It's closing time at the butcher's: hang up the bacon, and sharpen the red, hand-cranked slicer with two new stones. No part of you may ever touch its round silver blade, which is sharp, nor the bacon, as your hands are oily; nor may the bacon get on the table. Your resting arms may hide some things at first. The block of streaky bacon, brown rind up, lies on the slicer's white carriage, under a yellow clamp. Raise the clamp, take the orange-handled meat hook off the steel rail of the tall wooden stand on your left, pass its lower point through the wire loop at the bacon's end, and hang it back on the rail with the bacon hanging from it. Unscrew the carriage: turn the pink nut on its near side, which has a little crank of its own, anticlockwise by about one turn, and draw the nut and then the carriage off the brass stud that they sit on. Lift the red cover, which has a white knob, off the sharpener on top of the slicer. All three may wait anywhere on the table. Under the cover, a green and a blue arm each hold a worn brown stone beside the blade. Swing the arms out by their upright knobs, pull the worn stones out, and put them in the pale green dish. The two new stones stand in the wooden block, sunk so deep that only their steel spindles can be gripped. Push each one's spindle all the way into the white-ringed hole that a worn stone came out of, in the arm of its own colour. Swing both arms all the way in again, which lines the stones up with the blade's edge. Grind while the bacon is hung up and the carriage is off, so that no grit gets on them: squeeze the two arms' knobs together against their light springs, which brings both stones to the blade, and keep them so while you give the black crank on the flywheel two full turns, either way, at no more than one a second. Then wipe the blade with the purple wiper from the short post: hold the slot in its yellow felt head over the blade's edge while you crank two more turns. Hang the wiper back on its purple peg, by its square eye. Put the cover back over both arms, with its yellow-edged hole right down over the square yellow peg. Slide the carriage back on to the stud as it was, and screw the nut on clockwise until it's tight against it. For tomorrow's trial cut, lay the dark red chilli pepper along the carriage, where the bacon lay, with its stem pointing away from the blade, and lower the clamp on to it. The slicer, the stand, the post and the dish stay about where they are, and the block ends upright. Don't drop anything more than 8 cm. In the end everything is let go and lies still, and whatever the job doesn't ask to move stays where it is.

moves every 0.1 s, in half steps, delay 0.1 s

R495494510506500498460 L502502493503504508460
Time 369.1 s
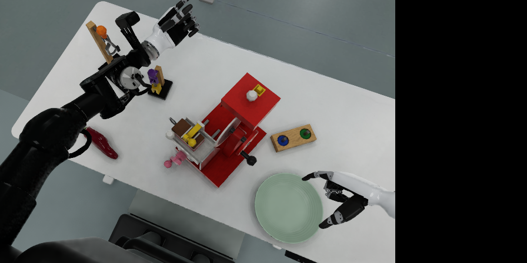C572 R563653262409536478492537593094e589595186 L503623377567430523517545588096e426622289

R492490520512502498460 L505506483507506514460
R489486523514502497474 L502508482508506516466
R492488520511502496491 L501506485508506516482
R491488521511502496500 L499504485510508515494
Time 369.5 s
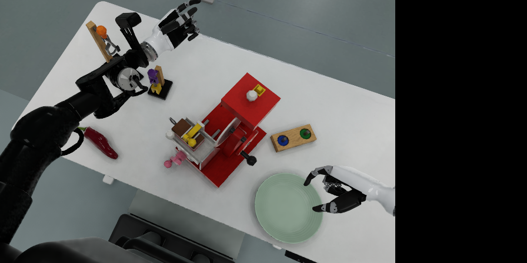C572 R562650266410539482494530595047e589594186 L504625373575435517517542589041e423622290

R491488521512502498500 L499504485510508515500
R489488521512500498500 L502504482508508516500
R491488521512502498500 L503504484508506516500
R489488523512502498500 L503504484508506516500
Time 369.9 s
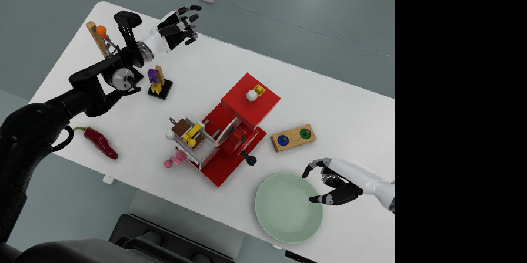C572 R560647271411543487496522598045e589594185 L505627369582444508517539591037e418620291

R491488522513502495500 L502504482508508516500
R489488521513502495500 L501504480510508515500
R490488519512500498500 L500504483510506515500
R491488521512500498500 L501504480508506516500
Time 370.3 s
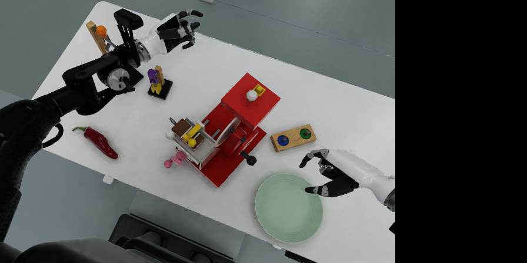C572 R558644276412547492497511599045e589594185 L506630364589455499518535592037e414617291

R489488523512502498500 L501502478508508516500
R487488522512502498500 L501504478510508515500
R489490521512502498500 L499504481510506515500
R489490521512500498500 L501504480508506516500
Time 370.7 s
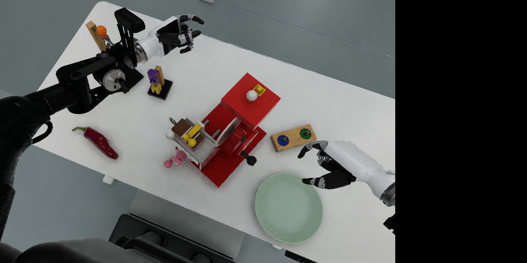C572 R556641281413549498499503600045e589594185 L506632360593465493519531593037e410614292

R487488522512500498500 L501502478508508516500
R487488522511502496500 L501504478510508515500
R489490521511502496500 L499504481510506515500
R487488522512500498500 L501504478508506516500
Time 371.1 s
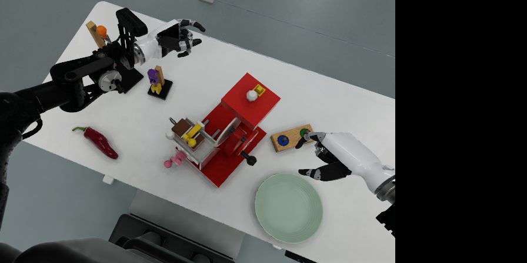C572 R554638286414551504500493600045e589594186 L507634354596478485521527594037e407610292

R487488522512500498500 L500502477508508516500
R487490522514500497500 L500502477510508515500
R489490521512502498500 L499502479510506515500
R489490521512502498500 L501502478510506515500
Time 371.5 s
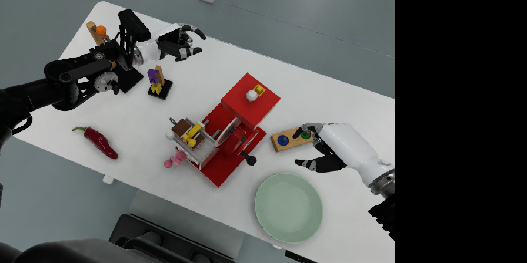C572 R552635291415552510501484599045e589595187 L507636349597490479523524594037e404606293

R487488522512500498500 L500502477510506515500
R487490522511500496500 L500502477510508515500
R487490522511502496500 L500502477508508516500
R487488522512502498500 L499502479508506516500
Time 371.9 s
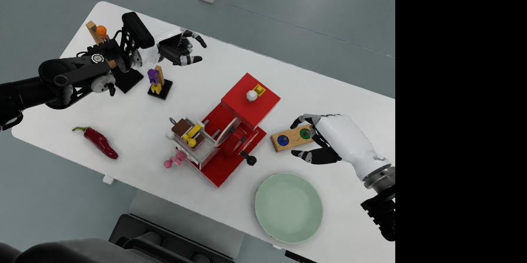C572 R550632296417553515502475597045e589596188 L506638344596504473525521594037e402602293

R487488522514500497500 L500502477510506515500
R487490524514500497500 L499502475510506515500
R487490522512500498500 L500502477510508515500
R487490522511500496500 L498502477510508515500
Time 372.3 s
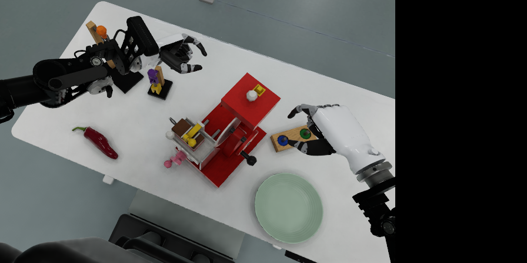C572 R549629300418553521502467594045e589597190 L506640340594515470527518595037e400598292

R487490522511502496500 L498504477510506515500
R485488523512502498500 L499504475510506515500
R485488523512500498500 L500502477510506515500
R492494512506500500500 L499502475510508515500
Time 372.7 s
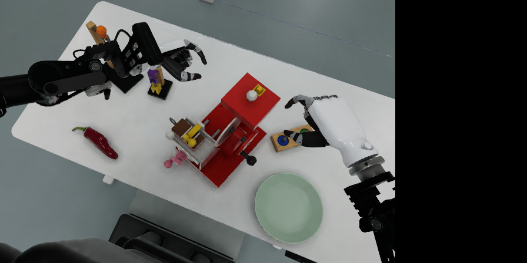C572 R546627305420553526502459591044e589598193 L505642335590528467530515594037e400594292

R495498504 L497504474510508515500
L497504474510506515500
L500502477510506515500
L500502477509508514500
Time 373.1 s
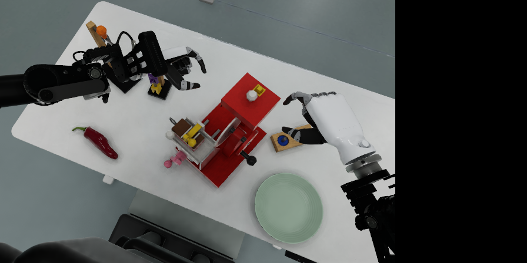C572 R546626306420553527502457590044e589599194 L504644329584541465533512594037e399591292

L499504475509508514500
L498506473510506515500
L498504473512506515500
L498504473512508515500
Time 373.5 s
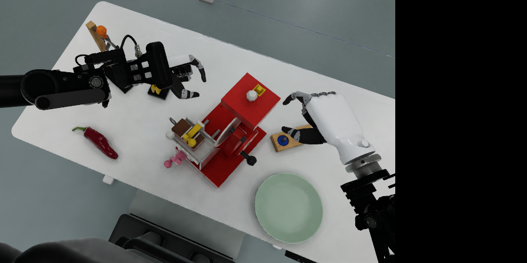C572 R546626306420553527502457590044e589599194 L503646324577552464537509592037e400587291

L498504473509508514500
L500504472509508514500
L500506470510508515500
L501502480507506508500
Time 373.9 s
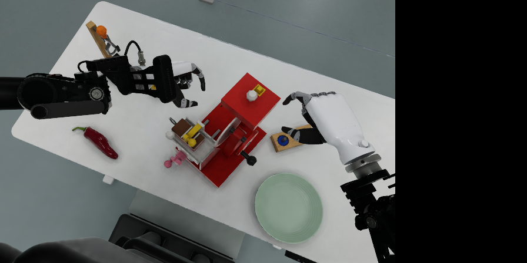C572 R546626306420553527502457590044e589599194 L502648319568564464541507591037e400583291

L501502480507506508500
L497506475509506512500
L499506468511508513500
L500506470512508515500
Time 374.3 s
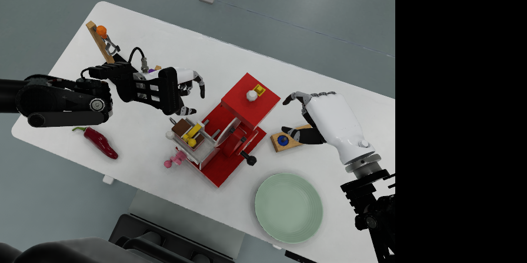C572 R546626306420553527502457590044e589599194 L501649315563570465544505590037e401581291

L501504478506506511500
L501502478507506508500
L495506474509508512500
L497506469509510514500e519468493
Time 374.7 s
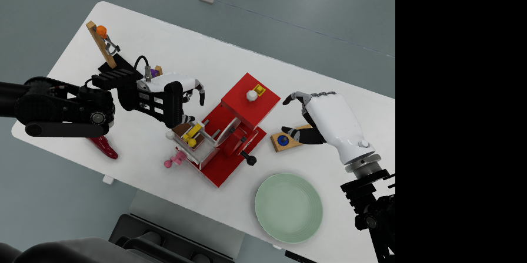C572 R546626306420553527502457590044e589599194 L500650311555577467547503588037e403578290

L497506474510508511500e523464492
L501500478509506507500
L499504481507504506500
L498508484504504505500
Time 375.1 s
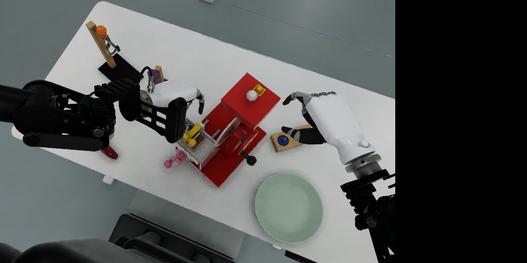C572 R546626306420553527502457590044e589599194 L498652306548583470551501586037e407573289

L496510482
L497510486501502504500e517478494
L497510486e521474492
L501502487505504502500
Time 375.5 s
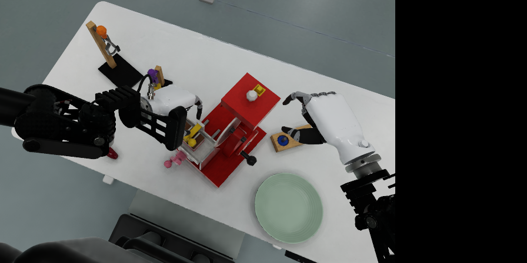C572 R546626306420553527502457590044e589599194 L497654304545584470552502586037e408572289

L500504487
L498506490
L498506490e517484494
L497506491501502502500e520480490
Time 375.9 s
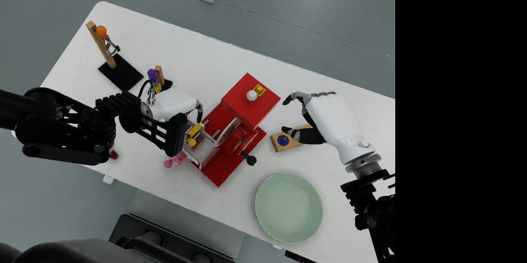C572 R546626306420553527502457590044e589599194 L497655302544585471553501585037e410570288

L501502491
L501502491503502501500
L498506490
L498506490501502504500
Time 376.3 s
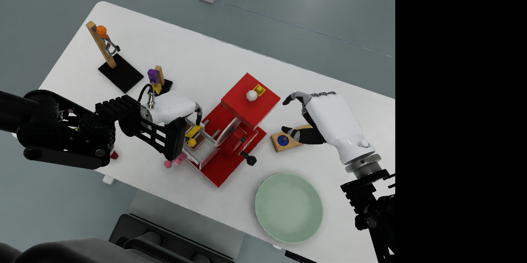C572 R546626306420553527502457590044e589599194 L496656301543586472553501585036e413567287

L497506492e517486494
L499506492e518484491
L501502491
L500504489503502501500
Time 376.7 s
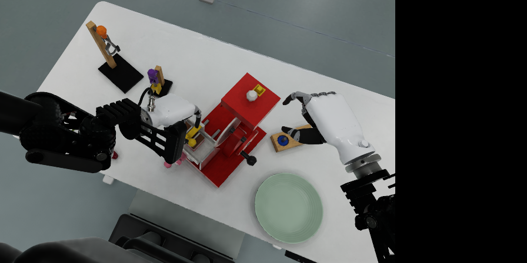C572 R546626306420553527502457590044e589599194 L496657299542586472554501584036e415566286

L497504492
L498502494
hold
hold
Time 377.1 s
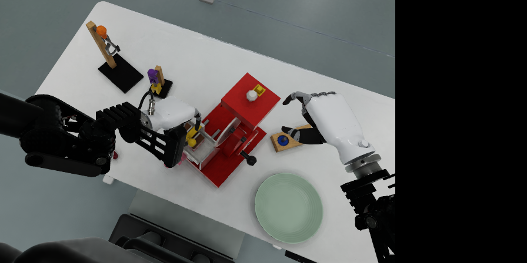C572 R546626306420553527502457590044e589600194 L496657298542587473554501584036e416565286

hold
Re501530497
Re499560498
R500524496e496574500
R500530494492500503500e491576503
R498524494494500502500e488574507
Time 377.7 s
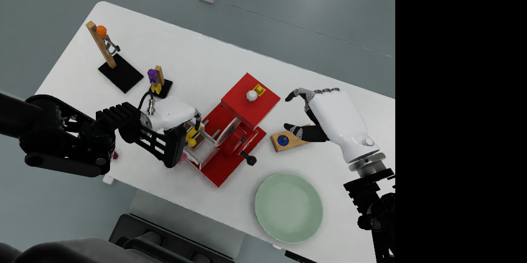C572 R546623306420553529502455589044e588611194 L496657298542587473554500584036e416565286

R495522498e483572511
R493520498e483558513
R493514498
R495508498
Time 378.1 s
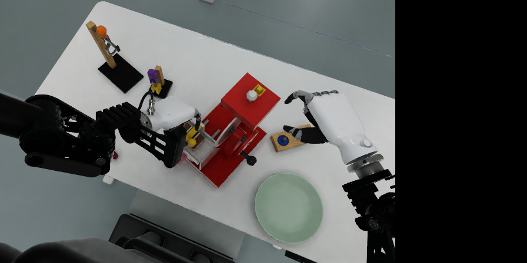C572 R546625306420553528503456590044e586622195 L496657298542587473554500584036e416565286

hold
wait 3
R493502509
R486504520499502498500
R481502524501504497500
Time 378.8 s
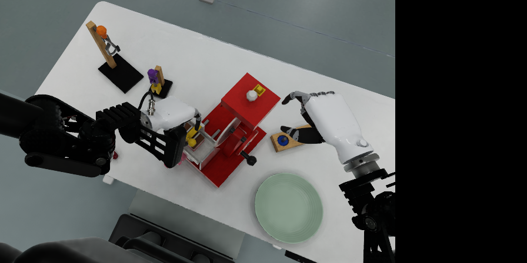C572 R545627307420553528503457590044e585623197 L496657298542587473554500584036e416565286

R479498525501504497500
R477498524
R477498524501502497500
R482500521
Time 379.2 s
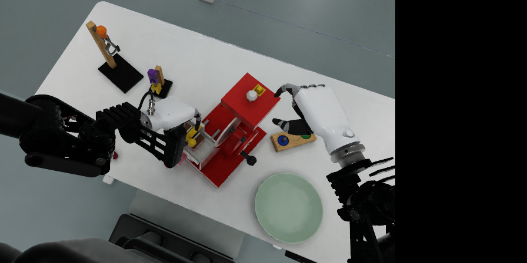C572 R541627311422555530505457590044e584625202 L496657298542587473554500584036e416565286

R480498520501502497500
R480500522501504497500
R479500523501504497500
R477498524501504497500
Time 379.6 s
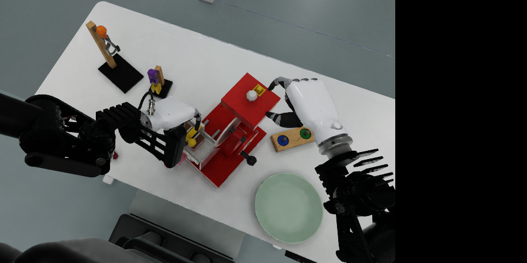C572 R538628316424556533507457590044e582626208 L496657298542587473554500584036e416565286

R477498525
R479498525501502497500
R482498521501504497500
R484508514
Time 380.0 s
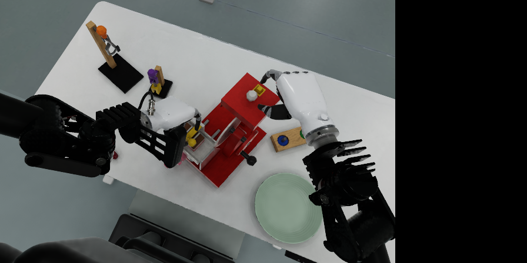C572 R535629320426557535509457590044e580627212 L496657298542587473554500584036e416565286

R489520510
R492526512499502498500
R493526509
R495524504
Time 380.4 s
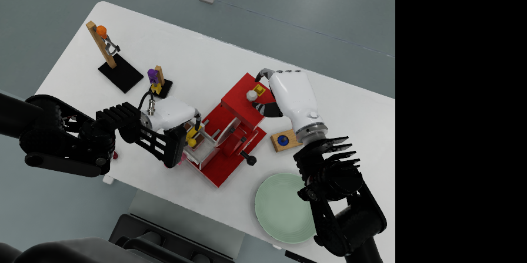C572 R533632323427558536509456589044e578629214 L496657298542587473554500584036e416565286

R499526503
R500518500498500501460
R500506500498500501460
R500500500500500500481
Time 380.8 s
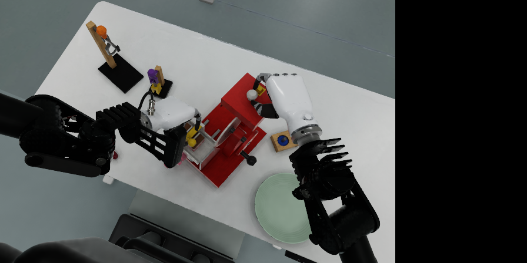C572 R532636323427558536510457590023e578630214 L496657298542587473554500584036e416565286

R500502500500500500480
R500502500500500500480
R500484500
R500464500
R498448501
R498442501
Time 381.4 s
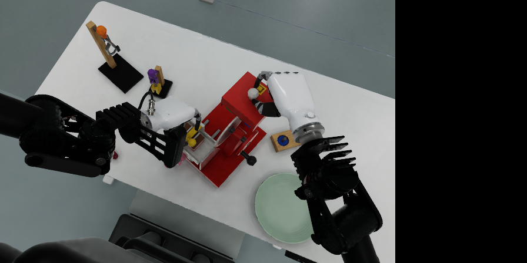C572 R533631323427558536510458590024e578628215 L496657298542587473554500584036e416565286

R498436501
R498428501
R499452503
R501482502
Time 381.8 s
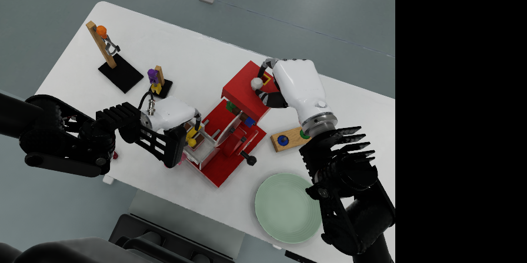C572 R532620323427558536510457590024e578624218 L496657298542587473554500584036e416565286

R503498501
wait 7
R511496500503502501490
R523494498504502505490
R532496499504504505490
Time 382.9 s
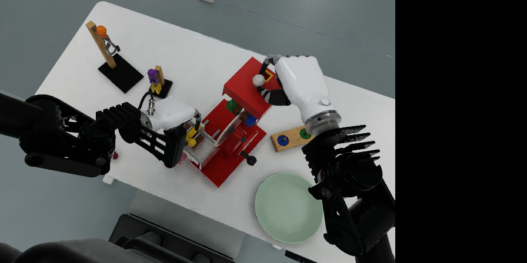C572 R533619323426557537510456589024e579623218 L496657298542587473554500584036e416565286

R533500498504504505490
R533498496504504505490
R533498498504504505490
R533498498504504505490
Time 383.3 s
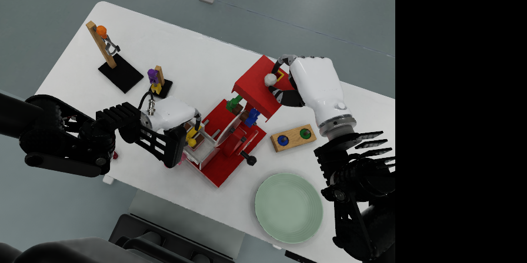C572 R539617323425553540513453587024e580624214 L496657298542587473554500584036e416565286

R525500499
R524502495501504502490
R527500492503504501490
R531500491503504501490
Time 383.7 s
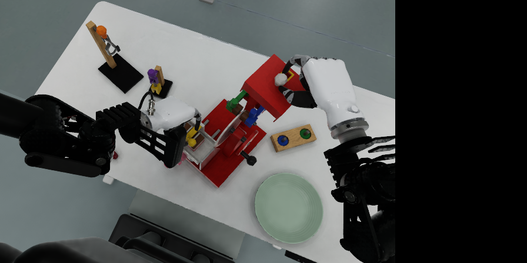C572 R545617322425551543517452586024e582624211 L496657298542587473554500584036e416565286

R530502489501506502490
R530500489501506502490
R530500489503504501490
R531500491503504501490
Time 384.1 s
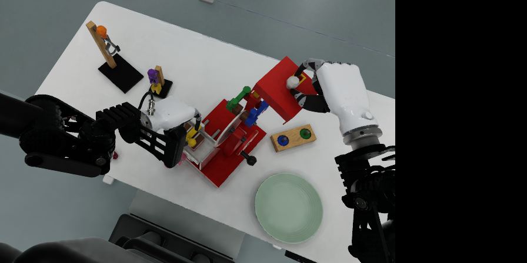C572 R550616320426549545519451585024e583624207 L496657298542587473554500584036e416565286

R523504494
R523504492500504500490
R525502487
R529502485500506500490
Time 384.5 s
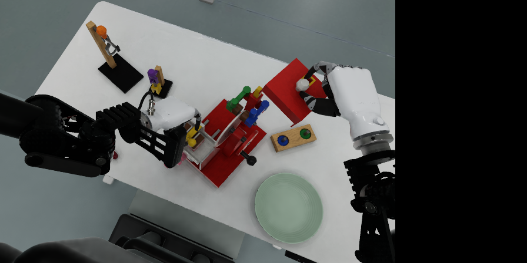C572 R556616318427549548521450584024e584624204 L496657298542587473554500584036e416565286

R529502485498506501490
R526504484498504501490
R526504484499504498490
R526504484499506498490
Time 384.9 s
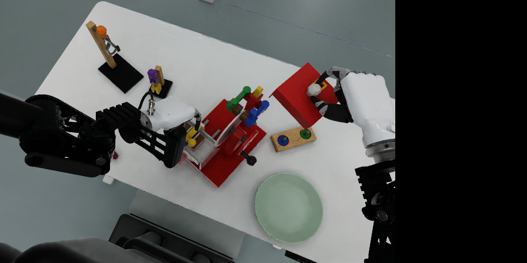C572 R561616316429549550524450583024e585623200 L496657298542587473554500584036e416565286

R519502489
R519506489497504499490
R522508483
R525510480497504499490
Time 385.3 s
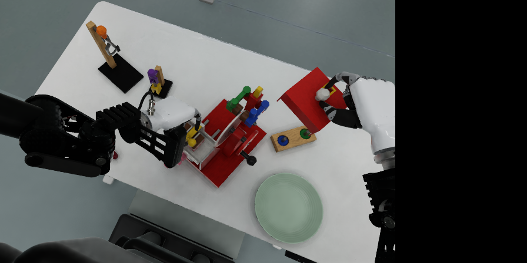C572 R565617313430550551525450583024e586622197 L496657298542587473554500584036e416565286

R525512480495504498490
R523512481497504497490
R523510481497504499490
R523512481497504499490
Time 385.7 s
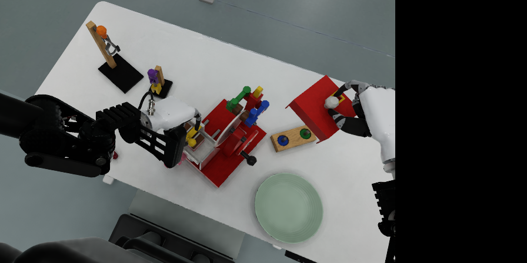C572 R570619309433553552527452583024e587621192 L496657298542587473554500584036e416565286

R517508487
R514512486495502498490
R517514483495504498490
R518518480495504498490
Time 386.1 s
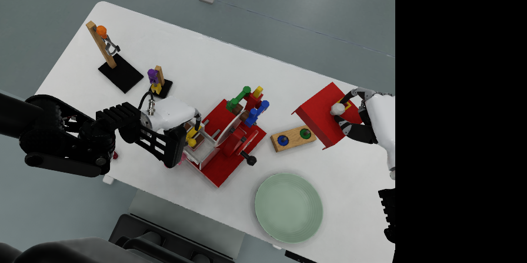C572 R573620306434555552528453584024e587620189 L496657298542587473554500584036e416565286

R518520480495502498490
R518518480495502498490
R519516482495504498490
R519518482495504498490
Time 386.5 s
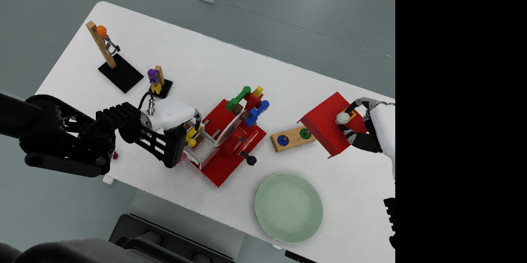C572 R577624303436558551528456585024e587619185 L496657298542587473554500584036e416565286

R514514486
R513516489497502499490
R513522489495502498490
R515526488
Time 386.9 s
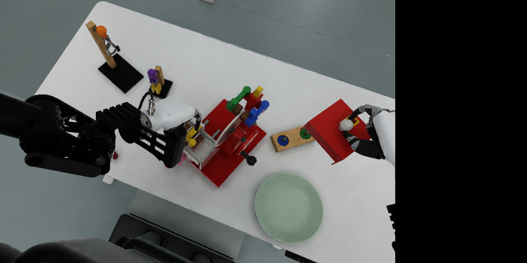C572 R579627300438560551529457586024e587618182 L496657298542587473554500584036e416565286

R515526488496502500490
R517528487
R517528487496502500490
R517530487494504500490
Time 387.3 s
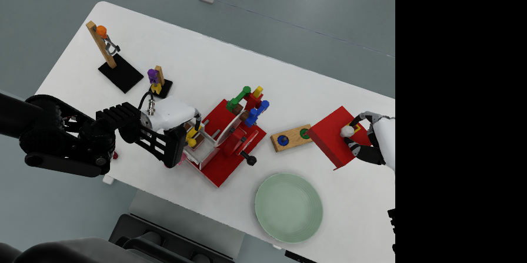C572 R583632298439561550529460587024e587618180 L496657298542587473554500584036e416565286

R512520491
R511522494
R511526494
R511532494496502501490
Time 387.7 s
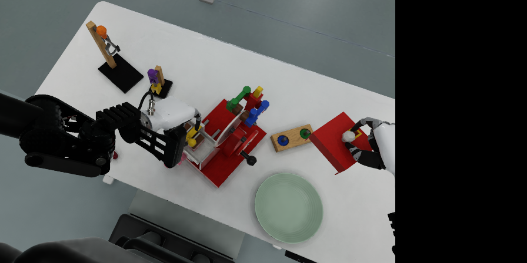C572 R585636297439562549530461587024e586618179 L496657298542587473554500584036e416565286

R511532494
R509530495
R509532495496502501490
R509532495
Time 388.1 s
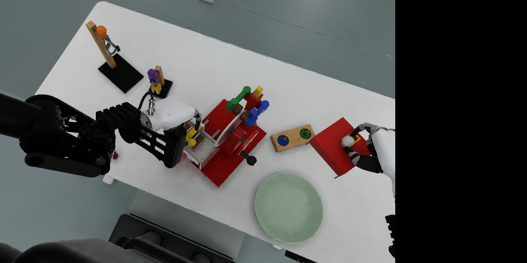C572 R587642296440563549531462587024e586619178 L496657298542587473554500584036e416565286

R508522497
R508524497499502503490
R508528497
R508532497501502504490
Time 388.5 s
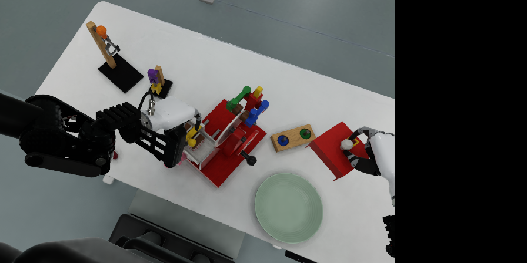C572 R589647295440563549532463587024e585621177 L496657298542587473554500584036e416565286

R508532497
R507534495
R507532495499502503490
R508532497
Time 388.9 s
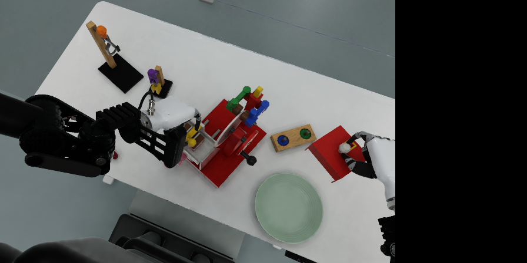C572 R591652295439562550534463587024e585623177 L496657298542587473554500584036e416565286

R506526498
R505524496501502502490
R508526493503504501490
R510532492
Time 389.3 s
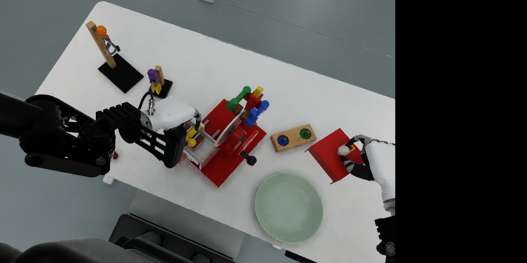C572 R593657294440561552535462586024e584625177 L496657298542587473554500584036e416565286

R510532492503502501490
R510530492503504503490
R509532490503504503490
R508532493
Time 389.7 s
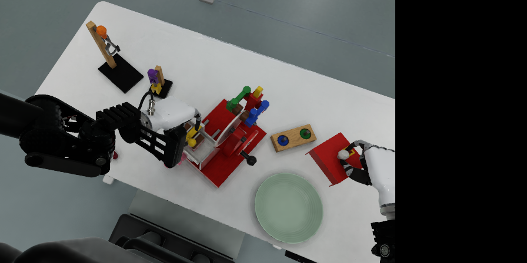C572 R595662293441560554537461584024e583627176 L496657298542587473554500584036e416565286

R504524494
R506522493502502499490
R508526493504504499490
R509532490
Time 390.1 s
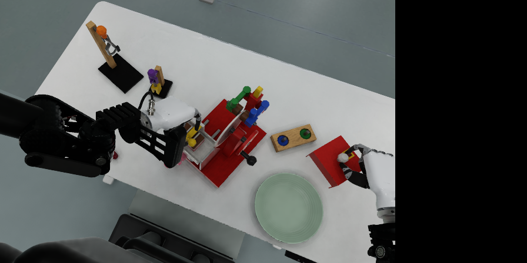C572 R597667291442559556538458583024e581630176 L496657298542587473554500584036e416565286

R507530489503502501490
R507526491
R505526492502502499490
R502518495
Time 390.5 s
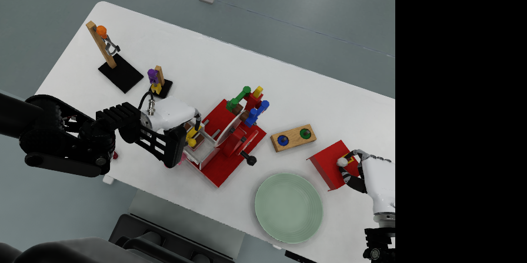C572 R599671290443558558539457581024e580632175 L496657298542587473554500584036e416565286

R499520496
R499520498
R497520499
R498516501
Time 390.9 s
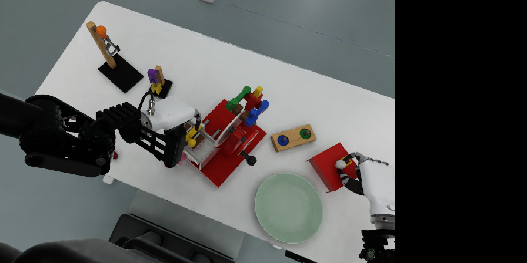C572 R599675289443558558539457581024e579633176 L496657298542587473554500584036e416565286

R498514501
R498512501
R498510501
R498508501
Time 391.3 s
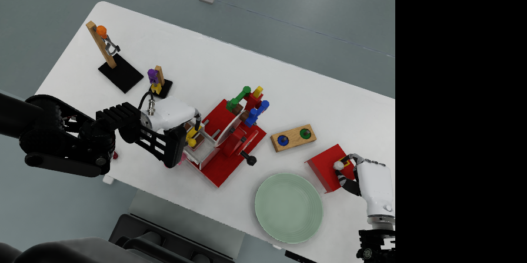C572 R599677289443558558539457581024e579635176 L496657298542587473554500584036e416565286

R499508503
R499508503
R498508501
R496508501
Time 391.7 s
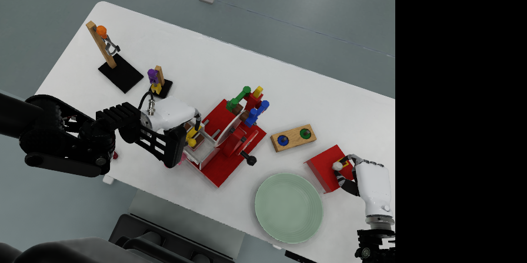C572 R600679289443558558539457581024e578635177 L496657298542587473554500584036e416565286

R496510501
R498510501
R498508501
R498508501
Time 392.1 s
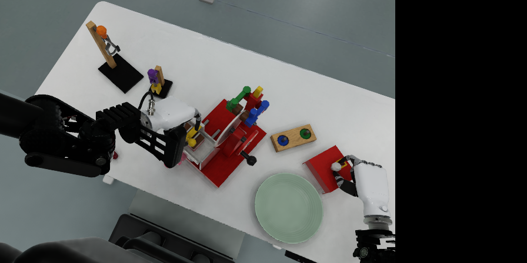C572 R599681289443558558539457581024e578636177 L496657298542587473554500584036e416565286

R499508503
R499506503
R497502503
hold
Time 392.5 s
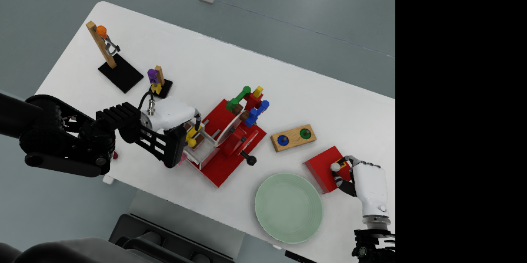C572 R599682289443558558539457581024e578637178 L496657298542587473554500584036e416565286

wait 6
R500500500500502500522
R500500500500502500522
R499500498500500500516
R500502496500500500505
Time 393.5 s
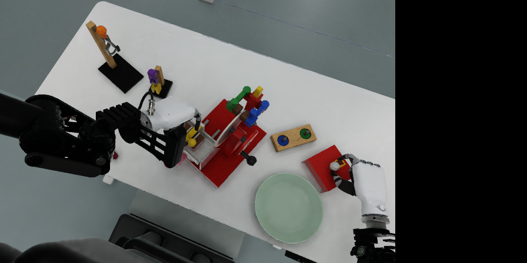C572 R599681290444558559540456581035e578637178 L496657298542587473554500584036e416565286

R500504496
R501504497
hold
R499472498
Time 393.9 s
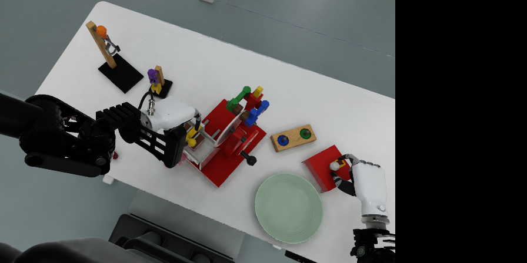C572 R599682290444558559540456581036e578636177 L496657298542587473554500584036e416565286

R497440499
R483424506497496499496
R466428512494490500500
R467450514496490500500
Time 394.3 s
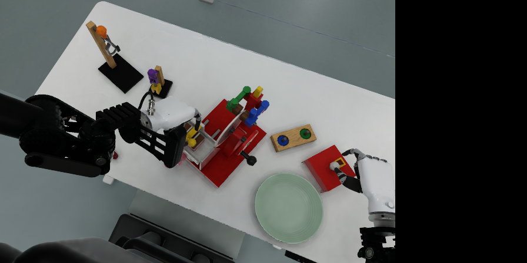C572 R595669291441558556537459583036e580632176 L496657298542587473554500584036e416565286

R477470513
R480486510498496501500
R478486510498494501500
R478484510498494501500
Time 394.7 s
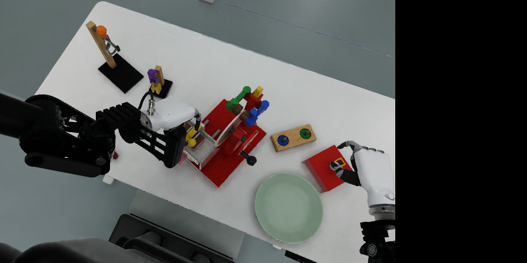C572 R591664294440559554535459584036e581630176 L496657298542587473554500584036e416565286

R476484511
R478484510497496499500
R480488510498494501500
R482486509498496501500
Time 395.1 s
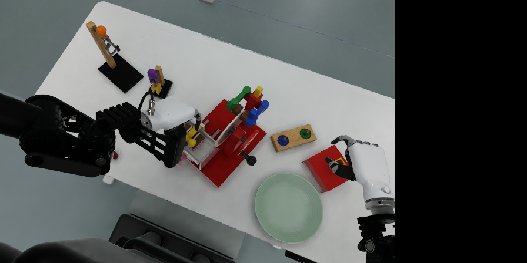C572 R585661296438560550531460586036e582629178 L496657298542587473554500584036e416565286

R477486508498496501500
R476486509498494501500
R478486510497494499500
R476484511
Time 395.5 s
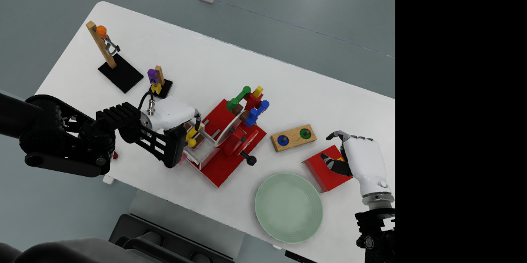C572 R581659298436561547528461588036e583628180 L496657298542587473554500584036e416565286

R474484512498496501500
R474486510496494501500
R479488508
R453468517498490501500
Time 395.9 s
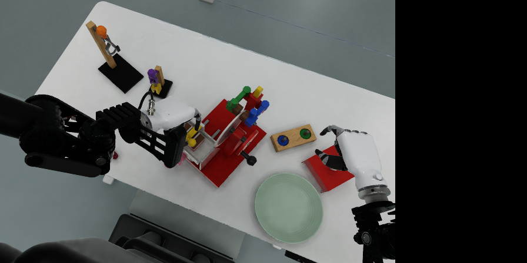C572 R577656300435561545526462589036e583628183 L496657298542587473554500584036e416565286

R423452528494484500500
R409436536496482500500
R406432535497482499500
R432452525499486498500
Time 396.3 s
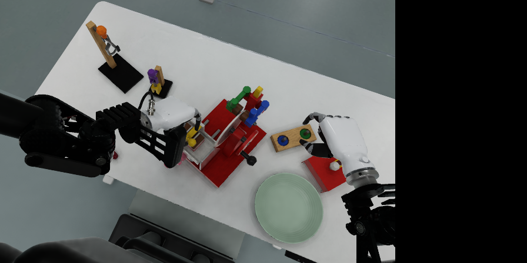C572 R562648305431563536517467593036e584627190 L496657298542587473554500584036e416565286

R459470517500492500500
R474486510498496501500
R471488509498494501500
R471488509
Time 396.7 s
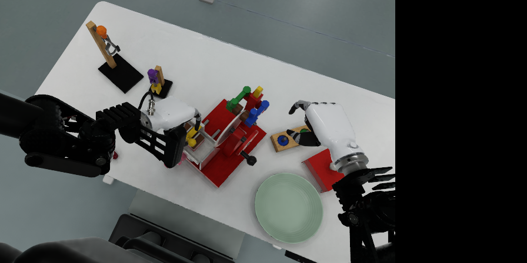C572 R553642308430564531512467594036e584626197 L496657298542587473554500584036e416565286

R474486510499496498500
R471488509497494499500
R475488507
R477490508500496500500
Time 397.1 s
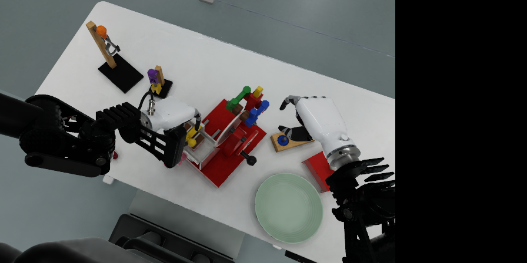C572 R548640310429565528509469595036e584626201 L496657298542587473554500584036e416565286

R476494509498496501500
R472494510498496501500
R473492512498496501500
R472494510497494499500
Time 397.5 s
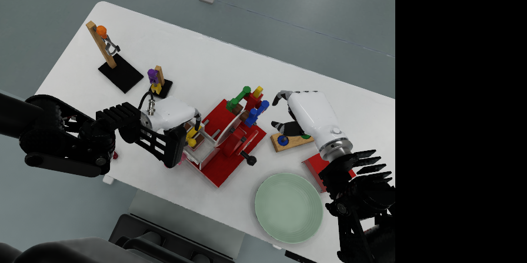C572 R543638312428565526507469595036e583626206 L496657298542587473554500584036e416565286

R472492510
R473492512498496501500
R476494509
R481506507500496500500
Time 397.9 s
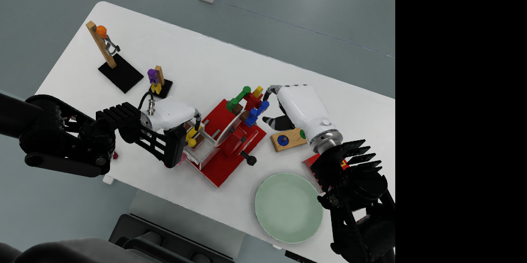C572 R537637315428565523504470595036e581626210 L496657298542587473554500584036e416565286

R483520506
R483526506498498501500
R482528504
R490518502
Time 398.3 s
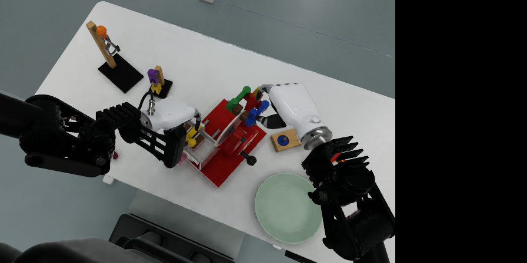C572 R534640316428566522502470595036e580627212 L496657298542587473554500584036e416565286

R497522499
R502528499
R501526497
R501512497498500501473
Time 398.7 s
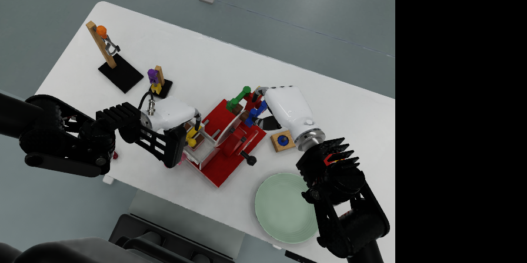C572 R533644316428565522502470595036e579629212 L496657298542587473554500584036e416565286

R499506498497500499473
R500504500497500499493
R500504500
R500504500
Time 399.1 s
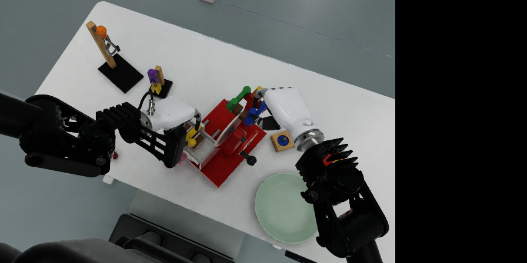C572 R533644316428566521501471596015e579629212 L496657298542587473554500584036e416565286

R502504499
R505504496500500500505
R508504493
R517504487
R523504483
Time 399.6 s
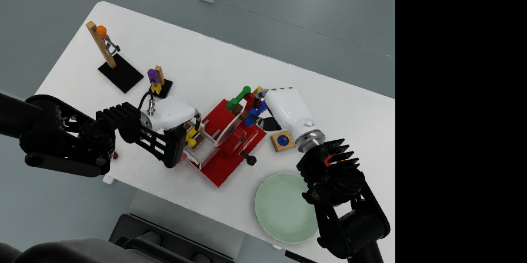C572 R534644315428566521501470596015e579629211 L496657298542587473554500584036e416565286

R519504487
R522504490
R527504488
R524504491
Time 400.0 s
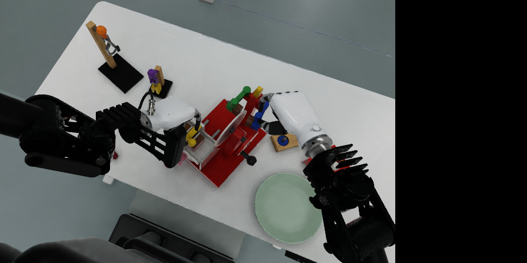C572 R538644313428566521500470596015e581628208 L496657298542587473554500584036e416565286

R526504495
R530504495
R526504497
R530504502
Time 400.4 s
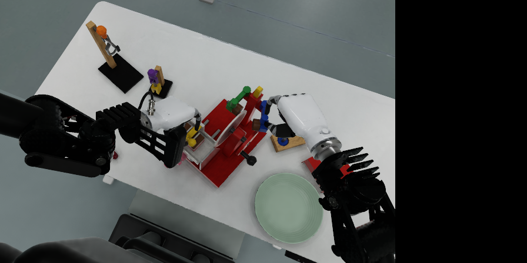C572 R541644311427566520500471596015e582627205 L496657298542587473554500584036e416565286

R536504504
R531504503
R533504509
R537504514
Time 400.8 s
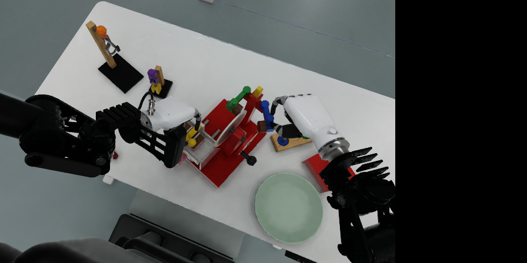C572 R544644311426565519499471596015e583626205 L496657298542587473554500584036e416565286

R533504513
R531504514
R500500500500500500500
R500500500
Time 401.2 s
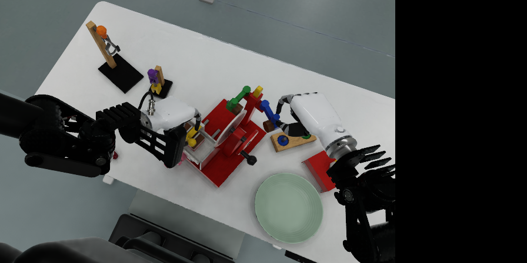C572 R549644313428566521501471596015e583625205 L496657298542587473554500584036e416565286

R492500496
R506500500
R504500500
hold
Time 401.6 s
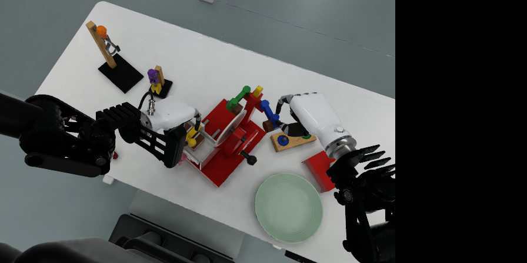C572 R547644312427565519499471596015e583625205 L496657298542587473554500584036e416565286

R506500500
R511500500
R516502503
R519502506
R520502508
R519502510
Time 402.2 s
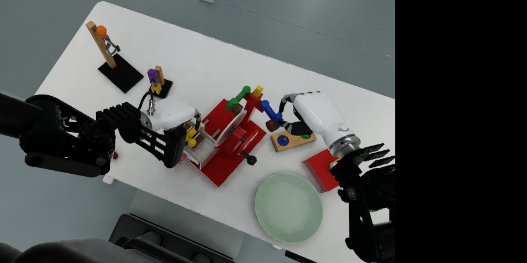C572 R549644313426565519499471596015e583624205 L496657298542587473554500584036e416565286

R517502511
R517502511
R515502512
R513502512
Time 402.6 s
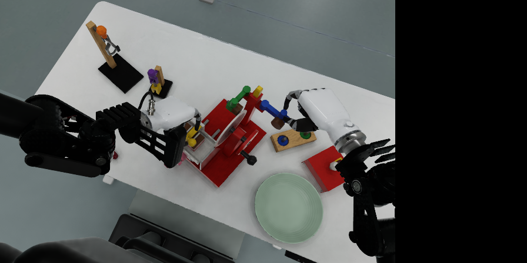C572 R552644315427565519499471596015e583623207 L496657298542587473554500584036e416565286

R509502507
R507502508
R508504510
R507504508
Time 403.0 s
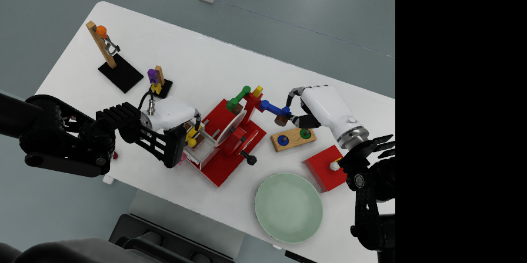C572 R554644317427565519499471596015e583623208 L496657298542587473554500584036e416565286

R505504509
R505504509
R505504509
R504504505
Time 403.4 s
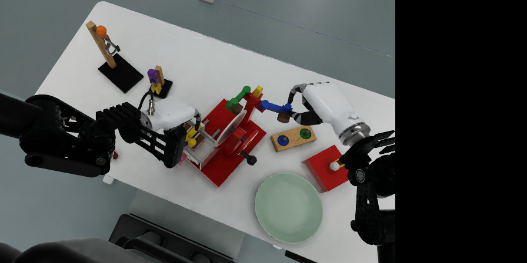C572 R555644319427565520499471596015e583622210 L496657298542587473554500584036e416565286

R502504506
R502504506
R503504508
R503504508
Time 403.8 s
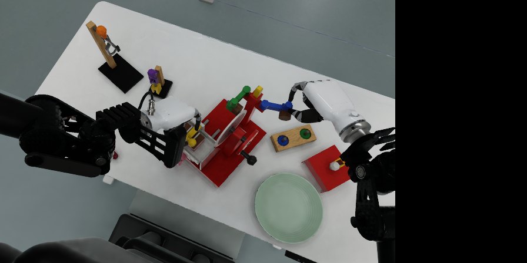C572 R555644320427565520499471596015e582622211 L496657298542587473554500584036e416565286

R503504508
R503504508
R503504508
R503504508
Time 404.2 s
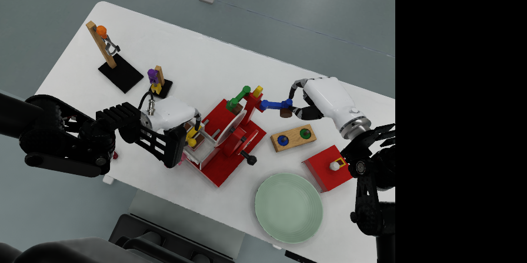C572 R556644322427565520499471596015e582622213 L496657298542587473554500584036e416565286

R501506508
R500506506
R501504504
R500504500
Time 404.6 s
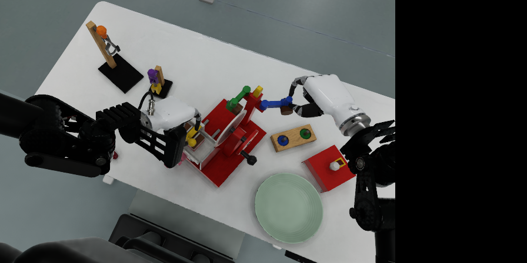C572 R556644324427565520499471596015e581622214 L496657298542587473554500584036e416565286

R500506500
R500506500
R500504500
R500504500
R500506500
R500506500
R500504500500500500525
R500504500500500500525
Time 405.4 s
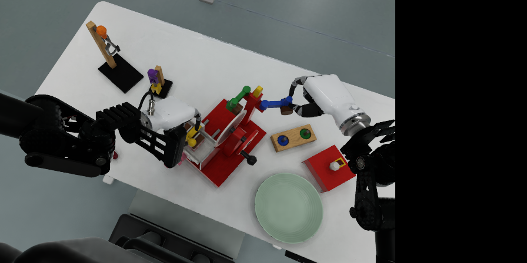C572 R556644324427565519499471596017e581621215 L496657298542587473554500584036e416565286

R500504500498500501513
R502504499
R499504498
hold
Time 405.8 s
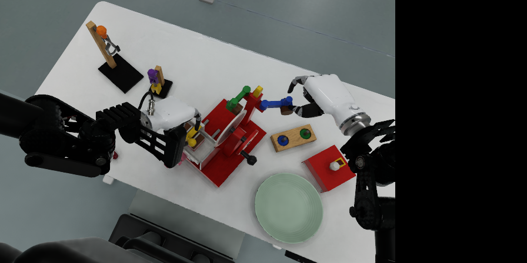C572 R556645324427565519499471596030e581621215 L496657298542587473554500584036e416565286

hold
R501474497498502505500
R503442497497506510500
R509444497494510519516
R512472491491514529516
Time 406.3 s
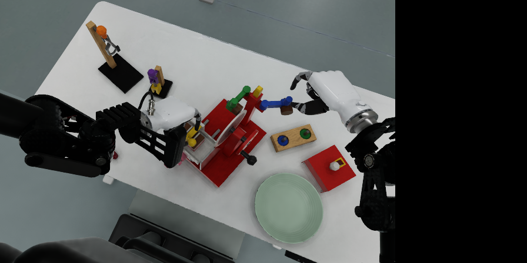C572 R556636323422559520505473596037e581620215 L496657298542587473554500584036e416565286

R516494492488518532509
R515504488488516532500
R511504490488516532500
R512506491487516533500
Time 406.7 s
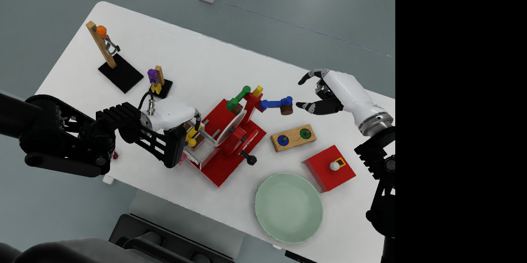C572 R560634322413541527522483596043e581623214 L496657298542587473554500584036e416565286

R508506493487516535500
R508506493489516534500
R508508493488516532500e501512487
R506506493487516533500e501508487
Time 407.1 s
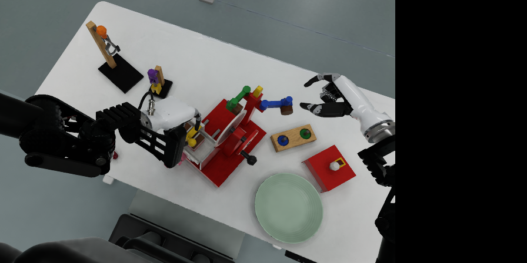C572 R561634321409523534534496594043e580626212 L496657298542587473554500584036e416565286

R512502493488518530500
R511502494488518530500
R508506493486518531500
R506506493488516532500
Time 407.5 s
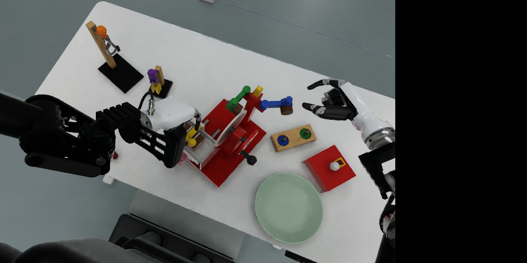C572 R563634320411506545545514588043e580629210 L496657298542587473554500584036e416565286

R506506493488516532500
R506508493487518533500e509496479
R506506493487516533500e514488475
R517502489487518528500
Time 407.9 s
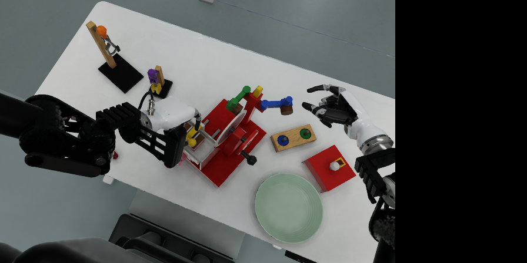C572 R564634319419486556549536580043e580631207 L496657298542587473554500584036e416565286

R515502490488518530500
R509504490488516532500
R510506492486516531500e513486476
R508504493487516533500e516478475
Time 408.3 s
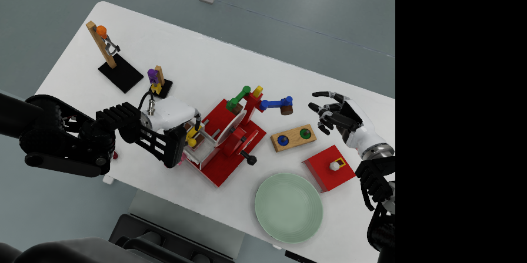C572 R565636317431474567547555569043e581630203 L496657298542587473554500584036e416565286

R518494491490518529500
R514498491490518529500
R511506490486516531500
R511506490486516531500e512478481
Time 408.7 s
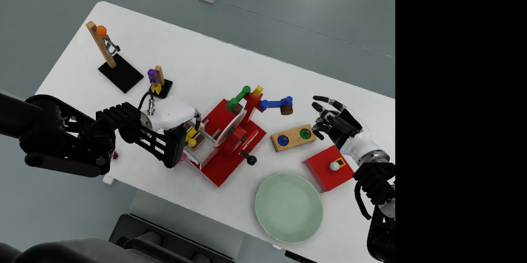C572 R567635316445466576541568560043e583628200 L496657298542587473554500584036e416565286

R514504491488516530500
R512502491488516530500
R505510492486514531500e508486486
R505512492486514531500
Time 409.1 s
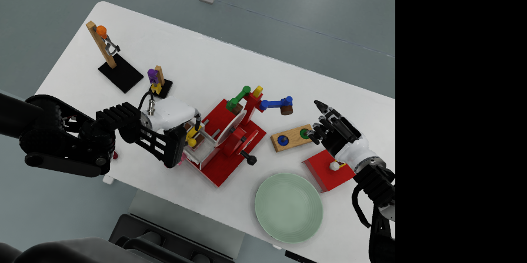C572 R568636314463463585529582548043e584626197 L496657298542587473554500584036e416565286

R508506493485516529500
R504512492484514532500
R497516492484512532500e507484491
R497518491481512530500e507480491
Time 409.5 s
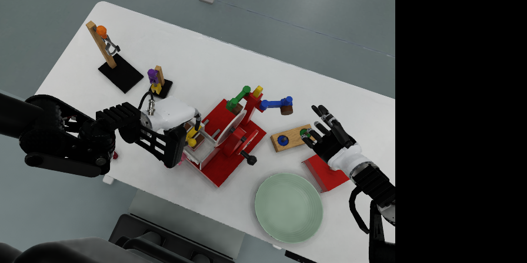C572 R568639313480467592512592536043e585625195 L496657298542587473554500584036e416565286

R498512490483512528500
R492514490483512528500
R487522488480508527500
R483526489482506526500e506482498
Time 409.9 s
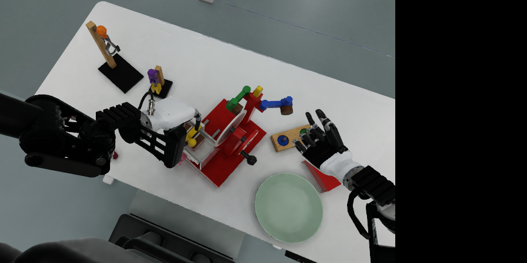C572 R566643310494477597495597523043e586623194 L496657298542587473554500584036e416565286

R488518492486506520500e508476497
R497508492488506513500
R491510493487506516500
R486516492487504517500
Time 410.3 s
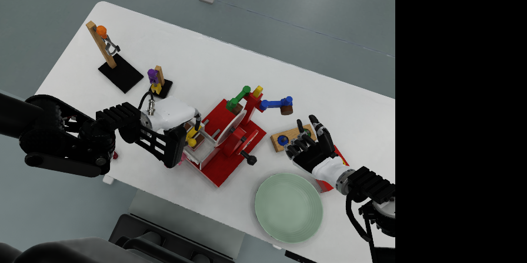C572 R562647308502490599479597511043e586621194 L496657298542587473554500584036e416565286

R490510495492502512500e506480500
R492512495491502510500e509472501
R501500497493506509500
R497506497492504512500
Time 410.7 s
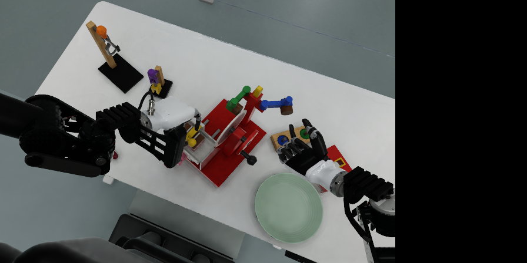C572 R560650306504496600471596505043e587619194 L496657298542587473554500584036e416565286

R492512496492502512500
R492512496493504509500e505480502
R496510501496502506500e507474506
R505496509501502502500
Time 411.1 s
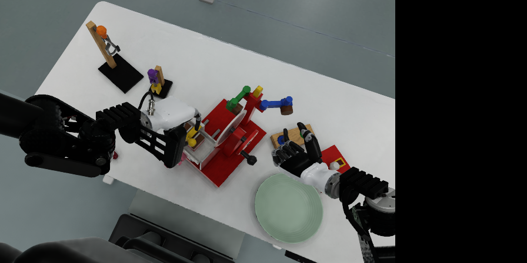C572 R557654305506503600464593499043e587618195 L496657298542587473554500584036e416565286

R503498509
R498506507499500503500
R498506507497500503500e504476511
R498504507e505470513
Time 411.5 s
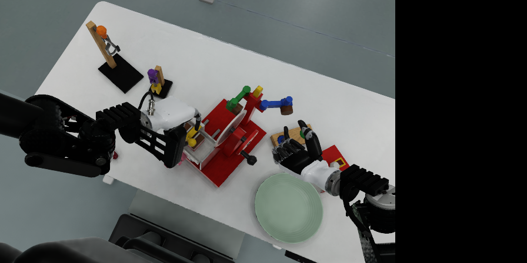C572 R556656306506506600460592496043e588616196 L496657298542587473554500584036e416565286

R509488512502502499500
R505496509
R500504506499502503500
R498506507e502482512
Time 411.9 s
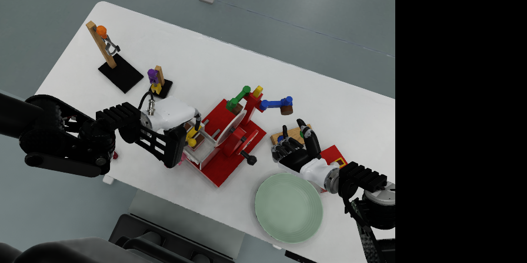C572 R557655308507506600460592498043e588613198 L496657298542587473554500584036e416565286

R498506507499502503500e502476512
R504492511
R503496509500502500500
R502504506
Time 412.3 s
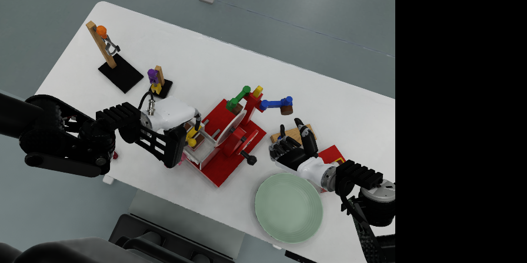C572 R557656309508507599459591497043e588611200 L496657298542587473554500584036e416565286

hold
Re501486504
Re501486504
R506488504
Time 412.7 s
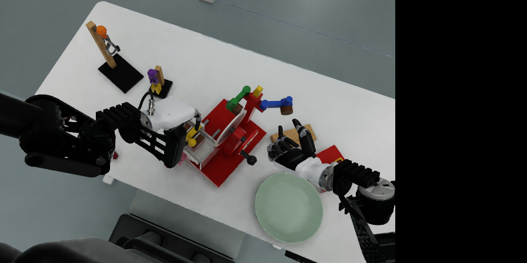C572 R556658309507508599459591496043e588610201 L496657298542587473554500584036e416565286

R503492503
R503496501
R503496501
hold
hold
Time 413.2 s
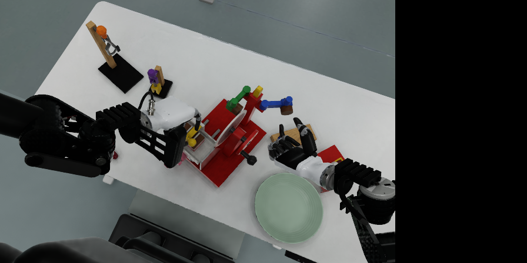C572 R556657310508508599459591496043e588609201 L496657298542587473554500584036e416565286

hold
hold
Re501472508
Re500448517
R505484507
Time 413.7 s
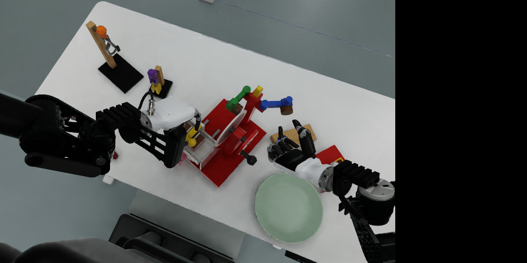C572 R556660308508510599458591494043e588606202 L496657298541587473554500584036e416565286

R502476510
R501496502
hold
hold
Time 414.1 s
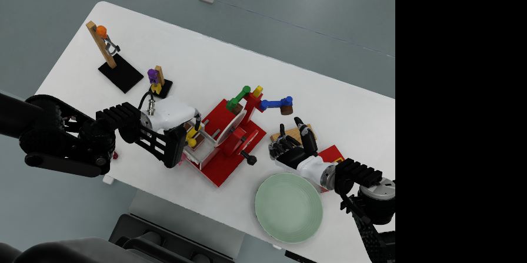C572 R556656310508507599459591497043e588603204 L496657298541587473554500584036e416565286

R500500506
R500500511
R496502512499498503500
R496502512
R498502511
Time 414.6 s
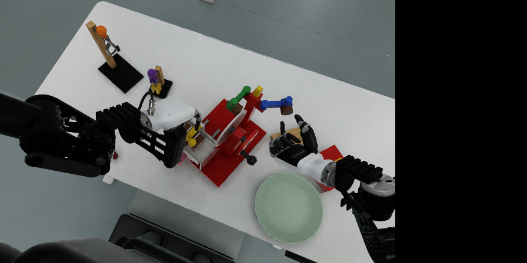C572 R557656312508507599458591497043e588603205 L496657298541587473554500584036e416565286

R495502510
R495502508
R496502508
R499502509
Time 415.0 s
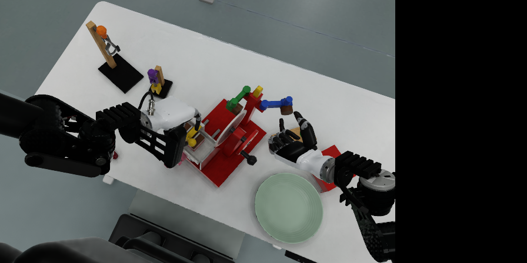C572 R556656313508508599458591496043e587603207 L496657298541587473554500584036e416565286

R498502507
R496502506e496490512
R496502508e496488512
R497492514
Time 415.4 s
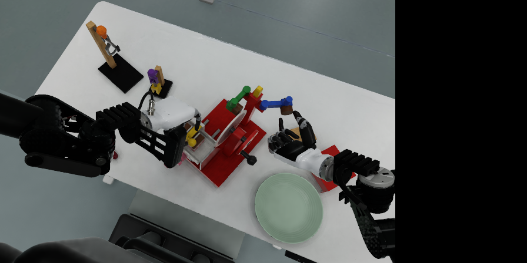C572 R557657315508508599458591496043e587603209 L496657298541587473554500584036e416565286

R498496511
R496502508
R496502508
R497502503500498500460
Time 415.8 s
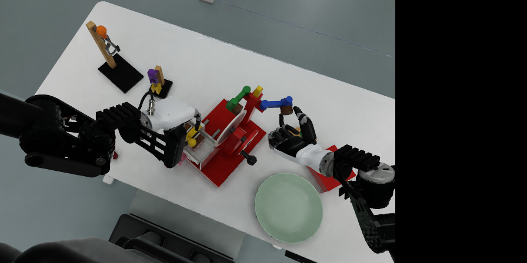C572 R556656317508507599458591496043e586603210 L496657298541587473554500584036e416565286

R498502501500498500460
R498502501500500500476
R498502501500500500476
R498504501500500500476
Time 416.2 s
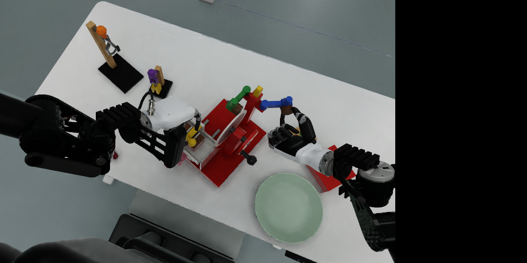C572 R556656317507507599458591496029e586603211 L496657298541587473554500584036e416565286

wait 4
R497500499500502500490
R497500497
R497500492500504500490
R498502490
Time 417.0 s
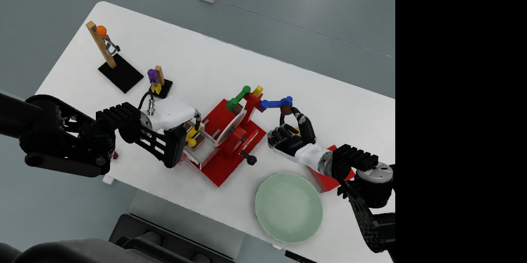C572 R556656317509507599458591497029e586602210 L496657298541587473554500584036e416565286

R498502490498504501490
R498500490
R498502490
R498502490501502502490
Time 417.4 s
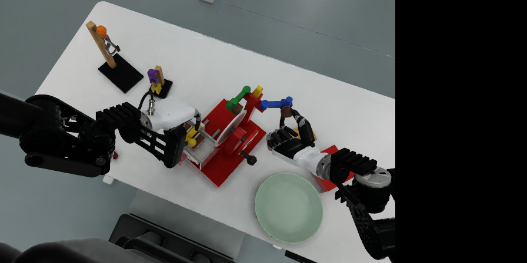C572 R556656315511508599458591498029e587602208 L496657298541587473554500584036e416565286

R498502490
R498502494
R498502494500502500490
R497502492
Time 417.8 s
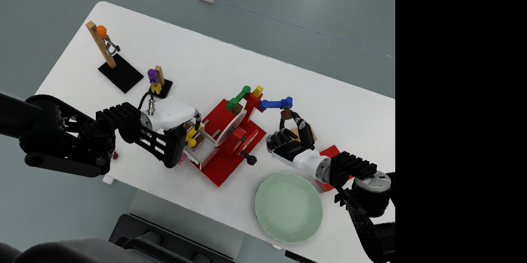C572 R556656314512507599458591499029e587602207 L496657298541587473554500584036e416565286

R498502490e502488493
R498502490498502501490e502488495
R497500492
R498500490
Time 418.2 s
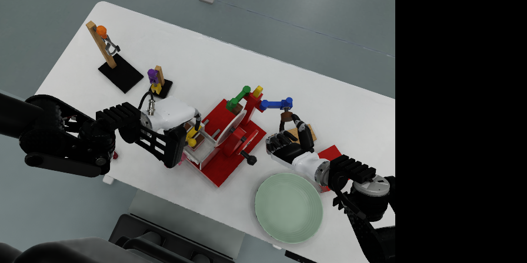C572 R556656312514507599458591499029e587600205 L496657298541587473554500584036e416565286

R498500490
R498502490500502500490
R498502490
R498502490
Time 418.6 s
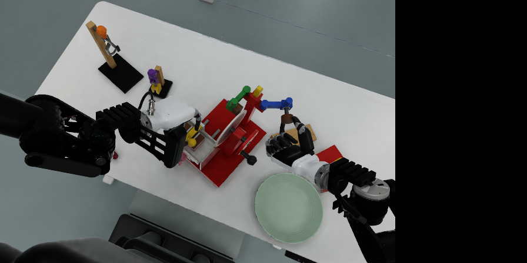C572 R555656310515507599458591499029e588600204 L496657298541587473554500584036e416565286

R499502492
R501504491
R500504489
R500502489500502500490
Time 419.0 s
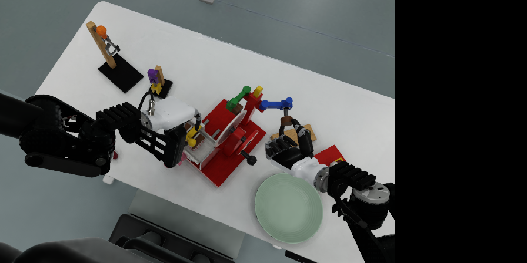C572 R555656309515507599458591499029e588600203 L496657298541587473554500584036e416565286

R500502489
R500504494
R501504497
hold
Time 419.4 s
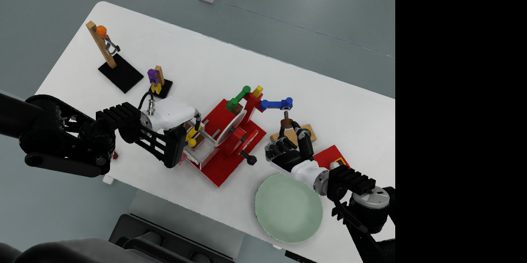C572 R555656308515507599458591500029e588599201 L496657298541587473554500584036e416565286

hold
R502506489497504503490
R504510477496506506490
R504512471496506508490
R507512472496506508490
R507514472496506506490
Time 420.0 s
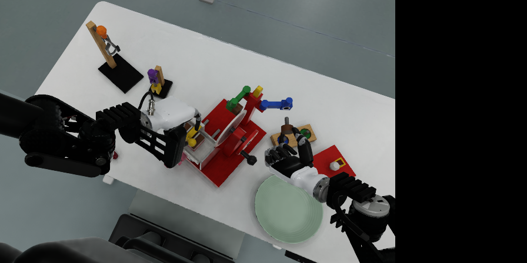C572 R555657304518510598454589500029e589599198 L496657298541587473554500584036e416565286

R507512474498506505490
R507516474495508508490
R510520475493510509490
R508520476493510509490
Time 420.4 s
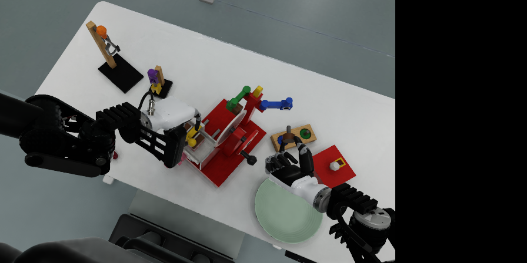C572 R557660299523514596450586500029e589599194 L496657298541587473554500584036e416565286

R508518476493510511490
R509518478495508508490
R508518476493508509490
R508518476491510510490
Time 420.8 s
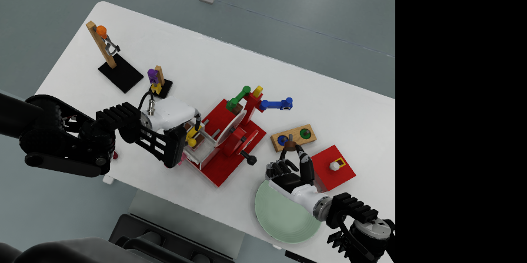C572 R558663294528519594444583499029e589599191 L496657298541587473554500584036e416565286

R510518475491510510490
R509520473491510510490
R507516478495508508490
R507516478495508508490
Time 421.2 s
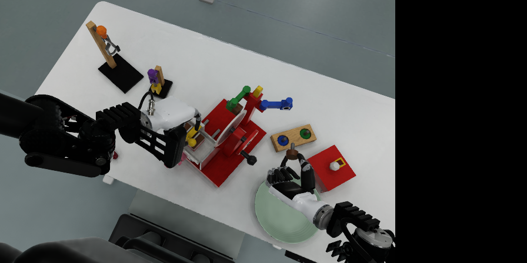C572 R559666290532527591438578499029e589599188 L496657298541587473554500584036e416565286

R506518476491510510490
R506518475491510510490
R507518474491510510490
R508514480492508507490
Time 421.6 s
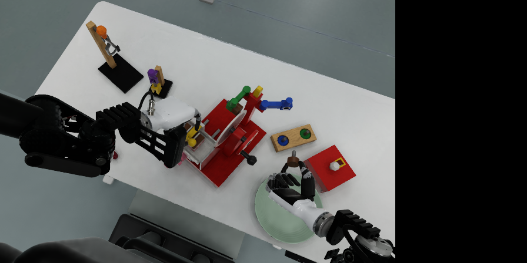C572 R560669285536534587432574500029e589598186 L496657298541587473554500584036e416565286

R506514481494508507490
R506516476493510509490
R507518472492510512490
R507518474491510510490
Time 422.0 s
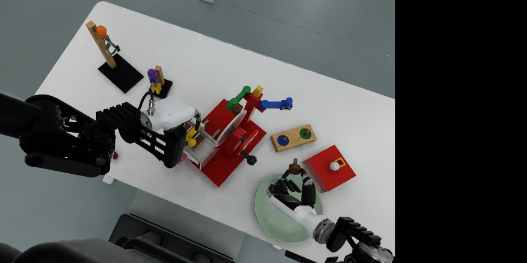C572 R562672281540541582428569501029e589598183 L496657298541587473554500584036e416565286

R505514479494508507490
R505514479494508507490
R506516476493510509490
R506516475492512512490
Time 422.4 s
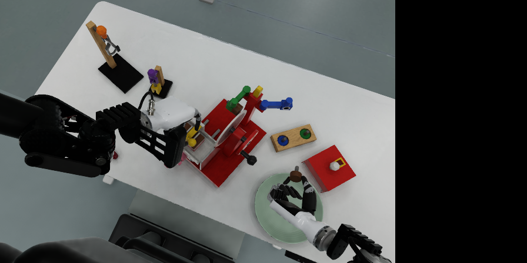C572 R563674277542547578424565502029e589597181 L496657298541587473554500584036e416565286

R505516473492512512490
R505514479494508507490
R505514479494508507490
R504514477493510509490
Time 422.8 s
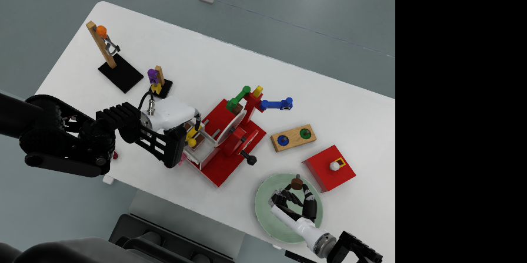C572 R564677272545554571420559505029e588597179 L496657298541587473554500584036e416565286

R505516473493512509490
R506516475493512509490
R505514479492508507490
R503514480494508507490
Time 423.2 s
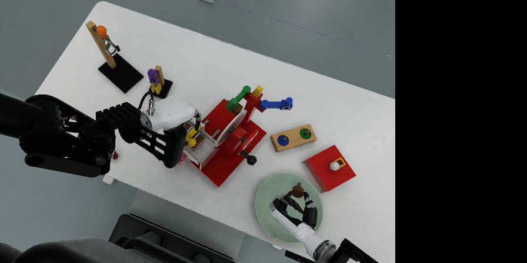C572 R565680267546560565417554509029e588596177 L496657298541587473554500584036e416565286

R504518477493510509490
R504522475493510509490
R504520475493510509490
R503518480493508509490
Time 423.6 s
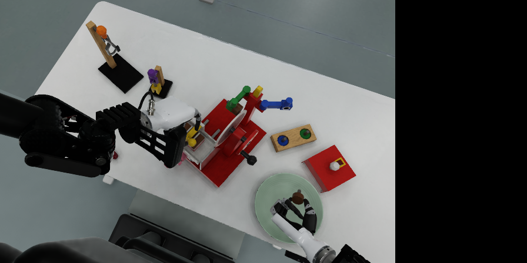C572 R565684263547566559414549512029e588596177 L496657298541587473554500584036e416565286

R501520487495504504490
R502528493
R499532496499502503490
R497532497
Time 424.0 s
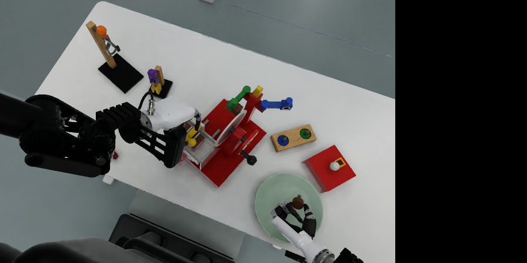C572 R566688261547568556413548514029e588597177 L496657298541587473554500584036e416565286

R496522495
R497522497
R497526499
R496520500
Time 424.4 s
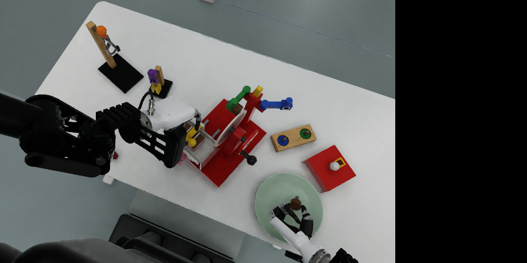C572 R566692261547569556413548514029e588600179 L496657298541587473554500584036e416565286

R496508500500500500523
R498502501500500500523
R497502499500500500518
R497502499498498501505
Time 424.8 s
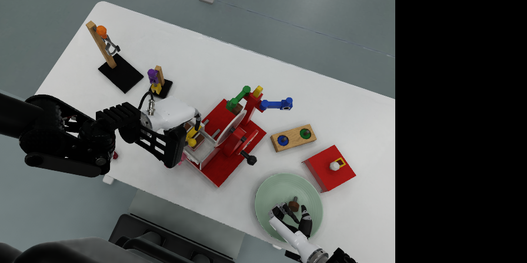C572 R566694261547568556413548515040e589602179 L496657298541587473554500584036e416565286

R497502499
hold
hold
R498474501
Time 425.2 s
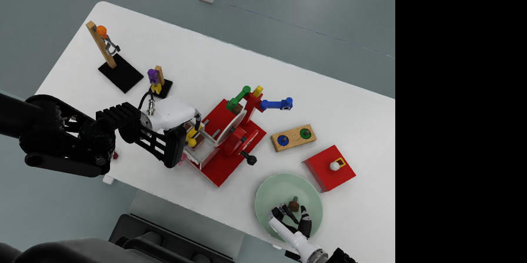C572 R566694261546569555413548514041e588601179 L496657298541587473554500584036e416565286

R498446501
R503430503
R507432502
R507432502
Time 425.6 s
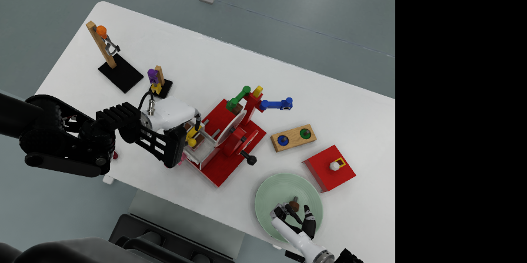C572 R565685260546570555413547513041e587595175 L496657298541587473554500584036e416565286

R504430500
R504456500
R504484500
hold
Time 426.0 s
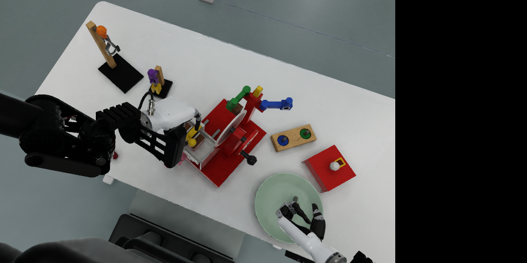C572 R566674261546569555413548513041e585589171 L496657298541587473554500584036e416565286

hold
hold
L501530502
L501560502
L499564496
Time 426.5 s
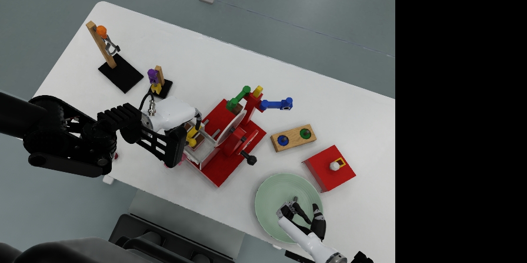C572 R566674261546569555413548513041e585589170 L496661299542587474554499584036e417567287

L498548494
L499536496
L499522498499502503464
L501508497499502503464
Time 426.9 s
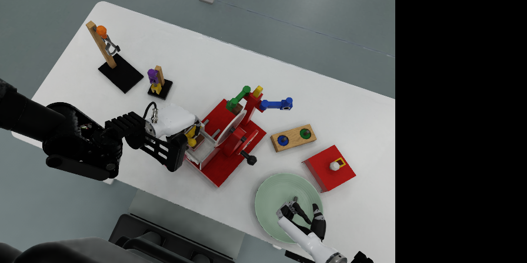C572 R566674261546569555413548513041e585589170 L495669299541587473554501584027e421573290

L503500501500500500484
L501500502500500500484
L501500502500500500484
L503494503
L504486505
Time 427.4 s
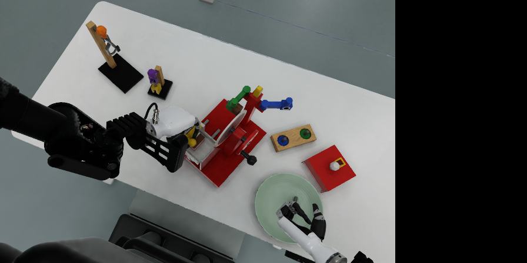C572 R566674261546569555413548513041e585589170 L495670298540587472555502584019e421573290

L509478507
L511472513
L515468518
L519466523
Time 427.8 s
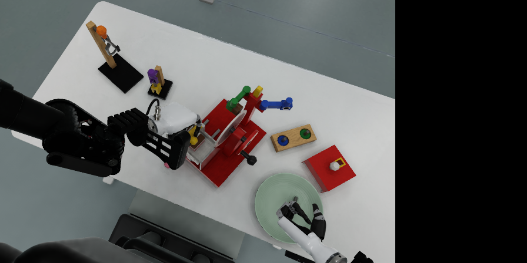C572 R566674261546569555413548513041e585589170 L496667299539587471555503584019e421571289

L523466528
L526468531
L526476531
L521488522
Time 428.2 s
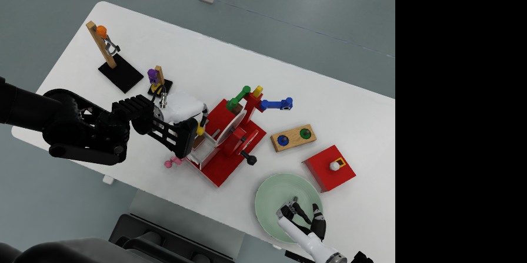C572 R566674261546569555413548513041e585589170 L501661304541587472555501584019e420569288

L515494518
L514496514
L511498513
L510500511
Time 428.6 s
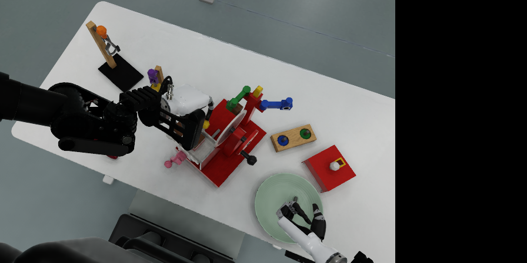C572 R566674261546569555413548513041e585589170 L504659307541587472555501584019e422569288

L510500511
L510500511
L508500510
L508502510
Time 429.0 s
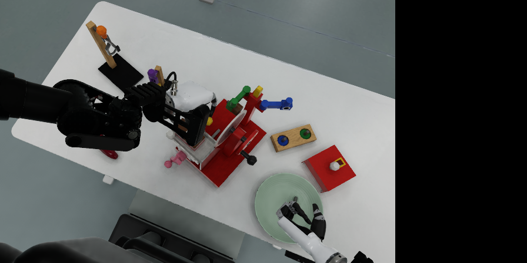C572 R566674261546569555413548513041e585589170 L506659310540587472555501584019e423570288

L505502507
hold
hold
hold
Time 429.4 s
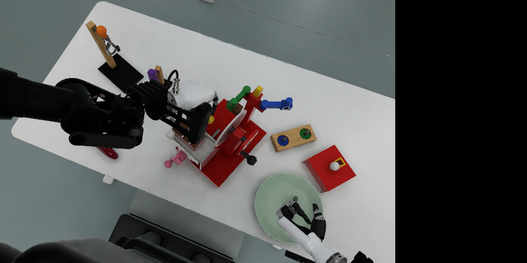C572 R566674261546569555413548513041e585589170 L507659311541587472555501584019e424570288

L500500500500500500520
L500500500500500500520
L500500500500500500514
L500500500500500500505
hold
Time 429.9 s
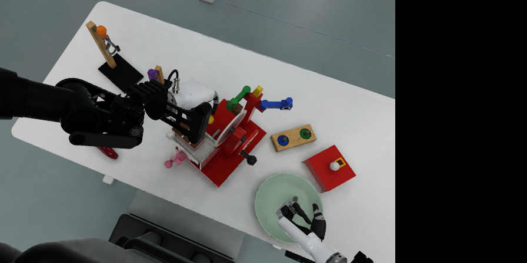C572 R566674261546569555413548513041e585589170 L507659311541587472555501584029e423569288

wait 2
L496468501
L493436505
L479438529504500500510
L460460549505500502510
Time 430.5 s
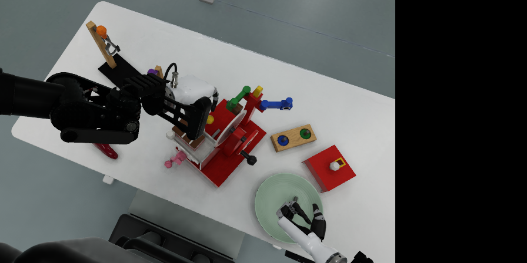C572 R566674261546569555413548513042e585589170 L505651312539588472556502583033e420566286

L452474554503500503506
L452478554503500503500
L450486555503500503500
L448488555503500503500
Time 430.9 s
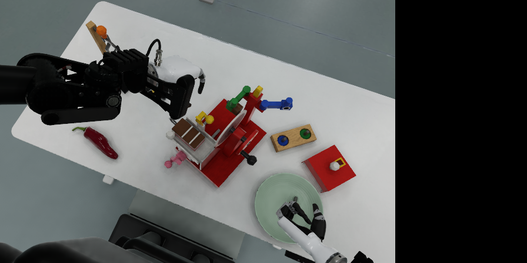C572 R566674261546569555413548513042e585589170 L495648322536589473557502582036e413564285

L465492538
L464490537503498503500
L454490543504500505500
L445488554504500505500
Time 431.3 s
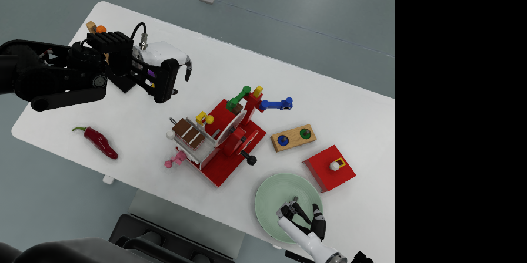C572 R566674261546569555413548513042e585589170 L486646331533591475557502582036e409564285

L466490536
L466492534503498501500
L453492541503500503500
L442490551504500505500
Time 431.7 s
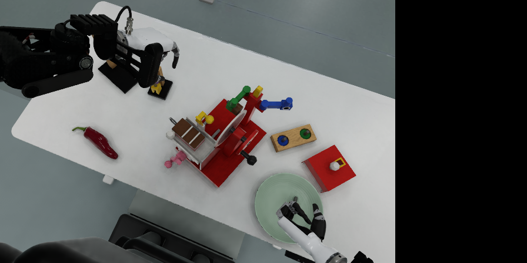C572 R566674261546569555413548513042e585589170 L479645337531592476558502582036e406565285

L463492533
L462492531503498503500
L451492540
L439488548504498505500
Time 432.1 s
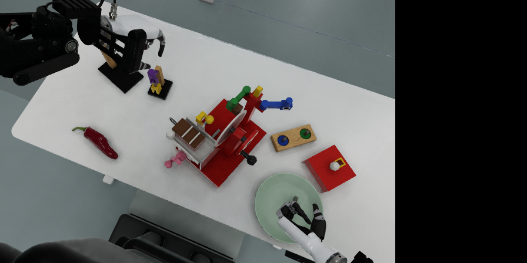C572 R566674261546569555413548513042e585589170 L469643346528594478558502581036e404565284

L461494532
L464492528503498503500
L449490536504498505500
L438488546504496505500
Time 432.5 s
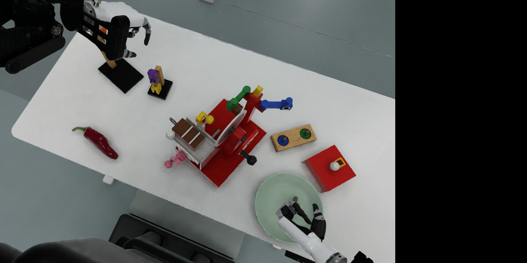C572 R566674261546569555413548513042e585589170 L461641352525595481557502582036e402566285

L460492530
L461494527503498503500
L449490534505498507500
L440488539505496507500
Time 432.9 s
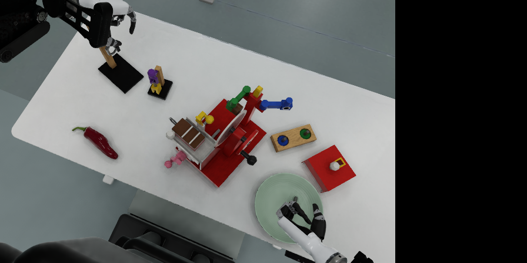C572 R566674261546569555413548513042e585589170 L450639361521596484556501583036e401568285

L460492525
L467494521503498503500
L467494521
L468494518503498503500
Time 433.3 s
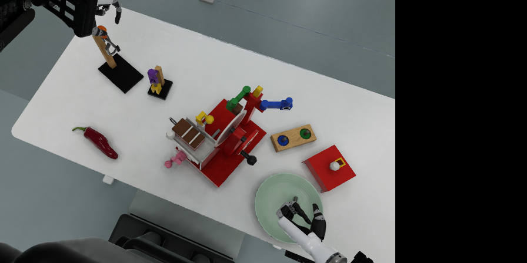C572 R566674261546569555413548513042e585589170 L442637366520597486555501583036e401569286

L473498514
L479496512501498502500
L481498511
L486500507501498504500
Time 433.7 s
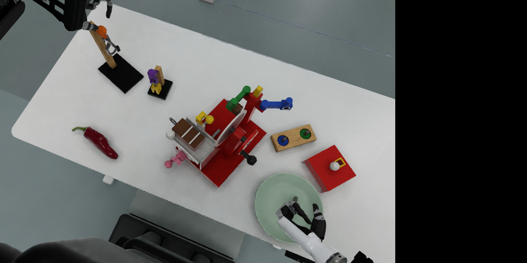C572 R566674261546569555413548513042e585589170 L438636368519597487554501584036e401570286

L488500507
L489498506
L489498506
L491500505e492508501
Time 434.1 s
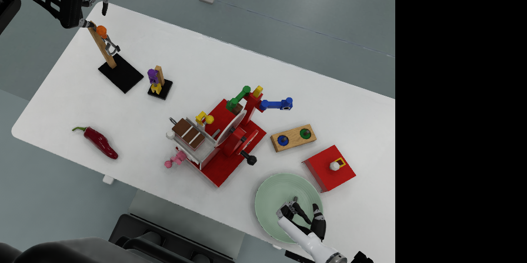C572 R566674261546569555413548513042e585589170 L435635370517598488554501584036e401571287

L496500501e492506501
hold
L496502500
hold
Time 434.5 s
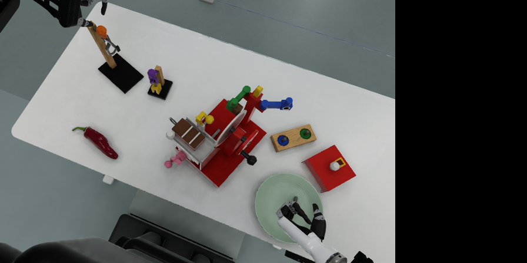C572 R566674261546569555413548513042e585589170 L435635370517598488554501584036e401572287

hold
L496526501503500501500
L496552501
L497554497
L499542496
L499522498499498498461
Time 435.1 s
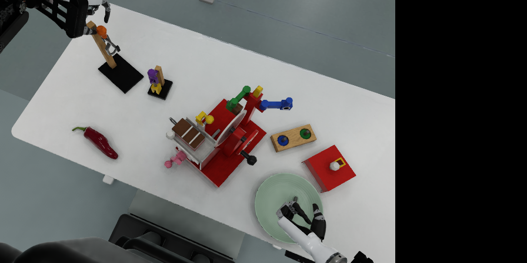C572 R566674261546569555413548513042e585589170 L434644370516598489554500584036e400574288

L500508500498498501461
L500500500500500500480
L502500499500500500480
L502500499500500500479
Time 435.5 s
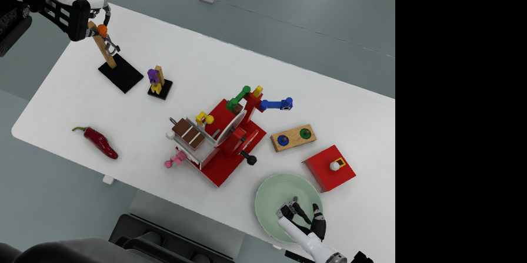C572 R566674261546569555413548513042e585589170 L434646370516598489553500585024e400575288

L500492500
L499484498
L500478500
L499478498
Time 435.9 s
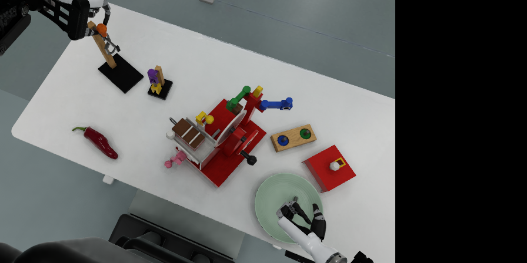C572 R566674261546569555413548513042e585589170 L434644370516598489553501585024e400574288

L497484499
L497490499
L494494496
L493494492
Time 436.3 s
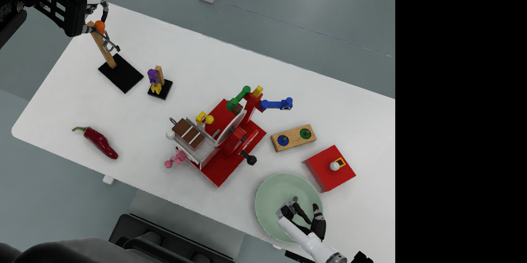C572 R566674261546569555413548513042e585589170 L434642369516598489553501585024e399573287

L490492491
L487490488
L478490480
L471488474
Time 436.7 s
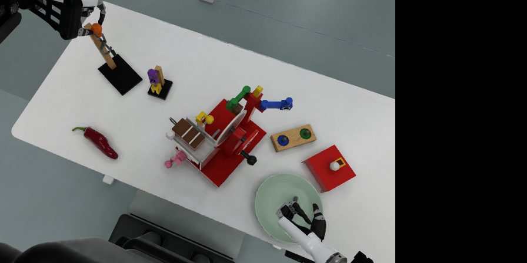C572 R566674261546569555413548513042e585589170 L432641367516598488554502584024e396571285

L479490482
L483488487e470498483
L482488485e470500483
L482490485
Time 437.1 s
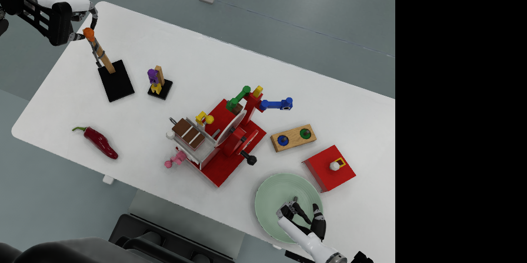C572 R566674261546569555413548513042e585589170 L428640362516598488554501584024e390569282

L485490488
L488492490
L488492492
L488494492
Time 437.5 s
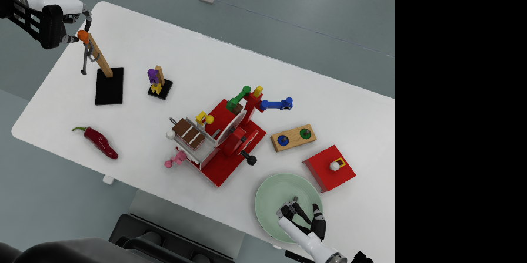C572 R566674261546569555413548513042e585589170 L425639359516598488554501584024e386569279

L488494492
L489494493
L493496498
L496498501
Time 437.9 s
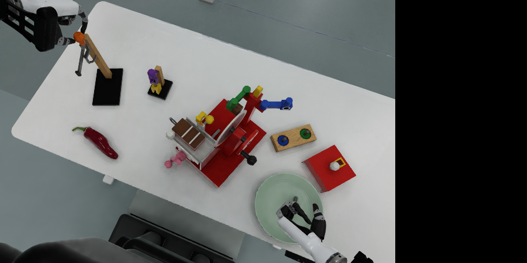C572 R566674261546569555413548513042e585589170 L424638358516598489553501585024e384568277

L498498501
hold
hold
hold
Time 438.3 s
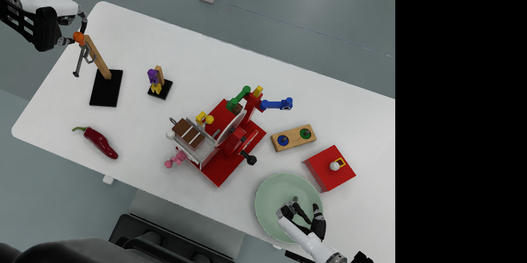C572 R566674261546569555413548513042e585589170 L424638358516598489553501585024e384568277

L514498497
L528498494
L534500488505510502490
L534502483511520507490
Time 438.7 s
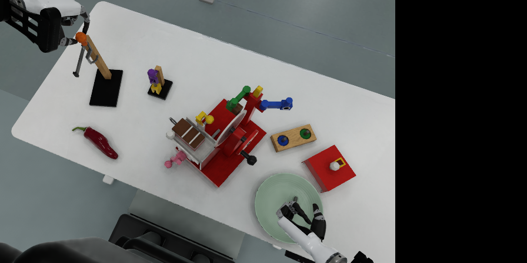C572 R566674261546569555413548513042e585589170 L426638357515598490554500584024e384568277

L519504482517524511490
L507504485519526512490
L503504484517528511490
L503504484517528511490
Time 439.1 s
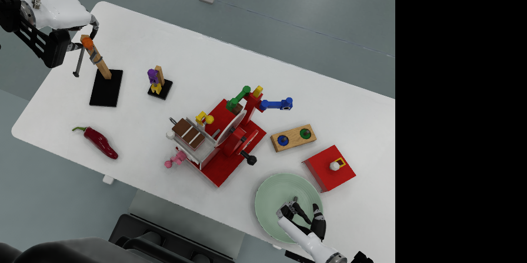C572 R566674261546569555413548513042e585589170 L429639356506600500568496573024e383567275

L501504485519528512490
L503504484519528512490
L503504484517528511490
L502506482517528511490
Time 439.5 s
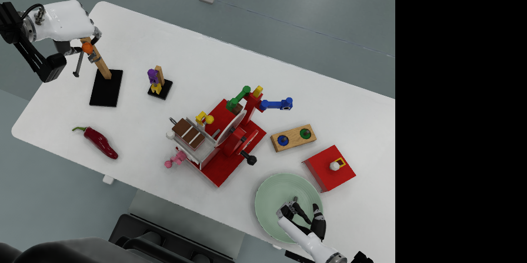C572 R566674261546569555413548513042e585589170 L429639354498599514582494557024e379568273

L500506483517528513490
L501506485519528510490
L503502490510516505490
L500504489508514505490
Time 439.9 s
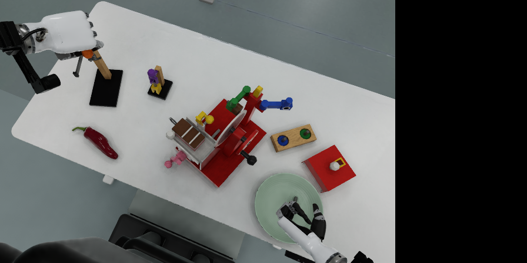C572 R566674261546569555413548513042e585589170 L429640352493596527592496538024e377568270

L502502489515522512490
L501502491511516507490
L503502490510516505490
L500504489514522510490
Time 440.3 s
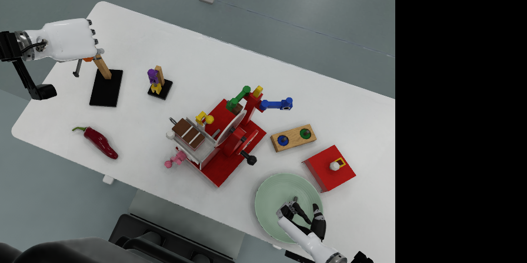C572 R566674261546569555413548513042e585589170 L429640351491592537597499525024e375569269

L501504491511516507490
L502500495504506500490
hold
hold
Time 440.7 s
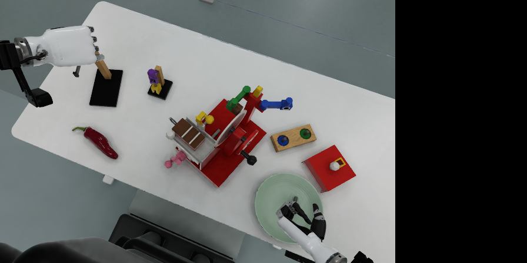C572 R566674261546569555413548513042e585589170 L430640350492590542598501518024e374570268

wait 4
L494504507
L488508513
L483512517
L485512516
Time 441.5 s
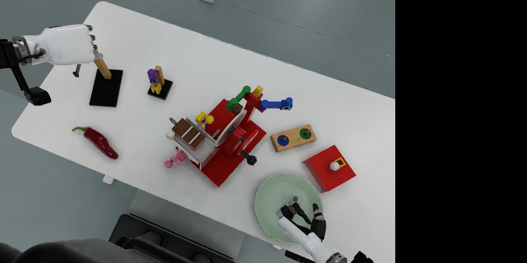C572 R566674261546569555413548513042e585589170 L428641352492590543598500518024e375570269

L489508517
L494504519
L497502520
L499500520
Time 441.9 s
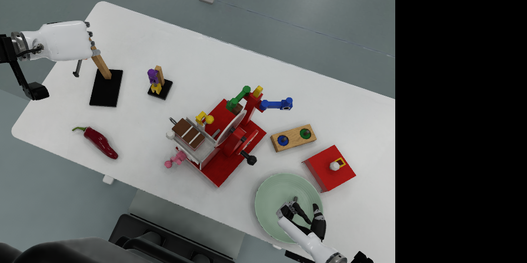C572 R566674261546569555413548513042e585589170 L426642355492590542598500518024e376570271

L499500520
L498500518
L499500513
L499500513
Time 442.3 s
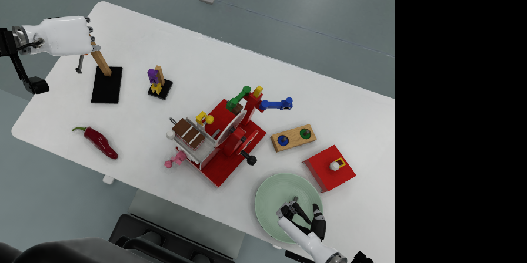C572 R566674261546569555413548513042e585589170 L426642358492590542598500518024e379570274

L499498515
L499498515
L502500510
L501500504
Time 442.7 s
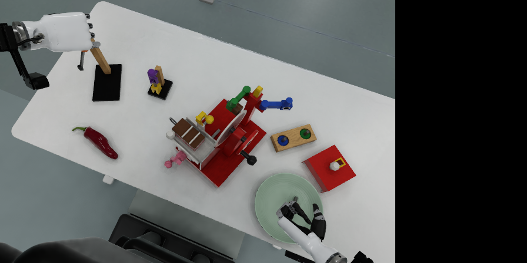C572 R566674261546569555413548513042e585589170 L426642361492590542598501518024e380570275

hold
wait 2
L512500485495492498490
L522500468491484493490
L526496454487480488490
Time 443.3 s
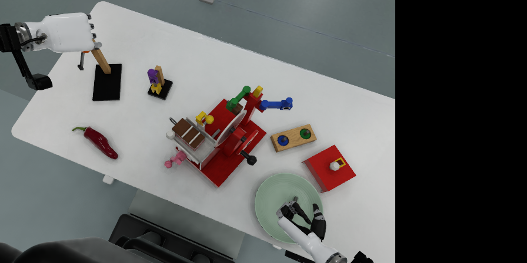C572 R566674261546569555413548513042e585589170 L427642358491591540598500522024e379570274

L522496449484478487490
L510494445484474485490
L501494444481472484490
L491494448480470482490
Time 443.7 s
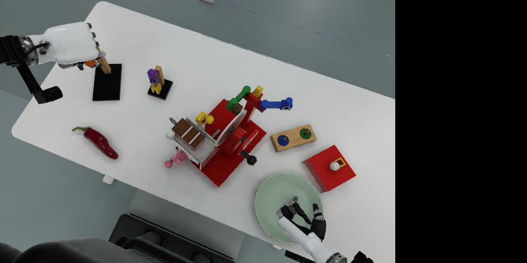C572 R566674261546569555413548513042e585589170 L429643345494597525591495542024e373571267

L486494452482470481490
L473496463482470481490
L462494473480470482490
L446496492481472484490
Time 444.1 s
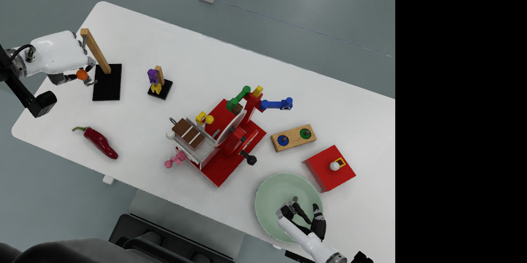C572 R566674261546569555413548513042e585589170 L425643337501599512580492560024e366575260

L440496505483474483490
L444496527486472484490
L456498542486474486490
L476502556486480492490
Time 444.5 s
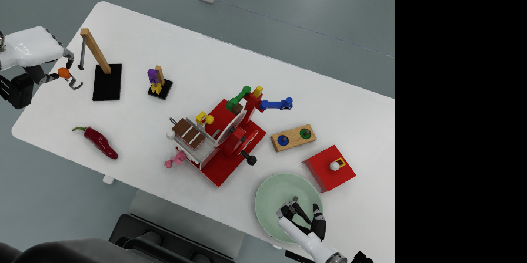C572 R566674261546569555413548513042e585589170 L414643339512599501565491575024e362580257

L492502558490486495490
L499504539494494500490
L502508529494496502490
L507504531496496500490
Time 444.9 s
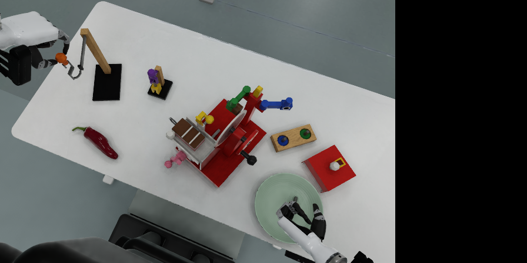C572 R566674261546569555413548513042e585589170 L412643348517598496557494582024e370572266

L507502530497496499490
L504504522
L502504512
L506502511
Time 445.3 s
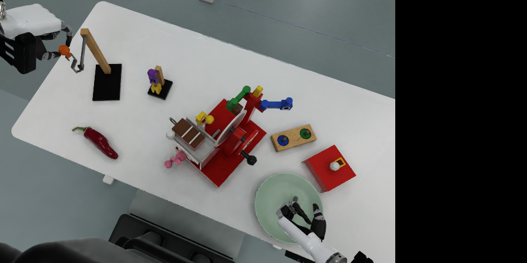C572 R566674261546569555413548513042e585589170 L413643353518598495555494583024e375570270

L507500512
L507500512497500499490
L507502512
L509502512
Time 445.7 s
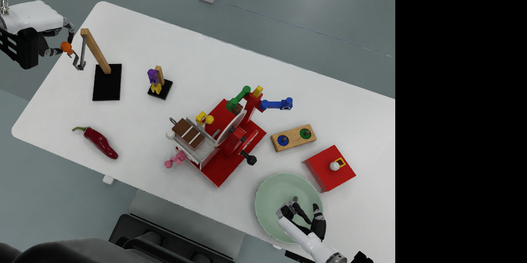C572 R566674261546569555413548513042e585589170 L414643355518598495555494583024e377570272

L508502510
L504502505
hold
hold
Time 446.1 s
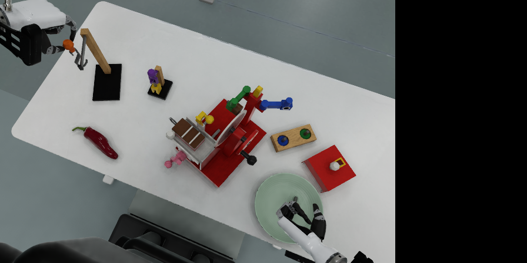C572 R566674261546569555413548513042e585589170 L415644357518598494555495583024e379570274

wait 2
L508500504
L512500508
L514500510
L514500510
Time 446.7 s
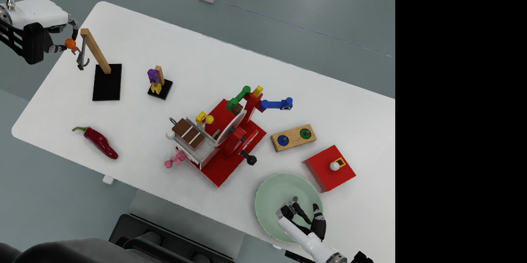C572 R566674261546569555413548513043e585589170 L417643358518598494555495583024e380570275

L514500510
L514500510
L514500510
L516500509
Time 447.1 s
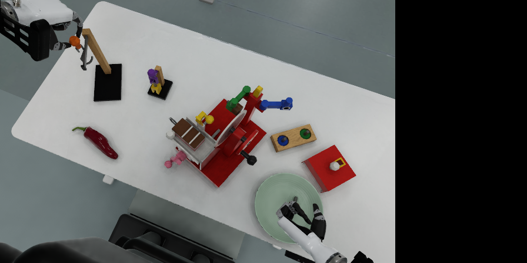C572 R566674261546569555413548513043e585589170 L419643360518598494555495583024e383570277

L516500509
L514500508
L510500505
L510500505
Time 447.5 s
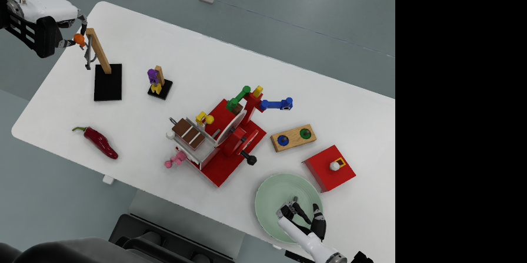C572 R566674261546569555413548513043e585589170 L422644362518598494555495583024e385570279

L514500508
L511500507
L505500502
hold
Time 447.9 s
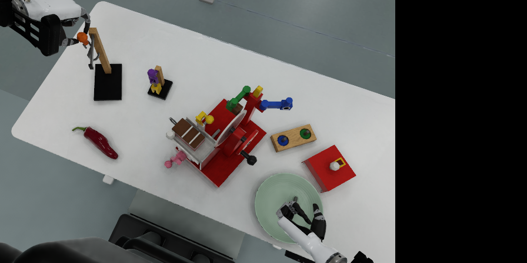C572 R566674261546569555413548513043e585589170 L423644363518598494555495583024e386570279

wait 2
L497500497
L493500492
L488500490
L486498492
L486498492
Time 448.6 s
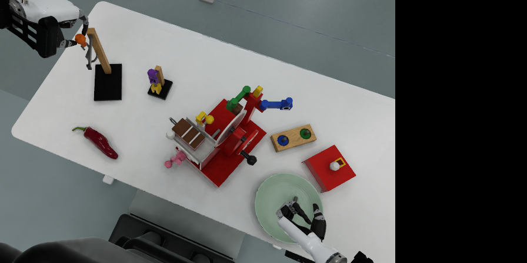C572 R566674261546569555413548513043e585589170 L421644361518598494555495583024e385570278

L488498492
L490500491
L490500489
L488500490
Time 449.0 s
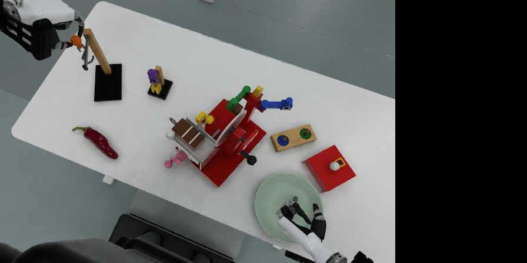C572 R566674261546569555413548513043e585589170 L419644360518598494555495583024e383570277

L486498492
L488498490
L483498489
L476490492
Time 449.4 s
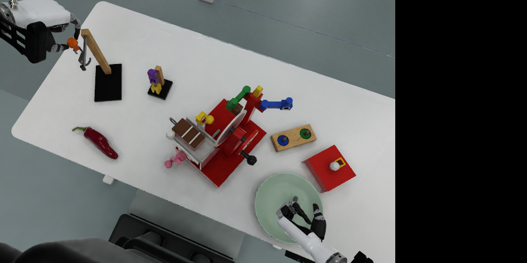C572 R566674261546569555413548513043e585589170 L417643358518598494555495583024e380570275

L470482494
L474474505
L481470513500496500490
L492468518
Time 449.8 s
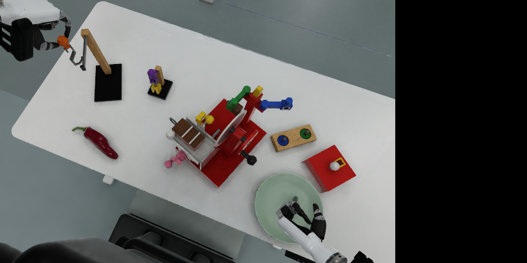C572 R566674261546569555413548513043e585589170 L412639358518598494554495584024e379570274

L501466521500496500490
L503480514
L501494504
hold
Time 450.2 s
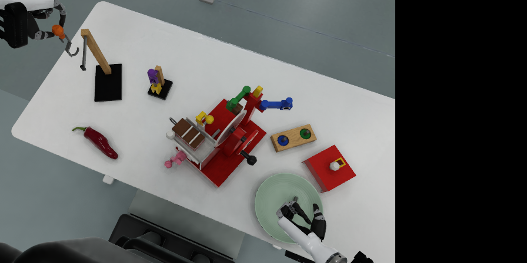C572 R566674261546569555413548513043e585589170 L412635361518598494553495585024e381569275

hold
L506502504
L512502508
L512504510
L513504512
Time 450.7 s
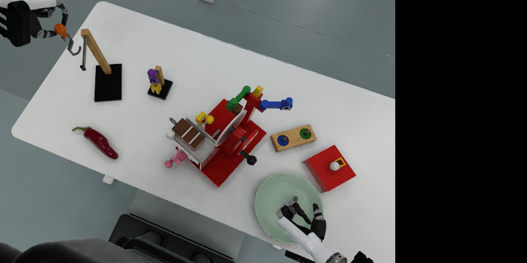C572 R566674261546569555413548513043e585589170 L414635362519598494553495585024e383569276

L515504512
L514504510
L511502507
L512500504
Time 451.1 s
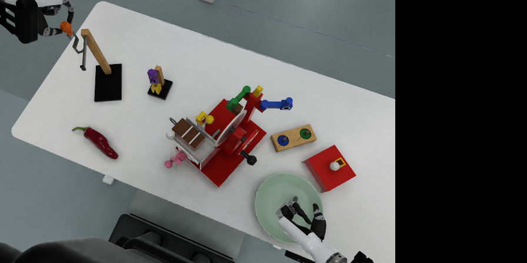C572 R566674261546569555413548513043e585589170 L417635364519598494553495585024e385569278

L514498503
L513498501
L511496500
L511494500
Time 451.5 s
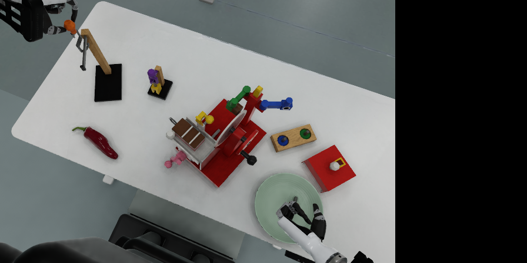C572 R566674261546569555413548513043e585589170 L419635364518598494553495585024e386569278

L511492500
L509490501e496504500
L504490500e493504498
L496492501
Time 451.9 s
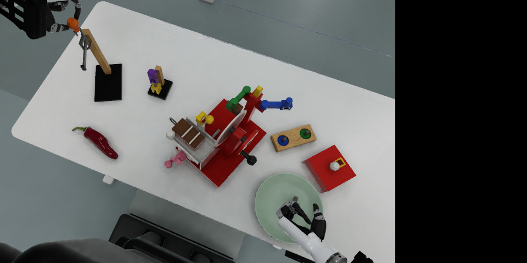C572 R566674261546569555413548513043e585589170 L421633365518598494553495584024e386568279

L498490501
L500488500
L500488500
L498490501
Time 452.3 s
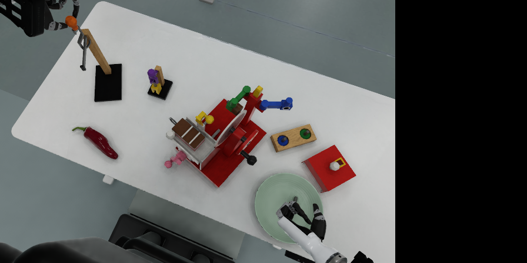C572 R566674261546569555413548513043e585589170 L421631364518598494553496585024e386568278

L500488500
L501486502
L501484504
L502482506
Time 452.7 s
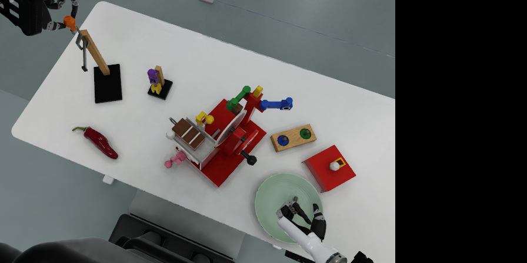C572 R566674261546569555413548513043e585589170 L420631364518598492553497585024e386568278

L504484505
L504488505
L501490504
L501490504
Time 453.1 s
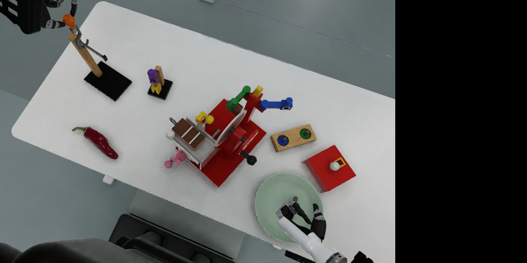C572 R566674261546569555413548513043e585589170 L421630364517598493553497585024e386568278

L501490504
L503490503
L503490503
L501494504
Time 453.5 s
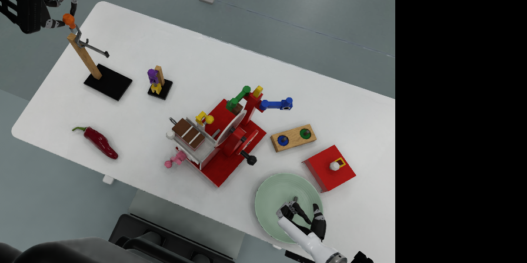C572 R566674261546569555413548513043e585589170 L421629364518598493553497585024e386568278

L501494504
L501494504
L501494502
L503496501
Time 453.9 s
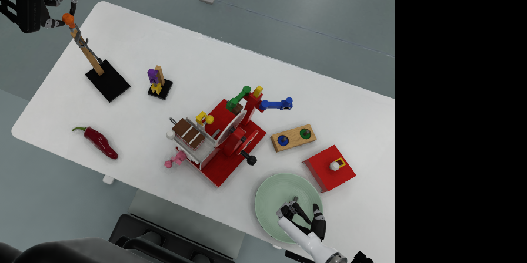C572 R566674261546569555413548513043e585589170 L421629364518598493553497585024e386568278

L503496501
L501494504
L501494504
L501494504
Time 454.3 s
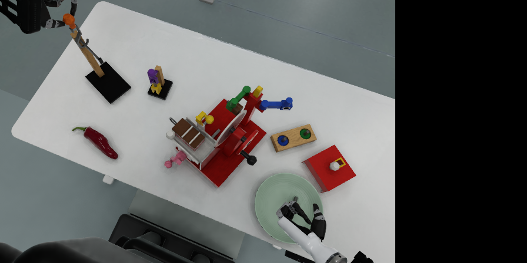C572 R566674261546569555413548513043e585589170 L421629364518598493553497585024e386568278

L501494504
L501494504
L501494502
L503496501
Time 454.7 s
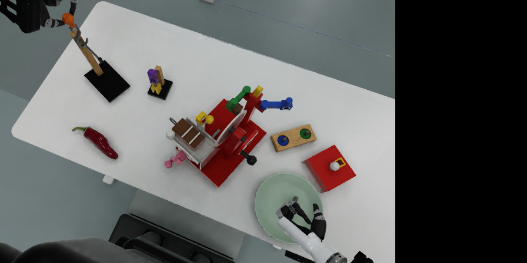C572 R566674261546569555413548513043e585589170 L420629364518598493553497585024e386568278

L503496501
L501494504
L501494504
L501494504
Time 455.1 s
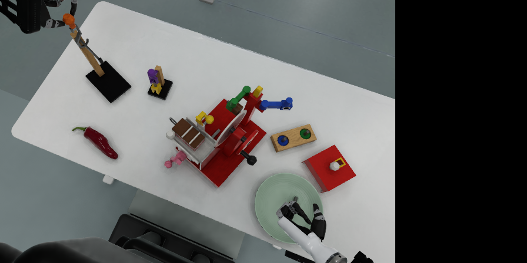C572 R566674261546569555413548513043e585589170 L421629364518598493553497585024e386568278

L501494504
L501494502
L501496502
L503496501
L503494503
L501494504
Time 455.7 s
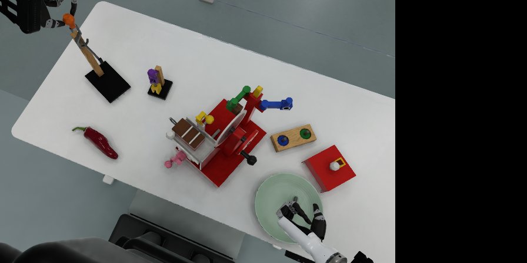C572 R566674261546569555413548513043e585589170 L421629364518598493553497585024e386568278

L501494504
L501494504
L501494504
L501494504
L501496502
L501496502
L503496501
L503496501
L501494504
L501494504
L501496502
L503496501
L503496501
L503496501
L503496501
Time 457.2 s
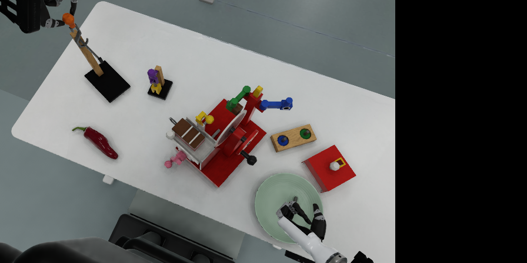C572 R566674261546569555413548513043e585589170 L421629364518598493553497585024e386568278

L503496501
L501494504
L501494504
L501496502
L503496501
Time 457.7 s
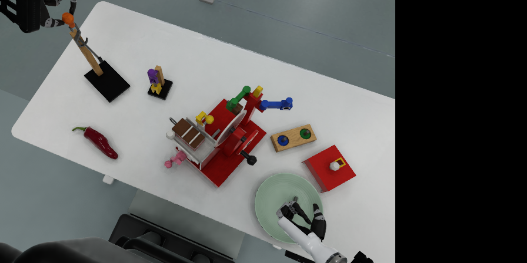C572 R566674261546569555413548513043e585589170 L420629364518598493553496585024e386568278

L503496501
L503496501
L503496501
L503496501
L503496501
L503496501
L503496501
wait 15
L501500502
L504500505
L507500506
L511502507500500500490
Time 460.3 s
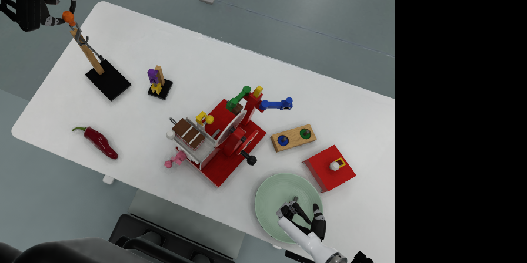C572 R566674261546569555413548513043e585589170 L421628365518598494552495585024e387568278

L512502508
L512502510500498500490
L514502510
L514502510499498503490
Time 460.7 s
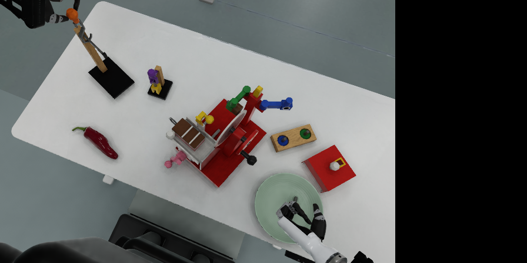C572 R566674261546569555413548513043e585589170 L424628367519598495552495585024e389568280

L515502512
L516502513500498500490
L516504513
L513506512498498501490
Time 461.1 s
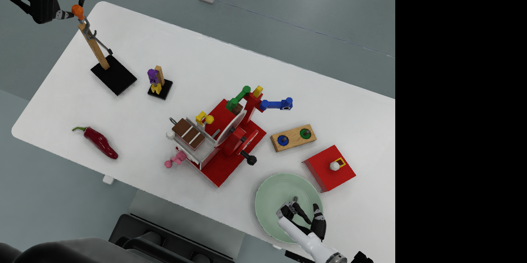C572 R566674261546569555413548513043e585589170 L426628370519598495550494586024e392568282

L514506510
L514504508499498503490
L514504508
L509504507
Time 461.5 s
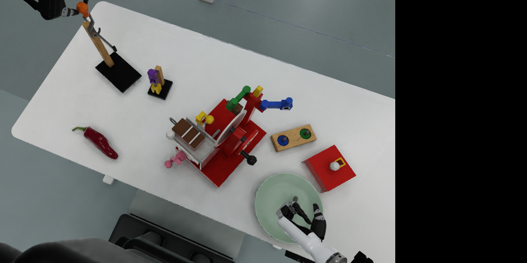C572 R566674261546569555413548513043e585589170 L429628372519598495549495587024e395569284

L507504506500498500490
L506504504
L505504502
L503506501
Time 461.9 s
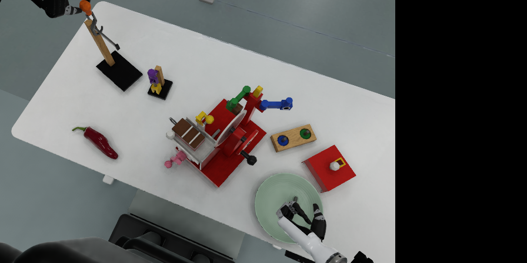C572 R566674261546569555413548513043e585589170 L430628373519598495548495588024e396570284

L502506499
L500508500
L500510500
L500510500
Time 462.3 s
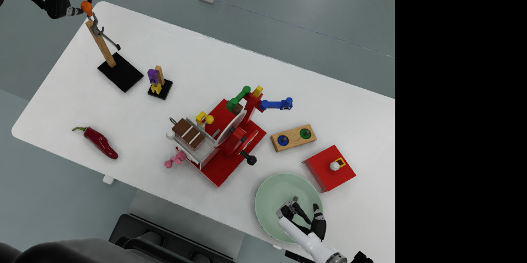C572 R566674261546569555413548513043e585589170 L430629373519598495548495587024e397570285

L500510500
L501510497
L499512498
L499512498e492510503
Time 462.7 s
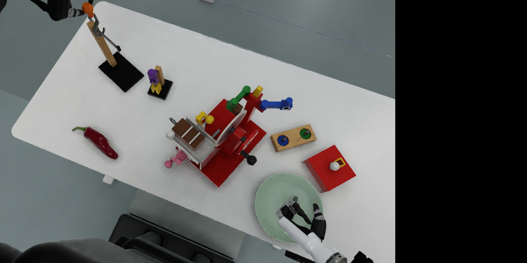C572 R566674261546569555413548513043e585589170 L431630373519598496548494587024e396570285

L497512499
L495512498
L495510498
L495510498
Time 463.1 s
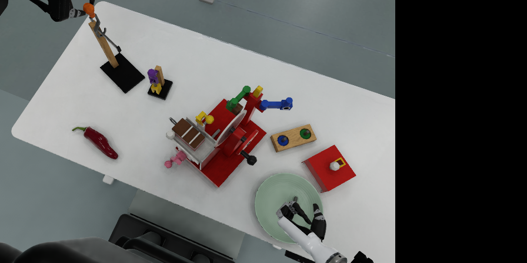C572 R566674261546569555413548513043e585589170 L431631373520598496548493587024e395571285

L495510498
L497510497
L497510497
L496510495
L496510495
L497510497
L497510497
L497510497
L497510497
L497510497
L497510497
L497510497
L497510497
L497508497
L497506497
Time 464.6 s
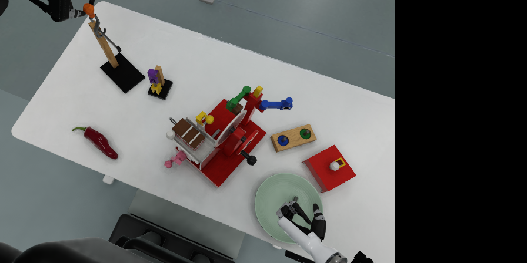C572 R566674261546569555413548513043e585589170 L431631373520598496548494587024e395572285

L497504497
L497504497
L497504499
L497504499
L497504499
L499506496
L499506496
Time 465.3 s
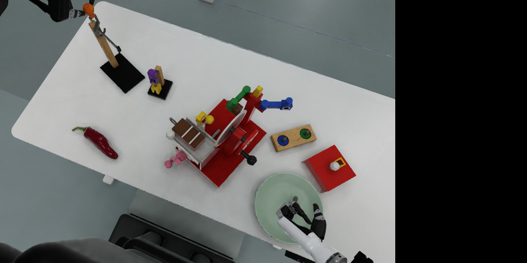C572 R566674261546569555413548513043e585589170 L431631373520598496548494587024e395572285

L497504499
hold
hold
hold
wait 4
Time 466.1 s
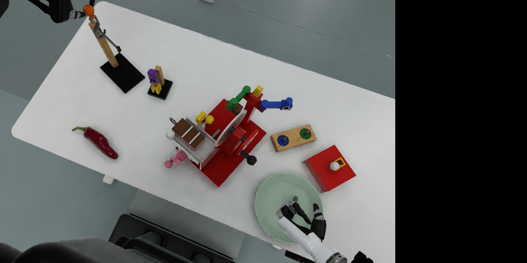C572 R566674261546569555413548513043e585589170 L431632373519598496548494587024e395572285

L500508500
L500514500
L499518496
L495516493
L488514485
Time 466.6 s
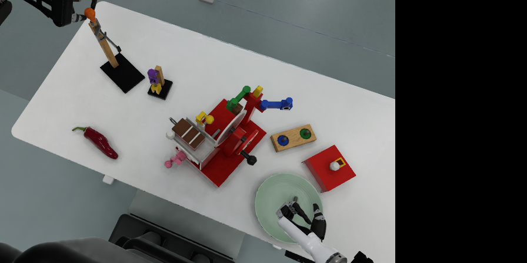C572 R566674261546569555413548513043e585589170 L430635372519598495549495587024e394572284

L482512479
L477506462
L474500446
L502500442499502496490
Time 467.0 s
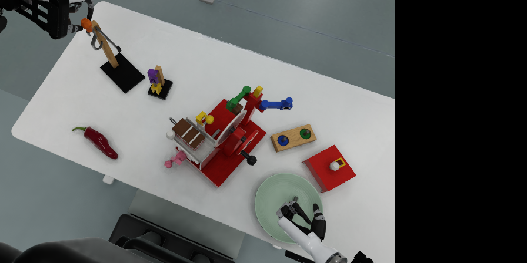C572 R566674261546569555413548513043e585589170 L427638366518598495549496587024e388571281

L530502444498502494490
L544504445498504494490
L547504448498504494490
L550506450498504494490
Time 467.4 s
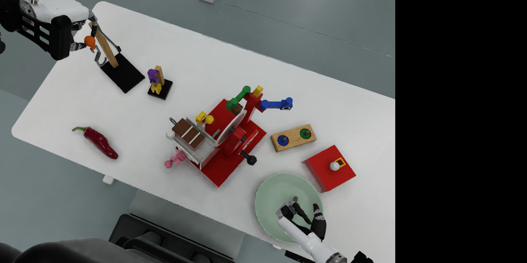C572 R566674261546569555413548513044e585589170 L433640353520598492550496587024e381569275

L551508449498506494490
L531502467
L532502467499502496490
L544506458498502494490
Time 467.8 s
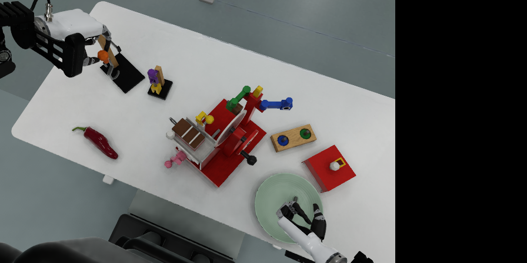C572 R566674261546569555413548513044e585589170 L441641345523597491552496586024e380569274

L553510446498506494490
L531504467
L532504467497502497490
L544506458497502497490
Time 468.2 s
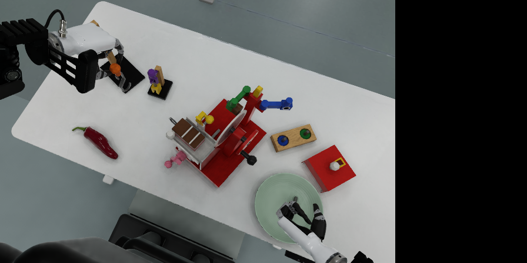C572 R566674261546569555413548513044e585589170 L448643338525596489554496584024e380569274

L555510446497506497490
L534504466
L532506467499504496490
L544508456499504496490
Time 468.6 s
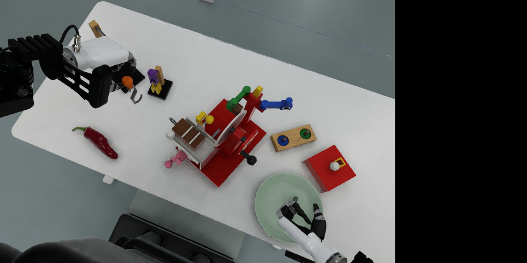C572 R566674261546569555413548513044e585589170 L457644330527595487555496583024e382568275

L554512444497506497490
L534508464
L529520470497504499490
L531528469
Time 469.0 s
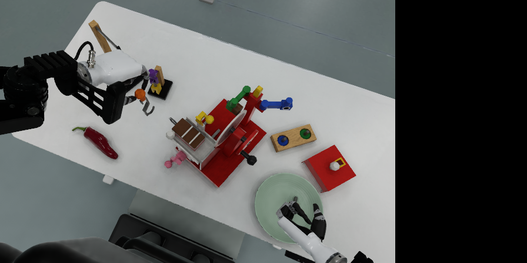C572 R566674261546569555413548513044e585589170 L465647322529595485557496582024e385568277

L528530466
L519530476
L515530484
L512528487
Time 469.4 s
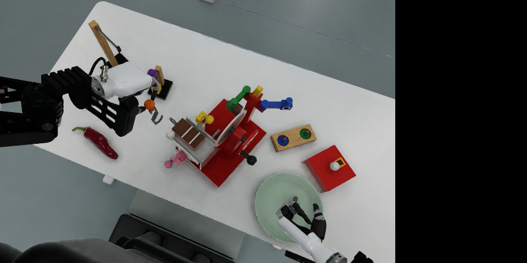C572 R566674261546569555413548513044e585589170 L469652318529594484557496582024e389568280

L508522488
L505518492
L502516495
L503516497
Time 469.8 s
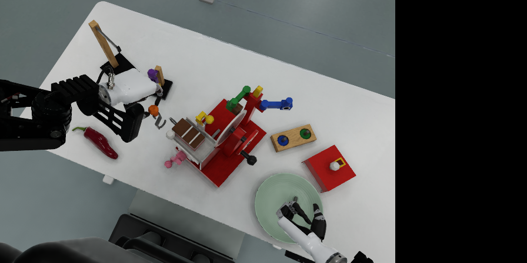C572 R566674261546569555413548513044e585589170 L470656316529594484558496582024e391569282

L503516497
L503516497
L501512497
L500506500
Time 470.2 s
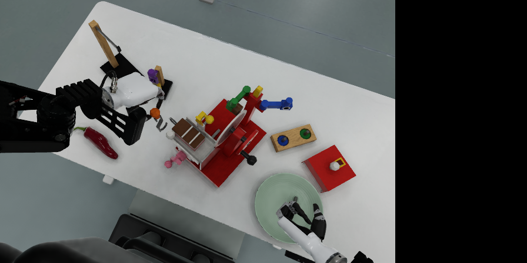C572 R566674261546569555413548513044e585589170 L471659315529594484558496582024e393570283

hold
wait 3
L511498500497504499490
L518496504497508499490
L522494507497506499490
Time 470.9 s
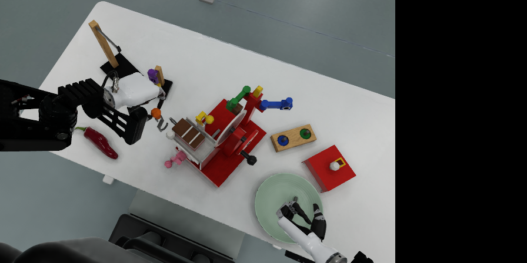C572 R566674261546569555413548513044e585589170 L472659316528594483559497581024e394571284

L521494511
L519490512
L517488511
L517486511
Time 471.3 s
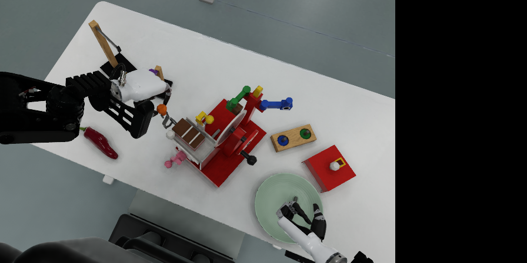C572 R566674261546569555413548513044e585589170 L476657318528594481560498580024e396570285

L517484511
L514476510
L511470507
L508464504
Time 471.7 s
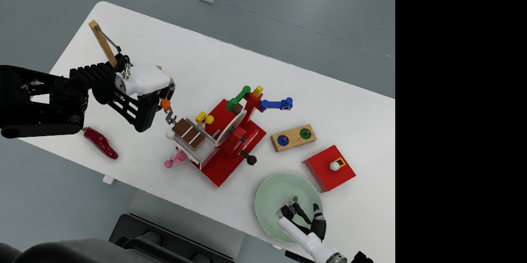C572 R566674261546569555413548513044e585589170 L478654320528594481560498580024e398569285

L504460500
L506454500
L506454498
L511452494
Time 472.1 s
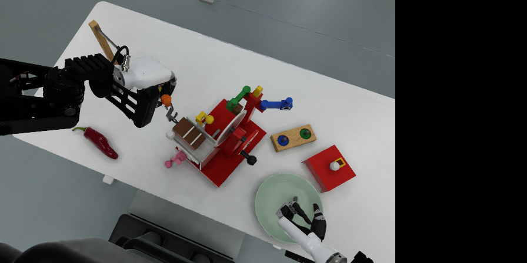C572 R566674261546569555413548513044e585589170 L479647320528594480561498579024e397566283

L513452489
L517452483
L517454483
L516454486
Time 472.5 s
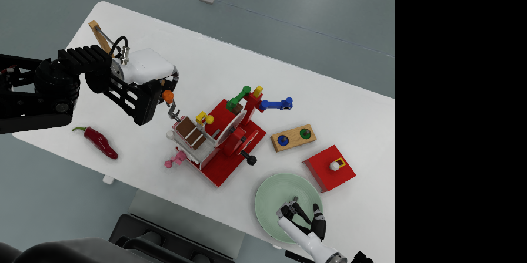C572 R566674261546569555413548513044e585589170 L481638317528594481560498580024e397563280

L512452487
L508450493e503472480
L504448500e501472478
L495450510
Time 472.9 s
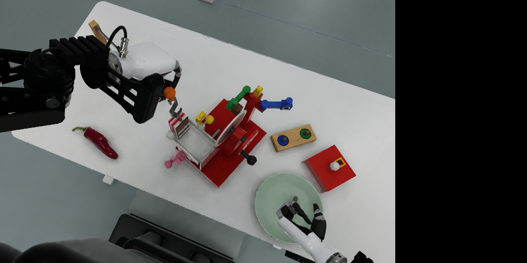C572 R566674261546569555413548513044e585589170 L483630315528594480560499580024e397559277

L487454517
L490472514
L498486505
hold
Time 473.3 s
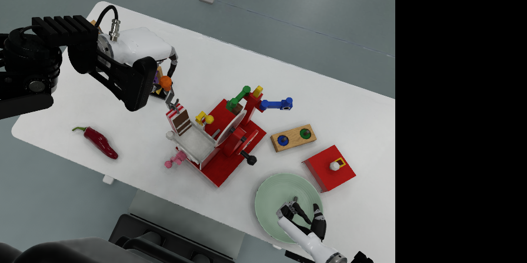C572 R566674261546569555413548513044e585589170 L481623318528594481561498579024e395557275

hold
hold
hold
hold
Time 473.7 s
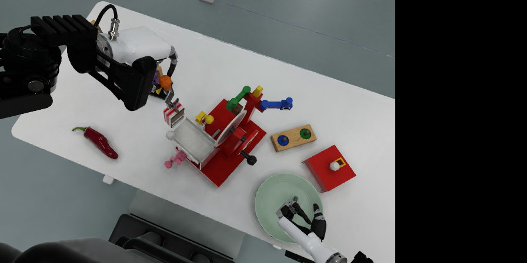C572 R566674261546569555413548513044e585589170 L481623318528594481561498580024e395557275

hold
hold
hold
hold
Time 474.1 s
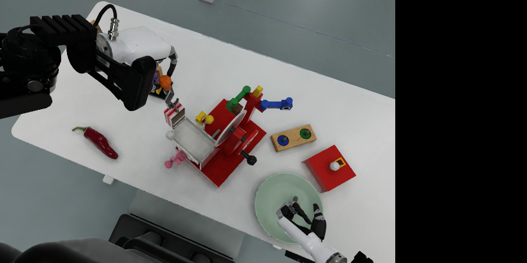C572 R566674261546569555413548513044e585589170 L481623318528594481561498580024e395557275

hold
hold
hold
hold
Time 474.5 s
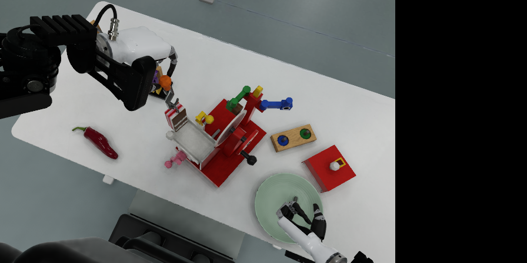C572 R566674261546569555413548513044e585589170 L481623318528594481561498580024e395557275

hold
hold
hold
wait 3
L484486521505498502490
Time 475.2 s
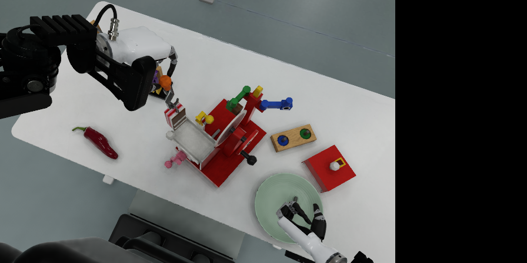C572 R566674261546569555413548513044e585589170 L481623318528594481561498580024e395557275

L468472542511496502490
L463462554515492501490
L463462554513492500490
L463462554513494500490
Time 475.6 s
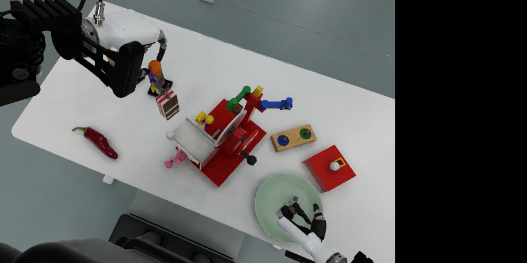C572 R566674261546569555413548513044e585589170 L476617325527596489558493581024e392557273

L463466554513494500490
L466472557511496500490
L467478561509496501490
L468488563504496500490
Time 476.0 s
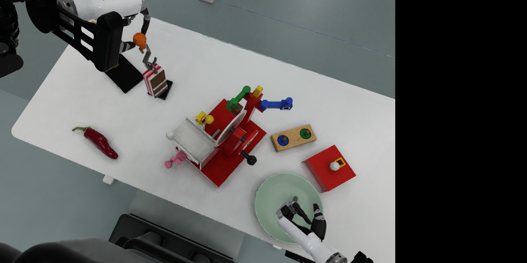C572 R566674261546569555413548513044e585589170 L469610337527596498556486581024e390558273

L470494564
L475498565
L477502564
L477504564
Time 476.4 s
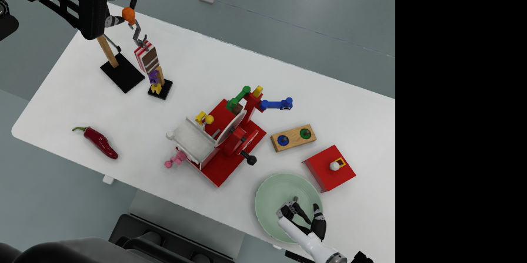C572 R566674261546569555413548513044e585589170 L463608350528596499555484582024e392559275

L477506564
L477518560
L476530556500498504490
L476546545498498505490
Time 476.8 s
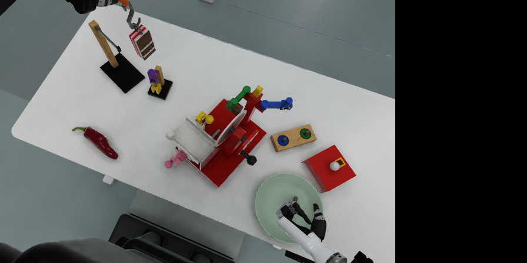C572 R566674261546569555413548513044e585589170 L457610364527596499555485582024e398563281

L478554534496500506490
L478560527496500506490
L481558528
L481558524495500504490
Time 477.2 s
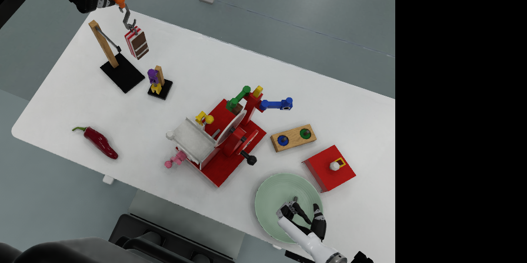C572 R566674261546569555413548513044e585589170 L453620370525597498555488583024e401567285

L480558520496502506490
L482556515496502506490
L483554511496502506490
L484548508496504506490
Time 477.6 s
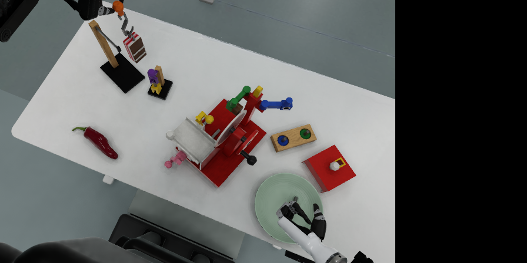C572 R566674261546569555413548513044e585589170 L449630373522597495556492582024e404573288

L485542506498504505490
L489534504
L489526500497502503490
L488520496
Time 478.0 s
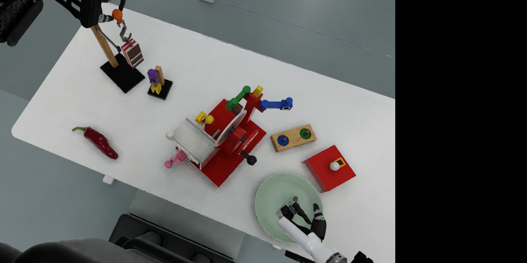C572 R566674261546569555413548513044e585589170 L447637374520598493558494581024e404576290

L489518498
L490514497
L488510496
L486508492
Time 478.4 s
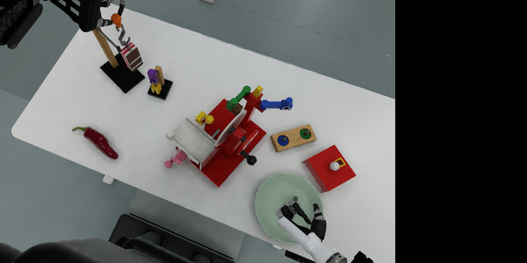C572 R566674261546569555413548513044e585589170 L445639373520598492559495581024e403576290

L486506492
L489504493
L493502498
hold
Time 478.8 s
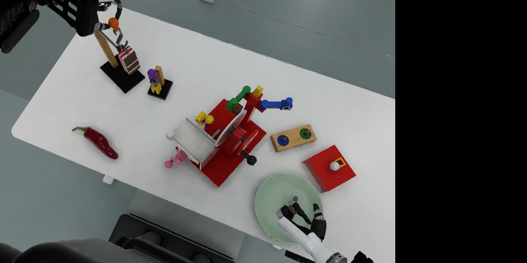C572 R566674261546569555413548513044e585589170 L444640371520598492559495581024e401576289

hold
hold
hold
hold
hold
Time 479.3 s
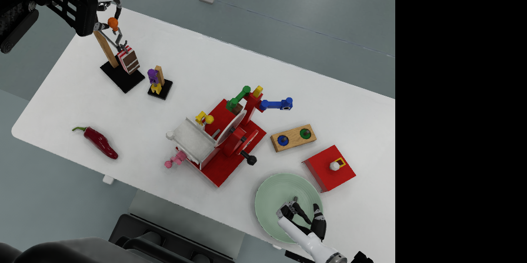C572 R566674261546569555413548513044e585589170 L443640371519598492559495581025e401576289

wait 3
L497500497
L491502493
L492502495
L490500495
L491500493
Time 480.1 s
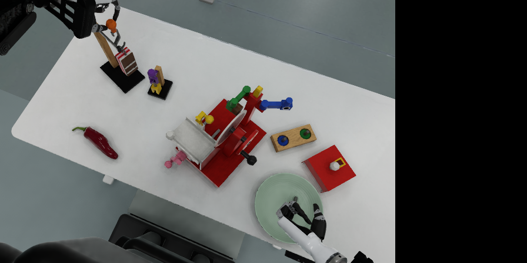C572 R566674261546569555413548513044e585589170 L442641370519598492559495581025e399575288

L491500493
L493500492
L491502493
L491502493
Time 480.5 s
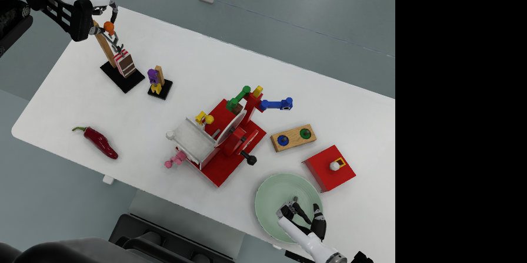C572 R566674261546569555413548513044e585589170 L440641369519598492559495581025e397574287

L491502493
L493502494
L493504494
L494508496
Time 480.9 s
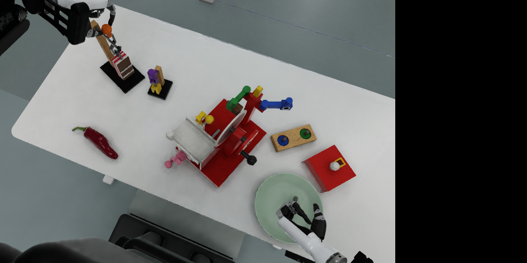C572 R566674261546569555413548513044e585589170 L439642367519598492559495581025e395574286

L495510498
L497512499
L499514498
L499514498
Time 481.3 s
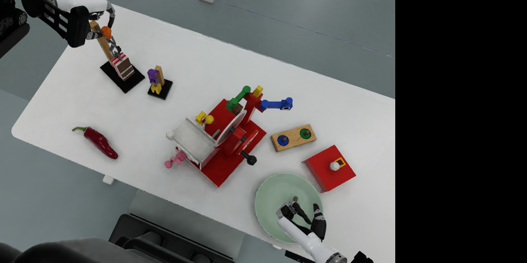C572 R566674261546569555413548513044e585589170 L438644367519598492559495581025e394575286

L499514498
L499508498
hold
hold
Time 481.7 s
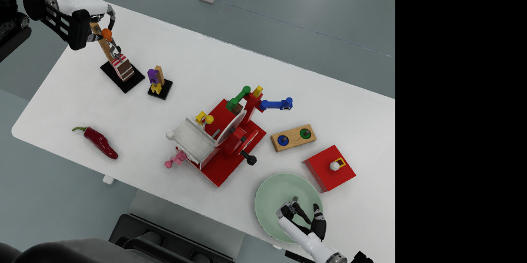C572 R566674261546569555413548513044e585589170 L438646367519598492559495581025e394575286

hold
L502502499500500500521
L502502499500500500521
L501502497498500501516
L501500497498500501506
hold
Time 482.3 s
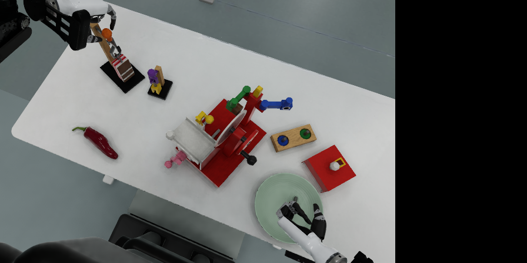C572 R566674261546569555413548513044e585589170 L438646367519598492558495581036e394575286

hold
hold
L506468500
L512436498497498499500
L539458496490494497500
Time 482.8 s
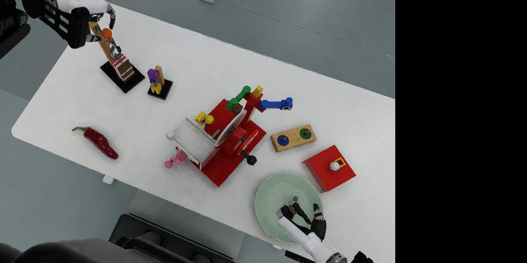C572 R566674261546569555413548513044e585589170 L438642366519598490558497581036e395574286

L562498490482490496500
L569522485478490498500
L564530483476490498500
L563536479476488498500
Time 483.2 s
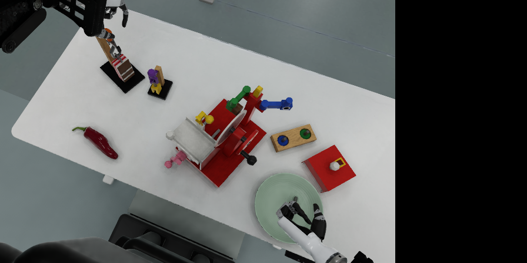C572 R566674261546569555413548513044e585589170 L450641364523595479552506585036e402574288

L555534482478488499500
L551536477478488499500
L554538472477486500500
L547534472479490501500
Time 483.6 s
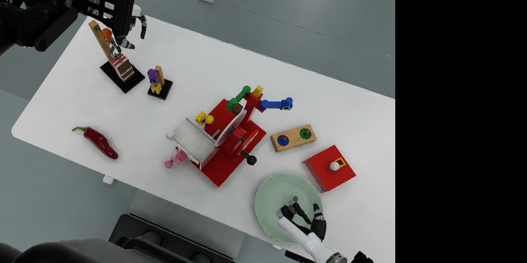C572 R566674261546569555413548513044e585589170 L461647358528590466543520588036e411577291

L541534466481490501500
L540538458479486501500
L536540453479486501500
L526540448482484502500
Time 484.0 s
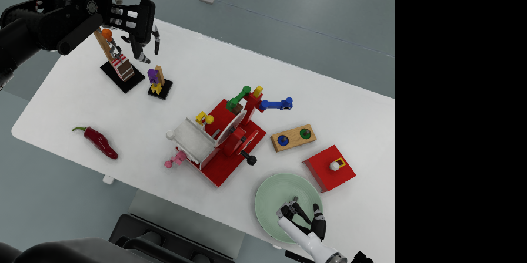C572 R566674261546569555413548513044e585589170 L471654349532583455533534588036e416580292

L515542443482482502500
L510536445484482502500
L504534447484480502500
L498534443484476502500
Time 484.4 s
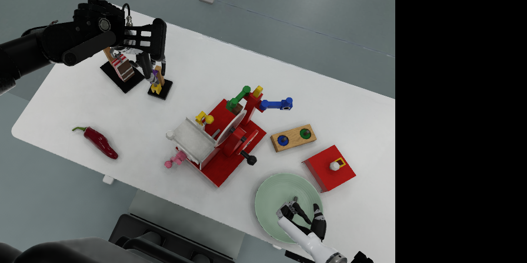C572 R566674261546569555413548513044e585589170 L474661338537579451522545587036e415580292

L496530450488480502500
L492530450488480502500
L490534444484474502500e495482493
L489528453485480501500e504478494
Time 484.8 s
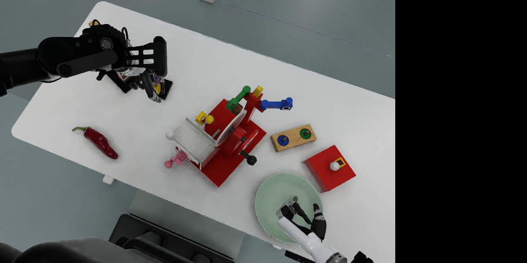C572 R566674261546569555413548513044e585589170 L474668327545574449506554584036e412579292

L492526456490482502500
L497530446487476500500
L491530452488480502500
L490530455488480502500e514488497
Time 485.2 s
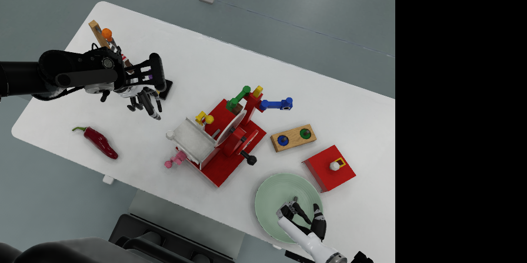C572 R566674261546569555413548513044e585589170 L473673316552570451493561579036e412577291

L493536445485474501500e520486497
L498528454488482502500
L500528453488482502500
L497536446486476503500
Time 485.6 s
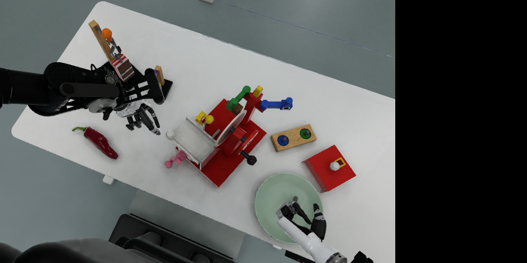C572 R566674261546569555413548513044e585589170 L473680306561565455478568570036e414576291

L498534448486482503500e524500502
L498534449489480504500e529500502
L502532448489480504500
L501530446488482502500
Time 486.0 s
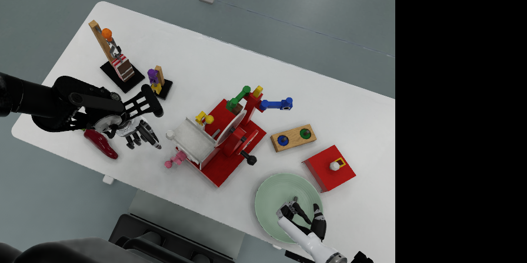C572 R566674261546569555413548513044e585589170 L473685297566563459467573560036e417577291

L508530463492488503500
L515526471496494501500
L515524477497498499500e530512502
L512520481496498500500e528508500
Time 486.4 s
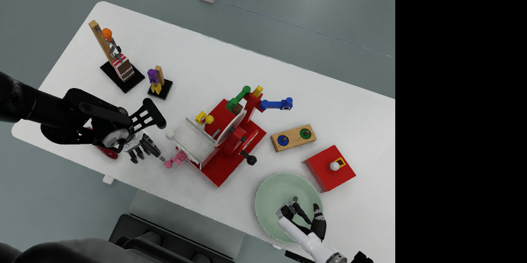C572 R566674261546569555413548513044e585589170 L476691289569561462462576553036e420581293

L510514486
L508508493
L506508493
L509508495
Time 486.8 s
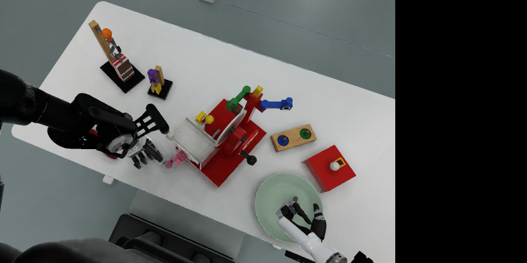C572 R566674261546569555413548513044e585589170 L477693288569561461461576552036e423583293

L511510494
L511510494
L508508493
L505504496500500500461
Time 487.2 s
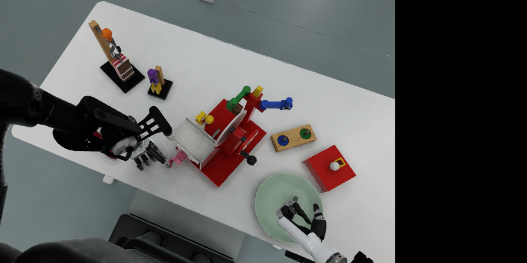C572 R566674261546569555413548513044e585589170 L479695286569561461461576552036e425584293

L502502499500498500461
L499502503501498502483
L501502502501500502483
L499502503500500500483
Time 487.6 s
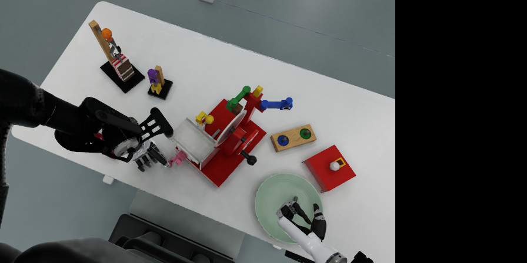C572 R566674261546569555413548513044e585589170 L480695286569561461461576552020e425584293

hold
hold
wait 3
L503504497
L508506493
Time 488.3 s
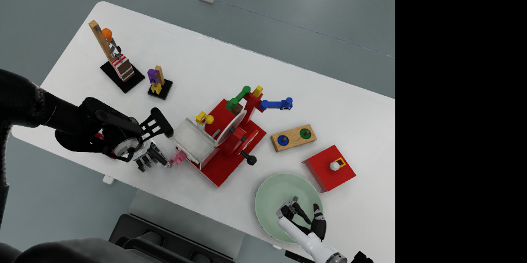C572 R566674261546569555413548513044e585589170 L480695286569561461461577551020e426585293

L515508484
L521506477
L524500474
L526492473
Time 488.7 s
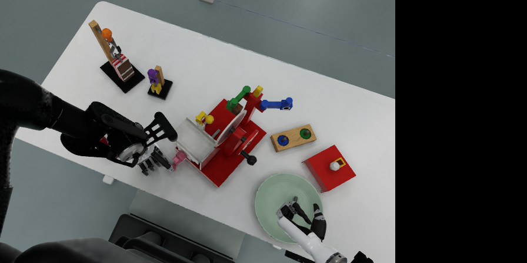C572 R566674261546569555413548513044e585589170 L483696283569561462461576551020e428585293

L524484474e528484490
L523478475e527476488
L518470480
L514466486
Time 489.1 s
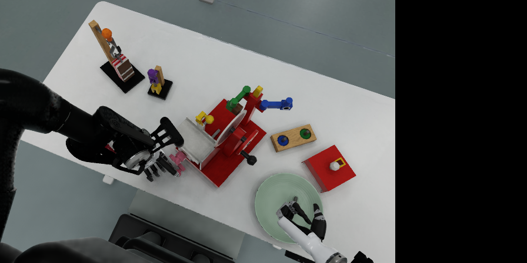C572 R566674261546569555413548513044e585589170 L487692278569561462461577551020e432582291

L508464493
L501462497
L495464504e501458485
L491466510e500456483
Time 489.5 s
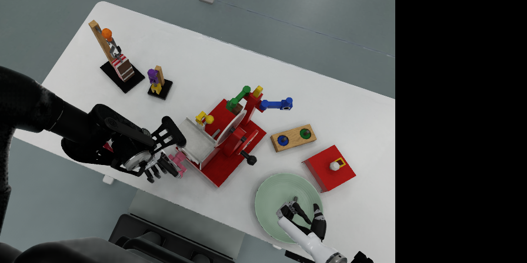C572 R566674261546569555413548513044e585589170 L488685277570560461461577551020e431576289

L485470516
L479474518
L474480522
L473486525
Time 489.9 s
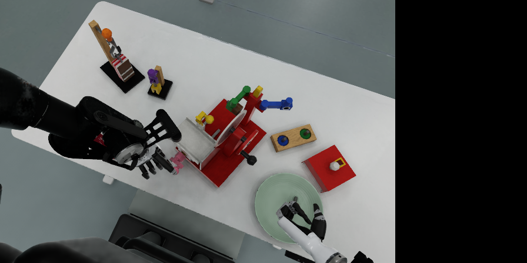C572 R566674261546569555413548513044e585589170 L485681279569560461462577551020e430571288

L472496527
L470504528
L470512528
L468520529e497504503
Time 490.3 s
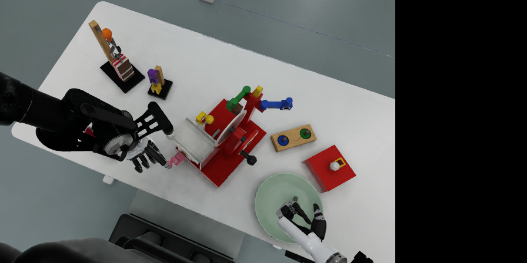C572 R566674261546569555413548513044e585589170 L480679283569560460463577551020e425570288

L474528522e504512505
L487528511
L492532507
L495534504
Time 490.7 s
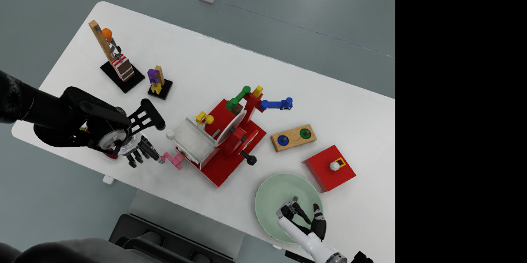C572 R566674261546569555413548513044e585589170 L475686287569561462461576551020e425573289

L499534498
L504534494
L510532488
L513530484
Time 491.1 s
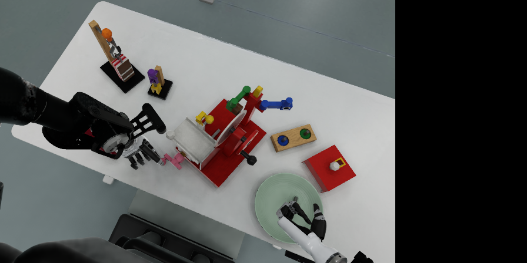C572 R566674261546569555413548513044e585589170 L476692286569561462461576551020e427578291

L518524480
L521520477
L523512475
L524504474
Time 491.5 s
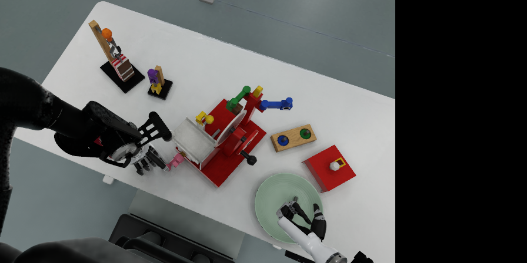C572 R566674261546569555413548513044e585589170 L480696282569561462461576551020e431582291

L524496474
L526490471
L524480472
L523474476
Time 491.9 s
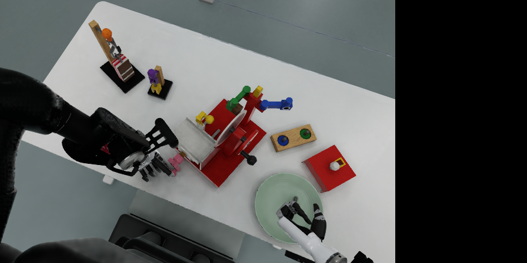C572 R566674261546569555413548513044e585589170 L483695278569561462460576551020e434582290

L516470486
L511466490
L504464494
L499462498
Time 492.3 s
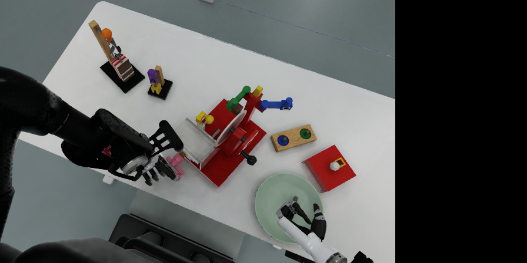C572 R566674261546569555413548513044e585589170 L486688275569561461461576552020e434576289

L493464505e494462485
L489466510e494462485
L483472517
L480476520
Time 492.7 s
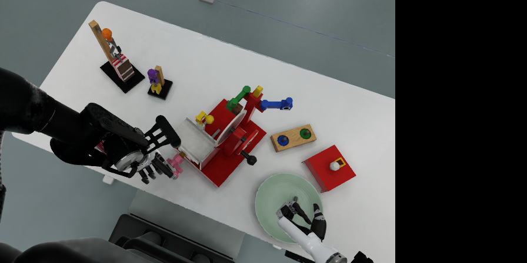C572 R566674261546569555413548513044e585589170 L485682276569561461462577551020e433571287

L481484518
L484492514
L486496509
L486498509
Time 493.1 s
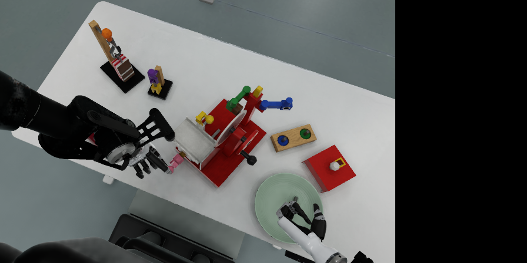C572 R566674261546569555413548513044e585589170 L482680279569561461462577551020e429568286

L486498509
L491500505
hold
hold
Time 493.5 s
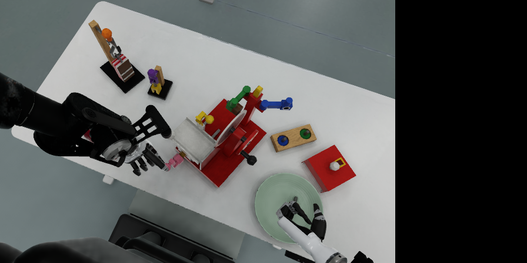C572 R566674261546569555413548513044e585589170 L480679280569561462461576552020e428567286

hold
L491500488
L484500480
L478500476
L479500478
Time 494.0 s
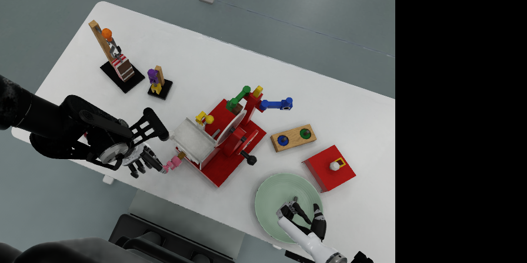C572 R566674261546569555413548513044e585589170 L477680278569561462461576552020e427567286

L481506477
L483512478
L488510485
L494512489
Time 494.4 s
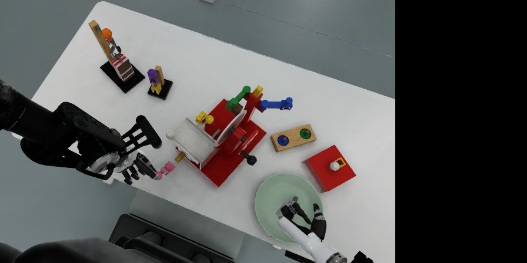C572 R566674261546569555413548513044e585589170 L474681274569561462461576551020e425568287

L495516493
L494516489
L497510491e516502498
L500510494e520502497
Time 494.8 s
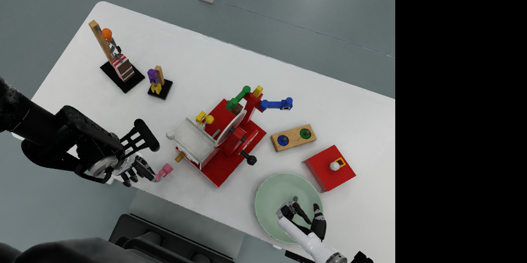C572 R566674261546569555413548513044e585589170 L473684273569561462461576551020e426570288

L502512495
L503514497
L501514497
L501508497
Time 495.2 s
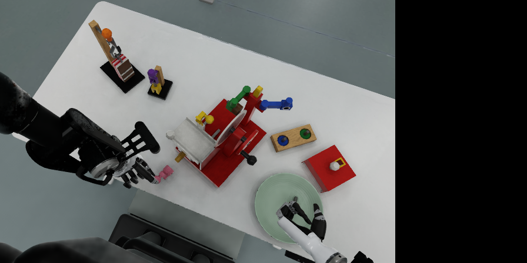C572 R566674261546569555413548513044e585589170 L473687273569561462461576551020e428571288

hold
hold
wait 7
L500500500500500500523
L500500500500500500523
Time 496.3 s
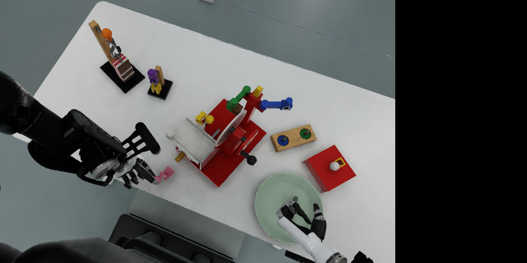C572 R566674261546569555413548513045e585589170 L473687273569561462461576551020e429572288

L500500500500500500515
L500500500500500500505
hold
hold
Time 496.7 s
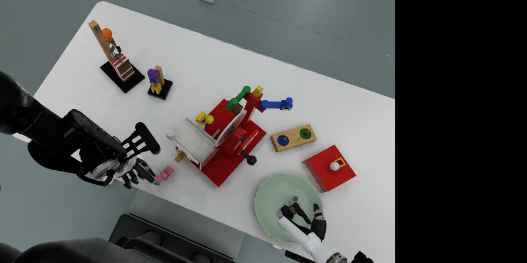C572 R566674261546569555413548513045e585589170 L473687273569561462461576551033e428570287

hold
L483478513504508500500
L469456526506514500500
L485452529513522500500
L506460521516530498500
L513468512517536500500
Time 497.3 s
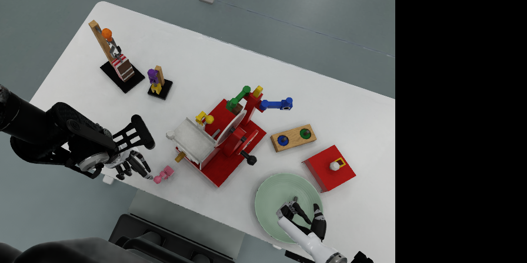C572 R566674261546569555413548513045e585589170 L469679277563564456471572563033e426563284

L512472510518536502500
L512472510517536500500
L510474511515534501500
L510474511515534501500
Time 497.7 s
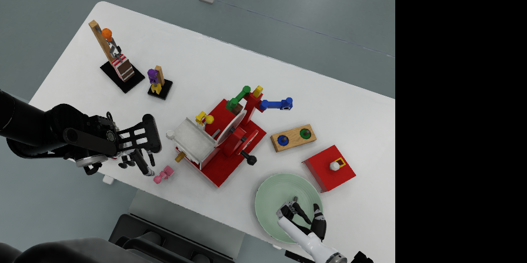C572 R566674261546569555413548513045e585589170 L471675279550570449489564576033e429558279

L511476513517536500500
L512476515517536500500
L512478515517536500500
L510480515517536500500
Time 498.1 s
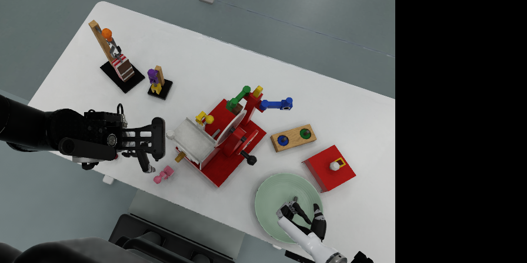C572 R566674261546569555413548513045e585589170 L472670282535576446511554583033e431554275

L509480514515536499500
L510482515515536499500
L511484517515534499500
L511486517515534499500
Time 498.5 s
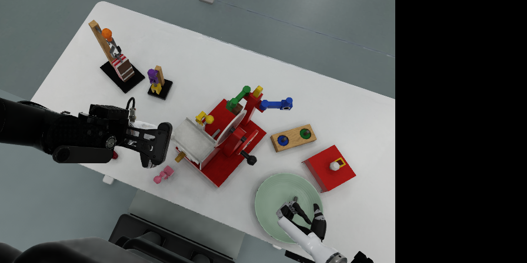C572 R566674261546569555413548513045e585589170 L473667285522582447533545583033e432552273

L509486518515536499500
L509488518515536499500
L509490518514536497500
L507492519515536499500
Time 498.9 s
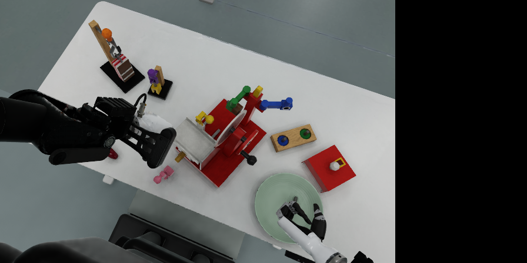C572 R566674261546569555413548513045e585589170 L475665289510586450553537576033e433551272

L506492521515534499500
L506494521515534499500e498502505
L506496521516534498500
L508496521515534499500
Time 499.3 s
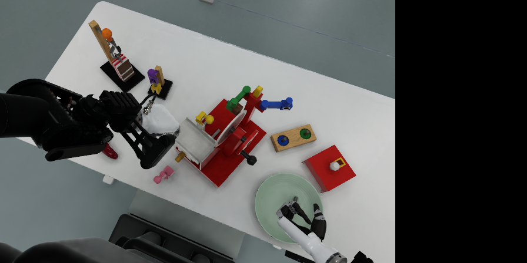C572 R566674261546569555413548513045e585589170 L476664295498592460574528561033e433551272

L505498519515534499500
L505500519516534498500
L503500520515534501500
L505500519515534501500
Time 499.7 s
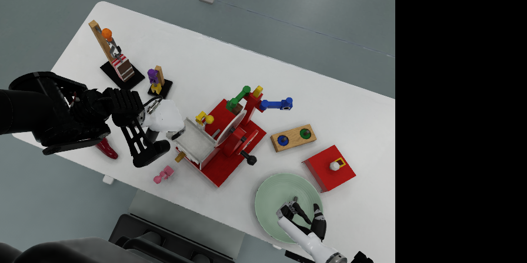C572 R566674261546569555413548513045e585589170 L477664299491595471587522545033e434552272

L505502519517534500500
L502504518517534500500
L502502518516534503500e499508509
L501502519516534503500e497508510
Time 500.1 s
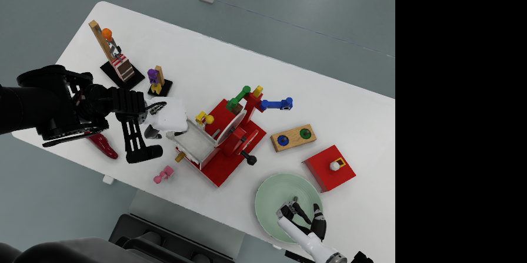C572 R566674261546569555413548513045e585589170 L479664304485598486596518523033e436553273

L503502520517534500500
L499516515513524501500
L498528507507514502500
L498528505504508500500e493520522
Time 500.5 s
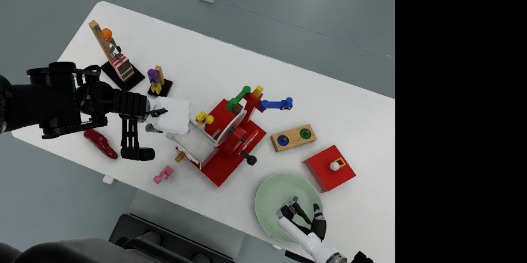C572 R566674261546569555413548513045e585589170 L480666308482598500598518504033e437556275

L498522505504506500500e485518523
L500512506
L500510504
L499512503
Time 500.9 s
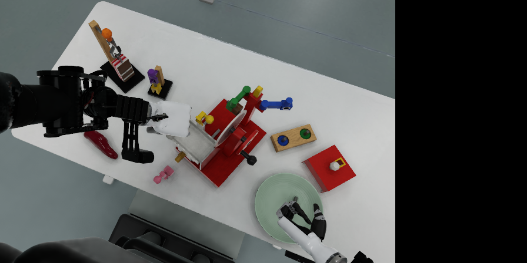C572 R566674261546569555413548513045e585589170 L480669308482598502598518501033e436558278

L499514503e488512515
L499514503e487514516
L498512505
L497508503500500500464
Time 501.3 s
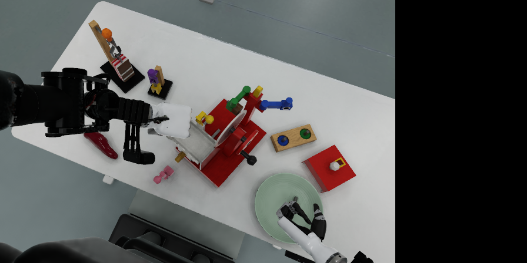C572 R566674261546569555413548513045e585589170 L480672308482598503598518501033e435560280

L499502503500500500464
L499500503500500500481
L499500503500500500481
L499500503500500500481
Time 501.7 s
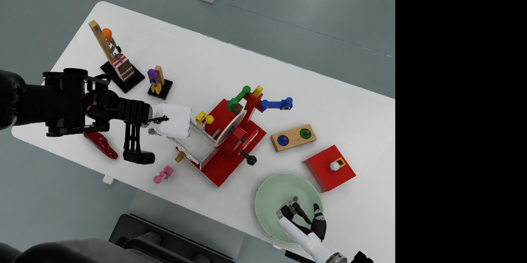C572 R566674261546569555413548513045e585589170 L480673309482598503598518501023e435561280

hold
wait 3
L494498496
L488498490
L480498482
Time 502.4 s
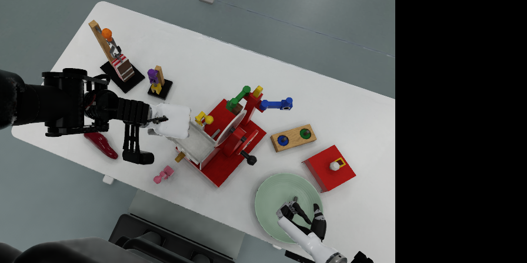C572 R566674261546569555413548513045e585589170 L479673308482598502598518500023e435561280

L476498477
L475498473
L475498473e470490500
L480478480e459480494
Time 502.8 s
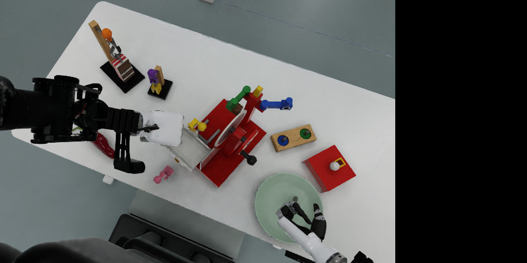C572 R566674261546569555413548513045e585589170 L474673302482598503598518500023e432557278

L486458484
L495440491
L496434495
L500456500
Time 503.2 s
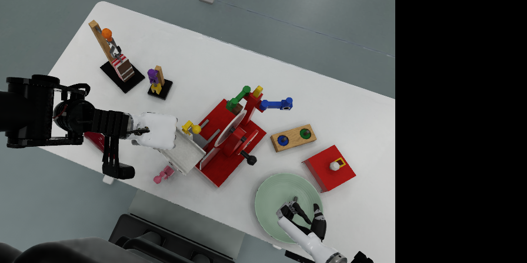C572 R566674261546569555413548513045e585589170 L471665299481598502598519500023e426553276

L501482504
L498498501
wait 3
L480490520498500501490
L460480541494500502490
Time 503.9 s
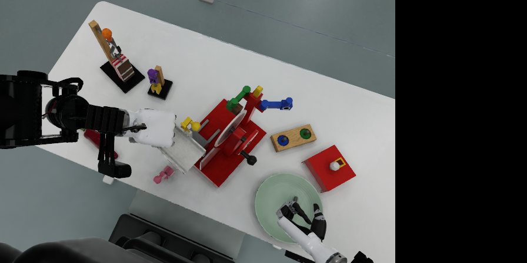C572 R566674261546569555413548513045e585589170 L470661300482598502598518500023e423550273

L454474553494500502490
L474484533
L473490536502494499490
L458490543504492499490
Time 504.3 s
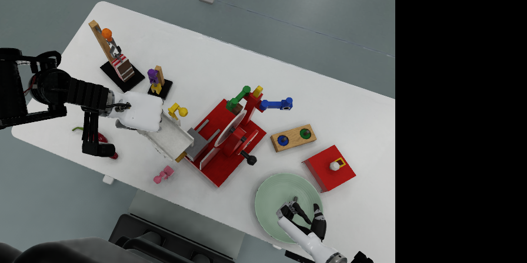C572 R566674261546569555413548513045e585589170 L463657308480598499598520500023e417550274

L450488555505490496490
L473492531503494497490
L472516521504498499490
L459538522
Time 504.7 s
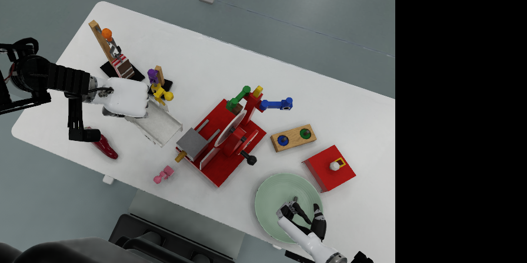C572 R566674261546569555413548513045e585589170 L455656315481598501598519504023e412551275

L451546522502498499490
L464554511502502499490e468538529
L474562499500504500490e469544533
L481560494497502499490
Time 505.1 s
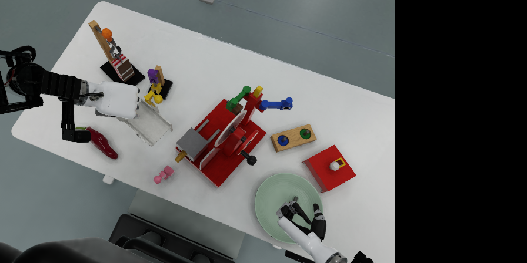C572 R566674261546569555413548513045e585589170 L446668318481598504598519502023e408558280

L487540494
L495532498
L498532501499502498490e480530516
L497532499e476532515
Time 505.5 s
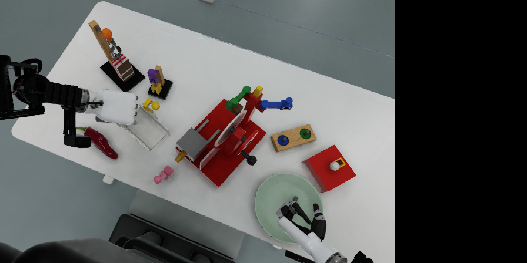C572 R566674261546569555413548513045e585589170 L445674318482598503598518501023e406563283

L496526500
L498520501
L500516500
L502516499e487518505
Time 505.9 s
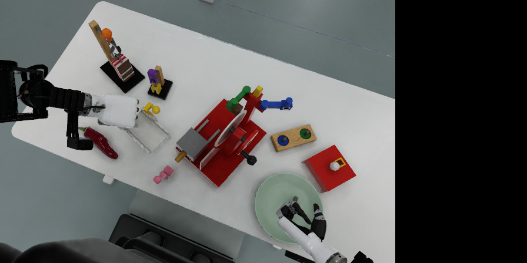C572 R566674261546569555413548513045e585589170 L444679318482598502598518501023e404568286

L502516499e483518506
L499514503
L499512503
L501506502
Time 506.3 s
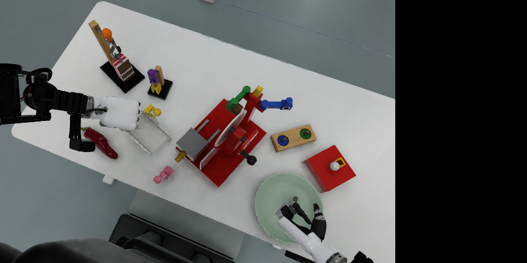C572 R566674261546569555413548513045e585589170 L444682318482598502598518501023e402570287

hold
hold
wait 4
L500500500500500500520
L500500500500500500520
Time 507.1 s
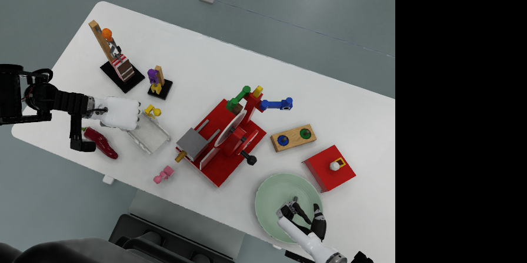C572 R566674261546569555413548513045e585589170 L444682318482598503598518501023e402571287

L500500500500500500516
L500500500500500500505
hold
hold
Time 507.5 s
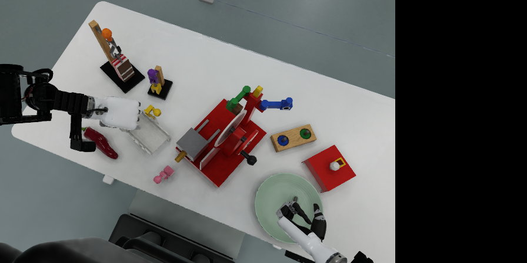C572 R566674261546569555413548513045e585589170 L445682318482598503598518501033e402570287

hold
L502468499
L506436498499498498500
L530424495495486487500
L552428491492478479500
L560444489492476477500
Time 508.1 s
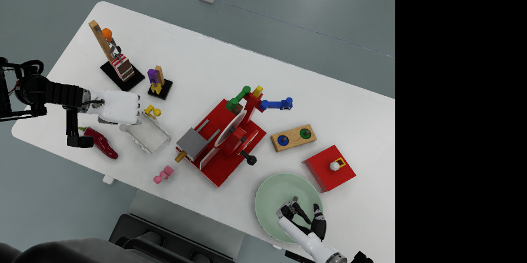C572 R566674261546569555413548513045e585589170 L450670316489599498599511509033e399565283

L560456490492476477500
L540476494493484486500
L542478497493484486500
L555474499491476482500
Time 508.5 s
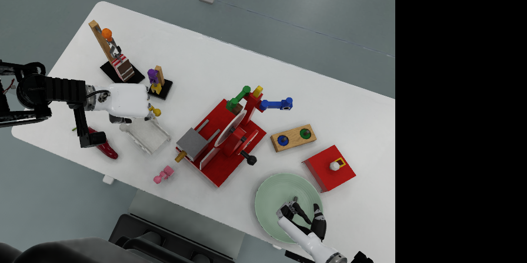C572 R566674261546569555413548513045e585589170 L460664315502600493598499521033e398563281

L541482496493482488500
L541486496492484490500
L556480501490476485500
L546486498493484488500
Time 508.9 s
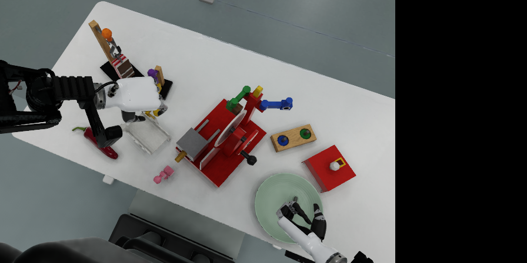C572 R566674261546569555413548513045e585589170 L471659315515598489592490537033e399564282

L544488499492484490500
L558482502489476487500
L549486499490482491500
L548488497488484492500
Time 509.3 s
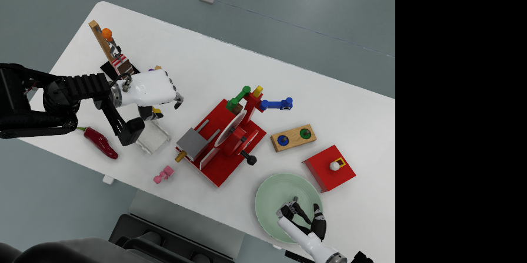C572 R566674261546569555413548513045e585589170 L482655316526596486585484551033e403564283

L557480504488478490500
L550482503491482493500
L550482503491484493500
L558478506488478490500e529510510
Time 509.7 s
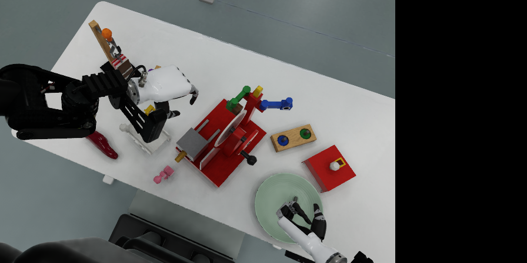C572 R566674261546569555413548513045e585589170 L493651316535592483575483564033e409565285

L553480504490482491500e527510509
L553484504488482492500
L560480506486478490500
L556482503487482494500
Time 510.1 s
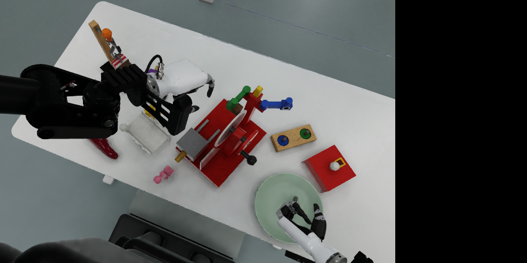C572 R566674261546569555413548513045e585589170 L505646318545588482563483576033e415566286

L556486503487484494500
L558486502485482493500
L553490500486484492500
L529496498492492496500
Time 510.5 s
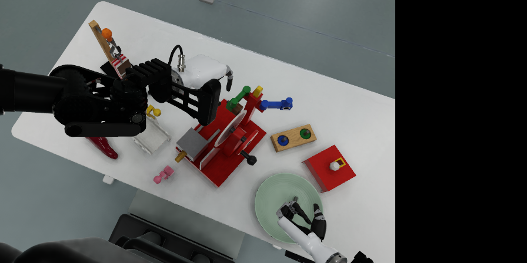C572 R566674261546569555413548513045e585589170 L517642318552583480550488586033e423568287

L518514498495496498500
L517522500495494498500
L516526498493494498500
L514520497496496500500
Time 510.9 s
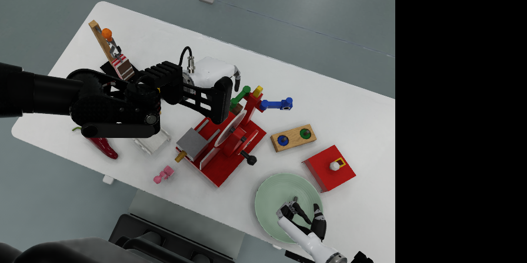C572 R566674261546569555413548513045e585589170 L521644318555581480546491588033e428570288

L508514499e519498495
L506512498e515496494
L504510499
L501514497
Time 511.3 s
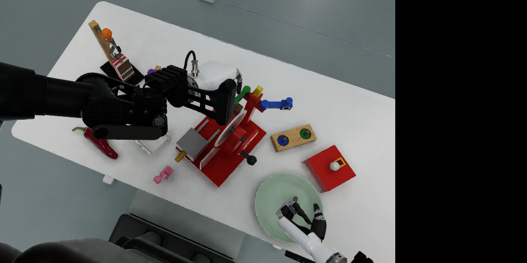C572 R566674261546569555413548513045e585589170 L523647318556580479545492589033e431571287

L497518499
L499514498
L499508498498500501472
L500504500497500499472
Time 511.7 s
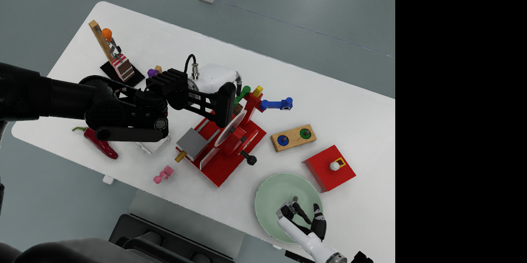C572 R566674261546569555413548513045e585589170 L523649318556580479545492589022e431572288

L500502500499500498490
hold
hold
hold
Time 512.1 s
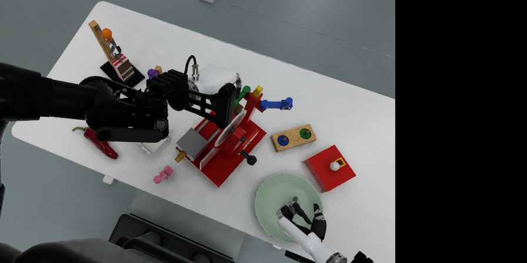C572 R566674261546569555413548513045e585589170 L523650317556580479545492589014e431572288

L499500503500500500504
hold
L497500503
L497500503
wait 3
L496500506
L493500509
L487500516
L479500523
L478500527
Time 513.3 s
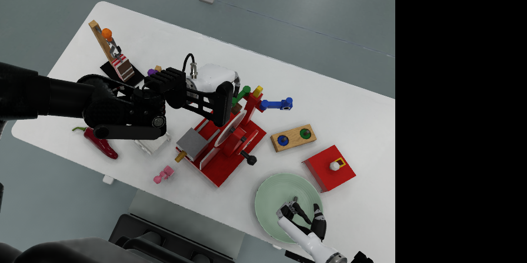C572 R566674261546569555413548513045e585589170 L521650319556580478546492589014e430573288

L479500529
L484500532
L487500533
L490500531
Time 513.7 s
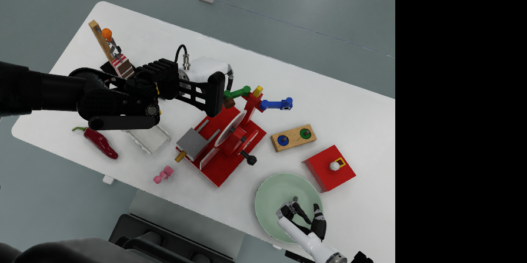C572 R566674261546569555413548513045e585589170 L518650324556580478545493589014e427573289

L493500526
L497500527
L500500528
L502500527
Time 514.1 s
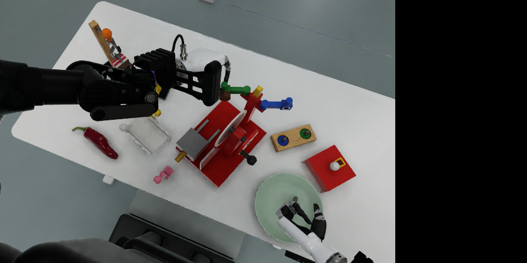C572 R566674261546569555413548513045e585589170 L517650330556580479545493589014e427575290

L503500526
L506500528
L508500527
L509500524
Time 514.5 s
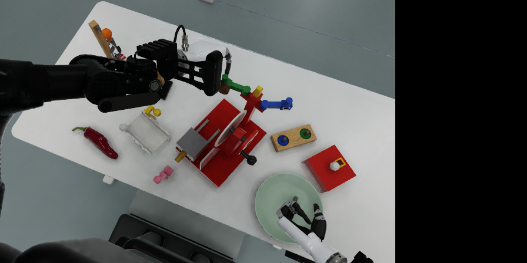C572 R566674261546569555413548513045e585589170 L518650336556580478545492589014e429577290

L510500522
L508500516
L509500512
L509500512
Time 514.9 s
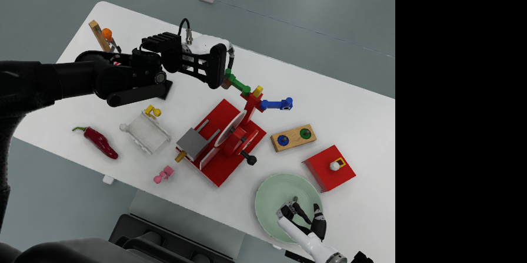C572 R566674261546569555413548513045e585589170 L520650339556580479545492589014e431579290

L508500510
L507500508
L507500508
L505500507
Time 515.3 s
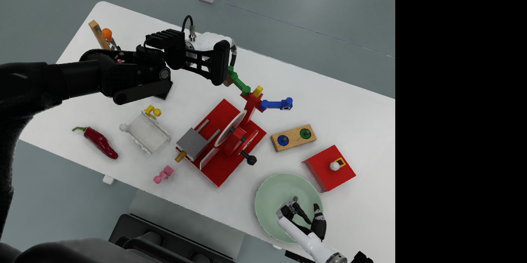C572 R566674261546569555413548513045e585589170 L522650341556580479545492589014e433580290

L504500505
hold
hold
hold
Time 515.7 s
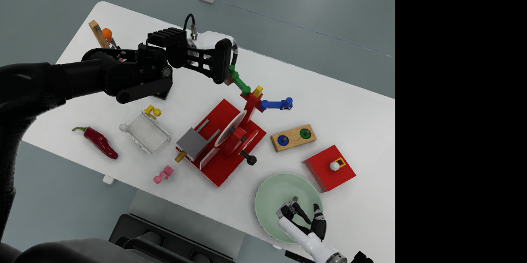C572 R566674261546569555413548513045e585589170 L522650341556580478545492589014e434581290

hold
L501500502500498500524
L501500502500500500524
L500500500500500500513
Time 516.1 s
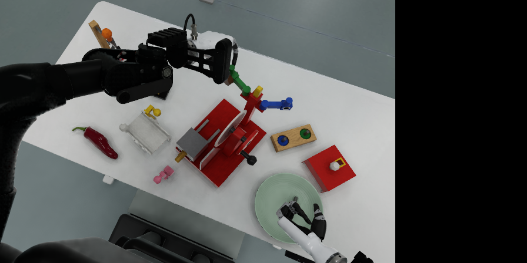C572 R566674261546569555413548513045e585589170 L522649341556580479545492589023e434581290

L499502498500500500505
hold
hold
hold
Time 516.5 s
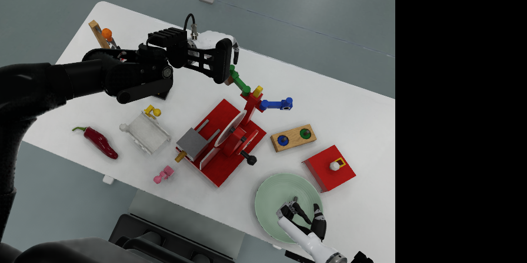C572 R566674261546569555413548513045e585589170 L522649341556580479545492589029e434581290

L497470499497498497500
L497440499492496496500
L497442499485488488516
L495464498479480482516
L492488495474480482509
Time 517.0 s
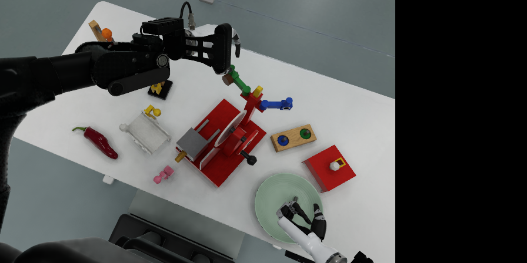C572 R566674261546569555413548513045e585589170 L523641339564573475537499593041e431577290

L492494495473480480505
L490498495472478483500
L490498495473478484500
L491494493473478484500
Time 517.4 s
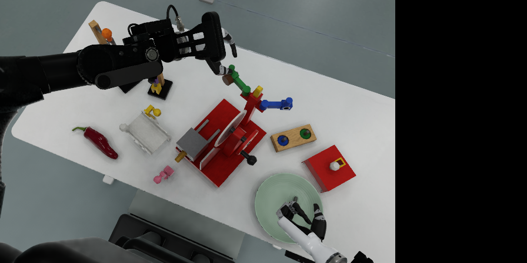C572 R566674261546569555413548513045e585589170 L522639337575561473525512596043e427578291

L489496493471478485500
L489494493473478484500
L489496493473478484500
L490496491474478486500
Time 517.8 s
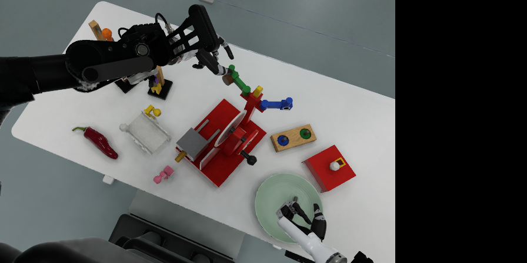C572 R566674261546569555413548513045e585589170 L522637335586544476510532594043e422580292

L489498493474476486500
L488498492474476486500
L488500492474476486500
L488502492474476486500
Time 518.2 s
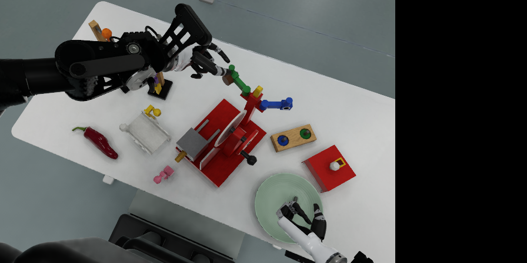C572 R566674261546569555413548513045e585589170 L521636333593533484499547588043e419581292

L486506492474476486500e487498499
L485508493474476486500e487498499
L487504494475476486500
L489510493475474486500
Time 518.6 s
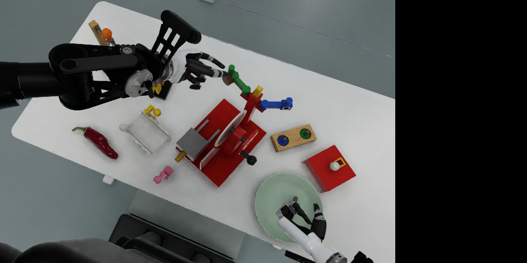C572 R566674261546569555413548513045e585589170 L519636331598521496490564576043e416582293

L487518494474474488500
L487522494474476486500
L487524494475476486500
L487530494474474488500e496508501
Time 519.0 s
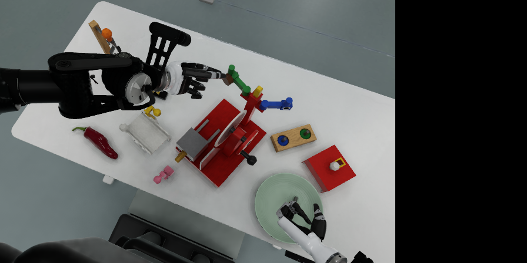C572 R566674261546569555413548513045e585589170 L518638330599510513484579559043e413587294

L489532493474474488500e500504500
L492526496477476489500
L493530494474476488500
L493538494474474488500
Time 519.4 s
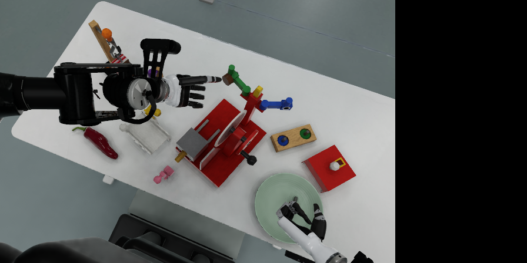C572 R566674261546569555413548513045e585589170 L516643330596506528482589541043e413590294

L496536495479476489500
L499526496487486494500
L505520502493494498500
L511516507495496498500e523484500
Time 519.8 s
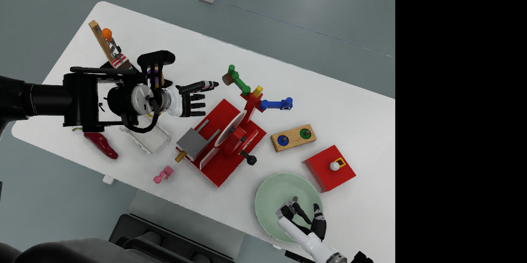C572 R566674261546569555413548513045e585589170 L516648330591505541483595527043e414593294

L511514507495496498500e527478498
L512502508499496498500
L512502508
L510510505497496499500
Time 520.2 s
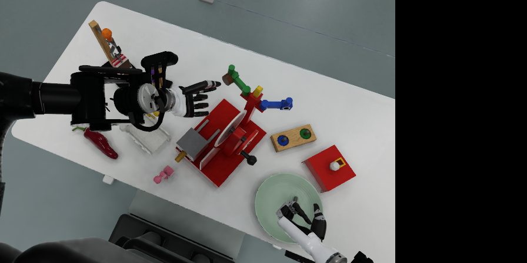C572 R566674261546569555413548513045e585589170 L518651332590505543483596523043e418591294

L508512505497496497500e525482497
L508510504e526474497
L507496506
L505492502
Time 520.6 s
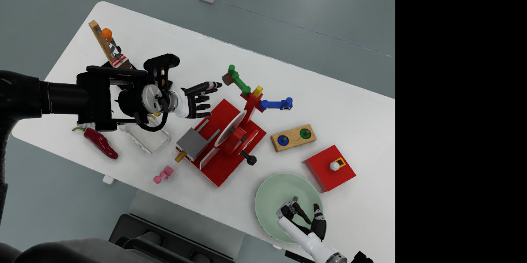C572 R566674261546569555413548513045e585589170 L519653333589505545484596521043e421588294

hold
hold
Le517474494
Le534450488
L507492502e539450484
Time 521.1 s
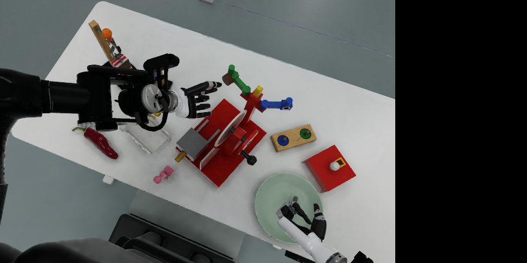C572 R566674261546569555413548513045e585589170 L518654333589505546484597520043e424585293

L510490498
L506492498
hold
hold
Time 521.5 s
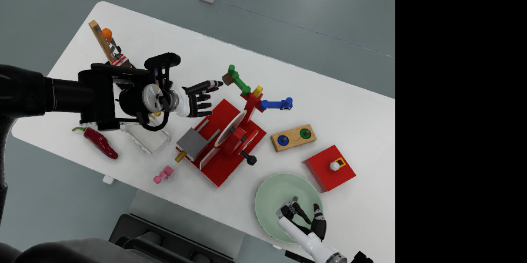C572 R566674261546569555413548513045e585589170 L519653333589504545484596522043e428581292

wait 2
L512500508
L518500515
L519502512
L515502507
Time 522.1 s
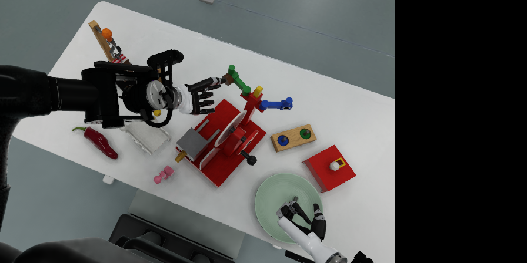C572 R566674261546569555413548513045e585589170 L521652335589504545485596522043e429581291

L513502506
L511502507
L513502506
L514502508e521498494
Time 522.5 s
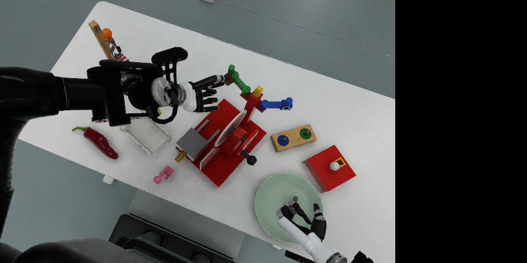C572 R566674261546569555413548513045e585589170 L523652337589504545485596522043e432582291

L510502505e519498495
L509498501500500500460
L504498500500500500460
L502500499500500500476
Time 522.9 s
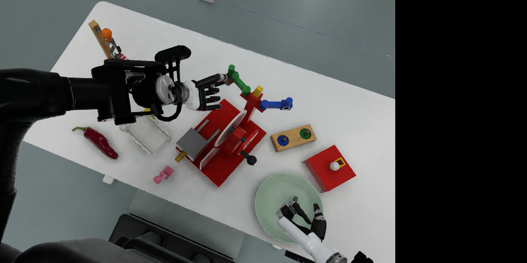C572 R566674261546569555413548513045e585589170 L525652338589504545485596521028e434582291

L502502499500500500476
L502502499500500500476
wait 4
L499500498500498500490
L499498496500496500490
L495498493501494502490
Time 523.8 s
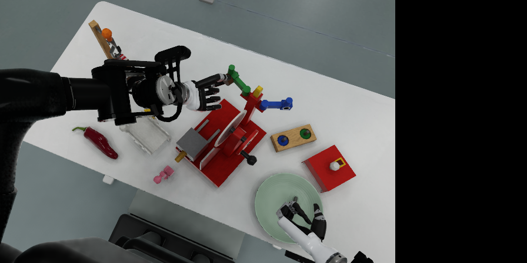C572 R566674261546569555413548513045e585589170 L525652338589504546484596521028e434582290

L493500492500494500490
L492500490
L490500489498496501490
L493500492
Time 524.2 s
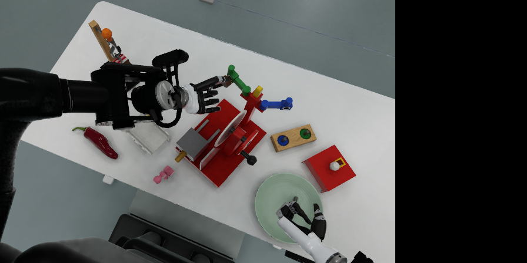C572 R566674261546569555413548513045e585589170 L523652336587505550483596520028e433581291

L493498492
L490500491500498500490
L492500490e502486495
L492498490500498500490e502486495
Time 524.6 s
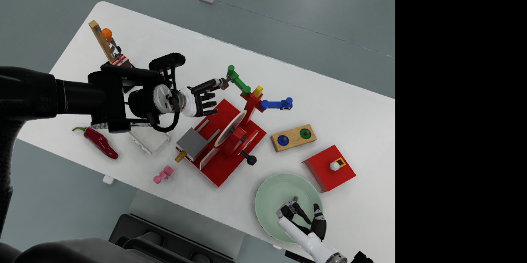C572 R566674261546569555413548513045e585589170 L521653335586505551483596520028e432580290

L492498490
L492498490500498500490
L491498493
L490498491
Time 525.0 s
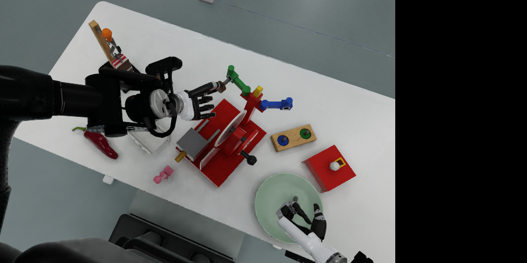C572 R566674261546569555413548513045e585589170 L520653333585505552482596520028e432578290

L488498492501498497490
L494498496
hold
hold
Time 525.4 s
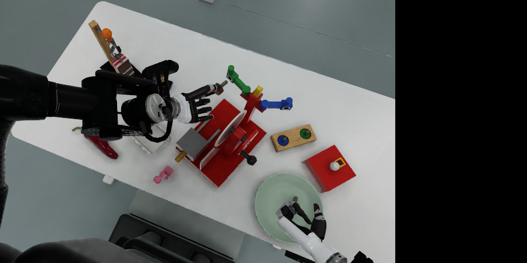C572 R566674261546569555413548513045e585589170 L518653331585504553483596520028e430577290

hold
R497498503503498497479 L498490494497502499490
R495496504506494493479 L493482486497506497490
R492496503506492493492 L491476482499508496490
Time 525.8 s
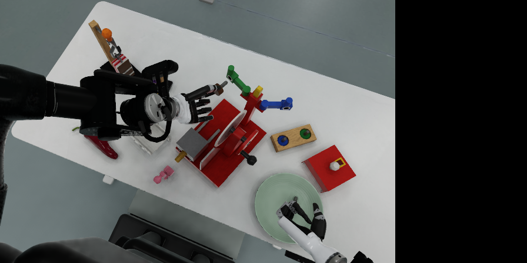C572 R566674261547567557414549513032e585589170 L518652330586504552484597519028e429577290

R492498503504492494500 L489478483499508496490
R491496503506492493500 L492478484497508497490
R491496505505492492500 L490478485497508497490
R492498503502494495500 L492482490499506496490
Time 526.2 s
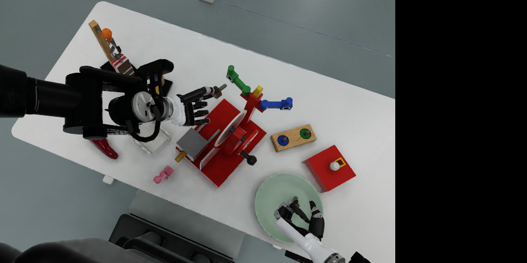C572 R565673262547562563416553510027e585589170 L516647326589503546487598518028e424573290

R492498503504494494500 L498484488497506497490
R492496503506492493500 L502482482497510497490
R491496503504492494500 L503478480496512495490
R492496503504492494500 L501478480496510495490
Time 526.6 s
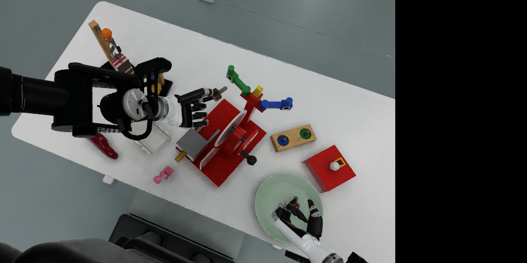C572 R563672263547558567418557508027e585590171 L516644322591502540491598516028e421571289

R491496505505492492500 L501478480499510496490
R491496505505492492500 L503478480498512494490
R492498503505494496500 L504484488497508497490
R494498502505496496500 L501488487497508499490
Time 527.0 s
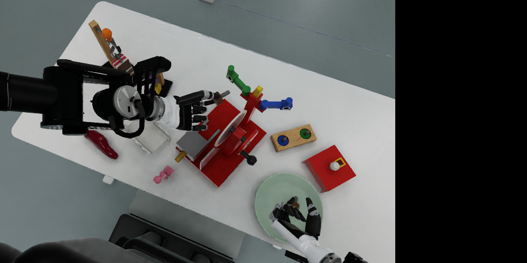C572 R562671264546552572421561506027e585590171 L516640317594500533495599514028e418569288

R494498502504494494500 L501488478499510498490
R492496503504492492500 L497488475499510496490
R492496503504492494500 L497488474497512497490
R491496505506492493500 L497488475497512499490
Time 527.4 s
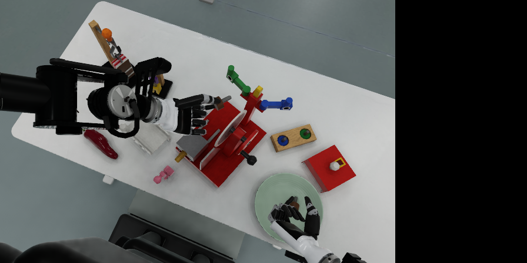C572 R561670264545548575424565504027e585590171 L516637312596499526497599513028e416568288

R491496505506492493500 L497488475499510498490
R492498503504494494500 L499490479499510498490
R492498503504494494500 L496492478497510499490
R492498501504494494500 L494494477499508498490
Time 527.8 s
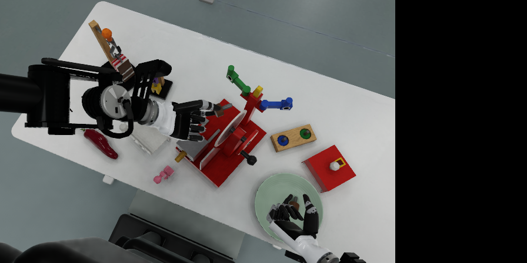C572 R560669266543541580428569503027e585590171 L516635306598498518500599511028e413567287

R494498500504494494500 L492494473500508500490
R494498502504494494500 L490496474500510500490
R492498503504494494500 L492494473499510498490
R492498503504494494500 L490496474497508499490
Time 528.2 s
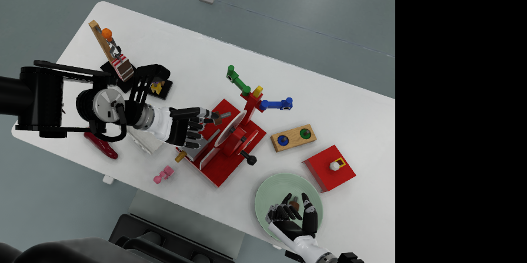C572 R559668266541536583431572503027e586590171 L514634300599497512502599511028e411566286

R492498501504494494500 L492494473498508501490
R494498500502494495500 L493494475500508500490
R494498502502494495500 L493498475500510500490
R492498503504494494500 L492502473498510501490
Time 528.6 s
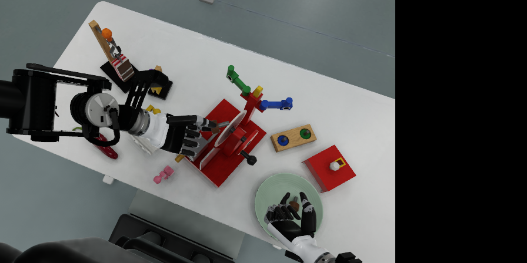C572 R558668266539533586434575501027e586591172 L513633295600497505502600510028e409565285

R493496505507494495500 L494502472498510501490
R492496503506494493500 L494500472500510500490
R494498502504494494500 L492500473500510500490
R492498501504494494500 L494502472498510501490
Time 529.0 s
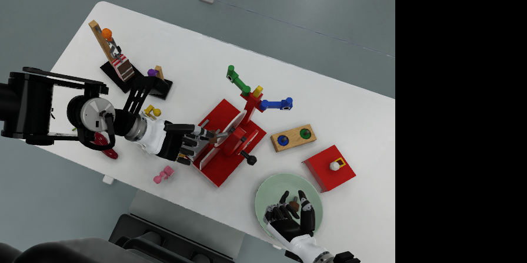C572 R557666268537527589438578502027e586591172 L511633288600497498503600509028e408565285

R492498503504494494500 L494502472497508499490
R494500502502494495500 L495500474500508500490
R494498502504494494500 L495506476501510502490
R492496503506492493500 L499510475501512502490
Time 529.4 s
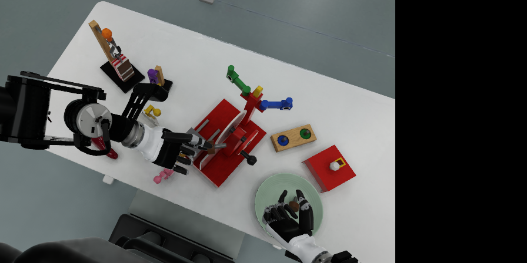C572 R556666268534522591441581502027e586591172 L510634283600497492503600508028e408565285

R491496503506492493500 L500512472499514503490
R492496503506494493500 L500514470499514503490
R492496503506494493500 L498514473499512503490
R492498503505492492500 L500514470499512503490
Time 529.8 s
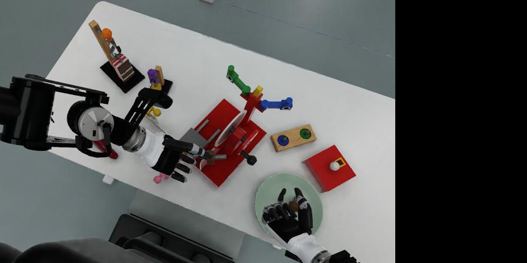C572 R555664269530516594445584503027e586592173 L510636277599498483503600507028e409565285

R494500502504494494500 L501510478499510503490
R489494504510488488500 L498506490
R481488507518480479500
R478488510520478478500
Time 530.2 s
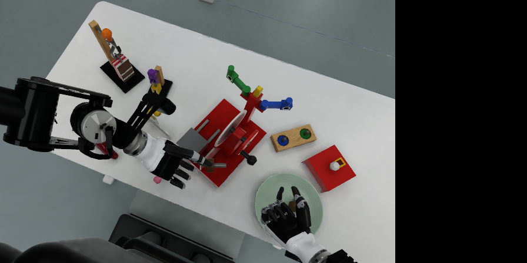C572 R552662270521505598454589505027e587592174 L510637274598499479503600507028e410565286

R478488510520478478500
R480488510520478478500
R480488510520478478500
R479488508521478477500
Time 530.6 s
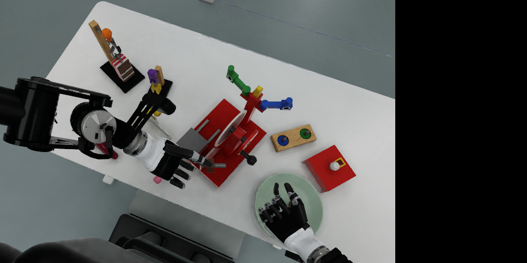C572 R548660272506490599467594511027e587594175 L510637274598499479502600507028e410565286

R479486508521478477500
R480486510521478477500
R480486510521478477500
R478486510521478477500
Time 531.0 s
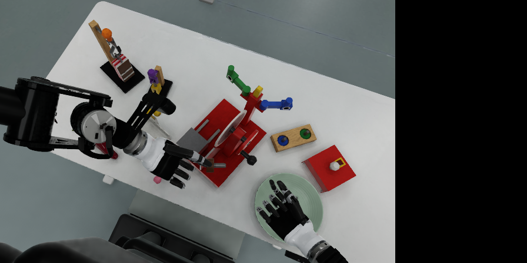C572 R544657274487476596481596522027e588595177 L510637275598499479502600507028e410565286

R478484510521478477500
R477484508521478477500
R479484508523478475500
R479484508523478476500
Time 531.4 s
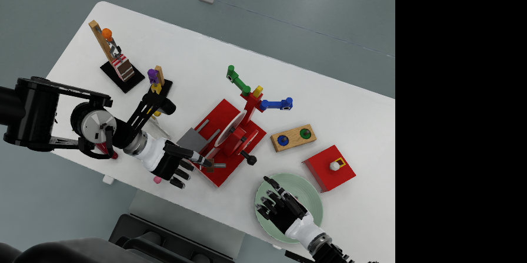C572 R539654275463465586495593536027e588596180 L510637274598499479502600507028e410565286

R478482510521478477500
R477484508521478477500
R477484508523478476500
R477484508523478476500
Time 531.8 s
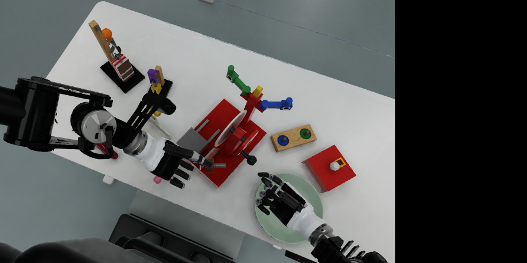C572 R535651277444460572504586550027e589597182 L510637274598499479502600507028e410565286

R476482509523478476500
R477484508521478477500
R477484506521480477500
R485488506514488486500
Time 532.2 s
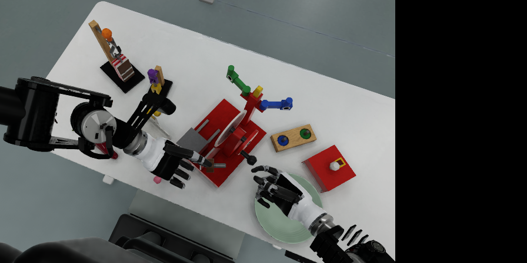C572 R531649278428461558509577563027e589597185 L510637274598499479502600507028e410565286

R487490505513490489500
R484490504515486484500
R485488506514486486500
R485490506514486486500
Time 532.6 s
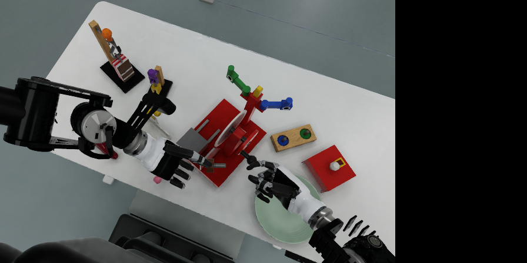C572 R528647279419464547510570571027e589597186 L510637274598499479502600507028e410565286

R484492504514488486500
R486490503513488489500
R489492504511490490500
R491492503511492490500
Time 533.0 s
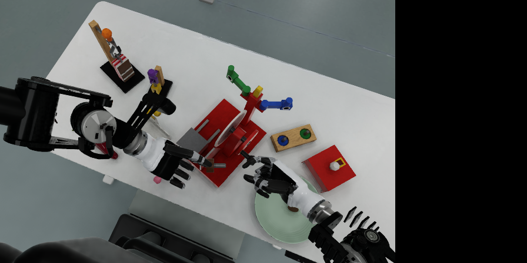C572 R525645279412469536510561578027e589597189 L510637274598499479502600507028e410565286

R491492503510492492500
R491492503508492493500
R491494503508492493500
R491494503510492492500
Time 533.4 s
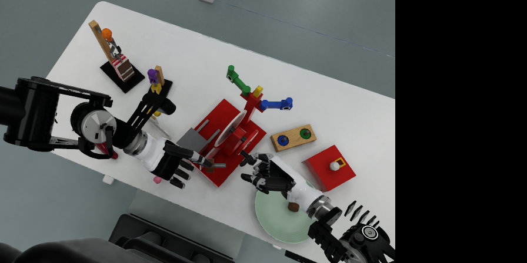C572 R523644280408472529509556582027e589597190 L510637274598499479502600507028e410565286

R492494503508494493500
R492494501508494493500
R492494501508492493500
R490494502508492493500
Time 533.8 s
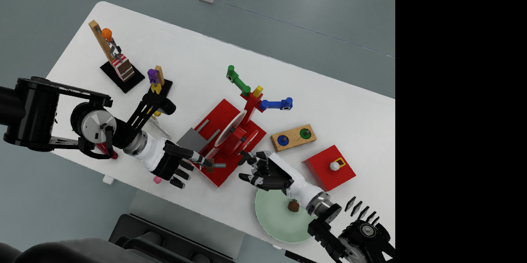C572 R522643280406475524508551585027e589597191 L510637274598499479502600507028e410565286

R491494503508494493500
R491494503508494493500
R491494503510492492500
R492494503507494495500
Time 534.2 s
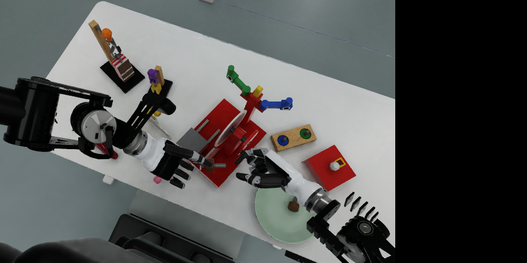C572 R520642280404480517507545589027e589597192 L510637274598499479502600507028e410565286

R496496501
hold
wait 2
R492496501
R486496503499500498500
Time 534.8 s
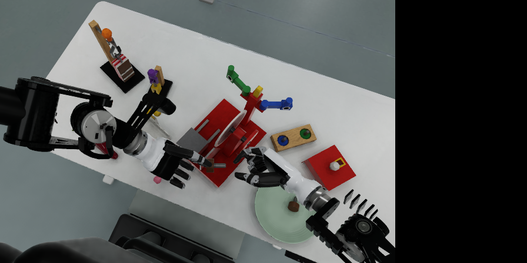C572 R520642280403481516506544589027e589597193 L510637274598499479502600507028e410565286

R484496502
R485494501501500497500
R487496500
R488496502
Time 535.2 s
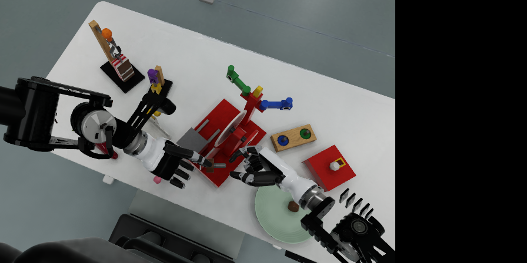C572 R517641281403482516507544590027e589597194 L510637274598499479502600507028e410565286

R490496502
R490496502
R490498502499500498500
R492498501
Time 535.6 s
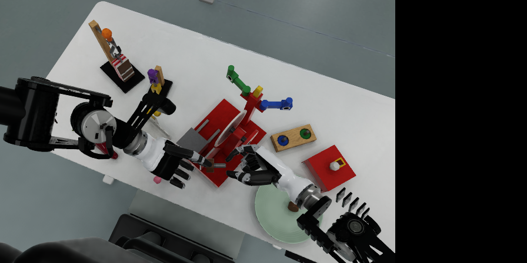C572 R515641281403483516507544590027e589597194 L510637274598499479502600507028e410565286

R492496501
R492498501
R492498501
R492498501
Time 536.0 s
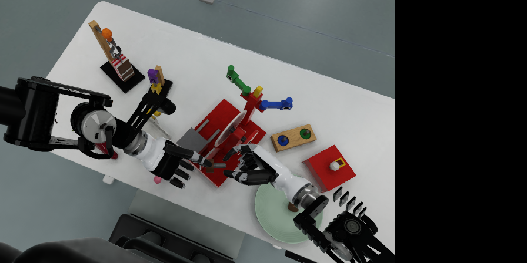C572 R514640281403483516507544590027e589597195 L510637274598499479502600507028e410565286

R490498502
R490498502
R490498502
R494498500
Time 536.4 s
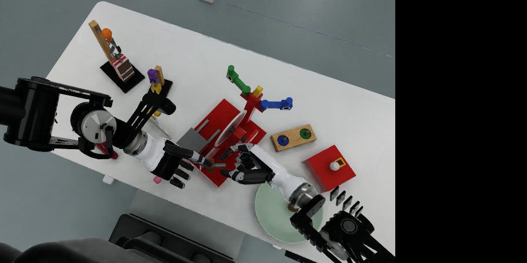C572 R512640282403483516507544590027e589597196 L510637274598499479502600507028e410565286

R496498500499500498475
R500500500499500498475
R500500500500500500495
R500500500500500500495
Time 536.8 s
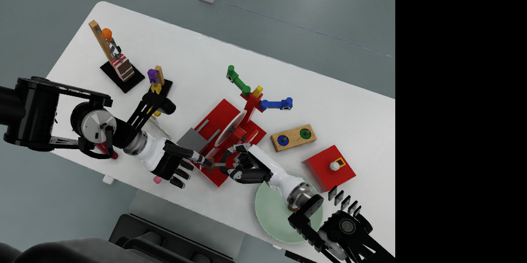C572 R511640281403484516507544589009e589597197 L510637275598499479502600507028e410565286

R501500502500500500495
hold
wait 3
L502500499500500500527
L502500499500500500527
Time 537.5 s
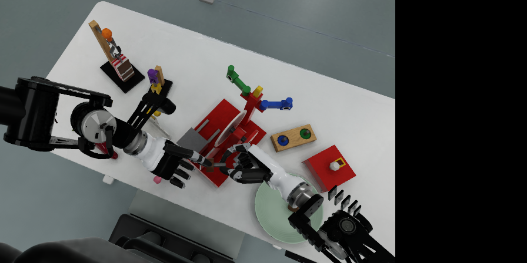C572 R511640282403484516507544589009e589597197 L510637275598499479502600507028e410565286

L500500500500500500519
L500500500500500500506
L501500502
hold
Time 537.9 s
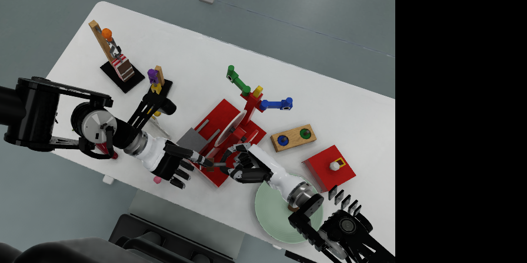C572 R511640282403484516507544589009e589597197 L510637274598499478502600507045e410565286

hold
L489500504
L477500506
L470500511
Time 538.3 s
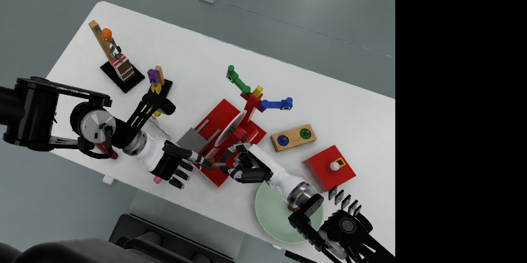C572 R511640282403484516507544589009e589597196 L508637274598499478502600506045e409565285

R512504498499500498495 L478498510
R522508496500500496495 L484498508
R530512495501500491495 L485498506
R530512495501500491495 L485498506
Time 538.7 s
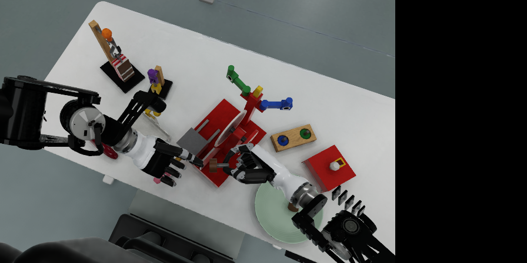C572 R513641281402486515508543590009e589596195 L504637276598499478502600506045e405565285

R530512495501500491495 L485498506
R530512495502500493495 L485498506
R520508497 L491498505
R518514496499500492495 L497498503
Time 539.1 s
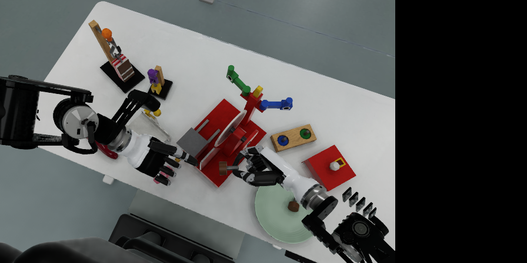C572 R519642280401491514509542590009e589595193 L502637276598499478502600506045e403565284

R518522491500498487495
R521524492501498485495
R521522492501500487495
R520522490501500487495
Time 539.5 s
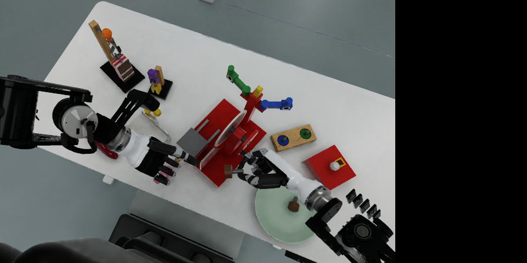C572 R523647279401501513512540591009e589595192 L502637276598499478502600506045e403565284

R514516493501500491495
R512516493501498491495
R516520492501498487495
R521522492501498487495
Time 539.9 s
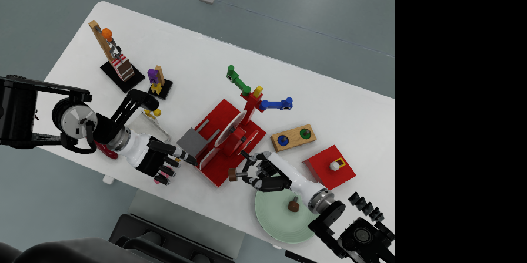C572 R526650278401509511514537592009e589594191 L502637276598499478502600506045e402565284

R523524492500498487495
R520524490499498485495
R514516493500500489495
R514514493501500491495
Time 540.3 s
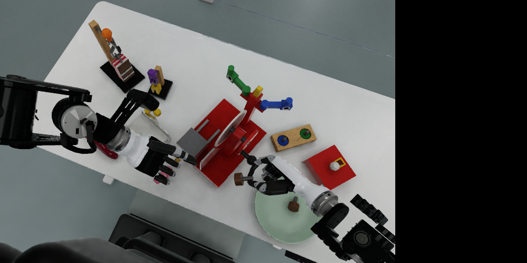C572 R529655276402517510516535592009e589594190 L501637276598499478502600506045e402565284

R518520491502498489495
R520522490501498487495
R520522490499498485495
R520522490499498485495
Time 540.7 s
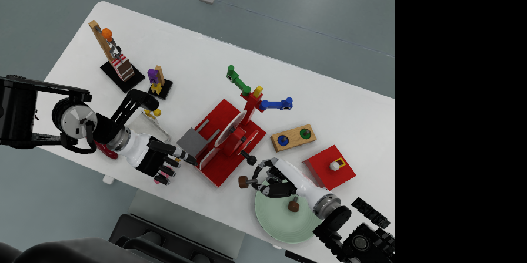C572 R533658275404525509517532593009e589593189 L501637276598499478502600506045e402565284

R513514495501500491495
R515514494501500491495
R518520491500498487495
R520524490501498487495
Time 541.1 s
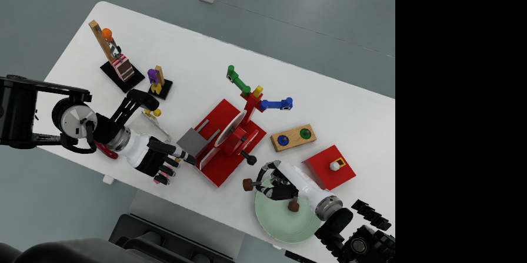C572 R536661274406533508518530594009e589593188 L501637276598499478502600506045e402565284

R520522490501498487495
R521522488500498487495
R514516493499498492495
R514516493499498492495
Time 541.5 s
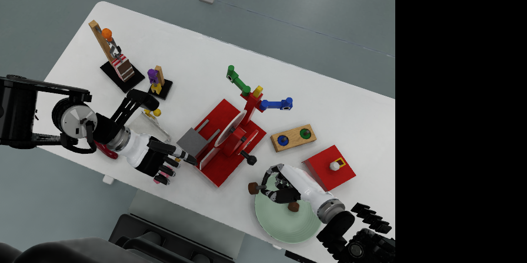C572 R539665273409541506519527594009e589593187 L501637276598499478502600506045e402565284

R518520491500498487495
R520522490501498485495
R522522490501498487495
R521524488500498487495
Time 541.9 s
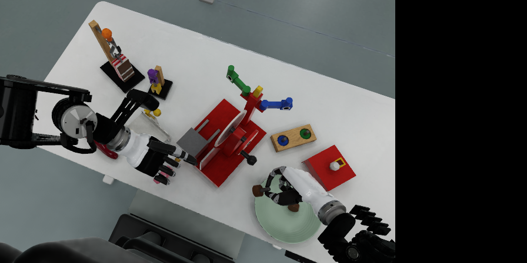C572 R544669271414550505519524595009e589593187 L501637276598499478502600506045e402565284

R514518491499500492495
R514516493501500491495
R520520490500498487495
R522522490499498485495
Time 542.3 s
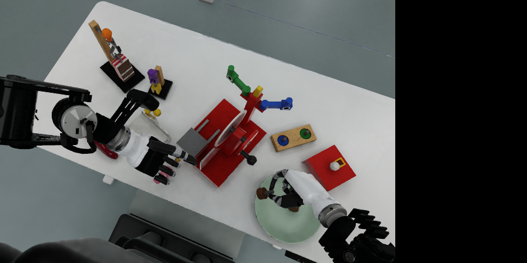C572 R547673270418557504520522596009e589593186 L501637276598499478502600506045e402565284

R522522490499498485495
R521522488500498487495
R515516490501498491495
R514518491499500492495
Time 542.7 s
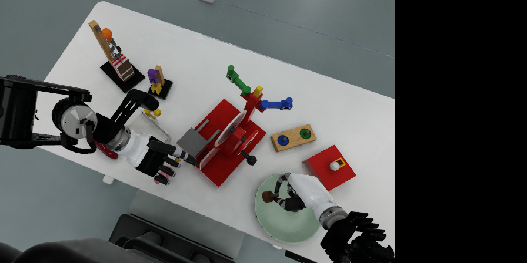C572 R551676269423564503519519596009e589593186 L501637276598499478502600506045e402565284

R518522491500498489495
R518524491500498487495
R515522490498498490495
R514522491498498490495
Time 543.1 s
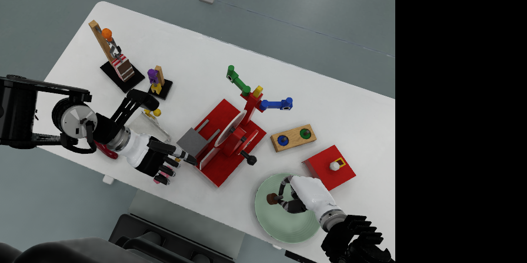C572 R554680267428570502520517597009e589594186 L501637276598499478502600506045e402565284

R514520493501498491495
R509514495
R504514494
R502518495497500499495
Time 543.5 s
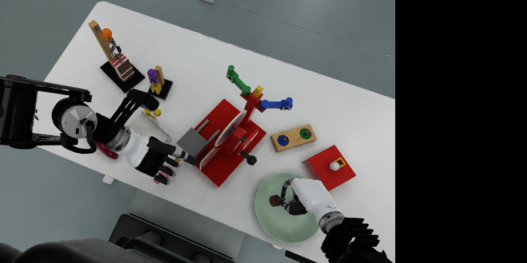C572 R557682267432573502519515597009e589594186 L501637276598499478502600506045e402565284

R502520495
R501518497
R501518497
R500516496499500498495
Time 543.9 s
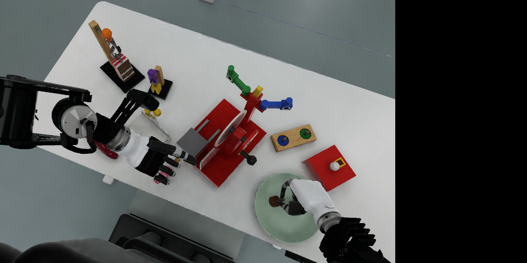C572 R557685267432573501519516597009e589595187 L501637276598499478502600506045e402565284

R502514495
R503514497
R501514497
R500512496
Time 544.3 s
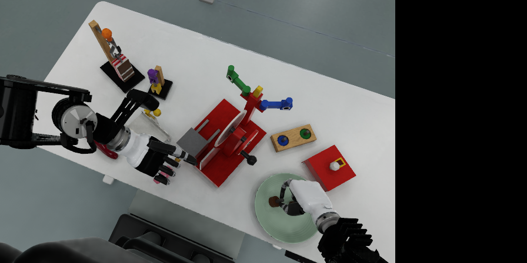C572 R557688267433574502519515597009e589596188 L501637276598499478502600506045e402565284

R500510496
R501510497
R499510498
R499512496
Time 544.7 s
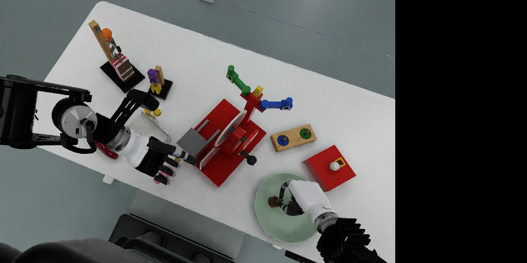C572 R557689266433574502519516597009e589597189 L501637276598499478502600506045e402565284

R500512496
R500512496
R501512497
R501512497
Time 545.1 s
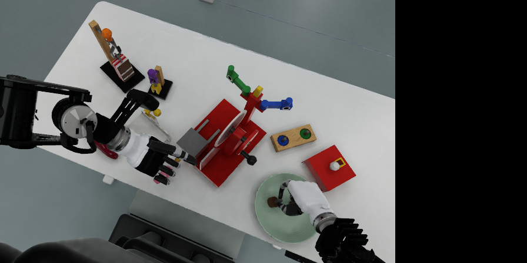C572 R557691266433574502519515597009e589598190 L501637276598499478502600506045e402565284

R500510496
R499506496
R500504496
R501504497
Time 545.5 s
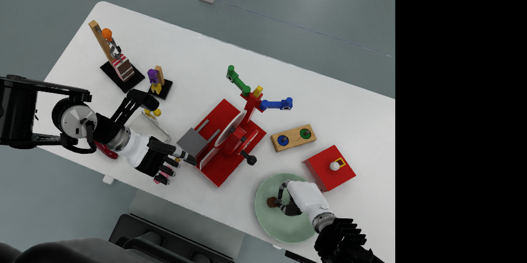C572 R557692266433574501519516597009e589600189 L501637276598499478502600506045e402565284

R501504497
R501504497
R500502496
R500502496
R500502496
R501504497
R501504497
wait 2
Re501522480
Re499546462
R501514480e495556453
R500526470490502502495e492560454
R496524472492502501495e487562458
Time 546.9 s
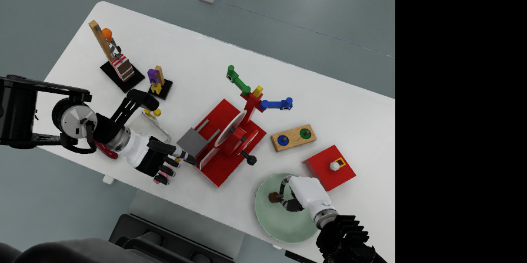C572 R558689269434575503518512598009e589607184 L501637276598499478502600506045e402565284

R492522477492502503495e482564462
R490522478493502505495e484550474
R489520481493500505495
R494510489
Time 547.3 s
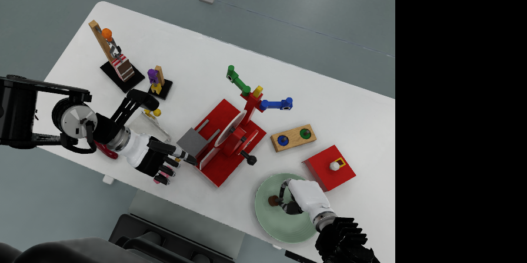C572 R557692266433575501519516597009e586617178 L501637276598499478502600506045e402565284

hold
hold
hold
R500500500500500500521
R500500500503500501521
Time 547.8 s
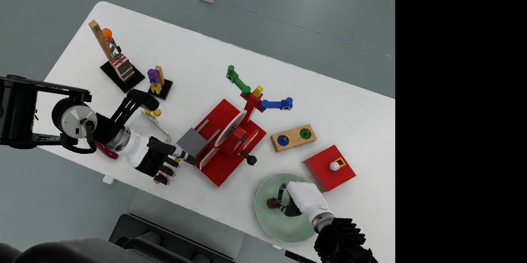C572 R557692266433575500519516597009e586618177 L501637276598499478502600506045e402565284

R500500500503500501512
hold
hold
hold
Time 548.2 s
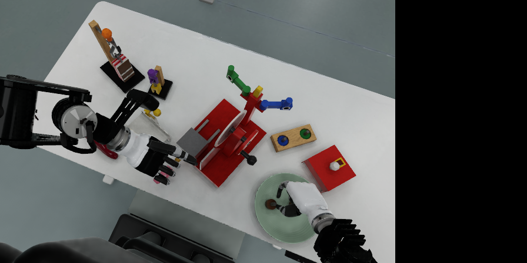C572 R557692266433574501519516597020e586617177 L501637276598499478502600506045e402565284

hold
R500470500
R500442500
R515440522500502494500
R529450543503504490500
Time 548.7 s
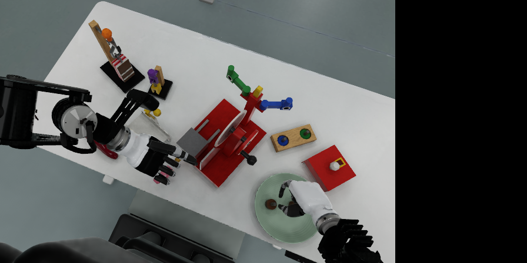C572 R558685266434575501520517597020e587615177 L501637276598499478502600506046e402565284

R523468545505502492500
R514490533502502495500
R510500528501502497500
R510502528503502497500
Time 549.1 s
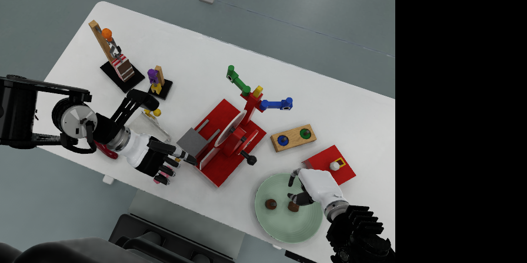C572 R563681273437577504523514596020e587615181 L501637276598499478502600506046e402565284

R510502528502502495500
R510502528
R510500528502500495500
R505500519
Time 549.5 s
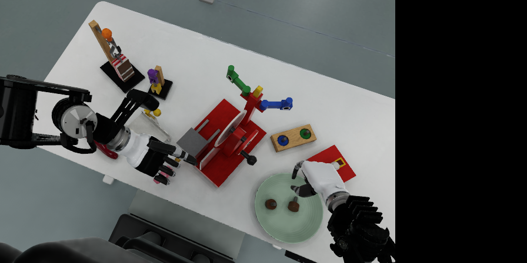C572 R566681279440580506525511596020e587618185 L501637276598499478502600506046e402565284

R504500518501502497500
R510502522
R512502527500502496500
R510500528
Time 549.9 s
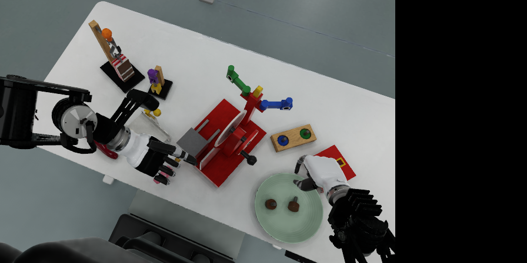C572 R569682282442581507526510596020e587619188 L501637276598499478502600506046e402565284

R509500529502502495500
R509500529502502495500
R509500529500502496500
R505500519
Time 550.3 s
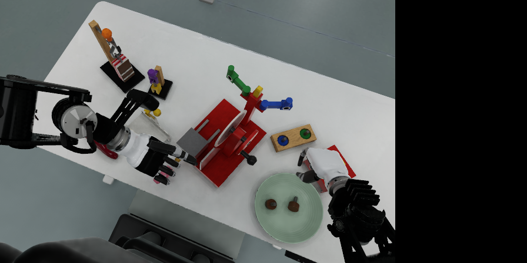C572 R571682288445583509529509595020e586621192 L501637276598499478502600506046e402565284

R505500519501500497500
R509500524502502495500
R509498529
R507500530500502496500
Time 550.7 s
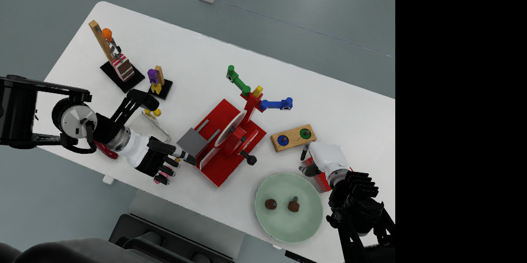C572 R574682292447584511531507595020e586622196 L501637276598499478502600506046e402565284

R509500529500502496500
R509498529502502495500
R509500529500502496500
R503500520
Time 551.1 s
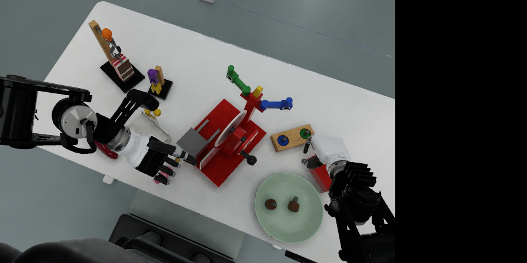C572 R577683298451586512533505594020e585623201 L501637276598499478502600506046e402565284

R503498520501502497500
R506500523502502495500
R509500529502502493500
R507498531500504494500
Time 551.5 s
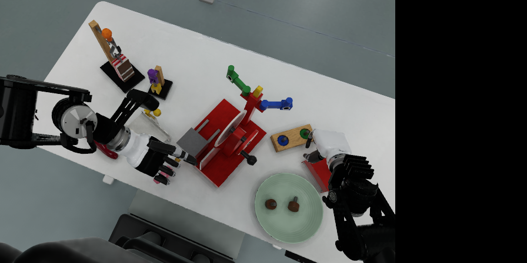C572 R580683302454588514535504594020e584624205 L501637276598499478502600506046e402565284

R507496531500504496500
R507498530500502496500
R505498526500502496500
R501498521
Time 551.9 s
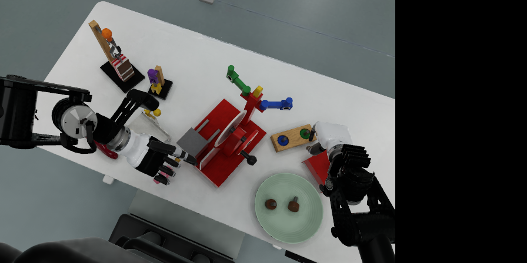C572 R582683306457589515538503592020e582624209 L501637276598499478502600506046e402565284

R503498520501502497500
R503498520500502496500
R501498521500502496500
R502498518
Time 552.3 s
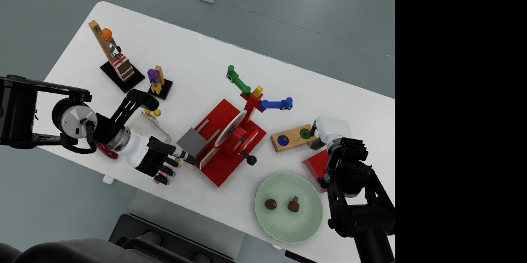C572 R584683310460590516540501592020e581625213 L501637276598499478502600506046e402565284

R502498516500502496500
R502498516
R499498515
R500498513501500497500
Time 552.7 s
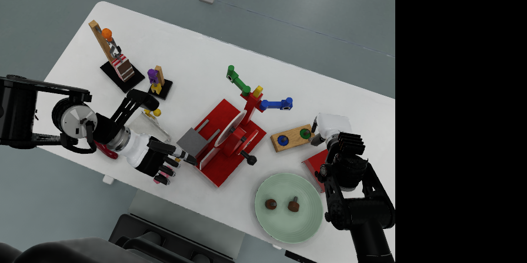C572 R585683313462591517541501591020e579625215 L501637276598499478502600506046e402565284

R500498513
R500500511501502497500
R500498511
R498498511
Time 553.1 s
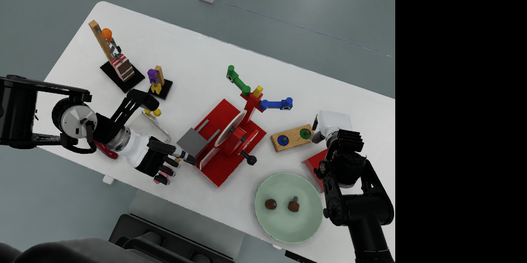C572 R586683315464592518542499591020e579625217 L501637276598499478502600506046e402565284

R500498511501500497500
R500498511
R500498511
R500498511499500498500
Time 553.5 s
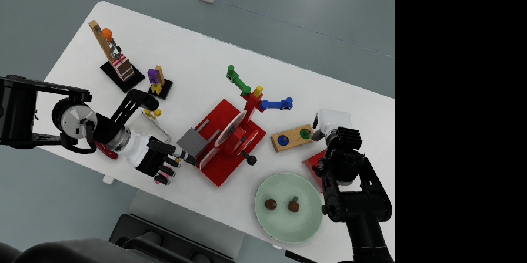C572 R587683316465592518543499590020e578625219 L501637276598499478502600506046e402565284

R500498511
R500498511501502497500
R499498509
R496498506
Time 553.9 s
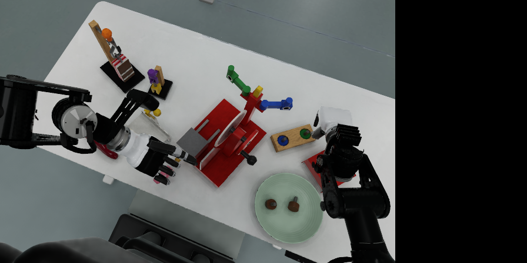C572 R587683318466592518544498590020e577624220 L501637276598499478502600506046e402565284

R498498505
R497498503
R497498503
R497498503
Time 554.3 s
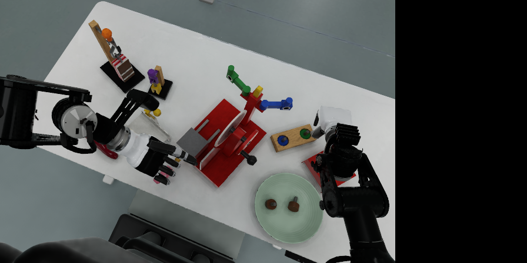C572 R588683318466592519544498590020e577625221 L501637276598499478502600506046e402565284

R497498503
R497498503
R496498501
R496498501
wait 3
R498512501
R499524503
R498532501
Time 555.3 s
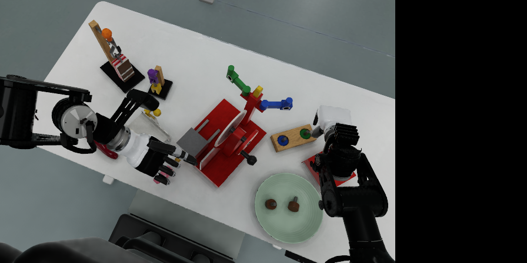C572 R587684318467592519544497590020e576625221 L501637276598499478502600506046e402565284

R497534497
R497534497
R499526498
R499526498
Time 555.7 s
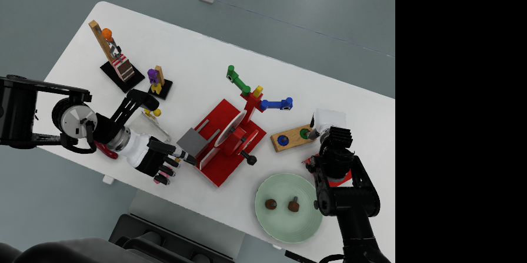C572 R587689319467592519544497590020e575627221 L501637276598499478502600506046e402565284

R497528499
R497524497
R497512497498500501477
R499506498498500501477
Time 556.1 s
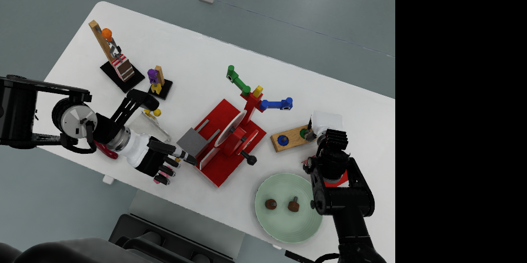C572 R587693319467592519544497590009e574628222 L501637276598499478502600506046e402565284

R499504498500500500495
R499504498500500500495
R499504498498500501495
R499492498
R499480498
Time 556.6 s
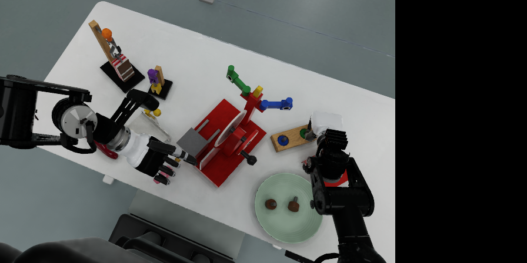C572 R587693318467592518544498590009e574628222 L501637276598499478502600506046e402565284

R500468500
R503462501
R503452501
R503442501
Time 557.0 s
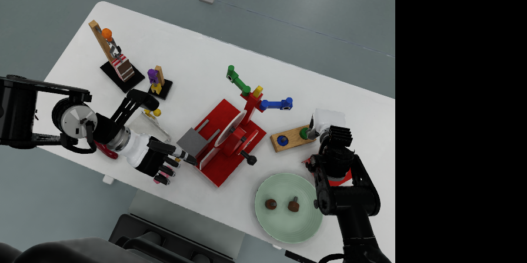C572 R587688318466592518544499590009e575626222 L501637276598499478502600506046e402565284

R503460503
R504486500
hold
hold
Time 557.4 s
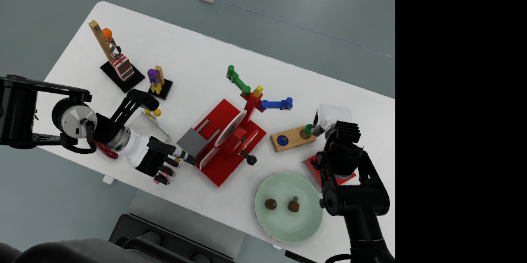C572 R587682318466592518544498590009e577624221 L501637276598499478502600506046e402565284

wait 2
R494492496501498504495 L499502498497498497500
R486484490503496508495 L499504498496498495500
R483480489503494509495 L499506496493498494500
R484482487503494509495 L499506496493500494500
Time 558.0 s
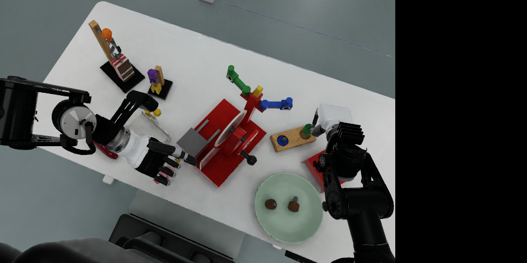C572 R585679318463591519542498591009e578623219 L502637276598496479505600505046e402566284

R484482487503496509495 L499508496493500494500
R484482487502496510495 L498508501495498493500
R488486490501496508495 L498506501496498495500
R488484490503496508495 L499506498494498496500
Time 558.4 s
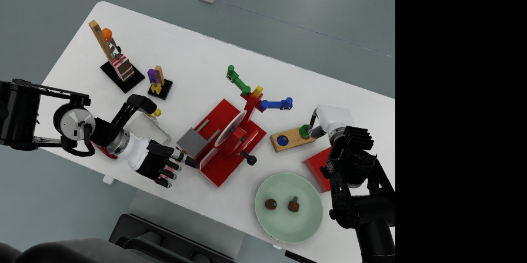C572 R580675315455587519538499592009e580622215 L501638275597490480510600501046e401569286

R485484488503494509495 L499504498494498496500
R484482487503494509495 L499506498495498493500
R484482487503496509495 L499504498495500493500
R483482487503496509495 L497506499494500496500
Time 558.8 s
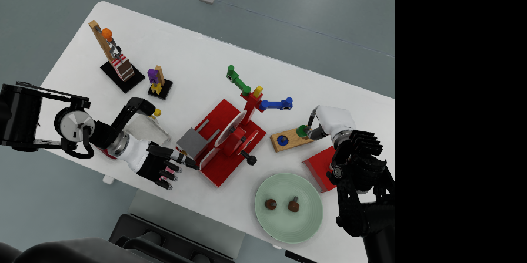C572 R576670313449583520535499594009e582622212 L501638275597485481514599497046e401572287

R484484487501494508495 L497506499494498496500
R485486488501494508495 L499506498493498494500
R485484488503496509495 L499506498
R483484487503496509495 L498504501
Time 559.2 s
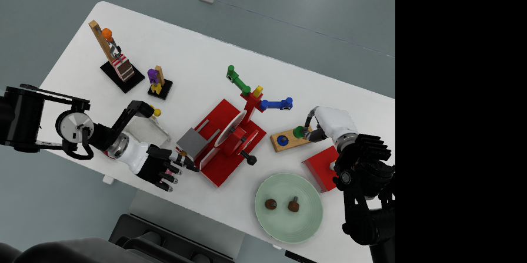C572 R572667311442579520531499595009e583621209 L501639274597481482518598493046e400574288

R484484485503496508495
R483484487503496508495
R483484487502494510495
R482484485502494510495
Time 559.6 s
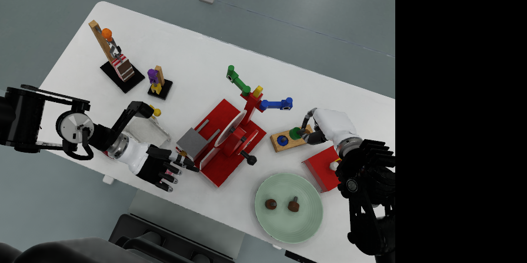C572 R569664309438576519529499596009e584621206 L501639274597481482518598493046e400574288

R484482487503496508495
R488490492502498506495
R488492492502496506495
R483488487503496509495
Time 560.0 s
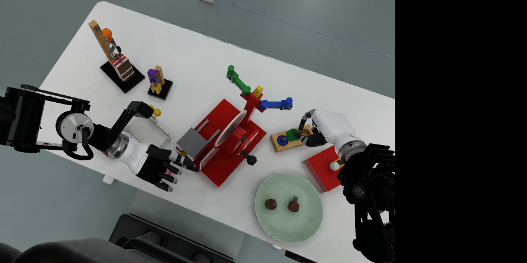C572 R565661307433572519526499597009e585620204 L501639274597481482518598493046e400574288

R481484488503496509495
R483486487503496509495
R481484488503494509495
R480486486503496509495
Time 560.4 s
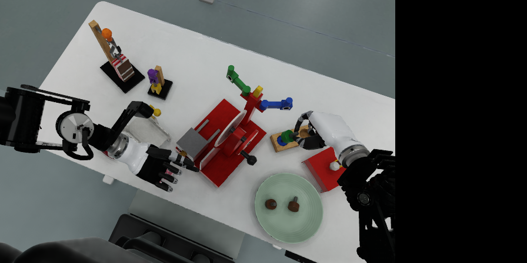C572 R560657305427566518522498597009e586620201 L501639274597481482518598493046e400574288

R481486488503496509495
R483488487502496510495
R481486488502496510495
R479486489503496509495
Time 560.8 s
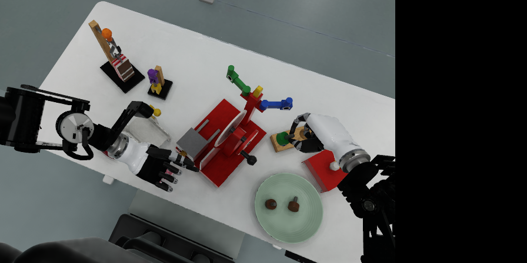C572 R557654303422561517520497598009e586620199 L501639274597481482518598493046e400574288

R479486489504496511495
R481486488504496511495
R481488488504496511495
R486492492503496508495
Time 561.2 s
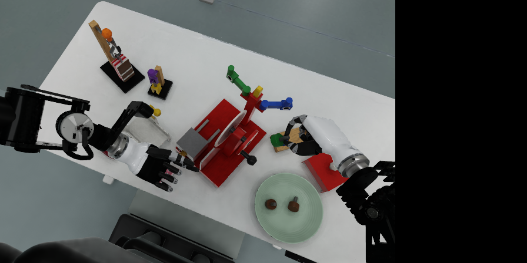C572 R551650300417553516517496598009e586620196 L501639274597481482518598493046e400574288

R486494490501496508495
R479490491502496512495
R476490487505496513495
R476490487505496513495
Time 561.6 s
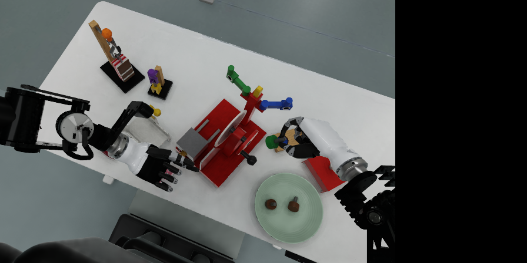C572 R547648298413546515514494599009e586621194 L501639274597481482518598493046e400574288

R478490487502496512495
R481492490502496510495
R481492490502496512495
R477492489503496514495
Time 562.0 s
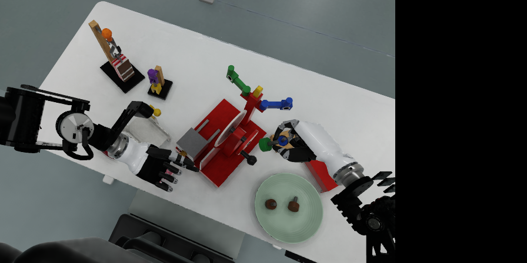C572 R543645296409539513512494599009e586622192 L501639274597481482518598493046e400574288

R476492487503496514495
R474492488503496514495
R474494488503496514495
R483496494503498509495
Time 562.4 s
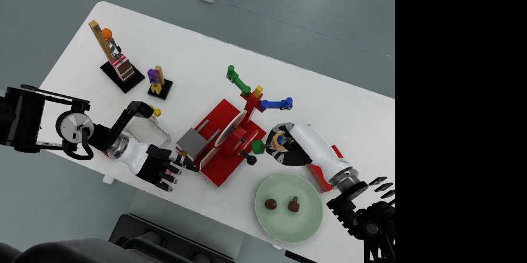C572 R538644294406531512510493599009e586623190 L501639274597481482518598493046e400574288

R482496492502496510495
R477494489503496514495
R474494488504496516495
R472496487502496516495
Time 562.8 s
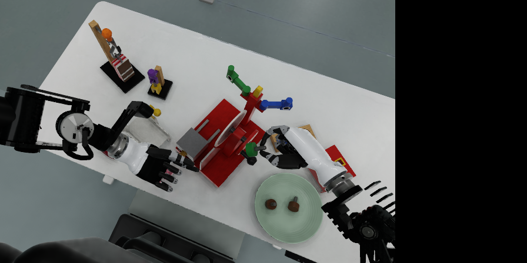C572 R534642292403523510508491599009e585625189 L501639274597481482518598493046e400574288

R472494487502494516495
R474496486504494516495
R474496488504496516495
R474498486502496516495
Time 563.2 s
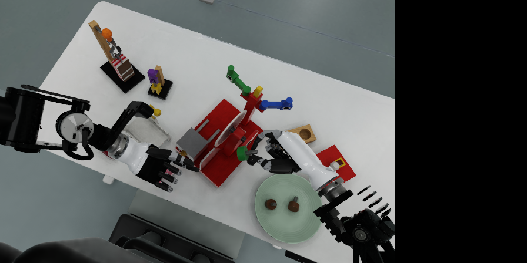C572 R528641289401511506505490599009e584628187 L501639274597481482518598493046e400574288

R472496487502496516495
R474496488502496516495
R474496488502496516495
R476498487501496515495
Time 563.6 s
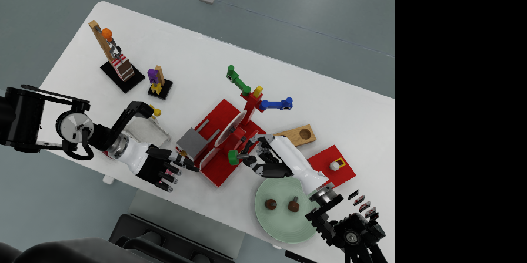C572 R523640287400500504504489599009e582631186 L501639274597481482518598493046e400574288

R476498487501496515495
R479498489500498513495
R481498490500498513495
R482498492500498511495
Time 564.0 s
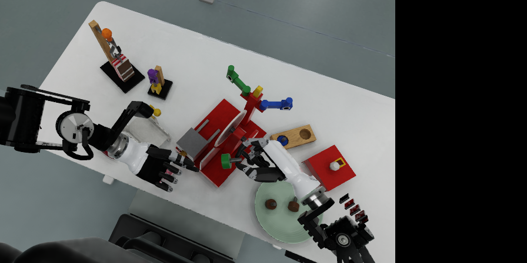C572 R519639285400492502503489599009e581634185 L501639274597481482518598493046e400574288

R485500493501498508495
R486498492501498508495
R489500493501498508495
R489500493501498508495
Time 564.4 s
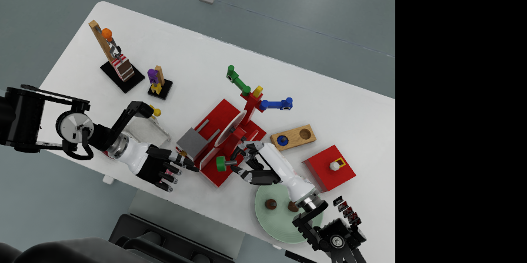C572 R516639283401486501502488599009e580635184 L501639274597481482518598493046e400574288

R490500495500498506495
R490500495500498506495
R490498495500500506495
R492500496500500506495
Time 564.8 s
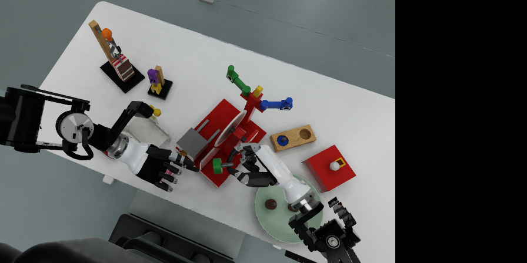C572 R514638282402482499502488599009e579637184 L501639274597481482518598493046e400574288

R492500495500498506495
R492500496
R492500496500500504495
R490498495500500506495
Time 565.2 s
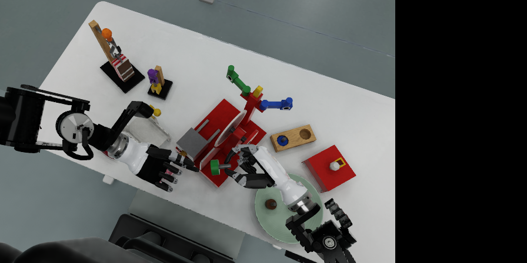C572 R513638281402479499501488599009e578638183 L501639274597481482518598493047e400574288

R490498495500498506495
R490498495500498506495
R492500496500498506495
R494500496
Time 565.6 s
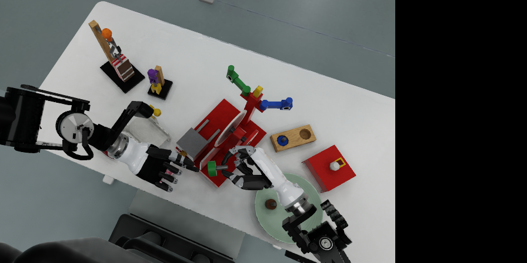C572 R511638280403475498501488599009e577639183 L501639274597481482518598493047e400574288

hold
hold
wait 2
L516498496500496504500
L528494494500494506500
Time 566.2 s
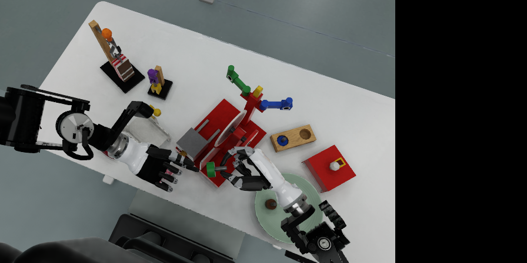C572 R511638280403474498501488599009e577639183 L501639275597482483517598493047e401574288

L525492487
L519496489499498503500
L518498491
L516496492499498503500
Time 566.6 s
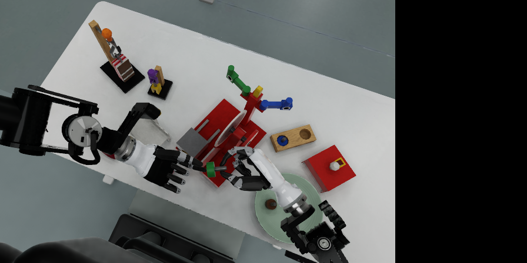C572 R511638280403474498501488599009e577639183 L506638274598484487515599493047e404573288

L515496494
L512496493
L512498493501500502500
L513498495
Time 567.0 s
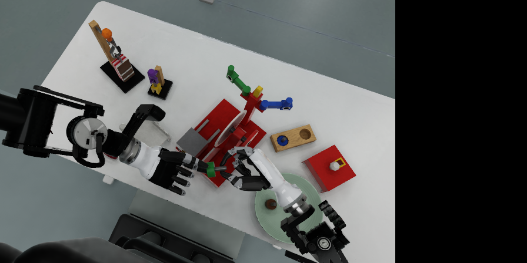C572 R511638280403474498501488599009e577639183 L509638273598486488514599493047e406572288

L513498495
L508500497500500500460
L502500499500500500460
L501500497500500500472
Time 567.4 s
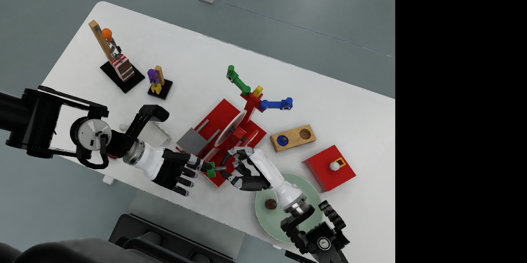C572 R511638280403474498501488599009e577639183 L510637273598486488513599493031e408572289

L501500497500500500472
L499500498500500500472
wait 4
R500500500501500502520
R500500500501500502520
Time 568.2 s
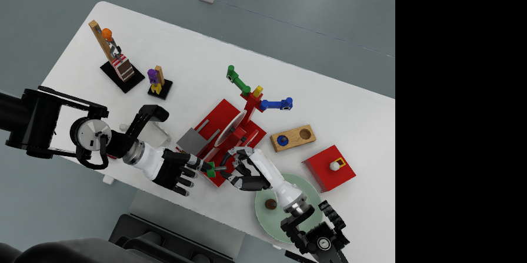C572 R511638280403474498501488599010e577639183 L510637273598486488514599494031e408572289

R500500500500500500512
R501502502499502498505
R501504502
R503504501
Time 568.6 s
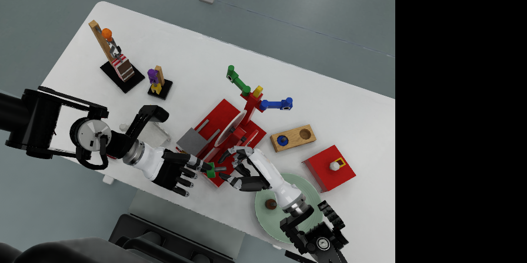C572 R510637280404473497501487599020e577640183 L510637273598486488514599493031e408572289

R503504501
R511506502 L496502512501496502490
R522510502 L491504522503494503490
R529512504 L487504528503492501490
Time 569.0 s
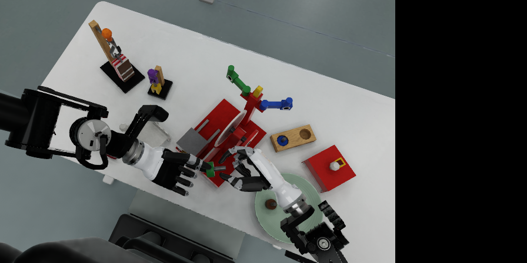C572 R511638280404473497501487599020e577639182 L510638274599487489513599494031e407572288

R529512504 L487502528504492500490
R527512505499500496500 L486502531504492500490
R525510506 L487502528503492501490
R524512508499502492500 L494502530503492503490
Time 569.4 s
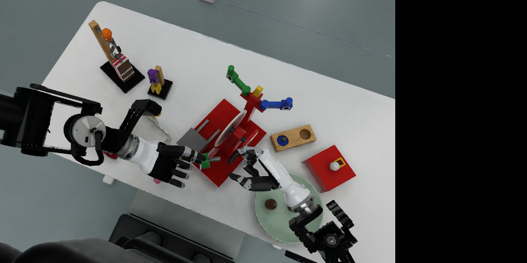C572 R517639280404473497501488599020e578638183 L507639280599488495512599497031e405571288

R525516510500502487500 L501500532505492502490
R524516513500500487500 L503498531505490502490
R524514513498500490500 L503500531505490502490
R523514511498502490500 L504500528505492502490
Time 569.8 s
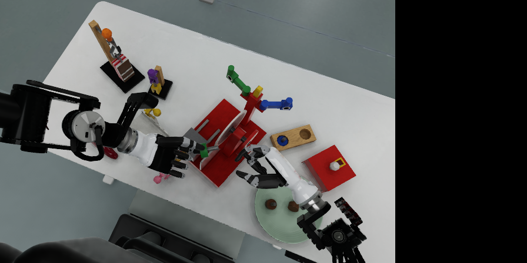C572 R521642282402479498500488599020e579637184 L507639286600491501509600501031e405571288

R523516511498502488500 L505502530505492502490
R523516511498500488500 L505502530505492502490
R515510507499500492500 L504500518503494501490
R514510508499502492500 L504498518503494501490
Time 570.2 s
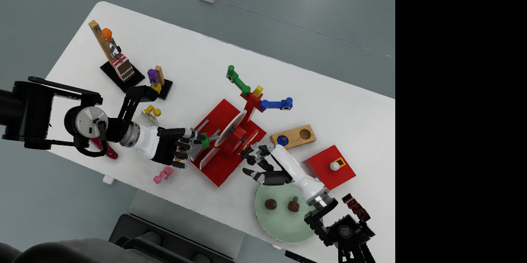C572 R525645284401485498500489599020e580635185 L508640291600492506508600504031e405571288

R517516511498502490500 L503498525504492500490
R521518511498502488500 L503498531505490502490
R521516511500500487500 L505500530503490503490
R521514511500500487500 L507498530505492502490
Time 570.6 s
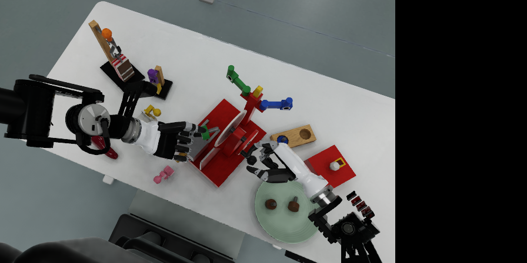C572 R528648286400492499500490600020e581634187 L508640297599494512505600506031e407570288

R522514513498502488500 L504500528505492502490
R519514512498502488500 L504500528505492502490
R520516514497502486500 L504500528505492502490
R522518513497502486500 L504502528505490502490
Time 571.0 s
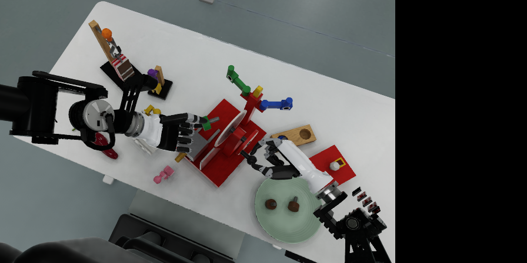C572 R531650288400499500500491600020e581633189 L509641303598495518503599510031e408570288

R522516513499502485500 L504502528505490502490
R522516513497502486500 L504502528503490503490
R522514513497502486500 L504504528503490503490
R523516515497502486500 L506504528505492502490
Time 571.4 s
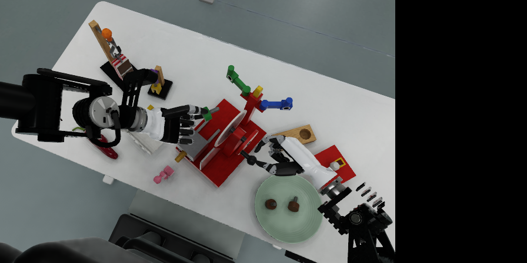C572 R535653290400506500500493600020e582632191 L509641309597497525500599513031e410570288

R519512510498502490500 L505504519503494503490
R517512511500502489500 L503506520503492503490
R517516513500502487500 L505508524503490503490
R521514516498502488500 L505512526504490505490
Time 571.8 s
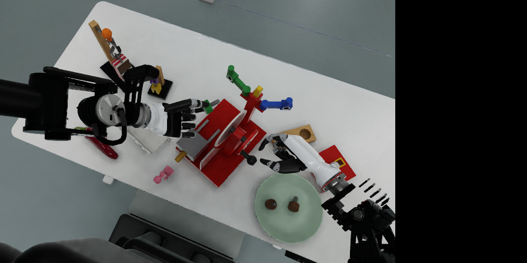C572 R538656292401514501500494600020e582631193 L510643314595498530497599515031e412571289

R521514516497502486500 L505512524504490505490
R520514514499502485500 L505512524504490505490
R518514515500502487500 L505512524504492505490
R518514515500502487500 L508512523504492505490
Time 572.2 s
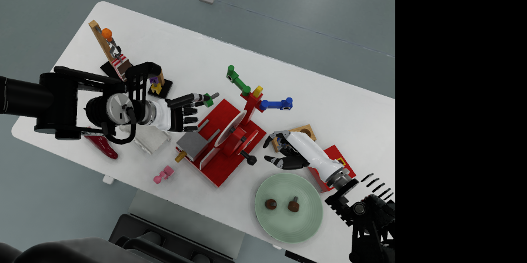C572 R542659294403522502501495600020e583630195 L511645320593501537492598518031e416572289

R519514516499502485500 L508514523504492505490
R519514516499504485500 L510516522504492505490
R519514516499504485500 L508518523504492505490
R518516515499502485500 L510518520504492505490
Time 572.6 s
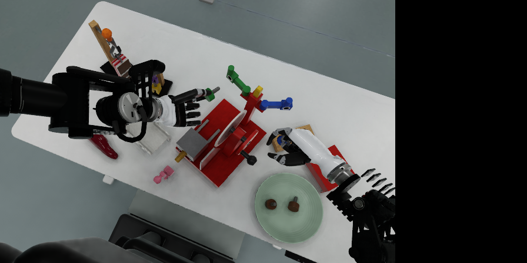C572 R545663297405531503502496600020e583629197 L512648325590503543487597520031e420573290

R518512515498502488500 L507516519503492503490
R519512516500502487500 L512510515
R521516516498502484500 L516510513
R521516518498504484500 L517508513
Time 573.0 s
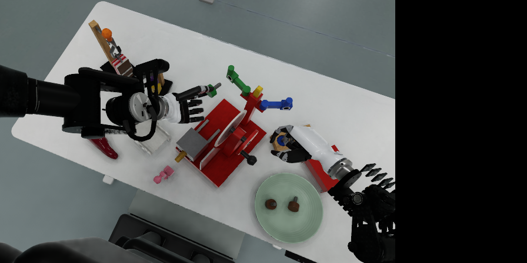C572 R549666300409541503502497600020e583628200 L514651330588503547485597521031e425576291

R521514518498504484500 L517510513501500502490
R521516516499504485500 L517508513
R521514516499502485500 L512506504
R521516518499502485500 L506502500
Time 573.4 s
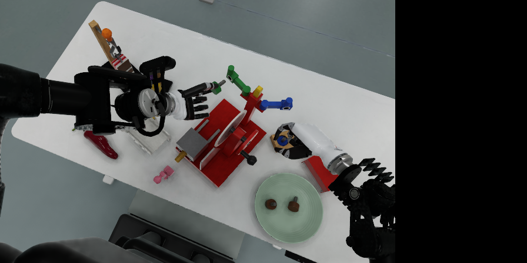C572 R552670303413550504504498600020e583627203 L517653332588504548484596521031e427578291

R520514520500504483500
R521516518500504483500
R519514516499504485500
R521514516499504485500
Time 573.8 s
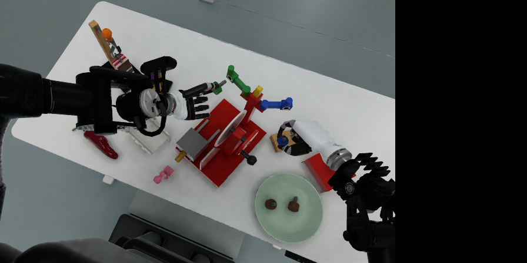C572 R556673305418558506506498600020e582627205 L517653332588504548484596521031e428578291

R519514516499502485500
R518514515499502485500
R518510515500504487500
R516510513500504489500
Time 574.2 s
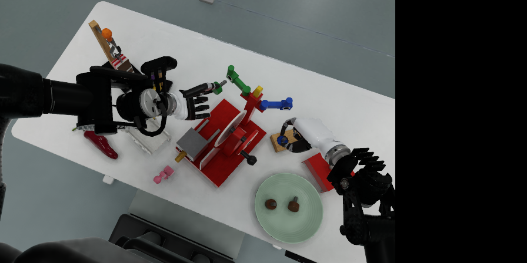C572 R560677308425566506507499600020e582626208 L517653332588504547484596521031e428578291

R515510512500502489500
R512508508499502492500
R512506508499502492500
R514506508499502492500
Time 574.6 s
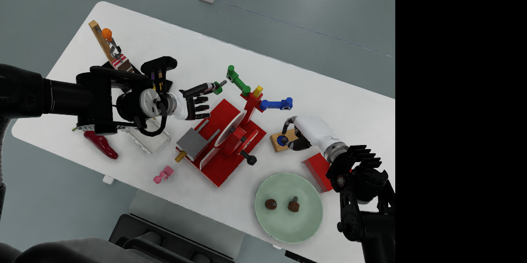C572 R561679310428569507508499600020e581626209 L517653332588504547484596521031e428578291

R514506508501502491500
R512506508501502491500
R509506507500502494500
R509504507
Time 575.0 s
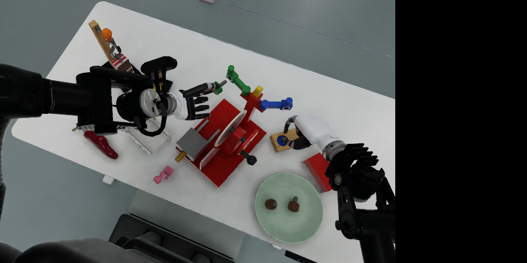C572 R563680311431572507509499600020e581626210 L517653332588504547484596521031e428578291

R511504507500502494500
R511504507499502492500
R511504507500502494500
R508504505500500494500
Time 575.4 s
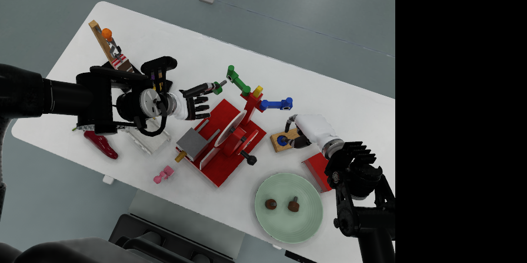C572 R564681312434575507510499600021e581626211 L517653332588504547484596521031e428578291

R510504505500502494500
R509502507500502494500
R511504507500502494500
R511504507500502494500
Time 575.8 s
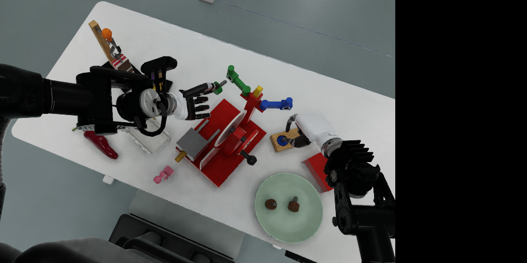C572 R565682312436577507510499599021e580626212 L517653332588504547484596521031e428578291

R510504505
R506500504
R505500502
R505500502
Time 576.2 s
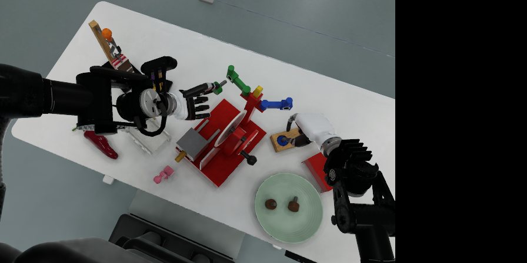C572 R566683313438578508511499599021e580626213 L517653332588504547484596522031e428578291

R505500502
R505500502
R504500500
R506500500
R504500500
R504500500
R504500500
R504500500
R504500500
R504498500
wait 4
L503500503498498501490
L508498505497500503490
L508498505
L508496505
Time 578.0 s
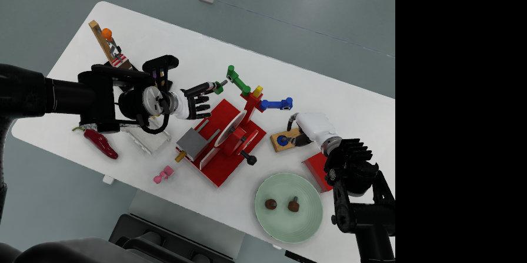C572 R567683313438578508511499599021e580626213 L518653333588506547483596520031e429578291

L506498504
L506500504
L506500504
L505500502
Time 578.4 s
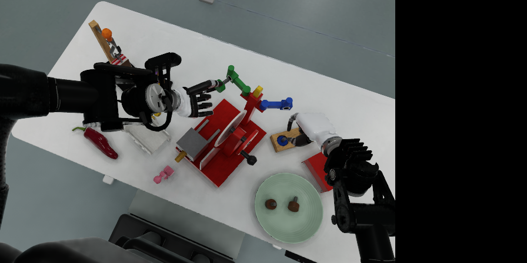C572 R567683313438578508511499599021e580626213 L519653334588506547483596520031e430578290

L505500502
L504500505
L506500504
L506500504
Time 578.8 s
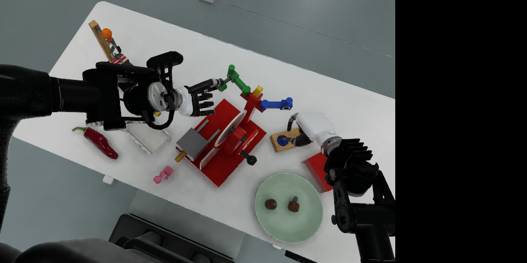C572 R567683313438578508511499599021e580626213 L520653334588506547483596520031e431579290

L500500500
L500500500
hold
hold
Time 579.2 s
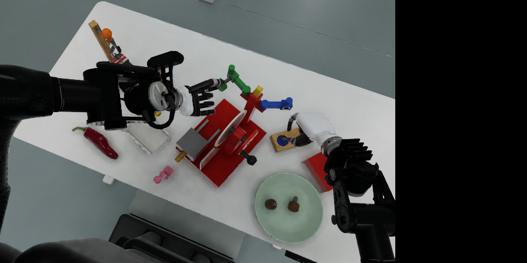C572 R567683313438578508511499599021e580626213 L521653334588506547483596520031e431579290

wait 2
L498498501497500503490
L494496500494500507490
L496496501496500506490
L501496504
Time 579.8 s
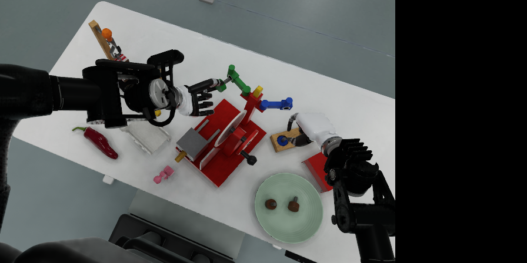C572 R567683313438578508511499599021e580626213 L520653334588510547480596518031e431578290

L503498503
L503500503
L506500504e514492493
L506500504e516492492
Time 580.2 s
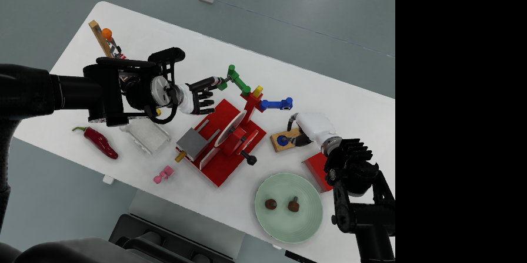C572 R567683313438578508511499599021e580626213 L521652335588510547480596517031e432578290

L507500506
L509500507
L510500509
L510502509
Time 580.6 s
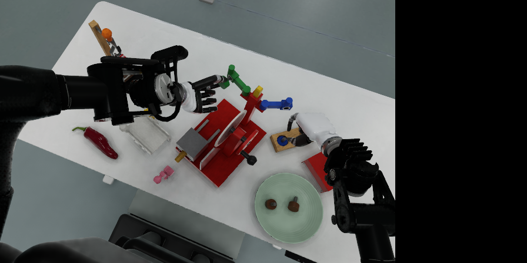C572 R567683313438578508511499599021e580626213 L523652336588510547480596517031e435577289

L512502508
L512502508
L506500504
L506500504
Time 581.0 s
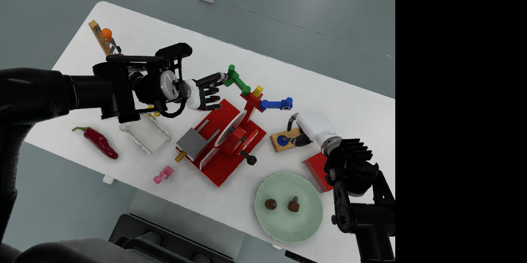C572 R567683313438578508511499599021e580626213 L525652338588510547480596518031e437579289

L509500507
L507502506
L500500500
L500500500
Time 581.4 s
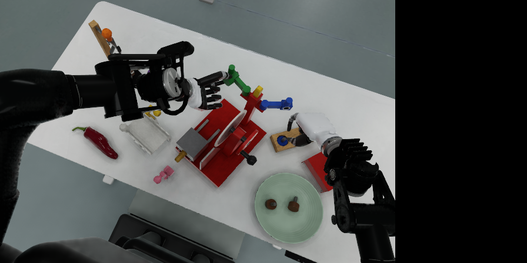C572 R567683313438578508511499599021e580626213 L525652338588511547479596517031e438579288

hold
hold
hold
L500500500498500501521
L500500500498500501521
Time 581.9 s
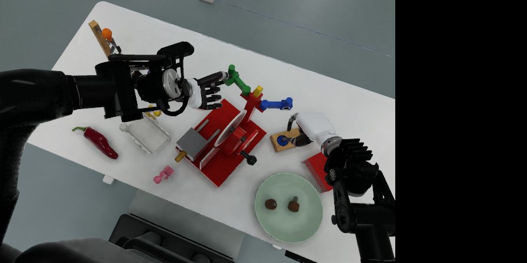C572 R567683313438578508511499599021e580626213 L525652338588511547479596517031e438579288

L501500502500500500518
L500500500500500500506
hold
hold
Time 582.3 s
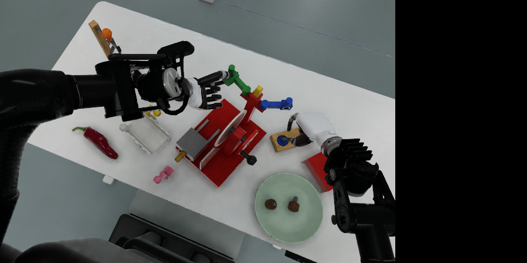C572 R567683313438578508511499599021e580626213 L526652339588511547479596517042e438579288

hold
L476496481504506500490
L453490464508510504490
L457478475515518505500
L477466489521526505500
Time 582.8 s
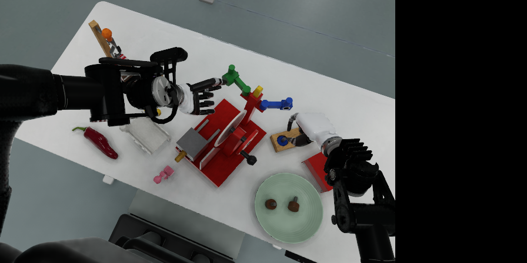C572 R567683313438578508511499599021e580626213 L520652333590511541479595522038e433575288

L487466494522528507500
L492468495522530509500
L497468497524530508500
L499466498524528506500
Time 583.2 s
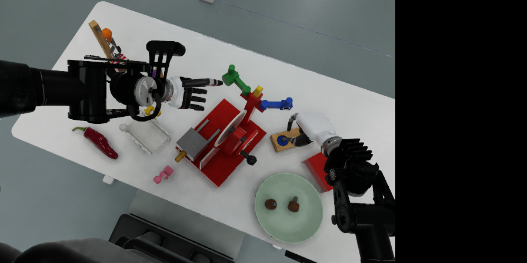C572 R567683313438578508511499599021e580626213 L518646330597511520481587545038e430569287

L502468499524526506500
L503468501524526508500
L505472502524528508500
L507472508526528507500
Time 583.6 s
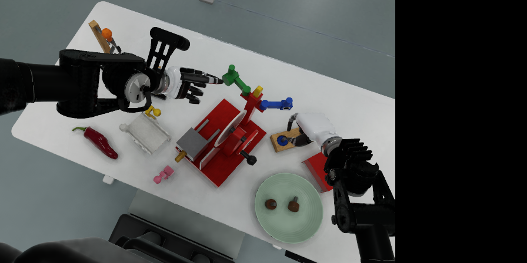C572 R567683313438578508511499599021e580626213 L517641329599514504487578561038e430566285

L510476509527526509500
L512478508527526509500
L514480508525526510500
L512484510526526512500
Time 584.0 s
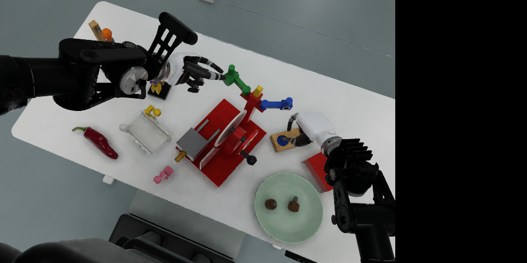C572 R567683313438578508511499599021e580626213 L519637330596523486497563578038e432564283

L515488512528526511500
L516492513528526511500
L516496513528526511500
L513498512526524512500
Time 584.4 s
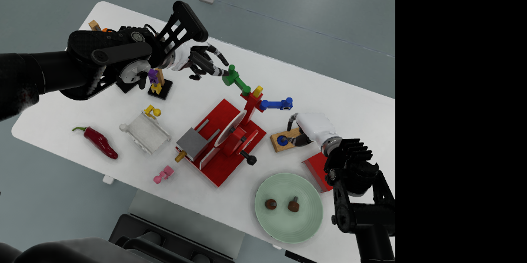C572 R567683313438578508511499599021e580626213 L520636333590535473509546588038e436565283

L513502512526524512500
L513502512528524511500
L510506511528524511500
L510506511528524511500
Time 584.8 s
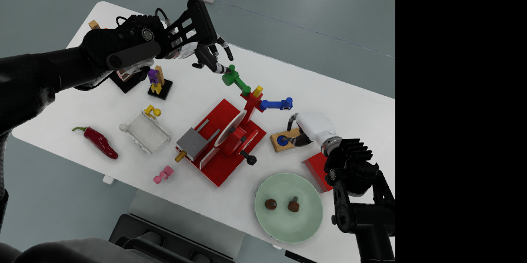C572 R567683313438578508511499599021e580626213 L522637335582547467520531593038e440567282

L510506511528524511500
L510506509528524511500e508518505
L508510510526524514500e507518506
L507508512526522512500
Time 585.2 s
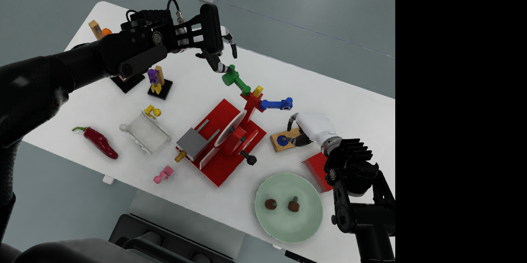C572 R567683313438578508511499599021e580626213 L522639338570561464535514593038e443570283

L505520509521516509500
L503528503513508506500
L503530501508506504500
L502524499505506502500e493518511
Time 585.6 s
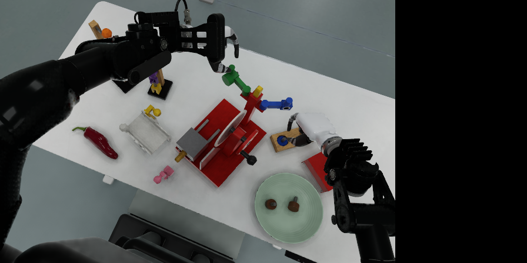C572 R567683313438578508511499599021e580626213 L523643341563570466543505590038e445574283

L501514502e489514510
L498508505
L496510506
L499514503
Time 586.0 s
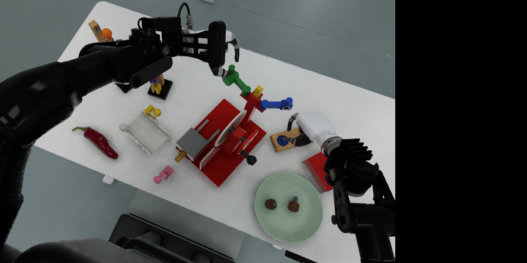C572 R567683313438578508511499599021e580626213 L523647340562571466545503589038e444576285

L500516500
L500512500
L500508500500500500472
L500502500500500500472e491506505
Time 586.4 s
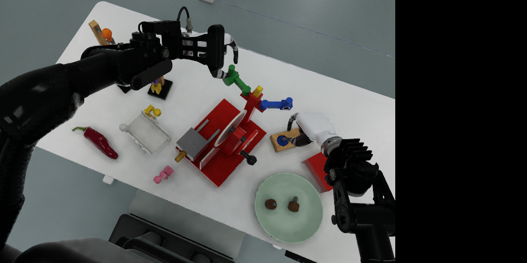C572 R567683313438578508511499599021e580626213 L523649341562571466545504589027e444578285

L501500502500500500494e491504505
hold
hold
hold
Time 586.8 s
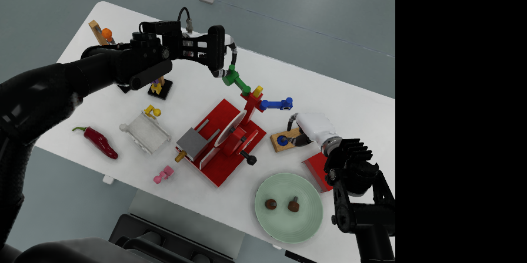C572 R567683313438578508511499599021e580626213 L523650340561571466545504589014e443578286

L501498502500500500504
hold
hold
hold
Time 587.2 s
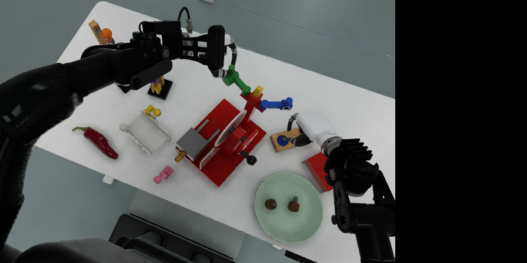C572 R567683313438578508511499599021e580626213 L523650340561571465546504589014e443578286

L497498499502498499500
L495498498
L487500488
L480500482
L481498477
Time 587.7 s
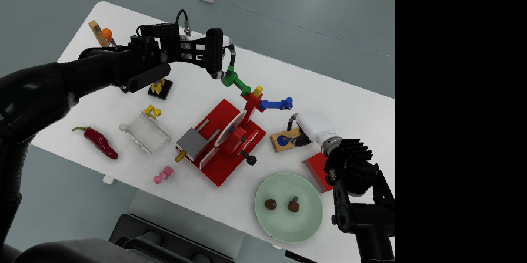C572 R567683313438578508511499599021e580626213 L521650339562571467545503589014e442576286

L485498476
L487498475e477482500
L488498474e475484503
L492498473
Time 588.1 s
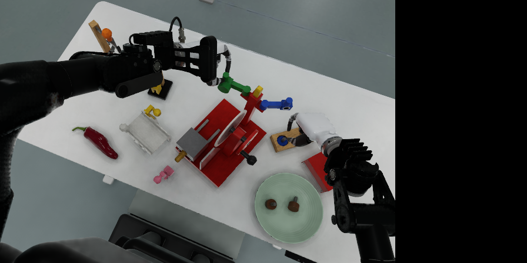C572 R567683313438578508511499599021e580626213 L518650334562572467545503589014e439571285

L494498472
L498500471
L500500470
L503500469
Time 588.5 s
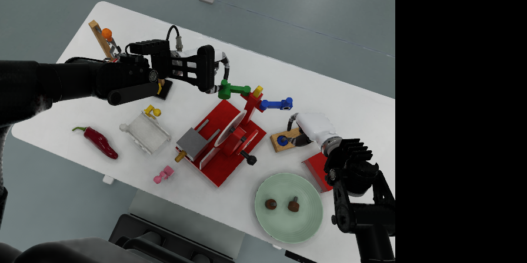C572 R567683313438578508511499599021e580626213 L517650329562571467545503589014e437568284

L506498470
L509498471
L512500470
L515500471
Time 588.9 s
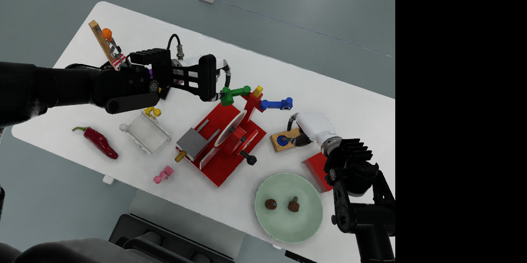C572 R567683313438578508511499599021e580626213 L518650323562571467544503590014e437566283

L516500475
L514498480
L512498487
L511498490e497504503
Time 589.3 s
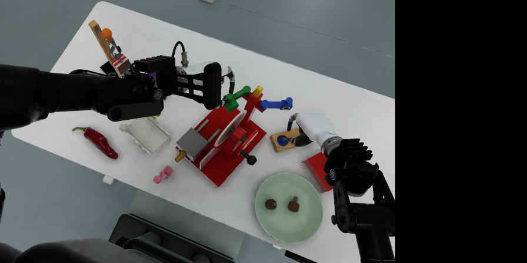C572 R567683313438578508511499599021e580626213 L521650319561571466545504589014e438565282

L512500491e496506506
L508498497
L506498498
L504498500
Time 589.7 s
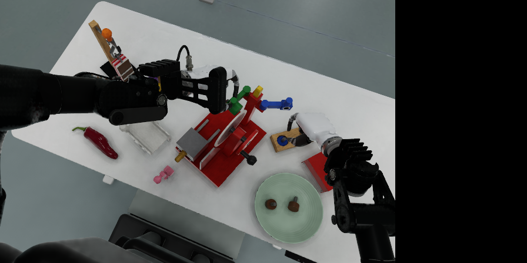C572 R567683313438578508511499599021e580626213 L523650317561571466545504589014e438566282

L504500500
hold
hold
L500498504
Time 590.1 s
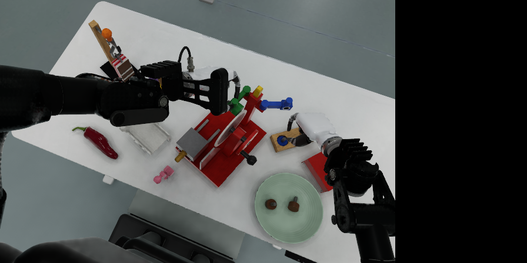C572 R567683313438578508511499599021e580626213 L523650317561571466545504589014e438566282

L500498504
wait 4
R500512500
R500524500
R497534499
R495536498
R495534498
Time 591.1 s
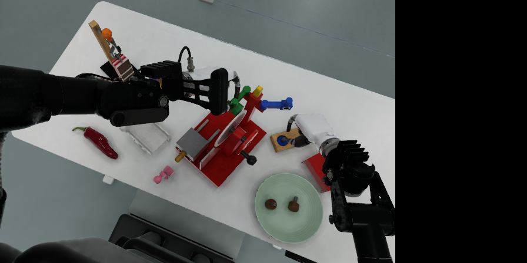C572 R567686314439579508511498599021e579627213 L523650317561571466545504589014e438566282

R495526498
R495526498
R497530497
R497524497
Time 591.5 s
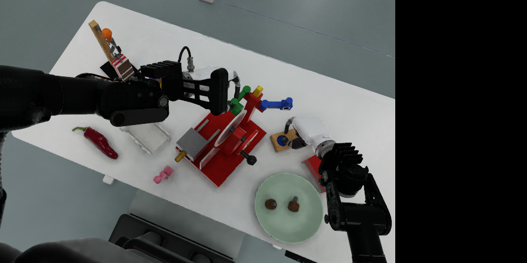C572 R567692314439579508511498599021e578629214 L523650317561571466545504589014e438566282

R497512497500500500477
R496506500500498500477
R497506499
R497504499
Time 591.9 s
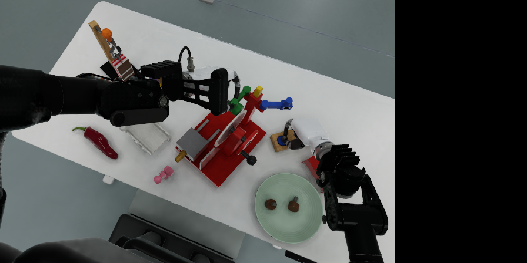C572 R567693314438578508511498599009e577630214 L523650317561571466545504589014e438566282

R497504497
R497494497
R497482497
R499470498
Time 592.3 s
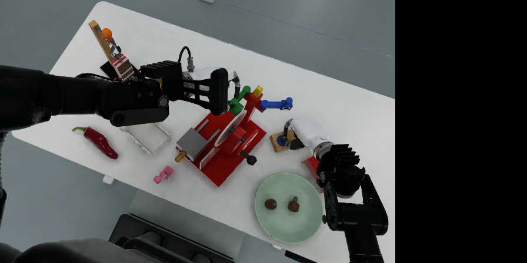C572 R566692313439579507510499599009e578629214 L523650317561571466545504589014e438566282

R501462502
R501452502
R501444502
R503462501
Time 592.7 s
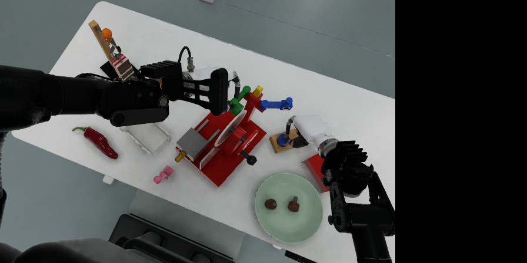C572 R566683313438578507510499599009e580627213 L523650317561571466545504589014e438566282

R503486501
hold
hold
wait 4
R493498492 L500498504502498499525
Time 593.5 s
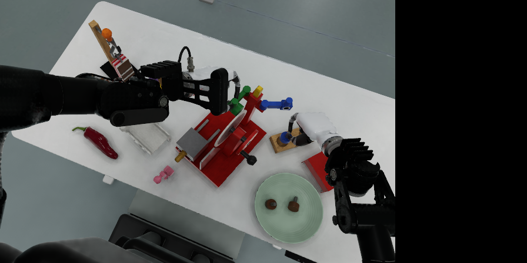C572 R566682313439579507510499599009e580626212 L523650317561571466545504589014e438566282

R487496481500498500496 L500498504502498499525
R484498474 L501500502502500499513
R488500473498496501496
R486498473
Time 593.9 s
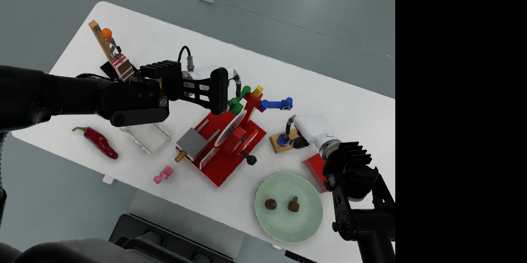C572 R563680310438578506508498600009e582625209 L523649317562571467545503589029e439566282

R486498473498496501496
R486498473
R492500479 Le490506508
R492502477499498503496 L497492499e485500506
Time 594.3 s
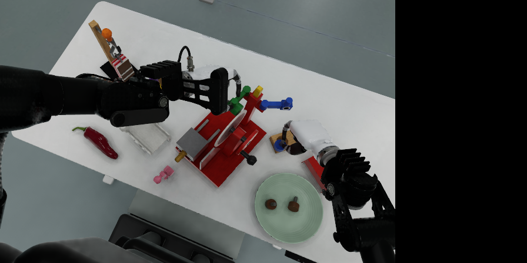C572 R560679305438578505506499600009e583625205 L524650317561572467546502589029e438566282

R488504474499496503496 L494482502
R486504473498494501496 L496478501
R484502474 L500476500
R485502471498496501496 L498478501
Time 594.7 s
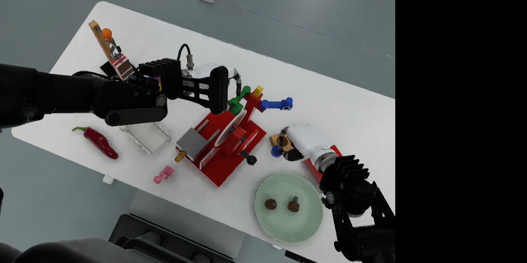C572 R557678301437578503503499600009e584625202 L523647317561572467545502589029e436565282

R487504471498494501496 L498478501
R488502473 L498476501500502500500
R490502480499498503496 L498482501
R490504480499496503496 L494488500504502499493
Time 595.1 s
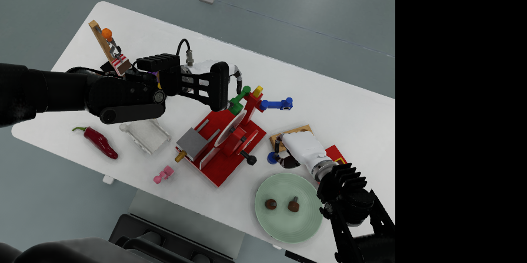C572 R554678296437577500500500600009e585624199 L523643317561572466546503589029e435563281

R488504474 L488492496504506499493
R487502471498496501496 L485492495504508500500
R489504470498496501496 L485492495504508500500
R490502472499496503496 L486492492504508500500
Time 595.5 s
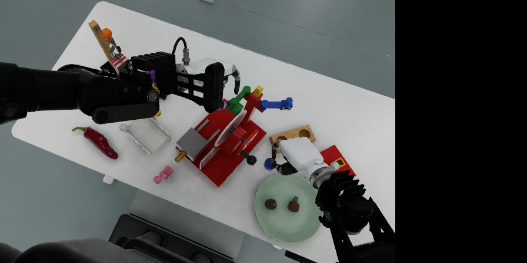C572 R551678291436577497496500600009e585623195 L521642316559573465551499586028e433561281

R490502472499496503496 L485494495504508500500
R490502472498494501496 L485492495504508500500
R492504477 L488494496
R490504480500496500496 L490498495504506499500
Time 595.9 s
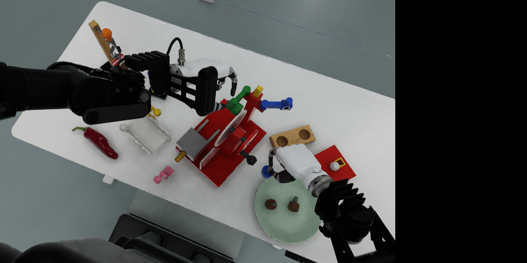C572 R549678286436576495493501600009e586622191 L518641314557574464555498583028e431560280

R487502475 L488502492504508500500
R486502473500496500496 L486504492504508500500
R486502473498494501496 L486502492504508500500
R486502473 L485504493504508500500
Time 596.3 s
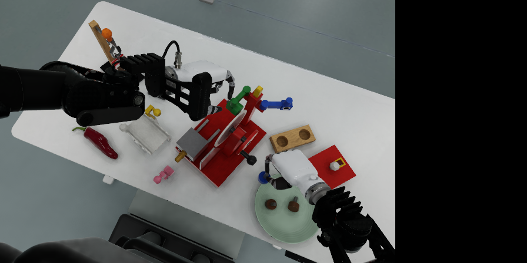C572 R546678282436576493490500600009e586621189 L516642313554576464560495580028e430559280

R485504471500496500496 L486502490504508500500
R485504471500494500496 L486502490503506501500
R490504480 L490500495502504499500
R487502483498496501496 L489504493502506499500
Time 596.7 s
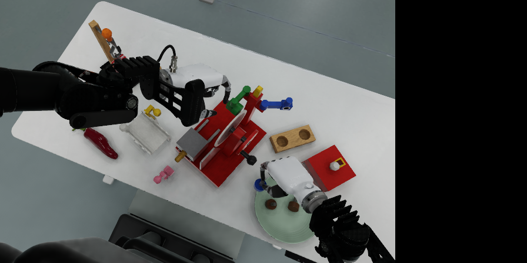C572 R542678277436576491486501599009e587620186 L513643311552577463564494576028e428559280

R480504482501496502496 L488508490504508500500
R477506479501496502496 L487510488504508500500
R478508476498496501496 L487510488503508501500
R479506478500494500496 L486510490503508501500
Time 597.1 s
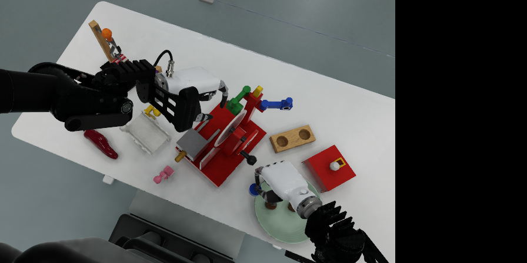C572 R538678274435576489483500599009e587620184 L511645309549578462569492572028e427559281

R480504480500494500496 L486510490503508501500
R479506478501494502496 L487510488503508501500
R486506484 L490506491
R482508485 L490508491503504501500
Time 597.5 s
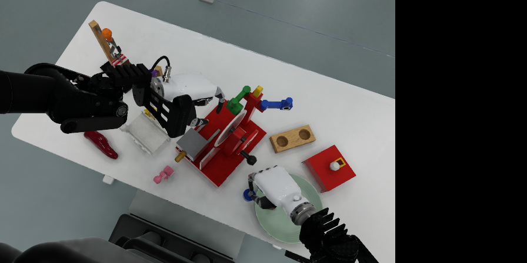C572 R534678270436575487480499598009e586620182 L508647307546580461573491567028e427559281

R476508487501496502496 L488510490504508500500
R470508488501494502496 L487512488504510500500
R471508490501494502496 L487512488503508501500
R470506488503494503496 L488512485503508501500
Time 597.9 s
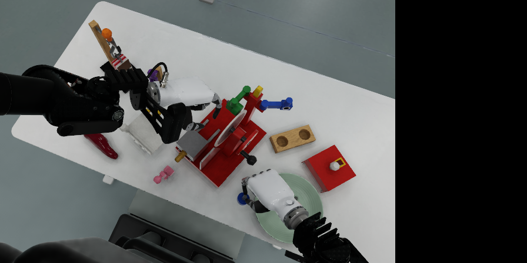C572 R530680268436575486477498597009e586621182 L506649304543581461577489563028e426559281

R470506488503496503496 L486512486503508501500
R470508488501496502496 L487512488503508501500
R478506491 L491508493
R477508496503496501496 L490508491503504501500
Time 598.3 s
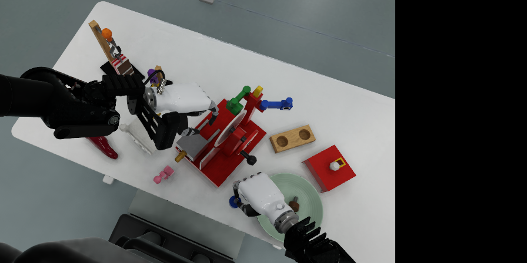C572 R524680266435575485474496597009e585623182 L504652302540583460581489558028e426559281

R473512497505496502496 L487510488504508500500
R468512499504496505496 L486512486504510500500
R470512498503496503496 L486512486503508501500
R470510498505496502496 L486512486503508501500
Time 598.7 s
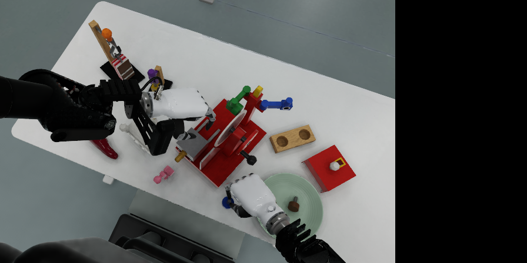C572 R519682266435575486471493596009e584626183 L501654300537584461584488552027e426560282

R468510499505496502496 L486512486503508501500
R468510499503496503496 L487512488503508501500
R476506498 L490508491e484508508
R487512499 L490510489502506499500e482508509
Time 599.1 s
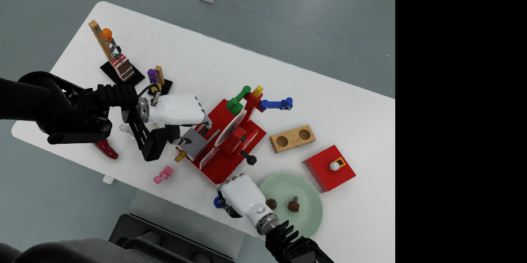C572 R513684266435575486469490595009e583630184 L499656297533586461588487546027e425560282

R491520499503498501496 L484512487504508499500
R491524499 L481514484505510502500
R490524497 L482514481503510503500
R489524498 L483514483504512500500e482510509
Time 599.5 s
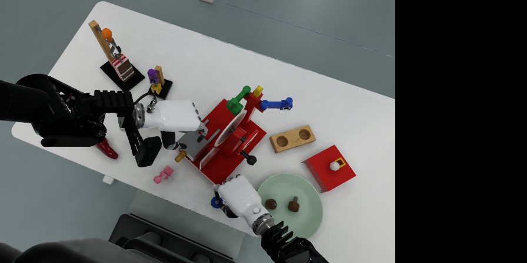C572 R512687266435575487468489594009e582631184 L496659294530587461590486540027e424562283

R491520499 L486512486504510500500e478512510
R493514498 L486510490503506501500
R497512499 L484512485503508501500
R497514497 L483514483503510501500
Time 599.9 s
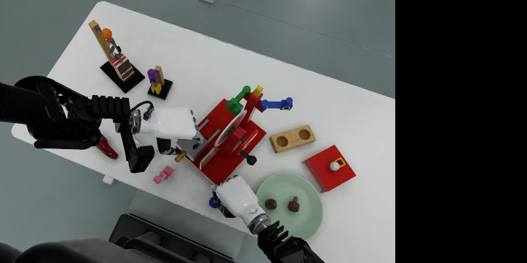C572 R511691266435575487468489594009e581634185 L492662291526589462594486532027e421563285

R497512497 L483514483503510501500e476514511
R497510497 L486512486504508500500e468516512
R497510499 L486510492502504499500
R497510499 L488508492500504500500
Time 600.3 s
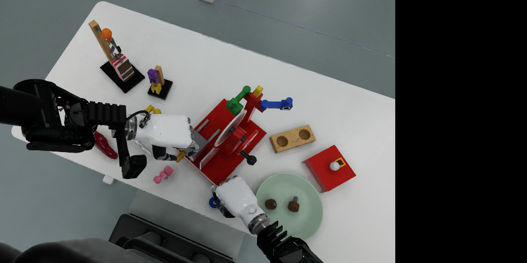C572 R511693266435575487468489594009e580634185 L489665288523590463596486524027e418565286

R497506497 L490508491503506501500
R497502497 L490508491503506501500e473514508
R497502497 L492506490503506501500e465518509
L492504496
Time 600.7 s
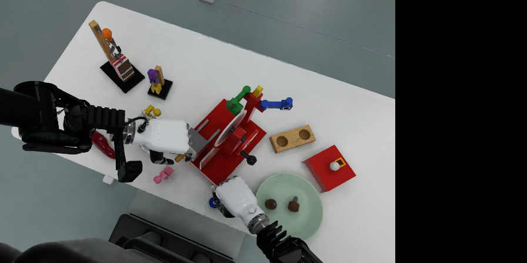C572 R511693266435575487469489594008e580635185 L488666286520591463597486519027e416567287

L492506496500502500500
L493506494
L494504496502502499500e476514505
L494504496502504499500e470516507
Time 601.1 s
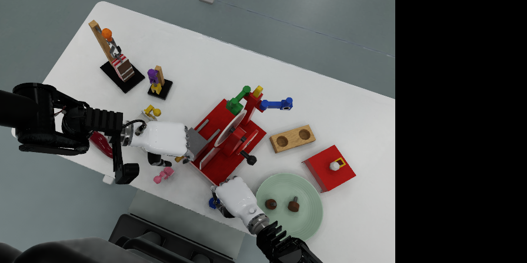C572 R511694266435575487468489594008e580635185 L486667285519591464598486517027e414568288

L493504498
L493504498500502500500
L495504498
L495504498503502501500e482512502
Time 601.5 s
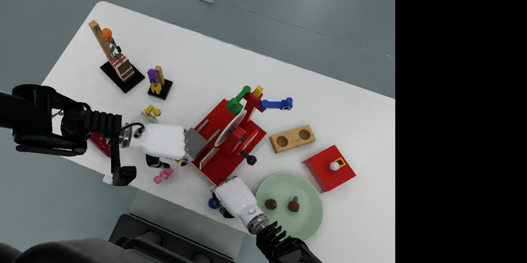C572 R511694266435574487468489594008e580635185 L485668284518591464598486514027e410571288

L494504496e477514502
L494502496500500500500
L494504496500502500500
L495504498500504500500
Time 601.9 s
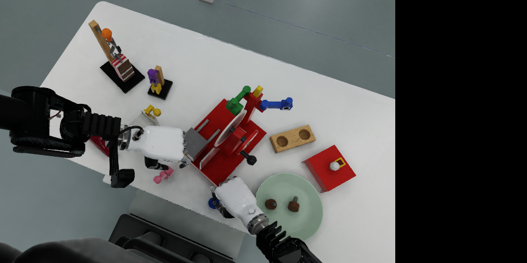C572 R511694266435574487468489594008e580635185 L484669283517592465598487512027e408572289

L495504498
Le485508501
Le487508500
hold
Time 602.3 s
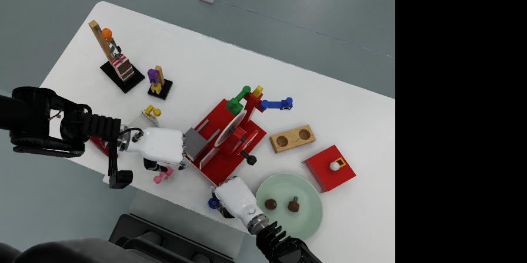C572 R511694266434574487468489594008e580635185 L484670282516592464599487510027e407573289

hold
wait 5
R500500500500498500521
R500500500500498500521
R503500501502500499512
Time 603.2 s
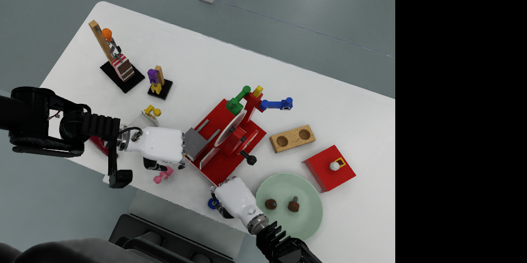C572 R511694265434574486468489594014e580635185 L484670282516592464599487511027e406574289

hold
hold
hold
hold
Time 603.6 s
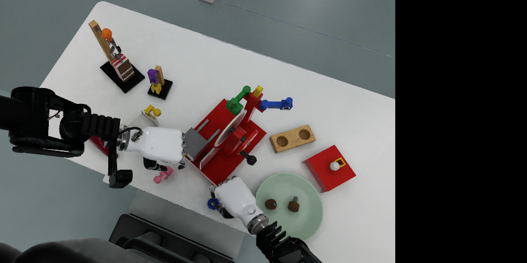C572 R511693266434574487468488594019e580635185 L484670282516592464599487511027e406574289

R502488499
R502476499
R504470500
R505470502
R505470502
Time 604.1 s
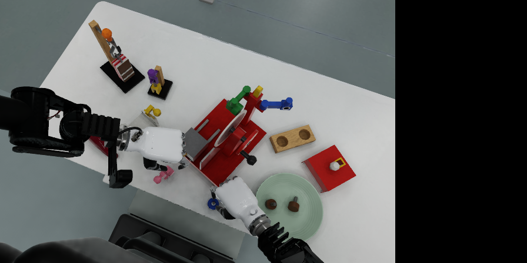C572 R511689265434574486468489594019e581633184 L484670282516592464599487511027e406574289

R503476503 Le487508500
R511478500 L511504496e497512503
R516478498 L518510491
R520478497 L521512488
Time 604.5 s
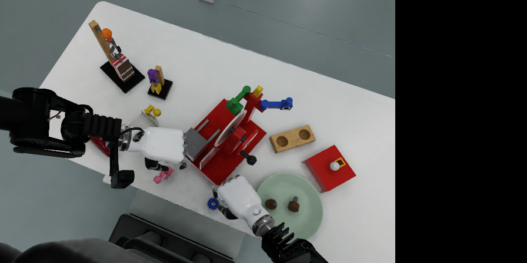C572 R512685265434574487468488594019e583630183 L485670282517592465598487511027e406575290

R522476496 L523512487501502502500
R522476496 L526512488
R522478496 L525512487
R520478497 L523514487
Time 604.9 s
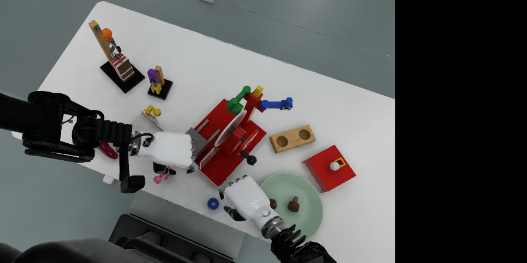C572 R516680264434574487468488594019e584625181 L490672280516592465599487511027e411577291

R513486500 L514508491
R515486499 L511508490500502500500
R518482498 L516508486e508516505
R525480497 L519510482e511518507
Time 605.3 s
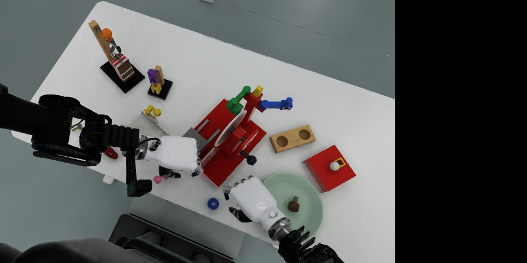C572 R519677263434574486468489594019e585621179 L493674278516592465599487510027e414578292

R525480497 L516512481
R524480495 L516512481
R524480495 L518510480
R526480495 L518510480500504500500
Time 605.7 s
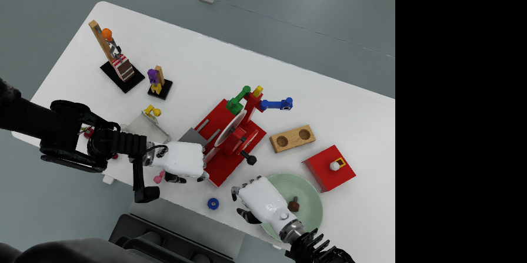C572 R524673262434574487468488594019e586616177 L496676275515592465599487510027e417581293

R522484496 L515510484
R523484498 L518508485
R524482495 L520508486
R526482497 L522508485
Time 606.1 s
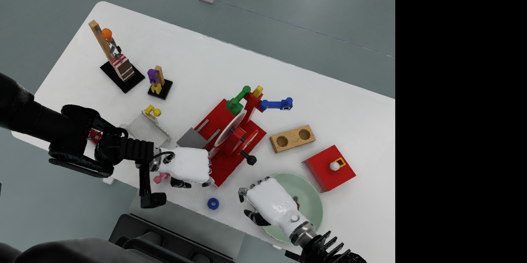C572 R528670261434574486467488594020e587611174 L499678272515592465599487509027e421583293

R526482497 L522510483
R526482495 L522510483502500499500
R524482495 L520508484e513518501
R524484495 L518508485e511518502
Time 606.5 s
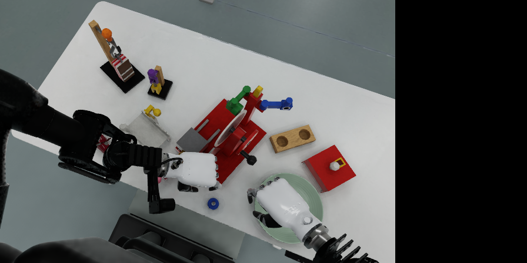C572 R533666260434574486467488594020e587605172 L504679269516593466599487509027e425585293

R522486496 L515510488
R515492499 L510506492
R506496500 L509508490
L512512491
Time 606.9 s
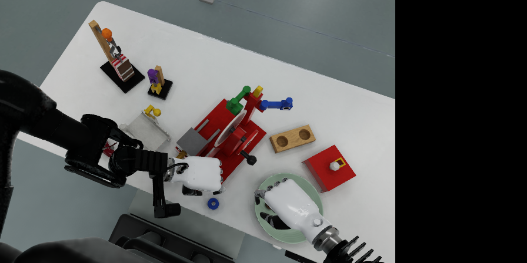C572 R535664260435575487468488594020e586602171 L506680268516593466599487509027e427588293

L512512491
L512510491
L510510492
L508510493
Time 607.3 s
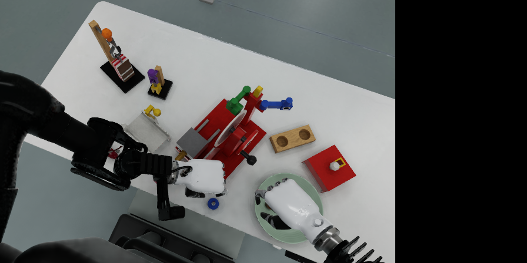C572 R536664260435575487468488594020e586602171 L508683266515593466599487509027e430590293

L509508495499498498500
L509508495
L508506493
L506506493
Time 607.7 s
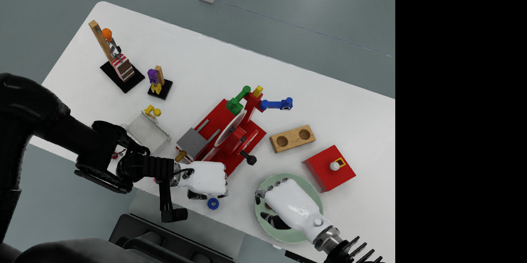C572 R536664260435575487468488594020e586602171 L510684265516593466599487511027e431592293

L507506495
L507506495
L507506495
L506506493e498514501
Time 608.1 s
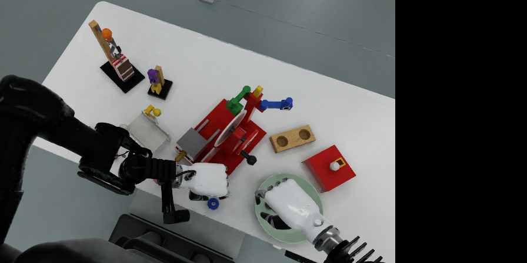C572 R536664260435575487468488594020e586602171 L511685265516593466599487510027e432593293

L507506495e498516501
L505508496498500501500
L508508497
L506506493
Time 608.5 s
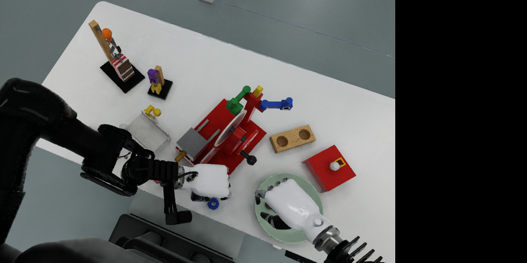C572 R536664260435575487468488594020e586602171 L512687264516592466599486511027e432595293

L502502495
hold
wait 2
L500530496
L498560494
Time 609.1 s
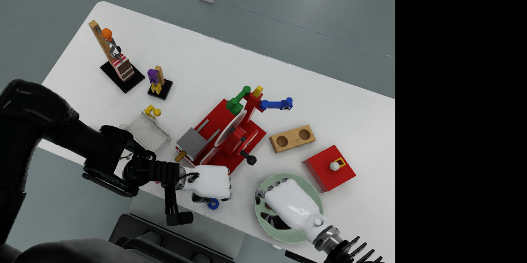C572 R536664260435575487468488594020e586602171 L513688264517592466598486510027e433597293

L495552491
L497534492
L501528497e493536498
L499520496498500501474e491528499
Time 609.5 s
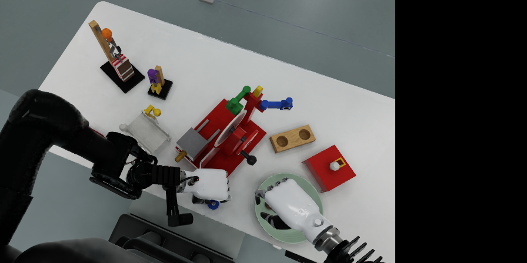C572 R536664260435575487468488594020e586602171 L512697263516593466599486510027e435604292

L497508499498498501474
L499502503500498500494
L499500503500500500494
L498502501500500500494
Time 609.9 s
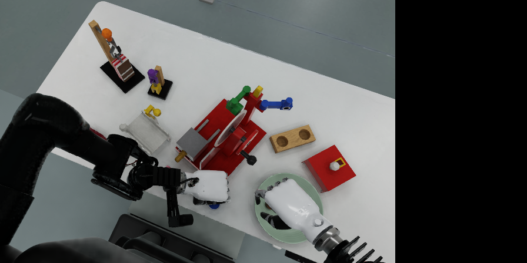C572 R536664260435575487468488594020e586602171 L512698262516592465599487511009e434606292

L499490503
L499478503
L501466502
L501464502
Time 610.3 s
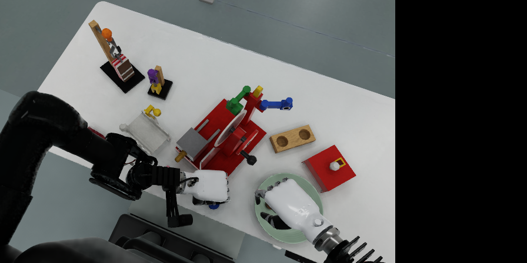C572 R536664260435575487468488594020e586602171 L512695262516592464599487511009e433603292

L501454504
L500444504
L500462506
L500486506
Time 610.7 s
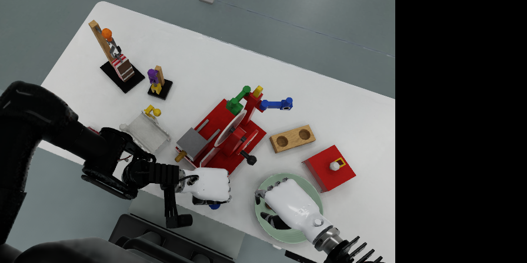C572 R536664260435575487468488594020e586602171 L512686262516592465599486510009e431598293

hold
hold
hold
R498498501496504508529 L501488502496498495494
R496496501495506515529 L500478504491496488494
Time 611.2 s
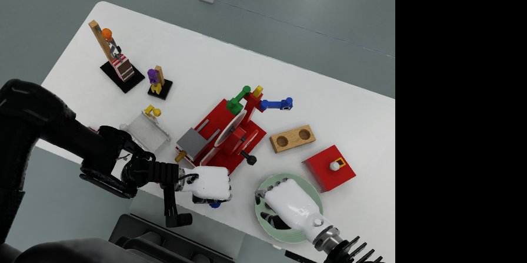C572 R535663260433573487469488594033e586602171 L512685263517592464598486511009e430597293

R497496503494508517515 L500472506490494485494
R495498504495508517505 L498476507491496486494
R497498503495508517500 L500474506491496486494
R496498501495508517500 L500472506491494486494
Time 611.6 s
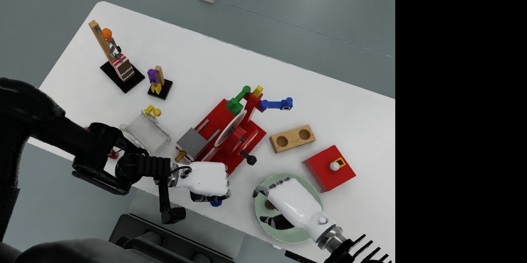C572 R535662260424564488476488596046e586603170 L513680264528587459596477516009e424598294

R496498501495508517500 L500472504490496485494
R494498502494506517500 L501472504490496485494e460522502
R498500501495504510500 L500484504493496492494e468524501
R498500501497504510500 L500486504493496494494
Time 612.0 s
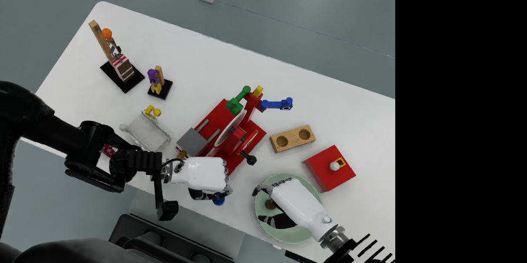C572 R534661261417556490481489598046e586604170 L513674264537581455593469520009e419599295

R496498501496506512500 L503478503492496490494
R496498501495506515500 L505472502491496488494
R496498500495506515500 L503474503490496489494e471522496
R497500499496506512500 L503476503492496490494e471526496
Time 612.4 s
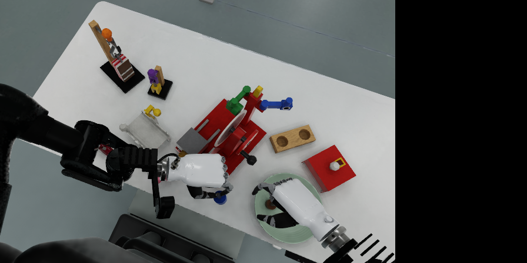C572 R534660262412547492486490599046e586605170 L515669264544575451590463524009e415602294

R498500501496506512500 L501480504491494493494
R496500501497506514500 L504476500490496491494
R496500500497504514500 L507472502492496490494
R497500499496504512500 L507474502490496491494
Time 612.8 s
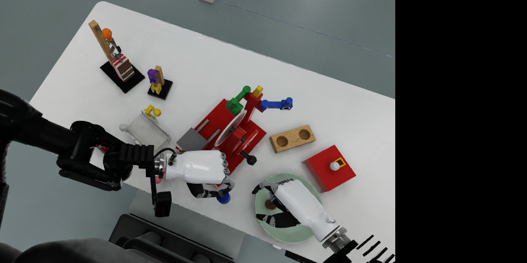C572 R533659262408538495491491599046e586606170 L516664265550569448587460530009e411605294

R498500501494506513500 L508472504490496491494e481524494
R497500499495504510500 L505480502493496494494e480526492
R497500499497504510500 L503484503493496494494
R496500500496504512500 L505478502491498493494
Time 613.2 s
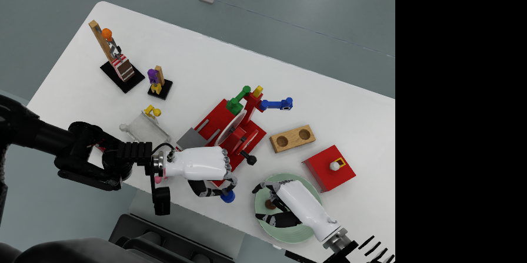C572 R533658262405532497494492600046e586607170 L518659265555564446584457534009e408608293

R496500500496504512500 L508472504490498491494
R497500499496504512500 L508474505493496492494
R497500499496506512500 L507474506493496492494e487520494
R497500499496506512500 L506472504491496493494e486522492
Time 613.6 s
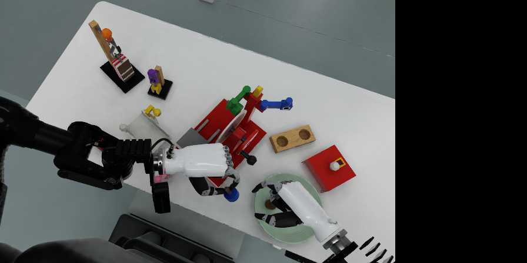C572 R533657263403523500499494600046e586608169 L520652265560556443580454538009e407609293

R497500499496504512500 L507478502488496492494
R497500499495506515500 L511476500490498491494
R496500500495506515500 L513476500490498491494
R496500500495506515500 L513474500488498490494
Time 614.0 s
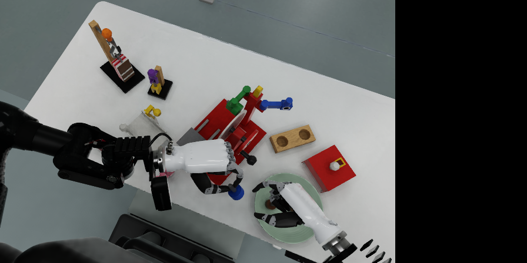C572 R532656263401513504503497600046e585609169 L522647266564549441576452544009e406613292

R497500499495504515500 L513476500488498492494e499526492
R497500499495504515500 L516480498488496492494e503534490
R497500499495506517500 L518488496488496492494
R497500499495506515500 L518492496488496492494
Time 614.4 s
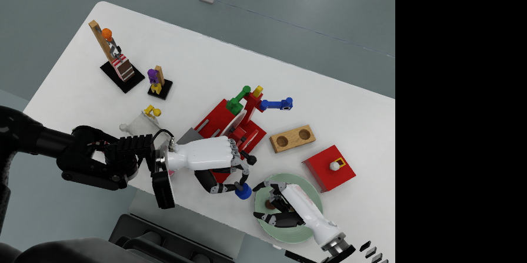C572 R532655263400503507507500600046e585610169 L525643265568540439572451549009e406617290

R497500499496506512500 L518490498488496492494
R497500499496504512500 L516490496489498493494
R497502499497502510500 L511492496492500495494e504530488
R497498499496508518500 L505496496e498528488
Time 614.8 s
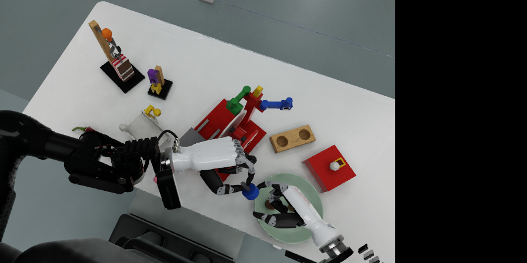C572 R532655263401496510510503599046e585612168 L528641265571533438569452554009e408620290

R497494499492512531500 L501504497
R497496499490512536500e487532483
R497496499490512536500e485534482
R495498498490514536500
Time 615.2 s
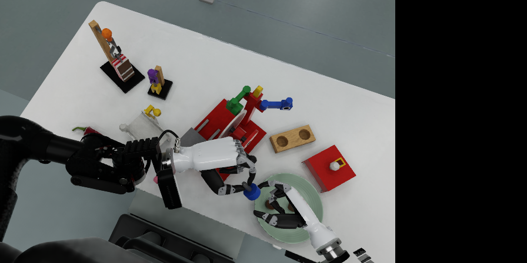C572 R533652264405476518516510598046e583615166 L528641265571531437569452554009e408623288

R497498497491512533500
R497498497495508521500 Le497514492
R497500497495508521500 Le495516491
R497496499493510526500
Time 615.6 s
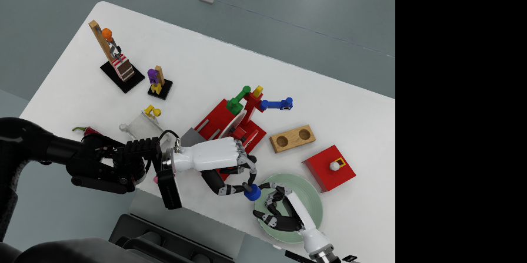C572 R533651264413459527522519596046e581619164 L529640264571531437569451554009e407624288

R497498499494508524500e483526483
R497496497494506524500e480530480
R497498497492510531500
R497500497494508524500
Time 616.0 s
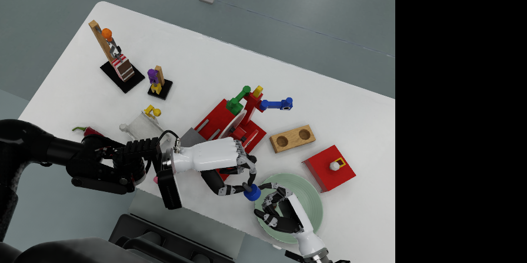C572 R533650264424445535524526594046e579623161 L529640264571531437569452554009e407625287

R497498497496508523500
R497494499494510530500
R497498497494506524500
R497498497496506523500e474526482 Le498510494
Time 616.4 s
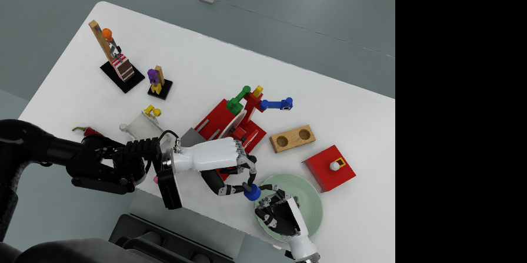C572 R534648264438433542524535591046e575627159 L529640264571531437569452554009e407626287

R499494498494510530500e468530478 Le498510494
R497498497494508525500
R495502498497502510500
hold
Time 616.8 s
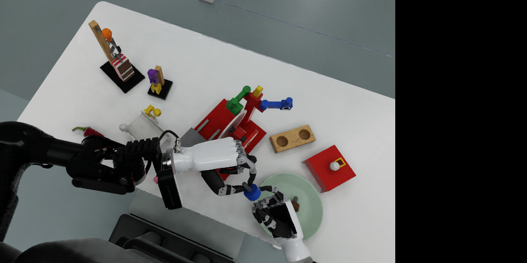C572 R534648264450427546523540588046e572630156 L529640264571531437569452554009e407627286

hold
hold
R486484509497498499500
R476464522496500495500
R478460521498500494500
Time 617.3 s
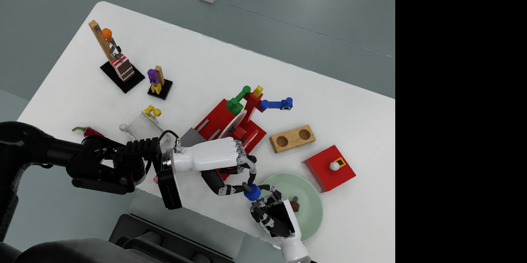C572 R532646265450428548523542588046e572630156 L529640264571531437569452554009e407627286

R480470516
R490486508501498497460
R496492501502498499460
R501498502499500498472
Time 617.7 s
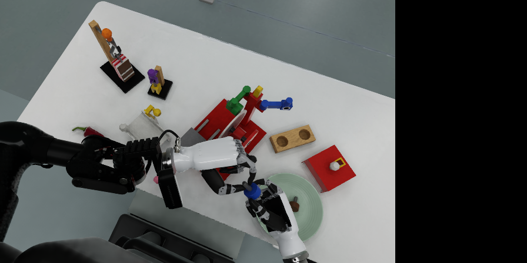C572 R529641268448429548523542588032e573629157 L529641265572531437569452555009e407627286

R501498502499500498472
R501500502502500499472
hold
hold
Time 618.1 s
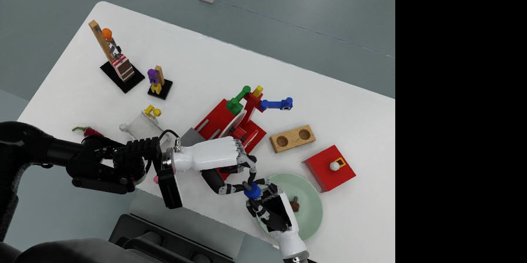C572 R529641268448429548523542588032e574629157 L529641265572531437569452555009e407627286

hold
hold
L499500498500500500520
L499500498500500500520
L499500498500500500512
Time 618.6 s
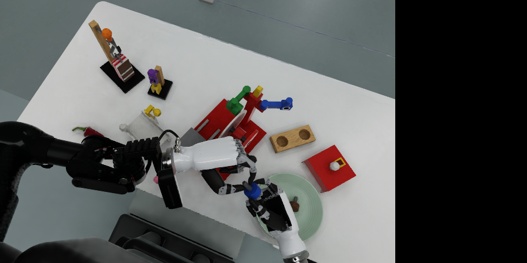C572 R529641268448429548524542588032e573629158 L529640264571531437569452554018e407627286

hold
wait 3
R507506502494500502490 L493496509
R514512503491502505490 L482492515
R518516502492502507490 L478490521
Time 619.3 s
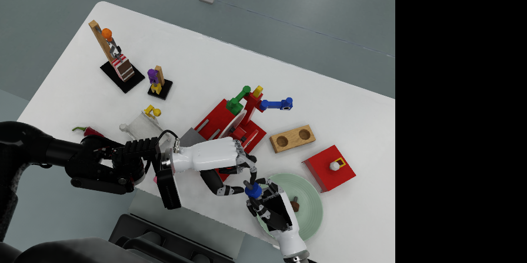C572 R530642268449429549523544587032e574629158 L528640265571531437569452554019e406626286

R518516502492502507490 L478490521
R518518504489502506490 L478490521
R511512502493500505490 L485492516
R510508509492500507490 L484496519508500504500
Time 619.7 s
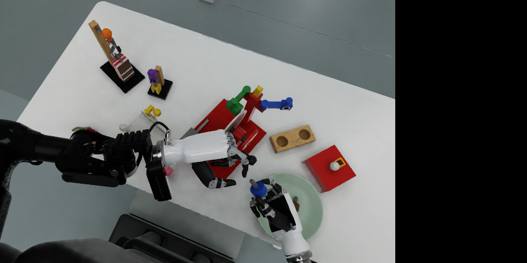C572 R534646269454430554522550584032e574628158 L523638269572531437569452554019e401623287

R511506517487502511490 L480494520515502505500
R512504521487502511490 L479490523519504506500
R510502520487502511490 L479492523518504504500
R512502521485502512490 L482494521521502505500
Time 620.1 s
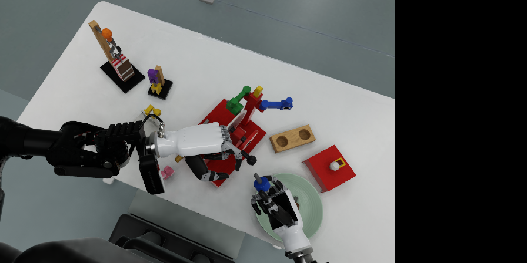C572 R536648273461432562519560578032e575628160 L519637272568540439572449547019e398618288

R513502523483502513490 L486498520524502506500
R513502525483504513490 L487496517524504506500
R508500516490502508490 L492498514515504505500
R508500516491502510490 L491498516517502506540
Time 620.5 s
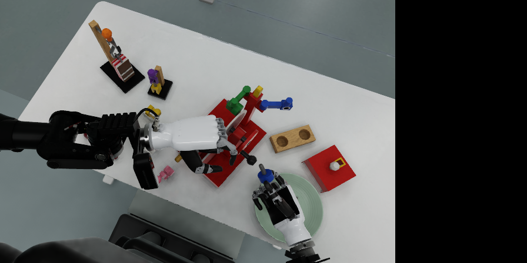C572 R538649277468436570515569570032e576628162 L517637276565550444575446538019e396614289

R512502521486504514490 L489500517522504507540
R513502525484504514490 L485496518524504508540
R506498517490502508490 L490498514515502505528e495472504
R508498516490502508490 L492496514517502505515
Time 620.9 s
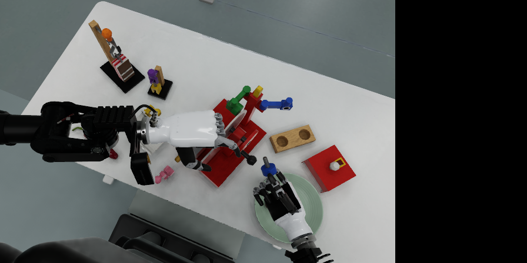C572 R541650281476441577510578562032e577629164 L514638279561562450579445528077e395609289

R511500519484502514490 L488498515522504507505
R513500525482504515490 L486496520524504508500
R508500516490502508490 L492496512515502505500
R507498514490502508490 L492496514517502505500
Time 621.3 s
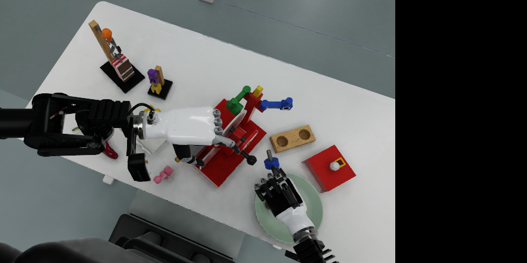C572 R543651284482448583505584554032e579629166 L512638282557570457582445519079e394604290

R514500520484504514490 L487498516522504507500
R513498523484504514490 L485496518524506508500
R513498525484502514490 L485496518526506507500
R515498524481502518490 L484496521527504509500
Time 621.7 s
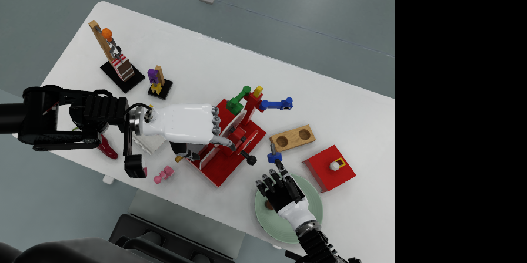C572 R545653288489457590497590543032e580629170 L510638285552579466585447508079e393600290

R515496522484504514490 L485496518524504508500
R515496522484504514490 L487494517524506508500
R515498524481504518490 L484494519527506509500
R514496520484504514490 L485492518524504508500
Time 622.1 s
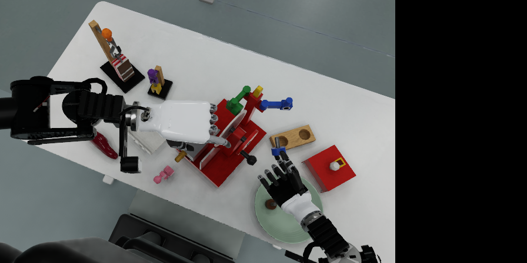C572 R549654292498471596485595528032e581629175 L506637290545588482588454493079e392595289

R512494521484504514490 L485494518524504508500
R515496522481506518490 L484494521528506511500
R513494519486504514490 L487494517522504509500
R511494519484504514490e517470528 L485492518524504506500
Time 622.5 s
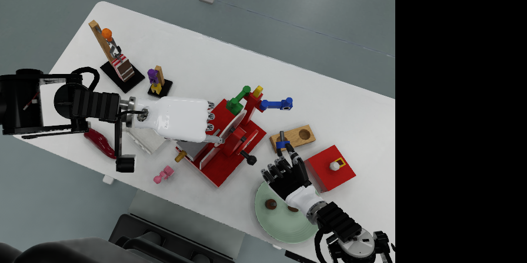C572 R551655295503483598477596518032e583629179 L503636294539592494591461484079e391591289

R517496522479506518490e521464535 L482496520529506510500
R523486521488506509490 L485494518522504509500
R516490520489504510490 L488492515520504508500
R510500522481506518490 L484494519525506510500
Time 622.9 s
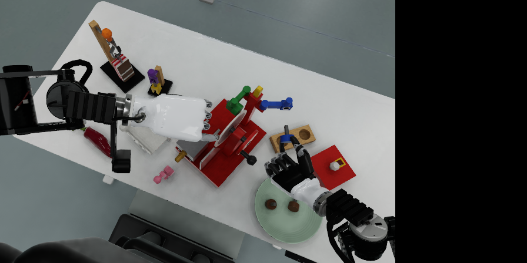C572 R554655298508496600467594507032e585624185 L500635298533594509592470475079e391588288

R511496524484506514490e511472534 L485494516522506509500
R505496526494502507490e509470531 L488494515517504506500
R512490527500502500490 L490496512515502505500
R505494526 L491494510515502505500e498480494
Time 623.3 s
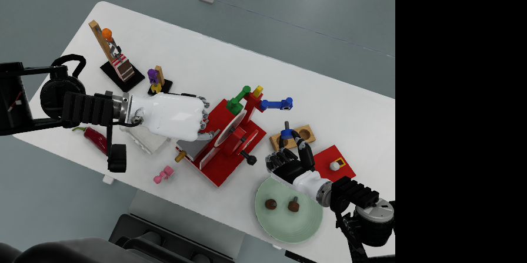C572 R556656303512506599460592499032e586621192 L497634302528593523592480467079e390585287

R498500522 L491496510515502505500e498480494
R498502518499500503490e504480522 L493492511514502503500
R497502514e506472517 L495494508510502503500
R509486512 L493496509510502505500
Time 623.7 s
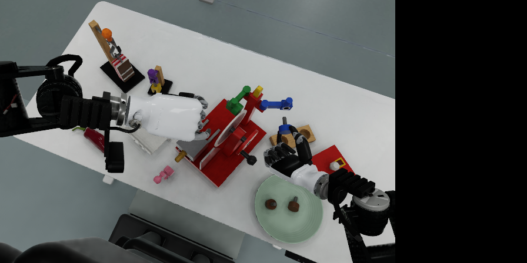C572 R554658306511508599458591497032e587620195 L496633303526592530592486464079e390582287

R505488507 L491496510512502504500
L491494510512502504500
Re505472502 L491496510510502505500
Re508466504 L493496509510502505500
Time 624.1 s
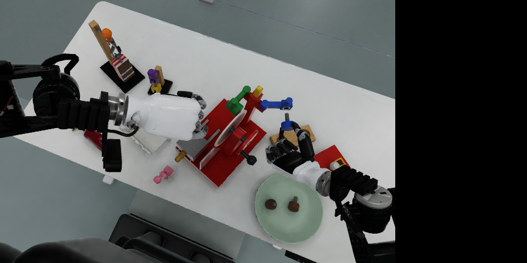C572 R554657307511508599458591497032e587618196 L495632305524590537592492461079e390581286

R510484505 L493496509510502505500
R505488502 L496496506508502504500
L496498506507502502500
Re503476503 L494498507508502504500
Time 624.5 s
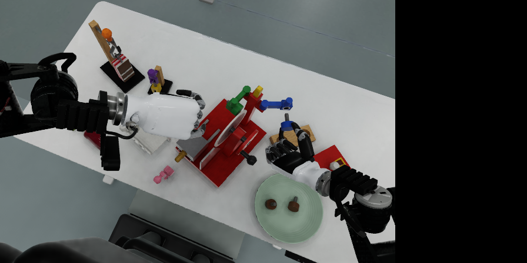C572 R555657307512507599458591498032e588613197 L494632307522588543591497459079e390580286

Re504472505 L492498507508502504500e500482494
R506484504 L494496507510502503500e500480494
R503490503 L495490508510502503500
L495492508510502503500
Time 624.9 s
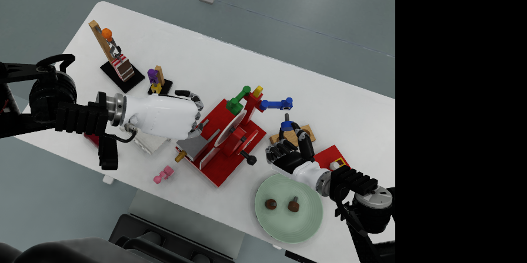C572 R555657307512507599458591498032e588611198 L492632308520586547591502458079e390578285

L495496508510500503500
Re501480504 L494496507508500504500
Re502476506 L496496506505502502500
R504486505 L497498503
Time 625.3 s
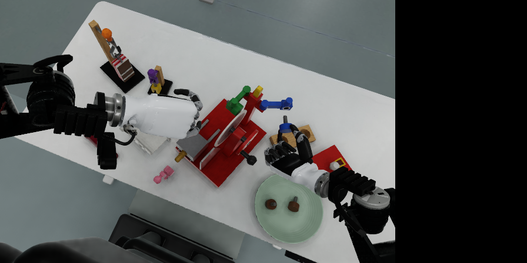C572 R555658306511508599458591497032e588609198 L491631309519584552590506457079e390577284

R501490504 L497498503e500486496
L499498503e500486496
L501492504
L501494502
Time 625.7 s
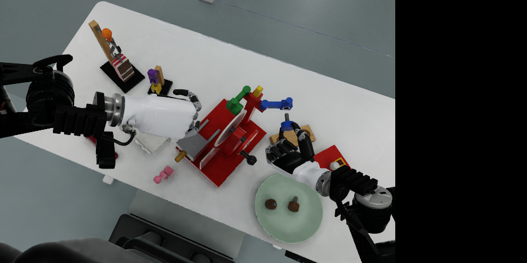C572 R555656307512507599458591498032e589607199 L491631309519583552590507456079e390575284

hold
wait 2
Re501472508
Re500460513
R503480508
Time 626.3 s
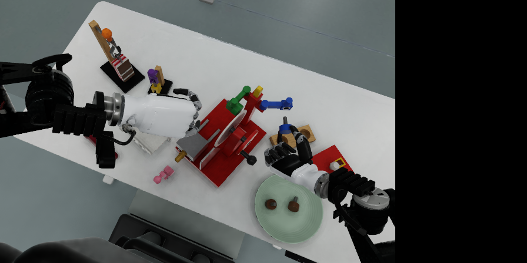C572 R555659306512509599458591497032e589605199 L491631310519583552590507457079e390575284

R501482508
hold
hold
hold
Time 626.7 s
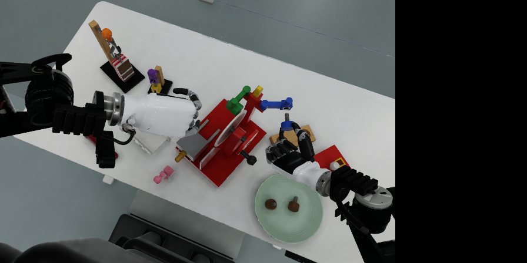C572 R555656307512507599458591498032e589603200 L491631310519583552590507457079e390575284

R501498502
R500496506498498501490
R500496506
R498496507
R496500508
R498500507
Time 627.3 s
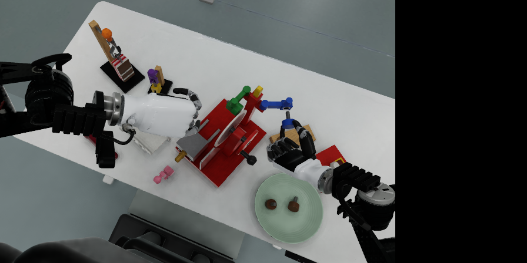C572 R555655308511508599458591497032e588602201 L491631310519583552590507457079e390575284

R498500507
R498500507
R496500508
R496500508e498490511
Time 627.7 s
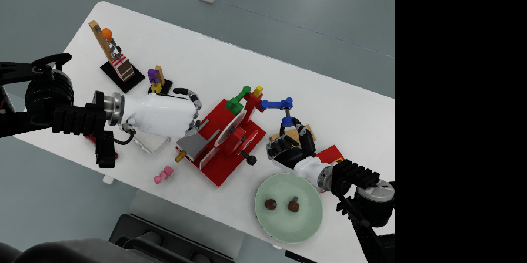C572 R555655310511508599458591497032e588602203 L491631310519583552590507457079e390575284

R498500507e498488511
R497492510
R497496510
R497502510
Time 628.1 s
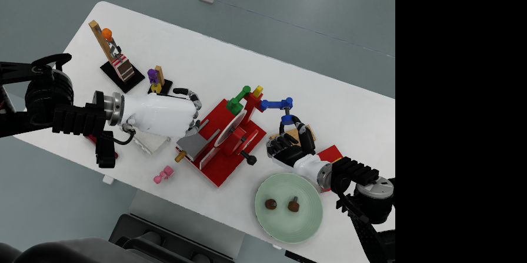C572 R555656311511508599458591497032e588601204 L491631310519583552590507457079e390575284

R498500507
R500500504
R500500506500498500490
R499500509
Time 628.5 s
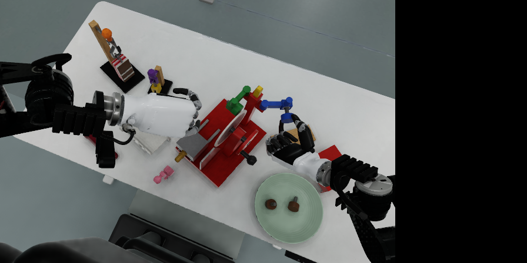C572 R555656312511508599458591497032e588602205 L491631310519583552590507457079e390575284

R499500509
R499500509500498500490
R499500509
R499500509500496500490
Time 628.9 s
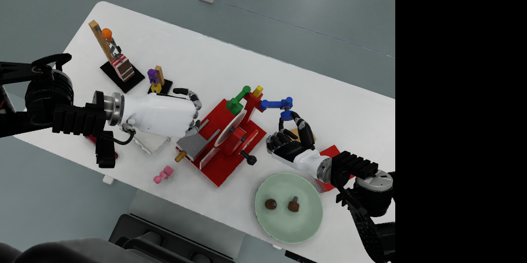C572 R555656314510508599458591497032e587602207 L491631310519583552590507457079e390575284

R501500508e497490514
R499500509e497490514
R500496511501498497490
R499498509
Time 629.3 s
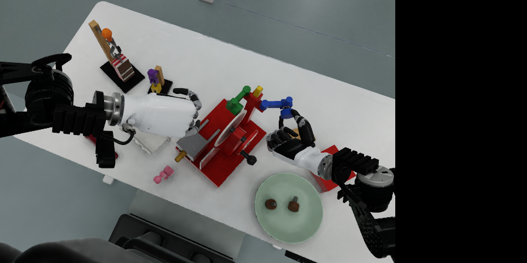C572 R555656315508508599458591496032e586601209 L491631310519583552590507457079e390575284

R498500507500498500490
R498500507
R499500509
R498500507
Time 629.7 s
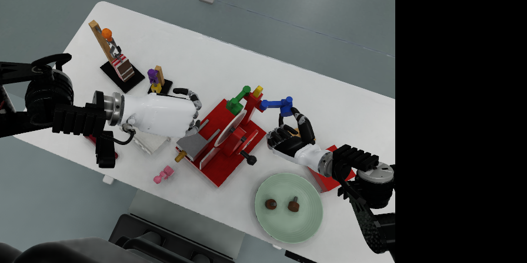C572 R555656316507508599458591496032e586601210 L491631310519583552590507457079e390575284

hold
hold
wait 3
R501500502500498504490
hold
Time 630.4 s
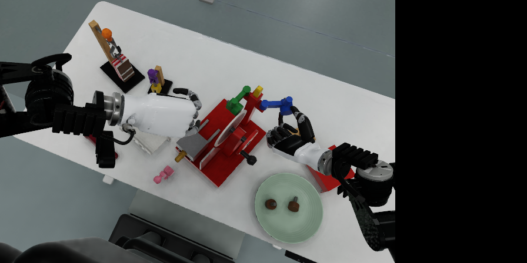C572 R555655317507508599458590496032e586601211 L491631310519583552590507457080e390575284

R501500502500500504490
R501500502500502506490
R501500502500502506490
R501500504502500506490
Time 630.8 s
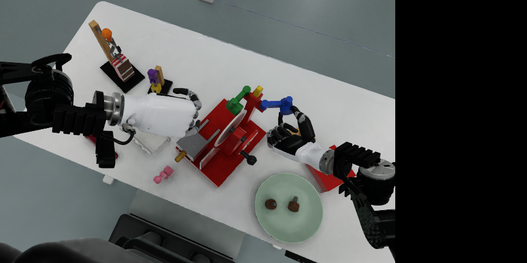C572 R555655317506509599454589495032e586602212 L491631310519583552590507457080e390575284

R501500504
hold
R500500500
hold
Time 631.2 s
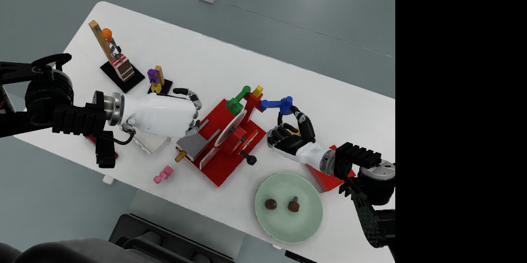C572 R555655317506509599453588495032e585602212 L491631310519583552590507457080e390575284

hold
hold
hold
R500500500500500500521
R500500500500500500521
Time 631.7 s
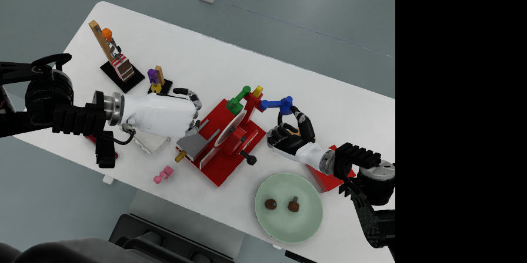C572 R555655317506509599453588495032e586602212 L491631310519583552590507457080e390575284

R500500500500500500517
R500500500500500500505
hold
hold
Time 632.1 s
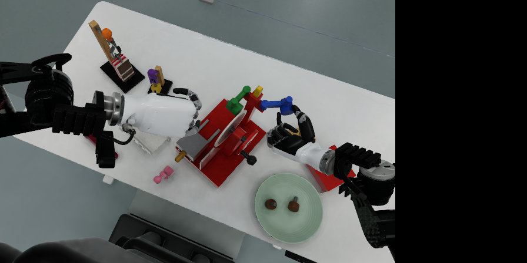C572 R555655317506508599453588495043e586602212 L491631310519583552590507457080e390575284

hold
R500500489499500503490
R500498477500502504490
R503498469
R505500468500504504500
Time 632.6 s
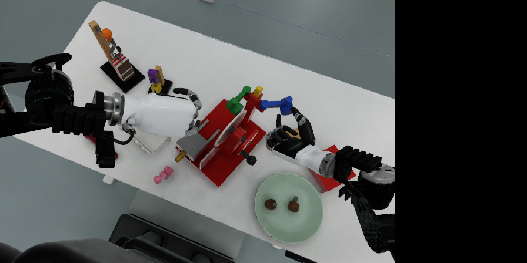C572 R554655315505509599452587495039e586602209 L491631310519583552590507457080e390575284

R506498470500504504500
R499492475502510516500
R495484481502518529500
R494486485502518533500
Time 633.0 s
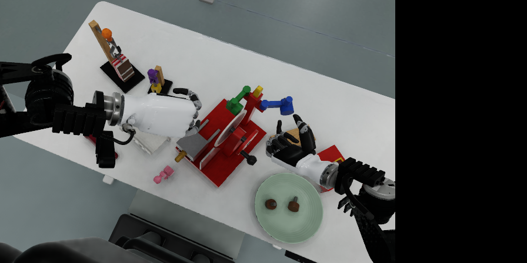C572 R553652310512508599441581500038e588602203 L491631310519583552590507457080e390575284

R497486491502516533500
R497488499500516534500
R497488503500514534500
R495488508501512536500
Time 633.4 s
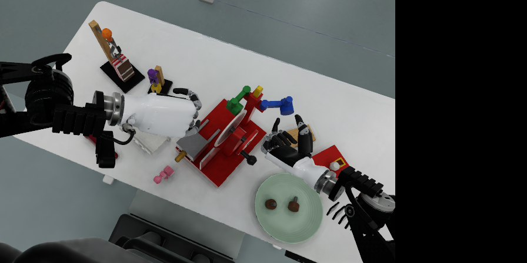C572 R552647310520511597423563509038e588605200 L491631310519583552590507457080e390575284

R492490514501510536500
R493492515501510536500
R495490517502512535500
R495492517502512535500
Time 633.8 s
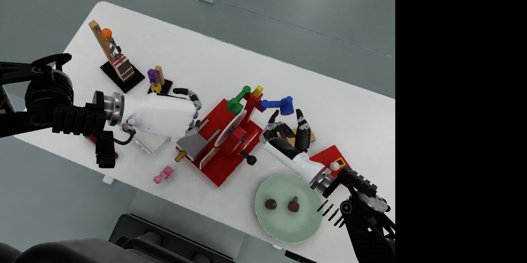C572 R550642314525515596410541517038e588609201 L491631310519583552590507457080e390575284

R497494516501510536500
R499494513499512537500e493542498
R500494513499512537500e492546495
R498510505495512538500
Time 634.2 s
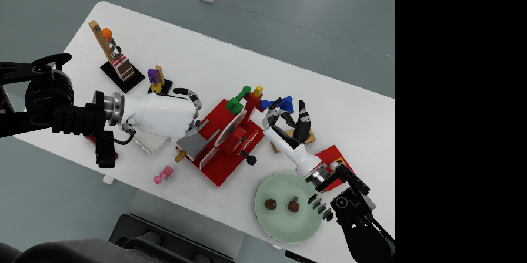C572 R551637318528520594405516525038e587615202 L491631310519583552590507457080e390575284

R500508506496512536500
R502500510498510535500
R504498511497510537500e485548495
R507498512497510537500e481556494
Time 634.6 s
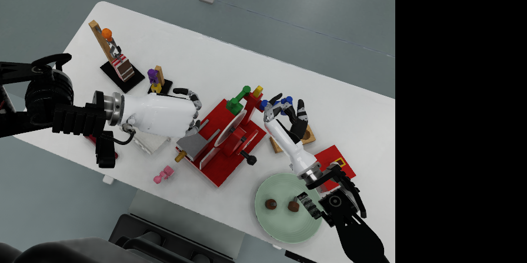C572 R552635320530528591406494532038e585621202 L491631310519583552590507457080e390575284

R503518508493508539500
R500516504496504523500
R501514502499502509500
R503518501500502504500e483538494
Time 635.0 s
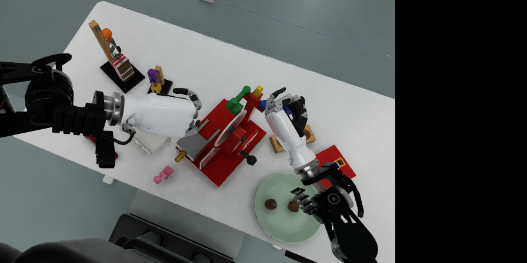C572 R553635322527535590410476537038e582628202 L491631310519583552590507457080e390575284

R503518501498502505500e478544491
R497532499495502508500
R497526499498502505500
R500514500500502504500
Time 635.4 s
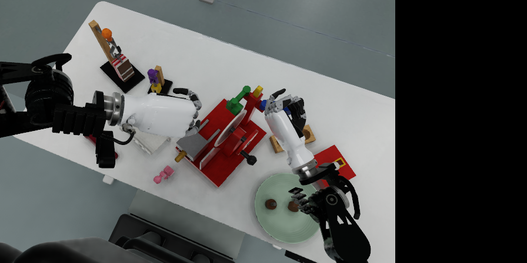C572 R553638322527536589411473538038e580634201 L491631310519583552590507457080e390575284

R501512502e481532494
R501512502500500504500e476538494
R495524498496500506500
R497520499
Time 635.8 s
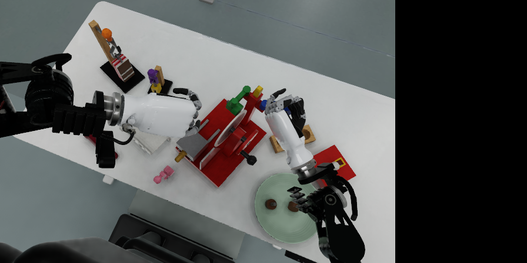C572 R553640323527537589412471539038e576639200 L491631310519583552590507457080e390575284

R502512499
R502512499e482524496
R499512498e479528495
R495520498
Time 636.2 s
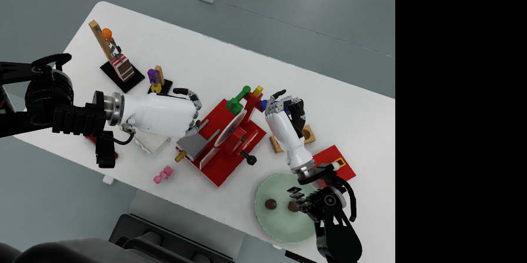C572 R554641323527537589412471539038e575641200 L491631310519583552590507457080e390575284

R497518499
R500512500
R499510498
R499508498501500502472e489514498
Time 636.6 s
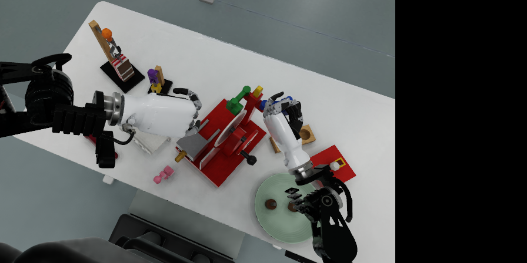C572 R554643323527537589413471539038e573644200 L491631310519583552590507457080e390575284

R499506498500500500472e489514498
R497508499498500501493
R500508500
R500508500
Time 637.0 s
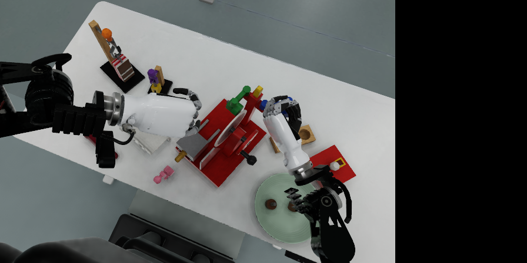C572 R554642323527536589413471539015e572645199 L491631310519583552590507457080e390575284

R500508500
R499508498498500501504
R499508498
R499508498
R499508498
R499508498
R500508500
R500508500
R499508498
R500508494
R499508492
R498508484
R496508478
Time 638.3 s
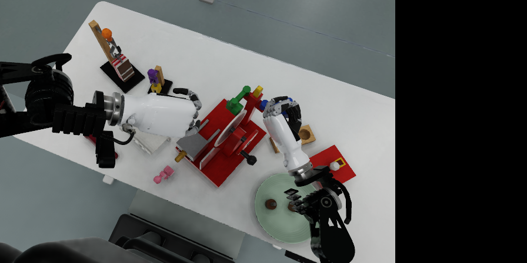C572 R553642322527536589413470539015e572645198 L491631310519583552590507457080e390575284

R493508475
R491508476e490512474
R489508476e488514474
R487510477
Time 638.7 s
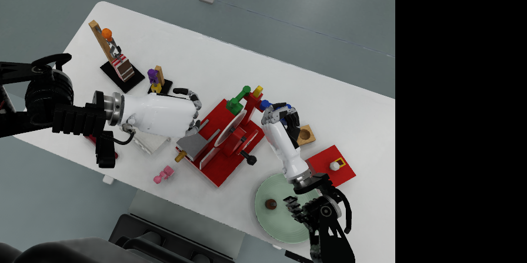C572 R552642318527536589412471538015e571646194 L491631310519583552590507457080e390575284

R486508480
R484508480
R483508483
R483508483
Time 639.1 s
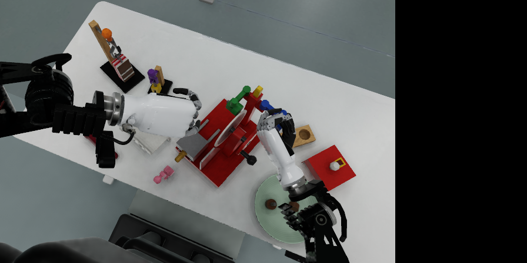C572 R548642314527536589413470538015e570648191 L491631310519583552590507457080e390575284

R482508485
R481508488
R481508490e484514491
R479508491e484514491
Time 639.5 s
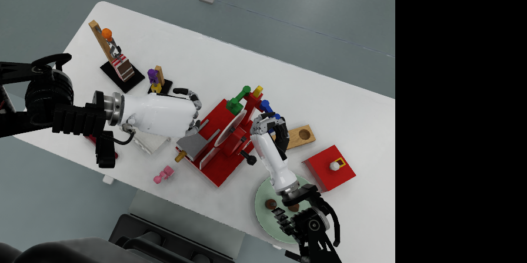C572 R544642312527536589412470538015e569648189 L491631310519583552590507457080e390575284

R476508494
R477508496
R483508495
R484508497
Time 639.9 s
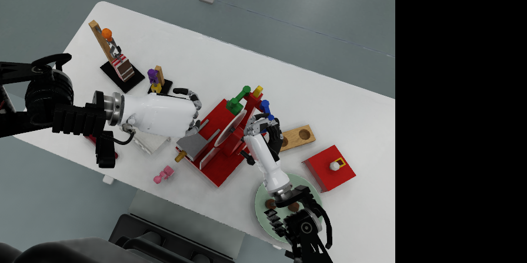C572 R541642311528536589413471539015e567651189 L491631310519583552590507457080e390575284

R480508499
R478508499
R481508501
R481508501
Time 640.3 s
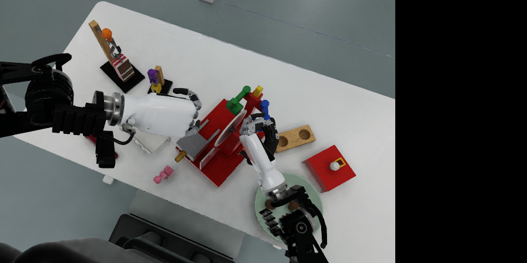C572 R538642312528536589413470539015e566652189 L491631310519583552590507457080e390575284

R479508501
R482508502
R484506502
R484506504
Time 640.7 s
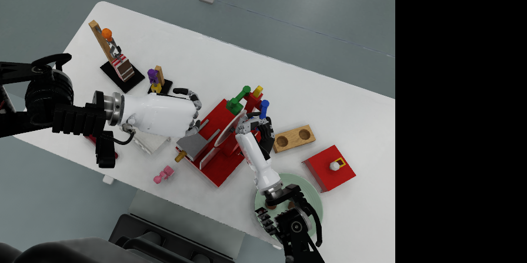C572 R536642312528536589413470539015e565652190 L491631310519583552590507457080e390575284

R484508504
R486508503
R488506502
R490506502
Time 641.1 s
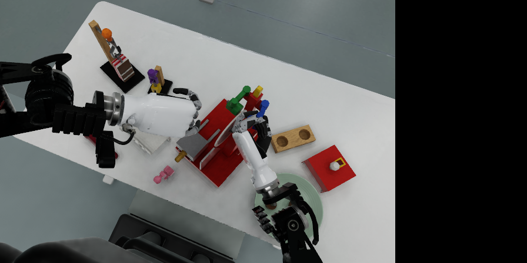C572 R535642313528536589413470539015e564653192 L491631310519583552590507457080e390575284

R488508502
R489508504
R487506505
R489506504
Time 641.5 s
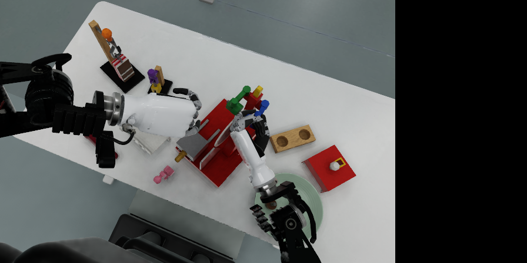C572 R534642314528536589413470539015e563653192 L491631310519583552590507457080e390575284

R489506506
R489508506
R492508503
R494506502
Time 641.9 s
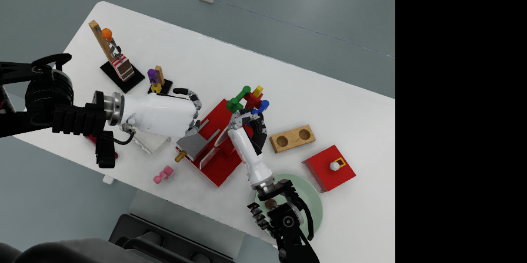C572 R532642315527536589413470539015e563654194 L491631310519583552590507457080e390575284

R494506502
R494506502
R496508500
R496508500
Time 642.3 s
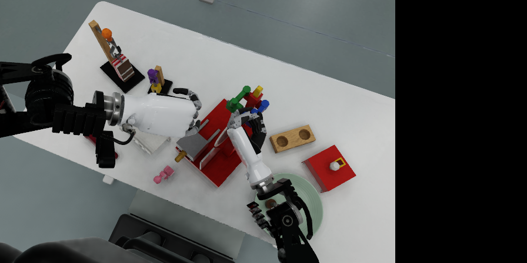C572 R532642315527536589413470539015e563654194 L491630310519583552590507457080e390575284

R496506500
R497506499
R497508499
R497508499
R496506500
R496506500498498501524
R497508499498498501524
R497506499497500499513
R500500500500500500505
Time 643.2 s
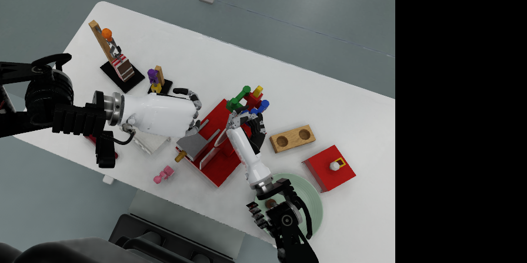C572 R531644315527537589413471539029e562654194 L491630310519583552590507457080e390575284

hold
hold
hold
R499470498
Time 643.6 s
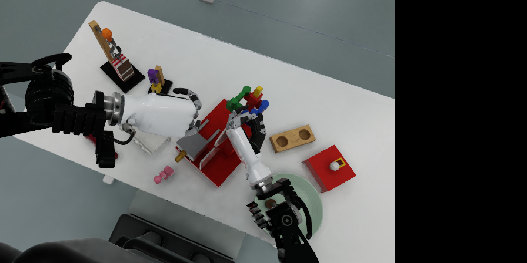C572 R531643315527537589413471539030e563653194 L491630310519583552590507457080e390575284

R499440496499500498500
R500452487500494483514
R497486475498488473514
R503504480498492477508
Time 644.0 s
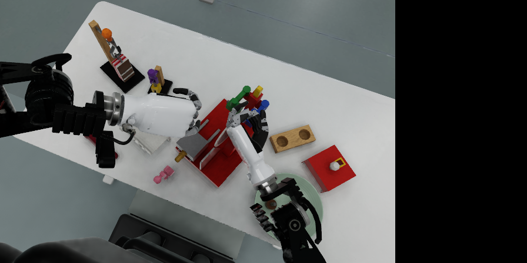C572 R530637313526536589409479535040e567651194 L491630310519583552590507457080e390575284

R502506478501492478500
R501508474499490475500
R504508475499492475500
R501508474500492477500
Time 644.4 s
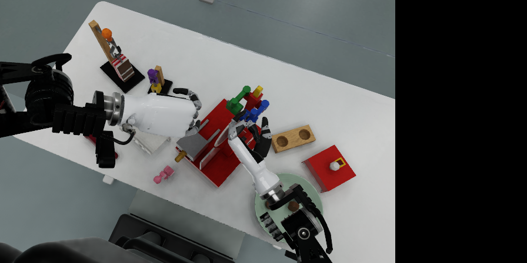C572 R530638308526531591405494529041e572646190 L491630310519583552590507457080e390575284

R500508470500490477500
R500508472500490477500
R500510472500490477500
R498512473500490477500
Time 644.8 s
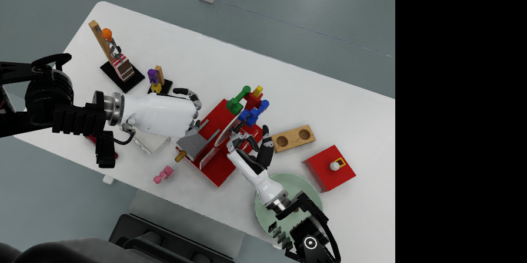C572 R529640302524527593403510522041e576641186 L491630310519583552590507457080e390575284

R500514472500490477500
R500508483500494487500
R500512483498494488500
R499516479496490484500
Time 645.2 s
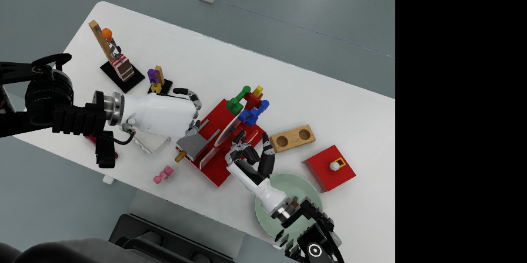C572 R529642298522524594404521517041e578637183 L491630310519583552590507457080e390575284

R500520477495490481500
R501516480496492484500
R502516482497492486500e518466496
R502522482496492484500e518464496
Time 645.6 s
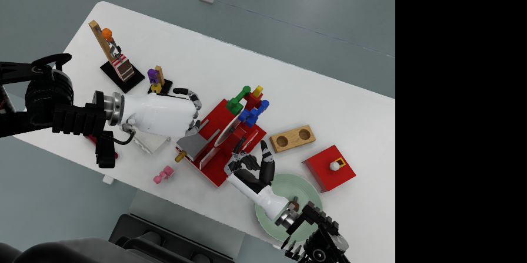C572 R528647294518525595406532510041e581633181 L491630310519583552590507457080e390575284

R507516485498494482500
R505518483498494484500
R501516487498494488500
R503518486497494491500
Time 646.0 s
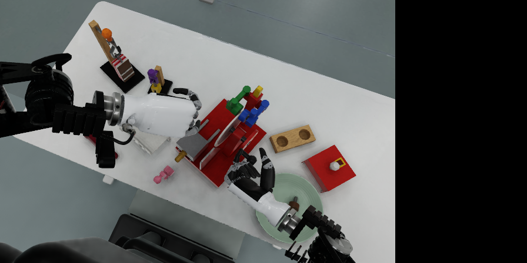C572 R529652290516525595410543504041e583627180 L491630310519583552590507457080e390575284

R505520483496494489500e513472500
R505522485495494487500e513468500
R509514490499494485500
R507514489500496489500
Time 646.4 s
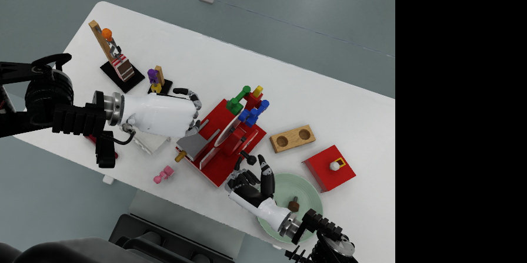C572 R529656287514527595413549499041e585624180 L491630310519583552590507457080e390575284

R504516488498496490500
R501510491498498494500
R502510493499498496500e508482504
R503512490498496494500e508478504
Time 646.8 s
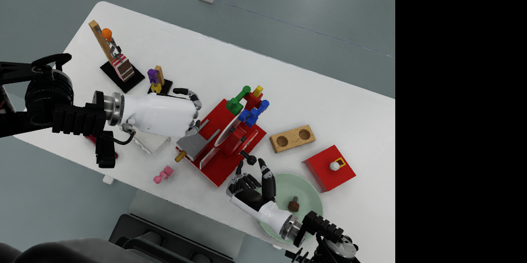C572 R529660284512528595416553495041e585622179 L491630310519583552590507457080e390575284

R508504497499496492500
R505506496500498494500
R504508494500498496500
R504508492499498496500
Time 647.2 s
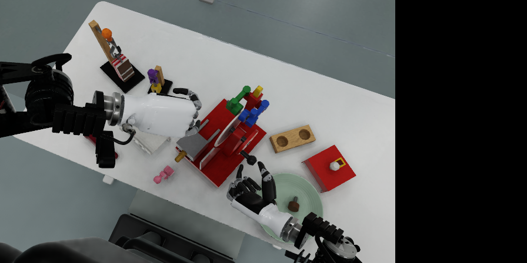C572 R530661283511528595418557493041e586620180 L491630310519583552590507457080e390575284

R504510492499498496500
R502510493499498496500
R502508495499498496500e505484507
R502508495e507484506
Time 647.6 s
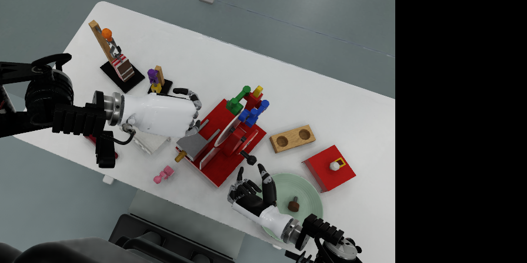C572 R530665281510530595420559490041e586619180 L491630310519583552590507457080e390575284

R507498502500500496500
R504504499499498496500
R500506496499498496500
R502506495500498496500
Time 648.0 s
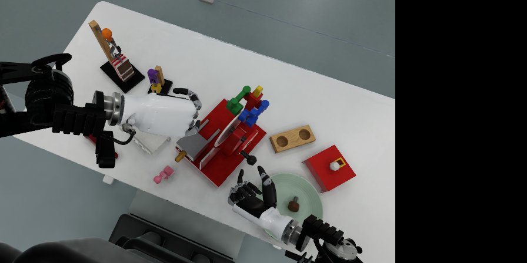C572 R531665281510529595421560490041e587617180 L491630310519583552590507457080e390575284

R502506495
R502506495499498496500
R502506495
R501504497
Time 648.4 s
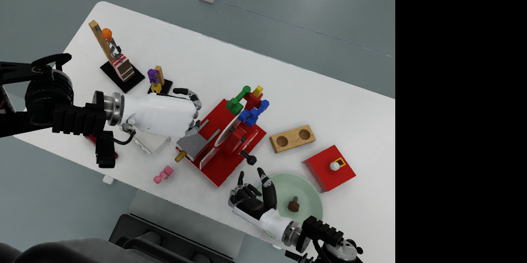C572 R531666280510530595422562489041e587617180 L491630310519583552590507457080e390575284

hold
Re504490505
Re504490505
R504492505
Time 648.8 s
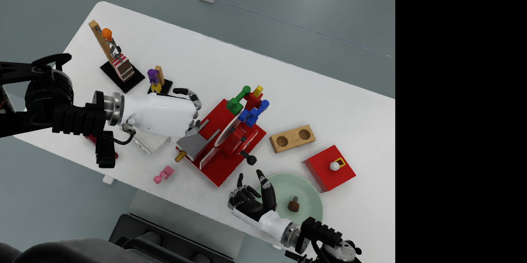C572 R531667279509530595423562488041e587616180 L491630310519583552590507457080e390575284

R503496503
R503496501
hold
hold
hold
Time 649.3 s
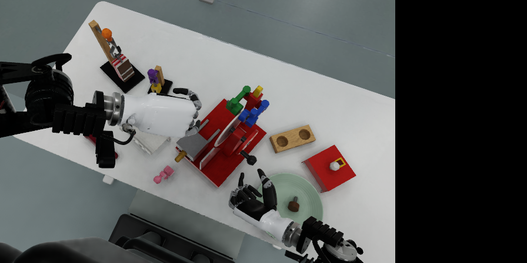C572 R531667279510530595423563488041e587616181 L491630310519583552590507457080e390575284

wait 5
L512502504
L524504506
L530506506
L530506506
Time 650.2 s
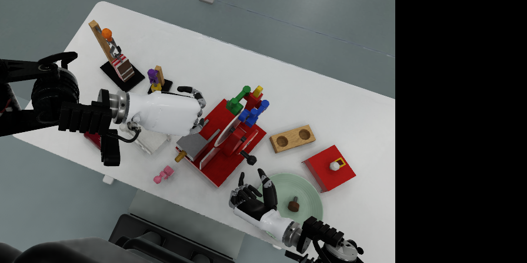C572 R532667280510530595423563488041e587615180 L494631311519583552590507457080e393575285

L530504506e533486507
L530504506e534484506
L530500506
L529502504
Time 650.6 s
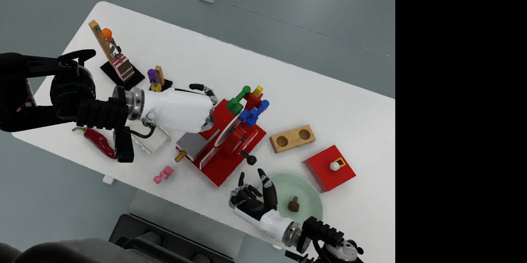C572 R532667280510530595423563488041e587615180 L500631313519583552590507457081e399573287

L529506504
L530506506
L530506506e536488504
L532506505e537486501
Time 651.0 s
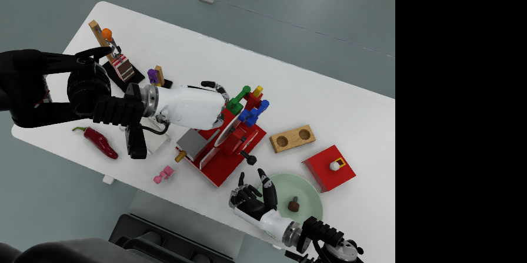C572 R532667280510530595423563488041e587615181 L505632314518583552590507457081e404573288

L532502505
Re503492508 L529502504
Re503490508 L527506505
L529508504
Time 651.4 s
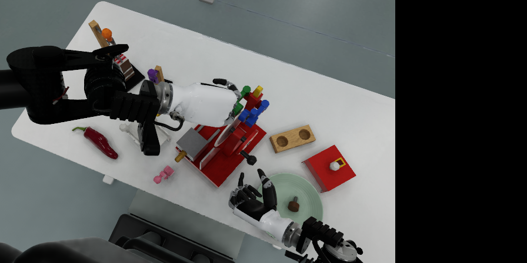C572 R531667280510530595423562488041e588615181 L511633316519583552590507457081e411572289

L530508502
L530506502e536494499
L530506502e535494498
L532502505
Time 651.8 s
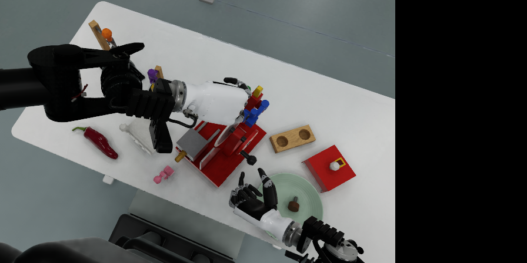C572 R532666280510530595423563489041e588614181 L517634318518583552590507457081e417572290

L529504504
R500502504 L529510502
R500504511 L528512500
R500506513 L528514500
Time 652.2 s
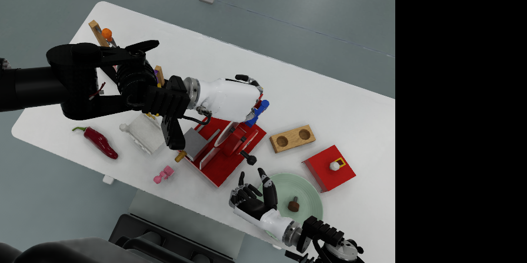C572 R532667280510529595423563489041e588614182 L522634319519583552590507457081e422573290

R500504511 L526512501
R500504511 L523512500
R500504511 L523510500
R499504509 L521510499
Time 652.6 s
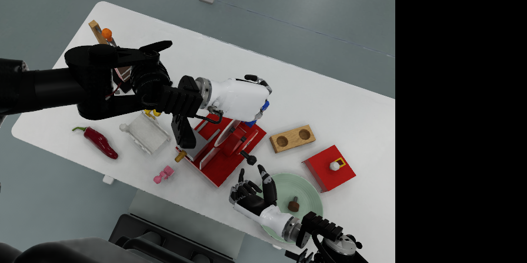C572 R532667282510529595423563489041e588616183 L526636320519583552590507457081e427575290

R500502504 L512508498
R500504506 L505512496
R501504508 L501516497
R499504509 L502516499e508498497
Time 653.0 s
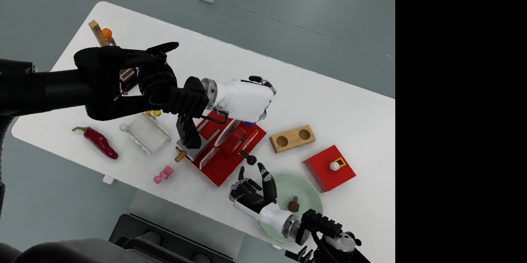C572 R532668284510530595423562489041e588617185 L528638320519583552590507457081e429576290

R498504507 L502516499e508496497
R500504506e502494512 L504510499
R500504506e502494512 L503510497
R502494512 L501512497
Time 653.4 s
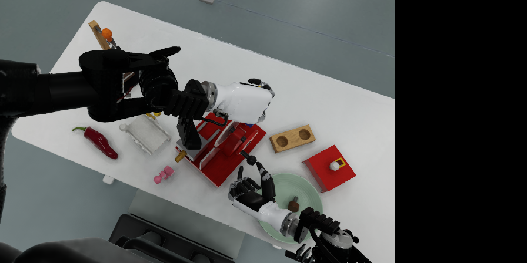C572 R532669284510530595423562488041e588617186 L528640320519583552590507457081e430576290

R501498508 L501512497
R500500506 L501512497
R500502506 L501512497
R501502508 L501512497
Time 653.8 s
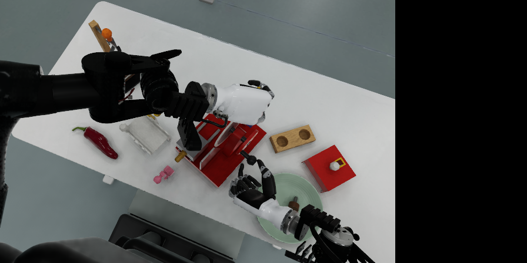C572 R532669286510530595423562488041e588617187 L529642320519583552590507457081e431577290

R501502508 L501512497
R500500506 L501512497
R500500506 L499512498
R500502506 L499512498
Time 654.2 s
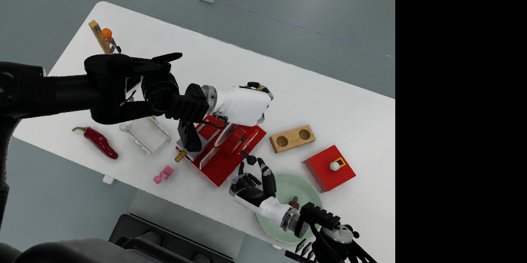C572 R532669287510530595423563488041e588617188 L529644320519583552590507457081e431578290

R499502509 L501512497
R498502505 L501510497
R499500503501500497460 L501506497500500500464
R501500502501500497460 L502502499500500500464
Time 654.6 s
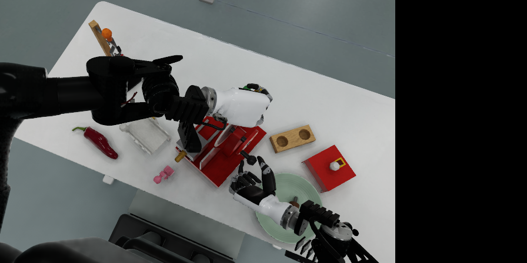C572 R532669288510530595423563489033e587618189 L529645320519583552590506457072e431578290

R498500501500500500480 L499502498500500500486
R498500501500500500479 L499504498501500502490
R498500501500500500479 L499504498501500502490e505492496
L500504500500500500490
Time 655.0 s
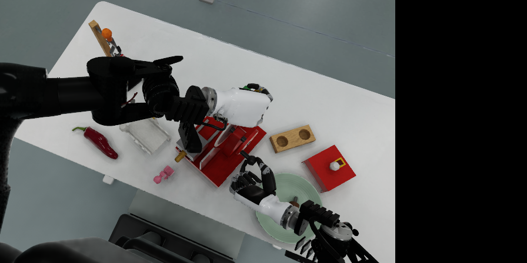C572 R533669288511529595423563489025e587618189 L529645320519583552590506457061e431578290

L500502500
hold
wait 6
R498492501
R501484502
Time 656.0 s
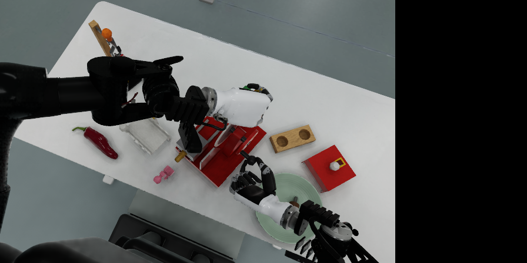C572 R533669288511530595423563489025e587618189 L529645320519583552590506457061e432578290

R501478504
R502476506
R502482506
R505484509
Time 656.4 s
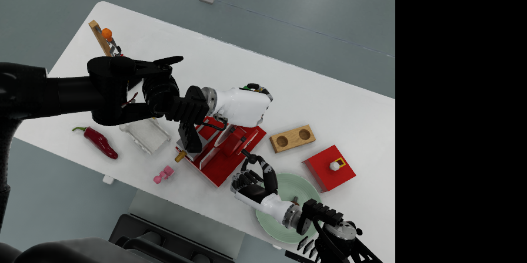C572 R533666289511530595423563489025e588616189 L529645320519583552590506457061e432578290

R509484512
R512480515e504480511
R513480517e505478513
R513480517
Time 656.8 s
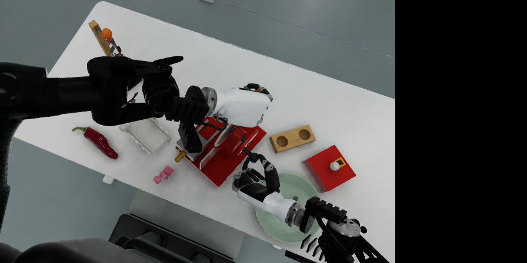C572 R534665289509531594423562487025e588614190 L529645320519583552590506457061e432578290

R515486518
R515492518
R515496518
R513498517
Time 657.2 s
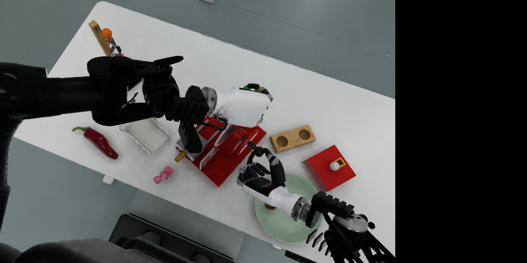C572 R537662293510529595423563489025e589612191 L529645320519583552590506457061e432578290

R508500510
R508504510e501490515
R509508512e501490519
R510506515
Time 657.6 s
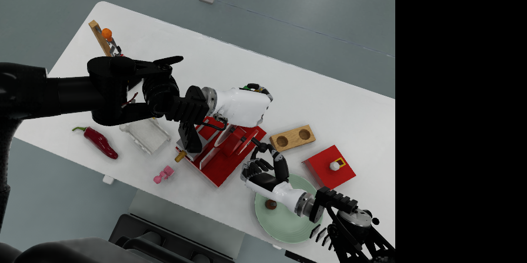C572 R539662295511529595423563490025e589612193 L529645320519583552590506457061e432578290

R509510514
R505508509
R505510507
R505514507
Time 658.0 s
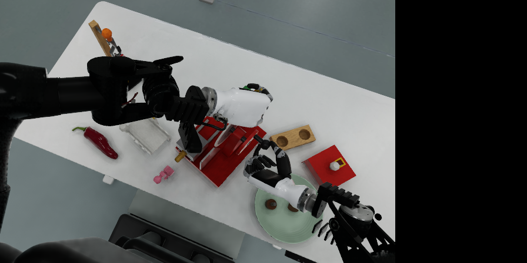C572 R541663297511529595423563489025e588612195 L529645320519583552590506457061e432578290

R505518507
R505518507
R504512505e499496513
R501514502e500496513
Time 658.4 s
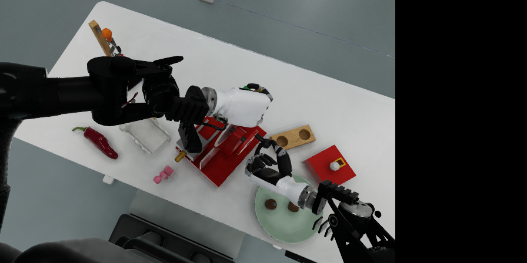C572 R543666299511529595423563489025e588613197 L529645320519583552590506457061e432578290

R501516502
R498520501
R498522501
R498516501
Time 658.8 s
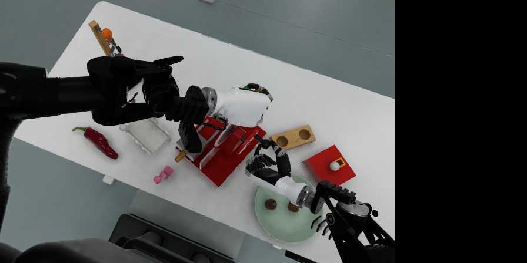C572 R543670299511529595423563489025e588614199 L529645320519583552590506457061e432578290

R495514498
R493516494
R493518492
R491520493
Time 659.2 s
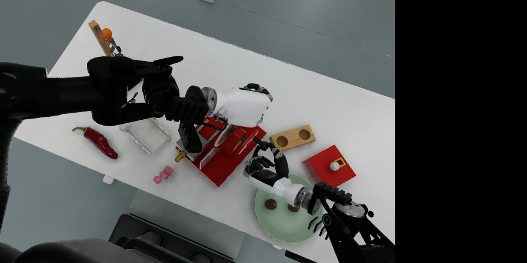C572 R542672299511529595424564489025e587615199 L529645320519583552590506457061e432578290

R493514494
R491512493
R488512490
R486512486
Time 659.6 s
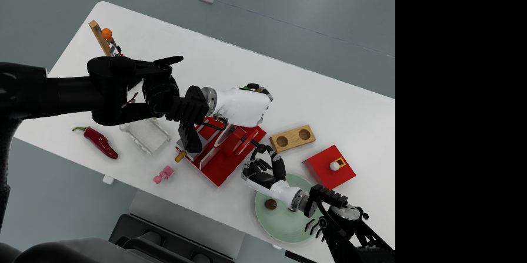C572 R541675297511529595423563489025e587616199 L529645320519583552590506457061e432578290

R486512486
R490508489
R487506488
R484504485
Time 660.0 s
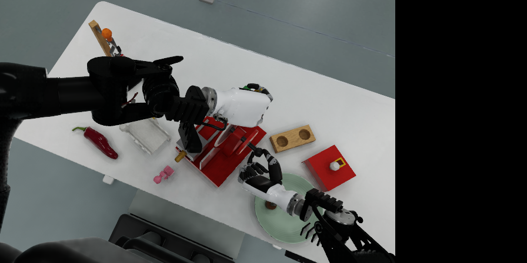C572 R539676295511529595423563489025e587617198 L529645320519583552590506457061e432578290

R483502483
R483500483
R487500488
R487496488
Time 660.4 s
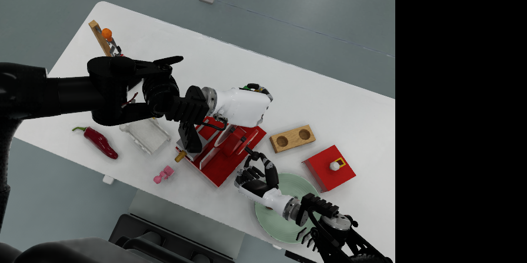C572 R537676293511529595424564489025e587616196 L529645320519583552590506457061e432578290

R486492486
R486490486
R486490486
R490492489
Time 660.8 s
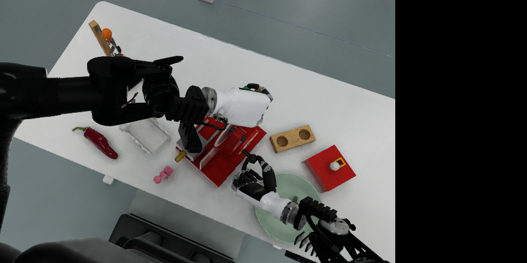C572 R535675291511529595424564489025e588616195 L529645320519583552590506457061e432578290

R491490493
R491486493
R491482493
R491480493
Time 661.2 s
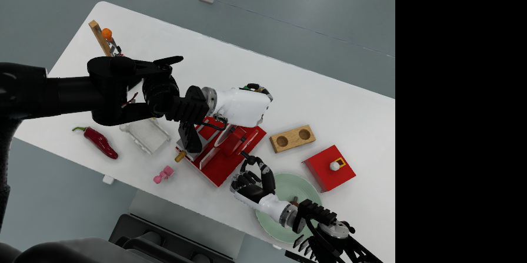C572 R533672289511529595424564489025e588614193 L529645320519583552590506457061e432578290

R493486494
R497486497
R497482499
R498478501
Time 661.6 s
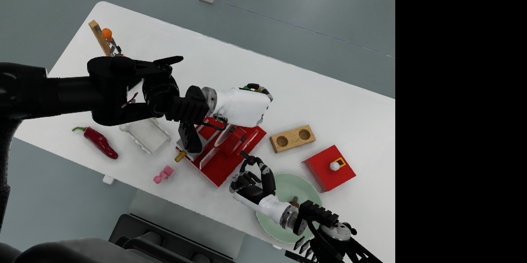C572 R533670288511530595423563489025e589613192 L529645320519583552590506457061e432578290

R501478502
R501484502
R504486505
R505484509
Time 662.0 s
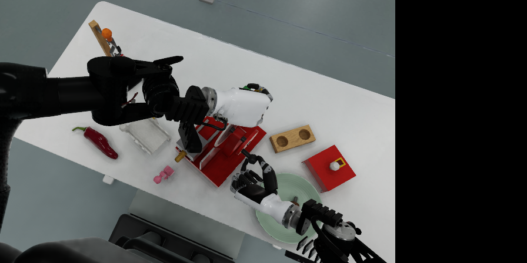C572 R533666289511530595423563489025e589611192 L529645320519583552590506457061e432578290

R508482510
R509480512
R509484512
R511488513
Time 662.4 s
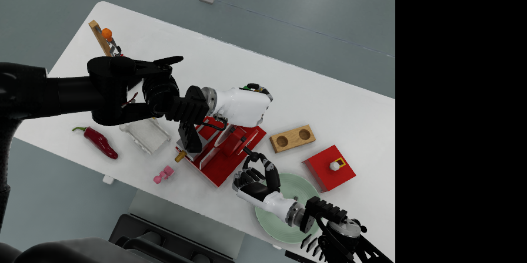C572 R534664290510530595423563488025e589609192 L529645320519583552590506457061e432578290

R514488516
R516490520
R516492520
R509498512
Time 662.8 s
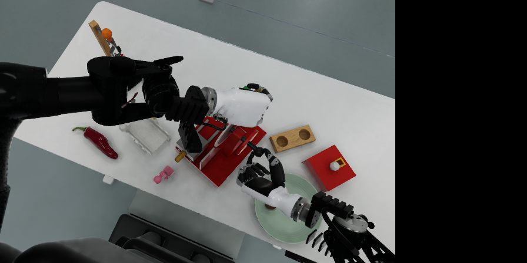C572 R537662293510529595423563489025e589609193 L529645320519583552590506457061e432578290

R508502510
R509504512
R511506513
R511508513
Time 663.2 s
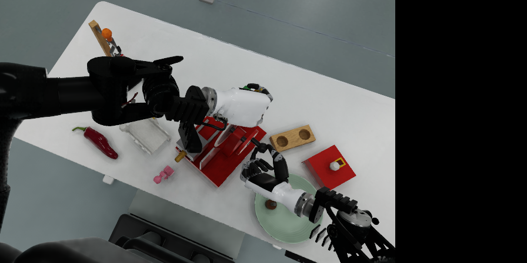C572 R539662295511529595423563489025e589609194 L529645320519583552590506457061e432578290

R507506508
R505510509
R508514510
R508516510e497498516
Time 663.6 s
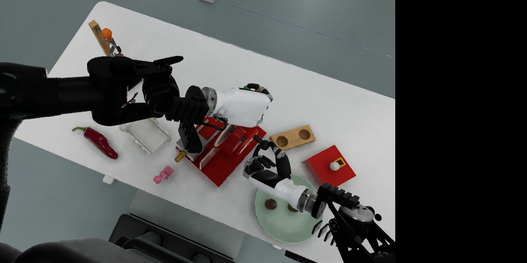C572 R541663297511529595423563489025e589610196 L529645320519583552590506457061e432578290

R507516508e497498516
R505510507
R501514504
R501518502
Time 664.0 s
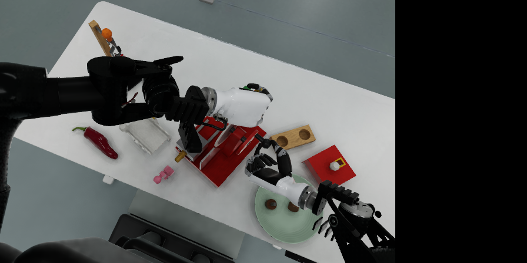C572 R542666299511529595423563489025e588611198 L529645320519583552590506457061e432578290

R501520502
R501522502
R500516500
R497516499
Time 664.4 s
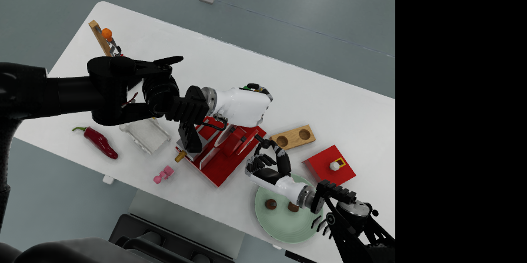C572 R543669299511529595423563489025e588612199 L529645320519583552590506457061e432578290

R494518496
R493520494
R493522494
R494518496
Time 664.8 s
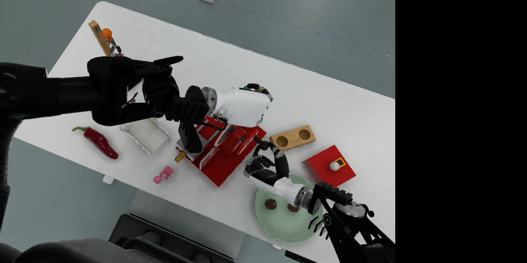C572 R542672299511529595424564489025e588614200 L529645320519583552590506457061e432578290

R493514492
R490512491
R487514488
R486516486
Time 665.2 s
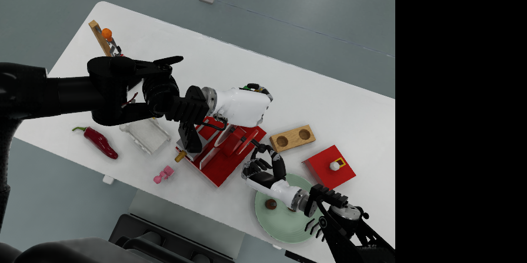C572 R541675297511529595424564489025e587615199 L529645320519583552590506457061e432578290

R490512489
R490508489
R486506486
R483506483
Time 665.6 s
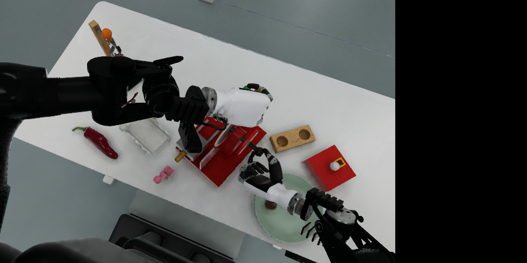C572 R539676295511529595423563489025e587616198 L529645320519583552590506457061e432578290

R483504483
R489504487
R489500487
R486496486
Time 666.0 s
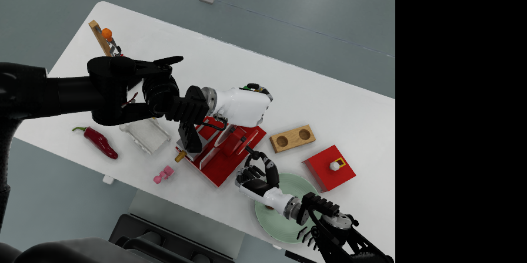C572 R537676293511529595424564490025e588616197 L529645320519583552590506457061e432578290

R484494485
R486492484
R490494489
R490492491
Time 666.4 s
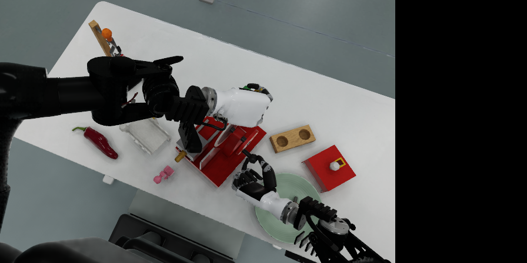C572 R535675291511529595424564489025e588615195 L529645320519583552590506457061e432578290

R490488491
R490484489
R490482489
R493488492
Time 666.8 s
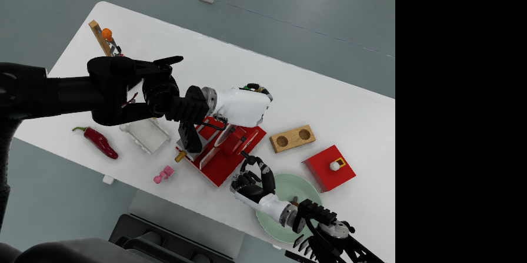C572 R533673289511529595424564489025e588613194 L529645320519583552590506457061e432578290

R496488495
R497484497
R497480497
R497480499
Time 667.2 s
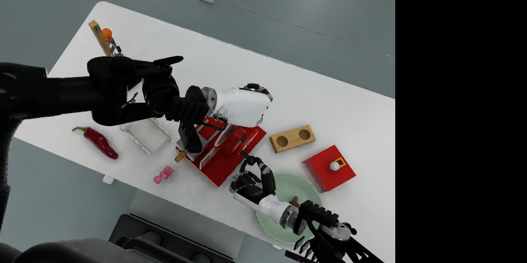C572 R533669288511529595423563489025e589611193 L529645320519583552590506457061e432578290

R497486499
R501486502
R504484505
R507482508
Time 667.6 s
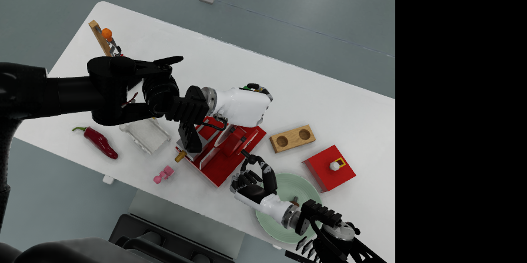C572 R533667289511530595423563489025e589610193 L529645320519583552590506457061e432578290

R508480510
R507484508
R504492505
R501496504
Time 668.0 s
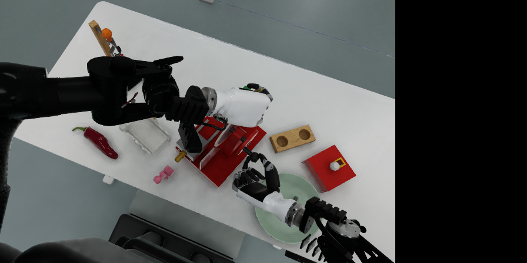C572 R534664289510530595423563488025e589609193 L529645320519583552590506457061e432578290

R501496504
R501496504
R501496504
R501496504
R501496504
R501496504
R501496504 L499502498501500502527
R501496504 L499502498501500502527
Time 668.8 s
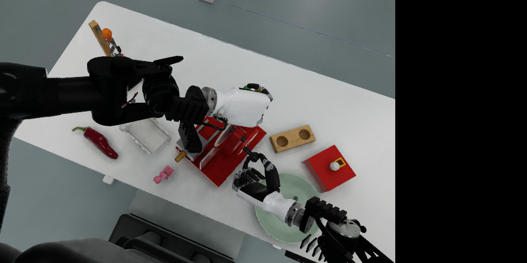C572 R534664289510530595423563488025e589608193 L529645320519583552590506457063e432578290

R501496504 L499502498500500500515
R501496504
R501496504
R501496504
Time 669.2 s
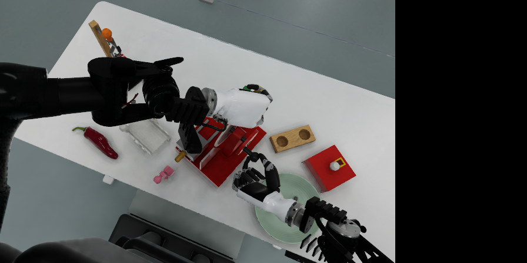C572 R534664289510530595423563488025e589608193 L529646320519583552590507457079e431576290

R501496504
R501496504 L499468503
R501496504 L497434503498498501500
R501496504 L477442525491484499500
R501496504 L458470548485472499500
R501496504 L466492536490480502500
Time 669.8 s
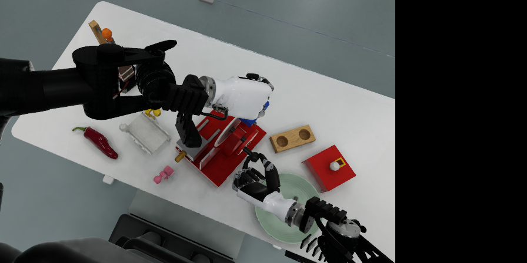C572 R534664289510530595423563488025e589608193 L524637324513587548594505466079e428574289

R501496504 L469502533489480500460
R501496504 L459514539483474500460
R501496504 L464512535487480500482e487498500
R501496504 L461514534488478502500e489496500
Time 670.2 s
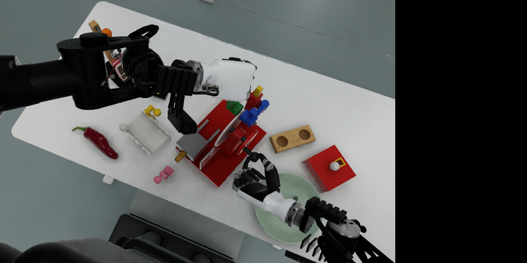C572 R534664289510530595423563488025e589608193 L517639330507590542598503478041e425574290

R501496504 L454516538485472501500
R501496504 L463512533489478500500
R501496504 L461516532487480500500
R501496504 L452520537483474500500
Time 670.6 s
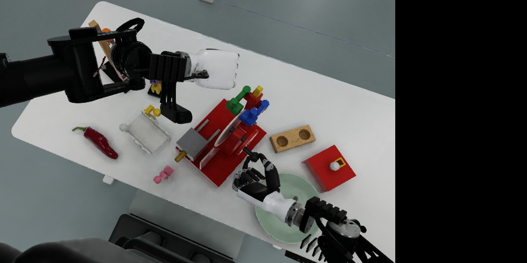C572 R534664289510530595423563488025e589608193 L509643335500594535600502493041e422574290

R501496504 L461518532487478500500
R501496504 L459518528488478502500
R501496504 L450522531485472501500
R501496504 L457516529489478500500
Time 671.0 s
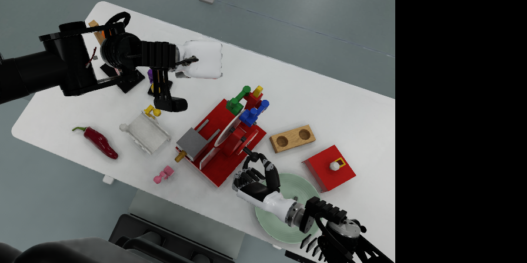C572 R534664289510530595423563488025e589608193 L498648342494597523599503513041e419577291

R501496504 L455518527487478500500
R501496504 L446522528483472500500
R501496504 L456518525487478500500e489500500
R501496504 L453518524489478500500e491498499
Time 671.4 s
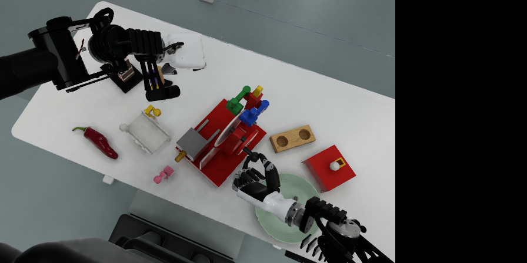C572 R534664289510530595423563488025e589608193 L489652346490599513596506527041e416578292

R501496504 L446518528487472500500
R501496504 L454514526489478500500
R501496504 L454516521491478499500
R501496504 L452518520489476500500
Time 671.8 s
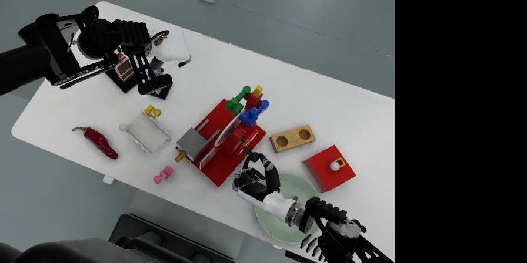C572 R534664289510530595423563488025e589608193 L479655350489599504591508542041e413579292

R501496504 L452518520489478500500
R501496504 L473510512494488500500
R501496504 L477508508494490500500
R501496504 L477508508494488500500
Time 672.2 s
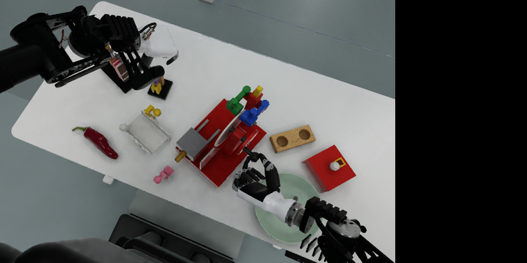C572 R534664289510530595423563488025e589608193 L471658352489599497585511552041e411581292

R501496504 L476510509496488500500
R501496504 L479508508496490500500
R501496504 L483506506496492500500
R501496504 L488504507497492499500
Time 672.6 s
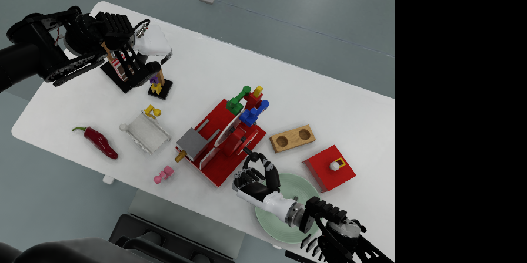C572 R534664289510530595423563488025e589608193 L467660353489599493581513557041e410581292

R501496504 L487504505497494499500
R501496504 L485504506496494500500
R501496504 L487504505496494500500
R501496504 L492502503
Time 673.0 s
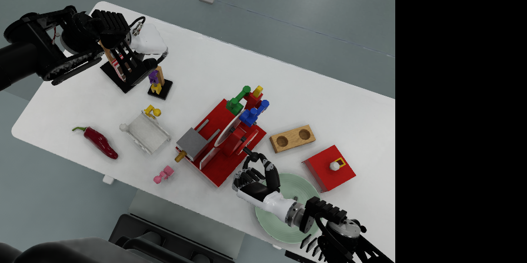C572 R534664289510530595423563488025e589608193 L464661354490599490578514561041e409582292

R501496504
R501496504
R501496504
R501496504
R501496504
R501496504
R501496504
R501496504
R501496504 L500526500
R501496504 L502552499
R501496504 L500550496
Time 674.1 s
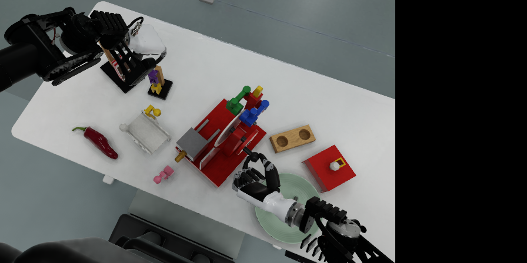C572 R534664289510530595423563488025e589608193 L464666355491599489577514562041e409584293

R501496504 L502534495
R501496504 L502516499500500500460
R501496504 L504506499500500500460
R501496504 L504502500503500501481
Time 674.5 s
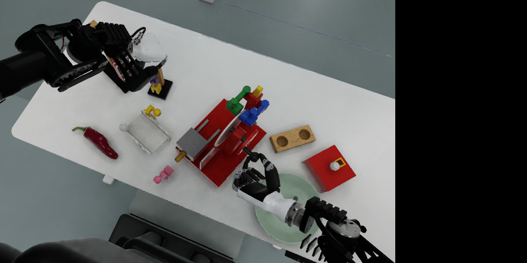C572 R534664289510530595423563488025e589608193 L463670354490599489577515562023e410587293

R501496504 L504502500501500502481
R501496504 L504502499500502500481
R501496504 L503496497
R501496504 L503492497
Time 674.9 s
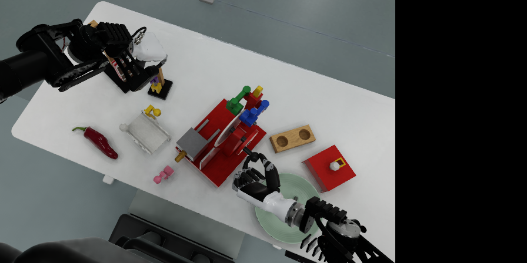C572 R534664289510530595423563488025e589608193 L464670354490599489577514562023e410587293

R501496504 L501492497
R501496504 L502492499
R501496504 L499496492
R501496504 L497496486
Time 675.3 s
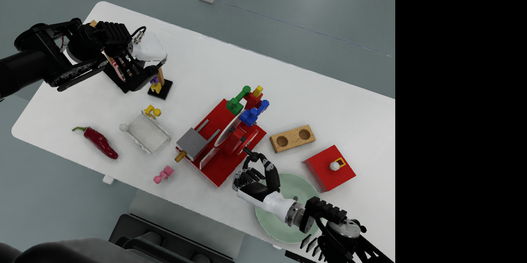C572 R534664289510530595423563488025e589608193 L463669353490599489577515561023e409586293

R501496502 L492496477
R501496504 L490496472
R501496504 L491498469
R501496504 L492498473
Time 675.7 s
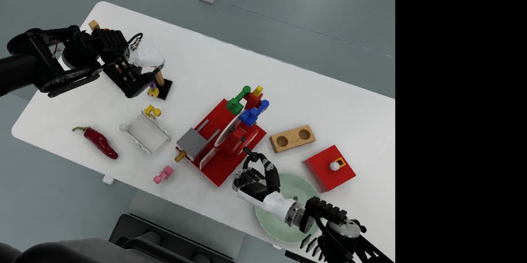C572 R534664289510530595423563488025e589608193 L461669348490599489577515562023e405584292

R501496504 L494498479
R501496502 L493482481
R501496504 L494470477
R501496504 L498476488
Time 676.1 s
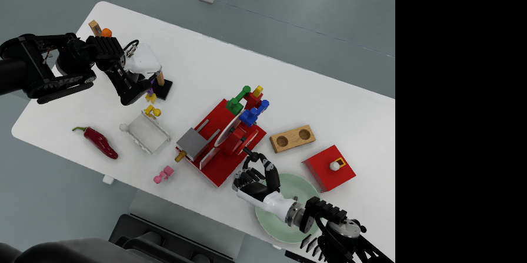C572 R534664289510530595423563488025e589608193 L460667343490599489577515561023e401582291

R501496504 L501488497e500486496
R501496502
R501496502 L504496500
R501496504 L506498500
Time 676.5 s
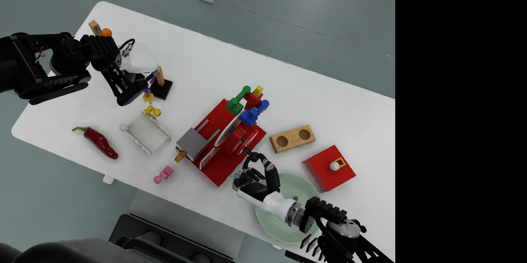C572 R534664289510530595423563488025e589608193 L459665343490599489577515562023e400579290

R501496504 L506498500
R503496503 L506498498
R501496504 L504498499
R501496504 L504498499
R501496504 L504498500
R501496504 L504500500
R501496502
R501496502 L504498499
R501496504 L504498499
R501496504
R503496503 L504500499
R501496504
R501496504
R501496502
R501496502
R501496504
R501496504
R501496504
R501496502
R501496502 L522486485499504498490
R501496504 L544472469499508496490
R501496504 L556464462499512496490
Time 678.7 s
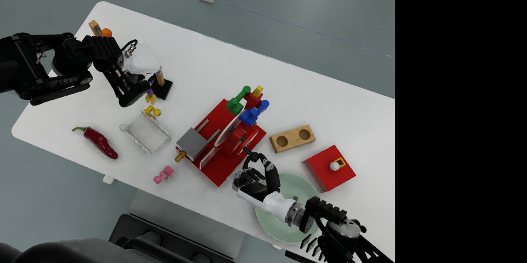C572 R534664290510530595423563488025e589608193 L464663340491599489579514559023e401578290

R501496504 L555466465501512497490
R501496502 L555464465503512497490
R501496502 L554464463501514497490
R501496504 L565452461507516495490
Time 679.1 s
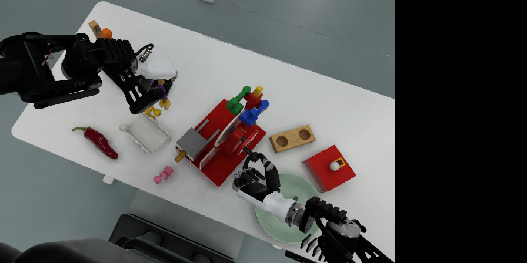C572 R534664290510530595423563488025e589608193 L474657334492599490584512553023e404575289

R501496504 L575442460510518492490
R501496504 L575430460513520489490
R501496502 L568422464517518489490e520460484
R501496502 L559416459515516488490e511456479
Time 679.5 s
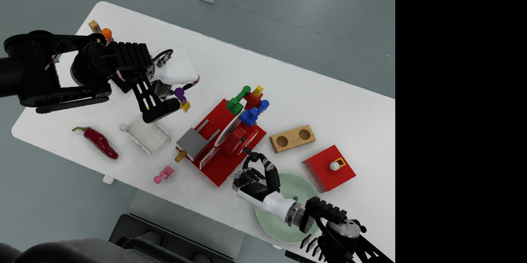C572 R534664290510530595423563488025e589608193 L488645326497600498590503543023e407571288

R501496504 L553412453513516489490
R501496504 L548418444513514489490
R501496504 L544428435511512490490
R501496502 L540456434511510494490
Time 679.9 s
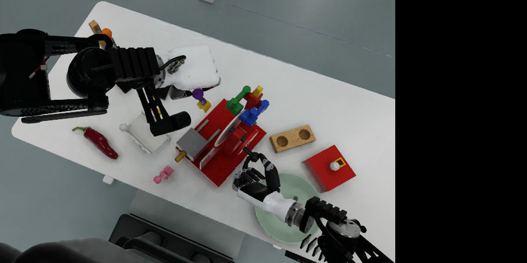C572 R534664290510530595423563488025e589608193 L501627315507599508594491532023e410563284

R501496502 L533480445512508498490
R501496504 L527494452510506498490
R501496504 L524494461508504497490
R501496504 L514498475
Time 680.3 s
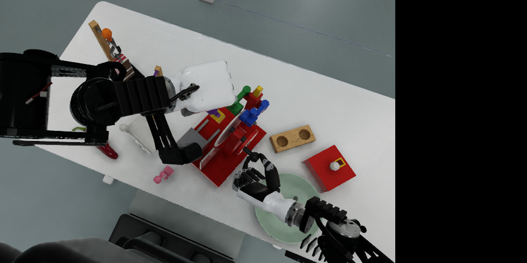C572 R534664290510530595423563488025e589608193 L507624305509598515595487528023e413560282

R501496502 L512508485504502500490
R501496502 L511514490
R501496504 L510516488502502499490
R501496504 L508514493
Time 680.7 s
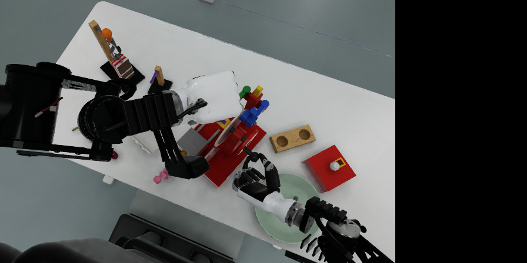C572 R534664290510530595423563488025e589608193 L509625303510598517595485527023e416559282

R501496504 L506514493503500501490e513494495
R501496502 L506512493e515492494
R501496502 L507510491503502501490
R501496504 L509508495
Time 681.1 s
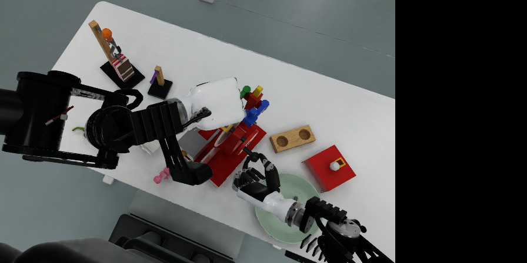C572 R534664290510530595423563488025e589608193 L510627302510598518595485527023e418559282

R501496504 L503506497
R501496504
R501496502
R501496502
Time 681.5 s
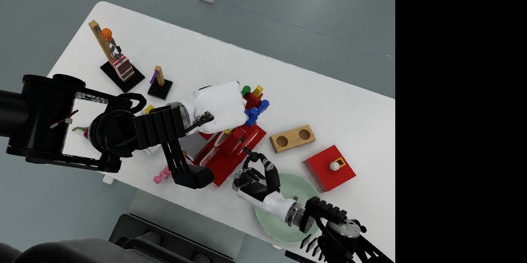C572 R534664290510530595423563488025e589608193 L511628301510598519595486526023e419559282

R501496504
R501496504
R501496504
R501496502
R501496502 Le507482485
R501496504
R501496504 L504496499
R501496504 L503498497
R501496502
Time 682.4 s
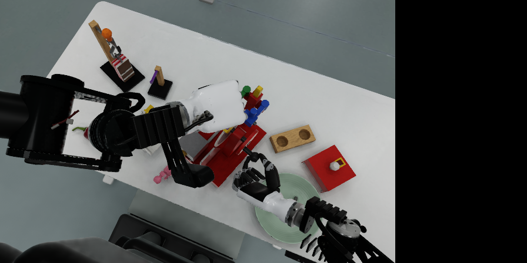C572 R534664290510530595423563488025e589608193 L511628301510598519595485526023e419557280

R501496502
R501496504
R501496504
R501496504
R501496502 L501506502501498497490
R501496502 L500510504502496495490
R501496504 L499514503
R501496504 L501514502
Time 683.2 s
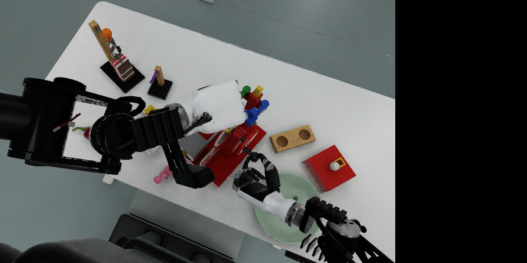C572 R534664290510530595423563488025e589608193 L511629302512597520595483528023e420558281

R501496504 L501514504
R501496502 L501512504
R501496502 L501510504e511494494
R501496504 L504512505e512494493
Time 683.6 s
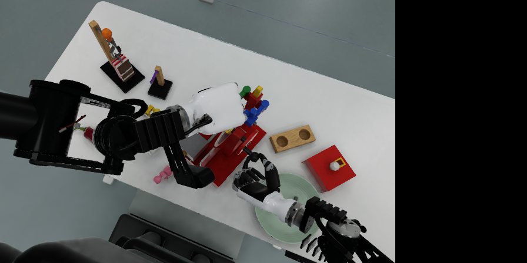C572 R534664290510530595423563488025e589608193 L512632302512597520595483528023e421558281

R501496504 L503508503
R501496504 L503510501
R501496502 L503514503
R501496502 L501512504
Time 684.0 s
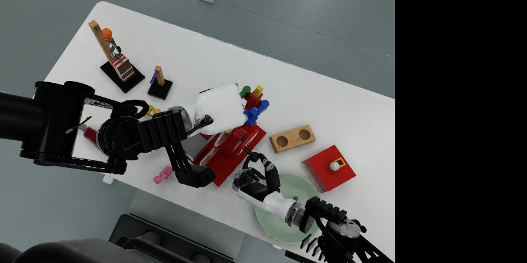C572 R534664290510530595423563488025e589608193 L512634303512597520595483527023e423558281

R501496504 L501512504
R501496504 L504512505e511496496
R501496504 L501510504e512494493
R501496502 L500500500500500500490
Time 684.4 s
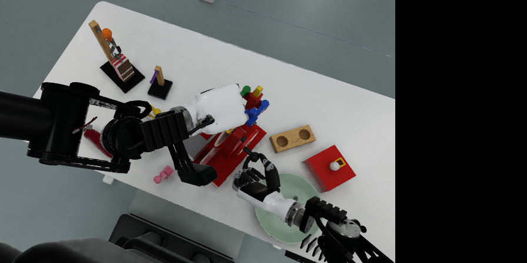C572 R534664290510530595423563488025e589608193 L513635304513597520594482528022e424558281

R501496502 L500500500
R501498504
R501498504
R507492508
R511488513
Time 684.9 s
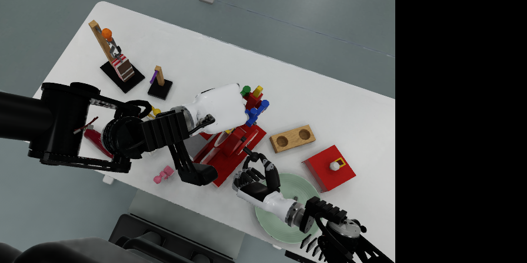C572 R534664290510530595423563488025e589608193 L513635304513597520594482528022e424558280

R514486516
R515486518
R518492519
R515498518
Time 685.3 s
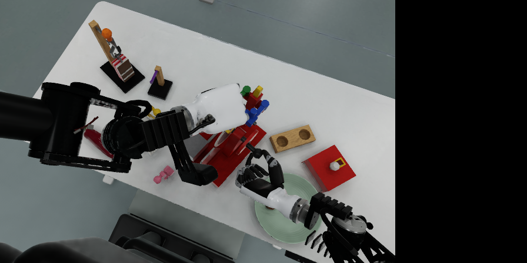C572 R536662292510530595423563488025e589608193 L513635304513597520594482528022e425558280

R514502516
R512504515
R508504510
R508508510
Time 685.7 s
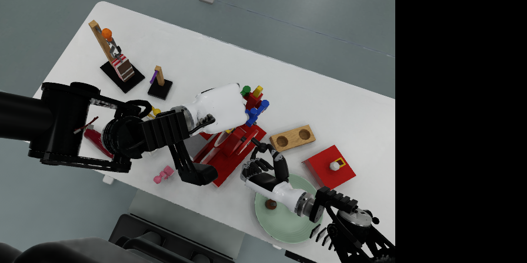C572 R539662295511529595423563489025e589608195 L513635304513597520594482528022e425558280

R508510510
R509512512
R510514511
R507512506
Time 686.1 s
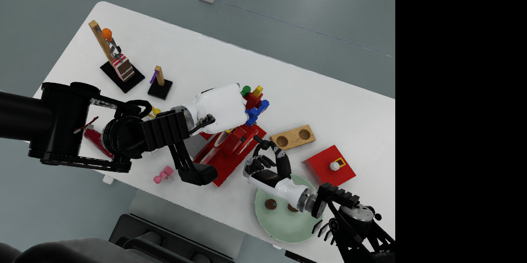C572 R541663298511529595423563489025e589609197 L513635304513597520594482528022e425558280

R504514505
R504518505
R504520505
R504522505
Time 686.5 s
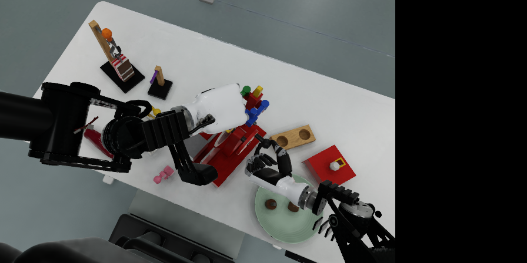C572 R542665299511529595423563489025e588610198 L513635304513597520594482528022e425558280

R501516504
R500516500
R497520499
R497522497
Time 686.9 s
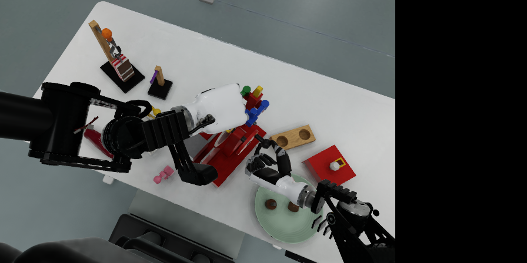C572 R543669299511529595424564489025e588612199 L513635304513597520594482528022e425558280

R497524497
R497518497
R493514494
R493514492
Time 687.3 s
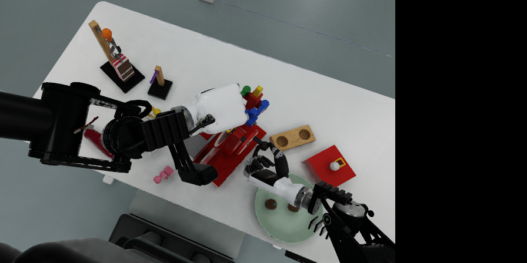C572 R542672299511529595423563489025e587614200 L513635304513597520594482528022e425558280

R490518489
R489520487
R490516491
R490510489
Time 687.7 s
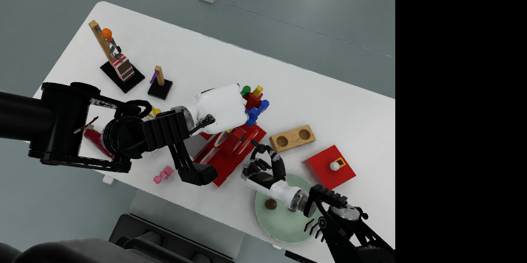C572 R541675298511529595423563489025e587615199 L513635304513597520594482528022e425558280

R487510488
R486510484
R486508484
R489506487
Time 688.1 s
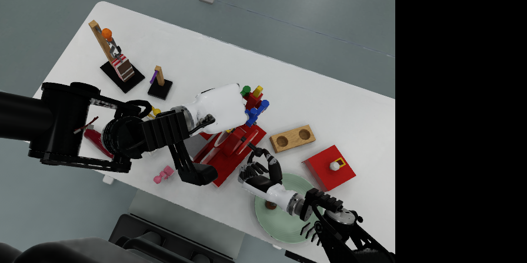C572 R539676295511529595423563489025e587616198 L513635304513597520594482528022e425558280

R487502488
R486500484
R483498483
R484498485
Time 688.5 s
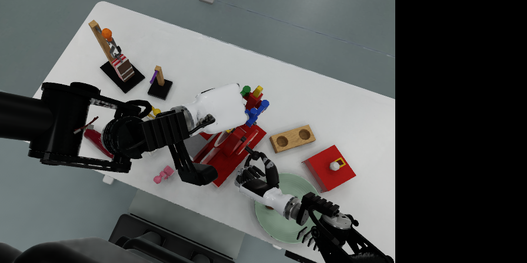C572 R537676293511529595424564489025e588616197 L513635304513597520594482528022e425558280

R490498489
R490494489
R487490488
R486488486
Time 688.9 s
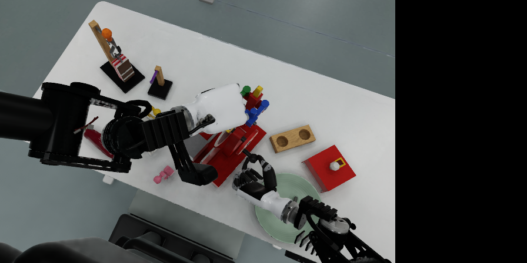C572 R535675291511529595424564489025e588615195 L513635304513597520594482528022e425558280

R487486488
R490490491
R493488494
R493484494
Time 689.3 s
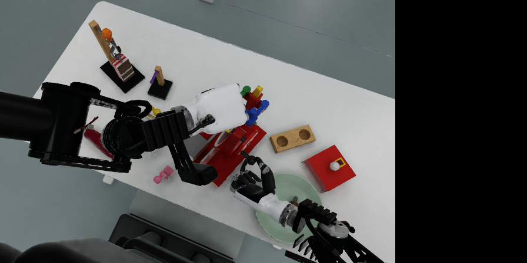C572 R533673289511529595424564489025e588613194 L513635304513597520594482528022e425558280

R493482494
R494480496
R496486495
R499486498
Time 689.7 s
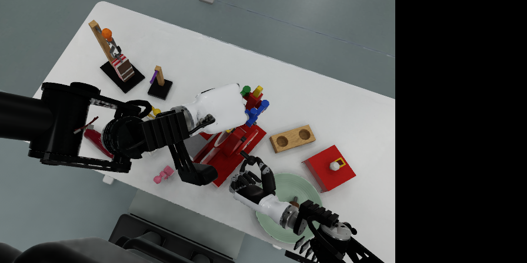C572 R533670289511529595423563489025e589611193 L513635304513597520594482528022e425558280

R501482502
R501480504
R504480505
R503484503
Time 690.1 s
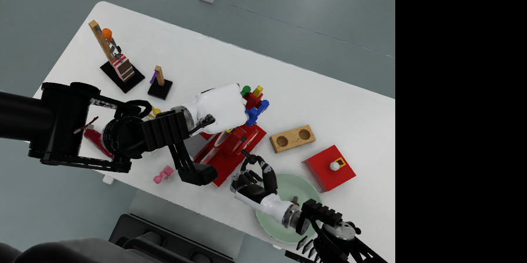C572 R533666289511530595423563489025e589610192 L513635304513597520594482528022e425558280

R505486507
R508486510
R511484513
R512482515
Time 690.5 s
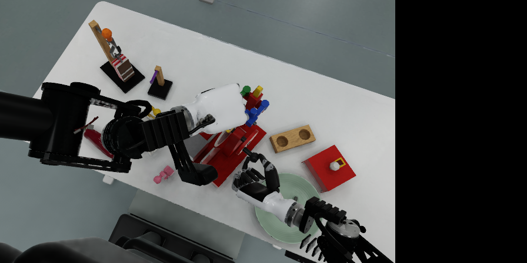C572 R534664290510530595423563488025e589609193 L513635304513597520594482528022e425558280

R511486513
R512492515
R514494516
R515496518
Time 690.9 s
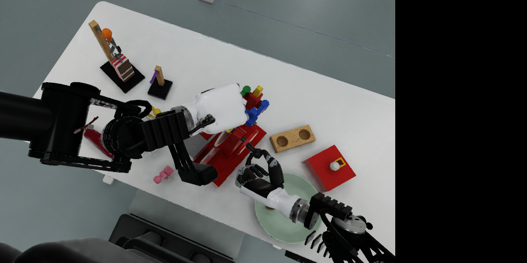C572 R536662292510529595423563489025e589608193 L513635304513597520594482528022e425558280

R514500514
R508502510
R508504510
R510508511
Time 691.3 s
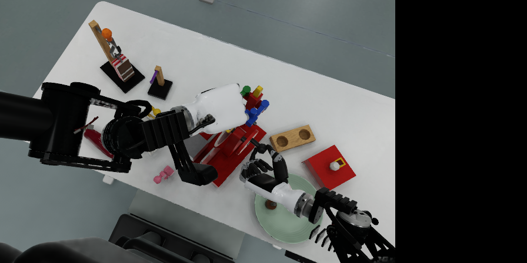C572 R539661295511529595423563489025e589608195 L513635304513597520594482528022e425558280

R511510513
R511512513
R507510508
R505512507
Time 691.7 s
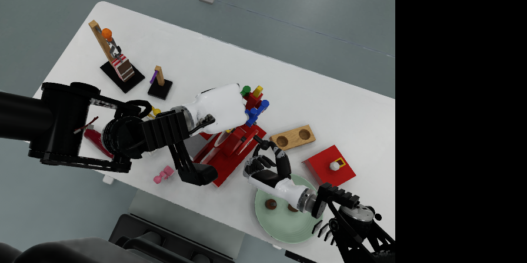C572 R541663297511529595423563489025e589609197 L513635304513597520594482528022e425558280

R507516506
R507518506
R505520507
R504516505
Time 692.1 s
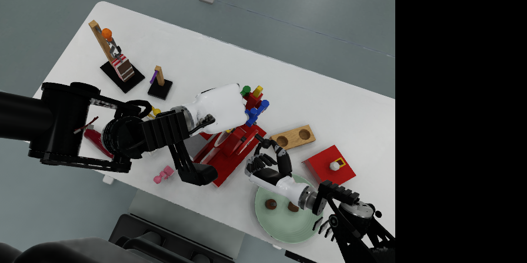C572 R542666299511529595423563489025e588611198 L513635304513597520594482528022e425558280

R501516502
R500518500
R499522498
R497524499
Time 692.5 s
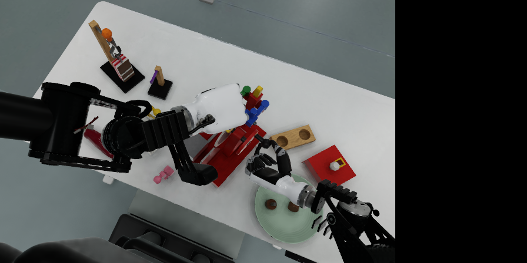C572 R543668300511529595424564489025e588612199 L513635304513597520594482528022e425558280

R497518499
R496516495
R493518494
R493520492
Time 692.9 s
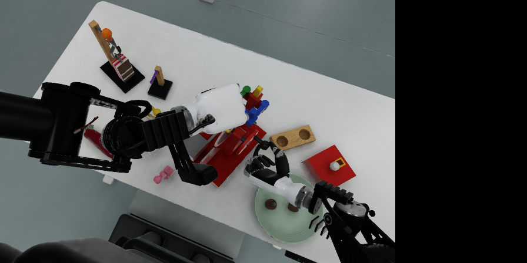C572 R543671299511529595423564489025e588614200 L513635304513597520594482528022e425558280

R490522491
R493516492
R490512491
R490512489
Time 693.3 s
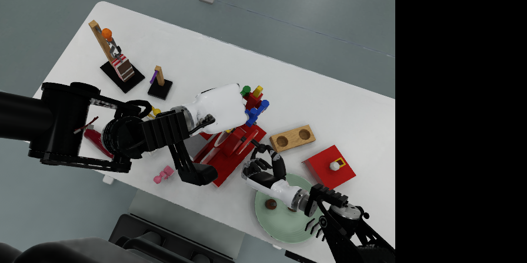C572 R541674298511529595423563489025e587615199 L513635304513597520594482528022e425558280

R486512486
R486512486
R490508489
R489506487
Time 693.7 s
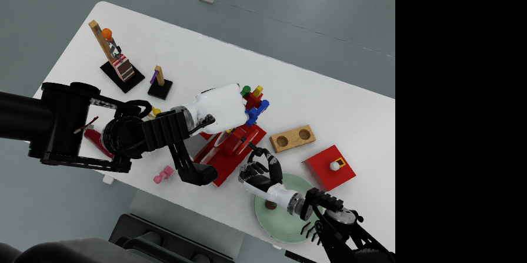C572 R539676296511529595423563489025e587616198 L513635304513597520594482528022e425558280

R486504484
R483502483
R483500483
R489500487
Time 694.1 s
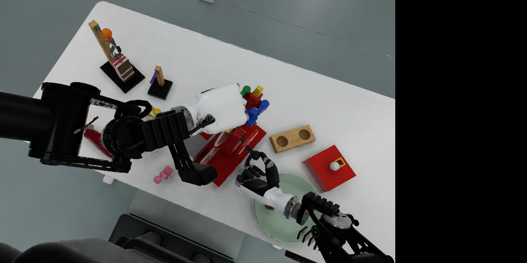C572 R537676293511529595424564490025e588616197 L513635304513597520594482528022e425558280

R489498487
R486494486
R486490486
R486490486
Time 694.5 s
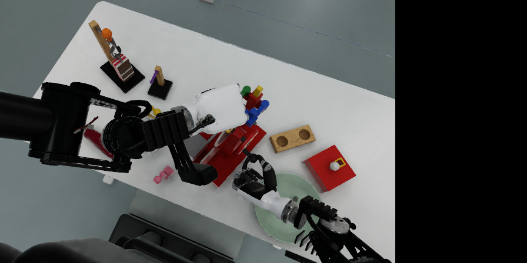C572 R535675291511529595424564489025e588615195 L513635304513597520594482528021e425558280

R490494489
R493490492
R493486492
R493484492
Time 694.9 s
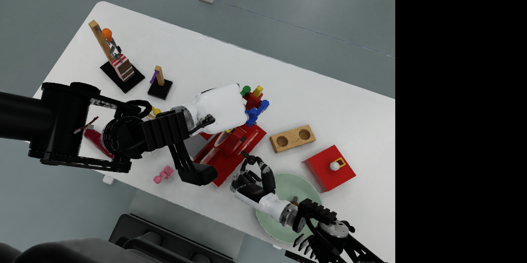C572 R533673289511529595423563489025e588613194 L513635304513597520594482528021e425558280

R493482492
R493488494
R497488497
R497484499
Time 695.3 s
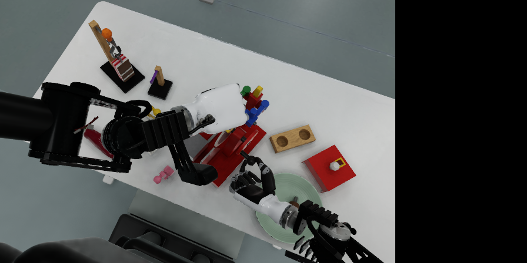C572 R533670289511529595423563489025e589612193 L513635304513597520594482528021e425558280

R500480500
R501478502
R501484502
R503486503
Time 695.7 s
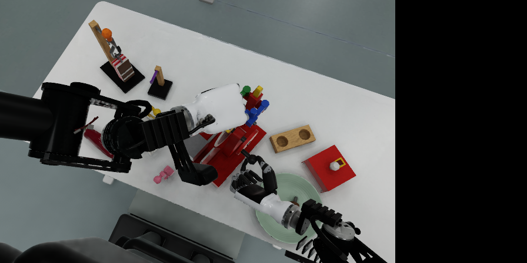C572 R533667289511530595423563489025e589610192 L513635304513597520594482528021e425558280

R507484506
R508482510
R509482512
R508486510
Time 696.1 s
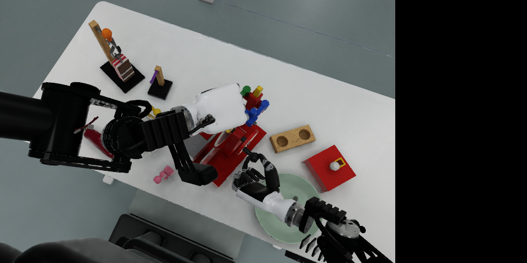C572 R534664290510530595423563488025e589609192 L513635304513597520594482528021e425558280

R507490508
R507494508
R508494510
R508496510
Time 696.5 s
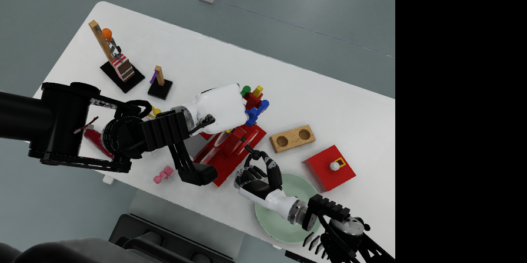C572 R535663291510530595423563488025e589608193 L513635304513597520594482528021e425558280

R508498510
R507500508
R507500508
R505500507
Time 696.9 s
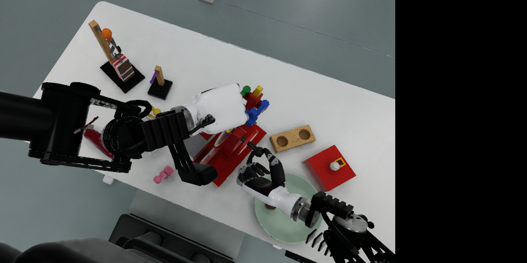C572 R536662293510529595423563489025e589608193 L513635304513597520594482528021e425558280

R505502507
R504502505
hold
hold
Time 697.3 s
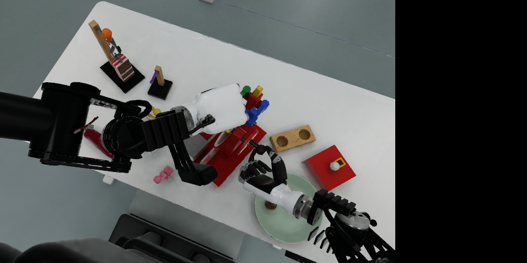C572 R537661294511529595423563489025e589608194 L513635304513597520594482528021e424558280

hold
hold
R500502500498500501526 L497488497
R500502500498500501526 L493478494
R500502500500498500517 L493468494
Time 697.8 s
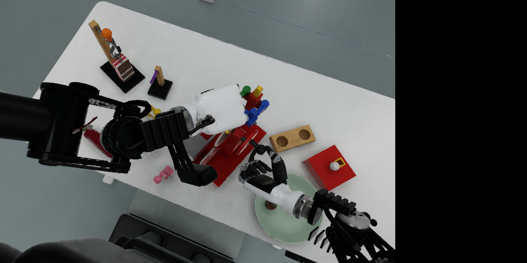C572 R537662294510530595423563489039e589608194 L513634303512597520595483528021e424557280

R500502500500500500505 L496468495
R500500489501500497500 L491472503
R500496477500498496500 L485476510499498498490
R504496471 L480476514497496497490
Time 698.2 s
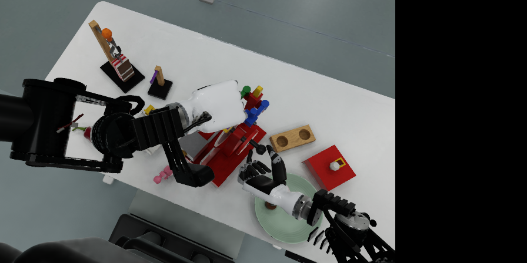C572 R536661292509529595424564488041e589607192 L511629303512597519594482528021e420555278

R506498470500500496500 L480478514
R506498470502500493500 L480478516497498497490
R506500476 L485484512
R508502486502500493500 L485490516497496499490e485494493
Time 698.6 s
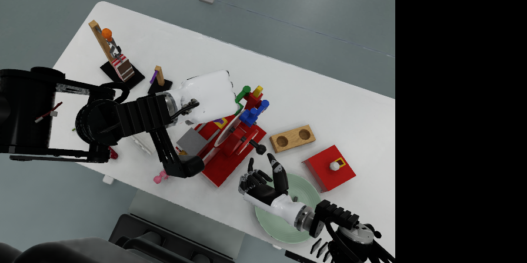C572 R537659287510527596426566489041e589605188 L507625305514598517594482530021e415554278

R510504492503498490500 L482498520e487496494
R509504495503498490500 L481496524497496499490
R509502495503498490500 L479498525496494500490
R509502495503498490500 L479498525496494500490
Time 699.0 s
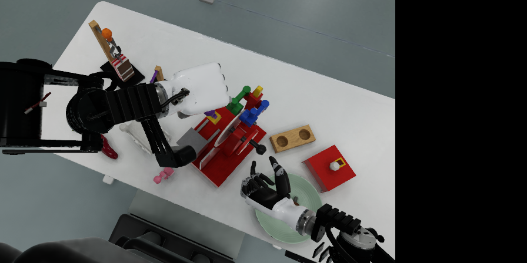C572 R538660285510525596430570489041e589603187 L504626308513598515593483532021e412554277

R511502496503498490500 L479500525
R509502497503498490500 L479500525496496500490
R509502497503498490500 L479500523496494500490
R510502498503498490500 L480506522496494501490
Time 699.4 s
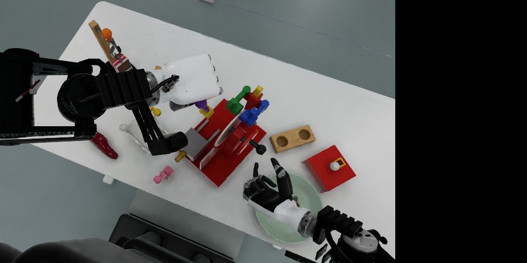C572 R540661284509522597435575489041e589603186 L499626313512599512592485536021e409555278

R511502500503498490500 L482512520497496503490
R509502501503498490500 L482514520497496503490
R511502500503498490500 L482514520497494503490
R511502500503498490500 L482514521497494503490
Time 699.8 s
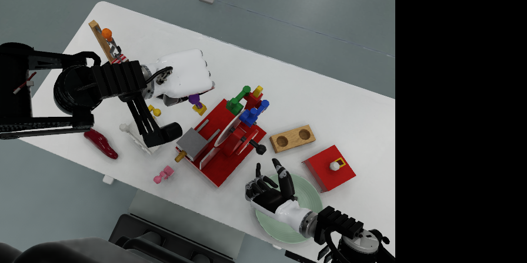C572 R541661284509520598440579489041e589602186 L495629315509599510592487538021e407556278

R511502500505498490500 L484514519
R511502500505498490500 L482516520499496503490
R511504500503498490500 L482514520497494503490
R511504500503498490500 L484516519497494503490
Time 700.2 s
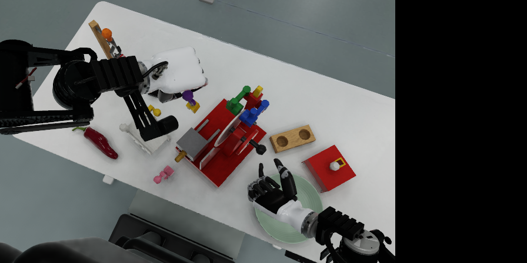C572 R542662284508517598446583490041e589602186 L491633319506599508591491542021e407557279

R511502500503498490500 L484518519
R511502500503498490500 L483520517496496501490
R511502500503498490500 L485518516497494503490
R511502502503498490500 L485518516497496503490
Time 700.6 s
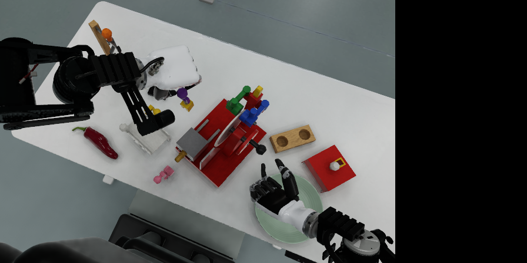C572 R544662284507515599450586491041e589601186 L488636322504600507590493544021e406559280

R511502502502498489500 L485520516497496503490
R511504500504498488500 L483520517497496503490
R511504500505498490500 L484520514497496503490
R511502500503498490500 L484520514
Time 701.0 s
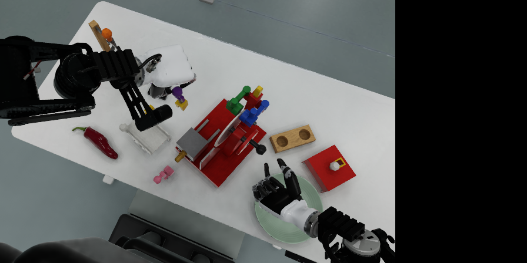C572 R545663285506511599457590492041e589601186 L485640325502600504588496547021e406560281

R510504498501498491500 L482520515499496503490
R511504500503496490500 L482520515497494503490
R511502500503496490500 L482520515
R511502500503498490500 L482520515498496501490
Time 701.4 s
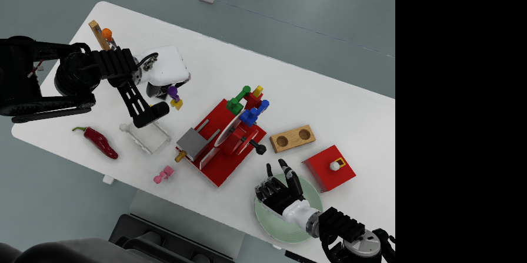C572 R547663285504509599463593493041e589601185 L482644327500600503587499549021e406562283

R511502500503498490500 L482520515496496501490
R511502500503498490500 L484520514497496503490
R509502501503498490500 L482520515
R509502501503498490500 L482520515499496503490
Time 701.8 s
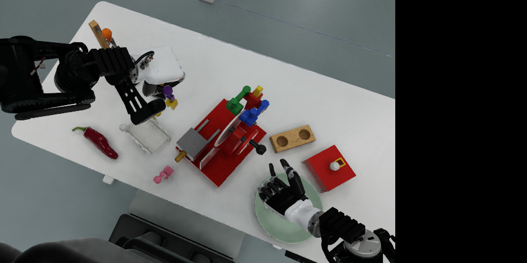C572 R549664285503507600470595494041e589600185 L478649330498600500586502551021e406564284

R511502500503498490500 L482520515496494501490
R511502500503498490500 L482518515496496501490
R511502500505498490500 L481518513496496501490
R509502501504496488500 L480518516497496503490
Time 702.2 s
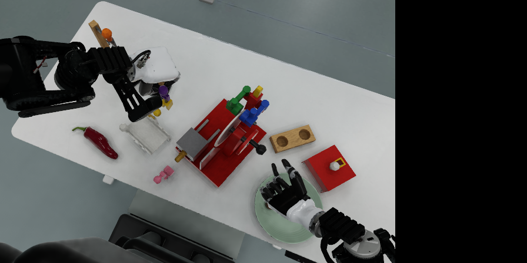C572 R551664285501504600477597496041e589600185 L474653332496600498584504553021e406566285

R508502499502496489500 L480520516497496503490
R511502500503498490500 L482520515
R511502500503498490500 L481520513498496501490
R511502500503498490500 L480518516496494501490
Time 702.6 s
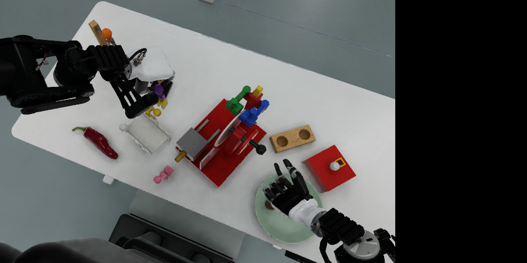C572 R552665285498502600483599498041e589600185 L470657335495600496583507555021e406567286

R511502500503498490500 L478516517497494503490
R511502500503498490500 L480516516497494503490
R511502500503498490500 L480516516497496503490
R511502500503498490500 L480516516497496503490
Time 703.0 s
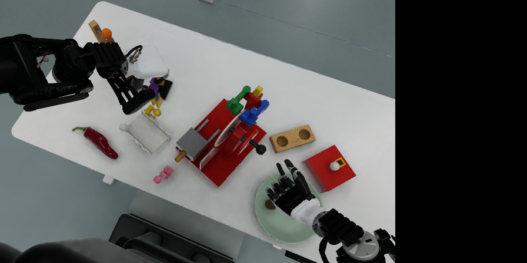C572 R554665285497501600490599499041e589599185 L466660338493600493581510558021e406569287

R511502500503498490500 L480518516497496503490
R511500500503498490500 L482518515497496503490
R511500500503496490500 L480518516497494503490
R513502500503496486500 L487518517
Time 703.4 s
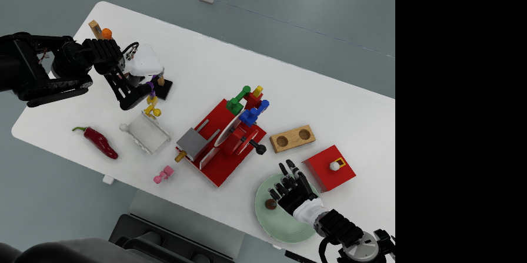C572 R555666285494499600496600501041e589599185 L462663341491599491579513561021e406571288

R515504501505496483500 L494520517
R513502501505496483500 L497520516498498501490
R513502500503496486500 L497520514
R511502500502496489500 L496518512
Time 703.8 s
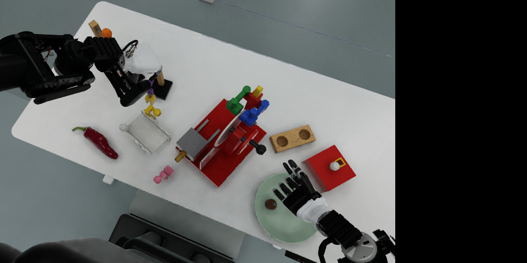C572 R557666286491497600506600504041e589599185 L461667343491599490578514562021e407574289

R509502501502498493500 L498512507
R513502501504496488500 L500506504
R517504500506494481500
R517502500506494481500
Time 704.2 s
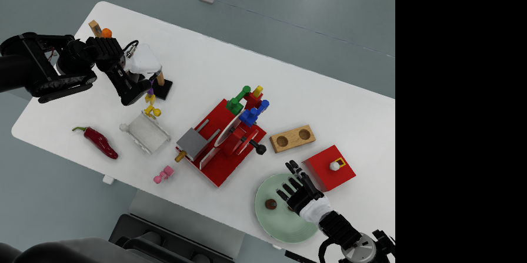C572 R559667286487496599514599506041e589598185 L460669345491599489577514562021e408575290

R515502501505496483500
R515502501505496483500
R513502501503496486500
R513502500504496488500
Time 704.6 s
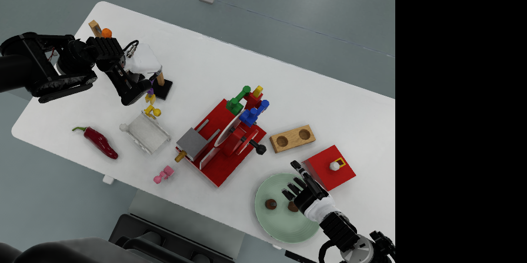C572 R562667286483494598526596511041e589598185 L461669345491599489577514562021e408575290

R513502500503496486500
R513504500504498488500
R513502501504498488500
R511504500502496489500
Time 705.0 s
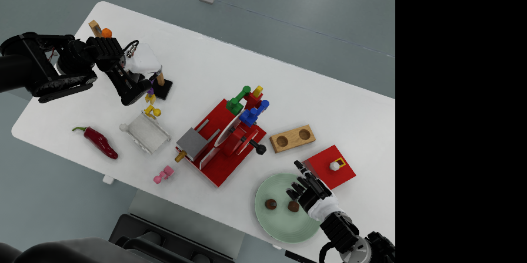C572 R565667286479492597535593515041e589598185 L461669345491599489577514562021e408575290

R510504498502496489500
R511502500502496489500
R511502500502496489500
R513502501504496488500
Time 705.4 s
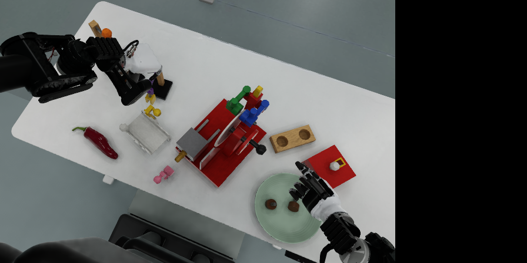C572 R566668286475493597541590517041e589598185 L461669345491599489577514562021e408575290

R513502501504496488500
R508502499503498490500
R504500499
R504502499
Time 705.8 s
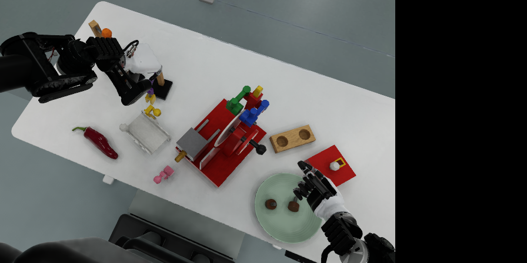C572 R568668287473492596546587520041e589598185 L461669345491599489577514562021e408575290

R504502499
R504502499
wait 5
R513504500503494484500 L499500498499498503490
R523506500506490470500
R529504502509488467500
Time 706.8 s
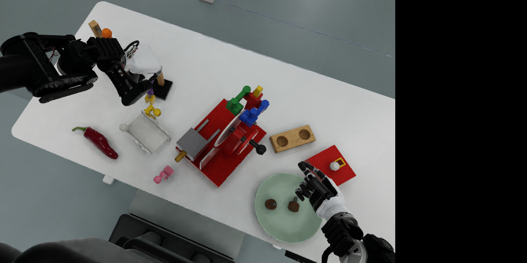C572 R570669286469493595552582523041e589598185 L460669344490599489577515562021e409575290

R525504504511486466500
R525504504511486466500
R523506504508486465500
R525506504508486465500
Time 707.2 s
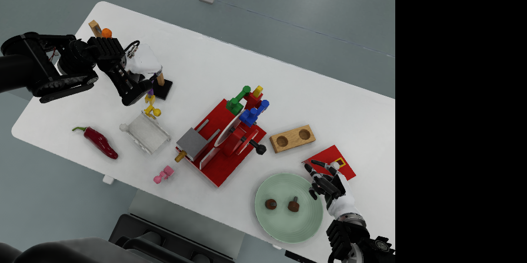C572 R577670287457497590570561536041e589598185 L460669344490599489577515562021e409575290

R523504504509486467500
R523506504509486467500
R522506502509484467500
R522506502506484466500
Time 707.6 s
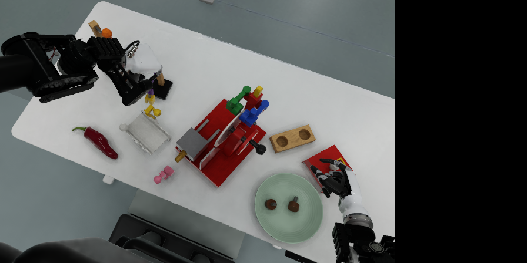C572 R581670288448503585578542546041e589598186 L460669344490599489577515562021e409575290

R522508502506486466500
R521504505509486467500
R521506505506484466500
R522508502505484466500
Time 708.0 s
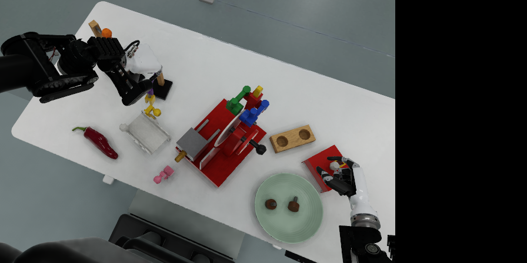C572 R586671288441513579580519557041e589599187 L460669344490599489577515562021e409575290

R521504505506484466500
R521502505506484466500
R519502506505486468500
R511500507504492482500
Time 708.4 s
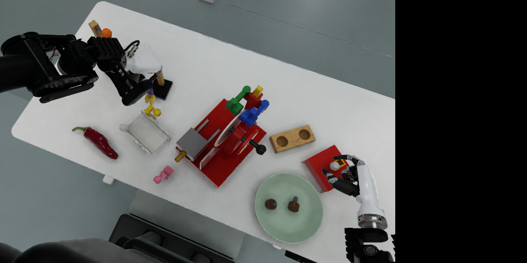C572 R591671288437527573575497566041e589600189 L460669344490599489577515562021e409575290

R508500505504492482500
R512502504504488475500
R512502504502490478500
R510500505504490482500
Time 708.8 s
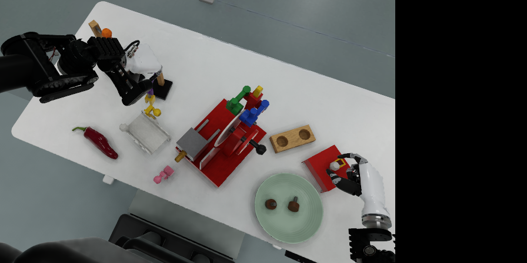C572 R594672289437535569568484571041e589601190 L460669344490599489577515562021e409575290

R508500505504490482500e501512497
R510502503502492482500e500512496
R511512494499494485500
R510508498501494485500
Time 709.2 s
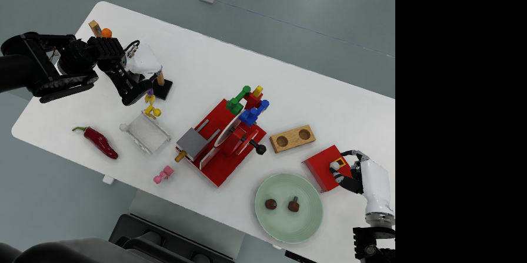C572 R595671290437542565560473575041e589602190 L460669344490599489577515562021e409575290

R507502502501494487500
R505502502501494487500
R505502502501494487500
R506500504501494487500e500512494
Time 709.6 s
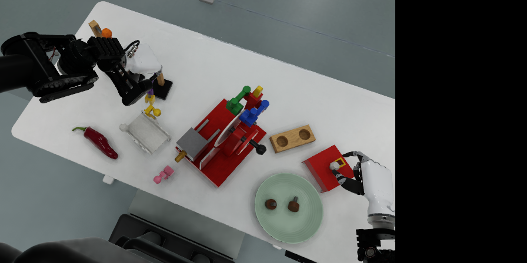C572 R597672289440549563553466578041e589603190 L460669344490599489577515562021e409575290

R503498503501496491500e500514489
R506512493500498494500
R509510495500496489500
R507502502501494487500
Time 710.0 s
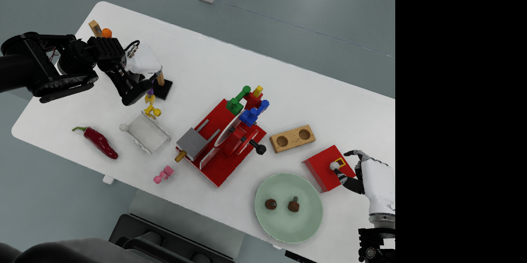C572 R598672290441553562548462579041e589604190 L460669344490599489577515562021e409575290

R505504502501492487500
R506500504501492487500
R503500503501496491500e499512492
Re500512489
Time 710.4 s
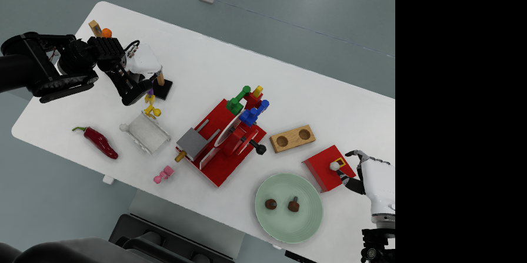C572 R599670291444558560539455580042e589605190 L460669344490599489577515562021e409575290

R501512491
R500508494
hold
hold
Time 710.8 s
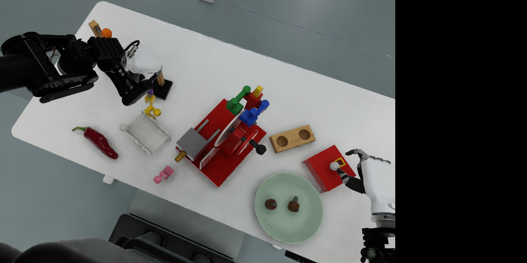C572 R599672290444558559540456581042e589606189 L460669344490599489577515562021e408575290

hold
L495500504509494490490
L491500510516486479490
L491502510508488486490
L497502514
L507500519
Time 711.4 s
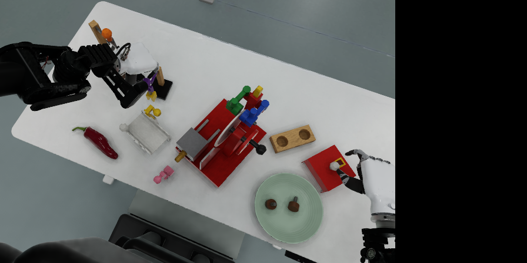C572 R599672290444558559540457581042e589606189 L460669347499600495573504568021e405576290

L509502518
L510502520
L510502520
L506502511
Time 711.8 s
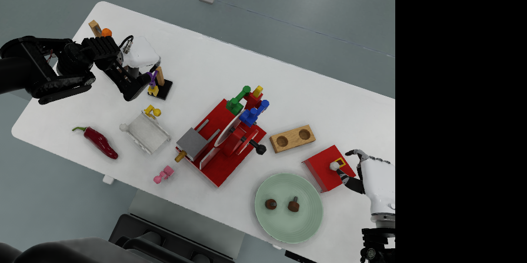C572 R599672290444558559540457581042e589606189 L461669352499600496573504568021e407578291

L505504507
L506502511
L507502512
L505502507
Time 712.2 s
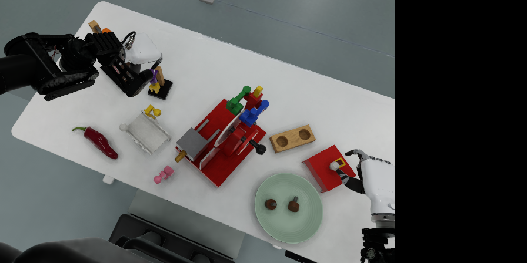C572 R599672290444558559540457581042e589606189 L462669354499600496573504568021e409579291

L503504501
L503504501
L503506501
L502510499
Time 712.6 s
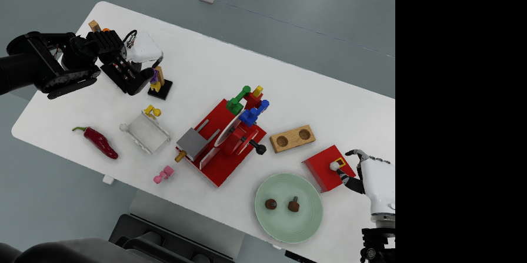C572 R599672290444558559540457581042e589606189 L463669355499600496573504568021e410580292

L501508497
hold
hold
hold
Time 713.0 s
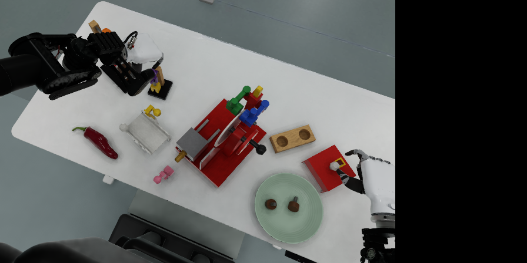C572 R599672290444558559540457581042e589607188 L463670355499600495573504568021e410580292

Re497520480
Re494544460
R503522484494502502500e489556453
R498536477491502505500e484560457
R495534481491502505500e480564463
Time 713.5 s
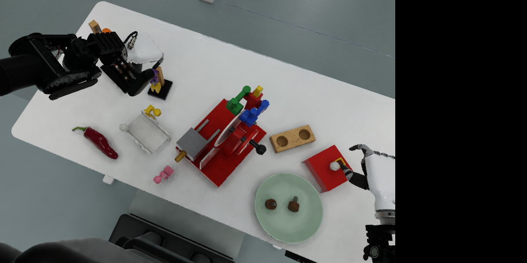C572 R600668292445557561539453579042e588614182 L463670355499600495573504568021e410580292

R494532483493502505500e476566469
R491532486496500506500e472566476
R488528490496500506500e468568484
R489522493496500506500e466562489
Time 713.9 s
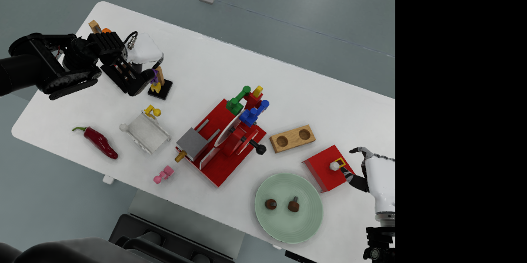C572 R601670291446559560540455580042e583627176 L463670355499600495573504568021e410580292

R485520495498500505500
R489516498
R496504500
hold
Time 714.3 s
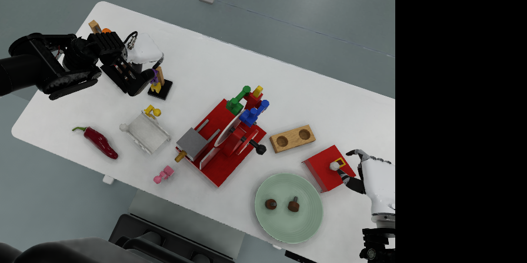C572 R600672290445558559540456580042e579633175 L463670355499600495573504568021e410580292

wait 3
R498510501
R498516501
R498520501
R498516501
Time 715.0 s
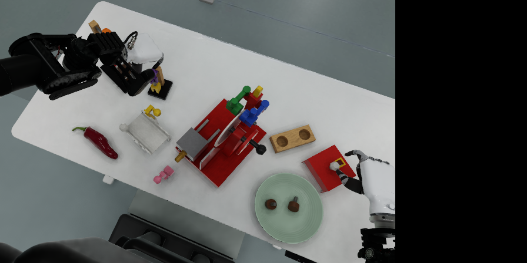C572 R600674290445558560541457580042e579634176 L463670355499600495573504568021e410580292

R498514501
R499512503
R499512503
R497510503
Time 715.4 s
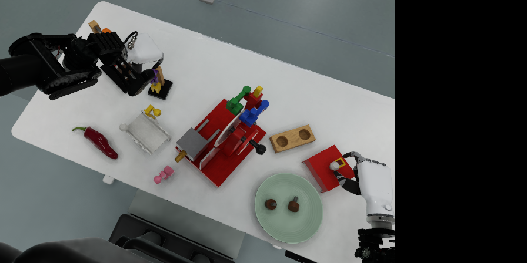C572 R600677290445558560541457580042e578635176 L463670355499600495573504568021e410580292

R497508503
R499508503
R499506503
R499506503
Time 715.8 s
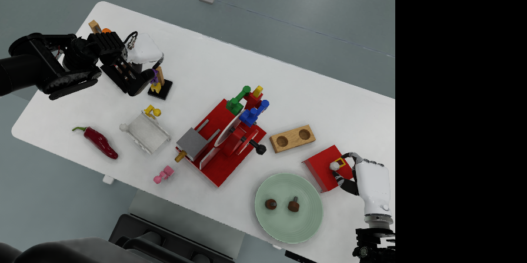C572 R600679290445558560541457580042e578636177 L463670355499600495573504568021e410580292

R497506503
R499506503
R499506503
R499508503
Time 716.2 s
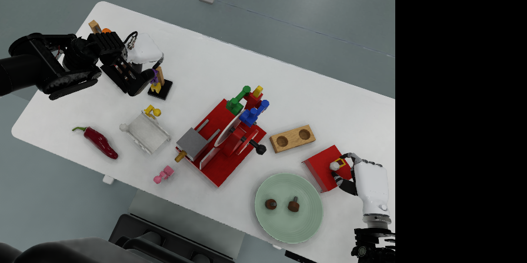C572 R600680290445558560541457580042e578637177 L463670355499600495573504568021e410580292

R496508501
R496508501
R498508501
R499504503500498500460 L500500500500500500522
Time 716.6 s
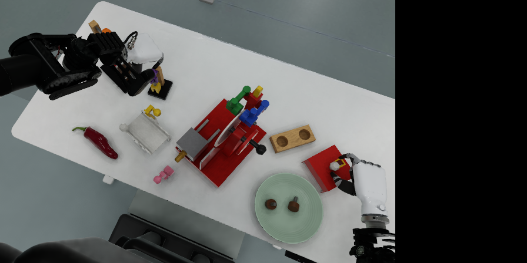C572 R600682290445558560541457580042e577638178 L463670355499600495573504568021e410580292

R499500503500498500460 L500500500500500500522
R499498503500500500481 L500500500500500500514
R499498503500500500480 L500500500500500500505
R499500503500500500480
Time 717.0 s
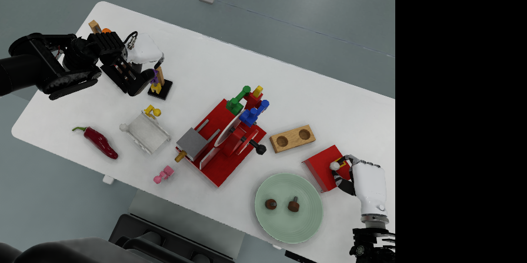C572 R600682290444558559541457580024e577638178 L463670355499600495573504568033e410580292

R498500501
hold
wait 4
R498478501 L500472500
R498456501 L500444500
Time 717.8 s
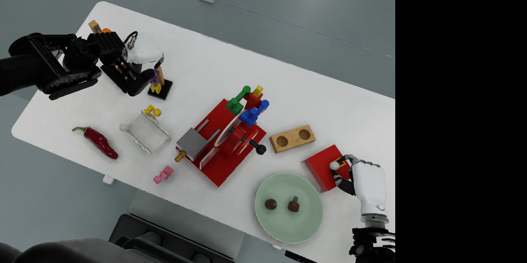C572 R599682290444558559541457581024e577637178 L463670354499600495573504568033e410580292

R503454501 L497450499502504499500
R503466501 L493472494502508499500
R501470502 L489488487501508502500
R501468502500498500490 L489488487501506502500
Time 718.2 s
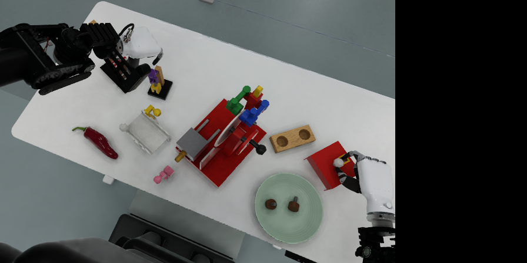C572 R599673291444558559541457581024e579634176 L462662353498600495576504564033e407575290

R501468502 L489488487499508503500
R501468504 L490488489499508503500
R501468504 L490490491501506502500
R496470508501498502490 L490494489501508502500
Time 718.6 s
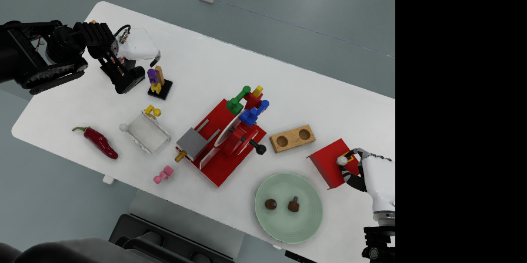C572 R598669291444558558540458581024e580632175 L461660350497600495580506560033e406573289

R492472514501496502490 L489498487501508502500
R492470518503494501490 L488500485501508502500
R492470520 L488500485499508503500
R492472518501496502490 L489500487499508503500
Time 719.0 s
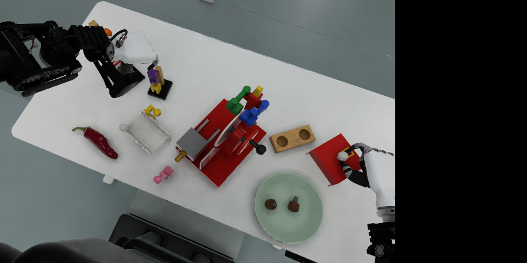C572 R597664293441558557538458582024e581630177 L459660348495600495583507555033e403572288

R490472519 L489500487501508502500
R490470519503494501490 L488502485501508502500
R491472516503494501490 L489502487501506502500
R491474516501496502490 L487502488501506502500
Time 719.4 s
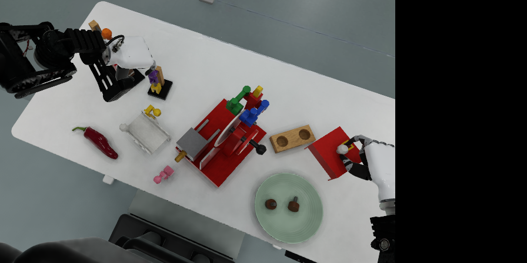C572 R594659296439557555536458583024e582629179 L458661345493600496586508550033e401571287

R489474517501496502490 L484502487501508502500
R487472517501494502490 L484502487501508502500
R487472517501494504490 L486502486500508500500
R489470517503496503490 L486502484500508500500
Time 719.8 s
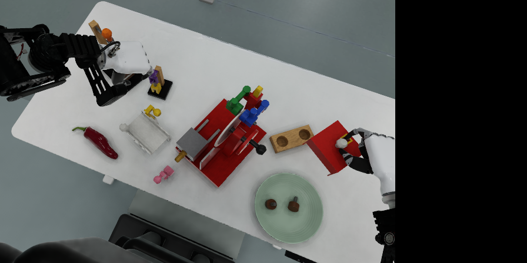C572 R592655299436556552534460585024e583628182 L455661342492600497589509545033e399571286

R489472517503496501490 L484502485499508503500
R487474517501494502490 L484502487499508503500
R485472518501494504490 L487502488501508502500
R485472518503494503490 L484504485501508502500
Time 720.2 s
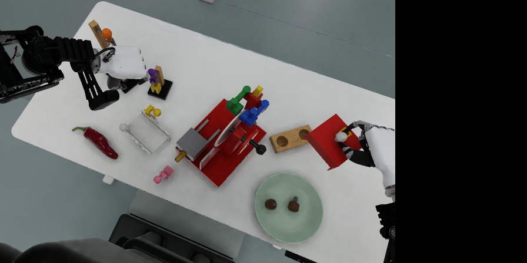C572 R589650303433555550531460586024e584627185 L452662339490599497592511538033e397570285

R485472516503494503490 L483504483500508500500
R484474514 L483504483500508500500
R484472514503496501490 L484504485500508500500
R482472515503494503490 L486504484500508500500
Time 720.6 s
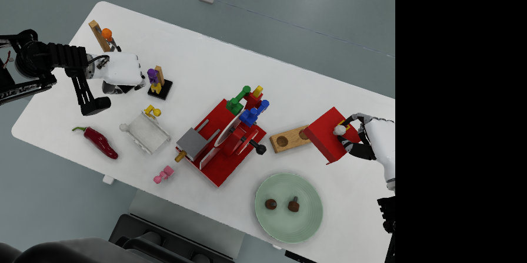C572 R586645305431553549529460587024e585626188 L450663335489599498594511532033e394570283

R482472515503494503490 L483504483501506502500
R484474514503494503490 L483504483501508502500
R484474514503494503490 L486502484500508500500
R481474513503494501490 L487504483500508500500
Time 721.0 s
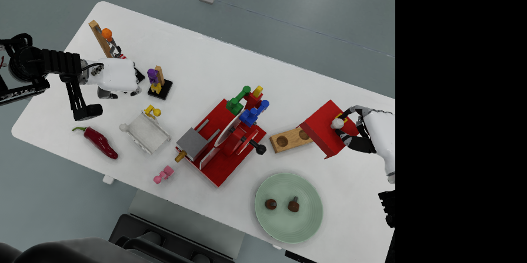C572 R583641308428551546527459587024e585626190 L447664332488599499596512526033e391570282

R480474514503494501490 L489508483501508502500
R480474514503494501490 L491508482501508502500
R480474514503494501490 L492508484501508502500
R481474513505496502490 L490508485499506503500
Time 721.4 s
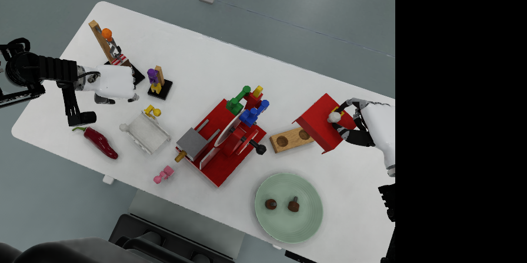C572 R579637310426551544524458588024e585625193 L446665329487599500597513521033e390570281

R481474513505496502490 L489508483499508503500
R481476513503494501490 L491508482501508502500
R481474513503494501490 L492508484500508500500
R480474514504496500490 L494510485500508500500
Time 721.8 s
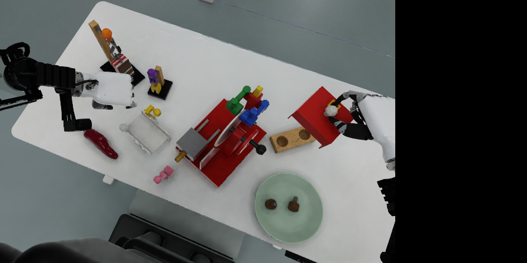C572 R576633312424550543521457588024e585624196 L444667326486599500598514514033e389570281

R478476515504496500490 L496514484499506503500
R477478513504494500490 L498516482500506504500
R477476513504496500490 L500516483501508504500
R478476515503496501490 L500516483499510503500
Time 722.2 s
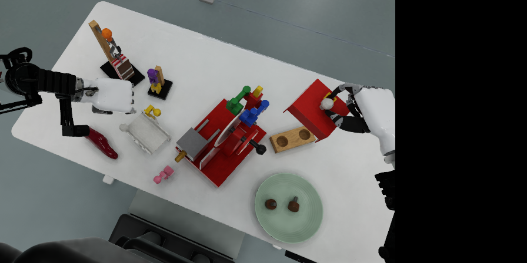C572 R572629314423549542519455587024e585624198 L444669323484599501598515509033e389570281

R477476513503494501490 L500516483499508503500
R480476514504496500490 L498516482500508504500
R479478512504496499490 L499514481499508503500
R474480512 L500508489
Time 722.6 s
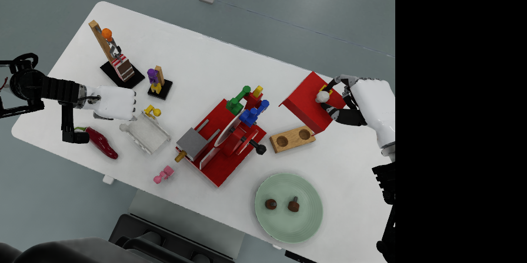C572 R568625317422548541517454587024e585624201 L444672319483598502598517503033e390571282

R474478512502496499490 L499504496
R473480512
R475480513504498499490
R473480512
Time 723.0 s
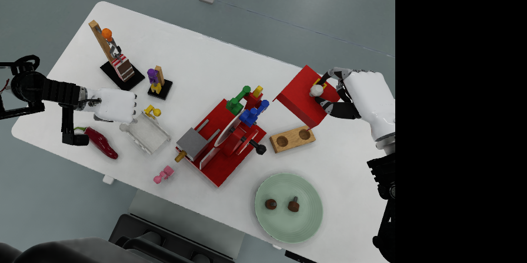C572 R563622319422549540515453587024e584623205 L444673318482598502598518502033e390571282

R474480512504496499490
R474480512
R474480512
R471486509
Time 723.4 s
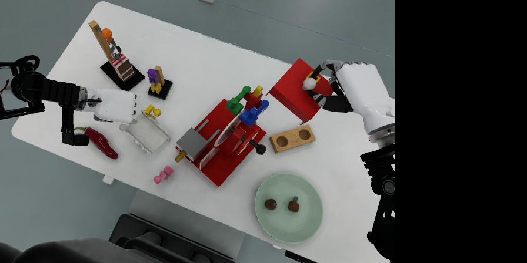C572 R559619321422549539513451586024e583623207 L444673318482598502598518502033e390571282

R466490506499498498490
R466492506
R466490506
R468492505499498498490
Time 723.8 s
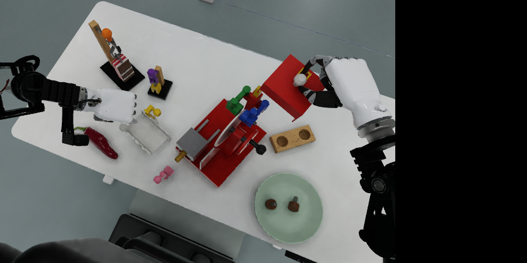C572 R552617323423550539513452587024e582623210 L444673318482598502598518502033e390571282

R468494505
R466490506497500499490
R468492505
R467490504499498498490
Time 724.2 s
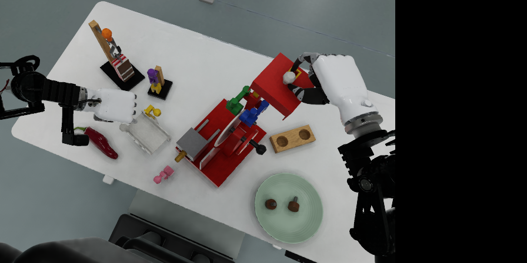C572 R547617324424552538512454588024e581623213 L444673318482598502598518502033e390571282

R467494502500498496490
R465494498500500496490
R468494499500500496490
R470494498500498496490
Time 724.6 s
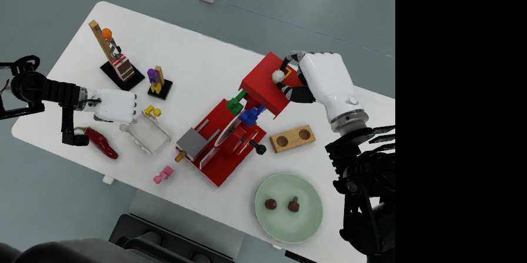C572 R542617324425554538511454588024e580623215 L444673318482598502598518502033e390571282

R472496500499498496490
R475496501499500496490
R477494500
R478494499501498497490
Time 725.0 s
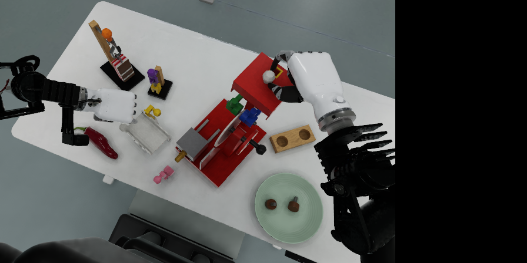C572 R537616324427557538510454588024e579623218 L444673318482598502598518502033e390571282

R480496499
R485496499
R489502500
R494506500
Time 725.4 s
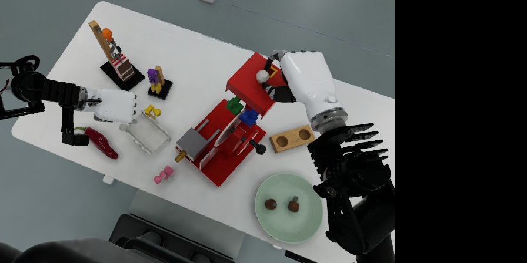C572 R534616324428558537509454588024e578624219 L444673318482598502598518502033e390571282

R496508501499500498490
R498510501
R496508500
R496508500
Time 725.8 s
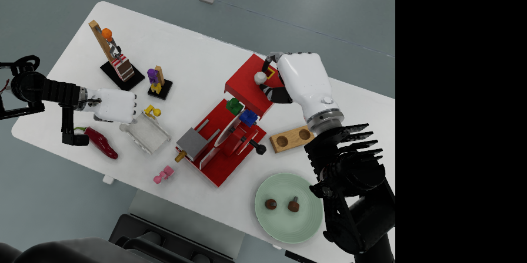C572 R533618324428559537508454589024e578624219 L444673318482598502598518502033e390571282

R496508500
R498508501
R498508501
R498508501
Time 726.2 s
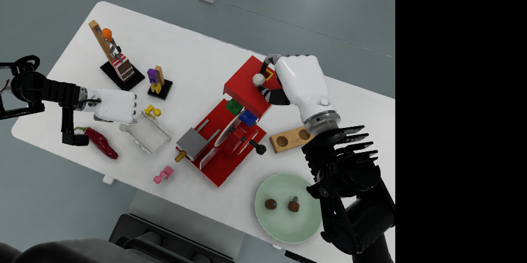C572 R533619324428559537509454589024e578625218 L444673318482598502598518502034e390571282

R496510500
R496510500
R496508500
R497504499
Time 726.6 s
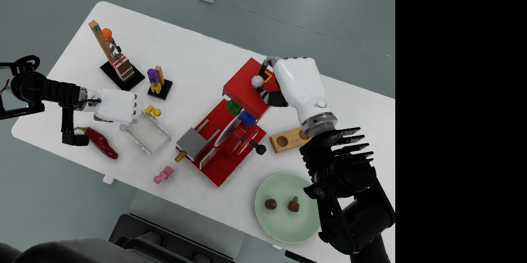C572 R533621324428559537509454589024e578626218 L444673318482598502598518502034e390571282

hold
hold
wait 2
R500502500
R500506500
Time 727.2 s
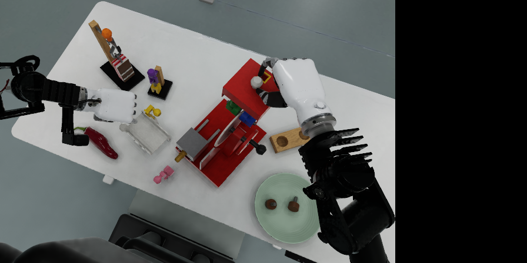C572 R532622323428559537508454588024e578626218 L444673318482598502598518502034e390571282

R502510499500502500490
R502510499
R502510499
R501508497
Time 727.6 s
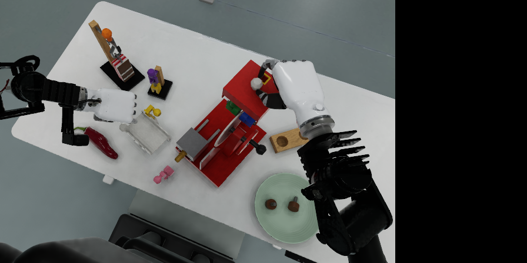C572 R533623323428559538509454588024e578627217 L444673318482598502598518502034e390571282

R499508498
R500508500
R500508500
R500506500
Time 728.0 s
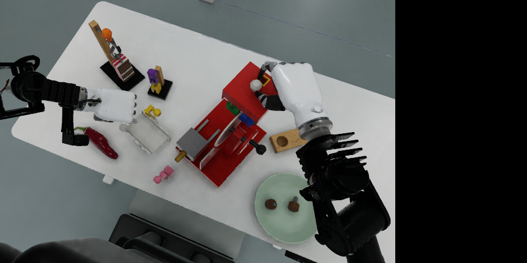C572 R533625323428559538509454588024e578628216 L444673318482598502598518502034e390571282

R500508500
R500508500
R500508500
R500508500
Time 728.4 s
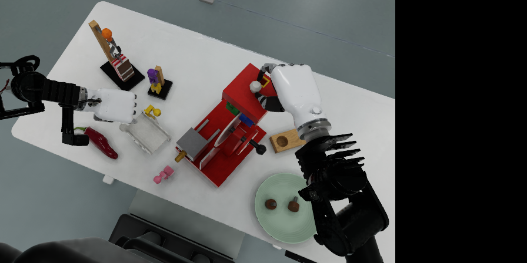C572 R533626323429559538509454588024e578628216 L444673318482598502598518502034e390571282

R500508500
R500506500
R500506500
R500508500
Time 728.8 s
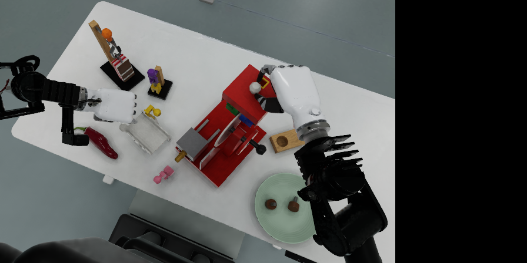C572 R533627323429559538509454588024e577629215 L444673318482598502598518502034e390571282

R500510500
R500510500
R500510500
R501510502
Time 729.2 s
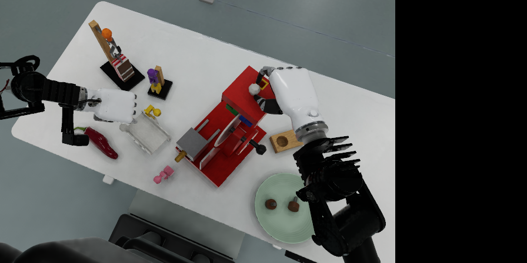C572 R533629323428559538509454588024e577630215 L444673318482598502598518502034e390571282

R501510502
R500510500
R500512500
R501510502
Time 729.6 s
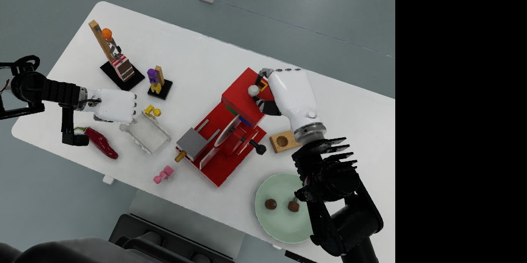C572 R533631323428559538509454588024e577630215 L444673318482598502598518502034e390571282

R501508502
R500510500
R500512500
R500512500
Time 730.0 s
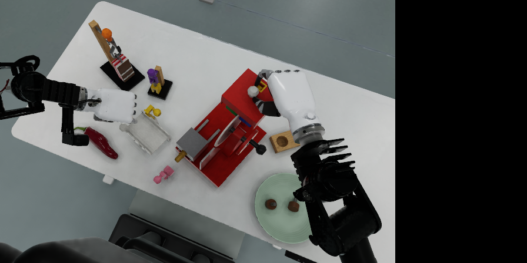C572 R533632323428559538509454588024e577631214 L444673318482598502598518502034e390571282

R500508500
R500508500
R501510502
R501510502
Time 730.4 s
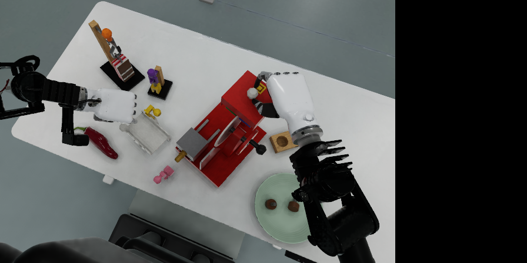C572 R533634323429559538509454588024e577632214 L444673318482598502598518502034e390571282

R500508500
R500510500
R500510500
R500510500
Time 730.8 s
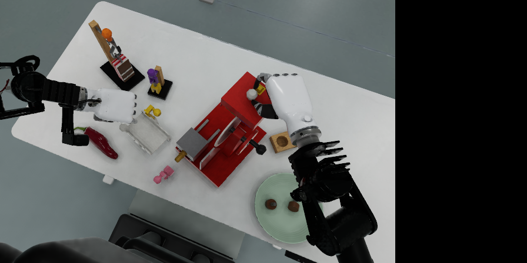C572 R533636323429559538509454588024e577632213 L444673318482598502598518502034e390571282

R500508500
R500504500
R500504500
R500504500
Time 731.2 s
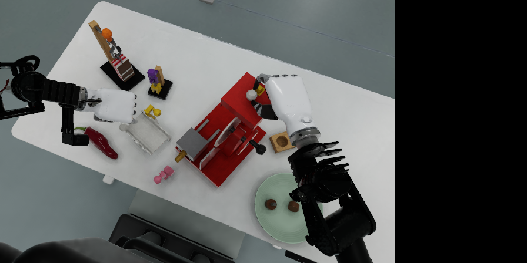C572 R533636323428558538509454588024e577632213 L444673318482598502598518502034e390571282

hold
R500504500
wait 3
L500508500
L500516500
L500518500
L501516502
L501514502
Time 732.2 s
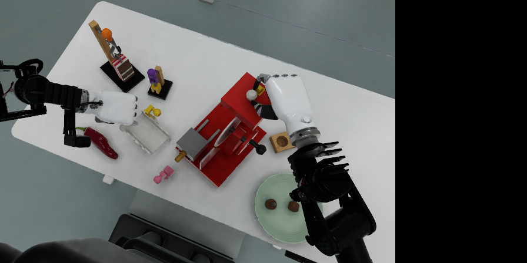C572 R533636323428558538509454588024e577632213 L444676318482598502598518502034e391572283

L501512502
L500510500
L501510502
L501510502
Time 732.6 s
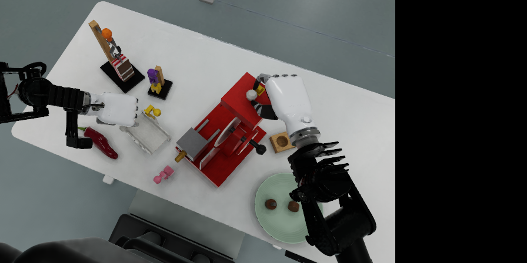C572 R533636323428558538509454588024e577632213 L444678318482598502598518502034e392573284

L501508502
L501508502
L501506502
L501506502
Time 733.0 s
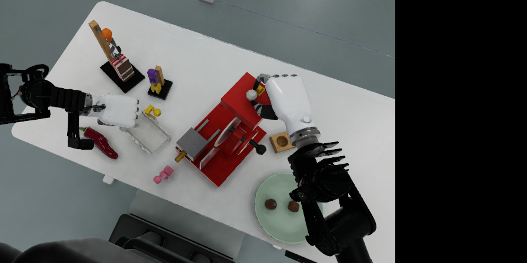C572 R533636323428558538509454588024e577632213 L444680318482598502598518502034e392574285

L501506502
L501508502
L501508502
L501508502
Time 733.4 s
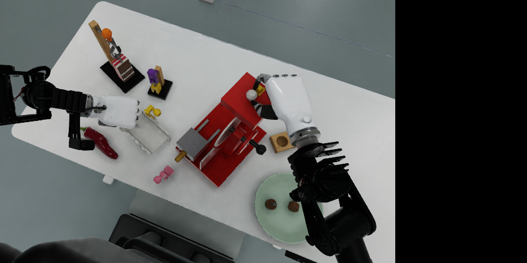C572 R533636323428558538509454588024e577632213 L444682318482598502598518502034e393575285

L501508502
L501506502
R500504500500502500523 L501502502503500501463
R500504500500502500523 L501500502502500499463
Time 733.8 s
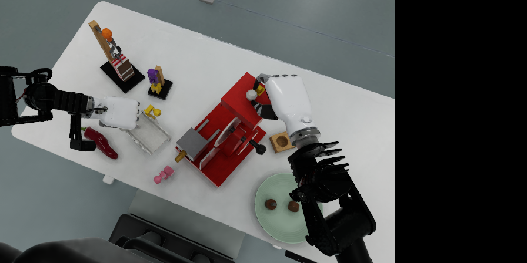C572 R533636323428558538509454588024e577632213 L444683318482598502598518502028e393576286

R500504500497500499516 L502498499500500500481
R502498499500500500505 L501498502500500500481
L501498502500500500481
hold
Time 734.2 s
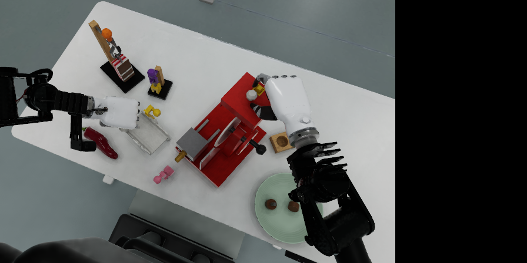C572 R533637323429559538510454588037e577632213 L444683318482598502598518502022e393575286

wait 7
R502470499 L500482500
R505438496 L500464500
R514446491 L501466502
R518476485 L501474502
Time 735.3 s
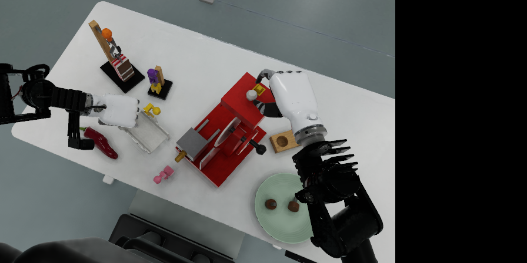C572 R534628322428558539510454588037e578630213 L444678318482598503598518502022e392573284

R520494480 L497480499
R522496479 L498480501
R523496481 L498480501
R523496481 L500480500
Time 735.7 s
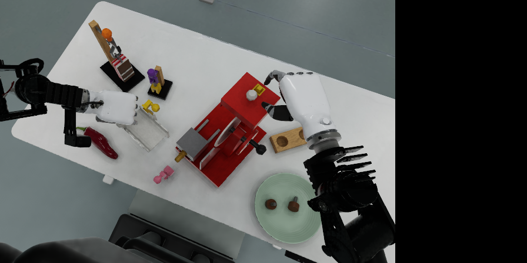C572 R537627319428558539510453588037e580629210 L444675319482598503598518502022e391571283

R522496479 L499480498
R522500479 L499480498
R524502478 L502478499
R524502478 L502478499
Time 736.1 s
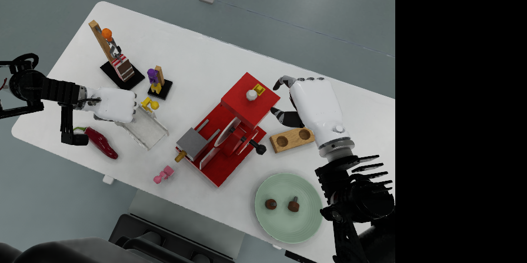C572 R541625314428558539510453588037e582627205 L444670318482598503598518502022e389570281

R524502478 L502476499
R522504479 L502476499
R523502481 L502478499501498497490
R525502480 L502478499
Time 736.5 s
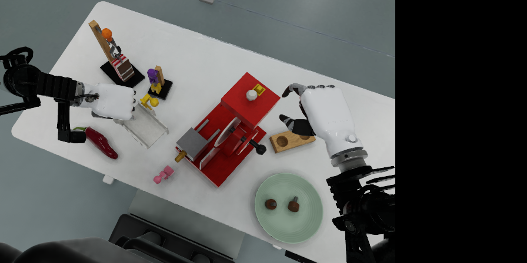C572 R546625310428558539510454588037e584626200 L445666318482598503598518502022e388568279

R521502482 L502482499
R519504482 L509482497
R521502482 L514482493500500496490
R524502478 L518482491
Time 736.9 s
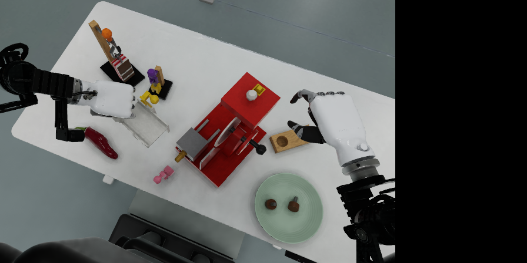C572 R550625306428558539509453588037e585624194 L447662318483599503599517502023e387566278

R524502478 L518482491500498496490
R522502479 L521482492
R522502479 L519482493
R524502478 L519482493501498497490
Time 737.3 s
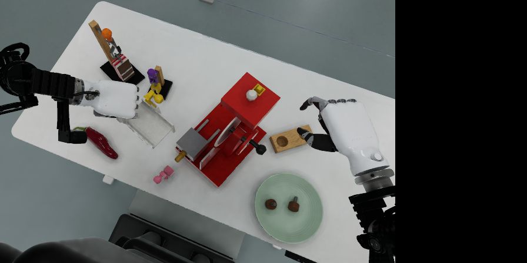C572 R554624302428558539509453588037e586622189 L450658316485599503599515504023e387565277

R521504482 L517484494
R522504483 L517494489
R521502482 L520500484
R525502480 L520504480498504501490
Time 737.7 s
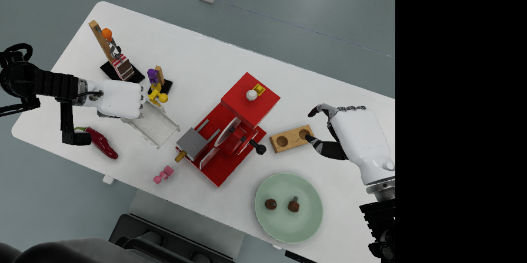C572 R558624298428558538509453588037e586620184 L454657314486599503599514505023e388564277

R524504478 L520504480
R524504478 L520504480499502503490
R525504480 L520506480
R527504480 L523504481499502503490
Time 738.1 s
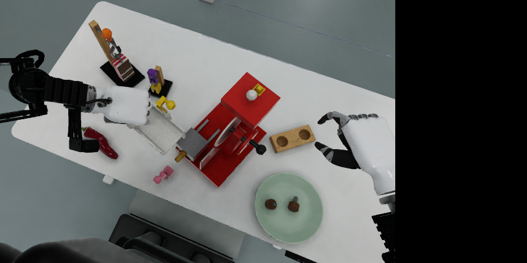C572 R562624294428558538509453588037e586618179 L458657311485599502599515503023e390563277

R522504483 L517504483
R512506491 L517504483499502503490
R505504496 L520506480
L522506479
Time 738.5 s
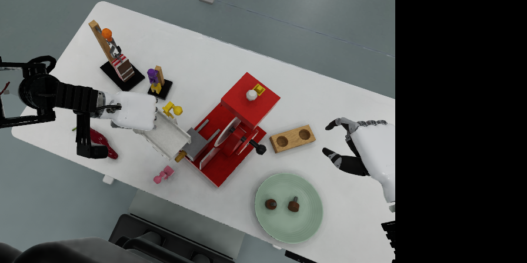C572 R565624292429559538509454588037e586616176 L462657308484599502599516502023e394562279

L520506478501502502490
L522504479
L521504477499502503490
L522504479
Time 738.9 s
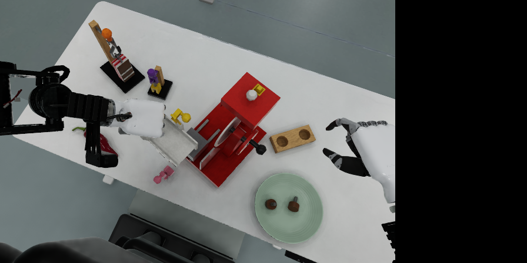C572 R565624292429559538510454588037e586616176 L466658304483599502599517502023e397562280

L514504486
L509514490
L510522492
L511524490
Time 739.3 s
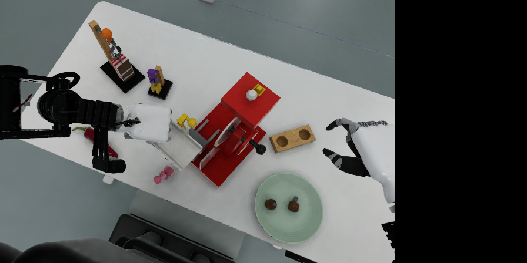C572 R565624292429559538510454588037e586616176 L469659301483598502598517501023e401561281

L509522490
L505516492
L502514495
L501516497
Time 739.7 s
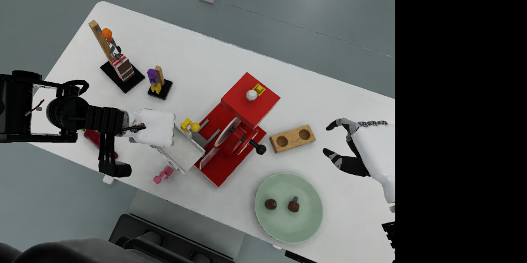C572 R565624292429559538510454588037e586616176 L471663300482598502598518501023e404563283

L502518499
L500516500
L498514501
L498514501
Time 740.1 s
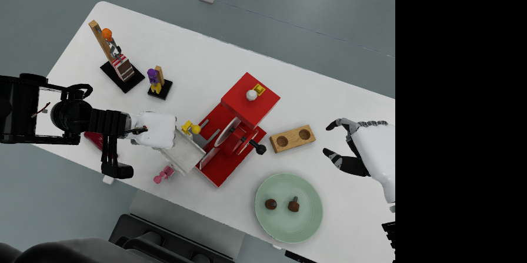C572 R565624292429559538510454588037e586616176 L471666300483598502598517501023e405564284

L500510500
L500510500
L501510502
L499510503
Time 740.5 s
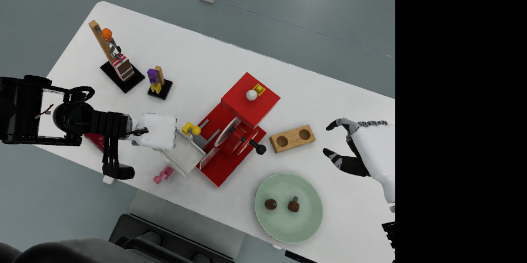C572 R565624292429559538510454588037e586616176 L471668300483598502598517501023e406565285

L498510501
L498510501
L500510500
L500510500
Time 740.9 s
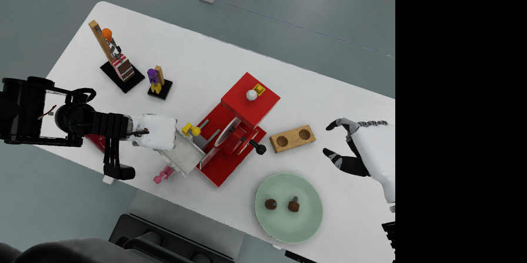C572 R565624292429559538510454588037e586616176 L471669300483598502598517501023e406566286

L500510500
L499510503
L499512503
L498508501
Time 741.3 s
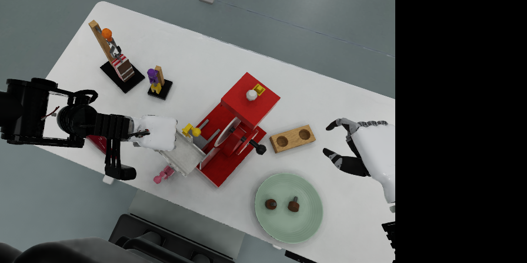C572 R565624292429559538510454588037e586616176 L471671300483598502598517501023e407567286

L499504498
L500502500
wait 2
L501504502
L504508505503500501490
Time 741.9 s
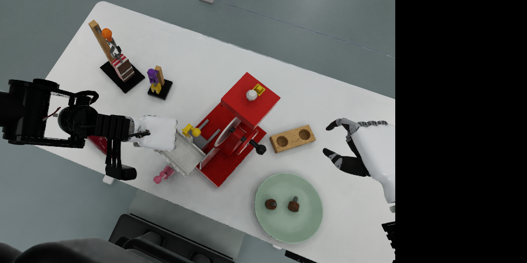C572 R565624292429559538510454588037e586616176 L471672300483598502598517501023e408568287

L507506508
L508502510
L507500508
L507500508
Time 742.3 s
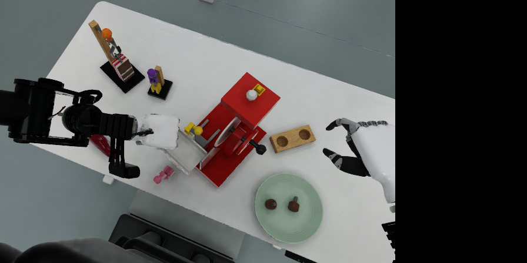C572 R565624292429559538510454588037e586616176 L473673302482598503598518501023e409568287

L509502507
L508502510
L507502508
L510500509
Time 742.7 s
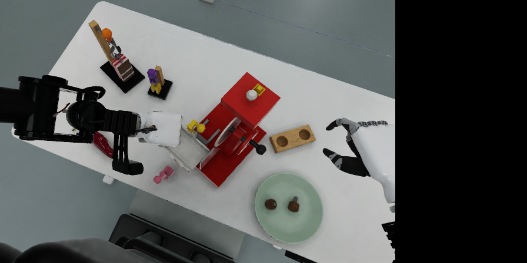C572 R565624292429559538510454588037e586616176 L474673304482598503598518501023e411569288

L509500507
L509500507
L510502509
L508502510
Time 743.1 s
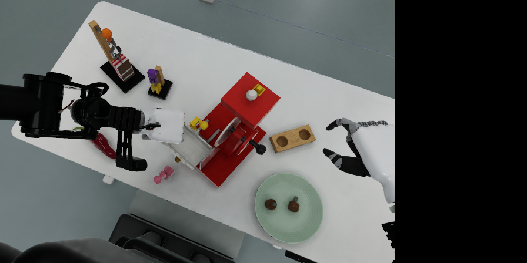C572 R565624292429559538510454588037e586616176 L476673306482598503598518501023e412569288

L507502508
L510500509
L510500509
L508500510
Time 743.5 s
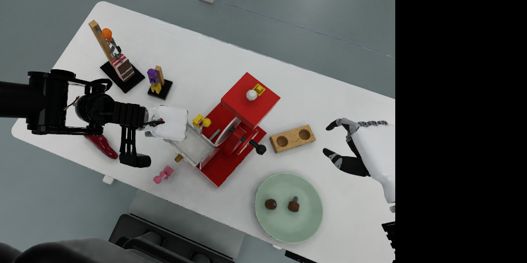C572 R565624292429559538510454588037e586616176 L478673307482598503598518501023e414570288

L510500511
L510500509
L504500505
L501500502
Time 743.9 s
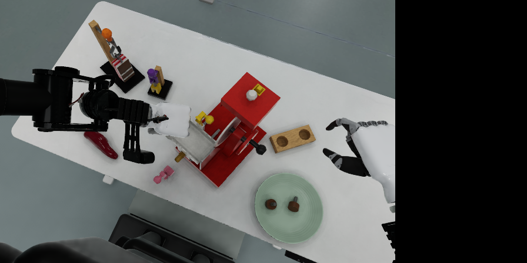C572 R565624292429559538510454588037e586616176 L479673309482598503598518501023e415571289

hold
hold
L501500502500500500520
L500500500500500500520
L500500500500500500516
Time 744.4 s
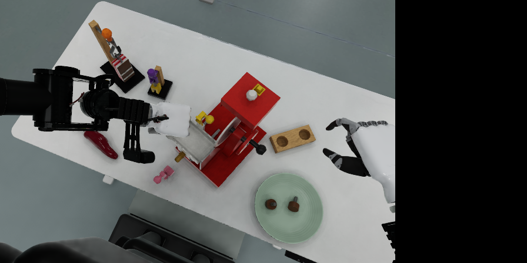C572 R565624292429559538510454588037e586616176 L480673309482598503598518501031e415571289

L500500500500500500505
hold
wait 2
L499470498497498499500
L499436496496494500500
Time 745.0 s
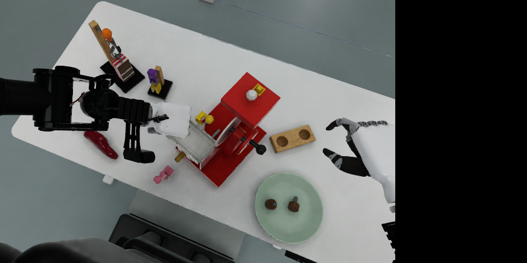C572 R565624292429559538510454588037e586616176 L479672309482598502598518501033e415570288

L500444494491480499500
L500470487486470497500
L496494482482468498500
L496500482482466498500
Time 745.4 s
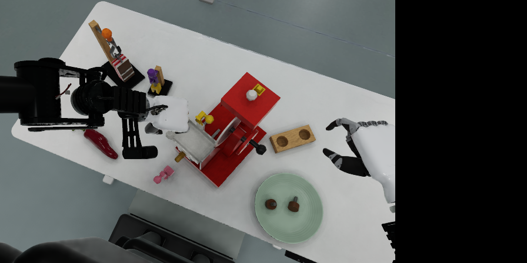C572 R565624292429559538510454588037e586616176 L479664305484598489597518518033e412566286

L496504482483466500500
L493504481483466500500
L493504481483466500500
L492504479481466501500
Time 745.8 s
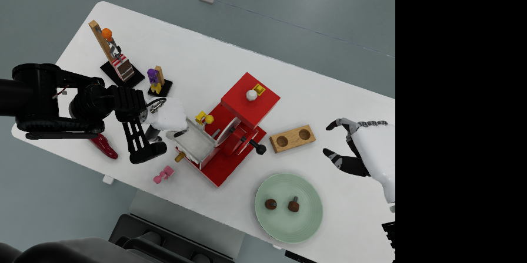C572 R565624292429559538510454588037e586616176 L478665300490596473589521540033e410566286

L492504479482466502500
L490504480484466502500
L492504479484466502500
L492504479483466500500
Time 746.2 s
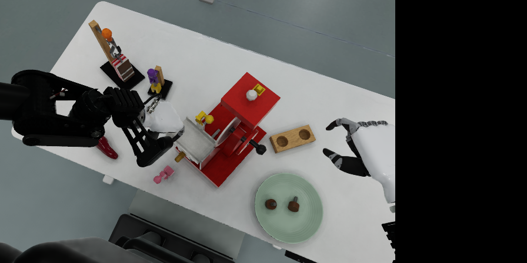C572 R565624292429559538510454588037e586616176 L477665295497591459576529558033e409567286

L493504481483466500500
L490506480484464502500
L490506480485464501500
L490508480485466501500
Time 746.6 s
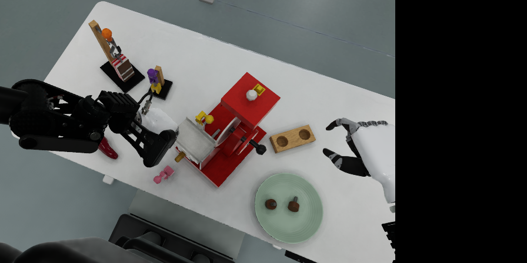C572 R565624292429559538510454588037e586616176 L476666290509586449559536572033e408567286

L489510483484466502500
L487510483484464502500e509490497
L488512485484464502500e515484494
L491512486486468503500
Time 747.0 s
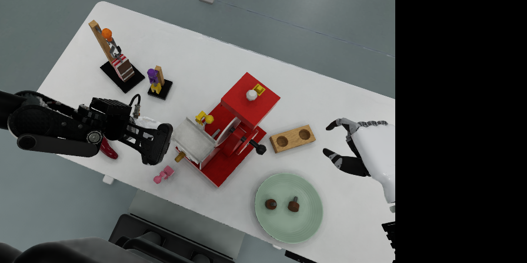C572 R565624292429559538510454588037e586616176 L474668285523579443537547580033e408567286

L489514487486466503500
L486516486486464503500
L484518487486466503500e516490496
L485518488485466501500e519488495
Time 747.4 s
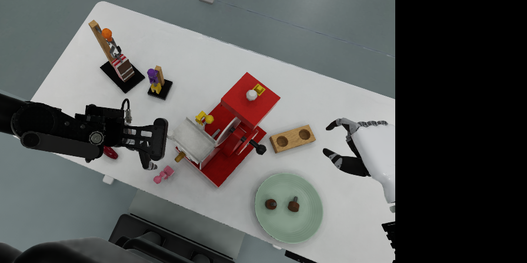C572 R565624292429559538510454588037e586616176 L472671282537573443515556582033e409567287

L486516492488466502500
L486518492486466503500
L482522492484464504500
L482522492484464504500e506506504
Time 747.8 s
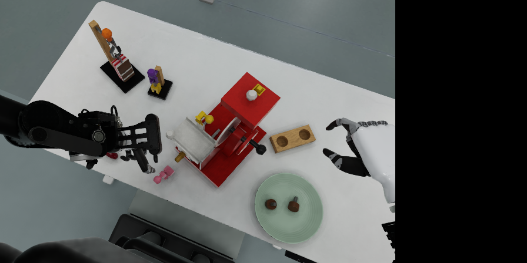C572 R565624292429559538510454588037e586616176 L471673280549569447496562578033e411567287

L481524490484464502500e510504503
L485522493486466503500
L483522494486468503500
L485518493488474502500
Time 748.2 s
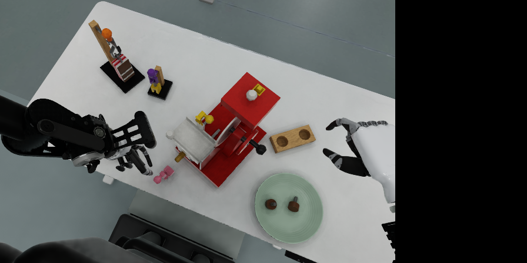C572 R565624292429559538510454588037e586616176 L469677279561565454476570567033e411569288

L488516496492478501500e503504503
L495508498496488500500e511496500
L492508496496490501500
L492508496494486502500
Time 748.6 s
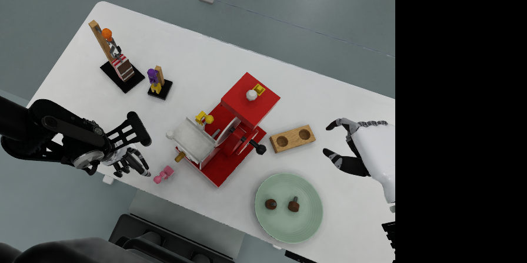C572 R565624292429559538510454588037e586616176 L468680278566563459467573559033e411571289

L490512495492482503500
L490512497492482501500
L493508498496488500500e508498499
Le512492498
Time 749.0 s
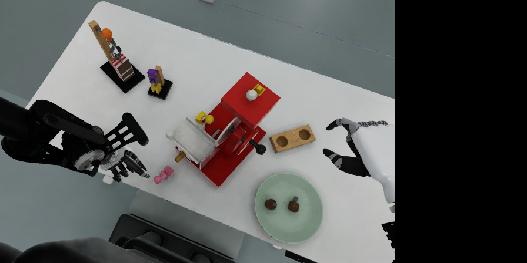C572 R565624292429559538510454588038e586616176 L466682277571561465459576550033e410572289

hold
hold
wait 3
Le528482494
Le549470488
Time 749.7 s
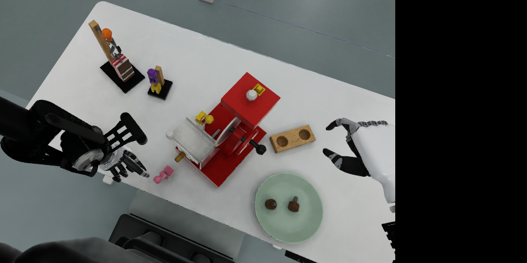C572 R565624292429559538510454588038e586616176 L466682277571561465459576550033e412571289

hold
hold
hold
hold
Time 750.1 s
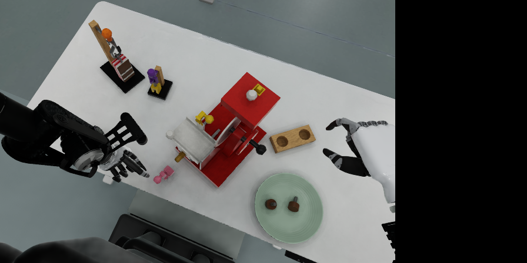C572 R565624292429559538510454588038e586616176 L466682277571562465459576551033e418568288

hold
L519518489
L535532480
L527528480
L516520486
L518518491e538510499
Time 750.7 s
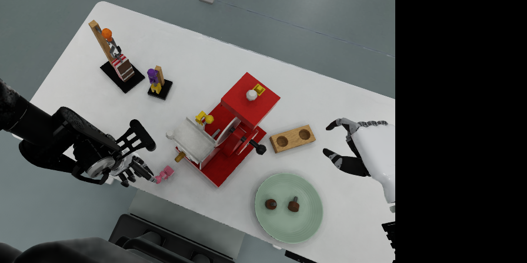C572 R565624292429559538510454588038e586616176 L472686274571561465459576551033e424572289

L511512494498502501464e531502497
L503504497501504502464
L501500504501500502485
L501500502500500500485
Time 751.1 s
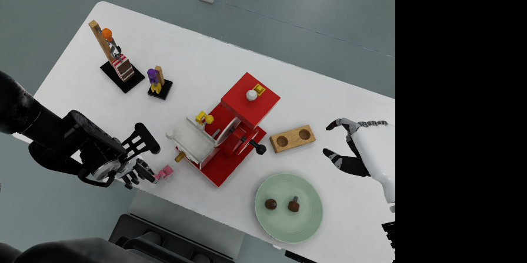C572 R565624292429559538510454588038e586616176 L473688273570562464459576550018e427573289

L501500502500500500485
L501484502
L501470502
L503458503501504497490
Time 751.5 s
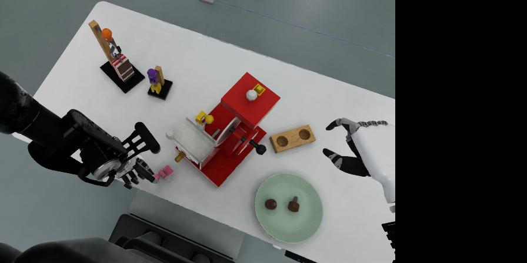C572 R565624292429559538510454588038e586616176 L473686273570562464459576550018e427571288

L506454504501508497490
L505472507e498472484
L502490506e504488492
hold
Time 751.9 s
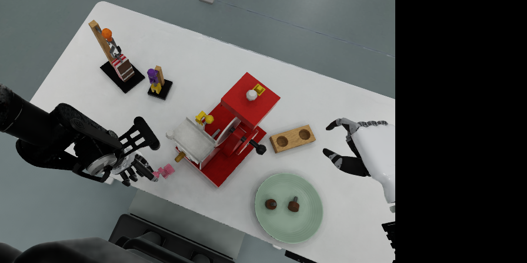C572 R565624292429559538510454588038e586616176 L473680274569562462461576552018e426565286

hold
hold
hold
hold
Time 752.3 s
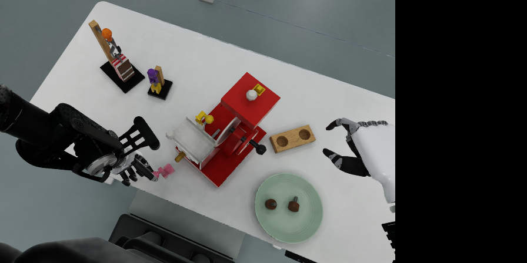C572 R565624292429559538510454588038e586616176 L473680274569561462461576552018e426565285

hold
hold
hold
hold
hold
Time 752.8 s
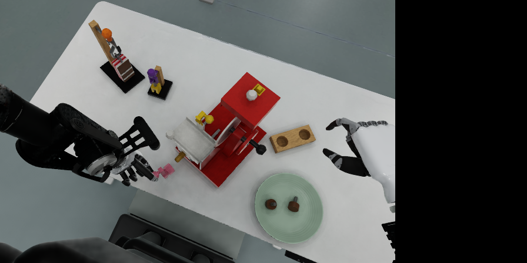C572 R565624292429559538510454588038e586616176 L473680274569561462461576552018e426565285

hold
hold
hold
hold
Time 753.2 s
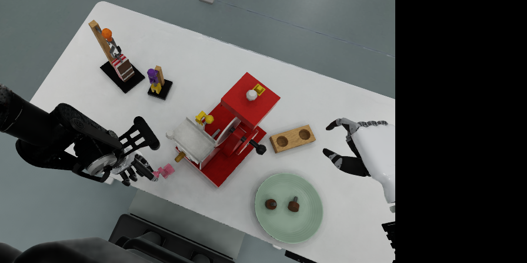C572 R565624292429559538510454588038e586616176 L473680274569561462461576552018e426565285

hold
hold
hold
hold
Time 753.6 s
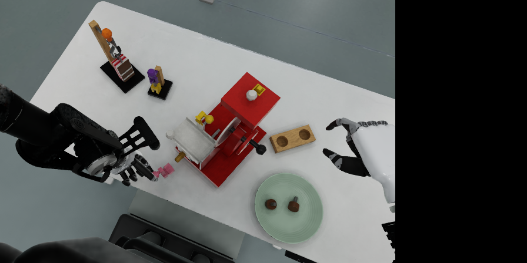C572 R565624292429559538510454588038e586616176 L473680274569561462461576552018e426565285

hold
hold
hold
hold
hold
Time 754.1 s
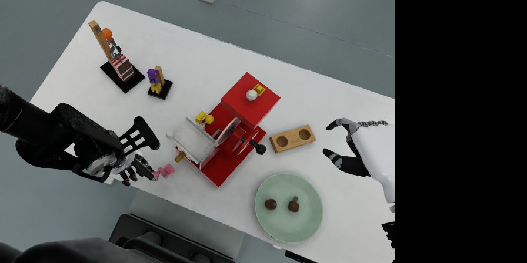C572 R565624292429559538510454588038e586616176 L473680274569561462461576552018e426565285

hold
hold
hold
hold
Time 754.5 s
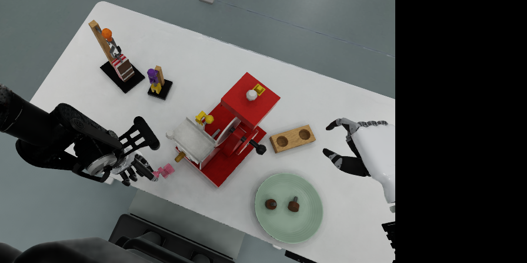C572 R565624292429559538510454588038e586616176 L473680274569561462461576552018e426565285

hold
hold
hold
hold
hold
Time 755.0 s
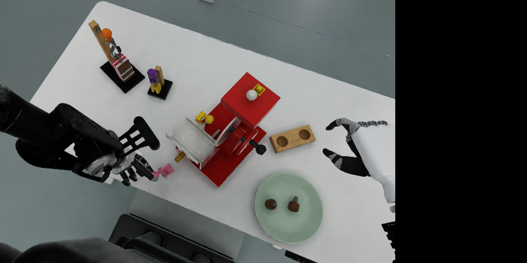C572 R565624292429559538510454588039e586616176 L473680274569561462461576552018e426565285

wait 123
L503500501500498500490
L504500500500496500490
L506500500499492503490
L508500499499490503490
L508500499500492500490
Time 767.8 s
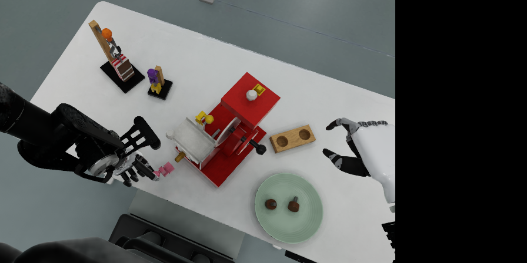C572 R565624292429559538510454588039e586616176 L475679274570562465458576550018e426565285

L508502499500492500490
L508502499498492501490e519496493
L506500498498494501490e523492492
L508498505
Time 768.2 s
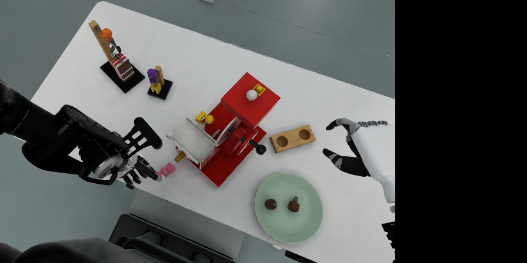C572 R565624292429559538510454588039e586616176 L476679274572562469455576546018e429565285

L510500509
L508500510
L507500506
L507502506
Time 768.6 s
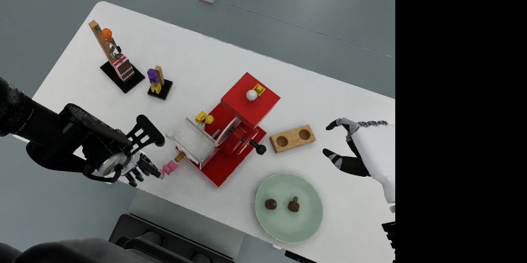C572 R565624292429559538510454588039e586616176 L478679275572562469455576547018e430565284

L507502506
L506500504e514496493
L506500504e514496493
L507500508
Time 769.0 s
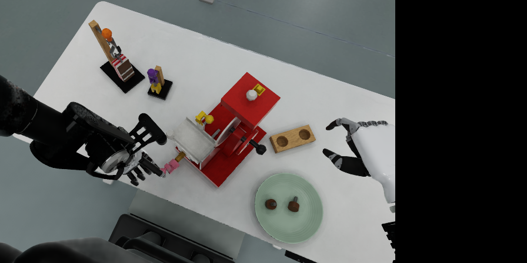C572 R565624292429559538510454588039e586616176 L479679276572562469455576546018e432565284

L507500508
L507500508
L510500509
L507500508
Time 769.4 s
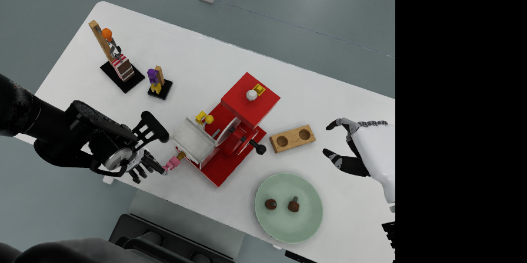C572 R565624292429559538510454588039e586616176 L480679278572562469454576546018e433565283

L507500508
L510500509
L509500507
L508500505
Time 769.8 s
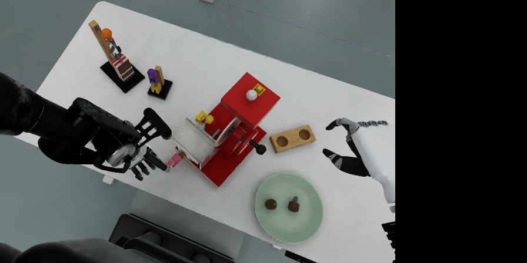C572 R565624292429559538510454588039e586616176 L482679280572562469454576546018e434565283

L508500505
L506500504
L503500503
hold
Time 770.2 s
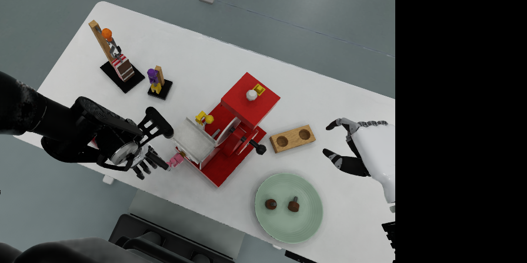C572 R565624292429559538510454588039e586616176 L482679280572562469454576546018e434565283

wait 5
L508502497
L512502493
L519508487
L523512481
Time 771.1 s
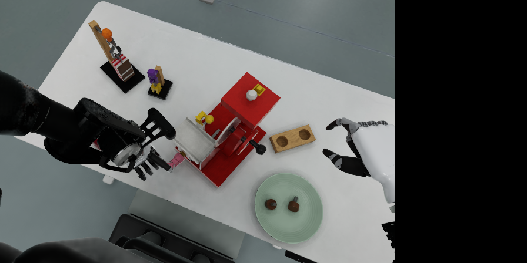C572 R565624292429559538510454588039e586616176 L485680278572562469455576546017e436566283

L521518482
L518524485
L514528491
L510532492
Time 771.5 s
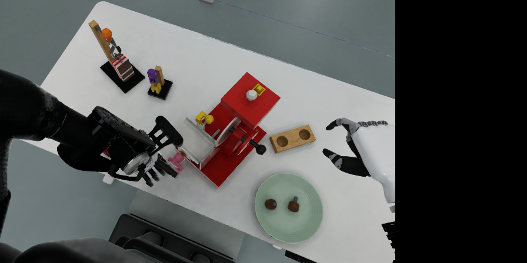C572 R565624292429559538510454588039e586616176 L489684275572562469455576546017e440570284

L506534498
L501534502
L495534508
L490532512e491532516
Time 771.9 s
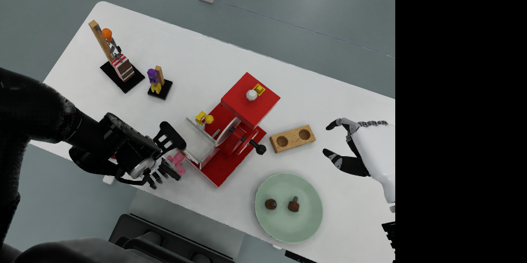C572 R565624292429559538510454588039e586616176 L489690275572562469455576546017e442575285

L485528518e483528517
L480524522
L477518525
L476512526
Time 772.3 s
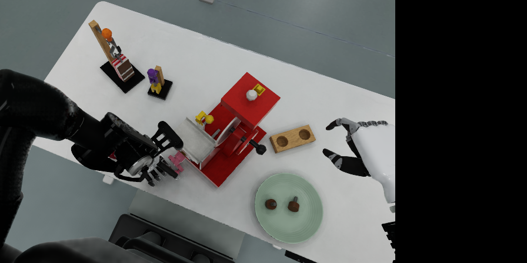C572 R565624292429559538510454588039e586616176 L487696277572562468455576547017e440580288

L476504528
L476498528
L478490527
L478484527e468488505
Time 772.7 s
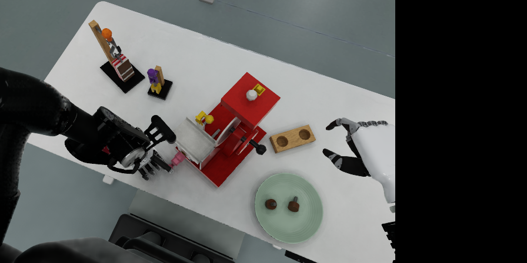C572 R565624292429559538510454588039e586616176 L481696283572562468455576547017e436580289

L481476524e469482503
L485472518
L490468514
L493466511
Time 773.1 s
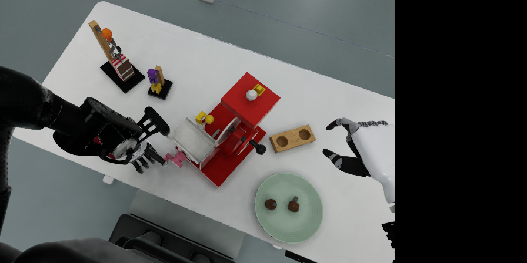C572 R565624292429559538510454588039e586616176 L478692286572562469455576546017e432577289

L498466507
L503466503
L508466497
L512468493
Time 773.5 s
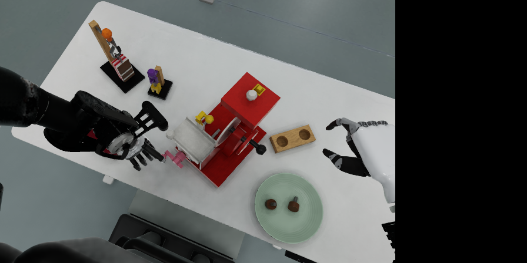C572 R565624292429559538510454588039e586616176 L479685287572562468455576546017e431571287

L517474489
L520478486
L517486487
L514492491
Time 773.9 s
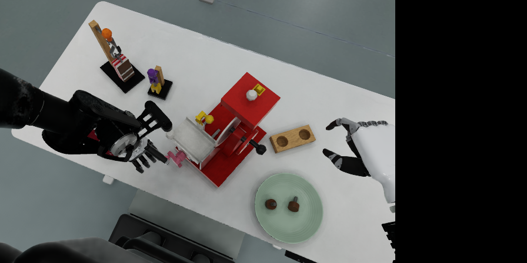C572 R565624292429559538510454588039e586616176 L482681284572562469455576546017e431568286

L510494492
L512494491
L510496492
L507498495
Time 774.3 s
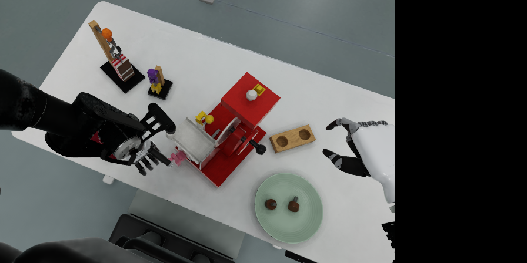C572 R565624292429559538510454588039e586616176 L484680282572562469454576546017e432567285

L504498499
hold
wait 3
L504500499
L505500496
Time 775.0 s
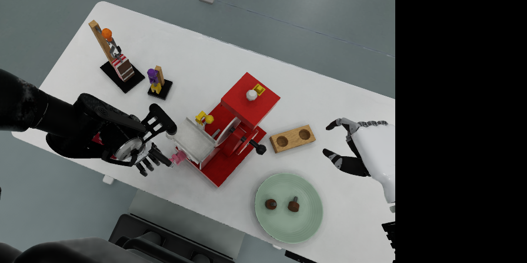C572 R565624292429559538510454588039e586616176 L484680282572562469454576546017e433567285

L505500496
L505500496
L505500496
L507500495
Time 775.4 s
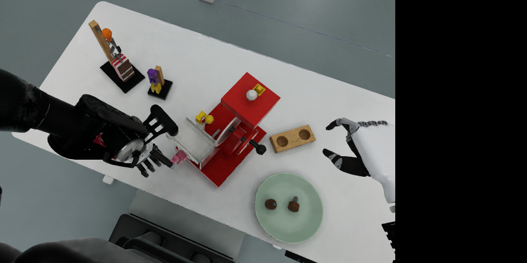C572 R565624292429559538510454588039e586616176 L485680281572562469454576546017e434567285

L507500495
L507500495
L507502495
L507502495
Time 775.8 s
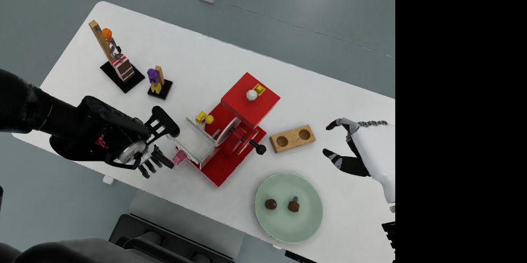C572 R565624292429559538510454588039e586616176 L486680281572562469454576546017e434568285

L507502495
L507502495
L507502495
L507502495
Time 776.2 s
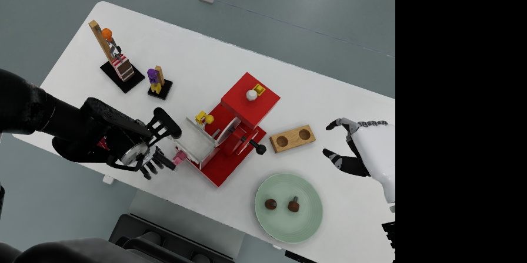C572 R565624292429559538510454588039e586616176 L487680280572562469454576547016e435568285

L507504495
L507504495
L507504495
L505504496
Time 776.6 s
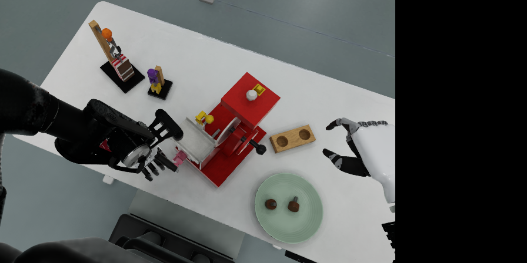C572 R565624292429559538510454588039e586616176 L488681279572562469454576547016e436569285

L505504496
L505504496
L507504495
L507506495
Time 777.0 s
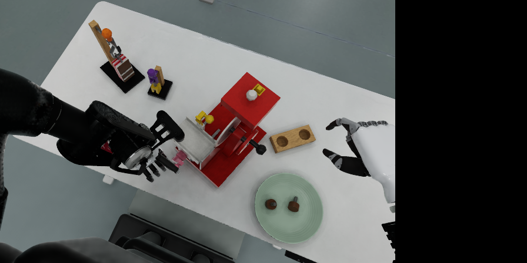C572 R565624292429559538510454588039e586616176 L489681278572562469454576547016e437569285

L508506497
L506506498
L506506498
L506506498
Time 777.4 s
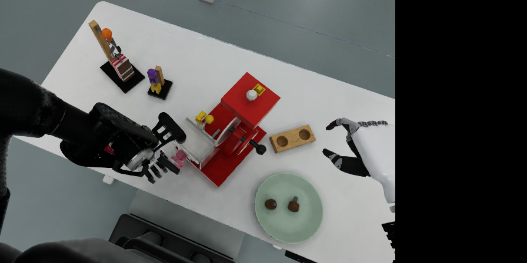C572 R565624292429559538510454588039e586616176 L489682278572562469454576546016e438570285

L504506499
L504506499
L502506499
L499508498
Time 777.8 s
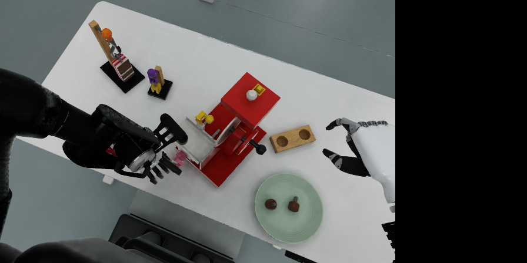C572 R565624292429559538510454588039e586616176 L491683277572562469455576547003e439571285

L500510496
L500510496
L500500500
L500500500
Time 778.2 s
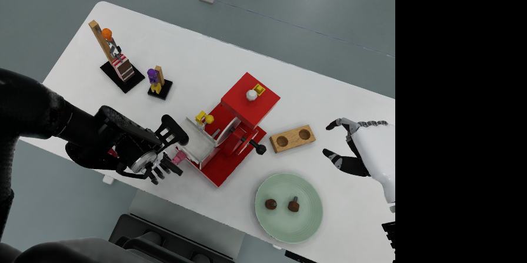C572 R565624292429559538510454588039e586616176 L491684277572562469455576547001e439572285

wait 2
L497502497
L497502497
L497502499500500500540
L497502499500500500540
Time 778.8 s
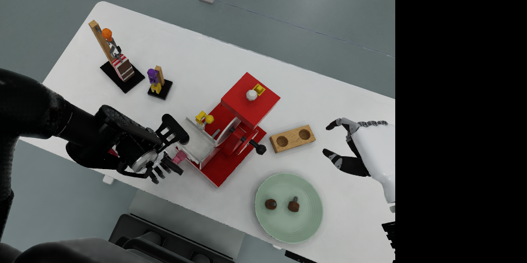C572 R565624292429559538510454588039e586616176 L492684278572562469455576547007e439572285

L497502497500500500527
L497502497500500500509
L497502497498500501505
L497502499
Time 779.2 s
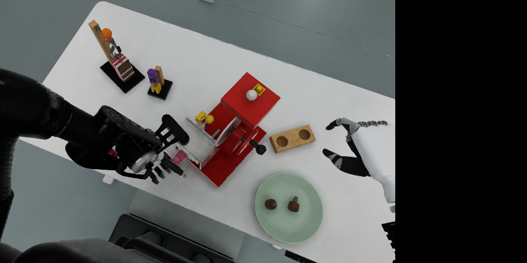C572 R565624292429559538510454588039e586616176 L492684277573562469456576547036e439572285

hold
hold
L487496505
L474490512
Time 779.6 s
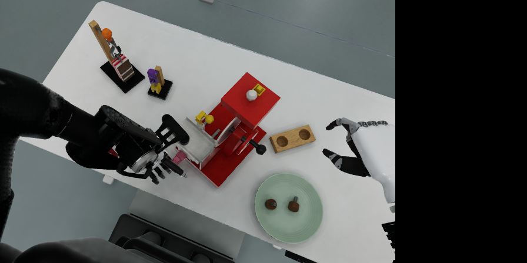C572 R565624292429559538510454588039e586616176 L491684277573561469456576547036e439571285

L472486517
L478486515
L483488511
L489494506
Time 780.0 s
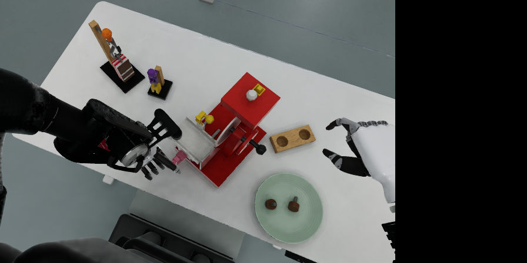C572 R565624292429559538510454588039e586616176 L487681280572562469455576547036e435569285

L491496505
L489496504
L486494507
L486492507
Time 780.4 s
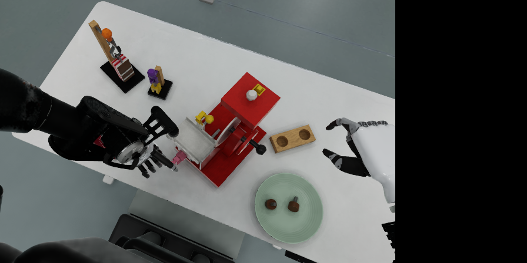C572 R565624292429559538510454588039e586616176 L485680281572562469455576547036e433568285

L488492507
L492496503500500500460
L496500501500500500460
L497500499500500500483
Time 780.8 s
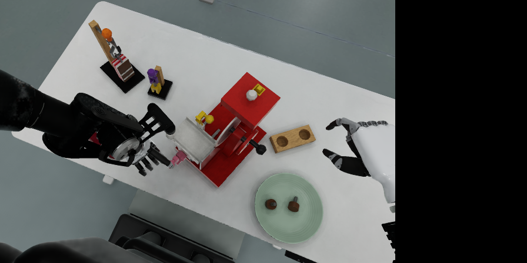C572 R565624292429559538510454588039e586616176 L484679282573562469455576547020e432567285

L497500499500500500483
L497500499500500500483
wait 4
L497502499
L499502498
L503502497
L505502496
L506502493
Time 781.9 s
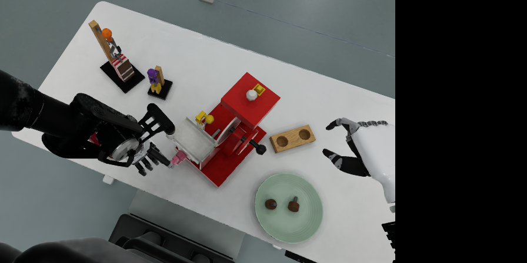C572 R565624292429559538510454588039e586616176 L484679282573561469456576547020e432567285

L506504493
L506504493
L504504494
L504504494
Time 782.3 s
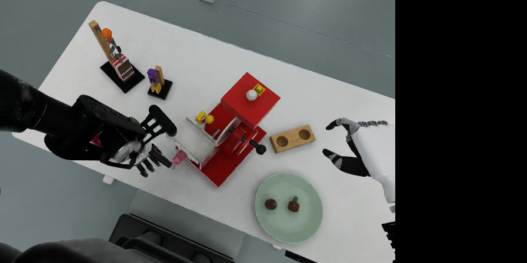C572 R565624292429559538510454588039e586616176 L485680281573561469456576547020e433567285

L504504494
L504504494
L504504494
L504506494
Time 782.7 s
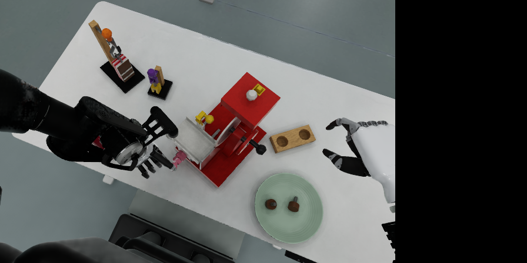C572 R565624292429559538510454588039e586616176 L486680281573561469456576547021e434568285

L504506494
L504506494e515500494
L504506494e515500494
L503506497
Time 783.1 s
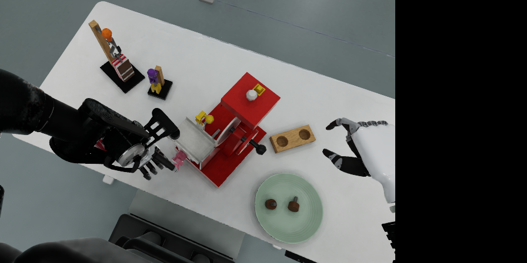C572 R565624292429559538510454588039e586616176 L487681280573561469456576547021e435568285

L503506497
L502506495
L502508495
L504508494
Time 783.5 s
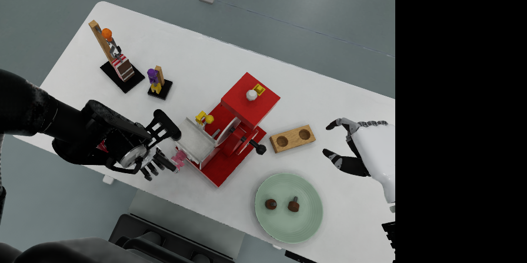C572 R565624292429559538510454588039e586616176 L487681279573561469456576547021e436568284

L500500500
L500500500
hold
hold
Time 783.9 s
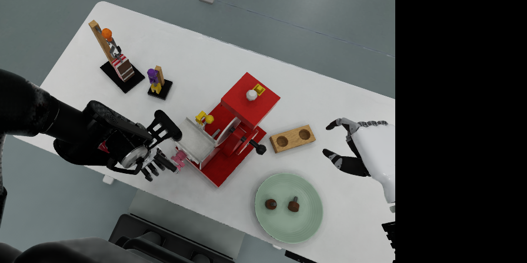C572 R565624292429559538510454588039e586616176 L488681279573561469456576547021e436568284

L500500500500500500523
L500500500500500500523
L500502500500500500514
L500502500500500500505
hold
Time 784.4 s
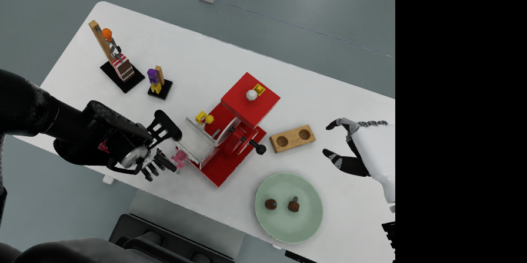C572 R565624292429559538510454588039e586616176 L488681279573561469456576547033e435568284

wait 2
L476482511502502499500
L453466524
L440474535511512496529
L439492537519524493529
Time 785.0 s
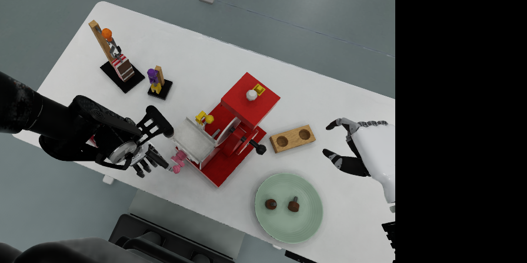C572 R565624292429559538510454588039e586616176 L481678282572562468458575551040e432565284

L465500520511516496515
L468504518511514496505
L455508523518526496500
L443512525519526495500
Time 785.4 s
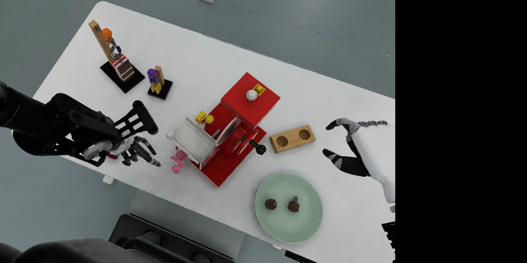C572 R565624292429559538510454588039e586616176 L469680288567564463471568567059e425564284

L447512524519526493500
L444514523519526495500
L443512523521526494500
L442512522521526494500
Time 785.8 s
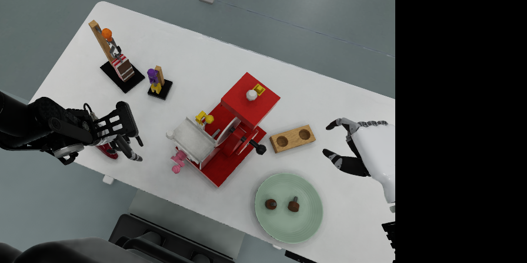C572 R565624292429559538510454588039e586616176 L457683294562568460490557582059e420565286

L442512522519526495500
L441510520519526495500
L440510522521526494500
L440508522521526494500
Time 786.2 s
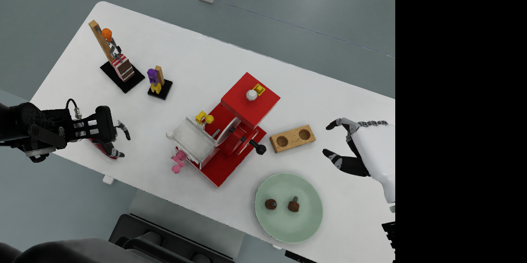C572 R565624292429559538510454588039e586616176 L446685298556571458508546589059e415568287

L440508522522526496500
L464506513512514498500
L469504507510510498500e449510495
L465500509514516497500e438510493
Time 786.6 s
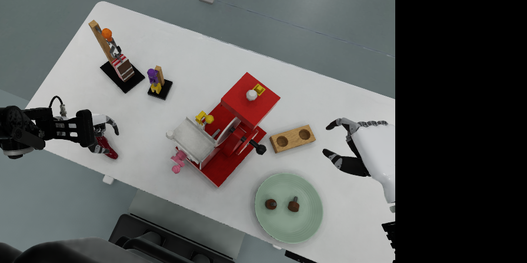C572 R565624292429559538510454588039e586616176 L437687301551575458524534591059e409572289

L459500517516512496500
L476500511510506498500
L481502505506506500500
L482500504506508500500e455506487
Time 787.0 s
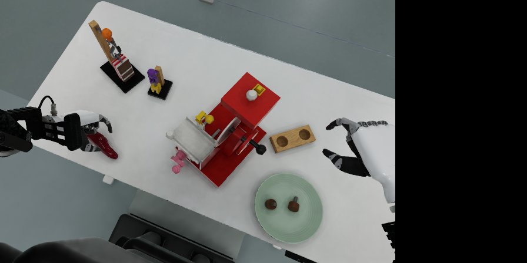C572 R565624292429559538510454588039e586616176 L431687303548578460533526591059e400573287

L481500505506508500500e447506483
L480498510508504497500
L481500507506504498500
L485500506506504500500
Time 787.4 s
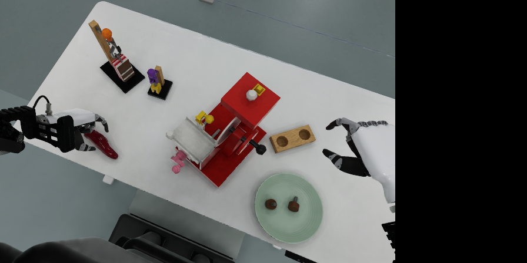C572 R565624292429559538510454588039e586616176 L427687304546580461538522590059e393574285

L485500506506504500500e460506483
L488500502504504499500e454506479
L489498506
L497500503
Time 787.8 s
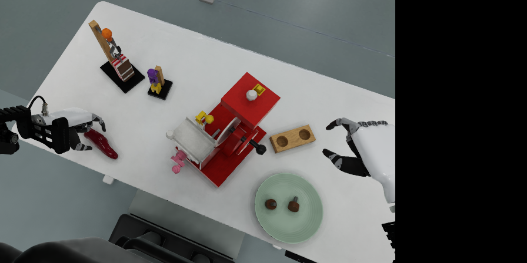C572 R565624292429559538510454588039e586616176 L425687305545581462542519589059e388575283

hold
hold
hold
L497520503
L495536504
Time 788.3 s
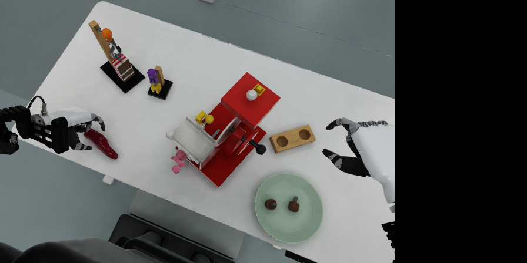C572 R565624292429559538510454588039e586616176 L425689306546581463541518589059e388577283

L493540498
L495526498501502502500e482524498
L497520499e478520493
L494518502
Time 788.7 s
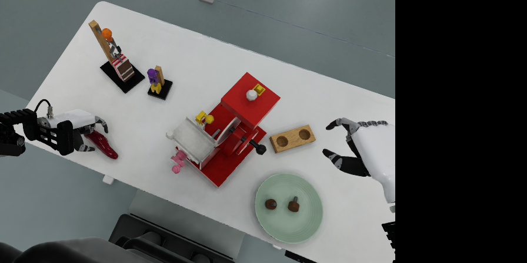C572 R565624292429559538510454588039e586616176 L424694306545581463542517589060e387582285

L495520498
L499518498
L501514497
L501514497e485514493
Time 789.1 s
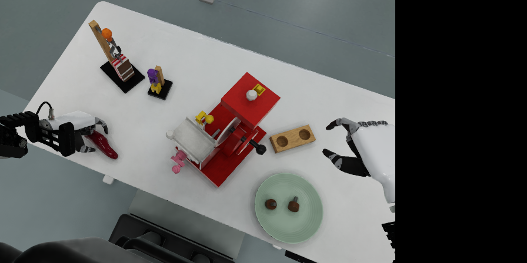C572 R565624292429559538510454588039e586616176 L424697307545582464542517589060e385585285

L499516496e482516492
L493518492
L490516489495498504460
L486516486493498505460
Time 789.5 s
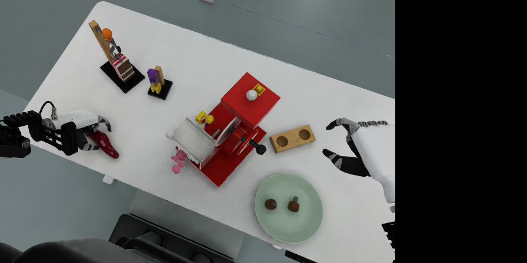C572 R565624292429559538510454588039e586616176 L426698308547581465543514589051e384587284

L486512484493498505462
L486510486493498505469
L486510486493498505470
L486510486495498504470
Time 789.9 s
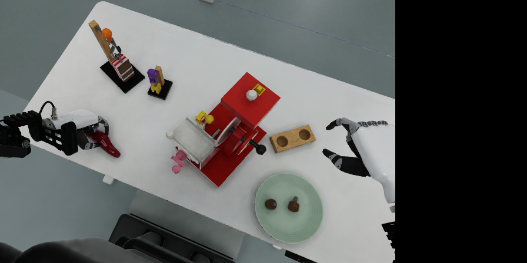C572 R565624292429559538510454588039e586616176 L426698308546581464542515589034e384587284

L487510488495498504490
L487510488495498504490
L487510488495500504490
L487510488495500504490
L487510488495498504490
L489510487495498504490
L487510488495498504490
L487510488495498504490
L487488488495500504490
L487468488495500504490
L497428499
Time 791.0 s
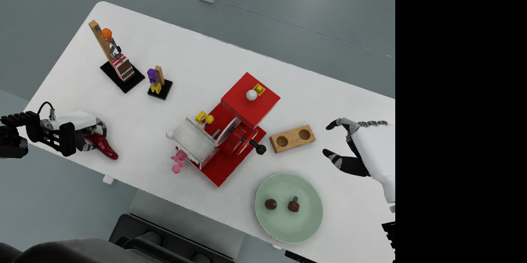C572 R565624292429559538510454588039e586616176 L423696305544581461542520589033e382583281

L507398508
L537398525505498496490
L567410537507500495490
L574434532505502496490
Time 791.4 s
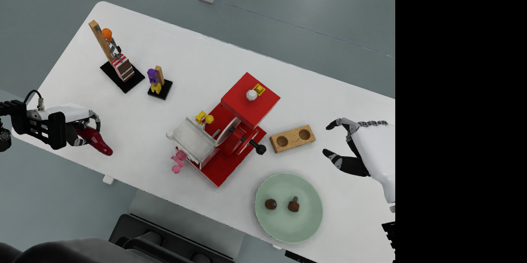C572 R565624292429559538510454588039e586616176 L428678308545581462541519589033e379572275

L567452526
L562464518504504499490
L561466516
L562466513
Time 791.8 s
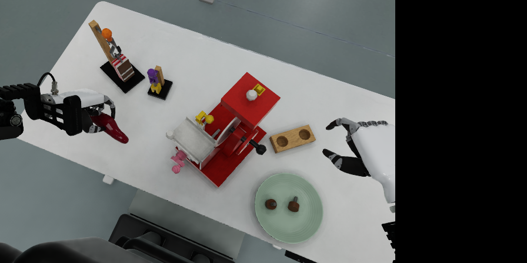C572 R565624292429559538510454588039e586616176 L440671312545581463542517589033e383568275

L562466511504502500490
L564466506503504501490
L567466503
L565468504
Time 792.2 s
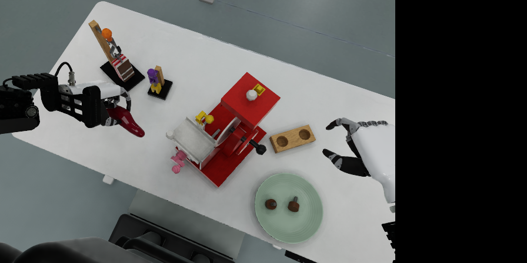C572 R565624292429559538510454588040e586616176 L454663314545581463542517589033e390564278

L565474497498502501490
L567476492496504501490
L567478490
L566484488498502501490
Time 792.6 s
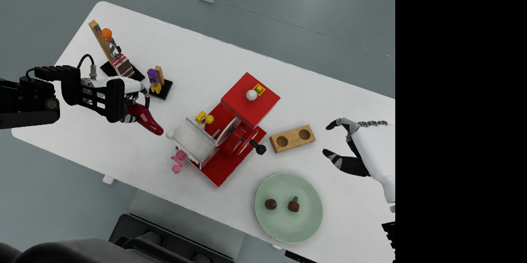C572 R565624292429559538510454588040e586616176 L466659313545581461543518588033e397561280

L568490483
L568494481499502503490
L565504480
L560512482503498501490
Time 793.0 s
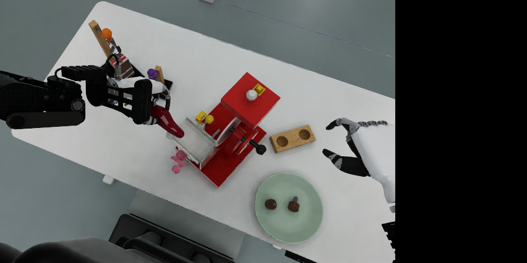C572 R565624292429559538510454588040e586616176 L479656311544580460543520588033e407560281

L548514485
L539512484
L523506492502500499490
L513514495
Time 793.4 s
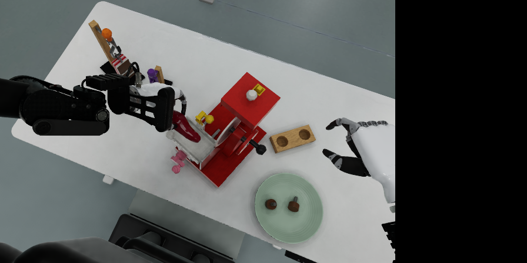C572 R565624292429559538510454588040e586616176 L488658308545581462542519589033e415561283

L507520495
L507522495
L508516497
L508514497500498500490
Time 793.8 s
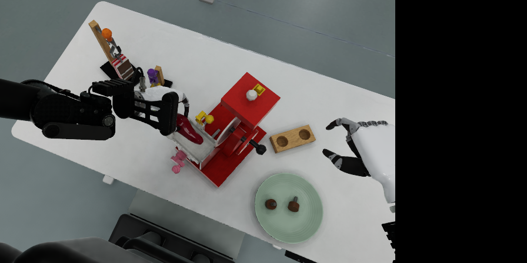C572 R565624292429559538510454588040e586616176 L490662308545581463541518589033e418563285

L508514497
L506514498
L504512499
L504506499
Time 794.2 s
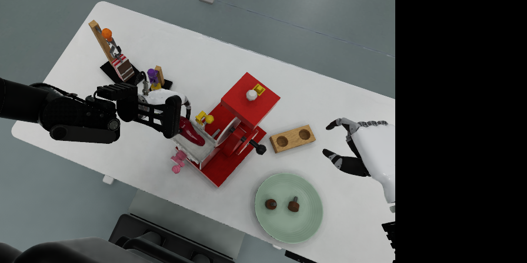C572 R565624292429559538510454588040e586616176 L491665307545581463541518590033e419565286

hold
hold
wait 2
L503506501
L503512501
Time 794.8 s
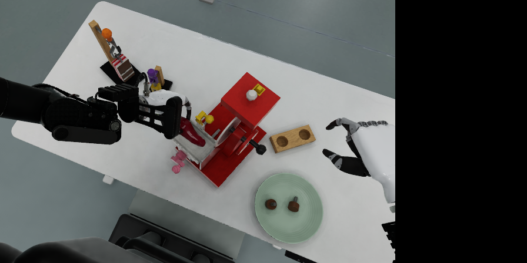C572 R565624292429559538510454588040e586616176 L491665307545581463541518590033e420566286

L500512500
L500512500
L501514502
L500514500
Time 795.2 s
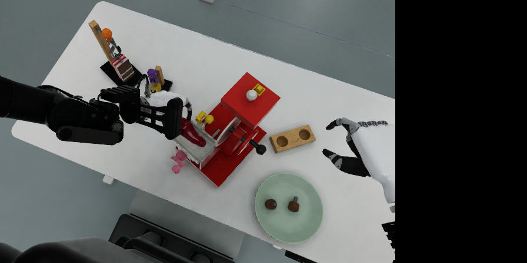C572 R565624292429559538510454588040e586616176 L491668308545581463541518590033e421567287

L500514500
L500516500
L499514498
L499514498
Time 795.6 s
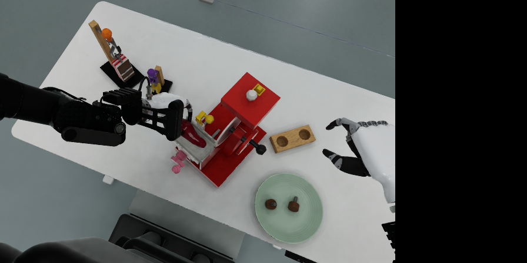C572 R565624292429559538510454588040e586616176 L492670308545581463540518590033e422569288

L500514500
L498514501
L498514501
L500516500
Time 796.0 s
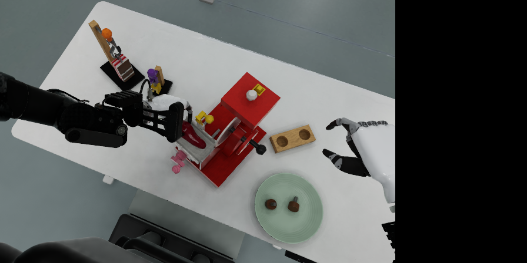C572 R565624292429559538510454588040e586616176 L492673308545581463541518590033e423571289

L499514498
L499510498
L498510501
L498510501
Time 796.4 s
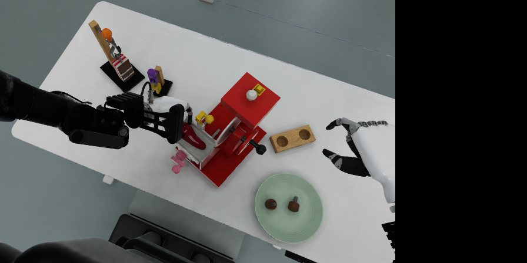C572 R565624292429559538510454588040e586616176 L492675308545581463541518590033e424573289

L499510498
L499508498
L500508500
L500504500
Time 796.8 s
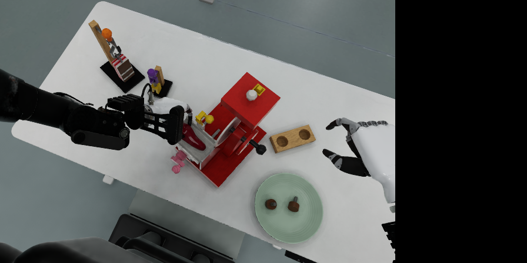C572 R565624292429559538510454588040e586616176 L492677308546581463541518590033e424574290

L500500500
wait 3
L500502500500500500518
L500500500500500500518
L500500500500500500514
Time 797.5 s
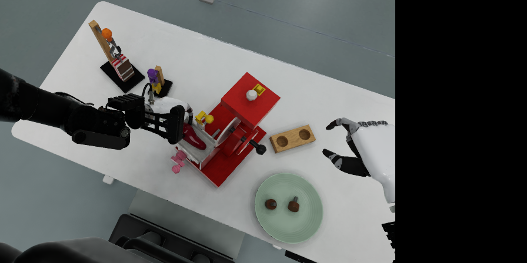C572 R565624292429559538510454588040e586616176 L492677308546581463541518590039e424574290

L500500500500500500505
hold
hold
hold
L500478500
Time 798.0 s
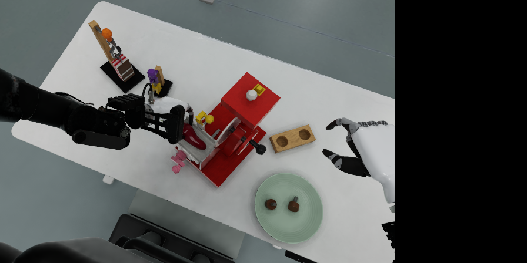C572 R565624292429559538510454588040e586616176 L492677308546581463541518590040e424573290

L500456500
L501428504
L500414504
L504402505
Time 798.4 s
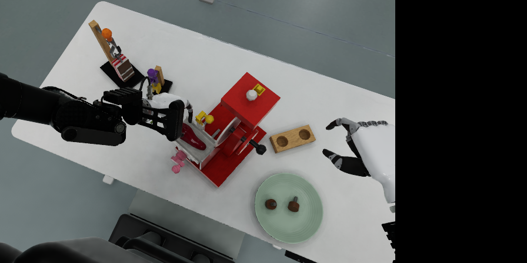C572 R565624292429559538510454588040e586616176 L492665307545581462541519589040e421566286

L508398505
L529428509502498499492
L544462509500496500492
L543486506
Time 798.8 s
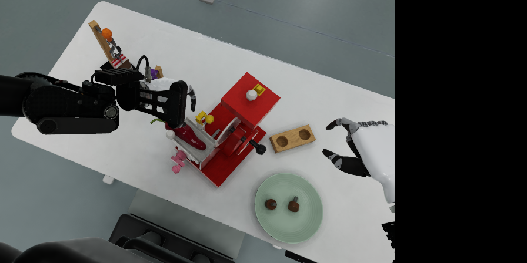C572 R565624292429559538510454588040e586616176 L495652308545581463539519590039e418559282

L524494502
L520500501499500503500
L522502502
L524500502
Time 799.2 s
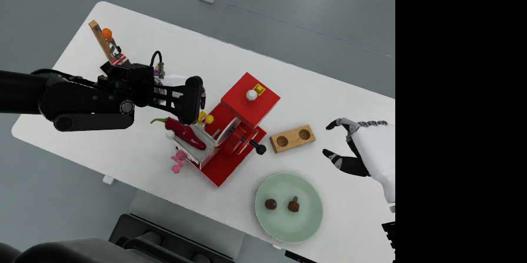C572 R565624292429559538510454588040e586616176 L502650309545581463539520590038e423559281

L517502500498498501500
L515502501
L513502501
L513500501499500503500
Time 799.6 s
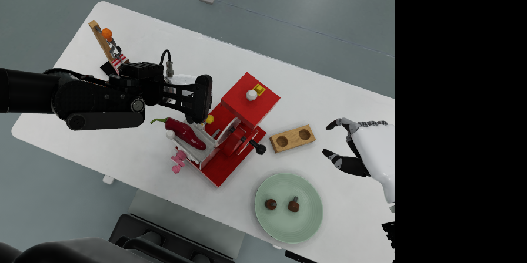C572 R565624292429559538510454588040e586616176 L505650309545581463538521590038e426560282

L515500501
L511500500
hold
hold
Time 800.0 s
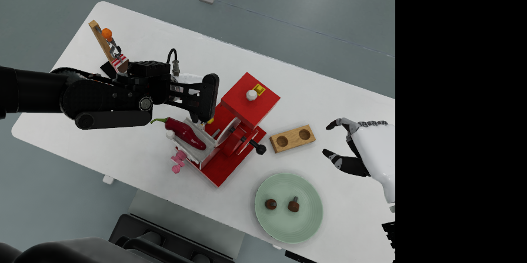C572 R565624292429559538510454588040e586616176 L507650310544582462538521590038e429561282

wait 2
L500526500
L500550500
L499550498
L499534498
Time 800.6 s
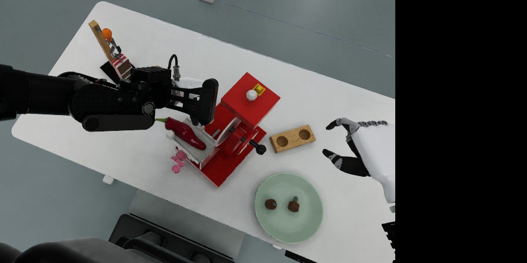C572 R565624292429559538510454588040e586616176 L507657309544581462537522590038e430563283

L500514500500500500464
L500504500500498500464
L501500502500500500483
L500500500500500500483
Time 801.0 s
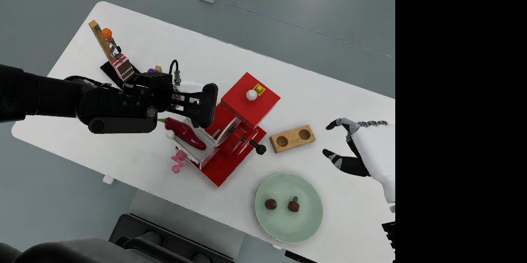C572 R565624292429559538510454588040e586616176 L507659309544581462537522590021e431565284

L500500500500500500483
L496500495
L492498490
L482500481
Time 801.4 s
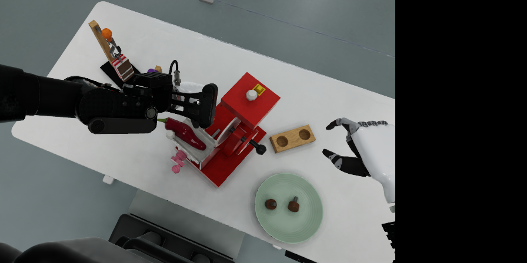C572 R565624292429559538510454588040e586616176 L506659309544581462537522590021e430564284

L476502477
L474508476
L476510477
L483510483
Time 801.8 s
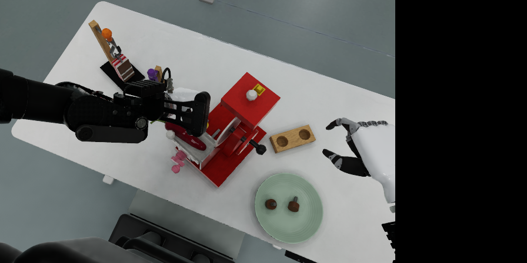C572 R565624292429559538510454588040e586616176 L502660304544581462537521590021e428563283

L486510486
L487512488
L487512488
L488512490
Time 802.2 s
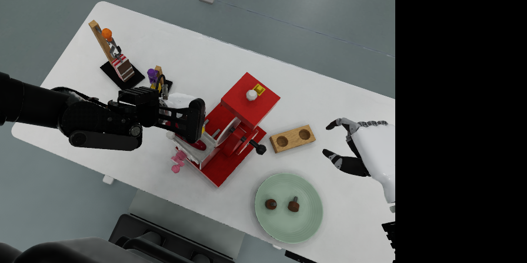C572 R565624292429559538510454588040e586616176 L500661302544581463537521590021e427563284

L488514490
L488514492
L490514491
L494508496
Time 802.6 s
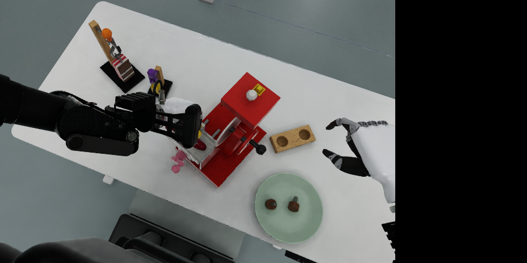C572 R565624292429559538510454588040e586616176 L498663300544581462537522590021e427563284

hold
hold
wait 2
L498504501
L495506498
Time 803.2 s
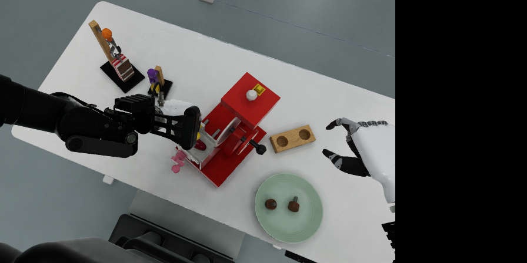C572 R565624292429559538510454588040e586616176 L498664299544581462537523590021e427564284

L495508498
L497508497
L497506499
L497506499
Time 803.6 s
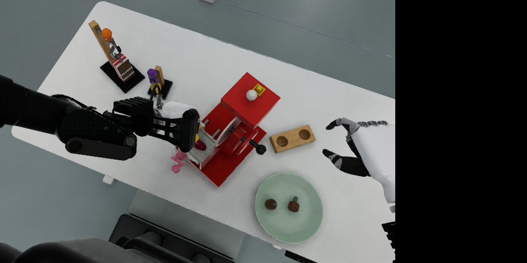C572 R565624292429559538510454588040e586616176 L497665299544581462537523590021e427564284

L497506499
L497508499
L497508499
L497506499
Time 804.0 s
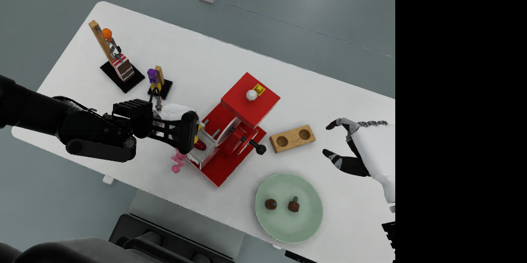C572 R565624292429559538510454588040e586616176 L496667298544581462537523590021e427565285

L497506499
L497508499
L497508499
L498506501
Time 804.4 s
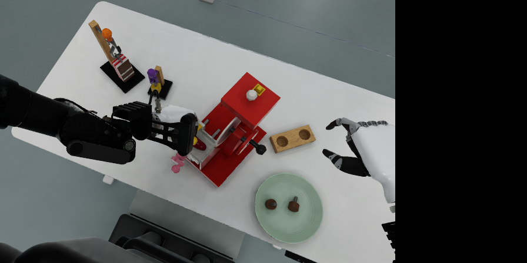C572 R565624292429559538510454588040e586616176 L496668298544581462537522590021e427566285

L498508501
L500500500
hold
hold
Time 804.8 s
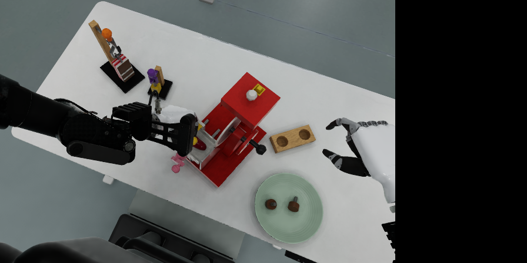C572 R565624292429559538510454588040e586616176 L496668298544581462537522590020e427566285

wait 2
L497502499
hold
L497504499
L497504499
L497506499
L500500500
hold
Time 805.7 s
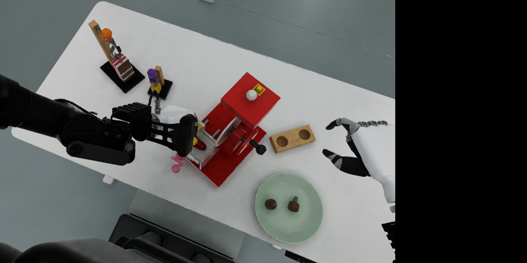C572 R565624292429559538510454588040e586616176 L496668298544581462537522590020e427566285

L500498500
hold
hold
L500500500500500500521
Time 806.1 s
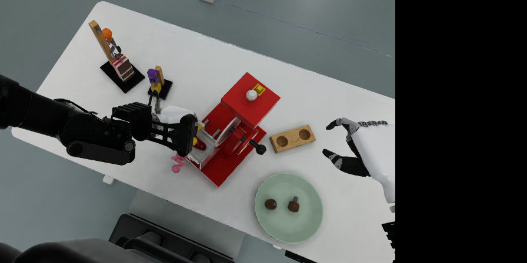C572 R565624292429559538510454588040e586616176 L496668298544581462537522590020e427566285

L500500500500500500521
L500500500500500500514
L500500500500500500505
hold
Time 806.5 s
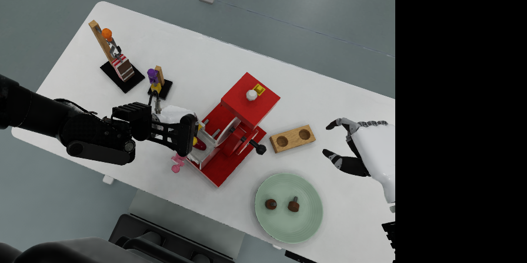C572 R565624292429559538510454588040e586616176 L496668298544581462537522590031e427565285

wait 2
L498468501
L496436500
L481414507
L463412509
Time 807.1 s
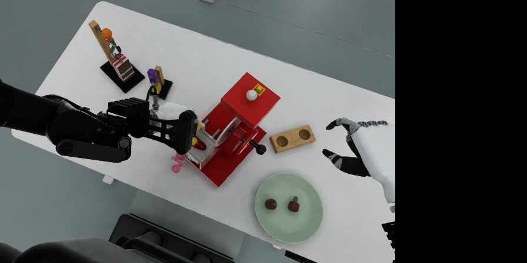C572 R565624292429559538510454588040e586616176 L494659297543581461538523590032e421560281

L437418513
L420422515
L412424516
L414422517502498495500
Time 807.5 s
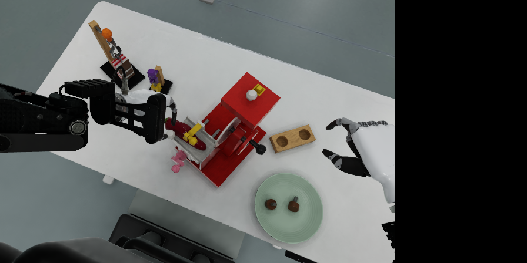C572 R565624292429559538510454588040e586616176 L480646298542582461538524590032e406553275

L453450511502498495500
L491478505502498495500
hold
hold
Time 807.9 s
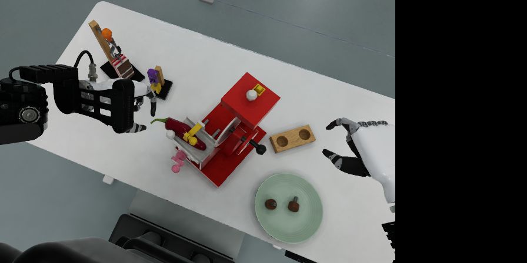C572 R565624292429559538510454588040e586616176 L472639300544582462537522590032e393552268

hold
hold
hold
hold
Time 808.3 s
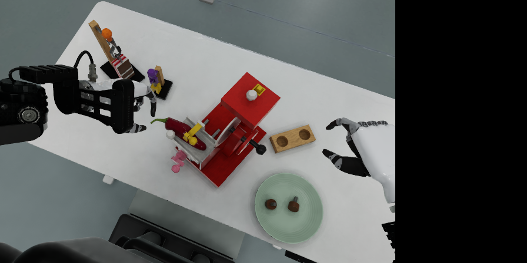C572 R565624292429559538510454588040e586616176 L472638300544581462537522590032e393552268

hold
hold
hold
hold
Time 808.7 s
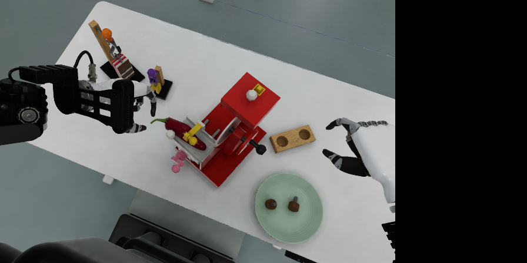C572 R565624292429559538510454588040e586616176 L472638300544581462537522590032e393552268

hold
hold
hold
hold
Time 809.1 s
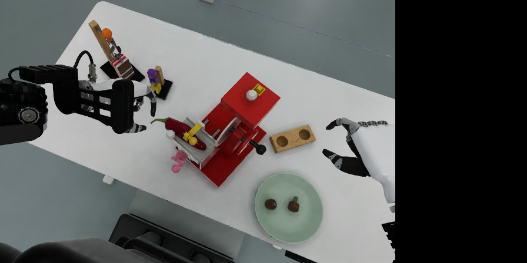C572 R565624292429559538510454588040e586616176 L472638300544581462537522590032e393552268

done
